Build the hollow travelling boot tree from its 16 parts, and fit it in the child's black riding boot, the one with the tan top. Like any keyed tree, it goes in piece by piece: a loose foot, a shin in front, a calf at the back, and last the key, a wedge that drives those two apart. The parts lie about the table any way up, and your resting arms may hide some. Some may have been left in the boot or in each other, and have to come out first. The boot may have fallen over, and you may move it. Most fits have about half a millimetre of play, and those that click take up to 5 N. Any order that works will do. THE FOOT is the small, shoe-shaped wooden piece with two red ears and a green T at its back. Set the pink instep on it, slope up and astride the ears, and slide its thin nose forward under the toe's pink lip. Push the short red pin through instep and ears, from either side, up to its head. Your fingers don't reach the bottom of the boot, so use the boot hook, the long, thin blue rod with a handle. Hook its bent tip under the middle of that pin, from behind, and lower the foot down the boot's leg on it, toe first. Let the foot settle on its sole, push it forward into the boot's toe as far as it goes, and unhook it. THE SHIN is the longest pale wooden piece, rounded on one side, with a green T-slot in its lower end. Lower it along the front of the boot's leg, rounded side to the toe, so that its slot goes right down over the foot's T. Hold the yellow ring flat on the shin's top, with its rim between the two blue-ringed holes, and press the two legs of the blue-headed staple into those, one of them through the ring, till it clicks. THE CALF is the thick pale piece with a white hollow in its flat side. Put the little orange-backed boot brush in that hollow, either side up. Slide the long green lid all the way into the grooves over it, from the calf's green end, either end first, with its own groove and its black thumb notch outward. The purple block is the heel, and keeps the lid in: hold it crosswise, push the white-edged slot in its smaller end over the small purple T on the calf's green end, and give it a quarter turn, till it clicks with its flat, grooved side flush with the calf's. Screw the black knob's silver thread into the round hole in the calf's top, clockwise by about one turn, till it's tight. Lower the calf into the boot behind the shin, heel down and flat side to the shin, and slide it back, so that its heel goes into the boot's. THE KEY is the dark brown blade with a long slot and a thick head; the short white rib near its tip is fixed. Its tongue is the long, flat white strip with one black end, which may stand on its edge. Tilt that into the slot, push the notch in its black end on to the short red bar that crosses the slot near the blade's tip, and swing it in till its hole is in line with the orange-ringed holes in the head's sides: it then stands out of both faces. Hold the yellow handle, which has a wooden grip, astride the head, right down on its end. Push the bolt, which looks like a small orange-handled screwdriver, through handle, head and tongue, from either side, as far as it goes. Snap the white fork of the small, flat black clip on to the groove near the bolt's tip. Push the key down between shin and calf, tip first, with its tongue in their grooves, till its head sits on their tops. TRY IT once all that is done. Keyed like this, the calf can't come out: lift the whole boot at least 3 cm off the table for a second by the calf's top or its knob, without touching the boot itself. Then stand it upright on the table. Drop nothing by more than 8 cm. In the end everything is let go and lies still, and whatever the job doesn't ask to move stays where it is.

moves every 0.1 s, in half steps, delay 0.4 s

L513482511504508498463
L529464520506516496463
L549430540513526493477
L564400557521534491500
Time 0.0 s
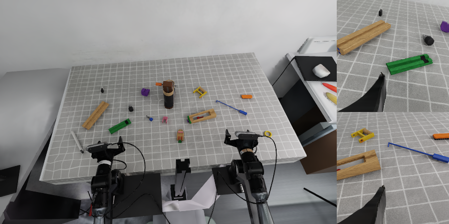C559 R580704341499545589600505499100 L425700329487537592598493516100

L573384569525536488500
L577382576527534486500
L577390579525528484500
L576396585523524484500
L569414581521518485500
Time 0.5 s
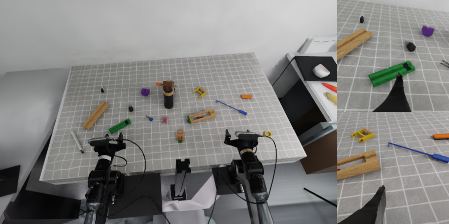C559 R580704341499545589600505499100 L434690336505533594600490498064

L563428575519512487500
L557440568517508489500
L537456547513504493500
L537464547510500495500
L546470553510500495500
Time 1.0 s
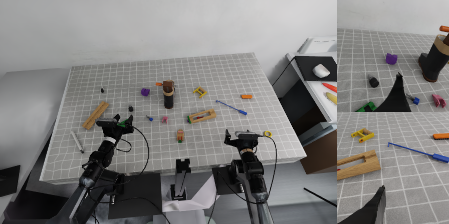C559 R580704341499545589600505499100 L449674352525521595596484479064

L558470564510500497500
L539472549510498497500
L541482547510496499500
L551496550508496501500
L562492556510494501500
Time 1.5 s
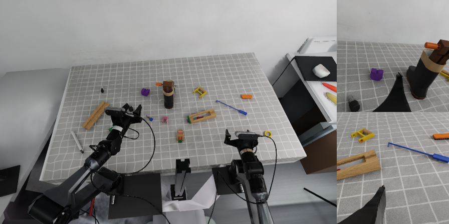C559 R580704341499545589600505499100 L459669362528515595595483474064

L543492541508494499500
L546502535508494503500
L554510536510492507500
L567518541509490511500
L546510529508492507500
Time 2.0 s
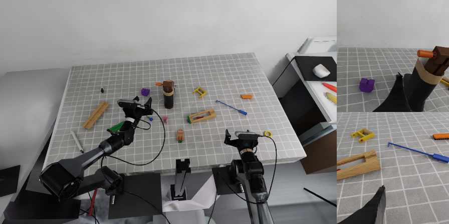C559 R580704341499545589600505499100 L469670372527514595596486475064

L545516523507490509500
L549524517509490511500
L555528516509490513500
L545524513509490511500
L535516518507492509500
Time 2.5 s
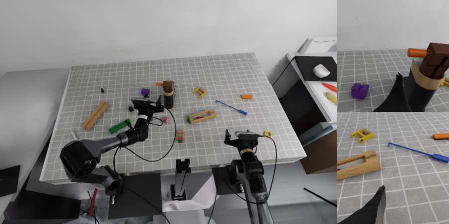C559 R580704341499545589600505499100 L480675378523512597597493478064

L527510520508492505500
L521506521506494504500
L517504517506494502500
L515502515504496502500
L515500513504496502500
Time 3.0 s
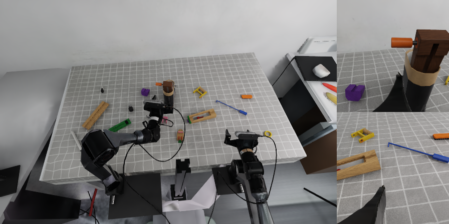C559 R580704341499545589600505499100 L489682381518510598598503482064

L513500513
L513502511504496500500
L511500511
L510496507
L506494504
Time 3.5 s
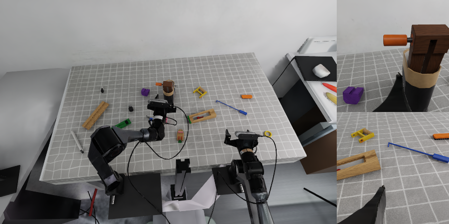C559 R580704341499545589600505499100 L491684384515510598598507484064

L504492502
L502492502
L502492502
L502492502
L502494502
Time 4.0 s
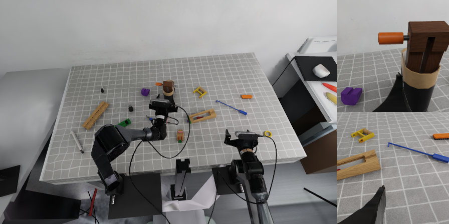C559 R580704341499545589600505499100 L493685385515509599599507485064

L502496500
hold
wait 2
L500492522510500499500
L501486540518500495500
L503482546523500494500
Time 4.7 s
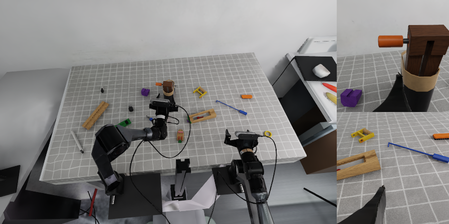C559 R580704341499545589600505499100 L493685385514508599599506486064

L503484542516502495500
L503486536510502499500
L504492530
L504494526
L504498522
L505502516
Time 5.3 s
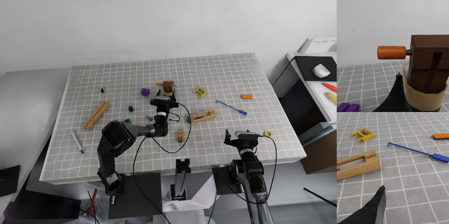C559 R580704341499545589600505499100 L494683393513498599599506487064

L505504516
L505504516
L505504518
L503504512
L504504506
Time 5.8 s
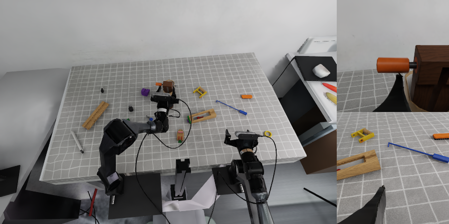C559 R580704341499545589600505499100 L494682397513496599599505488064

L504504504498504502473
L502502504498504502473
L502504502498502502485
L500504502498502502489
L500504502498502500489
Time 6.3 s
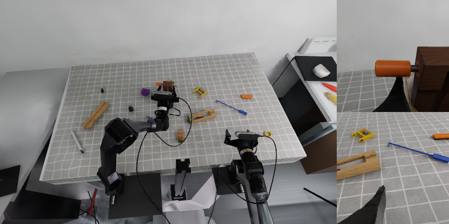C559 R580704341499545589600505499100 L494682399513496599599505487051

L500504502498502500489
L498504502
L498504502
L496504502
L498502500
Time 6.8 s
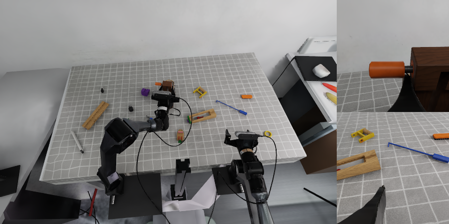C559 R580704341499545589600505499100 L495682399515496599599506486048

hold
hold
hold
hold
L500498502
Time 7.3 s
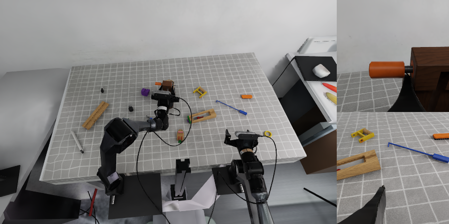C559 R580704341499545589600505499100 L495682399515496599599506486048

L500492502498500502490
L502488504
L502484504496500502490
L502470504
L498454504496498502490
L498440504498498502490
L496428504500498502490
L496416506504496500490
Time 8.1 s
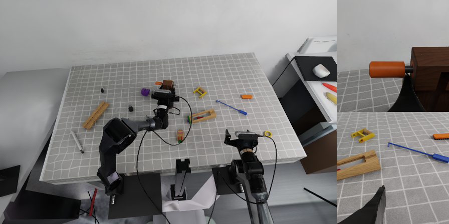C559 R580704341499545589600505499100 L495682400516500599599506484048

L496410506506496498490
L494402504506496498490
L494396502506496500490
L494390502506496500490
L494388502504496500490
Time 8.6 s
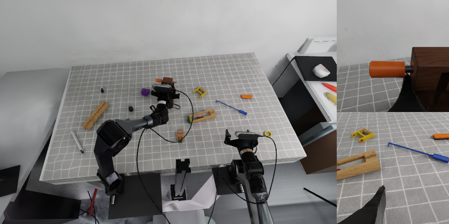C559 R580704341499545589600505499100 L496676401516509598598506483048

L492390499
L492392497504498500490
L492390495
L494388494504498500490
L494386494
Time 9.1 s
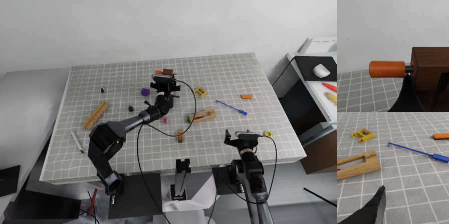C559 R580704341499545589600505499100 L496662402516513598598506484048

L495386492504498500490
L493416491
L495444490
L493464491
L493468491
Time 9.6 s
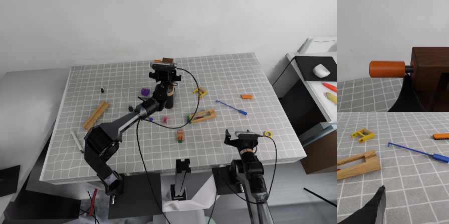C559 R580704341499545589600505499100 L496645403515514598599506484048

L494468494506498498490
L494466494506498498490
L494470494
L496480494
L496490496
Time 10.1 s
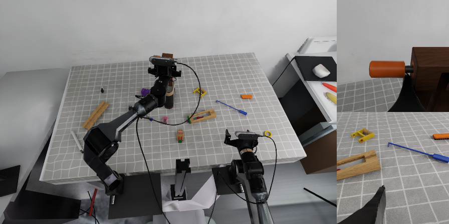C559 R580704341499545589600505499100 L496642402515515598599506484048

hold
hold
hold
hold
R490486503500496502460 L496494496503504508490
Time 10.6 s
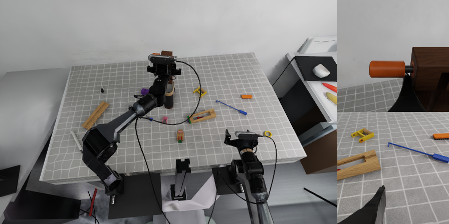C559 R580704341499545589600505499100 L495638402515512598599506484048

R479472507498490506460 L493488491509506515490
R463450511497482510460 L487482483514510525490
R451432517497478512464 L485482479518514533490
R461446513497482510477 L491488483514514529490
R459448513495482510492 L491492481514514531490
R453444515493480510500 L490496477516514535490
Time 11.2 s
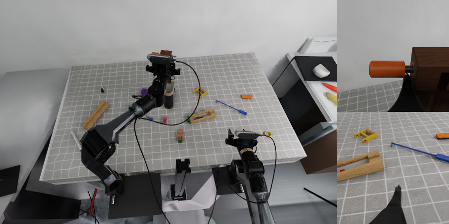C559 R577701342494545589600508503053 L494635400516509598598511483048

R461454513493484508500 L491500481512512529490
R455450515493482510500 L491502479512512531490
R447450516491480509500 L492506475512514535490
R455458513493484508500 L493508479510512531490
R451454515493484510500 L494512477510512533490
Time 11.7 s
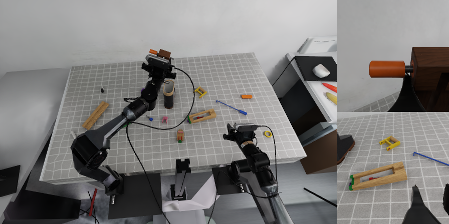C559 R568689344478546586597515516031 L491631396524502597592532477048

R443452516491482509500 L490516473512512535490
R453460513493486508500 L492518477508510531490
R447458514493484508500 L492520475510510533490
R441458516491482507500 L490524471509512537490
R453464513494486504500 L492524477508510531490
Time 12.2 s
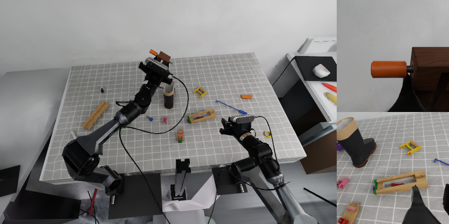C559 R559680346465549580594522528031 L489629391533500595581551472048

R447464512494484506500 L490528475506510532490
R435462512491482507500 L488534469507510537490
R447468510494484506500 L490532475506508530490
R441466508494484506500 L488536473506508532490
R431466505492482505500 L486540471505510536490
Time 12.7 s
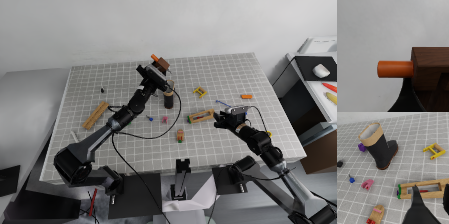C559 R549672348454550573589529536031 L487631385540500591567568470048

R442472504494484504500 L488536477504508530490
R440472504494484504500 L486542475504508532490
R434472503492482503500 L484550471505508536490
R442476502492486503500 L484544477504506530490
R436476500492484503500 L484548475504506532490
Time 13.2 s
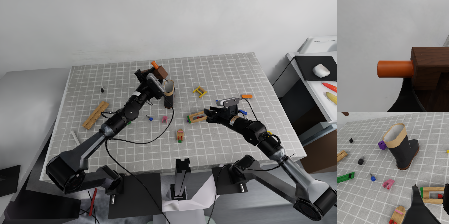C559 R536665348442551564582536545031 L485634378547505588548582470048

R428476497492482505500 L480554471502508536490
R440480498494486504500 L482548477502506530490
R434480493494484504500 L480554475502506532490
R426478491492482503500 L476560470502506536490
R440482494494486504500 L478552476502506530490
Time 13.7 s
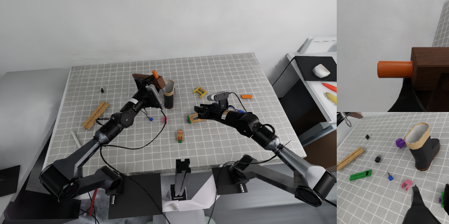C559 R524660349435552555576541551031 L482640372551511585528592471048

R435484489492486503500 L476558474502506534490
R427488485492484501500 L472564470502506536490
R439484488494486504500 L475554478500504530490
R435486483492486503500 L474560476500506532490
R427488481490484503500 L468566472500506536490
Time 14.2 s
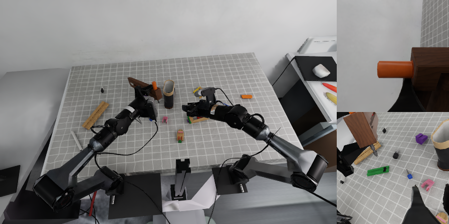C559 R512658347429554545569546556031 L479648366553521582506596472048

R439490482494486502500 L472558476500504530490
R439494482494486502500 L472562476500504532490
R441496480494488502500 L469560478500504532490
R439496480494488502500 L469560478500504532490
R459496487494492502500 L477546486498502522490
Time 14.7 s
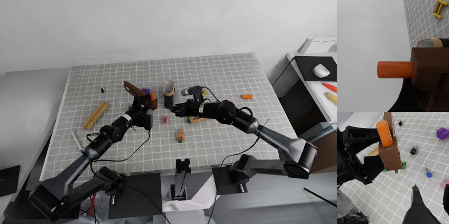C559 R499655343423554534562550560031 L474657359552531580483595474048

R468500496496494502500 L481540489497502518490
R472502500 L481536491497500516490
R474506502 L481536491497500516490
R476502502 L483536491497500514490
R478498504 L482532493497500512490
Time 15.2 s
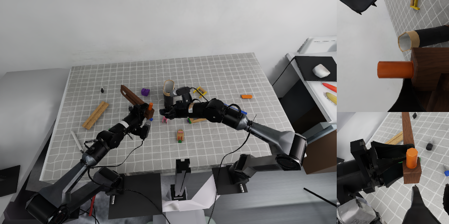C559 R490655340421555527558554561031 L470665355549539578466591476048

R478496504 L484530493497498510490
R479496507 L486528495497500510490
R479496507 L486528493497498508490
R481496507 L486526495497500510490
R486494505 L490522497498498506490
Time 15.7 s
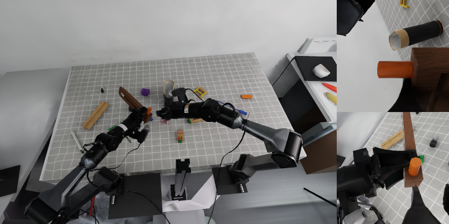C559 R486657340421556525558554561031 L467668353547543578458588477048

R490492505 L492518499
R492492505 L494516502
R494490506 L496514502
R494492506 L496514502
R494494504 L496514502
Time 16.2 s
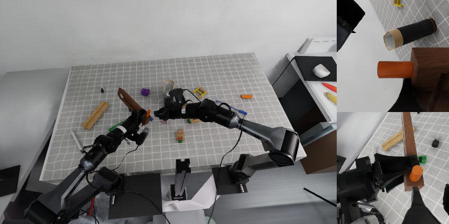C559 R484658340421556525558555561031 L466670351545544577454586477048

R496496502 L498510502
L498504504
L500502504
hold
hold
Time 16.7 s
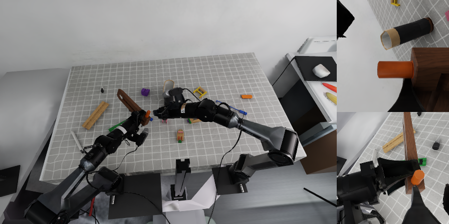C559 R483657341420555525557554562031 L465672351544546577454585476048

hold
hold
hold
R484510505502498500500
R469518508
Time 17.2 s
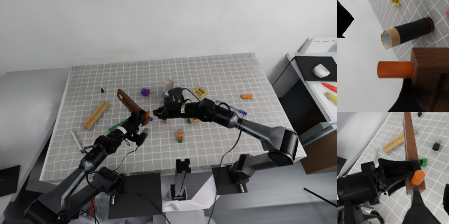C559 R483657341420555526557554562031 L465672351544545578455586476048

R461522509504498500500
R474514506
R479510507
R481508509
R481508509
R483510507502500500500
R486508505
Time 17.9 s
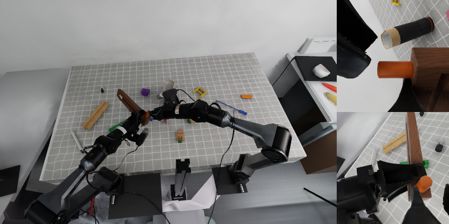C559 R478660342420555526557553563031 L465672351544545578454586476048

R490504503
R490504505
R490506505
R490506503
R494504502
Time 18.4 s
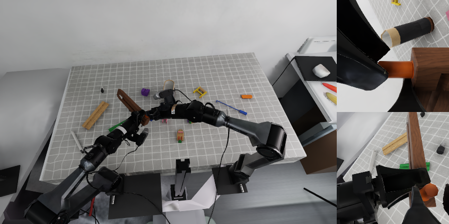C559 R475663344420555526557552564031 L465672351544545578454586477048

hold
R500498500500500502481
R500498500500500502481
R500498500500500502490
hold
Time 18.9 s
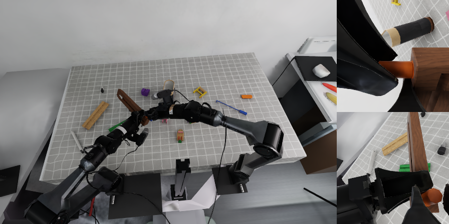C559 R473664344420555526557552564031 L465672351544545578454586477048

hold
hold
R500500500500500500490
hold
hold
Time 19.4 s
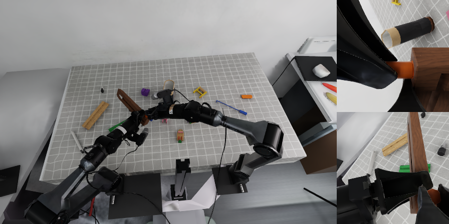C559 R473664344420554526556552564016 L465672351544545578454586477048

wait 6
R502496502
R504492504
R506490504
R508486505
R513474509
R519462511
R523452514
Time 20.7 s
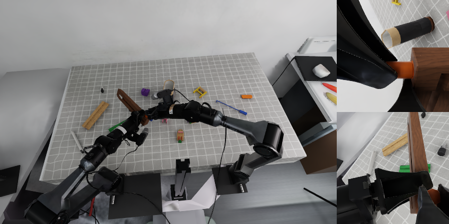C559 R473664344420554526556552564016 L465672351544545578454586477048

R527446516
R529444516
R529446516
R529444516
R529444514
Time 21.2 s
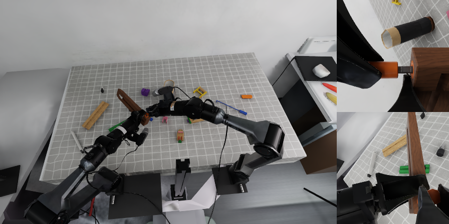C559 R475659346420555525556552564016 L465672352544544578455586477048

R531440516
R533436516
R525452512
R518468505
R512484499
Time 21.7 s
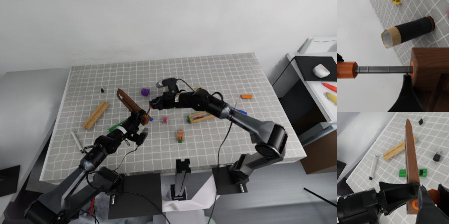C559 R479650349420555525556553564016 L465671352544544578455586477048

R510490497
R508490497
R508490497
R506490498
R504492498
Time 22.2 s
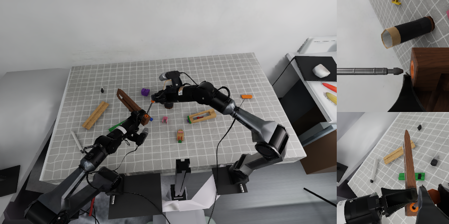C559 R481645351420554526556552564016 L465672352544545578455586477048

R502496500
hold
hold
hold
R501504514494506502490 L489504507496492498490
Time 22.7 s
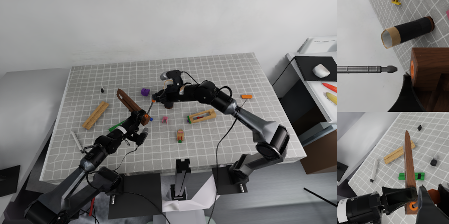C559 R482644351420554526556552564016 L465672352544545578455586477048

R500506528488512505490 L477508516492486495490
R502510552479520509490 L458512527487474489490
R501520570471528512490 L445518536483466487490
R504528584467532514490 L441520538481460481490
R506532589465534516490 L441518538481458479490
R508530591467534516490 L442516534481458481490
R512528591467534518490 L440516532481458483490
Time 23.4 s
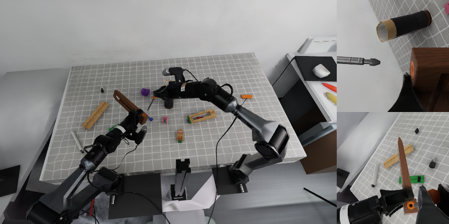C559 R483643357420553529559559555016 L460674354537548580459585467048

R508522565477524512490 L456510523487470487490
R510524565477524512490 L459512519487472489490
R513526571477526512490 L456514521487470487490
R512524563479522511490 L463510517489474489490
R517530567479524511490 L461512515487472489490
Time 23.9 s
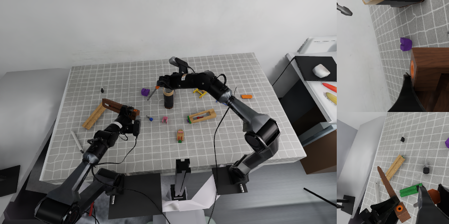C559 R486647374422552535562574527016 L448679359521556580482583447048

R521532572477526512490 L459516515485470487490
R518528561479524511490 L463512513487474489490
R524532566477524512490 L465512512487472489490
R527534570477526514490 L463514511485470489490
R524532562479524513490 L467514510487474489490
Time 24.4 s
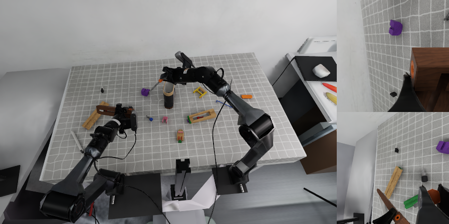C559 R489650387424552540559581507016 L441684362511563577498577437048

R528536562477524512490 L467516508485472489490
R531538566477526512490 L467516508485470489490
R530536560479524511490 L472514506485472489490
R536540561477524510490 L472516506485472489490
R540544563475526512490 L474516504485470489490
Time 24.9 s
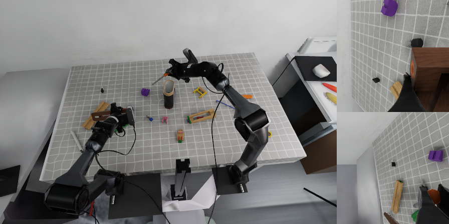C559 R494654400427552545552584486016 L435688363502571571514570430048

R536540555477522512490 L476514502487472491490
R538546553475522512490 L478514500485472491490
R542548553475524512490 L478516500483470491490
R539544547477522510490 L482514501485472491490
R543548547475522512490 L484516499483470491490
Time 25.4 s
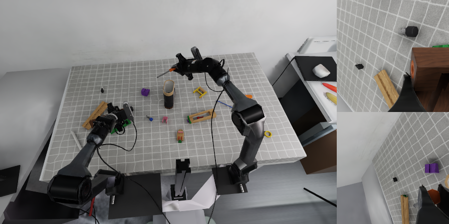C559 R503659413432552551541585467016 L430692363495578562533560427048

R547552547473524514490 L486516497483470491490
R543548541477522512490 L488514497485472491490
R547550541475522512490 L494516496485472491490
R551552544475524512490 L498516494483470491490
R544546537477522512490 L500514494485472491490
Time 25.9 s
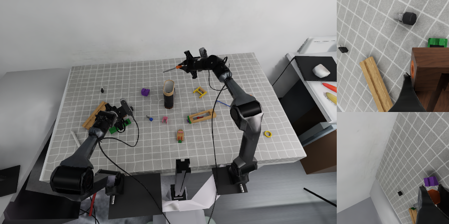C559 R512665424435554554527582450016 L428696362489585551549549428048

R550550536475522514490 L505514492483472491490
R552554536473524514490 L511516491483470491490
R546548529475520512490 L511514491485472491490
R550552530475522514490 L517516489483470491490
R556556528473524516490 L521516487481466489490
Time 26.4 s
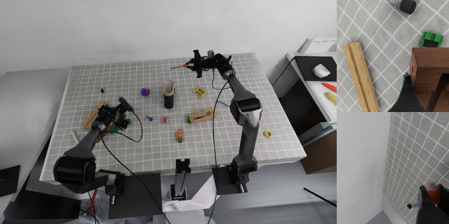C559 R523672434440557556511576436016 L428699360486591540565539434048

R547550523475522514490 L521514487485472489490
R551554522475522514490 L527514484483468489490
R555556522473524516490 L533516482481466489490
R545548517477520512490 L529514486485470489490
R551552516473522514490 L533516480483468489490
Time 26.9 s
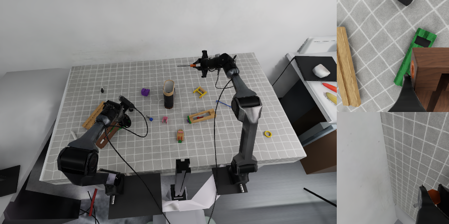C559 R535680441444560557493566425016 L431702359485595527578529444048

R555554514471524516490 L542516479481466489490
R543548509477520514490 L535512482483472491490
R550552507475522514490 L540514479481468489490
R556558508471526516490 L548516475479464489490
R540548505475520514490 L538514479483472491490
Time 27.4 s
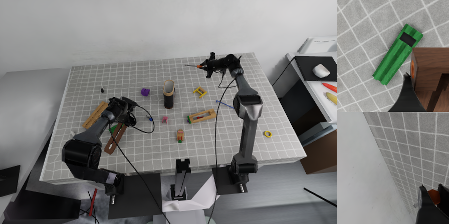C559 R546687446447563557475553419016 L438705356487598516589519458048

R546552501473522516490 L544514475483470491490
R552556500471524516490 L550516471481464489490
R560562498467530520490 L562520468477458488490
R566568497464532522490 L568522467475454488490
R563570492464532522490 L568526467475456488490
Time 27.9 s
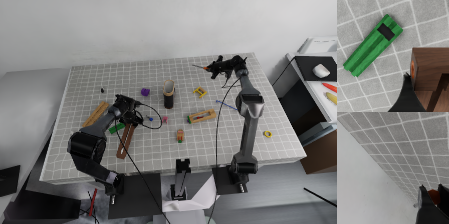C559 R557695449450566556459539418016 L446708353491600504596510473048

R553568490467530520490 L562526470477458488490
R537556491475522516490 L546520475481468491490
R519552491481514511490 L529524482486478495490
R506550494487506507490 L517528489492486497490
R498548494490504505490 L513530493494490498490
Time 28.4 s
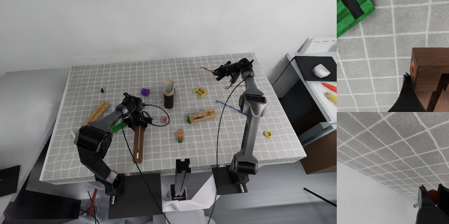C559 R572706450453570554438517424016 L459713348499599490600501500048

R496548494492504505490 L509530493494492498490
R498544494492504505490 L507528488494494500490
R500542496494504504490 L505524486494494500490
R502542494494502504490 L505522488494494500490
R502542494494502504490 L505522488494494500490
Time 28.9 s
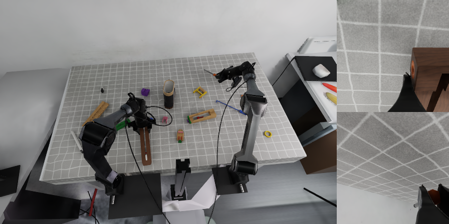C559 R575712450453572552433509427016 L463717347503599486600498509048

R502542494494502504490 L505522488494494500490
R500536494494504502490 L503518488494494500490
R500530494494502502490 L503512488494496500490
R498526494494502502490 L503508488494496500490
R498522494494502502490 L501506488494496500490
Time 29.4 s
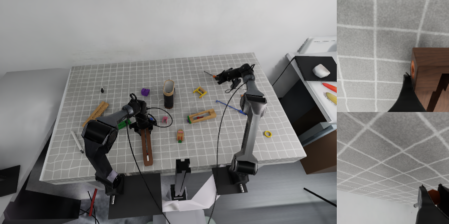C559 R575716450453571552432508427016 L464721347503599486599499511048

R498522494494502502490 L501504488494496500490
R498522494494502502490 L501504488494496500490
R498520494 L501504490
R498514496 L499504492
R498508498 L498502494
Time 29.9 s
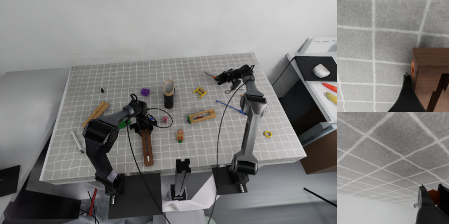C559 R575717450453571552432508427016 L464722347503599485599498511048

L498500496
L498500496
hold
hold
hold
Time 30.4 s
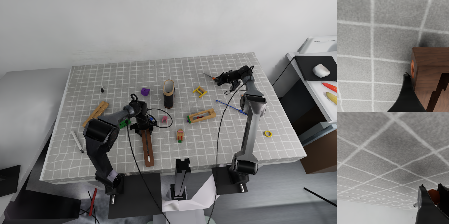C559 R575720449453572551431506428016 L464722346504599484599498513048

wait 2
R498504498 L500506500
R498508496 L502514500
R498510496 L504518500
R498508498 L504516504
R496506500 L506512506
R496502500 L505508508
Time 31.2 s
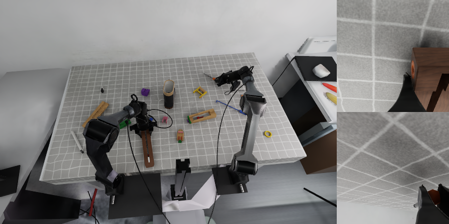C559 R576721449453573550431505428016 L464723345503598482599499513048

R496502502 L505504508
R496502502502500502490 L504504506
R496500502 L506504506
R496500502 L505504508
L504504504
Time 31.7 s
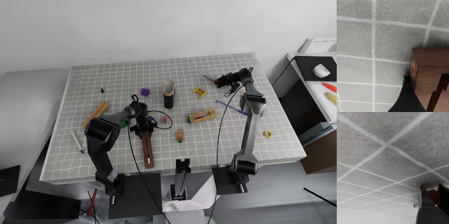C559 R576724448454573550430505428016 L464725345503598482599499513048

L504504504
L504504504
L504504504
L504504504
L504504504
L504504504
L504504504
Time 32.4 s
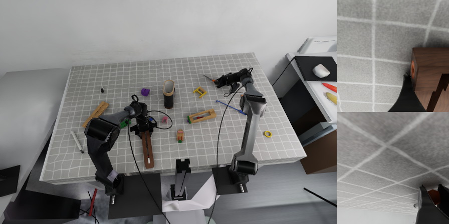C559 R576724448453573551430505429016 L464725345503598482599499513048

L504504504
R500500500500500500514 L504504504502502498514
R500500500500500500514 L504504504502502498514
R500500500500500500510 L502502504500502498510
L496498498
L496496498
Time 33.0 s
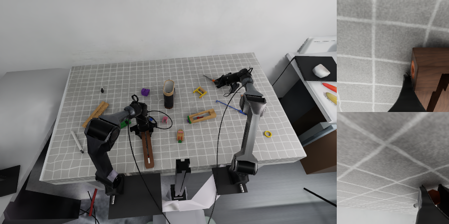C559 R575724448453572551430505429018 L464725345503598482599499513051

L496496498
R503488490500498500500 L496496498
R505478480 L496496498
R514464473 L496488500
R524450472 L494480502
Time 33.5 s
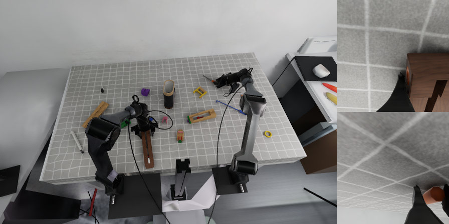C559 R575724448453572551430505429028 L465726346504599484599498513060

R523456482 L494456506
R517470489 L493432510
R507484492 L504424524510508503500
R502488494 L515428537522514506500
R502488496 L531444546532520508500
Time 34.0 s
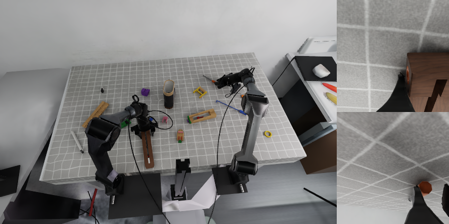C559 R577719445453572551430505428028 L465725346504598483599498512060

R502488496 L543454551535524508500
R504490498 L553456552540526505500
R502494500 L558454554542526501500
L537462539530516500500
L534458534528514500481
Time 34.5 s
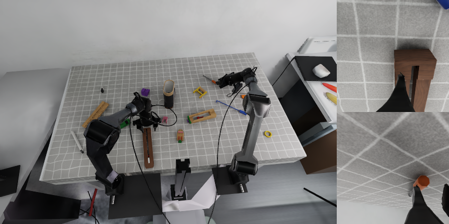C559 R578718444453572550431505428028 L470716351501600493600499502060

L532456530526512500481
L536454531526512498490
L532456528524510498500
L524468528520508497500
L516478525516506497500
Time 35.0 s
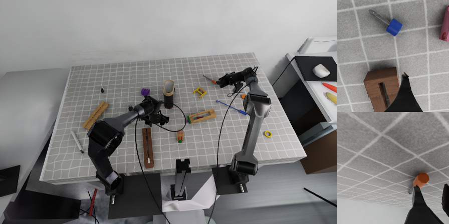C559 R578717444453572551431505428028 L480713357501599511599501487043

L512484525514504499500
L510486523512504499500
L509490521510502501500
L509494521510502501500
L509494521510502501500
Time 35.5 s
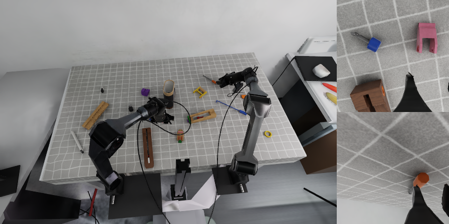C559 R578717444453572551431505428028 L486711360504598521598500481042

L505492518508502501500
L501490514506502500500
L497486512
L497486512
L495486512
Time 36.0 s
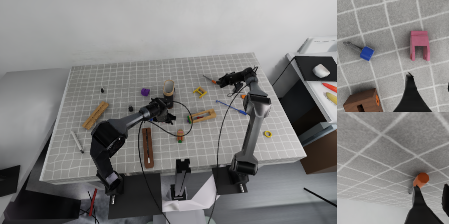C559 R578717444453572551431505428028 L488712362505597525598500479042

L495486512
L495488510
L495492508
L494494504
L494496500
L496498498
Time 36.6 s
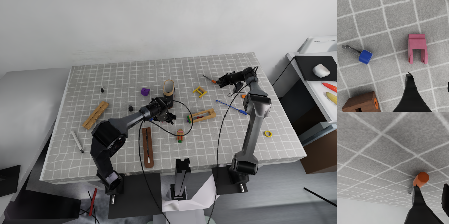C559 R578717444453572551431505428028 L489711363505596526598500478042

L496498500
hold
hold
hold
hold
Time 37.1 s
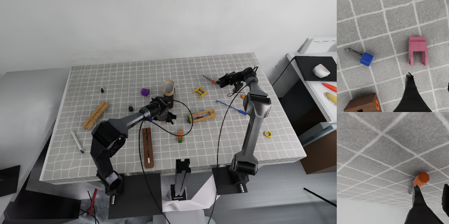C559 R578717444453572551431505428028 L489711364505596526598501478042

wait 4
L501524508
L501544514500498500500
L501558518
L501558514
L501554510
L501546508
L502544506
L500540504
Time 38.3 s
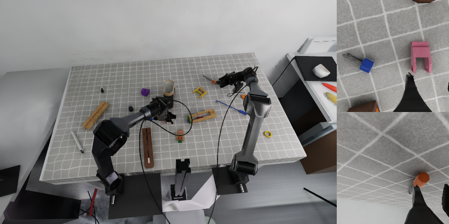C559 R578717444453572551431505428028 L488716366505596527598501478042

L500536502
L500532502
L500532502
L500534502
L500532502
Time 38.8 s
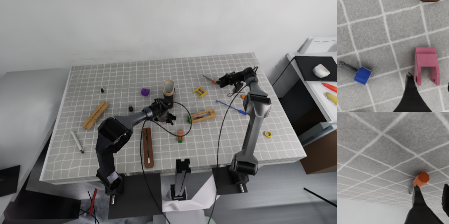C559 R578717444453572551431505428028 L489721368505596527598501478042

L498528500
L498522498
L498520496498498502474
L498518496498498502474
L498518496498498502486
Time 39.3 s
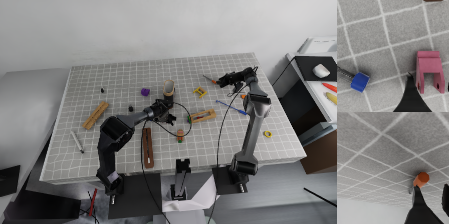C559 R578717444453572551431505428028 L489724369505596528598501478042

L498518496498500502491
L498518496498500502491
L498516494498500502491
L496516494
L496516494
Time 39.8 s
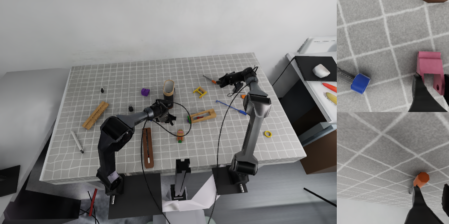C559 R578717444453572551431505428028 L489724369505596528598501479026

L496516494
L497516492
L497516492
L497516492
L497516492
L497516492
R487488489502490500500 L496502494
R473474480506484498500 L494486494
R453456461510472497500 L494468494
R435442447516464495500 L495450492
R428442439517458493500 L500444494
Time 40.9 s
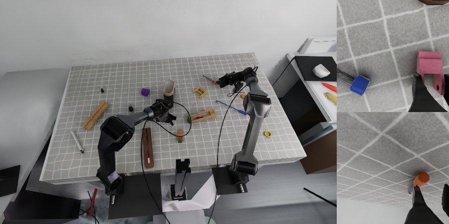C559 R578717444453572550431505428028 L489724370505596529598501479026

R432450437519458493500 L508442497
R453466453512470495500 L512452499
R455472451512468495500 L519456491502500494490
R452472445514466495500 L527454484503500492490
R465478453512472495500 L525458488503500492490
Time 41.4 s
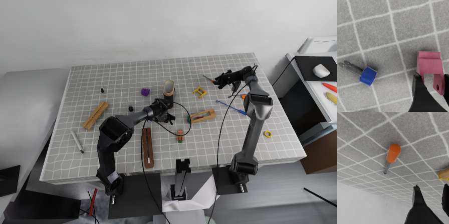C559 R566707434444570545450515415028 L487721368502597526598504479026

R461478449512470495500 L527460484503498490490
R458478443515466493500 L529462480503496488490
R455478431517460493500 L534464474503496486490
R451478426519458493500 L536468470503496486490
R455484427519456491500 L534472468501496486490
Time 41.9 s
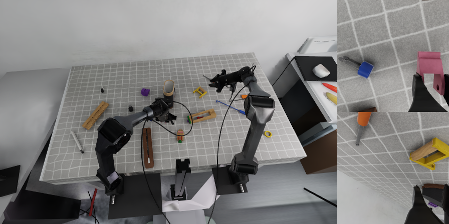C559 R557702425438568539469525408028 L489718366503596526598503478026

R457488427521456491500 L534472468501496486490
R461492425521456491500 L534472470501498486490
R463494425521456491500 L534470468501498486490
R467496426519456493500 L534470468501496486490
R469498426519456493500 L534470468501496486490
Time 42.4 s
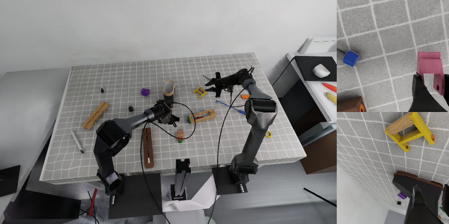C559 R548697411433568530497537407028 L494715361507596527598498481026

R473504426519456491500 L532470468501496486490
R475506424519456491500 L530468468501496486490
R479510424519456491500 L530468466501496486490
R481514425519456491500 L530468466501496486490
R485516425519454491500 L530468466501498486490
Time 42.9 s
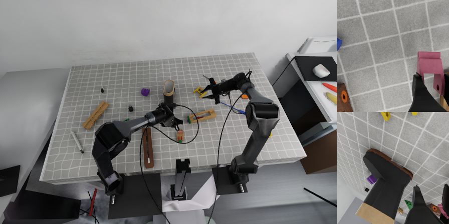C559 R540696395429568518525549416028 L499714356511596527598494482026

R487518425519454491500 L528466466499498486490
R489520425519454491500 L526466466499498486490
R491522425519454491500 L527466464499496484490
R495524425519454491500 L527468464499496486490
R497526426519454491500 L527470464499496486490
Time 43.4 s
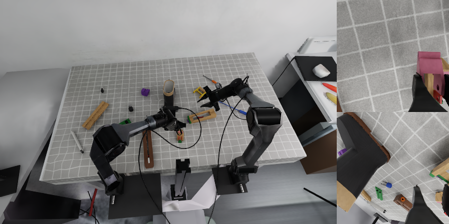C559 R536698380429570506550557435028 L503712350515595527598489484026

R501528428519452491500 L524478466499498486490
R503528430519452491500 L522484465499498486490
R505530432519454491500 L520492475499498488490
R507532432519454491500 L517496485501498490490
R507524454513468493500 L513492493501498492490
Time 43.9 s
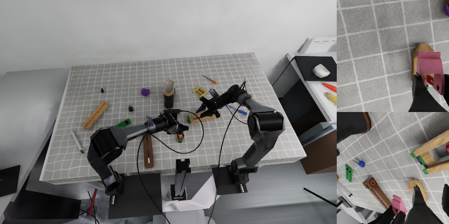C559 R534703365432573494569561461028 L507710343519595526598484486026

R509524461513470493500 L510496495501498492490
R510522465512472495500 L508498495
R511524461512472495500 L508500497
R510518473508480495500 L508498497
R510518477508484495500 L508500497
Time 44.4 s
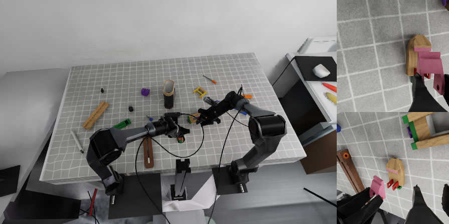C559 R535707353438577484579560486028 L508711341522594526597481487026

R509516481506484496500 L506502496
R510516479506484496500 L506502496
R510516479506484496500 L506500496
R510516479506486494500 L506500498
R510516479506486494500 L506500498
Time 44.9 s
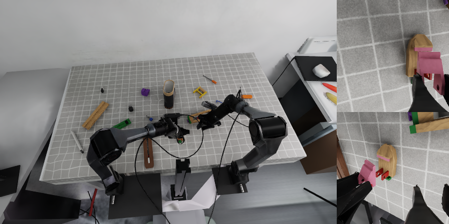C559 R536710347442579479581559500028 L508713341523594526597479488026

R507514480506486496500 L506500498
R507510486504490496500 L506496498
R507508492504494498500 L506494498
R506506494 L506492498
R504506494 L506492498
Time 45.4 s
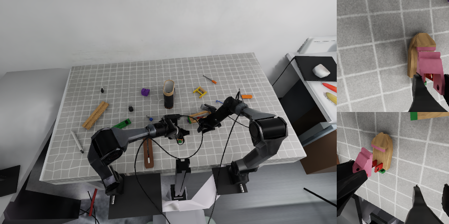C559 R537712343445580477581558509028 L509715340523594526597479488026

R504506494 L506492498
R504504496 L504492498
R504504498 L504492498
L504492500
L504492500
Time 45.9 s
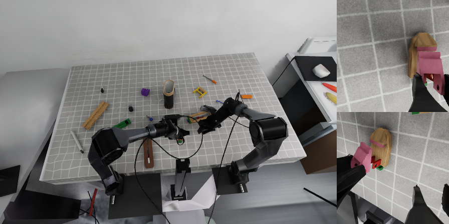C559 R538713343446581477581558512028 L509716340524594526597479488026

L504494500
L504494500
L502494502
L502494502
L502494502
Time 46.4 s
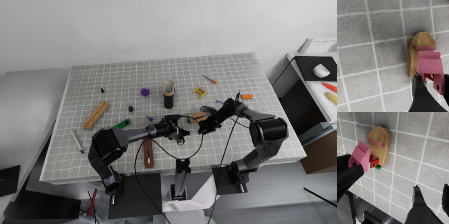C559 R538713342446581477581557513028 L509716340524594526597479488026

L502496502
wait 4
L500502498
L502506496502498502490
L502508496
L502510496
L500514500
L498516500
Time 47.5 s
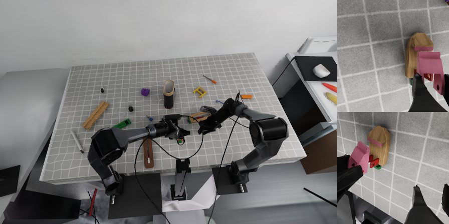C559 R538713342446581477581557513028 L509715340524593526597478488026

L498516500
L498518498
L498518498
L500518496
L500518496
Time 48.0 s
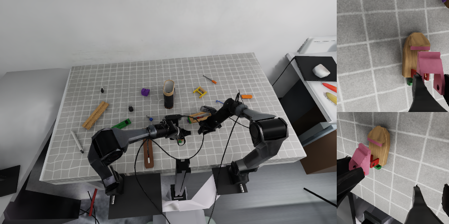C559 R538713342446581477581557513028 L511714340525593527597477489026

L502516498
L502514498499502512490
L502514500501502520490
L498514498502500528490
L494516498502500532490
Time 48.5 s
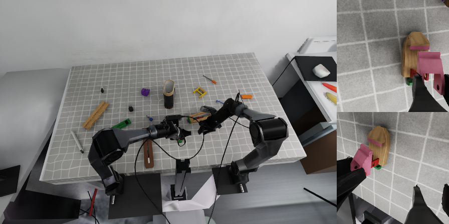C559 R538713342446581477581557513028 L511715340525593527597477489026

L492516497502500534490
L492516497502500534490
L490516499500498526490
L488518499499498516490
L486520501499498510490
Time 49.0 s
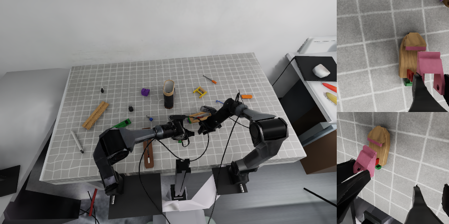C559 R538713342446581477581557513028 L513715340513595529599490488026

L488520501499500508490
L486522501499500508490
L486522501499500508490
L486526501497500508490
L486530503495500508490
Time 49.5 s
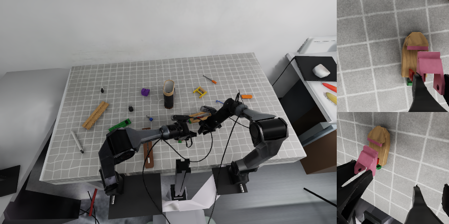C559 R538713342446581477581557513028 L513715340506596529599497489026

L486532503493500510490
L488532501493502508490
L490528501494500506490
L492524499496500506490
L492522499496500506490
L492522499
L492520503
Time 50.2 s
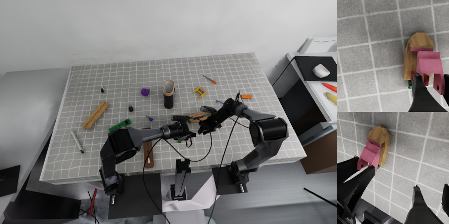C559 R538713342446581477581557513028 L512718340504596527599499488026

L493520508
L493520510
L493520512
L493520512
L493520512
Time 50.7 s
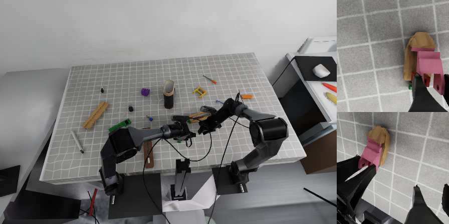C559 R538713342446581477581557513028 L512718341504596527599500488026

L493520508
L494520504
L492520499
L492520499
L492520499
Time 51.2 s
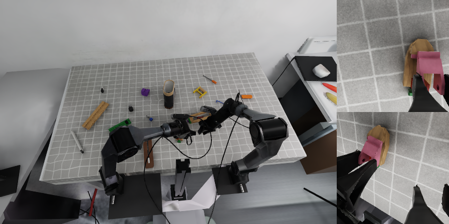C559 R538713342446581477581557513028 L512718343504596527599499488026

L492520499
L492518497
L492518497
L492516497
L492510497
L494502498498500502490
L494496498
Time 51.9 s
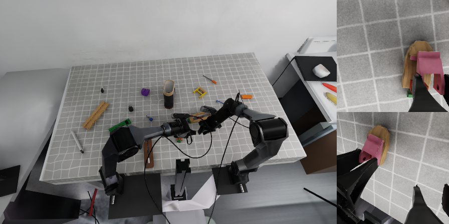C559 R538713342446581477581557513028 L513718343504596527599499488026

L494490498
L496482498500500500490
L498476498
L496478498500502496490
L492478495497504490490
L490478493495506486490
L487482491493506485490
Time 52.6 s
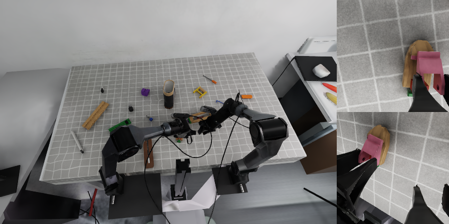C559 R538713342446581477581557513028 L512718343503597526599500487026

L489484491495508484490
L489486491495508484490
L491486491495508484490
L491484491495508484490
L492486493491504479490
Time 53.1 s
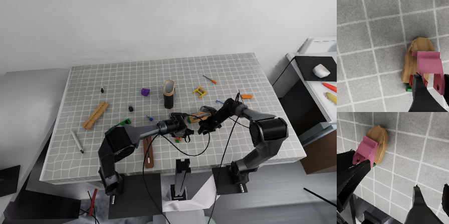C559 R538713342446581477581557513028 L510716342510597521599493485026

L494488498486500475490
L498490502484498471490
L498490502484498469490
L500488500490500477490
L502488498497500488490
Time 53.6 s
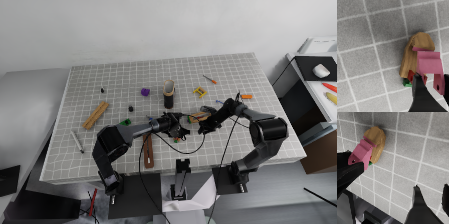C559 R538713342446581477581557513028 L508716341521597513597481483026

L502488498
L500488498
L500488498
L500488498
L500490498
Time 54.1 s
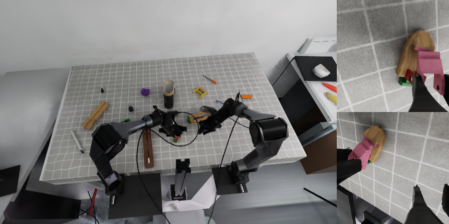C559 R538713342446581477581557513028 L507716341533594505594468486026

L502494498
hold
hold
hold
hold
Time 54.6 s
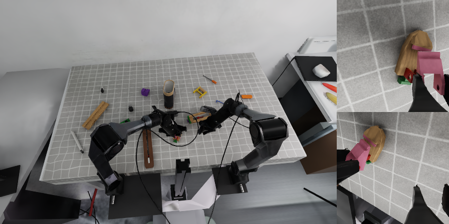C559 R538713342446581477581557513028 L507715341534594506594468486026

hold
L500496500
L500492500
L500488500
L500486500
L500490500
L500492500
L496494502500510500490
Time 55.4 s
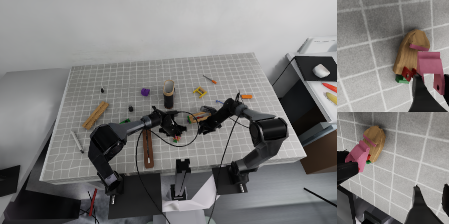C559 R538713342446581477581557513028 L508714341534594507593467487026

L490494503502518500490
L486494505502524500490
L484496503502524500490
L484498501500524500490
L484498501500524500490
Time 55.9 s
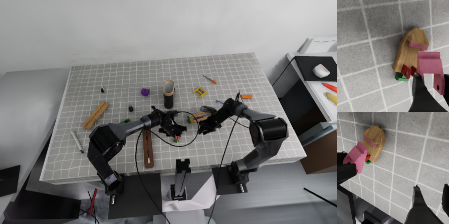C559 R538713342446581477581557513028 L507714341534594506593467483026

L488502499498518502490
L492504497498510502490
L496506498
L498508498
L498508498
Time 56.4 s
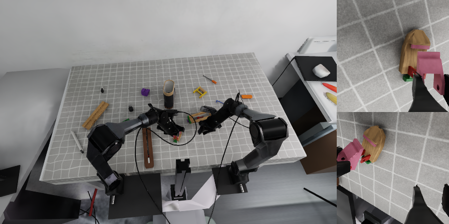C559 R538713342446581477581557513028 L504713342535594502589468468026

L498508498
L498508500
L496508500
L498508500
L498506500
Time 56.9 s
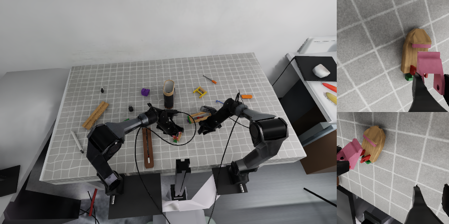C559 R538713342446581477581557513028 L504713342535594502589468467026

L498506500
hold
hold
hold
hold
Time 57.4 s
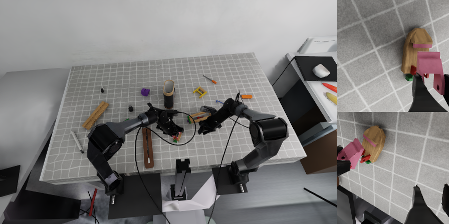C559 R538713342446581477581557513028 L504714342535594501589468467026

L500502500
L498504500
L498506502
L498506502498502500490
L500508502
L500508502
L500504502
hold
L502500500
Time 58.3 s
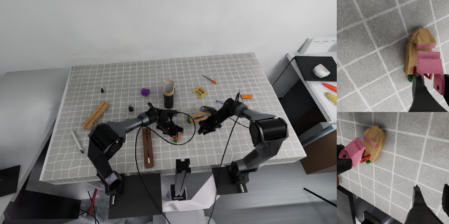C559 R538713342446581477581557513028 L503715342535594500588467467026

L504500498500498498490
L506500496
L508500497500494500490
L508498499500494500490
L510498499502494500490
L508500501506498506490
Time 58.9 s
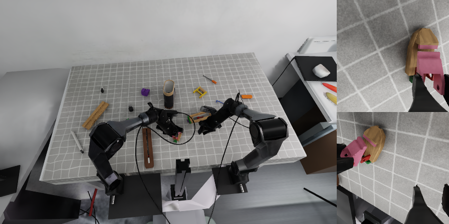C559 R538713342446581477581557513028 L503716342535594499588467467026

L508500501509500513490
L508498505511500517490
L508496505511502519490
L508498503511502521490
L506498502510502523490
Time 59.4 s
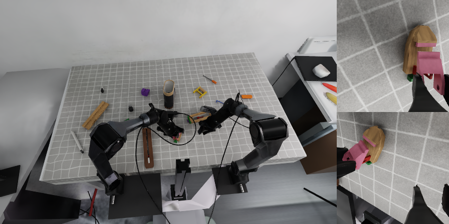C559 R538713342446581477581557513028 L504716341532595500590469470026

L506500500510502525490
L504502500510502527490
L506500502512502527490
L506498502512502527490
L504498502513502517490
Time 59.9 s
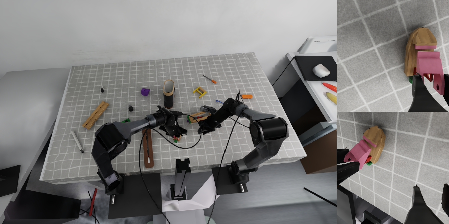C559 R538713342446581477581557513028 L506716341519598505593484467026

L502498504512502507490
L502500504512500501490
L502502504512500497490
L504502504512500497490
L506498504512500495490
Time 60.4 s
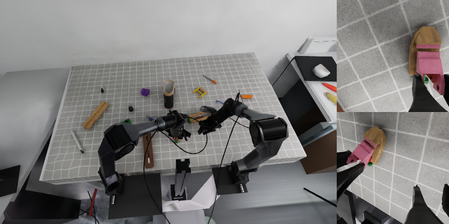C559 R538713342446581477581557513028 L506717340504599510594500465026

L506492504512502495490
L506490504510502495490
L506488506508502497490
L506488506506502496490
L506488506506502496490
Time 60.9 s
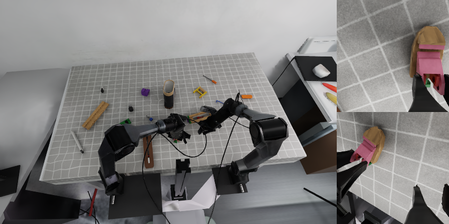C559 R538713342446581477581557513028 L506719340504599514594501466026

L506488504506502496490
L506490504
L504494502
L502496500
hold
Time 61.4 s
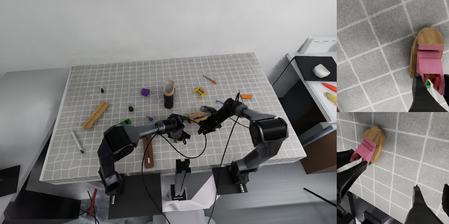C559 R538713342446581477581557513028 L506719340505599516594501465026

hold
hold
hold
L500504500502498498490
L498508498506498498490
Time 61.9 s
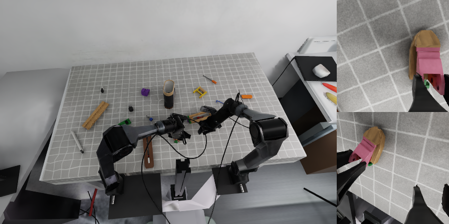C559 R538713342446581477581557513028 L506718340506598518594501465026

L498508498508498497490
L498508498510498497490
L500508500508498497490
L500508500506498498490
L500506502
L500506500504500498490
L500504502
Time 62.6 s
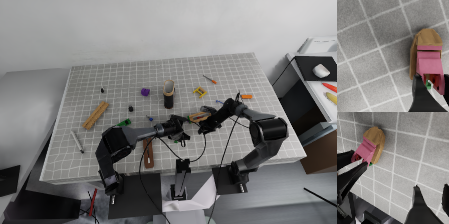C559 R538713342446581477581557513028 L506720340507597523594501466026

L500504502
L500502504
L500502506
L499502510
L501502512
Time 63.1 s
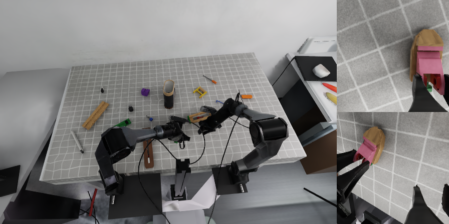C559 R538713342446581477581557513028 L506721340509596525594500466026

L503502514
L503502514
L503502516
L503504516
L503504512
L503504510
L502506506
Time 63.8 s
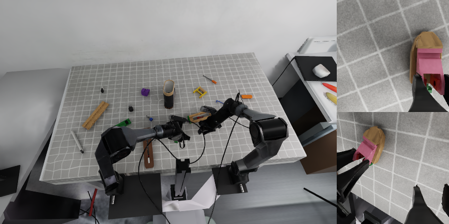C559 R538713342446581477581557513028 L506720341509596526594500466026

L502506506
L502506506
L502506506
L500504504
hold
hold
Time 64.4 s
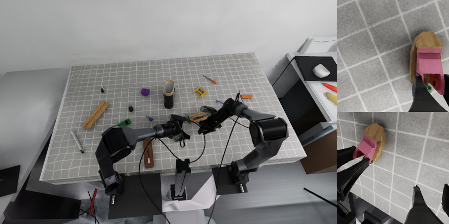C559 R538713342446581477581557513028 L507720342509596526594500466026

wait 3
L500502500
L500504500
L502502502
L502502504
L500504506
L500504506
L500504504
L500504502
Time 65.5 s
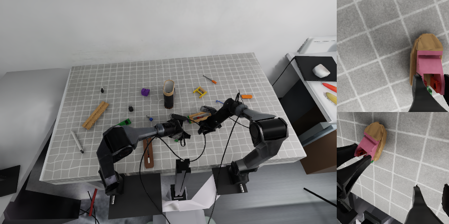C559 R538713342446581477581557513028 L507721343509596526594500466026

hold
hold
hold
hold
hold
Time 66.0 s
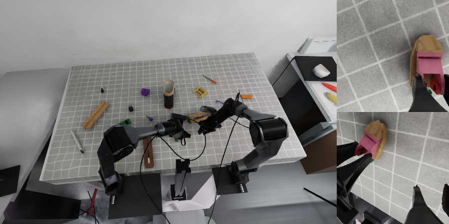C559 R538713342446581477581557513028 L507721344509596526594500466026

L498502500500500502514
L498502500500500502512
L498502500500500502508
L500496500
L502494502
L502494502
L500476496
L497460492
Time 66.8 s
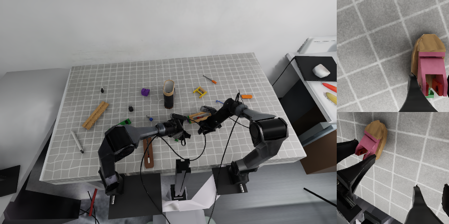C559 R538713342446581477581557513028 L507722344508596525594501466036

L495444488
L497432486
R501498514504500494500 L501450486
R502498528509498487500 L503472490
R502490558516498475500 L503488492
R500482580522498467500 L504490494
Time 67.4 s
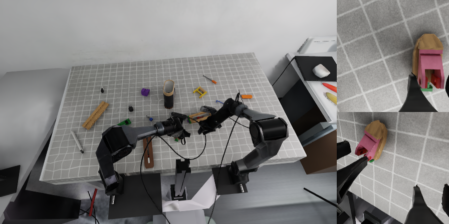C559 R538713342446581477581557513028 L506715343507596526594502467036

R499484566518500475500 L504490494
R497482566516500471500 L504490494
R495478568514500469500 L504492496
R496480554512500475500 L502496498
R501484548510500473500
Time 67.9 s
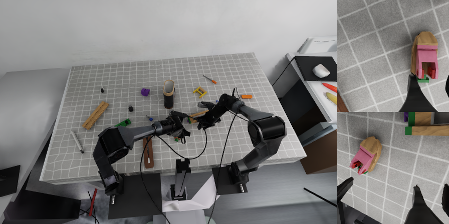C559 R538712351460590484588543519028 L506713343507596525594502467036

R501488544510500473500
R501490544510502471500
R502502536508502478500
R500512524505500484500
R499518518503500490500
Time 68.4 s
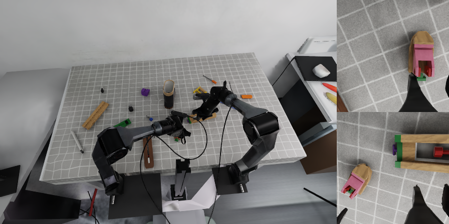C559 R538709362477597492594525524028 L506712342508596526594501466036

R499516516505500492500
R497514516504500494500
R497514520506500494500
R495514520506500496500
R495512520506500496500
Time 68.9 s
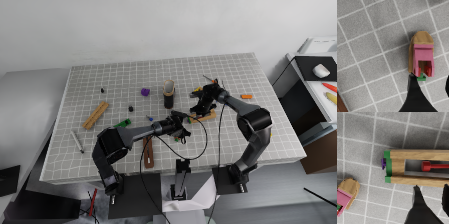C559 R538712366488599494596513525028 L506712342508596526594501466036

R495506516
R495502514
R495498512
R495498510
R495498510
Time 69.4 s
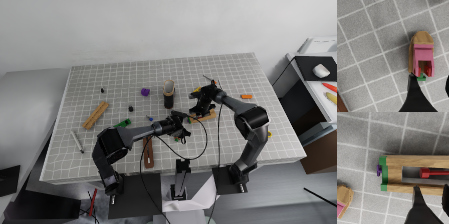C559 R539715368491600495596509525028 L506712342508596526594501466036

R495498512
R495498510
R496498506
hold
hold
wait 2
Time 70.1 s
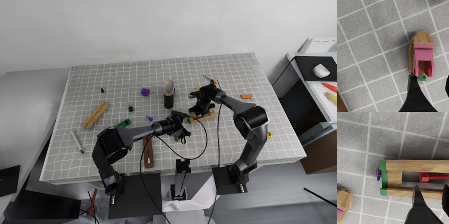C559 R538715369491600497596509525028 L506712342508596526594501466036

R502508500
R502514502500500498500
R502520502
R502524500500500496500
R502524496
R502526494
R505526492
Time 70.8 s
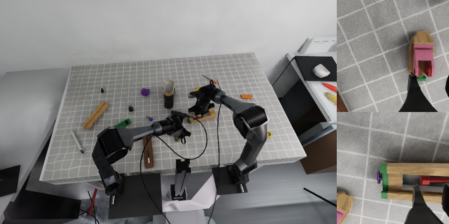C559 R538716370492600498596509525028 L506712342508596526594501466036

R505526492
R505520492
R505516492
R503512492
R503514492
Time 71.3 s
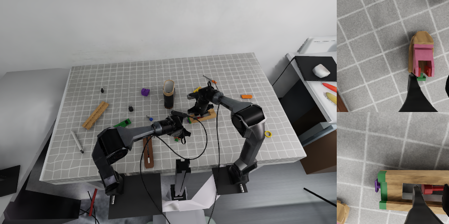C559 R537720371493600499596507525028 L506712342508596526594501466036

R503514492
R505516492
R505516492
R505512492
R505510492
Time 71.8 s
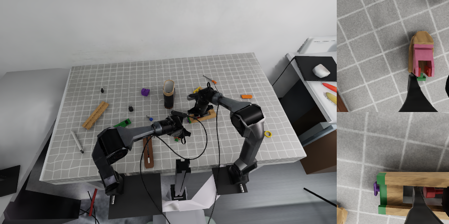C559 R537722371493600499596507525028 L506712342508596526594501466036

R505506492
R505506492
R505506492
R505508492
R505506492
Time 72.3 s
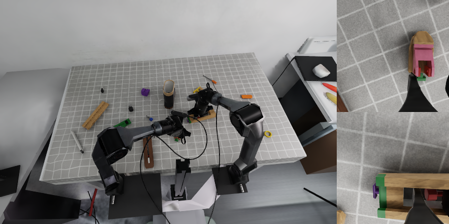C559 R537723371493600499596507525028 L506712342508596526594501466036

R505506492
R503506492
R503506492
R502506494
R502506494
R502506494
R502504494
R502502494
R502502494498500498471
R502504494498500498471
R502502496498500500486
R502502496498500500491
R502504496498500500491
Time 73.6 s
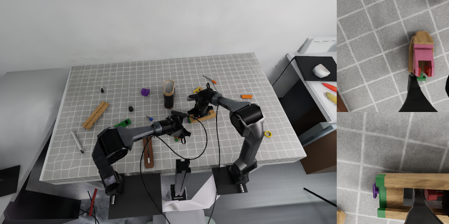C559 R537723370493600499596507525014 L506712342508596526594501466036

R504502496498502500491
R502502496
R502502496
R502502496
R502502496
R502502498
R502502498
R502502498
R502502498
R502502498
R502502498
hold
R502496498
R502490498
R502486498
R500482500
R500472500
R498462502
R496454506
R491446511508498503491
R499442514508492505491
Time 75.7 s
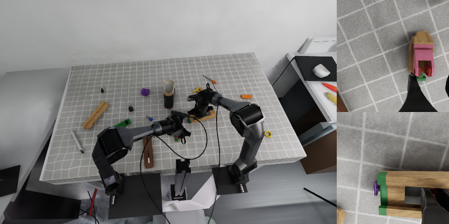C559 R538723369494600497597507525009 L506712342508596526594501466036

R509444513508488507491
R519446513508482507491
R521448511508480507491
R534458506505472508491
R546466501503464508491
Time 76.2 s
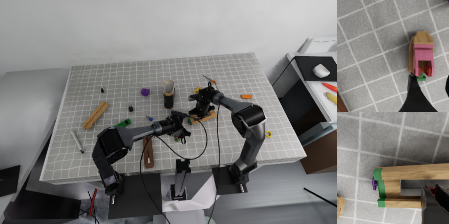C559 R541718368495600494596506527009 L506712342508596526594501466036

R558474498501458508491
R560478496501456508491
R560478496501454508491
R560478496503454508491
R562478496504454506491
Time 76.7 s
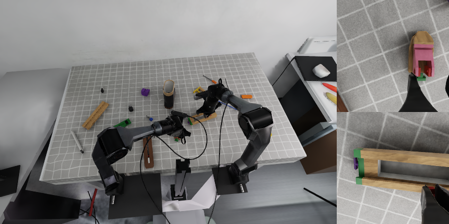C559 R551714367493599492590510543009 L506712342508596526594501466036

R562478496504454506491
R562480498504456506491
R564480498502456506491
R558498498504458506491
R550514499504462506491
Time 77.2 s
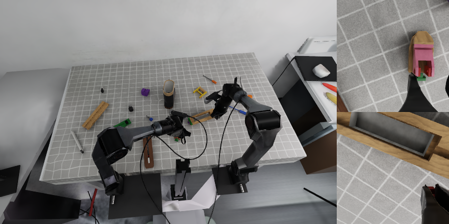C559 R568714364492599485573516566009 L506712342508596526594501466036

R530512504504474504491
R525516510506478502491
R525518514506478502491
R527520514506478502491
R521512515506484500491
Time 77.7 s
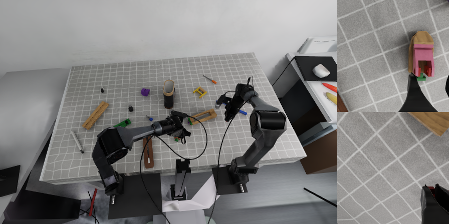C559 R581716360491598480554522581009 L506712342508596526594501466036

R511510515506488498491
R505510516508492499491
R503508516508496499491
R503506518508496499491
R501506518506496498491
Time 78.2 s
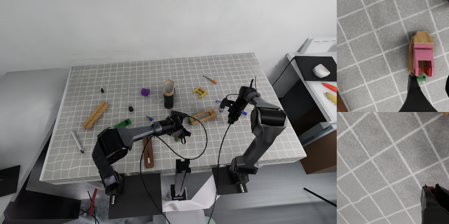C559 R585721360491597479545523586009 L506712342508596526594501466036

R501508518506496498491
R501506516506496498491
R499502518508496499491
R499502516508496499491
R499504514506496500491
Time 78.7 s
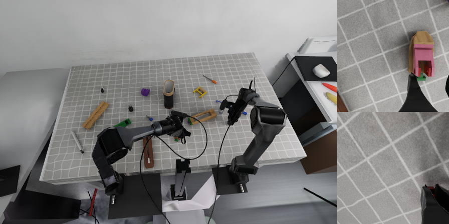C559 R586724360491597479545523586009 L506712342508596526594501466036

R499504514506496498491
R501504514506496498491
R499504514506496498491
R499504516506496498491
R499504516506496498491
R499504514506496498491
R499504514506496498491
R499504516506496498491
R499500516506496498491
R499496514506496498491
R499496514506496498514
R499496514506496498514
R499496514506496498510
R499496516506496498500
R499496514506498500500
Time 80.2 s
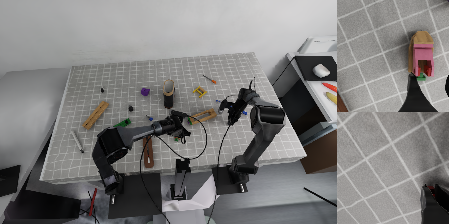C559 R586725360491597479545523587011 L506712342508596526594501466036

R499496512
R499496510
R501484510502498498500
R503474510
R505452510500500498507
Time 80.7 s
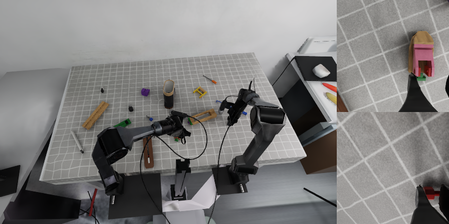C559 R586725361492598480544522587021 L506712342508596526594501466036

R505432508500502498507
R497432508514512503500 L500500502500500502517
R487442507524520506500 L502500504498500502517
R479462507531528510500 L502498506498500502509
R472478504533532514500 L503498508496500502500
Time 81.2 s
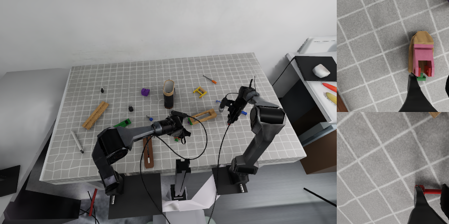C559 R586720364493598482543519588028 L506712342508596526594501466036

R472488506535536516500 L505502510494498504500
R469492508535538516500 L503504510494498504500
R471494508533540516500 L503506510494498506500
R471496508533540516500 L503506510494498506500
R474498506531540516500 L503506510494500504500
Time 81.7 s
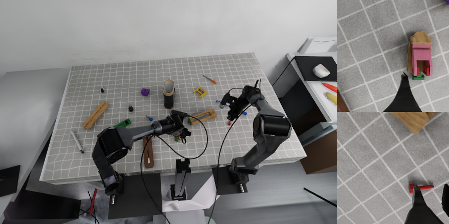C559 R582714366487599503554505584028 L507710342507597524594501466053

R474498504531540516500 L501506510494500504500
R478500502529542518500 L501508510492500503500
R480500501529542518500 L503508510492498503500
R484502499527544518500 L503506510492498503500
R488502497527544518500 L503506510494498504500
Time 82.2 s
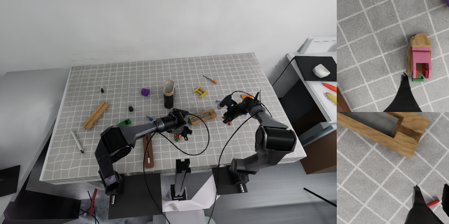C559 R576716366482594528574494568028 L507710344505598521594502466053

R492504493525546518500 L503506510494500504500
R497506492525546518500 L503506508492500503500
R501504488519548513500 L501506508492500503500
R505500490512534507500 L502506506494498502500
R508496495506520504500 L500508506
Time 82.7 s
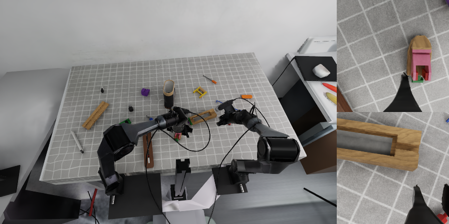C559 R570718366483586549590493543028 L508710345503598517594503466053

R506494498504508502500 L502508506
R502494498 L502508504
R502496498 L502506504
R502496498
hold
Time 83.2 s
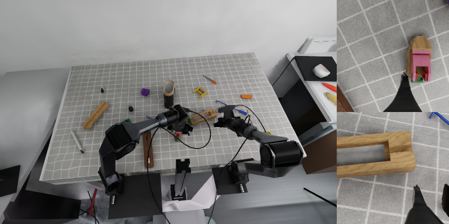C559 R569719365490581558597495525028 L508710346502599514594502466053

hold
hold
hold
hold
R507506484502508500500
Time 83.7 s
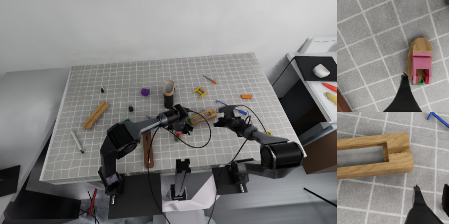C559 R570719365490580559597495524028 L508711346502599513594502467053

R514510469504516500500 L500500502498502502500
R521514457508526501500
R521512459512528501500 L500500502496500502500
R520510465512528501500 L500498502
R515504479510520501500
R513502483512522505500 L502498502496502502500
R509502485514524507500
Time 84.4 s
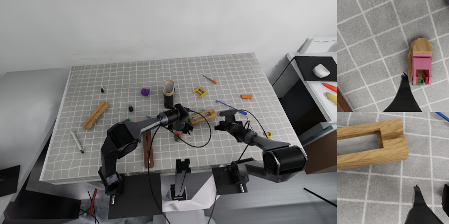C559 R572721359497579562599494513028 L508711347502599512594503466053

R509502485516526507500 L502500502
R509500491512518505500 L500500502496500502500
R508500495512524505500 L500500504
R506502496516530507500 L500498504494500502500
R508498497520540507500 L502498504494502502500
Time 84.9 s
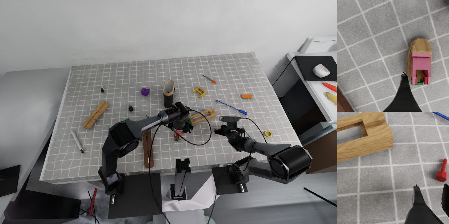C559 R574722355505573569600495497028 L508710347501599510594503466053

R514498497520544505500 L502498504494502502500
R516494495520544501500 L502498502494502500500
R516490495520544499500 L502500502494502500500
R510490499516532499500
R506494500510518499500
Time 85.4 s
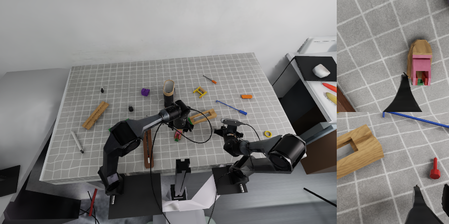C559 R575722355517565574597501476028 L509710348500600507594502465053

R500496502504506498500
R498498504
R496500504
R496500504
R496500504
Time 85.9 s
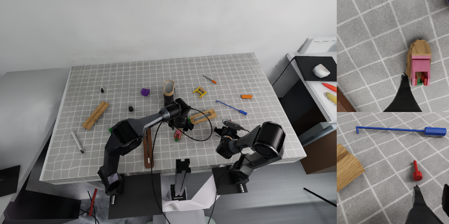C559 R577720355532558575591504458028 L509710348500600504593501464053

R498500502
hold
hold
hold
R505512516496500502500 L500526502498498500500
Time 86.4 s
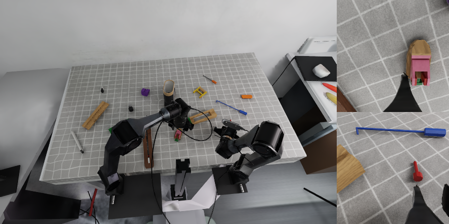C559 R577720356533558575591503458028 L509710348500600504593501464053

R510522529494502504500 L500548502
R510530535489500507500 L500560502
R504528528489498507500 L500554500
R504526524494498506500 L500544500
R505524520 L500538502
R505522518 L500534502
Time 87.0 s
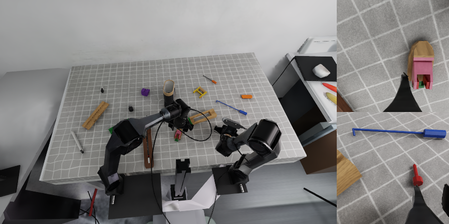C559 R579722359534559573590503456028 L509715348499600503594502465053

R505518516 L500530502
R505514514 L500526500
R503510512 L498522500
R503508512 L498522498
R505508514 L498522498
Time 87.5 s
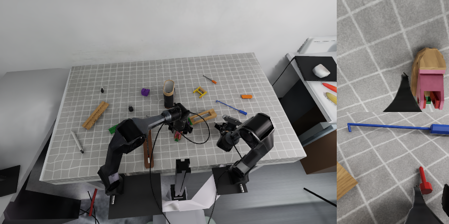C559 R580727363533562571590503457028 L509722349500600503594501465053

R505508512 L498522500
R503504508 L498516500
R502500506 L498512500
R502500504 L498508498
L498508498
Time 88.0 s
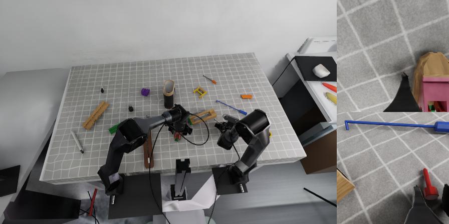C559 R581729365532563571590503457028 L509725349500600503594501465053

R502500502500500500483 L498508498500498500483
R502498500500500500483 L498506498500498500483
R502498500500500500491 L500506498500500500491
L500504498
L500504498
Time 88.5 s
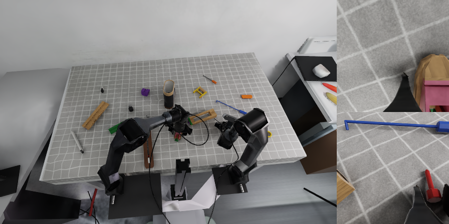C559 R581729366532563571590503457020 L508726349500600503594501465046

L498504500
R500498500500500502493 L498504500500500500490
R500498500500500502493 L498504500500500500490
R498500500500500500494 L500504498500500500491
L500504498
hold
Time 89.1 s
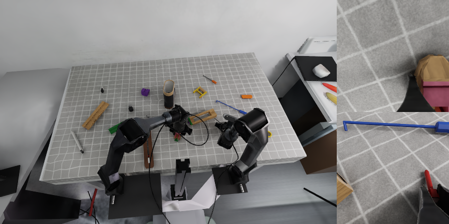C559 R582729366532563571590503456014 L508726349500600503594501465038

L498504500
L498504500
L498504498
L500504498
hold
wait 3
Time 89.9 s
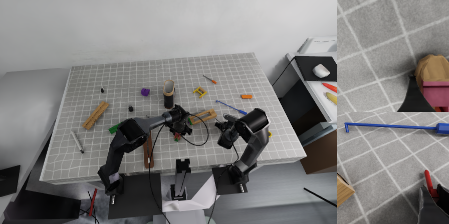C559 R582729366532562571590504457013 L508726349500600503594501465038

R502488500 L498490500
R502476502 L498474502
R502456502 L496450500500498502490
R500442504 L496426498
R485436511508496505490 L492428497500482494490
R469434518513492509490 L488442499501468488490
R450436525521488511490 L484466501501460486490
R438438530525486514490 L480484501499458488490
R448450524521488511490 L488488503499466490490
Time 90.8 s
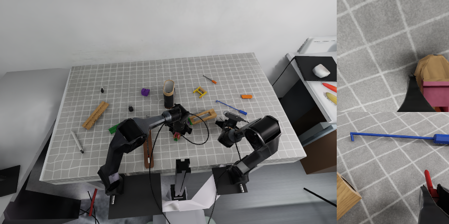C559 R581721367532562572590504457013 L507721348499600502594502467038

R446448524521488511490 L492486505501468488490
R440446526523488514490 L489486507501466488490
R444452522521490513490 L491486507501470488490
R440454522521488513490 L489486511501468488490
R430454521521486515490 L489486513499466488490
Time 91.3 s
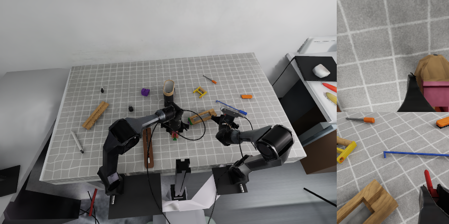C559 R570712371520556581593515467013 L504719347504600501600496492038

R437458518517486513490 L491484511501470490490
R431464515515486513490 L489484513501468490490
R425470513513484513490 L487484515501466490490
R433476511511486511490 L489484513499470490490
R429480511511486513490 L487482517499470490490
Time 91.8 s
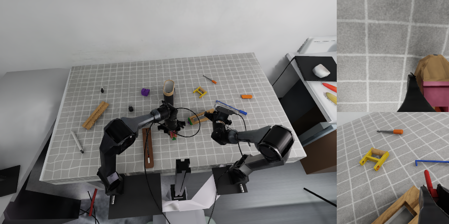C559 R556704375507547588593528477013 L501720348509600501599491514038

R421482509511486513490 L485482519499468488490
R429484507509486511490 L487482517501470490490
R427486505507486513490 L487480519501468490490
R422490503507486513490 L485480521499466490490
R430492501505488512490 L487480519499470490490
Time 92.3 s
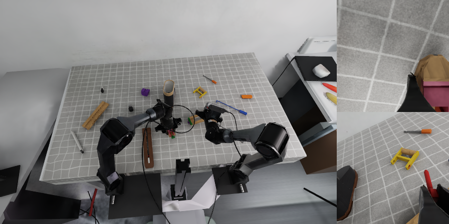C559 R542701377495543590592536488013 L498721350513599501593488535038

R426494499505486512490 L484478523499468490490
R420496498505486512490 L482476525499466490490
R428498497503488510490 L484476523501470490490
R426498495503488512490 L484476523499470490490
R422500493503488514490 L482476527499468490490
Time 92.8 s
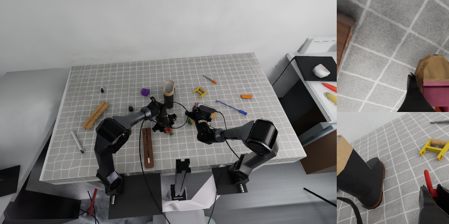C559 R527701376484541590590544496013 L494720354517599502583485554038

R430500493503490512490 L482476525499470490490
R426500491503490514490 L480474527499470490490
R423500489505490516490 L478472529499468490490
R433498489505490514490 L480472527499470492490
R429496487505490516490 L478470529499468490490
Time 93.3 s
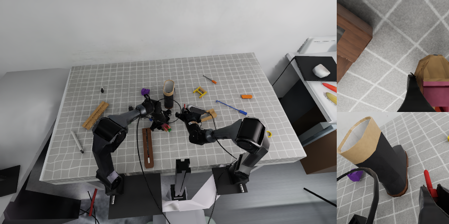C559 R511702374473540588586551503013 L490719358520598504568483571038

R423494485505490518490 L476468532499468490490
R431494485505492516490 L478468529499472490490
R427492481505492518490 L476464532499470490490
R423490479505492520490 L473460536499468488490
R433488481505492518490 L478460535499472490490
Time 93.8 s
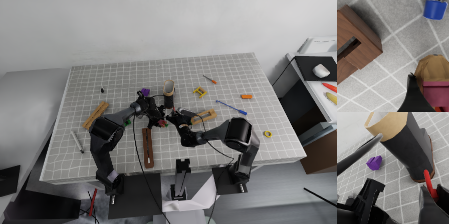C559 R497704371464537586580559508013 L485717363523597506550483585038

R431482479504492522490 L474456534499472488490
R425478477504492524490 L469454536497470488490
R433478477504492522490 L472458530497472488490
R435474479506492524490 L468456532497472488490
R441470484506494524490 L468456532497472490490
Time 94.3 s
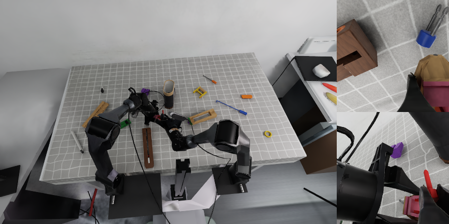C559 R483705367456533584573568512013 L479715370527596509530483594038

R443466486506494524490 L468454532497474490490
R461472489507496519490 L480462523499482492490
R476476506505498510490 L483464517499486492490
R487480519506498506490 L483468515499488492490
R488480523506498504490 L485466515499488492490
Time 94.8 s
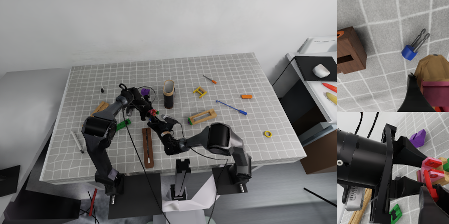C559 R469702362448525582561578515013 L472710376530595512509485599038

R492484524 L485468515500490494490
R492488522 L489470513500492494490
R493490520 L491472511500492494490
R493490520 L491472511500492494490
R493490518 L491472511498492496490
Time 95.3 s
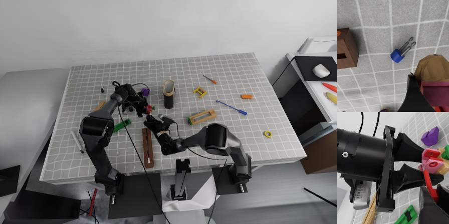C559 R466699364447521582557580517013 L468707380533594513498487599038

R495490516 L493474510500494496490
R495490510 L498478506
R496490506 L500482504
R496490504 L504482502
R498492504 L504482502
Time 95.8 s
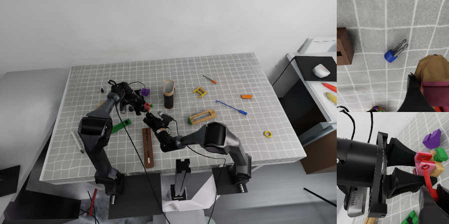C559 R465699367447521582557581516013 L465705382534593514492487599038

R498492504 L504484502
R498492504 L504482502
R498494502 L504484502
R500494502 L502488500
L500492500
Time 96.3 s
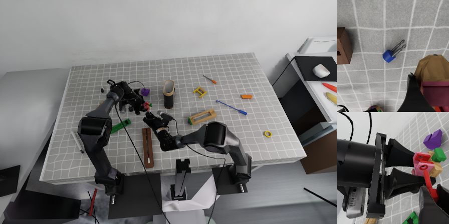C559 R465699367446520582557581517013 L465705382534593515492488599038

L500494500
L500496500
hold
hold
hold
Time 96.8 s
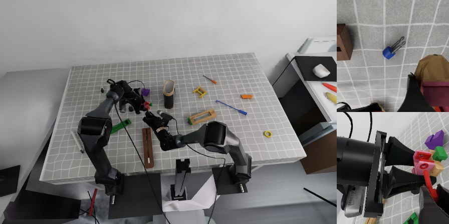C559 R465698368446520582557580518013 L465704382535593514492488599038

hold
hold
R500498504500498500490
R498496506498494498490
R498498506
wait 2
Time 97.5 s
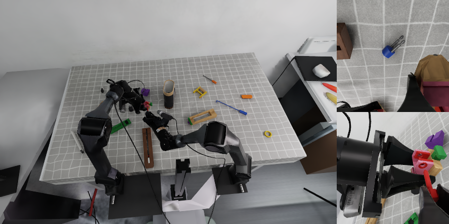C559 R465698368446520582557580518013 L465703382535593515492487599038

hold
hold
hold
R500502502
R500502504
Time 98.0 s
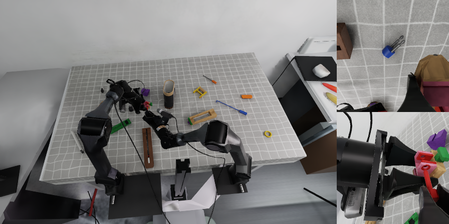C559 R464698369444521580557580519013 L465703382535593515492487599038

R500502504
R500502506
R498502506
R498500506
R497500508
R495500508
R495498508
R495498508
R495500508
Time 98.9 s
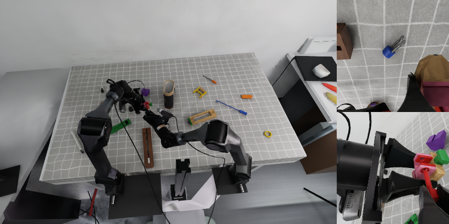C559 R465698370444521580557580519013 L465703382535593514492488599038

R495500512
R493498516
R493498518
R494500522
R494500522
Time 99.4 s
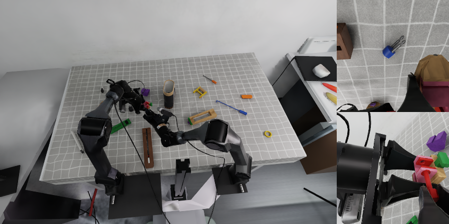C559 R465697371444521580557580519013 L465703382535593514492488599038

R494498522
R495500516
R495500510
R496500506
R498500506
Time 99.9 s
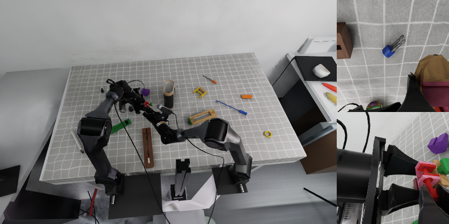C559 R464697374443522580557580518013 L465703382535593515492487599038

R498500506
R498500506
R496500504
hold
hold
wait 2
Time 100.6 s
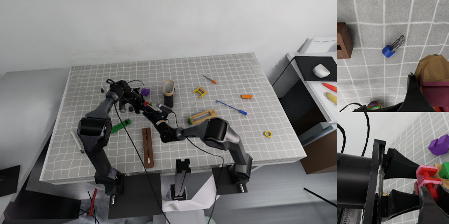C559 R463697375444522580557580518013 L465703382535593515491487599038

R502500500502500500514
R502502500502500500508
hold
hold
R500504498
R500504498
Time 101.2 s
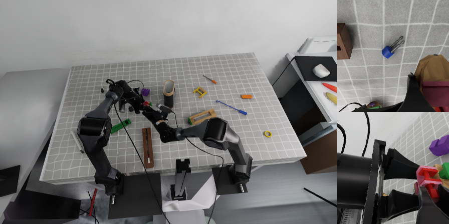C559 R463697376444520580557580519022 L465703382535593515491487599038

R502504498
R503506490
R503506480
R504506474498498500500
R502504470
R502500478
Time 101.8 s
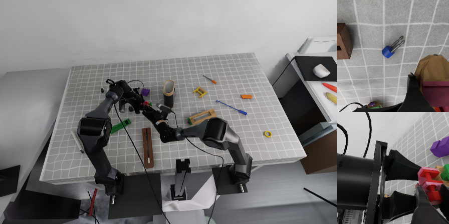C559 R463697376444520580556580519021 L465703382535593515491487599038

R501494486
R503490492
R504490496
R504490496498502502479
R504490496498502502479
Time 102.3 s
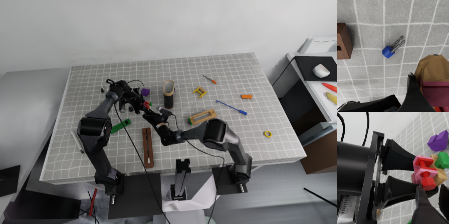C559 R463699372443521579557579520021 L465703382535593515491487599038

R504494498500502502492
hold
hold
hold
R500498504
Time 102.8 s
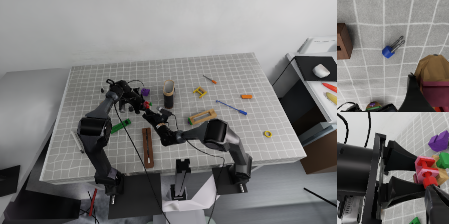C559 R464698372443521580556580519000 L465703382535593515491487599038

R499496510
R499496516
R499496518
R497496518
R493496516
R491496513
R491498511
R491500511
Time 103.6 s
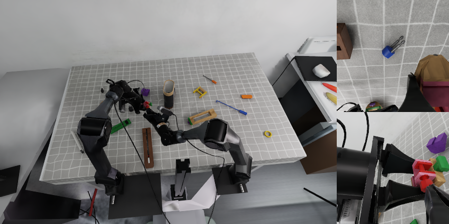C559 R465698373444521580557580519000 L465703382535593515491487599038

R491500511
R489500511
R491502513
R491502511
R491502511
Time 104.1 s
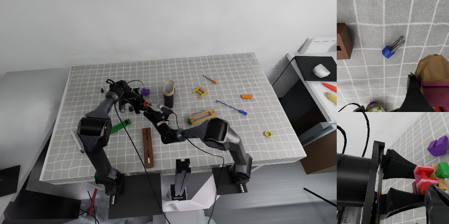C559 R465697375444521580556581519000 L465703382535593515491487599038

R492502499
R495504490
R495506480
R498506474
R506504468
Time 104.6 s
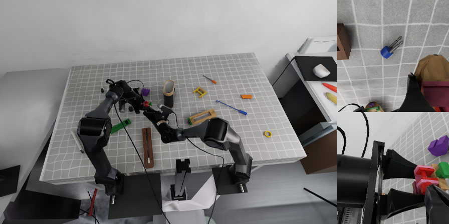C559 R464697375444521580556581518000 L465703383535592516491487599038

R512500473
R516494477
R511494487
R509496489
R509496489
R509496487
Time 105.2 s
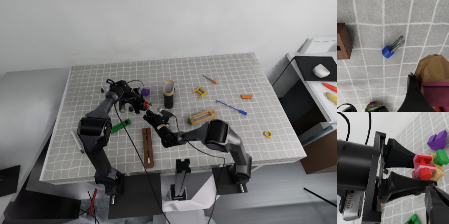C559 R465697369443521580557580520000 L465703382535593515491487599038

R509496487
R509496487
R509498491
R504498494
hold
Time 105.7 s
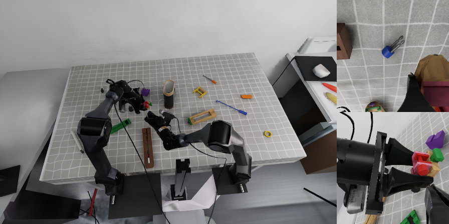C559 R467696366443521580557580520000 L465703382535593515491487599038

hold
hold
hold
R510496505500502500500 L500508496498508504490
R520492507500504498500 L501518490498516506490
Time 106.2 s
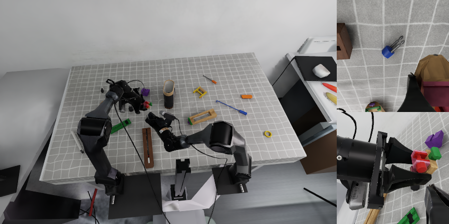C559 R468696365443521580557580520000 L465703382535593515491487599038

R535488514502506498500 L501530482497528512490
R545484519504508496500 L502536476497536516490
R552484524504512494500 L500538472497542518490
R552482526506512494500 L498536470497544518490
R554482526506512494500 L496530470497546516490
R554484526507512492500 L496524470499546516490
R556484526505512492500 L494514472501546516490
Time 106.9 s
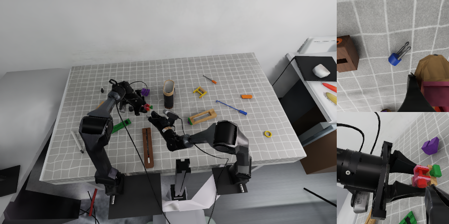C559 R474693366446520582558579518000 L465708379531595508509488599038

R556484524505512492500 L494508476501546516490
R556486524504512494500 L493502479503546516490
R556486524504514494500 L495494482505544514490
R554486524505514492500 L497486488509544515490
R556486524503514492500 L497476492511544513490
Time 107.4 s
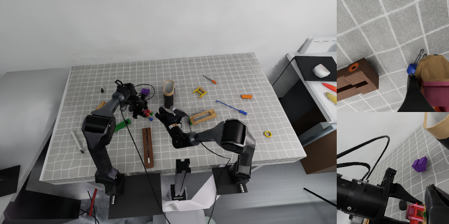C559 R484689371453519586562577516000 L465711374523597501540490591038

R556488524503514492500 L498466494513546513490
R556488524502514494500 L498460498515546511490
R556490524502514494500 L502456500515546511490
R557490522502514494500 L504454502517544511490
R556490524500514494500 L508454503517544511490
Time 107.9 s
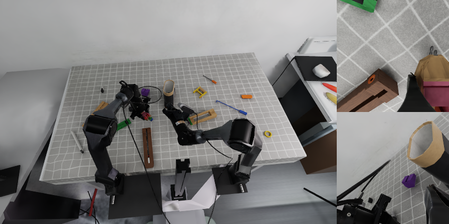C559 R495686375462518591565575512000 L464711370514599498566492575038

R556488524500514494500 L510452503517544511490
R556488524500514494500 L514452503517544511490
R554490524498514494500 L518454503517544509490
R554492524498514496500 L524458504515544509490
R552492524496514496500 L528460504515546509490
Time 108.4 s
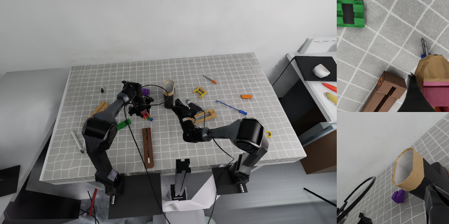C559 R506683380471518594568573507000 L465704369508600504586492550038

R552494524496514498500 L534466502513546509490
R550494524496514498500 L538472501513546509490
R548494523494514500500 L544482499512546507490
R548492523494514502500 L548492499508546507490
R548490523494514504500 L556506498505546508490
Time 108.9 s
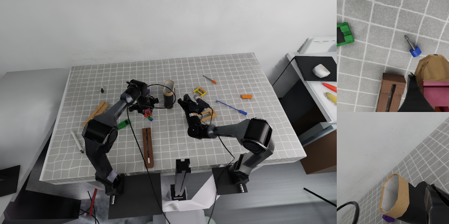C559 R517680385482518597569573500000 L469699369504599510598494521038

R546486525496514506500 L561520494501546508490
R543484523495512508500 L563538490497544510490
R541482521497512508500 L563548488495542510490
R527486516498508506500 L547538493498530506490
R523486514498506506500 L543544493498526506490
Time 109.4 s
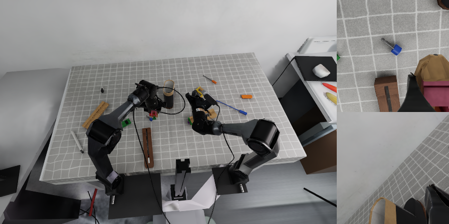C559 R529677389493520598567574490000 L479699367504599512599498488038

R523486512500506506500 L540546495498524504490
R523486512500506506500 L542550495498524504490
R515490511500504506500 L534540498500520502490
R513492509498502506500 L524534504502512500490
R512492507498502506500 L516530507504506498490
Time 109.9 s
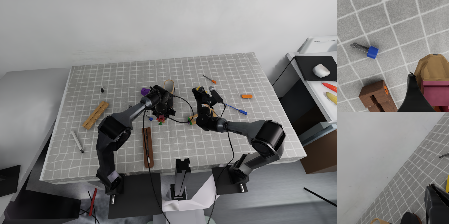C559 R536674392500520598562577484000 L488709364500600505594502467038

R510492507 L510530507
R508492507500502504500 L506530504
R506494506 L504528502
R504494506 L504524502
R506494506500502502500 L504522502
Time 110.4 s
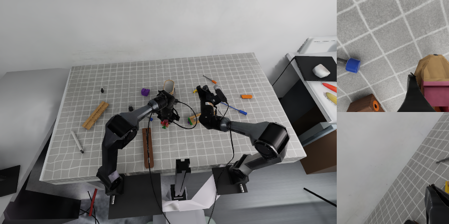C559 R541672393503520598558579482000 L492716363499600504591502459038

R504496506 L504522502
R504496506 L502522502500502500490
R504496506 L502516502
R500496506 L502510502
R498498504 L502506502
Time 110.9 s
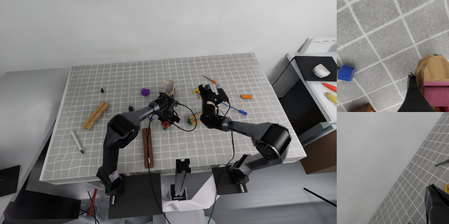C559 R542671393505520598557580481000 L493720363500600504591502459038

R496498504 L502504502
R496498504 L502504502
R496500504 L502504502
R496498504
R498498504
hold
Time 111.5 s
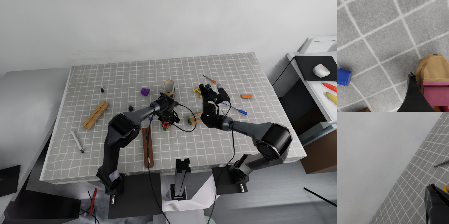C559 R543671394505520598557580481000 L493722363499600504591502459038

hold
hold
hold
L502506500
L504512500
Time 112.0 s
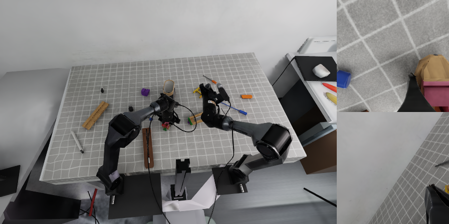C559 R543671394505520598557580481000 L493722363500600504591502458038

L504510500
L504510498
L506512498
L504510500
L502508500
L500506500
L500504500
hold
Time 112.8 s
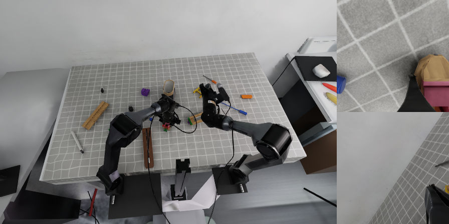C559 R543671394505520598557580481000 L494725363500600504590502457038

hold
hold
hold
L500500500500500500514
L500500502500500500514
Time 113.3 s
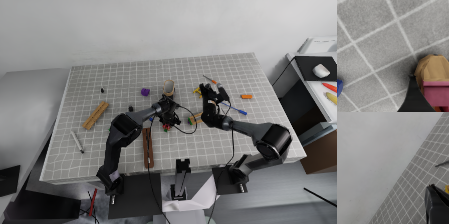C559 R543670394505520598557580481000 L494726363500600504590502457038

L500500502500500500510
hold
hold
hold
L500476500
L500452500
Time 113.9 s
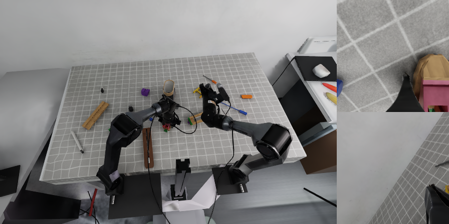C559 R543670394505520598557580481000 L494726363500600504591502458050

L502424498
L500402496
L500414496
R499504508498500506531 L500422494
R499508518495498510531 L500428494
R503522542489496521520 L500446494
R508534561484492529500 L498464496
R505528548486494525500 L498478496
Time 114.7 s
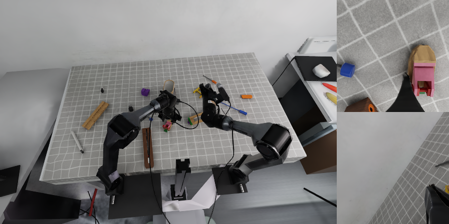C559 R543671395505520598556580481009 L495713363499600504591502458050

R511532547482492527500 L500482498
R520536554480494531500 L500482498
R517528539484496525500 L500482498
R524532536480496527500 L500486498
R533536538478498529500 L500492498
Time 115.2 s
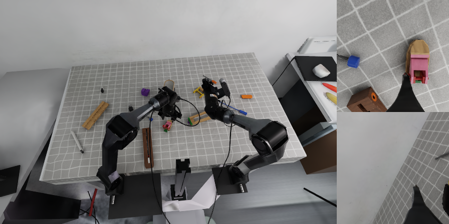C559 R545675404498529596544586475029 L495708363499600503591502458050

R549542542472500534500 L502496500
R556546536469502536500
R560546524467502536500
R565546515467504536500
R568544503466506534500
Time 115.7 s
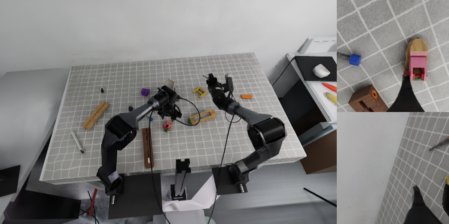C559 R553682414490542590527588462029 L495706363500600504591502458050

R570542497466508532500
R547528493476506522500
R547528487477506520500
R553528484474508524500
R543520485479508521500
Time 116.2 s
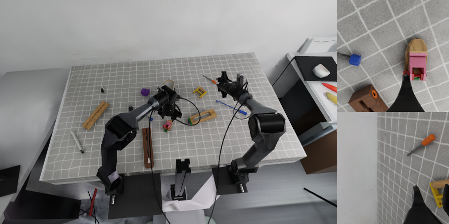C559 R568691418481559579505581441029 L495706363500600504591502458050

R548522477477510520500
R554522472474512522500
R544518477479510521500
R548518471479512521500
R553520464474512522500
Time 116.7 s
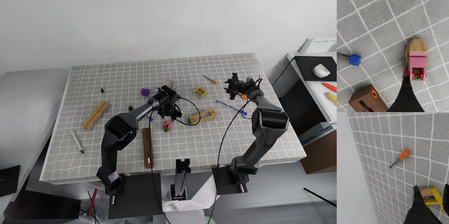C559 R579696416477568570492570429029 L495706363500600504591502458050

R540514469479510519500
R545514463477512518500
R547516455474514522500
R539512463479512519500
R539512455477514520500
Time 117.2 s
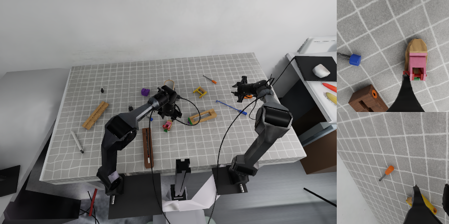C559 R592701410473576560478555420029 L495706363500600504591502458050

R542512449474516522500
R533508456479514519500
R536508450477514518500
R536508446475514520500
R529506454479512519500
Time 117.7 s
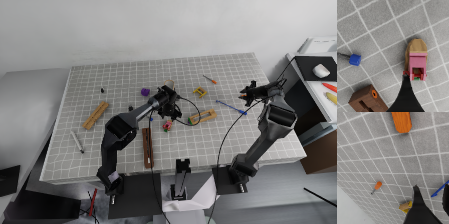C559 R602704402468581550465539415029 L495706363500600504591502458050

R523504455479514519500
R519504457481512517500
R517502459483512517500
R514502465485510515500
R506500476489508511500
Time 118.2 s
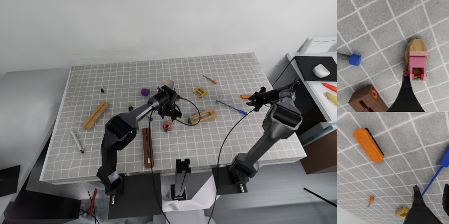C559 R611706393464584540455522413029 L495706363500600504591502458050

R499504484491506509500
R493510487491506509500
R493512487491506509500
R493514487491506509500
R491514487491506509500
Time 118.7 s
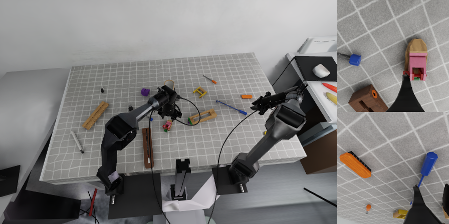C559 R615708387460585535449510415029 L495706363500600504591502458050

R491514485491506509500
R489512487493504508500
R489508487493504508500
R489506491496504506500
R488504493496504506500
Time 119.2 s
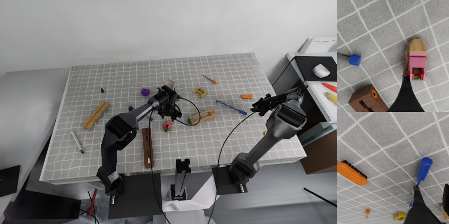C559 R615710386458585532447506416029 L495706363500600504591502458050

R488504493496502506500
R488502493498502506500
R490502495
R492502497
R496498500
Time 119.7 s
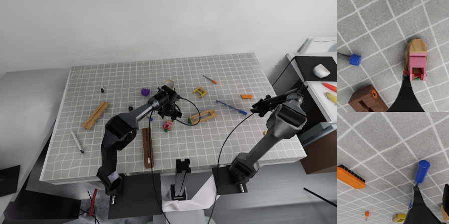C559 R615711385457585531446504416029 L495706363500600504591502458050

hold
hold
hold
hold
hold
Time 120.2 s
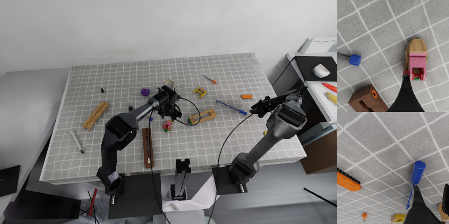C559 R614712384456584530446502416029 L495706363500600504591502458050

hold
R487522509
R479540515
R477550520
R481544521502498498500
R485536519
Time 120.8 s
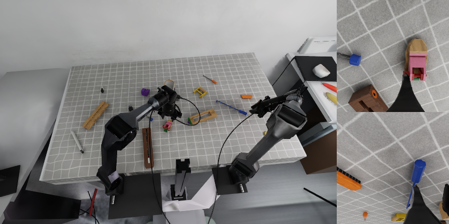C559 R613712384455584531445501416029 L495706363500600504591502458050

R487532517
R489530515
R491526513
R493522512
R495518510
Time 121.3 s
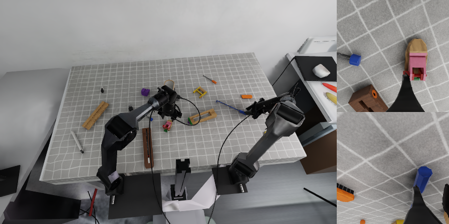C559 R609719386455584531445500417029 L495706363500600504591502458050

R493518510
R493520510
R493520510
R495516508
R500510506
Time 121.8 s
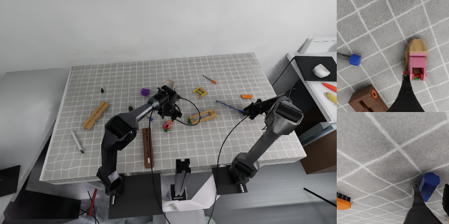C559 R608723388455584531445501417029 L495706363500600504591502458050

R500508504
R500506504
R502506504500498496483
R502506506502498496483
R502504504500498498491
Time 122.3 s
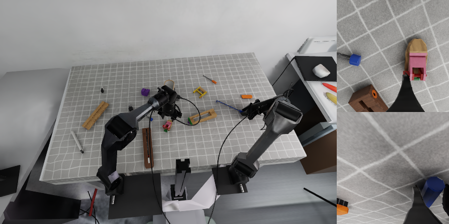C559 R607725388455584531445501417029 L495706363500600504591502458050

R502504502
R502504502
R502504502
R502504502500498498490
hold
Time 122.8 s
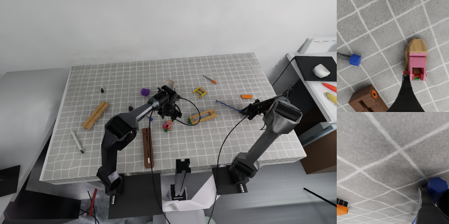C559 R606725388455584531445501416016 L495706363500600504591502458050

hold
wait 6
R498486498 L498500498502508504469
R498472496 L498500496503516508469
R494448496500498500490 L496500494507526513482
R492424495500496500490 L495498492511534515500
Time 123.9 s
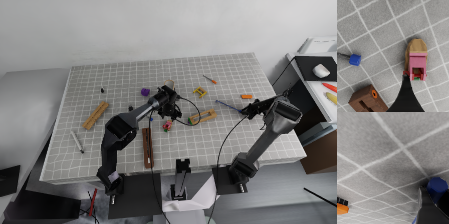C559 R606725389455584531446502416016 L495706363500600504591502458050

R472412502508482495490 L493498491513538517500
R451410509515470491490 L491496491513540519500
R435422512519462489490 L492490493513540517500
R431432511521460489490 L492488495515540517500
R433440509521458487490 L494486496515542517500
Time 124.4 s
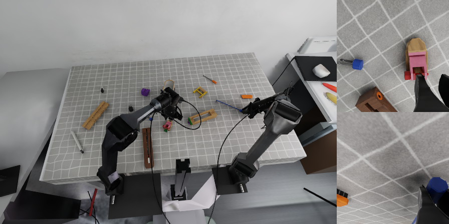C559 R605719389455585529449502414016 L495706361494599508582510443020

R433444507521458487490 L496486498515542515500
R433448505521458487490 L496484498513542515500
R436448504523458488490 L498484498513540515500
R436450502523458490490 L498484498513540517500
R436452502523458488490 L500484498515540517500
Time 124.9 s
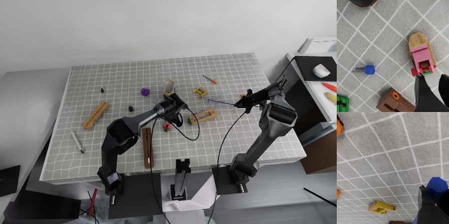C559 R591709391455585526475516404016 L494705360485597518560524424020

R438456500523458488490 L500482498513540517500
R438456500525460488490 L502480498513540517500
R440456498525460490490 L502478498513542517500
R440456496525460490490 L502480498515542517500
R440458494525460490490 L504478498515540519500
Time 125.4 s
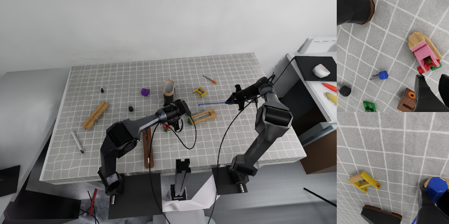C559 R576703391453586523507529405016 L495703360481594529533535412020

R440460494525460490490 L506478498513540519500
R442460492525460490490 L506476498513540519500
R443460490525458490490 L506476498513540519500
R445460488527458490490 L506476498513540519500
R445458488527460490490 L508476497515540519500
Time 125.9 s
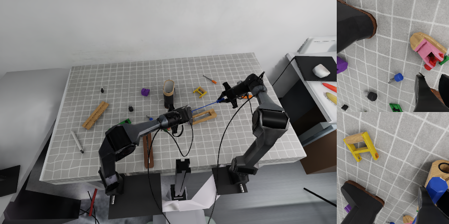C559 R562698389453586521537541416016 L496700359479588542503543410020

R447458488529460490490 L510474497515540519500
R447458486527460490490 L512474495515540519500
R447458486527460490490 L512472495515540519500
R447460484527460490490 L512472495515538521500
R449456486529460492490 L514472495515538521500
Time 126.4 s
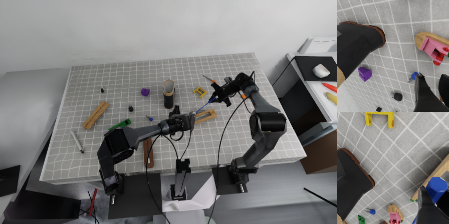C559 R549695386453586518562548438016 L499696359480582553472547416020

R451454487531460492490 L515472493515538521500
R453454485531460492490 L515472491515538521500
R453454485529460492490 L515470491515538521500
R453454483529460492490 L517470491515538521500
R455454483531460492490 L519470491517538521500
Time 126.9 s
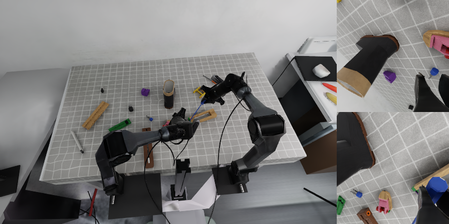C559 R538692381453587516580549466016 L503691357484575564445547431020

R457454481531460492490 L519470489517538521500
R457454481531460492490 L519470487516538523500
R459454481531460492490 L519468487518538523500
R461454481531460492490 L519468485518538523500
R465454480531460492490 L521468485519536521500
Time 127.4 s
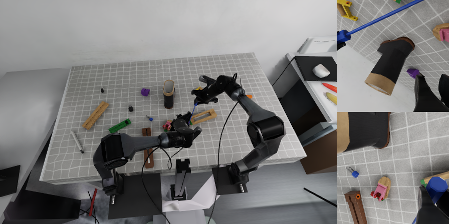C559 R529689375455588515589546499016 L508686355492567574423542453020

R465454480531462492490 L521470485519536521500
R479458487524474496490 L515478491513526515500
R483458489522476498490 L513478491513524515500
R483460489522478498490 L513480491513522515500
R485460489522478498490 L513480491513522515500
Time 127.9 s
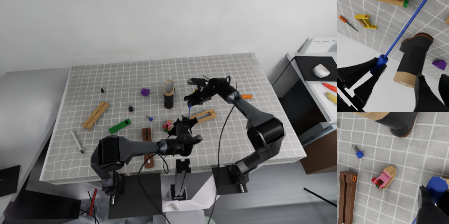C559 R521687370457589515587537532016 L513681352502558581408533478020

R487460489520480497490 L510486501511518511500
R490462493518484499490 L507494509510514507500
R492462493518486499490 L507498515508512505500
R492464493518488499490 L505500516506510504500
R492462493518488499490 L505502518506508506500
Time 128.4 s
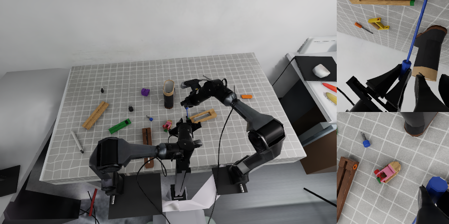C559 R518685366458589516582529550016 L517678350508553584403524494020

R494464496514490501490 L501502518506506506500
R498466498512494503490 L499504512504504504500
R502468500510498505490 L497506508
R504470500508500505490 L498506506
R504470500508500507490 L496506506
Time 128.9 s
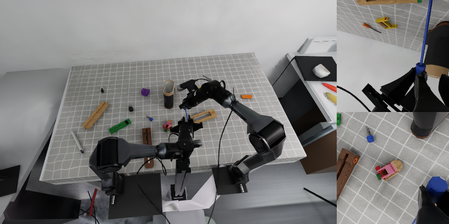C559 R516684365460590518577522560016 L519678352512550586403523501020

R502472500508502507490 L496506506
R502476500506502504490 L496506504
R502486502 L498504502
R502494502
hold
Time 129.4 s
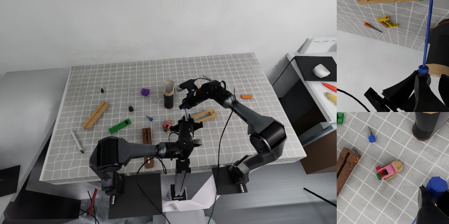C559 R516682364459589520576521562016 L519678352513550586402522502020

hold
hold
L501512520
L500522536502498500500
L501526542
L500518528
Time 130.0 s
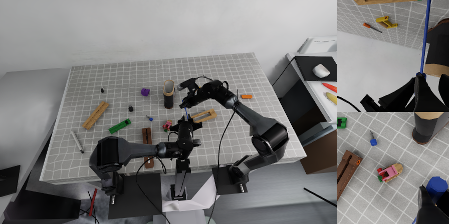C559 R516681365458588521576521562016 L519678353513550586402521502020

L504512522
L504510522
L507510521
L505506520
L507502519
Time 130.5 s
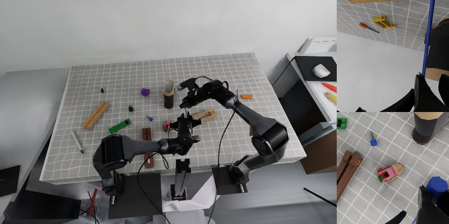C559 R516680365458588521576521562016 L519683359512549586402521501020

L507498515
L507498515
L509496515
L509494513
L507492509
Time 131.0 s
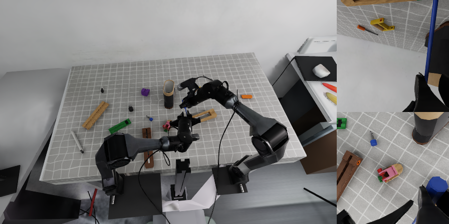C559 R516681365458588521576521562016 L519686363511550586402519502020

L508490505
L506488502502500496486
L506488502502500496486
L506490502502500496495
L500492502
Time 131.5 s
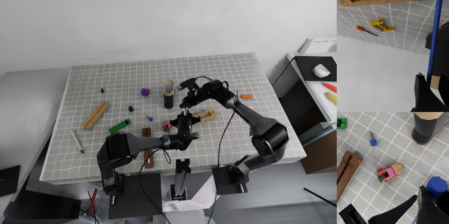C559 R516681365458588521576521562016 L519687365511550586402519502020

L500492502
L500494502
L500494502502498498496
L500496502
L498496500
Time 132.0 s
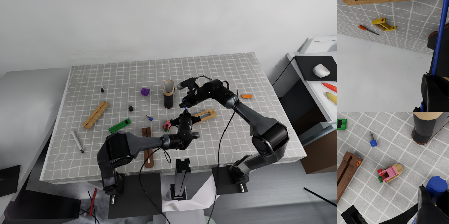C559 R516680365458588522576521561016 L520686365512549586402521502004

L498496500
L498496502
L498496502
hold
R498504498
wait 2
R500502498498500500515
R500502498498500500515
R500502498498500500510
L502504496
L504506496
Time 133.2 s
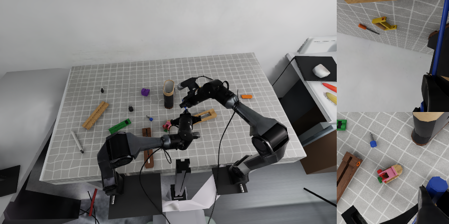C559 R516680365458588522576521562018 L520686365512549586402521502004

L504506496
R508486497500500498500 L504506496
R519470491 L502506496
R523452486 L502506496
R527436486 L502504498
R513440493506500504500 L482510505492492493498
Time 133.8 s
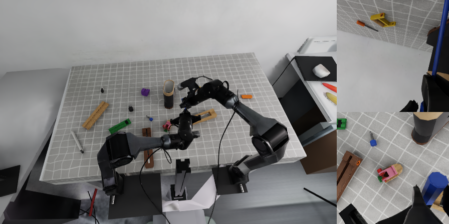C559 R516680364458588521576521562029 L519685366511548587402521501004

R496452500507502509500 L463516511487482487498
R477464508509502513500 L447522516483470479498
R465468512509502517500 L436526520482464475498
R453466517511502521500 L433526517480462475498
R445468518508502523500 L431528515480462475498
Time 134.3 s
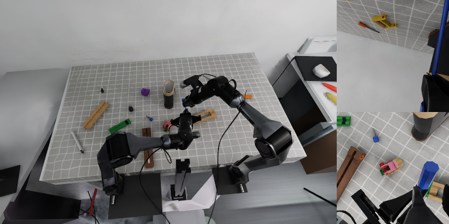C559 R519672362458589521575521563029 L519686366511550586403524498004

R443474518508502523500 L433528511482462475498
R443476518506504523500 L435528510482462475498
R443476518506504523500 L437528508482462475498
R441476518506504523500 L439528506482462475498
R443476518506504523500 L440528502484462473498
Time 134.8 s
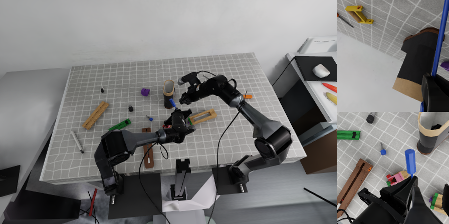C559 R512668364450583525573524564029 L505691370498559581412538471004

R443476516506504524500 L442528500484462473498
R443476516504504524500 L442528498484460473498
R443474516504504524500 L444528496484460475498
R445474514504504522500 L446526492484460475498
R445474514504506522500 L448526492486460475498
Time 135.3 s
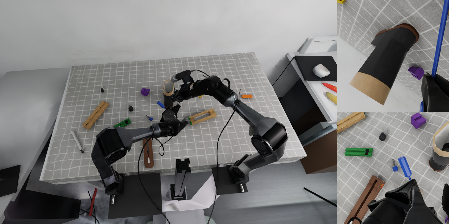C559 R502666367442576528571531564029 L492696372489568572431547445004

R447474514504506524500 L451526491486460473498
R447474512504506524500 L451524489486460473498
R449472513504506524500 L455524489486460473498
R449472513504506524500 L457522487488460475498
R451472513504506524500 L461522485488460475498
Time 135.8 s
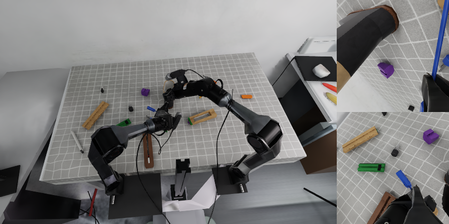C559 R492664369433568531568537564029 L480701372482577561458550424004

R451472511504506524500 L461522485488460475498
R453472511502506524500 L463520485488458473498
R453470511502506524500 L465520486490458473498
R455470511502508524500 L469518484490458473498
R455472509502508522500 L471518484490460473498
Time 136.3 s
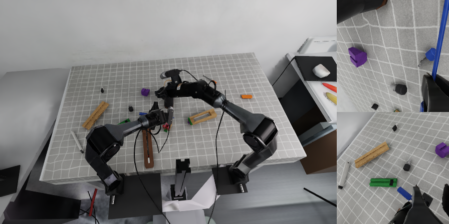C559 R482661370426558534564544563029 L471706370479585549489548413004

R457472509502508522500 L473516484490460473498
R459472507502508522500 L475514484492460473498
R471476508503506518500 L485510487493470481498
R474476506501506518500 L489508489495474482498
R476476506501506518500 L489506491495474484498
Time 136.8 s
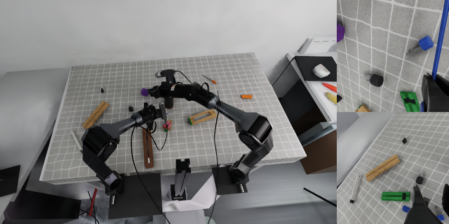C559 R473659371421549537560551562029 L463709367481591538521541412004

R476476506501506516500 L489506491495474484498
R481478507501504514500 L493506491497480486498
R483480507501504512500 L495506492497482488498
R481480507503504512500 L494504494497482486498
R480478505503506514500 L492504493497478484498
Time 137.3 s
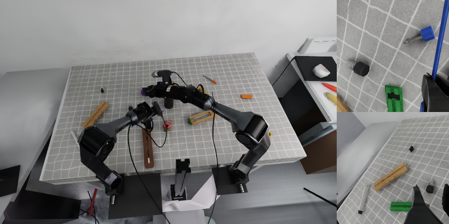C559 R468657371418542539558556560029 L459711365484594531543535417004

R480478505501506514500 L492504493497478486498
R486480505501504512500 L496504494499486490498
R492484505501504508500 L500502496498492494498
R496484506504502506500 L502502496498496496498
R498484506502502506500 L502500496
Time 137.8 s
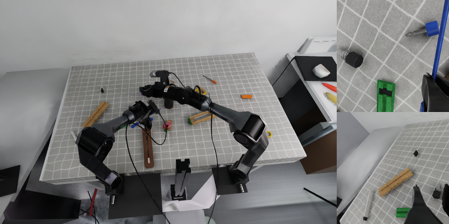C559 R465656372417538541556559559029 L457712364488595528555530422004

R498486506504502506500 L502500498
R498486506502502506500
R498488506
R500494504
R500496502
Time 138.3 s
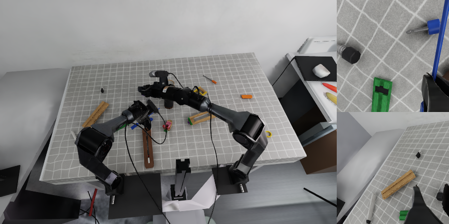C559 R464655372416536541555560559029 L457712363489596527558528424004

hold
hold
hold
R490496499500502504500 L494502498499488492498
R480492501499504510500 L488502495497474484498
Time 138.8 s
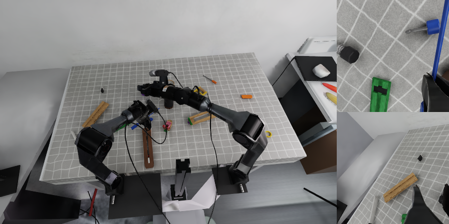C559 R464654372416534542554560559029 L457712363489596527559528424004

R474490500499506514500 L486502495498464478498
R472490500501506516500 L486504495496460476498
R472490498499508516500 L488504495496458476498
R472490498499508518500 L488502497496458476498
R474490498499508518500 L488500499498458476498
R476490498499506516500 L488498501498460476498
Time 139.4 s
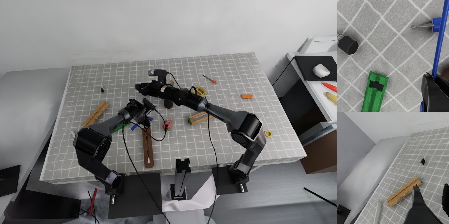C559 R460652373415529544552563557029 L455712362494597524573520435004

R476490498499506516500 L490496501498460474498
R476490496499508516500 L492494503498460474498
R478490496499508516500 L492492505500458474498
R480492497499508516500 L491492507500458474498
R482492497499508516500 L489490509500458474498
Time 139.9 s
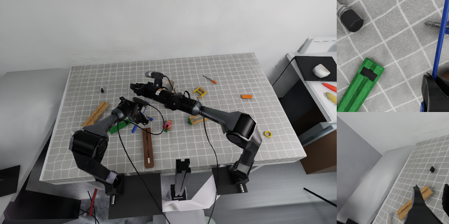C559 R454651373415520549547569554029 L453712362504598522591506459004

R482492497499508516500 L489488511500460474498
R482492495497508516500 L489484513502460474498
R482494495497508516500 L491482515502460474498
R484496495497508516500 L489480517502460474498
R486496493497508516500 L489478517502460474498
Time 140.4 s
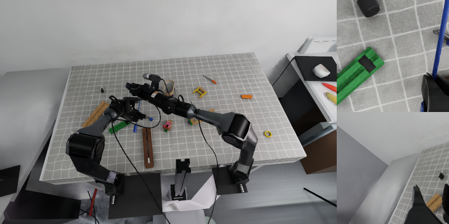C559 R450649373416510554542575551029 L451710363514596524598489487004

R486496493497510516500 L487476521504460472498
R488496493497510516500 L486472523506460472498
R488498493497510516500 L484468525508460472498
R490498493499508516500 L482468525506460472498
R490500493497508516500 L480464525506460472498
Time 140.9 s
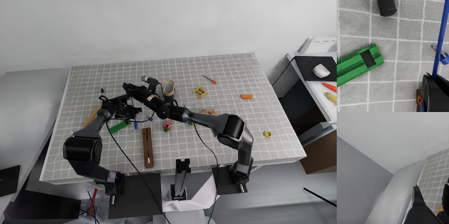C559 R446648372419503559537580547029 L449706366523592531595472514004

R493500491497510516500 L480462527508462470498
R493500489497510514500 L480456529510462471498
R495500490497510514500 L478450531512462471498
R495502490497510514500 L476446530512464471498
R497502492499510516500 L474442532514464471498
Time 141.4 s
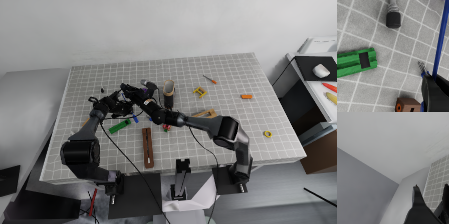C559 R444648372424495565532584544029 L446699371530586542580454537004

R497504490499510516500 L472436534516464471498
R499504490497510514500 L472430534518464471498
R499504488497510514500 L470422534518466469498
R499504488497510514500 L470418532520468469498
R501506488499510514500 L470412530520470467498
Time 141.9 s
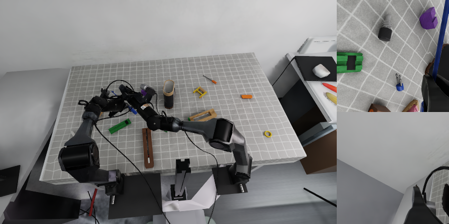C559 R443648371430489571527587541029 L442690376533576556558437552004

R501506488499510514500 L472408526522472467498
R501504492499508510500 L483434517516480477498
R496502496497506508500 L487432513515484479498
R494502500497504508500 L487432511515486479498
R494502502500504506500 L485430511517486479498
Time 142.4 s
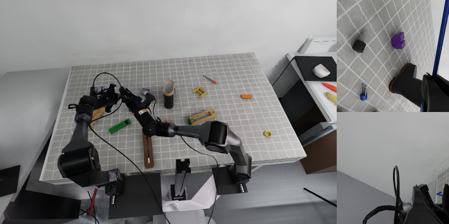C559 R443649369438483577523590538029 L435675383531561573530421553004

R492502503 L489434507515488481498
R492498505 L496444504513492485498
R492496505 L498452504511496489498
R492498505 L498458502509498491498
R490500503 L500464502509498493498
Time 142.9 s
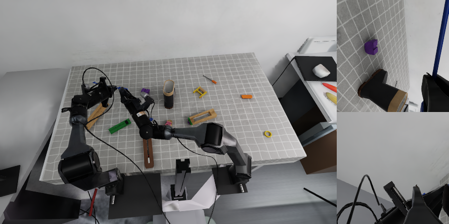C559 R443649370443481580520591536029 L432663385529549582513413547004

R492502505 L502468500507498492498
R492502505 L504472500507500492498
R491504507 L502472502507500492498
R491504507 L502470502506500494498
R494504506 L504474500506500496498
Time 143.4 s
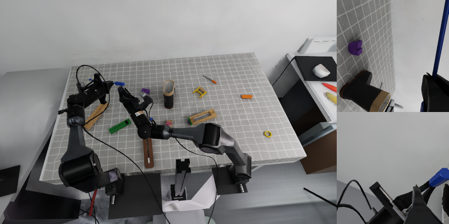C559 R442648370443480580519591536029 L431656386528542586505410543004

R494504504 L504482500
R494504502 L504488500
R494504500 L506490500
R494504500 L506492500
R496504500 L506492500
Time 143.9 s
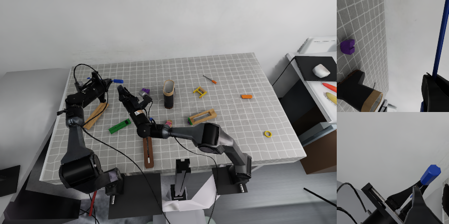C559 R441648371443480580519591536029 L430653386527539588502408540004

L504492500
L504494500
L504496500
hold
hold
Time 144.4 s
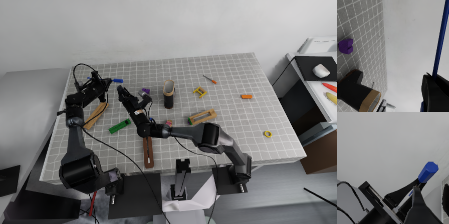C559 R441649371442481579519591536029 L430652386528538588501408539004

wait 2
R491496519
R482494535
R479492543502498502500
R486496531
R486496523
R485492519
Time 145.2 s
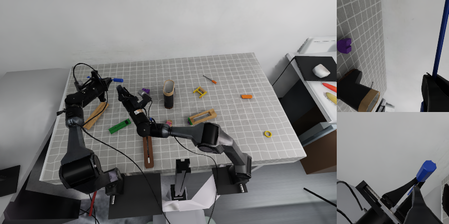C559 R439648374442481579520591536029 L430652386528538588501408539004

R485490519
R489492517
R491496517
R493498514
R491498513
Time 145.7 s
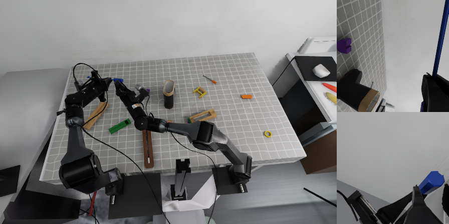C559 R436647379441480578519591538029 L430652386528538588501408539004

R491498513
R493496512
R497498508
R500498504
R500500502498500502483
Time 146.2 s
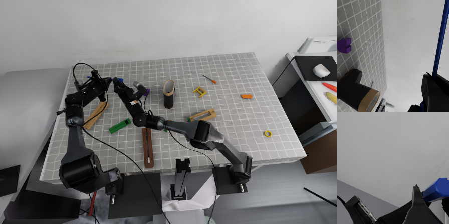C559 R434647382441480578519591538029 L430652386528538588501408539004

R500500502498500502483
R500500502498500502491
hold
hold
hold
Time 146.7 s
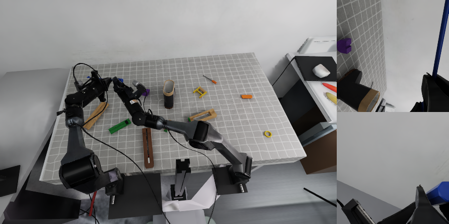C559 R434647383441480578519591538016 L430652386528538588501408539004

R500498500498500502490
hold
hold
hold
hold
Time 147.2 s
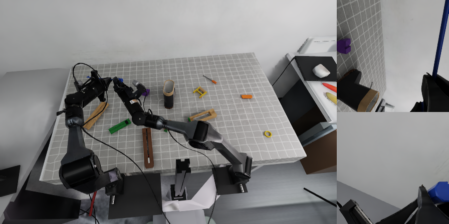C559 R433647383441480578519591537016 L430651386528538588501408539004

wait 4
L500502500498500500515
L500502500498500500515
L500502500498500500510
hold
hold
hold
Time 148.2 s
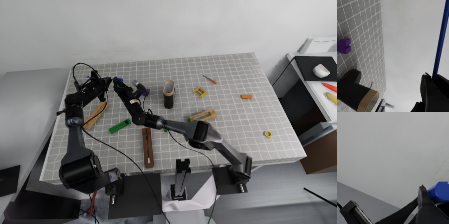C559 R433647383441481579518592536016 L431651386528538588501408539017

L491492485
L486484469
L481478453
L480476442
R525500520502504502490 L491490453500502500500
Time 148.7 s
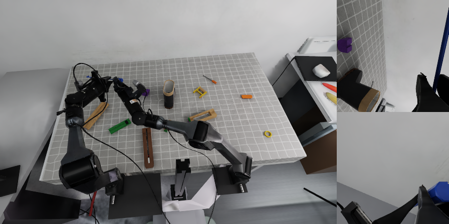C559 R433647383441481579518592536016 L431652386528539588501408540017

R547500541501506508490 L502504466496504498500
R557498548501508510490 L506512478496504498500
R569472547503506518490 L509518485494504498500
R576452537506502524490 L513522489494506498500
R570446527506498524490 L515522491494506498500
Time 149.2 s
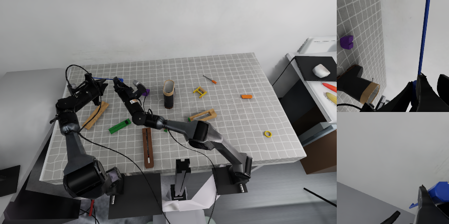C559 R435649385441481579518592536016 L428647377530538588502408539017

R566436509506490524490 L517526493494506496500
R563428492504484524490 L520528495494508496500
R551434485504484522490 L520524497496506498500
R542432469503478518490 L522522498496506496500
R535434454501472516490 L522524500496506496500
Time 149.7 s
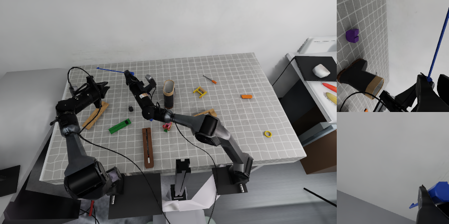C559 R448643393445474579508593537016 L430650375533540586501409542017

R529444452499472512490 L518524499496506496500
R524448442495468508490 L520524499496506496500
R521454431496466504490 L520524501494506494500
R517462433494470502490 L520524501494506494500
R513470427494470498490 L520526503494506494500
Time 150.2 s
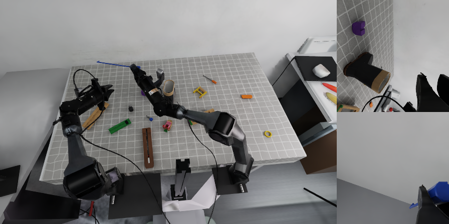C559 R457630387437465569491592537016 L435654374538542582503411545017

R510478420492468493490 L520530501494506494500
R507486422493472491490 L518528501494506494500
R506496418493472485490 L520528501492506493500
R506504412493472481490 L520528501492506493500
R506508420493476481490 L518528501494504494500
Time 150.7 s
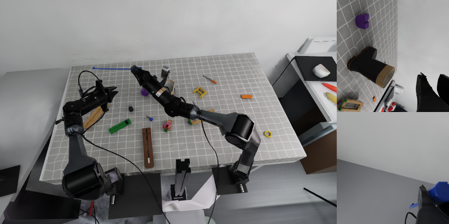C559 R460623373423468556484594531016 L438657374542544580504412547017

R506518420494478477490 L518530501492504493500
R508526418494480474490 L522530502492506493500
R509526432494484477490 L518526501494504494500
R511536435496486472490 L520528499494504494500
R513546435496488466490 L522532498492506493500
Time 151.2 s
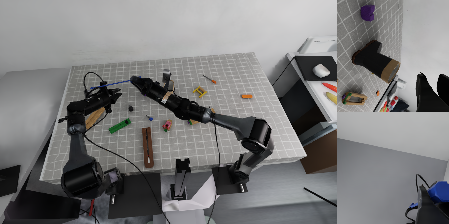C559 R461623357411481542491597525016 L442660373546545576504413549017

R509538451498492472490 L516526499494504494500
R511554453498494468490 L518526499494504494500
R517558455500496464490 L520528497492504493500
R523566457505498458490 L524534496492506495500
R525570460507498454490 L526536496490506493500
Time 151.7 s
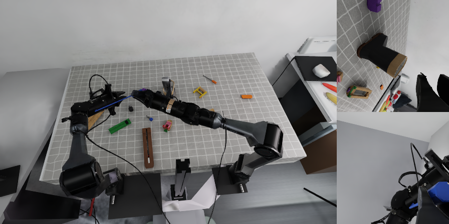C559 R463631344406501533509597522016 L446664372550547572505415552017

R526572470511502455490 L526536494490506493500
R528572478513504455490 L526536494490506493500
R531568484513506457490 L526534494492506495500
R533566490513506457490 L526534494492506495500
R532564496515506457490 L525534492492506495500
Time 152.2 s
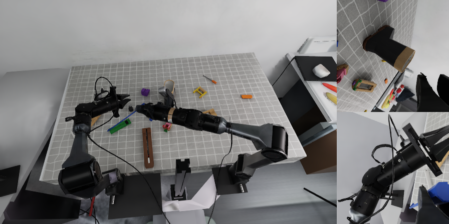C559 R466644336409527532536590526016 L452668370555549568506417555017

R532564498517506457490 L523534492490506495500
R530564502519506455490 L523534490490506495500
R528566506519508453490 L525534488490506495500
R527564510521508453490 L525534488490506495500
R525556512521506455490 L525534486490506493500
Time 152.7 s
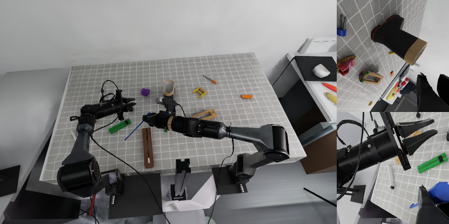C559 R472658334422549539562572533016 L457673368560551562508419558017

R525548514523506457490 L525534486490506493500
R523546514523506457490 L525534484490506495500
R523546514525506458490 L527532482490506495500
R523544516525504458490 L525532482490506495500
R523542518525504458490 L523532482490506495500
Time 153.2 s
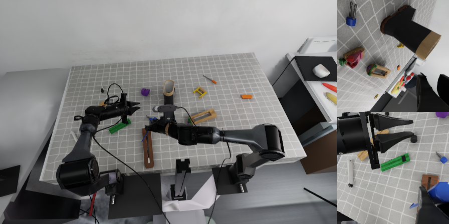C559 R478671336442565550582544538016 L462678365565552556510422562017

R523540522523504457490 L523532482490506495500
R515526515516504471490 L517524487492504495500
R515518519509502481490 L513520491494502496500
R512510523507500490490 L509516493494502496500
R510510525505500492490 L509516493494502498500
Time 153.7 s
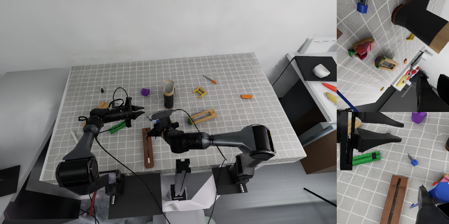C559 R483682339463570561590512541016 L467682361569554549513425565017

R512512527504502494490 L509516493494500498500
R512514523502502494490 L509516493494500498500
R511516519502500494490 L507516492494500498500
R509516519502500494490 L504516494494500498500
R509516519502498494490 L504516494494500496500
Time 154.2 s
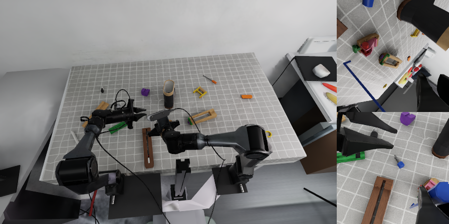C559 R485684343470570565592502540016 L469683359570554547514426566017

R507514515 L504514496494500498500
R505512508 L504512496
R502510504 L504510496
R502508504 L502510498
R502508504 L502510498
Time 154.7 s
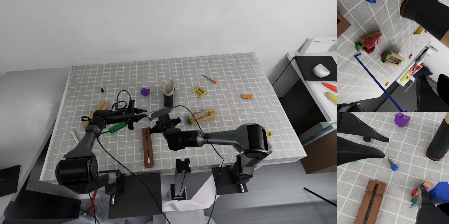C559 R487685346471570566592500540016 L470684358571555545514427566017

R502508502 L500510498
R502508502 L500506498
R502506500
R500504500
hold
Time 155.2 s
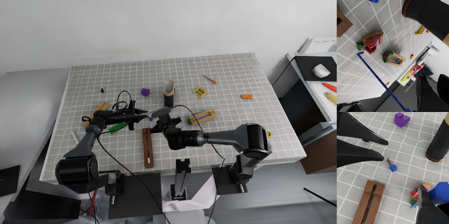C559 R487685347471570566591499541016 L470685358571555544514427567017

hold
hold
hold
R504502506
R505502510500502502490
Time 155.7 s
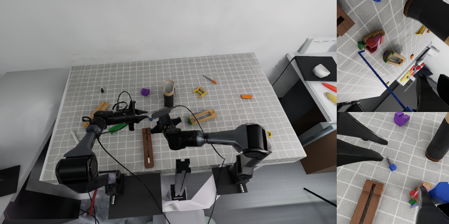C559 R487686347472570566591498541016 L470685358571555544513428568017

R507504515
R509504515500502504490
R509502515
R509498515
R507494515
R509496515
R511496515
R513496517
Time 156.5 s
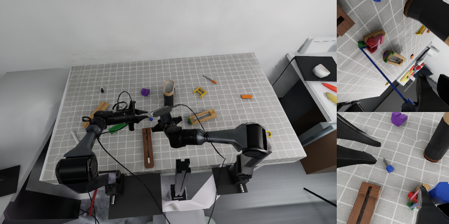C559 R488688350472570566592499540016 L470685358571555544513428568017

R509496509504498498490
R508496501506498496490
R504496494508500497490
R503494490508500497490
R503494488508502497490
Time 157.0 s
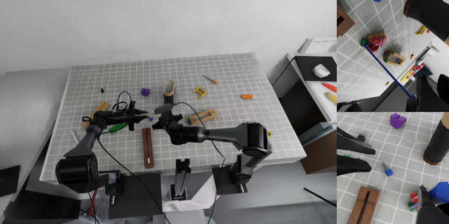C559 R489688353471569566592501540016 L470685358571555544513428568017

R503496488508502495490
R503492490508504495490
R505488492510504495490
R504482494512504495490
R502478496512502495490
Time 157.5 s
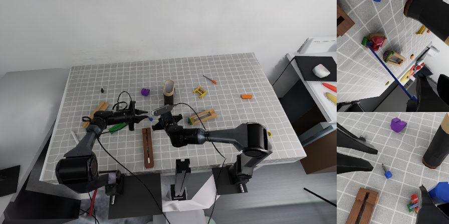C559 R489687352471566569591497541016 L470685358571555544513428568017

R506476504510502497490
R507476511508502497490
R507474515506502498490
R509470515506502498490
R511470519
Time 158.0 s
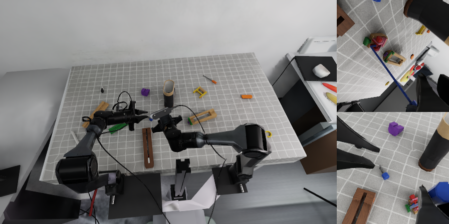C559 R489686351473563573591491541016 L470685358571555544513428568017

R511472519
R511470519
R511470517
R507462511
R504458504
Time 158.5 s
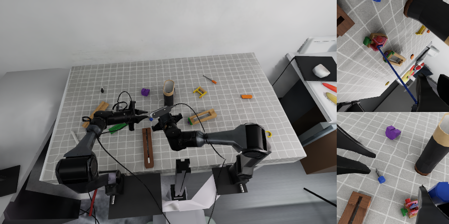C559 R490684353475562575591488541016 L470685358571555544513428568017

R502452500
R506454500
R508464501
R508476499
R508482499
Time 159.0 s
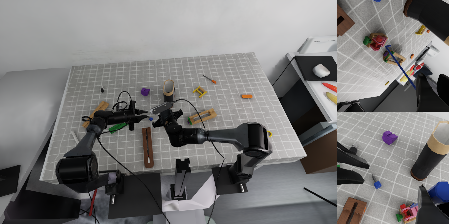C559 R490680356474560576590487541016 L470685358571555544513428568017

R508484499
R508484499
R508484499
R506488500
R504492500
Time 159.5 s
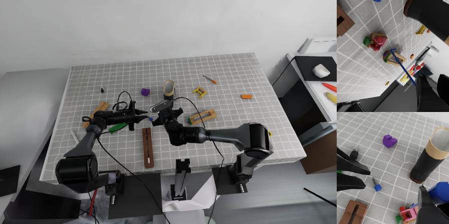C559 R490677356474560576590487541016 L470685358571555544513428568017

hold
hold
hold
hold
R494506498494508504490
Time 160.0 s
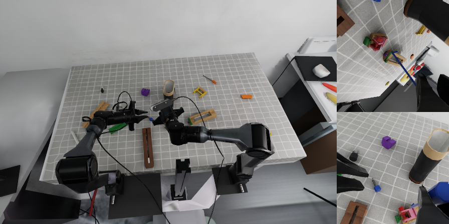C559 R491675356475560576591488540016 L470685358571555544513428568017

R488510493489518507490
R485518491485526509490
R483528487483528507490
R481530485482526505490
R481530485481526507490
R487538489488518503490
R491544491494510502490
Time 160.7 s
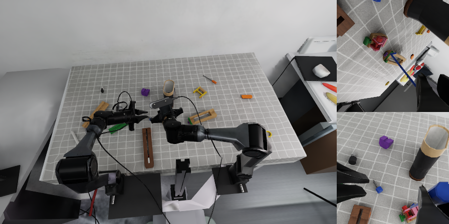C559 R489675355480564575596495529016 L470685358571555544513428568017

R494538494
R494538494
R494538496
R492538497
R490536497
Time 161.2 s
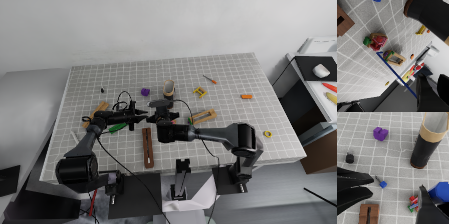C559 R487679354487568572599501517016 L470685358571555544513428568017

R492532499
R494530500
R494528500
R494528502
R494524502
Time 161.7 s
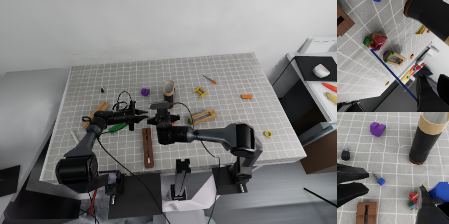C559 R488683354488569571599501515016 L470685358571555544513428568017

R494522500
R494518500
R494516500
R494516500
R492516499
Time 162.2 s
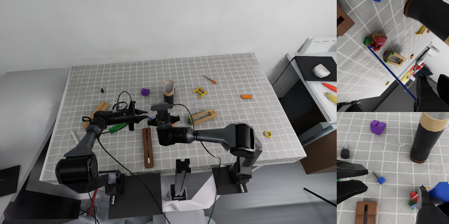C559 R488685354488569571599501516016 L470685358571555544513428568017

R494514500
R496510498
R498504500
hold
hold
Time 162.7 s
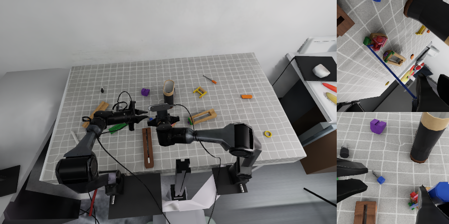C559 R487686354488569572599500517016 L470685358571555544513428568017

hold
R502498496500500498490
R505498492
R508498497
R514498503
R514498505
R508494505
R506492504
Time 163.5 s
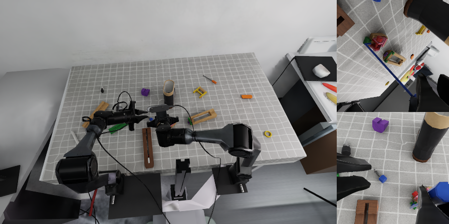C559 R487687353487569571598500518016 L470685358571555544513428568017

R506492504
R506492504
R506492504
R506492502
R504494502
R502496500
hold
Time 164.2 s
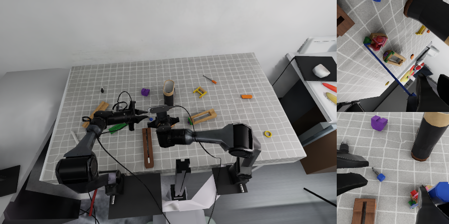C559 R488688354488569571598499518016 L470685358571555544513428568017

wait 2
R504500502
R508500507
R509500511498502498490
R509500511
R507500511
R507500511498504500490
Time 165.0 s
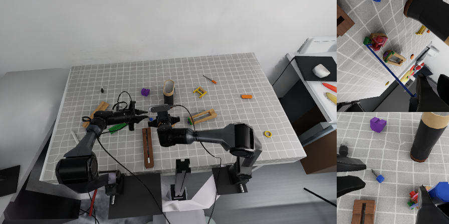C559 R489687354488569572598499517016 L470685358571555544513428568017

R507502511498506502490
R507502511498506502490
R502502504500504500490
R496502496502502498490
R493502491504500496490
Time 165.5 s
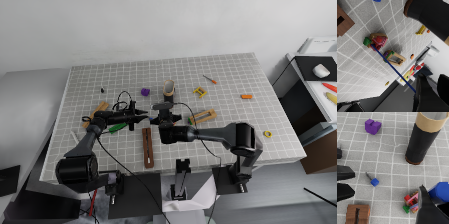C559 R491687357490569572599498515016 L470685358571555544513428568017

R493500491506500494490
R491502489506500494490
R491502489506500494490
R491496491509498493490
R493490491511496493490
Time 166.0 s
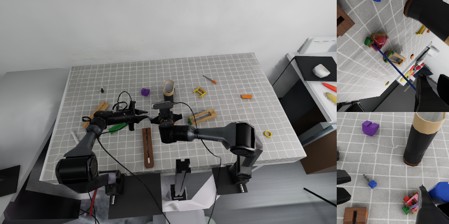C559 R491686357491568573599497515016 L470685358571555544513428568017

R494486494513496491490
R496484494513494491490
R502484498509496493490
R508486505506498494490
R512484507504498494490
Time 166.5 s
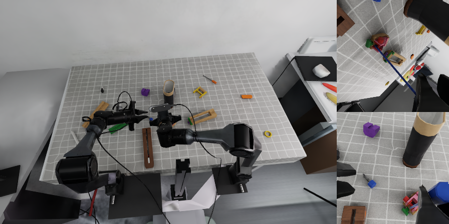C559 R491685356492564576598492517016 L470685358571555544513428568017

R513482509504498496490
R515482511
R517484513502498498490
R515486513
R513488513502496498490
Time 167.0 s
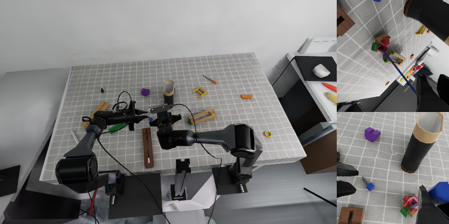C559 R491683356492562578597488520016 L470685358571555544513428568017

R507482509502492500490
R502474504502490500490
R498468500502490500490
R498466498502490500490
R496474500500492502490
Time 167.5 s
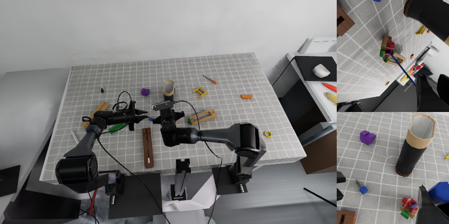C559 R495681358492561579597487521016 L470685358571555544513428568017

R494482500500494504490
R492490499
R492494497
R492496497
R494496498
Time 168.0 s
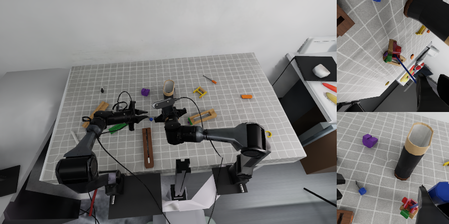C559 R496676358488560579596485526016 L470685358571555544513428568017

R494496500
R496496500
R496496500
hold
hold
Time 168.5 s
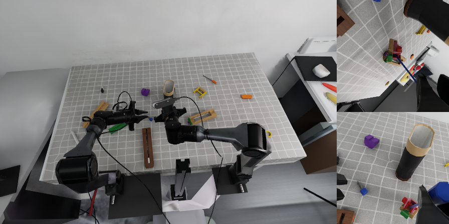C559 R495676358487561579595486527016 L470685358571555544513428568017

hold
hold
R502490502
R502478502500500498490
R504462502
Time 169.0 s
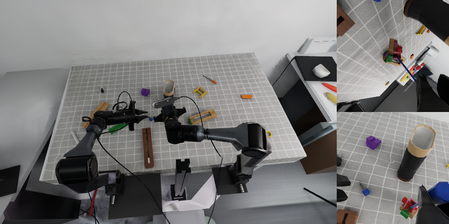C559 R495675358486560578596488527016 L470685358571555544513428568017

R508450505
R527442522496506494490
R541440541493508491490
R552440554491506491490
R556440558489504491490
R550438554488498495490
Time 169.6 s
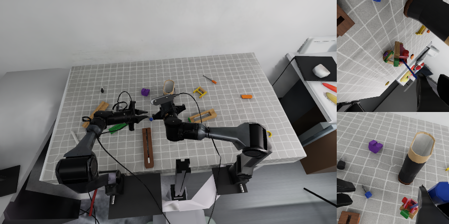C559 R494668359485561578595488528016 L470685358571555544513428568017

R545434549490494499490
R533426542492488503490
R523420538496484506490
R512418535499478508490
R502418532503474508490
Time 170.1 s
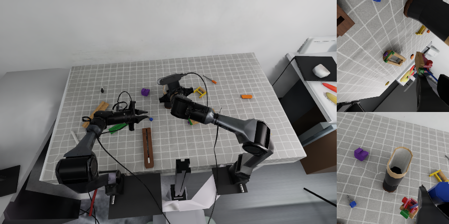C559 R504654371489567574596487526016 L470685358571555544513428568017

R486428533506470506490
R469438538510466505490
R451466547510466501490
R440486550508468499490
R443500544506474498490
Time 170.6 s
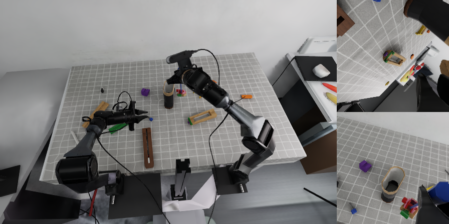C559 R508634379474565572592494539016 L470685358571555544513428568017

R453512539504480496490
R462516531504486498490
R468514528502490498490
R472512524502492500490
R475512520502492500490
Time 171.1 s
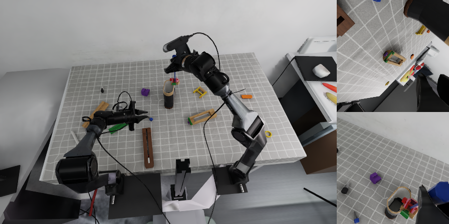C559 R501630387461562568583491555016 L470685358571555544513428568017

R479512519502494500490
R477510518502494502490
R477510518502494502490
R479510517502494502490
R483506513
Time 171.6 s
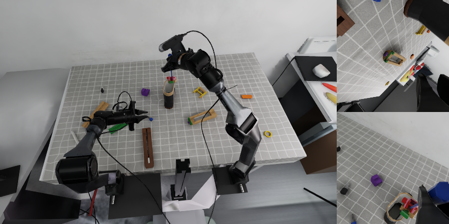C559 R498632391460562567580488559016 L470685358571555544513428568017

R485504509
R488502505
R488502505
R488502505
R488502505
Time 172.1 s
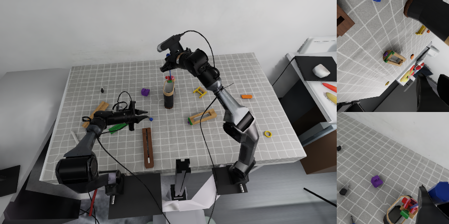C559 R497634393458562566579488561016 L470685358571555544513428568017

R490502503
R494502502
hold
hold
hold
hold
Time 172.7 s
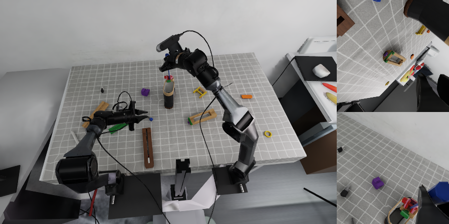C559 R495634394457561566578488561016 L470685358571555544513428568017

hold
R500514500
R502528500
R502534500
R504526498500502502490
R506534498
R506548498
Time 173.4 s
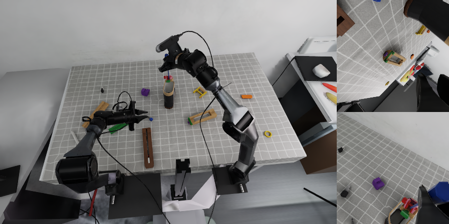C559 R495637394457562565578488562016 L470685358571555544513428568017

R506558498
R502562498
R500562498
R500560498506500502490
R500560498506500502490
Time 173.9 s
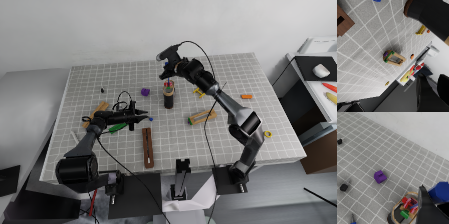C559 R495650393458564564578490562016 L470685358571555544513428568017

R498560496
R500544502
R502528506
R503516510
R503518512
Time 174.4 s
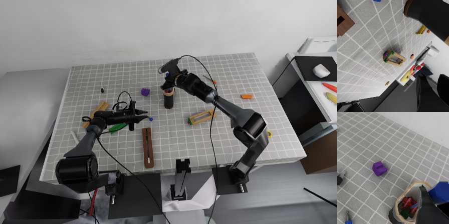C559 R495667393458564565579490561016 L470685358571555544513428568017

R505520516
R505526518
R505530518
R505532518
R501526508
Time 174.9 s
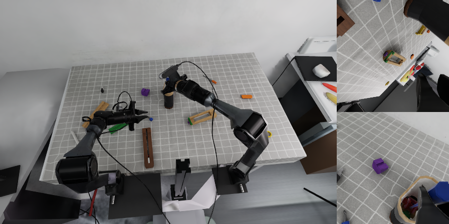C559 R495672394457562566578490561016 L470685358571555544513428568017

R500520498
R499516492
R497514488
R495514486
R497514486
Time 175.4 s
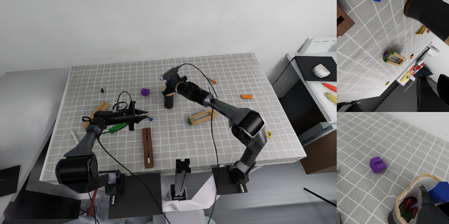C559 R496677397457562566579490561016 L470685358571555544513428568017

R497514486
R499512486
R499510488
R499508490
R499508490
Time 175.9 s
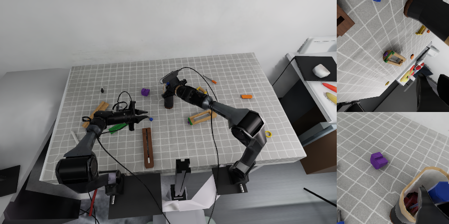C559 R495682395458562566579490560016 L470685358571555544513428568017

R501510490
R504506504
R505500518
R506500526
R507500537
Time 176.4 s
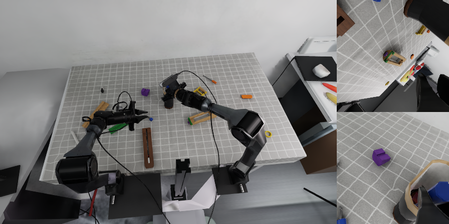C559 R495685393457562566579490561016 L470685358571555544513428568017

R509500539
R509500539
R506500526
R505500520
R503500518
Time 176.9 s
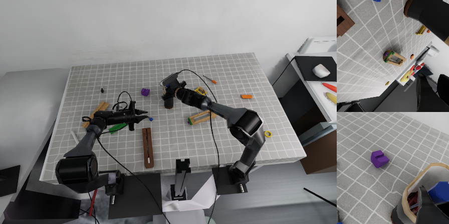C559 R495685397457561566579490561016 L470685358571555544513428568017

R503500520
R504500522
R504500522
R504500522
R503500520
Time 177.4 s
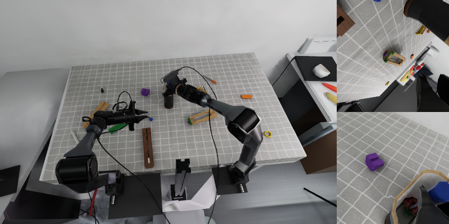C559 R496685401457561566579490561016 L470685358571555544513428568017

R503500520
R503500514
R503500510
R504500506
R504500506
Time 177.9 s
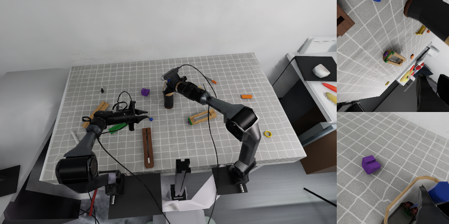C559 R496685405457561566579490561016 L470685358571555544513428568017

R504500506
R504500506
R504500506
R504500504
R504500502
R504500502
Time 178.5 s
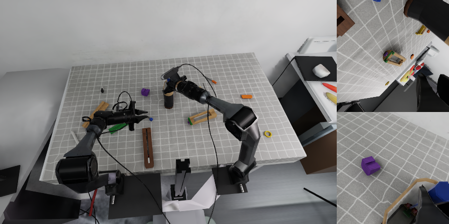C559 R496685405457561566579490561016 L470685358571555544513428568017

R504500502
R504500502
hold
hold
hold
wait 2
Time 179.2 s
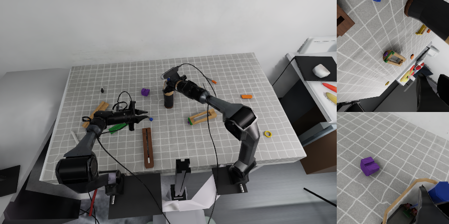C559 R496685406457561566579490561016 L470685358571555544513428568017

R500502496
R499504492500498500490
R495504488
R493504483502498498490
R493504481
R494506477
R496504478
R494504476
R492504473
R490504471
R490504469
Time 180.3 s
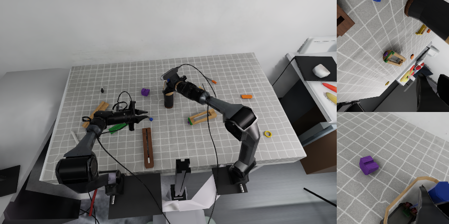C559 R496685405458561567578487561016 L470685358571555544513428568017

R490504467
R490504465
R491504463
R491504463
R489502463
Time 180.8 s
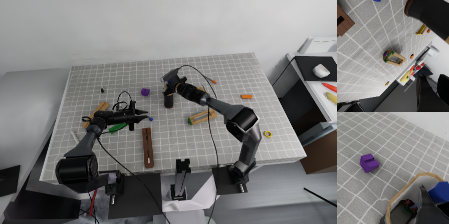C559 R496685403458561568578486561016 L470685358571555544513428568017

R490498469
R492492473
R494488477
R494486477
R491482479
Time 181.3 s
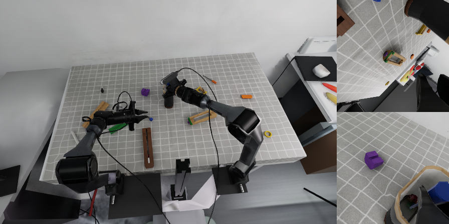C559 R496686399458561567578486561016 L470685358571555544513428568017

R491474481
R491466483
R491460485498498506490
R491460485498498506490
R491462485
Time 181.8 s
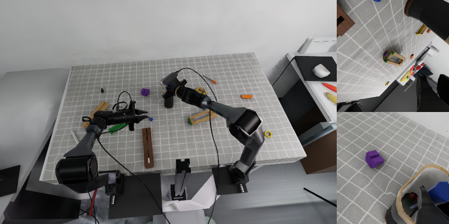C559 R496684398459562567578486561016 L470685358571555544513428568017

R491472485
R491482485
R491488487
R491490487
R491488487
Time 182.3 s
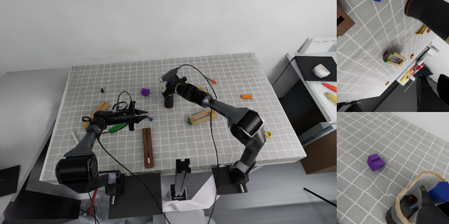C559 R496678397458562566578486562016 L470685358571555544513428568017

R491488487
R493490489
R493494491
R494498496
R498500498
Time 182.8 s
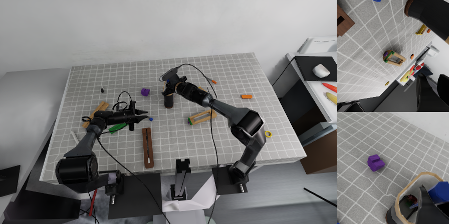C559 R496678397458562566578487561016 L470685358571555544513428568017

hold
hold
R502476500
R502450502500500498490
R504410502
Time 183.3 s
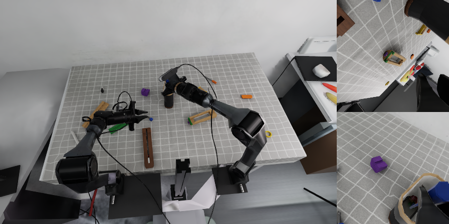C559 R495677396457562566578488562016 L470685358571555544513428568017

R504382502
R506374500
R506376498
R506400498
R506422502496500494490
R506444502497502492490
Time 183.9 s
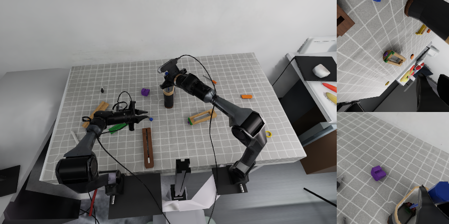C559 R494657396456560567578489561016 L470685358571555544513428568017

R506456504497502492490
R521504515496502478490
R534550524495500464490
R530564526494500466490
R538576531495502464490
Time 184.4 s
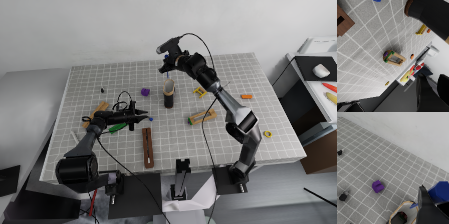C559 R495634396456559568579488561016 L470685358571555544513428568017

R544584533495502460490
R544580529495502462490
R550576526497502462490
R557576522495500462490
R553566520497500464490
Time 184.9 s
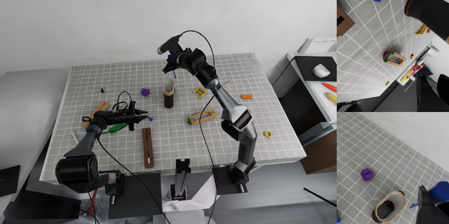C559 R501642398468568565575476562016 L470685358571555544513428568017

R555562518496498466490
R559562514497496464490
R555556512496496468490
R557556510496496466490
R562558508497494464490
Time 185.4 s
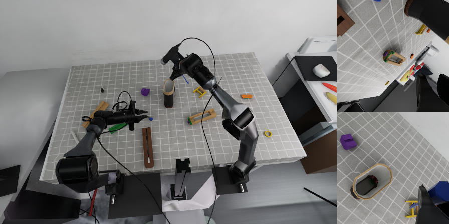C559 R511657400485577561567463564016 L470685358571555544513428568017

R556552508496494468490
R560556504494494466490
R564558500492492465490
R560550500494492468490
R562552496492492467490
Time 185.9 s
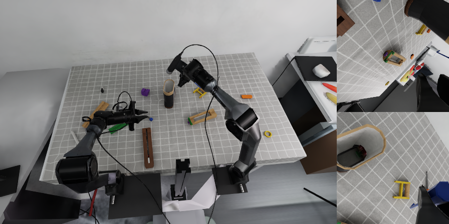C559 R523669400501582557555452568016 L470685358571555544513428568017

R567554493490490465490
R561546492490492469490
R563548490490490467490
R567550487488490467490
R561544486490490469490
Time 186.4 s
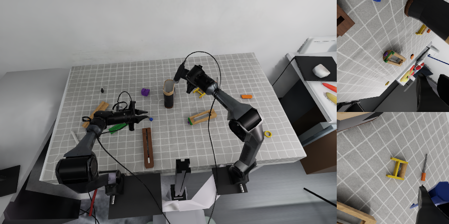C559 R535678398515584551542447574016 L470685358571555544513428568017

R565546484488490469490
R569546481486488467490
R561540482486488471490
R564542478484488471490
R568544473482486469490
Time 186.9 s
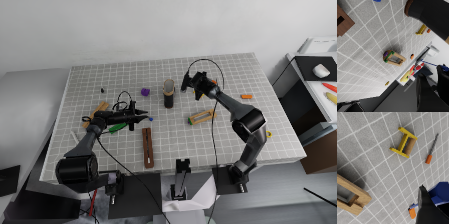C559 R547687394528584546526448581016 L470685358571555544513428568017

R562538476486488471490
R564538472484486471490
R568538469482486469490
R560534472484488473490
R564534468482486473490
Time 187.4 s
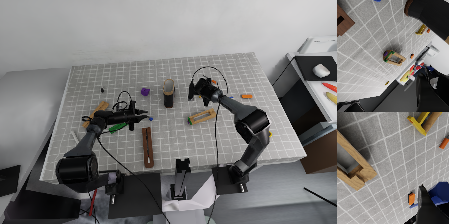C559 R560694388540583539511454588016 L470685358571555544513428568017

R569536463478486470490
R560532468482486475490
R561532464478486472490
R565534458476484472490
R559528464480486475490
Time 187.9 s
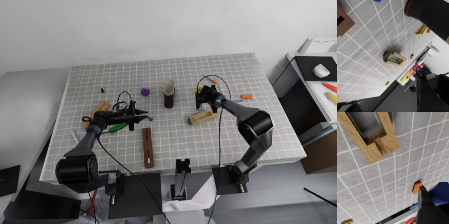C559 R571699382550580533497464593016 L470685358571555544513428568017

R561528460478486474490
R563530456476484472490
R555526462478486476490
R557530458476486476490
R555530458476486476490
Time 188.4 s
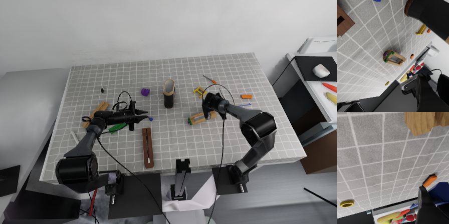C559 R581704374559576527484478596016 L470685358571555544513428568017

R555532458476486476490
R540522473483490483490
R525526484489492489490
R519532491493494491490
R517538491492496493490
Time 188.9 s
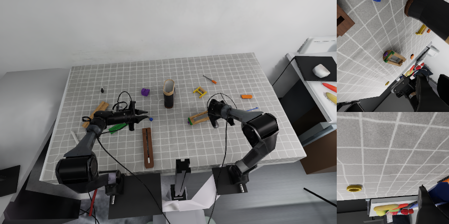C559 R591709366567571522474495596016 L470685358571555544513428568017

R517538489492498493490
R515534489492498493490
R515530489493498491490
R515528491493498491490
R515528491493498491490
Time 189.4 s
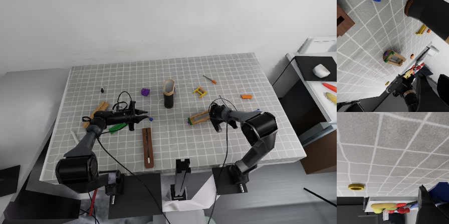C559 R593713365568570522470498595016 L470685358571555544513428568017

R515528489492498493490
R515522489494498494490
R513516489494498494490
R513512491494500494490
R513512491492500493490
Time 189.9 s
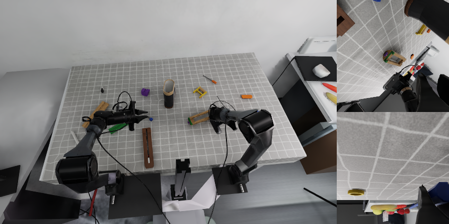C559 R594717365569569522470500595016 L470685358571555544513428568017

R513510491492500493490
R513510491492498493490
R511506493494498496490
R509504493
R504502496
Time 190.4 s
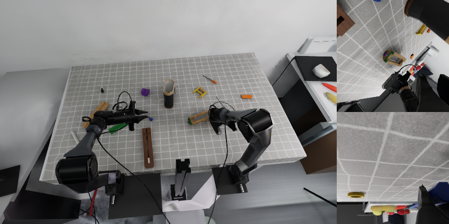C559 R594718365569569522470500595016 L470685358571555544513428568017

hold
hold
hold
hold
R500506500
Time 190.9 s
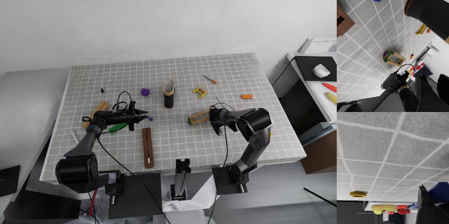C559 R596719364570568521469503595016 L470685358571555544513428568017

R500512500
R500516500
R498518500
R498516502
R498512502
R496508502
R498504502
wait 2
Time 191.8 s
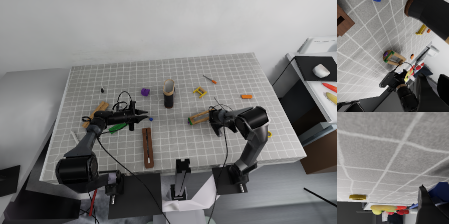C559 R596721364571568521469504595016 L470685358571555544513428568017

hold
hold
hold
hold
R498500500500500500514
R500500500500500500514
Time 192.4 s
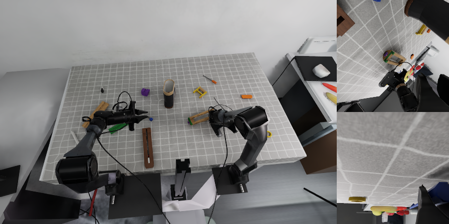C559 R596722364570568521469503595016 L470685358571555544513428568017

R500500500500500500510
hold
hold
hold
hold
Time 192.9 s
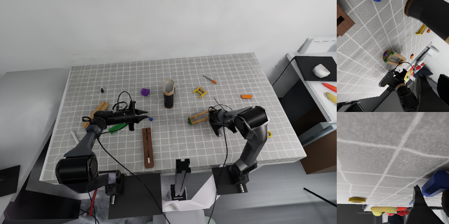C559 R596722364570568521469503595028 L470685358571555544513428568017

R490490497
R480480495502500498500
R469466490 L494502504498496500540
R461454487 L487504509496494500540
R470462492 L462508523488484499532
R484476497 L439512536482476499513
R492486499 L444510534484478499500
R494488502 L440510532482478499500
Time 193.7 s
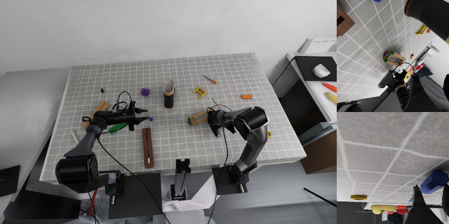C559 R592719362571567521469503595028 L470686358571555544513428568051

R496488502 L432510531482476499500
R496488502 L440508526484480501500
R496490502 L434510524482478501500
R496494502 L428512523480476499500
L436510520484480499500
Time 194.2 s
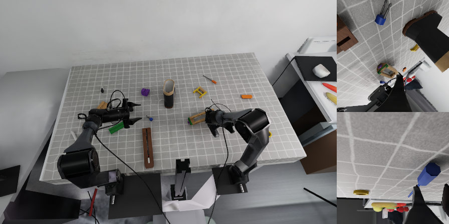C559 R591717362571567521469503595028 L458688365564559549499437578063

L433512517482478499500
L425512515482476499500
L433510511484478499500
L429510509484476499500
L423512507482474497500
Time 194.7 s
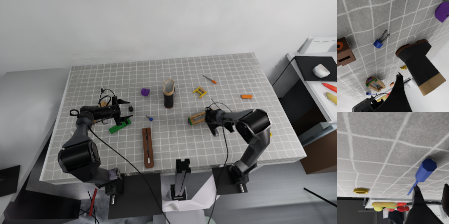C559 R590716362571567521469502595028 L445691369556565551486447584063

L433510505484478497500
L430512503482476497500
L422512501482474497500
L430510499484476497500
L428512495484476497500
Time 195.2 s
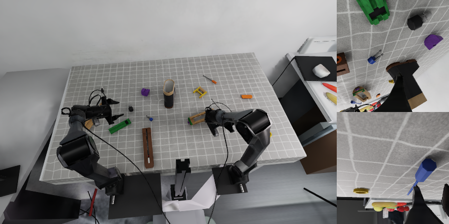C559 R590716362571567521469502595028 L431693372549570552469458585063

L422512491482474497500
L430510491484478499500
L429512487484476497500
L423514483482474497500
L433512483484476497500
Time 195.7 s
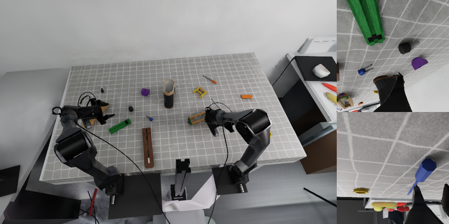C559 R590716362571567521469502595028 L417696372542574552453468583063

L429512481484474497500
L425512477484472497500
L433510477486476497500
L430512473484474497500
L426514469482472495500
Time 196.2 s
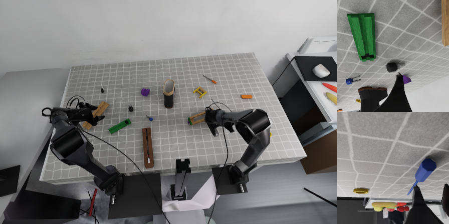C559 R590716362571567521469502595028 L403699369535579550439478576063

L436512471484476497500
L440512470486478497500
L444512472488478497500
L448512472488480497500
L454510475490482497500
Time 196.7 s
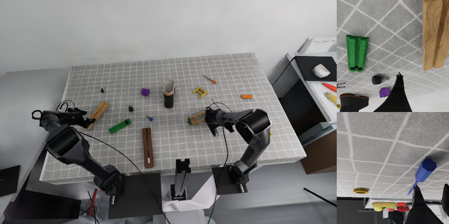C559 R590716362571567521469502595028 L389701364528583548425488565063

L471504484492488499500
L479510490494492500500
L482514497494492500500
L482518497496492500500
L480516499496492502500
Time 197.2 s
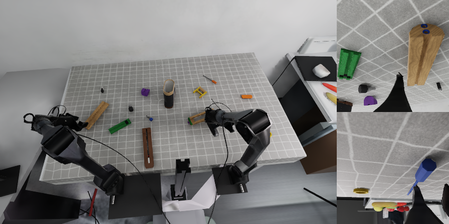C559 R590716362571567521469502595028 L380704360525585546417494555063

L478516498496492502500
L480516499496492502500
L478516498496492504500
L480510499498494504500
L482506499498494504500
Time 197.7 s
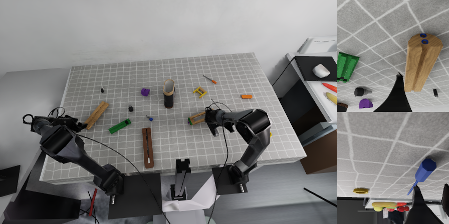C559 R590716362571567521469502595028 L379707360525586544415498553063

L486502499
L488500499
L488500499
L488500499
L490500499
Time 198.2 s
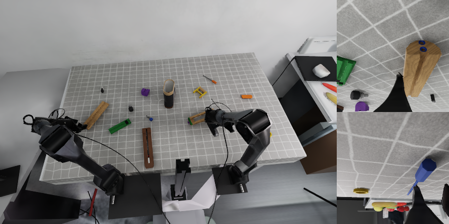C559 R590716362571567521469502595028 L378709360525586544414499550063

L492500499
L494498500
hold
hold
hold
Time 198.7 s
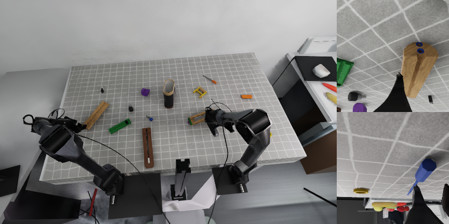C559 R590716362571567521469502595028 L376709359523587544413498549063

hold
L511524511502502500500
L519542519
L524552524
L526544524
L523536522
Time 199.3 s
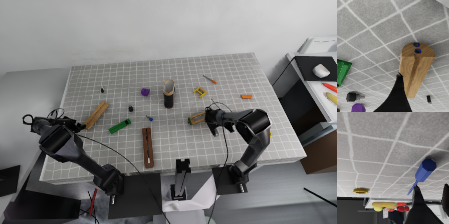C559 R590716362571567521469502595028 L376709359522587543413498549063

L519530519
L519526517
L517524513
L517520511
L515516509
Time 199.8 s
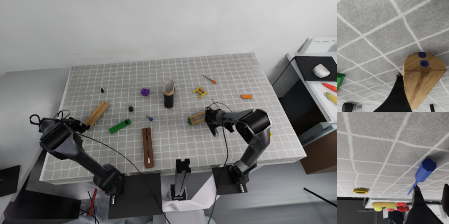C559 R590716362571567521469502595028 L378718363521587544413496549063

L517516509
L517518511
L517518509
L516512507
L514508503
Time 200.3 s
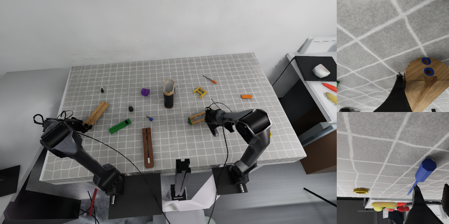C559 R590716362571567521469502595028 L379721365521587544413496549063

L514504503502500496474
L512504503502500496474
L512504501502502496486
L512504501502500496490
L512504501500500496490
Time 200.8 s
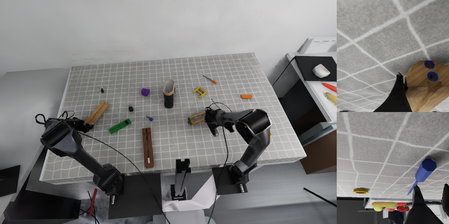C559 R590716362571567521469502595028 L379723366521587544413496549052

L510504501500500496490
L510504499
L510504499
L508504499
L506504498
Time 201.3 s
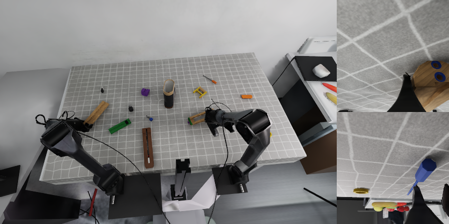C559 R590716362571567521469502595028 L379723366521587545413496549049

L506504498
L506504498
L506502498
L506502498
R492502495500506504500 L506488496
R487504489500512506500 L504474494
R475506482499522512500 L504448496498504502490
R468510474497530518500 L500424500499508508490
R464512469497534520500 L487412517504516524490
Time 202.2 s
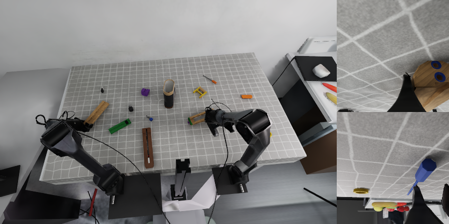C559 R590716362571567521470502595028 L380723367521586546413496549049

R462514467494534522500 L476408534509522537490
R462512467494534522500 L473412544513526543490
R460512469494534524500 L473416548515528545490
R460512471494534524500 L474416552515530545490
R458510473494534524500 L474416556517530547490
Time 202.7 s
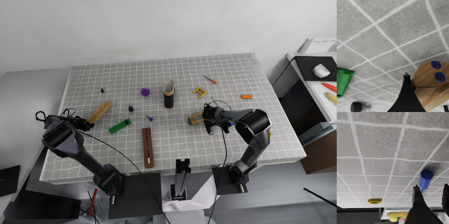C559 R583717357565576508488500599028 L384716367523588540418496557049

R458508475494536524500 L476412560519530547490
R457506477494536526500 L478410563521530548490
R455504479494534526500 L479406567523530548490
R453504481494534526500 L483402569523530548490
R451500485494534526500 L489398569525530548490
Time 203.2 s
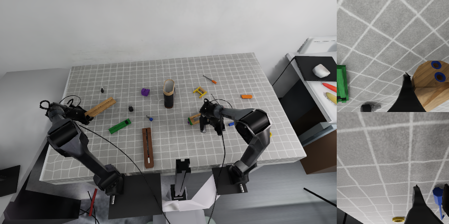C559 R573719351552585493509503600028 L386708374514591539436478574048

R449498486494534528500 L493394570525530546490
R449496488494534528500 L497392572527530546490
R446494492494534528500 L501388572527530546490
R446492496494532528500 L507386573529530544490
R446490498494532528500 L513384571529530542490
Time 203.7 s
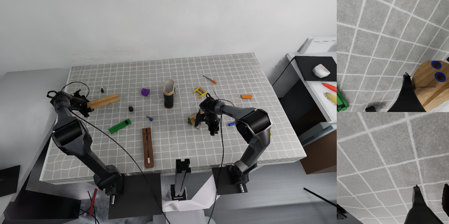C559 R563719347533592480529511595028 L389699384505590543464461585048

R464492500497524520500 L502400554526520534490
R464492502495522520500 L504398552528520532490
R460490505494524522500 L510394555528522534490
R466490506497522518500 L507398551528518530490
R463490507497522518500 L513396551528518530490
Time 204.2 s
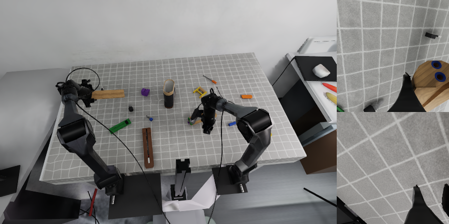C559 R552718346511595471545521587028 L396690395499587550494450587048

R461490509495524520500 L520394554528520532490
R467490512495522518500 L515398549528518530490
R465490514495522520500 L523398550528520530490
R463490513495524520500 L527398550528522530490
R467492512495522518500 L523402546526518526490
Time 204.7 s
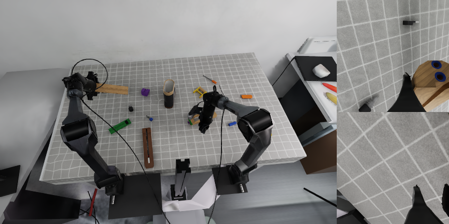C559 R544716346495595468553529580028 L403682402496583556515445583048

R465492516493522518500 L529402544526520526490
R463490519493524520500 L535402543526522528490
R467492520495522518500 L533406538524520526490
R466490522493524518500 L540404537526520526490
R466490526493524520500 L544404535526520526490
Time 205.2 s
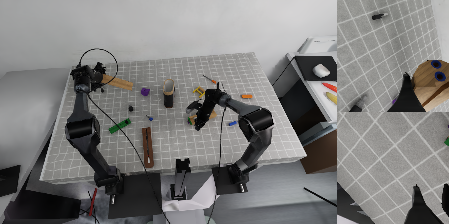C559 R537712348478592468559539571028 L412674409495578563536443574048

R470492526495522518500 L540406533524520524490
R470490528495522520500 L546404529526520524490
R470488532495524520500 L550402528526522524490
R472490534495524518500 L548404525526520524490
R471488536495524518500 L552404524526520524490
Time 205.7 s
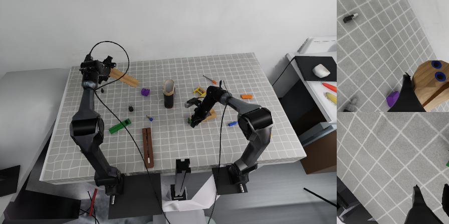C559 R530709352462587468562549561028 L423666415497573568556445562048

R473488538495524520500 L555404520526520524490
R475490538495524518500 L553404518527520522490
R477490543495524518500 L557404514527520522490
R477490545495526518500 L559404510526520524490
R479490545495526518500 L560406508527520522490
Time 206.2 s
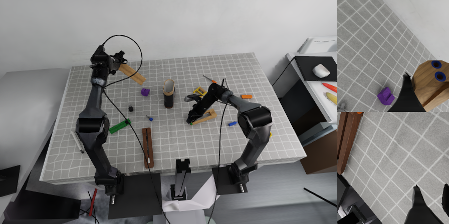C559 R523705356448580471563559550028 L437659419500569573573451547048

R481490547495526518500 L560406504527520522490
R483490549495526518500 L562406500527520522490
R485490549495526518500 L560408498527520522490
R486490551495526518500 L563410492527520520490
R488490553493526518500 L563412490527520520490
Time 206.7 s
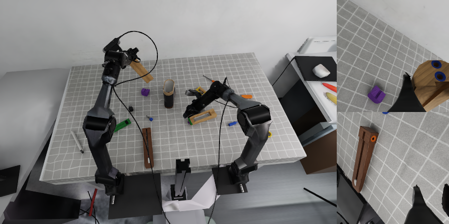C559 R518702362435572476561569539028 L453652420504565576586460530048

R490492553493526518500 L561412488527518520490
R492492554493526518500 L561414482527518520490
R494494556493526518500 L562414478527518522490
R496494556493526516500 L560416476527518520490
R500496558493528516500 L558418472527518520490
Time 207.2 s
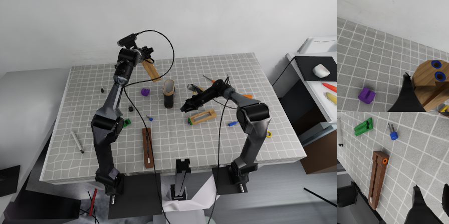C559 R515698370423562483557578527028 L469647419508561579595472512048

R502496560493528516500 L558422470527518520490
R504498558493528516500 L552424470527516520490
R506498561493528516500 L544432471525514520490
R508500559491526515500 L534438474525510518490
R508502555493524514500 L523442480523508514490
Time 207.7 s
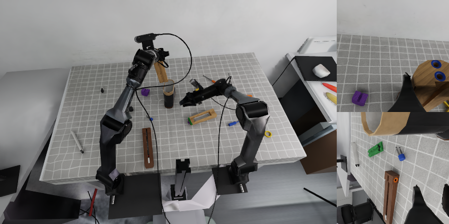C559 R513695379415552492551585516028 L486642413512558580599488495048

R509504545493520510500 L513444485521504510490
R509506541493518508500 L498454494520502503490
R511506539495516508500 L488460501518500499490
R511508537495516508500 L483460507518498495490
R512508535496516506500 L483446507521498489490
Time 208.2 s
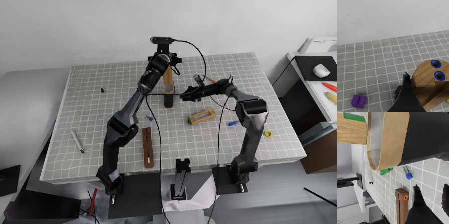C559 R513694388410543502543590505028 L497641407512556582599503483048

R510508533496514506500 L483448507519498489490
R510508531496514506500 L483452509519498491490
R512508531496514506500 L485458509517498491490
R510508527498512504500 L485458509517498491490
R509508521498508502500 L485456509515498491490
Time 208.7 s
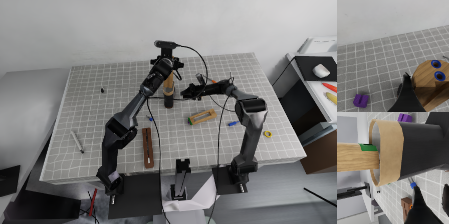C559 R514693393408539508539592499028 L497645406511556582598507482048

R507508517500506500500 L485458509513496491490
R507508515 L485458509513496491490
R507508513 L485458509513496491490
R507508513 L485458509513498493490
R507508511 L489460507511498493490
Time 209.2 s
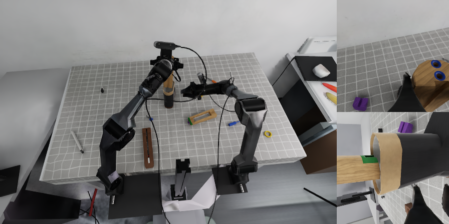C559 R514693396408537511536593497028 L497645406512554583598507482048

R505506508 L490462503510500495490
R502502504 L492466501508500497490
L494470500508500497490
L496480498
L498488500
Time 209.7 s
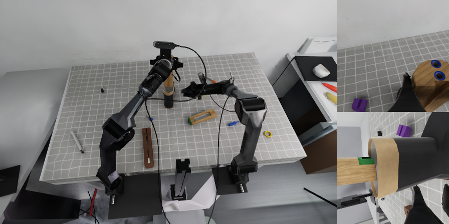C559 R515694397408537512537593496028 L497644407512553584598505483048

hold
hold
hold
L502508498
L504514498500502500490
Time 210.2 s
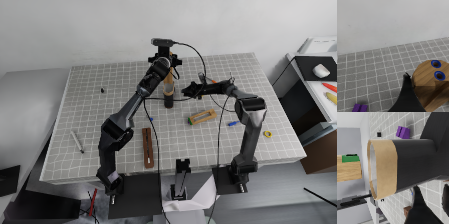C559 R515694397408537513537593496028 L496640407513549586599504483048

L504514498
L504518498502502498490
L504520496
L504516496
L502516498
L502518498
L502520498
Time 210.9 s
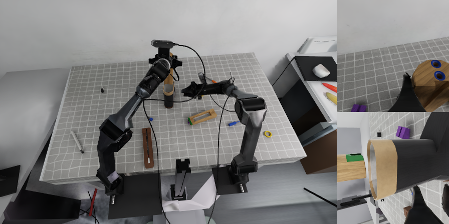C559 R515694397408537513537593496028 L496642407514548587598503483048

L502522498
L502522498
L502522498
L502524498
L500526498
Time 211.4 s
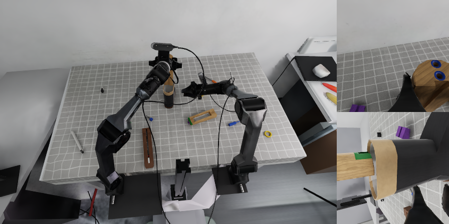C559 R515694397408537513537593496028 L496645407514548587599503483048

L500526500
L500524500
L500522500
L500522500
L500522500
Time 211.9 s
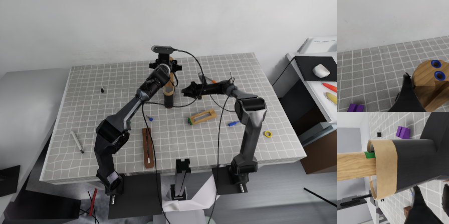C559 R515694397408537513537593496028 L497649407514548587599502483048

L500522500
L500522500
L498522500
L498524500
L500524500
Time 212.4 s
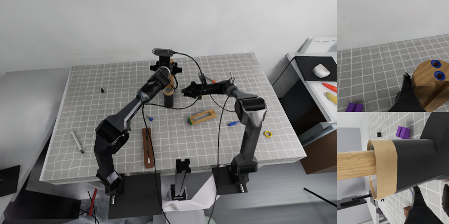C559 R515694397408537513537593496028 L497652408514548587598503483048

L500524500
L500522500
L498524500
L498524500
L498526500
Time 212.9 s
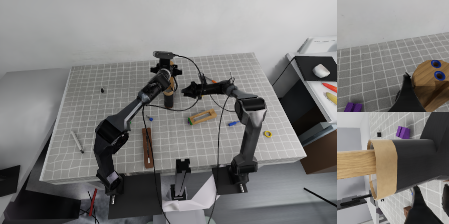C559 R515694397408537513537593496028 L497656408514547587598503482048

L498524500
L498526500
L498524500
L498524500
L498524500
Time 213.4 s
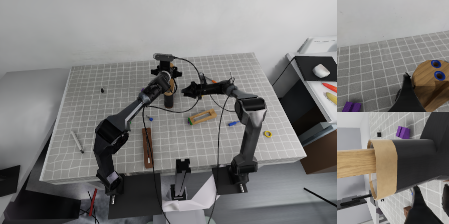C559 R515694397408537513537593496028 L497659408514547587598503482048

L498526500
L498528502
L498528502
L498530502
L498532502
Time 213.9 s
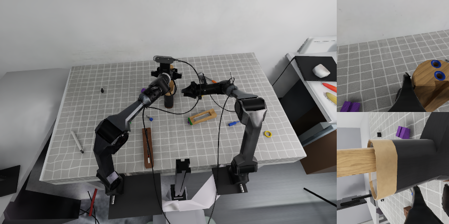C559 R515694397408537513537593496028 L497662409514547587598503482048

L498534502
L500534500
L500536500
L500538500
L498540500
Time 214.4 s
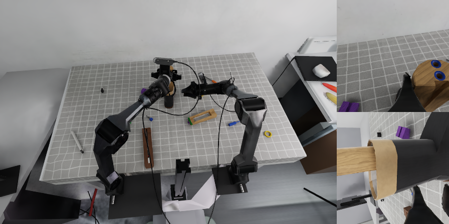C559 R515694397408537513537593496028 L497665409515546587598502482048

L500542500
L500544500
L500544502
L500546502496498504490
L500546500494498504490
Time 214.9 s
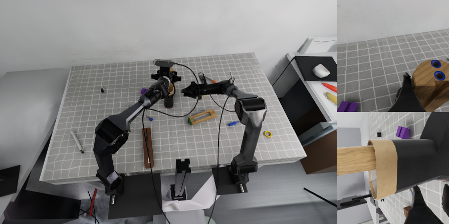C559 R515694397408537513537593496028 L497667409515546588598502482048

L500546500494498504490
L498548500494498504490
L498552500494498504490
L498548504494498504490
L498542506494498504490
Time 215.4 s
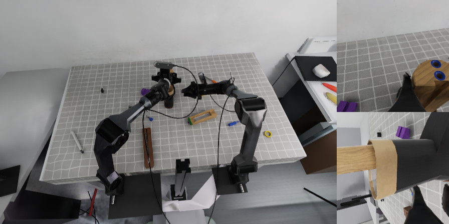C559 R515694397408537513537593496028 L497670409515545588598502482048

L500538506494498504490
L499532508494498502490
L499528508
L499524510
L499524508
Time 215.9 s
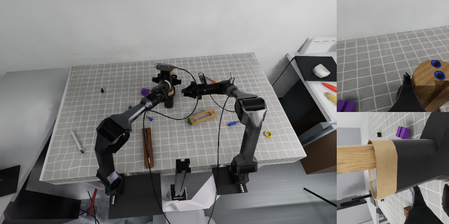C559 R515694397408537513537593496028 L497674410515546588598503482048

L500526504
L500530502
L500534502
L502538500
L502540498
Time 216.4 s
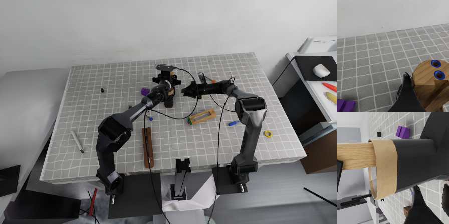C559 R515694397408537513537593496028 L497675411514546587598503482048

L502544498
L500546498494498502490
L500550498492498501490
L500554496492498501490
L498558496492498501490
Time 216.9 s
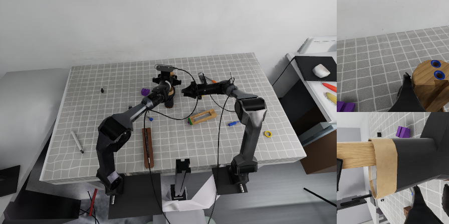C559 R515694397408537513537593496028 L497675411515544588598503482048

L498560496490498501490
L498560496490498501490
L498560496488496501490
L498560494488496501490
L498560494486496501490
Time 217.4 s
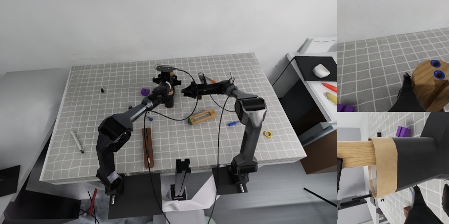C559 R515694397408537513537593496028 L497675412515542589598503482048

L496560494486496501490
L496560496486496501490
L496556496488496501490
L496554496488496501490
L496542496490496501490
L496532496492496501490
L496522496492496501490
L496512496494494502490
L496502496496494500490
L496480496
L498460496504496498490
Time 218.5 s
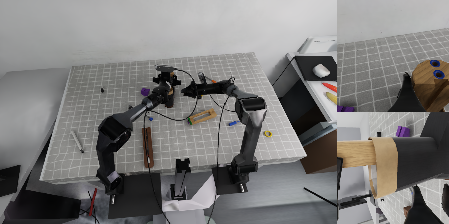C559 R515694397408537513537593496028 L498676412516542589598504481048

L498448496506496498490
L500450496506496498490
L500452496508498499490
L497456490508498499490
L495458484508498499490
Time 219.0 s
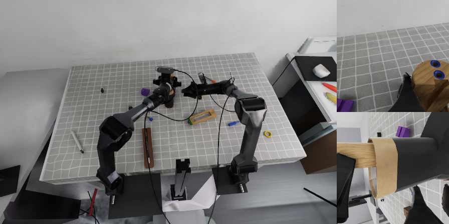C559 R515694397408537513537593496028 L497679411514546588599503483048

L496460478506498498490
L494462476506498498490
L495464480506498498490
L495466486506498498490
L497474492506498498490
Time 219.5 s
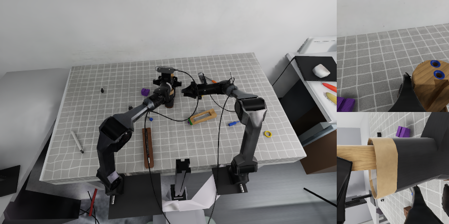C559 R515694397408537513537593496028 L497678410513546588599503484048

L496480494506498498490
L496484494506498498490
L498488496506500498490
L498490496
L498494496
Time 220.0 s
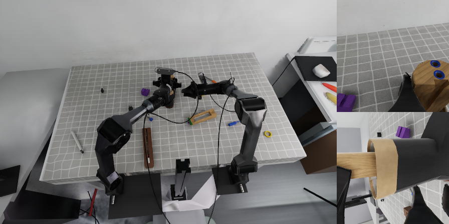C559 R515694397408537513537593496028 L497678408513545588599503484048

L498490498
L498486498
L498484498
L498482498
L498482498
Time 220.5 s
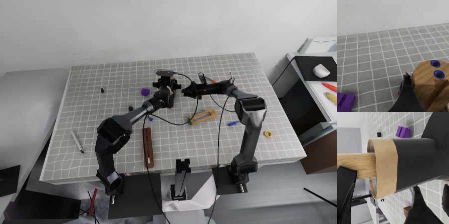C559 R515694397408537513537593496028 L497679407513544589599503484048

L498482498
L498484498
L500484498
L500486500
L500486500
L502488500
L500492500
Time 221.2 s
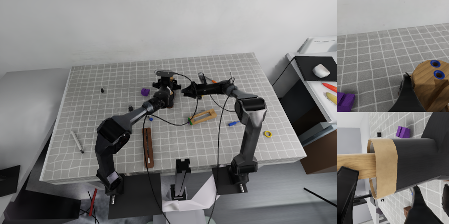C559 R515694397408537513537593496028 L497679407513544589599503484048

L500496502
L500496502
hold
hold
hold
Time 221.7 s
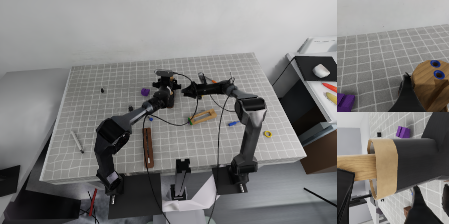C559 R515694397408537513537593496028 L497678407514543589599503484048

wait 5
L500502506502498500490
L499502514
L499502518506498498490
L498510522
L499516516
L499520514
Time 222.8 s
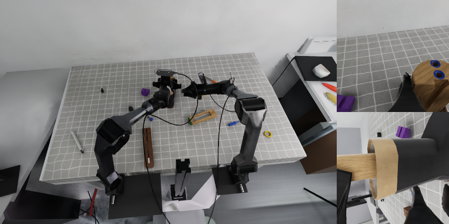C559 R515694397408537513537593496028 L497676408514542590599502484048

L499520514
L499520514498500502490
L499522514
L499522514
L499522516
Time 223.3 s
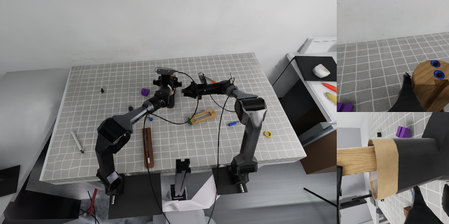C559 R515694397408537513537593496028 L498675410514538591599502484048

L497522514
L497524510
L495524508
L495524508
L495524508
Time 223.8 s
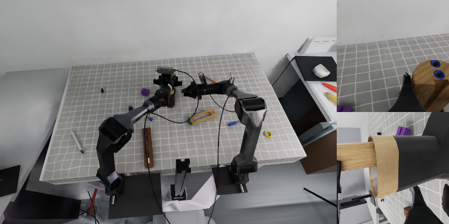C559 R515694397408537513537593496028 L498675411514538592599502485048

L496522506
L496518504
L498518504
L498516502
L498516502
L498516502
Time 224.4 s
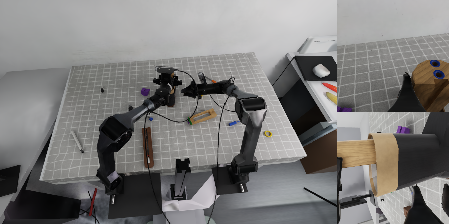C559 R515694397408537513537593496028 L498676412514538591599502484048

L498514500
L498506500
L498496500
L498488500
L498482498
L498474496500500498490
L498464496
L498460494
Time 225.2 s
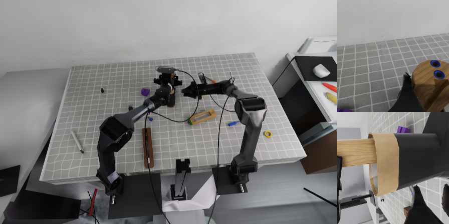C559 R515694397408537513537593496028 L499676412514539591599503483048

L498458494
L499458492
L499456492506500498490
L497458482508500497490
L496460472510498497490
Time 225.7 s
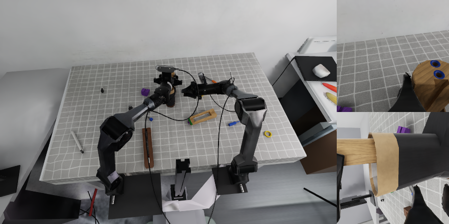C559 R515694397408537513537593496028 L498676412514541590599502483048

L494460466512498497490
L495462464512500499490
L496462466510500499490
L496462468510498497490
L494462470510498497490
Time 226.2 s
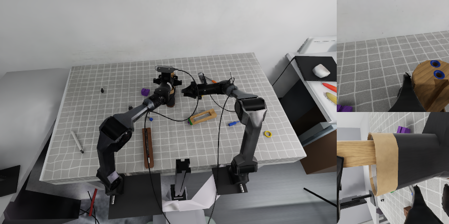C559 R515694397408537513537593496028 L498676411514540591599502484048

L494462470510498497490
L494460474510498497490
L495460480508498497490
L495460484508498499490
L497460486508498499490
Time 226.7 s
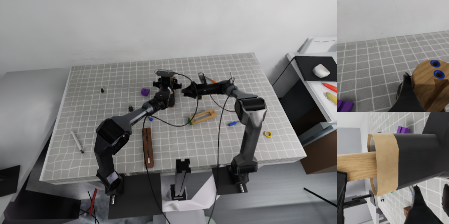C559 R515694397408537513537593496028 L498676407515538591599502483048

L497460486508498499490
L497460488508498499490
L495460488508498497490
L497466490506500498490
L498478494
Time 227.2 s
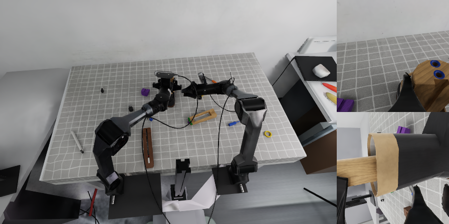C559 R515694397408537513537593496028 L497676406514537592599503483048

L500492498
hold
hold
hold
R504492504506498494500
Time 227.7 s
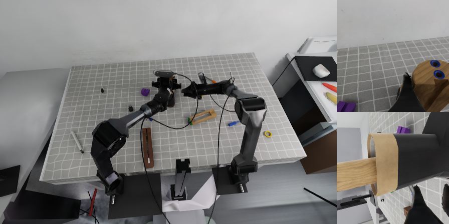C559 R515694397408537513537593496028 L497671404514534593599502484048

R507484509513494491500
R511476515523490484500
R517468519532486478500
R519466521536484474500
R518468523538484473500
R516472525538484471500
R514476527538484469500
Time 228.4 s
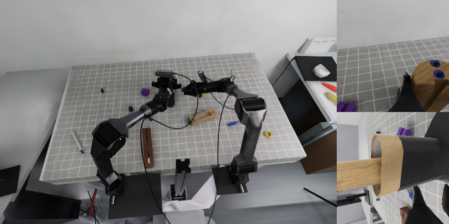C559 R516692399410541512542591506028 L497671404514534593599502484048

R510478529538484467500
R506480528538484467500
R502484528536484466500
R502488530536484468500
R498490534536484468500
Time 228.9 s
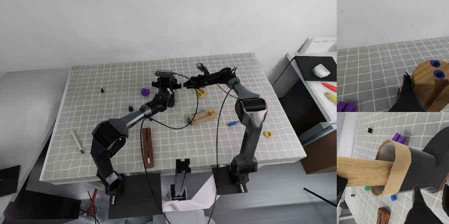C559 R519688404417554513555576533028 L497671404514534593599502484048

R496494536534484468500
R493496538534486466500
R493496540536486466500
R491494541536486468500
R491492541536486468500
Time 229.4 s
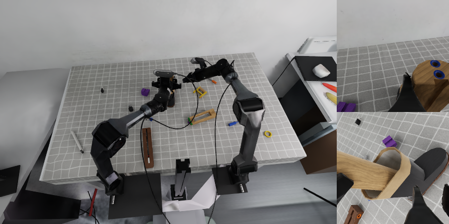C559 R518684409427566518562553557028 L497671404514534593599502484048

R489490541536486470500
R489488541538484471500
R489484541538484471500
R489482543538484471500
R493478542538486471500
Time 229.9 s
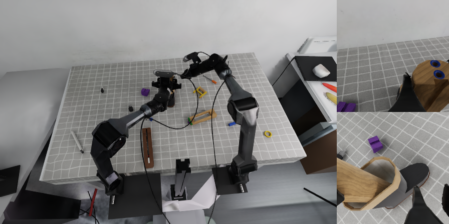C559 R516683416440575527563524574028 L497671404514534593599502484048

R495476542538486471500
R501472540538486469500
R503468542538486469500
R506478530528492478500
R505492516515496487500
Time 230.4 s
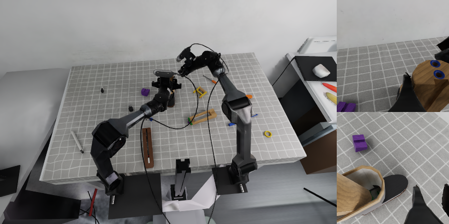C559 R514680424450578538554493584028 L497671404514534593599502484048

R504502506504500494500
R502502506
R502502506
R502502506
R502502504
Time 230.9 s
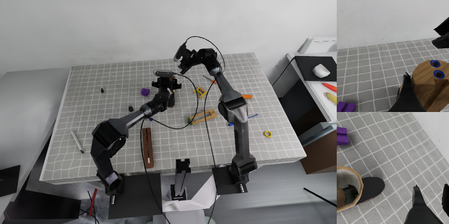C559 R515676429457577548546473585028 L497671404514534593599502484048

hold
hold
hold
hold
hold
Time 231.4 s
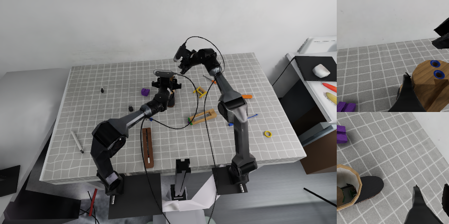C559 R515677429458577548546472585028 L497671404514534593599502484048

hold
hold
L500506504
L501514510498500500490
L503520514
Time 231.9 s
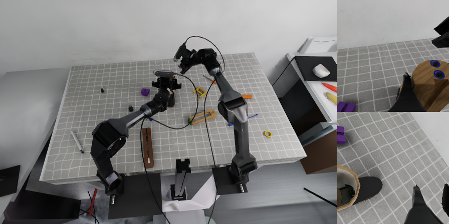C559 R515677430458577549546472584028 L497671404515534593599502484048

L503526518496500502490
L502530522
L503528520
L501522516
L501516514
L501514512500500502490
L501514512
L501514510
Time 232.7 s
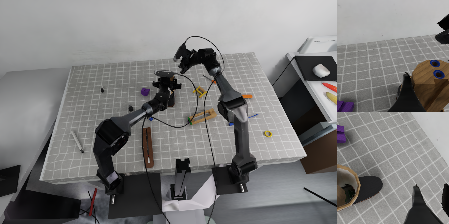C559 R515677430458577548546472584028 L497676407514536592599502484048

L501516510
L501516510498500502490
L501514510
L499510508
L500508506
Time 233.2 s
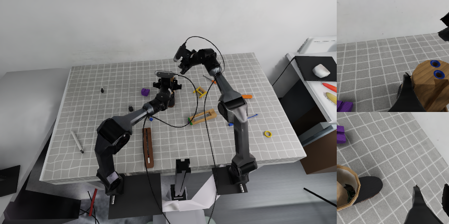C559 R515677430458577548546472584028 L498678408514537592599502484048

L500506506
L500506506
L498508506
L498506504
L498504502
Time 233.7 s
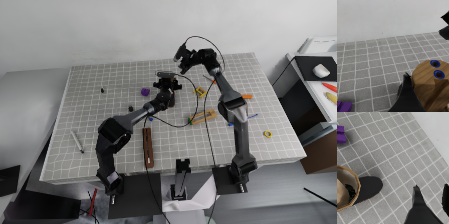C559 R515677430458577548546472584028 L498679408514537592599503484048

hold
hold
hold
L500500504
L499500508
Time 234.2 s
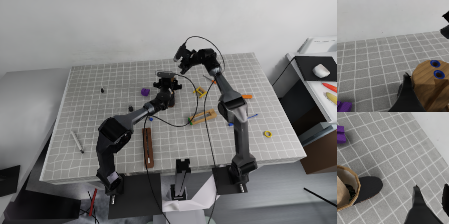C559 R515677430458577548546472584028 L498679409514538592599503484048

L501500510
L501498508498502500490
L501498508
L501498508
L503498510
L503498508
L503496508498500500490
L503496508
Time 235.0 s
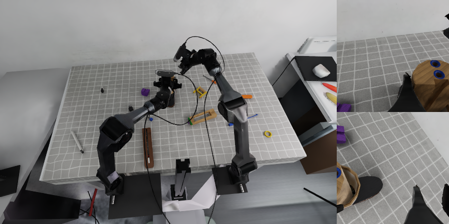C559 R515677430458577548546472584028 L498680411514539591599502484048

L504496506
L502498502
L502500500
L502504500
L502508500
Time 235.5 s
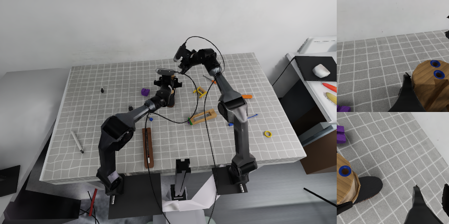C559 R515677430458577548546472584028 L498680413514540591599503484048

L502512500
L502516500
L502518498
L502520498
L502522496
L502522496
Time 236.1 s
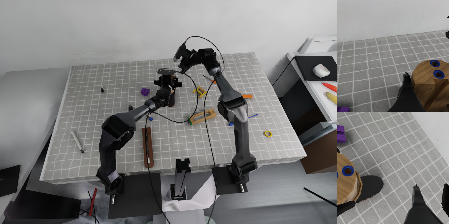C559 R515677430458577548546472584028 L499680413514539591599502484048

L502522496
L502522496
L502522496
L502522496
L502522496
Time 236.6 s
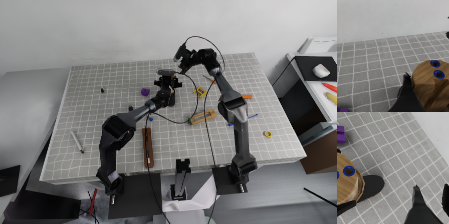C559 R515677430458577548546472584028 L498681413514538592599502484048

L502520496
L502518496
L502516498
L502512500494502500490
L502508500494502502490
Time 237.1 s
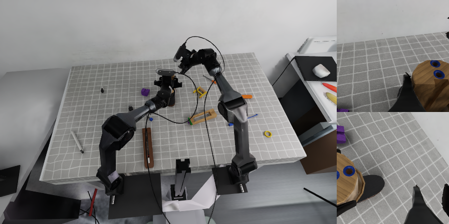C559 R515677430458577548546472584028 L498681413514537592599502484048

L502504502494502502490
L500494504
L500486506
L502486504498500500490
L502484504498500500490
L502484502
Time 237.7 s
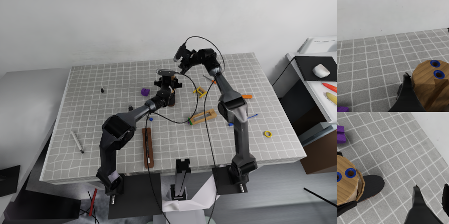C559 R515677430458577548546472584028 L498683414514540590599502483048

L502484502498500500490
L502488500
L502490500
L502494500
L502498500
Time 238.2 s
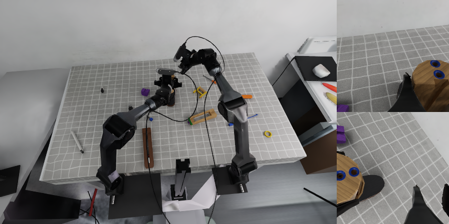C559 R515677430458577548546472584028 L498683414514543589599502483048

L502500498
L504502498
L504502498
L502502498
hold
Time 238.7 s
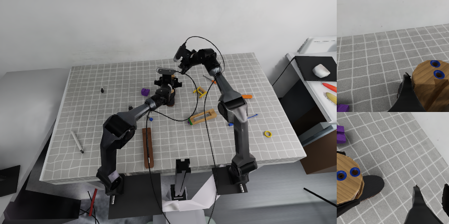C559 R515677430458577548546472584028 L498683414514543589599502483048

L502502496
L502502498
hold
L502500498502500498490
L502498498506500498490
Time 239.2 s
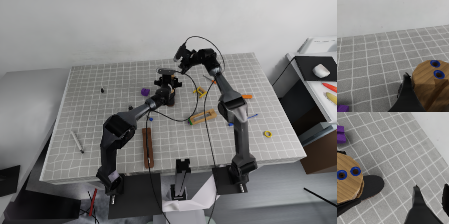C559 R515677430458577548546472584028 L498683414514543589599502483048

L502500498
L502502498
L500506498
L500508500
L500506500
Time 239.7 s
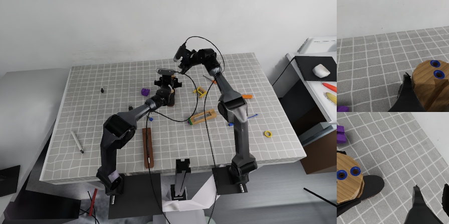C559 R515677430458577548546472584028 L499683415514541590599502483048

L500506500
L500508500
L500506500
L500506500
L500506500
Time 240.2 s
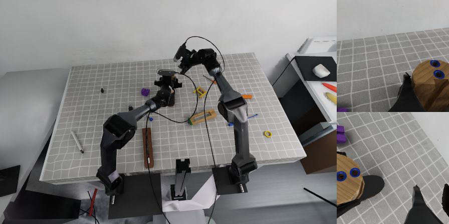C559 R515677430458577548546472584028 L499683414514540591599503483048

L500506500
L500506500
L500506500
L500506498
L500506498
L500502498
L500500500
L500500500496500500514
L500500498496500500512
L502498498498502502508
L502488500
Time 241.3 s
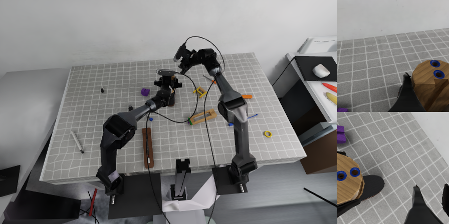C559 R515677430458577548546472584028 L499683414514539591599502483048

L502482502504504504500
L502482502504504502500
L501476486
L498472470504502500500
R508502503500502500540 L491468453
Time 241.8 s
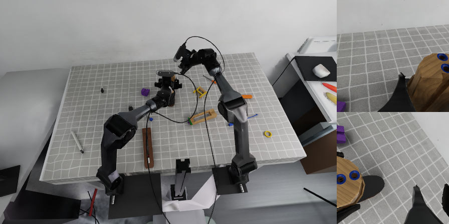C559 R515677430458577548546472584028 L499686414514542589599501484059

R516506505498504500540 L490468441
R543512511494512500537 L493476457
R567518517492518499518 L494482477
R587522522490522499507 L495490492
R593522520488524499500 L494494496
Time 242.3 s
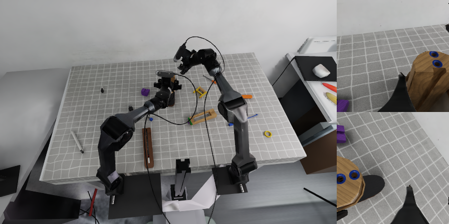C559 R516678429458577548546473584062 L498682408516542589598502482059

R593522518488524499500 L494494496
R591522512488524499500 L494492496
R592524506486524499500 L496492498
R592526502486524499500 L498494498
R590524500486524499500
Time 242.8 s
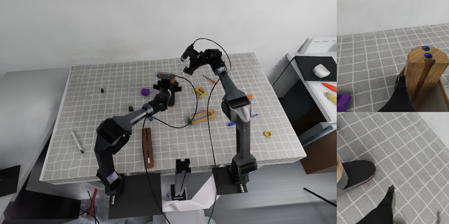C559 R529682433465580548556478579080 L498681406516542590598502482059

R592524496486524499500
R593524494486526499500
R593524492486524501500
R593524488486524501500
R591524484486524501500
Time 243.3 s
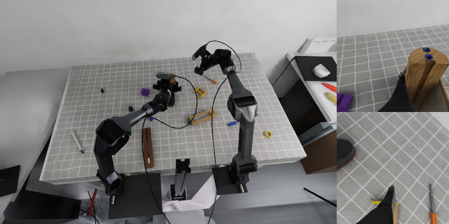C559 R546687434472585546568484571080 L497680406515541590598502483059

R589524482486526501500
R588524480486526501500
R590522476484526501500
R590522476484526501500
R588522470484526501500
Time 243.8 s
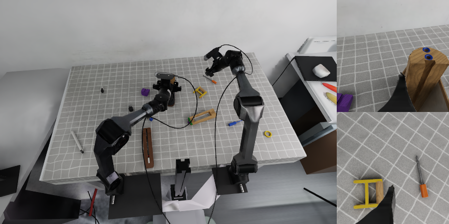C559 R564692432479588542579490560080 L497680406515541590598502483059

R589522466486526501500
R587522466486526501500
R585522464486526503500
R585522460486526503500
R583522458486526503500
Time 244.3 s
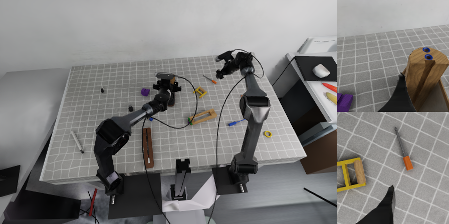C559 R580697428486592537589495546080 L497680406515541590598502483059

R581522454486526503500
R580522449484526503500
R578520449484526503500
R576522445484528503500
R570522447486526503500
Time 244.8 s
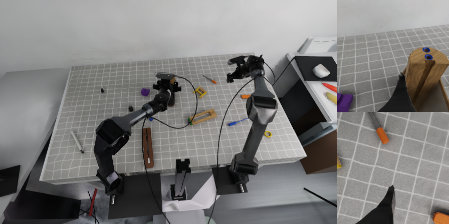C559 R596701421490594532595500530080 L497680406515541590598502483059

R562520450488524503500
R549516457490520503500
R536518468492514503500
R528520478494510502500
R521520483494508502500
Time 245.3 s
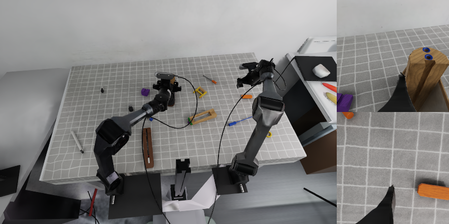C559 R609706412493597525599504512080 L497680406515541590598502483059

R519520487496508502500
R517520489496508500500
R517522491496508500500
R517522491496506500500
R517524491496506502500
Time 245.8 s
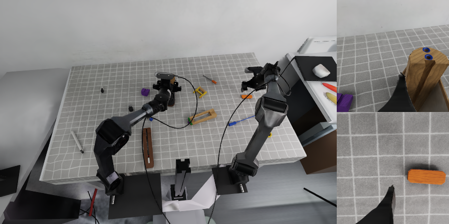C559 R614708408494597522600505506080 L497680406515541590598502483059

R517524491496506502500
R513520493496504502500
R508516495
R506512496
R506512496
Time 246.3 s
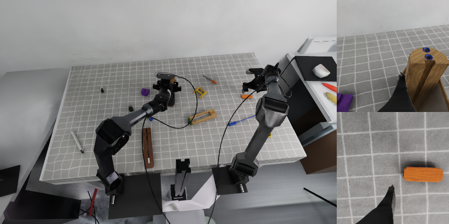C559 R616710407494598521600505503080 L497680406515541590598502483059

R506512496
R504510496
R502504498
hold
hold
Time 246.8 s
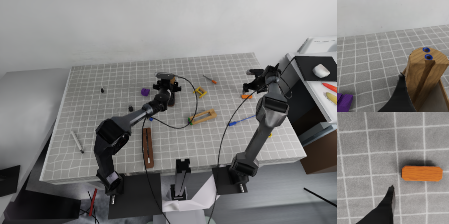C559 R617712407494598520600506502080 L497680406515541590598502483059

hold
R502526506500502498500
R501546510
R503558512500504498500
R499548512
R497538512
R497530512
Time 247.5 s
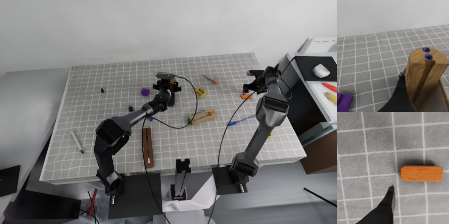C559 R617715407495598520600506500080 L497680406515541590598502483059

R495526512
R495522510
R493520508
R494514506
R494514506
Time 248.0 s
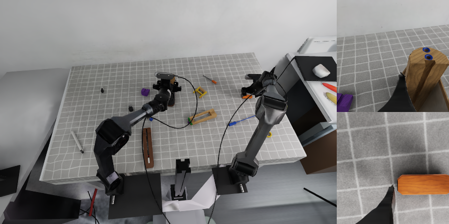C559 R618724409495598520600505498080 L497680406515541590598502483059

R493516508
R493516508
R494510506
R494504504
R494500504502498498475
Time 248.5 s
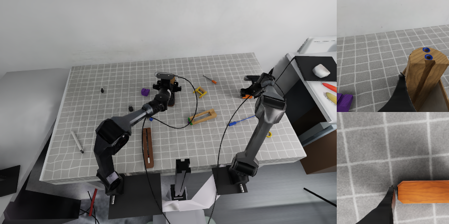C559 R618727409495598520600505498080 L497680406515541590598502483059

R494500504502498498475
R494500504502498500487
R494500502500498500491
R494500502500498500491
R494500500500498500491
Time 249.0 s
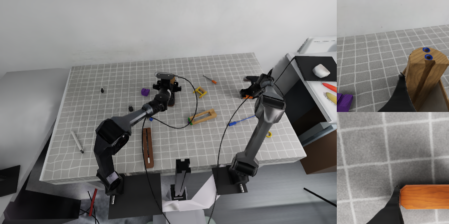C559 R618728410496598520600505498065 L497680406515541590598502483059

R496500500
hold
hold
hold
R496486500 L507500482500498502500
R494472500498498500490 L516500467500498506500
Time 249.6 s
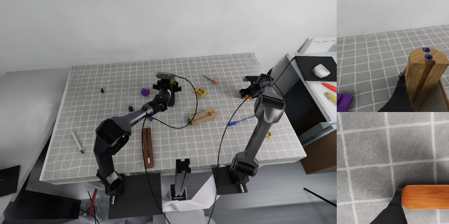C559 R618728410496598521600505498065 L497680406515541590598502483059

R492450497 L528506446499498508500
R496428500 L537512432497498510500
R502430504 L528512446495498508500
R478440504502498496490 L527516452495500508500
R452450501 L527520452493502508500
R436454500500496496490 L527522452493502508500
R428462493500496496490 L534526450493504508500
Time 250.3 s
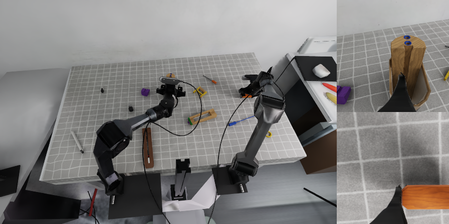C559 R615722409494598518600506500065 L504680395513542590598508482059

R425472487498496496490 L533528452493506510500
R425478485498496496490 L533532452493506510500
R423478485500496496490 L535538452493508512500
R425478483502494496490 L537542454493508512500
R425478481504496496490 L537548454493508512500
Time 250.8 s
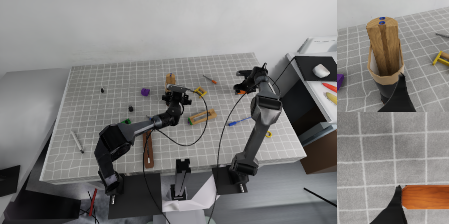C559 R602716409496598517600503505065 L510683386514545588597512479059

R427478481506496494490 L537552454493508514500
R427480479506496494490 L537552456493510514500
R427480477506494496490 L537552456495510514500
R430478473506494496490 L537552458495510514500
R432478469506494496490 L537554456495510516500
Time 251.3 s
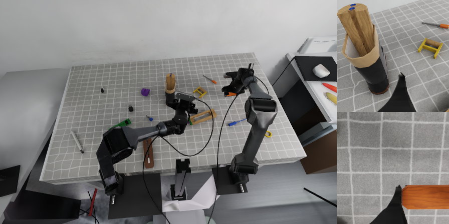C559 R584714403497599515599502511065 L518687376518548586594517471059

R432478467506494496490 L535554458495512516500
R434478463506494496490 L537552458497512516500
R437478460508494499490 L537550458497512514500
R437478460508494499490 L537550458497512514500
R439480456508492499490 L537550460499514514500
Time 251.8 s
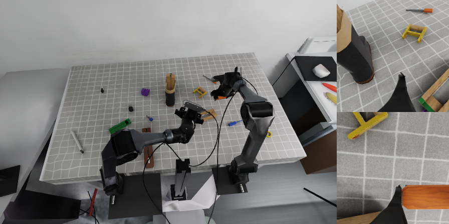C559 R568712395498599515598499518065 L526695367521551583590524463059

R441480452508492499490 L537548460501514514500
R443480450508492499490 L539546461501514512500
R448484446510492499490 L541546461503516512500
R453488449510492501490 L539542465503516512500
R461490453510494501490 L534538468503514512500
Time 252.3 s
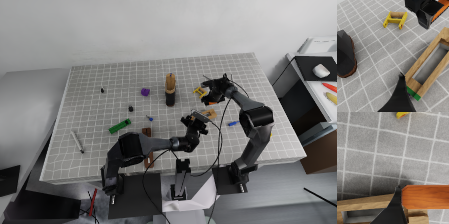C559 R554710384499599517597497525065 L532704358525555580583531454059

R468490466508496501490 L530530476503512508500
R481502483508498501490 L528528478503512508500
R492514495506500500490 L525526482504510506500
R498518504506500502490 L523524482502510506500
R500516506506502502490 L521522483502508506500
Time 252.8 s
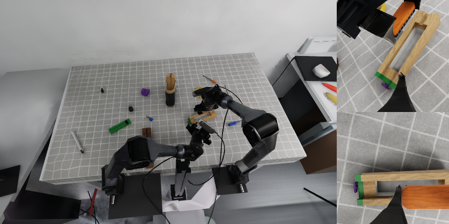C559 R545709371499598520595495532065 L538711350528556578575537446059

R501514508 L519520487502508504500
R501514508 L519518487502508504500
R499516508 L517518489502506504500
R500518506 L517520487500506504500
R500516506 L517518489500506504500
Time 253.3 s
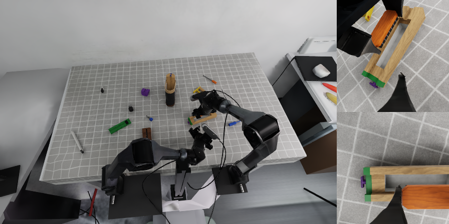C559 R543713369498598521594495533065 L541715347530556577570541442059

R499510508 L515514493
R501504508 L510510497
R501502508 L510510497
R501500508 L508510497
R501500508 L508510497
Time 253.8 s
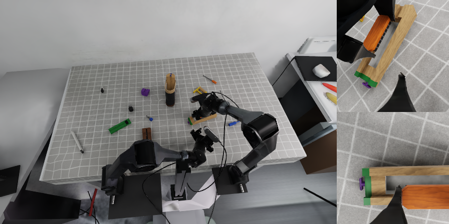C559 R543716369498598522594495532065 L543716345531556576568543440059

R502500506 L506508498
R500498506 L506504500
R500498504
R500498504
R500498504
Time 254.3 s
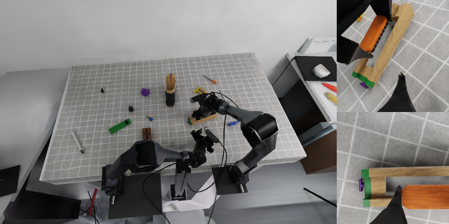C559 R543716369498597522594494532065 L543718345532557576567543440059

hold
R500498504
R500498502
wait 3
R502504502502498500490
R502510502
R502510500
R506518496500500500490
R508522495500500500490
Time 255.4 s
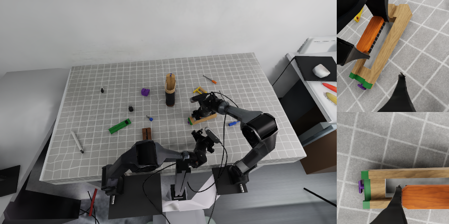C559 R543716370498597523595494532065 L544718345532557576567543439059

R509520493
R507520492
R507520492
R507522492
R507522492
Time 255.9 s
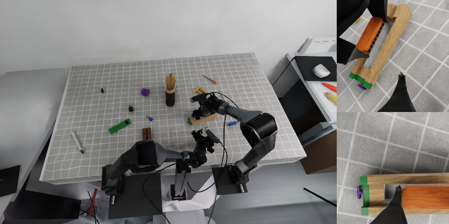C559 R543718371497597526594495533065 L544718345532557576567543439059

R507522492
R507524490
R509526489
R509528487494500498490
R511528485494500498490
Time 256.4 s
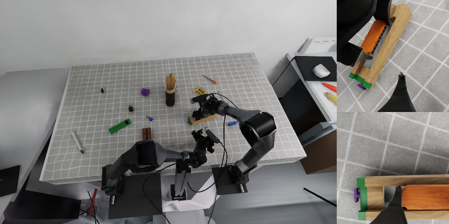C559 R543720372496596527594495533065 L544718345532557576567543439059

R507524488
R509522487
R509520485494500496490
R509520483492502495490
R511520483492502495490
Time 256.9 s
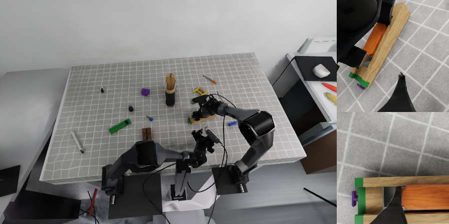C559 R543722373495596528594495533065 L544718345532557576567543439059

R509520483492502495490
R509520483492502495490
R509520483492502495490
R509518483492502497490
R509516483492502497490
R509512483492502495490
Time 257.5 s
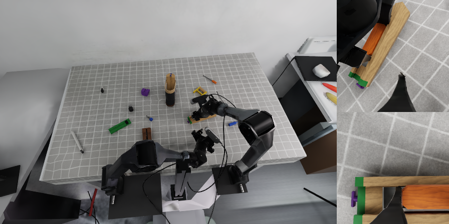C559 R543722373495596528594495533065 L544718345532557576567543439059

R509508481492502495490
R509506481492502497490
R507502480494502498490
R507500480494502498490
R507500480494500498490
R507500480494502498490
R507500482494502498490
R507500482494502498490
R507500482494500498490
R507500482494500498490
R505500488
R498496498
R493490508
R493490508
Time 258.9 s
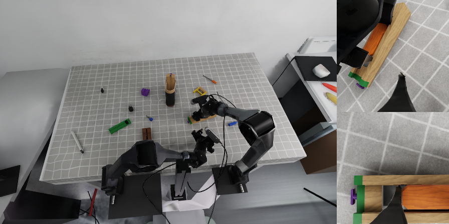C559 R545723371497597525594494532065 L544718345532557576567543439059

R493492508
R495496508
R496496506
R496496506
R496498504
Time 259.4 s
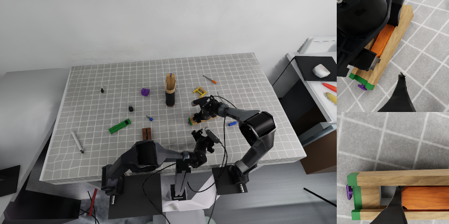C559 R545723369498597524594494532065 L544718345532557576567543439059

R498498504
R498498504
hold
hold
hold
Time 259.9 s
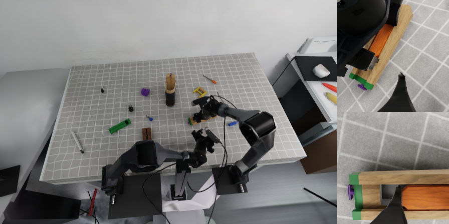C559 R545723370497597525594494533065 L544718345532557576567543439059

hold
hold
hold
R500504500
R500506498
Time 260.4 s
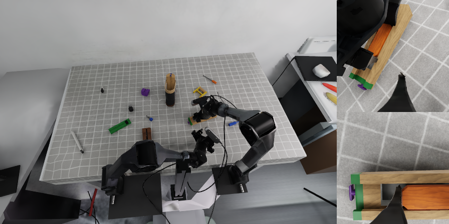C559 R545723370497597525594495533065 L544718345532557576567543439059

R498510498
R500512498
R500516496
R500518494
R502518494
R505516492
R507514492
R507514492
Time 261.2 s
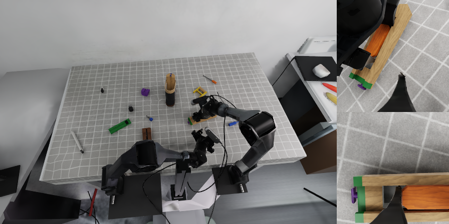C559 R544723371496596526595496532065 L544718345532557576567543439059

R507514492
R504512494
R504510494
R504508494
R504508494
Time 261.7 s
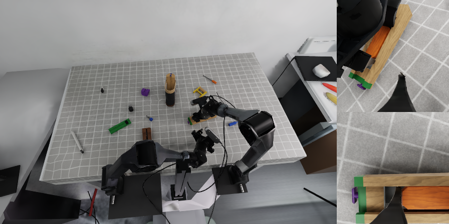C559 R544724371496596526594495533065 L544718345532557576567543439059

R504508494
R504508494
R504504494
R503502492
R503502490
R505502490
R507506490
R505508490
R505508490
R505508492
R505508492
R505508490
R505508490
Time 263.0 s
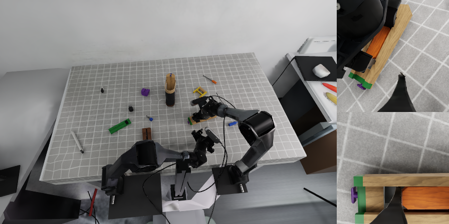C559 R544724371496596527594495533065 L544718345532557576567543439059

R505508492
R505508490
R505508490
R504498494490502495490
R502490498484502495490
R500490500476504492490
R498490502473502490490
R500490502471504490490
R500492500470504492490
R500492498480504495490
R500492498488502499490
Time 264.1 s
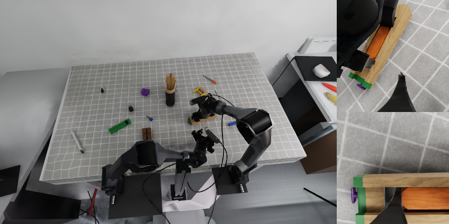C559 R543724371500598517594494533065 L544718345532557576567543439059

R500492498
R500494498
R500492498
R500492498
R500494498
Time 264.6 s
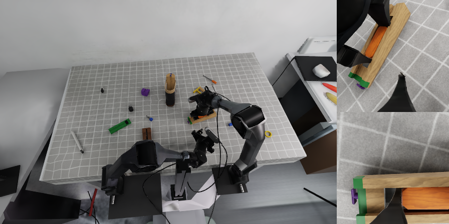C559 R543723371504600506595494532065 L544718345532557576567543439059

R500494500
R498492506
R497492508
R498494506
R498494504
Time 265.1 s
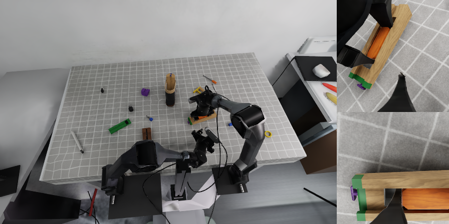C559 R544723370505600503595495532065 L544718345532557576567543439059

R498494504
R498496504
R498496502
R498496502
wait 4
R500502500
R500504498
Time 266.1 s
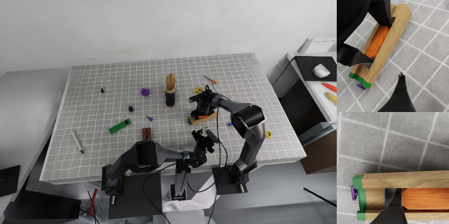C559 R544722370504600504595495532065 L544718345532557576567543439059

R502506498
R502510498
R502510496
R502508496
R502508496
R502508496
R502508496
R502508496
R502508496
R502506498
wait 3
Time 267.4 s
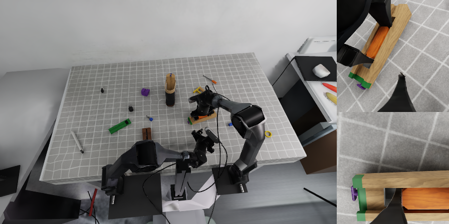C559 R544723370504600504595495532065 L544718345532557576567543439059

R500502500500500498514
R500502500500500498507
hold
hold
hold
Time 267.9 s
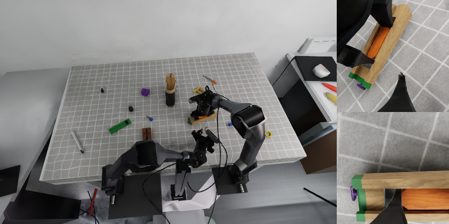C559 R544723370504600504595495532068 L544718345532557576567543439059

hold
hold
R500482498
R500462498
R498438496
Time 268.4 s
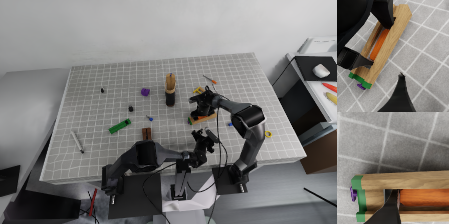C559 R544723370504600504595495531072 L544718345532557576567543439059

R496418496
R493408510510498505500 L493494508498494496495
R494406524517498509500 L487488515496490494495
R494424524517498509500 L487488515497490492500
R498424530519498511500 L474480528493482487500
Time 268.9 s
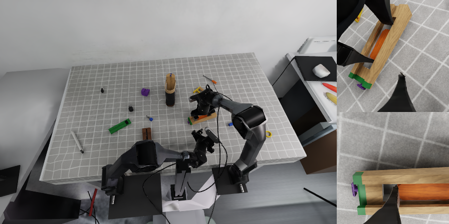C559 R544717370505600504595494531072 L544718345532557576567543439059

R505420536523500512500 L465472536489474483500
R507418539525500514500 L461468539489472481500
R509412541527498514491 L455470541489470481500
R511410541529496512491 L453470543489468479500
R509412541529496512495 L453472541489468481500
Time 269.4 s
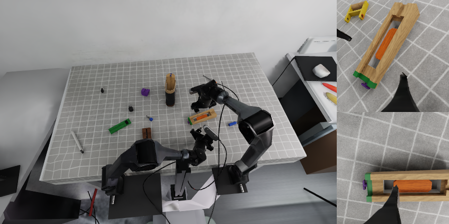C559 R543704376500599516595495531072 L541716349529557577573539443055

R511410541531496512500 L447474540489468483500
R513406541533496512500 L443474540489466483500
R513408537531496512500 L445474538491468483500
R518406535531496510500 L443476538491468483500
R520404533534494508500 L439476538489466483500
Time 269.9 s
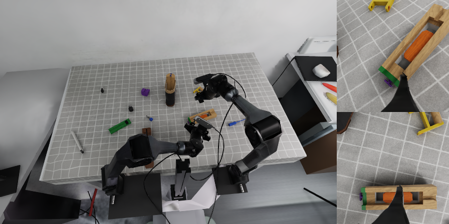C559 R545690383494595532595496532063 L534713357521560577586527456055

R520406531532494506500 L442478534489468485500
R524404530534494504500 L438480534491468485500
R528400528534494502500 L438480532491468483500
R528404524534494502500 L440480530491468483500
R531402522534492500500 L434484527491466485500
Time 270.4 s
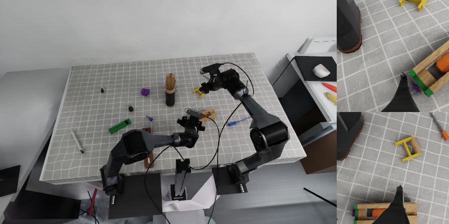C559 R550675391489587549594493533063 L524709365511563577595516474055

R535402520534492496500 L430488527489466485500
R533408516532492496500 L434488524491468487500
R537406515535492492500 L428490521491466485500
R541404515535490488500 L422490521489464485500
R535416510531492488500 L435492516491468487500
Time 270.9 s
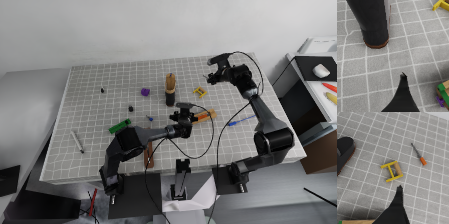C559 R557661397488576564592485535063 L513706372502567574600505493055

R539422511529490484500 L427494515489466487500
R543424509528488478500 L419494514489462485500
R534438506523490484500 L437494508491470487500
R532448506519488479500 L429496507491466487500
R534456508518486475500 L421498505489464485500
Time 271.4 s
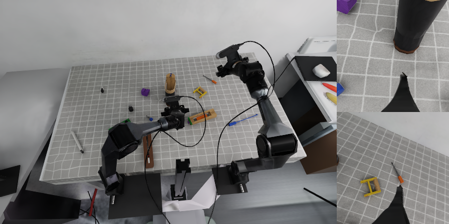C559 R565649401490565576589471536063 L501705377492571570599497515055

R526462508515488479500 L440500500491472487500
R521480510510486477500 L430500499491468487500
R521496513506484474500 L424500499489464487500
R519518515498478472500 L412502496487458483500
R513536519492474471500 L404502495485454483500
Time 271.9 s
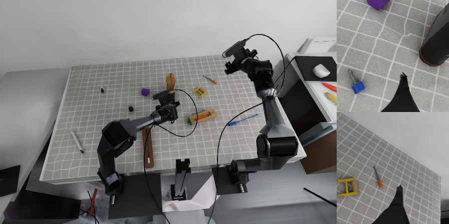C559 R574643403494559580578453541063 L488704381484576563592489537055

R503554516486472473500 L407504490485452481500
R497566510482472475500 L411504486487454481500
R490576503479470481500 L413504480487454481500
R484584499475470482500 L415504478487454481500
R476588492473470486500 L420506474487454481500
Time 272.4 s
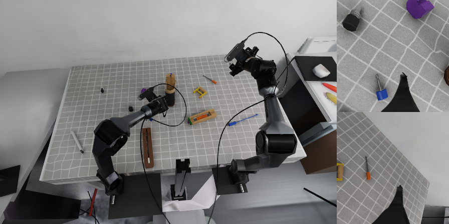C559 R578649406494563578561441553063 L473703383476582553578484560055

R473588488473470488500 L422506471487454481500
R479558489482478495500 L448504474489468487500
R473558486482476497500 L452504473489468487500
R467562482478474496500 L448506470489466485500
R471550484482478499500 L460502475493472487500
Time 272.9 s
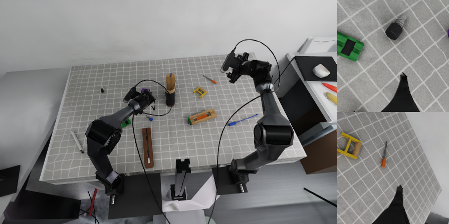C559 R577665406489576564540444573063 L457704382473588539553480583055

R467558478480476499500 L456504471493470485500
R464564473478474500500 L452506467491466483500
R467550478482480501500 L464504469491472487500
R464554471480476501500 L462504467491468485500
R460558465478474500500 L458504463489466483500
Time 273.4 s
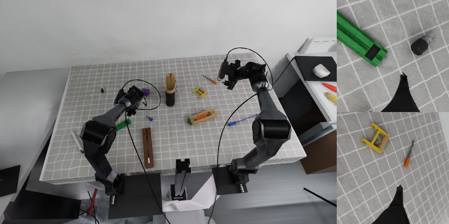C559 R574676403484584553527453584063 L447704379473592529534481592055

R466546470482478503500 L468504468491472485500
R462550465478476502500 L466506466491470485500
R459552459476474504500 L465506461491466483500
R464542465480478505500 L472504466493472485500
R463546457478476504500 L472504464491468485500
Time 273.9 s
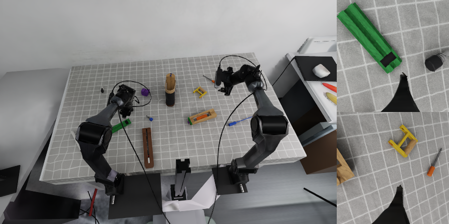C559 R568687398478590538512464593063 L438704376476595519510483598055

R457548453476474504500 L471504462489464483500
R465536459482478505500 L478504466491472485500
R461540451477476506500 L479504462491470483500
R458542445476474506500 L477504460491466481500
R467532456479480507500 L484504467493472483500
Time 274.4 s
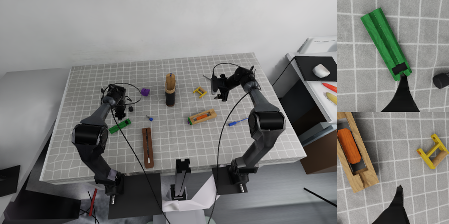C559 R563696392474594522498477597063 L431705372481598511489487599055

R465530453479480507500 L486504467493472483500
R467526454479480507500 L490504467493474483500
R469528452479480509500 L490504467493474483500
R475518460483484507500 L496502474495480488500
R478514464485486507500 L500508478495486492500
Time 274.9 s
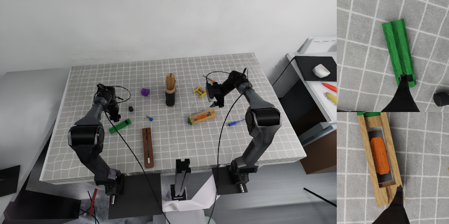C559 R558704385470595506485489598063 L426705368489599504469493595055

R478510468487488507500 L503514480497488492500
R478510468487488507500 L503518480497488492500
R480510471488490505500 L503516484497490492500
R482508473488490505500 L503514488498492494500
R484506473488492505500 L503514492498492494500
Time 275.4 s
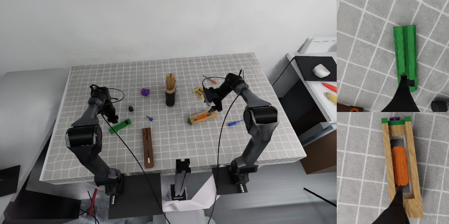C559 R554708379469595494475498597063 L423706365494600500457497590055

R484506473490492505500 L505518490498492494500
R484506473489492507500 L505518490498492494500
R485504479491492507500 L505516492498494494500
R487500483494494506500 L507512492498494496500
R489498487494496504500 L506510494
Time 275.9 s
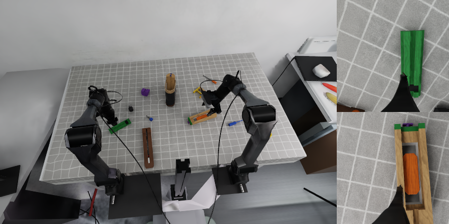C559 R553710375469594488470503595063 L422708363497600499453500588055

R491496487496498504500 L509510493
R493496489496498504500 L508510495
R493496489496498504500 L508510495
R493496491 L506508494
R494498494 L504504496
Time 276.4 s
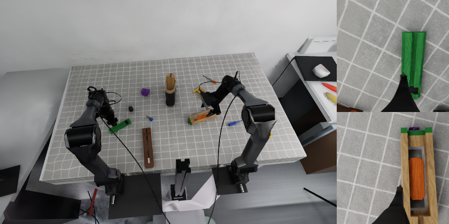C559 R552711374468594485468504595063 L422709363498600499451500587055

R496498498
hold
hold
hold
hold
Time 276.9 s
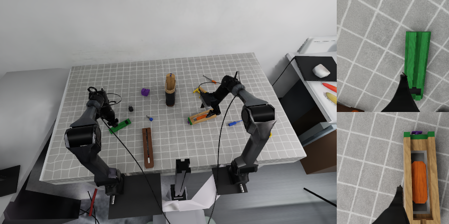C559 R551710373467593483467505594063 L422710362499600498450501587055

R488522497 L500528500
R480540495 L500550500500500498500
R476552496504502500500 L502560500
R480546501 L502548502
R484538505 L500538502
R488532505 L500530502
R490530505 L500526502
R492526503 L500522502
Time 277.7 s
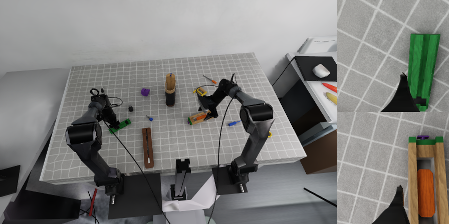C559 R547717370467593482467506594063 L423719362500600498449502586055

R494522504 L500520502
R496518506 L500516500
R496518506 L500514500
R496520504 L500516500
R496518504 L500516500
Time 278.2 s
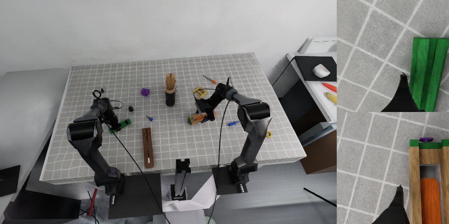C559 R545722370466593483467505594063 L423724362500600498449501586055

R498514504 L500510500
R500508506
R502506506
R502506506
R502506506502500500473 L500504502500504500482
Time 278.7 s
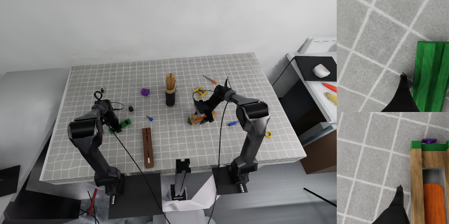C559 R544724370466593483467505594063 L423727362500600498449502586055

R500504504502500500473 L500504502500504500482
R500502502500500500486 L500504498498502500490
R502502502500500500489 L502502496
R502502502500500500489 L502502494
R500502502500500500489 L500502494
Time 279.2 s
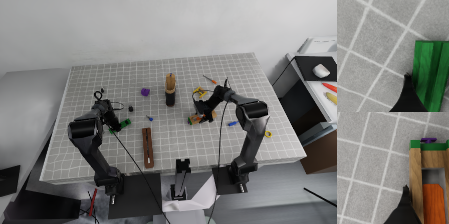C559 R544725370466593484467504594048 L423727363500600500449500586039

L500502494498502498491
L500502496498502498491
L502502496498502500492
L502502496
L502502496
L500502496
L500502496
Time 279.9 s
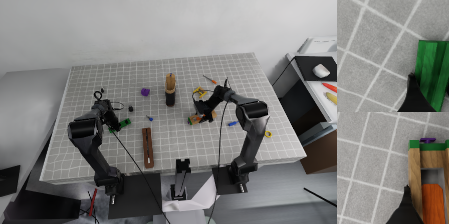C559 R544725370466593484467504594048 L423727363500600500450500587038

L500502496
L500502496
L500502496
L500502496
L500502496
L500502496
R500486500 L498488494
R498474500 L496476494
R498452500 L498452494
R498430500 L498428498
R474424504508504503490 L503416518510514507490
R447426510516508507490 L510416533515526511490
R453446509516508505490 L508440529513524509490
R441458514517512511490 L510450533515526511490
R428464521521516515490 L511452539517530513490
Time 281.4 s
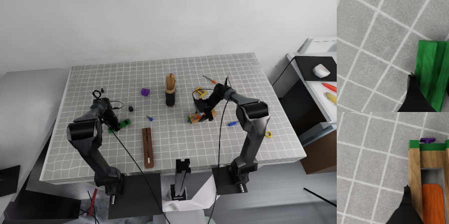C559 R542719371466593484468504594048 L423720361501600496451504587038

R439468518519516515490 L511456537515526511490
R433468515519518515490 L515452541517530513490
R425468513521520517490 L519450545519534513490
R443470510515518515490 L513456537517528511490
R439466512517520517490 L515454539519530511490
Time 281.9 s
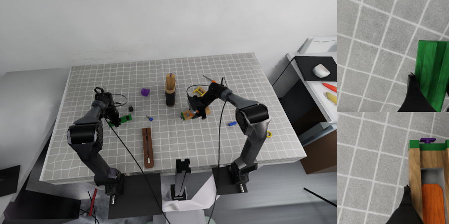C559 R530715373460591496473493596048 L427714366496600503467496594037

R435464512517524519490 L521448546521534513490
R429462511521528521490 L528440554525540516490
R425458511520530523490 L534434558527542516490
R433456507518532523490 L536432557527542516490
R439452506518532525490 L538428557529542514490
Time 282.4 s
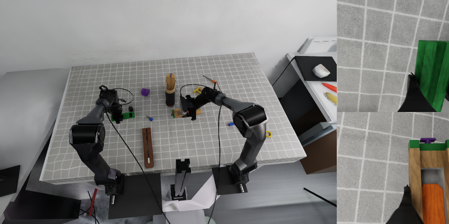C559 R517715375453588508485483597048 L431710371492599510486489598037

R448450502516534523490 L540426555529542514490
R452450501516534523490 L542422553529542514490
R458448499516534523490 L545418551531544516490
R466448498514534523490 L547416547531542516490
R474446494514536523490 L549412545531542516490
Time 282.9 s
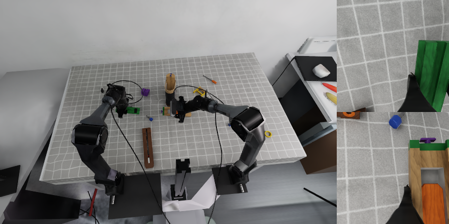C559 R502714375446580527506471596048 L439703378489597523515479597037

R478446492514536523490 L551408542531542516490
R487446489512534523490 L556410536531540514490
R493448489510530523490 L552414528529534512490
R497450492511526519490 L547424523527528510490
R498454494509520517490 L539442513522518508490
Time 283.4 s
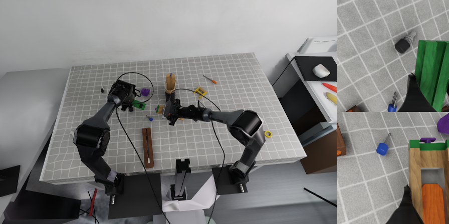C559 R494710373447571546530465589048 L449693385489592538544471585037

R502456496507518515490 L534456506518512503490
R504460496507514513490 L530464502516506501490
R502460496507512513490 L524468502516504499490
R502460498507510511490 L520470501514502499490
R500460498507508511490 L518474501512502499490
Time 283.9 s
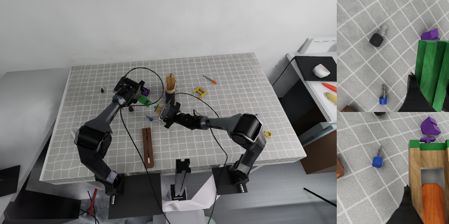C559 R493708371451566557547464581048 L457687386490588547560468573037

R500462498505508510490 L516474499512502499490
R500462498507506511490 L516476499512502499490
R500464498507506511490 L514476501512502499490
R500464500505504510490 L510472505512502499490
R500464502505502508490 L506470506512502499490
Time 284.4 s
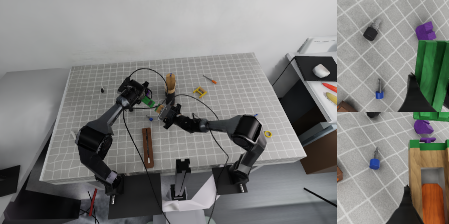C559 R493707370453564561553464577048 L462687385491587549561466572037

R498464502505500508490 L502470506510502499490
R498464502505500508490 L502472506510502499490
R498470502506500506490 L502470506510502499490
R500482502 L502470506510502499490
R500492500 L502476506510502499490
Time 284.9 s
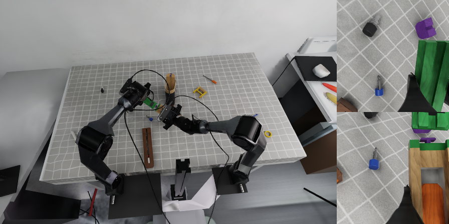C559 R493706369454563563555465576048 L463687384490587549561466572037

L502482506508502499490
L502490504
hold
hold
hold
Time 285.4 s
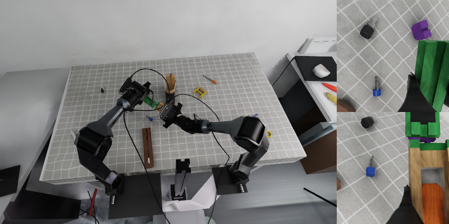C559 R493702370452560564556465575048 L463684385491584553562463569037

L502500498
L504502498500498496490
L504502496
L504504496498498494490
L504504496
L504504496
L502504496
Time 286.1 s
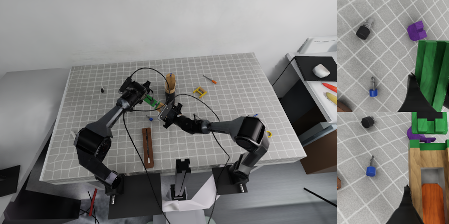C559 R493703370452560564556464575048 L464684385492584554561461569037

L502504496
L502504496
L502504496
L500504498
hold
hold
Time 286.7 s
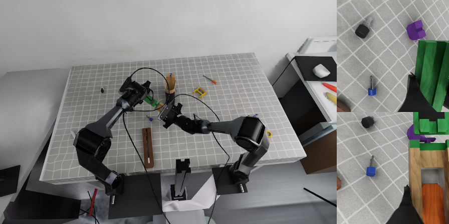C559 R493703370452560564556464575048 L464684385493584554561461569037

hold
hold
hold
L500502498
L502504498
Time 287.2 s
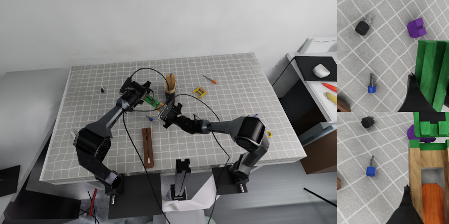C559 R493703370452560564556464575048 L465684385494585553560461570037

L504504496
L506502498
L506502498
L508500499
L508502499
L506502500
L506502500
L506502502
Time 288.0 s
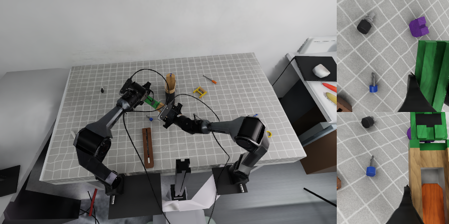C559 R493703370452560564556464575048 L465685384494585552559461570037

L506504502
L508506503
L508506503
L508508503
L510506501
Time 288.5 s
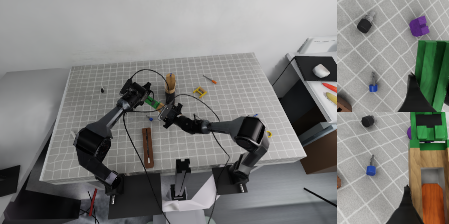C559 R493703369452560564556464575048 L465685384494585553559461570037

L512504499
L514504495
L515502493
L515504493
L513504493
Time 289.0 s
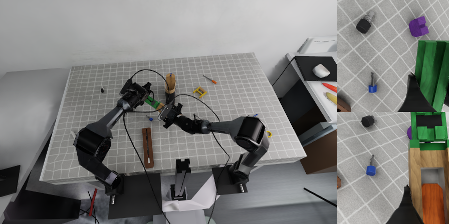C559 R493703369452560564556464575048 L465686384494584553559460570037

L513504493
L513504493
L513504493
L513504493
L510504495
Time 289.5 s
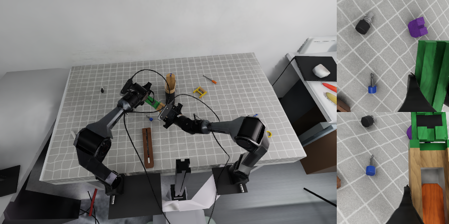C559 R493703370452560564556464575048 L465685384493584554560460570037

L510504495
L510504495
L504502498
L500502502
hold
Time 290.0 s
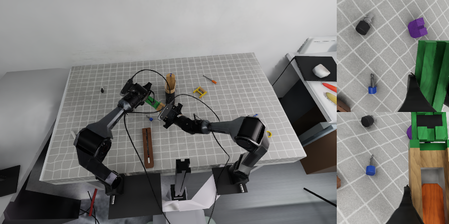C559 R493703370452560564556464575048 L466685384492584554560461570037

L496500506
L491498509
L491498509
L491496511
L491496511
L491496511
L491496511
L491496511
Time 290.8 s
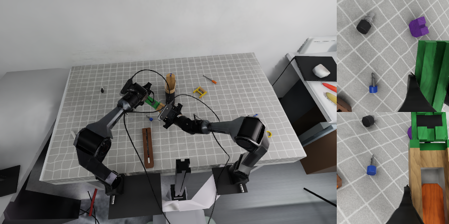C559 R493703369452560564556464575048 L465686384493584553560461570037

L491496511
L491496511
L493500510
R502504500 L493500508
R502504498 L492498505
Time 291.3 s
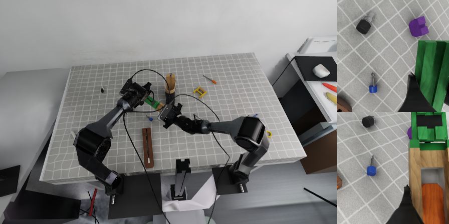C559 R493703369452560564556464575048 L465685384494585553560461570037

R502504498 L494498504
R502504498 L496498504
R502504500
R502504500
R502504500
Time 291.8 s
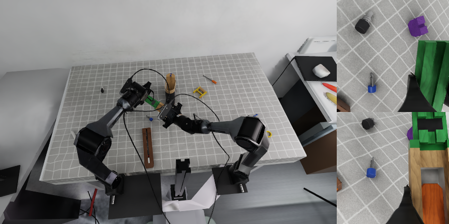C559 R492702370452559564556465575048 L465685385494585553560461570037

hold
hold
hold
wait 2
L500502500
L502502502
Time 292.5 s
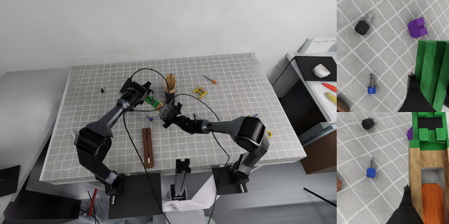C559 R492702370452559564556465575048 L465685385494584553560460570037

L502504500
L504504498
L504502498
L504504496
L504502494
L506502494
L507502492
L507500492
L507500492
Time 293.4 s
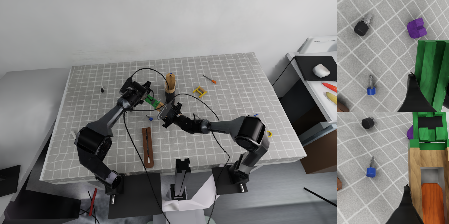C559 R492702370452559564556464575048 L465685386494584553560460570037

L507500490
L507498490
L507498490
L509500489
L511504489
L511504487
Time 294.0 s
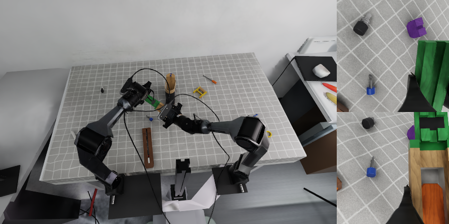C559 R493702369452560564556464575048 L465685386494584554560460569037

L513506487
L513508487
L511508487
L511508487
L511508487
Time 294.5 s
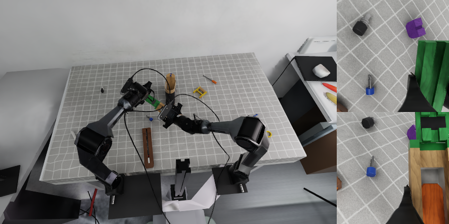C559 R493702369452560564556464575048 L466685386493584554560460569037

L511508487
L511508487
L511508487
L509506489
L509506491
R498496500 L509504491
R498496500 L507504492
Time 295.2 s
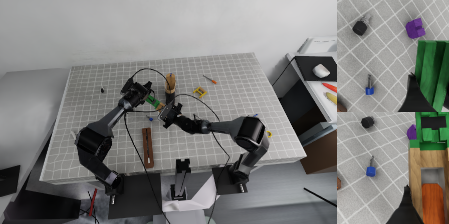C559 R493703369452560564556464575048 L466685385493583555559460570037

R498496502 L507502492
R498494502 L506502494
R498494502 L506502494
R498494502 L504500494
R498494502 L500500496
R498494502 L498500496
R498494502 L494500498
R498494502 L494500498
R498494502 L494500496
R498494502 L494502496
R498494502 L494502496
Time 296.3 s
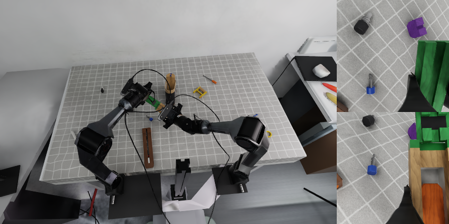C559 R493703369452560564556465575048 L466686385492584554560460570037

R500494504 L494502496
R500496504 L494502496
R500496504 L498504498
R500496504 L502504498
R500496504 L504504498
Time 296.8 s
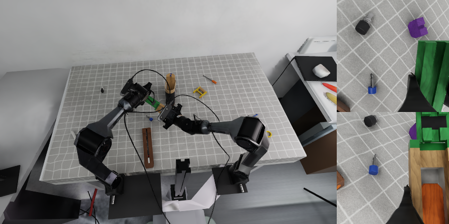C559 R493703369452560563555465576048 L466686384492584554560461570037

R500496504 L506504498
R502496504 L506504498
R500496504 L506504498
R500496502 L506504498
R500496502 L506504498
R500496502 L506504498
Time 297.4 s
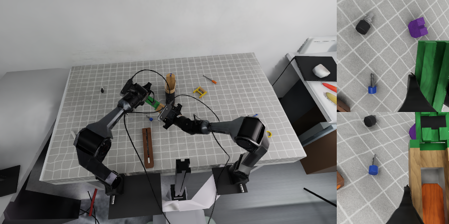C559 R493703369452560564555465575048 L466686384493584554559460570037

R500496502 L506504498
R500496502 L506504498
R500496502 L506504498
L500500500
L496498504
L492494505
R500496502 L487490509
L484494503500492494490
L480496497501480488490
L478498492503470482490
R502504498 L477500490503466480490
R502504498 L480498497503476486490
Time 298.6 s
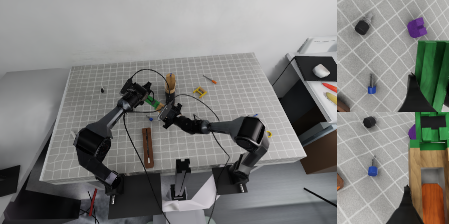C559 R492703369452560564556465575048 L465685385494584554559460570037

R502506498 L484494505505486492490
R502506496 L485490509504494496490
R500506496 L485490511504496498490
R500506496 L485490511506496498490
R500506496 L485490511506496498490
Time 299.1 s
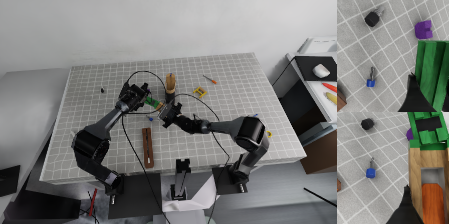C559 R492702370452559565556464575048 L464686382493585552544456578037

R500506496 L485490509504496498490
R500504496 L489490507
R500504496 L492494505
R500504496 L496494506
R500504496 L498494504
R500504496 L500494504
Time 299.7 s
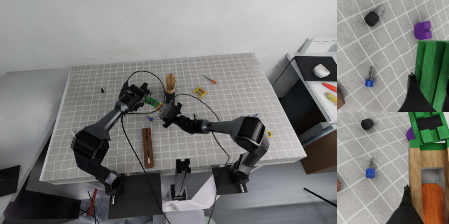C559 R492702370452559565556464575048 L463686382493585553543454578037

R502504498 L500494502
R502504498 L500496502
R502504498
hold
hold
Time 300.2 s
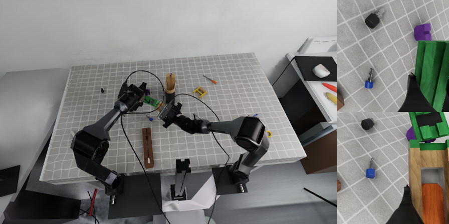C559 R492702370452559565556464575048 L463685383493584553542454578037

hold
hold
hold
L502500496
L506500494498504498490
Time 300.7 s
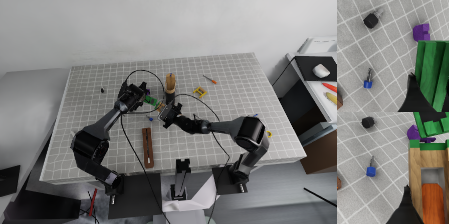C559 R493703369452560564556464575048 L463685383493584554542453578037

L509502493
L511504493
L511506493
L511506493
L508508495
L506510496
L502512498
L502512498
L500516498
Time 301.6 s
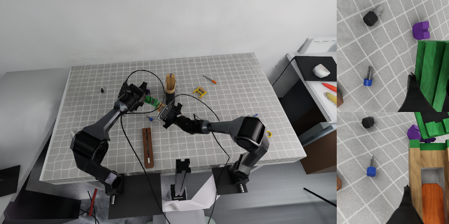C559 R493703369452560564556464575048 L464685383495584554542453578037

L498518498
L496518496
L497518492
L495518490
L493516487
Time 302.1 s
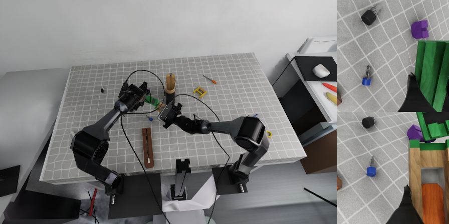C559 R493703369452560564556464575048 L464685383495584554543453577037

L493512489
L493512487
L499510492498506506490
L504506498497512510490
L506506500497514512490
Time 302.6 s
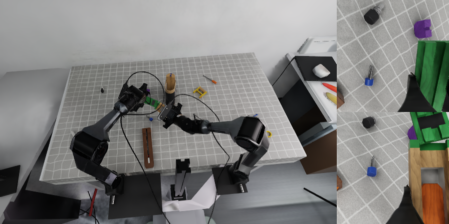C559 R492703369452560564555464575048 L464686382496584554542453577037

R502498504 L508504503497516514490
R502498504 L512504503495518516490
R502498504 L512506503495516516490
L512508503495518516490
L514510505493520516490
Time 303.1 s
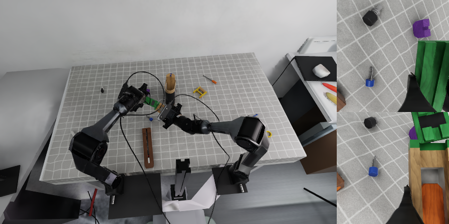C559 R492703369451560564555465576048 L464685382496584555547453575037

L514512503493518516490
L514514499493512512490
L515518493494506506490
L517518491494504506490
L519520489494504504490
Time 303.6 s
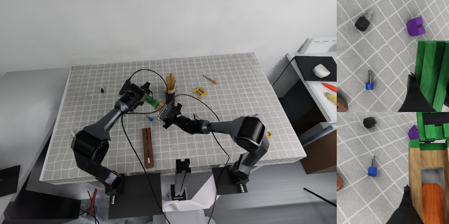C559 R492703369452560564556465575048 L466684384496583555559457569037

L519520489494504504490
L517520489494504502490
L517520489494504502490
L517520489494504502490
L517520489494504502490
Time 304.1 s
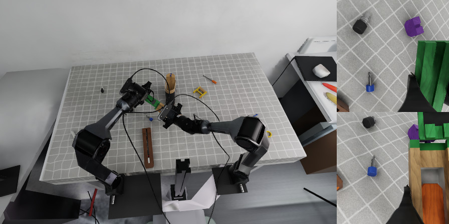C559 R493703369452560564556465575048 L466683384495583555560458568037

L517520489494504502490
L517520489494502502490
L513518491494502502490
R496496500 L511516491494502502490
R494494500 L511514491494502502490
R496494500 L509512491494502502490
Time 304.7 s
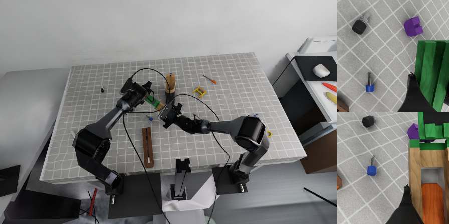C559 R493703369452560564556465575048 L466684384494583555561459568037

R496494500 L504510494
R496494500 L498510496
R496494500 L494508500
R496494502 L488506501
R496494502 L490504501
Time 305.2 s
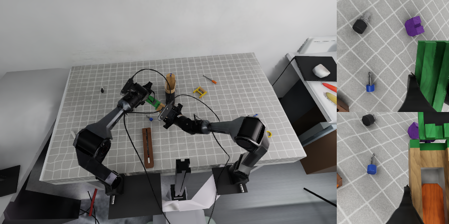C559 R493703369452561564556465575048 L467684384494583555561459568037

R496496500 L486504501
L480504503
L480504503
L482504503
L486504503
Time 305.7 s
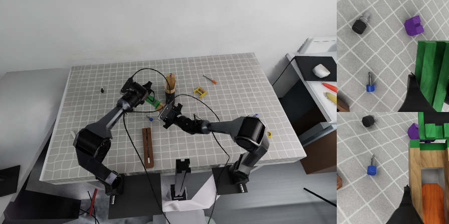C559 R493703369452560564556465575048 L466683384495584555562460568037

R502504500 L486504503
R504504500 L486504503
R502504500 L486504501
R502504498 L490502501
R502504498 L492498503
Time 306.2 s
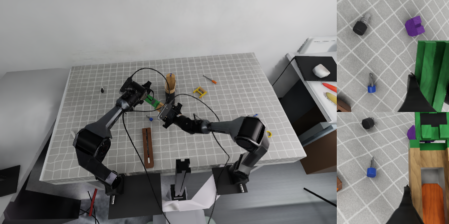C559 R492702369452560564556465575048 L465684385496584554562460567037

R502506498 L494498504
R502506498 L496496502
R502504496 L498496502
R502504496 L500496502
R502504498 L500496502
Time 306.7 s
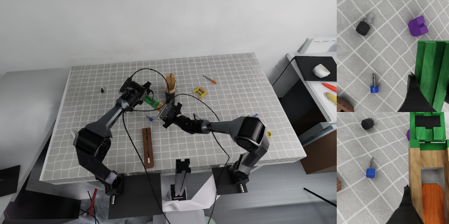C559 R492702370452559565556464575048 L465685384495585552562462569037

R502504498 L500496502
R502504498 L500496502
R502504498
R502504498
R500504498
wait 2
L500498502
L502498504
L502498504
hold
L500504500
L500506500
L500506500
L500506498
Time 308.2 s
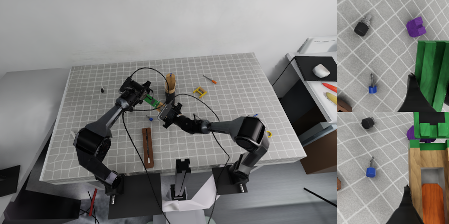C559 R493702370452559564556464575048 L465684385495585553562461568038

L500504498
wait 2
L500504498
L500506498
L502506496
L502506496
L504506494
L506508494
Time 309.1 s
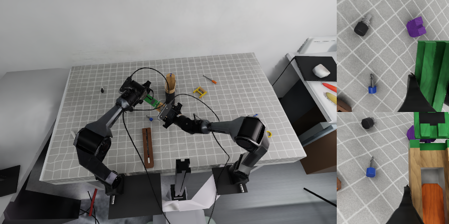C559 R493702370452559564556464575048 L465684385495585553562461569038

L506506494
L506506496
L504506496
L504504496
L504504496
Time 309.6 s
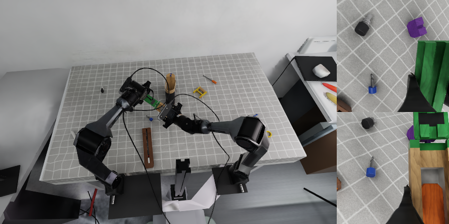C559 R493702370452559564556464575048 L465684385495585553561461569038

L504504496
L502504496
hold
hold
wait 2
L504498498
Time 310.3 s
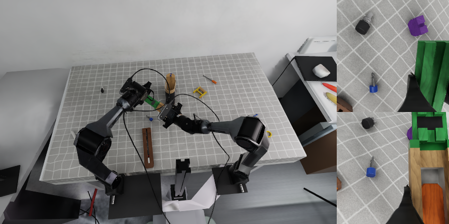C559 R492702369452560564556464575048 L465685384494585552562462569038

L506498496
L506500496
L506500496
L506500494
L508500495
L510502495
L508500495
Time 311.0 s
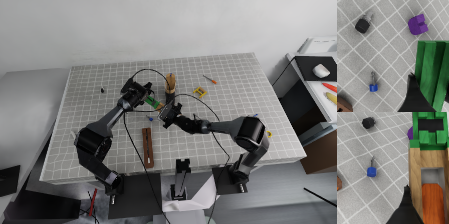C559 R492702369452560564556464575048 L466685384494585552561462569038

L510500495
L511502493
L510502495
L508500495
L506498496
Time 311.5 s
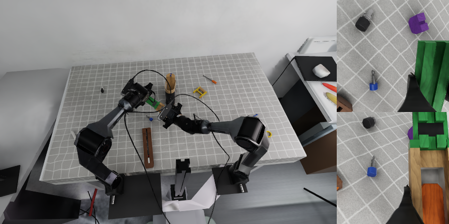C559 R493702369452560564556464575048 L467686383494585552562462569038

L504498498
L504498498
L504498498
L504498498
L502498498
hold
L506500496502500498490
L511502493
L510502495
L515504493
L519506489500500500490
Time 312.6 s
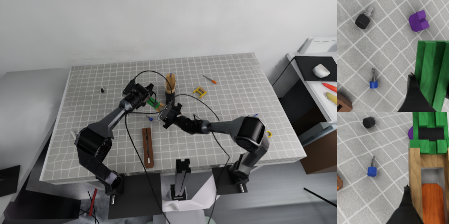C559 R492703369452560564555464575048 L468686383494585552562462569038

L517506491
L521506489
L523510486
L523510488
L527512486498502498509
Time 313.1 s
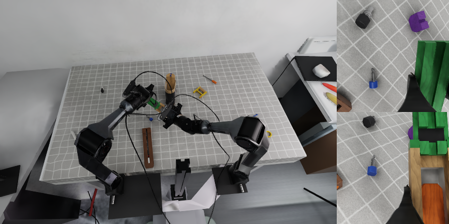C559 R493703369452560564555464575048 L468686382492584554561461569038

R498496500 L531512484
R498496500 L533514482
R496494502 L535514482496504496500
R494492502 L539516481496506496500
R494492502 L539516481496506496500
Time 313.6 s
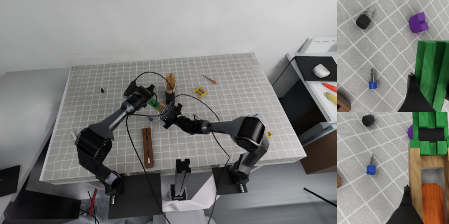C559 R493703369453560564555463575048 L469687382490583555560461570038

R494490502 L544518479496506496500
R494490502 L548520477494506494500
R494490502 L550520475494506494500
R494490504 L550520477494506494500
R492488503 L500500500500500500500
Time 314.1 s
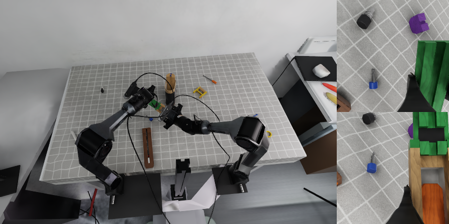C559 R494704369453561564555464575048 L469687381489582556560461570038

R492488503 L500500500
R492488503 L506502498
R492488503 L506502498
R494488504 L506502500
R494488502 L508500503
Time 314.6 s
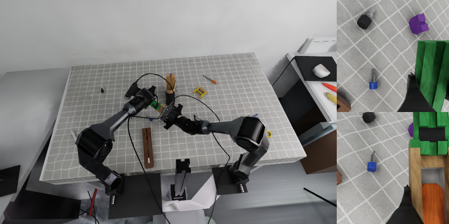C559 R494704369453561564555464575048 L469687381488582556560461570038

R496490502 L514500501
R498492502 L516504499
R498496500 L518506497
L522508496
L525510492
L527512490
L529514488
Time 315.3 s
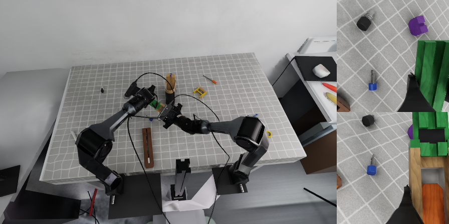C559 R493703369452560564556464575048 L469686382488582556560461570038

L531516486
L535518484
L539520485496504498500
L543520483496504498500
L547522481496506496500
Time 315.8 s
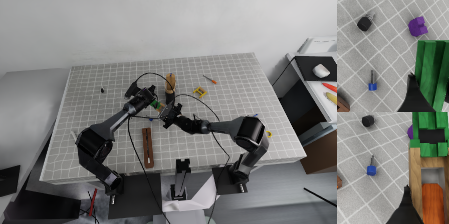C559 R493703369452560564556464575048 L469686381486581557559461570038

L552524480494506494500
L556526476494506494500
L556526476492508493500
L560528474493508491500
L564530472493508491500
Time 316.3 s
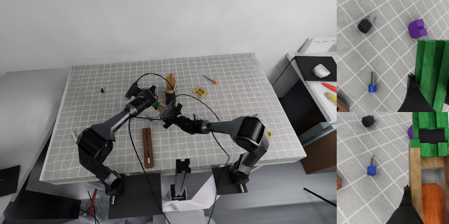C559 R493703369452560564556465575048 L469686381484580558560461570038

R498496500 L500500500500500500500
R498494500 L500500500
R498494500 L506502498
R500496500 L508504497
L508504497
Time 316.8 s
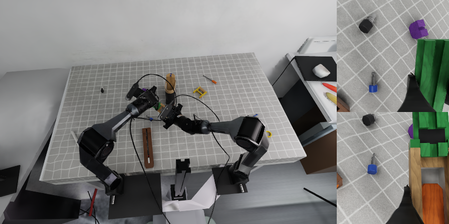C559 R493704369452561564556465575048 L469687381482579558559462571038

L506504500
L506502502
L502500506
R504504498 L497496508
R504506498 L495496510
R504506498 L495498508
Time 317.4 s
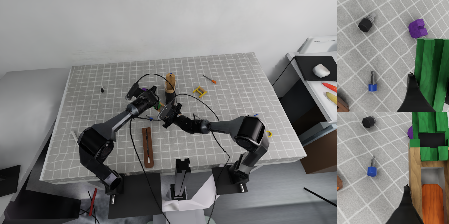C559 R492702369452560564556465575048 L470687381483580558559461570038

R504508498 L493500508
R504508498 L493500508
R502508498 L493500508
R502506498 L496500506
R502506498 L496500506
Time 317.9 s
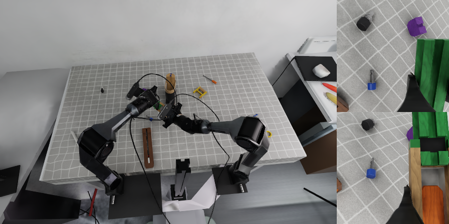C559 R492702370452559564556465575048 L471686381484580558560461570038

R502506498 L494500504
R502506496 L494500502
R500506496 L496500500
R500506496 L496500502
R500506496 L496500502
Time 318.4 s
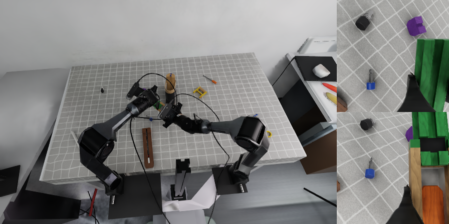C559 R493702370452559565557464574048 L471686382485580558560461570038

R500504498 L496500500
R500504498 L496498502
R500504498 L496498502
R500504498
R500504498
R500504498
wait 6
L500502500498502498500
L502504500494506496500
L502506500493510491500
L502506500493512491500
L504506500493512491500
R498494502 L504504502495514492500
R498492502 L504500502496512494500
R496490504 L504500500500508496500
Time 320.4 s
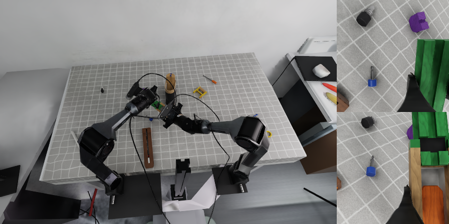C559 R493703369452560564556465575048 L471688381489583554560462571038

R498490504 L506498500502506498500
R498490502 L506498500502506500500
R498492502 L506498498502506500500
R498492502 L508498499502506500500
R498492502 L510500497
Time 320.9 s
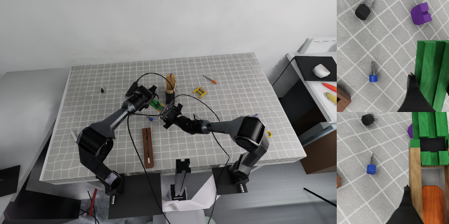C559 R493704369453561564556465575048 L471688381494586551561462570038

R498492502 L514502495502506500500
R498492502 L519504491
R498492502 L523506490
R498494502 L523508490
R498494502 L527510486
R498496500 L529512484500506498500
R496496500 L533514482500506498500
R496496500 L536516478498508498500
R498498500 L540518477498508498500
R496496500 L538518479496508496500
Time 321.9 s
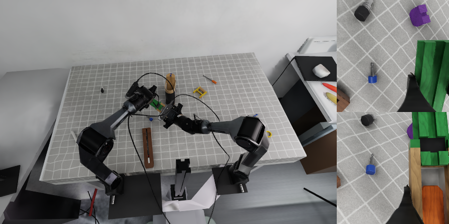C559 R493703370453560564556465575048 L471688381493585553561462570038

R498498500 L536518478496508496500
L535516480496508496500
L535516480496508496500
L535516480496508496500
L533516480496508496500
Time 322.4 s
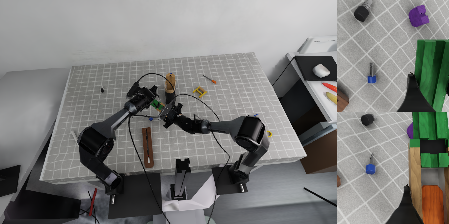C559 R493703369453560564556464575048 L472688381491584554561462570038

L531516482496508496500
L523512486496506496500
L517510489496504496500
L500500500500500500500
L500500500
hold
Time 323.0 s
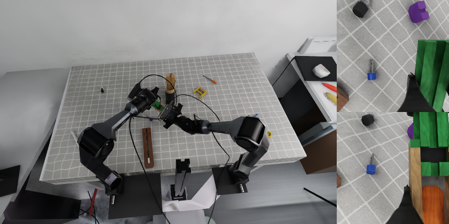C559 R493703369453560564556464575048 L474689380493584554562462568038

hold
L498500500500500500514
L498500502500500500511
R502504502 L494498504500500500505
R512520501496504496490 L485496507
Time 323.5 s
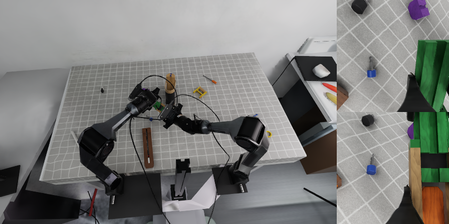C559 R493703369452560564556465575048 L475689379493584553562461568038

R512522501494504496490 L485496507
R512520501494502496490 L488496505
R510520499496502496490 L492484497
R508518499 L495472490
R506512498 L496454476
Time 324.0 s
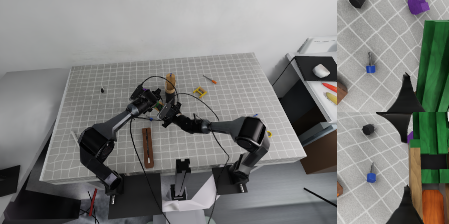C559 R491700370450558565556465575048 L476690378495585553562461568049

R502508500 L496434466
R502504502 L479444487494500498500
L457462511484502493500
L442480534483504491500
L439492544483506489500
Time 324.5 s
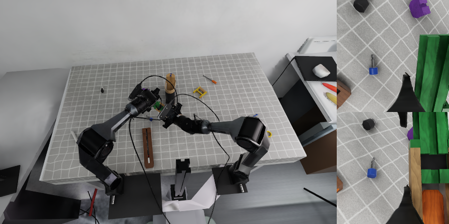C559 R492702369452559564556465575048 L475686377494585553562462568049

L453500537487506491500
L462498531491506491460
L468494526495506490460
L472490522497506490467
L477490520497506492486
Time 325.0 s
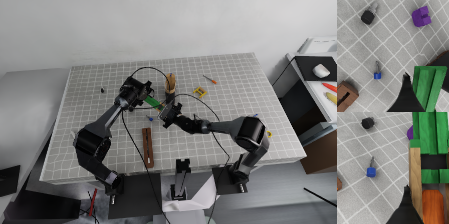C559 R493702369452560564556465575048 L464682382499590544561465571049

L481490517498504494500
L485492513498504494500
L498496504498504494500
L508500499498504494500
L516502495498504494500
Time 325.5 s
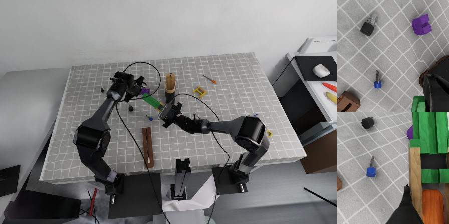C559 R493702369452560564556465575048 L458681387506591542561464570000

L518506495500504494500
L516506495
L512504497
L510498499
L508494499
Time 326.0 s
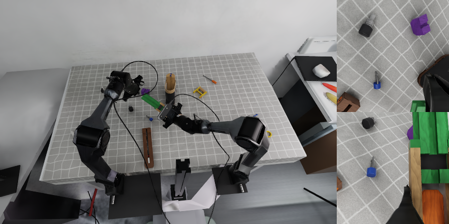C559 R493702369452560564556465575048 L458681388509591541561463570000

L508494499
L508494499
L508494499
L504496498
L502496500
L500496500
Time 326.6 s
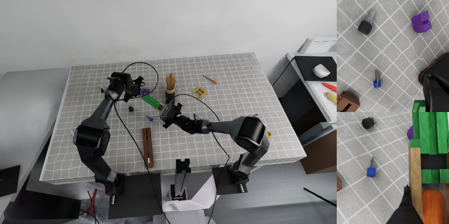C559 R493702369452560564556465575048 L459682387510591540561462569000

L500496500
L500496500
hold
hold
hold
L504500498
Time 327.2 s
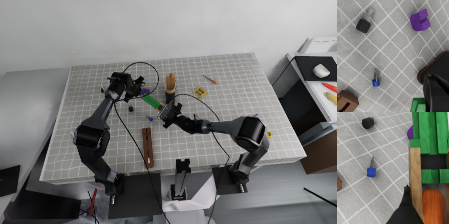C559 R493702369452560564556465575048 L459682387511591541562462569000

L508502497
L510504495
L511506493500496500500
L511506493
L509506493
L506506494
L506508494
L508510495
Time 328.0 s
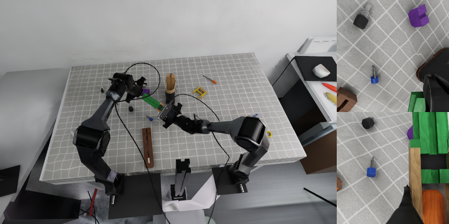C559 R493702369452560564556465575048 L462682386512590541561461569000

L509510493
L509510493
L509510493
L509512493
R498496498 L509512491
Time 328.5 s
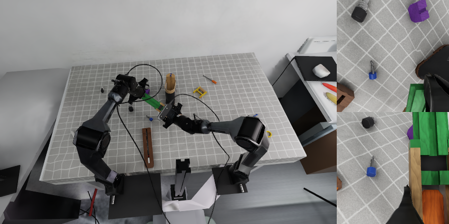C559 R493703369452560564556465575048 L465683385512590542561460569000

R498496498 L511514491
R498496500 L511514491498498502500
R498496500 L511512493
R498496500 L506510494
R498496500 L504508494
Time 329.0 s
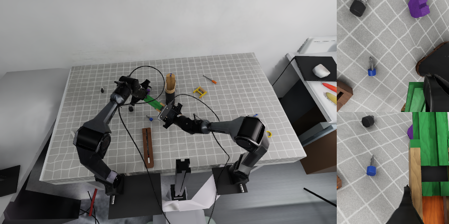C559 R493703369452560564556465575048 L468684383512590541561460569000

L504510494
L506510494
L508510495
L508510495
L506508494
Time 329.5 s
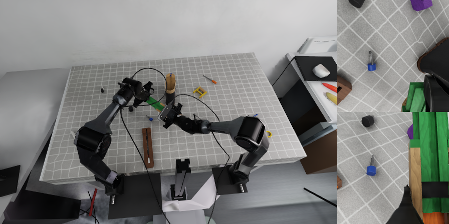C559 R493703369452560564556465575048 L471686381512591541560461569000

L504508494
L506508494
L506508494
L508508495
L508508495
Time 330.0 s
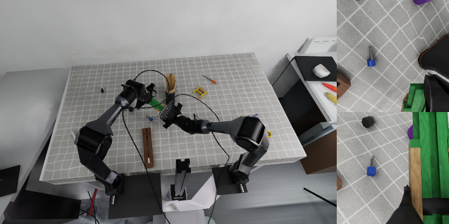C559 R493703369452560564556465575048 L473687380512591541560461569000

L504508496
L504510496
L506510494
L508510495
L508510495
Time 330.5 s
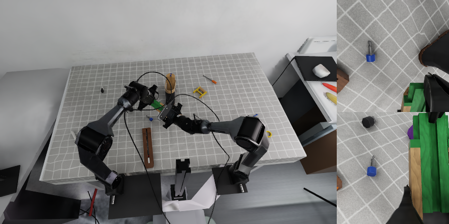C559 R493703369452560564556465575048 L476688378512591541560461569000

L508510495500500502500
L504510496
L504510496
L504512496
L506512494
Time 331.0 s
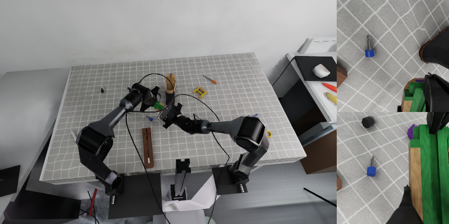C559 R493703369452560564556465575048 L479689377512590541560461569000

L506512494
L506512494
L506512496
L502512498
L500510500
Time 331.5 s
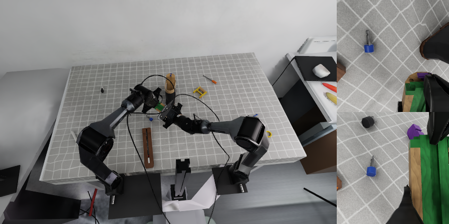C559 R493703369452560564556465575048 L481690376513590541561460569000

L500510500
L500510498
L500510500
L500510500
L500510498
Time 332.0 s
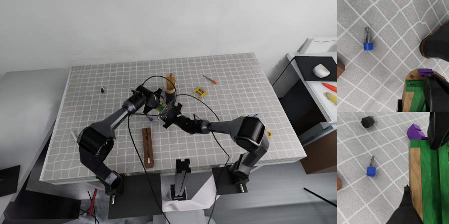C559 R493703369452560564556465575048 L482690375512590541560460569000

L500510500
L500508500
L500508498
L500508498
L500508498
L500506498
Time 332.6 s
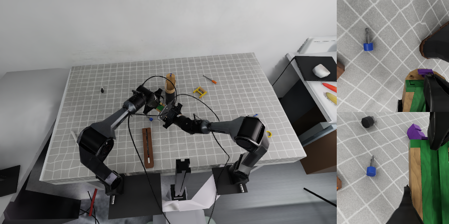C559 R493703369452560564556465575048 L482691375512590542561460569000

L500504498
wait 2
L488498505
L473492510
L452488525500502502540
L433480535502504502540
L434492554514514507540
L445504568523522512532
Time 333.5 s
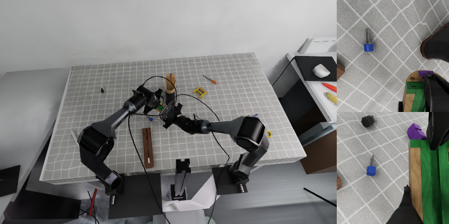C559 R493703369452560564556465575048 L482692376511590541562461569000

L468500556524518508518
L474508554525522510507
L474512556527524512500
L470518562533530518500
L468520564535532520500
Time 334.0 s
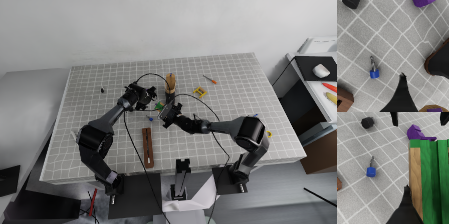C559 R493702370452560564556465575048 L471695384511589545570461561062

L466518560537532523500
L466514556537534523500
L468512552537532523500
L469508548536532525500
L469506542536532525500
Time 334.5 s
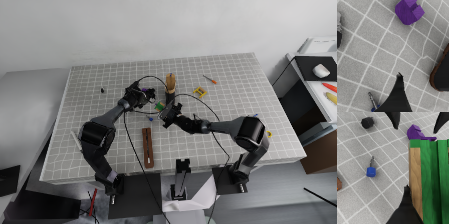C559 R493702370452560564556465575048 L467703393513582556584461539063

L469504538536532527500
L470500534536532527500
L470498532536530527500
L470496526538530527500
L468496524538528527500
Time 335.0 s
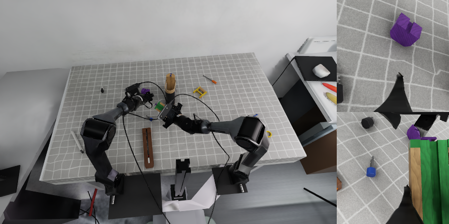C559 R493702370452560564556465575048 L462711399516572568595470510063

L469492520538526527500
L469490518538526527500
L476488522531520520500
L484486527523512514500
L490486529517508509500
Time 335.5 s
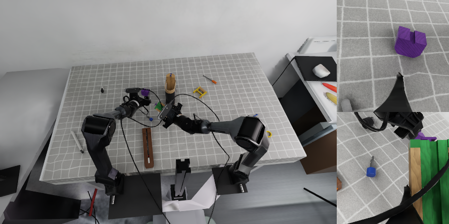C559 R493702370452560564556465575048 L456716402520560577598487485063

L492486530516504507500
L490482531516504505500
L490478535516502505500
L490474533516502503500
L490470529514500503500
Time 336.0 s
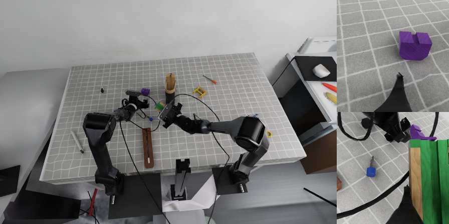C559 R493702370452560564556465575048 L455720404523554581596499473063

L488468523512500501500
L489466521512498501500
L489466521510498499500
L490468521510498499500
L491472517508498499500
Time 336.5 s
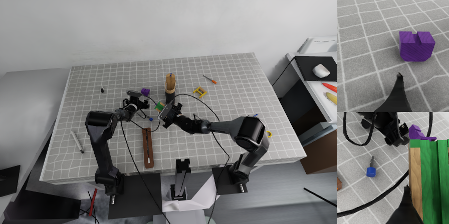C559 R493702370452560564556465575048 L455722406524553581595502470063

L495478510506500500500
L498486506
L500488502
L500492502
L500494500
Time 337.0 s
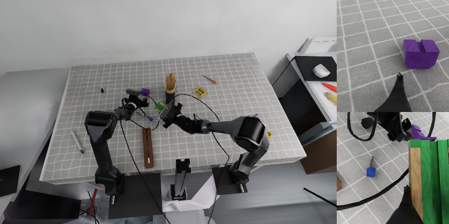C559 R493702370452560564556465575048 L453719408523550583596503471063

hold
hold
hold
hold
hold
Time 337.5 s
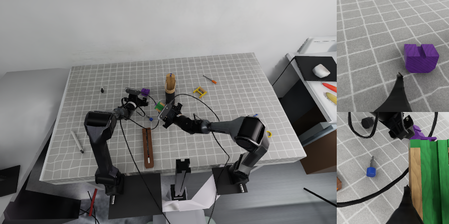C559 R493702370452560564556465575048 L453718409524549584596504471063

L509512521
L515520537500500498500
L519530543
L516536527
L515536521
L513534521
L511532519
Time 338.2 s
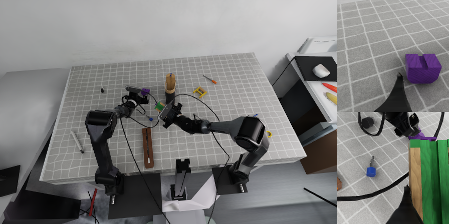C559 R493702370452560564556465575048 L454717414524547585596504471063

L509530515
L509530513
L507528509
L507528509
L507528509
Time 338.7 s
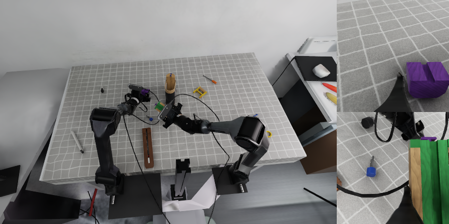C559 R493702369452560564556465575048 L456720419525547585595504470063

L507528509
L508524503
L506522498
L504520496496498498475
L504520496496498498475
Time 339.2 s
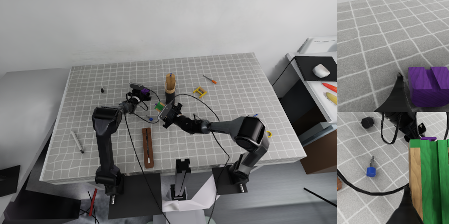C559 R493702369452560564556465575048 L457722422524547585595505470063

L504520496496498498487
L504520496496498498491
L504518494496500500491
L504518494496500502491
L502518494
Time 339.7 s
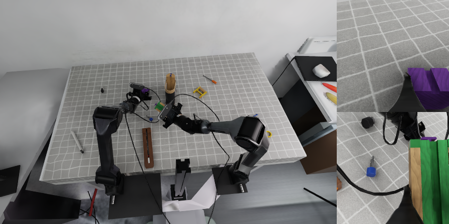C559 R493702369452560564556465575048 L457722422524547585596504471048

L502516494
L502516494
L502516494
L502516494
L502516494
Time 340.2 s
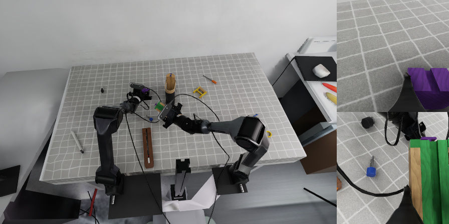C559 R493702369452560564556465575048 L457722423524546586596504472048

L501516492
L501514492
R506490504506498498490 L501502492
R512482507510494497490 L501488492496502504490
R519466509521490493490 L499464492
R525454514527486492490 L499440490
R527452514529488492490 L503414484504502500490
R525454514526488494490 L507390482514506497490
R521462511522492496490 L507386484521506493490
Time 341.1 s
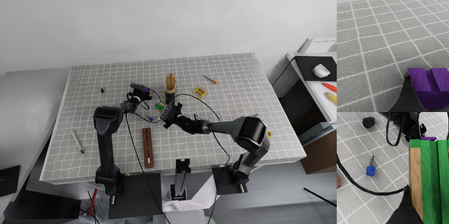C559 R494701370451558565552460575048 L457722422523548585596504471048

R521464510520492495490 L512386477523510492490
R522466508520492495490 L516388467525512490490
R522466508520492495490 L521384463527514488490
R522466506523492494490 L523384457527518488490
R520464505523492494490 L525386452527518486490
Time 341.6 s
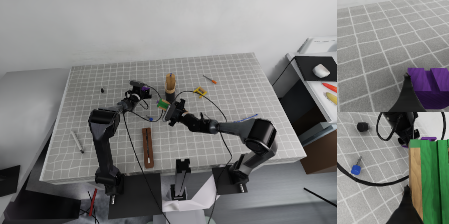C559 R498693372447550569541445572048 L459712418526548584595502469048

R520464505522492496490 L524392450527518486490
R520464503522492496490 L522396443525520486490
R520466501522492496490 L522398439523520484490
R520468501522494496490 L522404437523520486490
R520468499523492494490 L523410431521522485490
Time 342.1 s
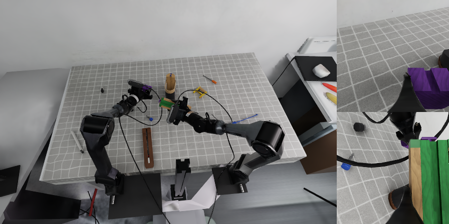C559 R502688372444543570532433567048 L465698409538537585591499459048

R518466497523492494490 L521414427519522485490
R518468497520492495490 L521418425517522485490
R516470495520492495490 L521424421517522485490
R519472493523492494490 L520430417515522485490
R517474493523492494490 L520434417515522487490
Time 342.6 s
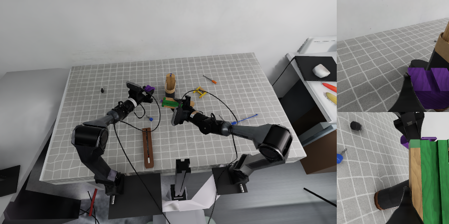C559 R505683371440537571522422559048 L470686396553526581584495447048

R517474493523492494490 L520440413513524489490
R517472491523492494490 L520446411511524489490
R517472491520492495490 L520450411509524489490
R515474489520490495490 L520456409507524488490
R515476489520490495490 L520462407507524490490
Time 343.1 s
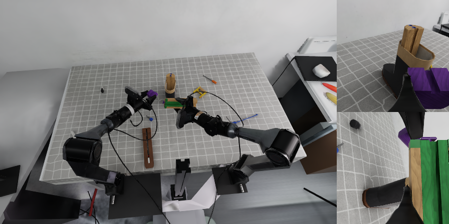C559 R509679370437532571512414549048 L475679381566519573575491435048

R515478487520490495490 L518466409505524492490
R513480485521490493490 L520470409505524492490
R513482485518492495490 L522474413505522492490
R511482487516494495490 L519478423504520494490
R509484491514494499490 L517478435504516494490
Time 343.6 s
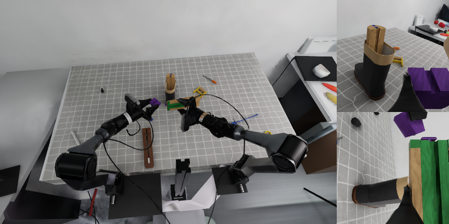C559 R512676367433527569501407538048 L480675364577515562563486424048

R509484493514494499490 L523478457504512494490
R509486493512496499490 L528476476506508496490
R506486494510496499490 L527476490506504496490
R504488496508498501490 L520476499506500496490
R504490496508498501490 L516474505508498497490
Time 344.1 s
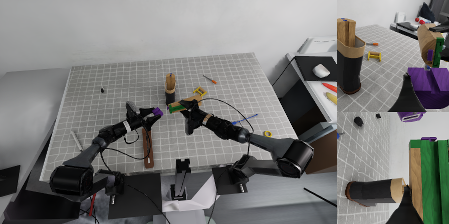C559 R514675364430524567493404528048 L484675352584514552554482418048

R506490496506498500490 L513472509508498497490
R506488496508498501490 L513474509508498497490
R504488496506498500490 L513474509508498497490
R504490498 L507474509508498497490
R502490502 L501474508508498497490
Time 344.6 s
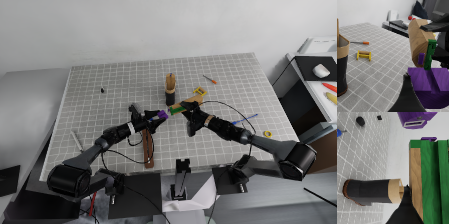C559 R515674363429524566489403523048 L490674350586514549551481416048

R504494504 L498474506508498497490
R504494504 L498476504508500497490
R504494504 L498476504508500497490
R502494504 L498474504508498497490
R500496502 L498478504506500496490
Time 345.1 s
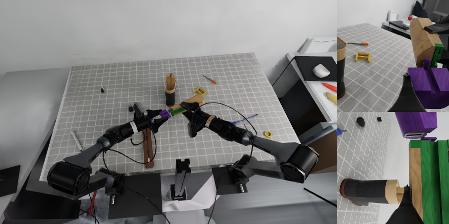C559 R515673362428523565487403519048 L492674351586514549551481416048

R500496502 L498482502506500496490
R500496500 L498486500
R500496500 L498490498
L498492498
L500496498
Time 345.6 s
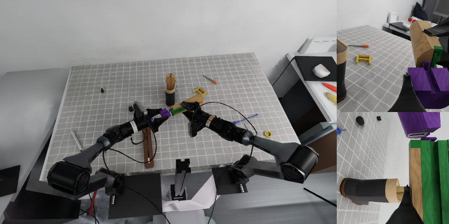C559 R515673362428523566488403520048 L492673352586513550551483416048

hold
hold
hold
L498498498
L498496496498498498490
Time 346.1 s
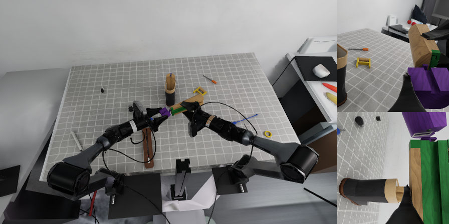C559 R515673362428522566488403520048 L491671351586511550551484415048

L498496496
L496498496498496498490
L496504498
L498508498
L500514498494498502490
L500516498494498504490
L498516498494498504490
L498516498496498504490
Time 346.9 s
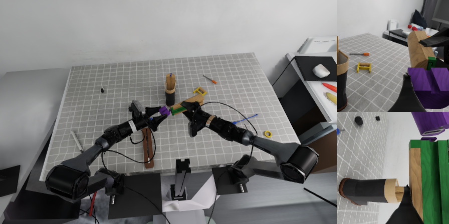C559 R515673362428522566488403520048 L491668351586508551552484416048

L498514498
L500508498
hold
hold
hold
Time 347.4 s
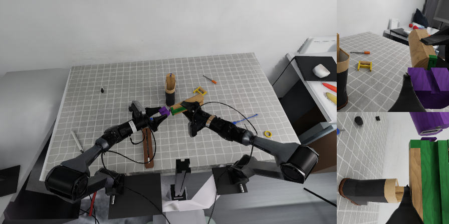C559 R515673362428522566488403520048 L491670351585510551552484416048

hold
L504500500
L506500502498502500490
L508500503
L508500507
L510500507
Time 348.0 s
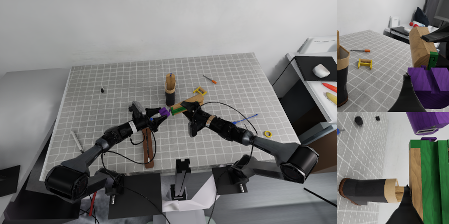C559 R515673362428522566488403520048 L491670351585510551552483416048

L509498509
L507498511
L503498512
L501498512
L501496514
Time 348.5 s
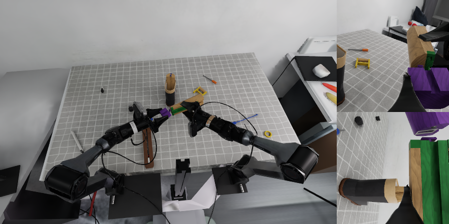C559 R515673362428522566488403520048 L492670350586511551552482416048

L499496516
L499496516
L499498514
L499498512
L499496512
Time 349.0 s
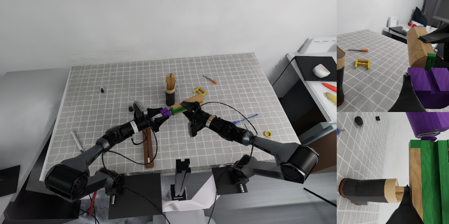C559 R515673362428522566488403520048 L493670351586510551552482416048

L499496512
L499494512
L499494514
L501494510
L503494508
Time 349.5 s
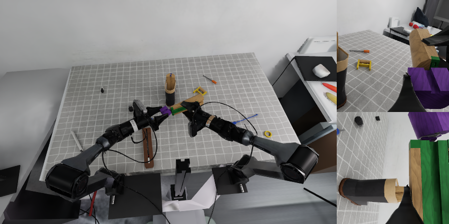C559 R515673362428522566489403520048 L492669352585511551552482417048

L503494510502508504490
L503492512502516506490
L503492512501520508490
L503494512501522510490
L503494510499524510490
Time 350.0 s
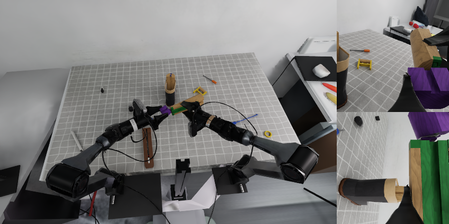C559 R516672362428522566489403520048 L492669353586512550552482416048

L503494510499524510490
L503494508500516506490
L506496506500510502490
L506498504
L506496504
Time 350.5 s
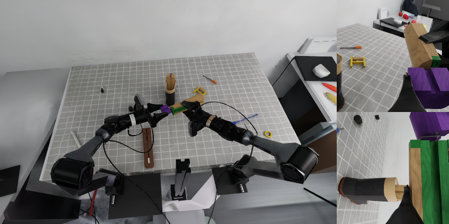C559 R516672363428522566489403520048 L492669354591518537540485410048

L508498505
L510498503
L512500503
L512500505
R502500504 L510500505
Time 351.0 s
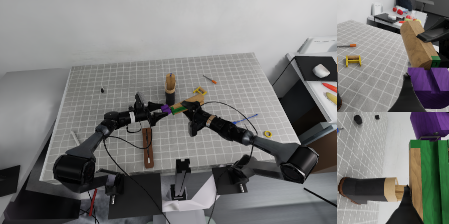C559 R516672363428522566489403520048 L493669354592519534537485408048

R502500504 L508500505
L506500504
L506500504
L506500502
hold
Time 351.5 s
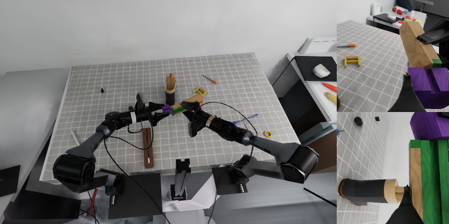C559 R515672362428522566489403520048 L494669354592519534537485408048

hold
hold
hold
L502500496516500507490
L500500496529500512490
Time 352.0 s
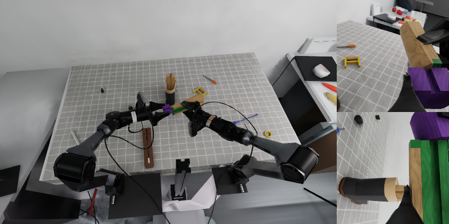C559 R516673363428522566489403520048 L494669355592519534537485408048

L500500494539500517490
R496498498 L499500490541498519490
R496498496 L499500490543498519490
R496498498 L499500490543496519490
R496498498 L499500490543496517490
R496498498 L497502490543496517490
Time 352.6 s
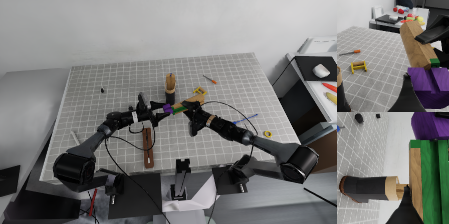C559 R516673363429522567488403520048 L495669355591520537537504407048

R496498498 L497502490543498517490
R496498498 L497502490543498517490
R496498498 L499502492543498517490
L499502492543496517490
L497502492543496519490
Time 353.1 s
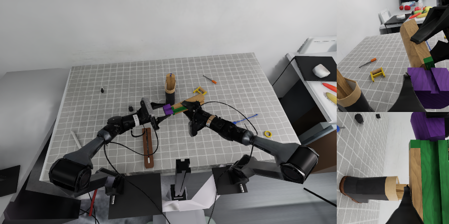C559 R516673363429522567488403520048 L495669355588519544535536414048

R498498498 L497502492543496519490
R498498498 L497502492545498519490
L499504492552498524490
R498504498494500504490 L499508492560500530490
R498504498494500504490 L499508492556498528490
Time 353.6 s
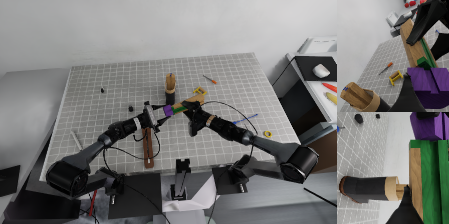C559 R516672363429521567488402519048 L495668354585515550532560427048

R498502498 L496506494549498521490
L496506494545498519490
L496506494545498517490
L498506496545496517490
L498506496545496517490
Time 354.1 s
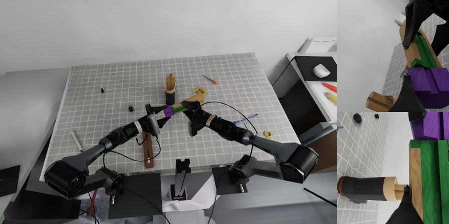C559 R516672363429521567489403520048 L495668353583510554521586453048

L496506496547498517490
L496504498531498512490
L498502498518500505490
hold
hold
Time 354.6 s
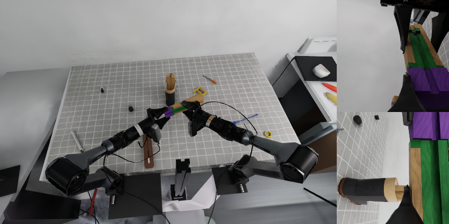C559 R516672363428521566489403520048 L495668352582503557509598483048

hold
hold
hold
hold
L498502498500500498514
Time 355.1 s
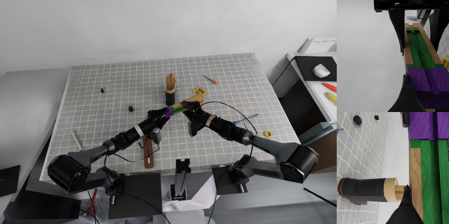C559 R516672363428521566489403520048 L495668352582501558506599490048

L498502498500500498510
L496502498498500500506
R508502507 L494504500
R508504507 L494506500
R506504504 L496506500
R506504504 L481506489
R506504504 L465506478502498504500
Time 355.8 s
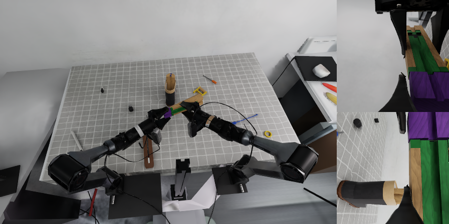C559 R515672362427521565489402519048 L496668352582500557507599491058

R504504504 L450506466
R504502502 L443504460500498500500
L447496486493490489500
L453486515487482481500
L459480543484474473500
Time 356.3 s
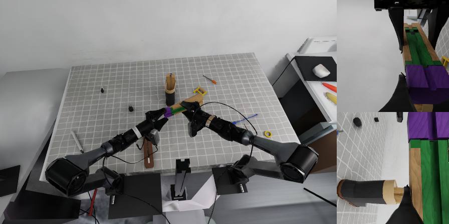C559 R515672362427521566489402519048 L491669350581501558506599490058

L458478557480470469500
L457482565478466468484
L457488569478466468484
L457494571476466470492
L459496569478468470500
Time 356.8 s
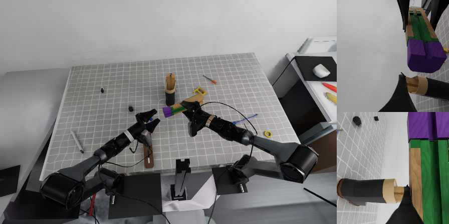C559 R515672362428521566489402519048 L481668351574498568518597484058

L461500565478468470500
L462506563476468468500
L460510559476468470500
L458514557476468470500
L460520551476468470500
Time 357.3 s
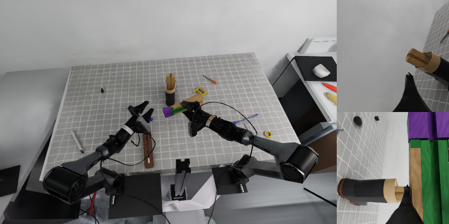C559 R515672362428521566489403519048 L472668364555497583541588476043

L460524549476468470500
L461528545476468470500
L461530541478468470500
L463534536478468470500
L464536534478468470500
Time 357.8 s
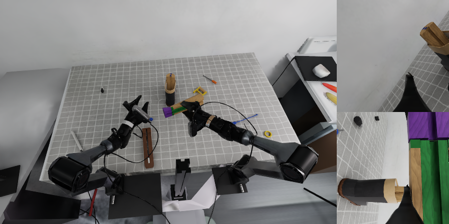C559 R515672362428521566489403519048 L463673373535503594563574475043

L466540528476470470500
L466542524476470470500
L471546520476470470500
L471548516478468470500
L473550512478468470500
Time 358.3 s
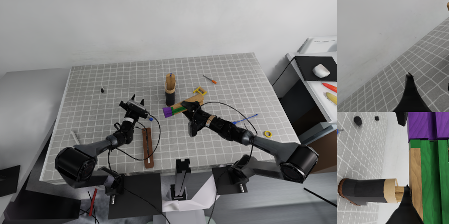C559 R515672362428521566489403519048 L455680379514513598580556481043

L475552508478468470500
L478554502478468470500
L482554499478470470500
L484556495478470472500
L486556493478470472500
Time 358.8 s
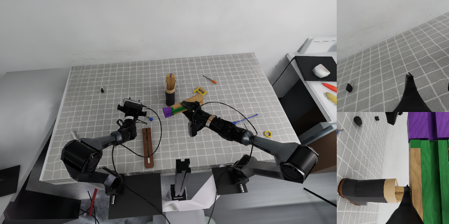C559 R515672362428521566489403519048 L449691381495528596592538494043

L491558491478468470500
L493558487478468470500
L497558486480468471500
L499554486482472475500
L503542490485478479500
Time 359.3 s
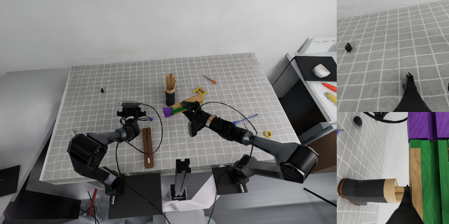C559 R515672362428521566489403519048 L444702379480544588597520512043

L504532500491486485500
L503526508495492490500
L503522512497494492500
L503520512496496494500
L503516514496496496500
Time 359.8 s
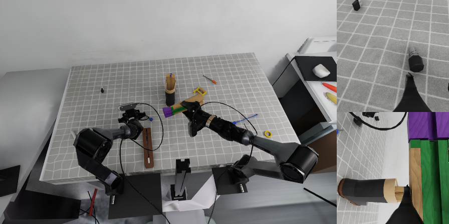C559 R515672362428521566489403519048 L443711375471557577595508530043

L503516514496498496500
L501516514496498496500
L501514510498498494500
L503508508
L507502509
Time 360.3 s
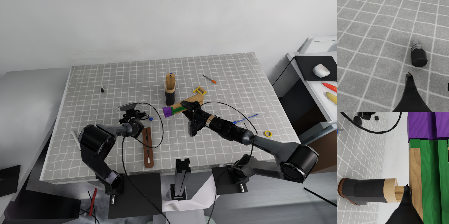C559 R515672362428521566489403519048 L442715377470560574594506533043

L508502507
L506502506
L506500506
L506500506
L504500504
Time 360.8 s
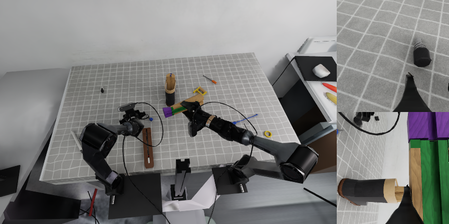C559 R515672362428521566489403519048 L442717377470561573593503536043

hold
hold
hold
L492514522
L487526537500498502500
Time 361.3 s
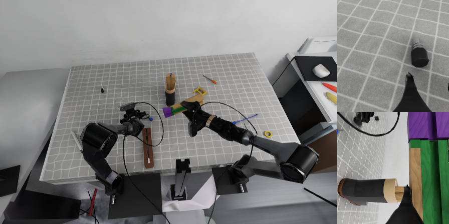C559 R515672362428521566489403519048 L443717378471561573594503534043

L485530543
L488522533
L490518527
L492518524
L492516522
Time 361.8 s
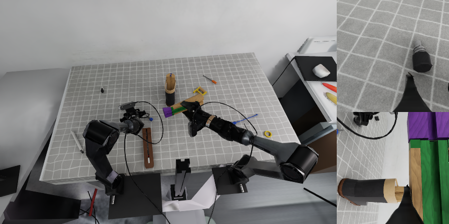C559 R515672362428521566489403519048 L441721382470562573594504535043

L493514518
L495510516
L495508512
L495506512
L495508512
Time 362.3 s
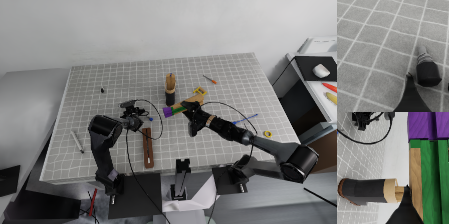C559 R515672362428521566489403519048 L439725387470562573594504535043

L495508512
L498504506
hold
L500500500500500500474
L500500500500500500474
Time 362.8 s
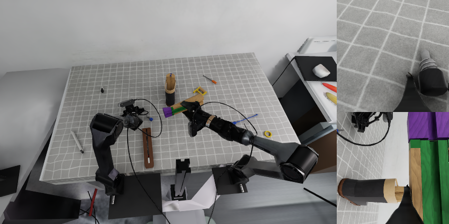C559 R515672362428521566489403519048 L438727390470562573594504535043

L500500500502500500486
L500498500502500500491
L500498500500500500491
L498498500500500500491
hold
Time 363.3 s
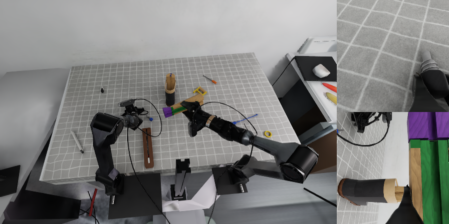C559 R515672362428521566489403519048 L438727390470562573594504535026

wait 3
R505504508494504504490 L500486498500500502490
R511508517488510505490 L500470498
R520512529477518510490 L502450498
R525518540469524514490 L504434500500500498490
R529520546463528517490 L513438509505502492490
R529518548461528519490 L523448514507504488490
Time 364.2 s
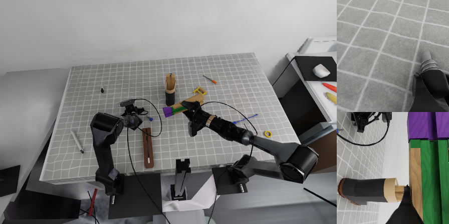C559 R516673363429522567490403521048 L438726390470562573594505534026

R529518546463528519490 L533452520509506485490
R529520542462528521490 L540448525511508481490
R529522540462530521490 L546446527513510479490
R527522538462530521490 L548446525514510477490
R528520536464528522490 L550444524514510477490
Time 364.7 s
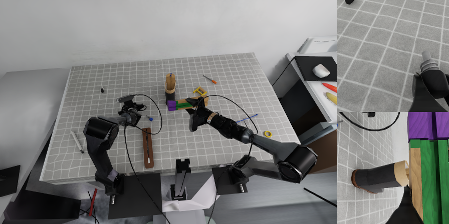C559 R522677369438531573505410543048 L440716392473561574595501533026

R528520534464528524490 L552442524514512477490
R528520532466528524490 L557442522514512477490
R526522530466528524490 L559442520514514477490
R526522528466530526490 L559442516514514477490
R526522528466530526490 L559440514512516477490
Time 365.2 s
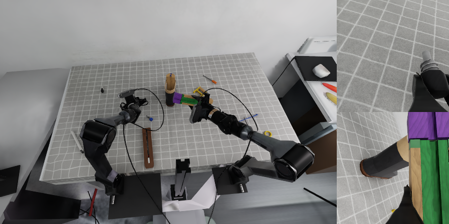C559 R529682374449541575528425560048 L448708396486559580595486527026

R524522524466530526490 L561440512512516477490
R524522524468528526490 L561440510510516477490
R523522520468528526490 L564440506510516477490
R523522520468528528490 L564440502508516478490
R521520517468528528490 L564440498506518478490
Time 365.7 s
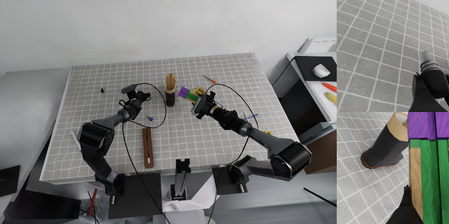C559 R534686378457550575552446566048 L458699400501554584594470518026

R519520515468528528490 L564440496506518478490
R517520515470528528490 L565442492504518478490
R517520513470528530490 L565442490504518478490
R515518513470528530490 L565444486502520478490
R515518511470528530490 L565444482500520478490
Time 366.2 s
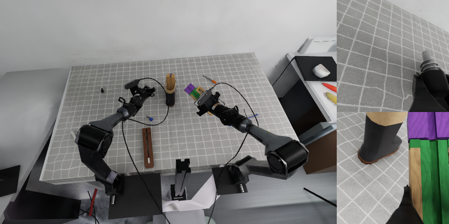C559 R538689380462558572572470562048 L469690401517550585589456508026

R513518511470528530490 L566446476497520480490
R511518509470528530490 L566446473497522482490
R510518507470528530490 L564448468495522484490
R508516507470528530490 L564450466493520483490
R508514507470528530490 L563454462491520485490
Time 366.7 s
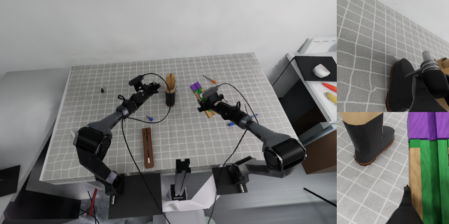C559 R541692381464564567587497549048 L480682399533548581582443499026

R506514506472528532490 L559458458489520485490
R504514504472528532490 L557460454487520489490
R502512504472528532490 L555462452485518489490
R502510504472526532490 L554464450485516491490
R500510504472526532490 L552468447482516493490
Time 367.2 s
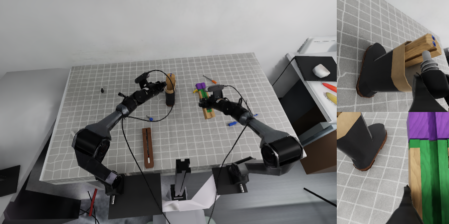C559 R543693382464569562593524528048 L492675393548549573576435493026

R498508504472526532490 L548470445482516495490
R496508504472526534490 L546472443480516497490
R496506504472526534490 L542476441480514499490
R496504504472524534490 L542476441480512499490
R494502504472524534490 L540478439480510501490
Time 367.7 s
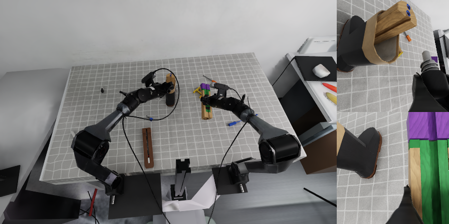C559 R543693383461572558589546504048 L502671384558555560571430494026

R492500503472524534490 L538478439480510503490
R492498503471524536490 L537478434480510505490
R490498503471524536490 L537478434480510505490
R490496505471524536490 L539478433479508507490
R488494505473522536490 L541478433479508507490
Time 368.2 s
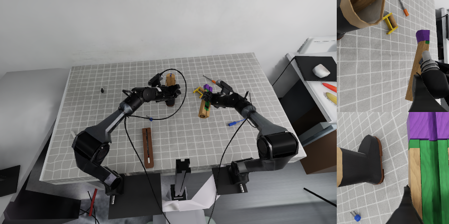C559 R544692384455572553575563478048 L510668373562564546572430500026

R488490505473522538490 L544480437481508507490
R488490505473520536490 L542486445483508507490
R488492503480514529490 L533492462490506505490
R488490503480514529490 L534498476492506503490
R486490503480512529490 L535502488496504502490
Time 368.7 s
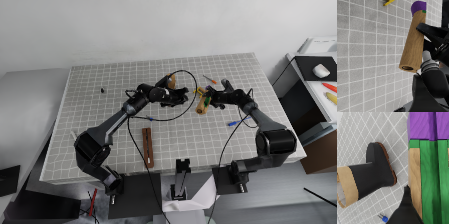C559 R543689386449569551552572455048 L517663360562571533575434505026

R486490505482510527490 L533502492
R486492503484508523490 L526506500
R488492503487506519490 L518508507
R488492501489504517490 L515510511
R488492501489504515490 L513508513
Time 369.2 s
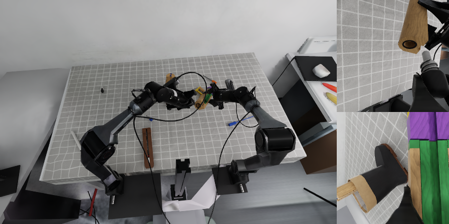C559 R543686388443565550533574441048 L524662355561574527576435506026

R488494501489504515490 L513506515
R488494501489504515490 L513506515
R490496501491502515490 L513502513
R488496499493500512490 L511498511
R488498499495498508490 L509494509
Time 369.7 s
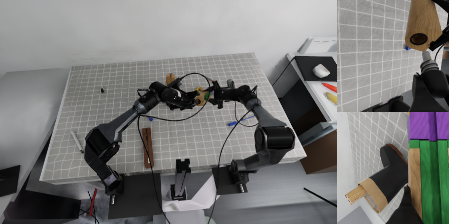C559 R543685390441563550522573435048 L526665356560576526577437506026

R488500499496496506490 L508492507
R488500499496496506490 L508492505
R488498499496496506490 L506492504
R490498497498496504490 L508492505
R494500498 L506494504
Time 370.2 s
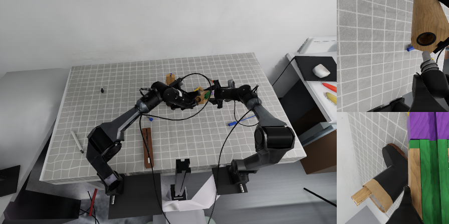C559 R544684390440562550518572433048 L527666358559576526578437506026

L504496502
hold
hold
hold
hold
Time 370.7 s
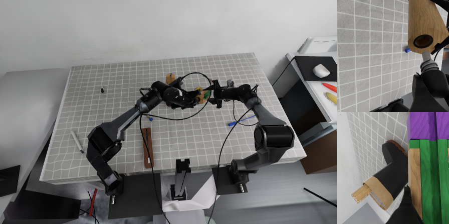C559 R542684390438561548517571432048 L527665358560575527577436505026

L502504504
L505508508
L505510508
L505510510502498502490
L505510510
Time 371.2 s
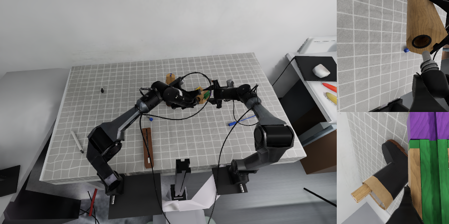C559 R542684390437561548518571432048 L527665358561575527577436505026

L505508510
L503510514504498502490
L503510514504496502490
L501510514504496502490
L501510514
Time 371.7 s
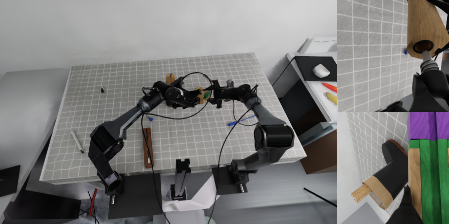C559 R542684390437561548518571432048 L529667360561575527577436506026

L503510514
L501508512
L501510512
L501510514
L501508514
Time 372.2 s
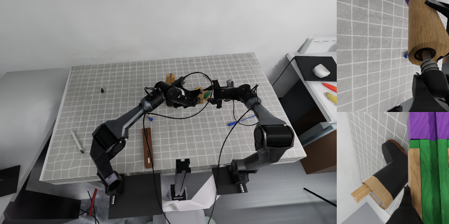C559 R542684390437561548518571432048 L530669362560575529576436506026

L501506512
L505504510
L501504510
L499504510
R496498498 L495508508
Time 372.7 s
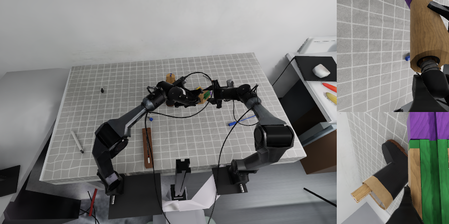C559 R542684390437561548518571432048 L531671364560575529577436506026

R496498498 L496510506
R496500498 L498510506
R496500498 L500510504
R496500498 L502510504
R496500498 L504510502
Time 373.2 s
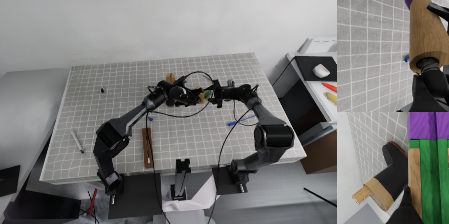C559 R543684390438561549517571432048 L531671365560574529577436505026

L502510504
L500510506
L499508508
L499508508
L499508508
L499508508
L499508508
L499508508
L499508508
R498498498 L500506506
R498498498 L500506506
R496498498 L500506506
R496498498 L496504502
R498498498 L494502498
R498498498 L492502495500500498490
R496498498 L489500491
R498498498 L490502493
L494502496
L496502500
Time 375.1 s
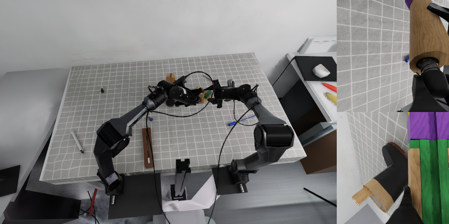C559 R543684391438562549517571432048 L531671365560575529577436505026

R510498507 L498498500
R510498507 L500500502
R510498507 L502502504
R510498507 L503504508
R508498505 L503506510
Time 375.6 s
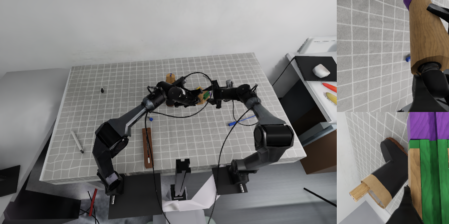C559 R541684389437561547518571432048 L531672365560574529577436505026

R504498504 L502506506
L500504504
L498504502
L498504502
L498504502
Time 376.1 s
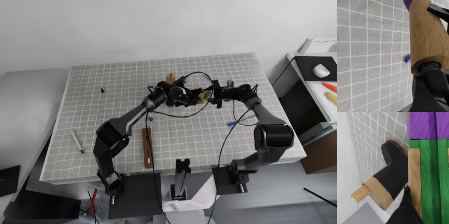C559 R543684390438561548517571432048 L532672366561574529576435505026

L498504502
L498504502
L498504502
L498504502
L498504500
L498504500
L498504500
L498504502
L498504500
L498504500
L498504500
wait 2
L498502500500500500526
L498502500500500500526
L500500498500500500517
R504502502 L505490492
R504502502 L507490492
R504502502 L507490492
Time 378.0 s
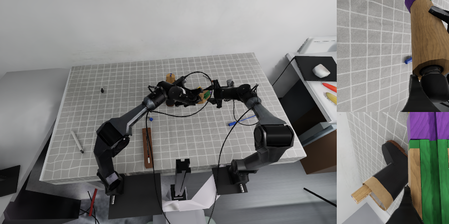C559 R542684390437561548518571432048 L531673367560574529576436506048

L504490494
L502490496512492499500
L500488496522482502500
L498488498528476502500
L496484498530474502500
L494482500532472502500
L492480499534470500500
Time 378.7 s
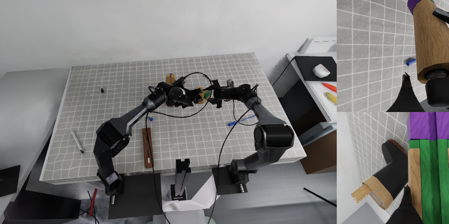C559 R542684390437561548518571432048 L531674367559573535576436506050

L492478499534470500500
L490476499534472500500
L492478501521476493500
L490480501507480486500
L488484501499486490500
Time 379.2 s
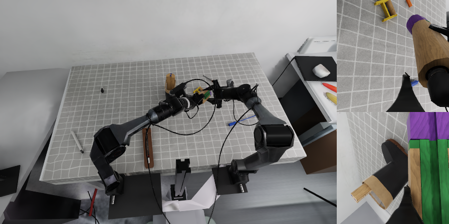C559 R542684390437561548518571432048 L531674367547565560578437507050

L490486499498492494500
L492486497
L492486497
L492486497
L492486497
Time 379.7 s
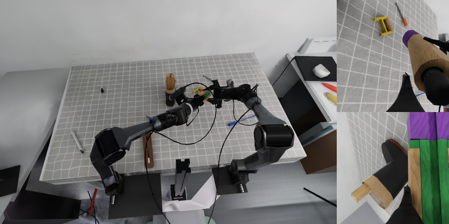C559 R542684390437561548518571432048 L532673368542558570573433511050

L492488497
L494492500
L496496500
hold
hold
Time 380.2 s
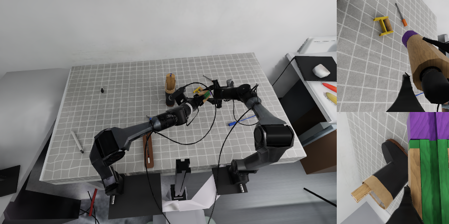C559 R542684390437561548518571432048 L531672367542558570573433512050

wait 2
L502498498
L502498496
L504496496
L504496496500498500500
L504494498500498500466
L504496500500498500466
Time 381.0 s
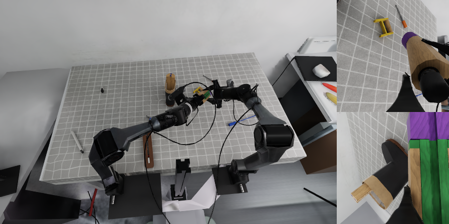C559 R542684390437561548518571432048 L531672367541558570573433512050

L504498500502500500479
L504498502500500500490
L504500502500500500490
L504500502500500500490
L506502504
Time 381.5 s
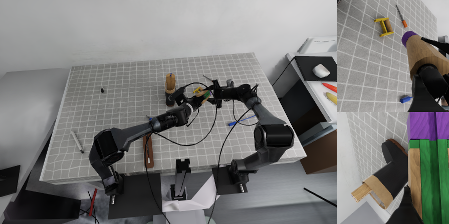C559 R542684390437561548518571432048 L531671366541558571573433513026

L508504507
L506504506
L506504504
L504504504
L504504504
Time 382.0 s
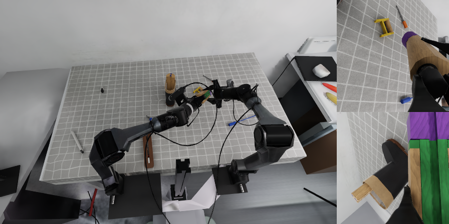C559 R542684390437561548517571432048 L531671366540558571574433513026

L504504504
L504504504
L504502502
L504504502
L504502500
L504502500
R496500498
R496500498
R496500496
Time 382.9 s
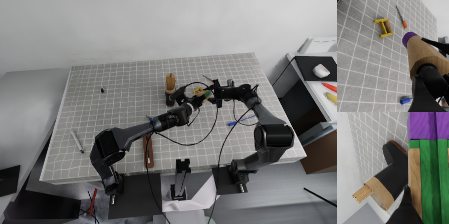C559 R543684391438561549517571432048 L532671367540558571573433513026

R496500496
R496500498
R496500498
R496500498
R496500498
R496500498
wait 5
L500500500520526531490
L500502500540552565490
L502502500554572590490
L502502500559578598490
L502502502561580600490
L502502502561580600490
L502502500561580600490
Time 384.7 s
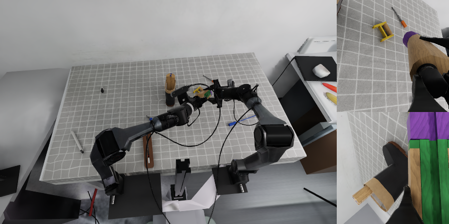C559 R543684391438561549517571432048 L531672367541558571588455486026

L502502500561580600490
L502504502561580600490
L502504502561580600490
L502504502561580600490
L502504502561580600490
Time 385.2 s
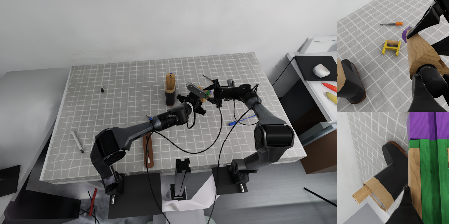C559 R543684390438561549517571432048 L529671369541558570568532434026

L502504502561580600490
L504504502561580600490
L504504502561580600490
L502504502559578600490
L502504500559578600490
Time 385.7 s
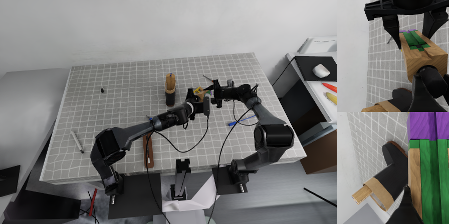C559 R543684390438561549517571432048 L529670371542558570485580442026

L502504500559578600490
L502506502561578600490
L502504502561578600490
L500504502541554569490
L500504502521528538490
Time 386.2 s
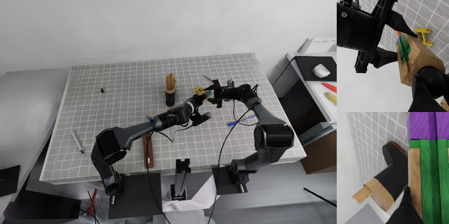C559 R543684391438561549516571432048 L531668371541559569417555503026

L500504502507510515490
L500504500502502506490
hold
L498504500
L498504500
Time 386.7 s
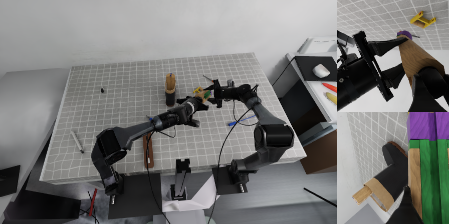C559 R543684391438561549516571432048 L533668371541559570411511543026

L498504502
L498504500500500502525
L498504500500500502525
L496502500500500502517
R513498509502506498490 L492502501
R513498509 L492502501
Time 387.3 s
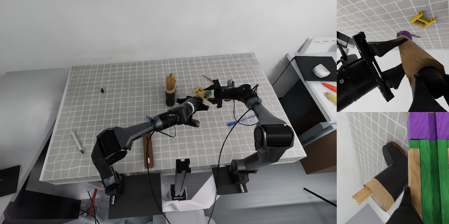C559 R542684390438561548517571432048 L533668371541559569411511544033

R511498509 L492502499
R509498509 L494502500
R510500507 L494502500482474471500
R508500505 L494502500462450441500
R506500504 L494502500448432418500
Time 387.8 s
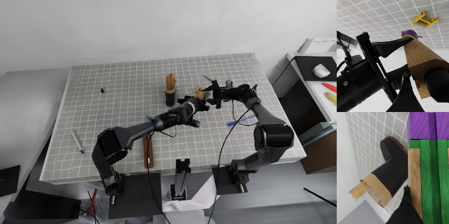C559 R541684389436561546518571432048 L534669371542559569411511545050

R506500504 L494502500444426410500
R504500502 L496500500444424408500
L496500500442424406500
L496500502444424408500
L496500502444426406500
L496500500444424406500
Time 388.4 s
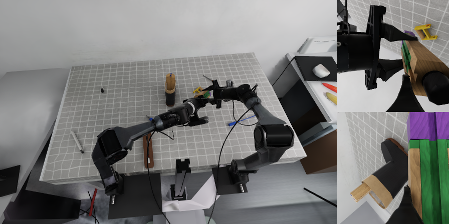C559 R542684390437561548517571431048 L532669371542559569421561496050

L496500500444426406500
L498498500444426406500
L496498500444426406500
L498498500462450435500
L498498500480472465500
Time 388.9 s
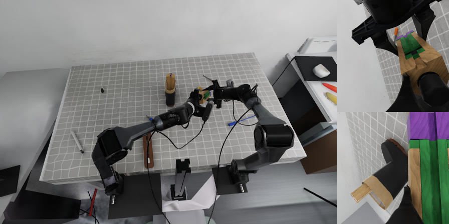C559 R542684390437561548517571432048 L530671371542558569489579440050

L496498500495492490500
hold
hold
hold
hold
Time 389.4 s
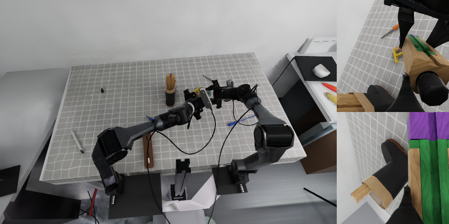C559 R542684390437561548517571432048 L530672371542558570539558428050

L500494500
L500494500
L500494500
L500494500
hold
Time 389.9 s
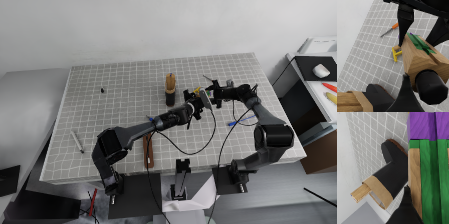C559 R542684390437561548517571432048 L530673370542558570539557428050

hold
hold
hold
L500498498
L498498498
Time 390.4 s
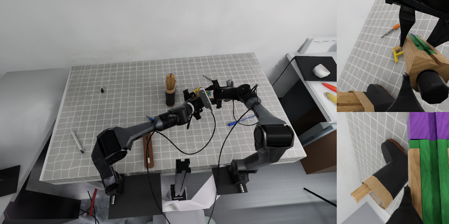C559 R542684390437562548517571432048 L530672370542558570539558428050

L496496498
L494496496
L496498496500500502465
L496500498498500502465
L498502500498500502479
L498502500498500502490
L498502500498500502490
L498502500498498500491
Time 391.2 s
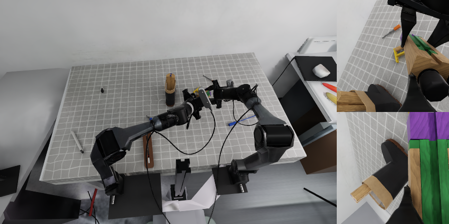C559 R542684390437561548517571431048 L529671370543557570539558429026

L500504502
L502506506
L502506506
L502506504
L502504504
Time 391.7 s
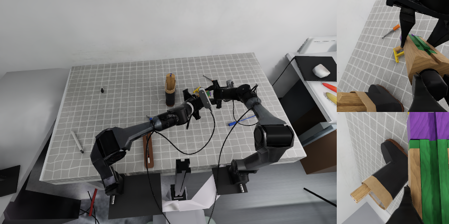C559 R542684390437562548517571431048 L529671370543558570539558428026

L502506504
L502506504
L502506504
L500504504
L500504504
L500504502
L500504502
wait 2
L498502500518524531490
L498504502536548563490
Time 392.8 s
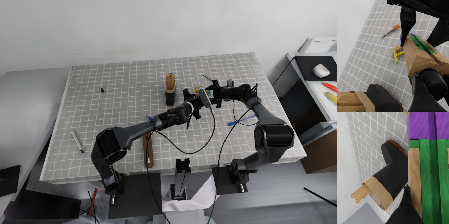C559 R542684390438562548517571432048 L530671370543558570539557428026

L500504502552568586490
L498502502556574594490
L498502502557576596490
L498502502557576596490
L498502502558574594490
L498502502558574594490
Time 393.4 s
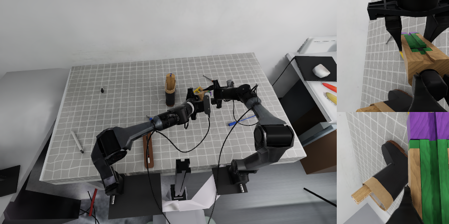C559 R542684390438562548517571431048 L530670371543558569492579439026

L498500502557576596490
L498500502559576596490
L498500502559578598490
L498500502559576596490
L500500500500500500490
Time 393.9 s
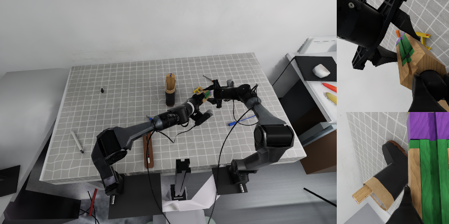C559 R542684390438561549517571432048 L532669372542559569423563492026

R500504496 L500500500500500500490
R500504496 L500502498494494494490
R500504496
hold
L500496498
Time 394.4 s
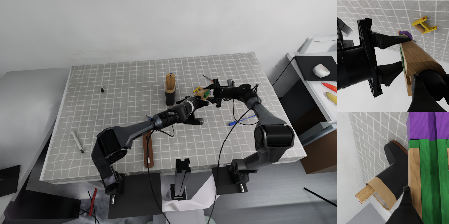C559 R543683391438561549516571432048 L533669372541560568409532527027

L500496498500500498525
L500496500500500498525
L500496500500500498516
R502500504498506504490 L502496498
R502500504498506504490 L502496496
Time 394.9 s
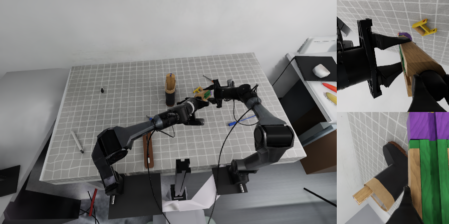C559 R543684390438561549518571432048 L533669372541560568409533525034

R502498504498506504490 L502496496
R500498504498504504490 L502496498
R500498504
R500498504
R500498504
hold
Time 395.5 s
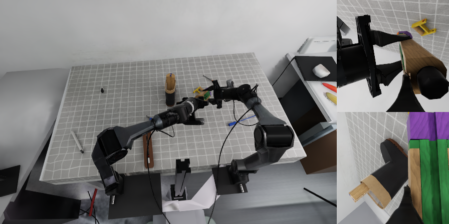C559 R542684389437562547519571432048 L532669372541560568409534524050

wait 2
L495490490502500500500
L487482481504500500500
L476472464502500500514
L467470452500500502514
R488488497506498500490 L464474445495500490507
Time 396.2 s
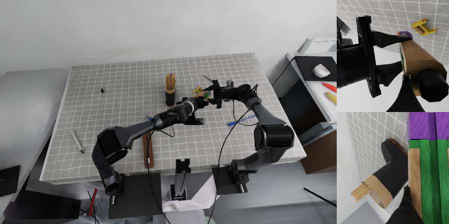C559 R542684389437561547517571432048 L532669372541560569409534525050

R477476490508494501490 L464476443490502477500
R461460483514488501490 L470482448484502467500
R452446477518482501490 L479482450481504461500
R448438474520482501490 L481484457481504459500
R448436472522480504490 L479484462481504457500
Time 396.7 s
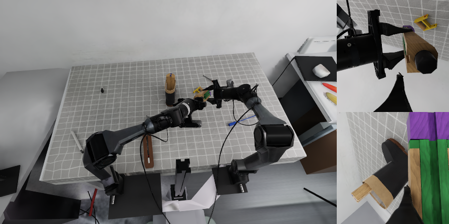C559 R541683389436561547517571432048 L526660364546557569412540526063

R448438470522480504490 L476482464481502457500
R448438470522480504490 L474480464483502457500
R446436468522478504490 L472478464483500457500
R448436466522478504490 L470476464483500457500
R448436464522478504490 L468476466483500455500
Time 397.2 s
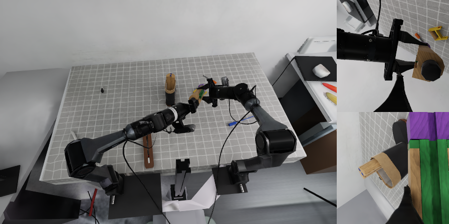C559 R532674385430554547523578442048 L521654355563548561428566523063

R450436462520480503490 L466476468483498455500
R451436460520480503490 L462476469485498455500
R451436460522480504490 L460476469485498455500
R453438461522480504490 L456476471485498455500
R453438461522478504490 L454476471485498455500
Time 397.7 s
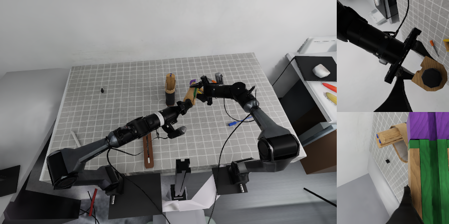C559 R522663379423547543527585456048 L514648348576532557452586515063

R452436463522480506490 L450478472485498455500
R452434463522480506490 L450480474487498455500
R453434461522482508490 L446482474489498455500
R454434463524482508490 L446484474491498455500
R470452474518488505490 L463490483492498469500
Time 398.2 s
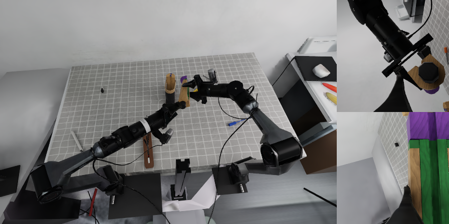C559 R512652372416540537530590470048 L503643342581512558482598506063

R473454480518492505490 L467492488492498471500
R473456482516494505490 L465496490492498471500
R471454484518494505490 L463498489492498471500
R481464489514496505490 L476500492493500479500
R484470493514498503490 L490500499493500485500
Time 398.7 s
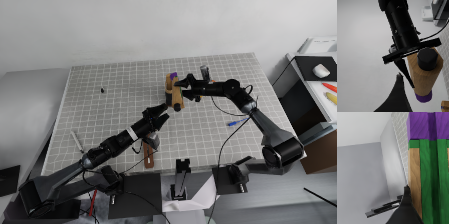C559 R504643366411534531530594482048 L494638337580493559507600503063

R486476497512498503490 L500502506495500490500
R484474497512498505490 L501502508495500490500
R484478499510498503490 L503504510495500492500
R484482499508500503490 L503506510494498494500
R484482499508500503490 L505508510494498494500
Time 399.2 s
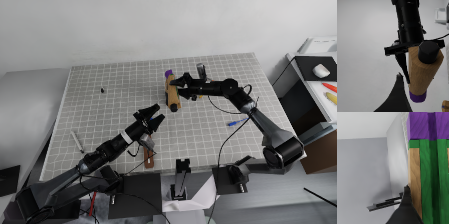C559 R499638363409529530527596489048 L489636336578483560521598501063

R486484501508500503490 L507510513494498496500
R490486501508500503490 L509514511494500498500
R496492504506502502490 L510516507
R498492504 L508516505
R498494504 L508516505
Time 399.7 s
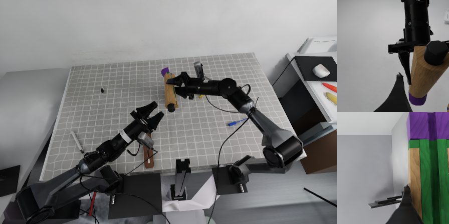C559 R496635362408527529526596493048 L488634337575477561527596503063

R498496502 L508516505
R498496502 L508516505
L508514505
L504510502
L502506500
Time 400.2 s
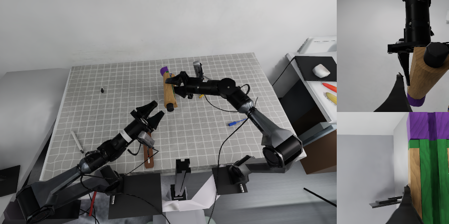C559 R495634362408525529525597495048 L488634337575477562528596502063

hold
hold
hold
hold
L517498515
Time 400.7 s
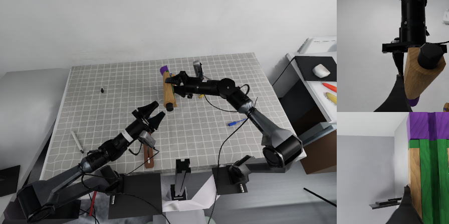C559 R495634362408525530525597496048 L489636338576478562527596500063

L532496526500500502500
L536490531
L525482522
L519478517
L519478515
L519478515
L515480513
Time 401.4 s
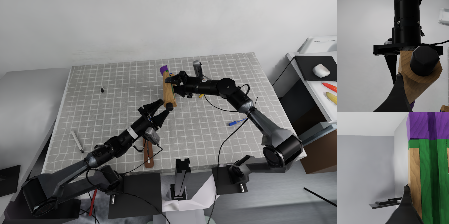C559 R495634362408525530525597496048 L494637342576481562525597498063

L513480511
L511482509
L511484509
L511486511
L509488509
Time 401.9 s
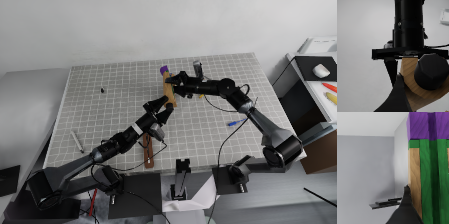C559 R495634362408525530525597496048 L498636345576481562525597498063

L506488506
L504490504
L502490502504500500483
L500490502504500500483
L502494502502500502490
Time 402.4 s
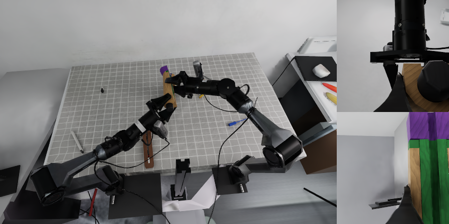C559 R495634362408525530525597496048 L500636347576481562525597498063

hold
hold
hold
L502502500500500502490
L502502500502500502490
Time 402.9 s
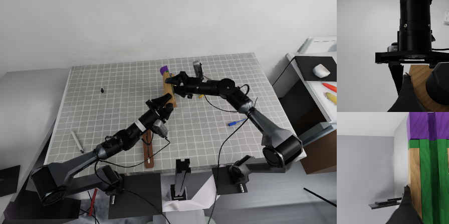C559 R495634362408525530525597496048 L500634347576479562527596499048

L500502500502500502491
hold
hold
hold
hold
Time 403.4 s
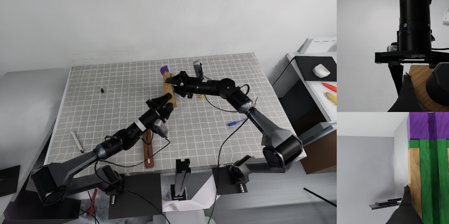C559 R495634363408525531525597496048 L500634347576480562527596499048

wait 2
R500500498500500500515
R500500498500500500515
R500500498500498498510
L498492498
L496492498
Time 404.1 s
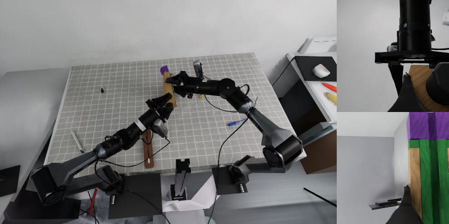C559 R495634363408525531525597495051 L500634347576480562526597499048

L498494498
R518500495 L498494498
R535498488 L498496500
R554486480 L498496500
R564478478504502500500 L498496502
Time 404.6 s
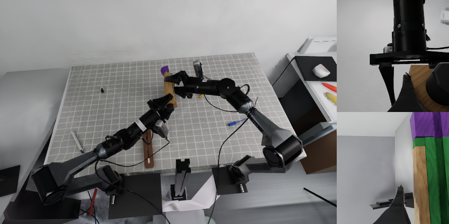C559 R495633362408525530524597496062 L500635347577482561523597500048

R554458478510506507500 L507494515490500497490
R539440481517510511500 L518490525482502497490
R525450488515510511500 L522480526482504497490
R524448494517512513500 L524470526484502495490
R524438494519514515500 L524466526486502495490
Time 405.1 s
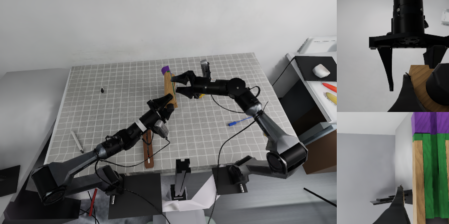C559 R504627358407522531523597499062 L501636347577482561524597497048

R526430494521514517500 L524468528486502495490
R529426492523514518500 L522468530486500495490
R531426488523514518500 L522468530486500495490
R531426488523516518500 L520468531486500497490
R533426486523516518500 L518468531486498495490
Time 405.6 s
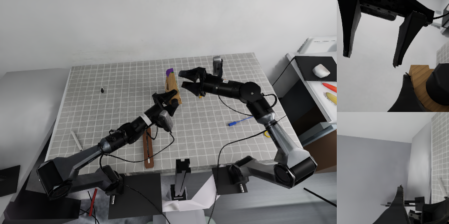C559 R509613353408508538512599510062 L506636353577492563526594480048

R537428487523516518500 L516470533486498495490
R539430485523516518500 L516470533486496495490
R541430483523516518500 L514468533484496493490
R543430483523516518500 L512468533486494495490
R545434483523518518500 L510468533486494495490
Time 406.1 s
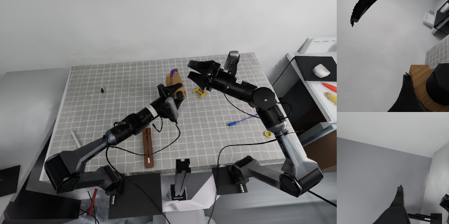C559 R515596347411488545500597525062 L511635360576500565528590466048

R547436485523520516500 L508470535488494495490
R551436485525522516500 L507470537486492495490
R549442487523520514500 L506470534488492493490
R548446495526524508500 L503468538486490493490
R550446505528530504500 L503468544483488491490
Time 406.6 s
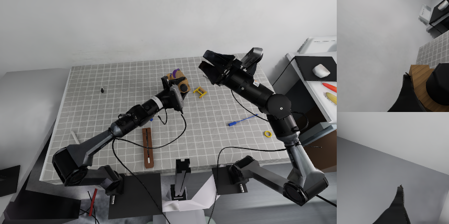C559 R524580341418469549490591541062 L514634366574509567532583454048

R535472539527536490500 L501468548479486489490
R519496568523536480500 L499470548477484488490
R502526584514530473500 L497470542481484489490
R485548597504522468500 L493472538485486489490
R475564603498516468500 L492472534491486491490
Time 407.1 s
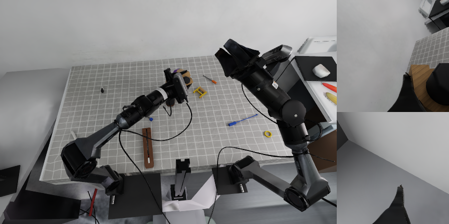C559 R533568337428454552492580560062 L516633375569517571538574445048

R475570601494510470500 L490472533492486493490
R479572597492508469500 L490470531491486491490
R479576595492506471500 L488470531493486491490
R485558569493504479500 L489472521496490494490
R489560567493504481500 L487472521498488494490
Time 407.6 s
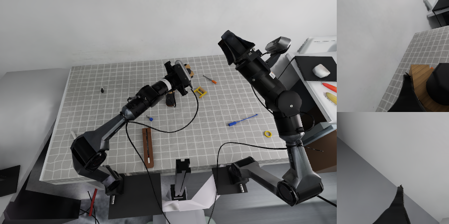C559 R531573350429461559514574566062 L516633382562525574549562438048

R489572575489504479500 L486470525496486494490
R488582581488502477500 L484470529494484494490
R491570566487502481500 L487472521498490496490
R493574566487500481500 L485472521498488494490
R495582568487500481500 L482472523498486494490
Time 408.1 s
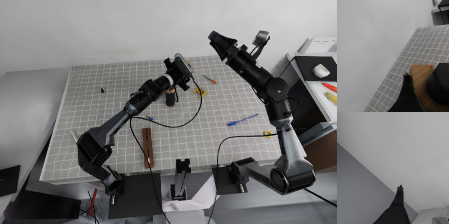C559 R528583363425474561525574562062 L516633386557530576556554437048

R495594578486500477500 L482472527497484492490
R496602580483498479500 L478472527495484492490
R497606576481498481500 L478472527495482490490
R499608572481496481500 L476472526495482490490
R499608568479496483500 L476474526497482490490
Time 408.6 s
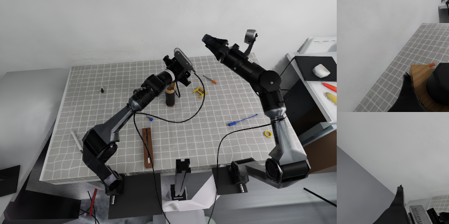C559 R526593374422485561532574559062 L515633390552534579563546438048

R502610564479494483500 L474474526497482492490
R504612562479494485500 L472474524497480492490
R504614556479492485500 L472474524497480492490
R504616552477492486500 L472474522497480490490
R505616550477492488500 L470474522497480490490
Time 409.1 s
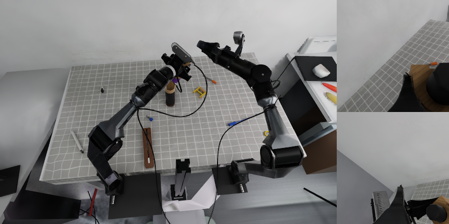C559 R526609385420499560538576552062 L513634395545538581573537442048

R505616544477492488500 L470476522497480490490
R505618540475490490500 L468476522499480492490
R505618536475490490500 L469476520499480492490
R506590524480494493500 L473474514500484494490
R505592520480494493500 L473474514501484492490
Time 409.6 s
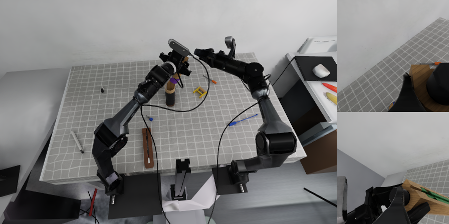C559 R526627394417512554541579545062 L510634398538542583581528449048

R505600518478492494500 L471476514501482492490
R505616520474488494500 L469476518501480490490
R505594516480492495500 L471476514502486494490
R503594510480492497500 L471476514502484494490
R500598506478490496500 L469476514503482492490
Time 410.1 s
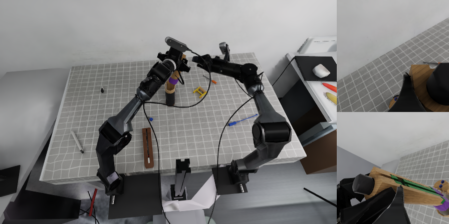C559 R526641398414520547541583538062 L508635401531545584588521456048

R500612506472488496500 L467478514501480490490
R496618504468490498500 L465480514499478490490
R492620497468490500500 L463480513499478490490
R490620493468488500500 L463480513499478490490
R485618485468488500500 L463482513501478490490
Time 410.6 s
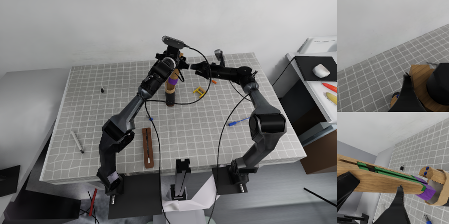C559 R525656400412527538539587529062 L506636403525547584592514464048

R479612481468488500500 L463484513501478490490
R476604476470490500500 L463484511503478490490
R481580481476492500500 L469480508502482494490
R483570479478492500500 L474482506506488496490
R485562479480494501500 L478486504506492498490
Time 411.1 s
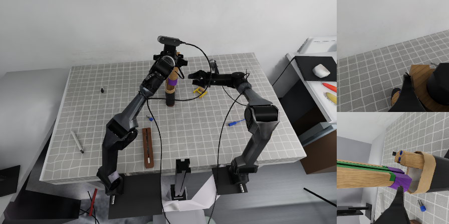C559 R523674400410533527537592514062 L502637405518551584597506476048

R483560479480494501500 L480488505508494499490
R485556479482496501500 L482478503510494499490
R487550481484496501500 L482468503512496499490
R491544481484498501500 L482462501512496499490
R493542483486498499500 L482462501512498499490
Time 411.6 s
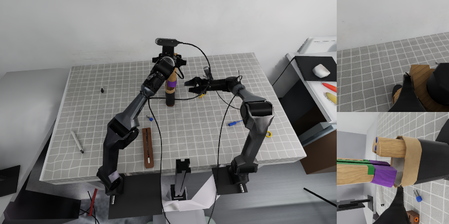C559 R519685398409535519537593505062 L501642406513554583598503483048

R495542484486498499500 L482464501510496499490
R495542486486498499500 L482466501510496499490
R495542486486498499500 L482466501510496499490
R497536486488498499500 L482466501510498499490
R499532488490500499500 L482464501512498499490
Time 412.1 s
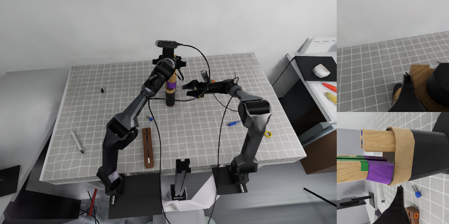C559 R517689396408536516537593501062 L500643406512553584599503483048

R501528488492500499500 L482462499512498499490
R503528490492500499500 L484460499512498499490
R503526490492500499500 L484460499512498499490
R503526492492500499500 L486466499510498499490
R503522492 L490476501506498498490
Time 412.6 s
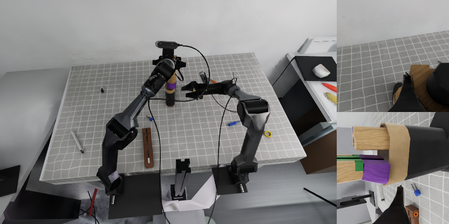C559 R516691395408536515537593499062 L500644406512554584599503484048

R502512496 L494492502
R502504498
hold
hold
L502506500
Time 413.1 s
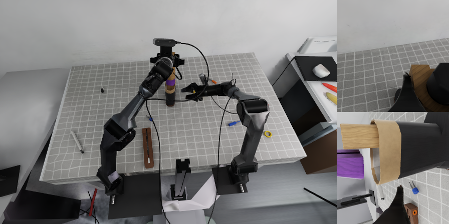C559 R516694394408537513537593495062 L498639406512549586599503485048

L502512500
L502512500
L502516498
L504516498498500502490
L502512498
L502514498
L502520500
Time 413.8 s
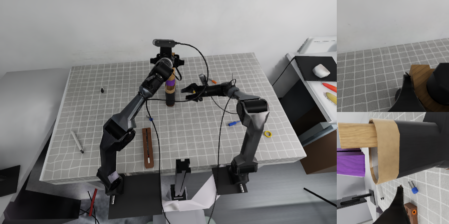C559 R516694394408537513537593495062 L498641406511549586599503486048

L502522500
L502520500
L502518500
L502518500
L502518498
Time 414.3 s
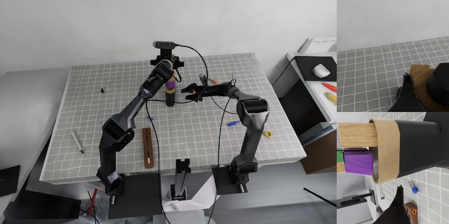C559 R516694394408537513537593495062 L498644407510550586599503486048

L502518498
L502520500
L500522500
L500520500
L500520500
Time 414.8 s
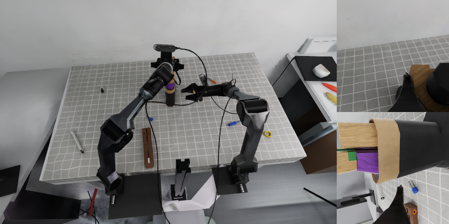C559 R516694394408537513537593495062 L498647407511550586599503486048

L502518500
L502514498
L502516498
L500518498
L500518500
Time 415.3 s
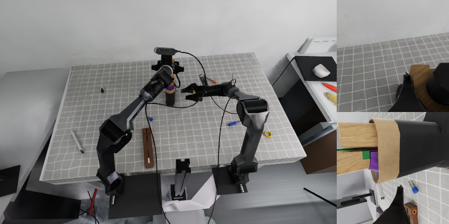C559 R516694394408537513537593495062 L498651407511550586599504486048

L500520500
L502520500
L502520500
L500520498
L500516498
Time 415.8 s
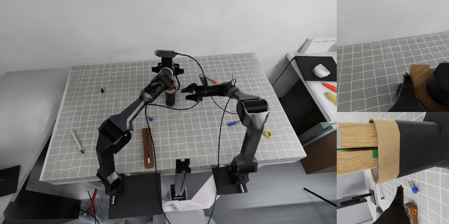C559 R516694394408537513537593495062 L498654407511550586599504486048

L500516498
L500516500
L502520498
L500520500
L500522498
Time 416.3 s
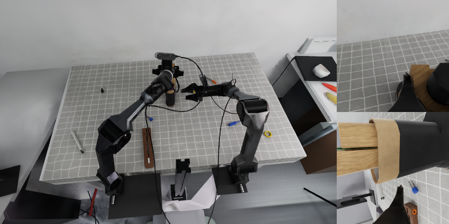C559 R516694394408537513537593495062 L498657407511550586599504486048

L500520498
L500522498
L500516498
L500516500
L500518500
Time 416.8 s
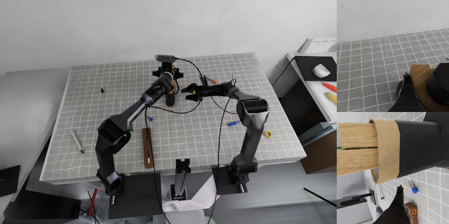C559 R516694394408537513537593495062 L498661407511550586599504486048

L500522498
L500522498
L500524498
L500522500
L500524500
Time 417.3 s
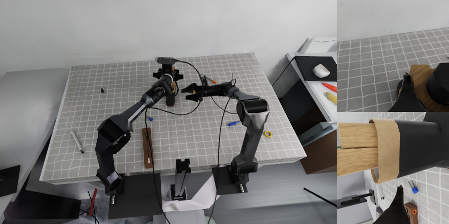C559 R516694394408537513537593495062 L498664407511549586599504485048

L500520500
L500522498
L500524498
L500528498
L500528498
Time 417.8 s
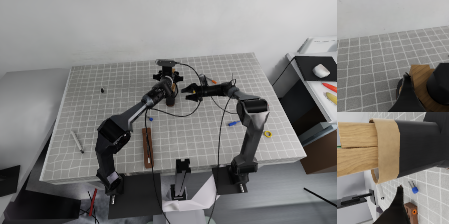C559 R516694394408537513537593495062 L498667408511549586599503485048

L502528500
L502522500
L502526500
L502530498
L502534498
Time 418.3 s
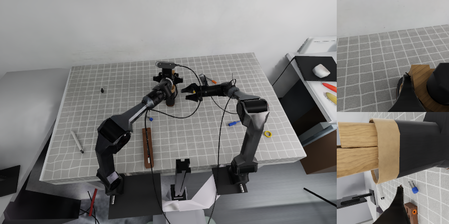C559 R516694394408537513537593495062 L498670408511549587599503485048

L500536500
L500538500
L500534500
L502536500
L502540500
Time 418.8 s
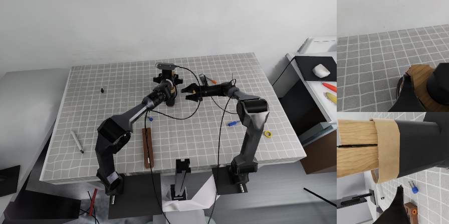C559 R516694394408537513537593495062 L498671408511548587599503485048

L502544500
L502548500494498502490
L502552500494498502490
L502550500494498502490
L502552498492498501490
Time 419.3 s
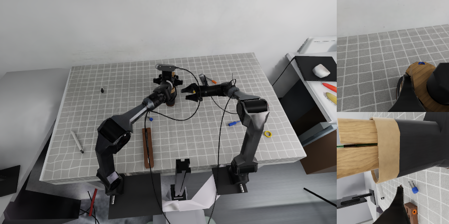C559 R516694394408537513537593495062 L498673408512547588599503485048

L502556498492498501490
L502560496492498503490
L502562496490498501490
L502558494490498501490
L499550490490498501490
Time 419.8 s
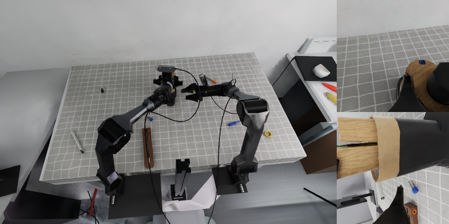C559 R516694394408537513537593495062 L498674408512546588599503485048

L499542486492498501490
L499538482492498501490
L499532480494496502490
L499526480494496502490
L497520484
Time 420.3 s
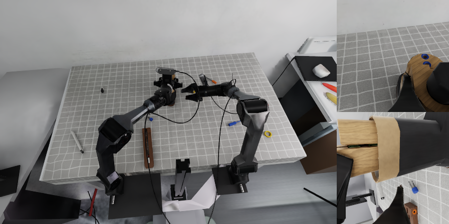C559 R516694394408537513537593495062 L498678407512547587599503485048

L497518490
L497514492
L497512492
L497512492
L497512492
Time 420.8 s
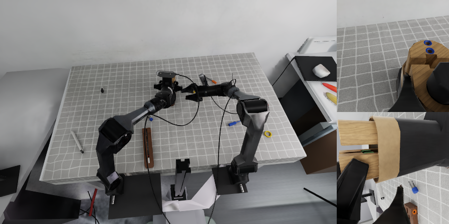C559 R516694394408537513537593495062 L498682405512549587599503485048

L496510494
L498506496
L500504496
L500504496
L500504496
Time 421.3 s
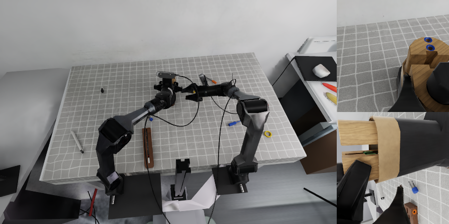C559 R516694394408537513537593495062 L498683405512549586599503485048

L500504498
L500504498
L500504500
hold
hold
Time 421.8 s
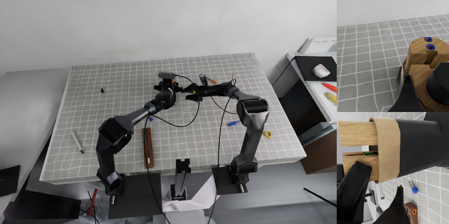C559 R516694394408537513537593495062 L498683405511549586599503486048

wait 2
L500502500500500500514
L500502500500500500512
L498502500500500500508
L496502504
L494500504
L496500504
L493486483
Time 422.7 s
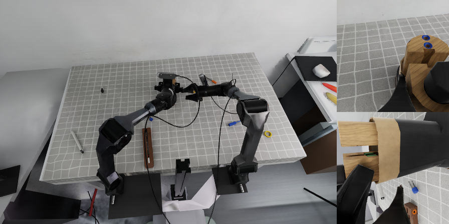C559 R516694394408537513537593495062 L499683404511549586599502486059

L495474462502502504500
L492464443
L495462433
R514504501498502496491 L495474450
R528508502496502494491 L496486470
R554514502493506487495 L499496486
R574518497489508481500 L500502494
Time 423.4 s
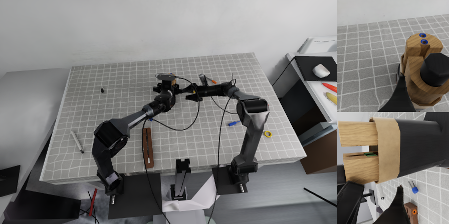C559 R516694394408537513537593495062 L497678397511549587599503485059

R586518496487510479500 L502502496
R561508494493506483500 L500502496
R561508492493506483500 L500502496
R567508491491508483500 L502502496
R583512490487510479500
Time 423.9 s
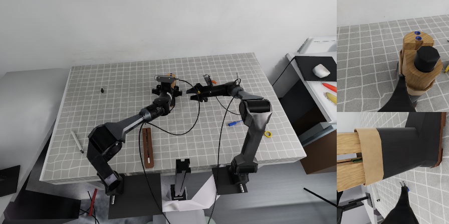C559 R527697395412545515543589487053 L497676393511548587599504485059

R561508492491508485500
R561508488491508483500
R567506487491510483500
R583508484489512479500
R561506488493510483500
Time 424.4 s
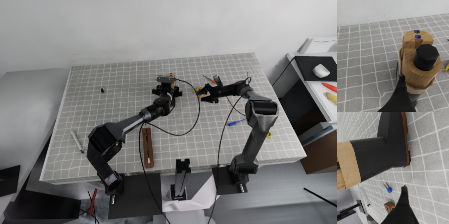C559 R540700394418555517551583477053 L497676393511549587599504485059

R561506484491510483500
R569506481489512483500
R584508478487514479500
R563506484491510483500
R562506480491510483500
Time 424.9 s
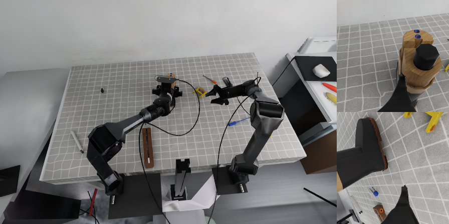C559 R552702393425564518557575467053 L497676393511549587599504485059

R568504477491514483500
R582504474489516479500
R560502480491512483500
R560502476491512483500
R568502473489514483500
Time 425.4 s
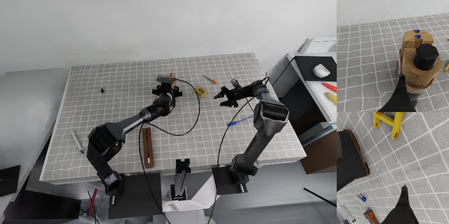C559 R566705390434573519561566456053 L497676393511549587599504485059

R582502468487518479500
R560502474491512483500
R560500472491514483500
R564498468491516483500
R579498461487520479500
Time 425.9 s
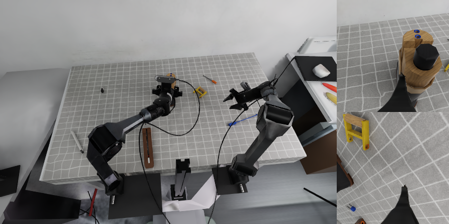C559 R580707385444581519562555444053 L497676393511549587599504485059

R583498456486520477500
R583498454486520477500
R579498453487520479500
R580496451487522479500
R578494447486522477500
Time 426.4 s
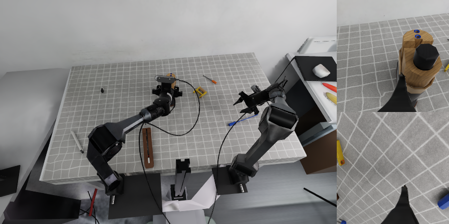C559 R593708379456588517560544433053 L497676393511549587599504485059

R576492447485522479500
R574492445485522479500
R574490441486522477500
R570490445488522477500
R566490442487522479500
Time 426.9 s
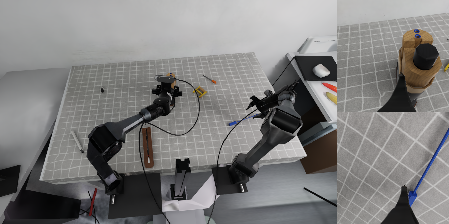C559 R609708371469594514553529420053 L497676393511549587599504485059

R562490444489520479500
R556490450489518481500
R547490457491516483500
R532492474495510488500
R523500480497506490500
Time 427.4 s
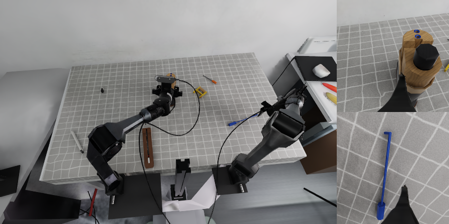C559 R622708360482598508543515411053 L497676393511549587599504485059

R521506483497506490500
R521508483497506490500
R523508486499506490500
R523506490501504490500
R523508492501504490500
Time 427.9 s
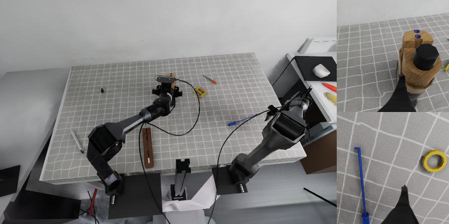C559 R627708354487599504537508407053 L497676393511549587599504485059

R523508492499504490500
R521508491499504490500
R518504495501502492500
R514504497501500492500
R512502501500500494500
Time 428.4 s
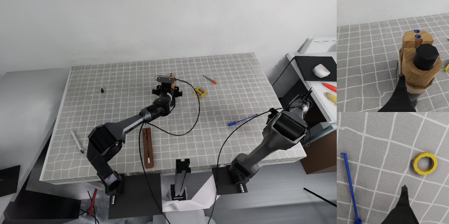C559 R629710351490599502534505406053 L497676393511549587599504485059

R510500501500500494500
R510500503500500494500
R510500503500500494500
R508500503
R506500502
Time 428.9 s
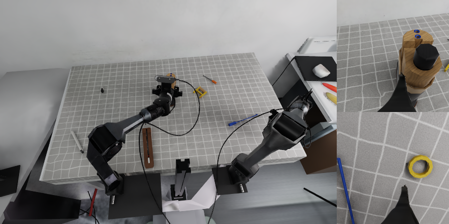C559 R630711351491600502533504406053 L497676393511549587599504485059

hold
hold
hold
hold
R498520500502504500500
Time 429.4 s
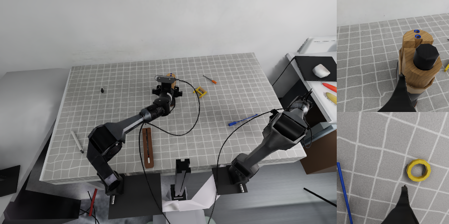C559 R632711351494600502533504406053 L497676393511549587599504485059

R498540500504508498500
R498556498504510498500
R498558500504512498500
R498542502502508500500
R500534502
R500530504
R498530502
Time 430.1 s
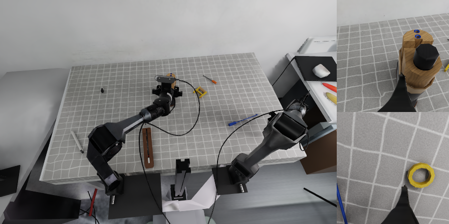C559 R631719350496600503529504404053 L497676393511549587599504485059

R496528502
R496524502
R498518502
R498518502
R498518502
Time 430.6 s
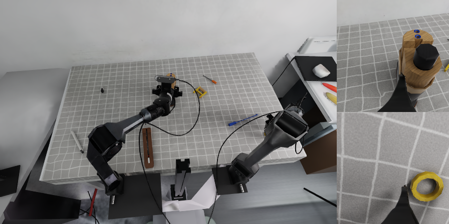C559 R632725351496600504527505404053 L497676393511549587599504485059

R496518502
R496514500
R496508500
R496506500
R496506500
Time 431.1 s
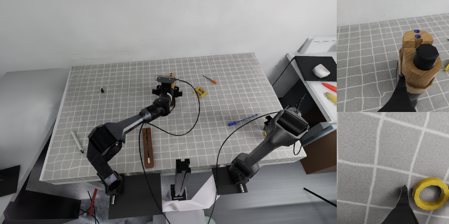C559 R632728351496600504527505404053 L497676393511549587599504485059

R496506500500500502482
R496506500500500502482
R496506502500500502490
R496506500
R496506500
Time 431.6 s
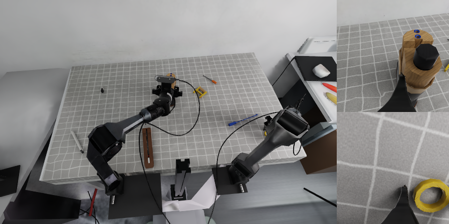C559 R632728351496600504527505404045 L497676393511549587599504485059

R496506500
R496506500500500502489
R496506500
R496506500
R496506500
R496506500
R496506500
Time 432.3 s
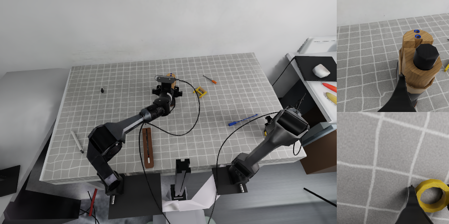C559 R632728351496600504527505404038 L497676393511549587599504485059

R496506500
R496506500
R496506500
R496506500
R496506500
R496506500
R496506500
R496490498 L500498496500500498464
R496476496 L503496492500500498464
R494452498498496500490 L505492484500502498478
R496426502498494498490 L506490476
R501424516501480488490 L504492472498502498500
R504434528503468480490 L502496472
R504450534506460476490 L502498472498502498500
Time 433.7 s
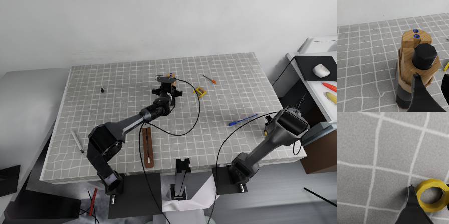C559 R631727350496600503527504404038 L498675392512549587599504484024

R505458538506456474490 L502498470
R507462545508456472490 L502498470498502498500
R505464546508456470490 L500496470
R501466548508456472490 L500496472498502496500
R497466548508454472490 L500498472
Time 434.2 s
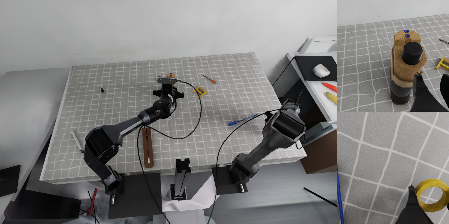C559 R630718354503600504545502411038 L500672387515548586598502482024

R493466550510454473490 L500498470496502496500
R491464549510454473490 L500500470
R488464551510454473490 L500500470496502498500
R486462553510454473490 L498500470
R482460553512456475490 L498500470498502498500
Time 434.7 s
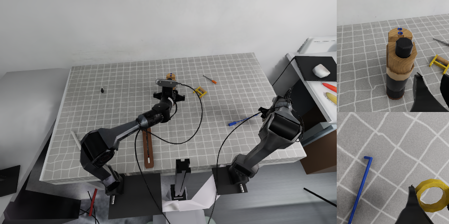C559 R628716362516598512569497428038 L501670382517548586598500480024

R478460553512456475490 L498500470
R474458554514454475490 L498500472498502498500
R470458554514454475490 L496498472498502498500
R466456554514454475490 L496500472498502498500
R462456552514454475490 L496500470496502498500
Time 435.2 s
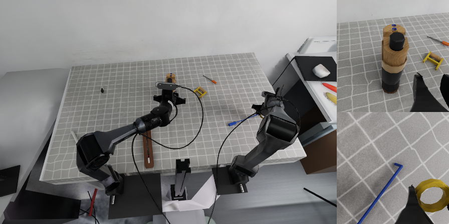C559 R624713371525594524587489452038 L502668376520548586598497479024

R458454551514454475490 L496502470496502498500
R454454551516454475490 L496502470496502498500
R451452549516456475490 L496502470498502498500
R449452547516456477490 L496502470498502498500
R445452544516456477490 L494502472498502498500
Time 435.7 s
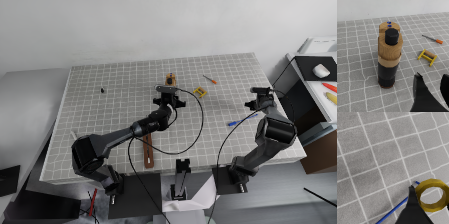C559 R617710380528588538596479479038 L502666370523548585597495477024

R441450542518454477490 L494500472498502498500
R435450540518454477490 L494500472496502498500
R433450537520454477490 L494502472496502498500
R430448533519454479490 L492504469496504498500
R428448531519454479490 L492504469
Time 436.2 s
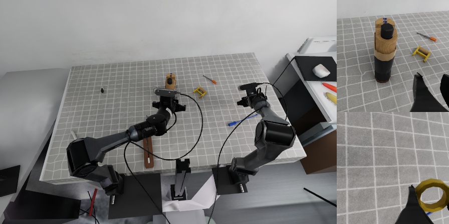C559 R607705389525581553594467507038 L502664365526547584596493474024

R424448527519454479490 L492504469498504500500
R422448523519456479490 L492504471498502498500
R419448518521456481490 L492506471496502498500
R417448514521456481490 L492504471
R415448510521454481490 L490504471496502498500
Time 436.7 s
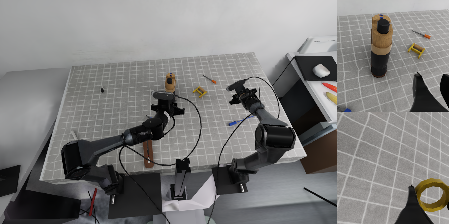C559 R593700395515573567583454532038 L502663359529547583595491472024

R413448506521454481490 L490506471
R414448502523454484490 L488506471496504498500
R412450498523456484490 L490506471
R440458498519470489490 L491508481
R440458494519470489490 L491508481498502500500
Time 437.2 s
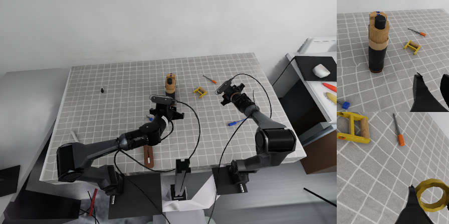C559 R577695398500565576565442550038 L501661353532547582595488470024

R433456487519466487490 L489508479496502500500
R447460490517472489490 L491508481
R441458486519470489490 L491508481496502500500
R433456481521468491490 L489510479498502500500
R445460484519474493490 L491510481
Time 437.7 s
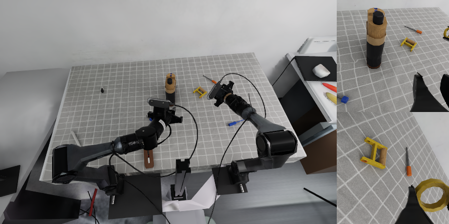C559 R563691397485558580546433558038 L500661349535548581594486468024

R441458480519470491490 L489510481498502500500
R434458475521468491490 L489508479498502498500
R447460478516474495490 L489508483
R442460472518470495490 L489508483496502500500
R436458466520468495490 L487508481
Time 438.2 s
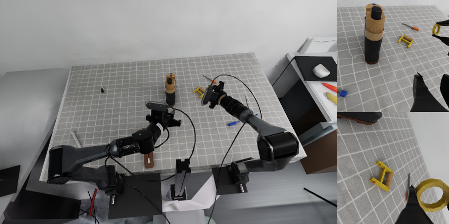C559 R552688395472553580530426560038 L499661345537548579593484466024

R448462470518474495490 L489508483498502500500
R444462466520472495490 L489510481498504500500
R441460460521468493490 L489512481
R450464466518474495490 L491510483
R447462460520470495490 L489512483496502500500
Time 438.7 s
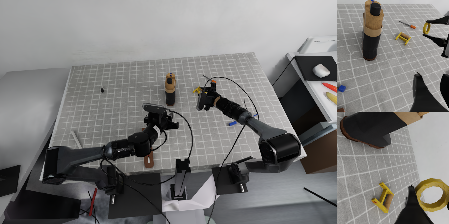C559 R539685390457548576512419558038 L497660341539548578592482465024

R443462454520468495490 L487512481
R453464459518472497490 L487512483496502500500
R451464453520470497490 L487512483496502500500
R448464446522468496490 L487514481496504500500
R457466455520474497490 L489514483
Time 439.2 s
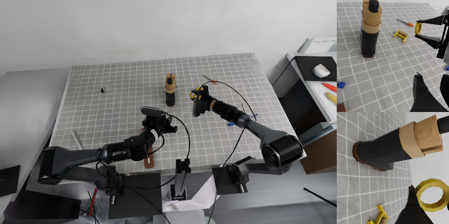C559 R528682383444543570499414552038 L496660338542548577591480463024

R457466449520472497490 L491516487496504500500
R454466441522468498490 L493520489
R461468449520472497490 L494518494
R462470445520472499490 L500518500
R466470445518472499490 L504516504
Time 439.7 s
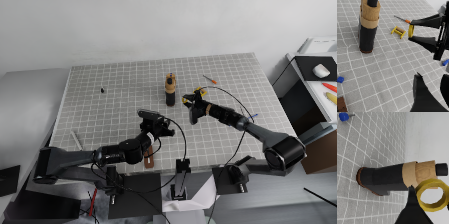C559 R518679375431539561487410542038 L494661335544549575590478461024

R468470446518472499490 L506514506
R479472462514482501490 L506512504
R484474467514486501490 L506514506
R488476471512488501490 L508516507
R488476471512486503490 L508518507
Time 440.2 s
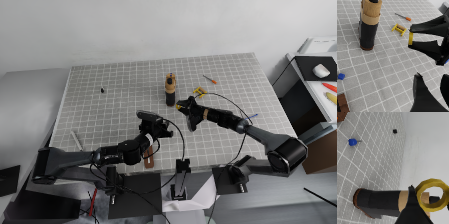C559 R510677364421536549477407529039 L493662334545550574589477461024

R490476473512488503490 L510520505
R490476477512490503490 L508520505
R491476479512492503490 L508520505
R493476481510492503490 L508518507
R493476481510492503490 L508518507
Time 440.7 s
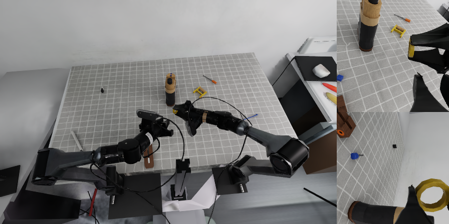C559 R506676359416534543474406523039 L494662335545549574589476462024

R495476484508494503490 L508518507
R497478490508496503490 L508516505
R500480494506498502490 L506516502
R500480498506498502490 L506516502
R500480498506498502490 L506516502
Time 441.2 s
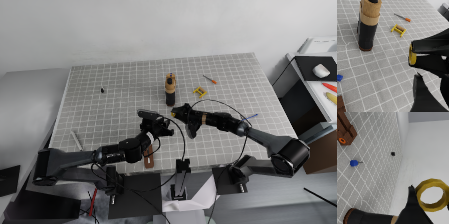C559 R504675355414533539472406518039 L494663336545549574589476462024

R500478498506500504490 L504512502
R502478500504500504490 L502506502
R502480502
R500486502
R500488502
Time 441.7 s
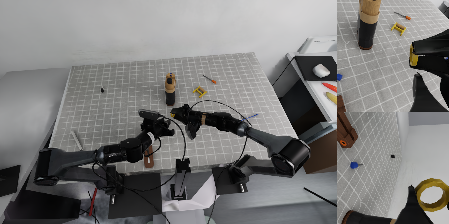C559 R504675354414533538471406517039 L495665336545550574589477461024

R500492502
R500494502
hold
hold
hold
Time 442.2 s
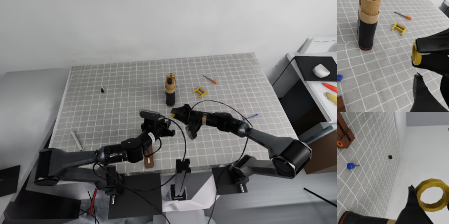C559 R504673354413531538473405515039 L495665336545550574589478461024

hold
L509510517500502498500
L514518531
L519520537
L514512525
L515510519
L513508517
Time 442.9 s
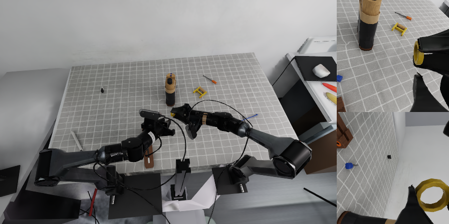C559 R504673354413531538473405515039 L495666339545550574589477461024

L513510517
L511508515
L511506515500500496500
L509502511
L509504511
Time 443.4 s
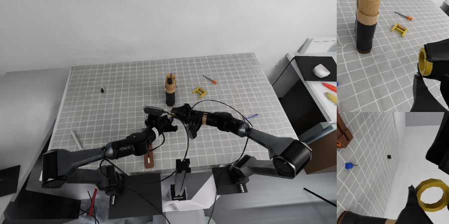C559 R504673354413531538473405515039 L498670344545550573589477461024

L507504511
L507504509
L504500506
L502498502
L502496502500500500484
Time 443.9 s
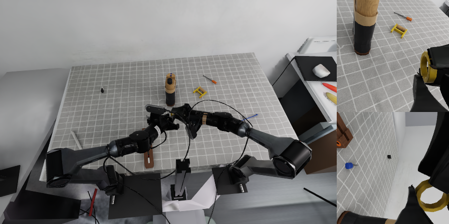C559 R504673354413531538473405515039 L500671346546550574589476461024

L502496500500500500484
L502496500500500500493
L500496500
L500496500
hold
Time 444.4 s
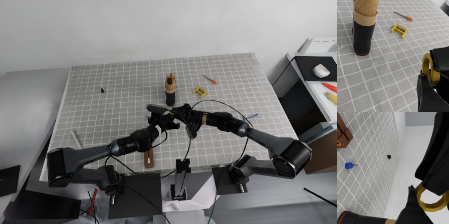C559 R504673354413531538473405515039 L500672347546550573589476460008

L500496502500500500493
L500496502500500498493
L500498500500500498494
hold
hold
hold
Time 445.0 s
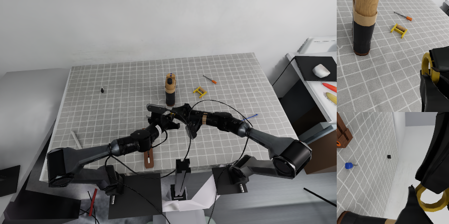C559 R504672354413531538473405515039 L500672347546550573589476460008

hold
hold
hold
R500502500500500500515
R500502500500500500515
R500502500500500500510
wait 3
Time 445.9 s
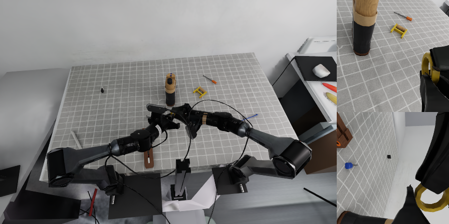C559 R504672354413531538473405515051 L501672347546550573589475461008

R519498493
R535496488498502500500
R552492480
R556492474
R540498475494500500500 L494506496507504513494
R524506476492500501500 L490512493512510523494
R509512481490500501500 L487516491518514533494
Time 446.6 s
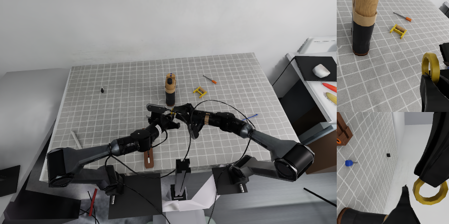C559 R508671354413530540474405515052 L501672347546550573589475461008

R505514482488500503500 L485518491521516538494
R501512484488500505471 L483516489523516538494
R501512482488500505471 L481514491523516538494
R499510484487500507483 L481512491523516538494
R499510484487500507500 L482512493523516538494
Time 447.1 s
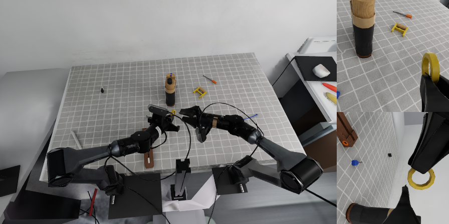C559 R513671349413531539475405519052 L499674346545550574587491452008

R499508482485500507500 L482510493523516538494
R499508482487500507500 L482508493525514538494
R499508482485500507500 L482508493525514538494
R501510482487500507500 L482506493525514538494
R501508482487502507500 L482504495525516538494
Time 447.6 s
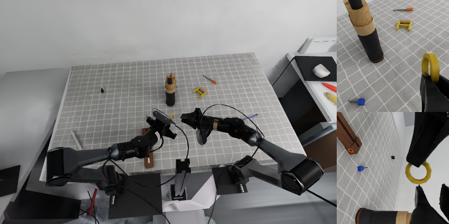C559 R514674347412531537478406526023 L496677344542550575578522442008

R501508482487502507500 L482504495526516536494
R501508484485502507500 L482502495526516536494
R503510486486502505500 L482502495526514536494
R503510484486502505500 L482498495528514536494
R501510484485500507500 L484498495528514536494
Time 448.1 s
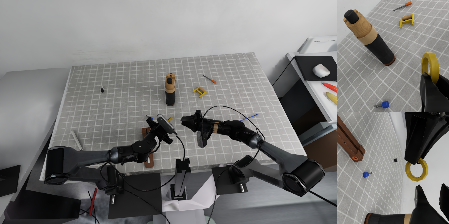C559 R514676343411529535482407533023 L493678343540548578560551438008

R497510488487500507500 L484496495528514536494
R493508491490500505500 L486496497528514536494
R488506495494500504500 L486494497528514534494
R484508501 L486494497526514532494
R488512503 L488494497520508523494
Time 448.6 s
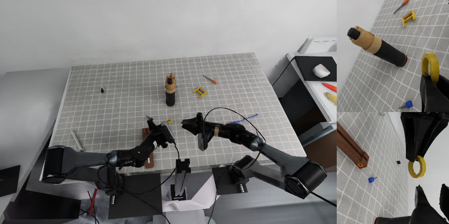C559 R514678341411529534486410541023 L491679342539544581536574443008

R487512507 L488492497521508521494
R487514509 L488492497522508524494
R487512509 L490492499519508519494
R491508507 L492492501513502513494
R495506508 L494494502506500504494
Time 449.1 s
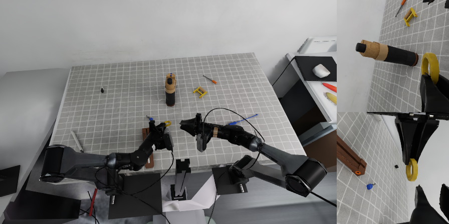C559 R512676339409526533489410541023 L489678341540539583513587453008

R498504506 L494494502
R498502506 L494496502
R498502506 L494496502
R498502504 L496498502
L496498502
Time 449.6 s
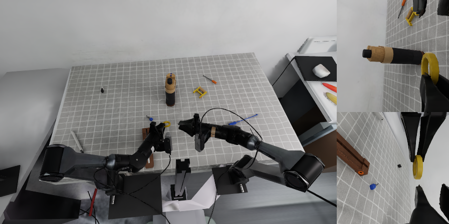C559 R511679340410528533488410543023 L489677341540536584503591459008

hold
hold
hold
hold
R479506509500496504500
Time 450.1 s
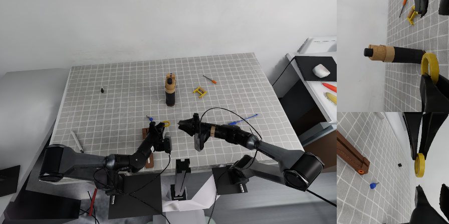C559 R510679341410529533487411543023 L488677341539536585503592460008

R463512517497492508500
R457508519501488510500
R467502510501490508500
R472494504503492508500
R474494504504496506500
R474496502504496504500
R478496502
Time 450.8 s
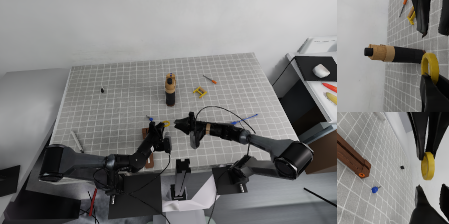C559 R505682344408528529488411545023 L488677341539536585504592460008

R480496501
R484496499
R486496501
R486498501
R488498501
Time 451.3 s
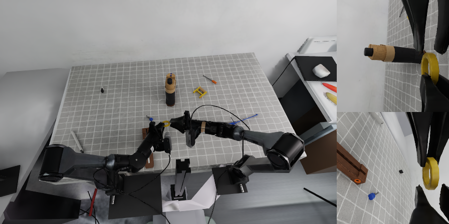C559 R500683345408526528488411544023 L488677341539536585504592460008

R492498499
R496496500
R498498498502500500484
R498498498502500500484
R500498500502500500494
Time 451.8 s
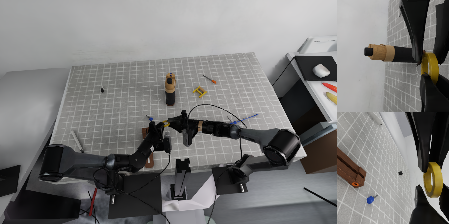C559 R497683346407525528489411544023 L488677341539536585504592460008

hold
hold
hold
R500498498502500500492
R500498498502500500492
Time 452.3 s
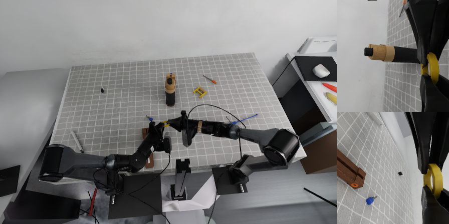C559 R497683346407525528489411544008 L488677341539536585504592460008

R500498500502500500493
hold
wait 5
L502500500500500500515
L502500500500500500515
L500500500500500500511
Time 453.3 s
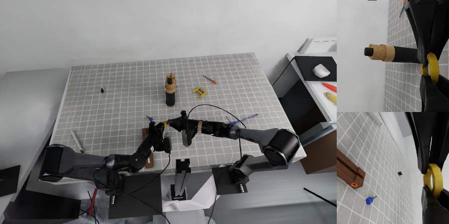C559 R497683346407525528489411544008 L488677341539536585504592460008

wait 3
L497494486
L492490469
L481484453500500502513
L470482444498498502513
R509494513502504502493 L471494462495494518507
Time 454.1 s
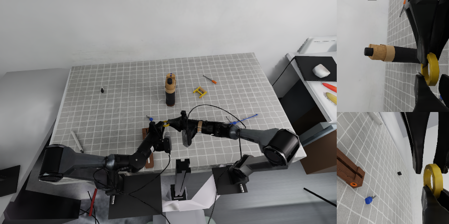C559 R497682346407525528489410543008 L488676340540535585504592460021

R518488527504508504493 L477504482494492532500
R529488540504514504493 L486512503493488540500
R535492547504516504493 L493516514493488544500
R537504545500516502493 L496522526491486545500
R539516543496518500493 L496524532491486547500
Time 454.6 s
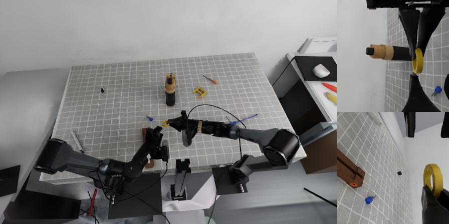C559 R498682347408525530490410543008 L485673332537538585498591459033

R538530537490516497493 L496526534489488547500
R534540532486514497493 L494526536487488547500
R530548528482512497493 L493530538483490545500
R529554522480512497493 L493532540481490545500
R527554518478510496493 L493536542477492543500
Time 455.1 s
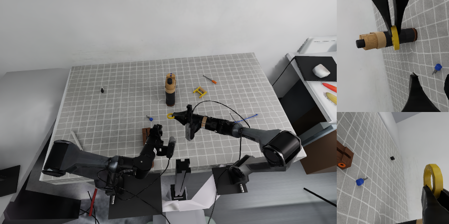C559 R505682356412524541496411544008 L485676336517550585476585454033

R527554518478510496493 L495538542475492542500
R529552518478512496493 L495540542471494540500
R529552518480510497493 L495542542469496538500
R532542524486512497493 L493544544467498536500
R538530531490514497493 L491546543465498536500
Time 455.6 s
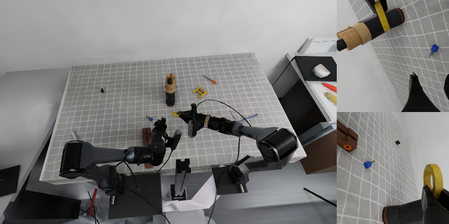C559 R511690361417531546500417555008 L484681345494562578456569442033

R536506535500512498493 L489550545462500533500
R534488536506512498493 L489552545460502529500
R528474534512510497493 L489556545458504525500
R526462534518508497493 L489558543456506523500
R524456530520508497493 L487558541457508519500
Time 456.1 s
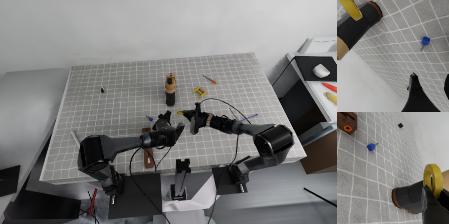C559 R518696367422535552505421561008 L483688355475573563444543429033

R520460525520506495493 L487556537459508515500
R515468519518504495493 L488546527467506510500
R513474517514504497493 L489540519476504506500
R511480513512504497493 L487534513482502505500
R511480511510504499493 L489530509486502503500
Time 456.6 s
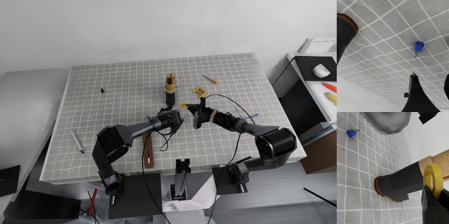C559 R523689374426530560509416553008 L481699366465583543438513423033

R511482511508502499493 L491528509490502503500
R509484511506502498493 L493524510492502501500
R507486509506502498493 L495522510492502499500
R506488506506502498493 L497522510492502499500
R506490506506502496493 L499522510494502498500
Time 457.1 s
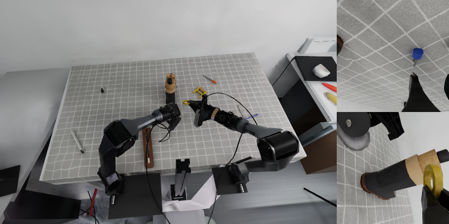C559 R525685376428527564509412547008 L478705369461586533437502422033

R508492507506502496493 L501520508494502498500
R506494506 L502516504
R506496506 L504512502
R504496504 L504510502
R504496504 L504510502
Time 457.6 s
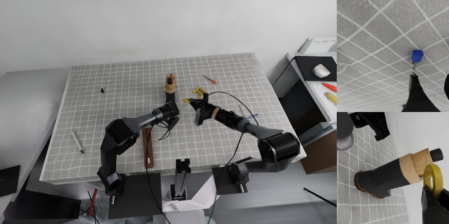C559 R525683377428525565509411545008 L477708370460586531437499422033

R504496504 L504510502
R504496504 L504506502
R504498504 L504504500
hold
hold
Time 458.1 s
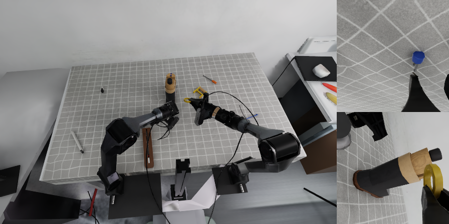C559 R526683377428525565509411544008 L476709371460587530437498422033

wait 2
L487522507
L479540515
L471550516498502500500
L473544512
L475536510
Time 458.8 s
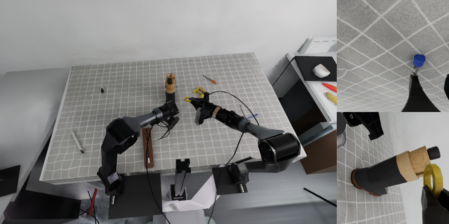C559 R526682378429525566509410543008 L477710371461588529437498423033

L479530509
L481528507
L481524507
L482520505
L484516503
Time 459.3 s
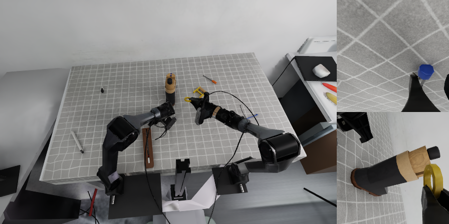C559 R526682378429525566509410543008 L473719374464589528436498423033

L486516503
L484516503
L484516503
L486512501
L488508499
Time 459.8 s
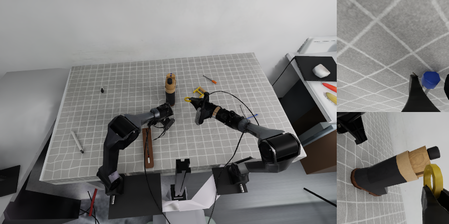C559 R526682378429525566509410543008 L472722375464589528436498423033

L490504497500500504476
L490504497500500504476
L490504497500500504488
L490502497500500504492
L490502497500500504492
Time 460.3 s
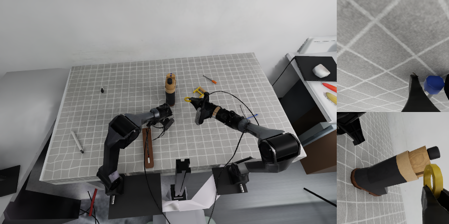C559 R526682378429525566509410543008 L471724376464589528436498423022

L492502497500500504492
L494502498
L496502496
L498502496
L498502496
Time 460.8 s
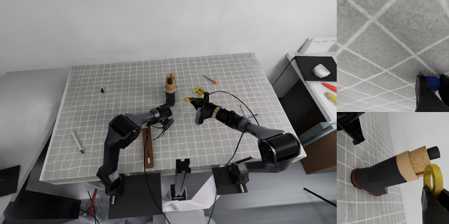C559 R526682378429525566509410543008 L470724376463588529436498424019

L498502496
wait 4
R496496504 L496488498
R493492510502498500493 L496472498500498502490
R489488519504496500493 L500448498
R486486525506494500493 L508426501504498496490
R486484529506494502493 L532408502511492483490
R486484531508494503493 L554404498518486473490
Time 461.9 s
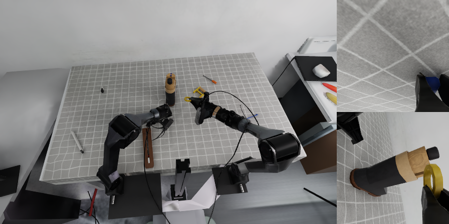C559 R526681379429524566509410542008 L469724375460587528436496423019

R490490521504496502493 L552426500516488475490
R490490521504496500493 L558432496518484471490
R488488523506494500493 L564432496520478467490
R486486529506494500493 L572424497525474462490
R486486533508492501493 L574420497525472460490
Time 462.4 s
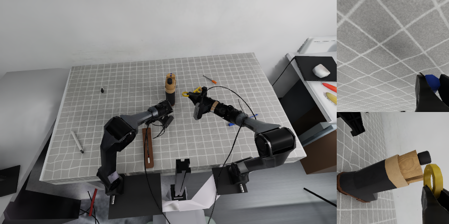C559 R523678384426520564508408538008 L471712373462588528441501419019

R486488533508492501493 L572420497523472457490
R486488533508492501493 L570422497521472457490
R488490533508492501493 L568422499521470457490
R488490535508492501493 L566422501521470457490
R490490535508492501493 L562422502521470455490
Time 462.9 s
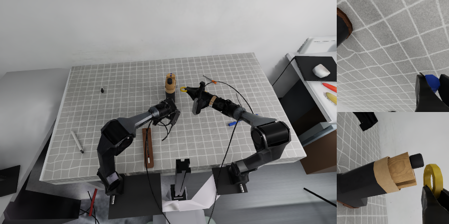C559 R520674391423516561506406533008 L481703371473590533458520412019

R490490535508492501493 L560422504521470455490
R490492533508492501493 L560420506519470455490
R490496533506492500493 L559420510519472455490
R492498534506492498493 L555420512519472453490
R494498534506492498493 L551418514519472453490
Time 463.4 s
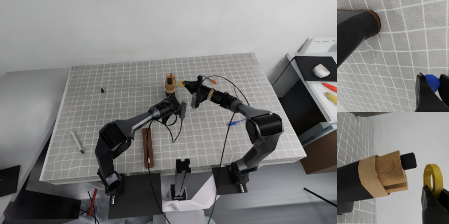C559 R517671399419512558505404526008 L490694369485591539484537408019

R496500534508492499493 L549418517519470453490
R496500532508492499493 L551416522519472453490
R498504532508492499493 L550414526519472451490
R498504532508492499493 L548414527519472451490
R500506530508492499493 L546416531519472451490
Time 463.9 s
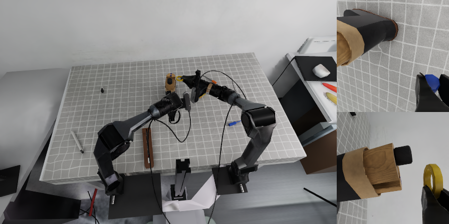C559 R515670406416509553503402520008 L497685371495589545513545412019

R502508530506492498493 L542418535519472451490
R502510530506492496493 L537420541519472453490
R502510530506492496493 L533422546519472453490
R502512528506492496493 L526424552519472455490
R502512526506492498493 L520424558521472455490
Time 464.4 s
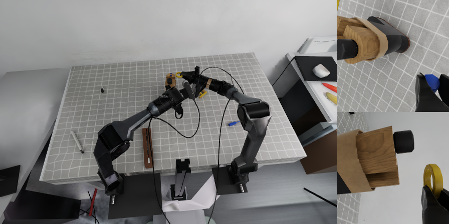C559 R515670413413506548501401514008 L503676374505585553543546422019

R502514524506492498493 L516422561523472455490
R502514524506492498493 L514422565523470457490
R498514522506492496493 L509422569523470457490
R496512522504492496493 L503422570523472457490
R489508517504490498493 L497424574525472458490
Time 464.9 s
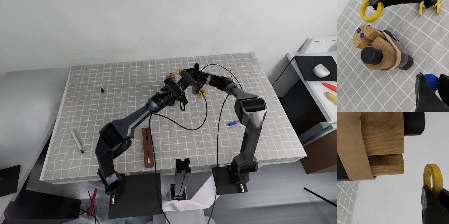C559 R515672419410505543498400508008 L506668382512578561569538438019

R483506515502490500493 L493422578527472458490
R477504510502494502493 L486424581527472458490
R472500506 L482426585529472458490
R470500506 L476434583529476462490
R470498506 L477440575526480466490
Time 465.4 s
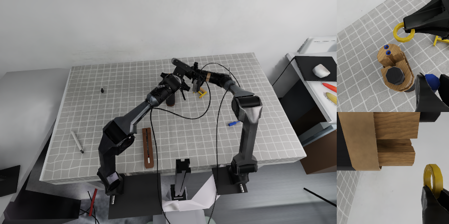C559 R513674424407505537496400502008 L506662394514568572588525459019

R475498510 L479444565524484472490
R483500511 L491446543522490477490
R485500513 L498460528519496483490
R485500513 L503472518517498487490
R485500513 L505482514515500491490
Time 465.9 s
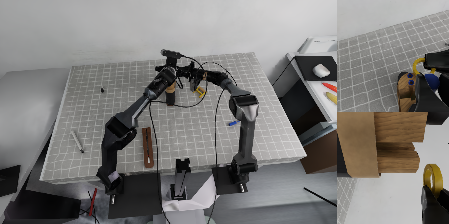C559 R509674424406504534496400501008 L500659409511558581597510479019

R487500511 L503480510513502493490
R489500511 L503476510513502493490
R489498511 L503474510513502491490
R489494509 L503476508513502491490
R487492507 L503478508513502493490
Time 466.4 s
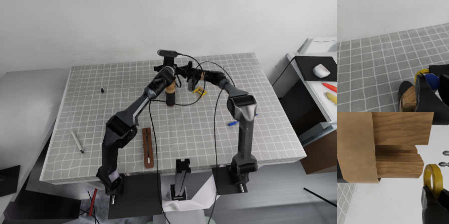C559 R506675425406505534495400501008 L499662413510555583598507484019

R488488505 L506474504511502493490
R488484501 L506470502511504493490
R490480501 L506468502509504493490
R492480501 L506468502509504493490
R492480501 L506468500508504495490
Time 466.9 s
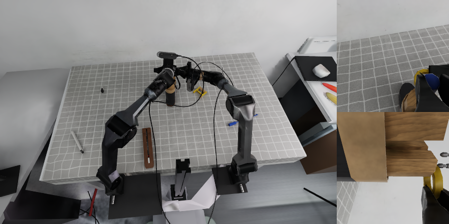C559 R506677427407506535494400502008 L499664414509553584599506485019

R492482499 L508468501508504495490
R494484500 L506472500508502495490
R498488502 L504476500506502496490
R502492502 L502480500
R504496502 L500484500
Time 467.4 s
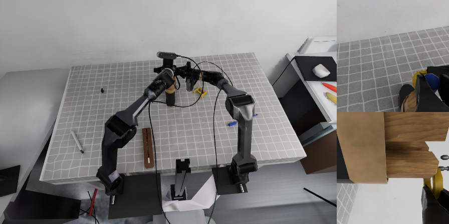C559 R505676426406506535495400503008 L499663415511552585599505484019

R504500502 L500488500
R504502502 L500492500
R502504502 L500494500
R500504500 L500494500
R500504500 L500494500
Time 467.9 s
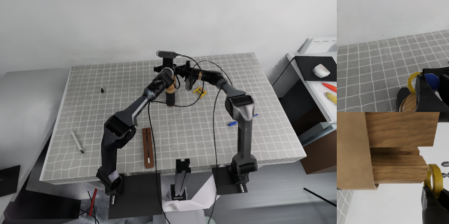C559 R504674426406504535497400502008 L499662415512550586599504484019

L500496500
hold
hold
hold
hold
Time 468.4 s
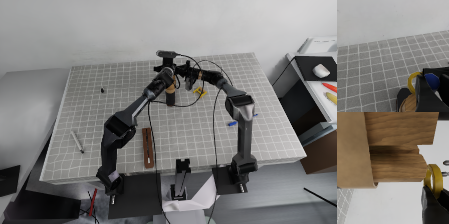C559 R504674427407504536496400502008 L499661415512550586599504484019

hold
R500506498 L500504500
R498512496 L502508498
R498514496 L502512496502498502490
R498516494500502500493 L502520496
R498514496 L504526494
R498512496 L506526494500498502490
R498506498 L504522494
R500506500 L504516494
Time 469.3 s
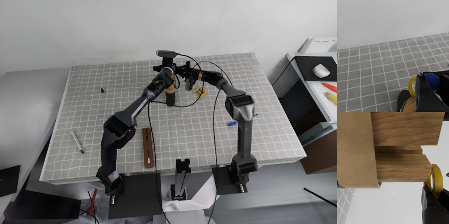C559 R504676426407505536496400502008 L499661415511548587599505485019

R500504500 L504512496
R500504500 L504512496
R500504500 L502512496
R500504500 L502512496
R500504500 L502512496
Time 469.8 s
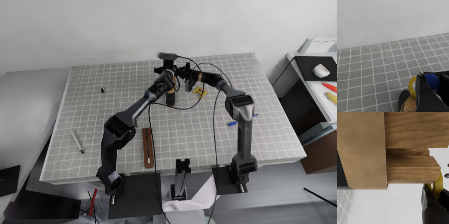C559 R504677426407504537496400502008 L499662415510547588599506486019

R500504500 L502508496
R500504498
R500504498
hold
hold
hold
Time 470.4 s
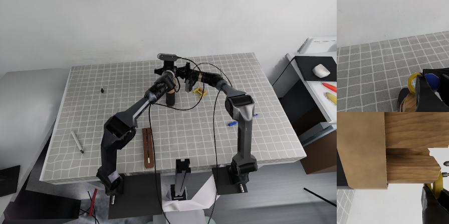C559 R504677426407504537496400502008 L500664414510548587599506486018

R498500498 L498500502
R496498494502502500493
R496498496 L498504502
R498498496 L498506502
L496508502
L496508502
L496508502
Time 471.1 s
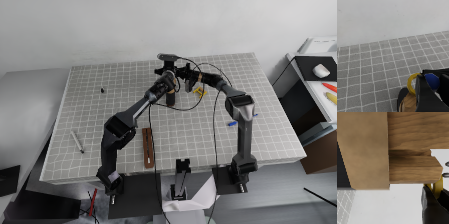C559 R504677426407504538497400502008 L500664414510548587599506485018

L496510502
L496508502
L496508502
L496506502
L496506502
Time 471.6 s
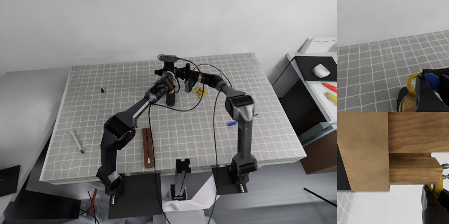C559 R504677425407504538497400502008 L500665414510548587599506485018

L496506502
L498506502
L498506502
L498506502
L498504502
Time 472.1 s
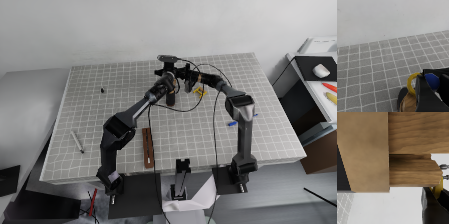C559 R504677425408504538496400502008 L500665414510547587599506485018

L498504500
L500504500
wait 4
R500498502500492500493 L498502502
R500498504500484500493 L496500504
R498498504498476500493 L496504502
R502504506496474500493 L498506502
R506510504496482500493 L500504500
R506512502496490500493
R504512502496494502493
R504510502496496502493
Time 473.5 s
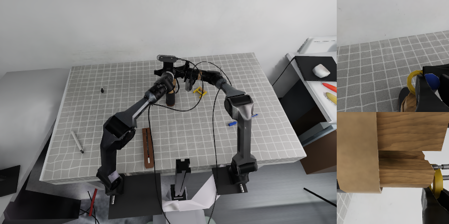C559 R502675426404504528495400499008 L499666414510548587599505486018

R504510502496496502493
R504508502
R504506502
R502502502
hold
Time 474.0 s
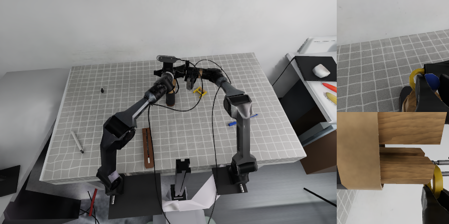C559 R503676426403505525495400501008 L499666414510548587599506486018

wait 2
R500502502 L502500500
L502504500
L504506500
L506506498
L506508498
L508508499
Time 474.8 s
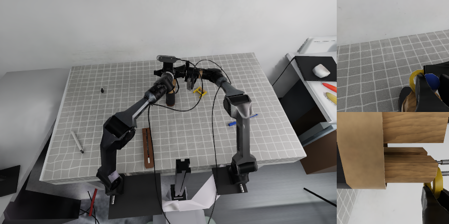C559 R503677426403505524495400501008 L499666414510548587599505486018

L508512499
L508514499
L506516498
L506516498
L508518499
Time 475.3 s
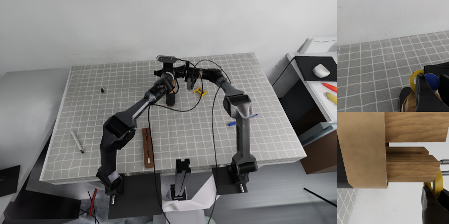C559 R503677426403505524495400502008 L499667414510547587599505486018

L508518499
L508514499
L508512499
L508510499
L508510499
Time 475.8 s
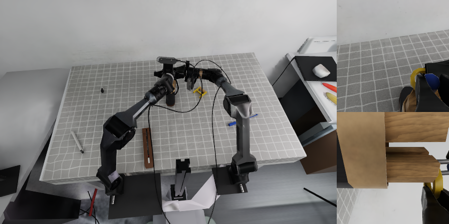C559 R503677426403505524495400502008 L499668414510547588599505486019

L508508499
L508508499
L506508498
L506506498
L506504498
L506502498
L504502498
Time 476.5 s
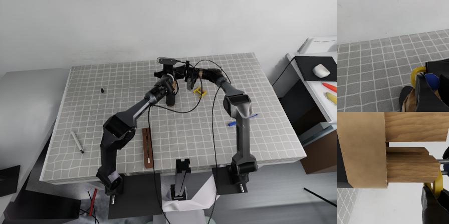C559 R503677426403505525495400502008 L499669414509548587599506486019

L504502498
L504502498
L504502498
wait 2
L502508498
L502514500
L500516500
L500522500
L498528500
L496530500
L496536500
L494542500494496500490
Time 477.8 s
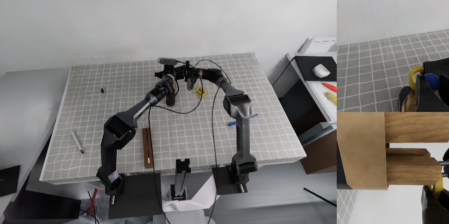C559 R503677426403505525495400502008 L500669415510546588599507485019

L494544500494496500490
L494550500492496499490
L492556501492496499490
L492558501490496499490
L490556499490496501490
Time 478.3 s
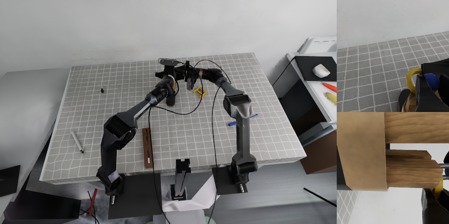C559 R503677426403505525495400502008 L500669415511544589599507485018

L490556499490496501490
L490556499488496503490
L490556499488496503490
L490556499488498503490
L490556499488496503490
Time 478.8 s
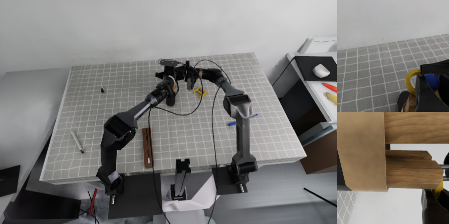C559 R503677426403505525495400502008 L501669415512542590599506485018

L490556499488496503490
L490556499488496503490
L490558497484496503490
L488560497480496505490
L488566497476496504490
L488572495474496504490
L488572495478494504490
L488576493478494504490
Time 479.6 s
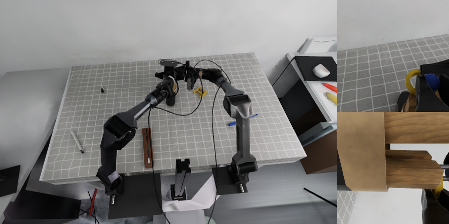C559 R503677426403505525495400502008 L501669415512542590599506484018

L488582493480492505490
L488584493480492505490
L488584493480492505490
L488582493480492505490
L488584493480492505490
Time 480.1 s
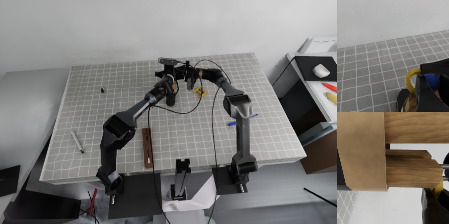C559 R503677426403505525495400502008 L500669415513545588598506482018

L488584493480492505490
L488582493480492505490
L486584493480492505490
L488584493480492505490
L486584493480492505490
L485584491478492504490
L481584489478492504490
L479586489477492506490
L477588488478492504490
L477588488478492504490
L479592489476492504490
L479590489476492506490
L479590489476492506490
L479590489477490506490
L481590489477490506490
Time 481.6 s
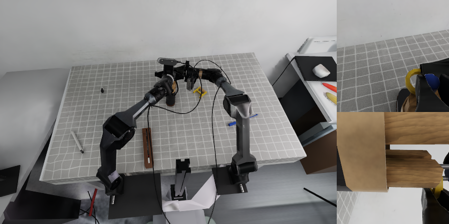C559 R503677426403505524495400502008 L500669415514545588598505482018

L481590489478490504490
L481590489477492506490
L481590489477492506490
L481590489477492506490
L481590491477490506490
L481590491477488508490
L481590491479486509490
L483590491479486509490
L481592491479486509490
L481592491479488511490
L483592491477488510490
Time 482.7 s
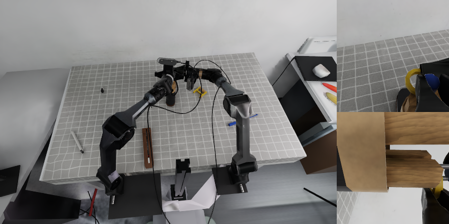C559 R503677426403505524495400502008 L500669415514545588598504482018

L483592491477488510490
L480592493477490510490
L481592491477490508490
L483592491477490508490
R496502498 L485590491479490509490
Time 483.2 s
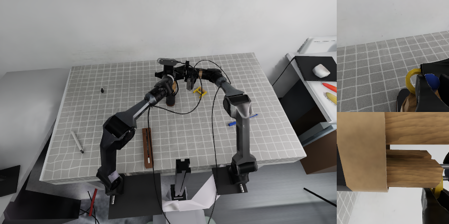C559 R503677426403505524495400501008 L500670415513545589599505484018

R496502498 L485590491479490509490
R496500498 L485588491479490507490
R496500498 L485588491479490507490
R496500498 L485588491479490507490
R496502498 L485588491479492507490
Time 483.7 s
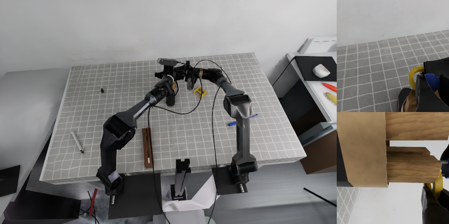C559 R503677427403505525495400501008 L500670415512545588599506484018

L485588491479492507490
L485586491479492507490
L484584493479492507490
L484586493481490507490
L484588495481490509490
L484590495483490509490
L484584495485492509490
L484584495483492507490
L484584495481492507490
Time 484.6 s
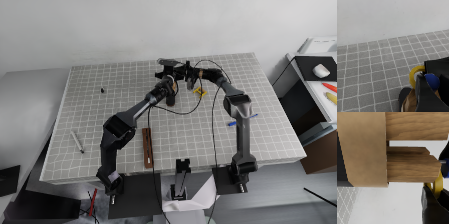C559 R503677427403505525495400501008 L499672415511546588599506485018

L484584495481492509490
L484584495481492509490
L484586495481492509490
L484584495481492507490
L484584495481492507490
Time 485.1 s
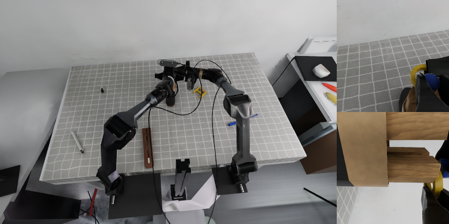C559 R503677427403505525495400501008 L499672415510545589599506486018

L484586495481492509490
L484572495483494507490
L486560495485494507490
L488548495488496505490
L490536497488496505490
L492526497490496503490
L492516497492498501490
L494504500494498500490
L494494500496498498490
L494494500
L492496501
L492496501
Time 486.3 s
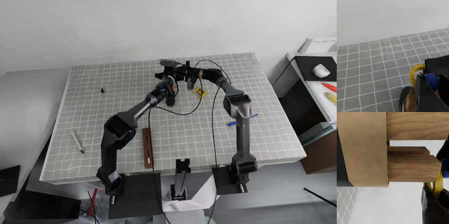C559 R503677426403505525495400501008 L500671415511546588598508484018

L492496501
L492496501
L492498501
L492496501
L494496500
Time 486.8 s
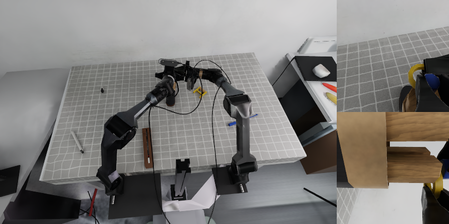C559 R503677426403505525495400501008 L500671415511547588598508484018

L494498500
L496498502
L496498502
L496498500
L496498500
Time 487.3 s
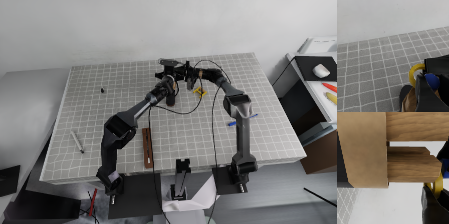C559 R503677426403505525495400501008 L500671415510547587599507485018

hold
hold
R502500500500500500514 L498498500500500500514
R502500500500500500508 L498498500500500500508
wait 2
L498496502
hold
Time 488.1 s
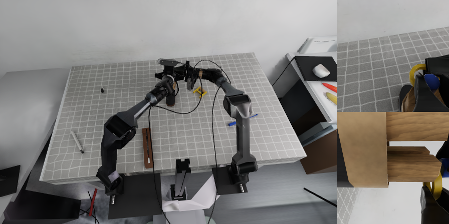C559 R503677426403505525495400501017 L500672415510548587599505485028

hold
L497490490
L498482478502500502500
L491472459
L488464445
L459470451500492506500
L434480463495486510500
L425490477493482514500
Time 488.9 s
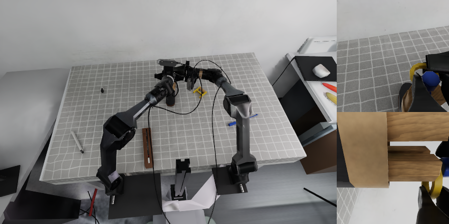C559 R503677426403505525495400502015 L499670412510549587599506485026

L417502484489482515500
L411512488485482515500
L410518490483482513500
L411524488481482511500
L411528486479482511500
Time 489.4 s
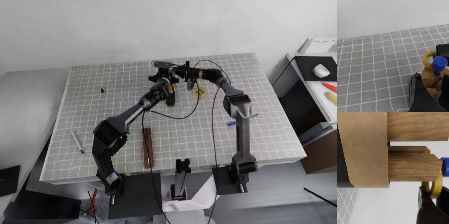C559 R503677426403505525495400502015 L489666404500551586599512493026

L413528486479482511500
L415530484477484510500
L415532482477484508500
L417532482477486508500
L417534478476484506500
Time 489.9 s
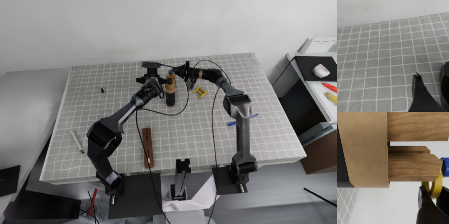C559 R503677426403505525495400502015 L471670402485561578598520503026

L417534476476484506500
L420534474476486504500
L422536473474486504500
L422536469474486502500
L424534469474488502500
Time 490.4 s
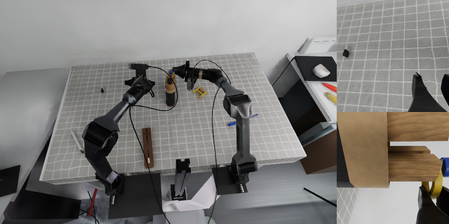C559 R503677426403505525495400502015 L454676398473571565596526511026

L424536465474488500500
L424534463474488498500
L426534463474486496500
L427534459474486494500
L427534457474486492500
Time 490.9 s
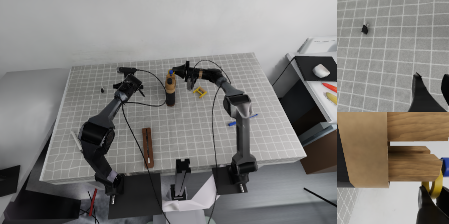C559 R503677426403505525495400502015 L438682393466581549594531515026

L429536457474488492500
L431534455477488490500
L433532451477488488500
L435532451477488488500
L435530449479486487500
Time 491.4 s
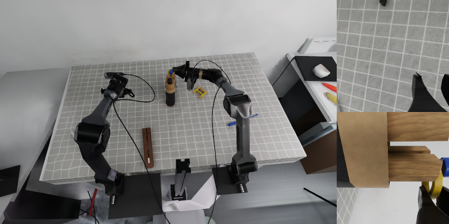C559 R503677426403505525495400502015 L422688385465589530593530519026

L433530447481486485500
L435532447481486485500
L437528448483486483500
L438526446485486481500
L440528446485486481500
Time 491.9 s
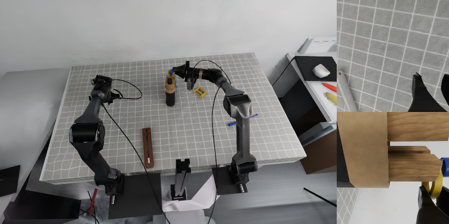C559 R503677426403505525495400502015 L408693376470594515593526525026

L440528446487486479500
L438526444489484479500
L440526446491484479500
L440526444493484481500
L442524444495484482500
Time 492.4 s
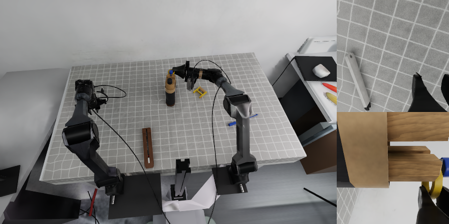C559 R503677426403505525495400502015 L394697366480598504593517533026

L442522444497486484500
L444520444499486484500
L447518448501486488500
L455518455501488488500
L464516463501490490500
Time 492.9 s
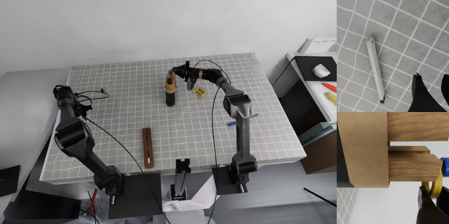C559 R503677426403505525495400502015 L380699355491600500589508545026

L480514477501494492500
L485520485500496494500
L489524487500496496500
L489528487
L489526489500496496500
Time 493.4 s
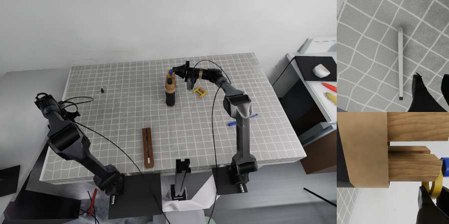C559 R503677426403505525495400502015 L370700346496600501585503553026

L488524493
L488524495
L488524495502498498500
L488524495502496498500
L494518498
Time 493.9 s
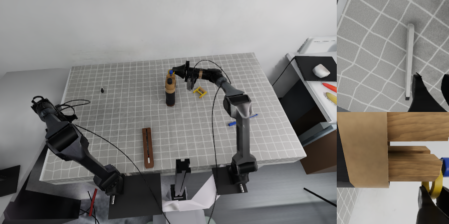C559 R503677426403505525495400502015 L368703343497600501584502555026

L496514500
L500512502
L500512502
L500512502
L500512502
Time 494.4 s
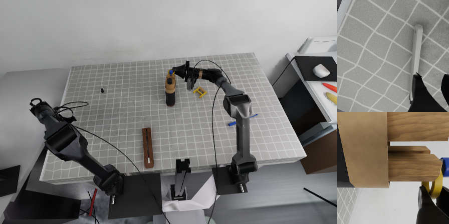C559 R503677426403505525495400502015 L367705342497600501583502556026

L500510500
L500506500
hold
hold
hold
L498526500
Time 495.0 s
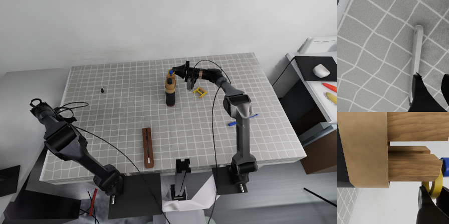C559 R503677426403505525495400502015 L367706342498600502583501556026

L496546500500502498500
L496556500
L496544502
L496534502
L498528502
L498526502
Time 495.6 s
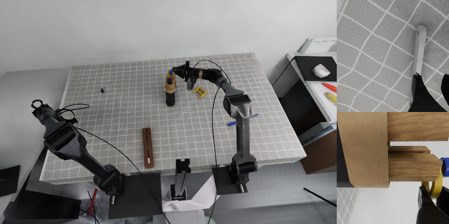C559 R503677426403505525495400502015 L366712341499600502583500556026

L498522502
L500520502
L500514502
L500514502
L500516502
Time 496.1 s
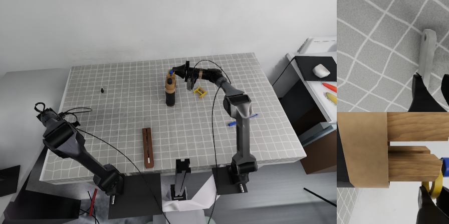C559 R503677426403505525495400502015 L366719342499600502583500556026

L500516502
L502510500
L502504502
L502500502500500500474
L502500502500500500474
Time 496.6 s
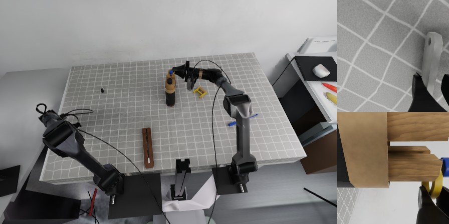C559 R503677426403505525495400502015 L366722342499600502583500556026

L502500502500500500489
L502500502500500500494
L500500500500500500494
L500498500500500500494
hold
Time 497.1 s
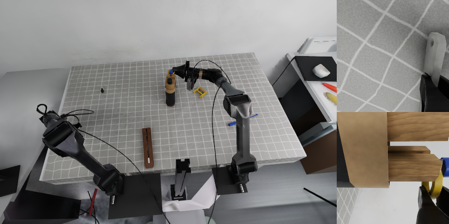C559 R503677426403505525495400502015 L366723342499600502583500556008

hold
hold
hold
R500500500500500500506
R500500500500500500506
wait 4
R520512501492504497500 L500486500
R538526505486508495500 L500472498498502500494
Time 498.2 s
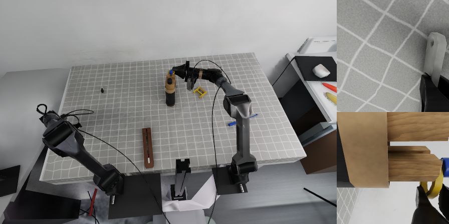C559 R503677426403505525495400502021 L366723342499600502583500556008

R560540502476512492500 L502452500
R572548497472514492500 L504438502
R567546495474514492500 L504438504
R555550486472512492500 L527448520498504504494
R546546475470510494500 L550458532496506506494
R542540469470508496500 L560464538495508508494
R533538462470506496500 L566470537495508510494
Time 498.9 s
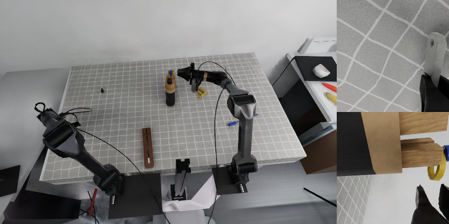C559 R513684425405512530493402516021 L367716342501600501583499555008

R525538456470504496500 L570478533493508510494
R517536451470504496500 L574484529493508510494
R508534444470502498500 L576488525493508510494
R498534440468500498500 L579488521495508510494
R492532437468498500500 L579488519495508510494
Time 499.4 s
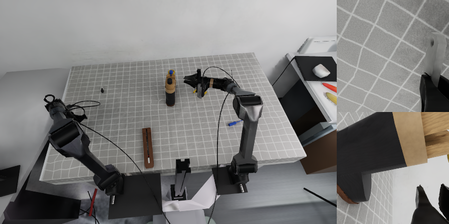C559 R521693418408521533492407536021 L379711350497600499586503551008

R482530435468496500500 L579486516497508512494
R475528430468496500500 L579486514497510512494
R469528430470494500500 L579486512499510514494
R467526430470494500500 L580486506499510514494
R465524429470494502500 L580486502501508514494
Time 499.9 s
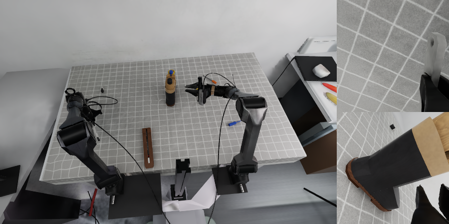C559 R521699405408527529493417555021 L396709356492600497589508544008

R463522431468494502500 L578486499503508512494
R461520433468496502500 L577484495503508512493
R461520433468496502500 L579484491505510512494
R460520435470496502500 L577484489505510514494
R460520435468496500500 L577482485509510515494
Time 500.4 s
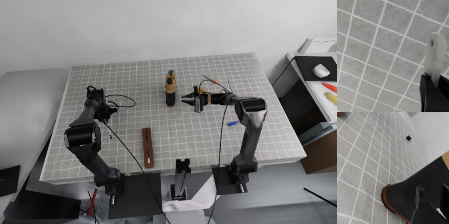C559 R515704389407532519490430571021 L414708359485599498592515537008

R460520435468496500500 L575482481509510513494
R462520435468496500500 L574480479511510513494
R462520435468496500500 L572480475511510511494
R464520437468496498500 L572478473513512511493
R464520437470496498500 L570478471515512509494
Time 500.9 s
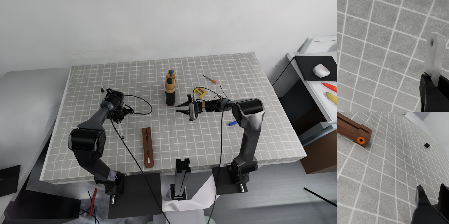C559 R506709375407535509487447584021 L432706357478598503593520530008

R466522438470496498500 L568478467517512509494
R468522438468498496500 L565478462520510507493
R470524438468498496500 L563478460520510507493
R470526438466498494500 L563482458522512504494
R472526440468498494500 L559486458522512504493
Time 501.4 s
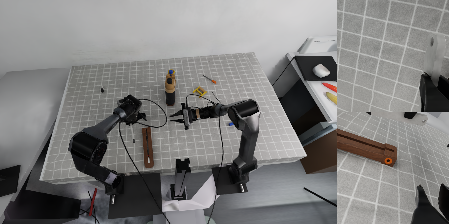C559 R499713361407537498484465593021 L449703352475596514595522523008

R478526446472498494500 L551488461520510501494
R483522459478498494500 L536490472518506501494
R487524463478500494500 L517506487512504501494
R488524467480500493500 L504518496510502501493
R490524469480500493500 L502522502508502501494
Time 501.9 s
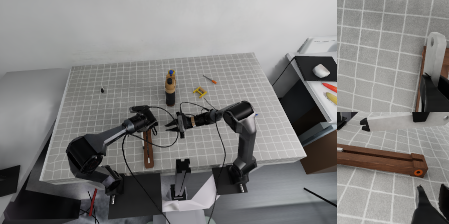C559 R493716348409539489482485597021 L463701343475593527596521516008

R492522473484500495500 L504522506508502501494
R494520476486500495500 L503518508506502500493
R496520478488500495500 L502520506
R495518480488498495500 L502518506
R495518480488498497500 L502520504
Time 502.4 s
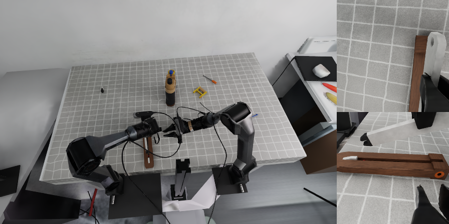C559 R491718341410541485482496598021 L466704340475592532597520517008

R495518482488498497500 L502518506
R497514486490498497500 L502512506
R499510490494500498500 L502506506
R501508492 L500504504
R501510492 L500502504
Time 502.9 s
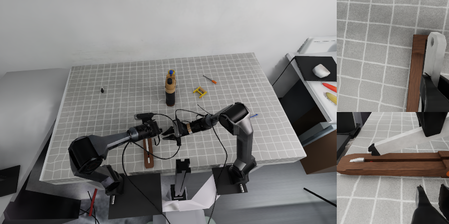C559 R490720338411542483482502598021 L466708340476592532597520517008

R500508494 L500502506
R500506494 L500502504
R500506496 L498500502
R500506496 L500500500
R500504496
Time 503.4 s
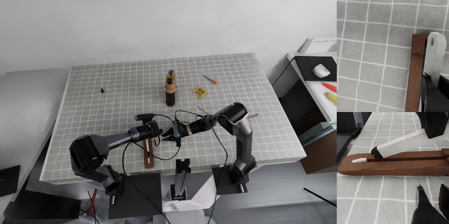C559 R490720337411542482482504598021 L467709340475591533597520517008

hold
hold
hold
hold
L498500504498500498494
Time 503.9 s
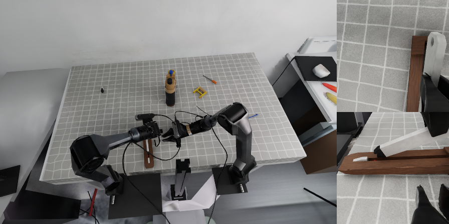C559 R490721336411542482482505598021 L466709340475591534597520516008

L497498508496498496494
L499498508
L500498504
L504498502
L506498502
L506498502
L506498502
L506496502
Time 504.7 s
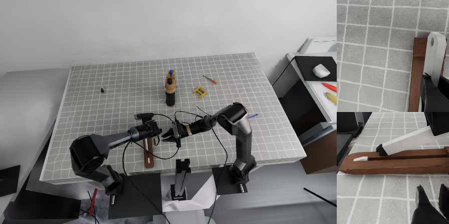C559 R490721336411542482482505598021 L466709341475591533597521516008

L504498500
hold
hold
hold
L500502500
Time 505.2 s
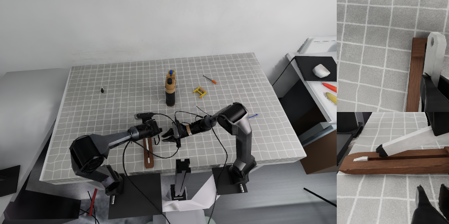C559 R490721336411542482482505598021 L466709341476592532597519516008

L498506498
L498508498
L498510498
L496512498
L494514498
L492512497
L490510495
L492506495
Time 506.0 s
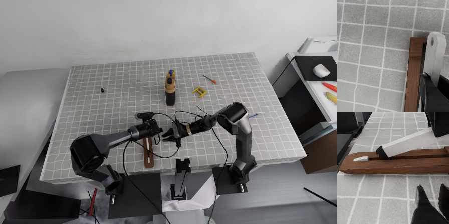C559 R490721336411542482482505598021 L467710341477592532597518516008

L494506498
L498504498
L498504498
L500504498
L502504498
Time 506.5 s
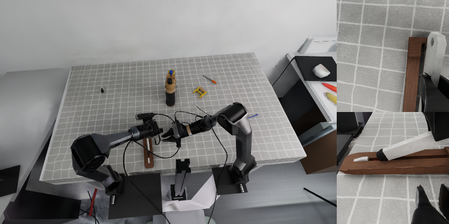C559 R490721336411542482482505598021 L467710341478592532597518516008

L500504498500500496493
L500506498503502490493
L496506498503504486493
L498506498503506482493
L498506498503506482493
L498506498503508482494
L498506498503508482493
L498506498503506480493
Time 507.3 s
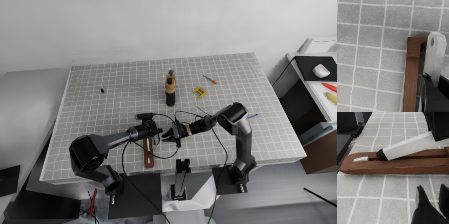C559 R490721336411542482482505598021 L467711341483593533598513514008

L498510498501504486493
L500512498501502492493
L502514498
L502516498
L500514496
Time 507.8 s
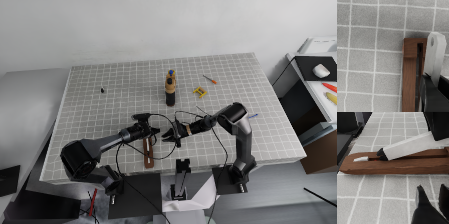C559 R490721336411542482482505598021 L467711342495594535600502510008

L498514496
L498514496
L496512496
L496512496
L496512496
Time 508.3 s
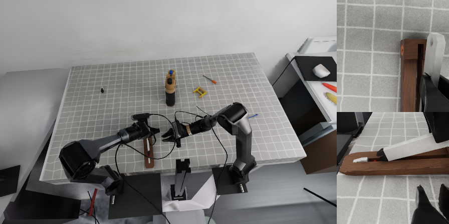C559 R490721336411542482482505598021 L467712342497593536600500509008

L496512496
L496510496
L496508496
L496508494
L496508494
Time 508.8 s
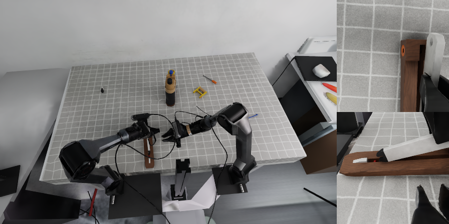C559 R490721336411542482482505598021 L467712342497593536600499509008

L496506494
L496506494
L496506494
L496504494
L498498496502500502493
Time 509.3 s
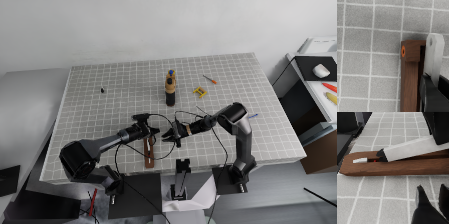C559 R490721336411542482482505598021 L467713342497593536600499510008

L498492498506498502493
L498488498508498503493
L496488498507496511493
L496486496505494516493
L496484498505490520493
L498480502504490522493
L496480504506490524493
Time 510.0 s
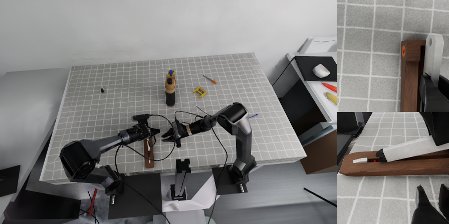C559 R490721336411542482482505598021 L467713342496592539599500510008

L496478504506492524493
L498482506505494520493
L497484508503496514493
L497488510503498510493
L497490510503498508493
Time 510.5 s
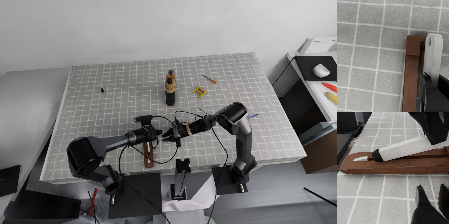C559 R490721336411542482482505598021 L467712340480590539598515516008

L497492508503498508493
L497494508504498506493
L497492508
L497492508
L498490506
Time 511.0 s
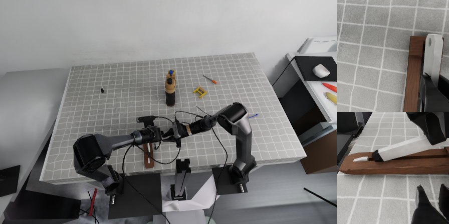C559 R490721336411542482482505598021 L467712340473588539596521519008

L498490506
L498490506
L498490506
L498490506
L500490506
L502492506
L506492504
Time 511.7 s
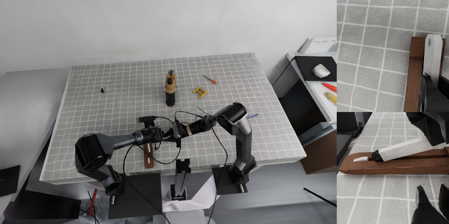C559 R490721336411542482482505598021 L467712341472588539596522519008

L506494504
L504496502
hold
hold
hold
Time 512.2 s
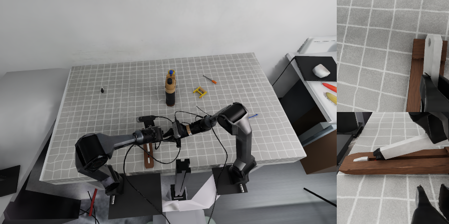C559 R490721336411542482482505598021 L467712341471587539595523520008

L500492500508504501493
L498486500518508503493
L496490500516506503493
L492500499510502503493
L490506497
L492508495
L494508496
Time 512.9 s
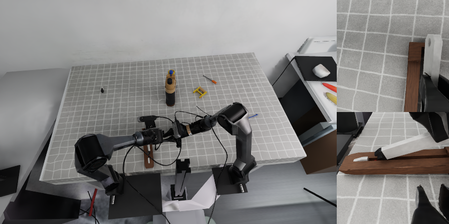C559 R490721336411542482482505598021 L468710342472584546596523517008

L496506496
L496506496
L496506496
L496506496
L498504496
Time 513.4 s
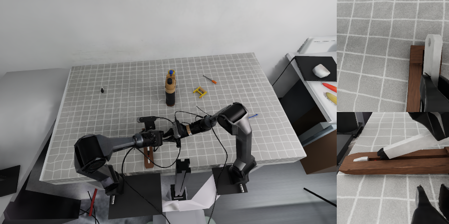C559 R490721336411542482482505598021 L467710342471583547596524518008

hold
hold
hold
L502502500
L504502500
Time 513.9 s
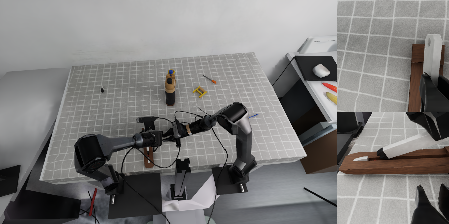C559 R490721336411542482482505598021 L466711342471583547595524518008

L506502500500498498493
L508502501
L508502501
L506502502
L504502502501502492493
L504502502501506486493
L500504502501508482493
L498504502501508480493
L498504502501508480493
L498504502501508480494
L498504502501506484493
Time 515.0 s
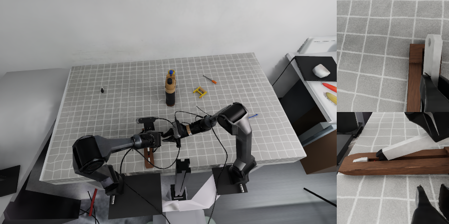C559 R490721336411542482482505598021 L467711341476584549597518516008

L498502504503506486493
L498498504503506488493
L498498506503506488493
L498500506502504494493
L498502504
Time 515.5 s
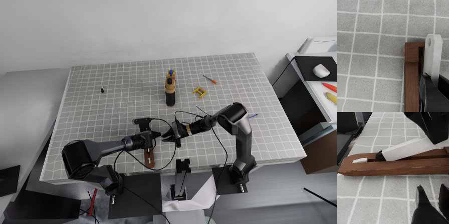C559 R490721336411542482482505598021 L466713341490586550599505512008

L498502504
L496504504
L496502504
L498502504
L496500504
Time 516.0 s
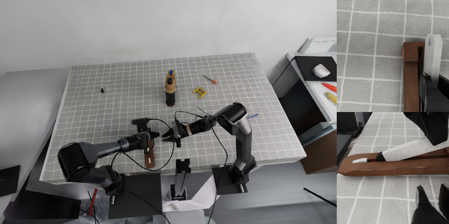C559 R490721336411542482482505598021 L466713341494586551599500510008

L496500504
L498500504
hold
hold
hold
L498502498
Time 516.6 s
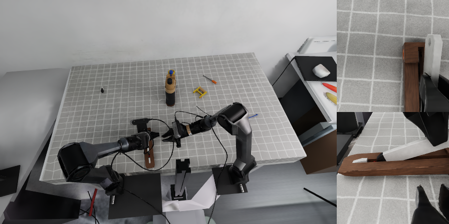C559 R490721336411542482482505598021 L466714342495586551599500510008

L500504496502500500493
L502504494
L503506492
L503506490
L503504488
L505504488
L505504488
L503504490
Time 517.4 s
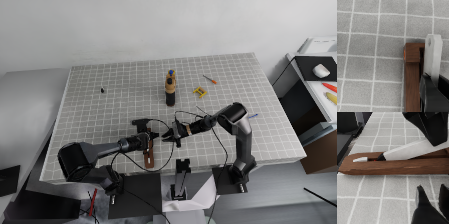C559 R490721336411542482482505598021 L466714341495585552600500510008

L501504490
L501504488
L503502486
L503502484
L501504482
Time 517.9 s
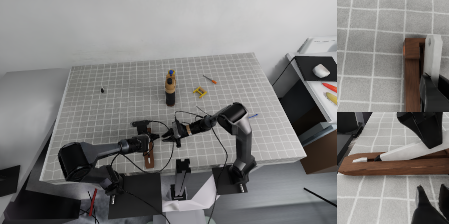C559 R490721336411542482482505598021 L466715340495585552600500510008

L499510488494498498493
L496514494486498497494
L498512496486498497493
L498514498484498499493
L500514502482498497493
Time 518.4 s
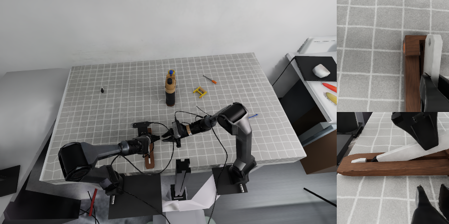C559 R490721336411542482482505598021 L467715338495585552600500509008

L504516504478498496493
L504518502478500494493
L506512500484500497493
L506512500484500495493
L506514502482498495493
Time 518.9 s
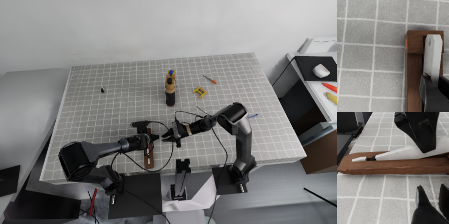C559 R490721336411542482482505598021 L466718339496590543600500510008

L508512503486498495493
L508506501492500497494
L508502501
L508500501
L508500501
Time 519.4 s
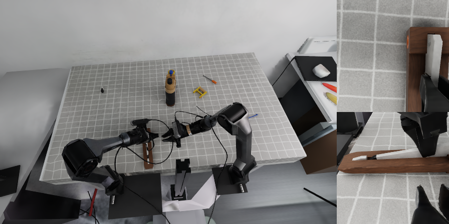C559 R490721336411542482482505598021 L465720339497595532600500510008

L508500501
L506500500
L506500500
hold
hold
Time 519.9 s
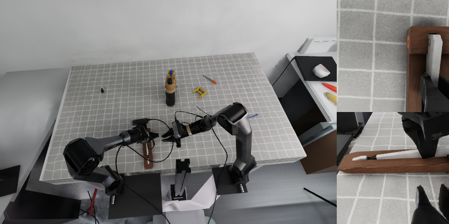C559 R490721336411542482482505598021 L466721339497595531600500508008

hold
hold
L500498500500498498514
L500500500500498498508
L500500500500500500505
hold
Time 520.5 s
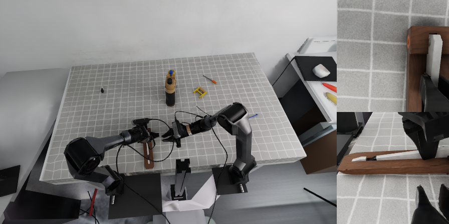C559 R490721336411542482482505598021 L466721339498595531600499509008

hold
hold
hold
hold
hold
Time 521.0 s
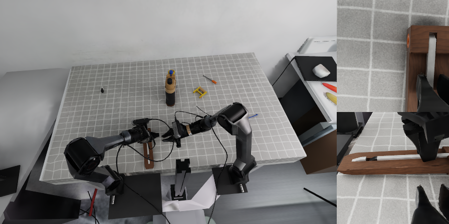C559 R490721336411542482482505598021 L466721339498595531599499510016

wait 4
L500484498
L500470494
L501454486
L500444478500502502500
R510494527494510502540 L497460482
R520490554490520501540 L497478488
R529486576486530501540 L497492492
R534482587484536501522 L500494494
R527480574488530501509 L502494494
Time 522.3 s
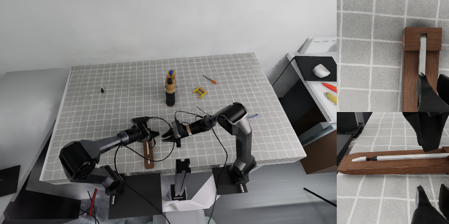C559 R490721337411542482482505598035 L467714338498595531600499509016

R529478576490532501500 L502494496
R532478582490534499500 L500494496
R529480576492530499500 L498496498
R533480580490532499500
R536480585490534499500
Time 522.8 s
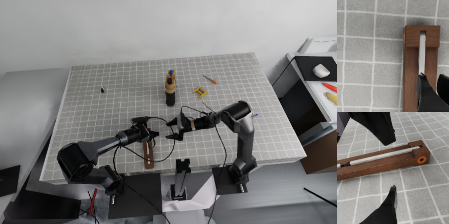C559 R495719349409541495502516599076 L467713337498595531600500509016

R533480574492530499500
R537480577490534499500
R540480581490536499500
R535480573492530499500
R541480575492532499500
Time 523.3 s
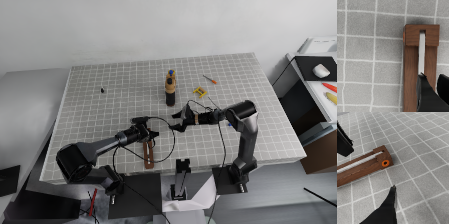C559 R501717363410542511523524594076 L466712337498595531600499509016

R545478579490536499500
R539480569492532499500
R543478573492534499500
R549476578492536499500
R541478567494532500500
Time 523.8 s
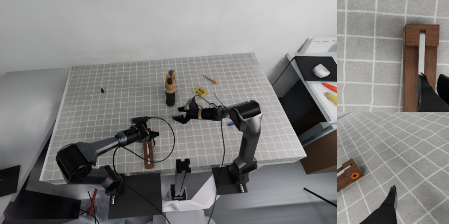C559 R507715375414544525541532585076 L466712337498595531600499509016

R547476569494534500500
R551474574492538499500
R544476563494532500500
R548474565494534502500
R553472570492538501500
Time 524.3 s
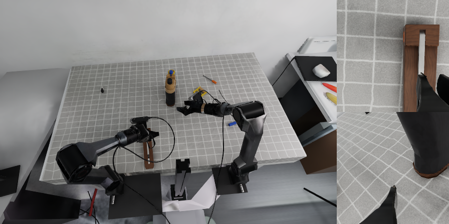C559 R514713386421547539558537572076 L466712337498595531600499509016

R546472557494532500500
R550470562494536502500
R556468566494540502500
R565466575492546501500
R569462575492550501500
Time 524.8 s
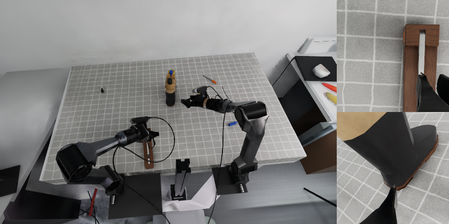C559 R522711398432551552573542554076 L466712337498595531600499509016

R569460571492550503500
R570460567492550503500
R568460563492550503500
R566460559492552503500
R563462552492552503500
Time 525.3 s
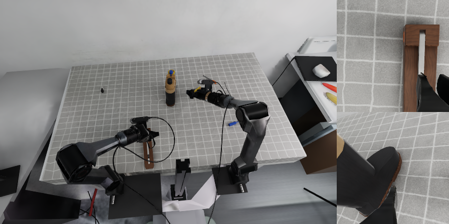C559 R531708411448555565584545529076 L466712337498595531600499509016

R559464548492550503500
R551468542492550503500
R548472537490550503500
R542478529488550503500
R538482525488548499500
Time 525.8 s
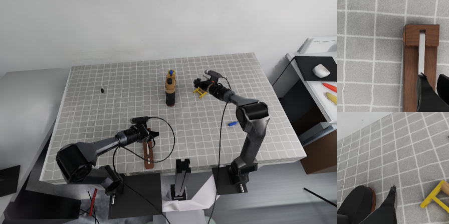C559 R543702423471559575588548497076 L466712337498595531600499509016

R531488516486548497500
R525492510482548497500
R516498501480546495500
R509504493476544494500
R495516482473540490500
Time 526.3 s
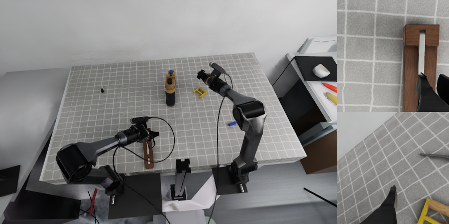C559 R549698431494565576581548465076 L466712337498595531600499509016

R486526473467536486500
R476536466465528484500
R476538464467520484500
R482532467471514486500
R488524473477508486500
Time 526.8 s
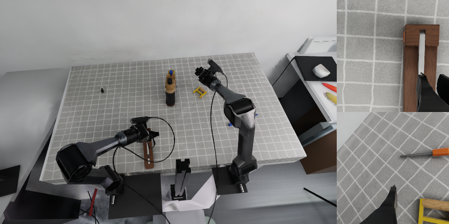C559 R548701431517576563570535438076 L466712337498595531600499509016

R492518477481504489500
R495512482485504491500
R495508484487502491500
R497506486490502493500
R497504488490502493500
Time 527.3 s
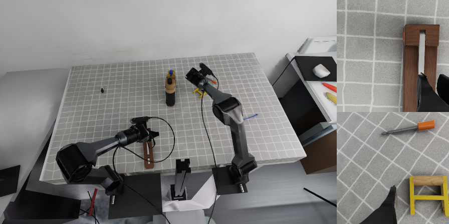C559 R542710425528584546567517428076 L466712337498595531600499509016

R497504490490502493500
R497504490490502493500
R501502490492502493500
R505496492496504496500
R506492496
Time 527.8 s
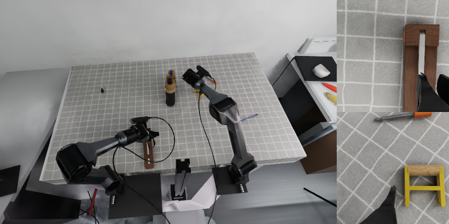C559 R540713423531587539568509427076 L466712337498595531600499509016

R506490496
R506490498
R506492498
R504492498
R504496498
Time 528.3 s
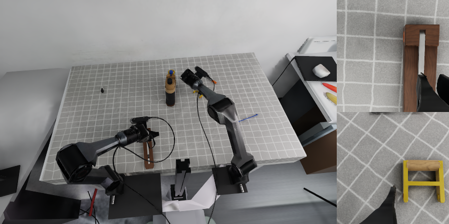C559 R539715422532587537568506427076 L466712337498595531600499509016

hold
hold
hold
R513520509
R523538516
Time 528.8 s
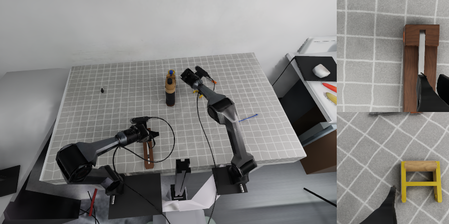C559 R540714421533587536567505426076 L466712337498595531600499509016

R527550518500502500500
R527548518
R525540518
R519532517
R515528515
R515526513
R513524511
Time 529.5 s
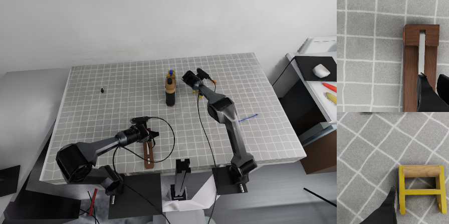C559 R544721423534587534566504425076 L466712337498595531600499509016

R513520509
R511520509
R513520509
R511520509
R511516509
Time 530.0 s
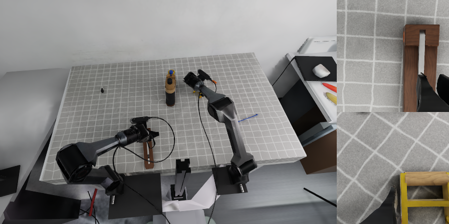C559 R545725425534587535566504425076 L466712337498595531600499509016

R510510507
R508506505500500500475
R506504504500500500475
R506504504500500500487
R504504506502500500490
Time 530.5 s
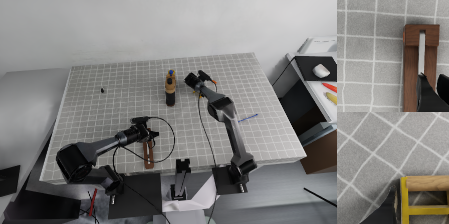C559 R546727426534587534566504425076 L466712337498595531600499509016

R504504506502500500490
R504504504500500500491
R504504502
R502504500
hold
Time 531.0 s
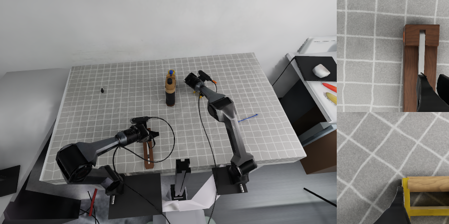C559 R547727426534587535566504425062 L466712337498595531600499509016

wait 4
R498488498
R496474498498498500490
R494448498500496500490
R490424497
R477416482502482500490
R462412467506468500490
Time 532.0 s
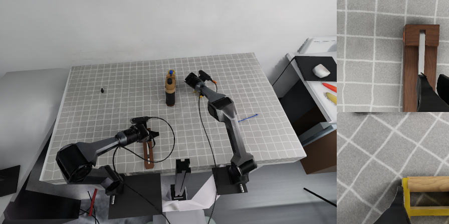C559 R547727427534587535566504425062 L466712337498595531600499509016

R453430451506456498490
R444454444504450498490
R448466436504450498490
R453472431504450498490
R459472425504450500490
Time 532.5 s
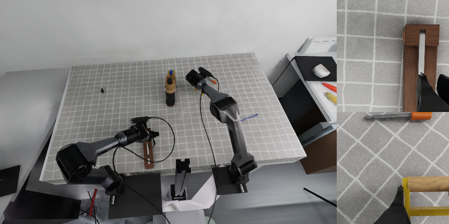C559 R545717422530587538575503434061 L466712337498595531600499509016

R461474421504450500490
R470474446504464502490
R474476444504466502490
R474478434504464502490
R480480440502468502490
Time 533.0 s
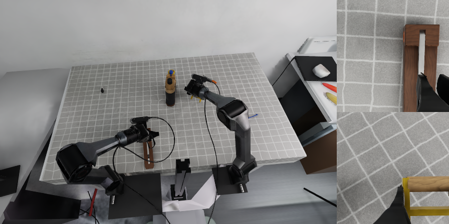C559 R537715405517588545593502463061 L466712337498595531600499509016

R478484434504466502490
R481486427504464502490
R483486433504468502490
R486496437504468502490
R490504443506472502490
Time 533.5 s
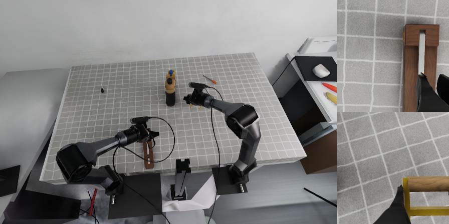C559 R534715392506588547599502483061 L466712337498595531600499509016

R492508447506474502490
R491504459506478502490
R490504477506486504490
R491506491504494504490
R492506497504498504490
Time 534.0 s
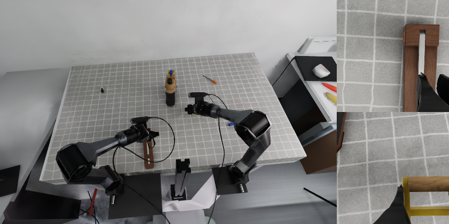C559 R534718378497588547600502504061 L466712337498595531600499509016

R492508497
R496512498
R496514498
R494514498
R496512496
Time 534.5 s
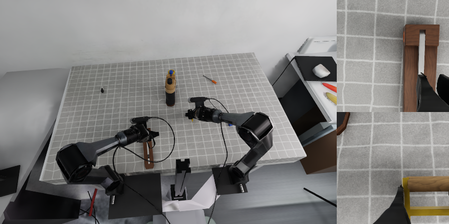C559 R534721376493587548600504508061 L466712337498595531600499509016

R496506496
R496500498
R496496498
R496496498
R496496498
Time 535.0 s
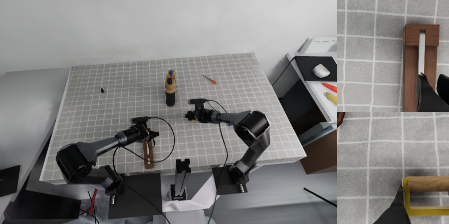C559 R534724376493587548600504508061 L466712337498595531600499509016

R496494498
R496496498
R498496498
R500496498
R500496500
R500496500
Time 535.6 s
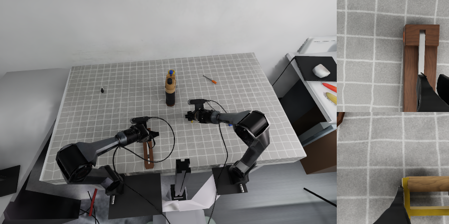C559 R533724376492587548600504509061 L466712337498595531600499509016

R500496500
R500496500
R500496500
hold
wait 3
R498506498
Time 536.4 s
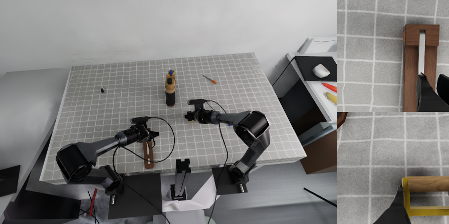C559 R533724375492587549599504509061 L466712337498595531600499509016

R496510496500498498490
R496514494
R498516494
R500518494
R500520496
R500518498
R500516498
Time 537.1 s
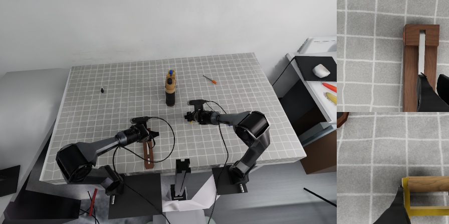C559 R533724375492586550599504510061 L466712337498595531600499509016

R500512498
R500512498
R500512498
R500512498
R500508498
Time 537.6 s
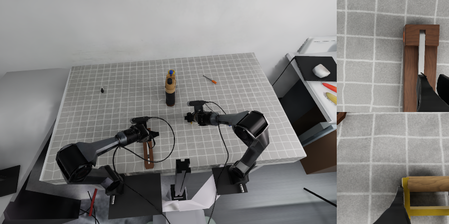C559 R533725374492586550599503510062 L466712337498595531600499509016

R500506500
hold
hold
hold
hold
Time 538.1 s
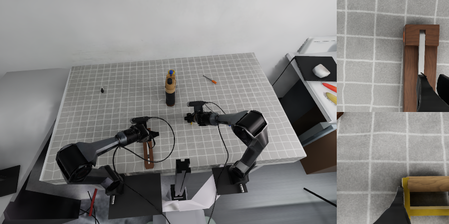C559 R533727374493587549599503510062 L466712337498595531600499509016

R500500500500500500514
R500500500500500500514
R500500500500500500509
hold
hold
hold
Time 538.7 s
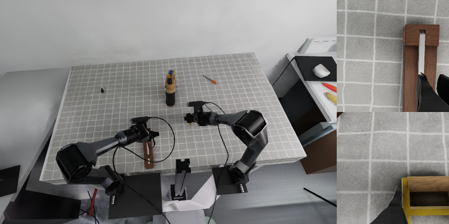C559 R533727374493587549599503510073 L466712337498595531600499509016

R502486494
R507474486
R508456474498500498500
R506442464
R506452470494500498500 L511496509500514504540
R505464482492498497500 L523490518501528510540
R498476498490496499500 L530488524503540514540
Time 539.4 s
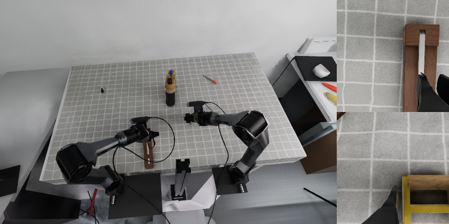C559 R532724373491587549599504511074 L466712337498595531600499509016

R495478510492496501500 L533492522501544518528
R493482520492498501460 L533494522501546520515
R492486524490498501460 L532494524501548520505
R494492528488496503470 L530494524502548522500
R494498530488496503489 L530494524502548522500
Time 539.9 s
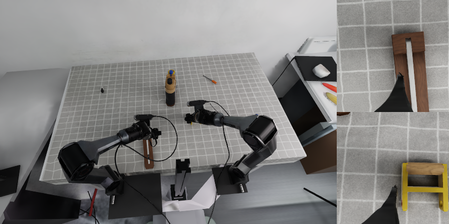C559 R532718369491590544599503514074 L471710340499594533600503492073

R494500532490494503500 L532496524502548522500
R494498534490494505500 L532496524502548522500
R495498538492494505500 L534496524502548522500
R495496540491494507500 L533496522502548522500
R497496540491494507500 L535498522502548522500
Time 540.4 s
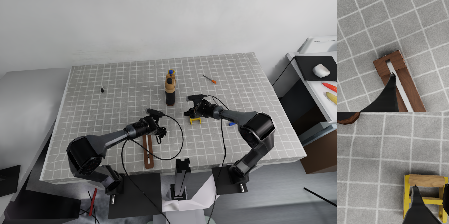C559 R531717374489592537599505516030 L477707345499594534591515462077

R497496542493494510500 L535498522504548522500
R499496544493494510500 L535498522504546522500
R501496544495492510500 L535498522504546522500
R505494546497492510500 L535498520502546524500
R507494547497492512500 L535500518502546524500
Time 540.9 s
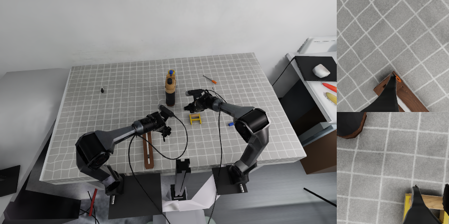C559 R531717382484593532597510520030 L484705351499593536572525436077

R509494547499490512500 L535500518502546524500
R511492549499490512500 L535500518504546524500
R513492549501490512500 L535500518504546524500
R515490549501490512500 L535502516504546524500
R519490547503490512500 L535502516502546524500
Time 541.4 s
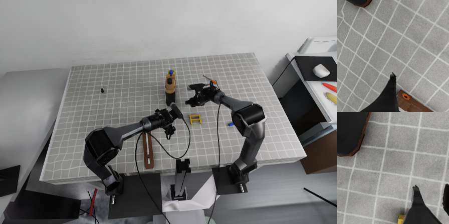C559 R532718392476593528595517525030 L491703356498593538545534418077

R521488548505490512500 L537502517502546524500
R523488548507488515500 L537502515504546524500
R525488546507488515500 L537504515504546524500
R529486546509488513500 L535504512504546524500
R529486544509488513500 L535504512504544526500
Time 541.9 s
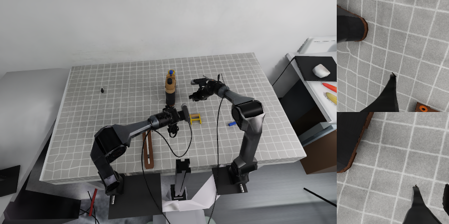C559 R537717401468591527592523532030 L498702360498592540513540409077

R531486544511488513500 L535504512504544526500
R533484542513488513500 L535506510504544526500
R537484541515488511500 L535506510504544526500
R539482541515486511500 L535506510504544526500
R541482539517486511500 L535506508504544526500
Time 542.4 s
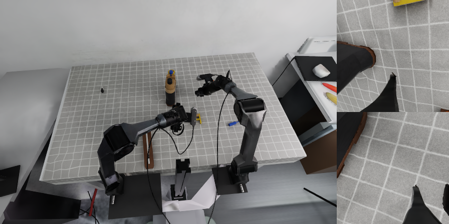C559 R543717410459587529588528540030 L506701363498591542479541411077

R542482537517486511500 L535508508502544526500
R544482533519486511500 L536508506504544526500
R544480533521486510500 L534508506504544528500
R548480531523486510500 L534508506504544528500
R548480529524486508500 L534510506504544528500
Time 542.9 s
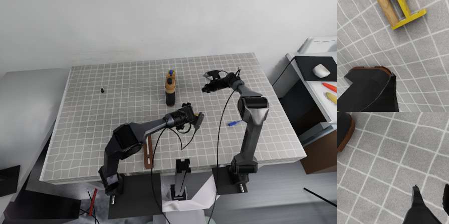C559 R553717418452581534583528549030 L515701366498589545448537423077

R550480528524488508500 L534510504504544528500
R550480526526488506500 L534510504504544528500
R553480522526486506500 L534512502504542528500
R553478520528486506500 L532512502504542528500
R553480518530486504500 L532512502504542528500
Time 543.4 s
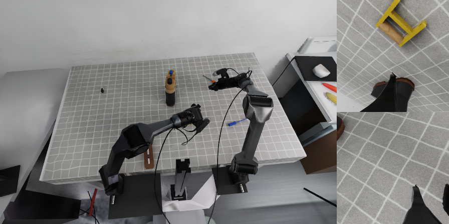C559 R564717423446575539577524559030 L523701368497588547422528443077

R553480516530488504500 L532514500504542528500
R549482513530488504500 L530514500504540528500
R543482511526490502500 L526516500504536526500
R535482508524490502500 L520514501504530522500
R517484511518492503500 L514518505505522518500
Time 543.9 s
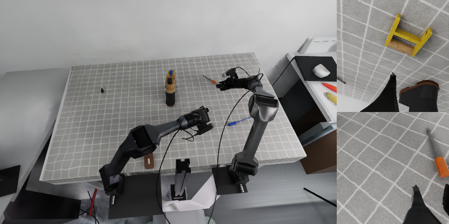C559 R577718426442567546572515568030 L531702368497587549406514469077

R503486514514494503500 L509522509503516514500
R495490516510496505500 L505524510503512510500
R493490516510498505500 L505524510501510510500
R493490514510498505500 L505522512503510508500
R491488513510498503500 L505524512503510508500
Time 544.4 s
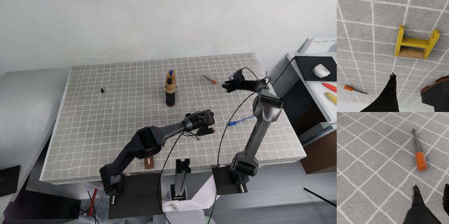C559 R584719428440562551568506573030 L535704369496586551401503487077

R493488514508498503500 L505520512504508506500
R495486512506498502500 L503516510502506504500
R495484512506500502500 L501512508
R495484510506500502500 L503508508
R495484508506500502500 L501506508
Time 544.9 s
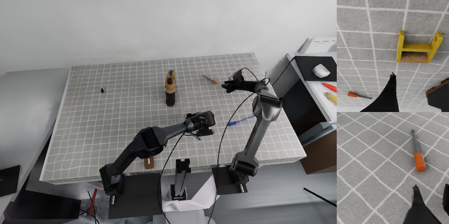C559 R584720429440561552568505574030 L536707369495586551400499493077

R495484508506500502500 L502508506
R495484508 L502506506
R496488506 L502506504
R498492502
R498494500
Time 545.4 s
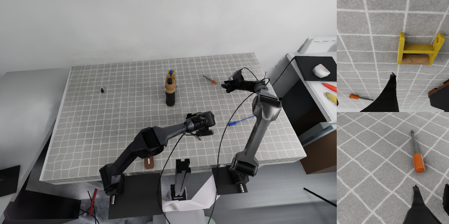C559 R584720430439560552568504574030 L537708370496586551400498494077

R500496500
hold
hold
hold
hold
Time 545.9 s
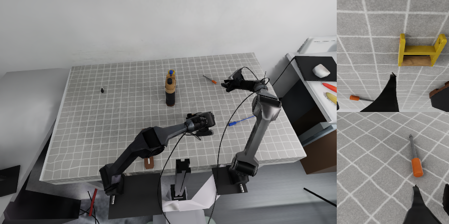C559 R583719431439559553568503574030 L537709370495586552400498495077

R485512515500498502500 L499522514
R472526528502496502500 L500538526
R466536532 L500548534498500500500
R470540526 L500542528
R478536523 L500534522
R485530521 L501528516
R489528519 L503524512
R491526517 L503520510
R493524516 L501516508
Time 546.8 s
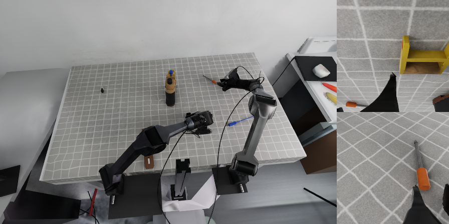C559 R577723436436557552565503576030 L536717376495586551400497494077

R495522512 L500512506
R495522512 L500512506
R495522512 L500514506
R495522512 L500516506
R497518508 L500510504
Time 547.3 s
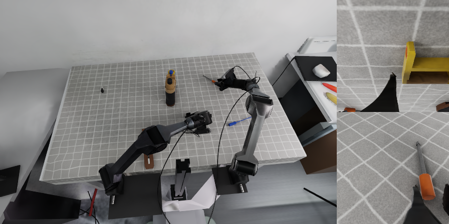C559 R574725439437557552565502576030 L536721378495586551400498495077

R502516506 L500504502
R504514504
R506514504
R506514502498504502482 L500500500500500500475
R506514502498504502482 L500500500500500500475
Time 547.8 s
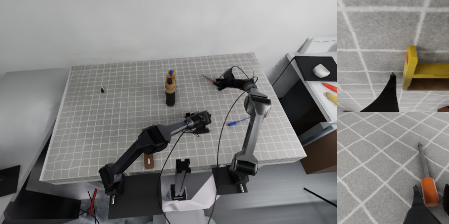C559 R573727440437557552565502576030 L536723379495586551400498495077

R504512502498504500491 L502502500500500500486
R502510500 L500502500500500500491
R502510500 L500502500498500500491
R504510498 L500502498498500500491
R502508498498500500494
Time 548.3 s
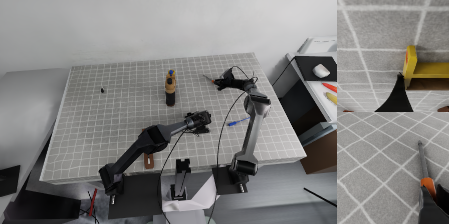C559 R573727441437557553566503575013 L536723379496586551400498495062

R502508498498500500494
R500508498
R500510496
R500510496
R500510496
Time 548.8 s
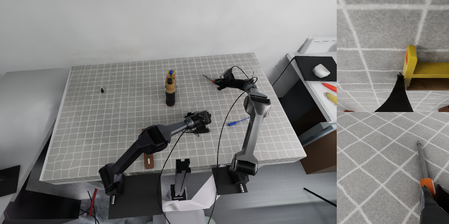C559 R573726441437556554566502575009 L537723380496586551400498495062

R500512496
R498512496
R498512496
R500510496
R500510496
R500510496
R500512496
R500512496
R500506496498500498523
R500500496498500500523
R498500500496496498513
R494490506498492500500
R493484510500490500500
R492484503502490500500
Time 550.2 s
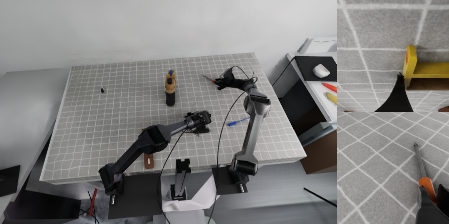C559 R574728441438557554567503574028 L537723380496586551400498495062

R490488499502492500500
R492488497502494502500
R492484497502494502500
R492482497504494502500
R492482497504494502500
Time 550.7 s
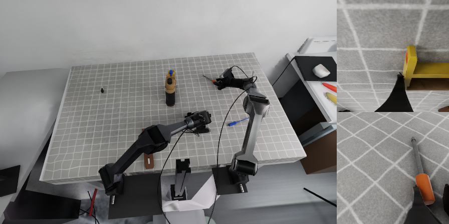C559 R574729443438559552566504575029 L537723380496586551400498495062

R490482497502494502500
R492484497502494500500
R496486500
R498490500
R500492500
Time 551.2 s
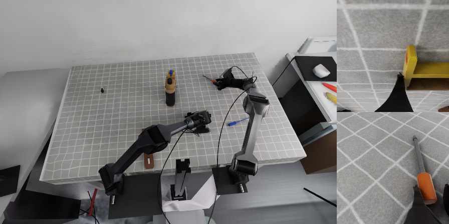C559 R574729442437559551565504576029 L537723380496586551400498495062

R500494500
R500494502
R500494502
R500496502
hold
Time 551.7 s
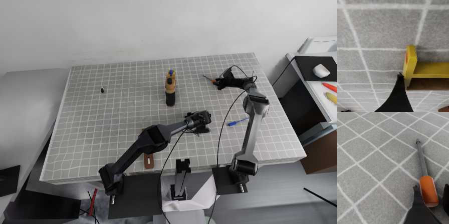C559 R573728442436559550564503577029 L537723380496586551400498495062

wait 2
R498504498
R498510498
R498510498
R500510498
R500510498
R500510498
R500510498500502502482
R500510498500502502482
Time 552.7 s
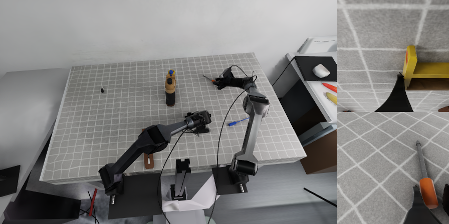C559 R573728442436559550563503577029 L537723380496586551400498495062

R502508498500502502491
R502506500
R502506500
R502506500
R502506498498502500492
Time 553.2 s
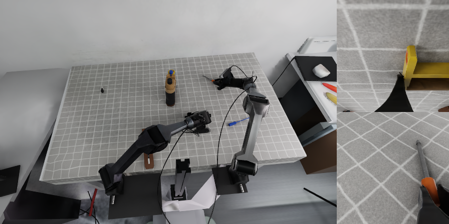C559 R573728442436558550563503577015 L537723380496586551400498495062

R502504498498500498492
R502506498498500498493
R502504500
R502504500
R502504500
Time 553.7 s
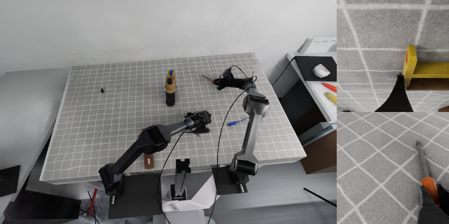C559 R573728442436557551564503577015 L537723380496586551400498495062

R502504500
R502504500
hold
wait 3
R496488500 L498484500502500502490
R492474499 L496470500
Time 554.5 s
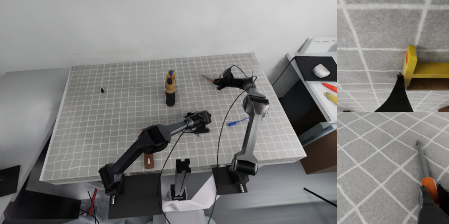C559 R573728442436558550563503577014 L537723380496586551400498495062

R490450499500498500490 L496450502
R490426497 L496432502
R470410500502496496490 L490432501504500500490
R450396501507494492490 L484438503
R442404502507494492490 L484452505
R438408502509496491490 L476468506502500504490
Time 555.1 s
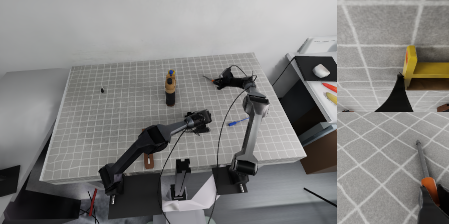C559 R573727441438561549564504577014 L536720380494586550400496495062

R440410502509498489490 L465476508502500506490
R440406502511500487490 L459476509501500508490
R458424501509500491490 L469478508
R458422501513502491490 L471478508
R454416499515504491490 L465480508
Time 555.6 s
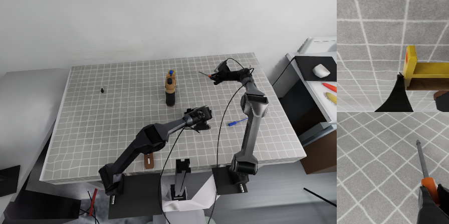C559 R563713441441565547561498579015 L534713380494586551400496495062

R448406496515506489490 L461482509502502504490
R458426495511502493490 L473482512
R459428491512504495490 L475482512
R459420491517506493490 L471482510
R455404491521508491490 L467484510504502502490
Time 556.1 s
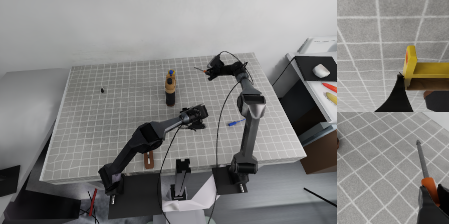C559 R554702441448568552561487578015 L527712380491587549400493494062

R462422493516506495490 L477484508
R463422489518506497490 L475484510
R463420487520506495490 L471484510504504500490
R461408485524508496490 L465484510504504500490
R471422488518506497490 L473484510504504500490
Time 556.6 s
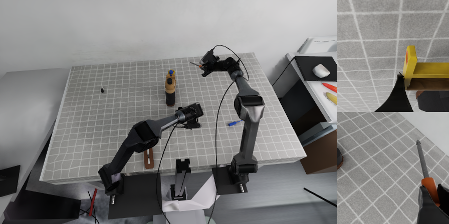C559 R545690440455567558561476575015 L521712381489587548401491494062

R469418484520506499490 L473484508
R467416482524506500490 L471486508
R465404480528508500490 L465488508
R471420484524506502490 L476486506
R471418480524504504490 L473486508504504500490
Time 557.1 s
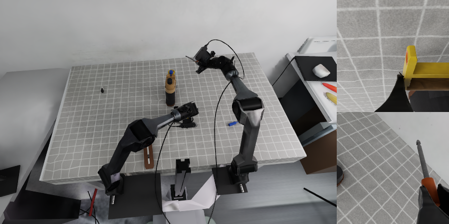C559 R538680439460563567562465570015 L516712382489587547401491494062

R470416474528504504490 L472486506
R466404470532504504490 L466488504
R474420476526502506490 L474488504
R472420472526500508490 L474488504
R466420466528498508490 L470488504504504500490
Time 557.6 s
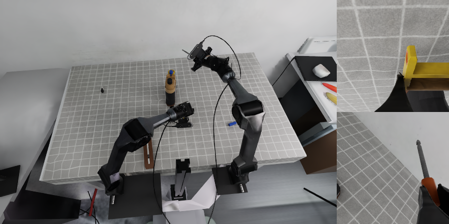C559 R532668436464553577563454562015 L510712382489588547401490495062

R463414461534496506490 L466488504
R453412453535492508490 L462490503502504500490
R450418446535488508490 L460490501
R453428449534486508490 L464490500
R450442442530482508490 L464492498502504498490
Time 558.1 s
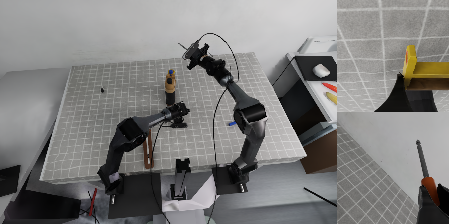C559 R525656432463539584563444553015 L504713381489588546401490495062

R444454438528478508490 L462492497
R448464440524476508490 L464492500
R448480438520472505490 L464492498502502496490
R446494434516470503490 L464492496
R447504432512470503490 L464492496504504496490
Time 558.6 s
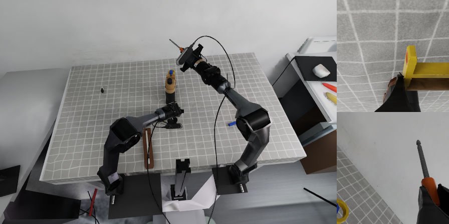C559 R514648423454521586559435548015 L496713380490589545401491496062

R451516432508470503490 L466492494502504496490
R456524437504470502490 L466492494502504496490
R460530437502470500490 L466492494504504496490
R473514456502480502490 L476492496
R479518456498482502490 L478492496
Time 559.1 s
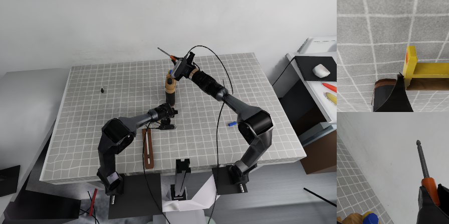C559 R502652412437515577548430553015 L489714379492589544400493496062

R479526454496480502490 L474492496504502496490
R478542446492476499490 L466492494504502496490
R483526459496482500490 L476492496504504496490
R485530461494484500490 L476492496504504496490
R487540459490484499490 L474492494504504496490
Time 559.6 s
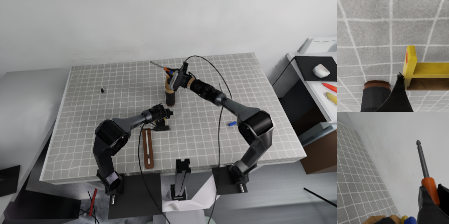C559 R496661402426518565537430561015 L483714377494589544400495496062

R485556453486480497490 L466492492504504496490
R488540465490486499490 L476492494504504496490
R492546465488486497490 L476492494504504496490
R495552462486486497490 L474494494506504496490
R495564454482484495490 L468494492506504494490
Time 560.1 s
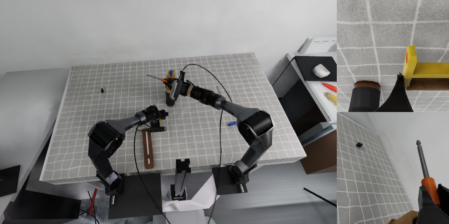C559 R493671393419524553525433569015 L477714375496589545400497496062

R496546468486488497490 L478494494506504496490
R500546468486488497490 L478492498506508498490
R502550464484488497490 L476494500508510501490
R503564454480486497490 L472496500510512501490
R504546470484492497490 L480496501508510501490
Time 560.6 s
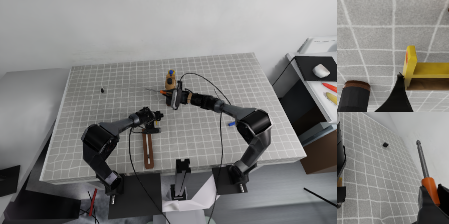C559 R492684384415533541513438578015 L471714374498589546400500496062

R508546470484492497490 L488496501508512503490
R512550467482492497490 L492498503506512504490
R515562457478488494490 L492500503506514506490
R512544469484492497490 L494498504506512506490
R512544469482494497490 L496504502504510504490
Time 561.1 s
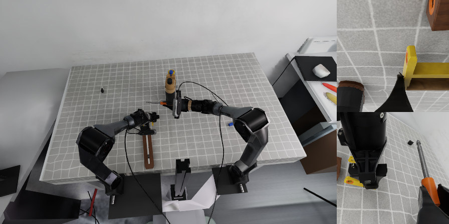C559 R492694376413540529503446584015 L467715373501588548400501500062

R516550465480494497490 L498510500504508502490
R519564455476490494490 L500516502504506502490
R518556465482494493490 L502510504
R523564463481494489490 L506508506
R525574460479492487490 L507504509504502496490
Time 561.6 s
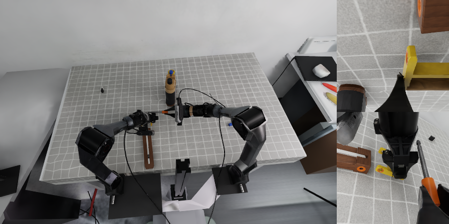C559 R494704367412545517495457590015 L466716373501587549400497506062

R525582452479490487490 L507504511504500494490
R523574453483490487490 L507498513506500494490
R521578455489490485490 L507492517508498495490
R517582457493490485490 L505488518508496495490
R515584459495490484490 L505486520509496493490
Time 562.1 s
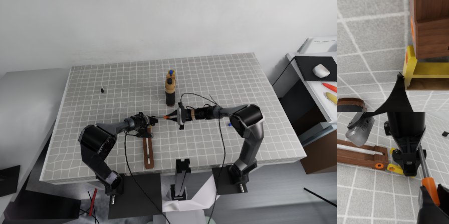C559 R496710363411546509494468595015 L466721371499588547401495509062

R515588459493490481490 L507488519507496492490
R515588457493490479490 L507488519507496492490
R517592455494490477490 L507490519507496492490
R517596455494490476490 L507490519507496490490
R517598453494490474490 L509492517507494490490
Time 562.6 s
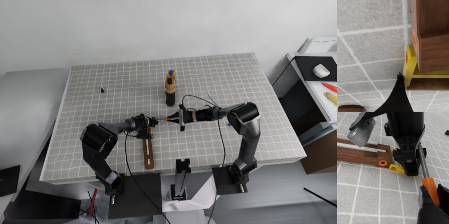C559 R497712362409542508495470595015 L465723371499588548401493510062

R519602453492488471490 L509494515505494490490
R519602453492488469490 L511494515505494488490
R521600453492490469490 L511494515505494488490
R521598451492490467490 L511494515505494488490
R521598451492490467490 L511494513505494488490
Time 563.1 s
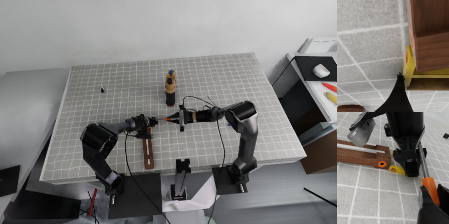C559 R496713363408538508496470595015 L465723372498587549401492511062

R521598451492490467490 L511494513503494488490
R521598451492490467490 L511494513503494488490
R521598451492490467490 L511494513505496488490
R521598451492490467490 L511494513505494488490
R521598451492490467490 L511494513503494488490
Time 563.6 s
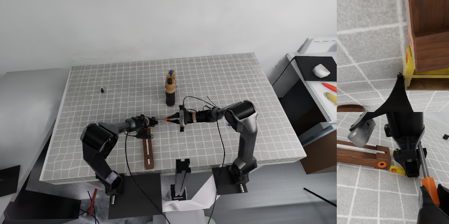C559 R496713363408537508496470595015 L465723372498587549401492511062

R521598451492490467490 L511494513503494488490
R521598451492490467490 L511492513503496488490
R519580461492490471490 L511494513503494488490
R514564471494492476490 L511494513503494488490
R511548481495494480490 L511494513505494488490
R509532489495494484490 L511494513505494488490
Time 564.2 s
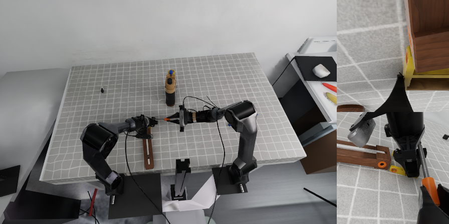C559 R496714363408537508496470595015 L465723372498587549401492511062

R504518496497496488490 L513494513503494488490
R504504502499498492490 L513494513503494488490
R499490510500500496490 L511494513503496490490
R497478518502502500490 L511492513503496490490
R499480514 L511492511503498492490
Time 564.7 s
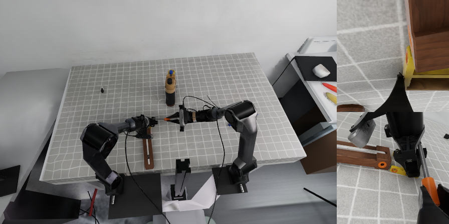C559 R496713363408538506495472596015 L465723372498587549401492510062

R499484510 L512494507502498494490
R520490507 L510494503
R539494509 L506494502
R556496506 L504494502
R568504507 L496498498
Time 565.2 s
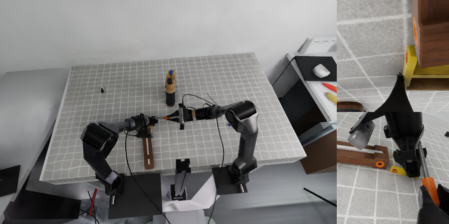C559 R496712364409540506494473596015 L465723373500587549400495508062

R576516509 L484502495
R583524512503506492490 L470506496497496508490
R565548494501504482490 L460506495497494512490
R530562468500498476490 L470506492497496510490
R505564454498496474490 L483506489497500510490
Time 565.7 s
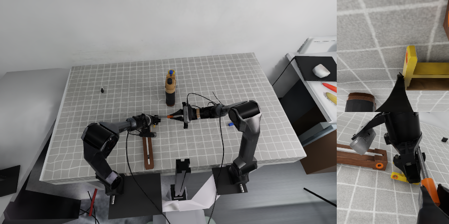C559 R502709365406535504493471596015 L472721374508585552401502512062

R499560454498496476490 L489506489498502506490
R498544468499496482490 L495504492498504506490
R489530487501500490490 L498502496
R478524498
R472520502
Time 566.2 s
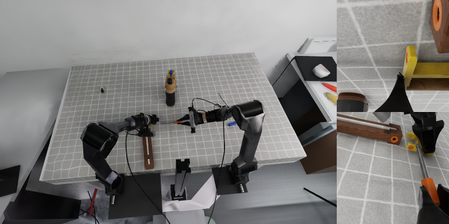C559 R511721358413548501487475596015 L467722374502586551400499506062

R474516506502506498490
R477512510502506498490
R479506513504506500490
R481502515504506500490
R485500515504506500490
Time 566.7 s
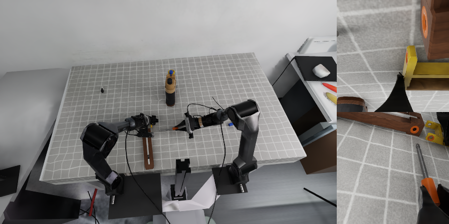C559 R507726354415553498483477596015 L466722374501586550400497508062

R485498515504506500490
R483498515504506500490
R483498515
R489498515
R495498516
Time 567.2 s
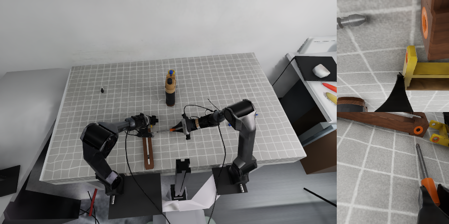C559 R504727353415553498483477596015 L466722374501586550400497508062

R497498516
R497498516
R497498512
R500498506
hold
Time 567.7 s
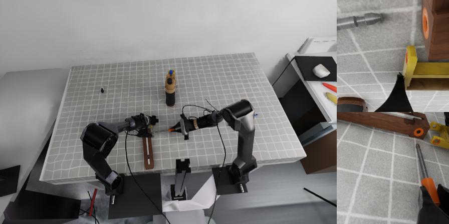C559 R502728354415553499484476596015 L466722374501586550400497508062

hold
hold
L500498496
L499498492500498498490
L499496488
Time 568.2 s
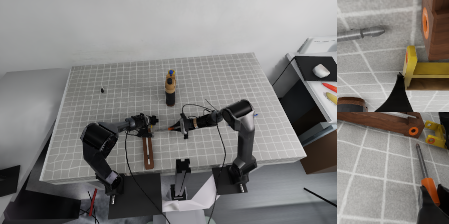C559 R502727355415553501486475596015 L466722374501586550400497508062

L497498484
L497500482
L497502482
L497504484
L497506484
L493504487
L491504491
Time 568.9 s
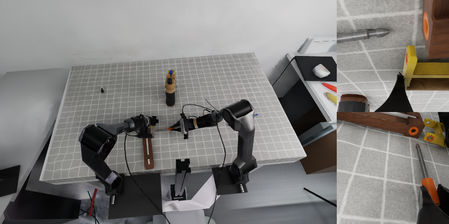C559 R502727355415553501486475596015 L467721372502586551400498508062

L488504495
L488504495
L488502497
L488502497
L488502497
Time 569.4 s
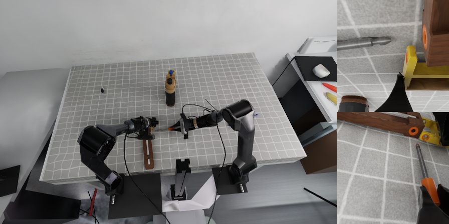C559 R502727355415553501486475596015 L467721370502586550400498507062

L486504497
L486504495500494502490
L488504495500490502490
L488502493500484500490
L486504493500484502490
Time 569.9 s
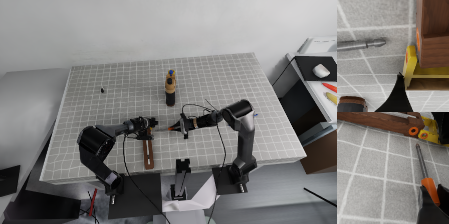C559 R502727355415553501486475596015 L465721370502586550400498506062

L486504493500484502490
L488504493500484502490
L491504491500488502490
L491502491500492502490
L493502489
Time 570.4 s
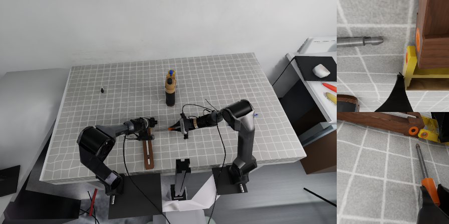C559 R502727355415553501486475596015 L464721369498586550400499497062

L493502489498496502490
L493502487
L493502487500494502490
L495504484
L495504482
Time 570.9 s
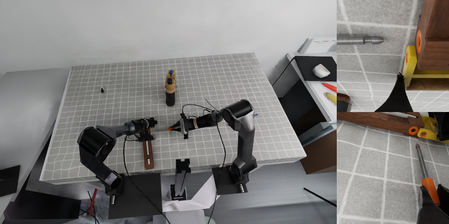C559 R502727355415553501486475596015 L463721368495586550400499491062

L497504484
L497502484
L497502484
L497502482
L497504488
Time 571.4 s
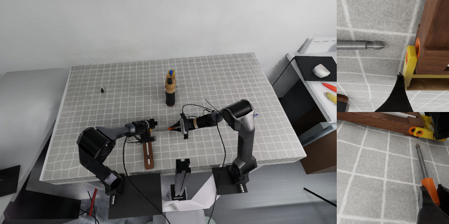C559 R502727355415553501486475596015 L463721365493586550401499488062

L495504492
L494504496
L494504496
L494502496
L494504496
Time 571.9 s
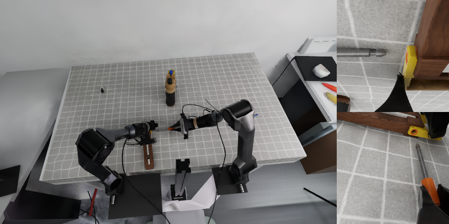C559 R502727355415553501486475596015 L464721363493586550401499488062

L494502498
L496502498
hold
hold
hold
hold
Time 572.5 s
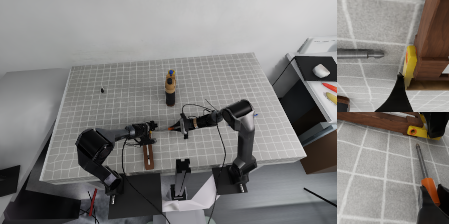C559 R502727355415553501486475596015 L463721363493586550401498488062

R498502500499492486490
R496504498498484472490 L498500500498500504490
R496506498497478462490
R498506498497476458490 L500498500498498504490
R502514498498484466490 L504498502
R508520497500492478490 L504498504
R510526495501496486490 L506498504
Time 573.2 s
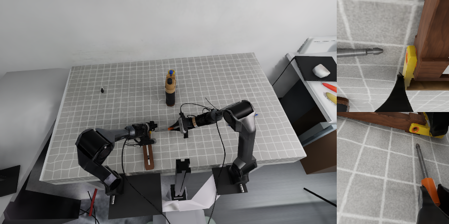C559 R501726355421561495478478595015 L463721363491586550401497489062

R510526497501498488490 L506500504
R510526497503498490490 L504502502
R510526497503496490490
R510524495503496490490
R508522497501498492490
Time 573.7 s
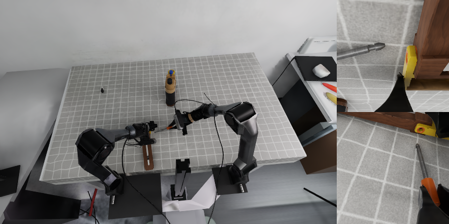C559 R501724356427568490470482594015 L463720363490586550401496488062

R508518495500498494490
R508516495
R506514494
R506512494
R504508494
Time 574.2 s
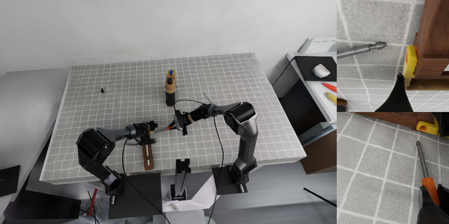C559 R501725356429569491470482594015 L463721363490586549401495488062

R504504494
R504502494
R502502496
hold
hold
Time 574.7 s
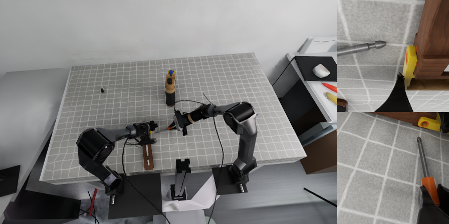C559 R501726356429570490470482594015 L463721363490586549401495488062

hold
R502498498499502508490
R504496500501506518490
R502494504500514526490
R495484514500522534490
R492478522500526536490
R492474526497528538490
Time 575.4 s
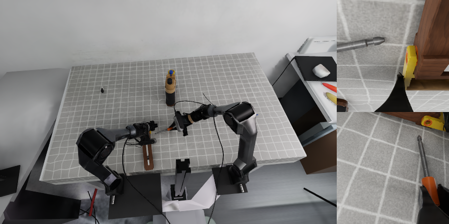C559 R503728354430570489466480592015 L463721363490586549401495488062

R490474527498526530490
R488476529497522520490
R488476531497520514490
R488478531495518512490
R488478531495518512490
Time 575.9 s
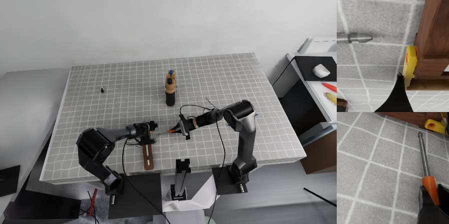C559 R504729352419558494475474593015 L463721363490586549401495488062

R488478531495518512490
R490480527497516510490
R490480525497514508490
R492482522500510506490
R493484516502506506490
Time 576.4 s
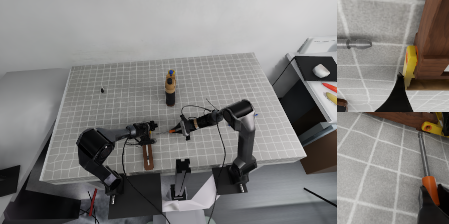C559 R504729352417556495477475594015 L463721363490586549401495488062

R495486512
R495486508
R496488506
R496490504
R496490504
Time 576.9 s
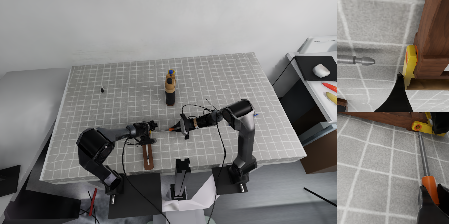C559 R503728354416555499484477596015 L463721363490586549401495488062

R498492502
R500494502
R500496502
hold
hold
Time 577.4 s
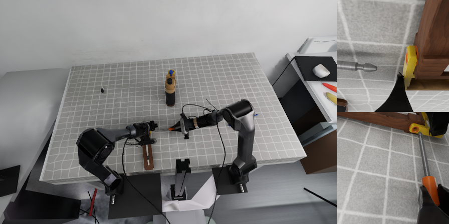C559 R502728355416554499484476596015 L463721363490586549401495488062

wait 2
R496500500494498494490 L500500498
R492500499487498485490 L500500496
R490502499481498479490 L500500496
R490508495480496477490 L500500496
R490512493480496475490
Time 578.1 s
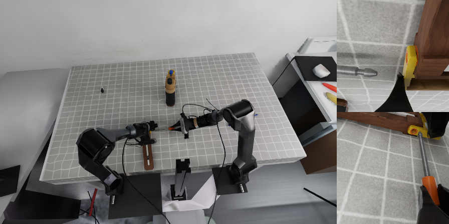C559 R502727356415553500484475596015 L463721363490586549401495488062

R490512493482496475490 L498500498
R490512493487498481490 L496500498
R488510493493500487490 L496500498
R492510495498500494490 L496500498
R496510498 L496500498
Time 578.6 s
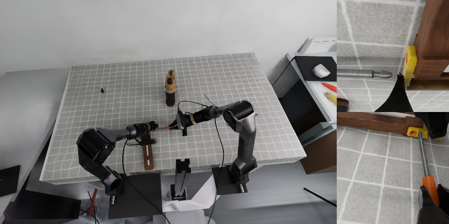C559 R500725356423563490479490597015 L464721363490586549401496488062

R500510500 L496500498
R500510500
R500510500
R500510500
R500508500
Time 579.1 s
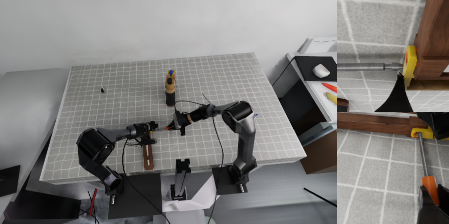C559 R499725355425565488478493597015 L464721363490586549401496488062

R500506500
R500504500
hold
hold
hold
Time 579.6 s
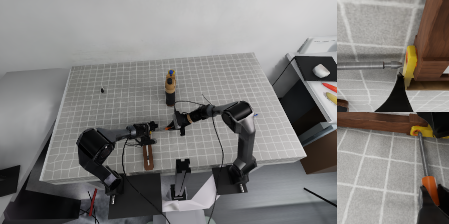C559 R498726355426566488478493597015 L463721362490587549401495488062

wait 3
R502502496500502498490
R505504492498504498490
R505506488
R507504486496506500490
R505500490
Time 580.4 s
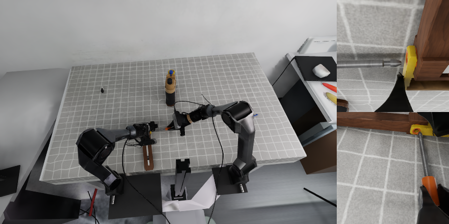C559 R498726355426566488478493597015 L463721362490587549401496488062

R504498494
R502494498
R502494498
R502494498
R502494498
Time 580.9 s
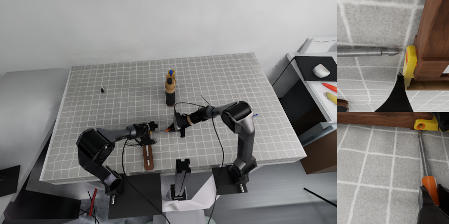C559 R499728353427567488481496598015 L463721362490587549401496488062

R502494498
R500496500
hold
hold
hold
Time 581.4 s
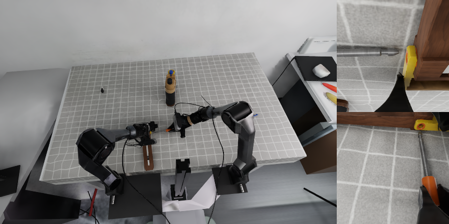C559 R499728353426567489481495598015 L463721362490587549401496488062

R500498500
R498496500
R496496500
R494496500
R496498500
R496498502
R498498502
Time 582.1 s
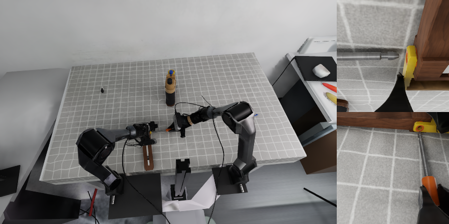C559 R499727353426566489481495598015 L463721362490587549401496488062

R498498502
R498498502
R498498502
R498498502
hold
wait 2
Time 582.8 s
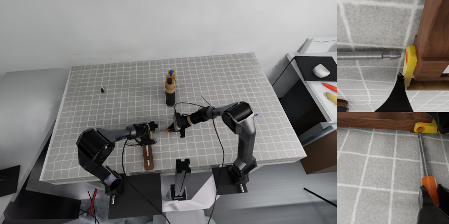C559 R499727353426566489482495598015 L463721362490587549401496488062

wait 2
R502502502
R504504502500502500490
R502502502
R498502500
hold
R496502500
R494500500
R492500499498502502490
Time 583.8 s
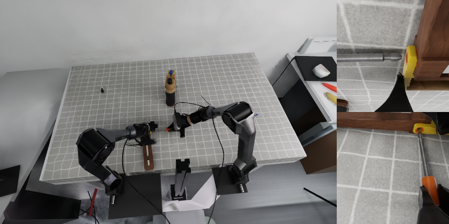C559 R499727353426567490481495598015 L463721362490587549401496488062

R492500499
R490500501
R490502501
R490502501
R488504499
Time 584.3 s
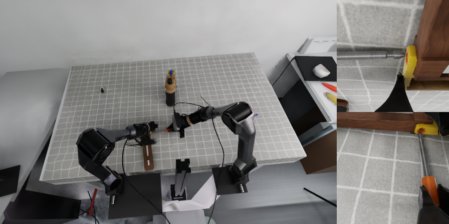C559 R498727353426567489481494598015 L463721362490587549401496488062

R486504499
R484504497
R482504497
R486504497
R492504497
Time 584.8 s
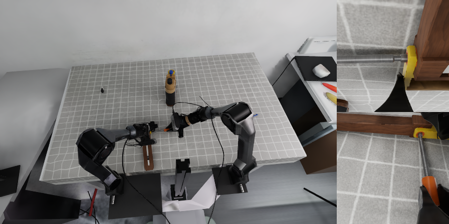C559 R496726353426567490481493598015 L463721362490586549401495488062

R494504498
R496504498
R496504500
R496504498
R496504498
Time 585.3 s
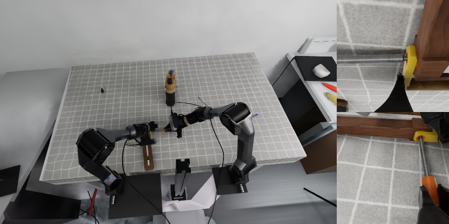C559 R494727353426567490481494598015 L463721362490586549401495488062

hold
hold
hold
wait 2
R496500500500500498507
R490500499
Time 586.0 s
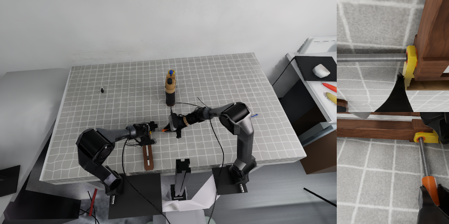C559 R494727352426566490482495598015 L463721362490586549401495488062

R486500499500498498500
R484502501502496500500
R486502499502498502500
R486502497502502502500
R484500497
R484500497500502498500
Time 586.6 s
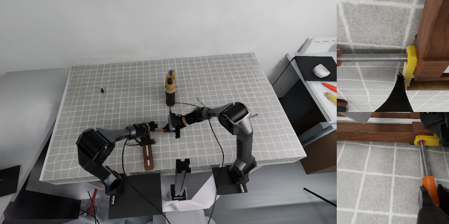C559 R492727352426566489482496598015 L463721362490586549401495488062

R490500499
R494500500
hold
hold
hold
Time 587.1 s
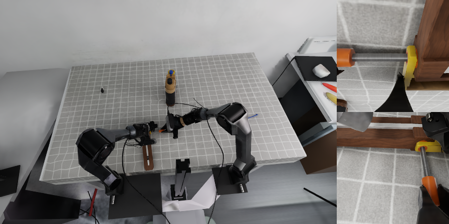C559 R489727351425565489482496598015 L463721362490586549401495488062

R496498502504498496500
R490498501504500494500
R486500501504498496500
R486500501502496500500
R486502499502500502500
R486504497500504504500
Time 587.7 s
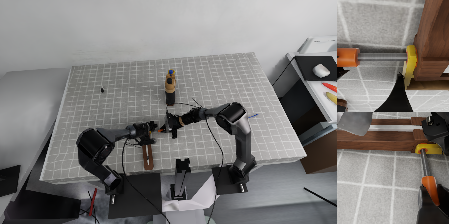C559 R487727351426566489482496598015 L463721362490586549401495488062

R484502497500504502500
R484500499500502498500
R490500501
R496500502
hold
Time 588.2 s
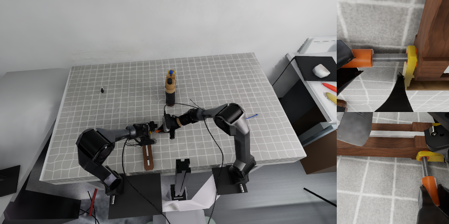C559 R484727351425565490482495598015 L463721362489586549401495488062

hold
hold
R498502502
R494502502
R494500504500500506500
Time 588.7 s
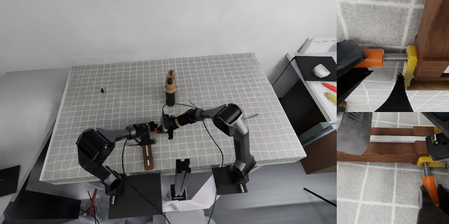C559 R483727351426566490482495598015 L463721362490586549401495488062

R498500504499500514500
R498500504498498522500
R500500502496498526500
R500496502494498528507
R498496500494498526500
R496496500497500518500
R494496498497500512500
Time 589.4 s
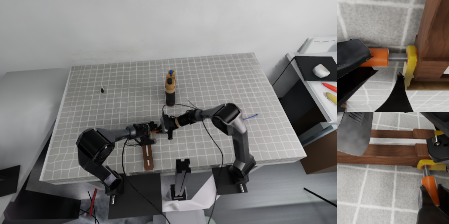C559 R481727351421560488481494598015 L462721362489586549401495487062

R492496497498500506500 L504500500
R488496495 L506500500
R484496497 L506500500
R480496497 L504500500
R482496497 L506500500
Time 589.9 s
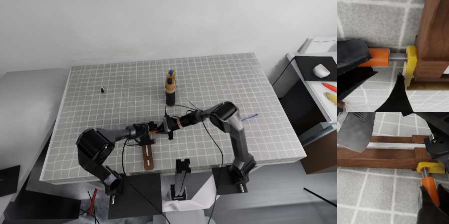C559 R480727350415552486480494598015 L462721362488586549401494487062

R486496497 L506500500
R492496499 L504498500
R496496502
R496496502
R496496502
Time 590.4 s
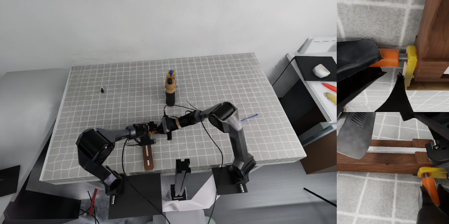C559 R478727350415551486480494598015 L463721362489587549401495488062

R496498502
R496498502
R496498502
hold
hold
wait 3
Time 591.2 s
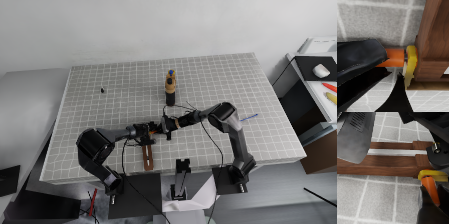C559 R478727350415551486480494598015 L462721362489587549401495488062

R498496498
R494494496500502498500
R494494496
R494494498
R496496498
R496494498
R496496498
R496494498
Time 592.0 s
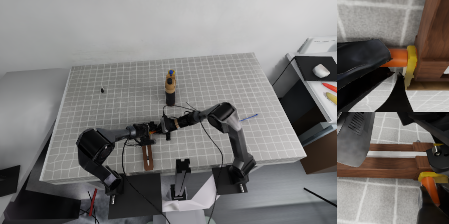C559 R477727350415550486481495598015 L462721362489586549401494488062

R498496498
R498496498
R498494498
R498496498
R498496498
R498496498
R502494498502500498490
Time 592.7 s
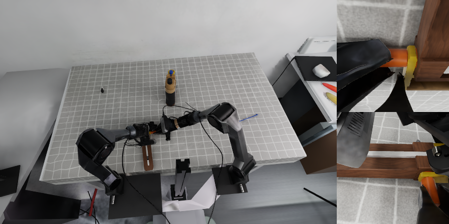C559 R477727350415551487481495598015 L462721362489586549401494488062

R506494496
R506494496
R506496496
R504496496
R504496496
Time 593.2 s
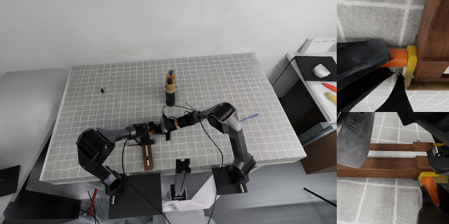C559 R477727350415552487481494598015 L462721362489586549401494488062

R504496496
R504496496
R502496496
R502496498
R500496498
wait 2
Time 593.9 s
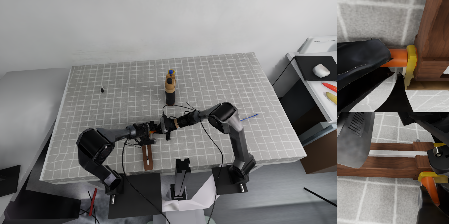C559 R477727350416552488482494598015 L463721362489586549401495488062

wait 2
L498502500500500502514
L498502500500500502511
L496502500500500502506
L488504499
L488504499
L490504497
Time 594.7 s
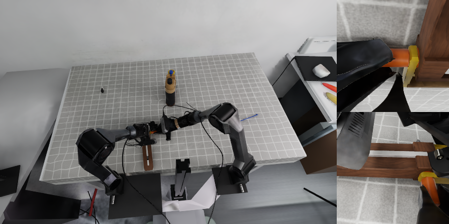C559 R478727350416552488482494598015 L464720362491586550401497488072

L487484489
L485464479502502506500
L482442475
L478432470
L467442480496488498500
L465452490495476492500
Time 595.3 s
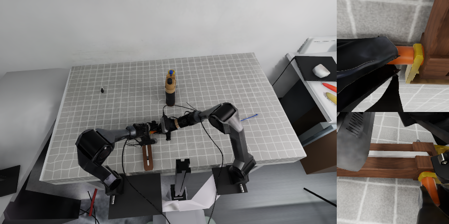C559 R477726349415552487482494598015 L464718362492586551401497489072

L462468503497464484500
L459478511497458482500
L459486517499456480500
L460490521499454480500
L462492521499452480460
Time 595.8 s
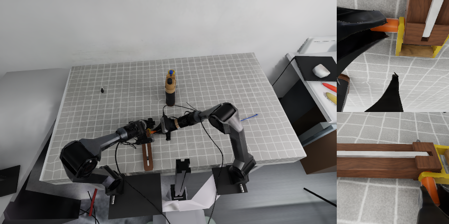C559 R477726349415552487482494598015 L460706360491586550402501480072

L462494521499452480460
L462498521499452480470
L462502521499452480489
L462504523499454480500
L460504523497454480500
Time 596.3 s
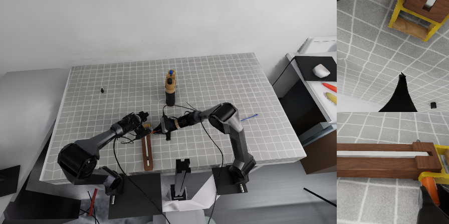C559 R477726349415552487482494598015 L452703365489586549413516453038

L460504523497454480500
L460504525499454480500
L460506525499452480500
L460506525499452480500
L460506527500454478500
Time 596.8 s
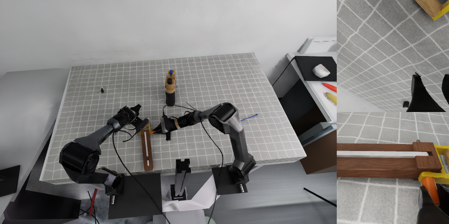C559 R477726349415552487482494598015 L444701370487587547435528429028

L460506527500454478500
L460506527500454478500
L460506529500454478500
L460506529500454476500
L460506529500454476500
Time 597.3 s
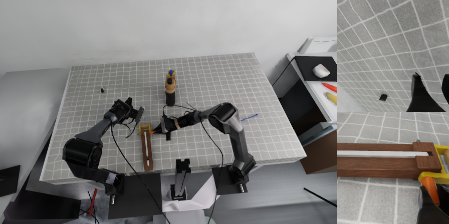C559 R477726349415552487482494598015 L436701376485588545464537414028

L462506531500454476500
L462506531500454476500
L462508533500454476500
L460508533500454474500
L460508533500454474500
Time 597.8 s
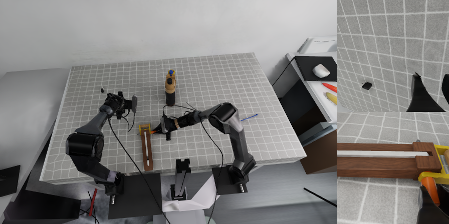C559 R477726349415552487482494598015 L427701383485589543498543410028

L459510535500456474500
L461510535502456472500
L461510537502456472500
L459510537502456470500
L459510539502456470500
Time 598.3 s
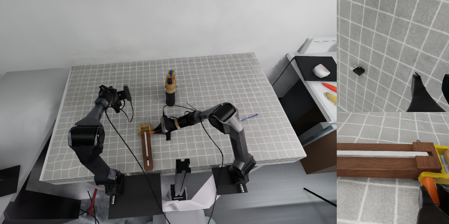C559 R477726349415552487482494598015 L419701390487590542532544416028

L457510539502458470500
L457510539502458470500
L455510539502458470500
L455510539502458468500
L453510539504458468500
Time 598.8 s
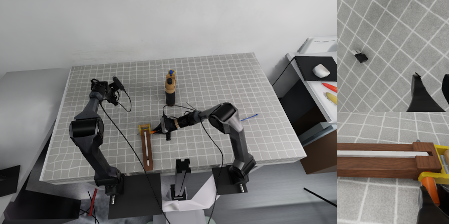C559 R477726349415552487482494598015 L411702399491590542562539431028

L451510537504458468500
L447510536506460468500
L444510534506460468500
L444510530506462468500
L448510524504466472500
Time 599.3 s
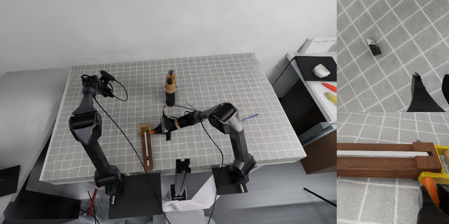C559 R477726349415552487482494598015 L401703407495589545584527454028

L457510519504472476500
L469516516503478482500
L479520513501484486500
L485522513501490490500
L487518511501492492500
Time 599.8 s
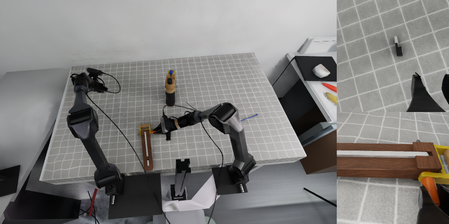C559 R477726349415552487482494598015 L390704414499587549597514478028

L487516511501492492500
L487514511501492492500
L487516509501492492500
L489516507500492494500
L492512503500494494500
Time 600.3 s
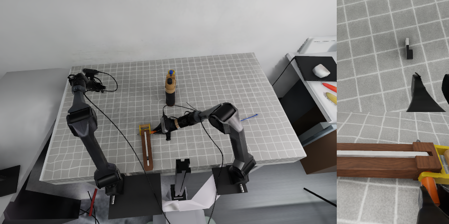C559 R477726349415552487482494598015 L387707416500587550598509485028

L496508502500496496500
L496504502
L496504502
L496504502
L496504502
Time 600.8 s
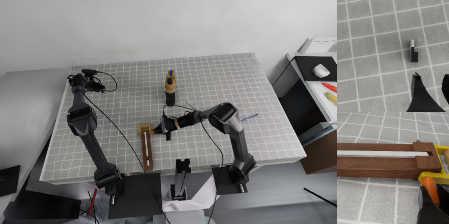C559 R477726349415552487482494598015 L386709417500587550599507488028

hold
hold
hold
hold
hold
L497520510502502498500
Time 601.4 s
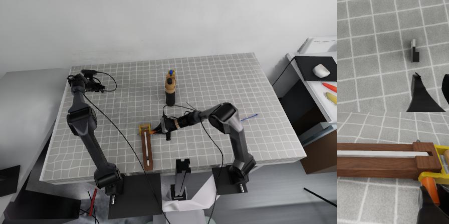C559 R477726349415552487482494598015 L386710417501587550599506489028

L495538518502504496500
L492554524502506496500
L494554524502506496500
L497540518502506498500
L501528518
L503520516
L505518516
L507518515
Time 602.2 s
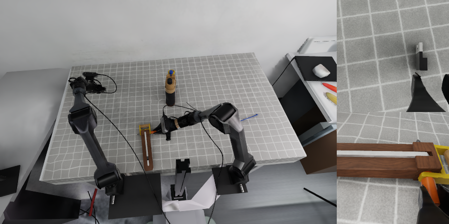C559 R477726349415552487482494598015 L385719421505586551599502488028

L507516513
L509512511
L511512511
L511512511
L509512511
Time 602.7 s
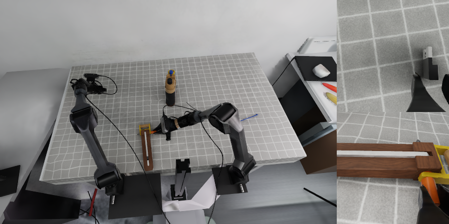C559 R477726349415552487482494598015 L384723424505585552599502488028

L510508507
L508504505
L508500503500502500473
L508498503500502500473
L508498503500502500487
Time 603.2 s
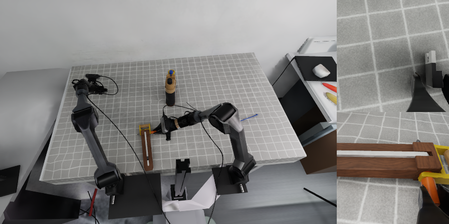C559 R477726349415552487482494598015 L384726425505585552599502487028

L508500503500502500491
L508500501500502500491
L506500500500502500491
hold
hold
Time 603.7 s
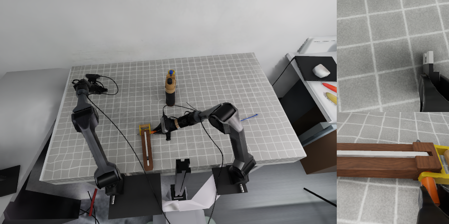C559 R477726349415552487482494598015 L384726426505585552599502487011

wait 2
L502486498
L502472498
L506448496498502502491
L510424495498504504491
L531424486493514514491
L552436480490524523491
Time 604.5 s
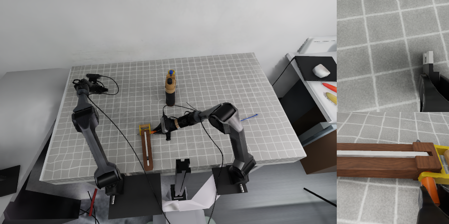C559 R477726349415552487482494598015 L385726426505585552599502487011

L566458473488532529491
L572476467486536531491
L569488461486536531491
L563490460486536531491
L557488460488538531491
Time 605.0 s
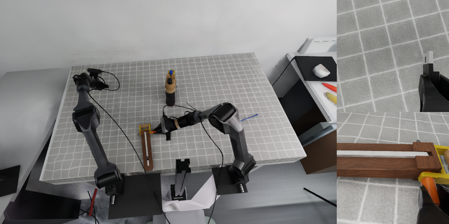C559 R477726349415552487482494598015 L392714425503587549597510476011

L555484462492538532491
L553484462492538532491
L551484461494538532491
L549484461494540532491
L545484459496540532491
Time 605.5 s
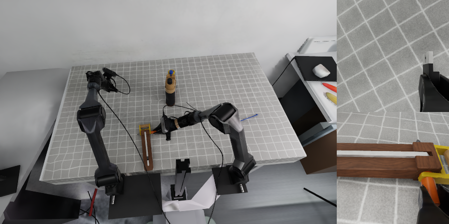C559 R477726349415552487482494598015 L407712418499592540583523450011

L543484459496540530491
L541484459496540530491
L539484457496540530491
L539484457496540530491
L537484456498542530491
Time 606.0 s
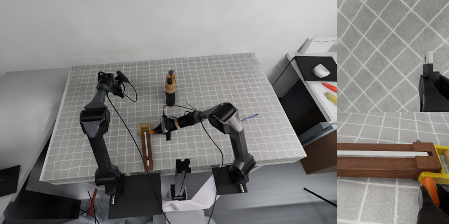C559 R477726349415552487482494598015 L419709410493593536561533428011

L535484456498542528491
L533484454498542528491
L531484454498542528491
L527486454498542528491
L521486453500542528491
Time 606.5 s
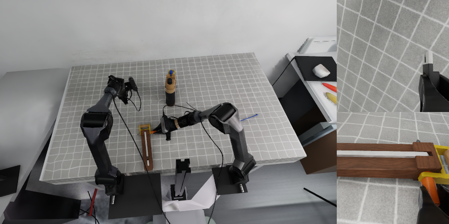C559 R477726349415552487482494598015 L429707402487592536531538413011

L515486453500542528491
L511486455500542528491
L507486454500542528491
L505488452500544528491
L503490452500544526491
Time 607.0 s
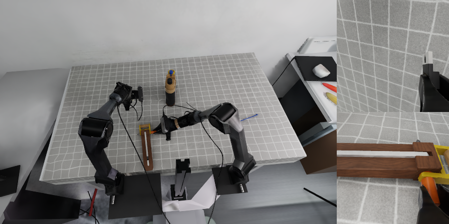C559 R477726349415552487482494598015 L436704393484591539498539408011

L501490452500544526491
L499490454500544526491
L499490454502544528491
L501492454502544528491
L503494456502544528491
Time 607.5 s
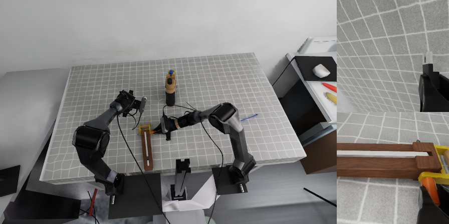C559 R477726349415552487482494598015 L439702383482589543466535413011

L505494456502544526491
L507496456502544526491
L513496457504544526491
L517498459504544526491
L519498459504544526491
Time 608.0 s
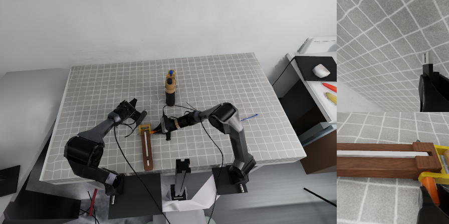C559 R477726349415552487482494598015 L441701374482586548436527428011

L521500461504542528491
L521502461504542528491
L521504461506542528491
L517506461506542528491
L515510463506542528491
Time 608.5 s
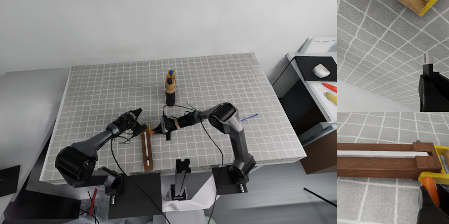C559 R477726349415552487482494598015 L447700365485582555414517451011

L510520471506536526491
L506526478506530523491
L503522486507522517491
L500522494505514510491
L498522500504506506491
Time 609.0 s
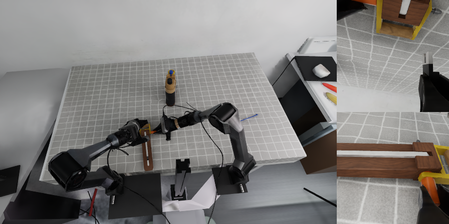C559 R477726349415552487482494598015 L453703357489579561402502479011

L496524502502502504491
L496524502
L496524500
L494524500502502506491
L494524500502502506491
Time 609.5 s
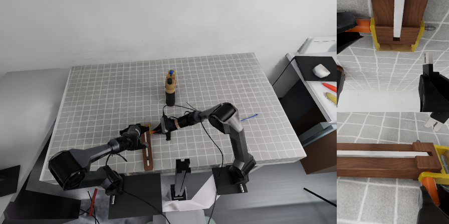C559 R477726349415552487482494598015 L454707355491576564401499488011

L494518500
L494512500
L494508500
L494506500
L494506500
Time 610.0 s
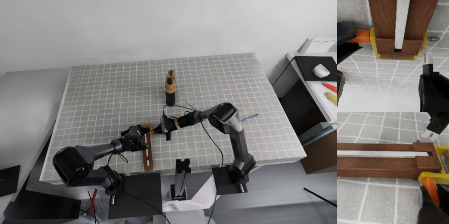C559 R477726349415552487482494598015 L454710355491576565401498487011

L494506500498502506491
L494506500
L494504500
L496502500
hold
hold
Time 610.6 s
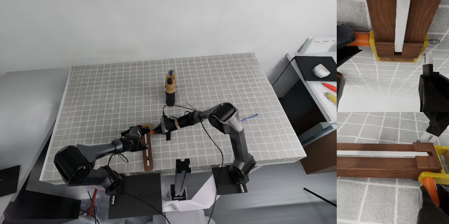C559 R477726349415552487482494598015 L454711355490576564401497488011

hold
L496496496
L493494491502496502491
L493494491
L494494494
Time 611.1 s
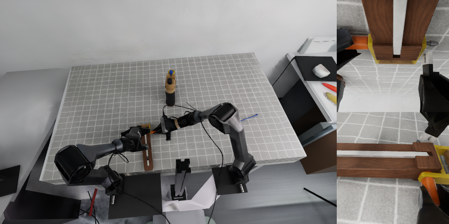C559 R477726349415552487482494598015 L454711355490576564401496489011

L496494496
L498494498
L498494498
L498494498
L498496498
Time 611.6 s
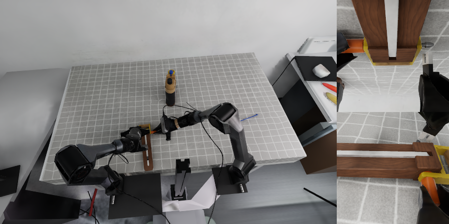C559 R477726349415552487482494598015 L454711354488576564401493490011

hold
hold
hold
hold
L502502498
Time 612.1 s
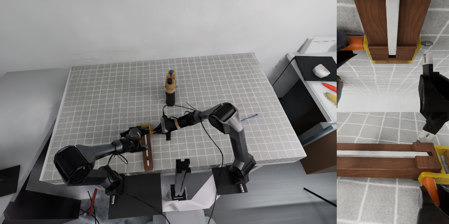C559 R477726349415552487482494598015 L453711354488575565401495488011

L502506496500500498491
L502510494
L502512496
L504512498
L504514498
L504514498
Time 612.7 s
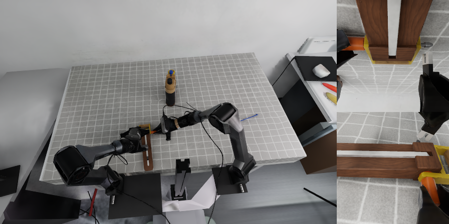C559 R477726349415552487482494598015 L453712353488576564401496486011

L506512500
L506508500
L506508502
L508506503
L512506503
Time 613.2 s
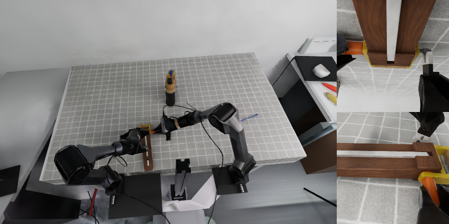C559 R477726349415552487482494598015 L453713353488575565401497485011

L514504503
L516502505
L516500505
L518498507
L514500505
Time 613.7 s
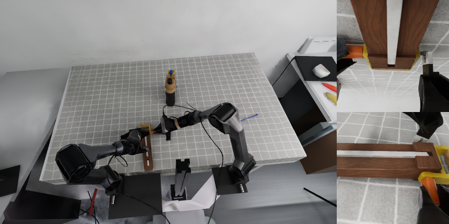C559 R477726349416552487481494598015 L453713352488575564401496486011

L510504505
L506506502
L504506502
L504506502
L502508500
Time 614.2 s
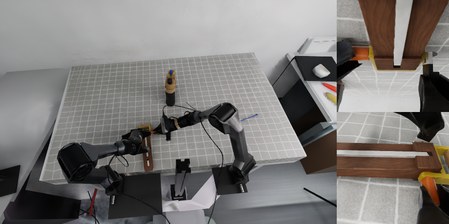C559 R477727349416552487481494598015 L455714352488576564401496487011

L502508500
L504506500
L504504500
L504506500
L504506500
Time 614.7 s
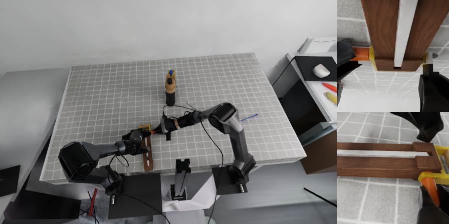C559 R478727349416552487481494598015 L455714352488575565401497486011

L502504500
hold
hold
hold
hold
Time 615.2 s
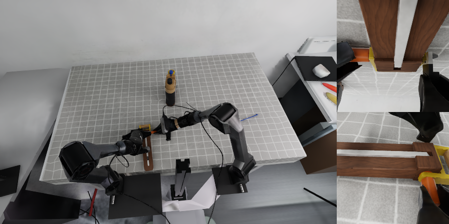C559 R478727349416553488482494598015 L455715353488575565401496487011

L502508496
L502514496
L502518494
L503520492
L501516492
L501518490
L501522488
L505524488
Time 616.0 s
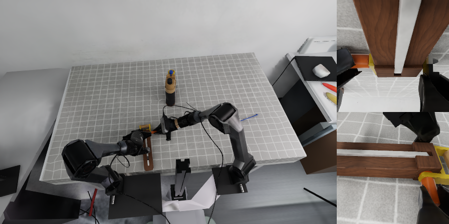C559 R478727349416553488482494598015 L455717352488575565401496487011

L503524488
L501528486
R498498496 L503528484492500497491
R498498496 L505528484490500497491
R498500494 L503528482490500499491
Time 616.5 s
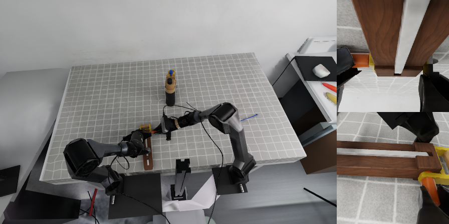C559 R478727350416553488483494598015 L455716353488572568401497486011

R498500494 L501528482488502499491
R498500494 L501528482488502499491
R498500496 L501528482488502499491
R498500496 L503522484488502499491
R498500496 L501516486488502499491
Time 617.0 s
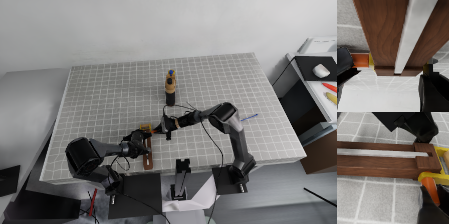C559 R478727350416552488483494598015 L455716353488571569401497485011

R498500496 L503508488488502497491
R498500496 L501502492488500497491
R498500496 L499502492488500497491
L499498492492498495491
L500498494494498496491
L500498496496498496491
L502498498498498496491
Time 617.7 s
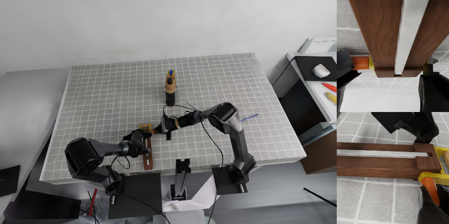C559 R478727350416552488483494598015 L455716353488573567401494488011

L502498498498496494491
L502498498498496494491
R502500502500500500514 L502498498498496494514
R502500502500500500511 L502498498498498496510
R504502504500502500507 L502498500500500498507
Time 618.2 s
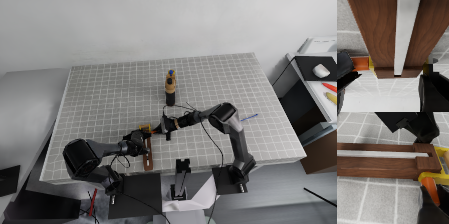C559 R477727349416552488482494598015 L455717352488574566401493489011

R511518517501506492500 L500494504
R513522519501506492500 L498492504
R511520517501506492500 L498494504
R527506514501506492500 L498494504
R543494511499504492500 L498496504
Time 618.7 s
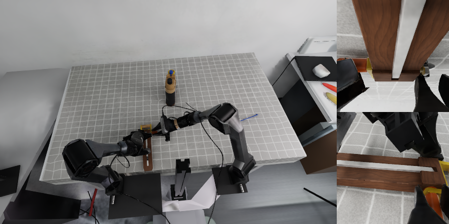C559 R476724347414548484479494598025 L456718351489576563401496487020

R548466507498502494500 L498496504
R542446501 L498496502
R530454500 L499478488
R524470500496502498500 L502460474
R524484508494504500500 L502444468500500502540
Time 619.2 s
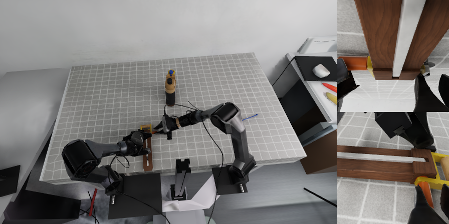C559 R481723350415552488481493598025 L456717351489576564401496487020

R527488512492508501500 L502436468498498500540
R529488518492508501500 L502448476495486492540
R529486518490508503500 L499464480491476483523
R529486520490508503500 L501482486490466477511
R527486520490510505500 L503492490492462473500
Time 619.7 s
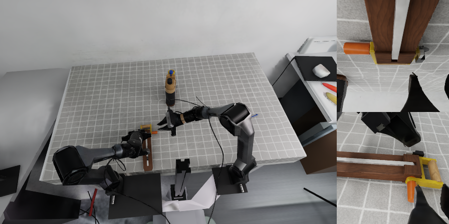C559 R485715353415552489483493598025 L456708348489574566401496488054

R527486520490510505500 L502498496494460474500
R527488520490510505500 L500500500494458474500
R529488520490510505500 L500502502494456474500
R529490520490508505500 L500506502494456474500
R529490520490508505500 L502508502496456474500
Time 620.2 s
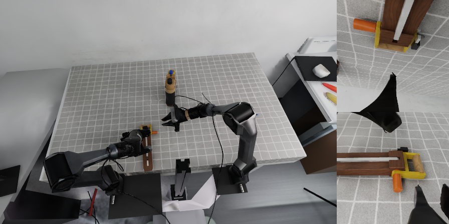C559 R491713358414550493491498600025 L455702346486578561405508469077

R527490520489508507500 L502510502496456476500
R527490520489508507500 L502510504496454476500
R527488520489508507500 L502510504496454476500
R527490522489510507500 L504510504496454476500
R527490522489510507500 L504510504496456476500
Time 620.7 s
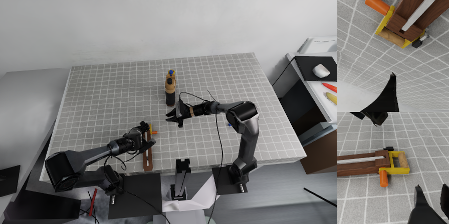C559 R496711364412547498499502600025 L454702348484581556421523443077

R526490524489510507500 L504510504496456476500
R526490524489510507500 L504510504496454476500
R526490524489508507500 L506510504496454478500
R524490526489508507500 L506510504498454478500
R524492526489508507500 L506510504498454478500
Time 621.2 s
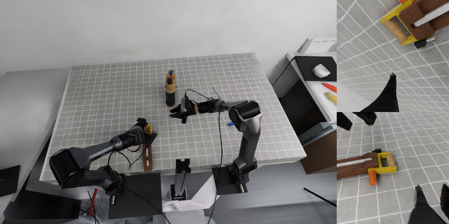C559 R501709369410544502506508600025 L453702349481584551445534423077

R524494524489508507500 L506510504498454476500
R526496524488510505500 L506510506498454476500
R526496524488510505500 L506510506498454478500
R524496526487508507500 L508510507498452478500
R524494526489508507500 L508510505498452478500
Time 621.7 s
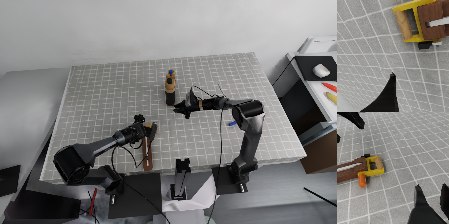C559 R506706375409540507513513598025 L453703350479587545475540412077

R522494526489508507500 L508510507498452478500
R522494526487508507500 L508508507498454478500
R522492526487508507500 L510508507498454478500
R522492528488508505500 L510508507498454478500
R520492527488508505500 L510510507498452478500
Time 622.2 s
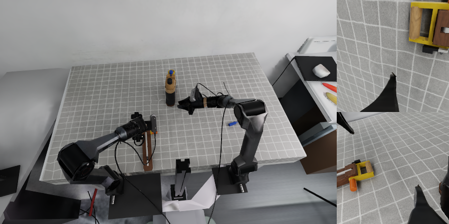C559 R511704381408538512520519596025 L453704351478590539509542409077

R520492527488510505500 L512510507498452478500
R518490527487510507500 L512508507498452478500
R516490527487508507500 L511508509497452480500
R516488529487508507500 L511506509497452480500
R514488529488508505500 L513508509497452480500
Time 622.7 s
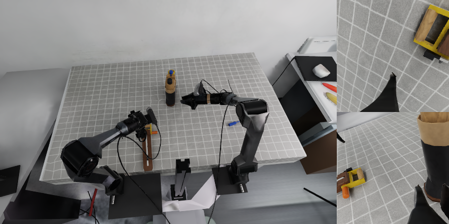C559 R515701387408536516527526593025 L453704352480592533541539418077

R512486529490510505500 L513506509498452478500
R512486529490510505500 L513508509496452478500
R512486531490510505500 L513506509495452480500
R514484535490512505500 L515506511495454480500
R514486535490512505500 L515506511497454480500
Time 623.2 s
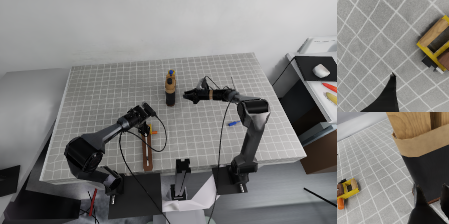C559 R518697394408534521532532589025 L454704353482595527569532435077

R514486535490512505500 L517506511497452480500
R512486535490512505500 L517506511495452480500
R512484535490514505500 L517504513495452480500
R512484533490514505500 L517504513495452480500
R514482533490514505500 L517504513495452480500
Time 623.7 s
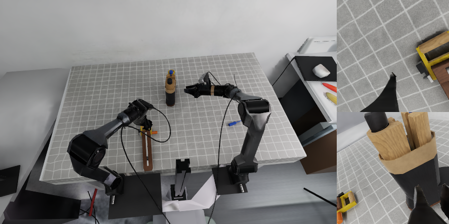C559 R520692400408531525537538585025 L456705355486597521589522460077

R514478535491514507500 L517506515493452479500
R512478533491512507500 L517506515493456479500
R510484525494510506500 L515508511495466484500
R509490521496508504500 L513514509497478490500
R507494517496506504500 L511520509497484492500
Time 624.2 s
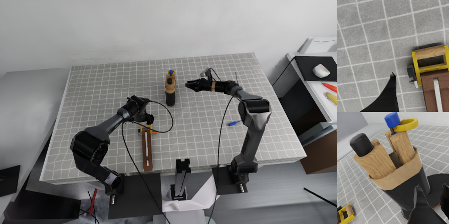C559 R521687406410530531542544580025 L459704357492598516599510490077

R507492517496506504500 L511524509499486492500
R507494515496506504500 L511524511499486492500
R507496515496506504500 L513524511501488492500
R507496515496506504500 L511528511498488494500
R507498513498506502500 L510524507498490494500
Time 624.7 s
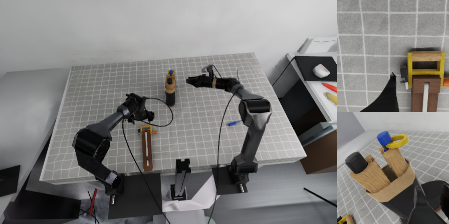C559 R522684409410528534543547577025 L460706358495599512600505505077

R505500510498506502500 L508520505498494496500
R505502508 L508514503498496496500
R503502508 L508514501
R504500506 L506512502
R504502506 L506512502
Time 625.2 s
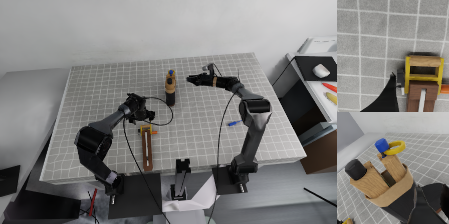C559 R523683410411528535544548576025 L461708359496599513599503510077

R504502506 L506510500
R502502504 L504506500
R502502502 L502504500
hold
hold
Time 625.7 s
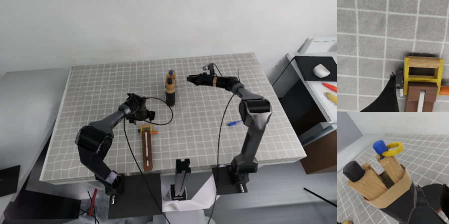C559 R523683411411527536545548575025 L461709359497599512599502511077

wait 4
L504526502500504500500
L508546503498508498500
L512554505498510498500
L510542505498510498500
L506532506500506500500
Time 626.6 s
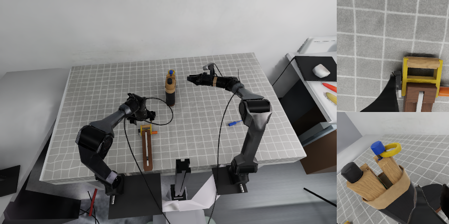C559 R523683411411527536546549575025 L461711359497599512599501511077

L502528506
L500526506
L500522504
L498520504
L498514504
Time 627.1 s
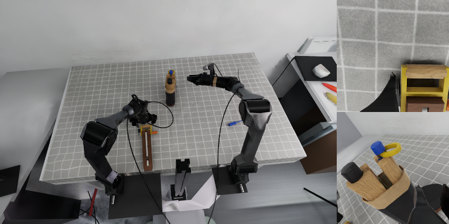C559 R523683411411527536546549575025 L463720360499599510600500508077

L498514504
L498514504
L498514504
L498510504
L498504504
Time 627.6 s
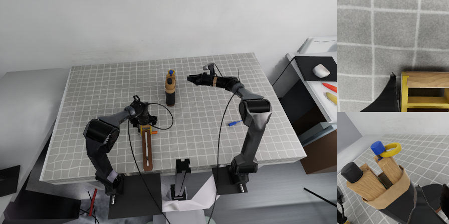C559 R523683411411527536546549575025 L463724360499599510600500508077

L498500502500502500475
L498500502500502500475
L498500502500502502487
L498500502500502502491
L498500502502502500491
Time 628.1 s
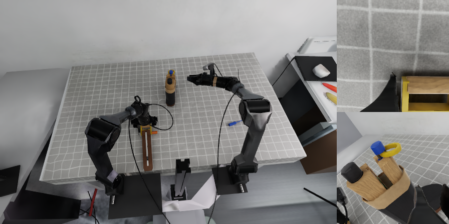C559 R523683411411527536546549575025 L463726360499599510600500508066

L500500500500502500491
L500500500
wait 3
L498486500
L498472500
L500448502502502500490
L504424506
L523406522515506491490
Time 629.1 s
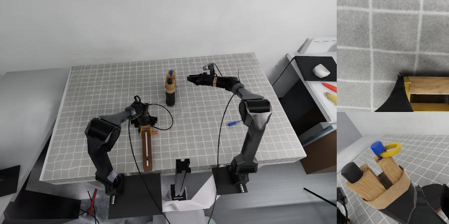C559 R523683411411527537546549575025 L463726360499599510600500507062

L540402535521510485490
L557400544527516480490
L569398547532520476490
L575396545534522472490
L577394545536522472490
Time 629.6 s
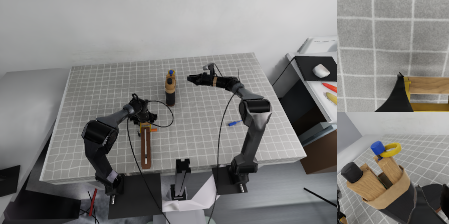C559 R523683411411527537546549575025 L464716364501599514600498503062

L581390546538522471490
L581386544540522471490
L579382542540522471490
L577378539542522471490
L576372535544520471490
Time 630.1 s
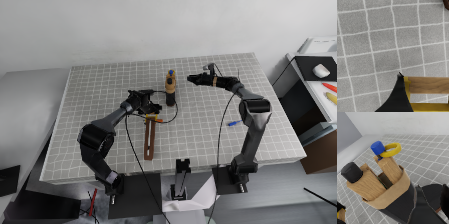C559 R523683411411527537546549575025 L476702373518593531598485486062

L574368533544520471490
L570364529544518471490
L568360527546518471490
L565354523548516471490
L563350520548514471490
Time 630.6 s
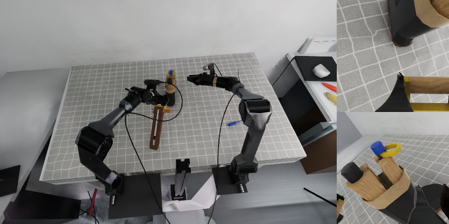C559 R523683411411527537546549575025 L489686381537580547591477466062

L559344516548512471490
L553340514550512471490
L547336511550510471490
L543334509552508472490
L538330505552506470490
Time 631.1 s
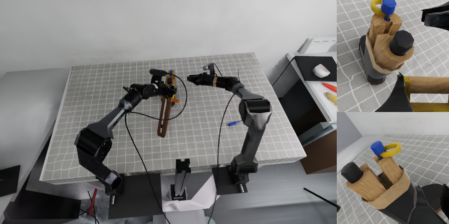C559 R523683411411527537546549575025 L500669387553560559583477449062

L532330502552504470490
L524328502552500470490
L518328501552496470490
L508332501552492472490
L502338500550490471490
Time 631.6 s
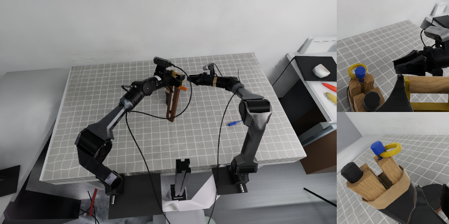C559 R523683411411527537546549575025 L510648392564534568576485437062

L492346503548484473490
L486352505546480475490
L475362508542476475490
L469368508540472477490
L459382511535466480490
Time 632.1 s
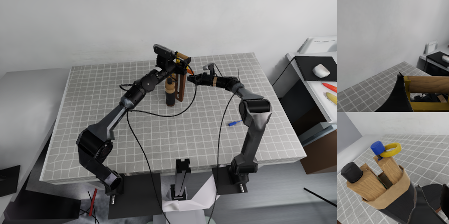C559 R523683411411527537546549575025 L513623395564503576576497436062

L453394513533462484490
L447416518523458486490
L444432520517456487490
L444454520507454490490
L449470518502456494490
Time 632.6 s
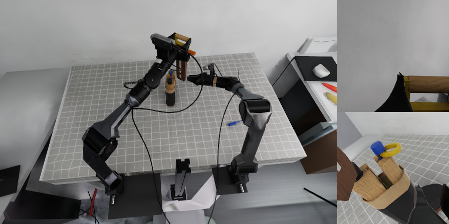C559 R523683411411527537546549575025 L510606401548479585587504452062

L461474507500470496490
L474482502500482496490
L484482499502490494490
L490482495503494492490
L492480493505496492490
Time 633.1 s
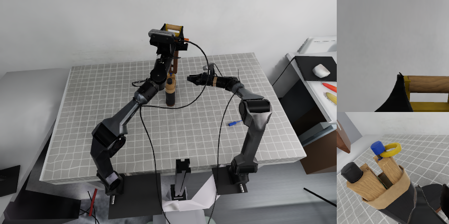C559 R523683411411527537546549575025 L501603408520475595598506481062

L493478491505498492490
L493476491505498492490
L492476493505498492490
L492478493505498492490
L493472491507500492490
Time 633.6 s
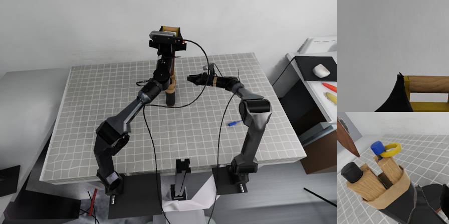C559 R523683411411527537546549575025 L500607411514478597599507487062

L493466487507500492490
L491462485507502492490
L491460485507502492490
L491460483507502492490
L493460483509502493490
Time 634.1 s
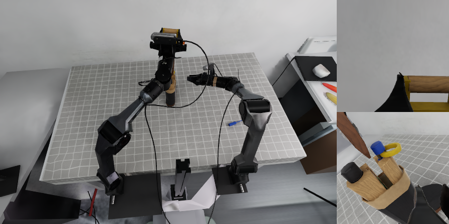C559 R523683411411527537546549575025 L500610413513480597599507489062

L493464485507502492490
L493470487506502494490
L495476488
L497484492
L498492496
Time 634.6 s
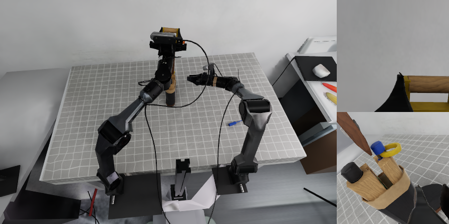C559 R523683411411527537546549575025 L500608412512479597599506489062

hold
hold
hold
hold
hold
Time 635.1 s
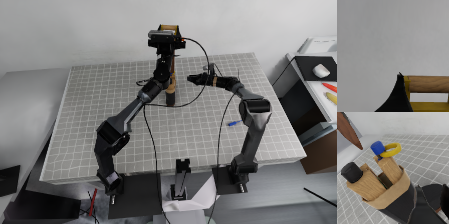C559 R523683411411527537546549575025 L498605411512476596599504489062

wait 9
L504514498
L506524496
L508532495
L506536494
L500532496
L496528500
L492526499
L492526499
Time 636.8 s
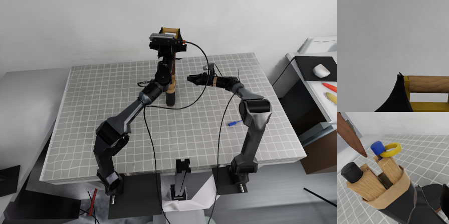C559 R523683411411527537546549575025 L501609410514476596599505486062

L492524499
L492520499
L490516499
L490514499
L490514499
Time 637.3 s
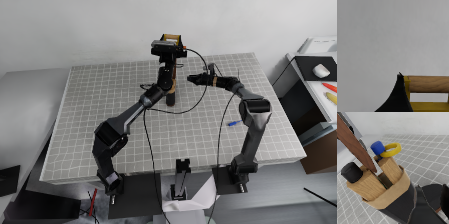C559 R523683411411527537546549575025 L501616410515477596599505486062

L490514499
L490510499
L488502499
L488498499502494498490
L488496499502494498490
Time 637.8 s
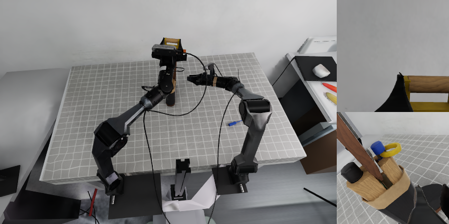C559 R523683411411527537546549575025 L501620410515477596599505486062

L488496499502494498490
L490496499
L492498499
L496500500
hold
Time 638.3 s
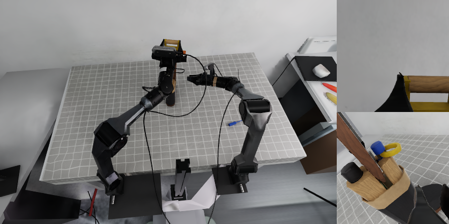C559 R523683411411527537546549575025 L501620410514477596599505486062

hold
hold
hold
L498502502
L498504502
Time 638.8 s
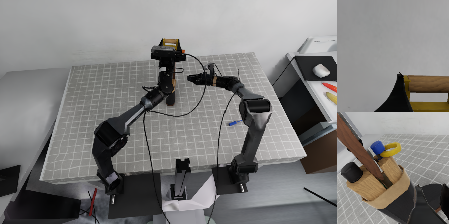C559 R523683411411527537546549575025 L500620410512476596599504488062

L498504502
L496504504
L496506504
L496508502
L496510502
L494512502
L494510502
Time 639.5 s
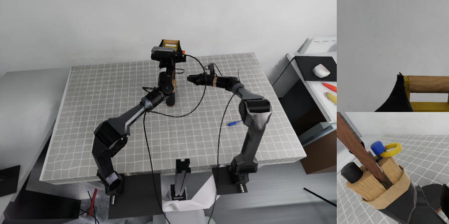C559 R523683411411527537546549575025 L500621410513477596599504488062

L494510502
L494510502
L494510502
L494512502
L494512504
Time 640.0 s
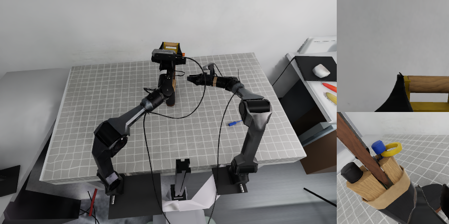C559 R523683411411527537546549575025 L500624410513477596599505488062

L494512504
L494512504
L496514504
L494514504
L496516504
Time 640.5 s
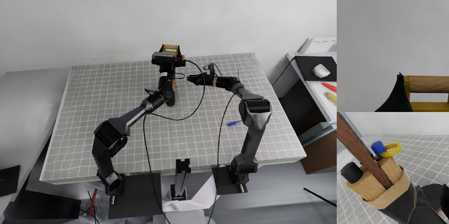C559 R523683411411527537546549575025 L500627409513477596599504488062

L496518504
L496516504
L496518506
L496520506
L496520506
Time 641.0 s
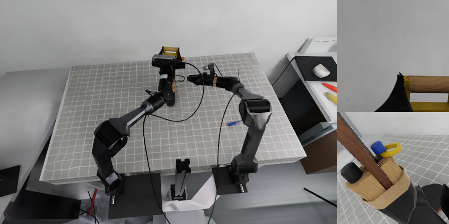C559 R523683411411527537546549575025 L500630409513476596599504488062

L498522506
L498522506
L497524508
L497520508
L499516508
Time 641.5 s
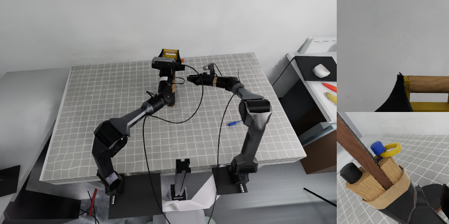C559 R523683411411527537546549575025 L500632409513476596599504487062

L499514508
L499512508
L499512510
L499512510
L499510508
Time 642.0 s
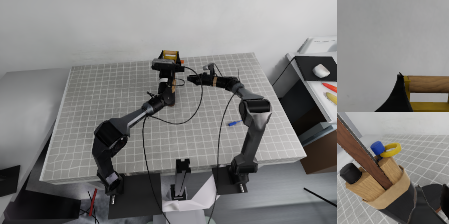C559 R523683411411527537546549575025 L499634408513476596599504487062

L500504504
hold
hold
hold
L498504500
L498510502
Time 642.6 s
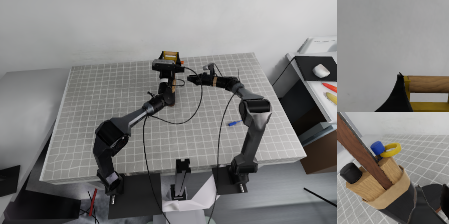C559 R523683411411527537546549575025 L499636409513476596599504488062

L500512502
L500518502498500502490
L500522502
L500522502
L500522502
L500522502
L498520502498500502490
L498520502
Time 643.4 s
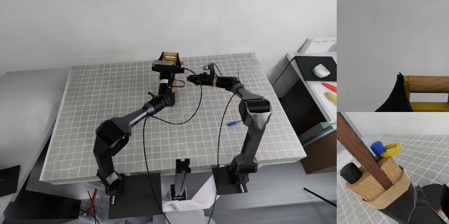C559 R523683411411527537546549575025 L499638410513476596599504488062

L498522502
L498520502498498502490
L500522502
L500522502496498502490
L498520502
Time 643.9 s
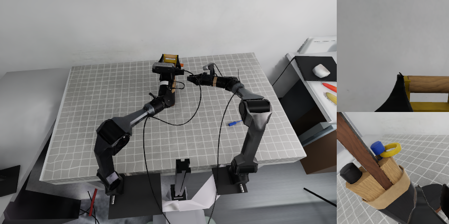C559 R523683411411527537546549575025 L499641410513477596599504487062

L498522502
L498524502
L500524500
L500522500
L500522500498500502490
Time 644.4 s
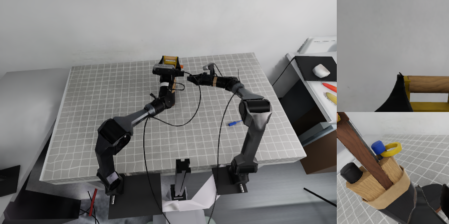C559 R523683411411527537546549575025 L499644410513478597599504488062

L500520500
L500520500
L498522500498500502490
L498520500
L500522502
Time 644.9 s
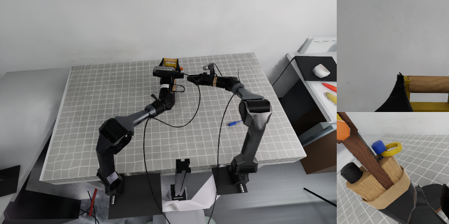C559 R523683411411527537546549575025 L499647411513479597599504488062

L500522502496500502490
L498522502
L500524500
L500526502
L498524500
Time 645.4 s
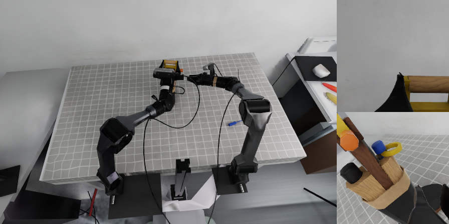C559 R523683411411527537546549575025 L499650411513479597599504488062

L498524500
L500524500496500502490
L500522502
L500524502
L500528500
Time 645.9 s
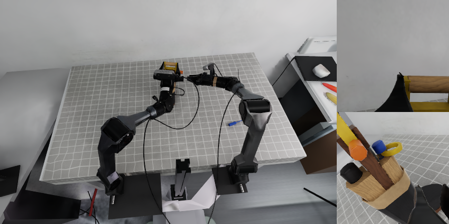C559 R523683411411527537546549575025 L499654411513481597599504487062

L500526500
L500524500
L500524500496498502490
L500524500
L498526500
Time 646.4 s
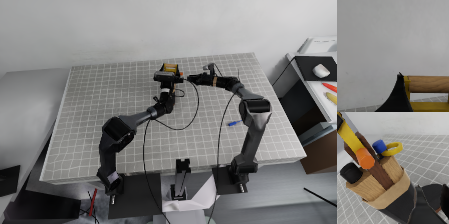C559 R523683411411527537546549575025 L499657411513482597599504487062

L498530502
L498528500
L498528500
L500530500
L500528500
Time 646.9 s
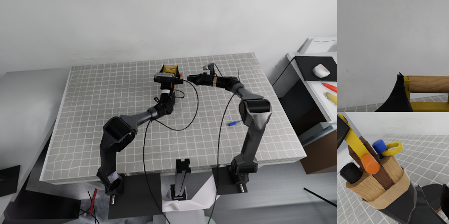C559 R523683411411527537546549575025 L499659411513482598599504488062

L500528500
L500534500494500502490
L500534502494500502490
L502534502494500504490
L500528500494500504490
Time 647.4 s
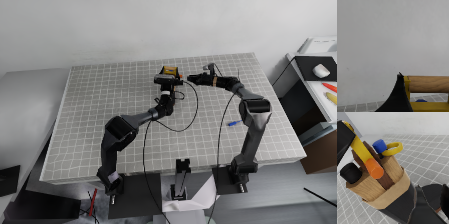C559 R523683411411527537546549575025 L499661411512481597599503488062

L502526500494500504490
L502526500494500504490
L500526502494500504490
L500526502494500504490
L502524500494500504490
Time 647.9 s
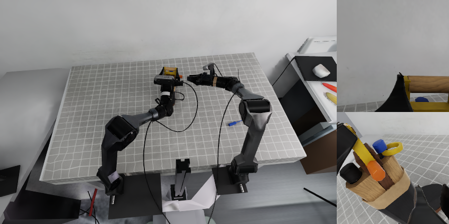C559 R523683411411527537546549575025 L499662411512481597599503488062

L502522500494500504490
L502522502494500504490
L502520502494500502490
L502520502494500502490
L502518502
L502518502
L502516502
L502516502
L502500502
L500484500
L500486502496500502514
L500488502498502500512
L498486500500502498507
L494460498508500495500
L494444498513498493500
L494442498515498493500
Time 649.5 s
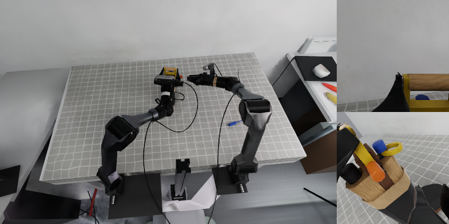C559 R523683411411527537546549574025 L500666411513488598599506487072

L493446481515498493500
L491454463512498495500
L490474447508498499500
L494496435
L493514427500502496500
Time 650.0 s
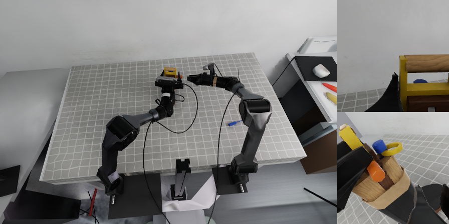C559 R523683411411527537546549574025 L500667411513488598599506487072

L487524423499502492500
L488516441501502490500
L491524453497500492500
L495530464492500493500
L496534466490500495500
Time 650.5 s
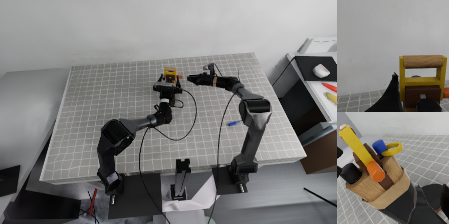C559 R523683411411527537546549574025 L498667399514487598599506487072

L496530472492498497500
L496520476494498498500
L497516486
L496514494498498500500
L498512500
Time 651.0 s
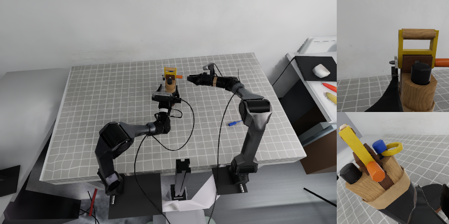C559 R523683411411527537546549574025 L497675391514493599599504486072

L500518500496498502500
L500522502496498504500
L500522502496498504500
L502520502496498504500
L502516502
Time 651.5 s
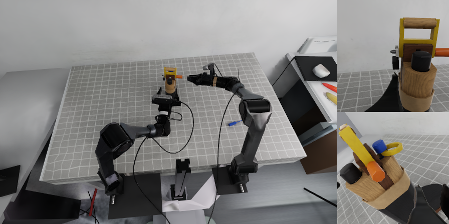C559 R523683411411527537546549574025 L496677390513495599599503487072

L502510500
L504506500
L504504500
L504504500
L504502500
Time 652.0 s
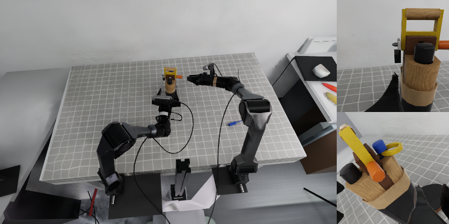C559 R523683411411527537546549574025 L496680390512497599599504488072

hold
hold
hold
hold
hold
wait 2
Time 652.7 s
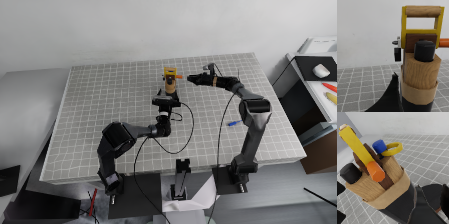C559 R523683411411527537546549574025 L496681390512497599599505488072

L503500520
L505498538
L507498549
L505498548
L505496540504502502500
L502496526
L500496522
L501496520
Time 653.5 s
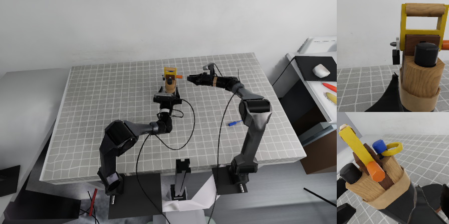C559 R523683411411527537546549574025 L498681397511498599599503489072

L500494522
L503494520
L501494520
L501496520
L499496518
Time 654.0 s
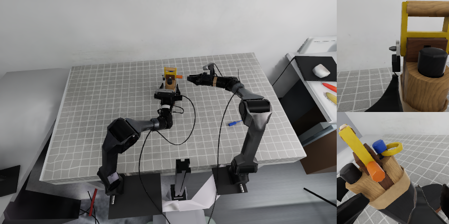C559 R523683411411527537546549574025 L498681401512497599599504488072

L499496512
L500496506
L498496504502502502460
L498496504502502502460
L498496504502502502460
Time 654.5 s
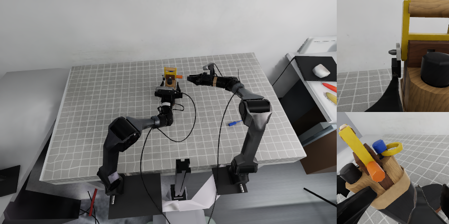C559 R523683411411527537546549574025 L499681404512498599599503488072

L500496502502502502460
L500496502502500502460
L498496500502500500460
L498498500
hold
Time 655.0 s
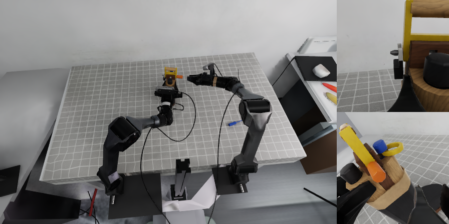C559 R523683411411527537546549574025 L499681405512497599599504488048

hold
hold
hold
L498492500
L498486500
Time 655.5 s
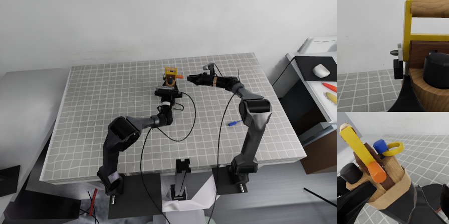C559 R523683411411527537546549574025 L499681405513497599599505487048

L498476500
L498468500
L498452500
L498438500
L498420500
L494402500506496494490
L492390499511496493490
L492380497513496491490
L490380497517496491490
L490380497519494489490
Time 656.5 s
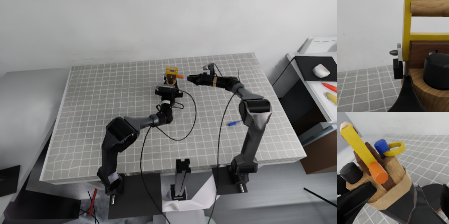C559 R523683411411527537546549574025 L500680405515504599599508485048

L488384497521494487490
L486386497523494486490
L484388497523494486490
L486388495525494486490
L486388495525494486490
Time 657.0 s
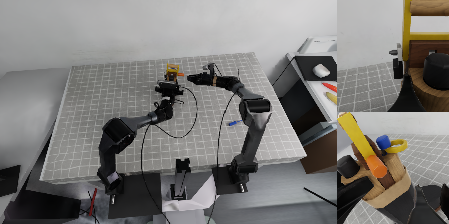C559 R523683411411527537546549574025 L500677405515510598598510484048

L486390495525494484490
L486398497523494486490
L486418499519494489490
L490450499512494495490
L496484498506498498490
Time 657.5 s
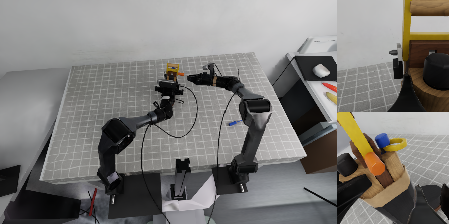C559 R523683411411527537546549574025 L500674405515508598598508484048

L504508498
L508518499
L508516499
L508516499
L506514500
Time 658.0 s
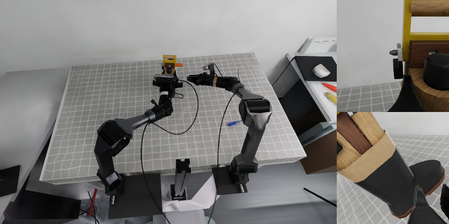C559 R523683411411527537546549574025 L498661406512497599599504489048

L506510500
L504508500
L502504500
hold
hold
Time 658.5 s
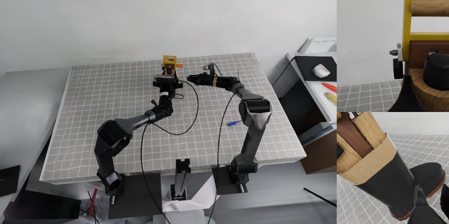C559 R523683411411527537546549574025 L498663406512498599599504488048

hold
hold
L498522500
L500546500
L498556502
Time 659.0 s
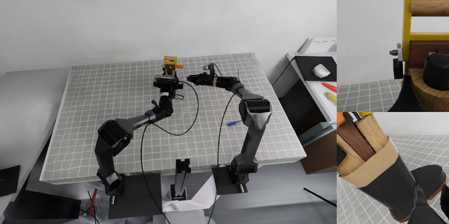C559 R523683411411527537546549574025 L499664405513499599599505487048

L496554502
L494542502
L492526501
L490516501504494498490
L488512501506494498490
L488510501506494498490
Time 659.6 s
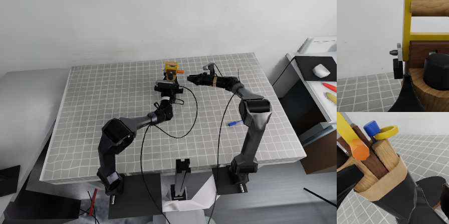C559 R523683411411527537546549574025 L500675405515501599599505485048

L490510499504496498490
L490510499
L490508499
L488508501504496498490
L488514501504494500490
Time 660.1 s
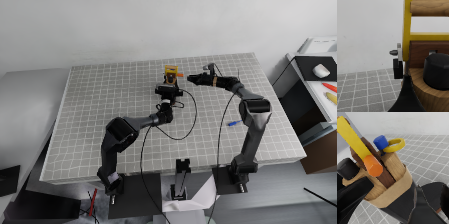C559 R523683411411527537546549574025 L500679405514501599599505486048

L488516501
L488520501
L490524501
L490526501
L490526501
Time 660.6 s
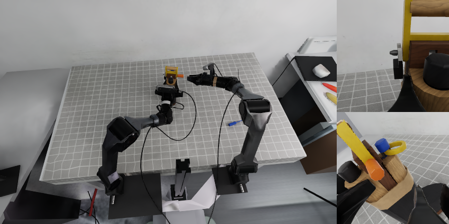C559 R523683411411527537546549574025 L500680405514498599599504486048

L490524499
L490526499496496502490
L490526499496496502490
L490526499494496502490
L490524499494498502490
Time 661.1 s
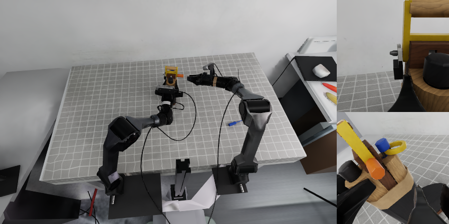C559 R523683411411527537546549574025 L500680405514496599599504486048

L492522501494498504490
L492522501494498504490
L496522502494498504490
L496520500494500504490
L496518500496500504490
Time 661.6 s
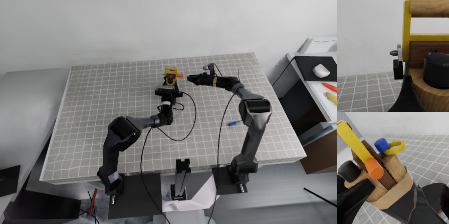C559 R523683411411527537546549574025 L499680405513495599599504487048

L498518500
L498518500494500504490
L498518500496500504490
L498516500
L498516500
L500516500
L500514500
L500514500
L500512500
L500512500
L500512500
L500512500
L500510500
L500510500
L500510500
L500510500
L502512502
L504516504
L504520504
L506524506
L506528506
L506534506
L503532508
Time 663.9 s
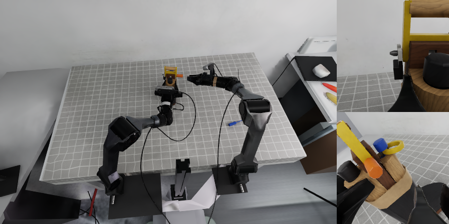C559 R523683411411527537546549574025 L499680405513495599599504487048

L503538508494500500490
L505544508492500499490
L505542508492500499490
L506542506490502501490
L506542504490502501490
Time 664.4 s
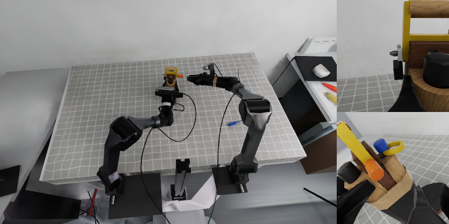C559 R523683411411527537546549574025 L499680405513492599599505488048

L504542506490502499490
L506542506490502499490
L504540506490502499490
L504534504490502499490
L506534504490502499490
L506534504490502499490
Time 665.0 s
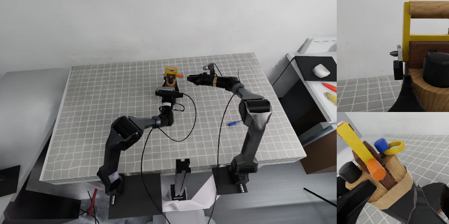C559 R523683411411527537546549574025 L499681405512492599599505488048

L508520505490502501490
L510508507490502499490
L510510507490502501490
L508510505492502499490
L508510503492502499533
L508510503492502499533
L510510503494504498528
L512492501499504490508
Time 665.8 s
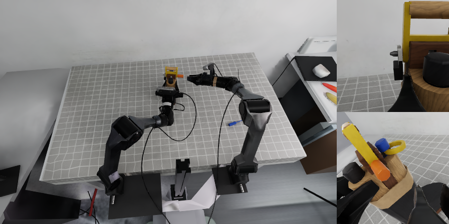C559 R523683411411527537546549574025 L500681406512493599599505488048

L512480501503504488500
L510480501503502490500
L508478501505502492500
L505478488504502494500
L500480476
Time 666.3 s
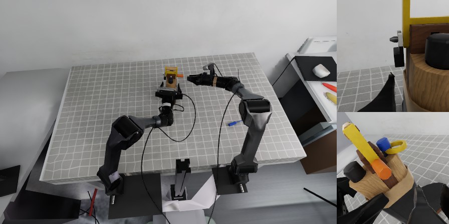C559 R523683411411527537546549574025 L499686406512499599599508488080

L497480452
L493482431
L489484421
L485486423
L485488431
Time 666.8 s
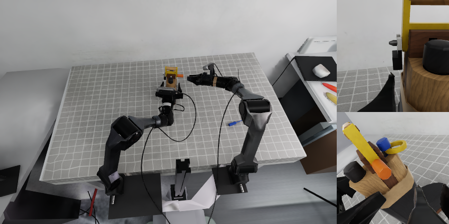C559 R523683411411527537546549574025 L500683404513498599599505487080

L485490455
L487492463
L486494465
L488496465
L488494469
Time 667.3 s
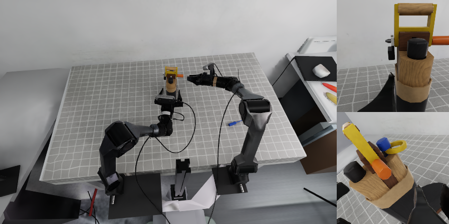C559 R523683411411527537546549574025 L499681390514497599599505486080

L488494473
L488496475
L490496477
L490496477
L489496479
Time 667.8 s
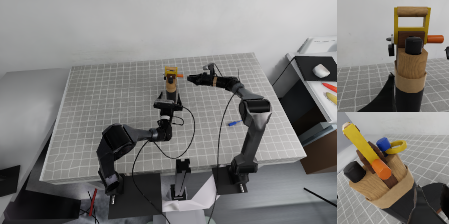C559 R523683411411527537546549574025 L498680384514497599599505486080

L491496485
L491496489504496502500
L491496491504496502500
L490498493504496502500
L492498495
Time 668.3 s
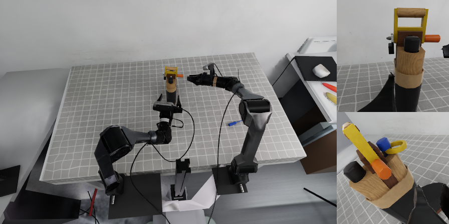C559 R523683411411527537546549574025 L498680381514498599599504486080

L496498498
hold
hold
hold
hold
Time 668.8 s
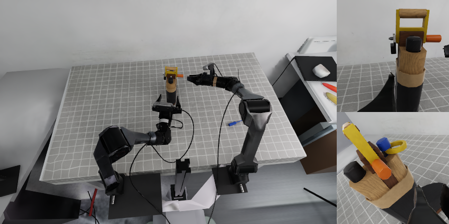C559 R523683411411527537546549574025 L497680380513498599599505487080

hold
hold
hold
hold
hold
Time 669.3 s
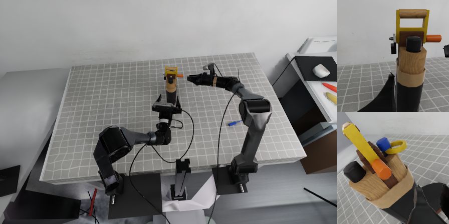C559 R523683411411527537546549574025 L497680380513498599599505487080

hold
hold
hold
hold
hold
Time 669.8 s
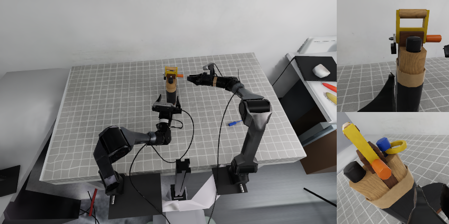C559 R523683411411527537546549574025 L497680380513498599599505487080

done
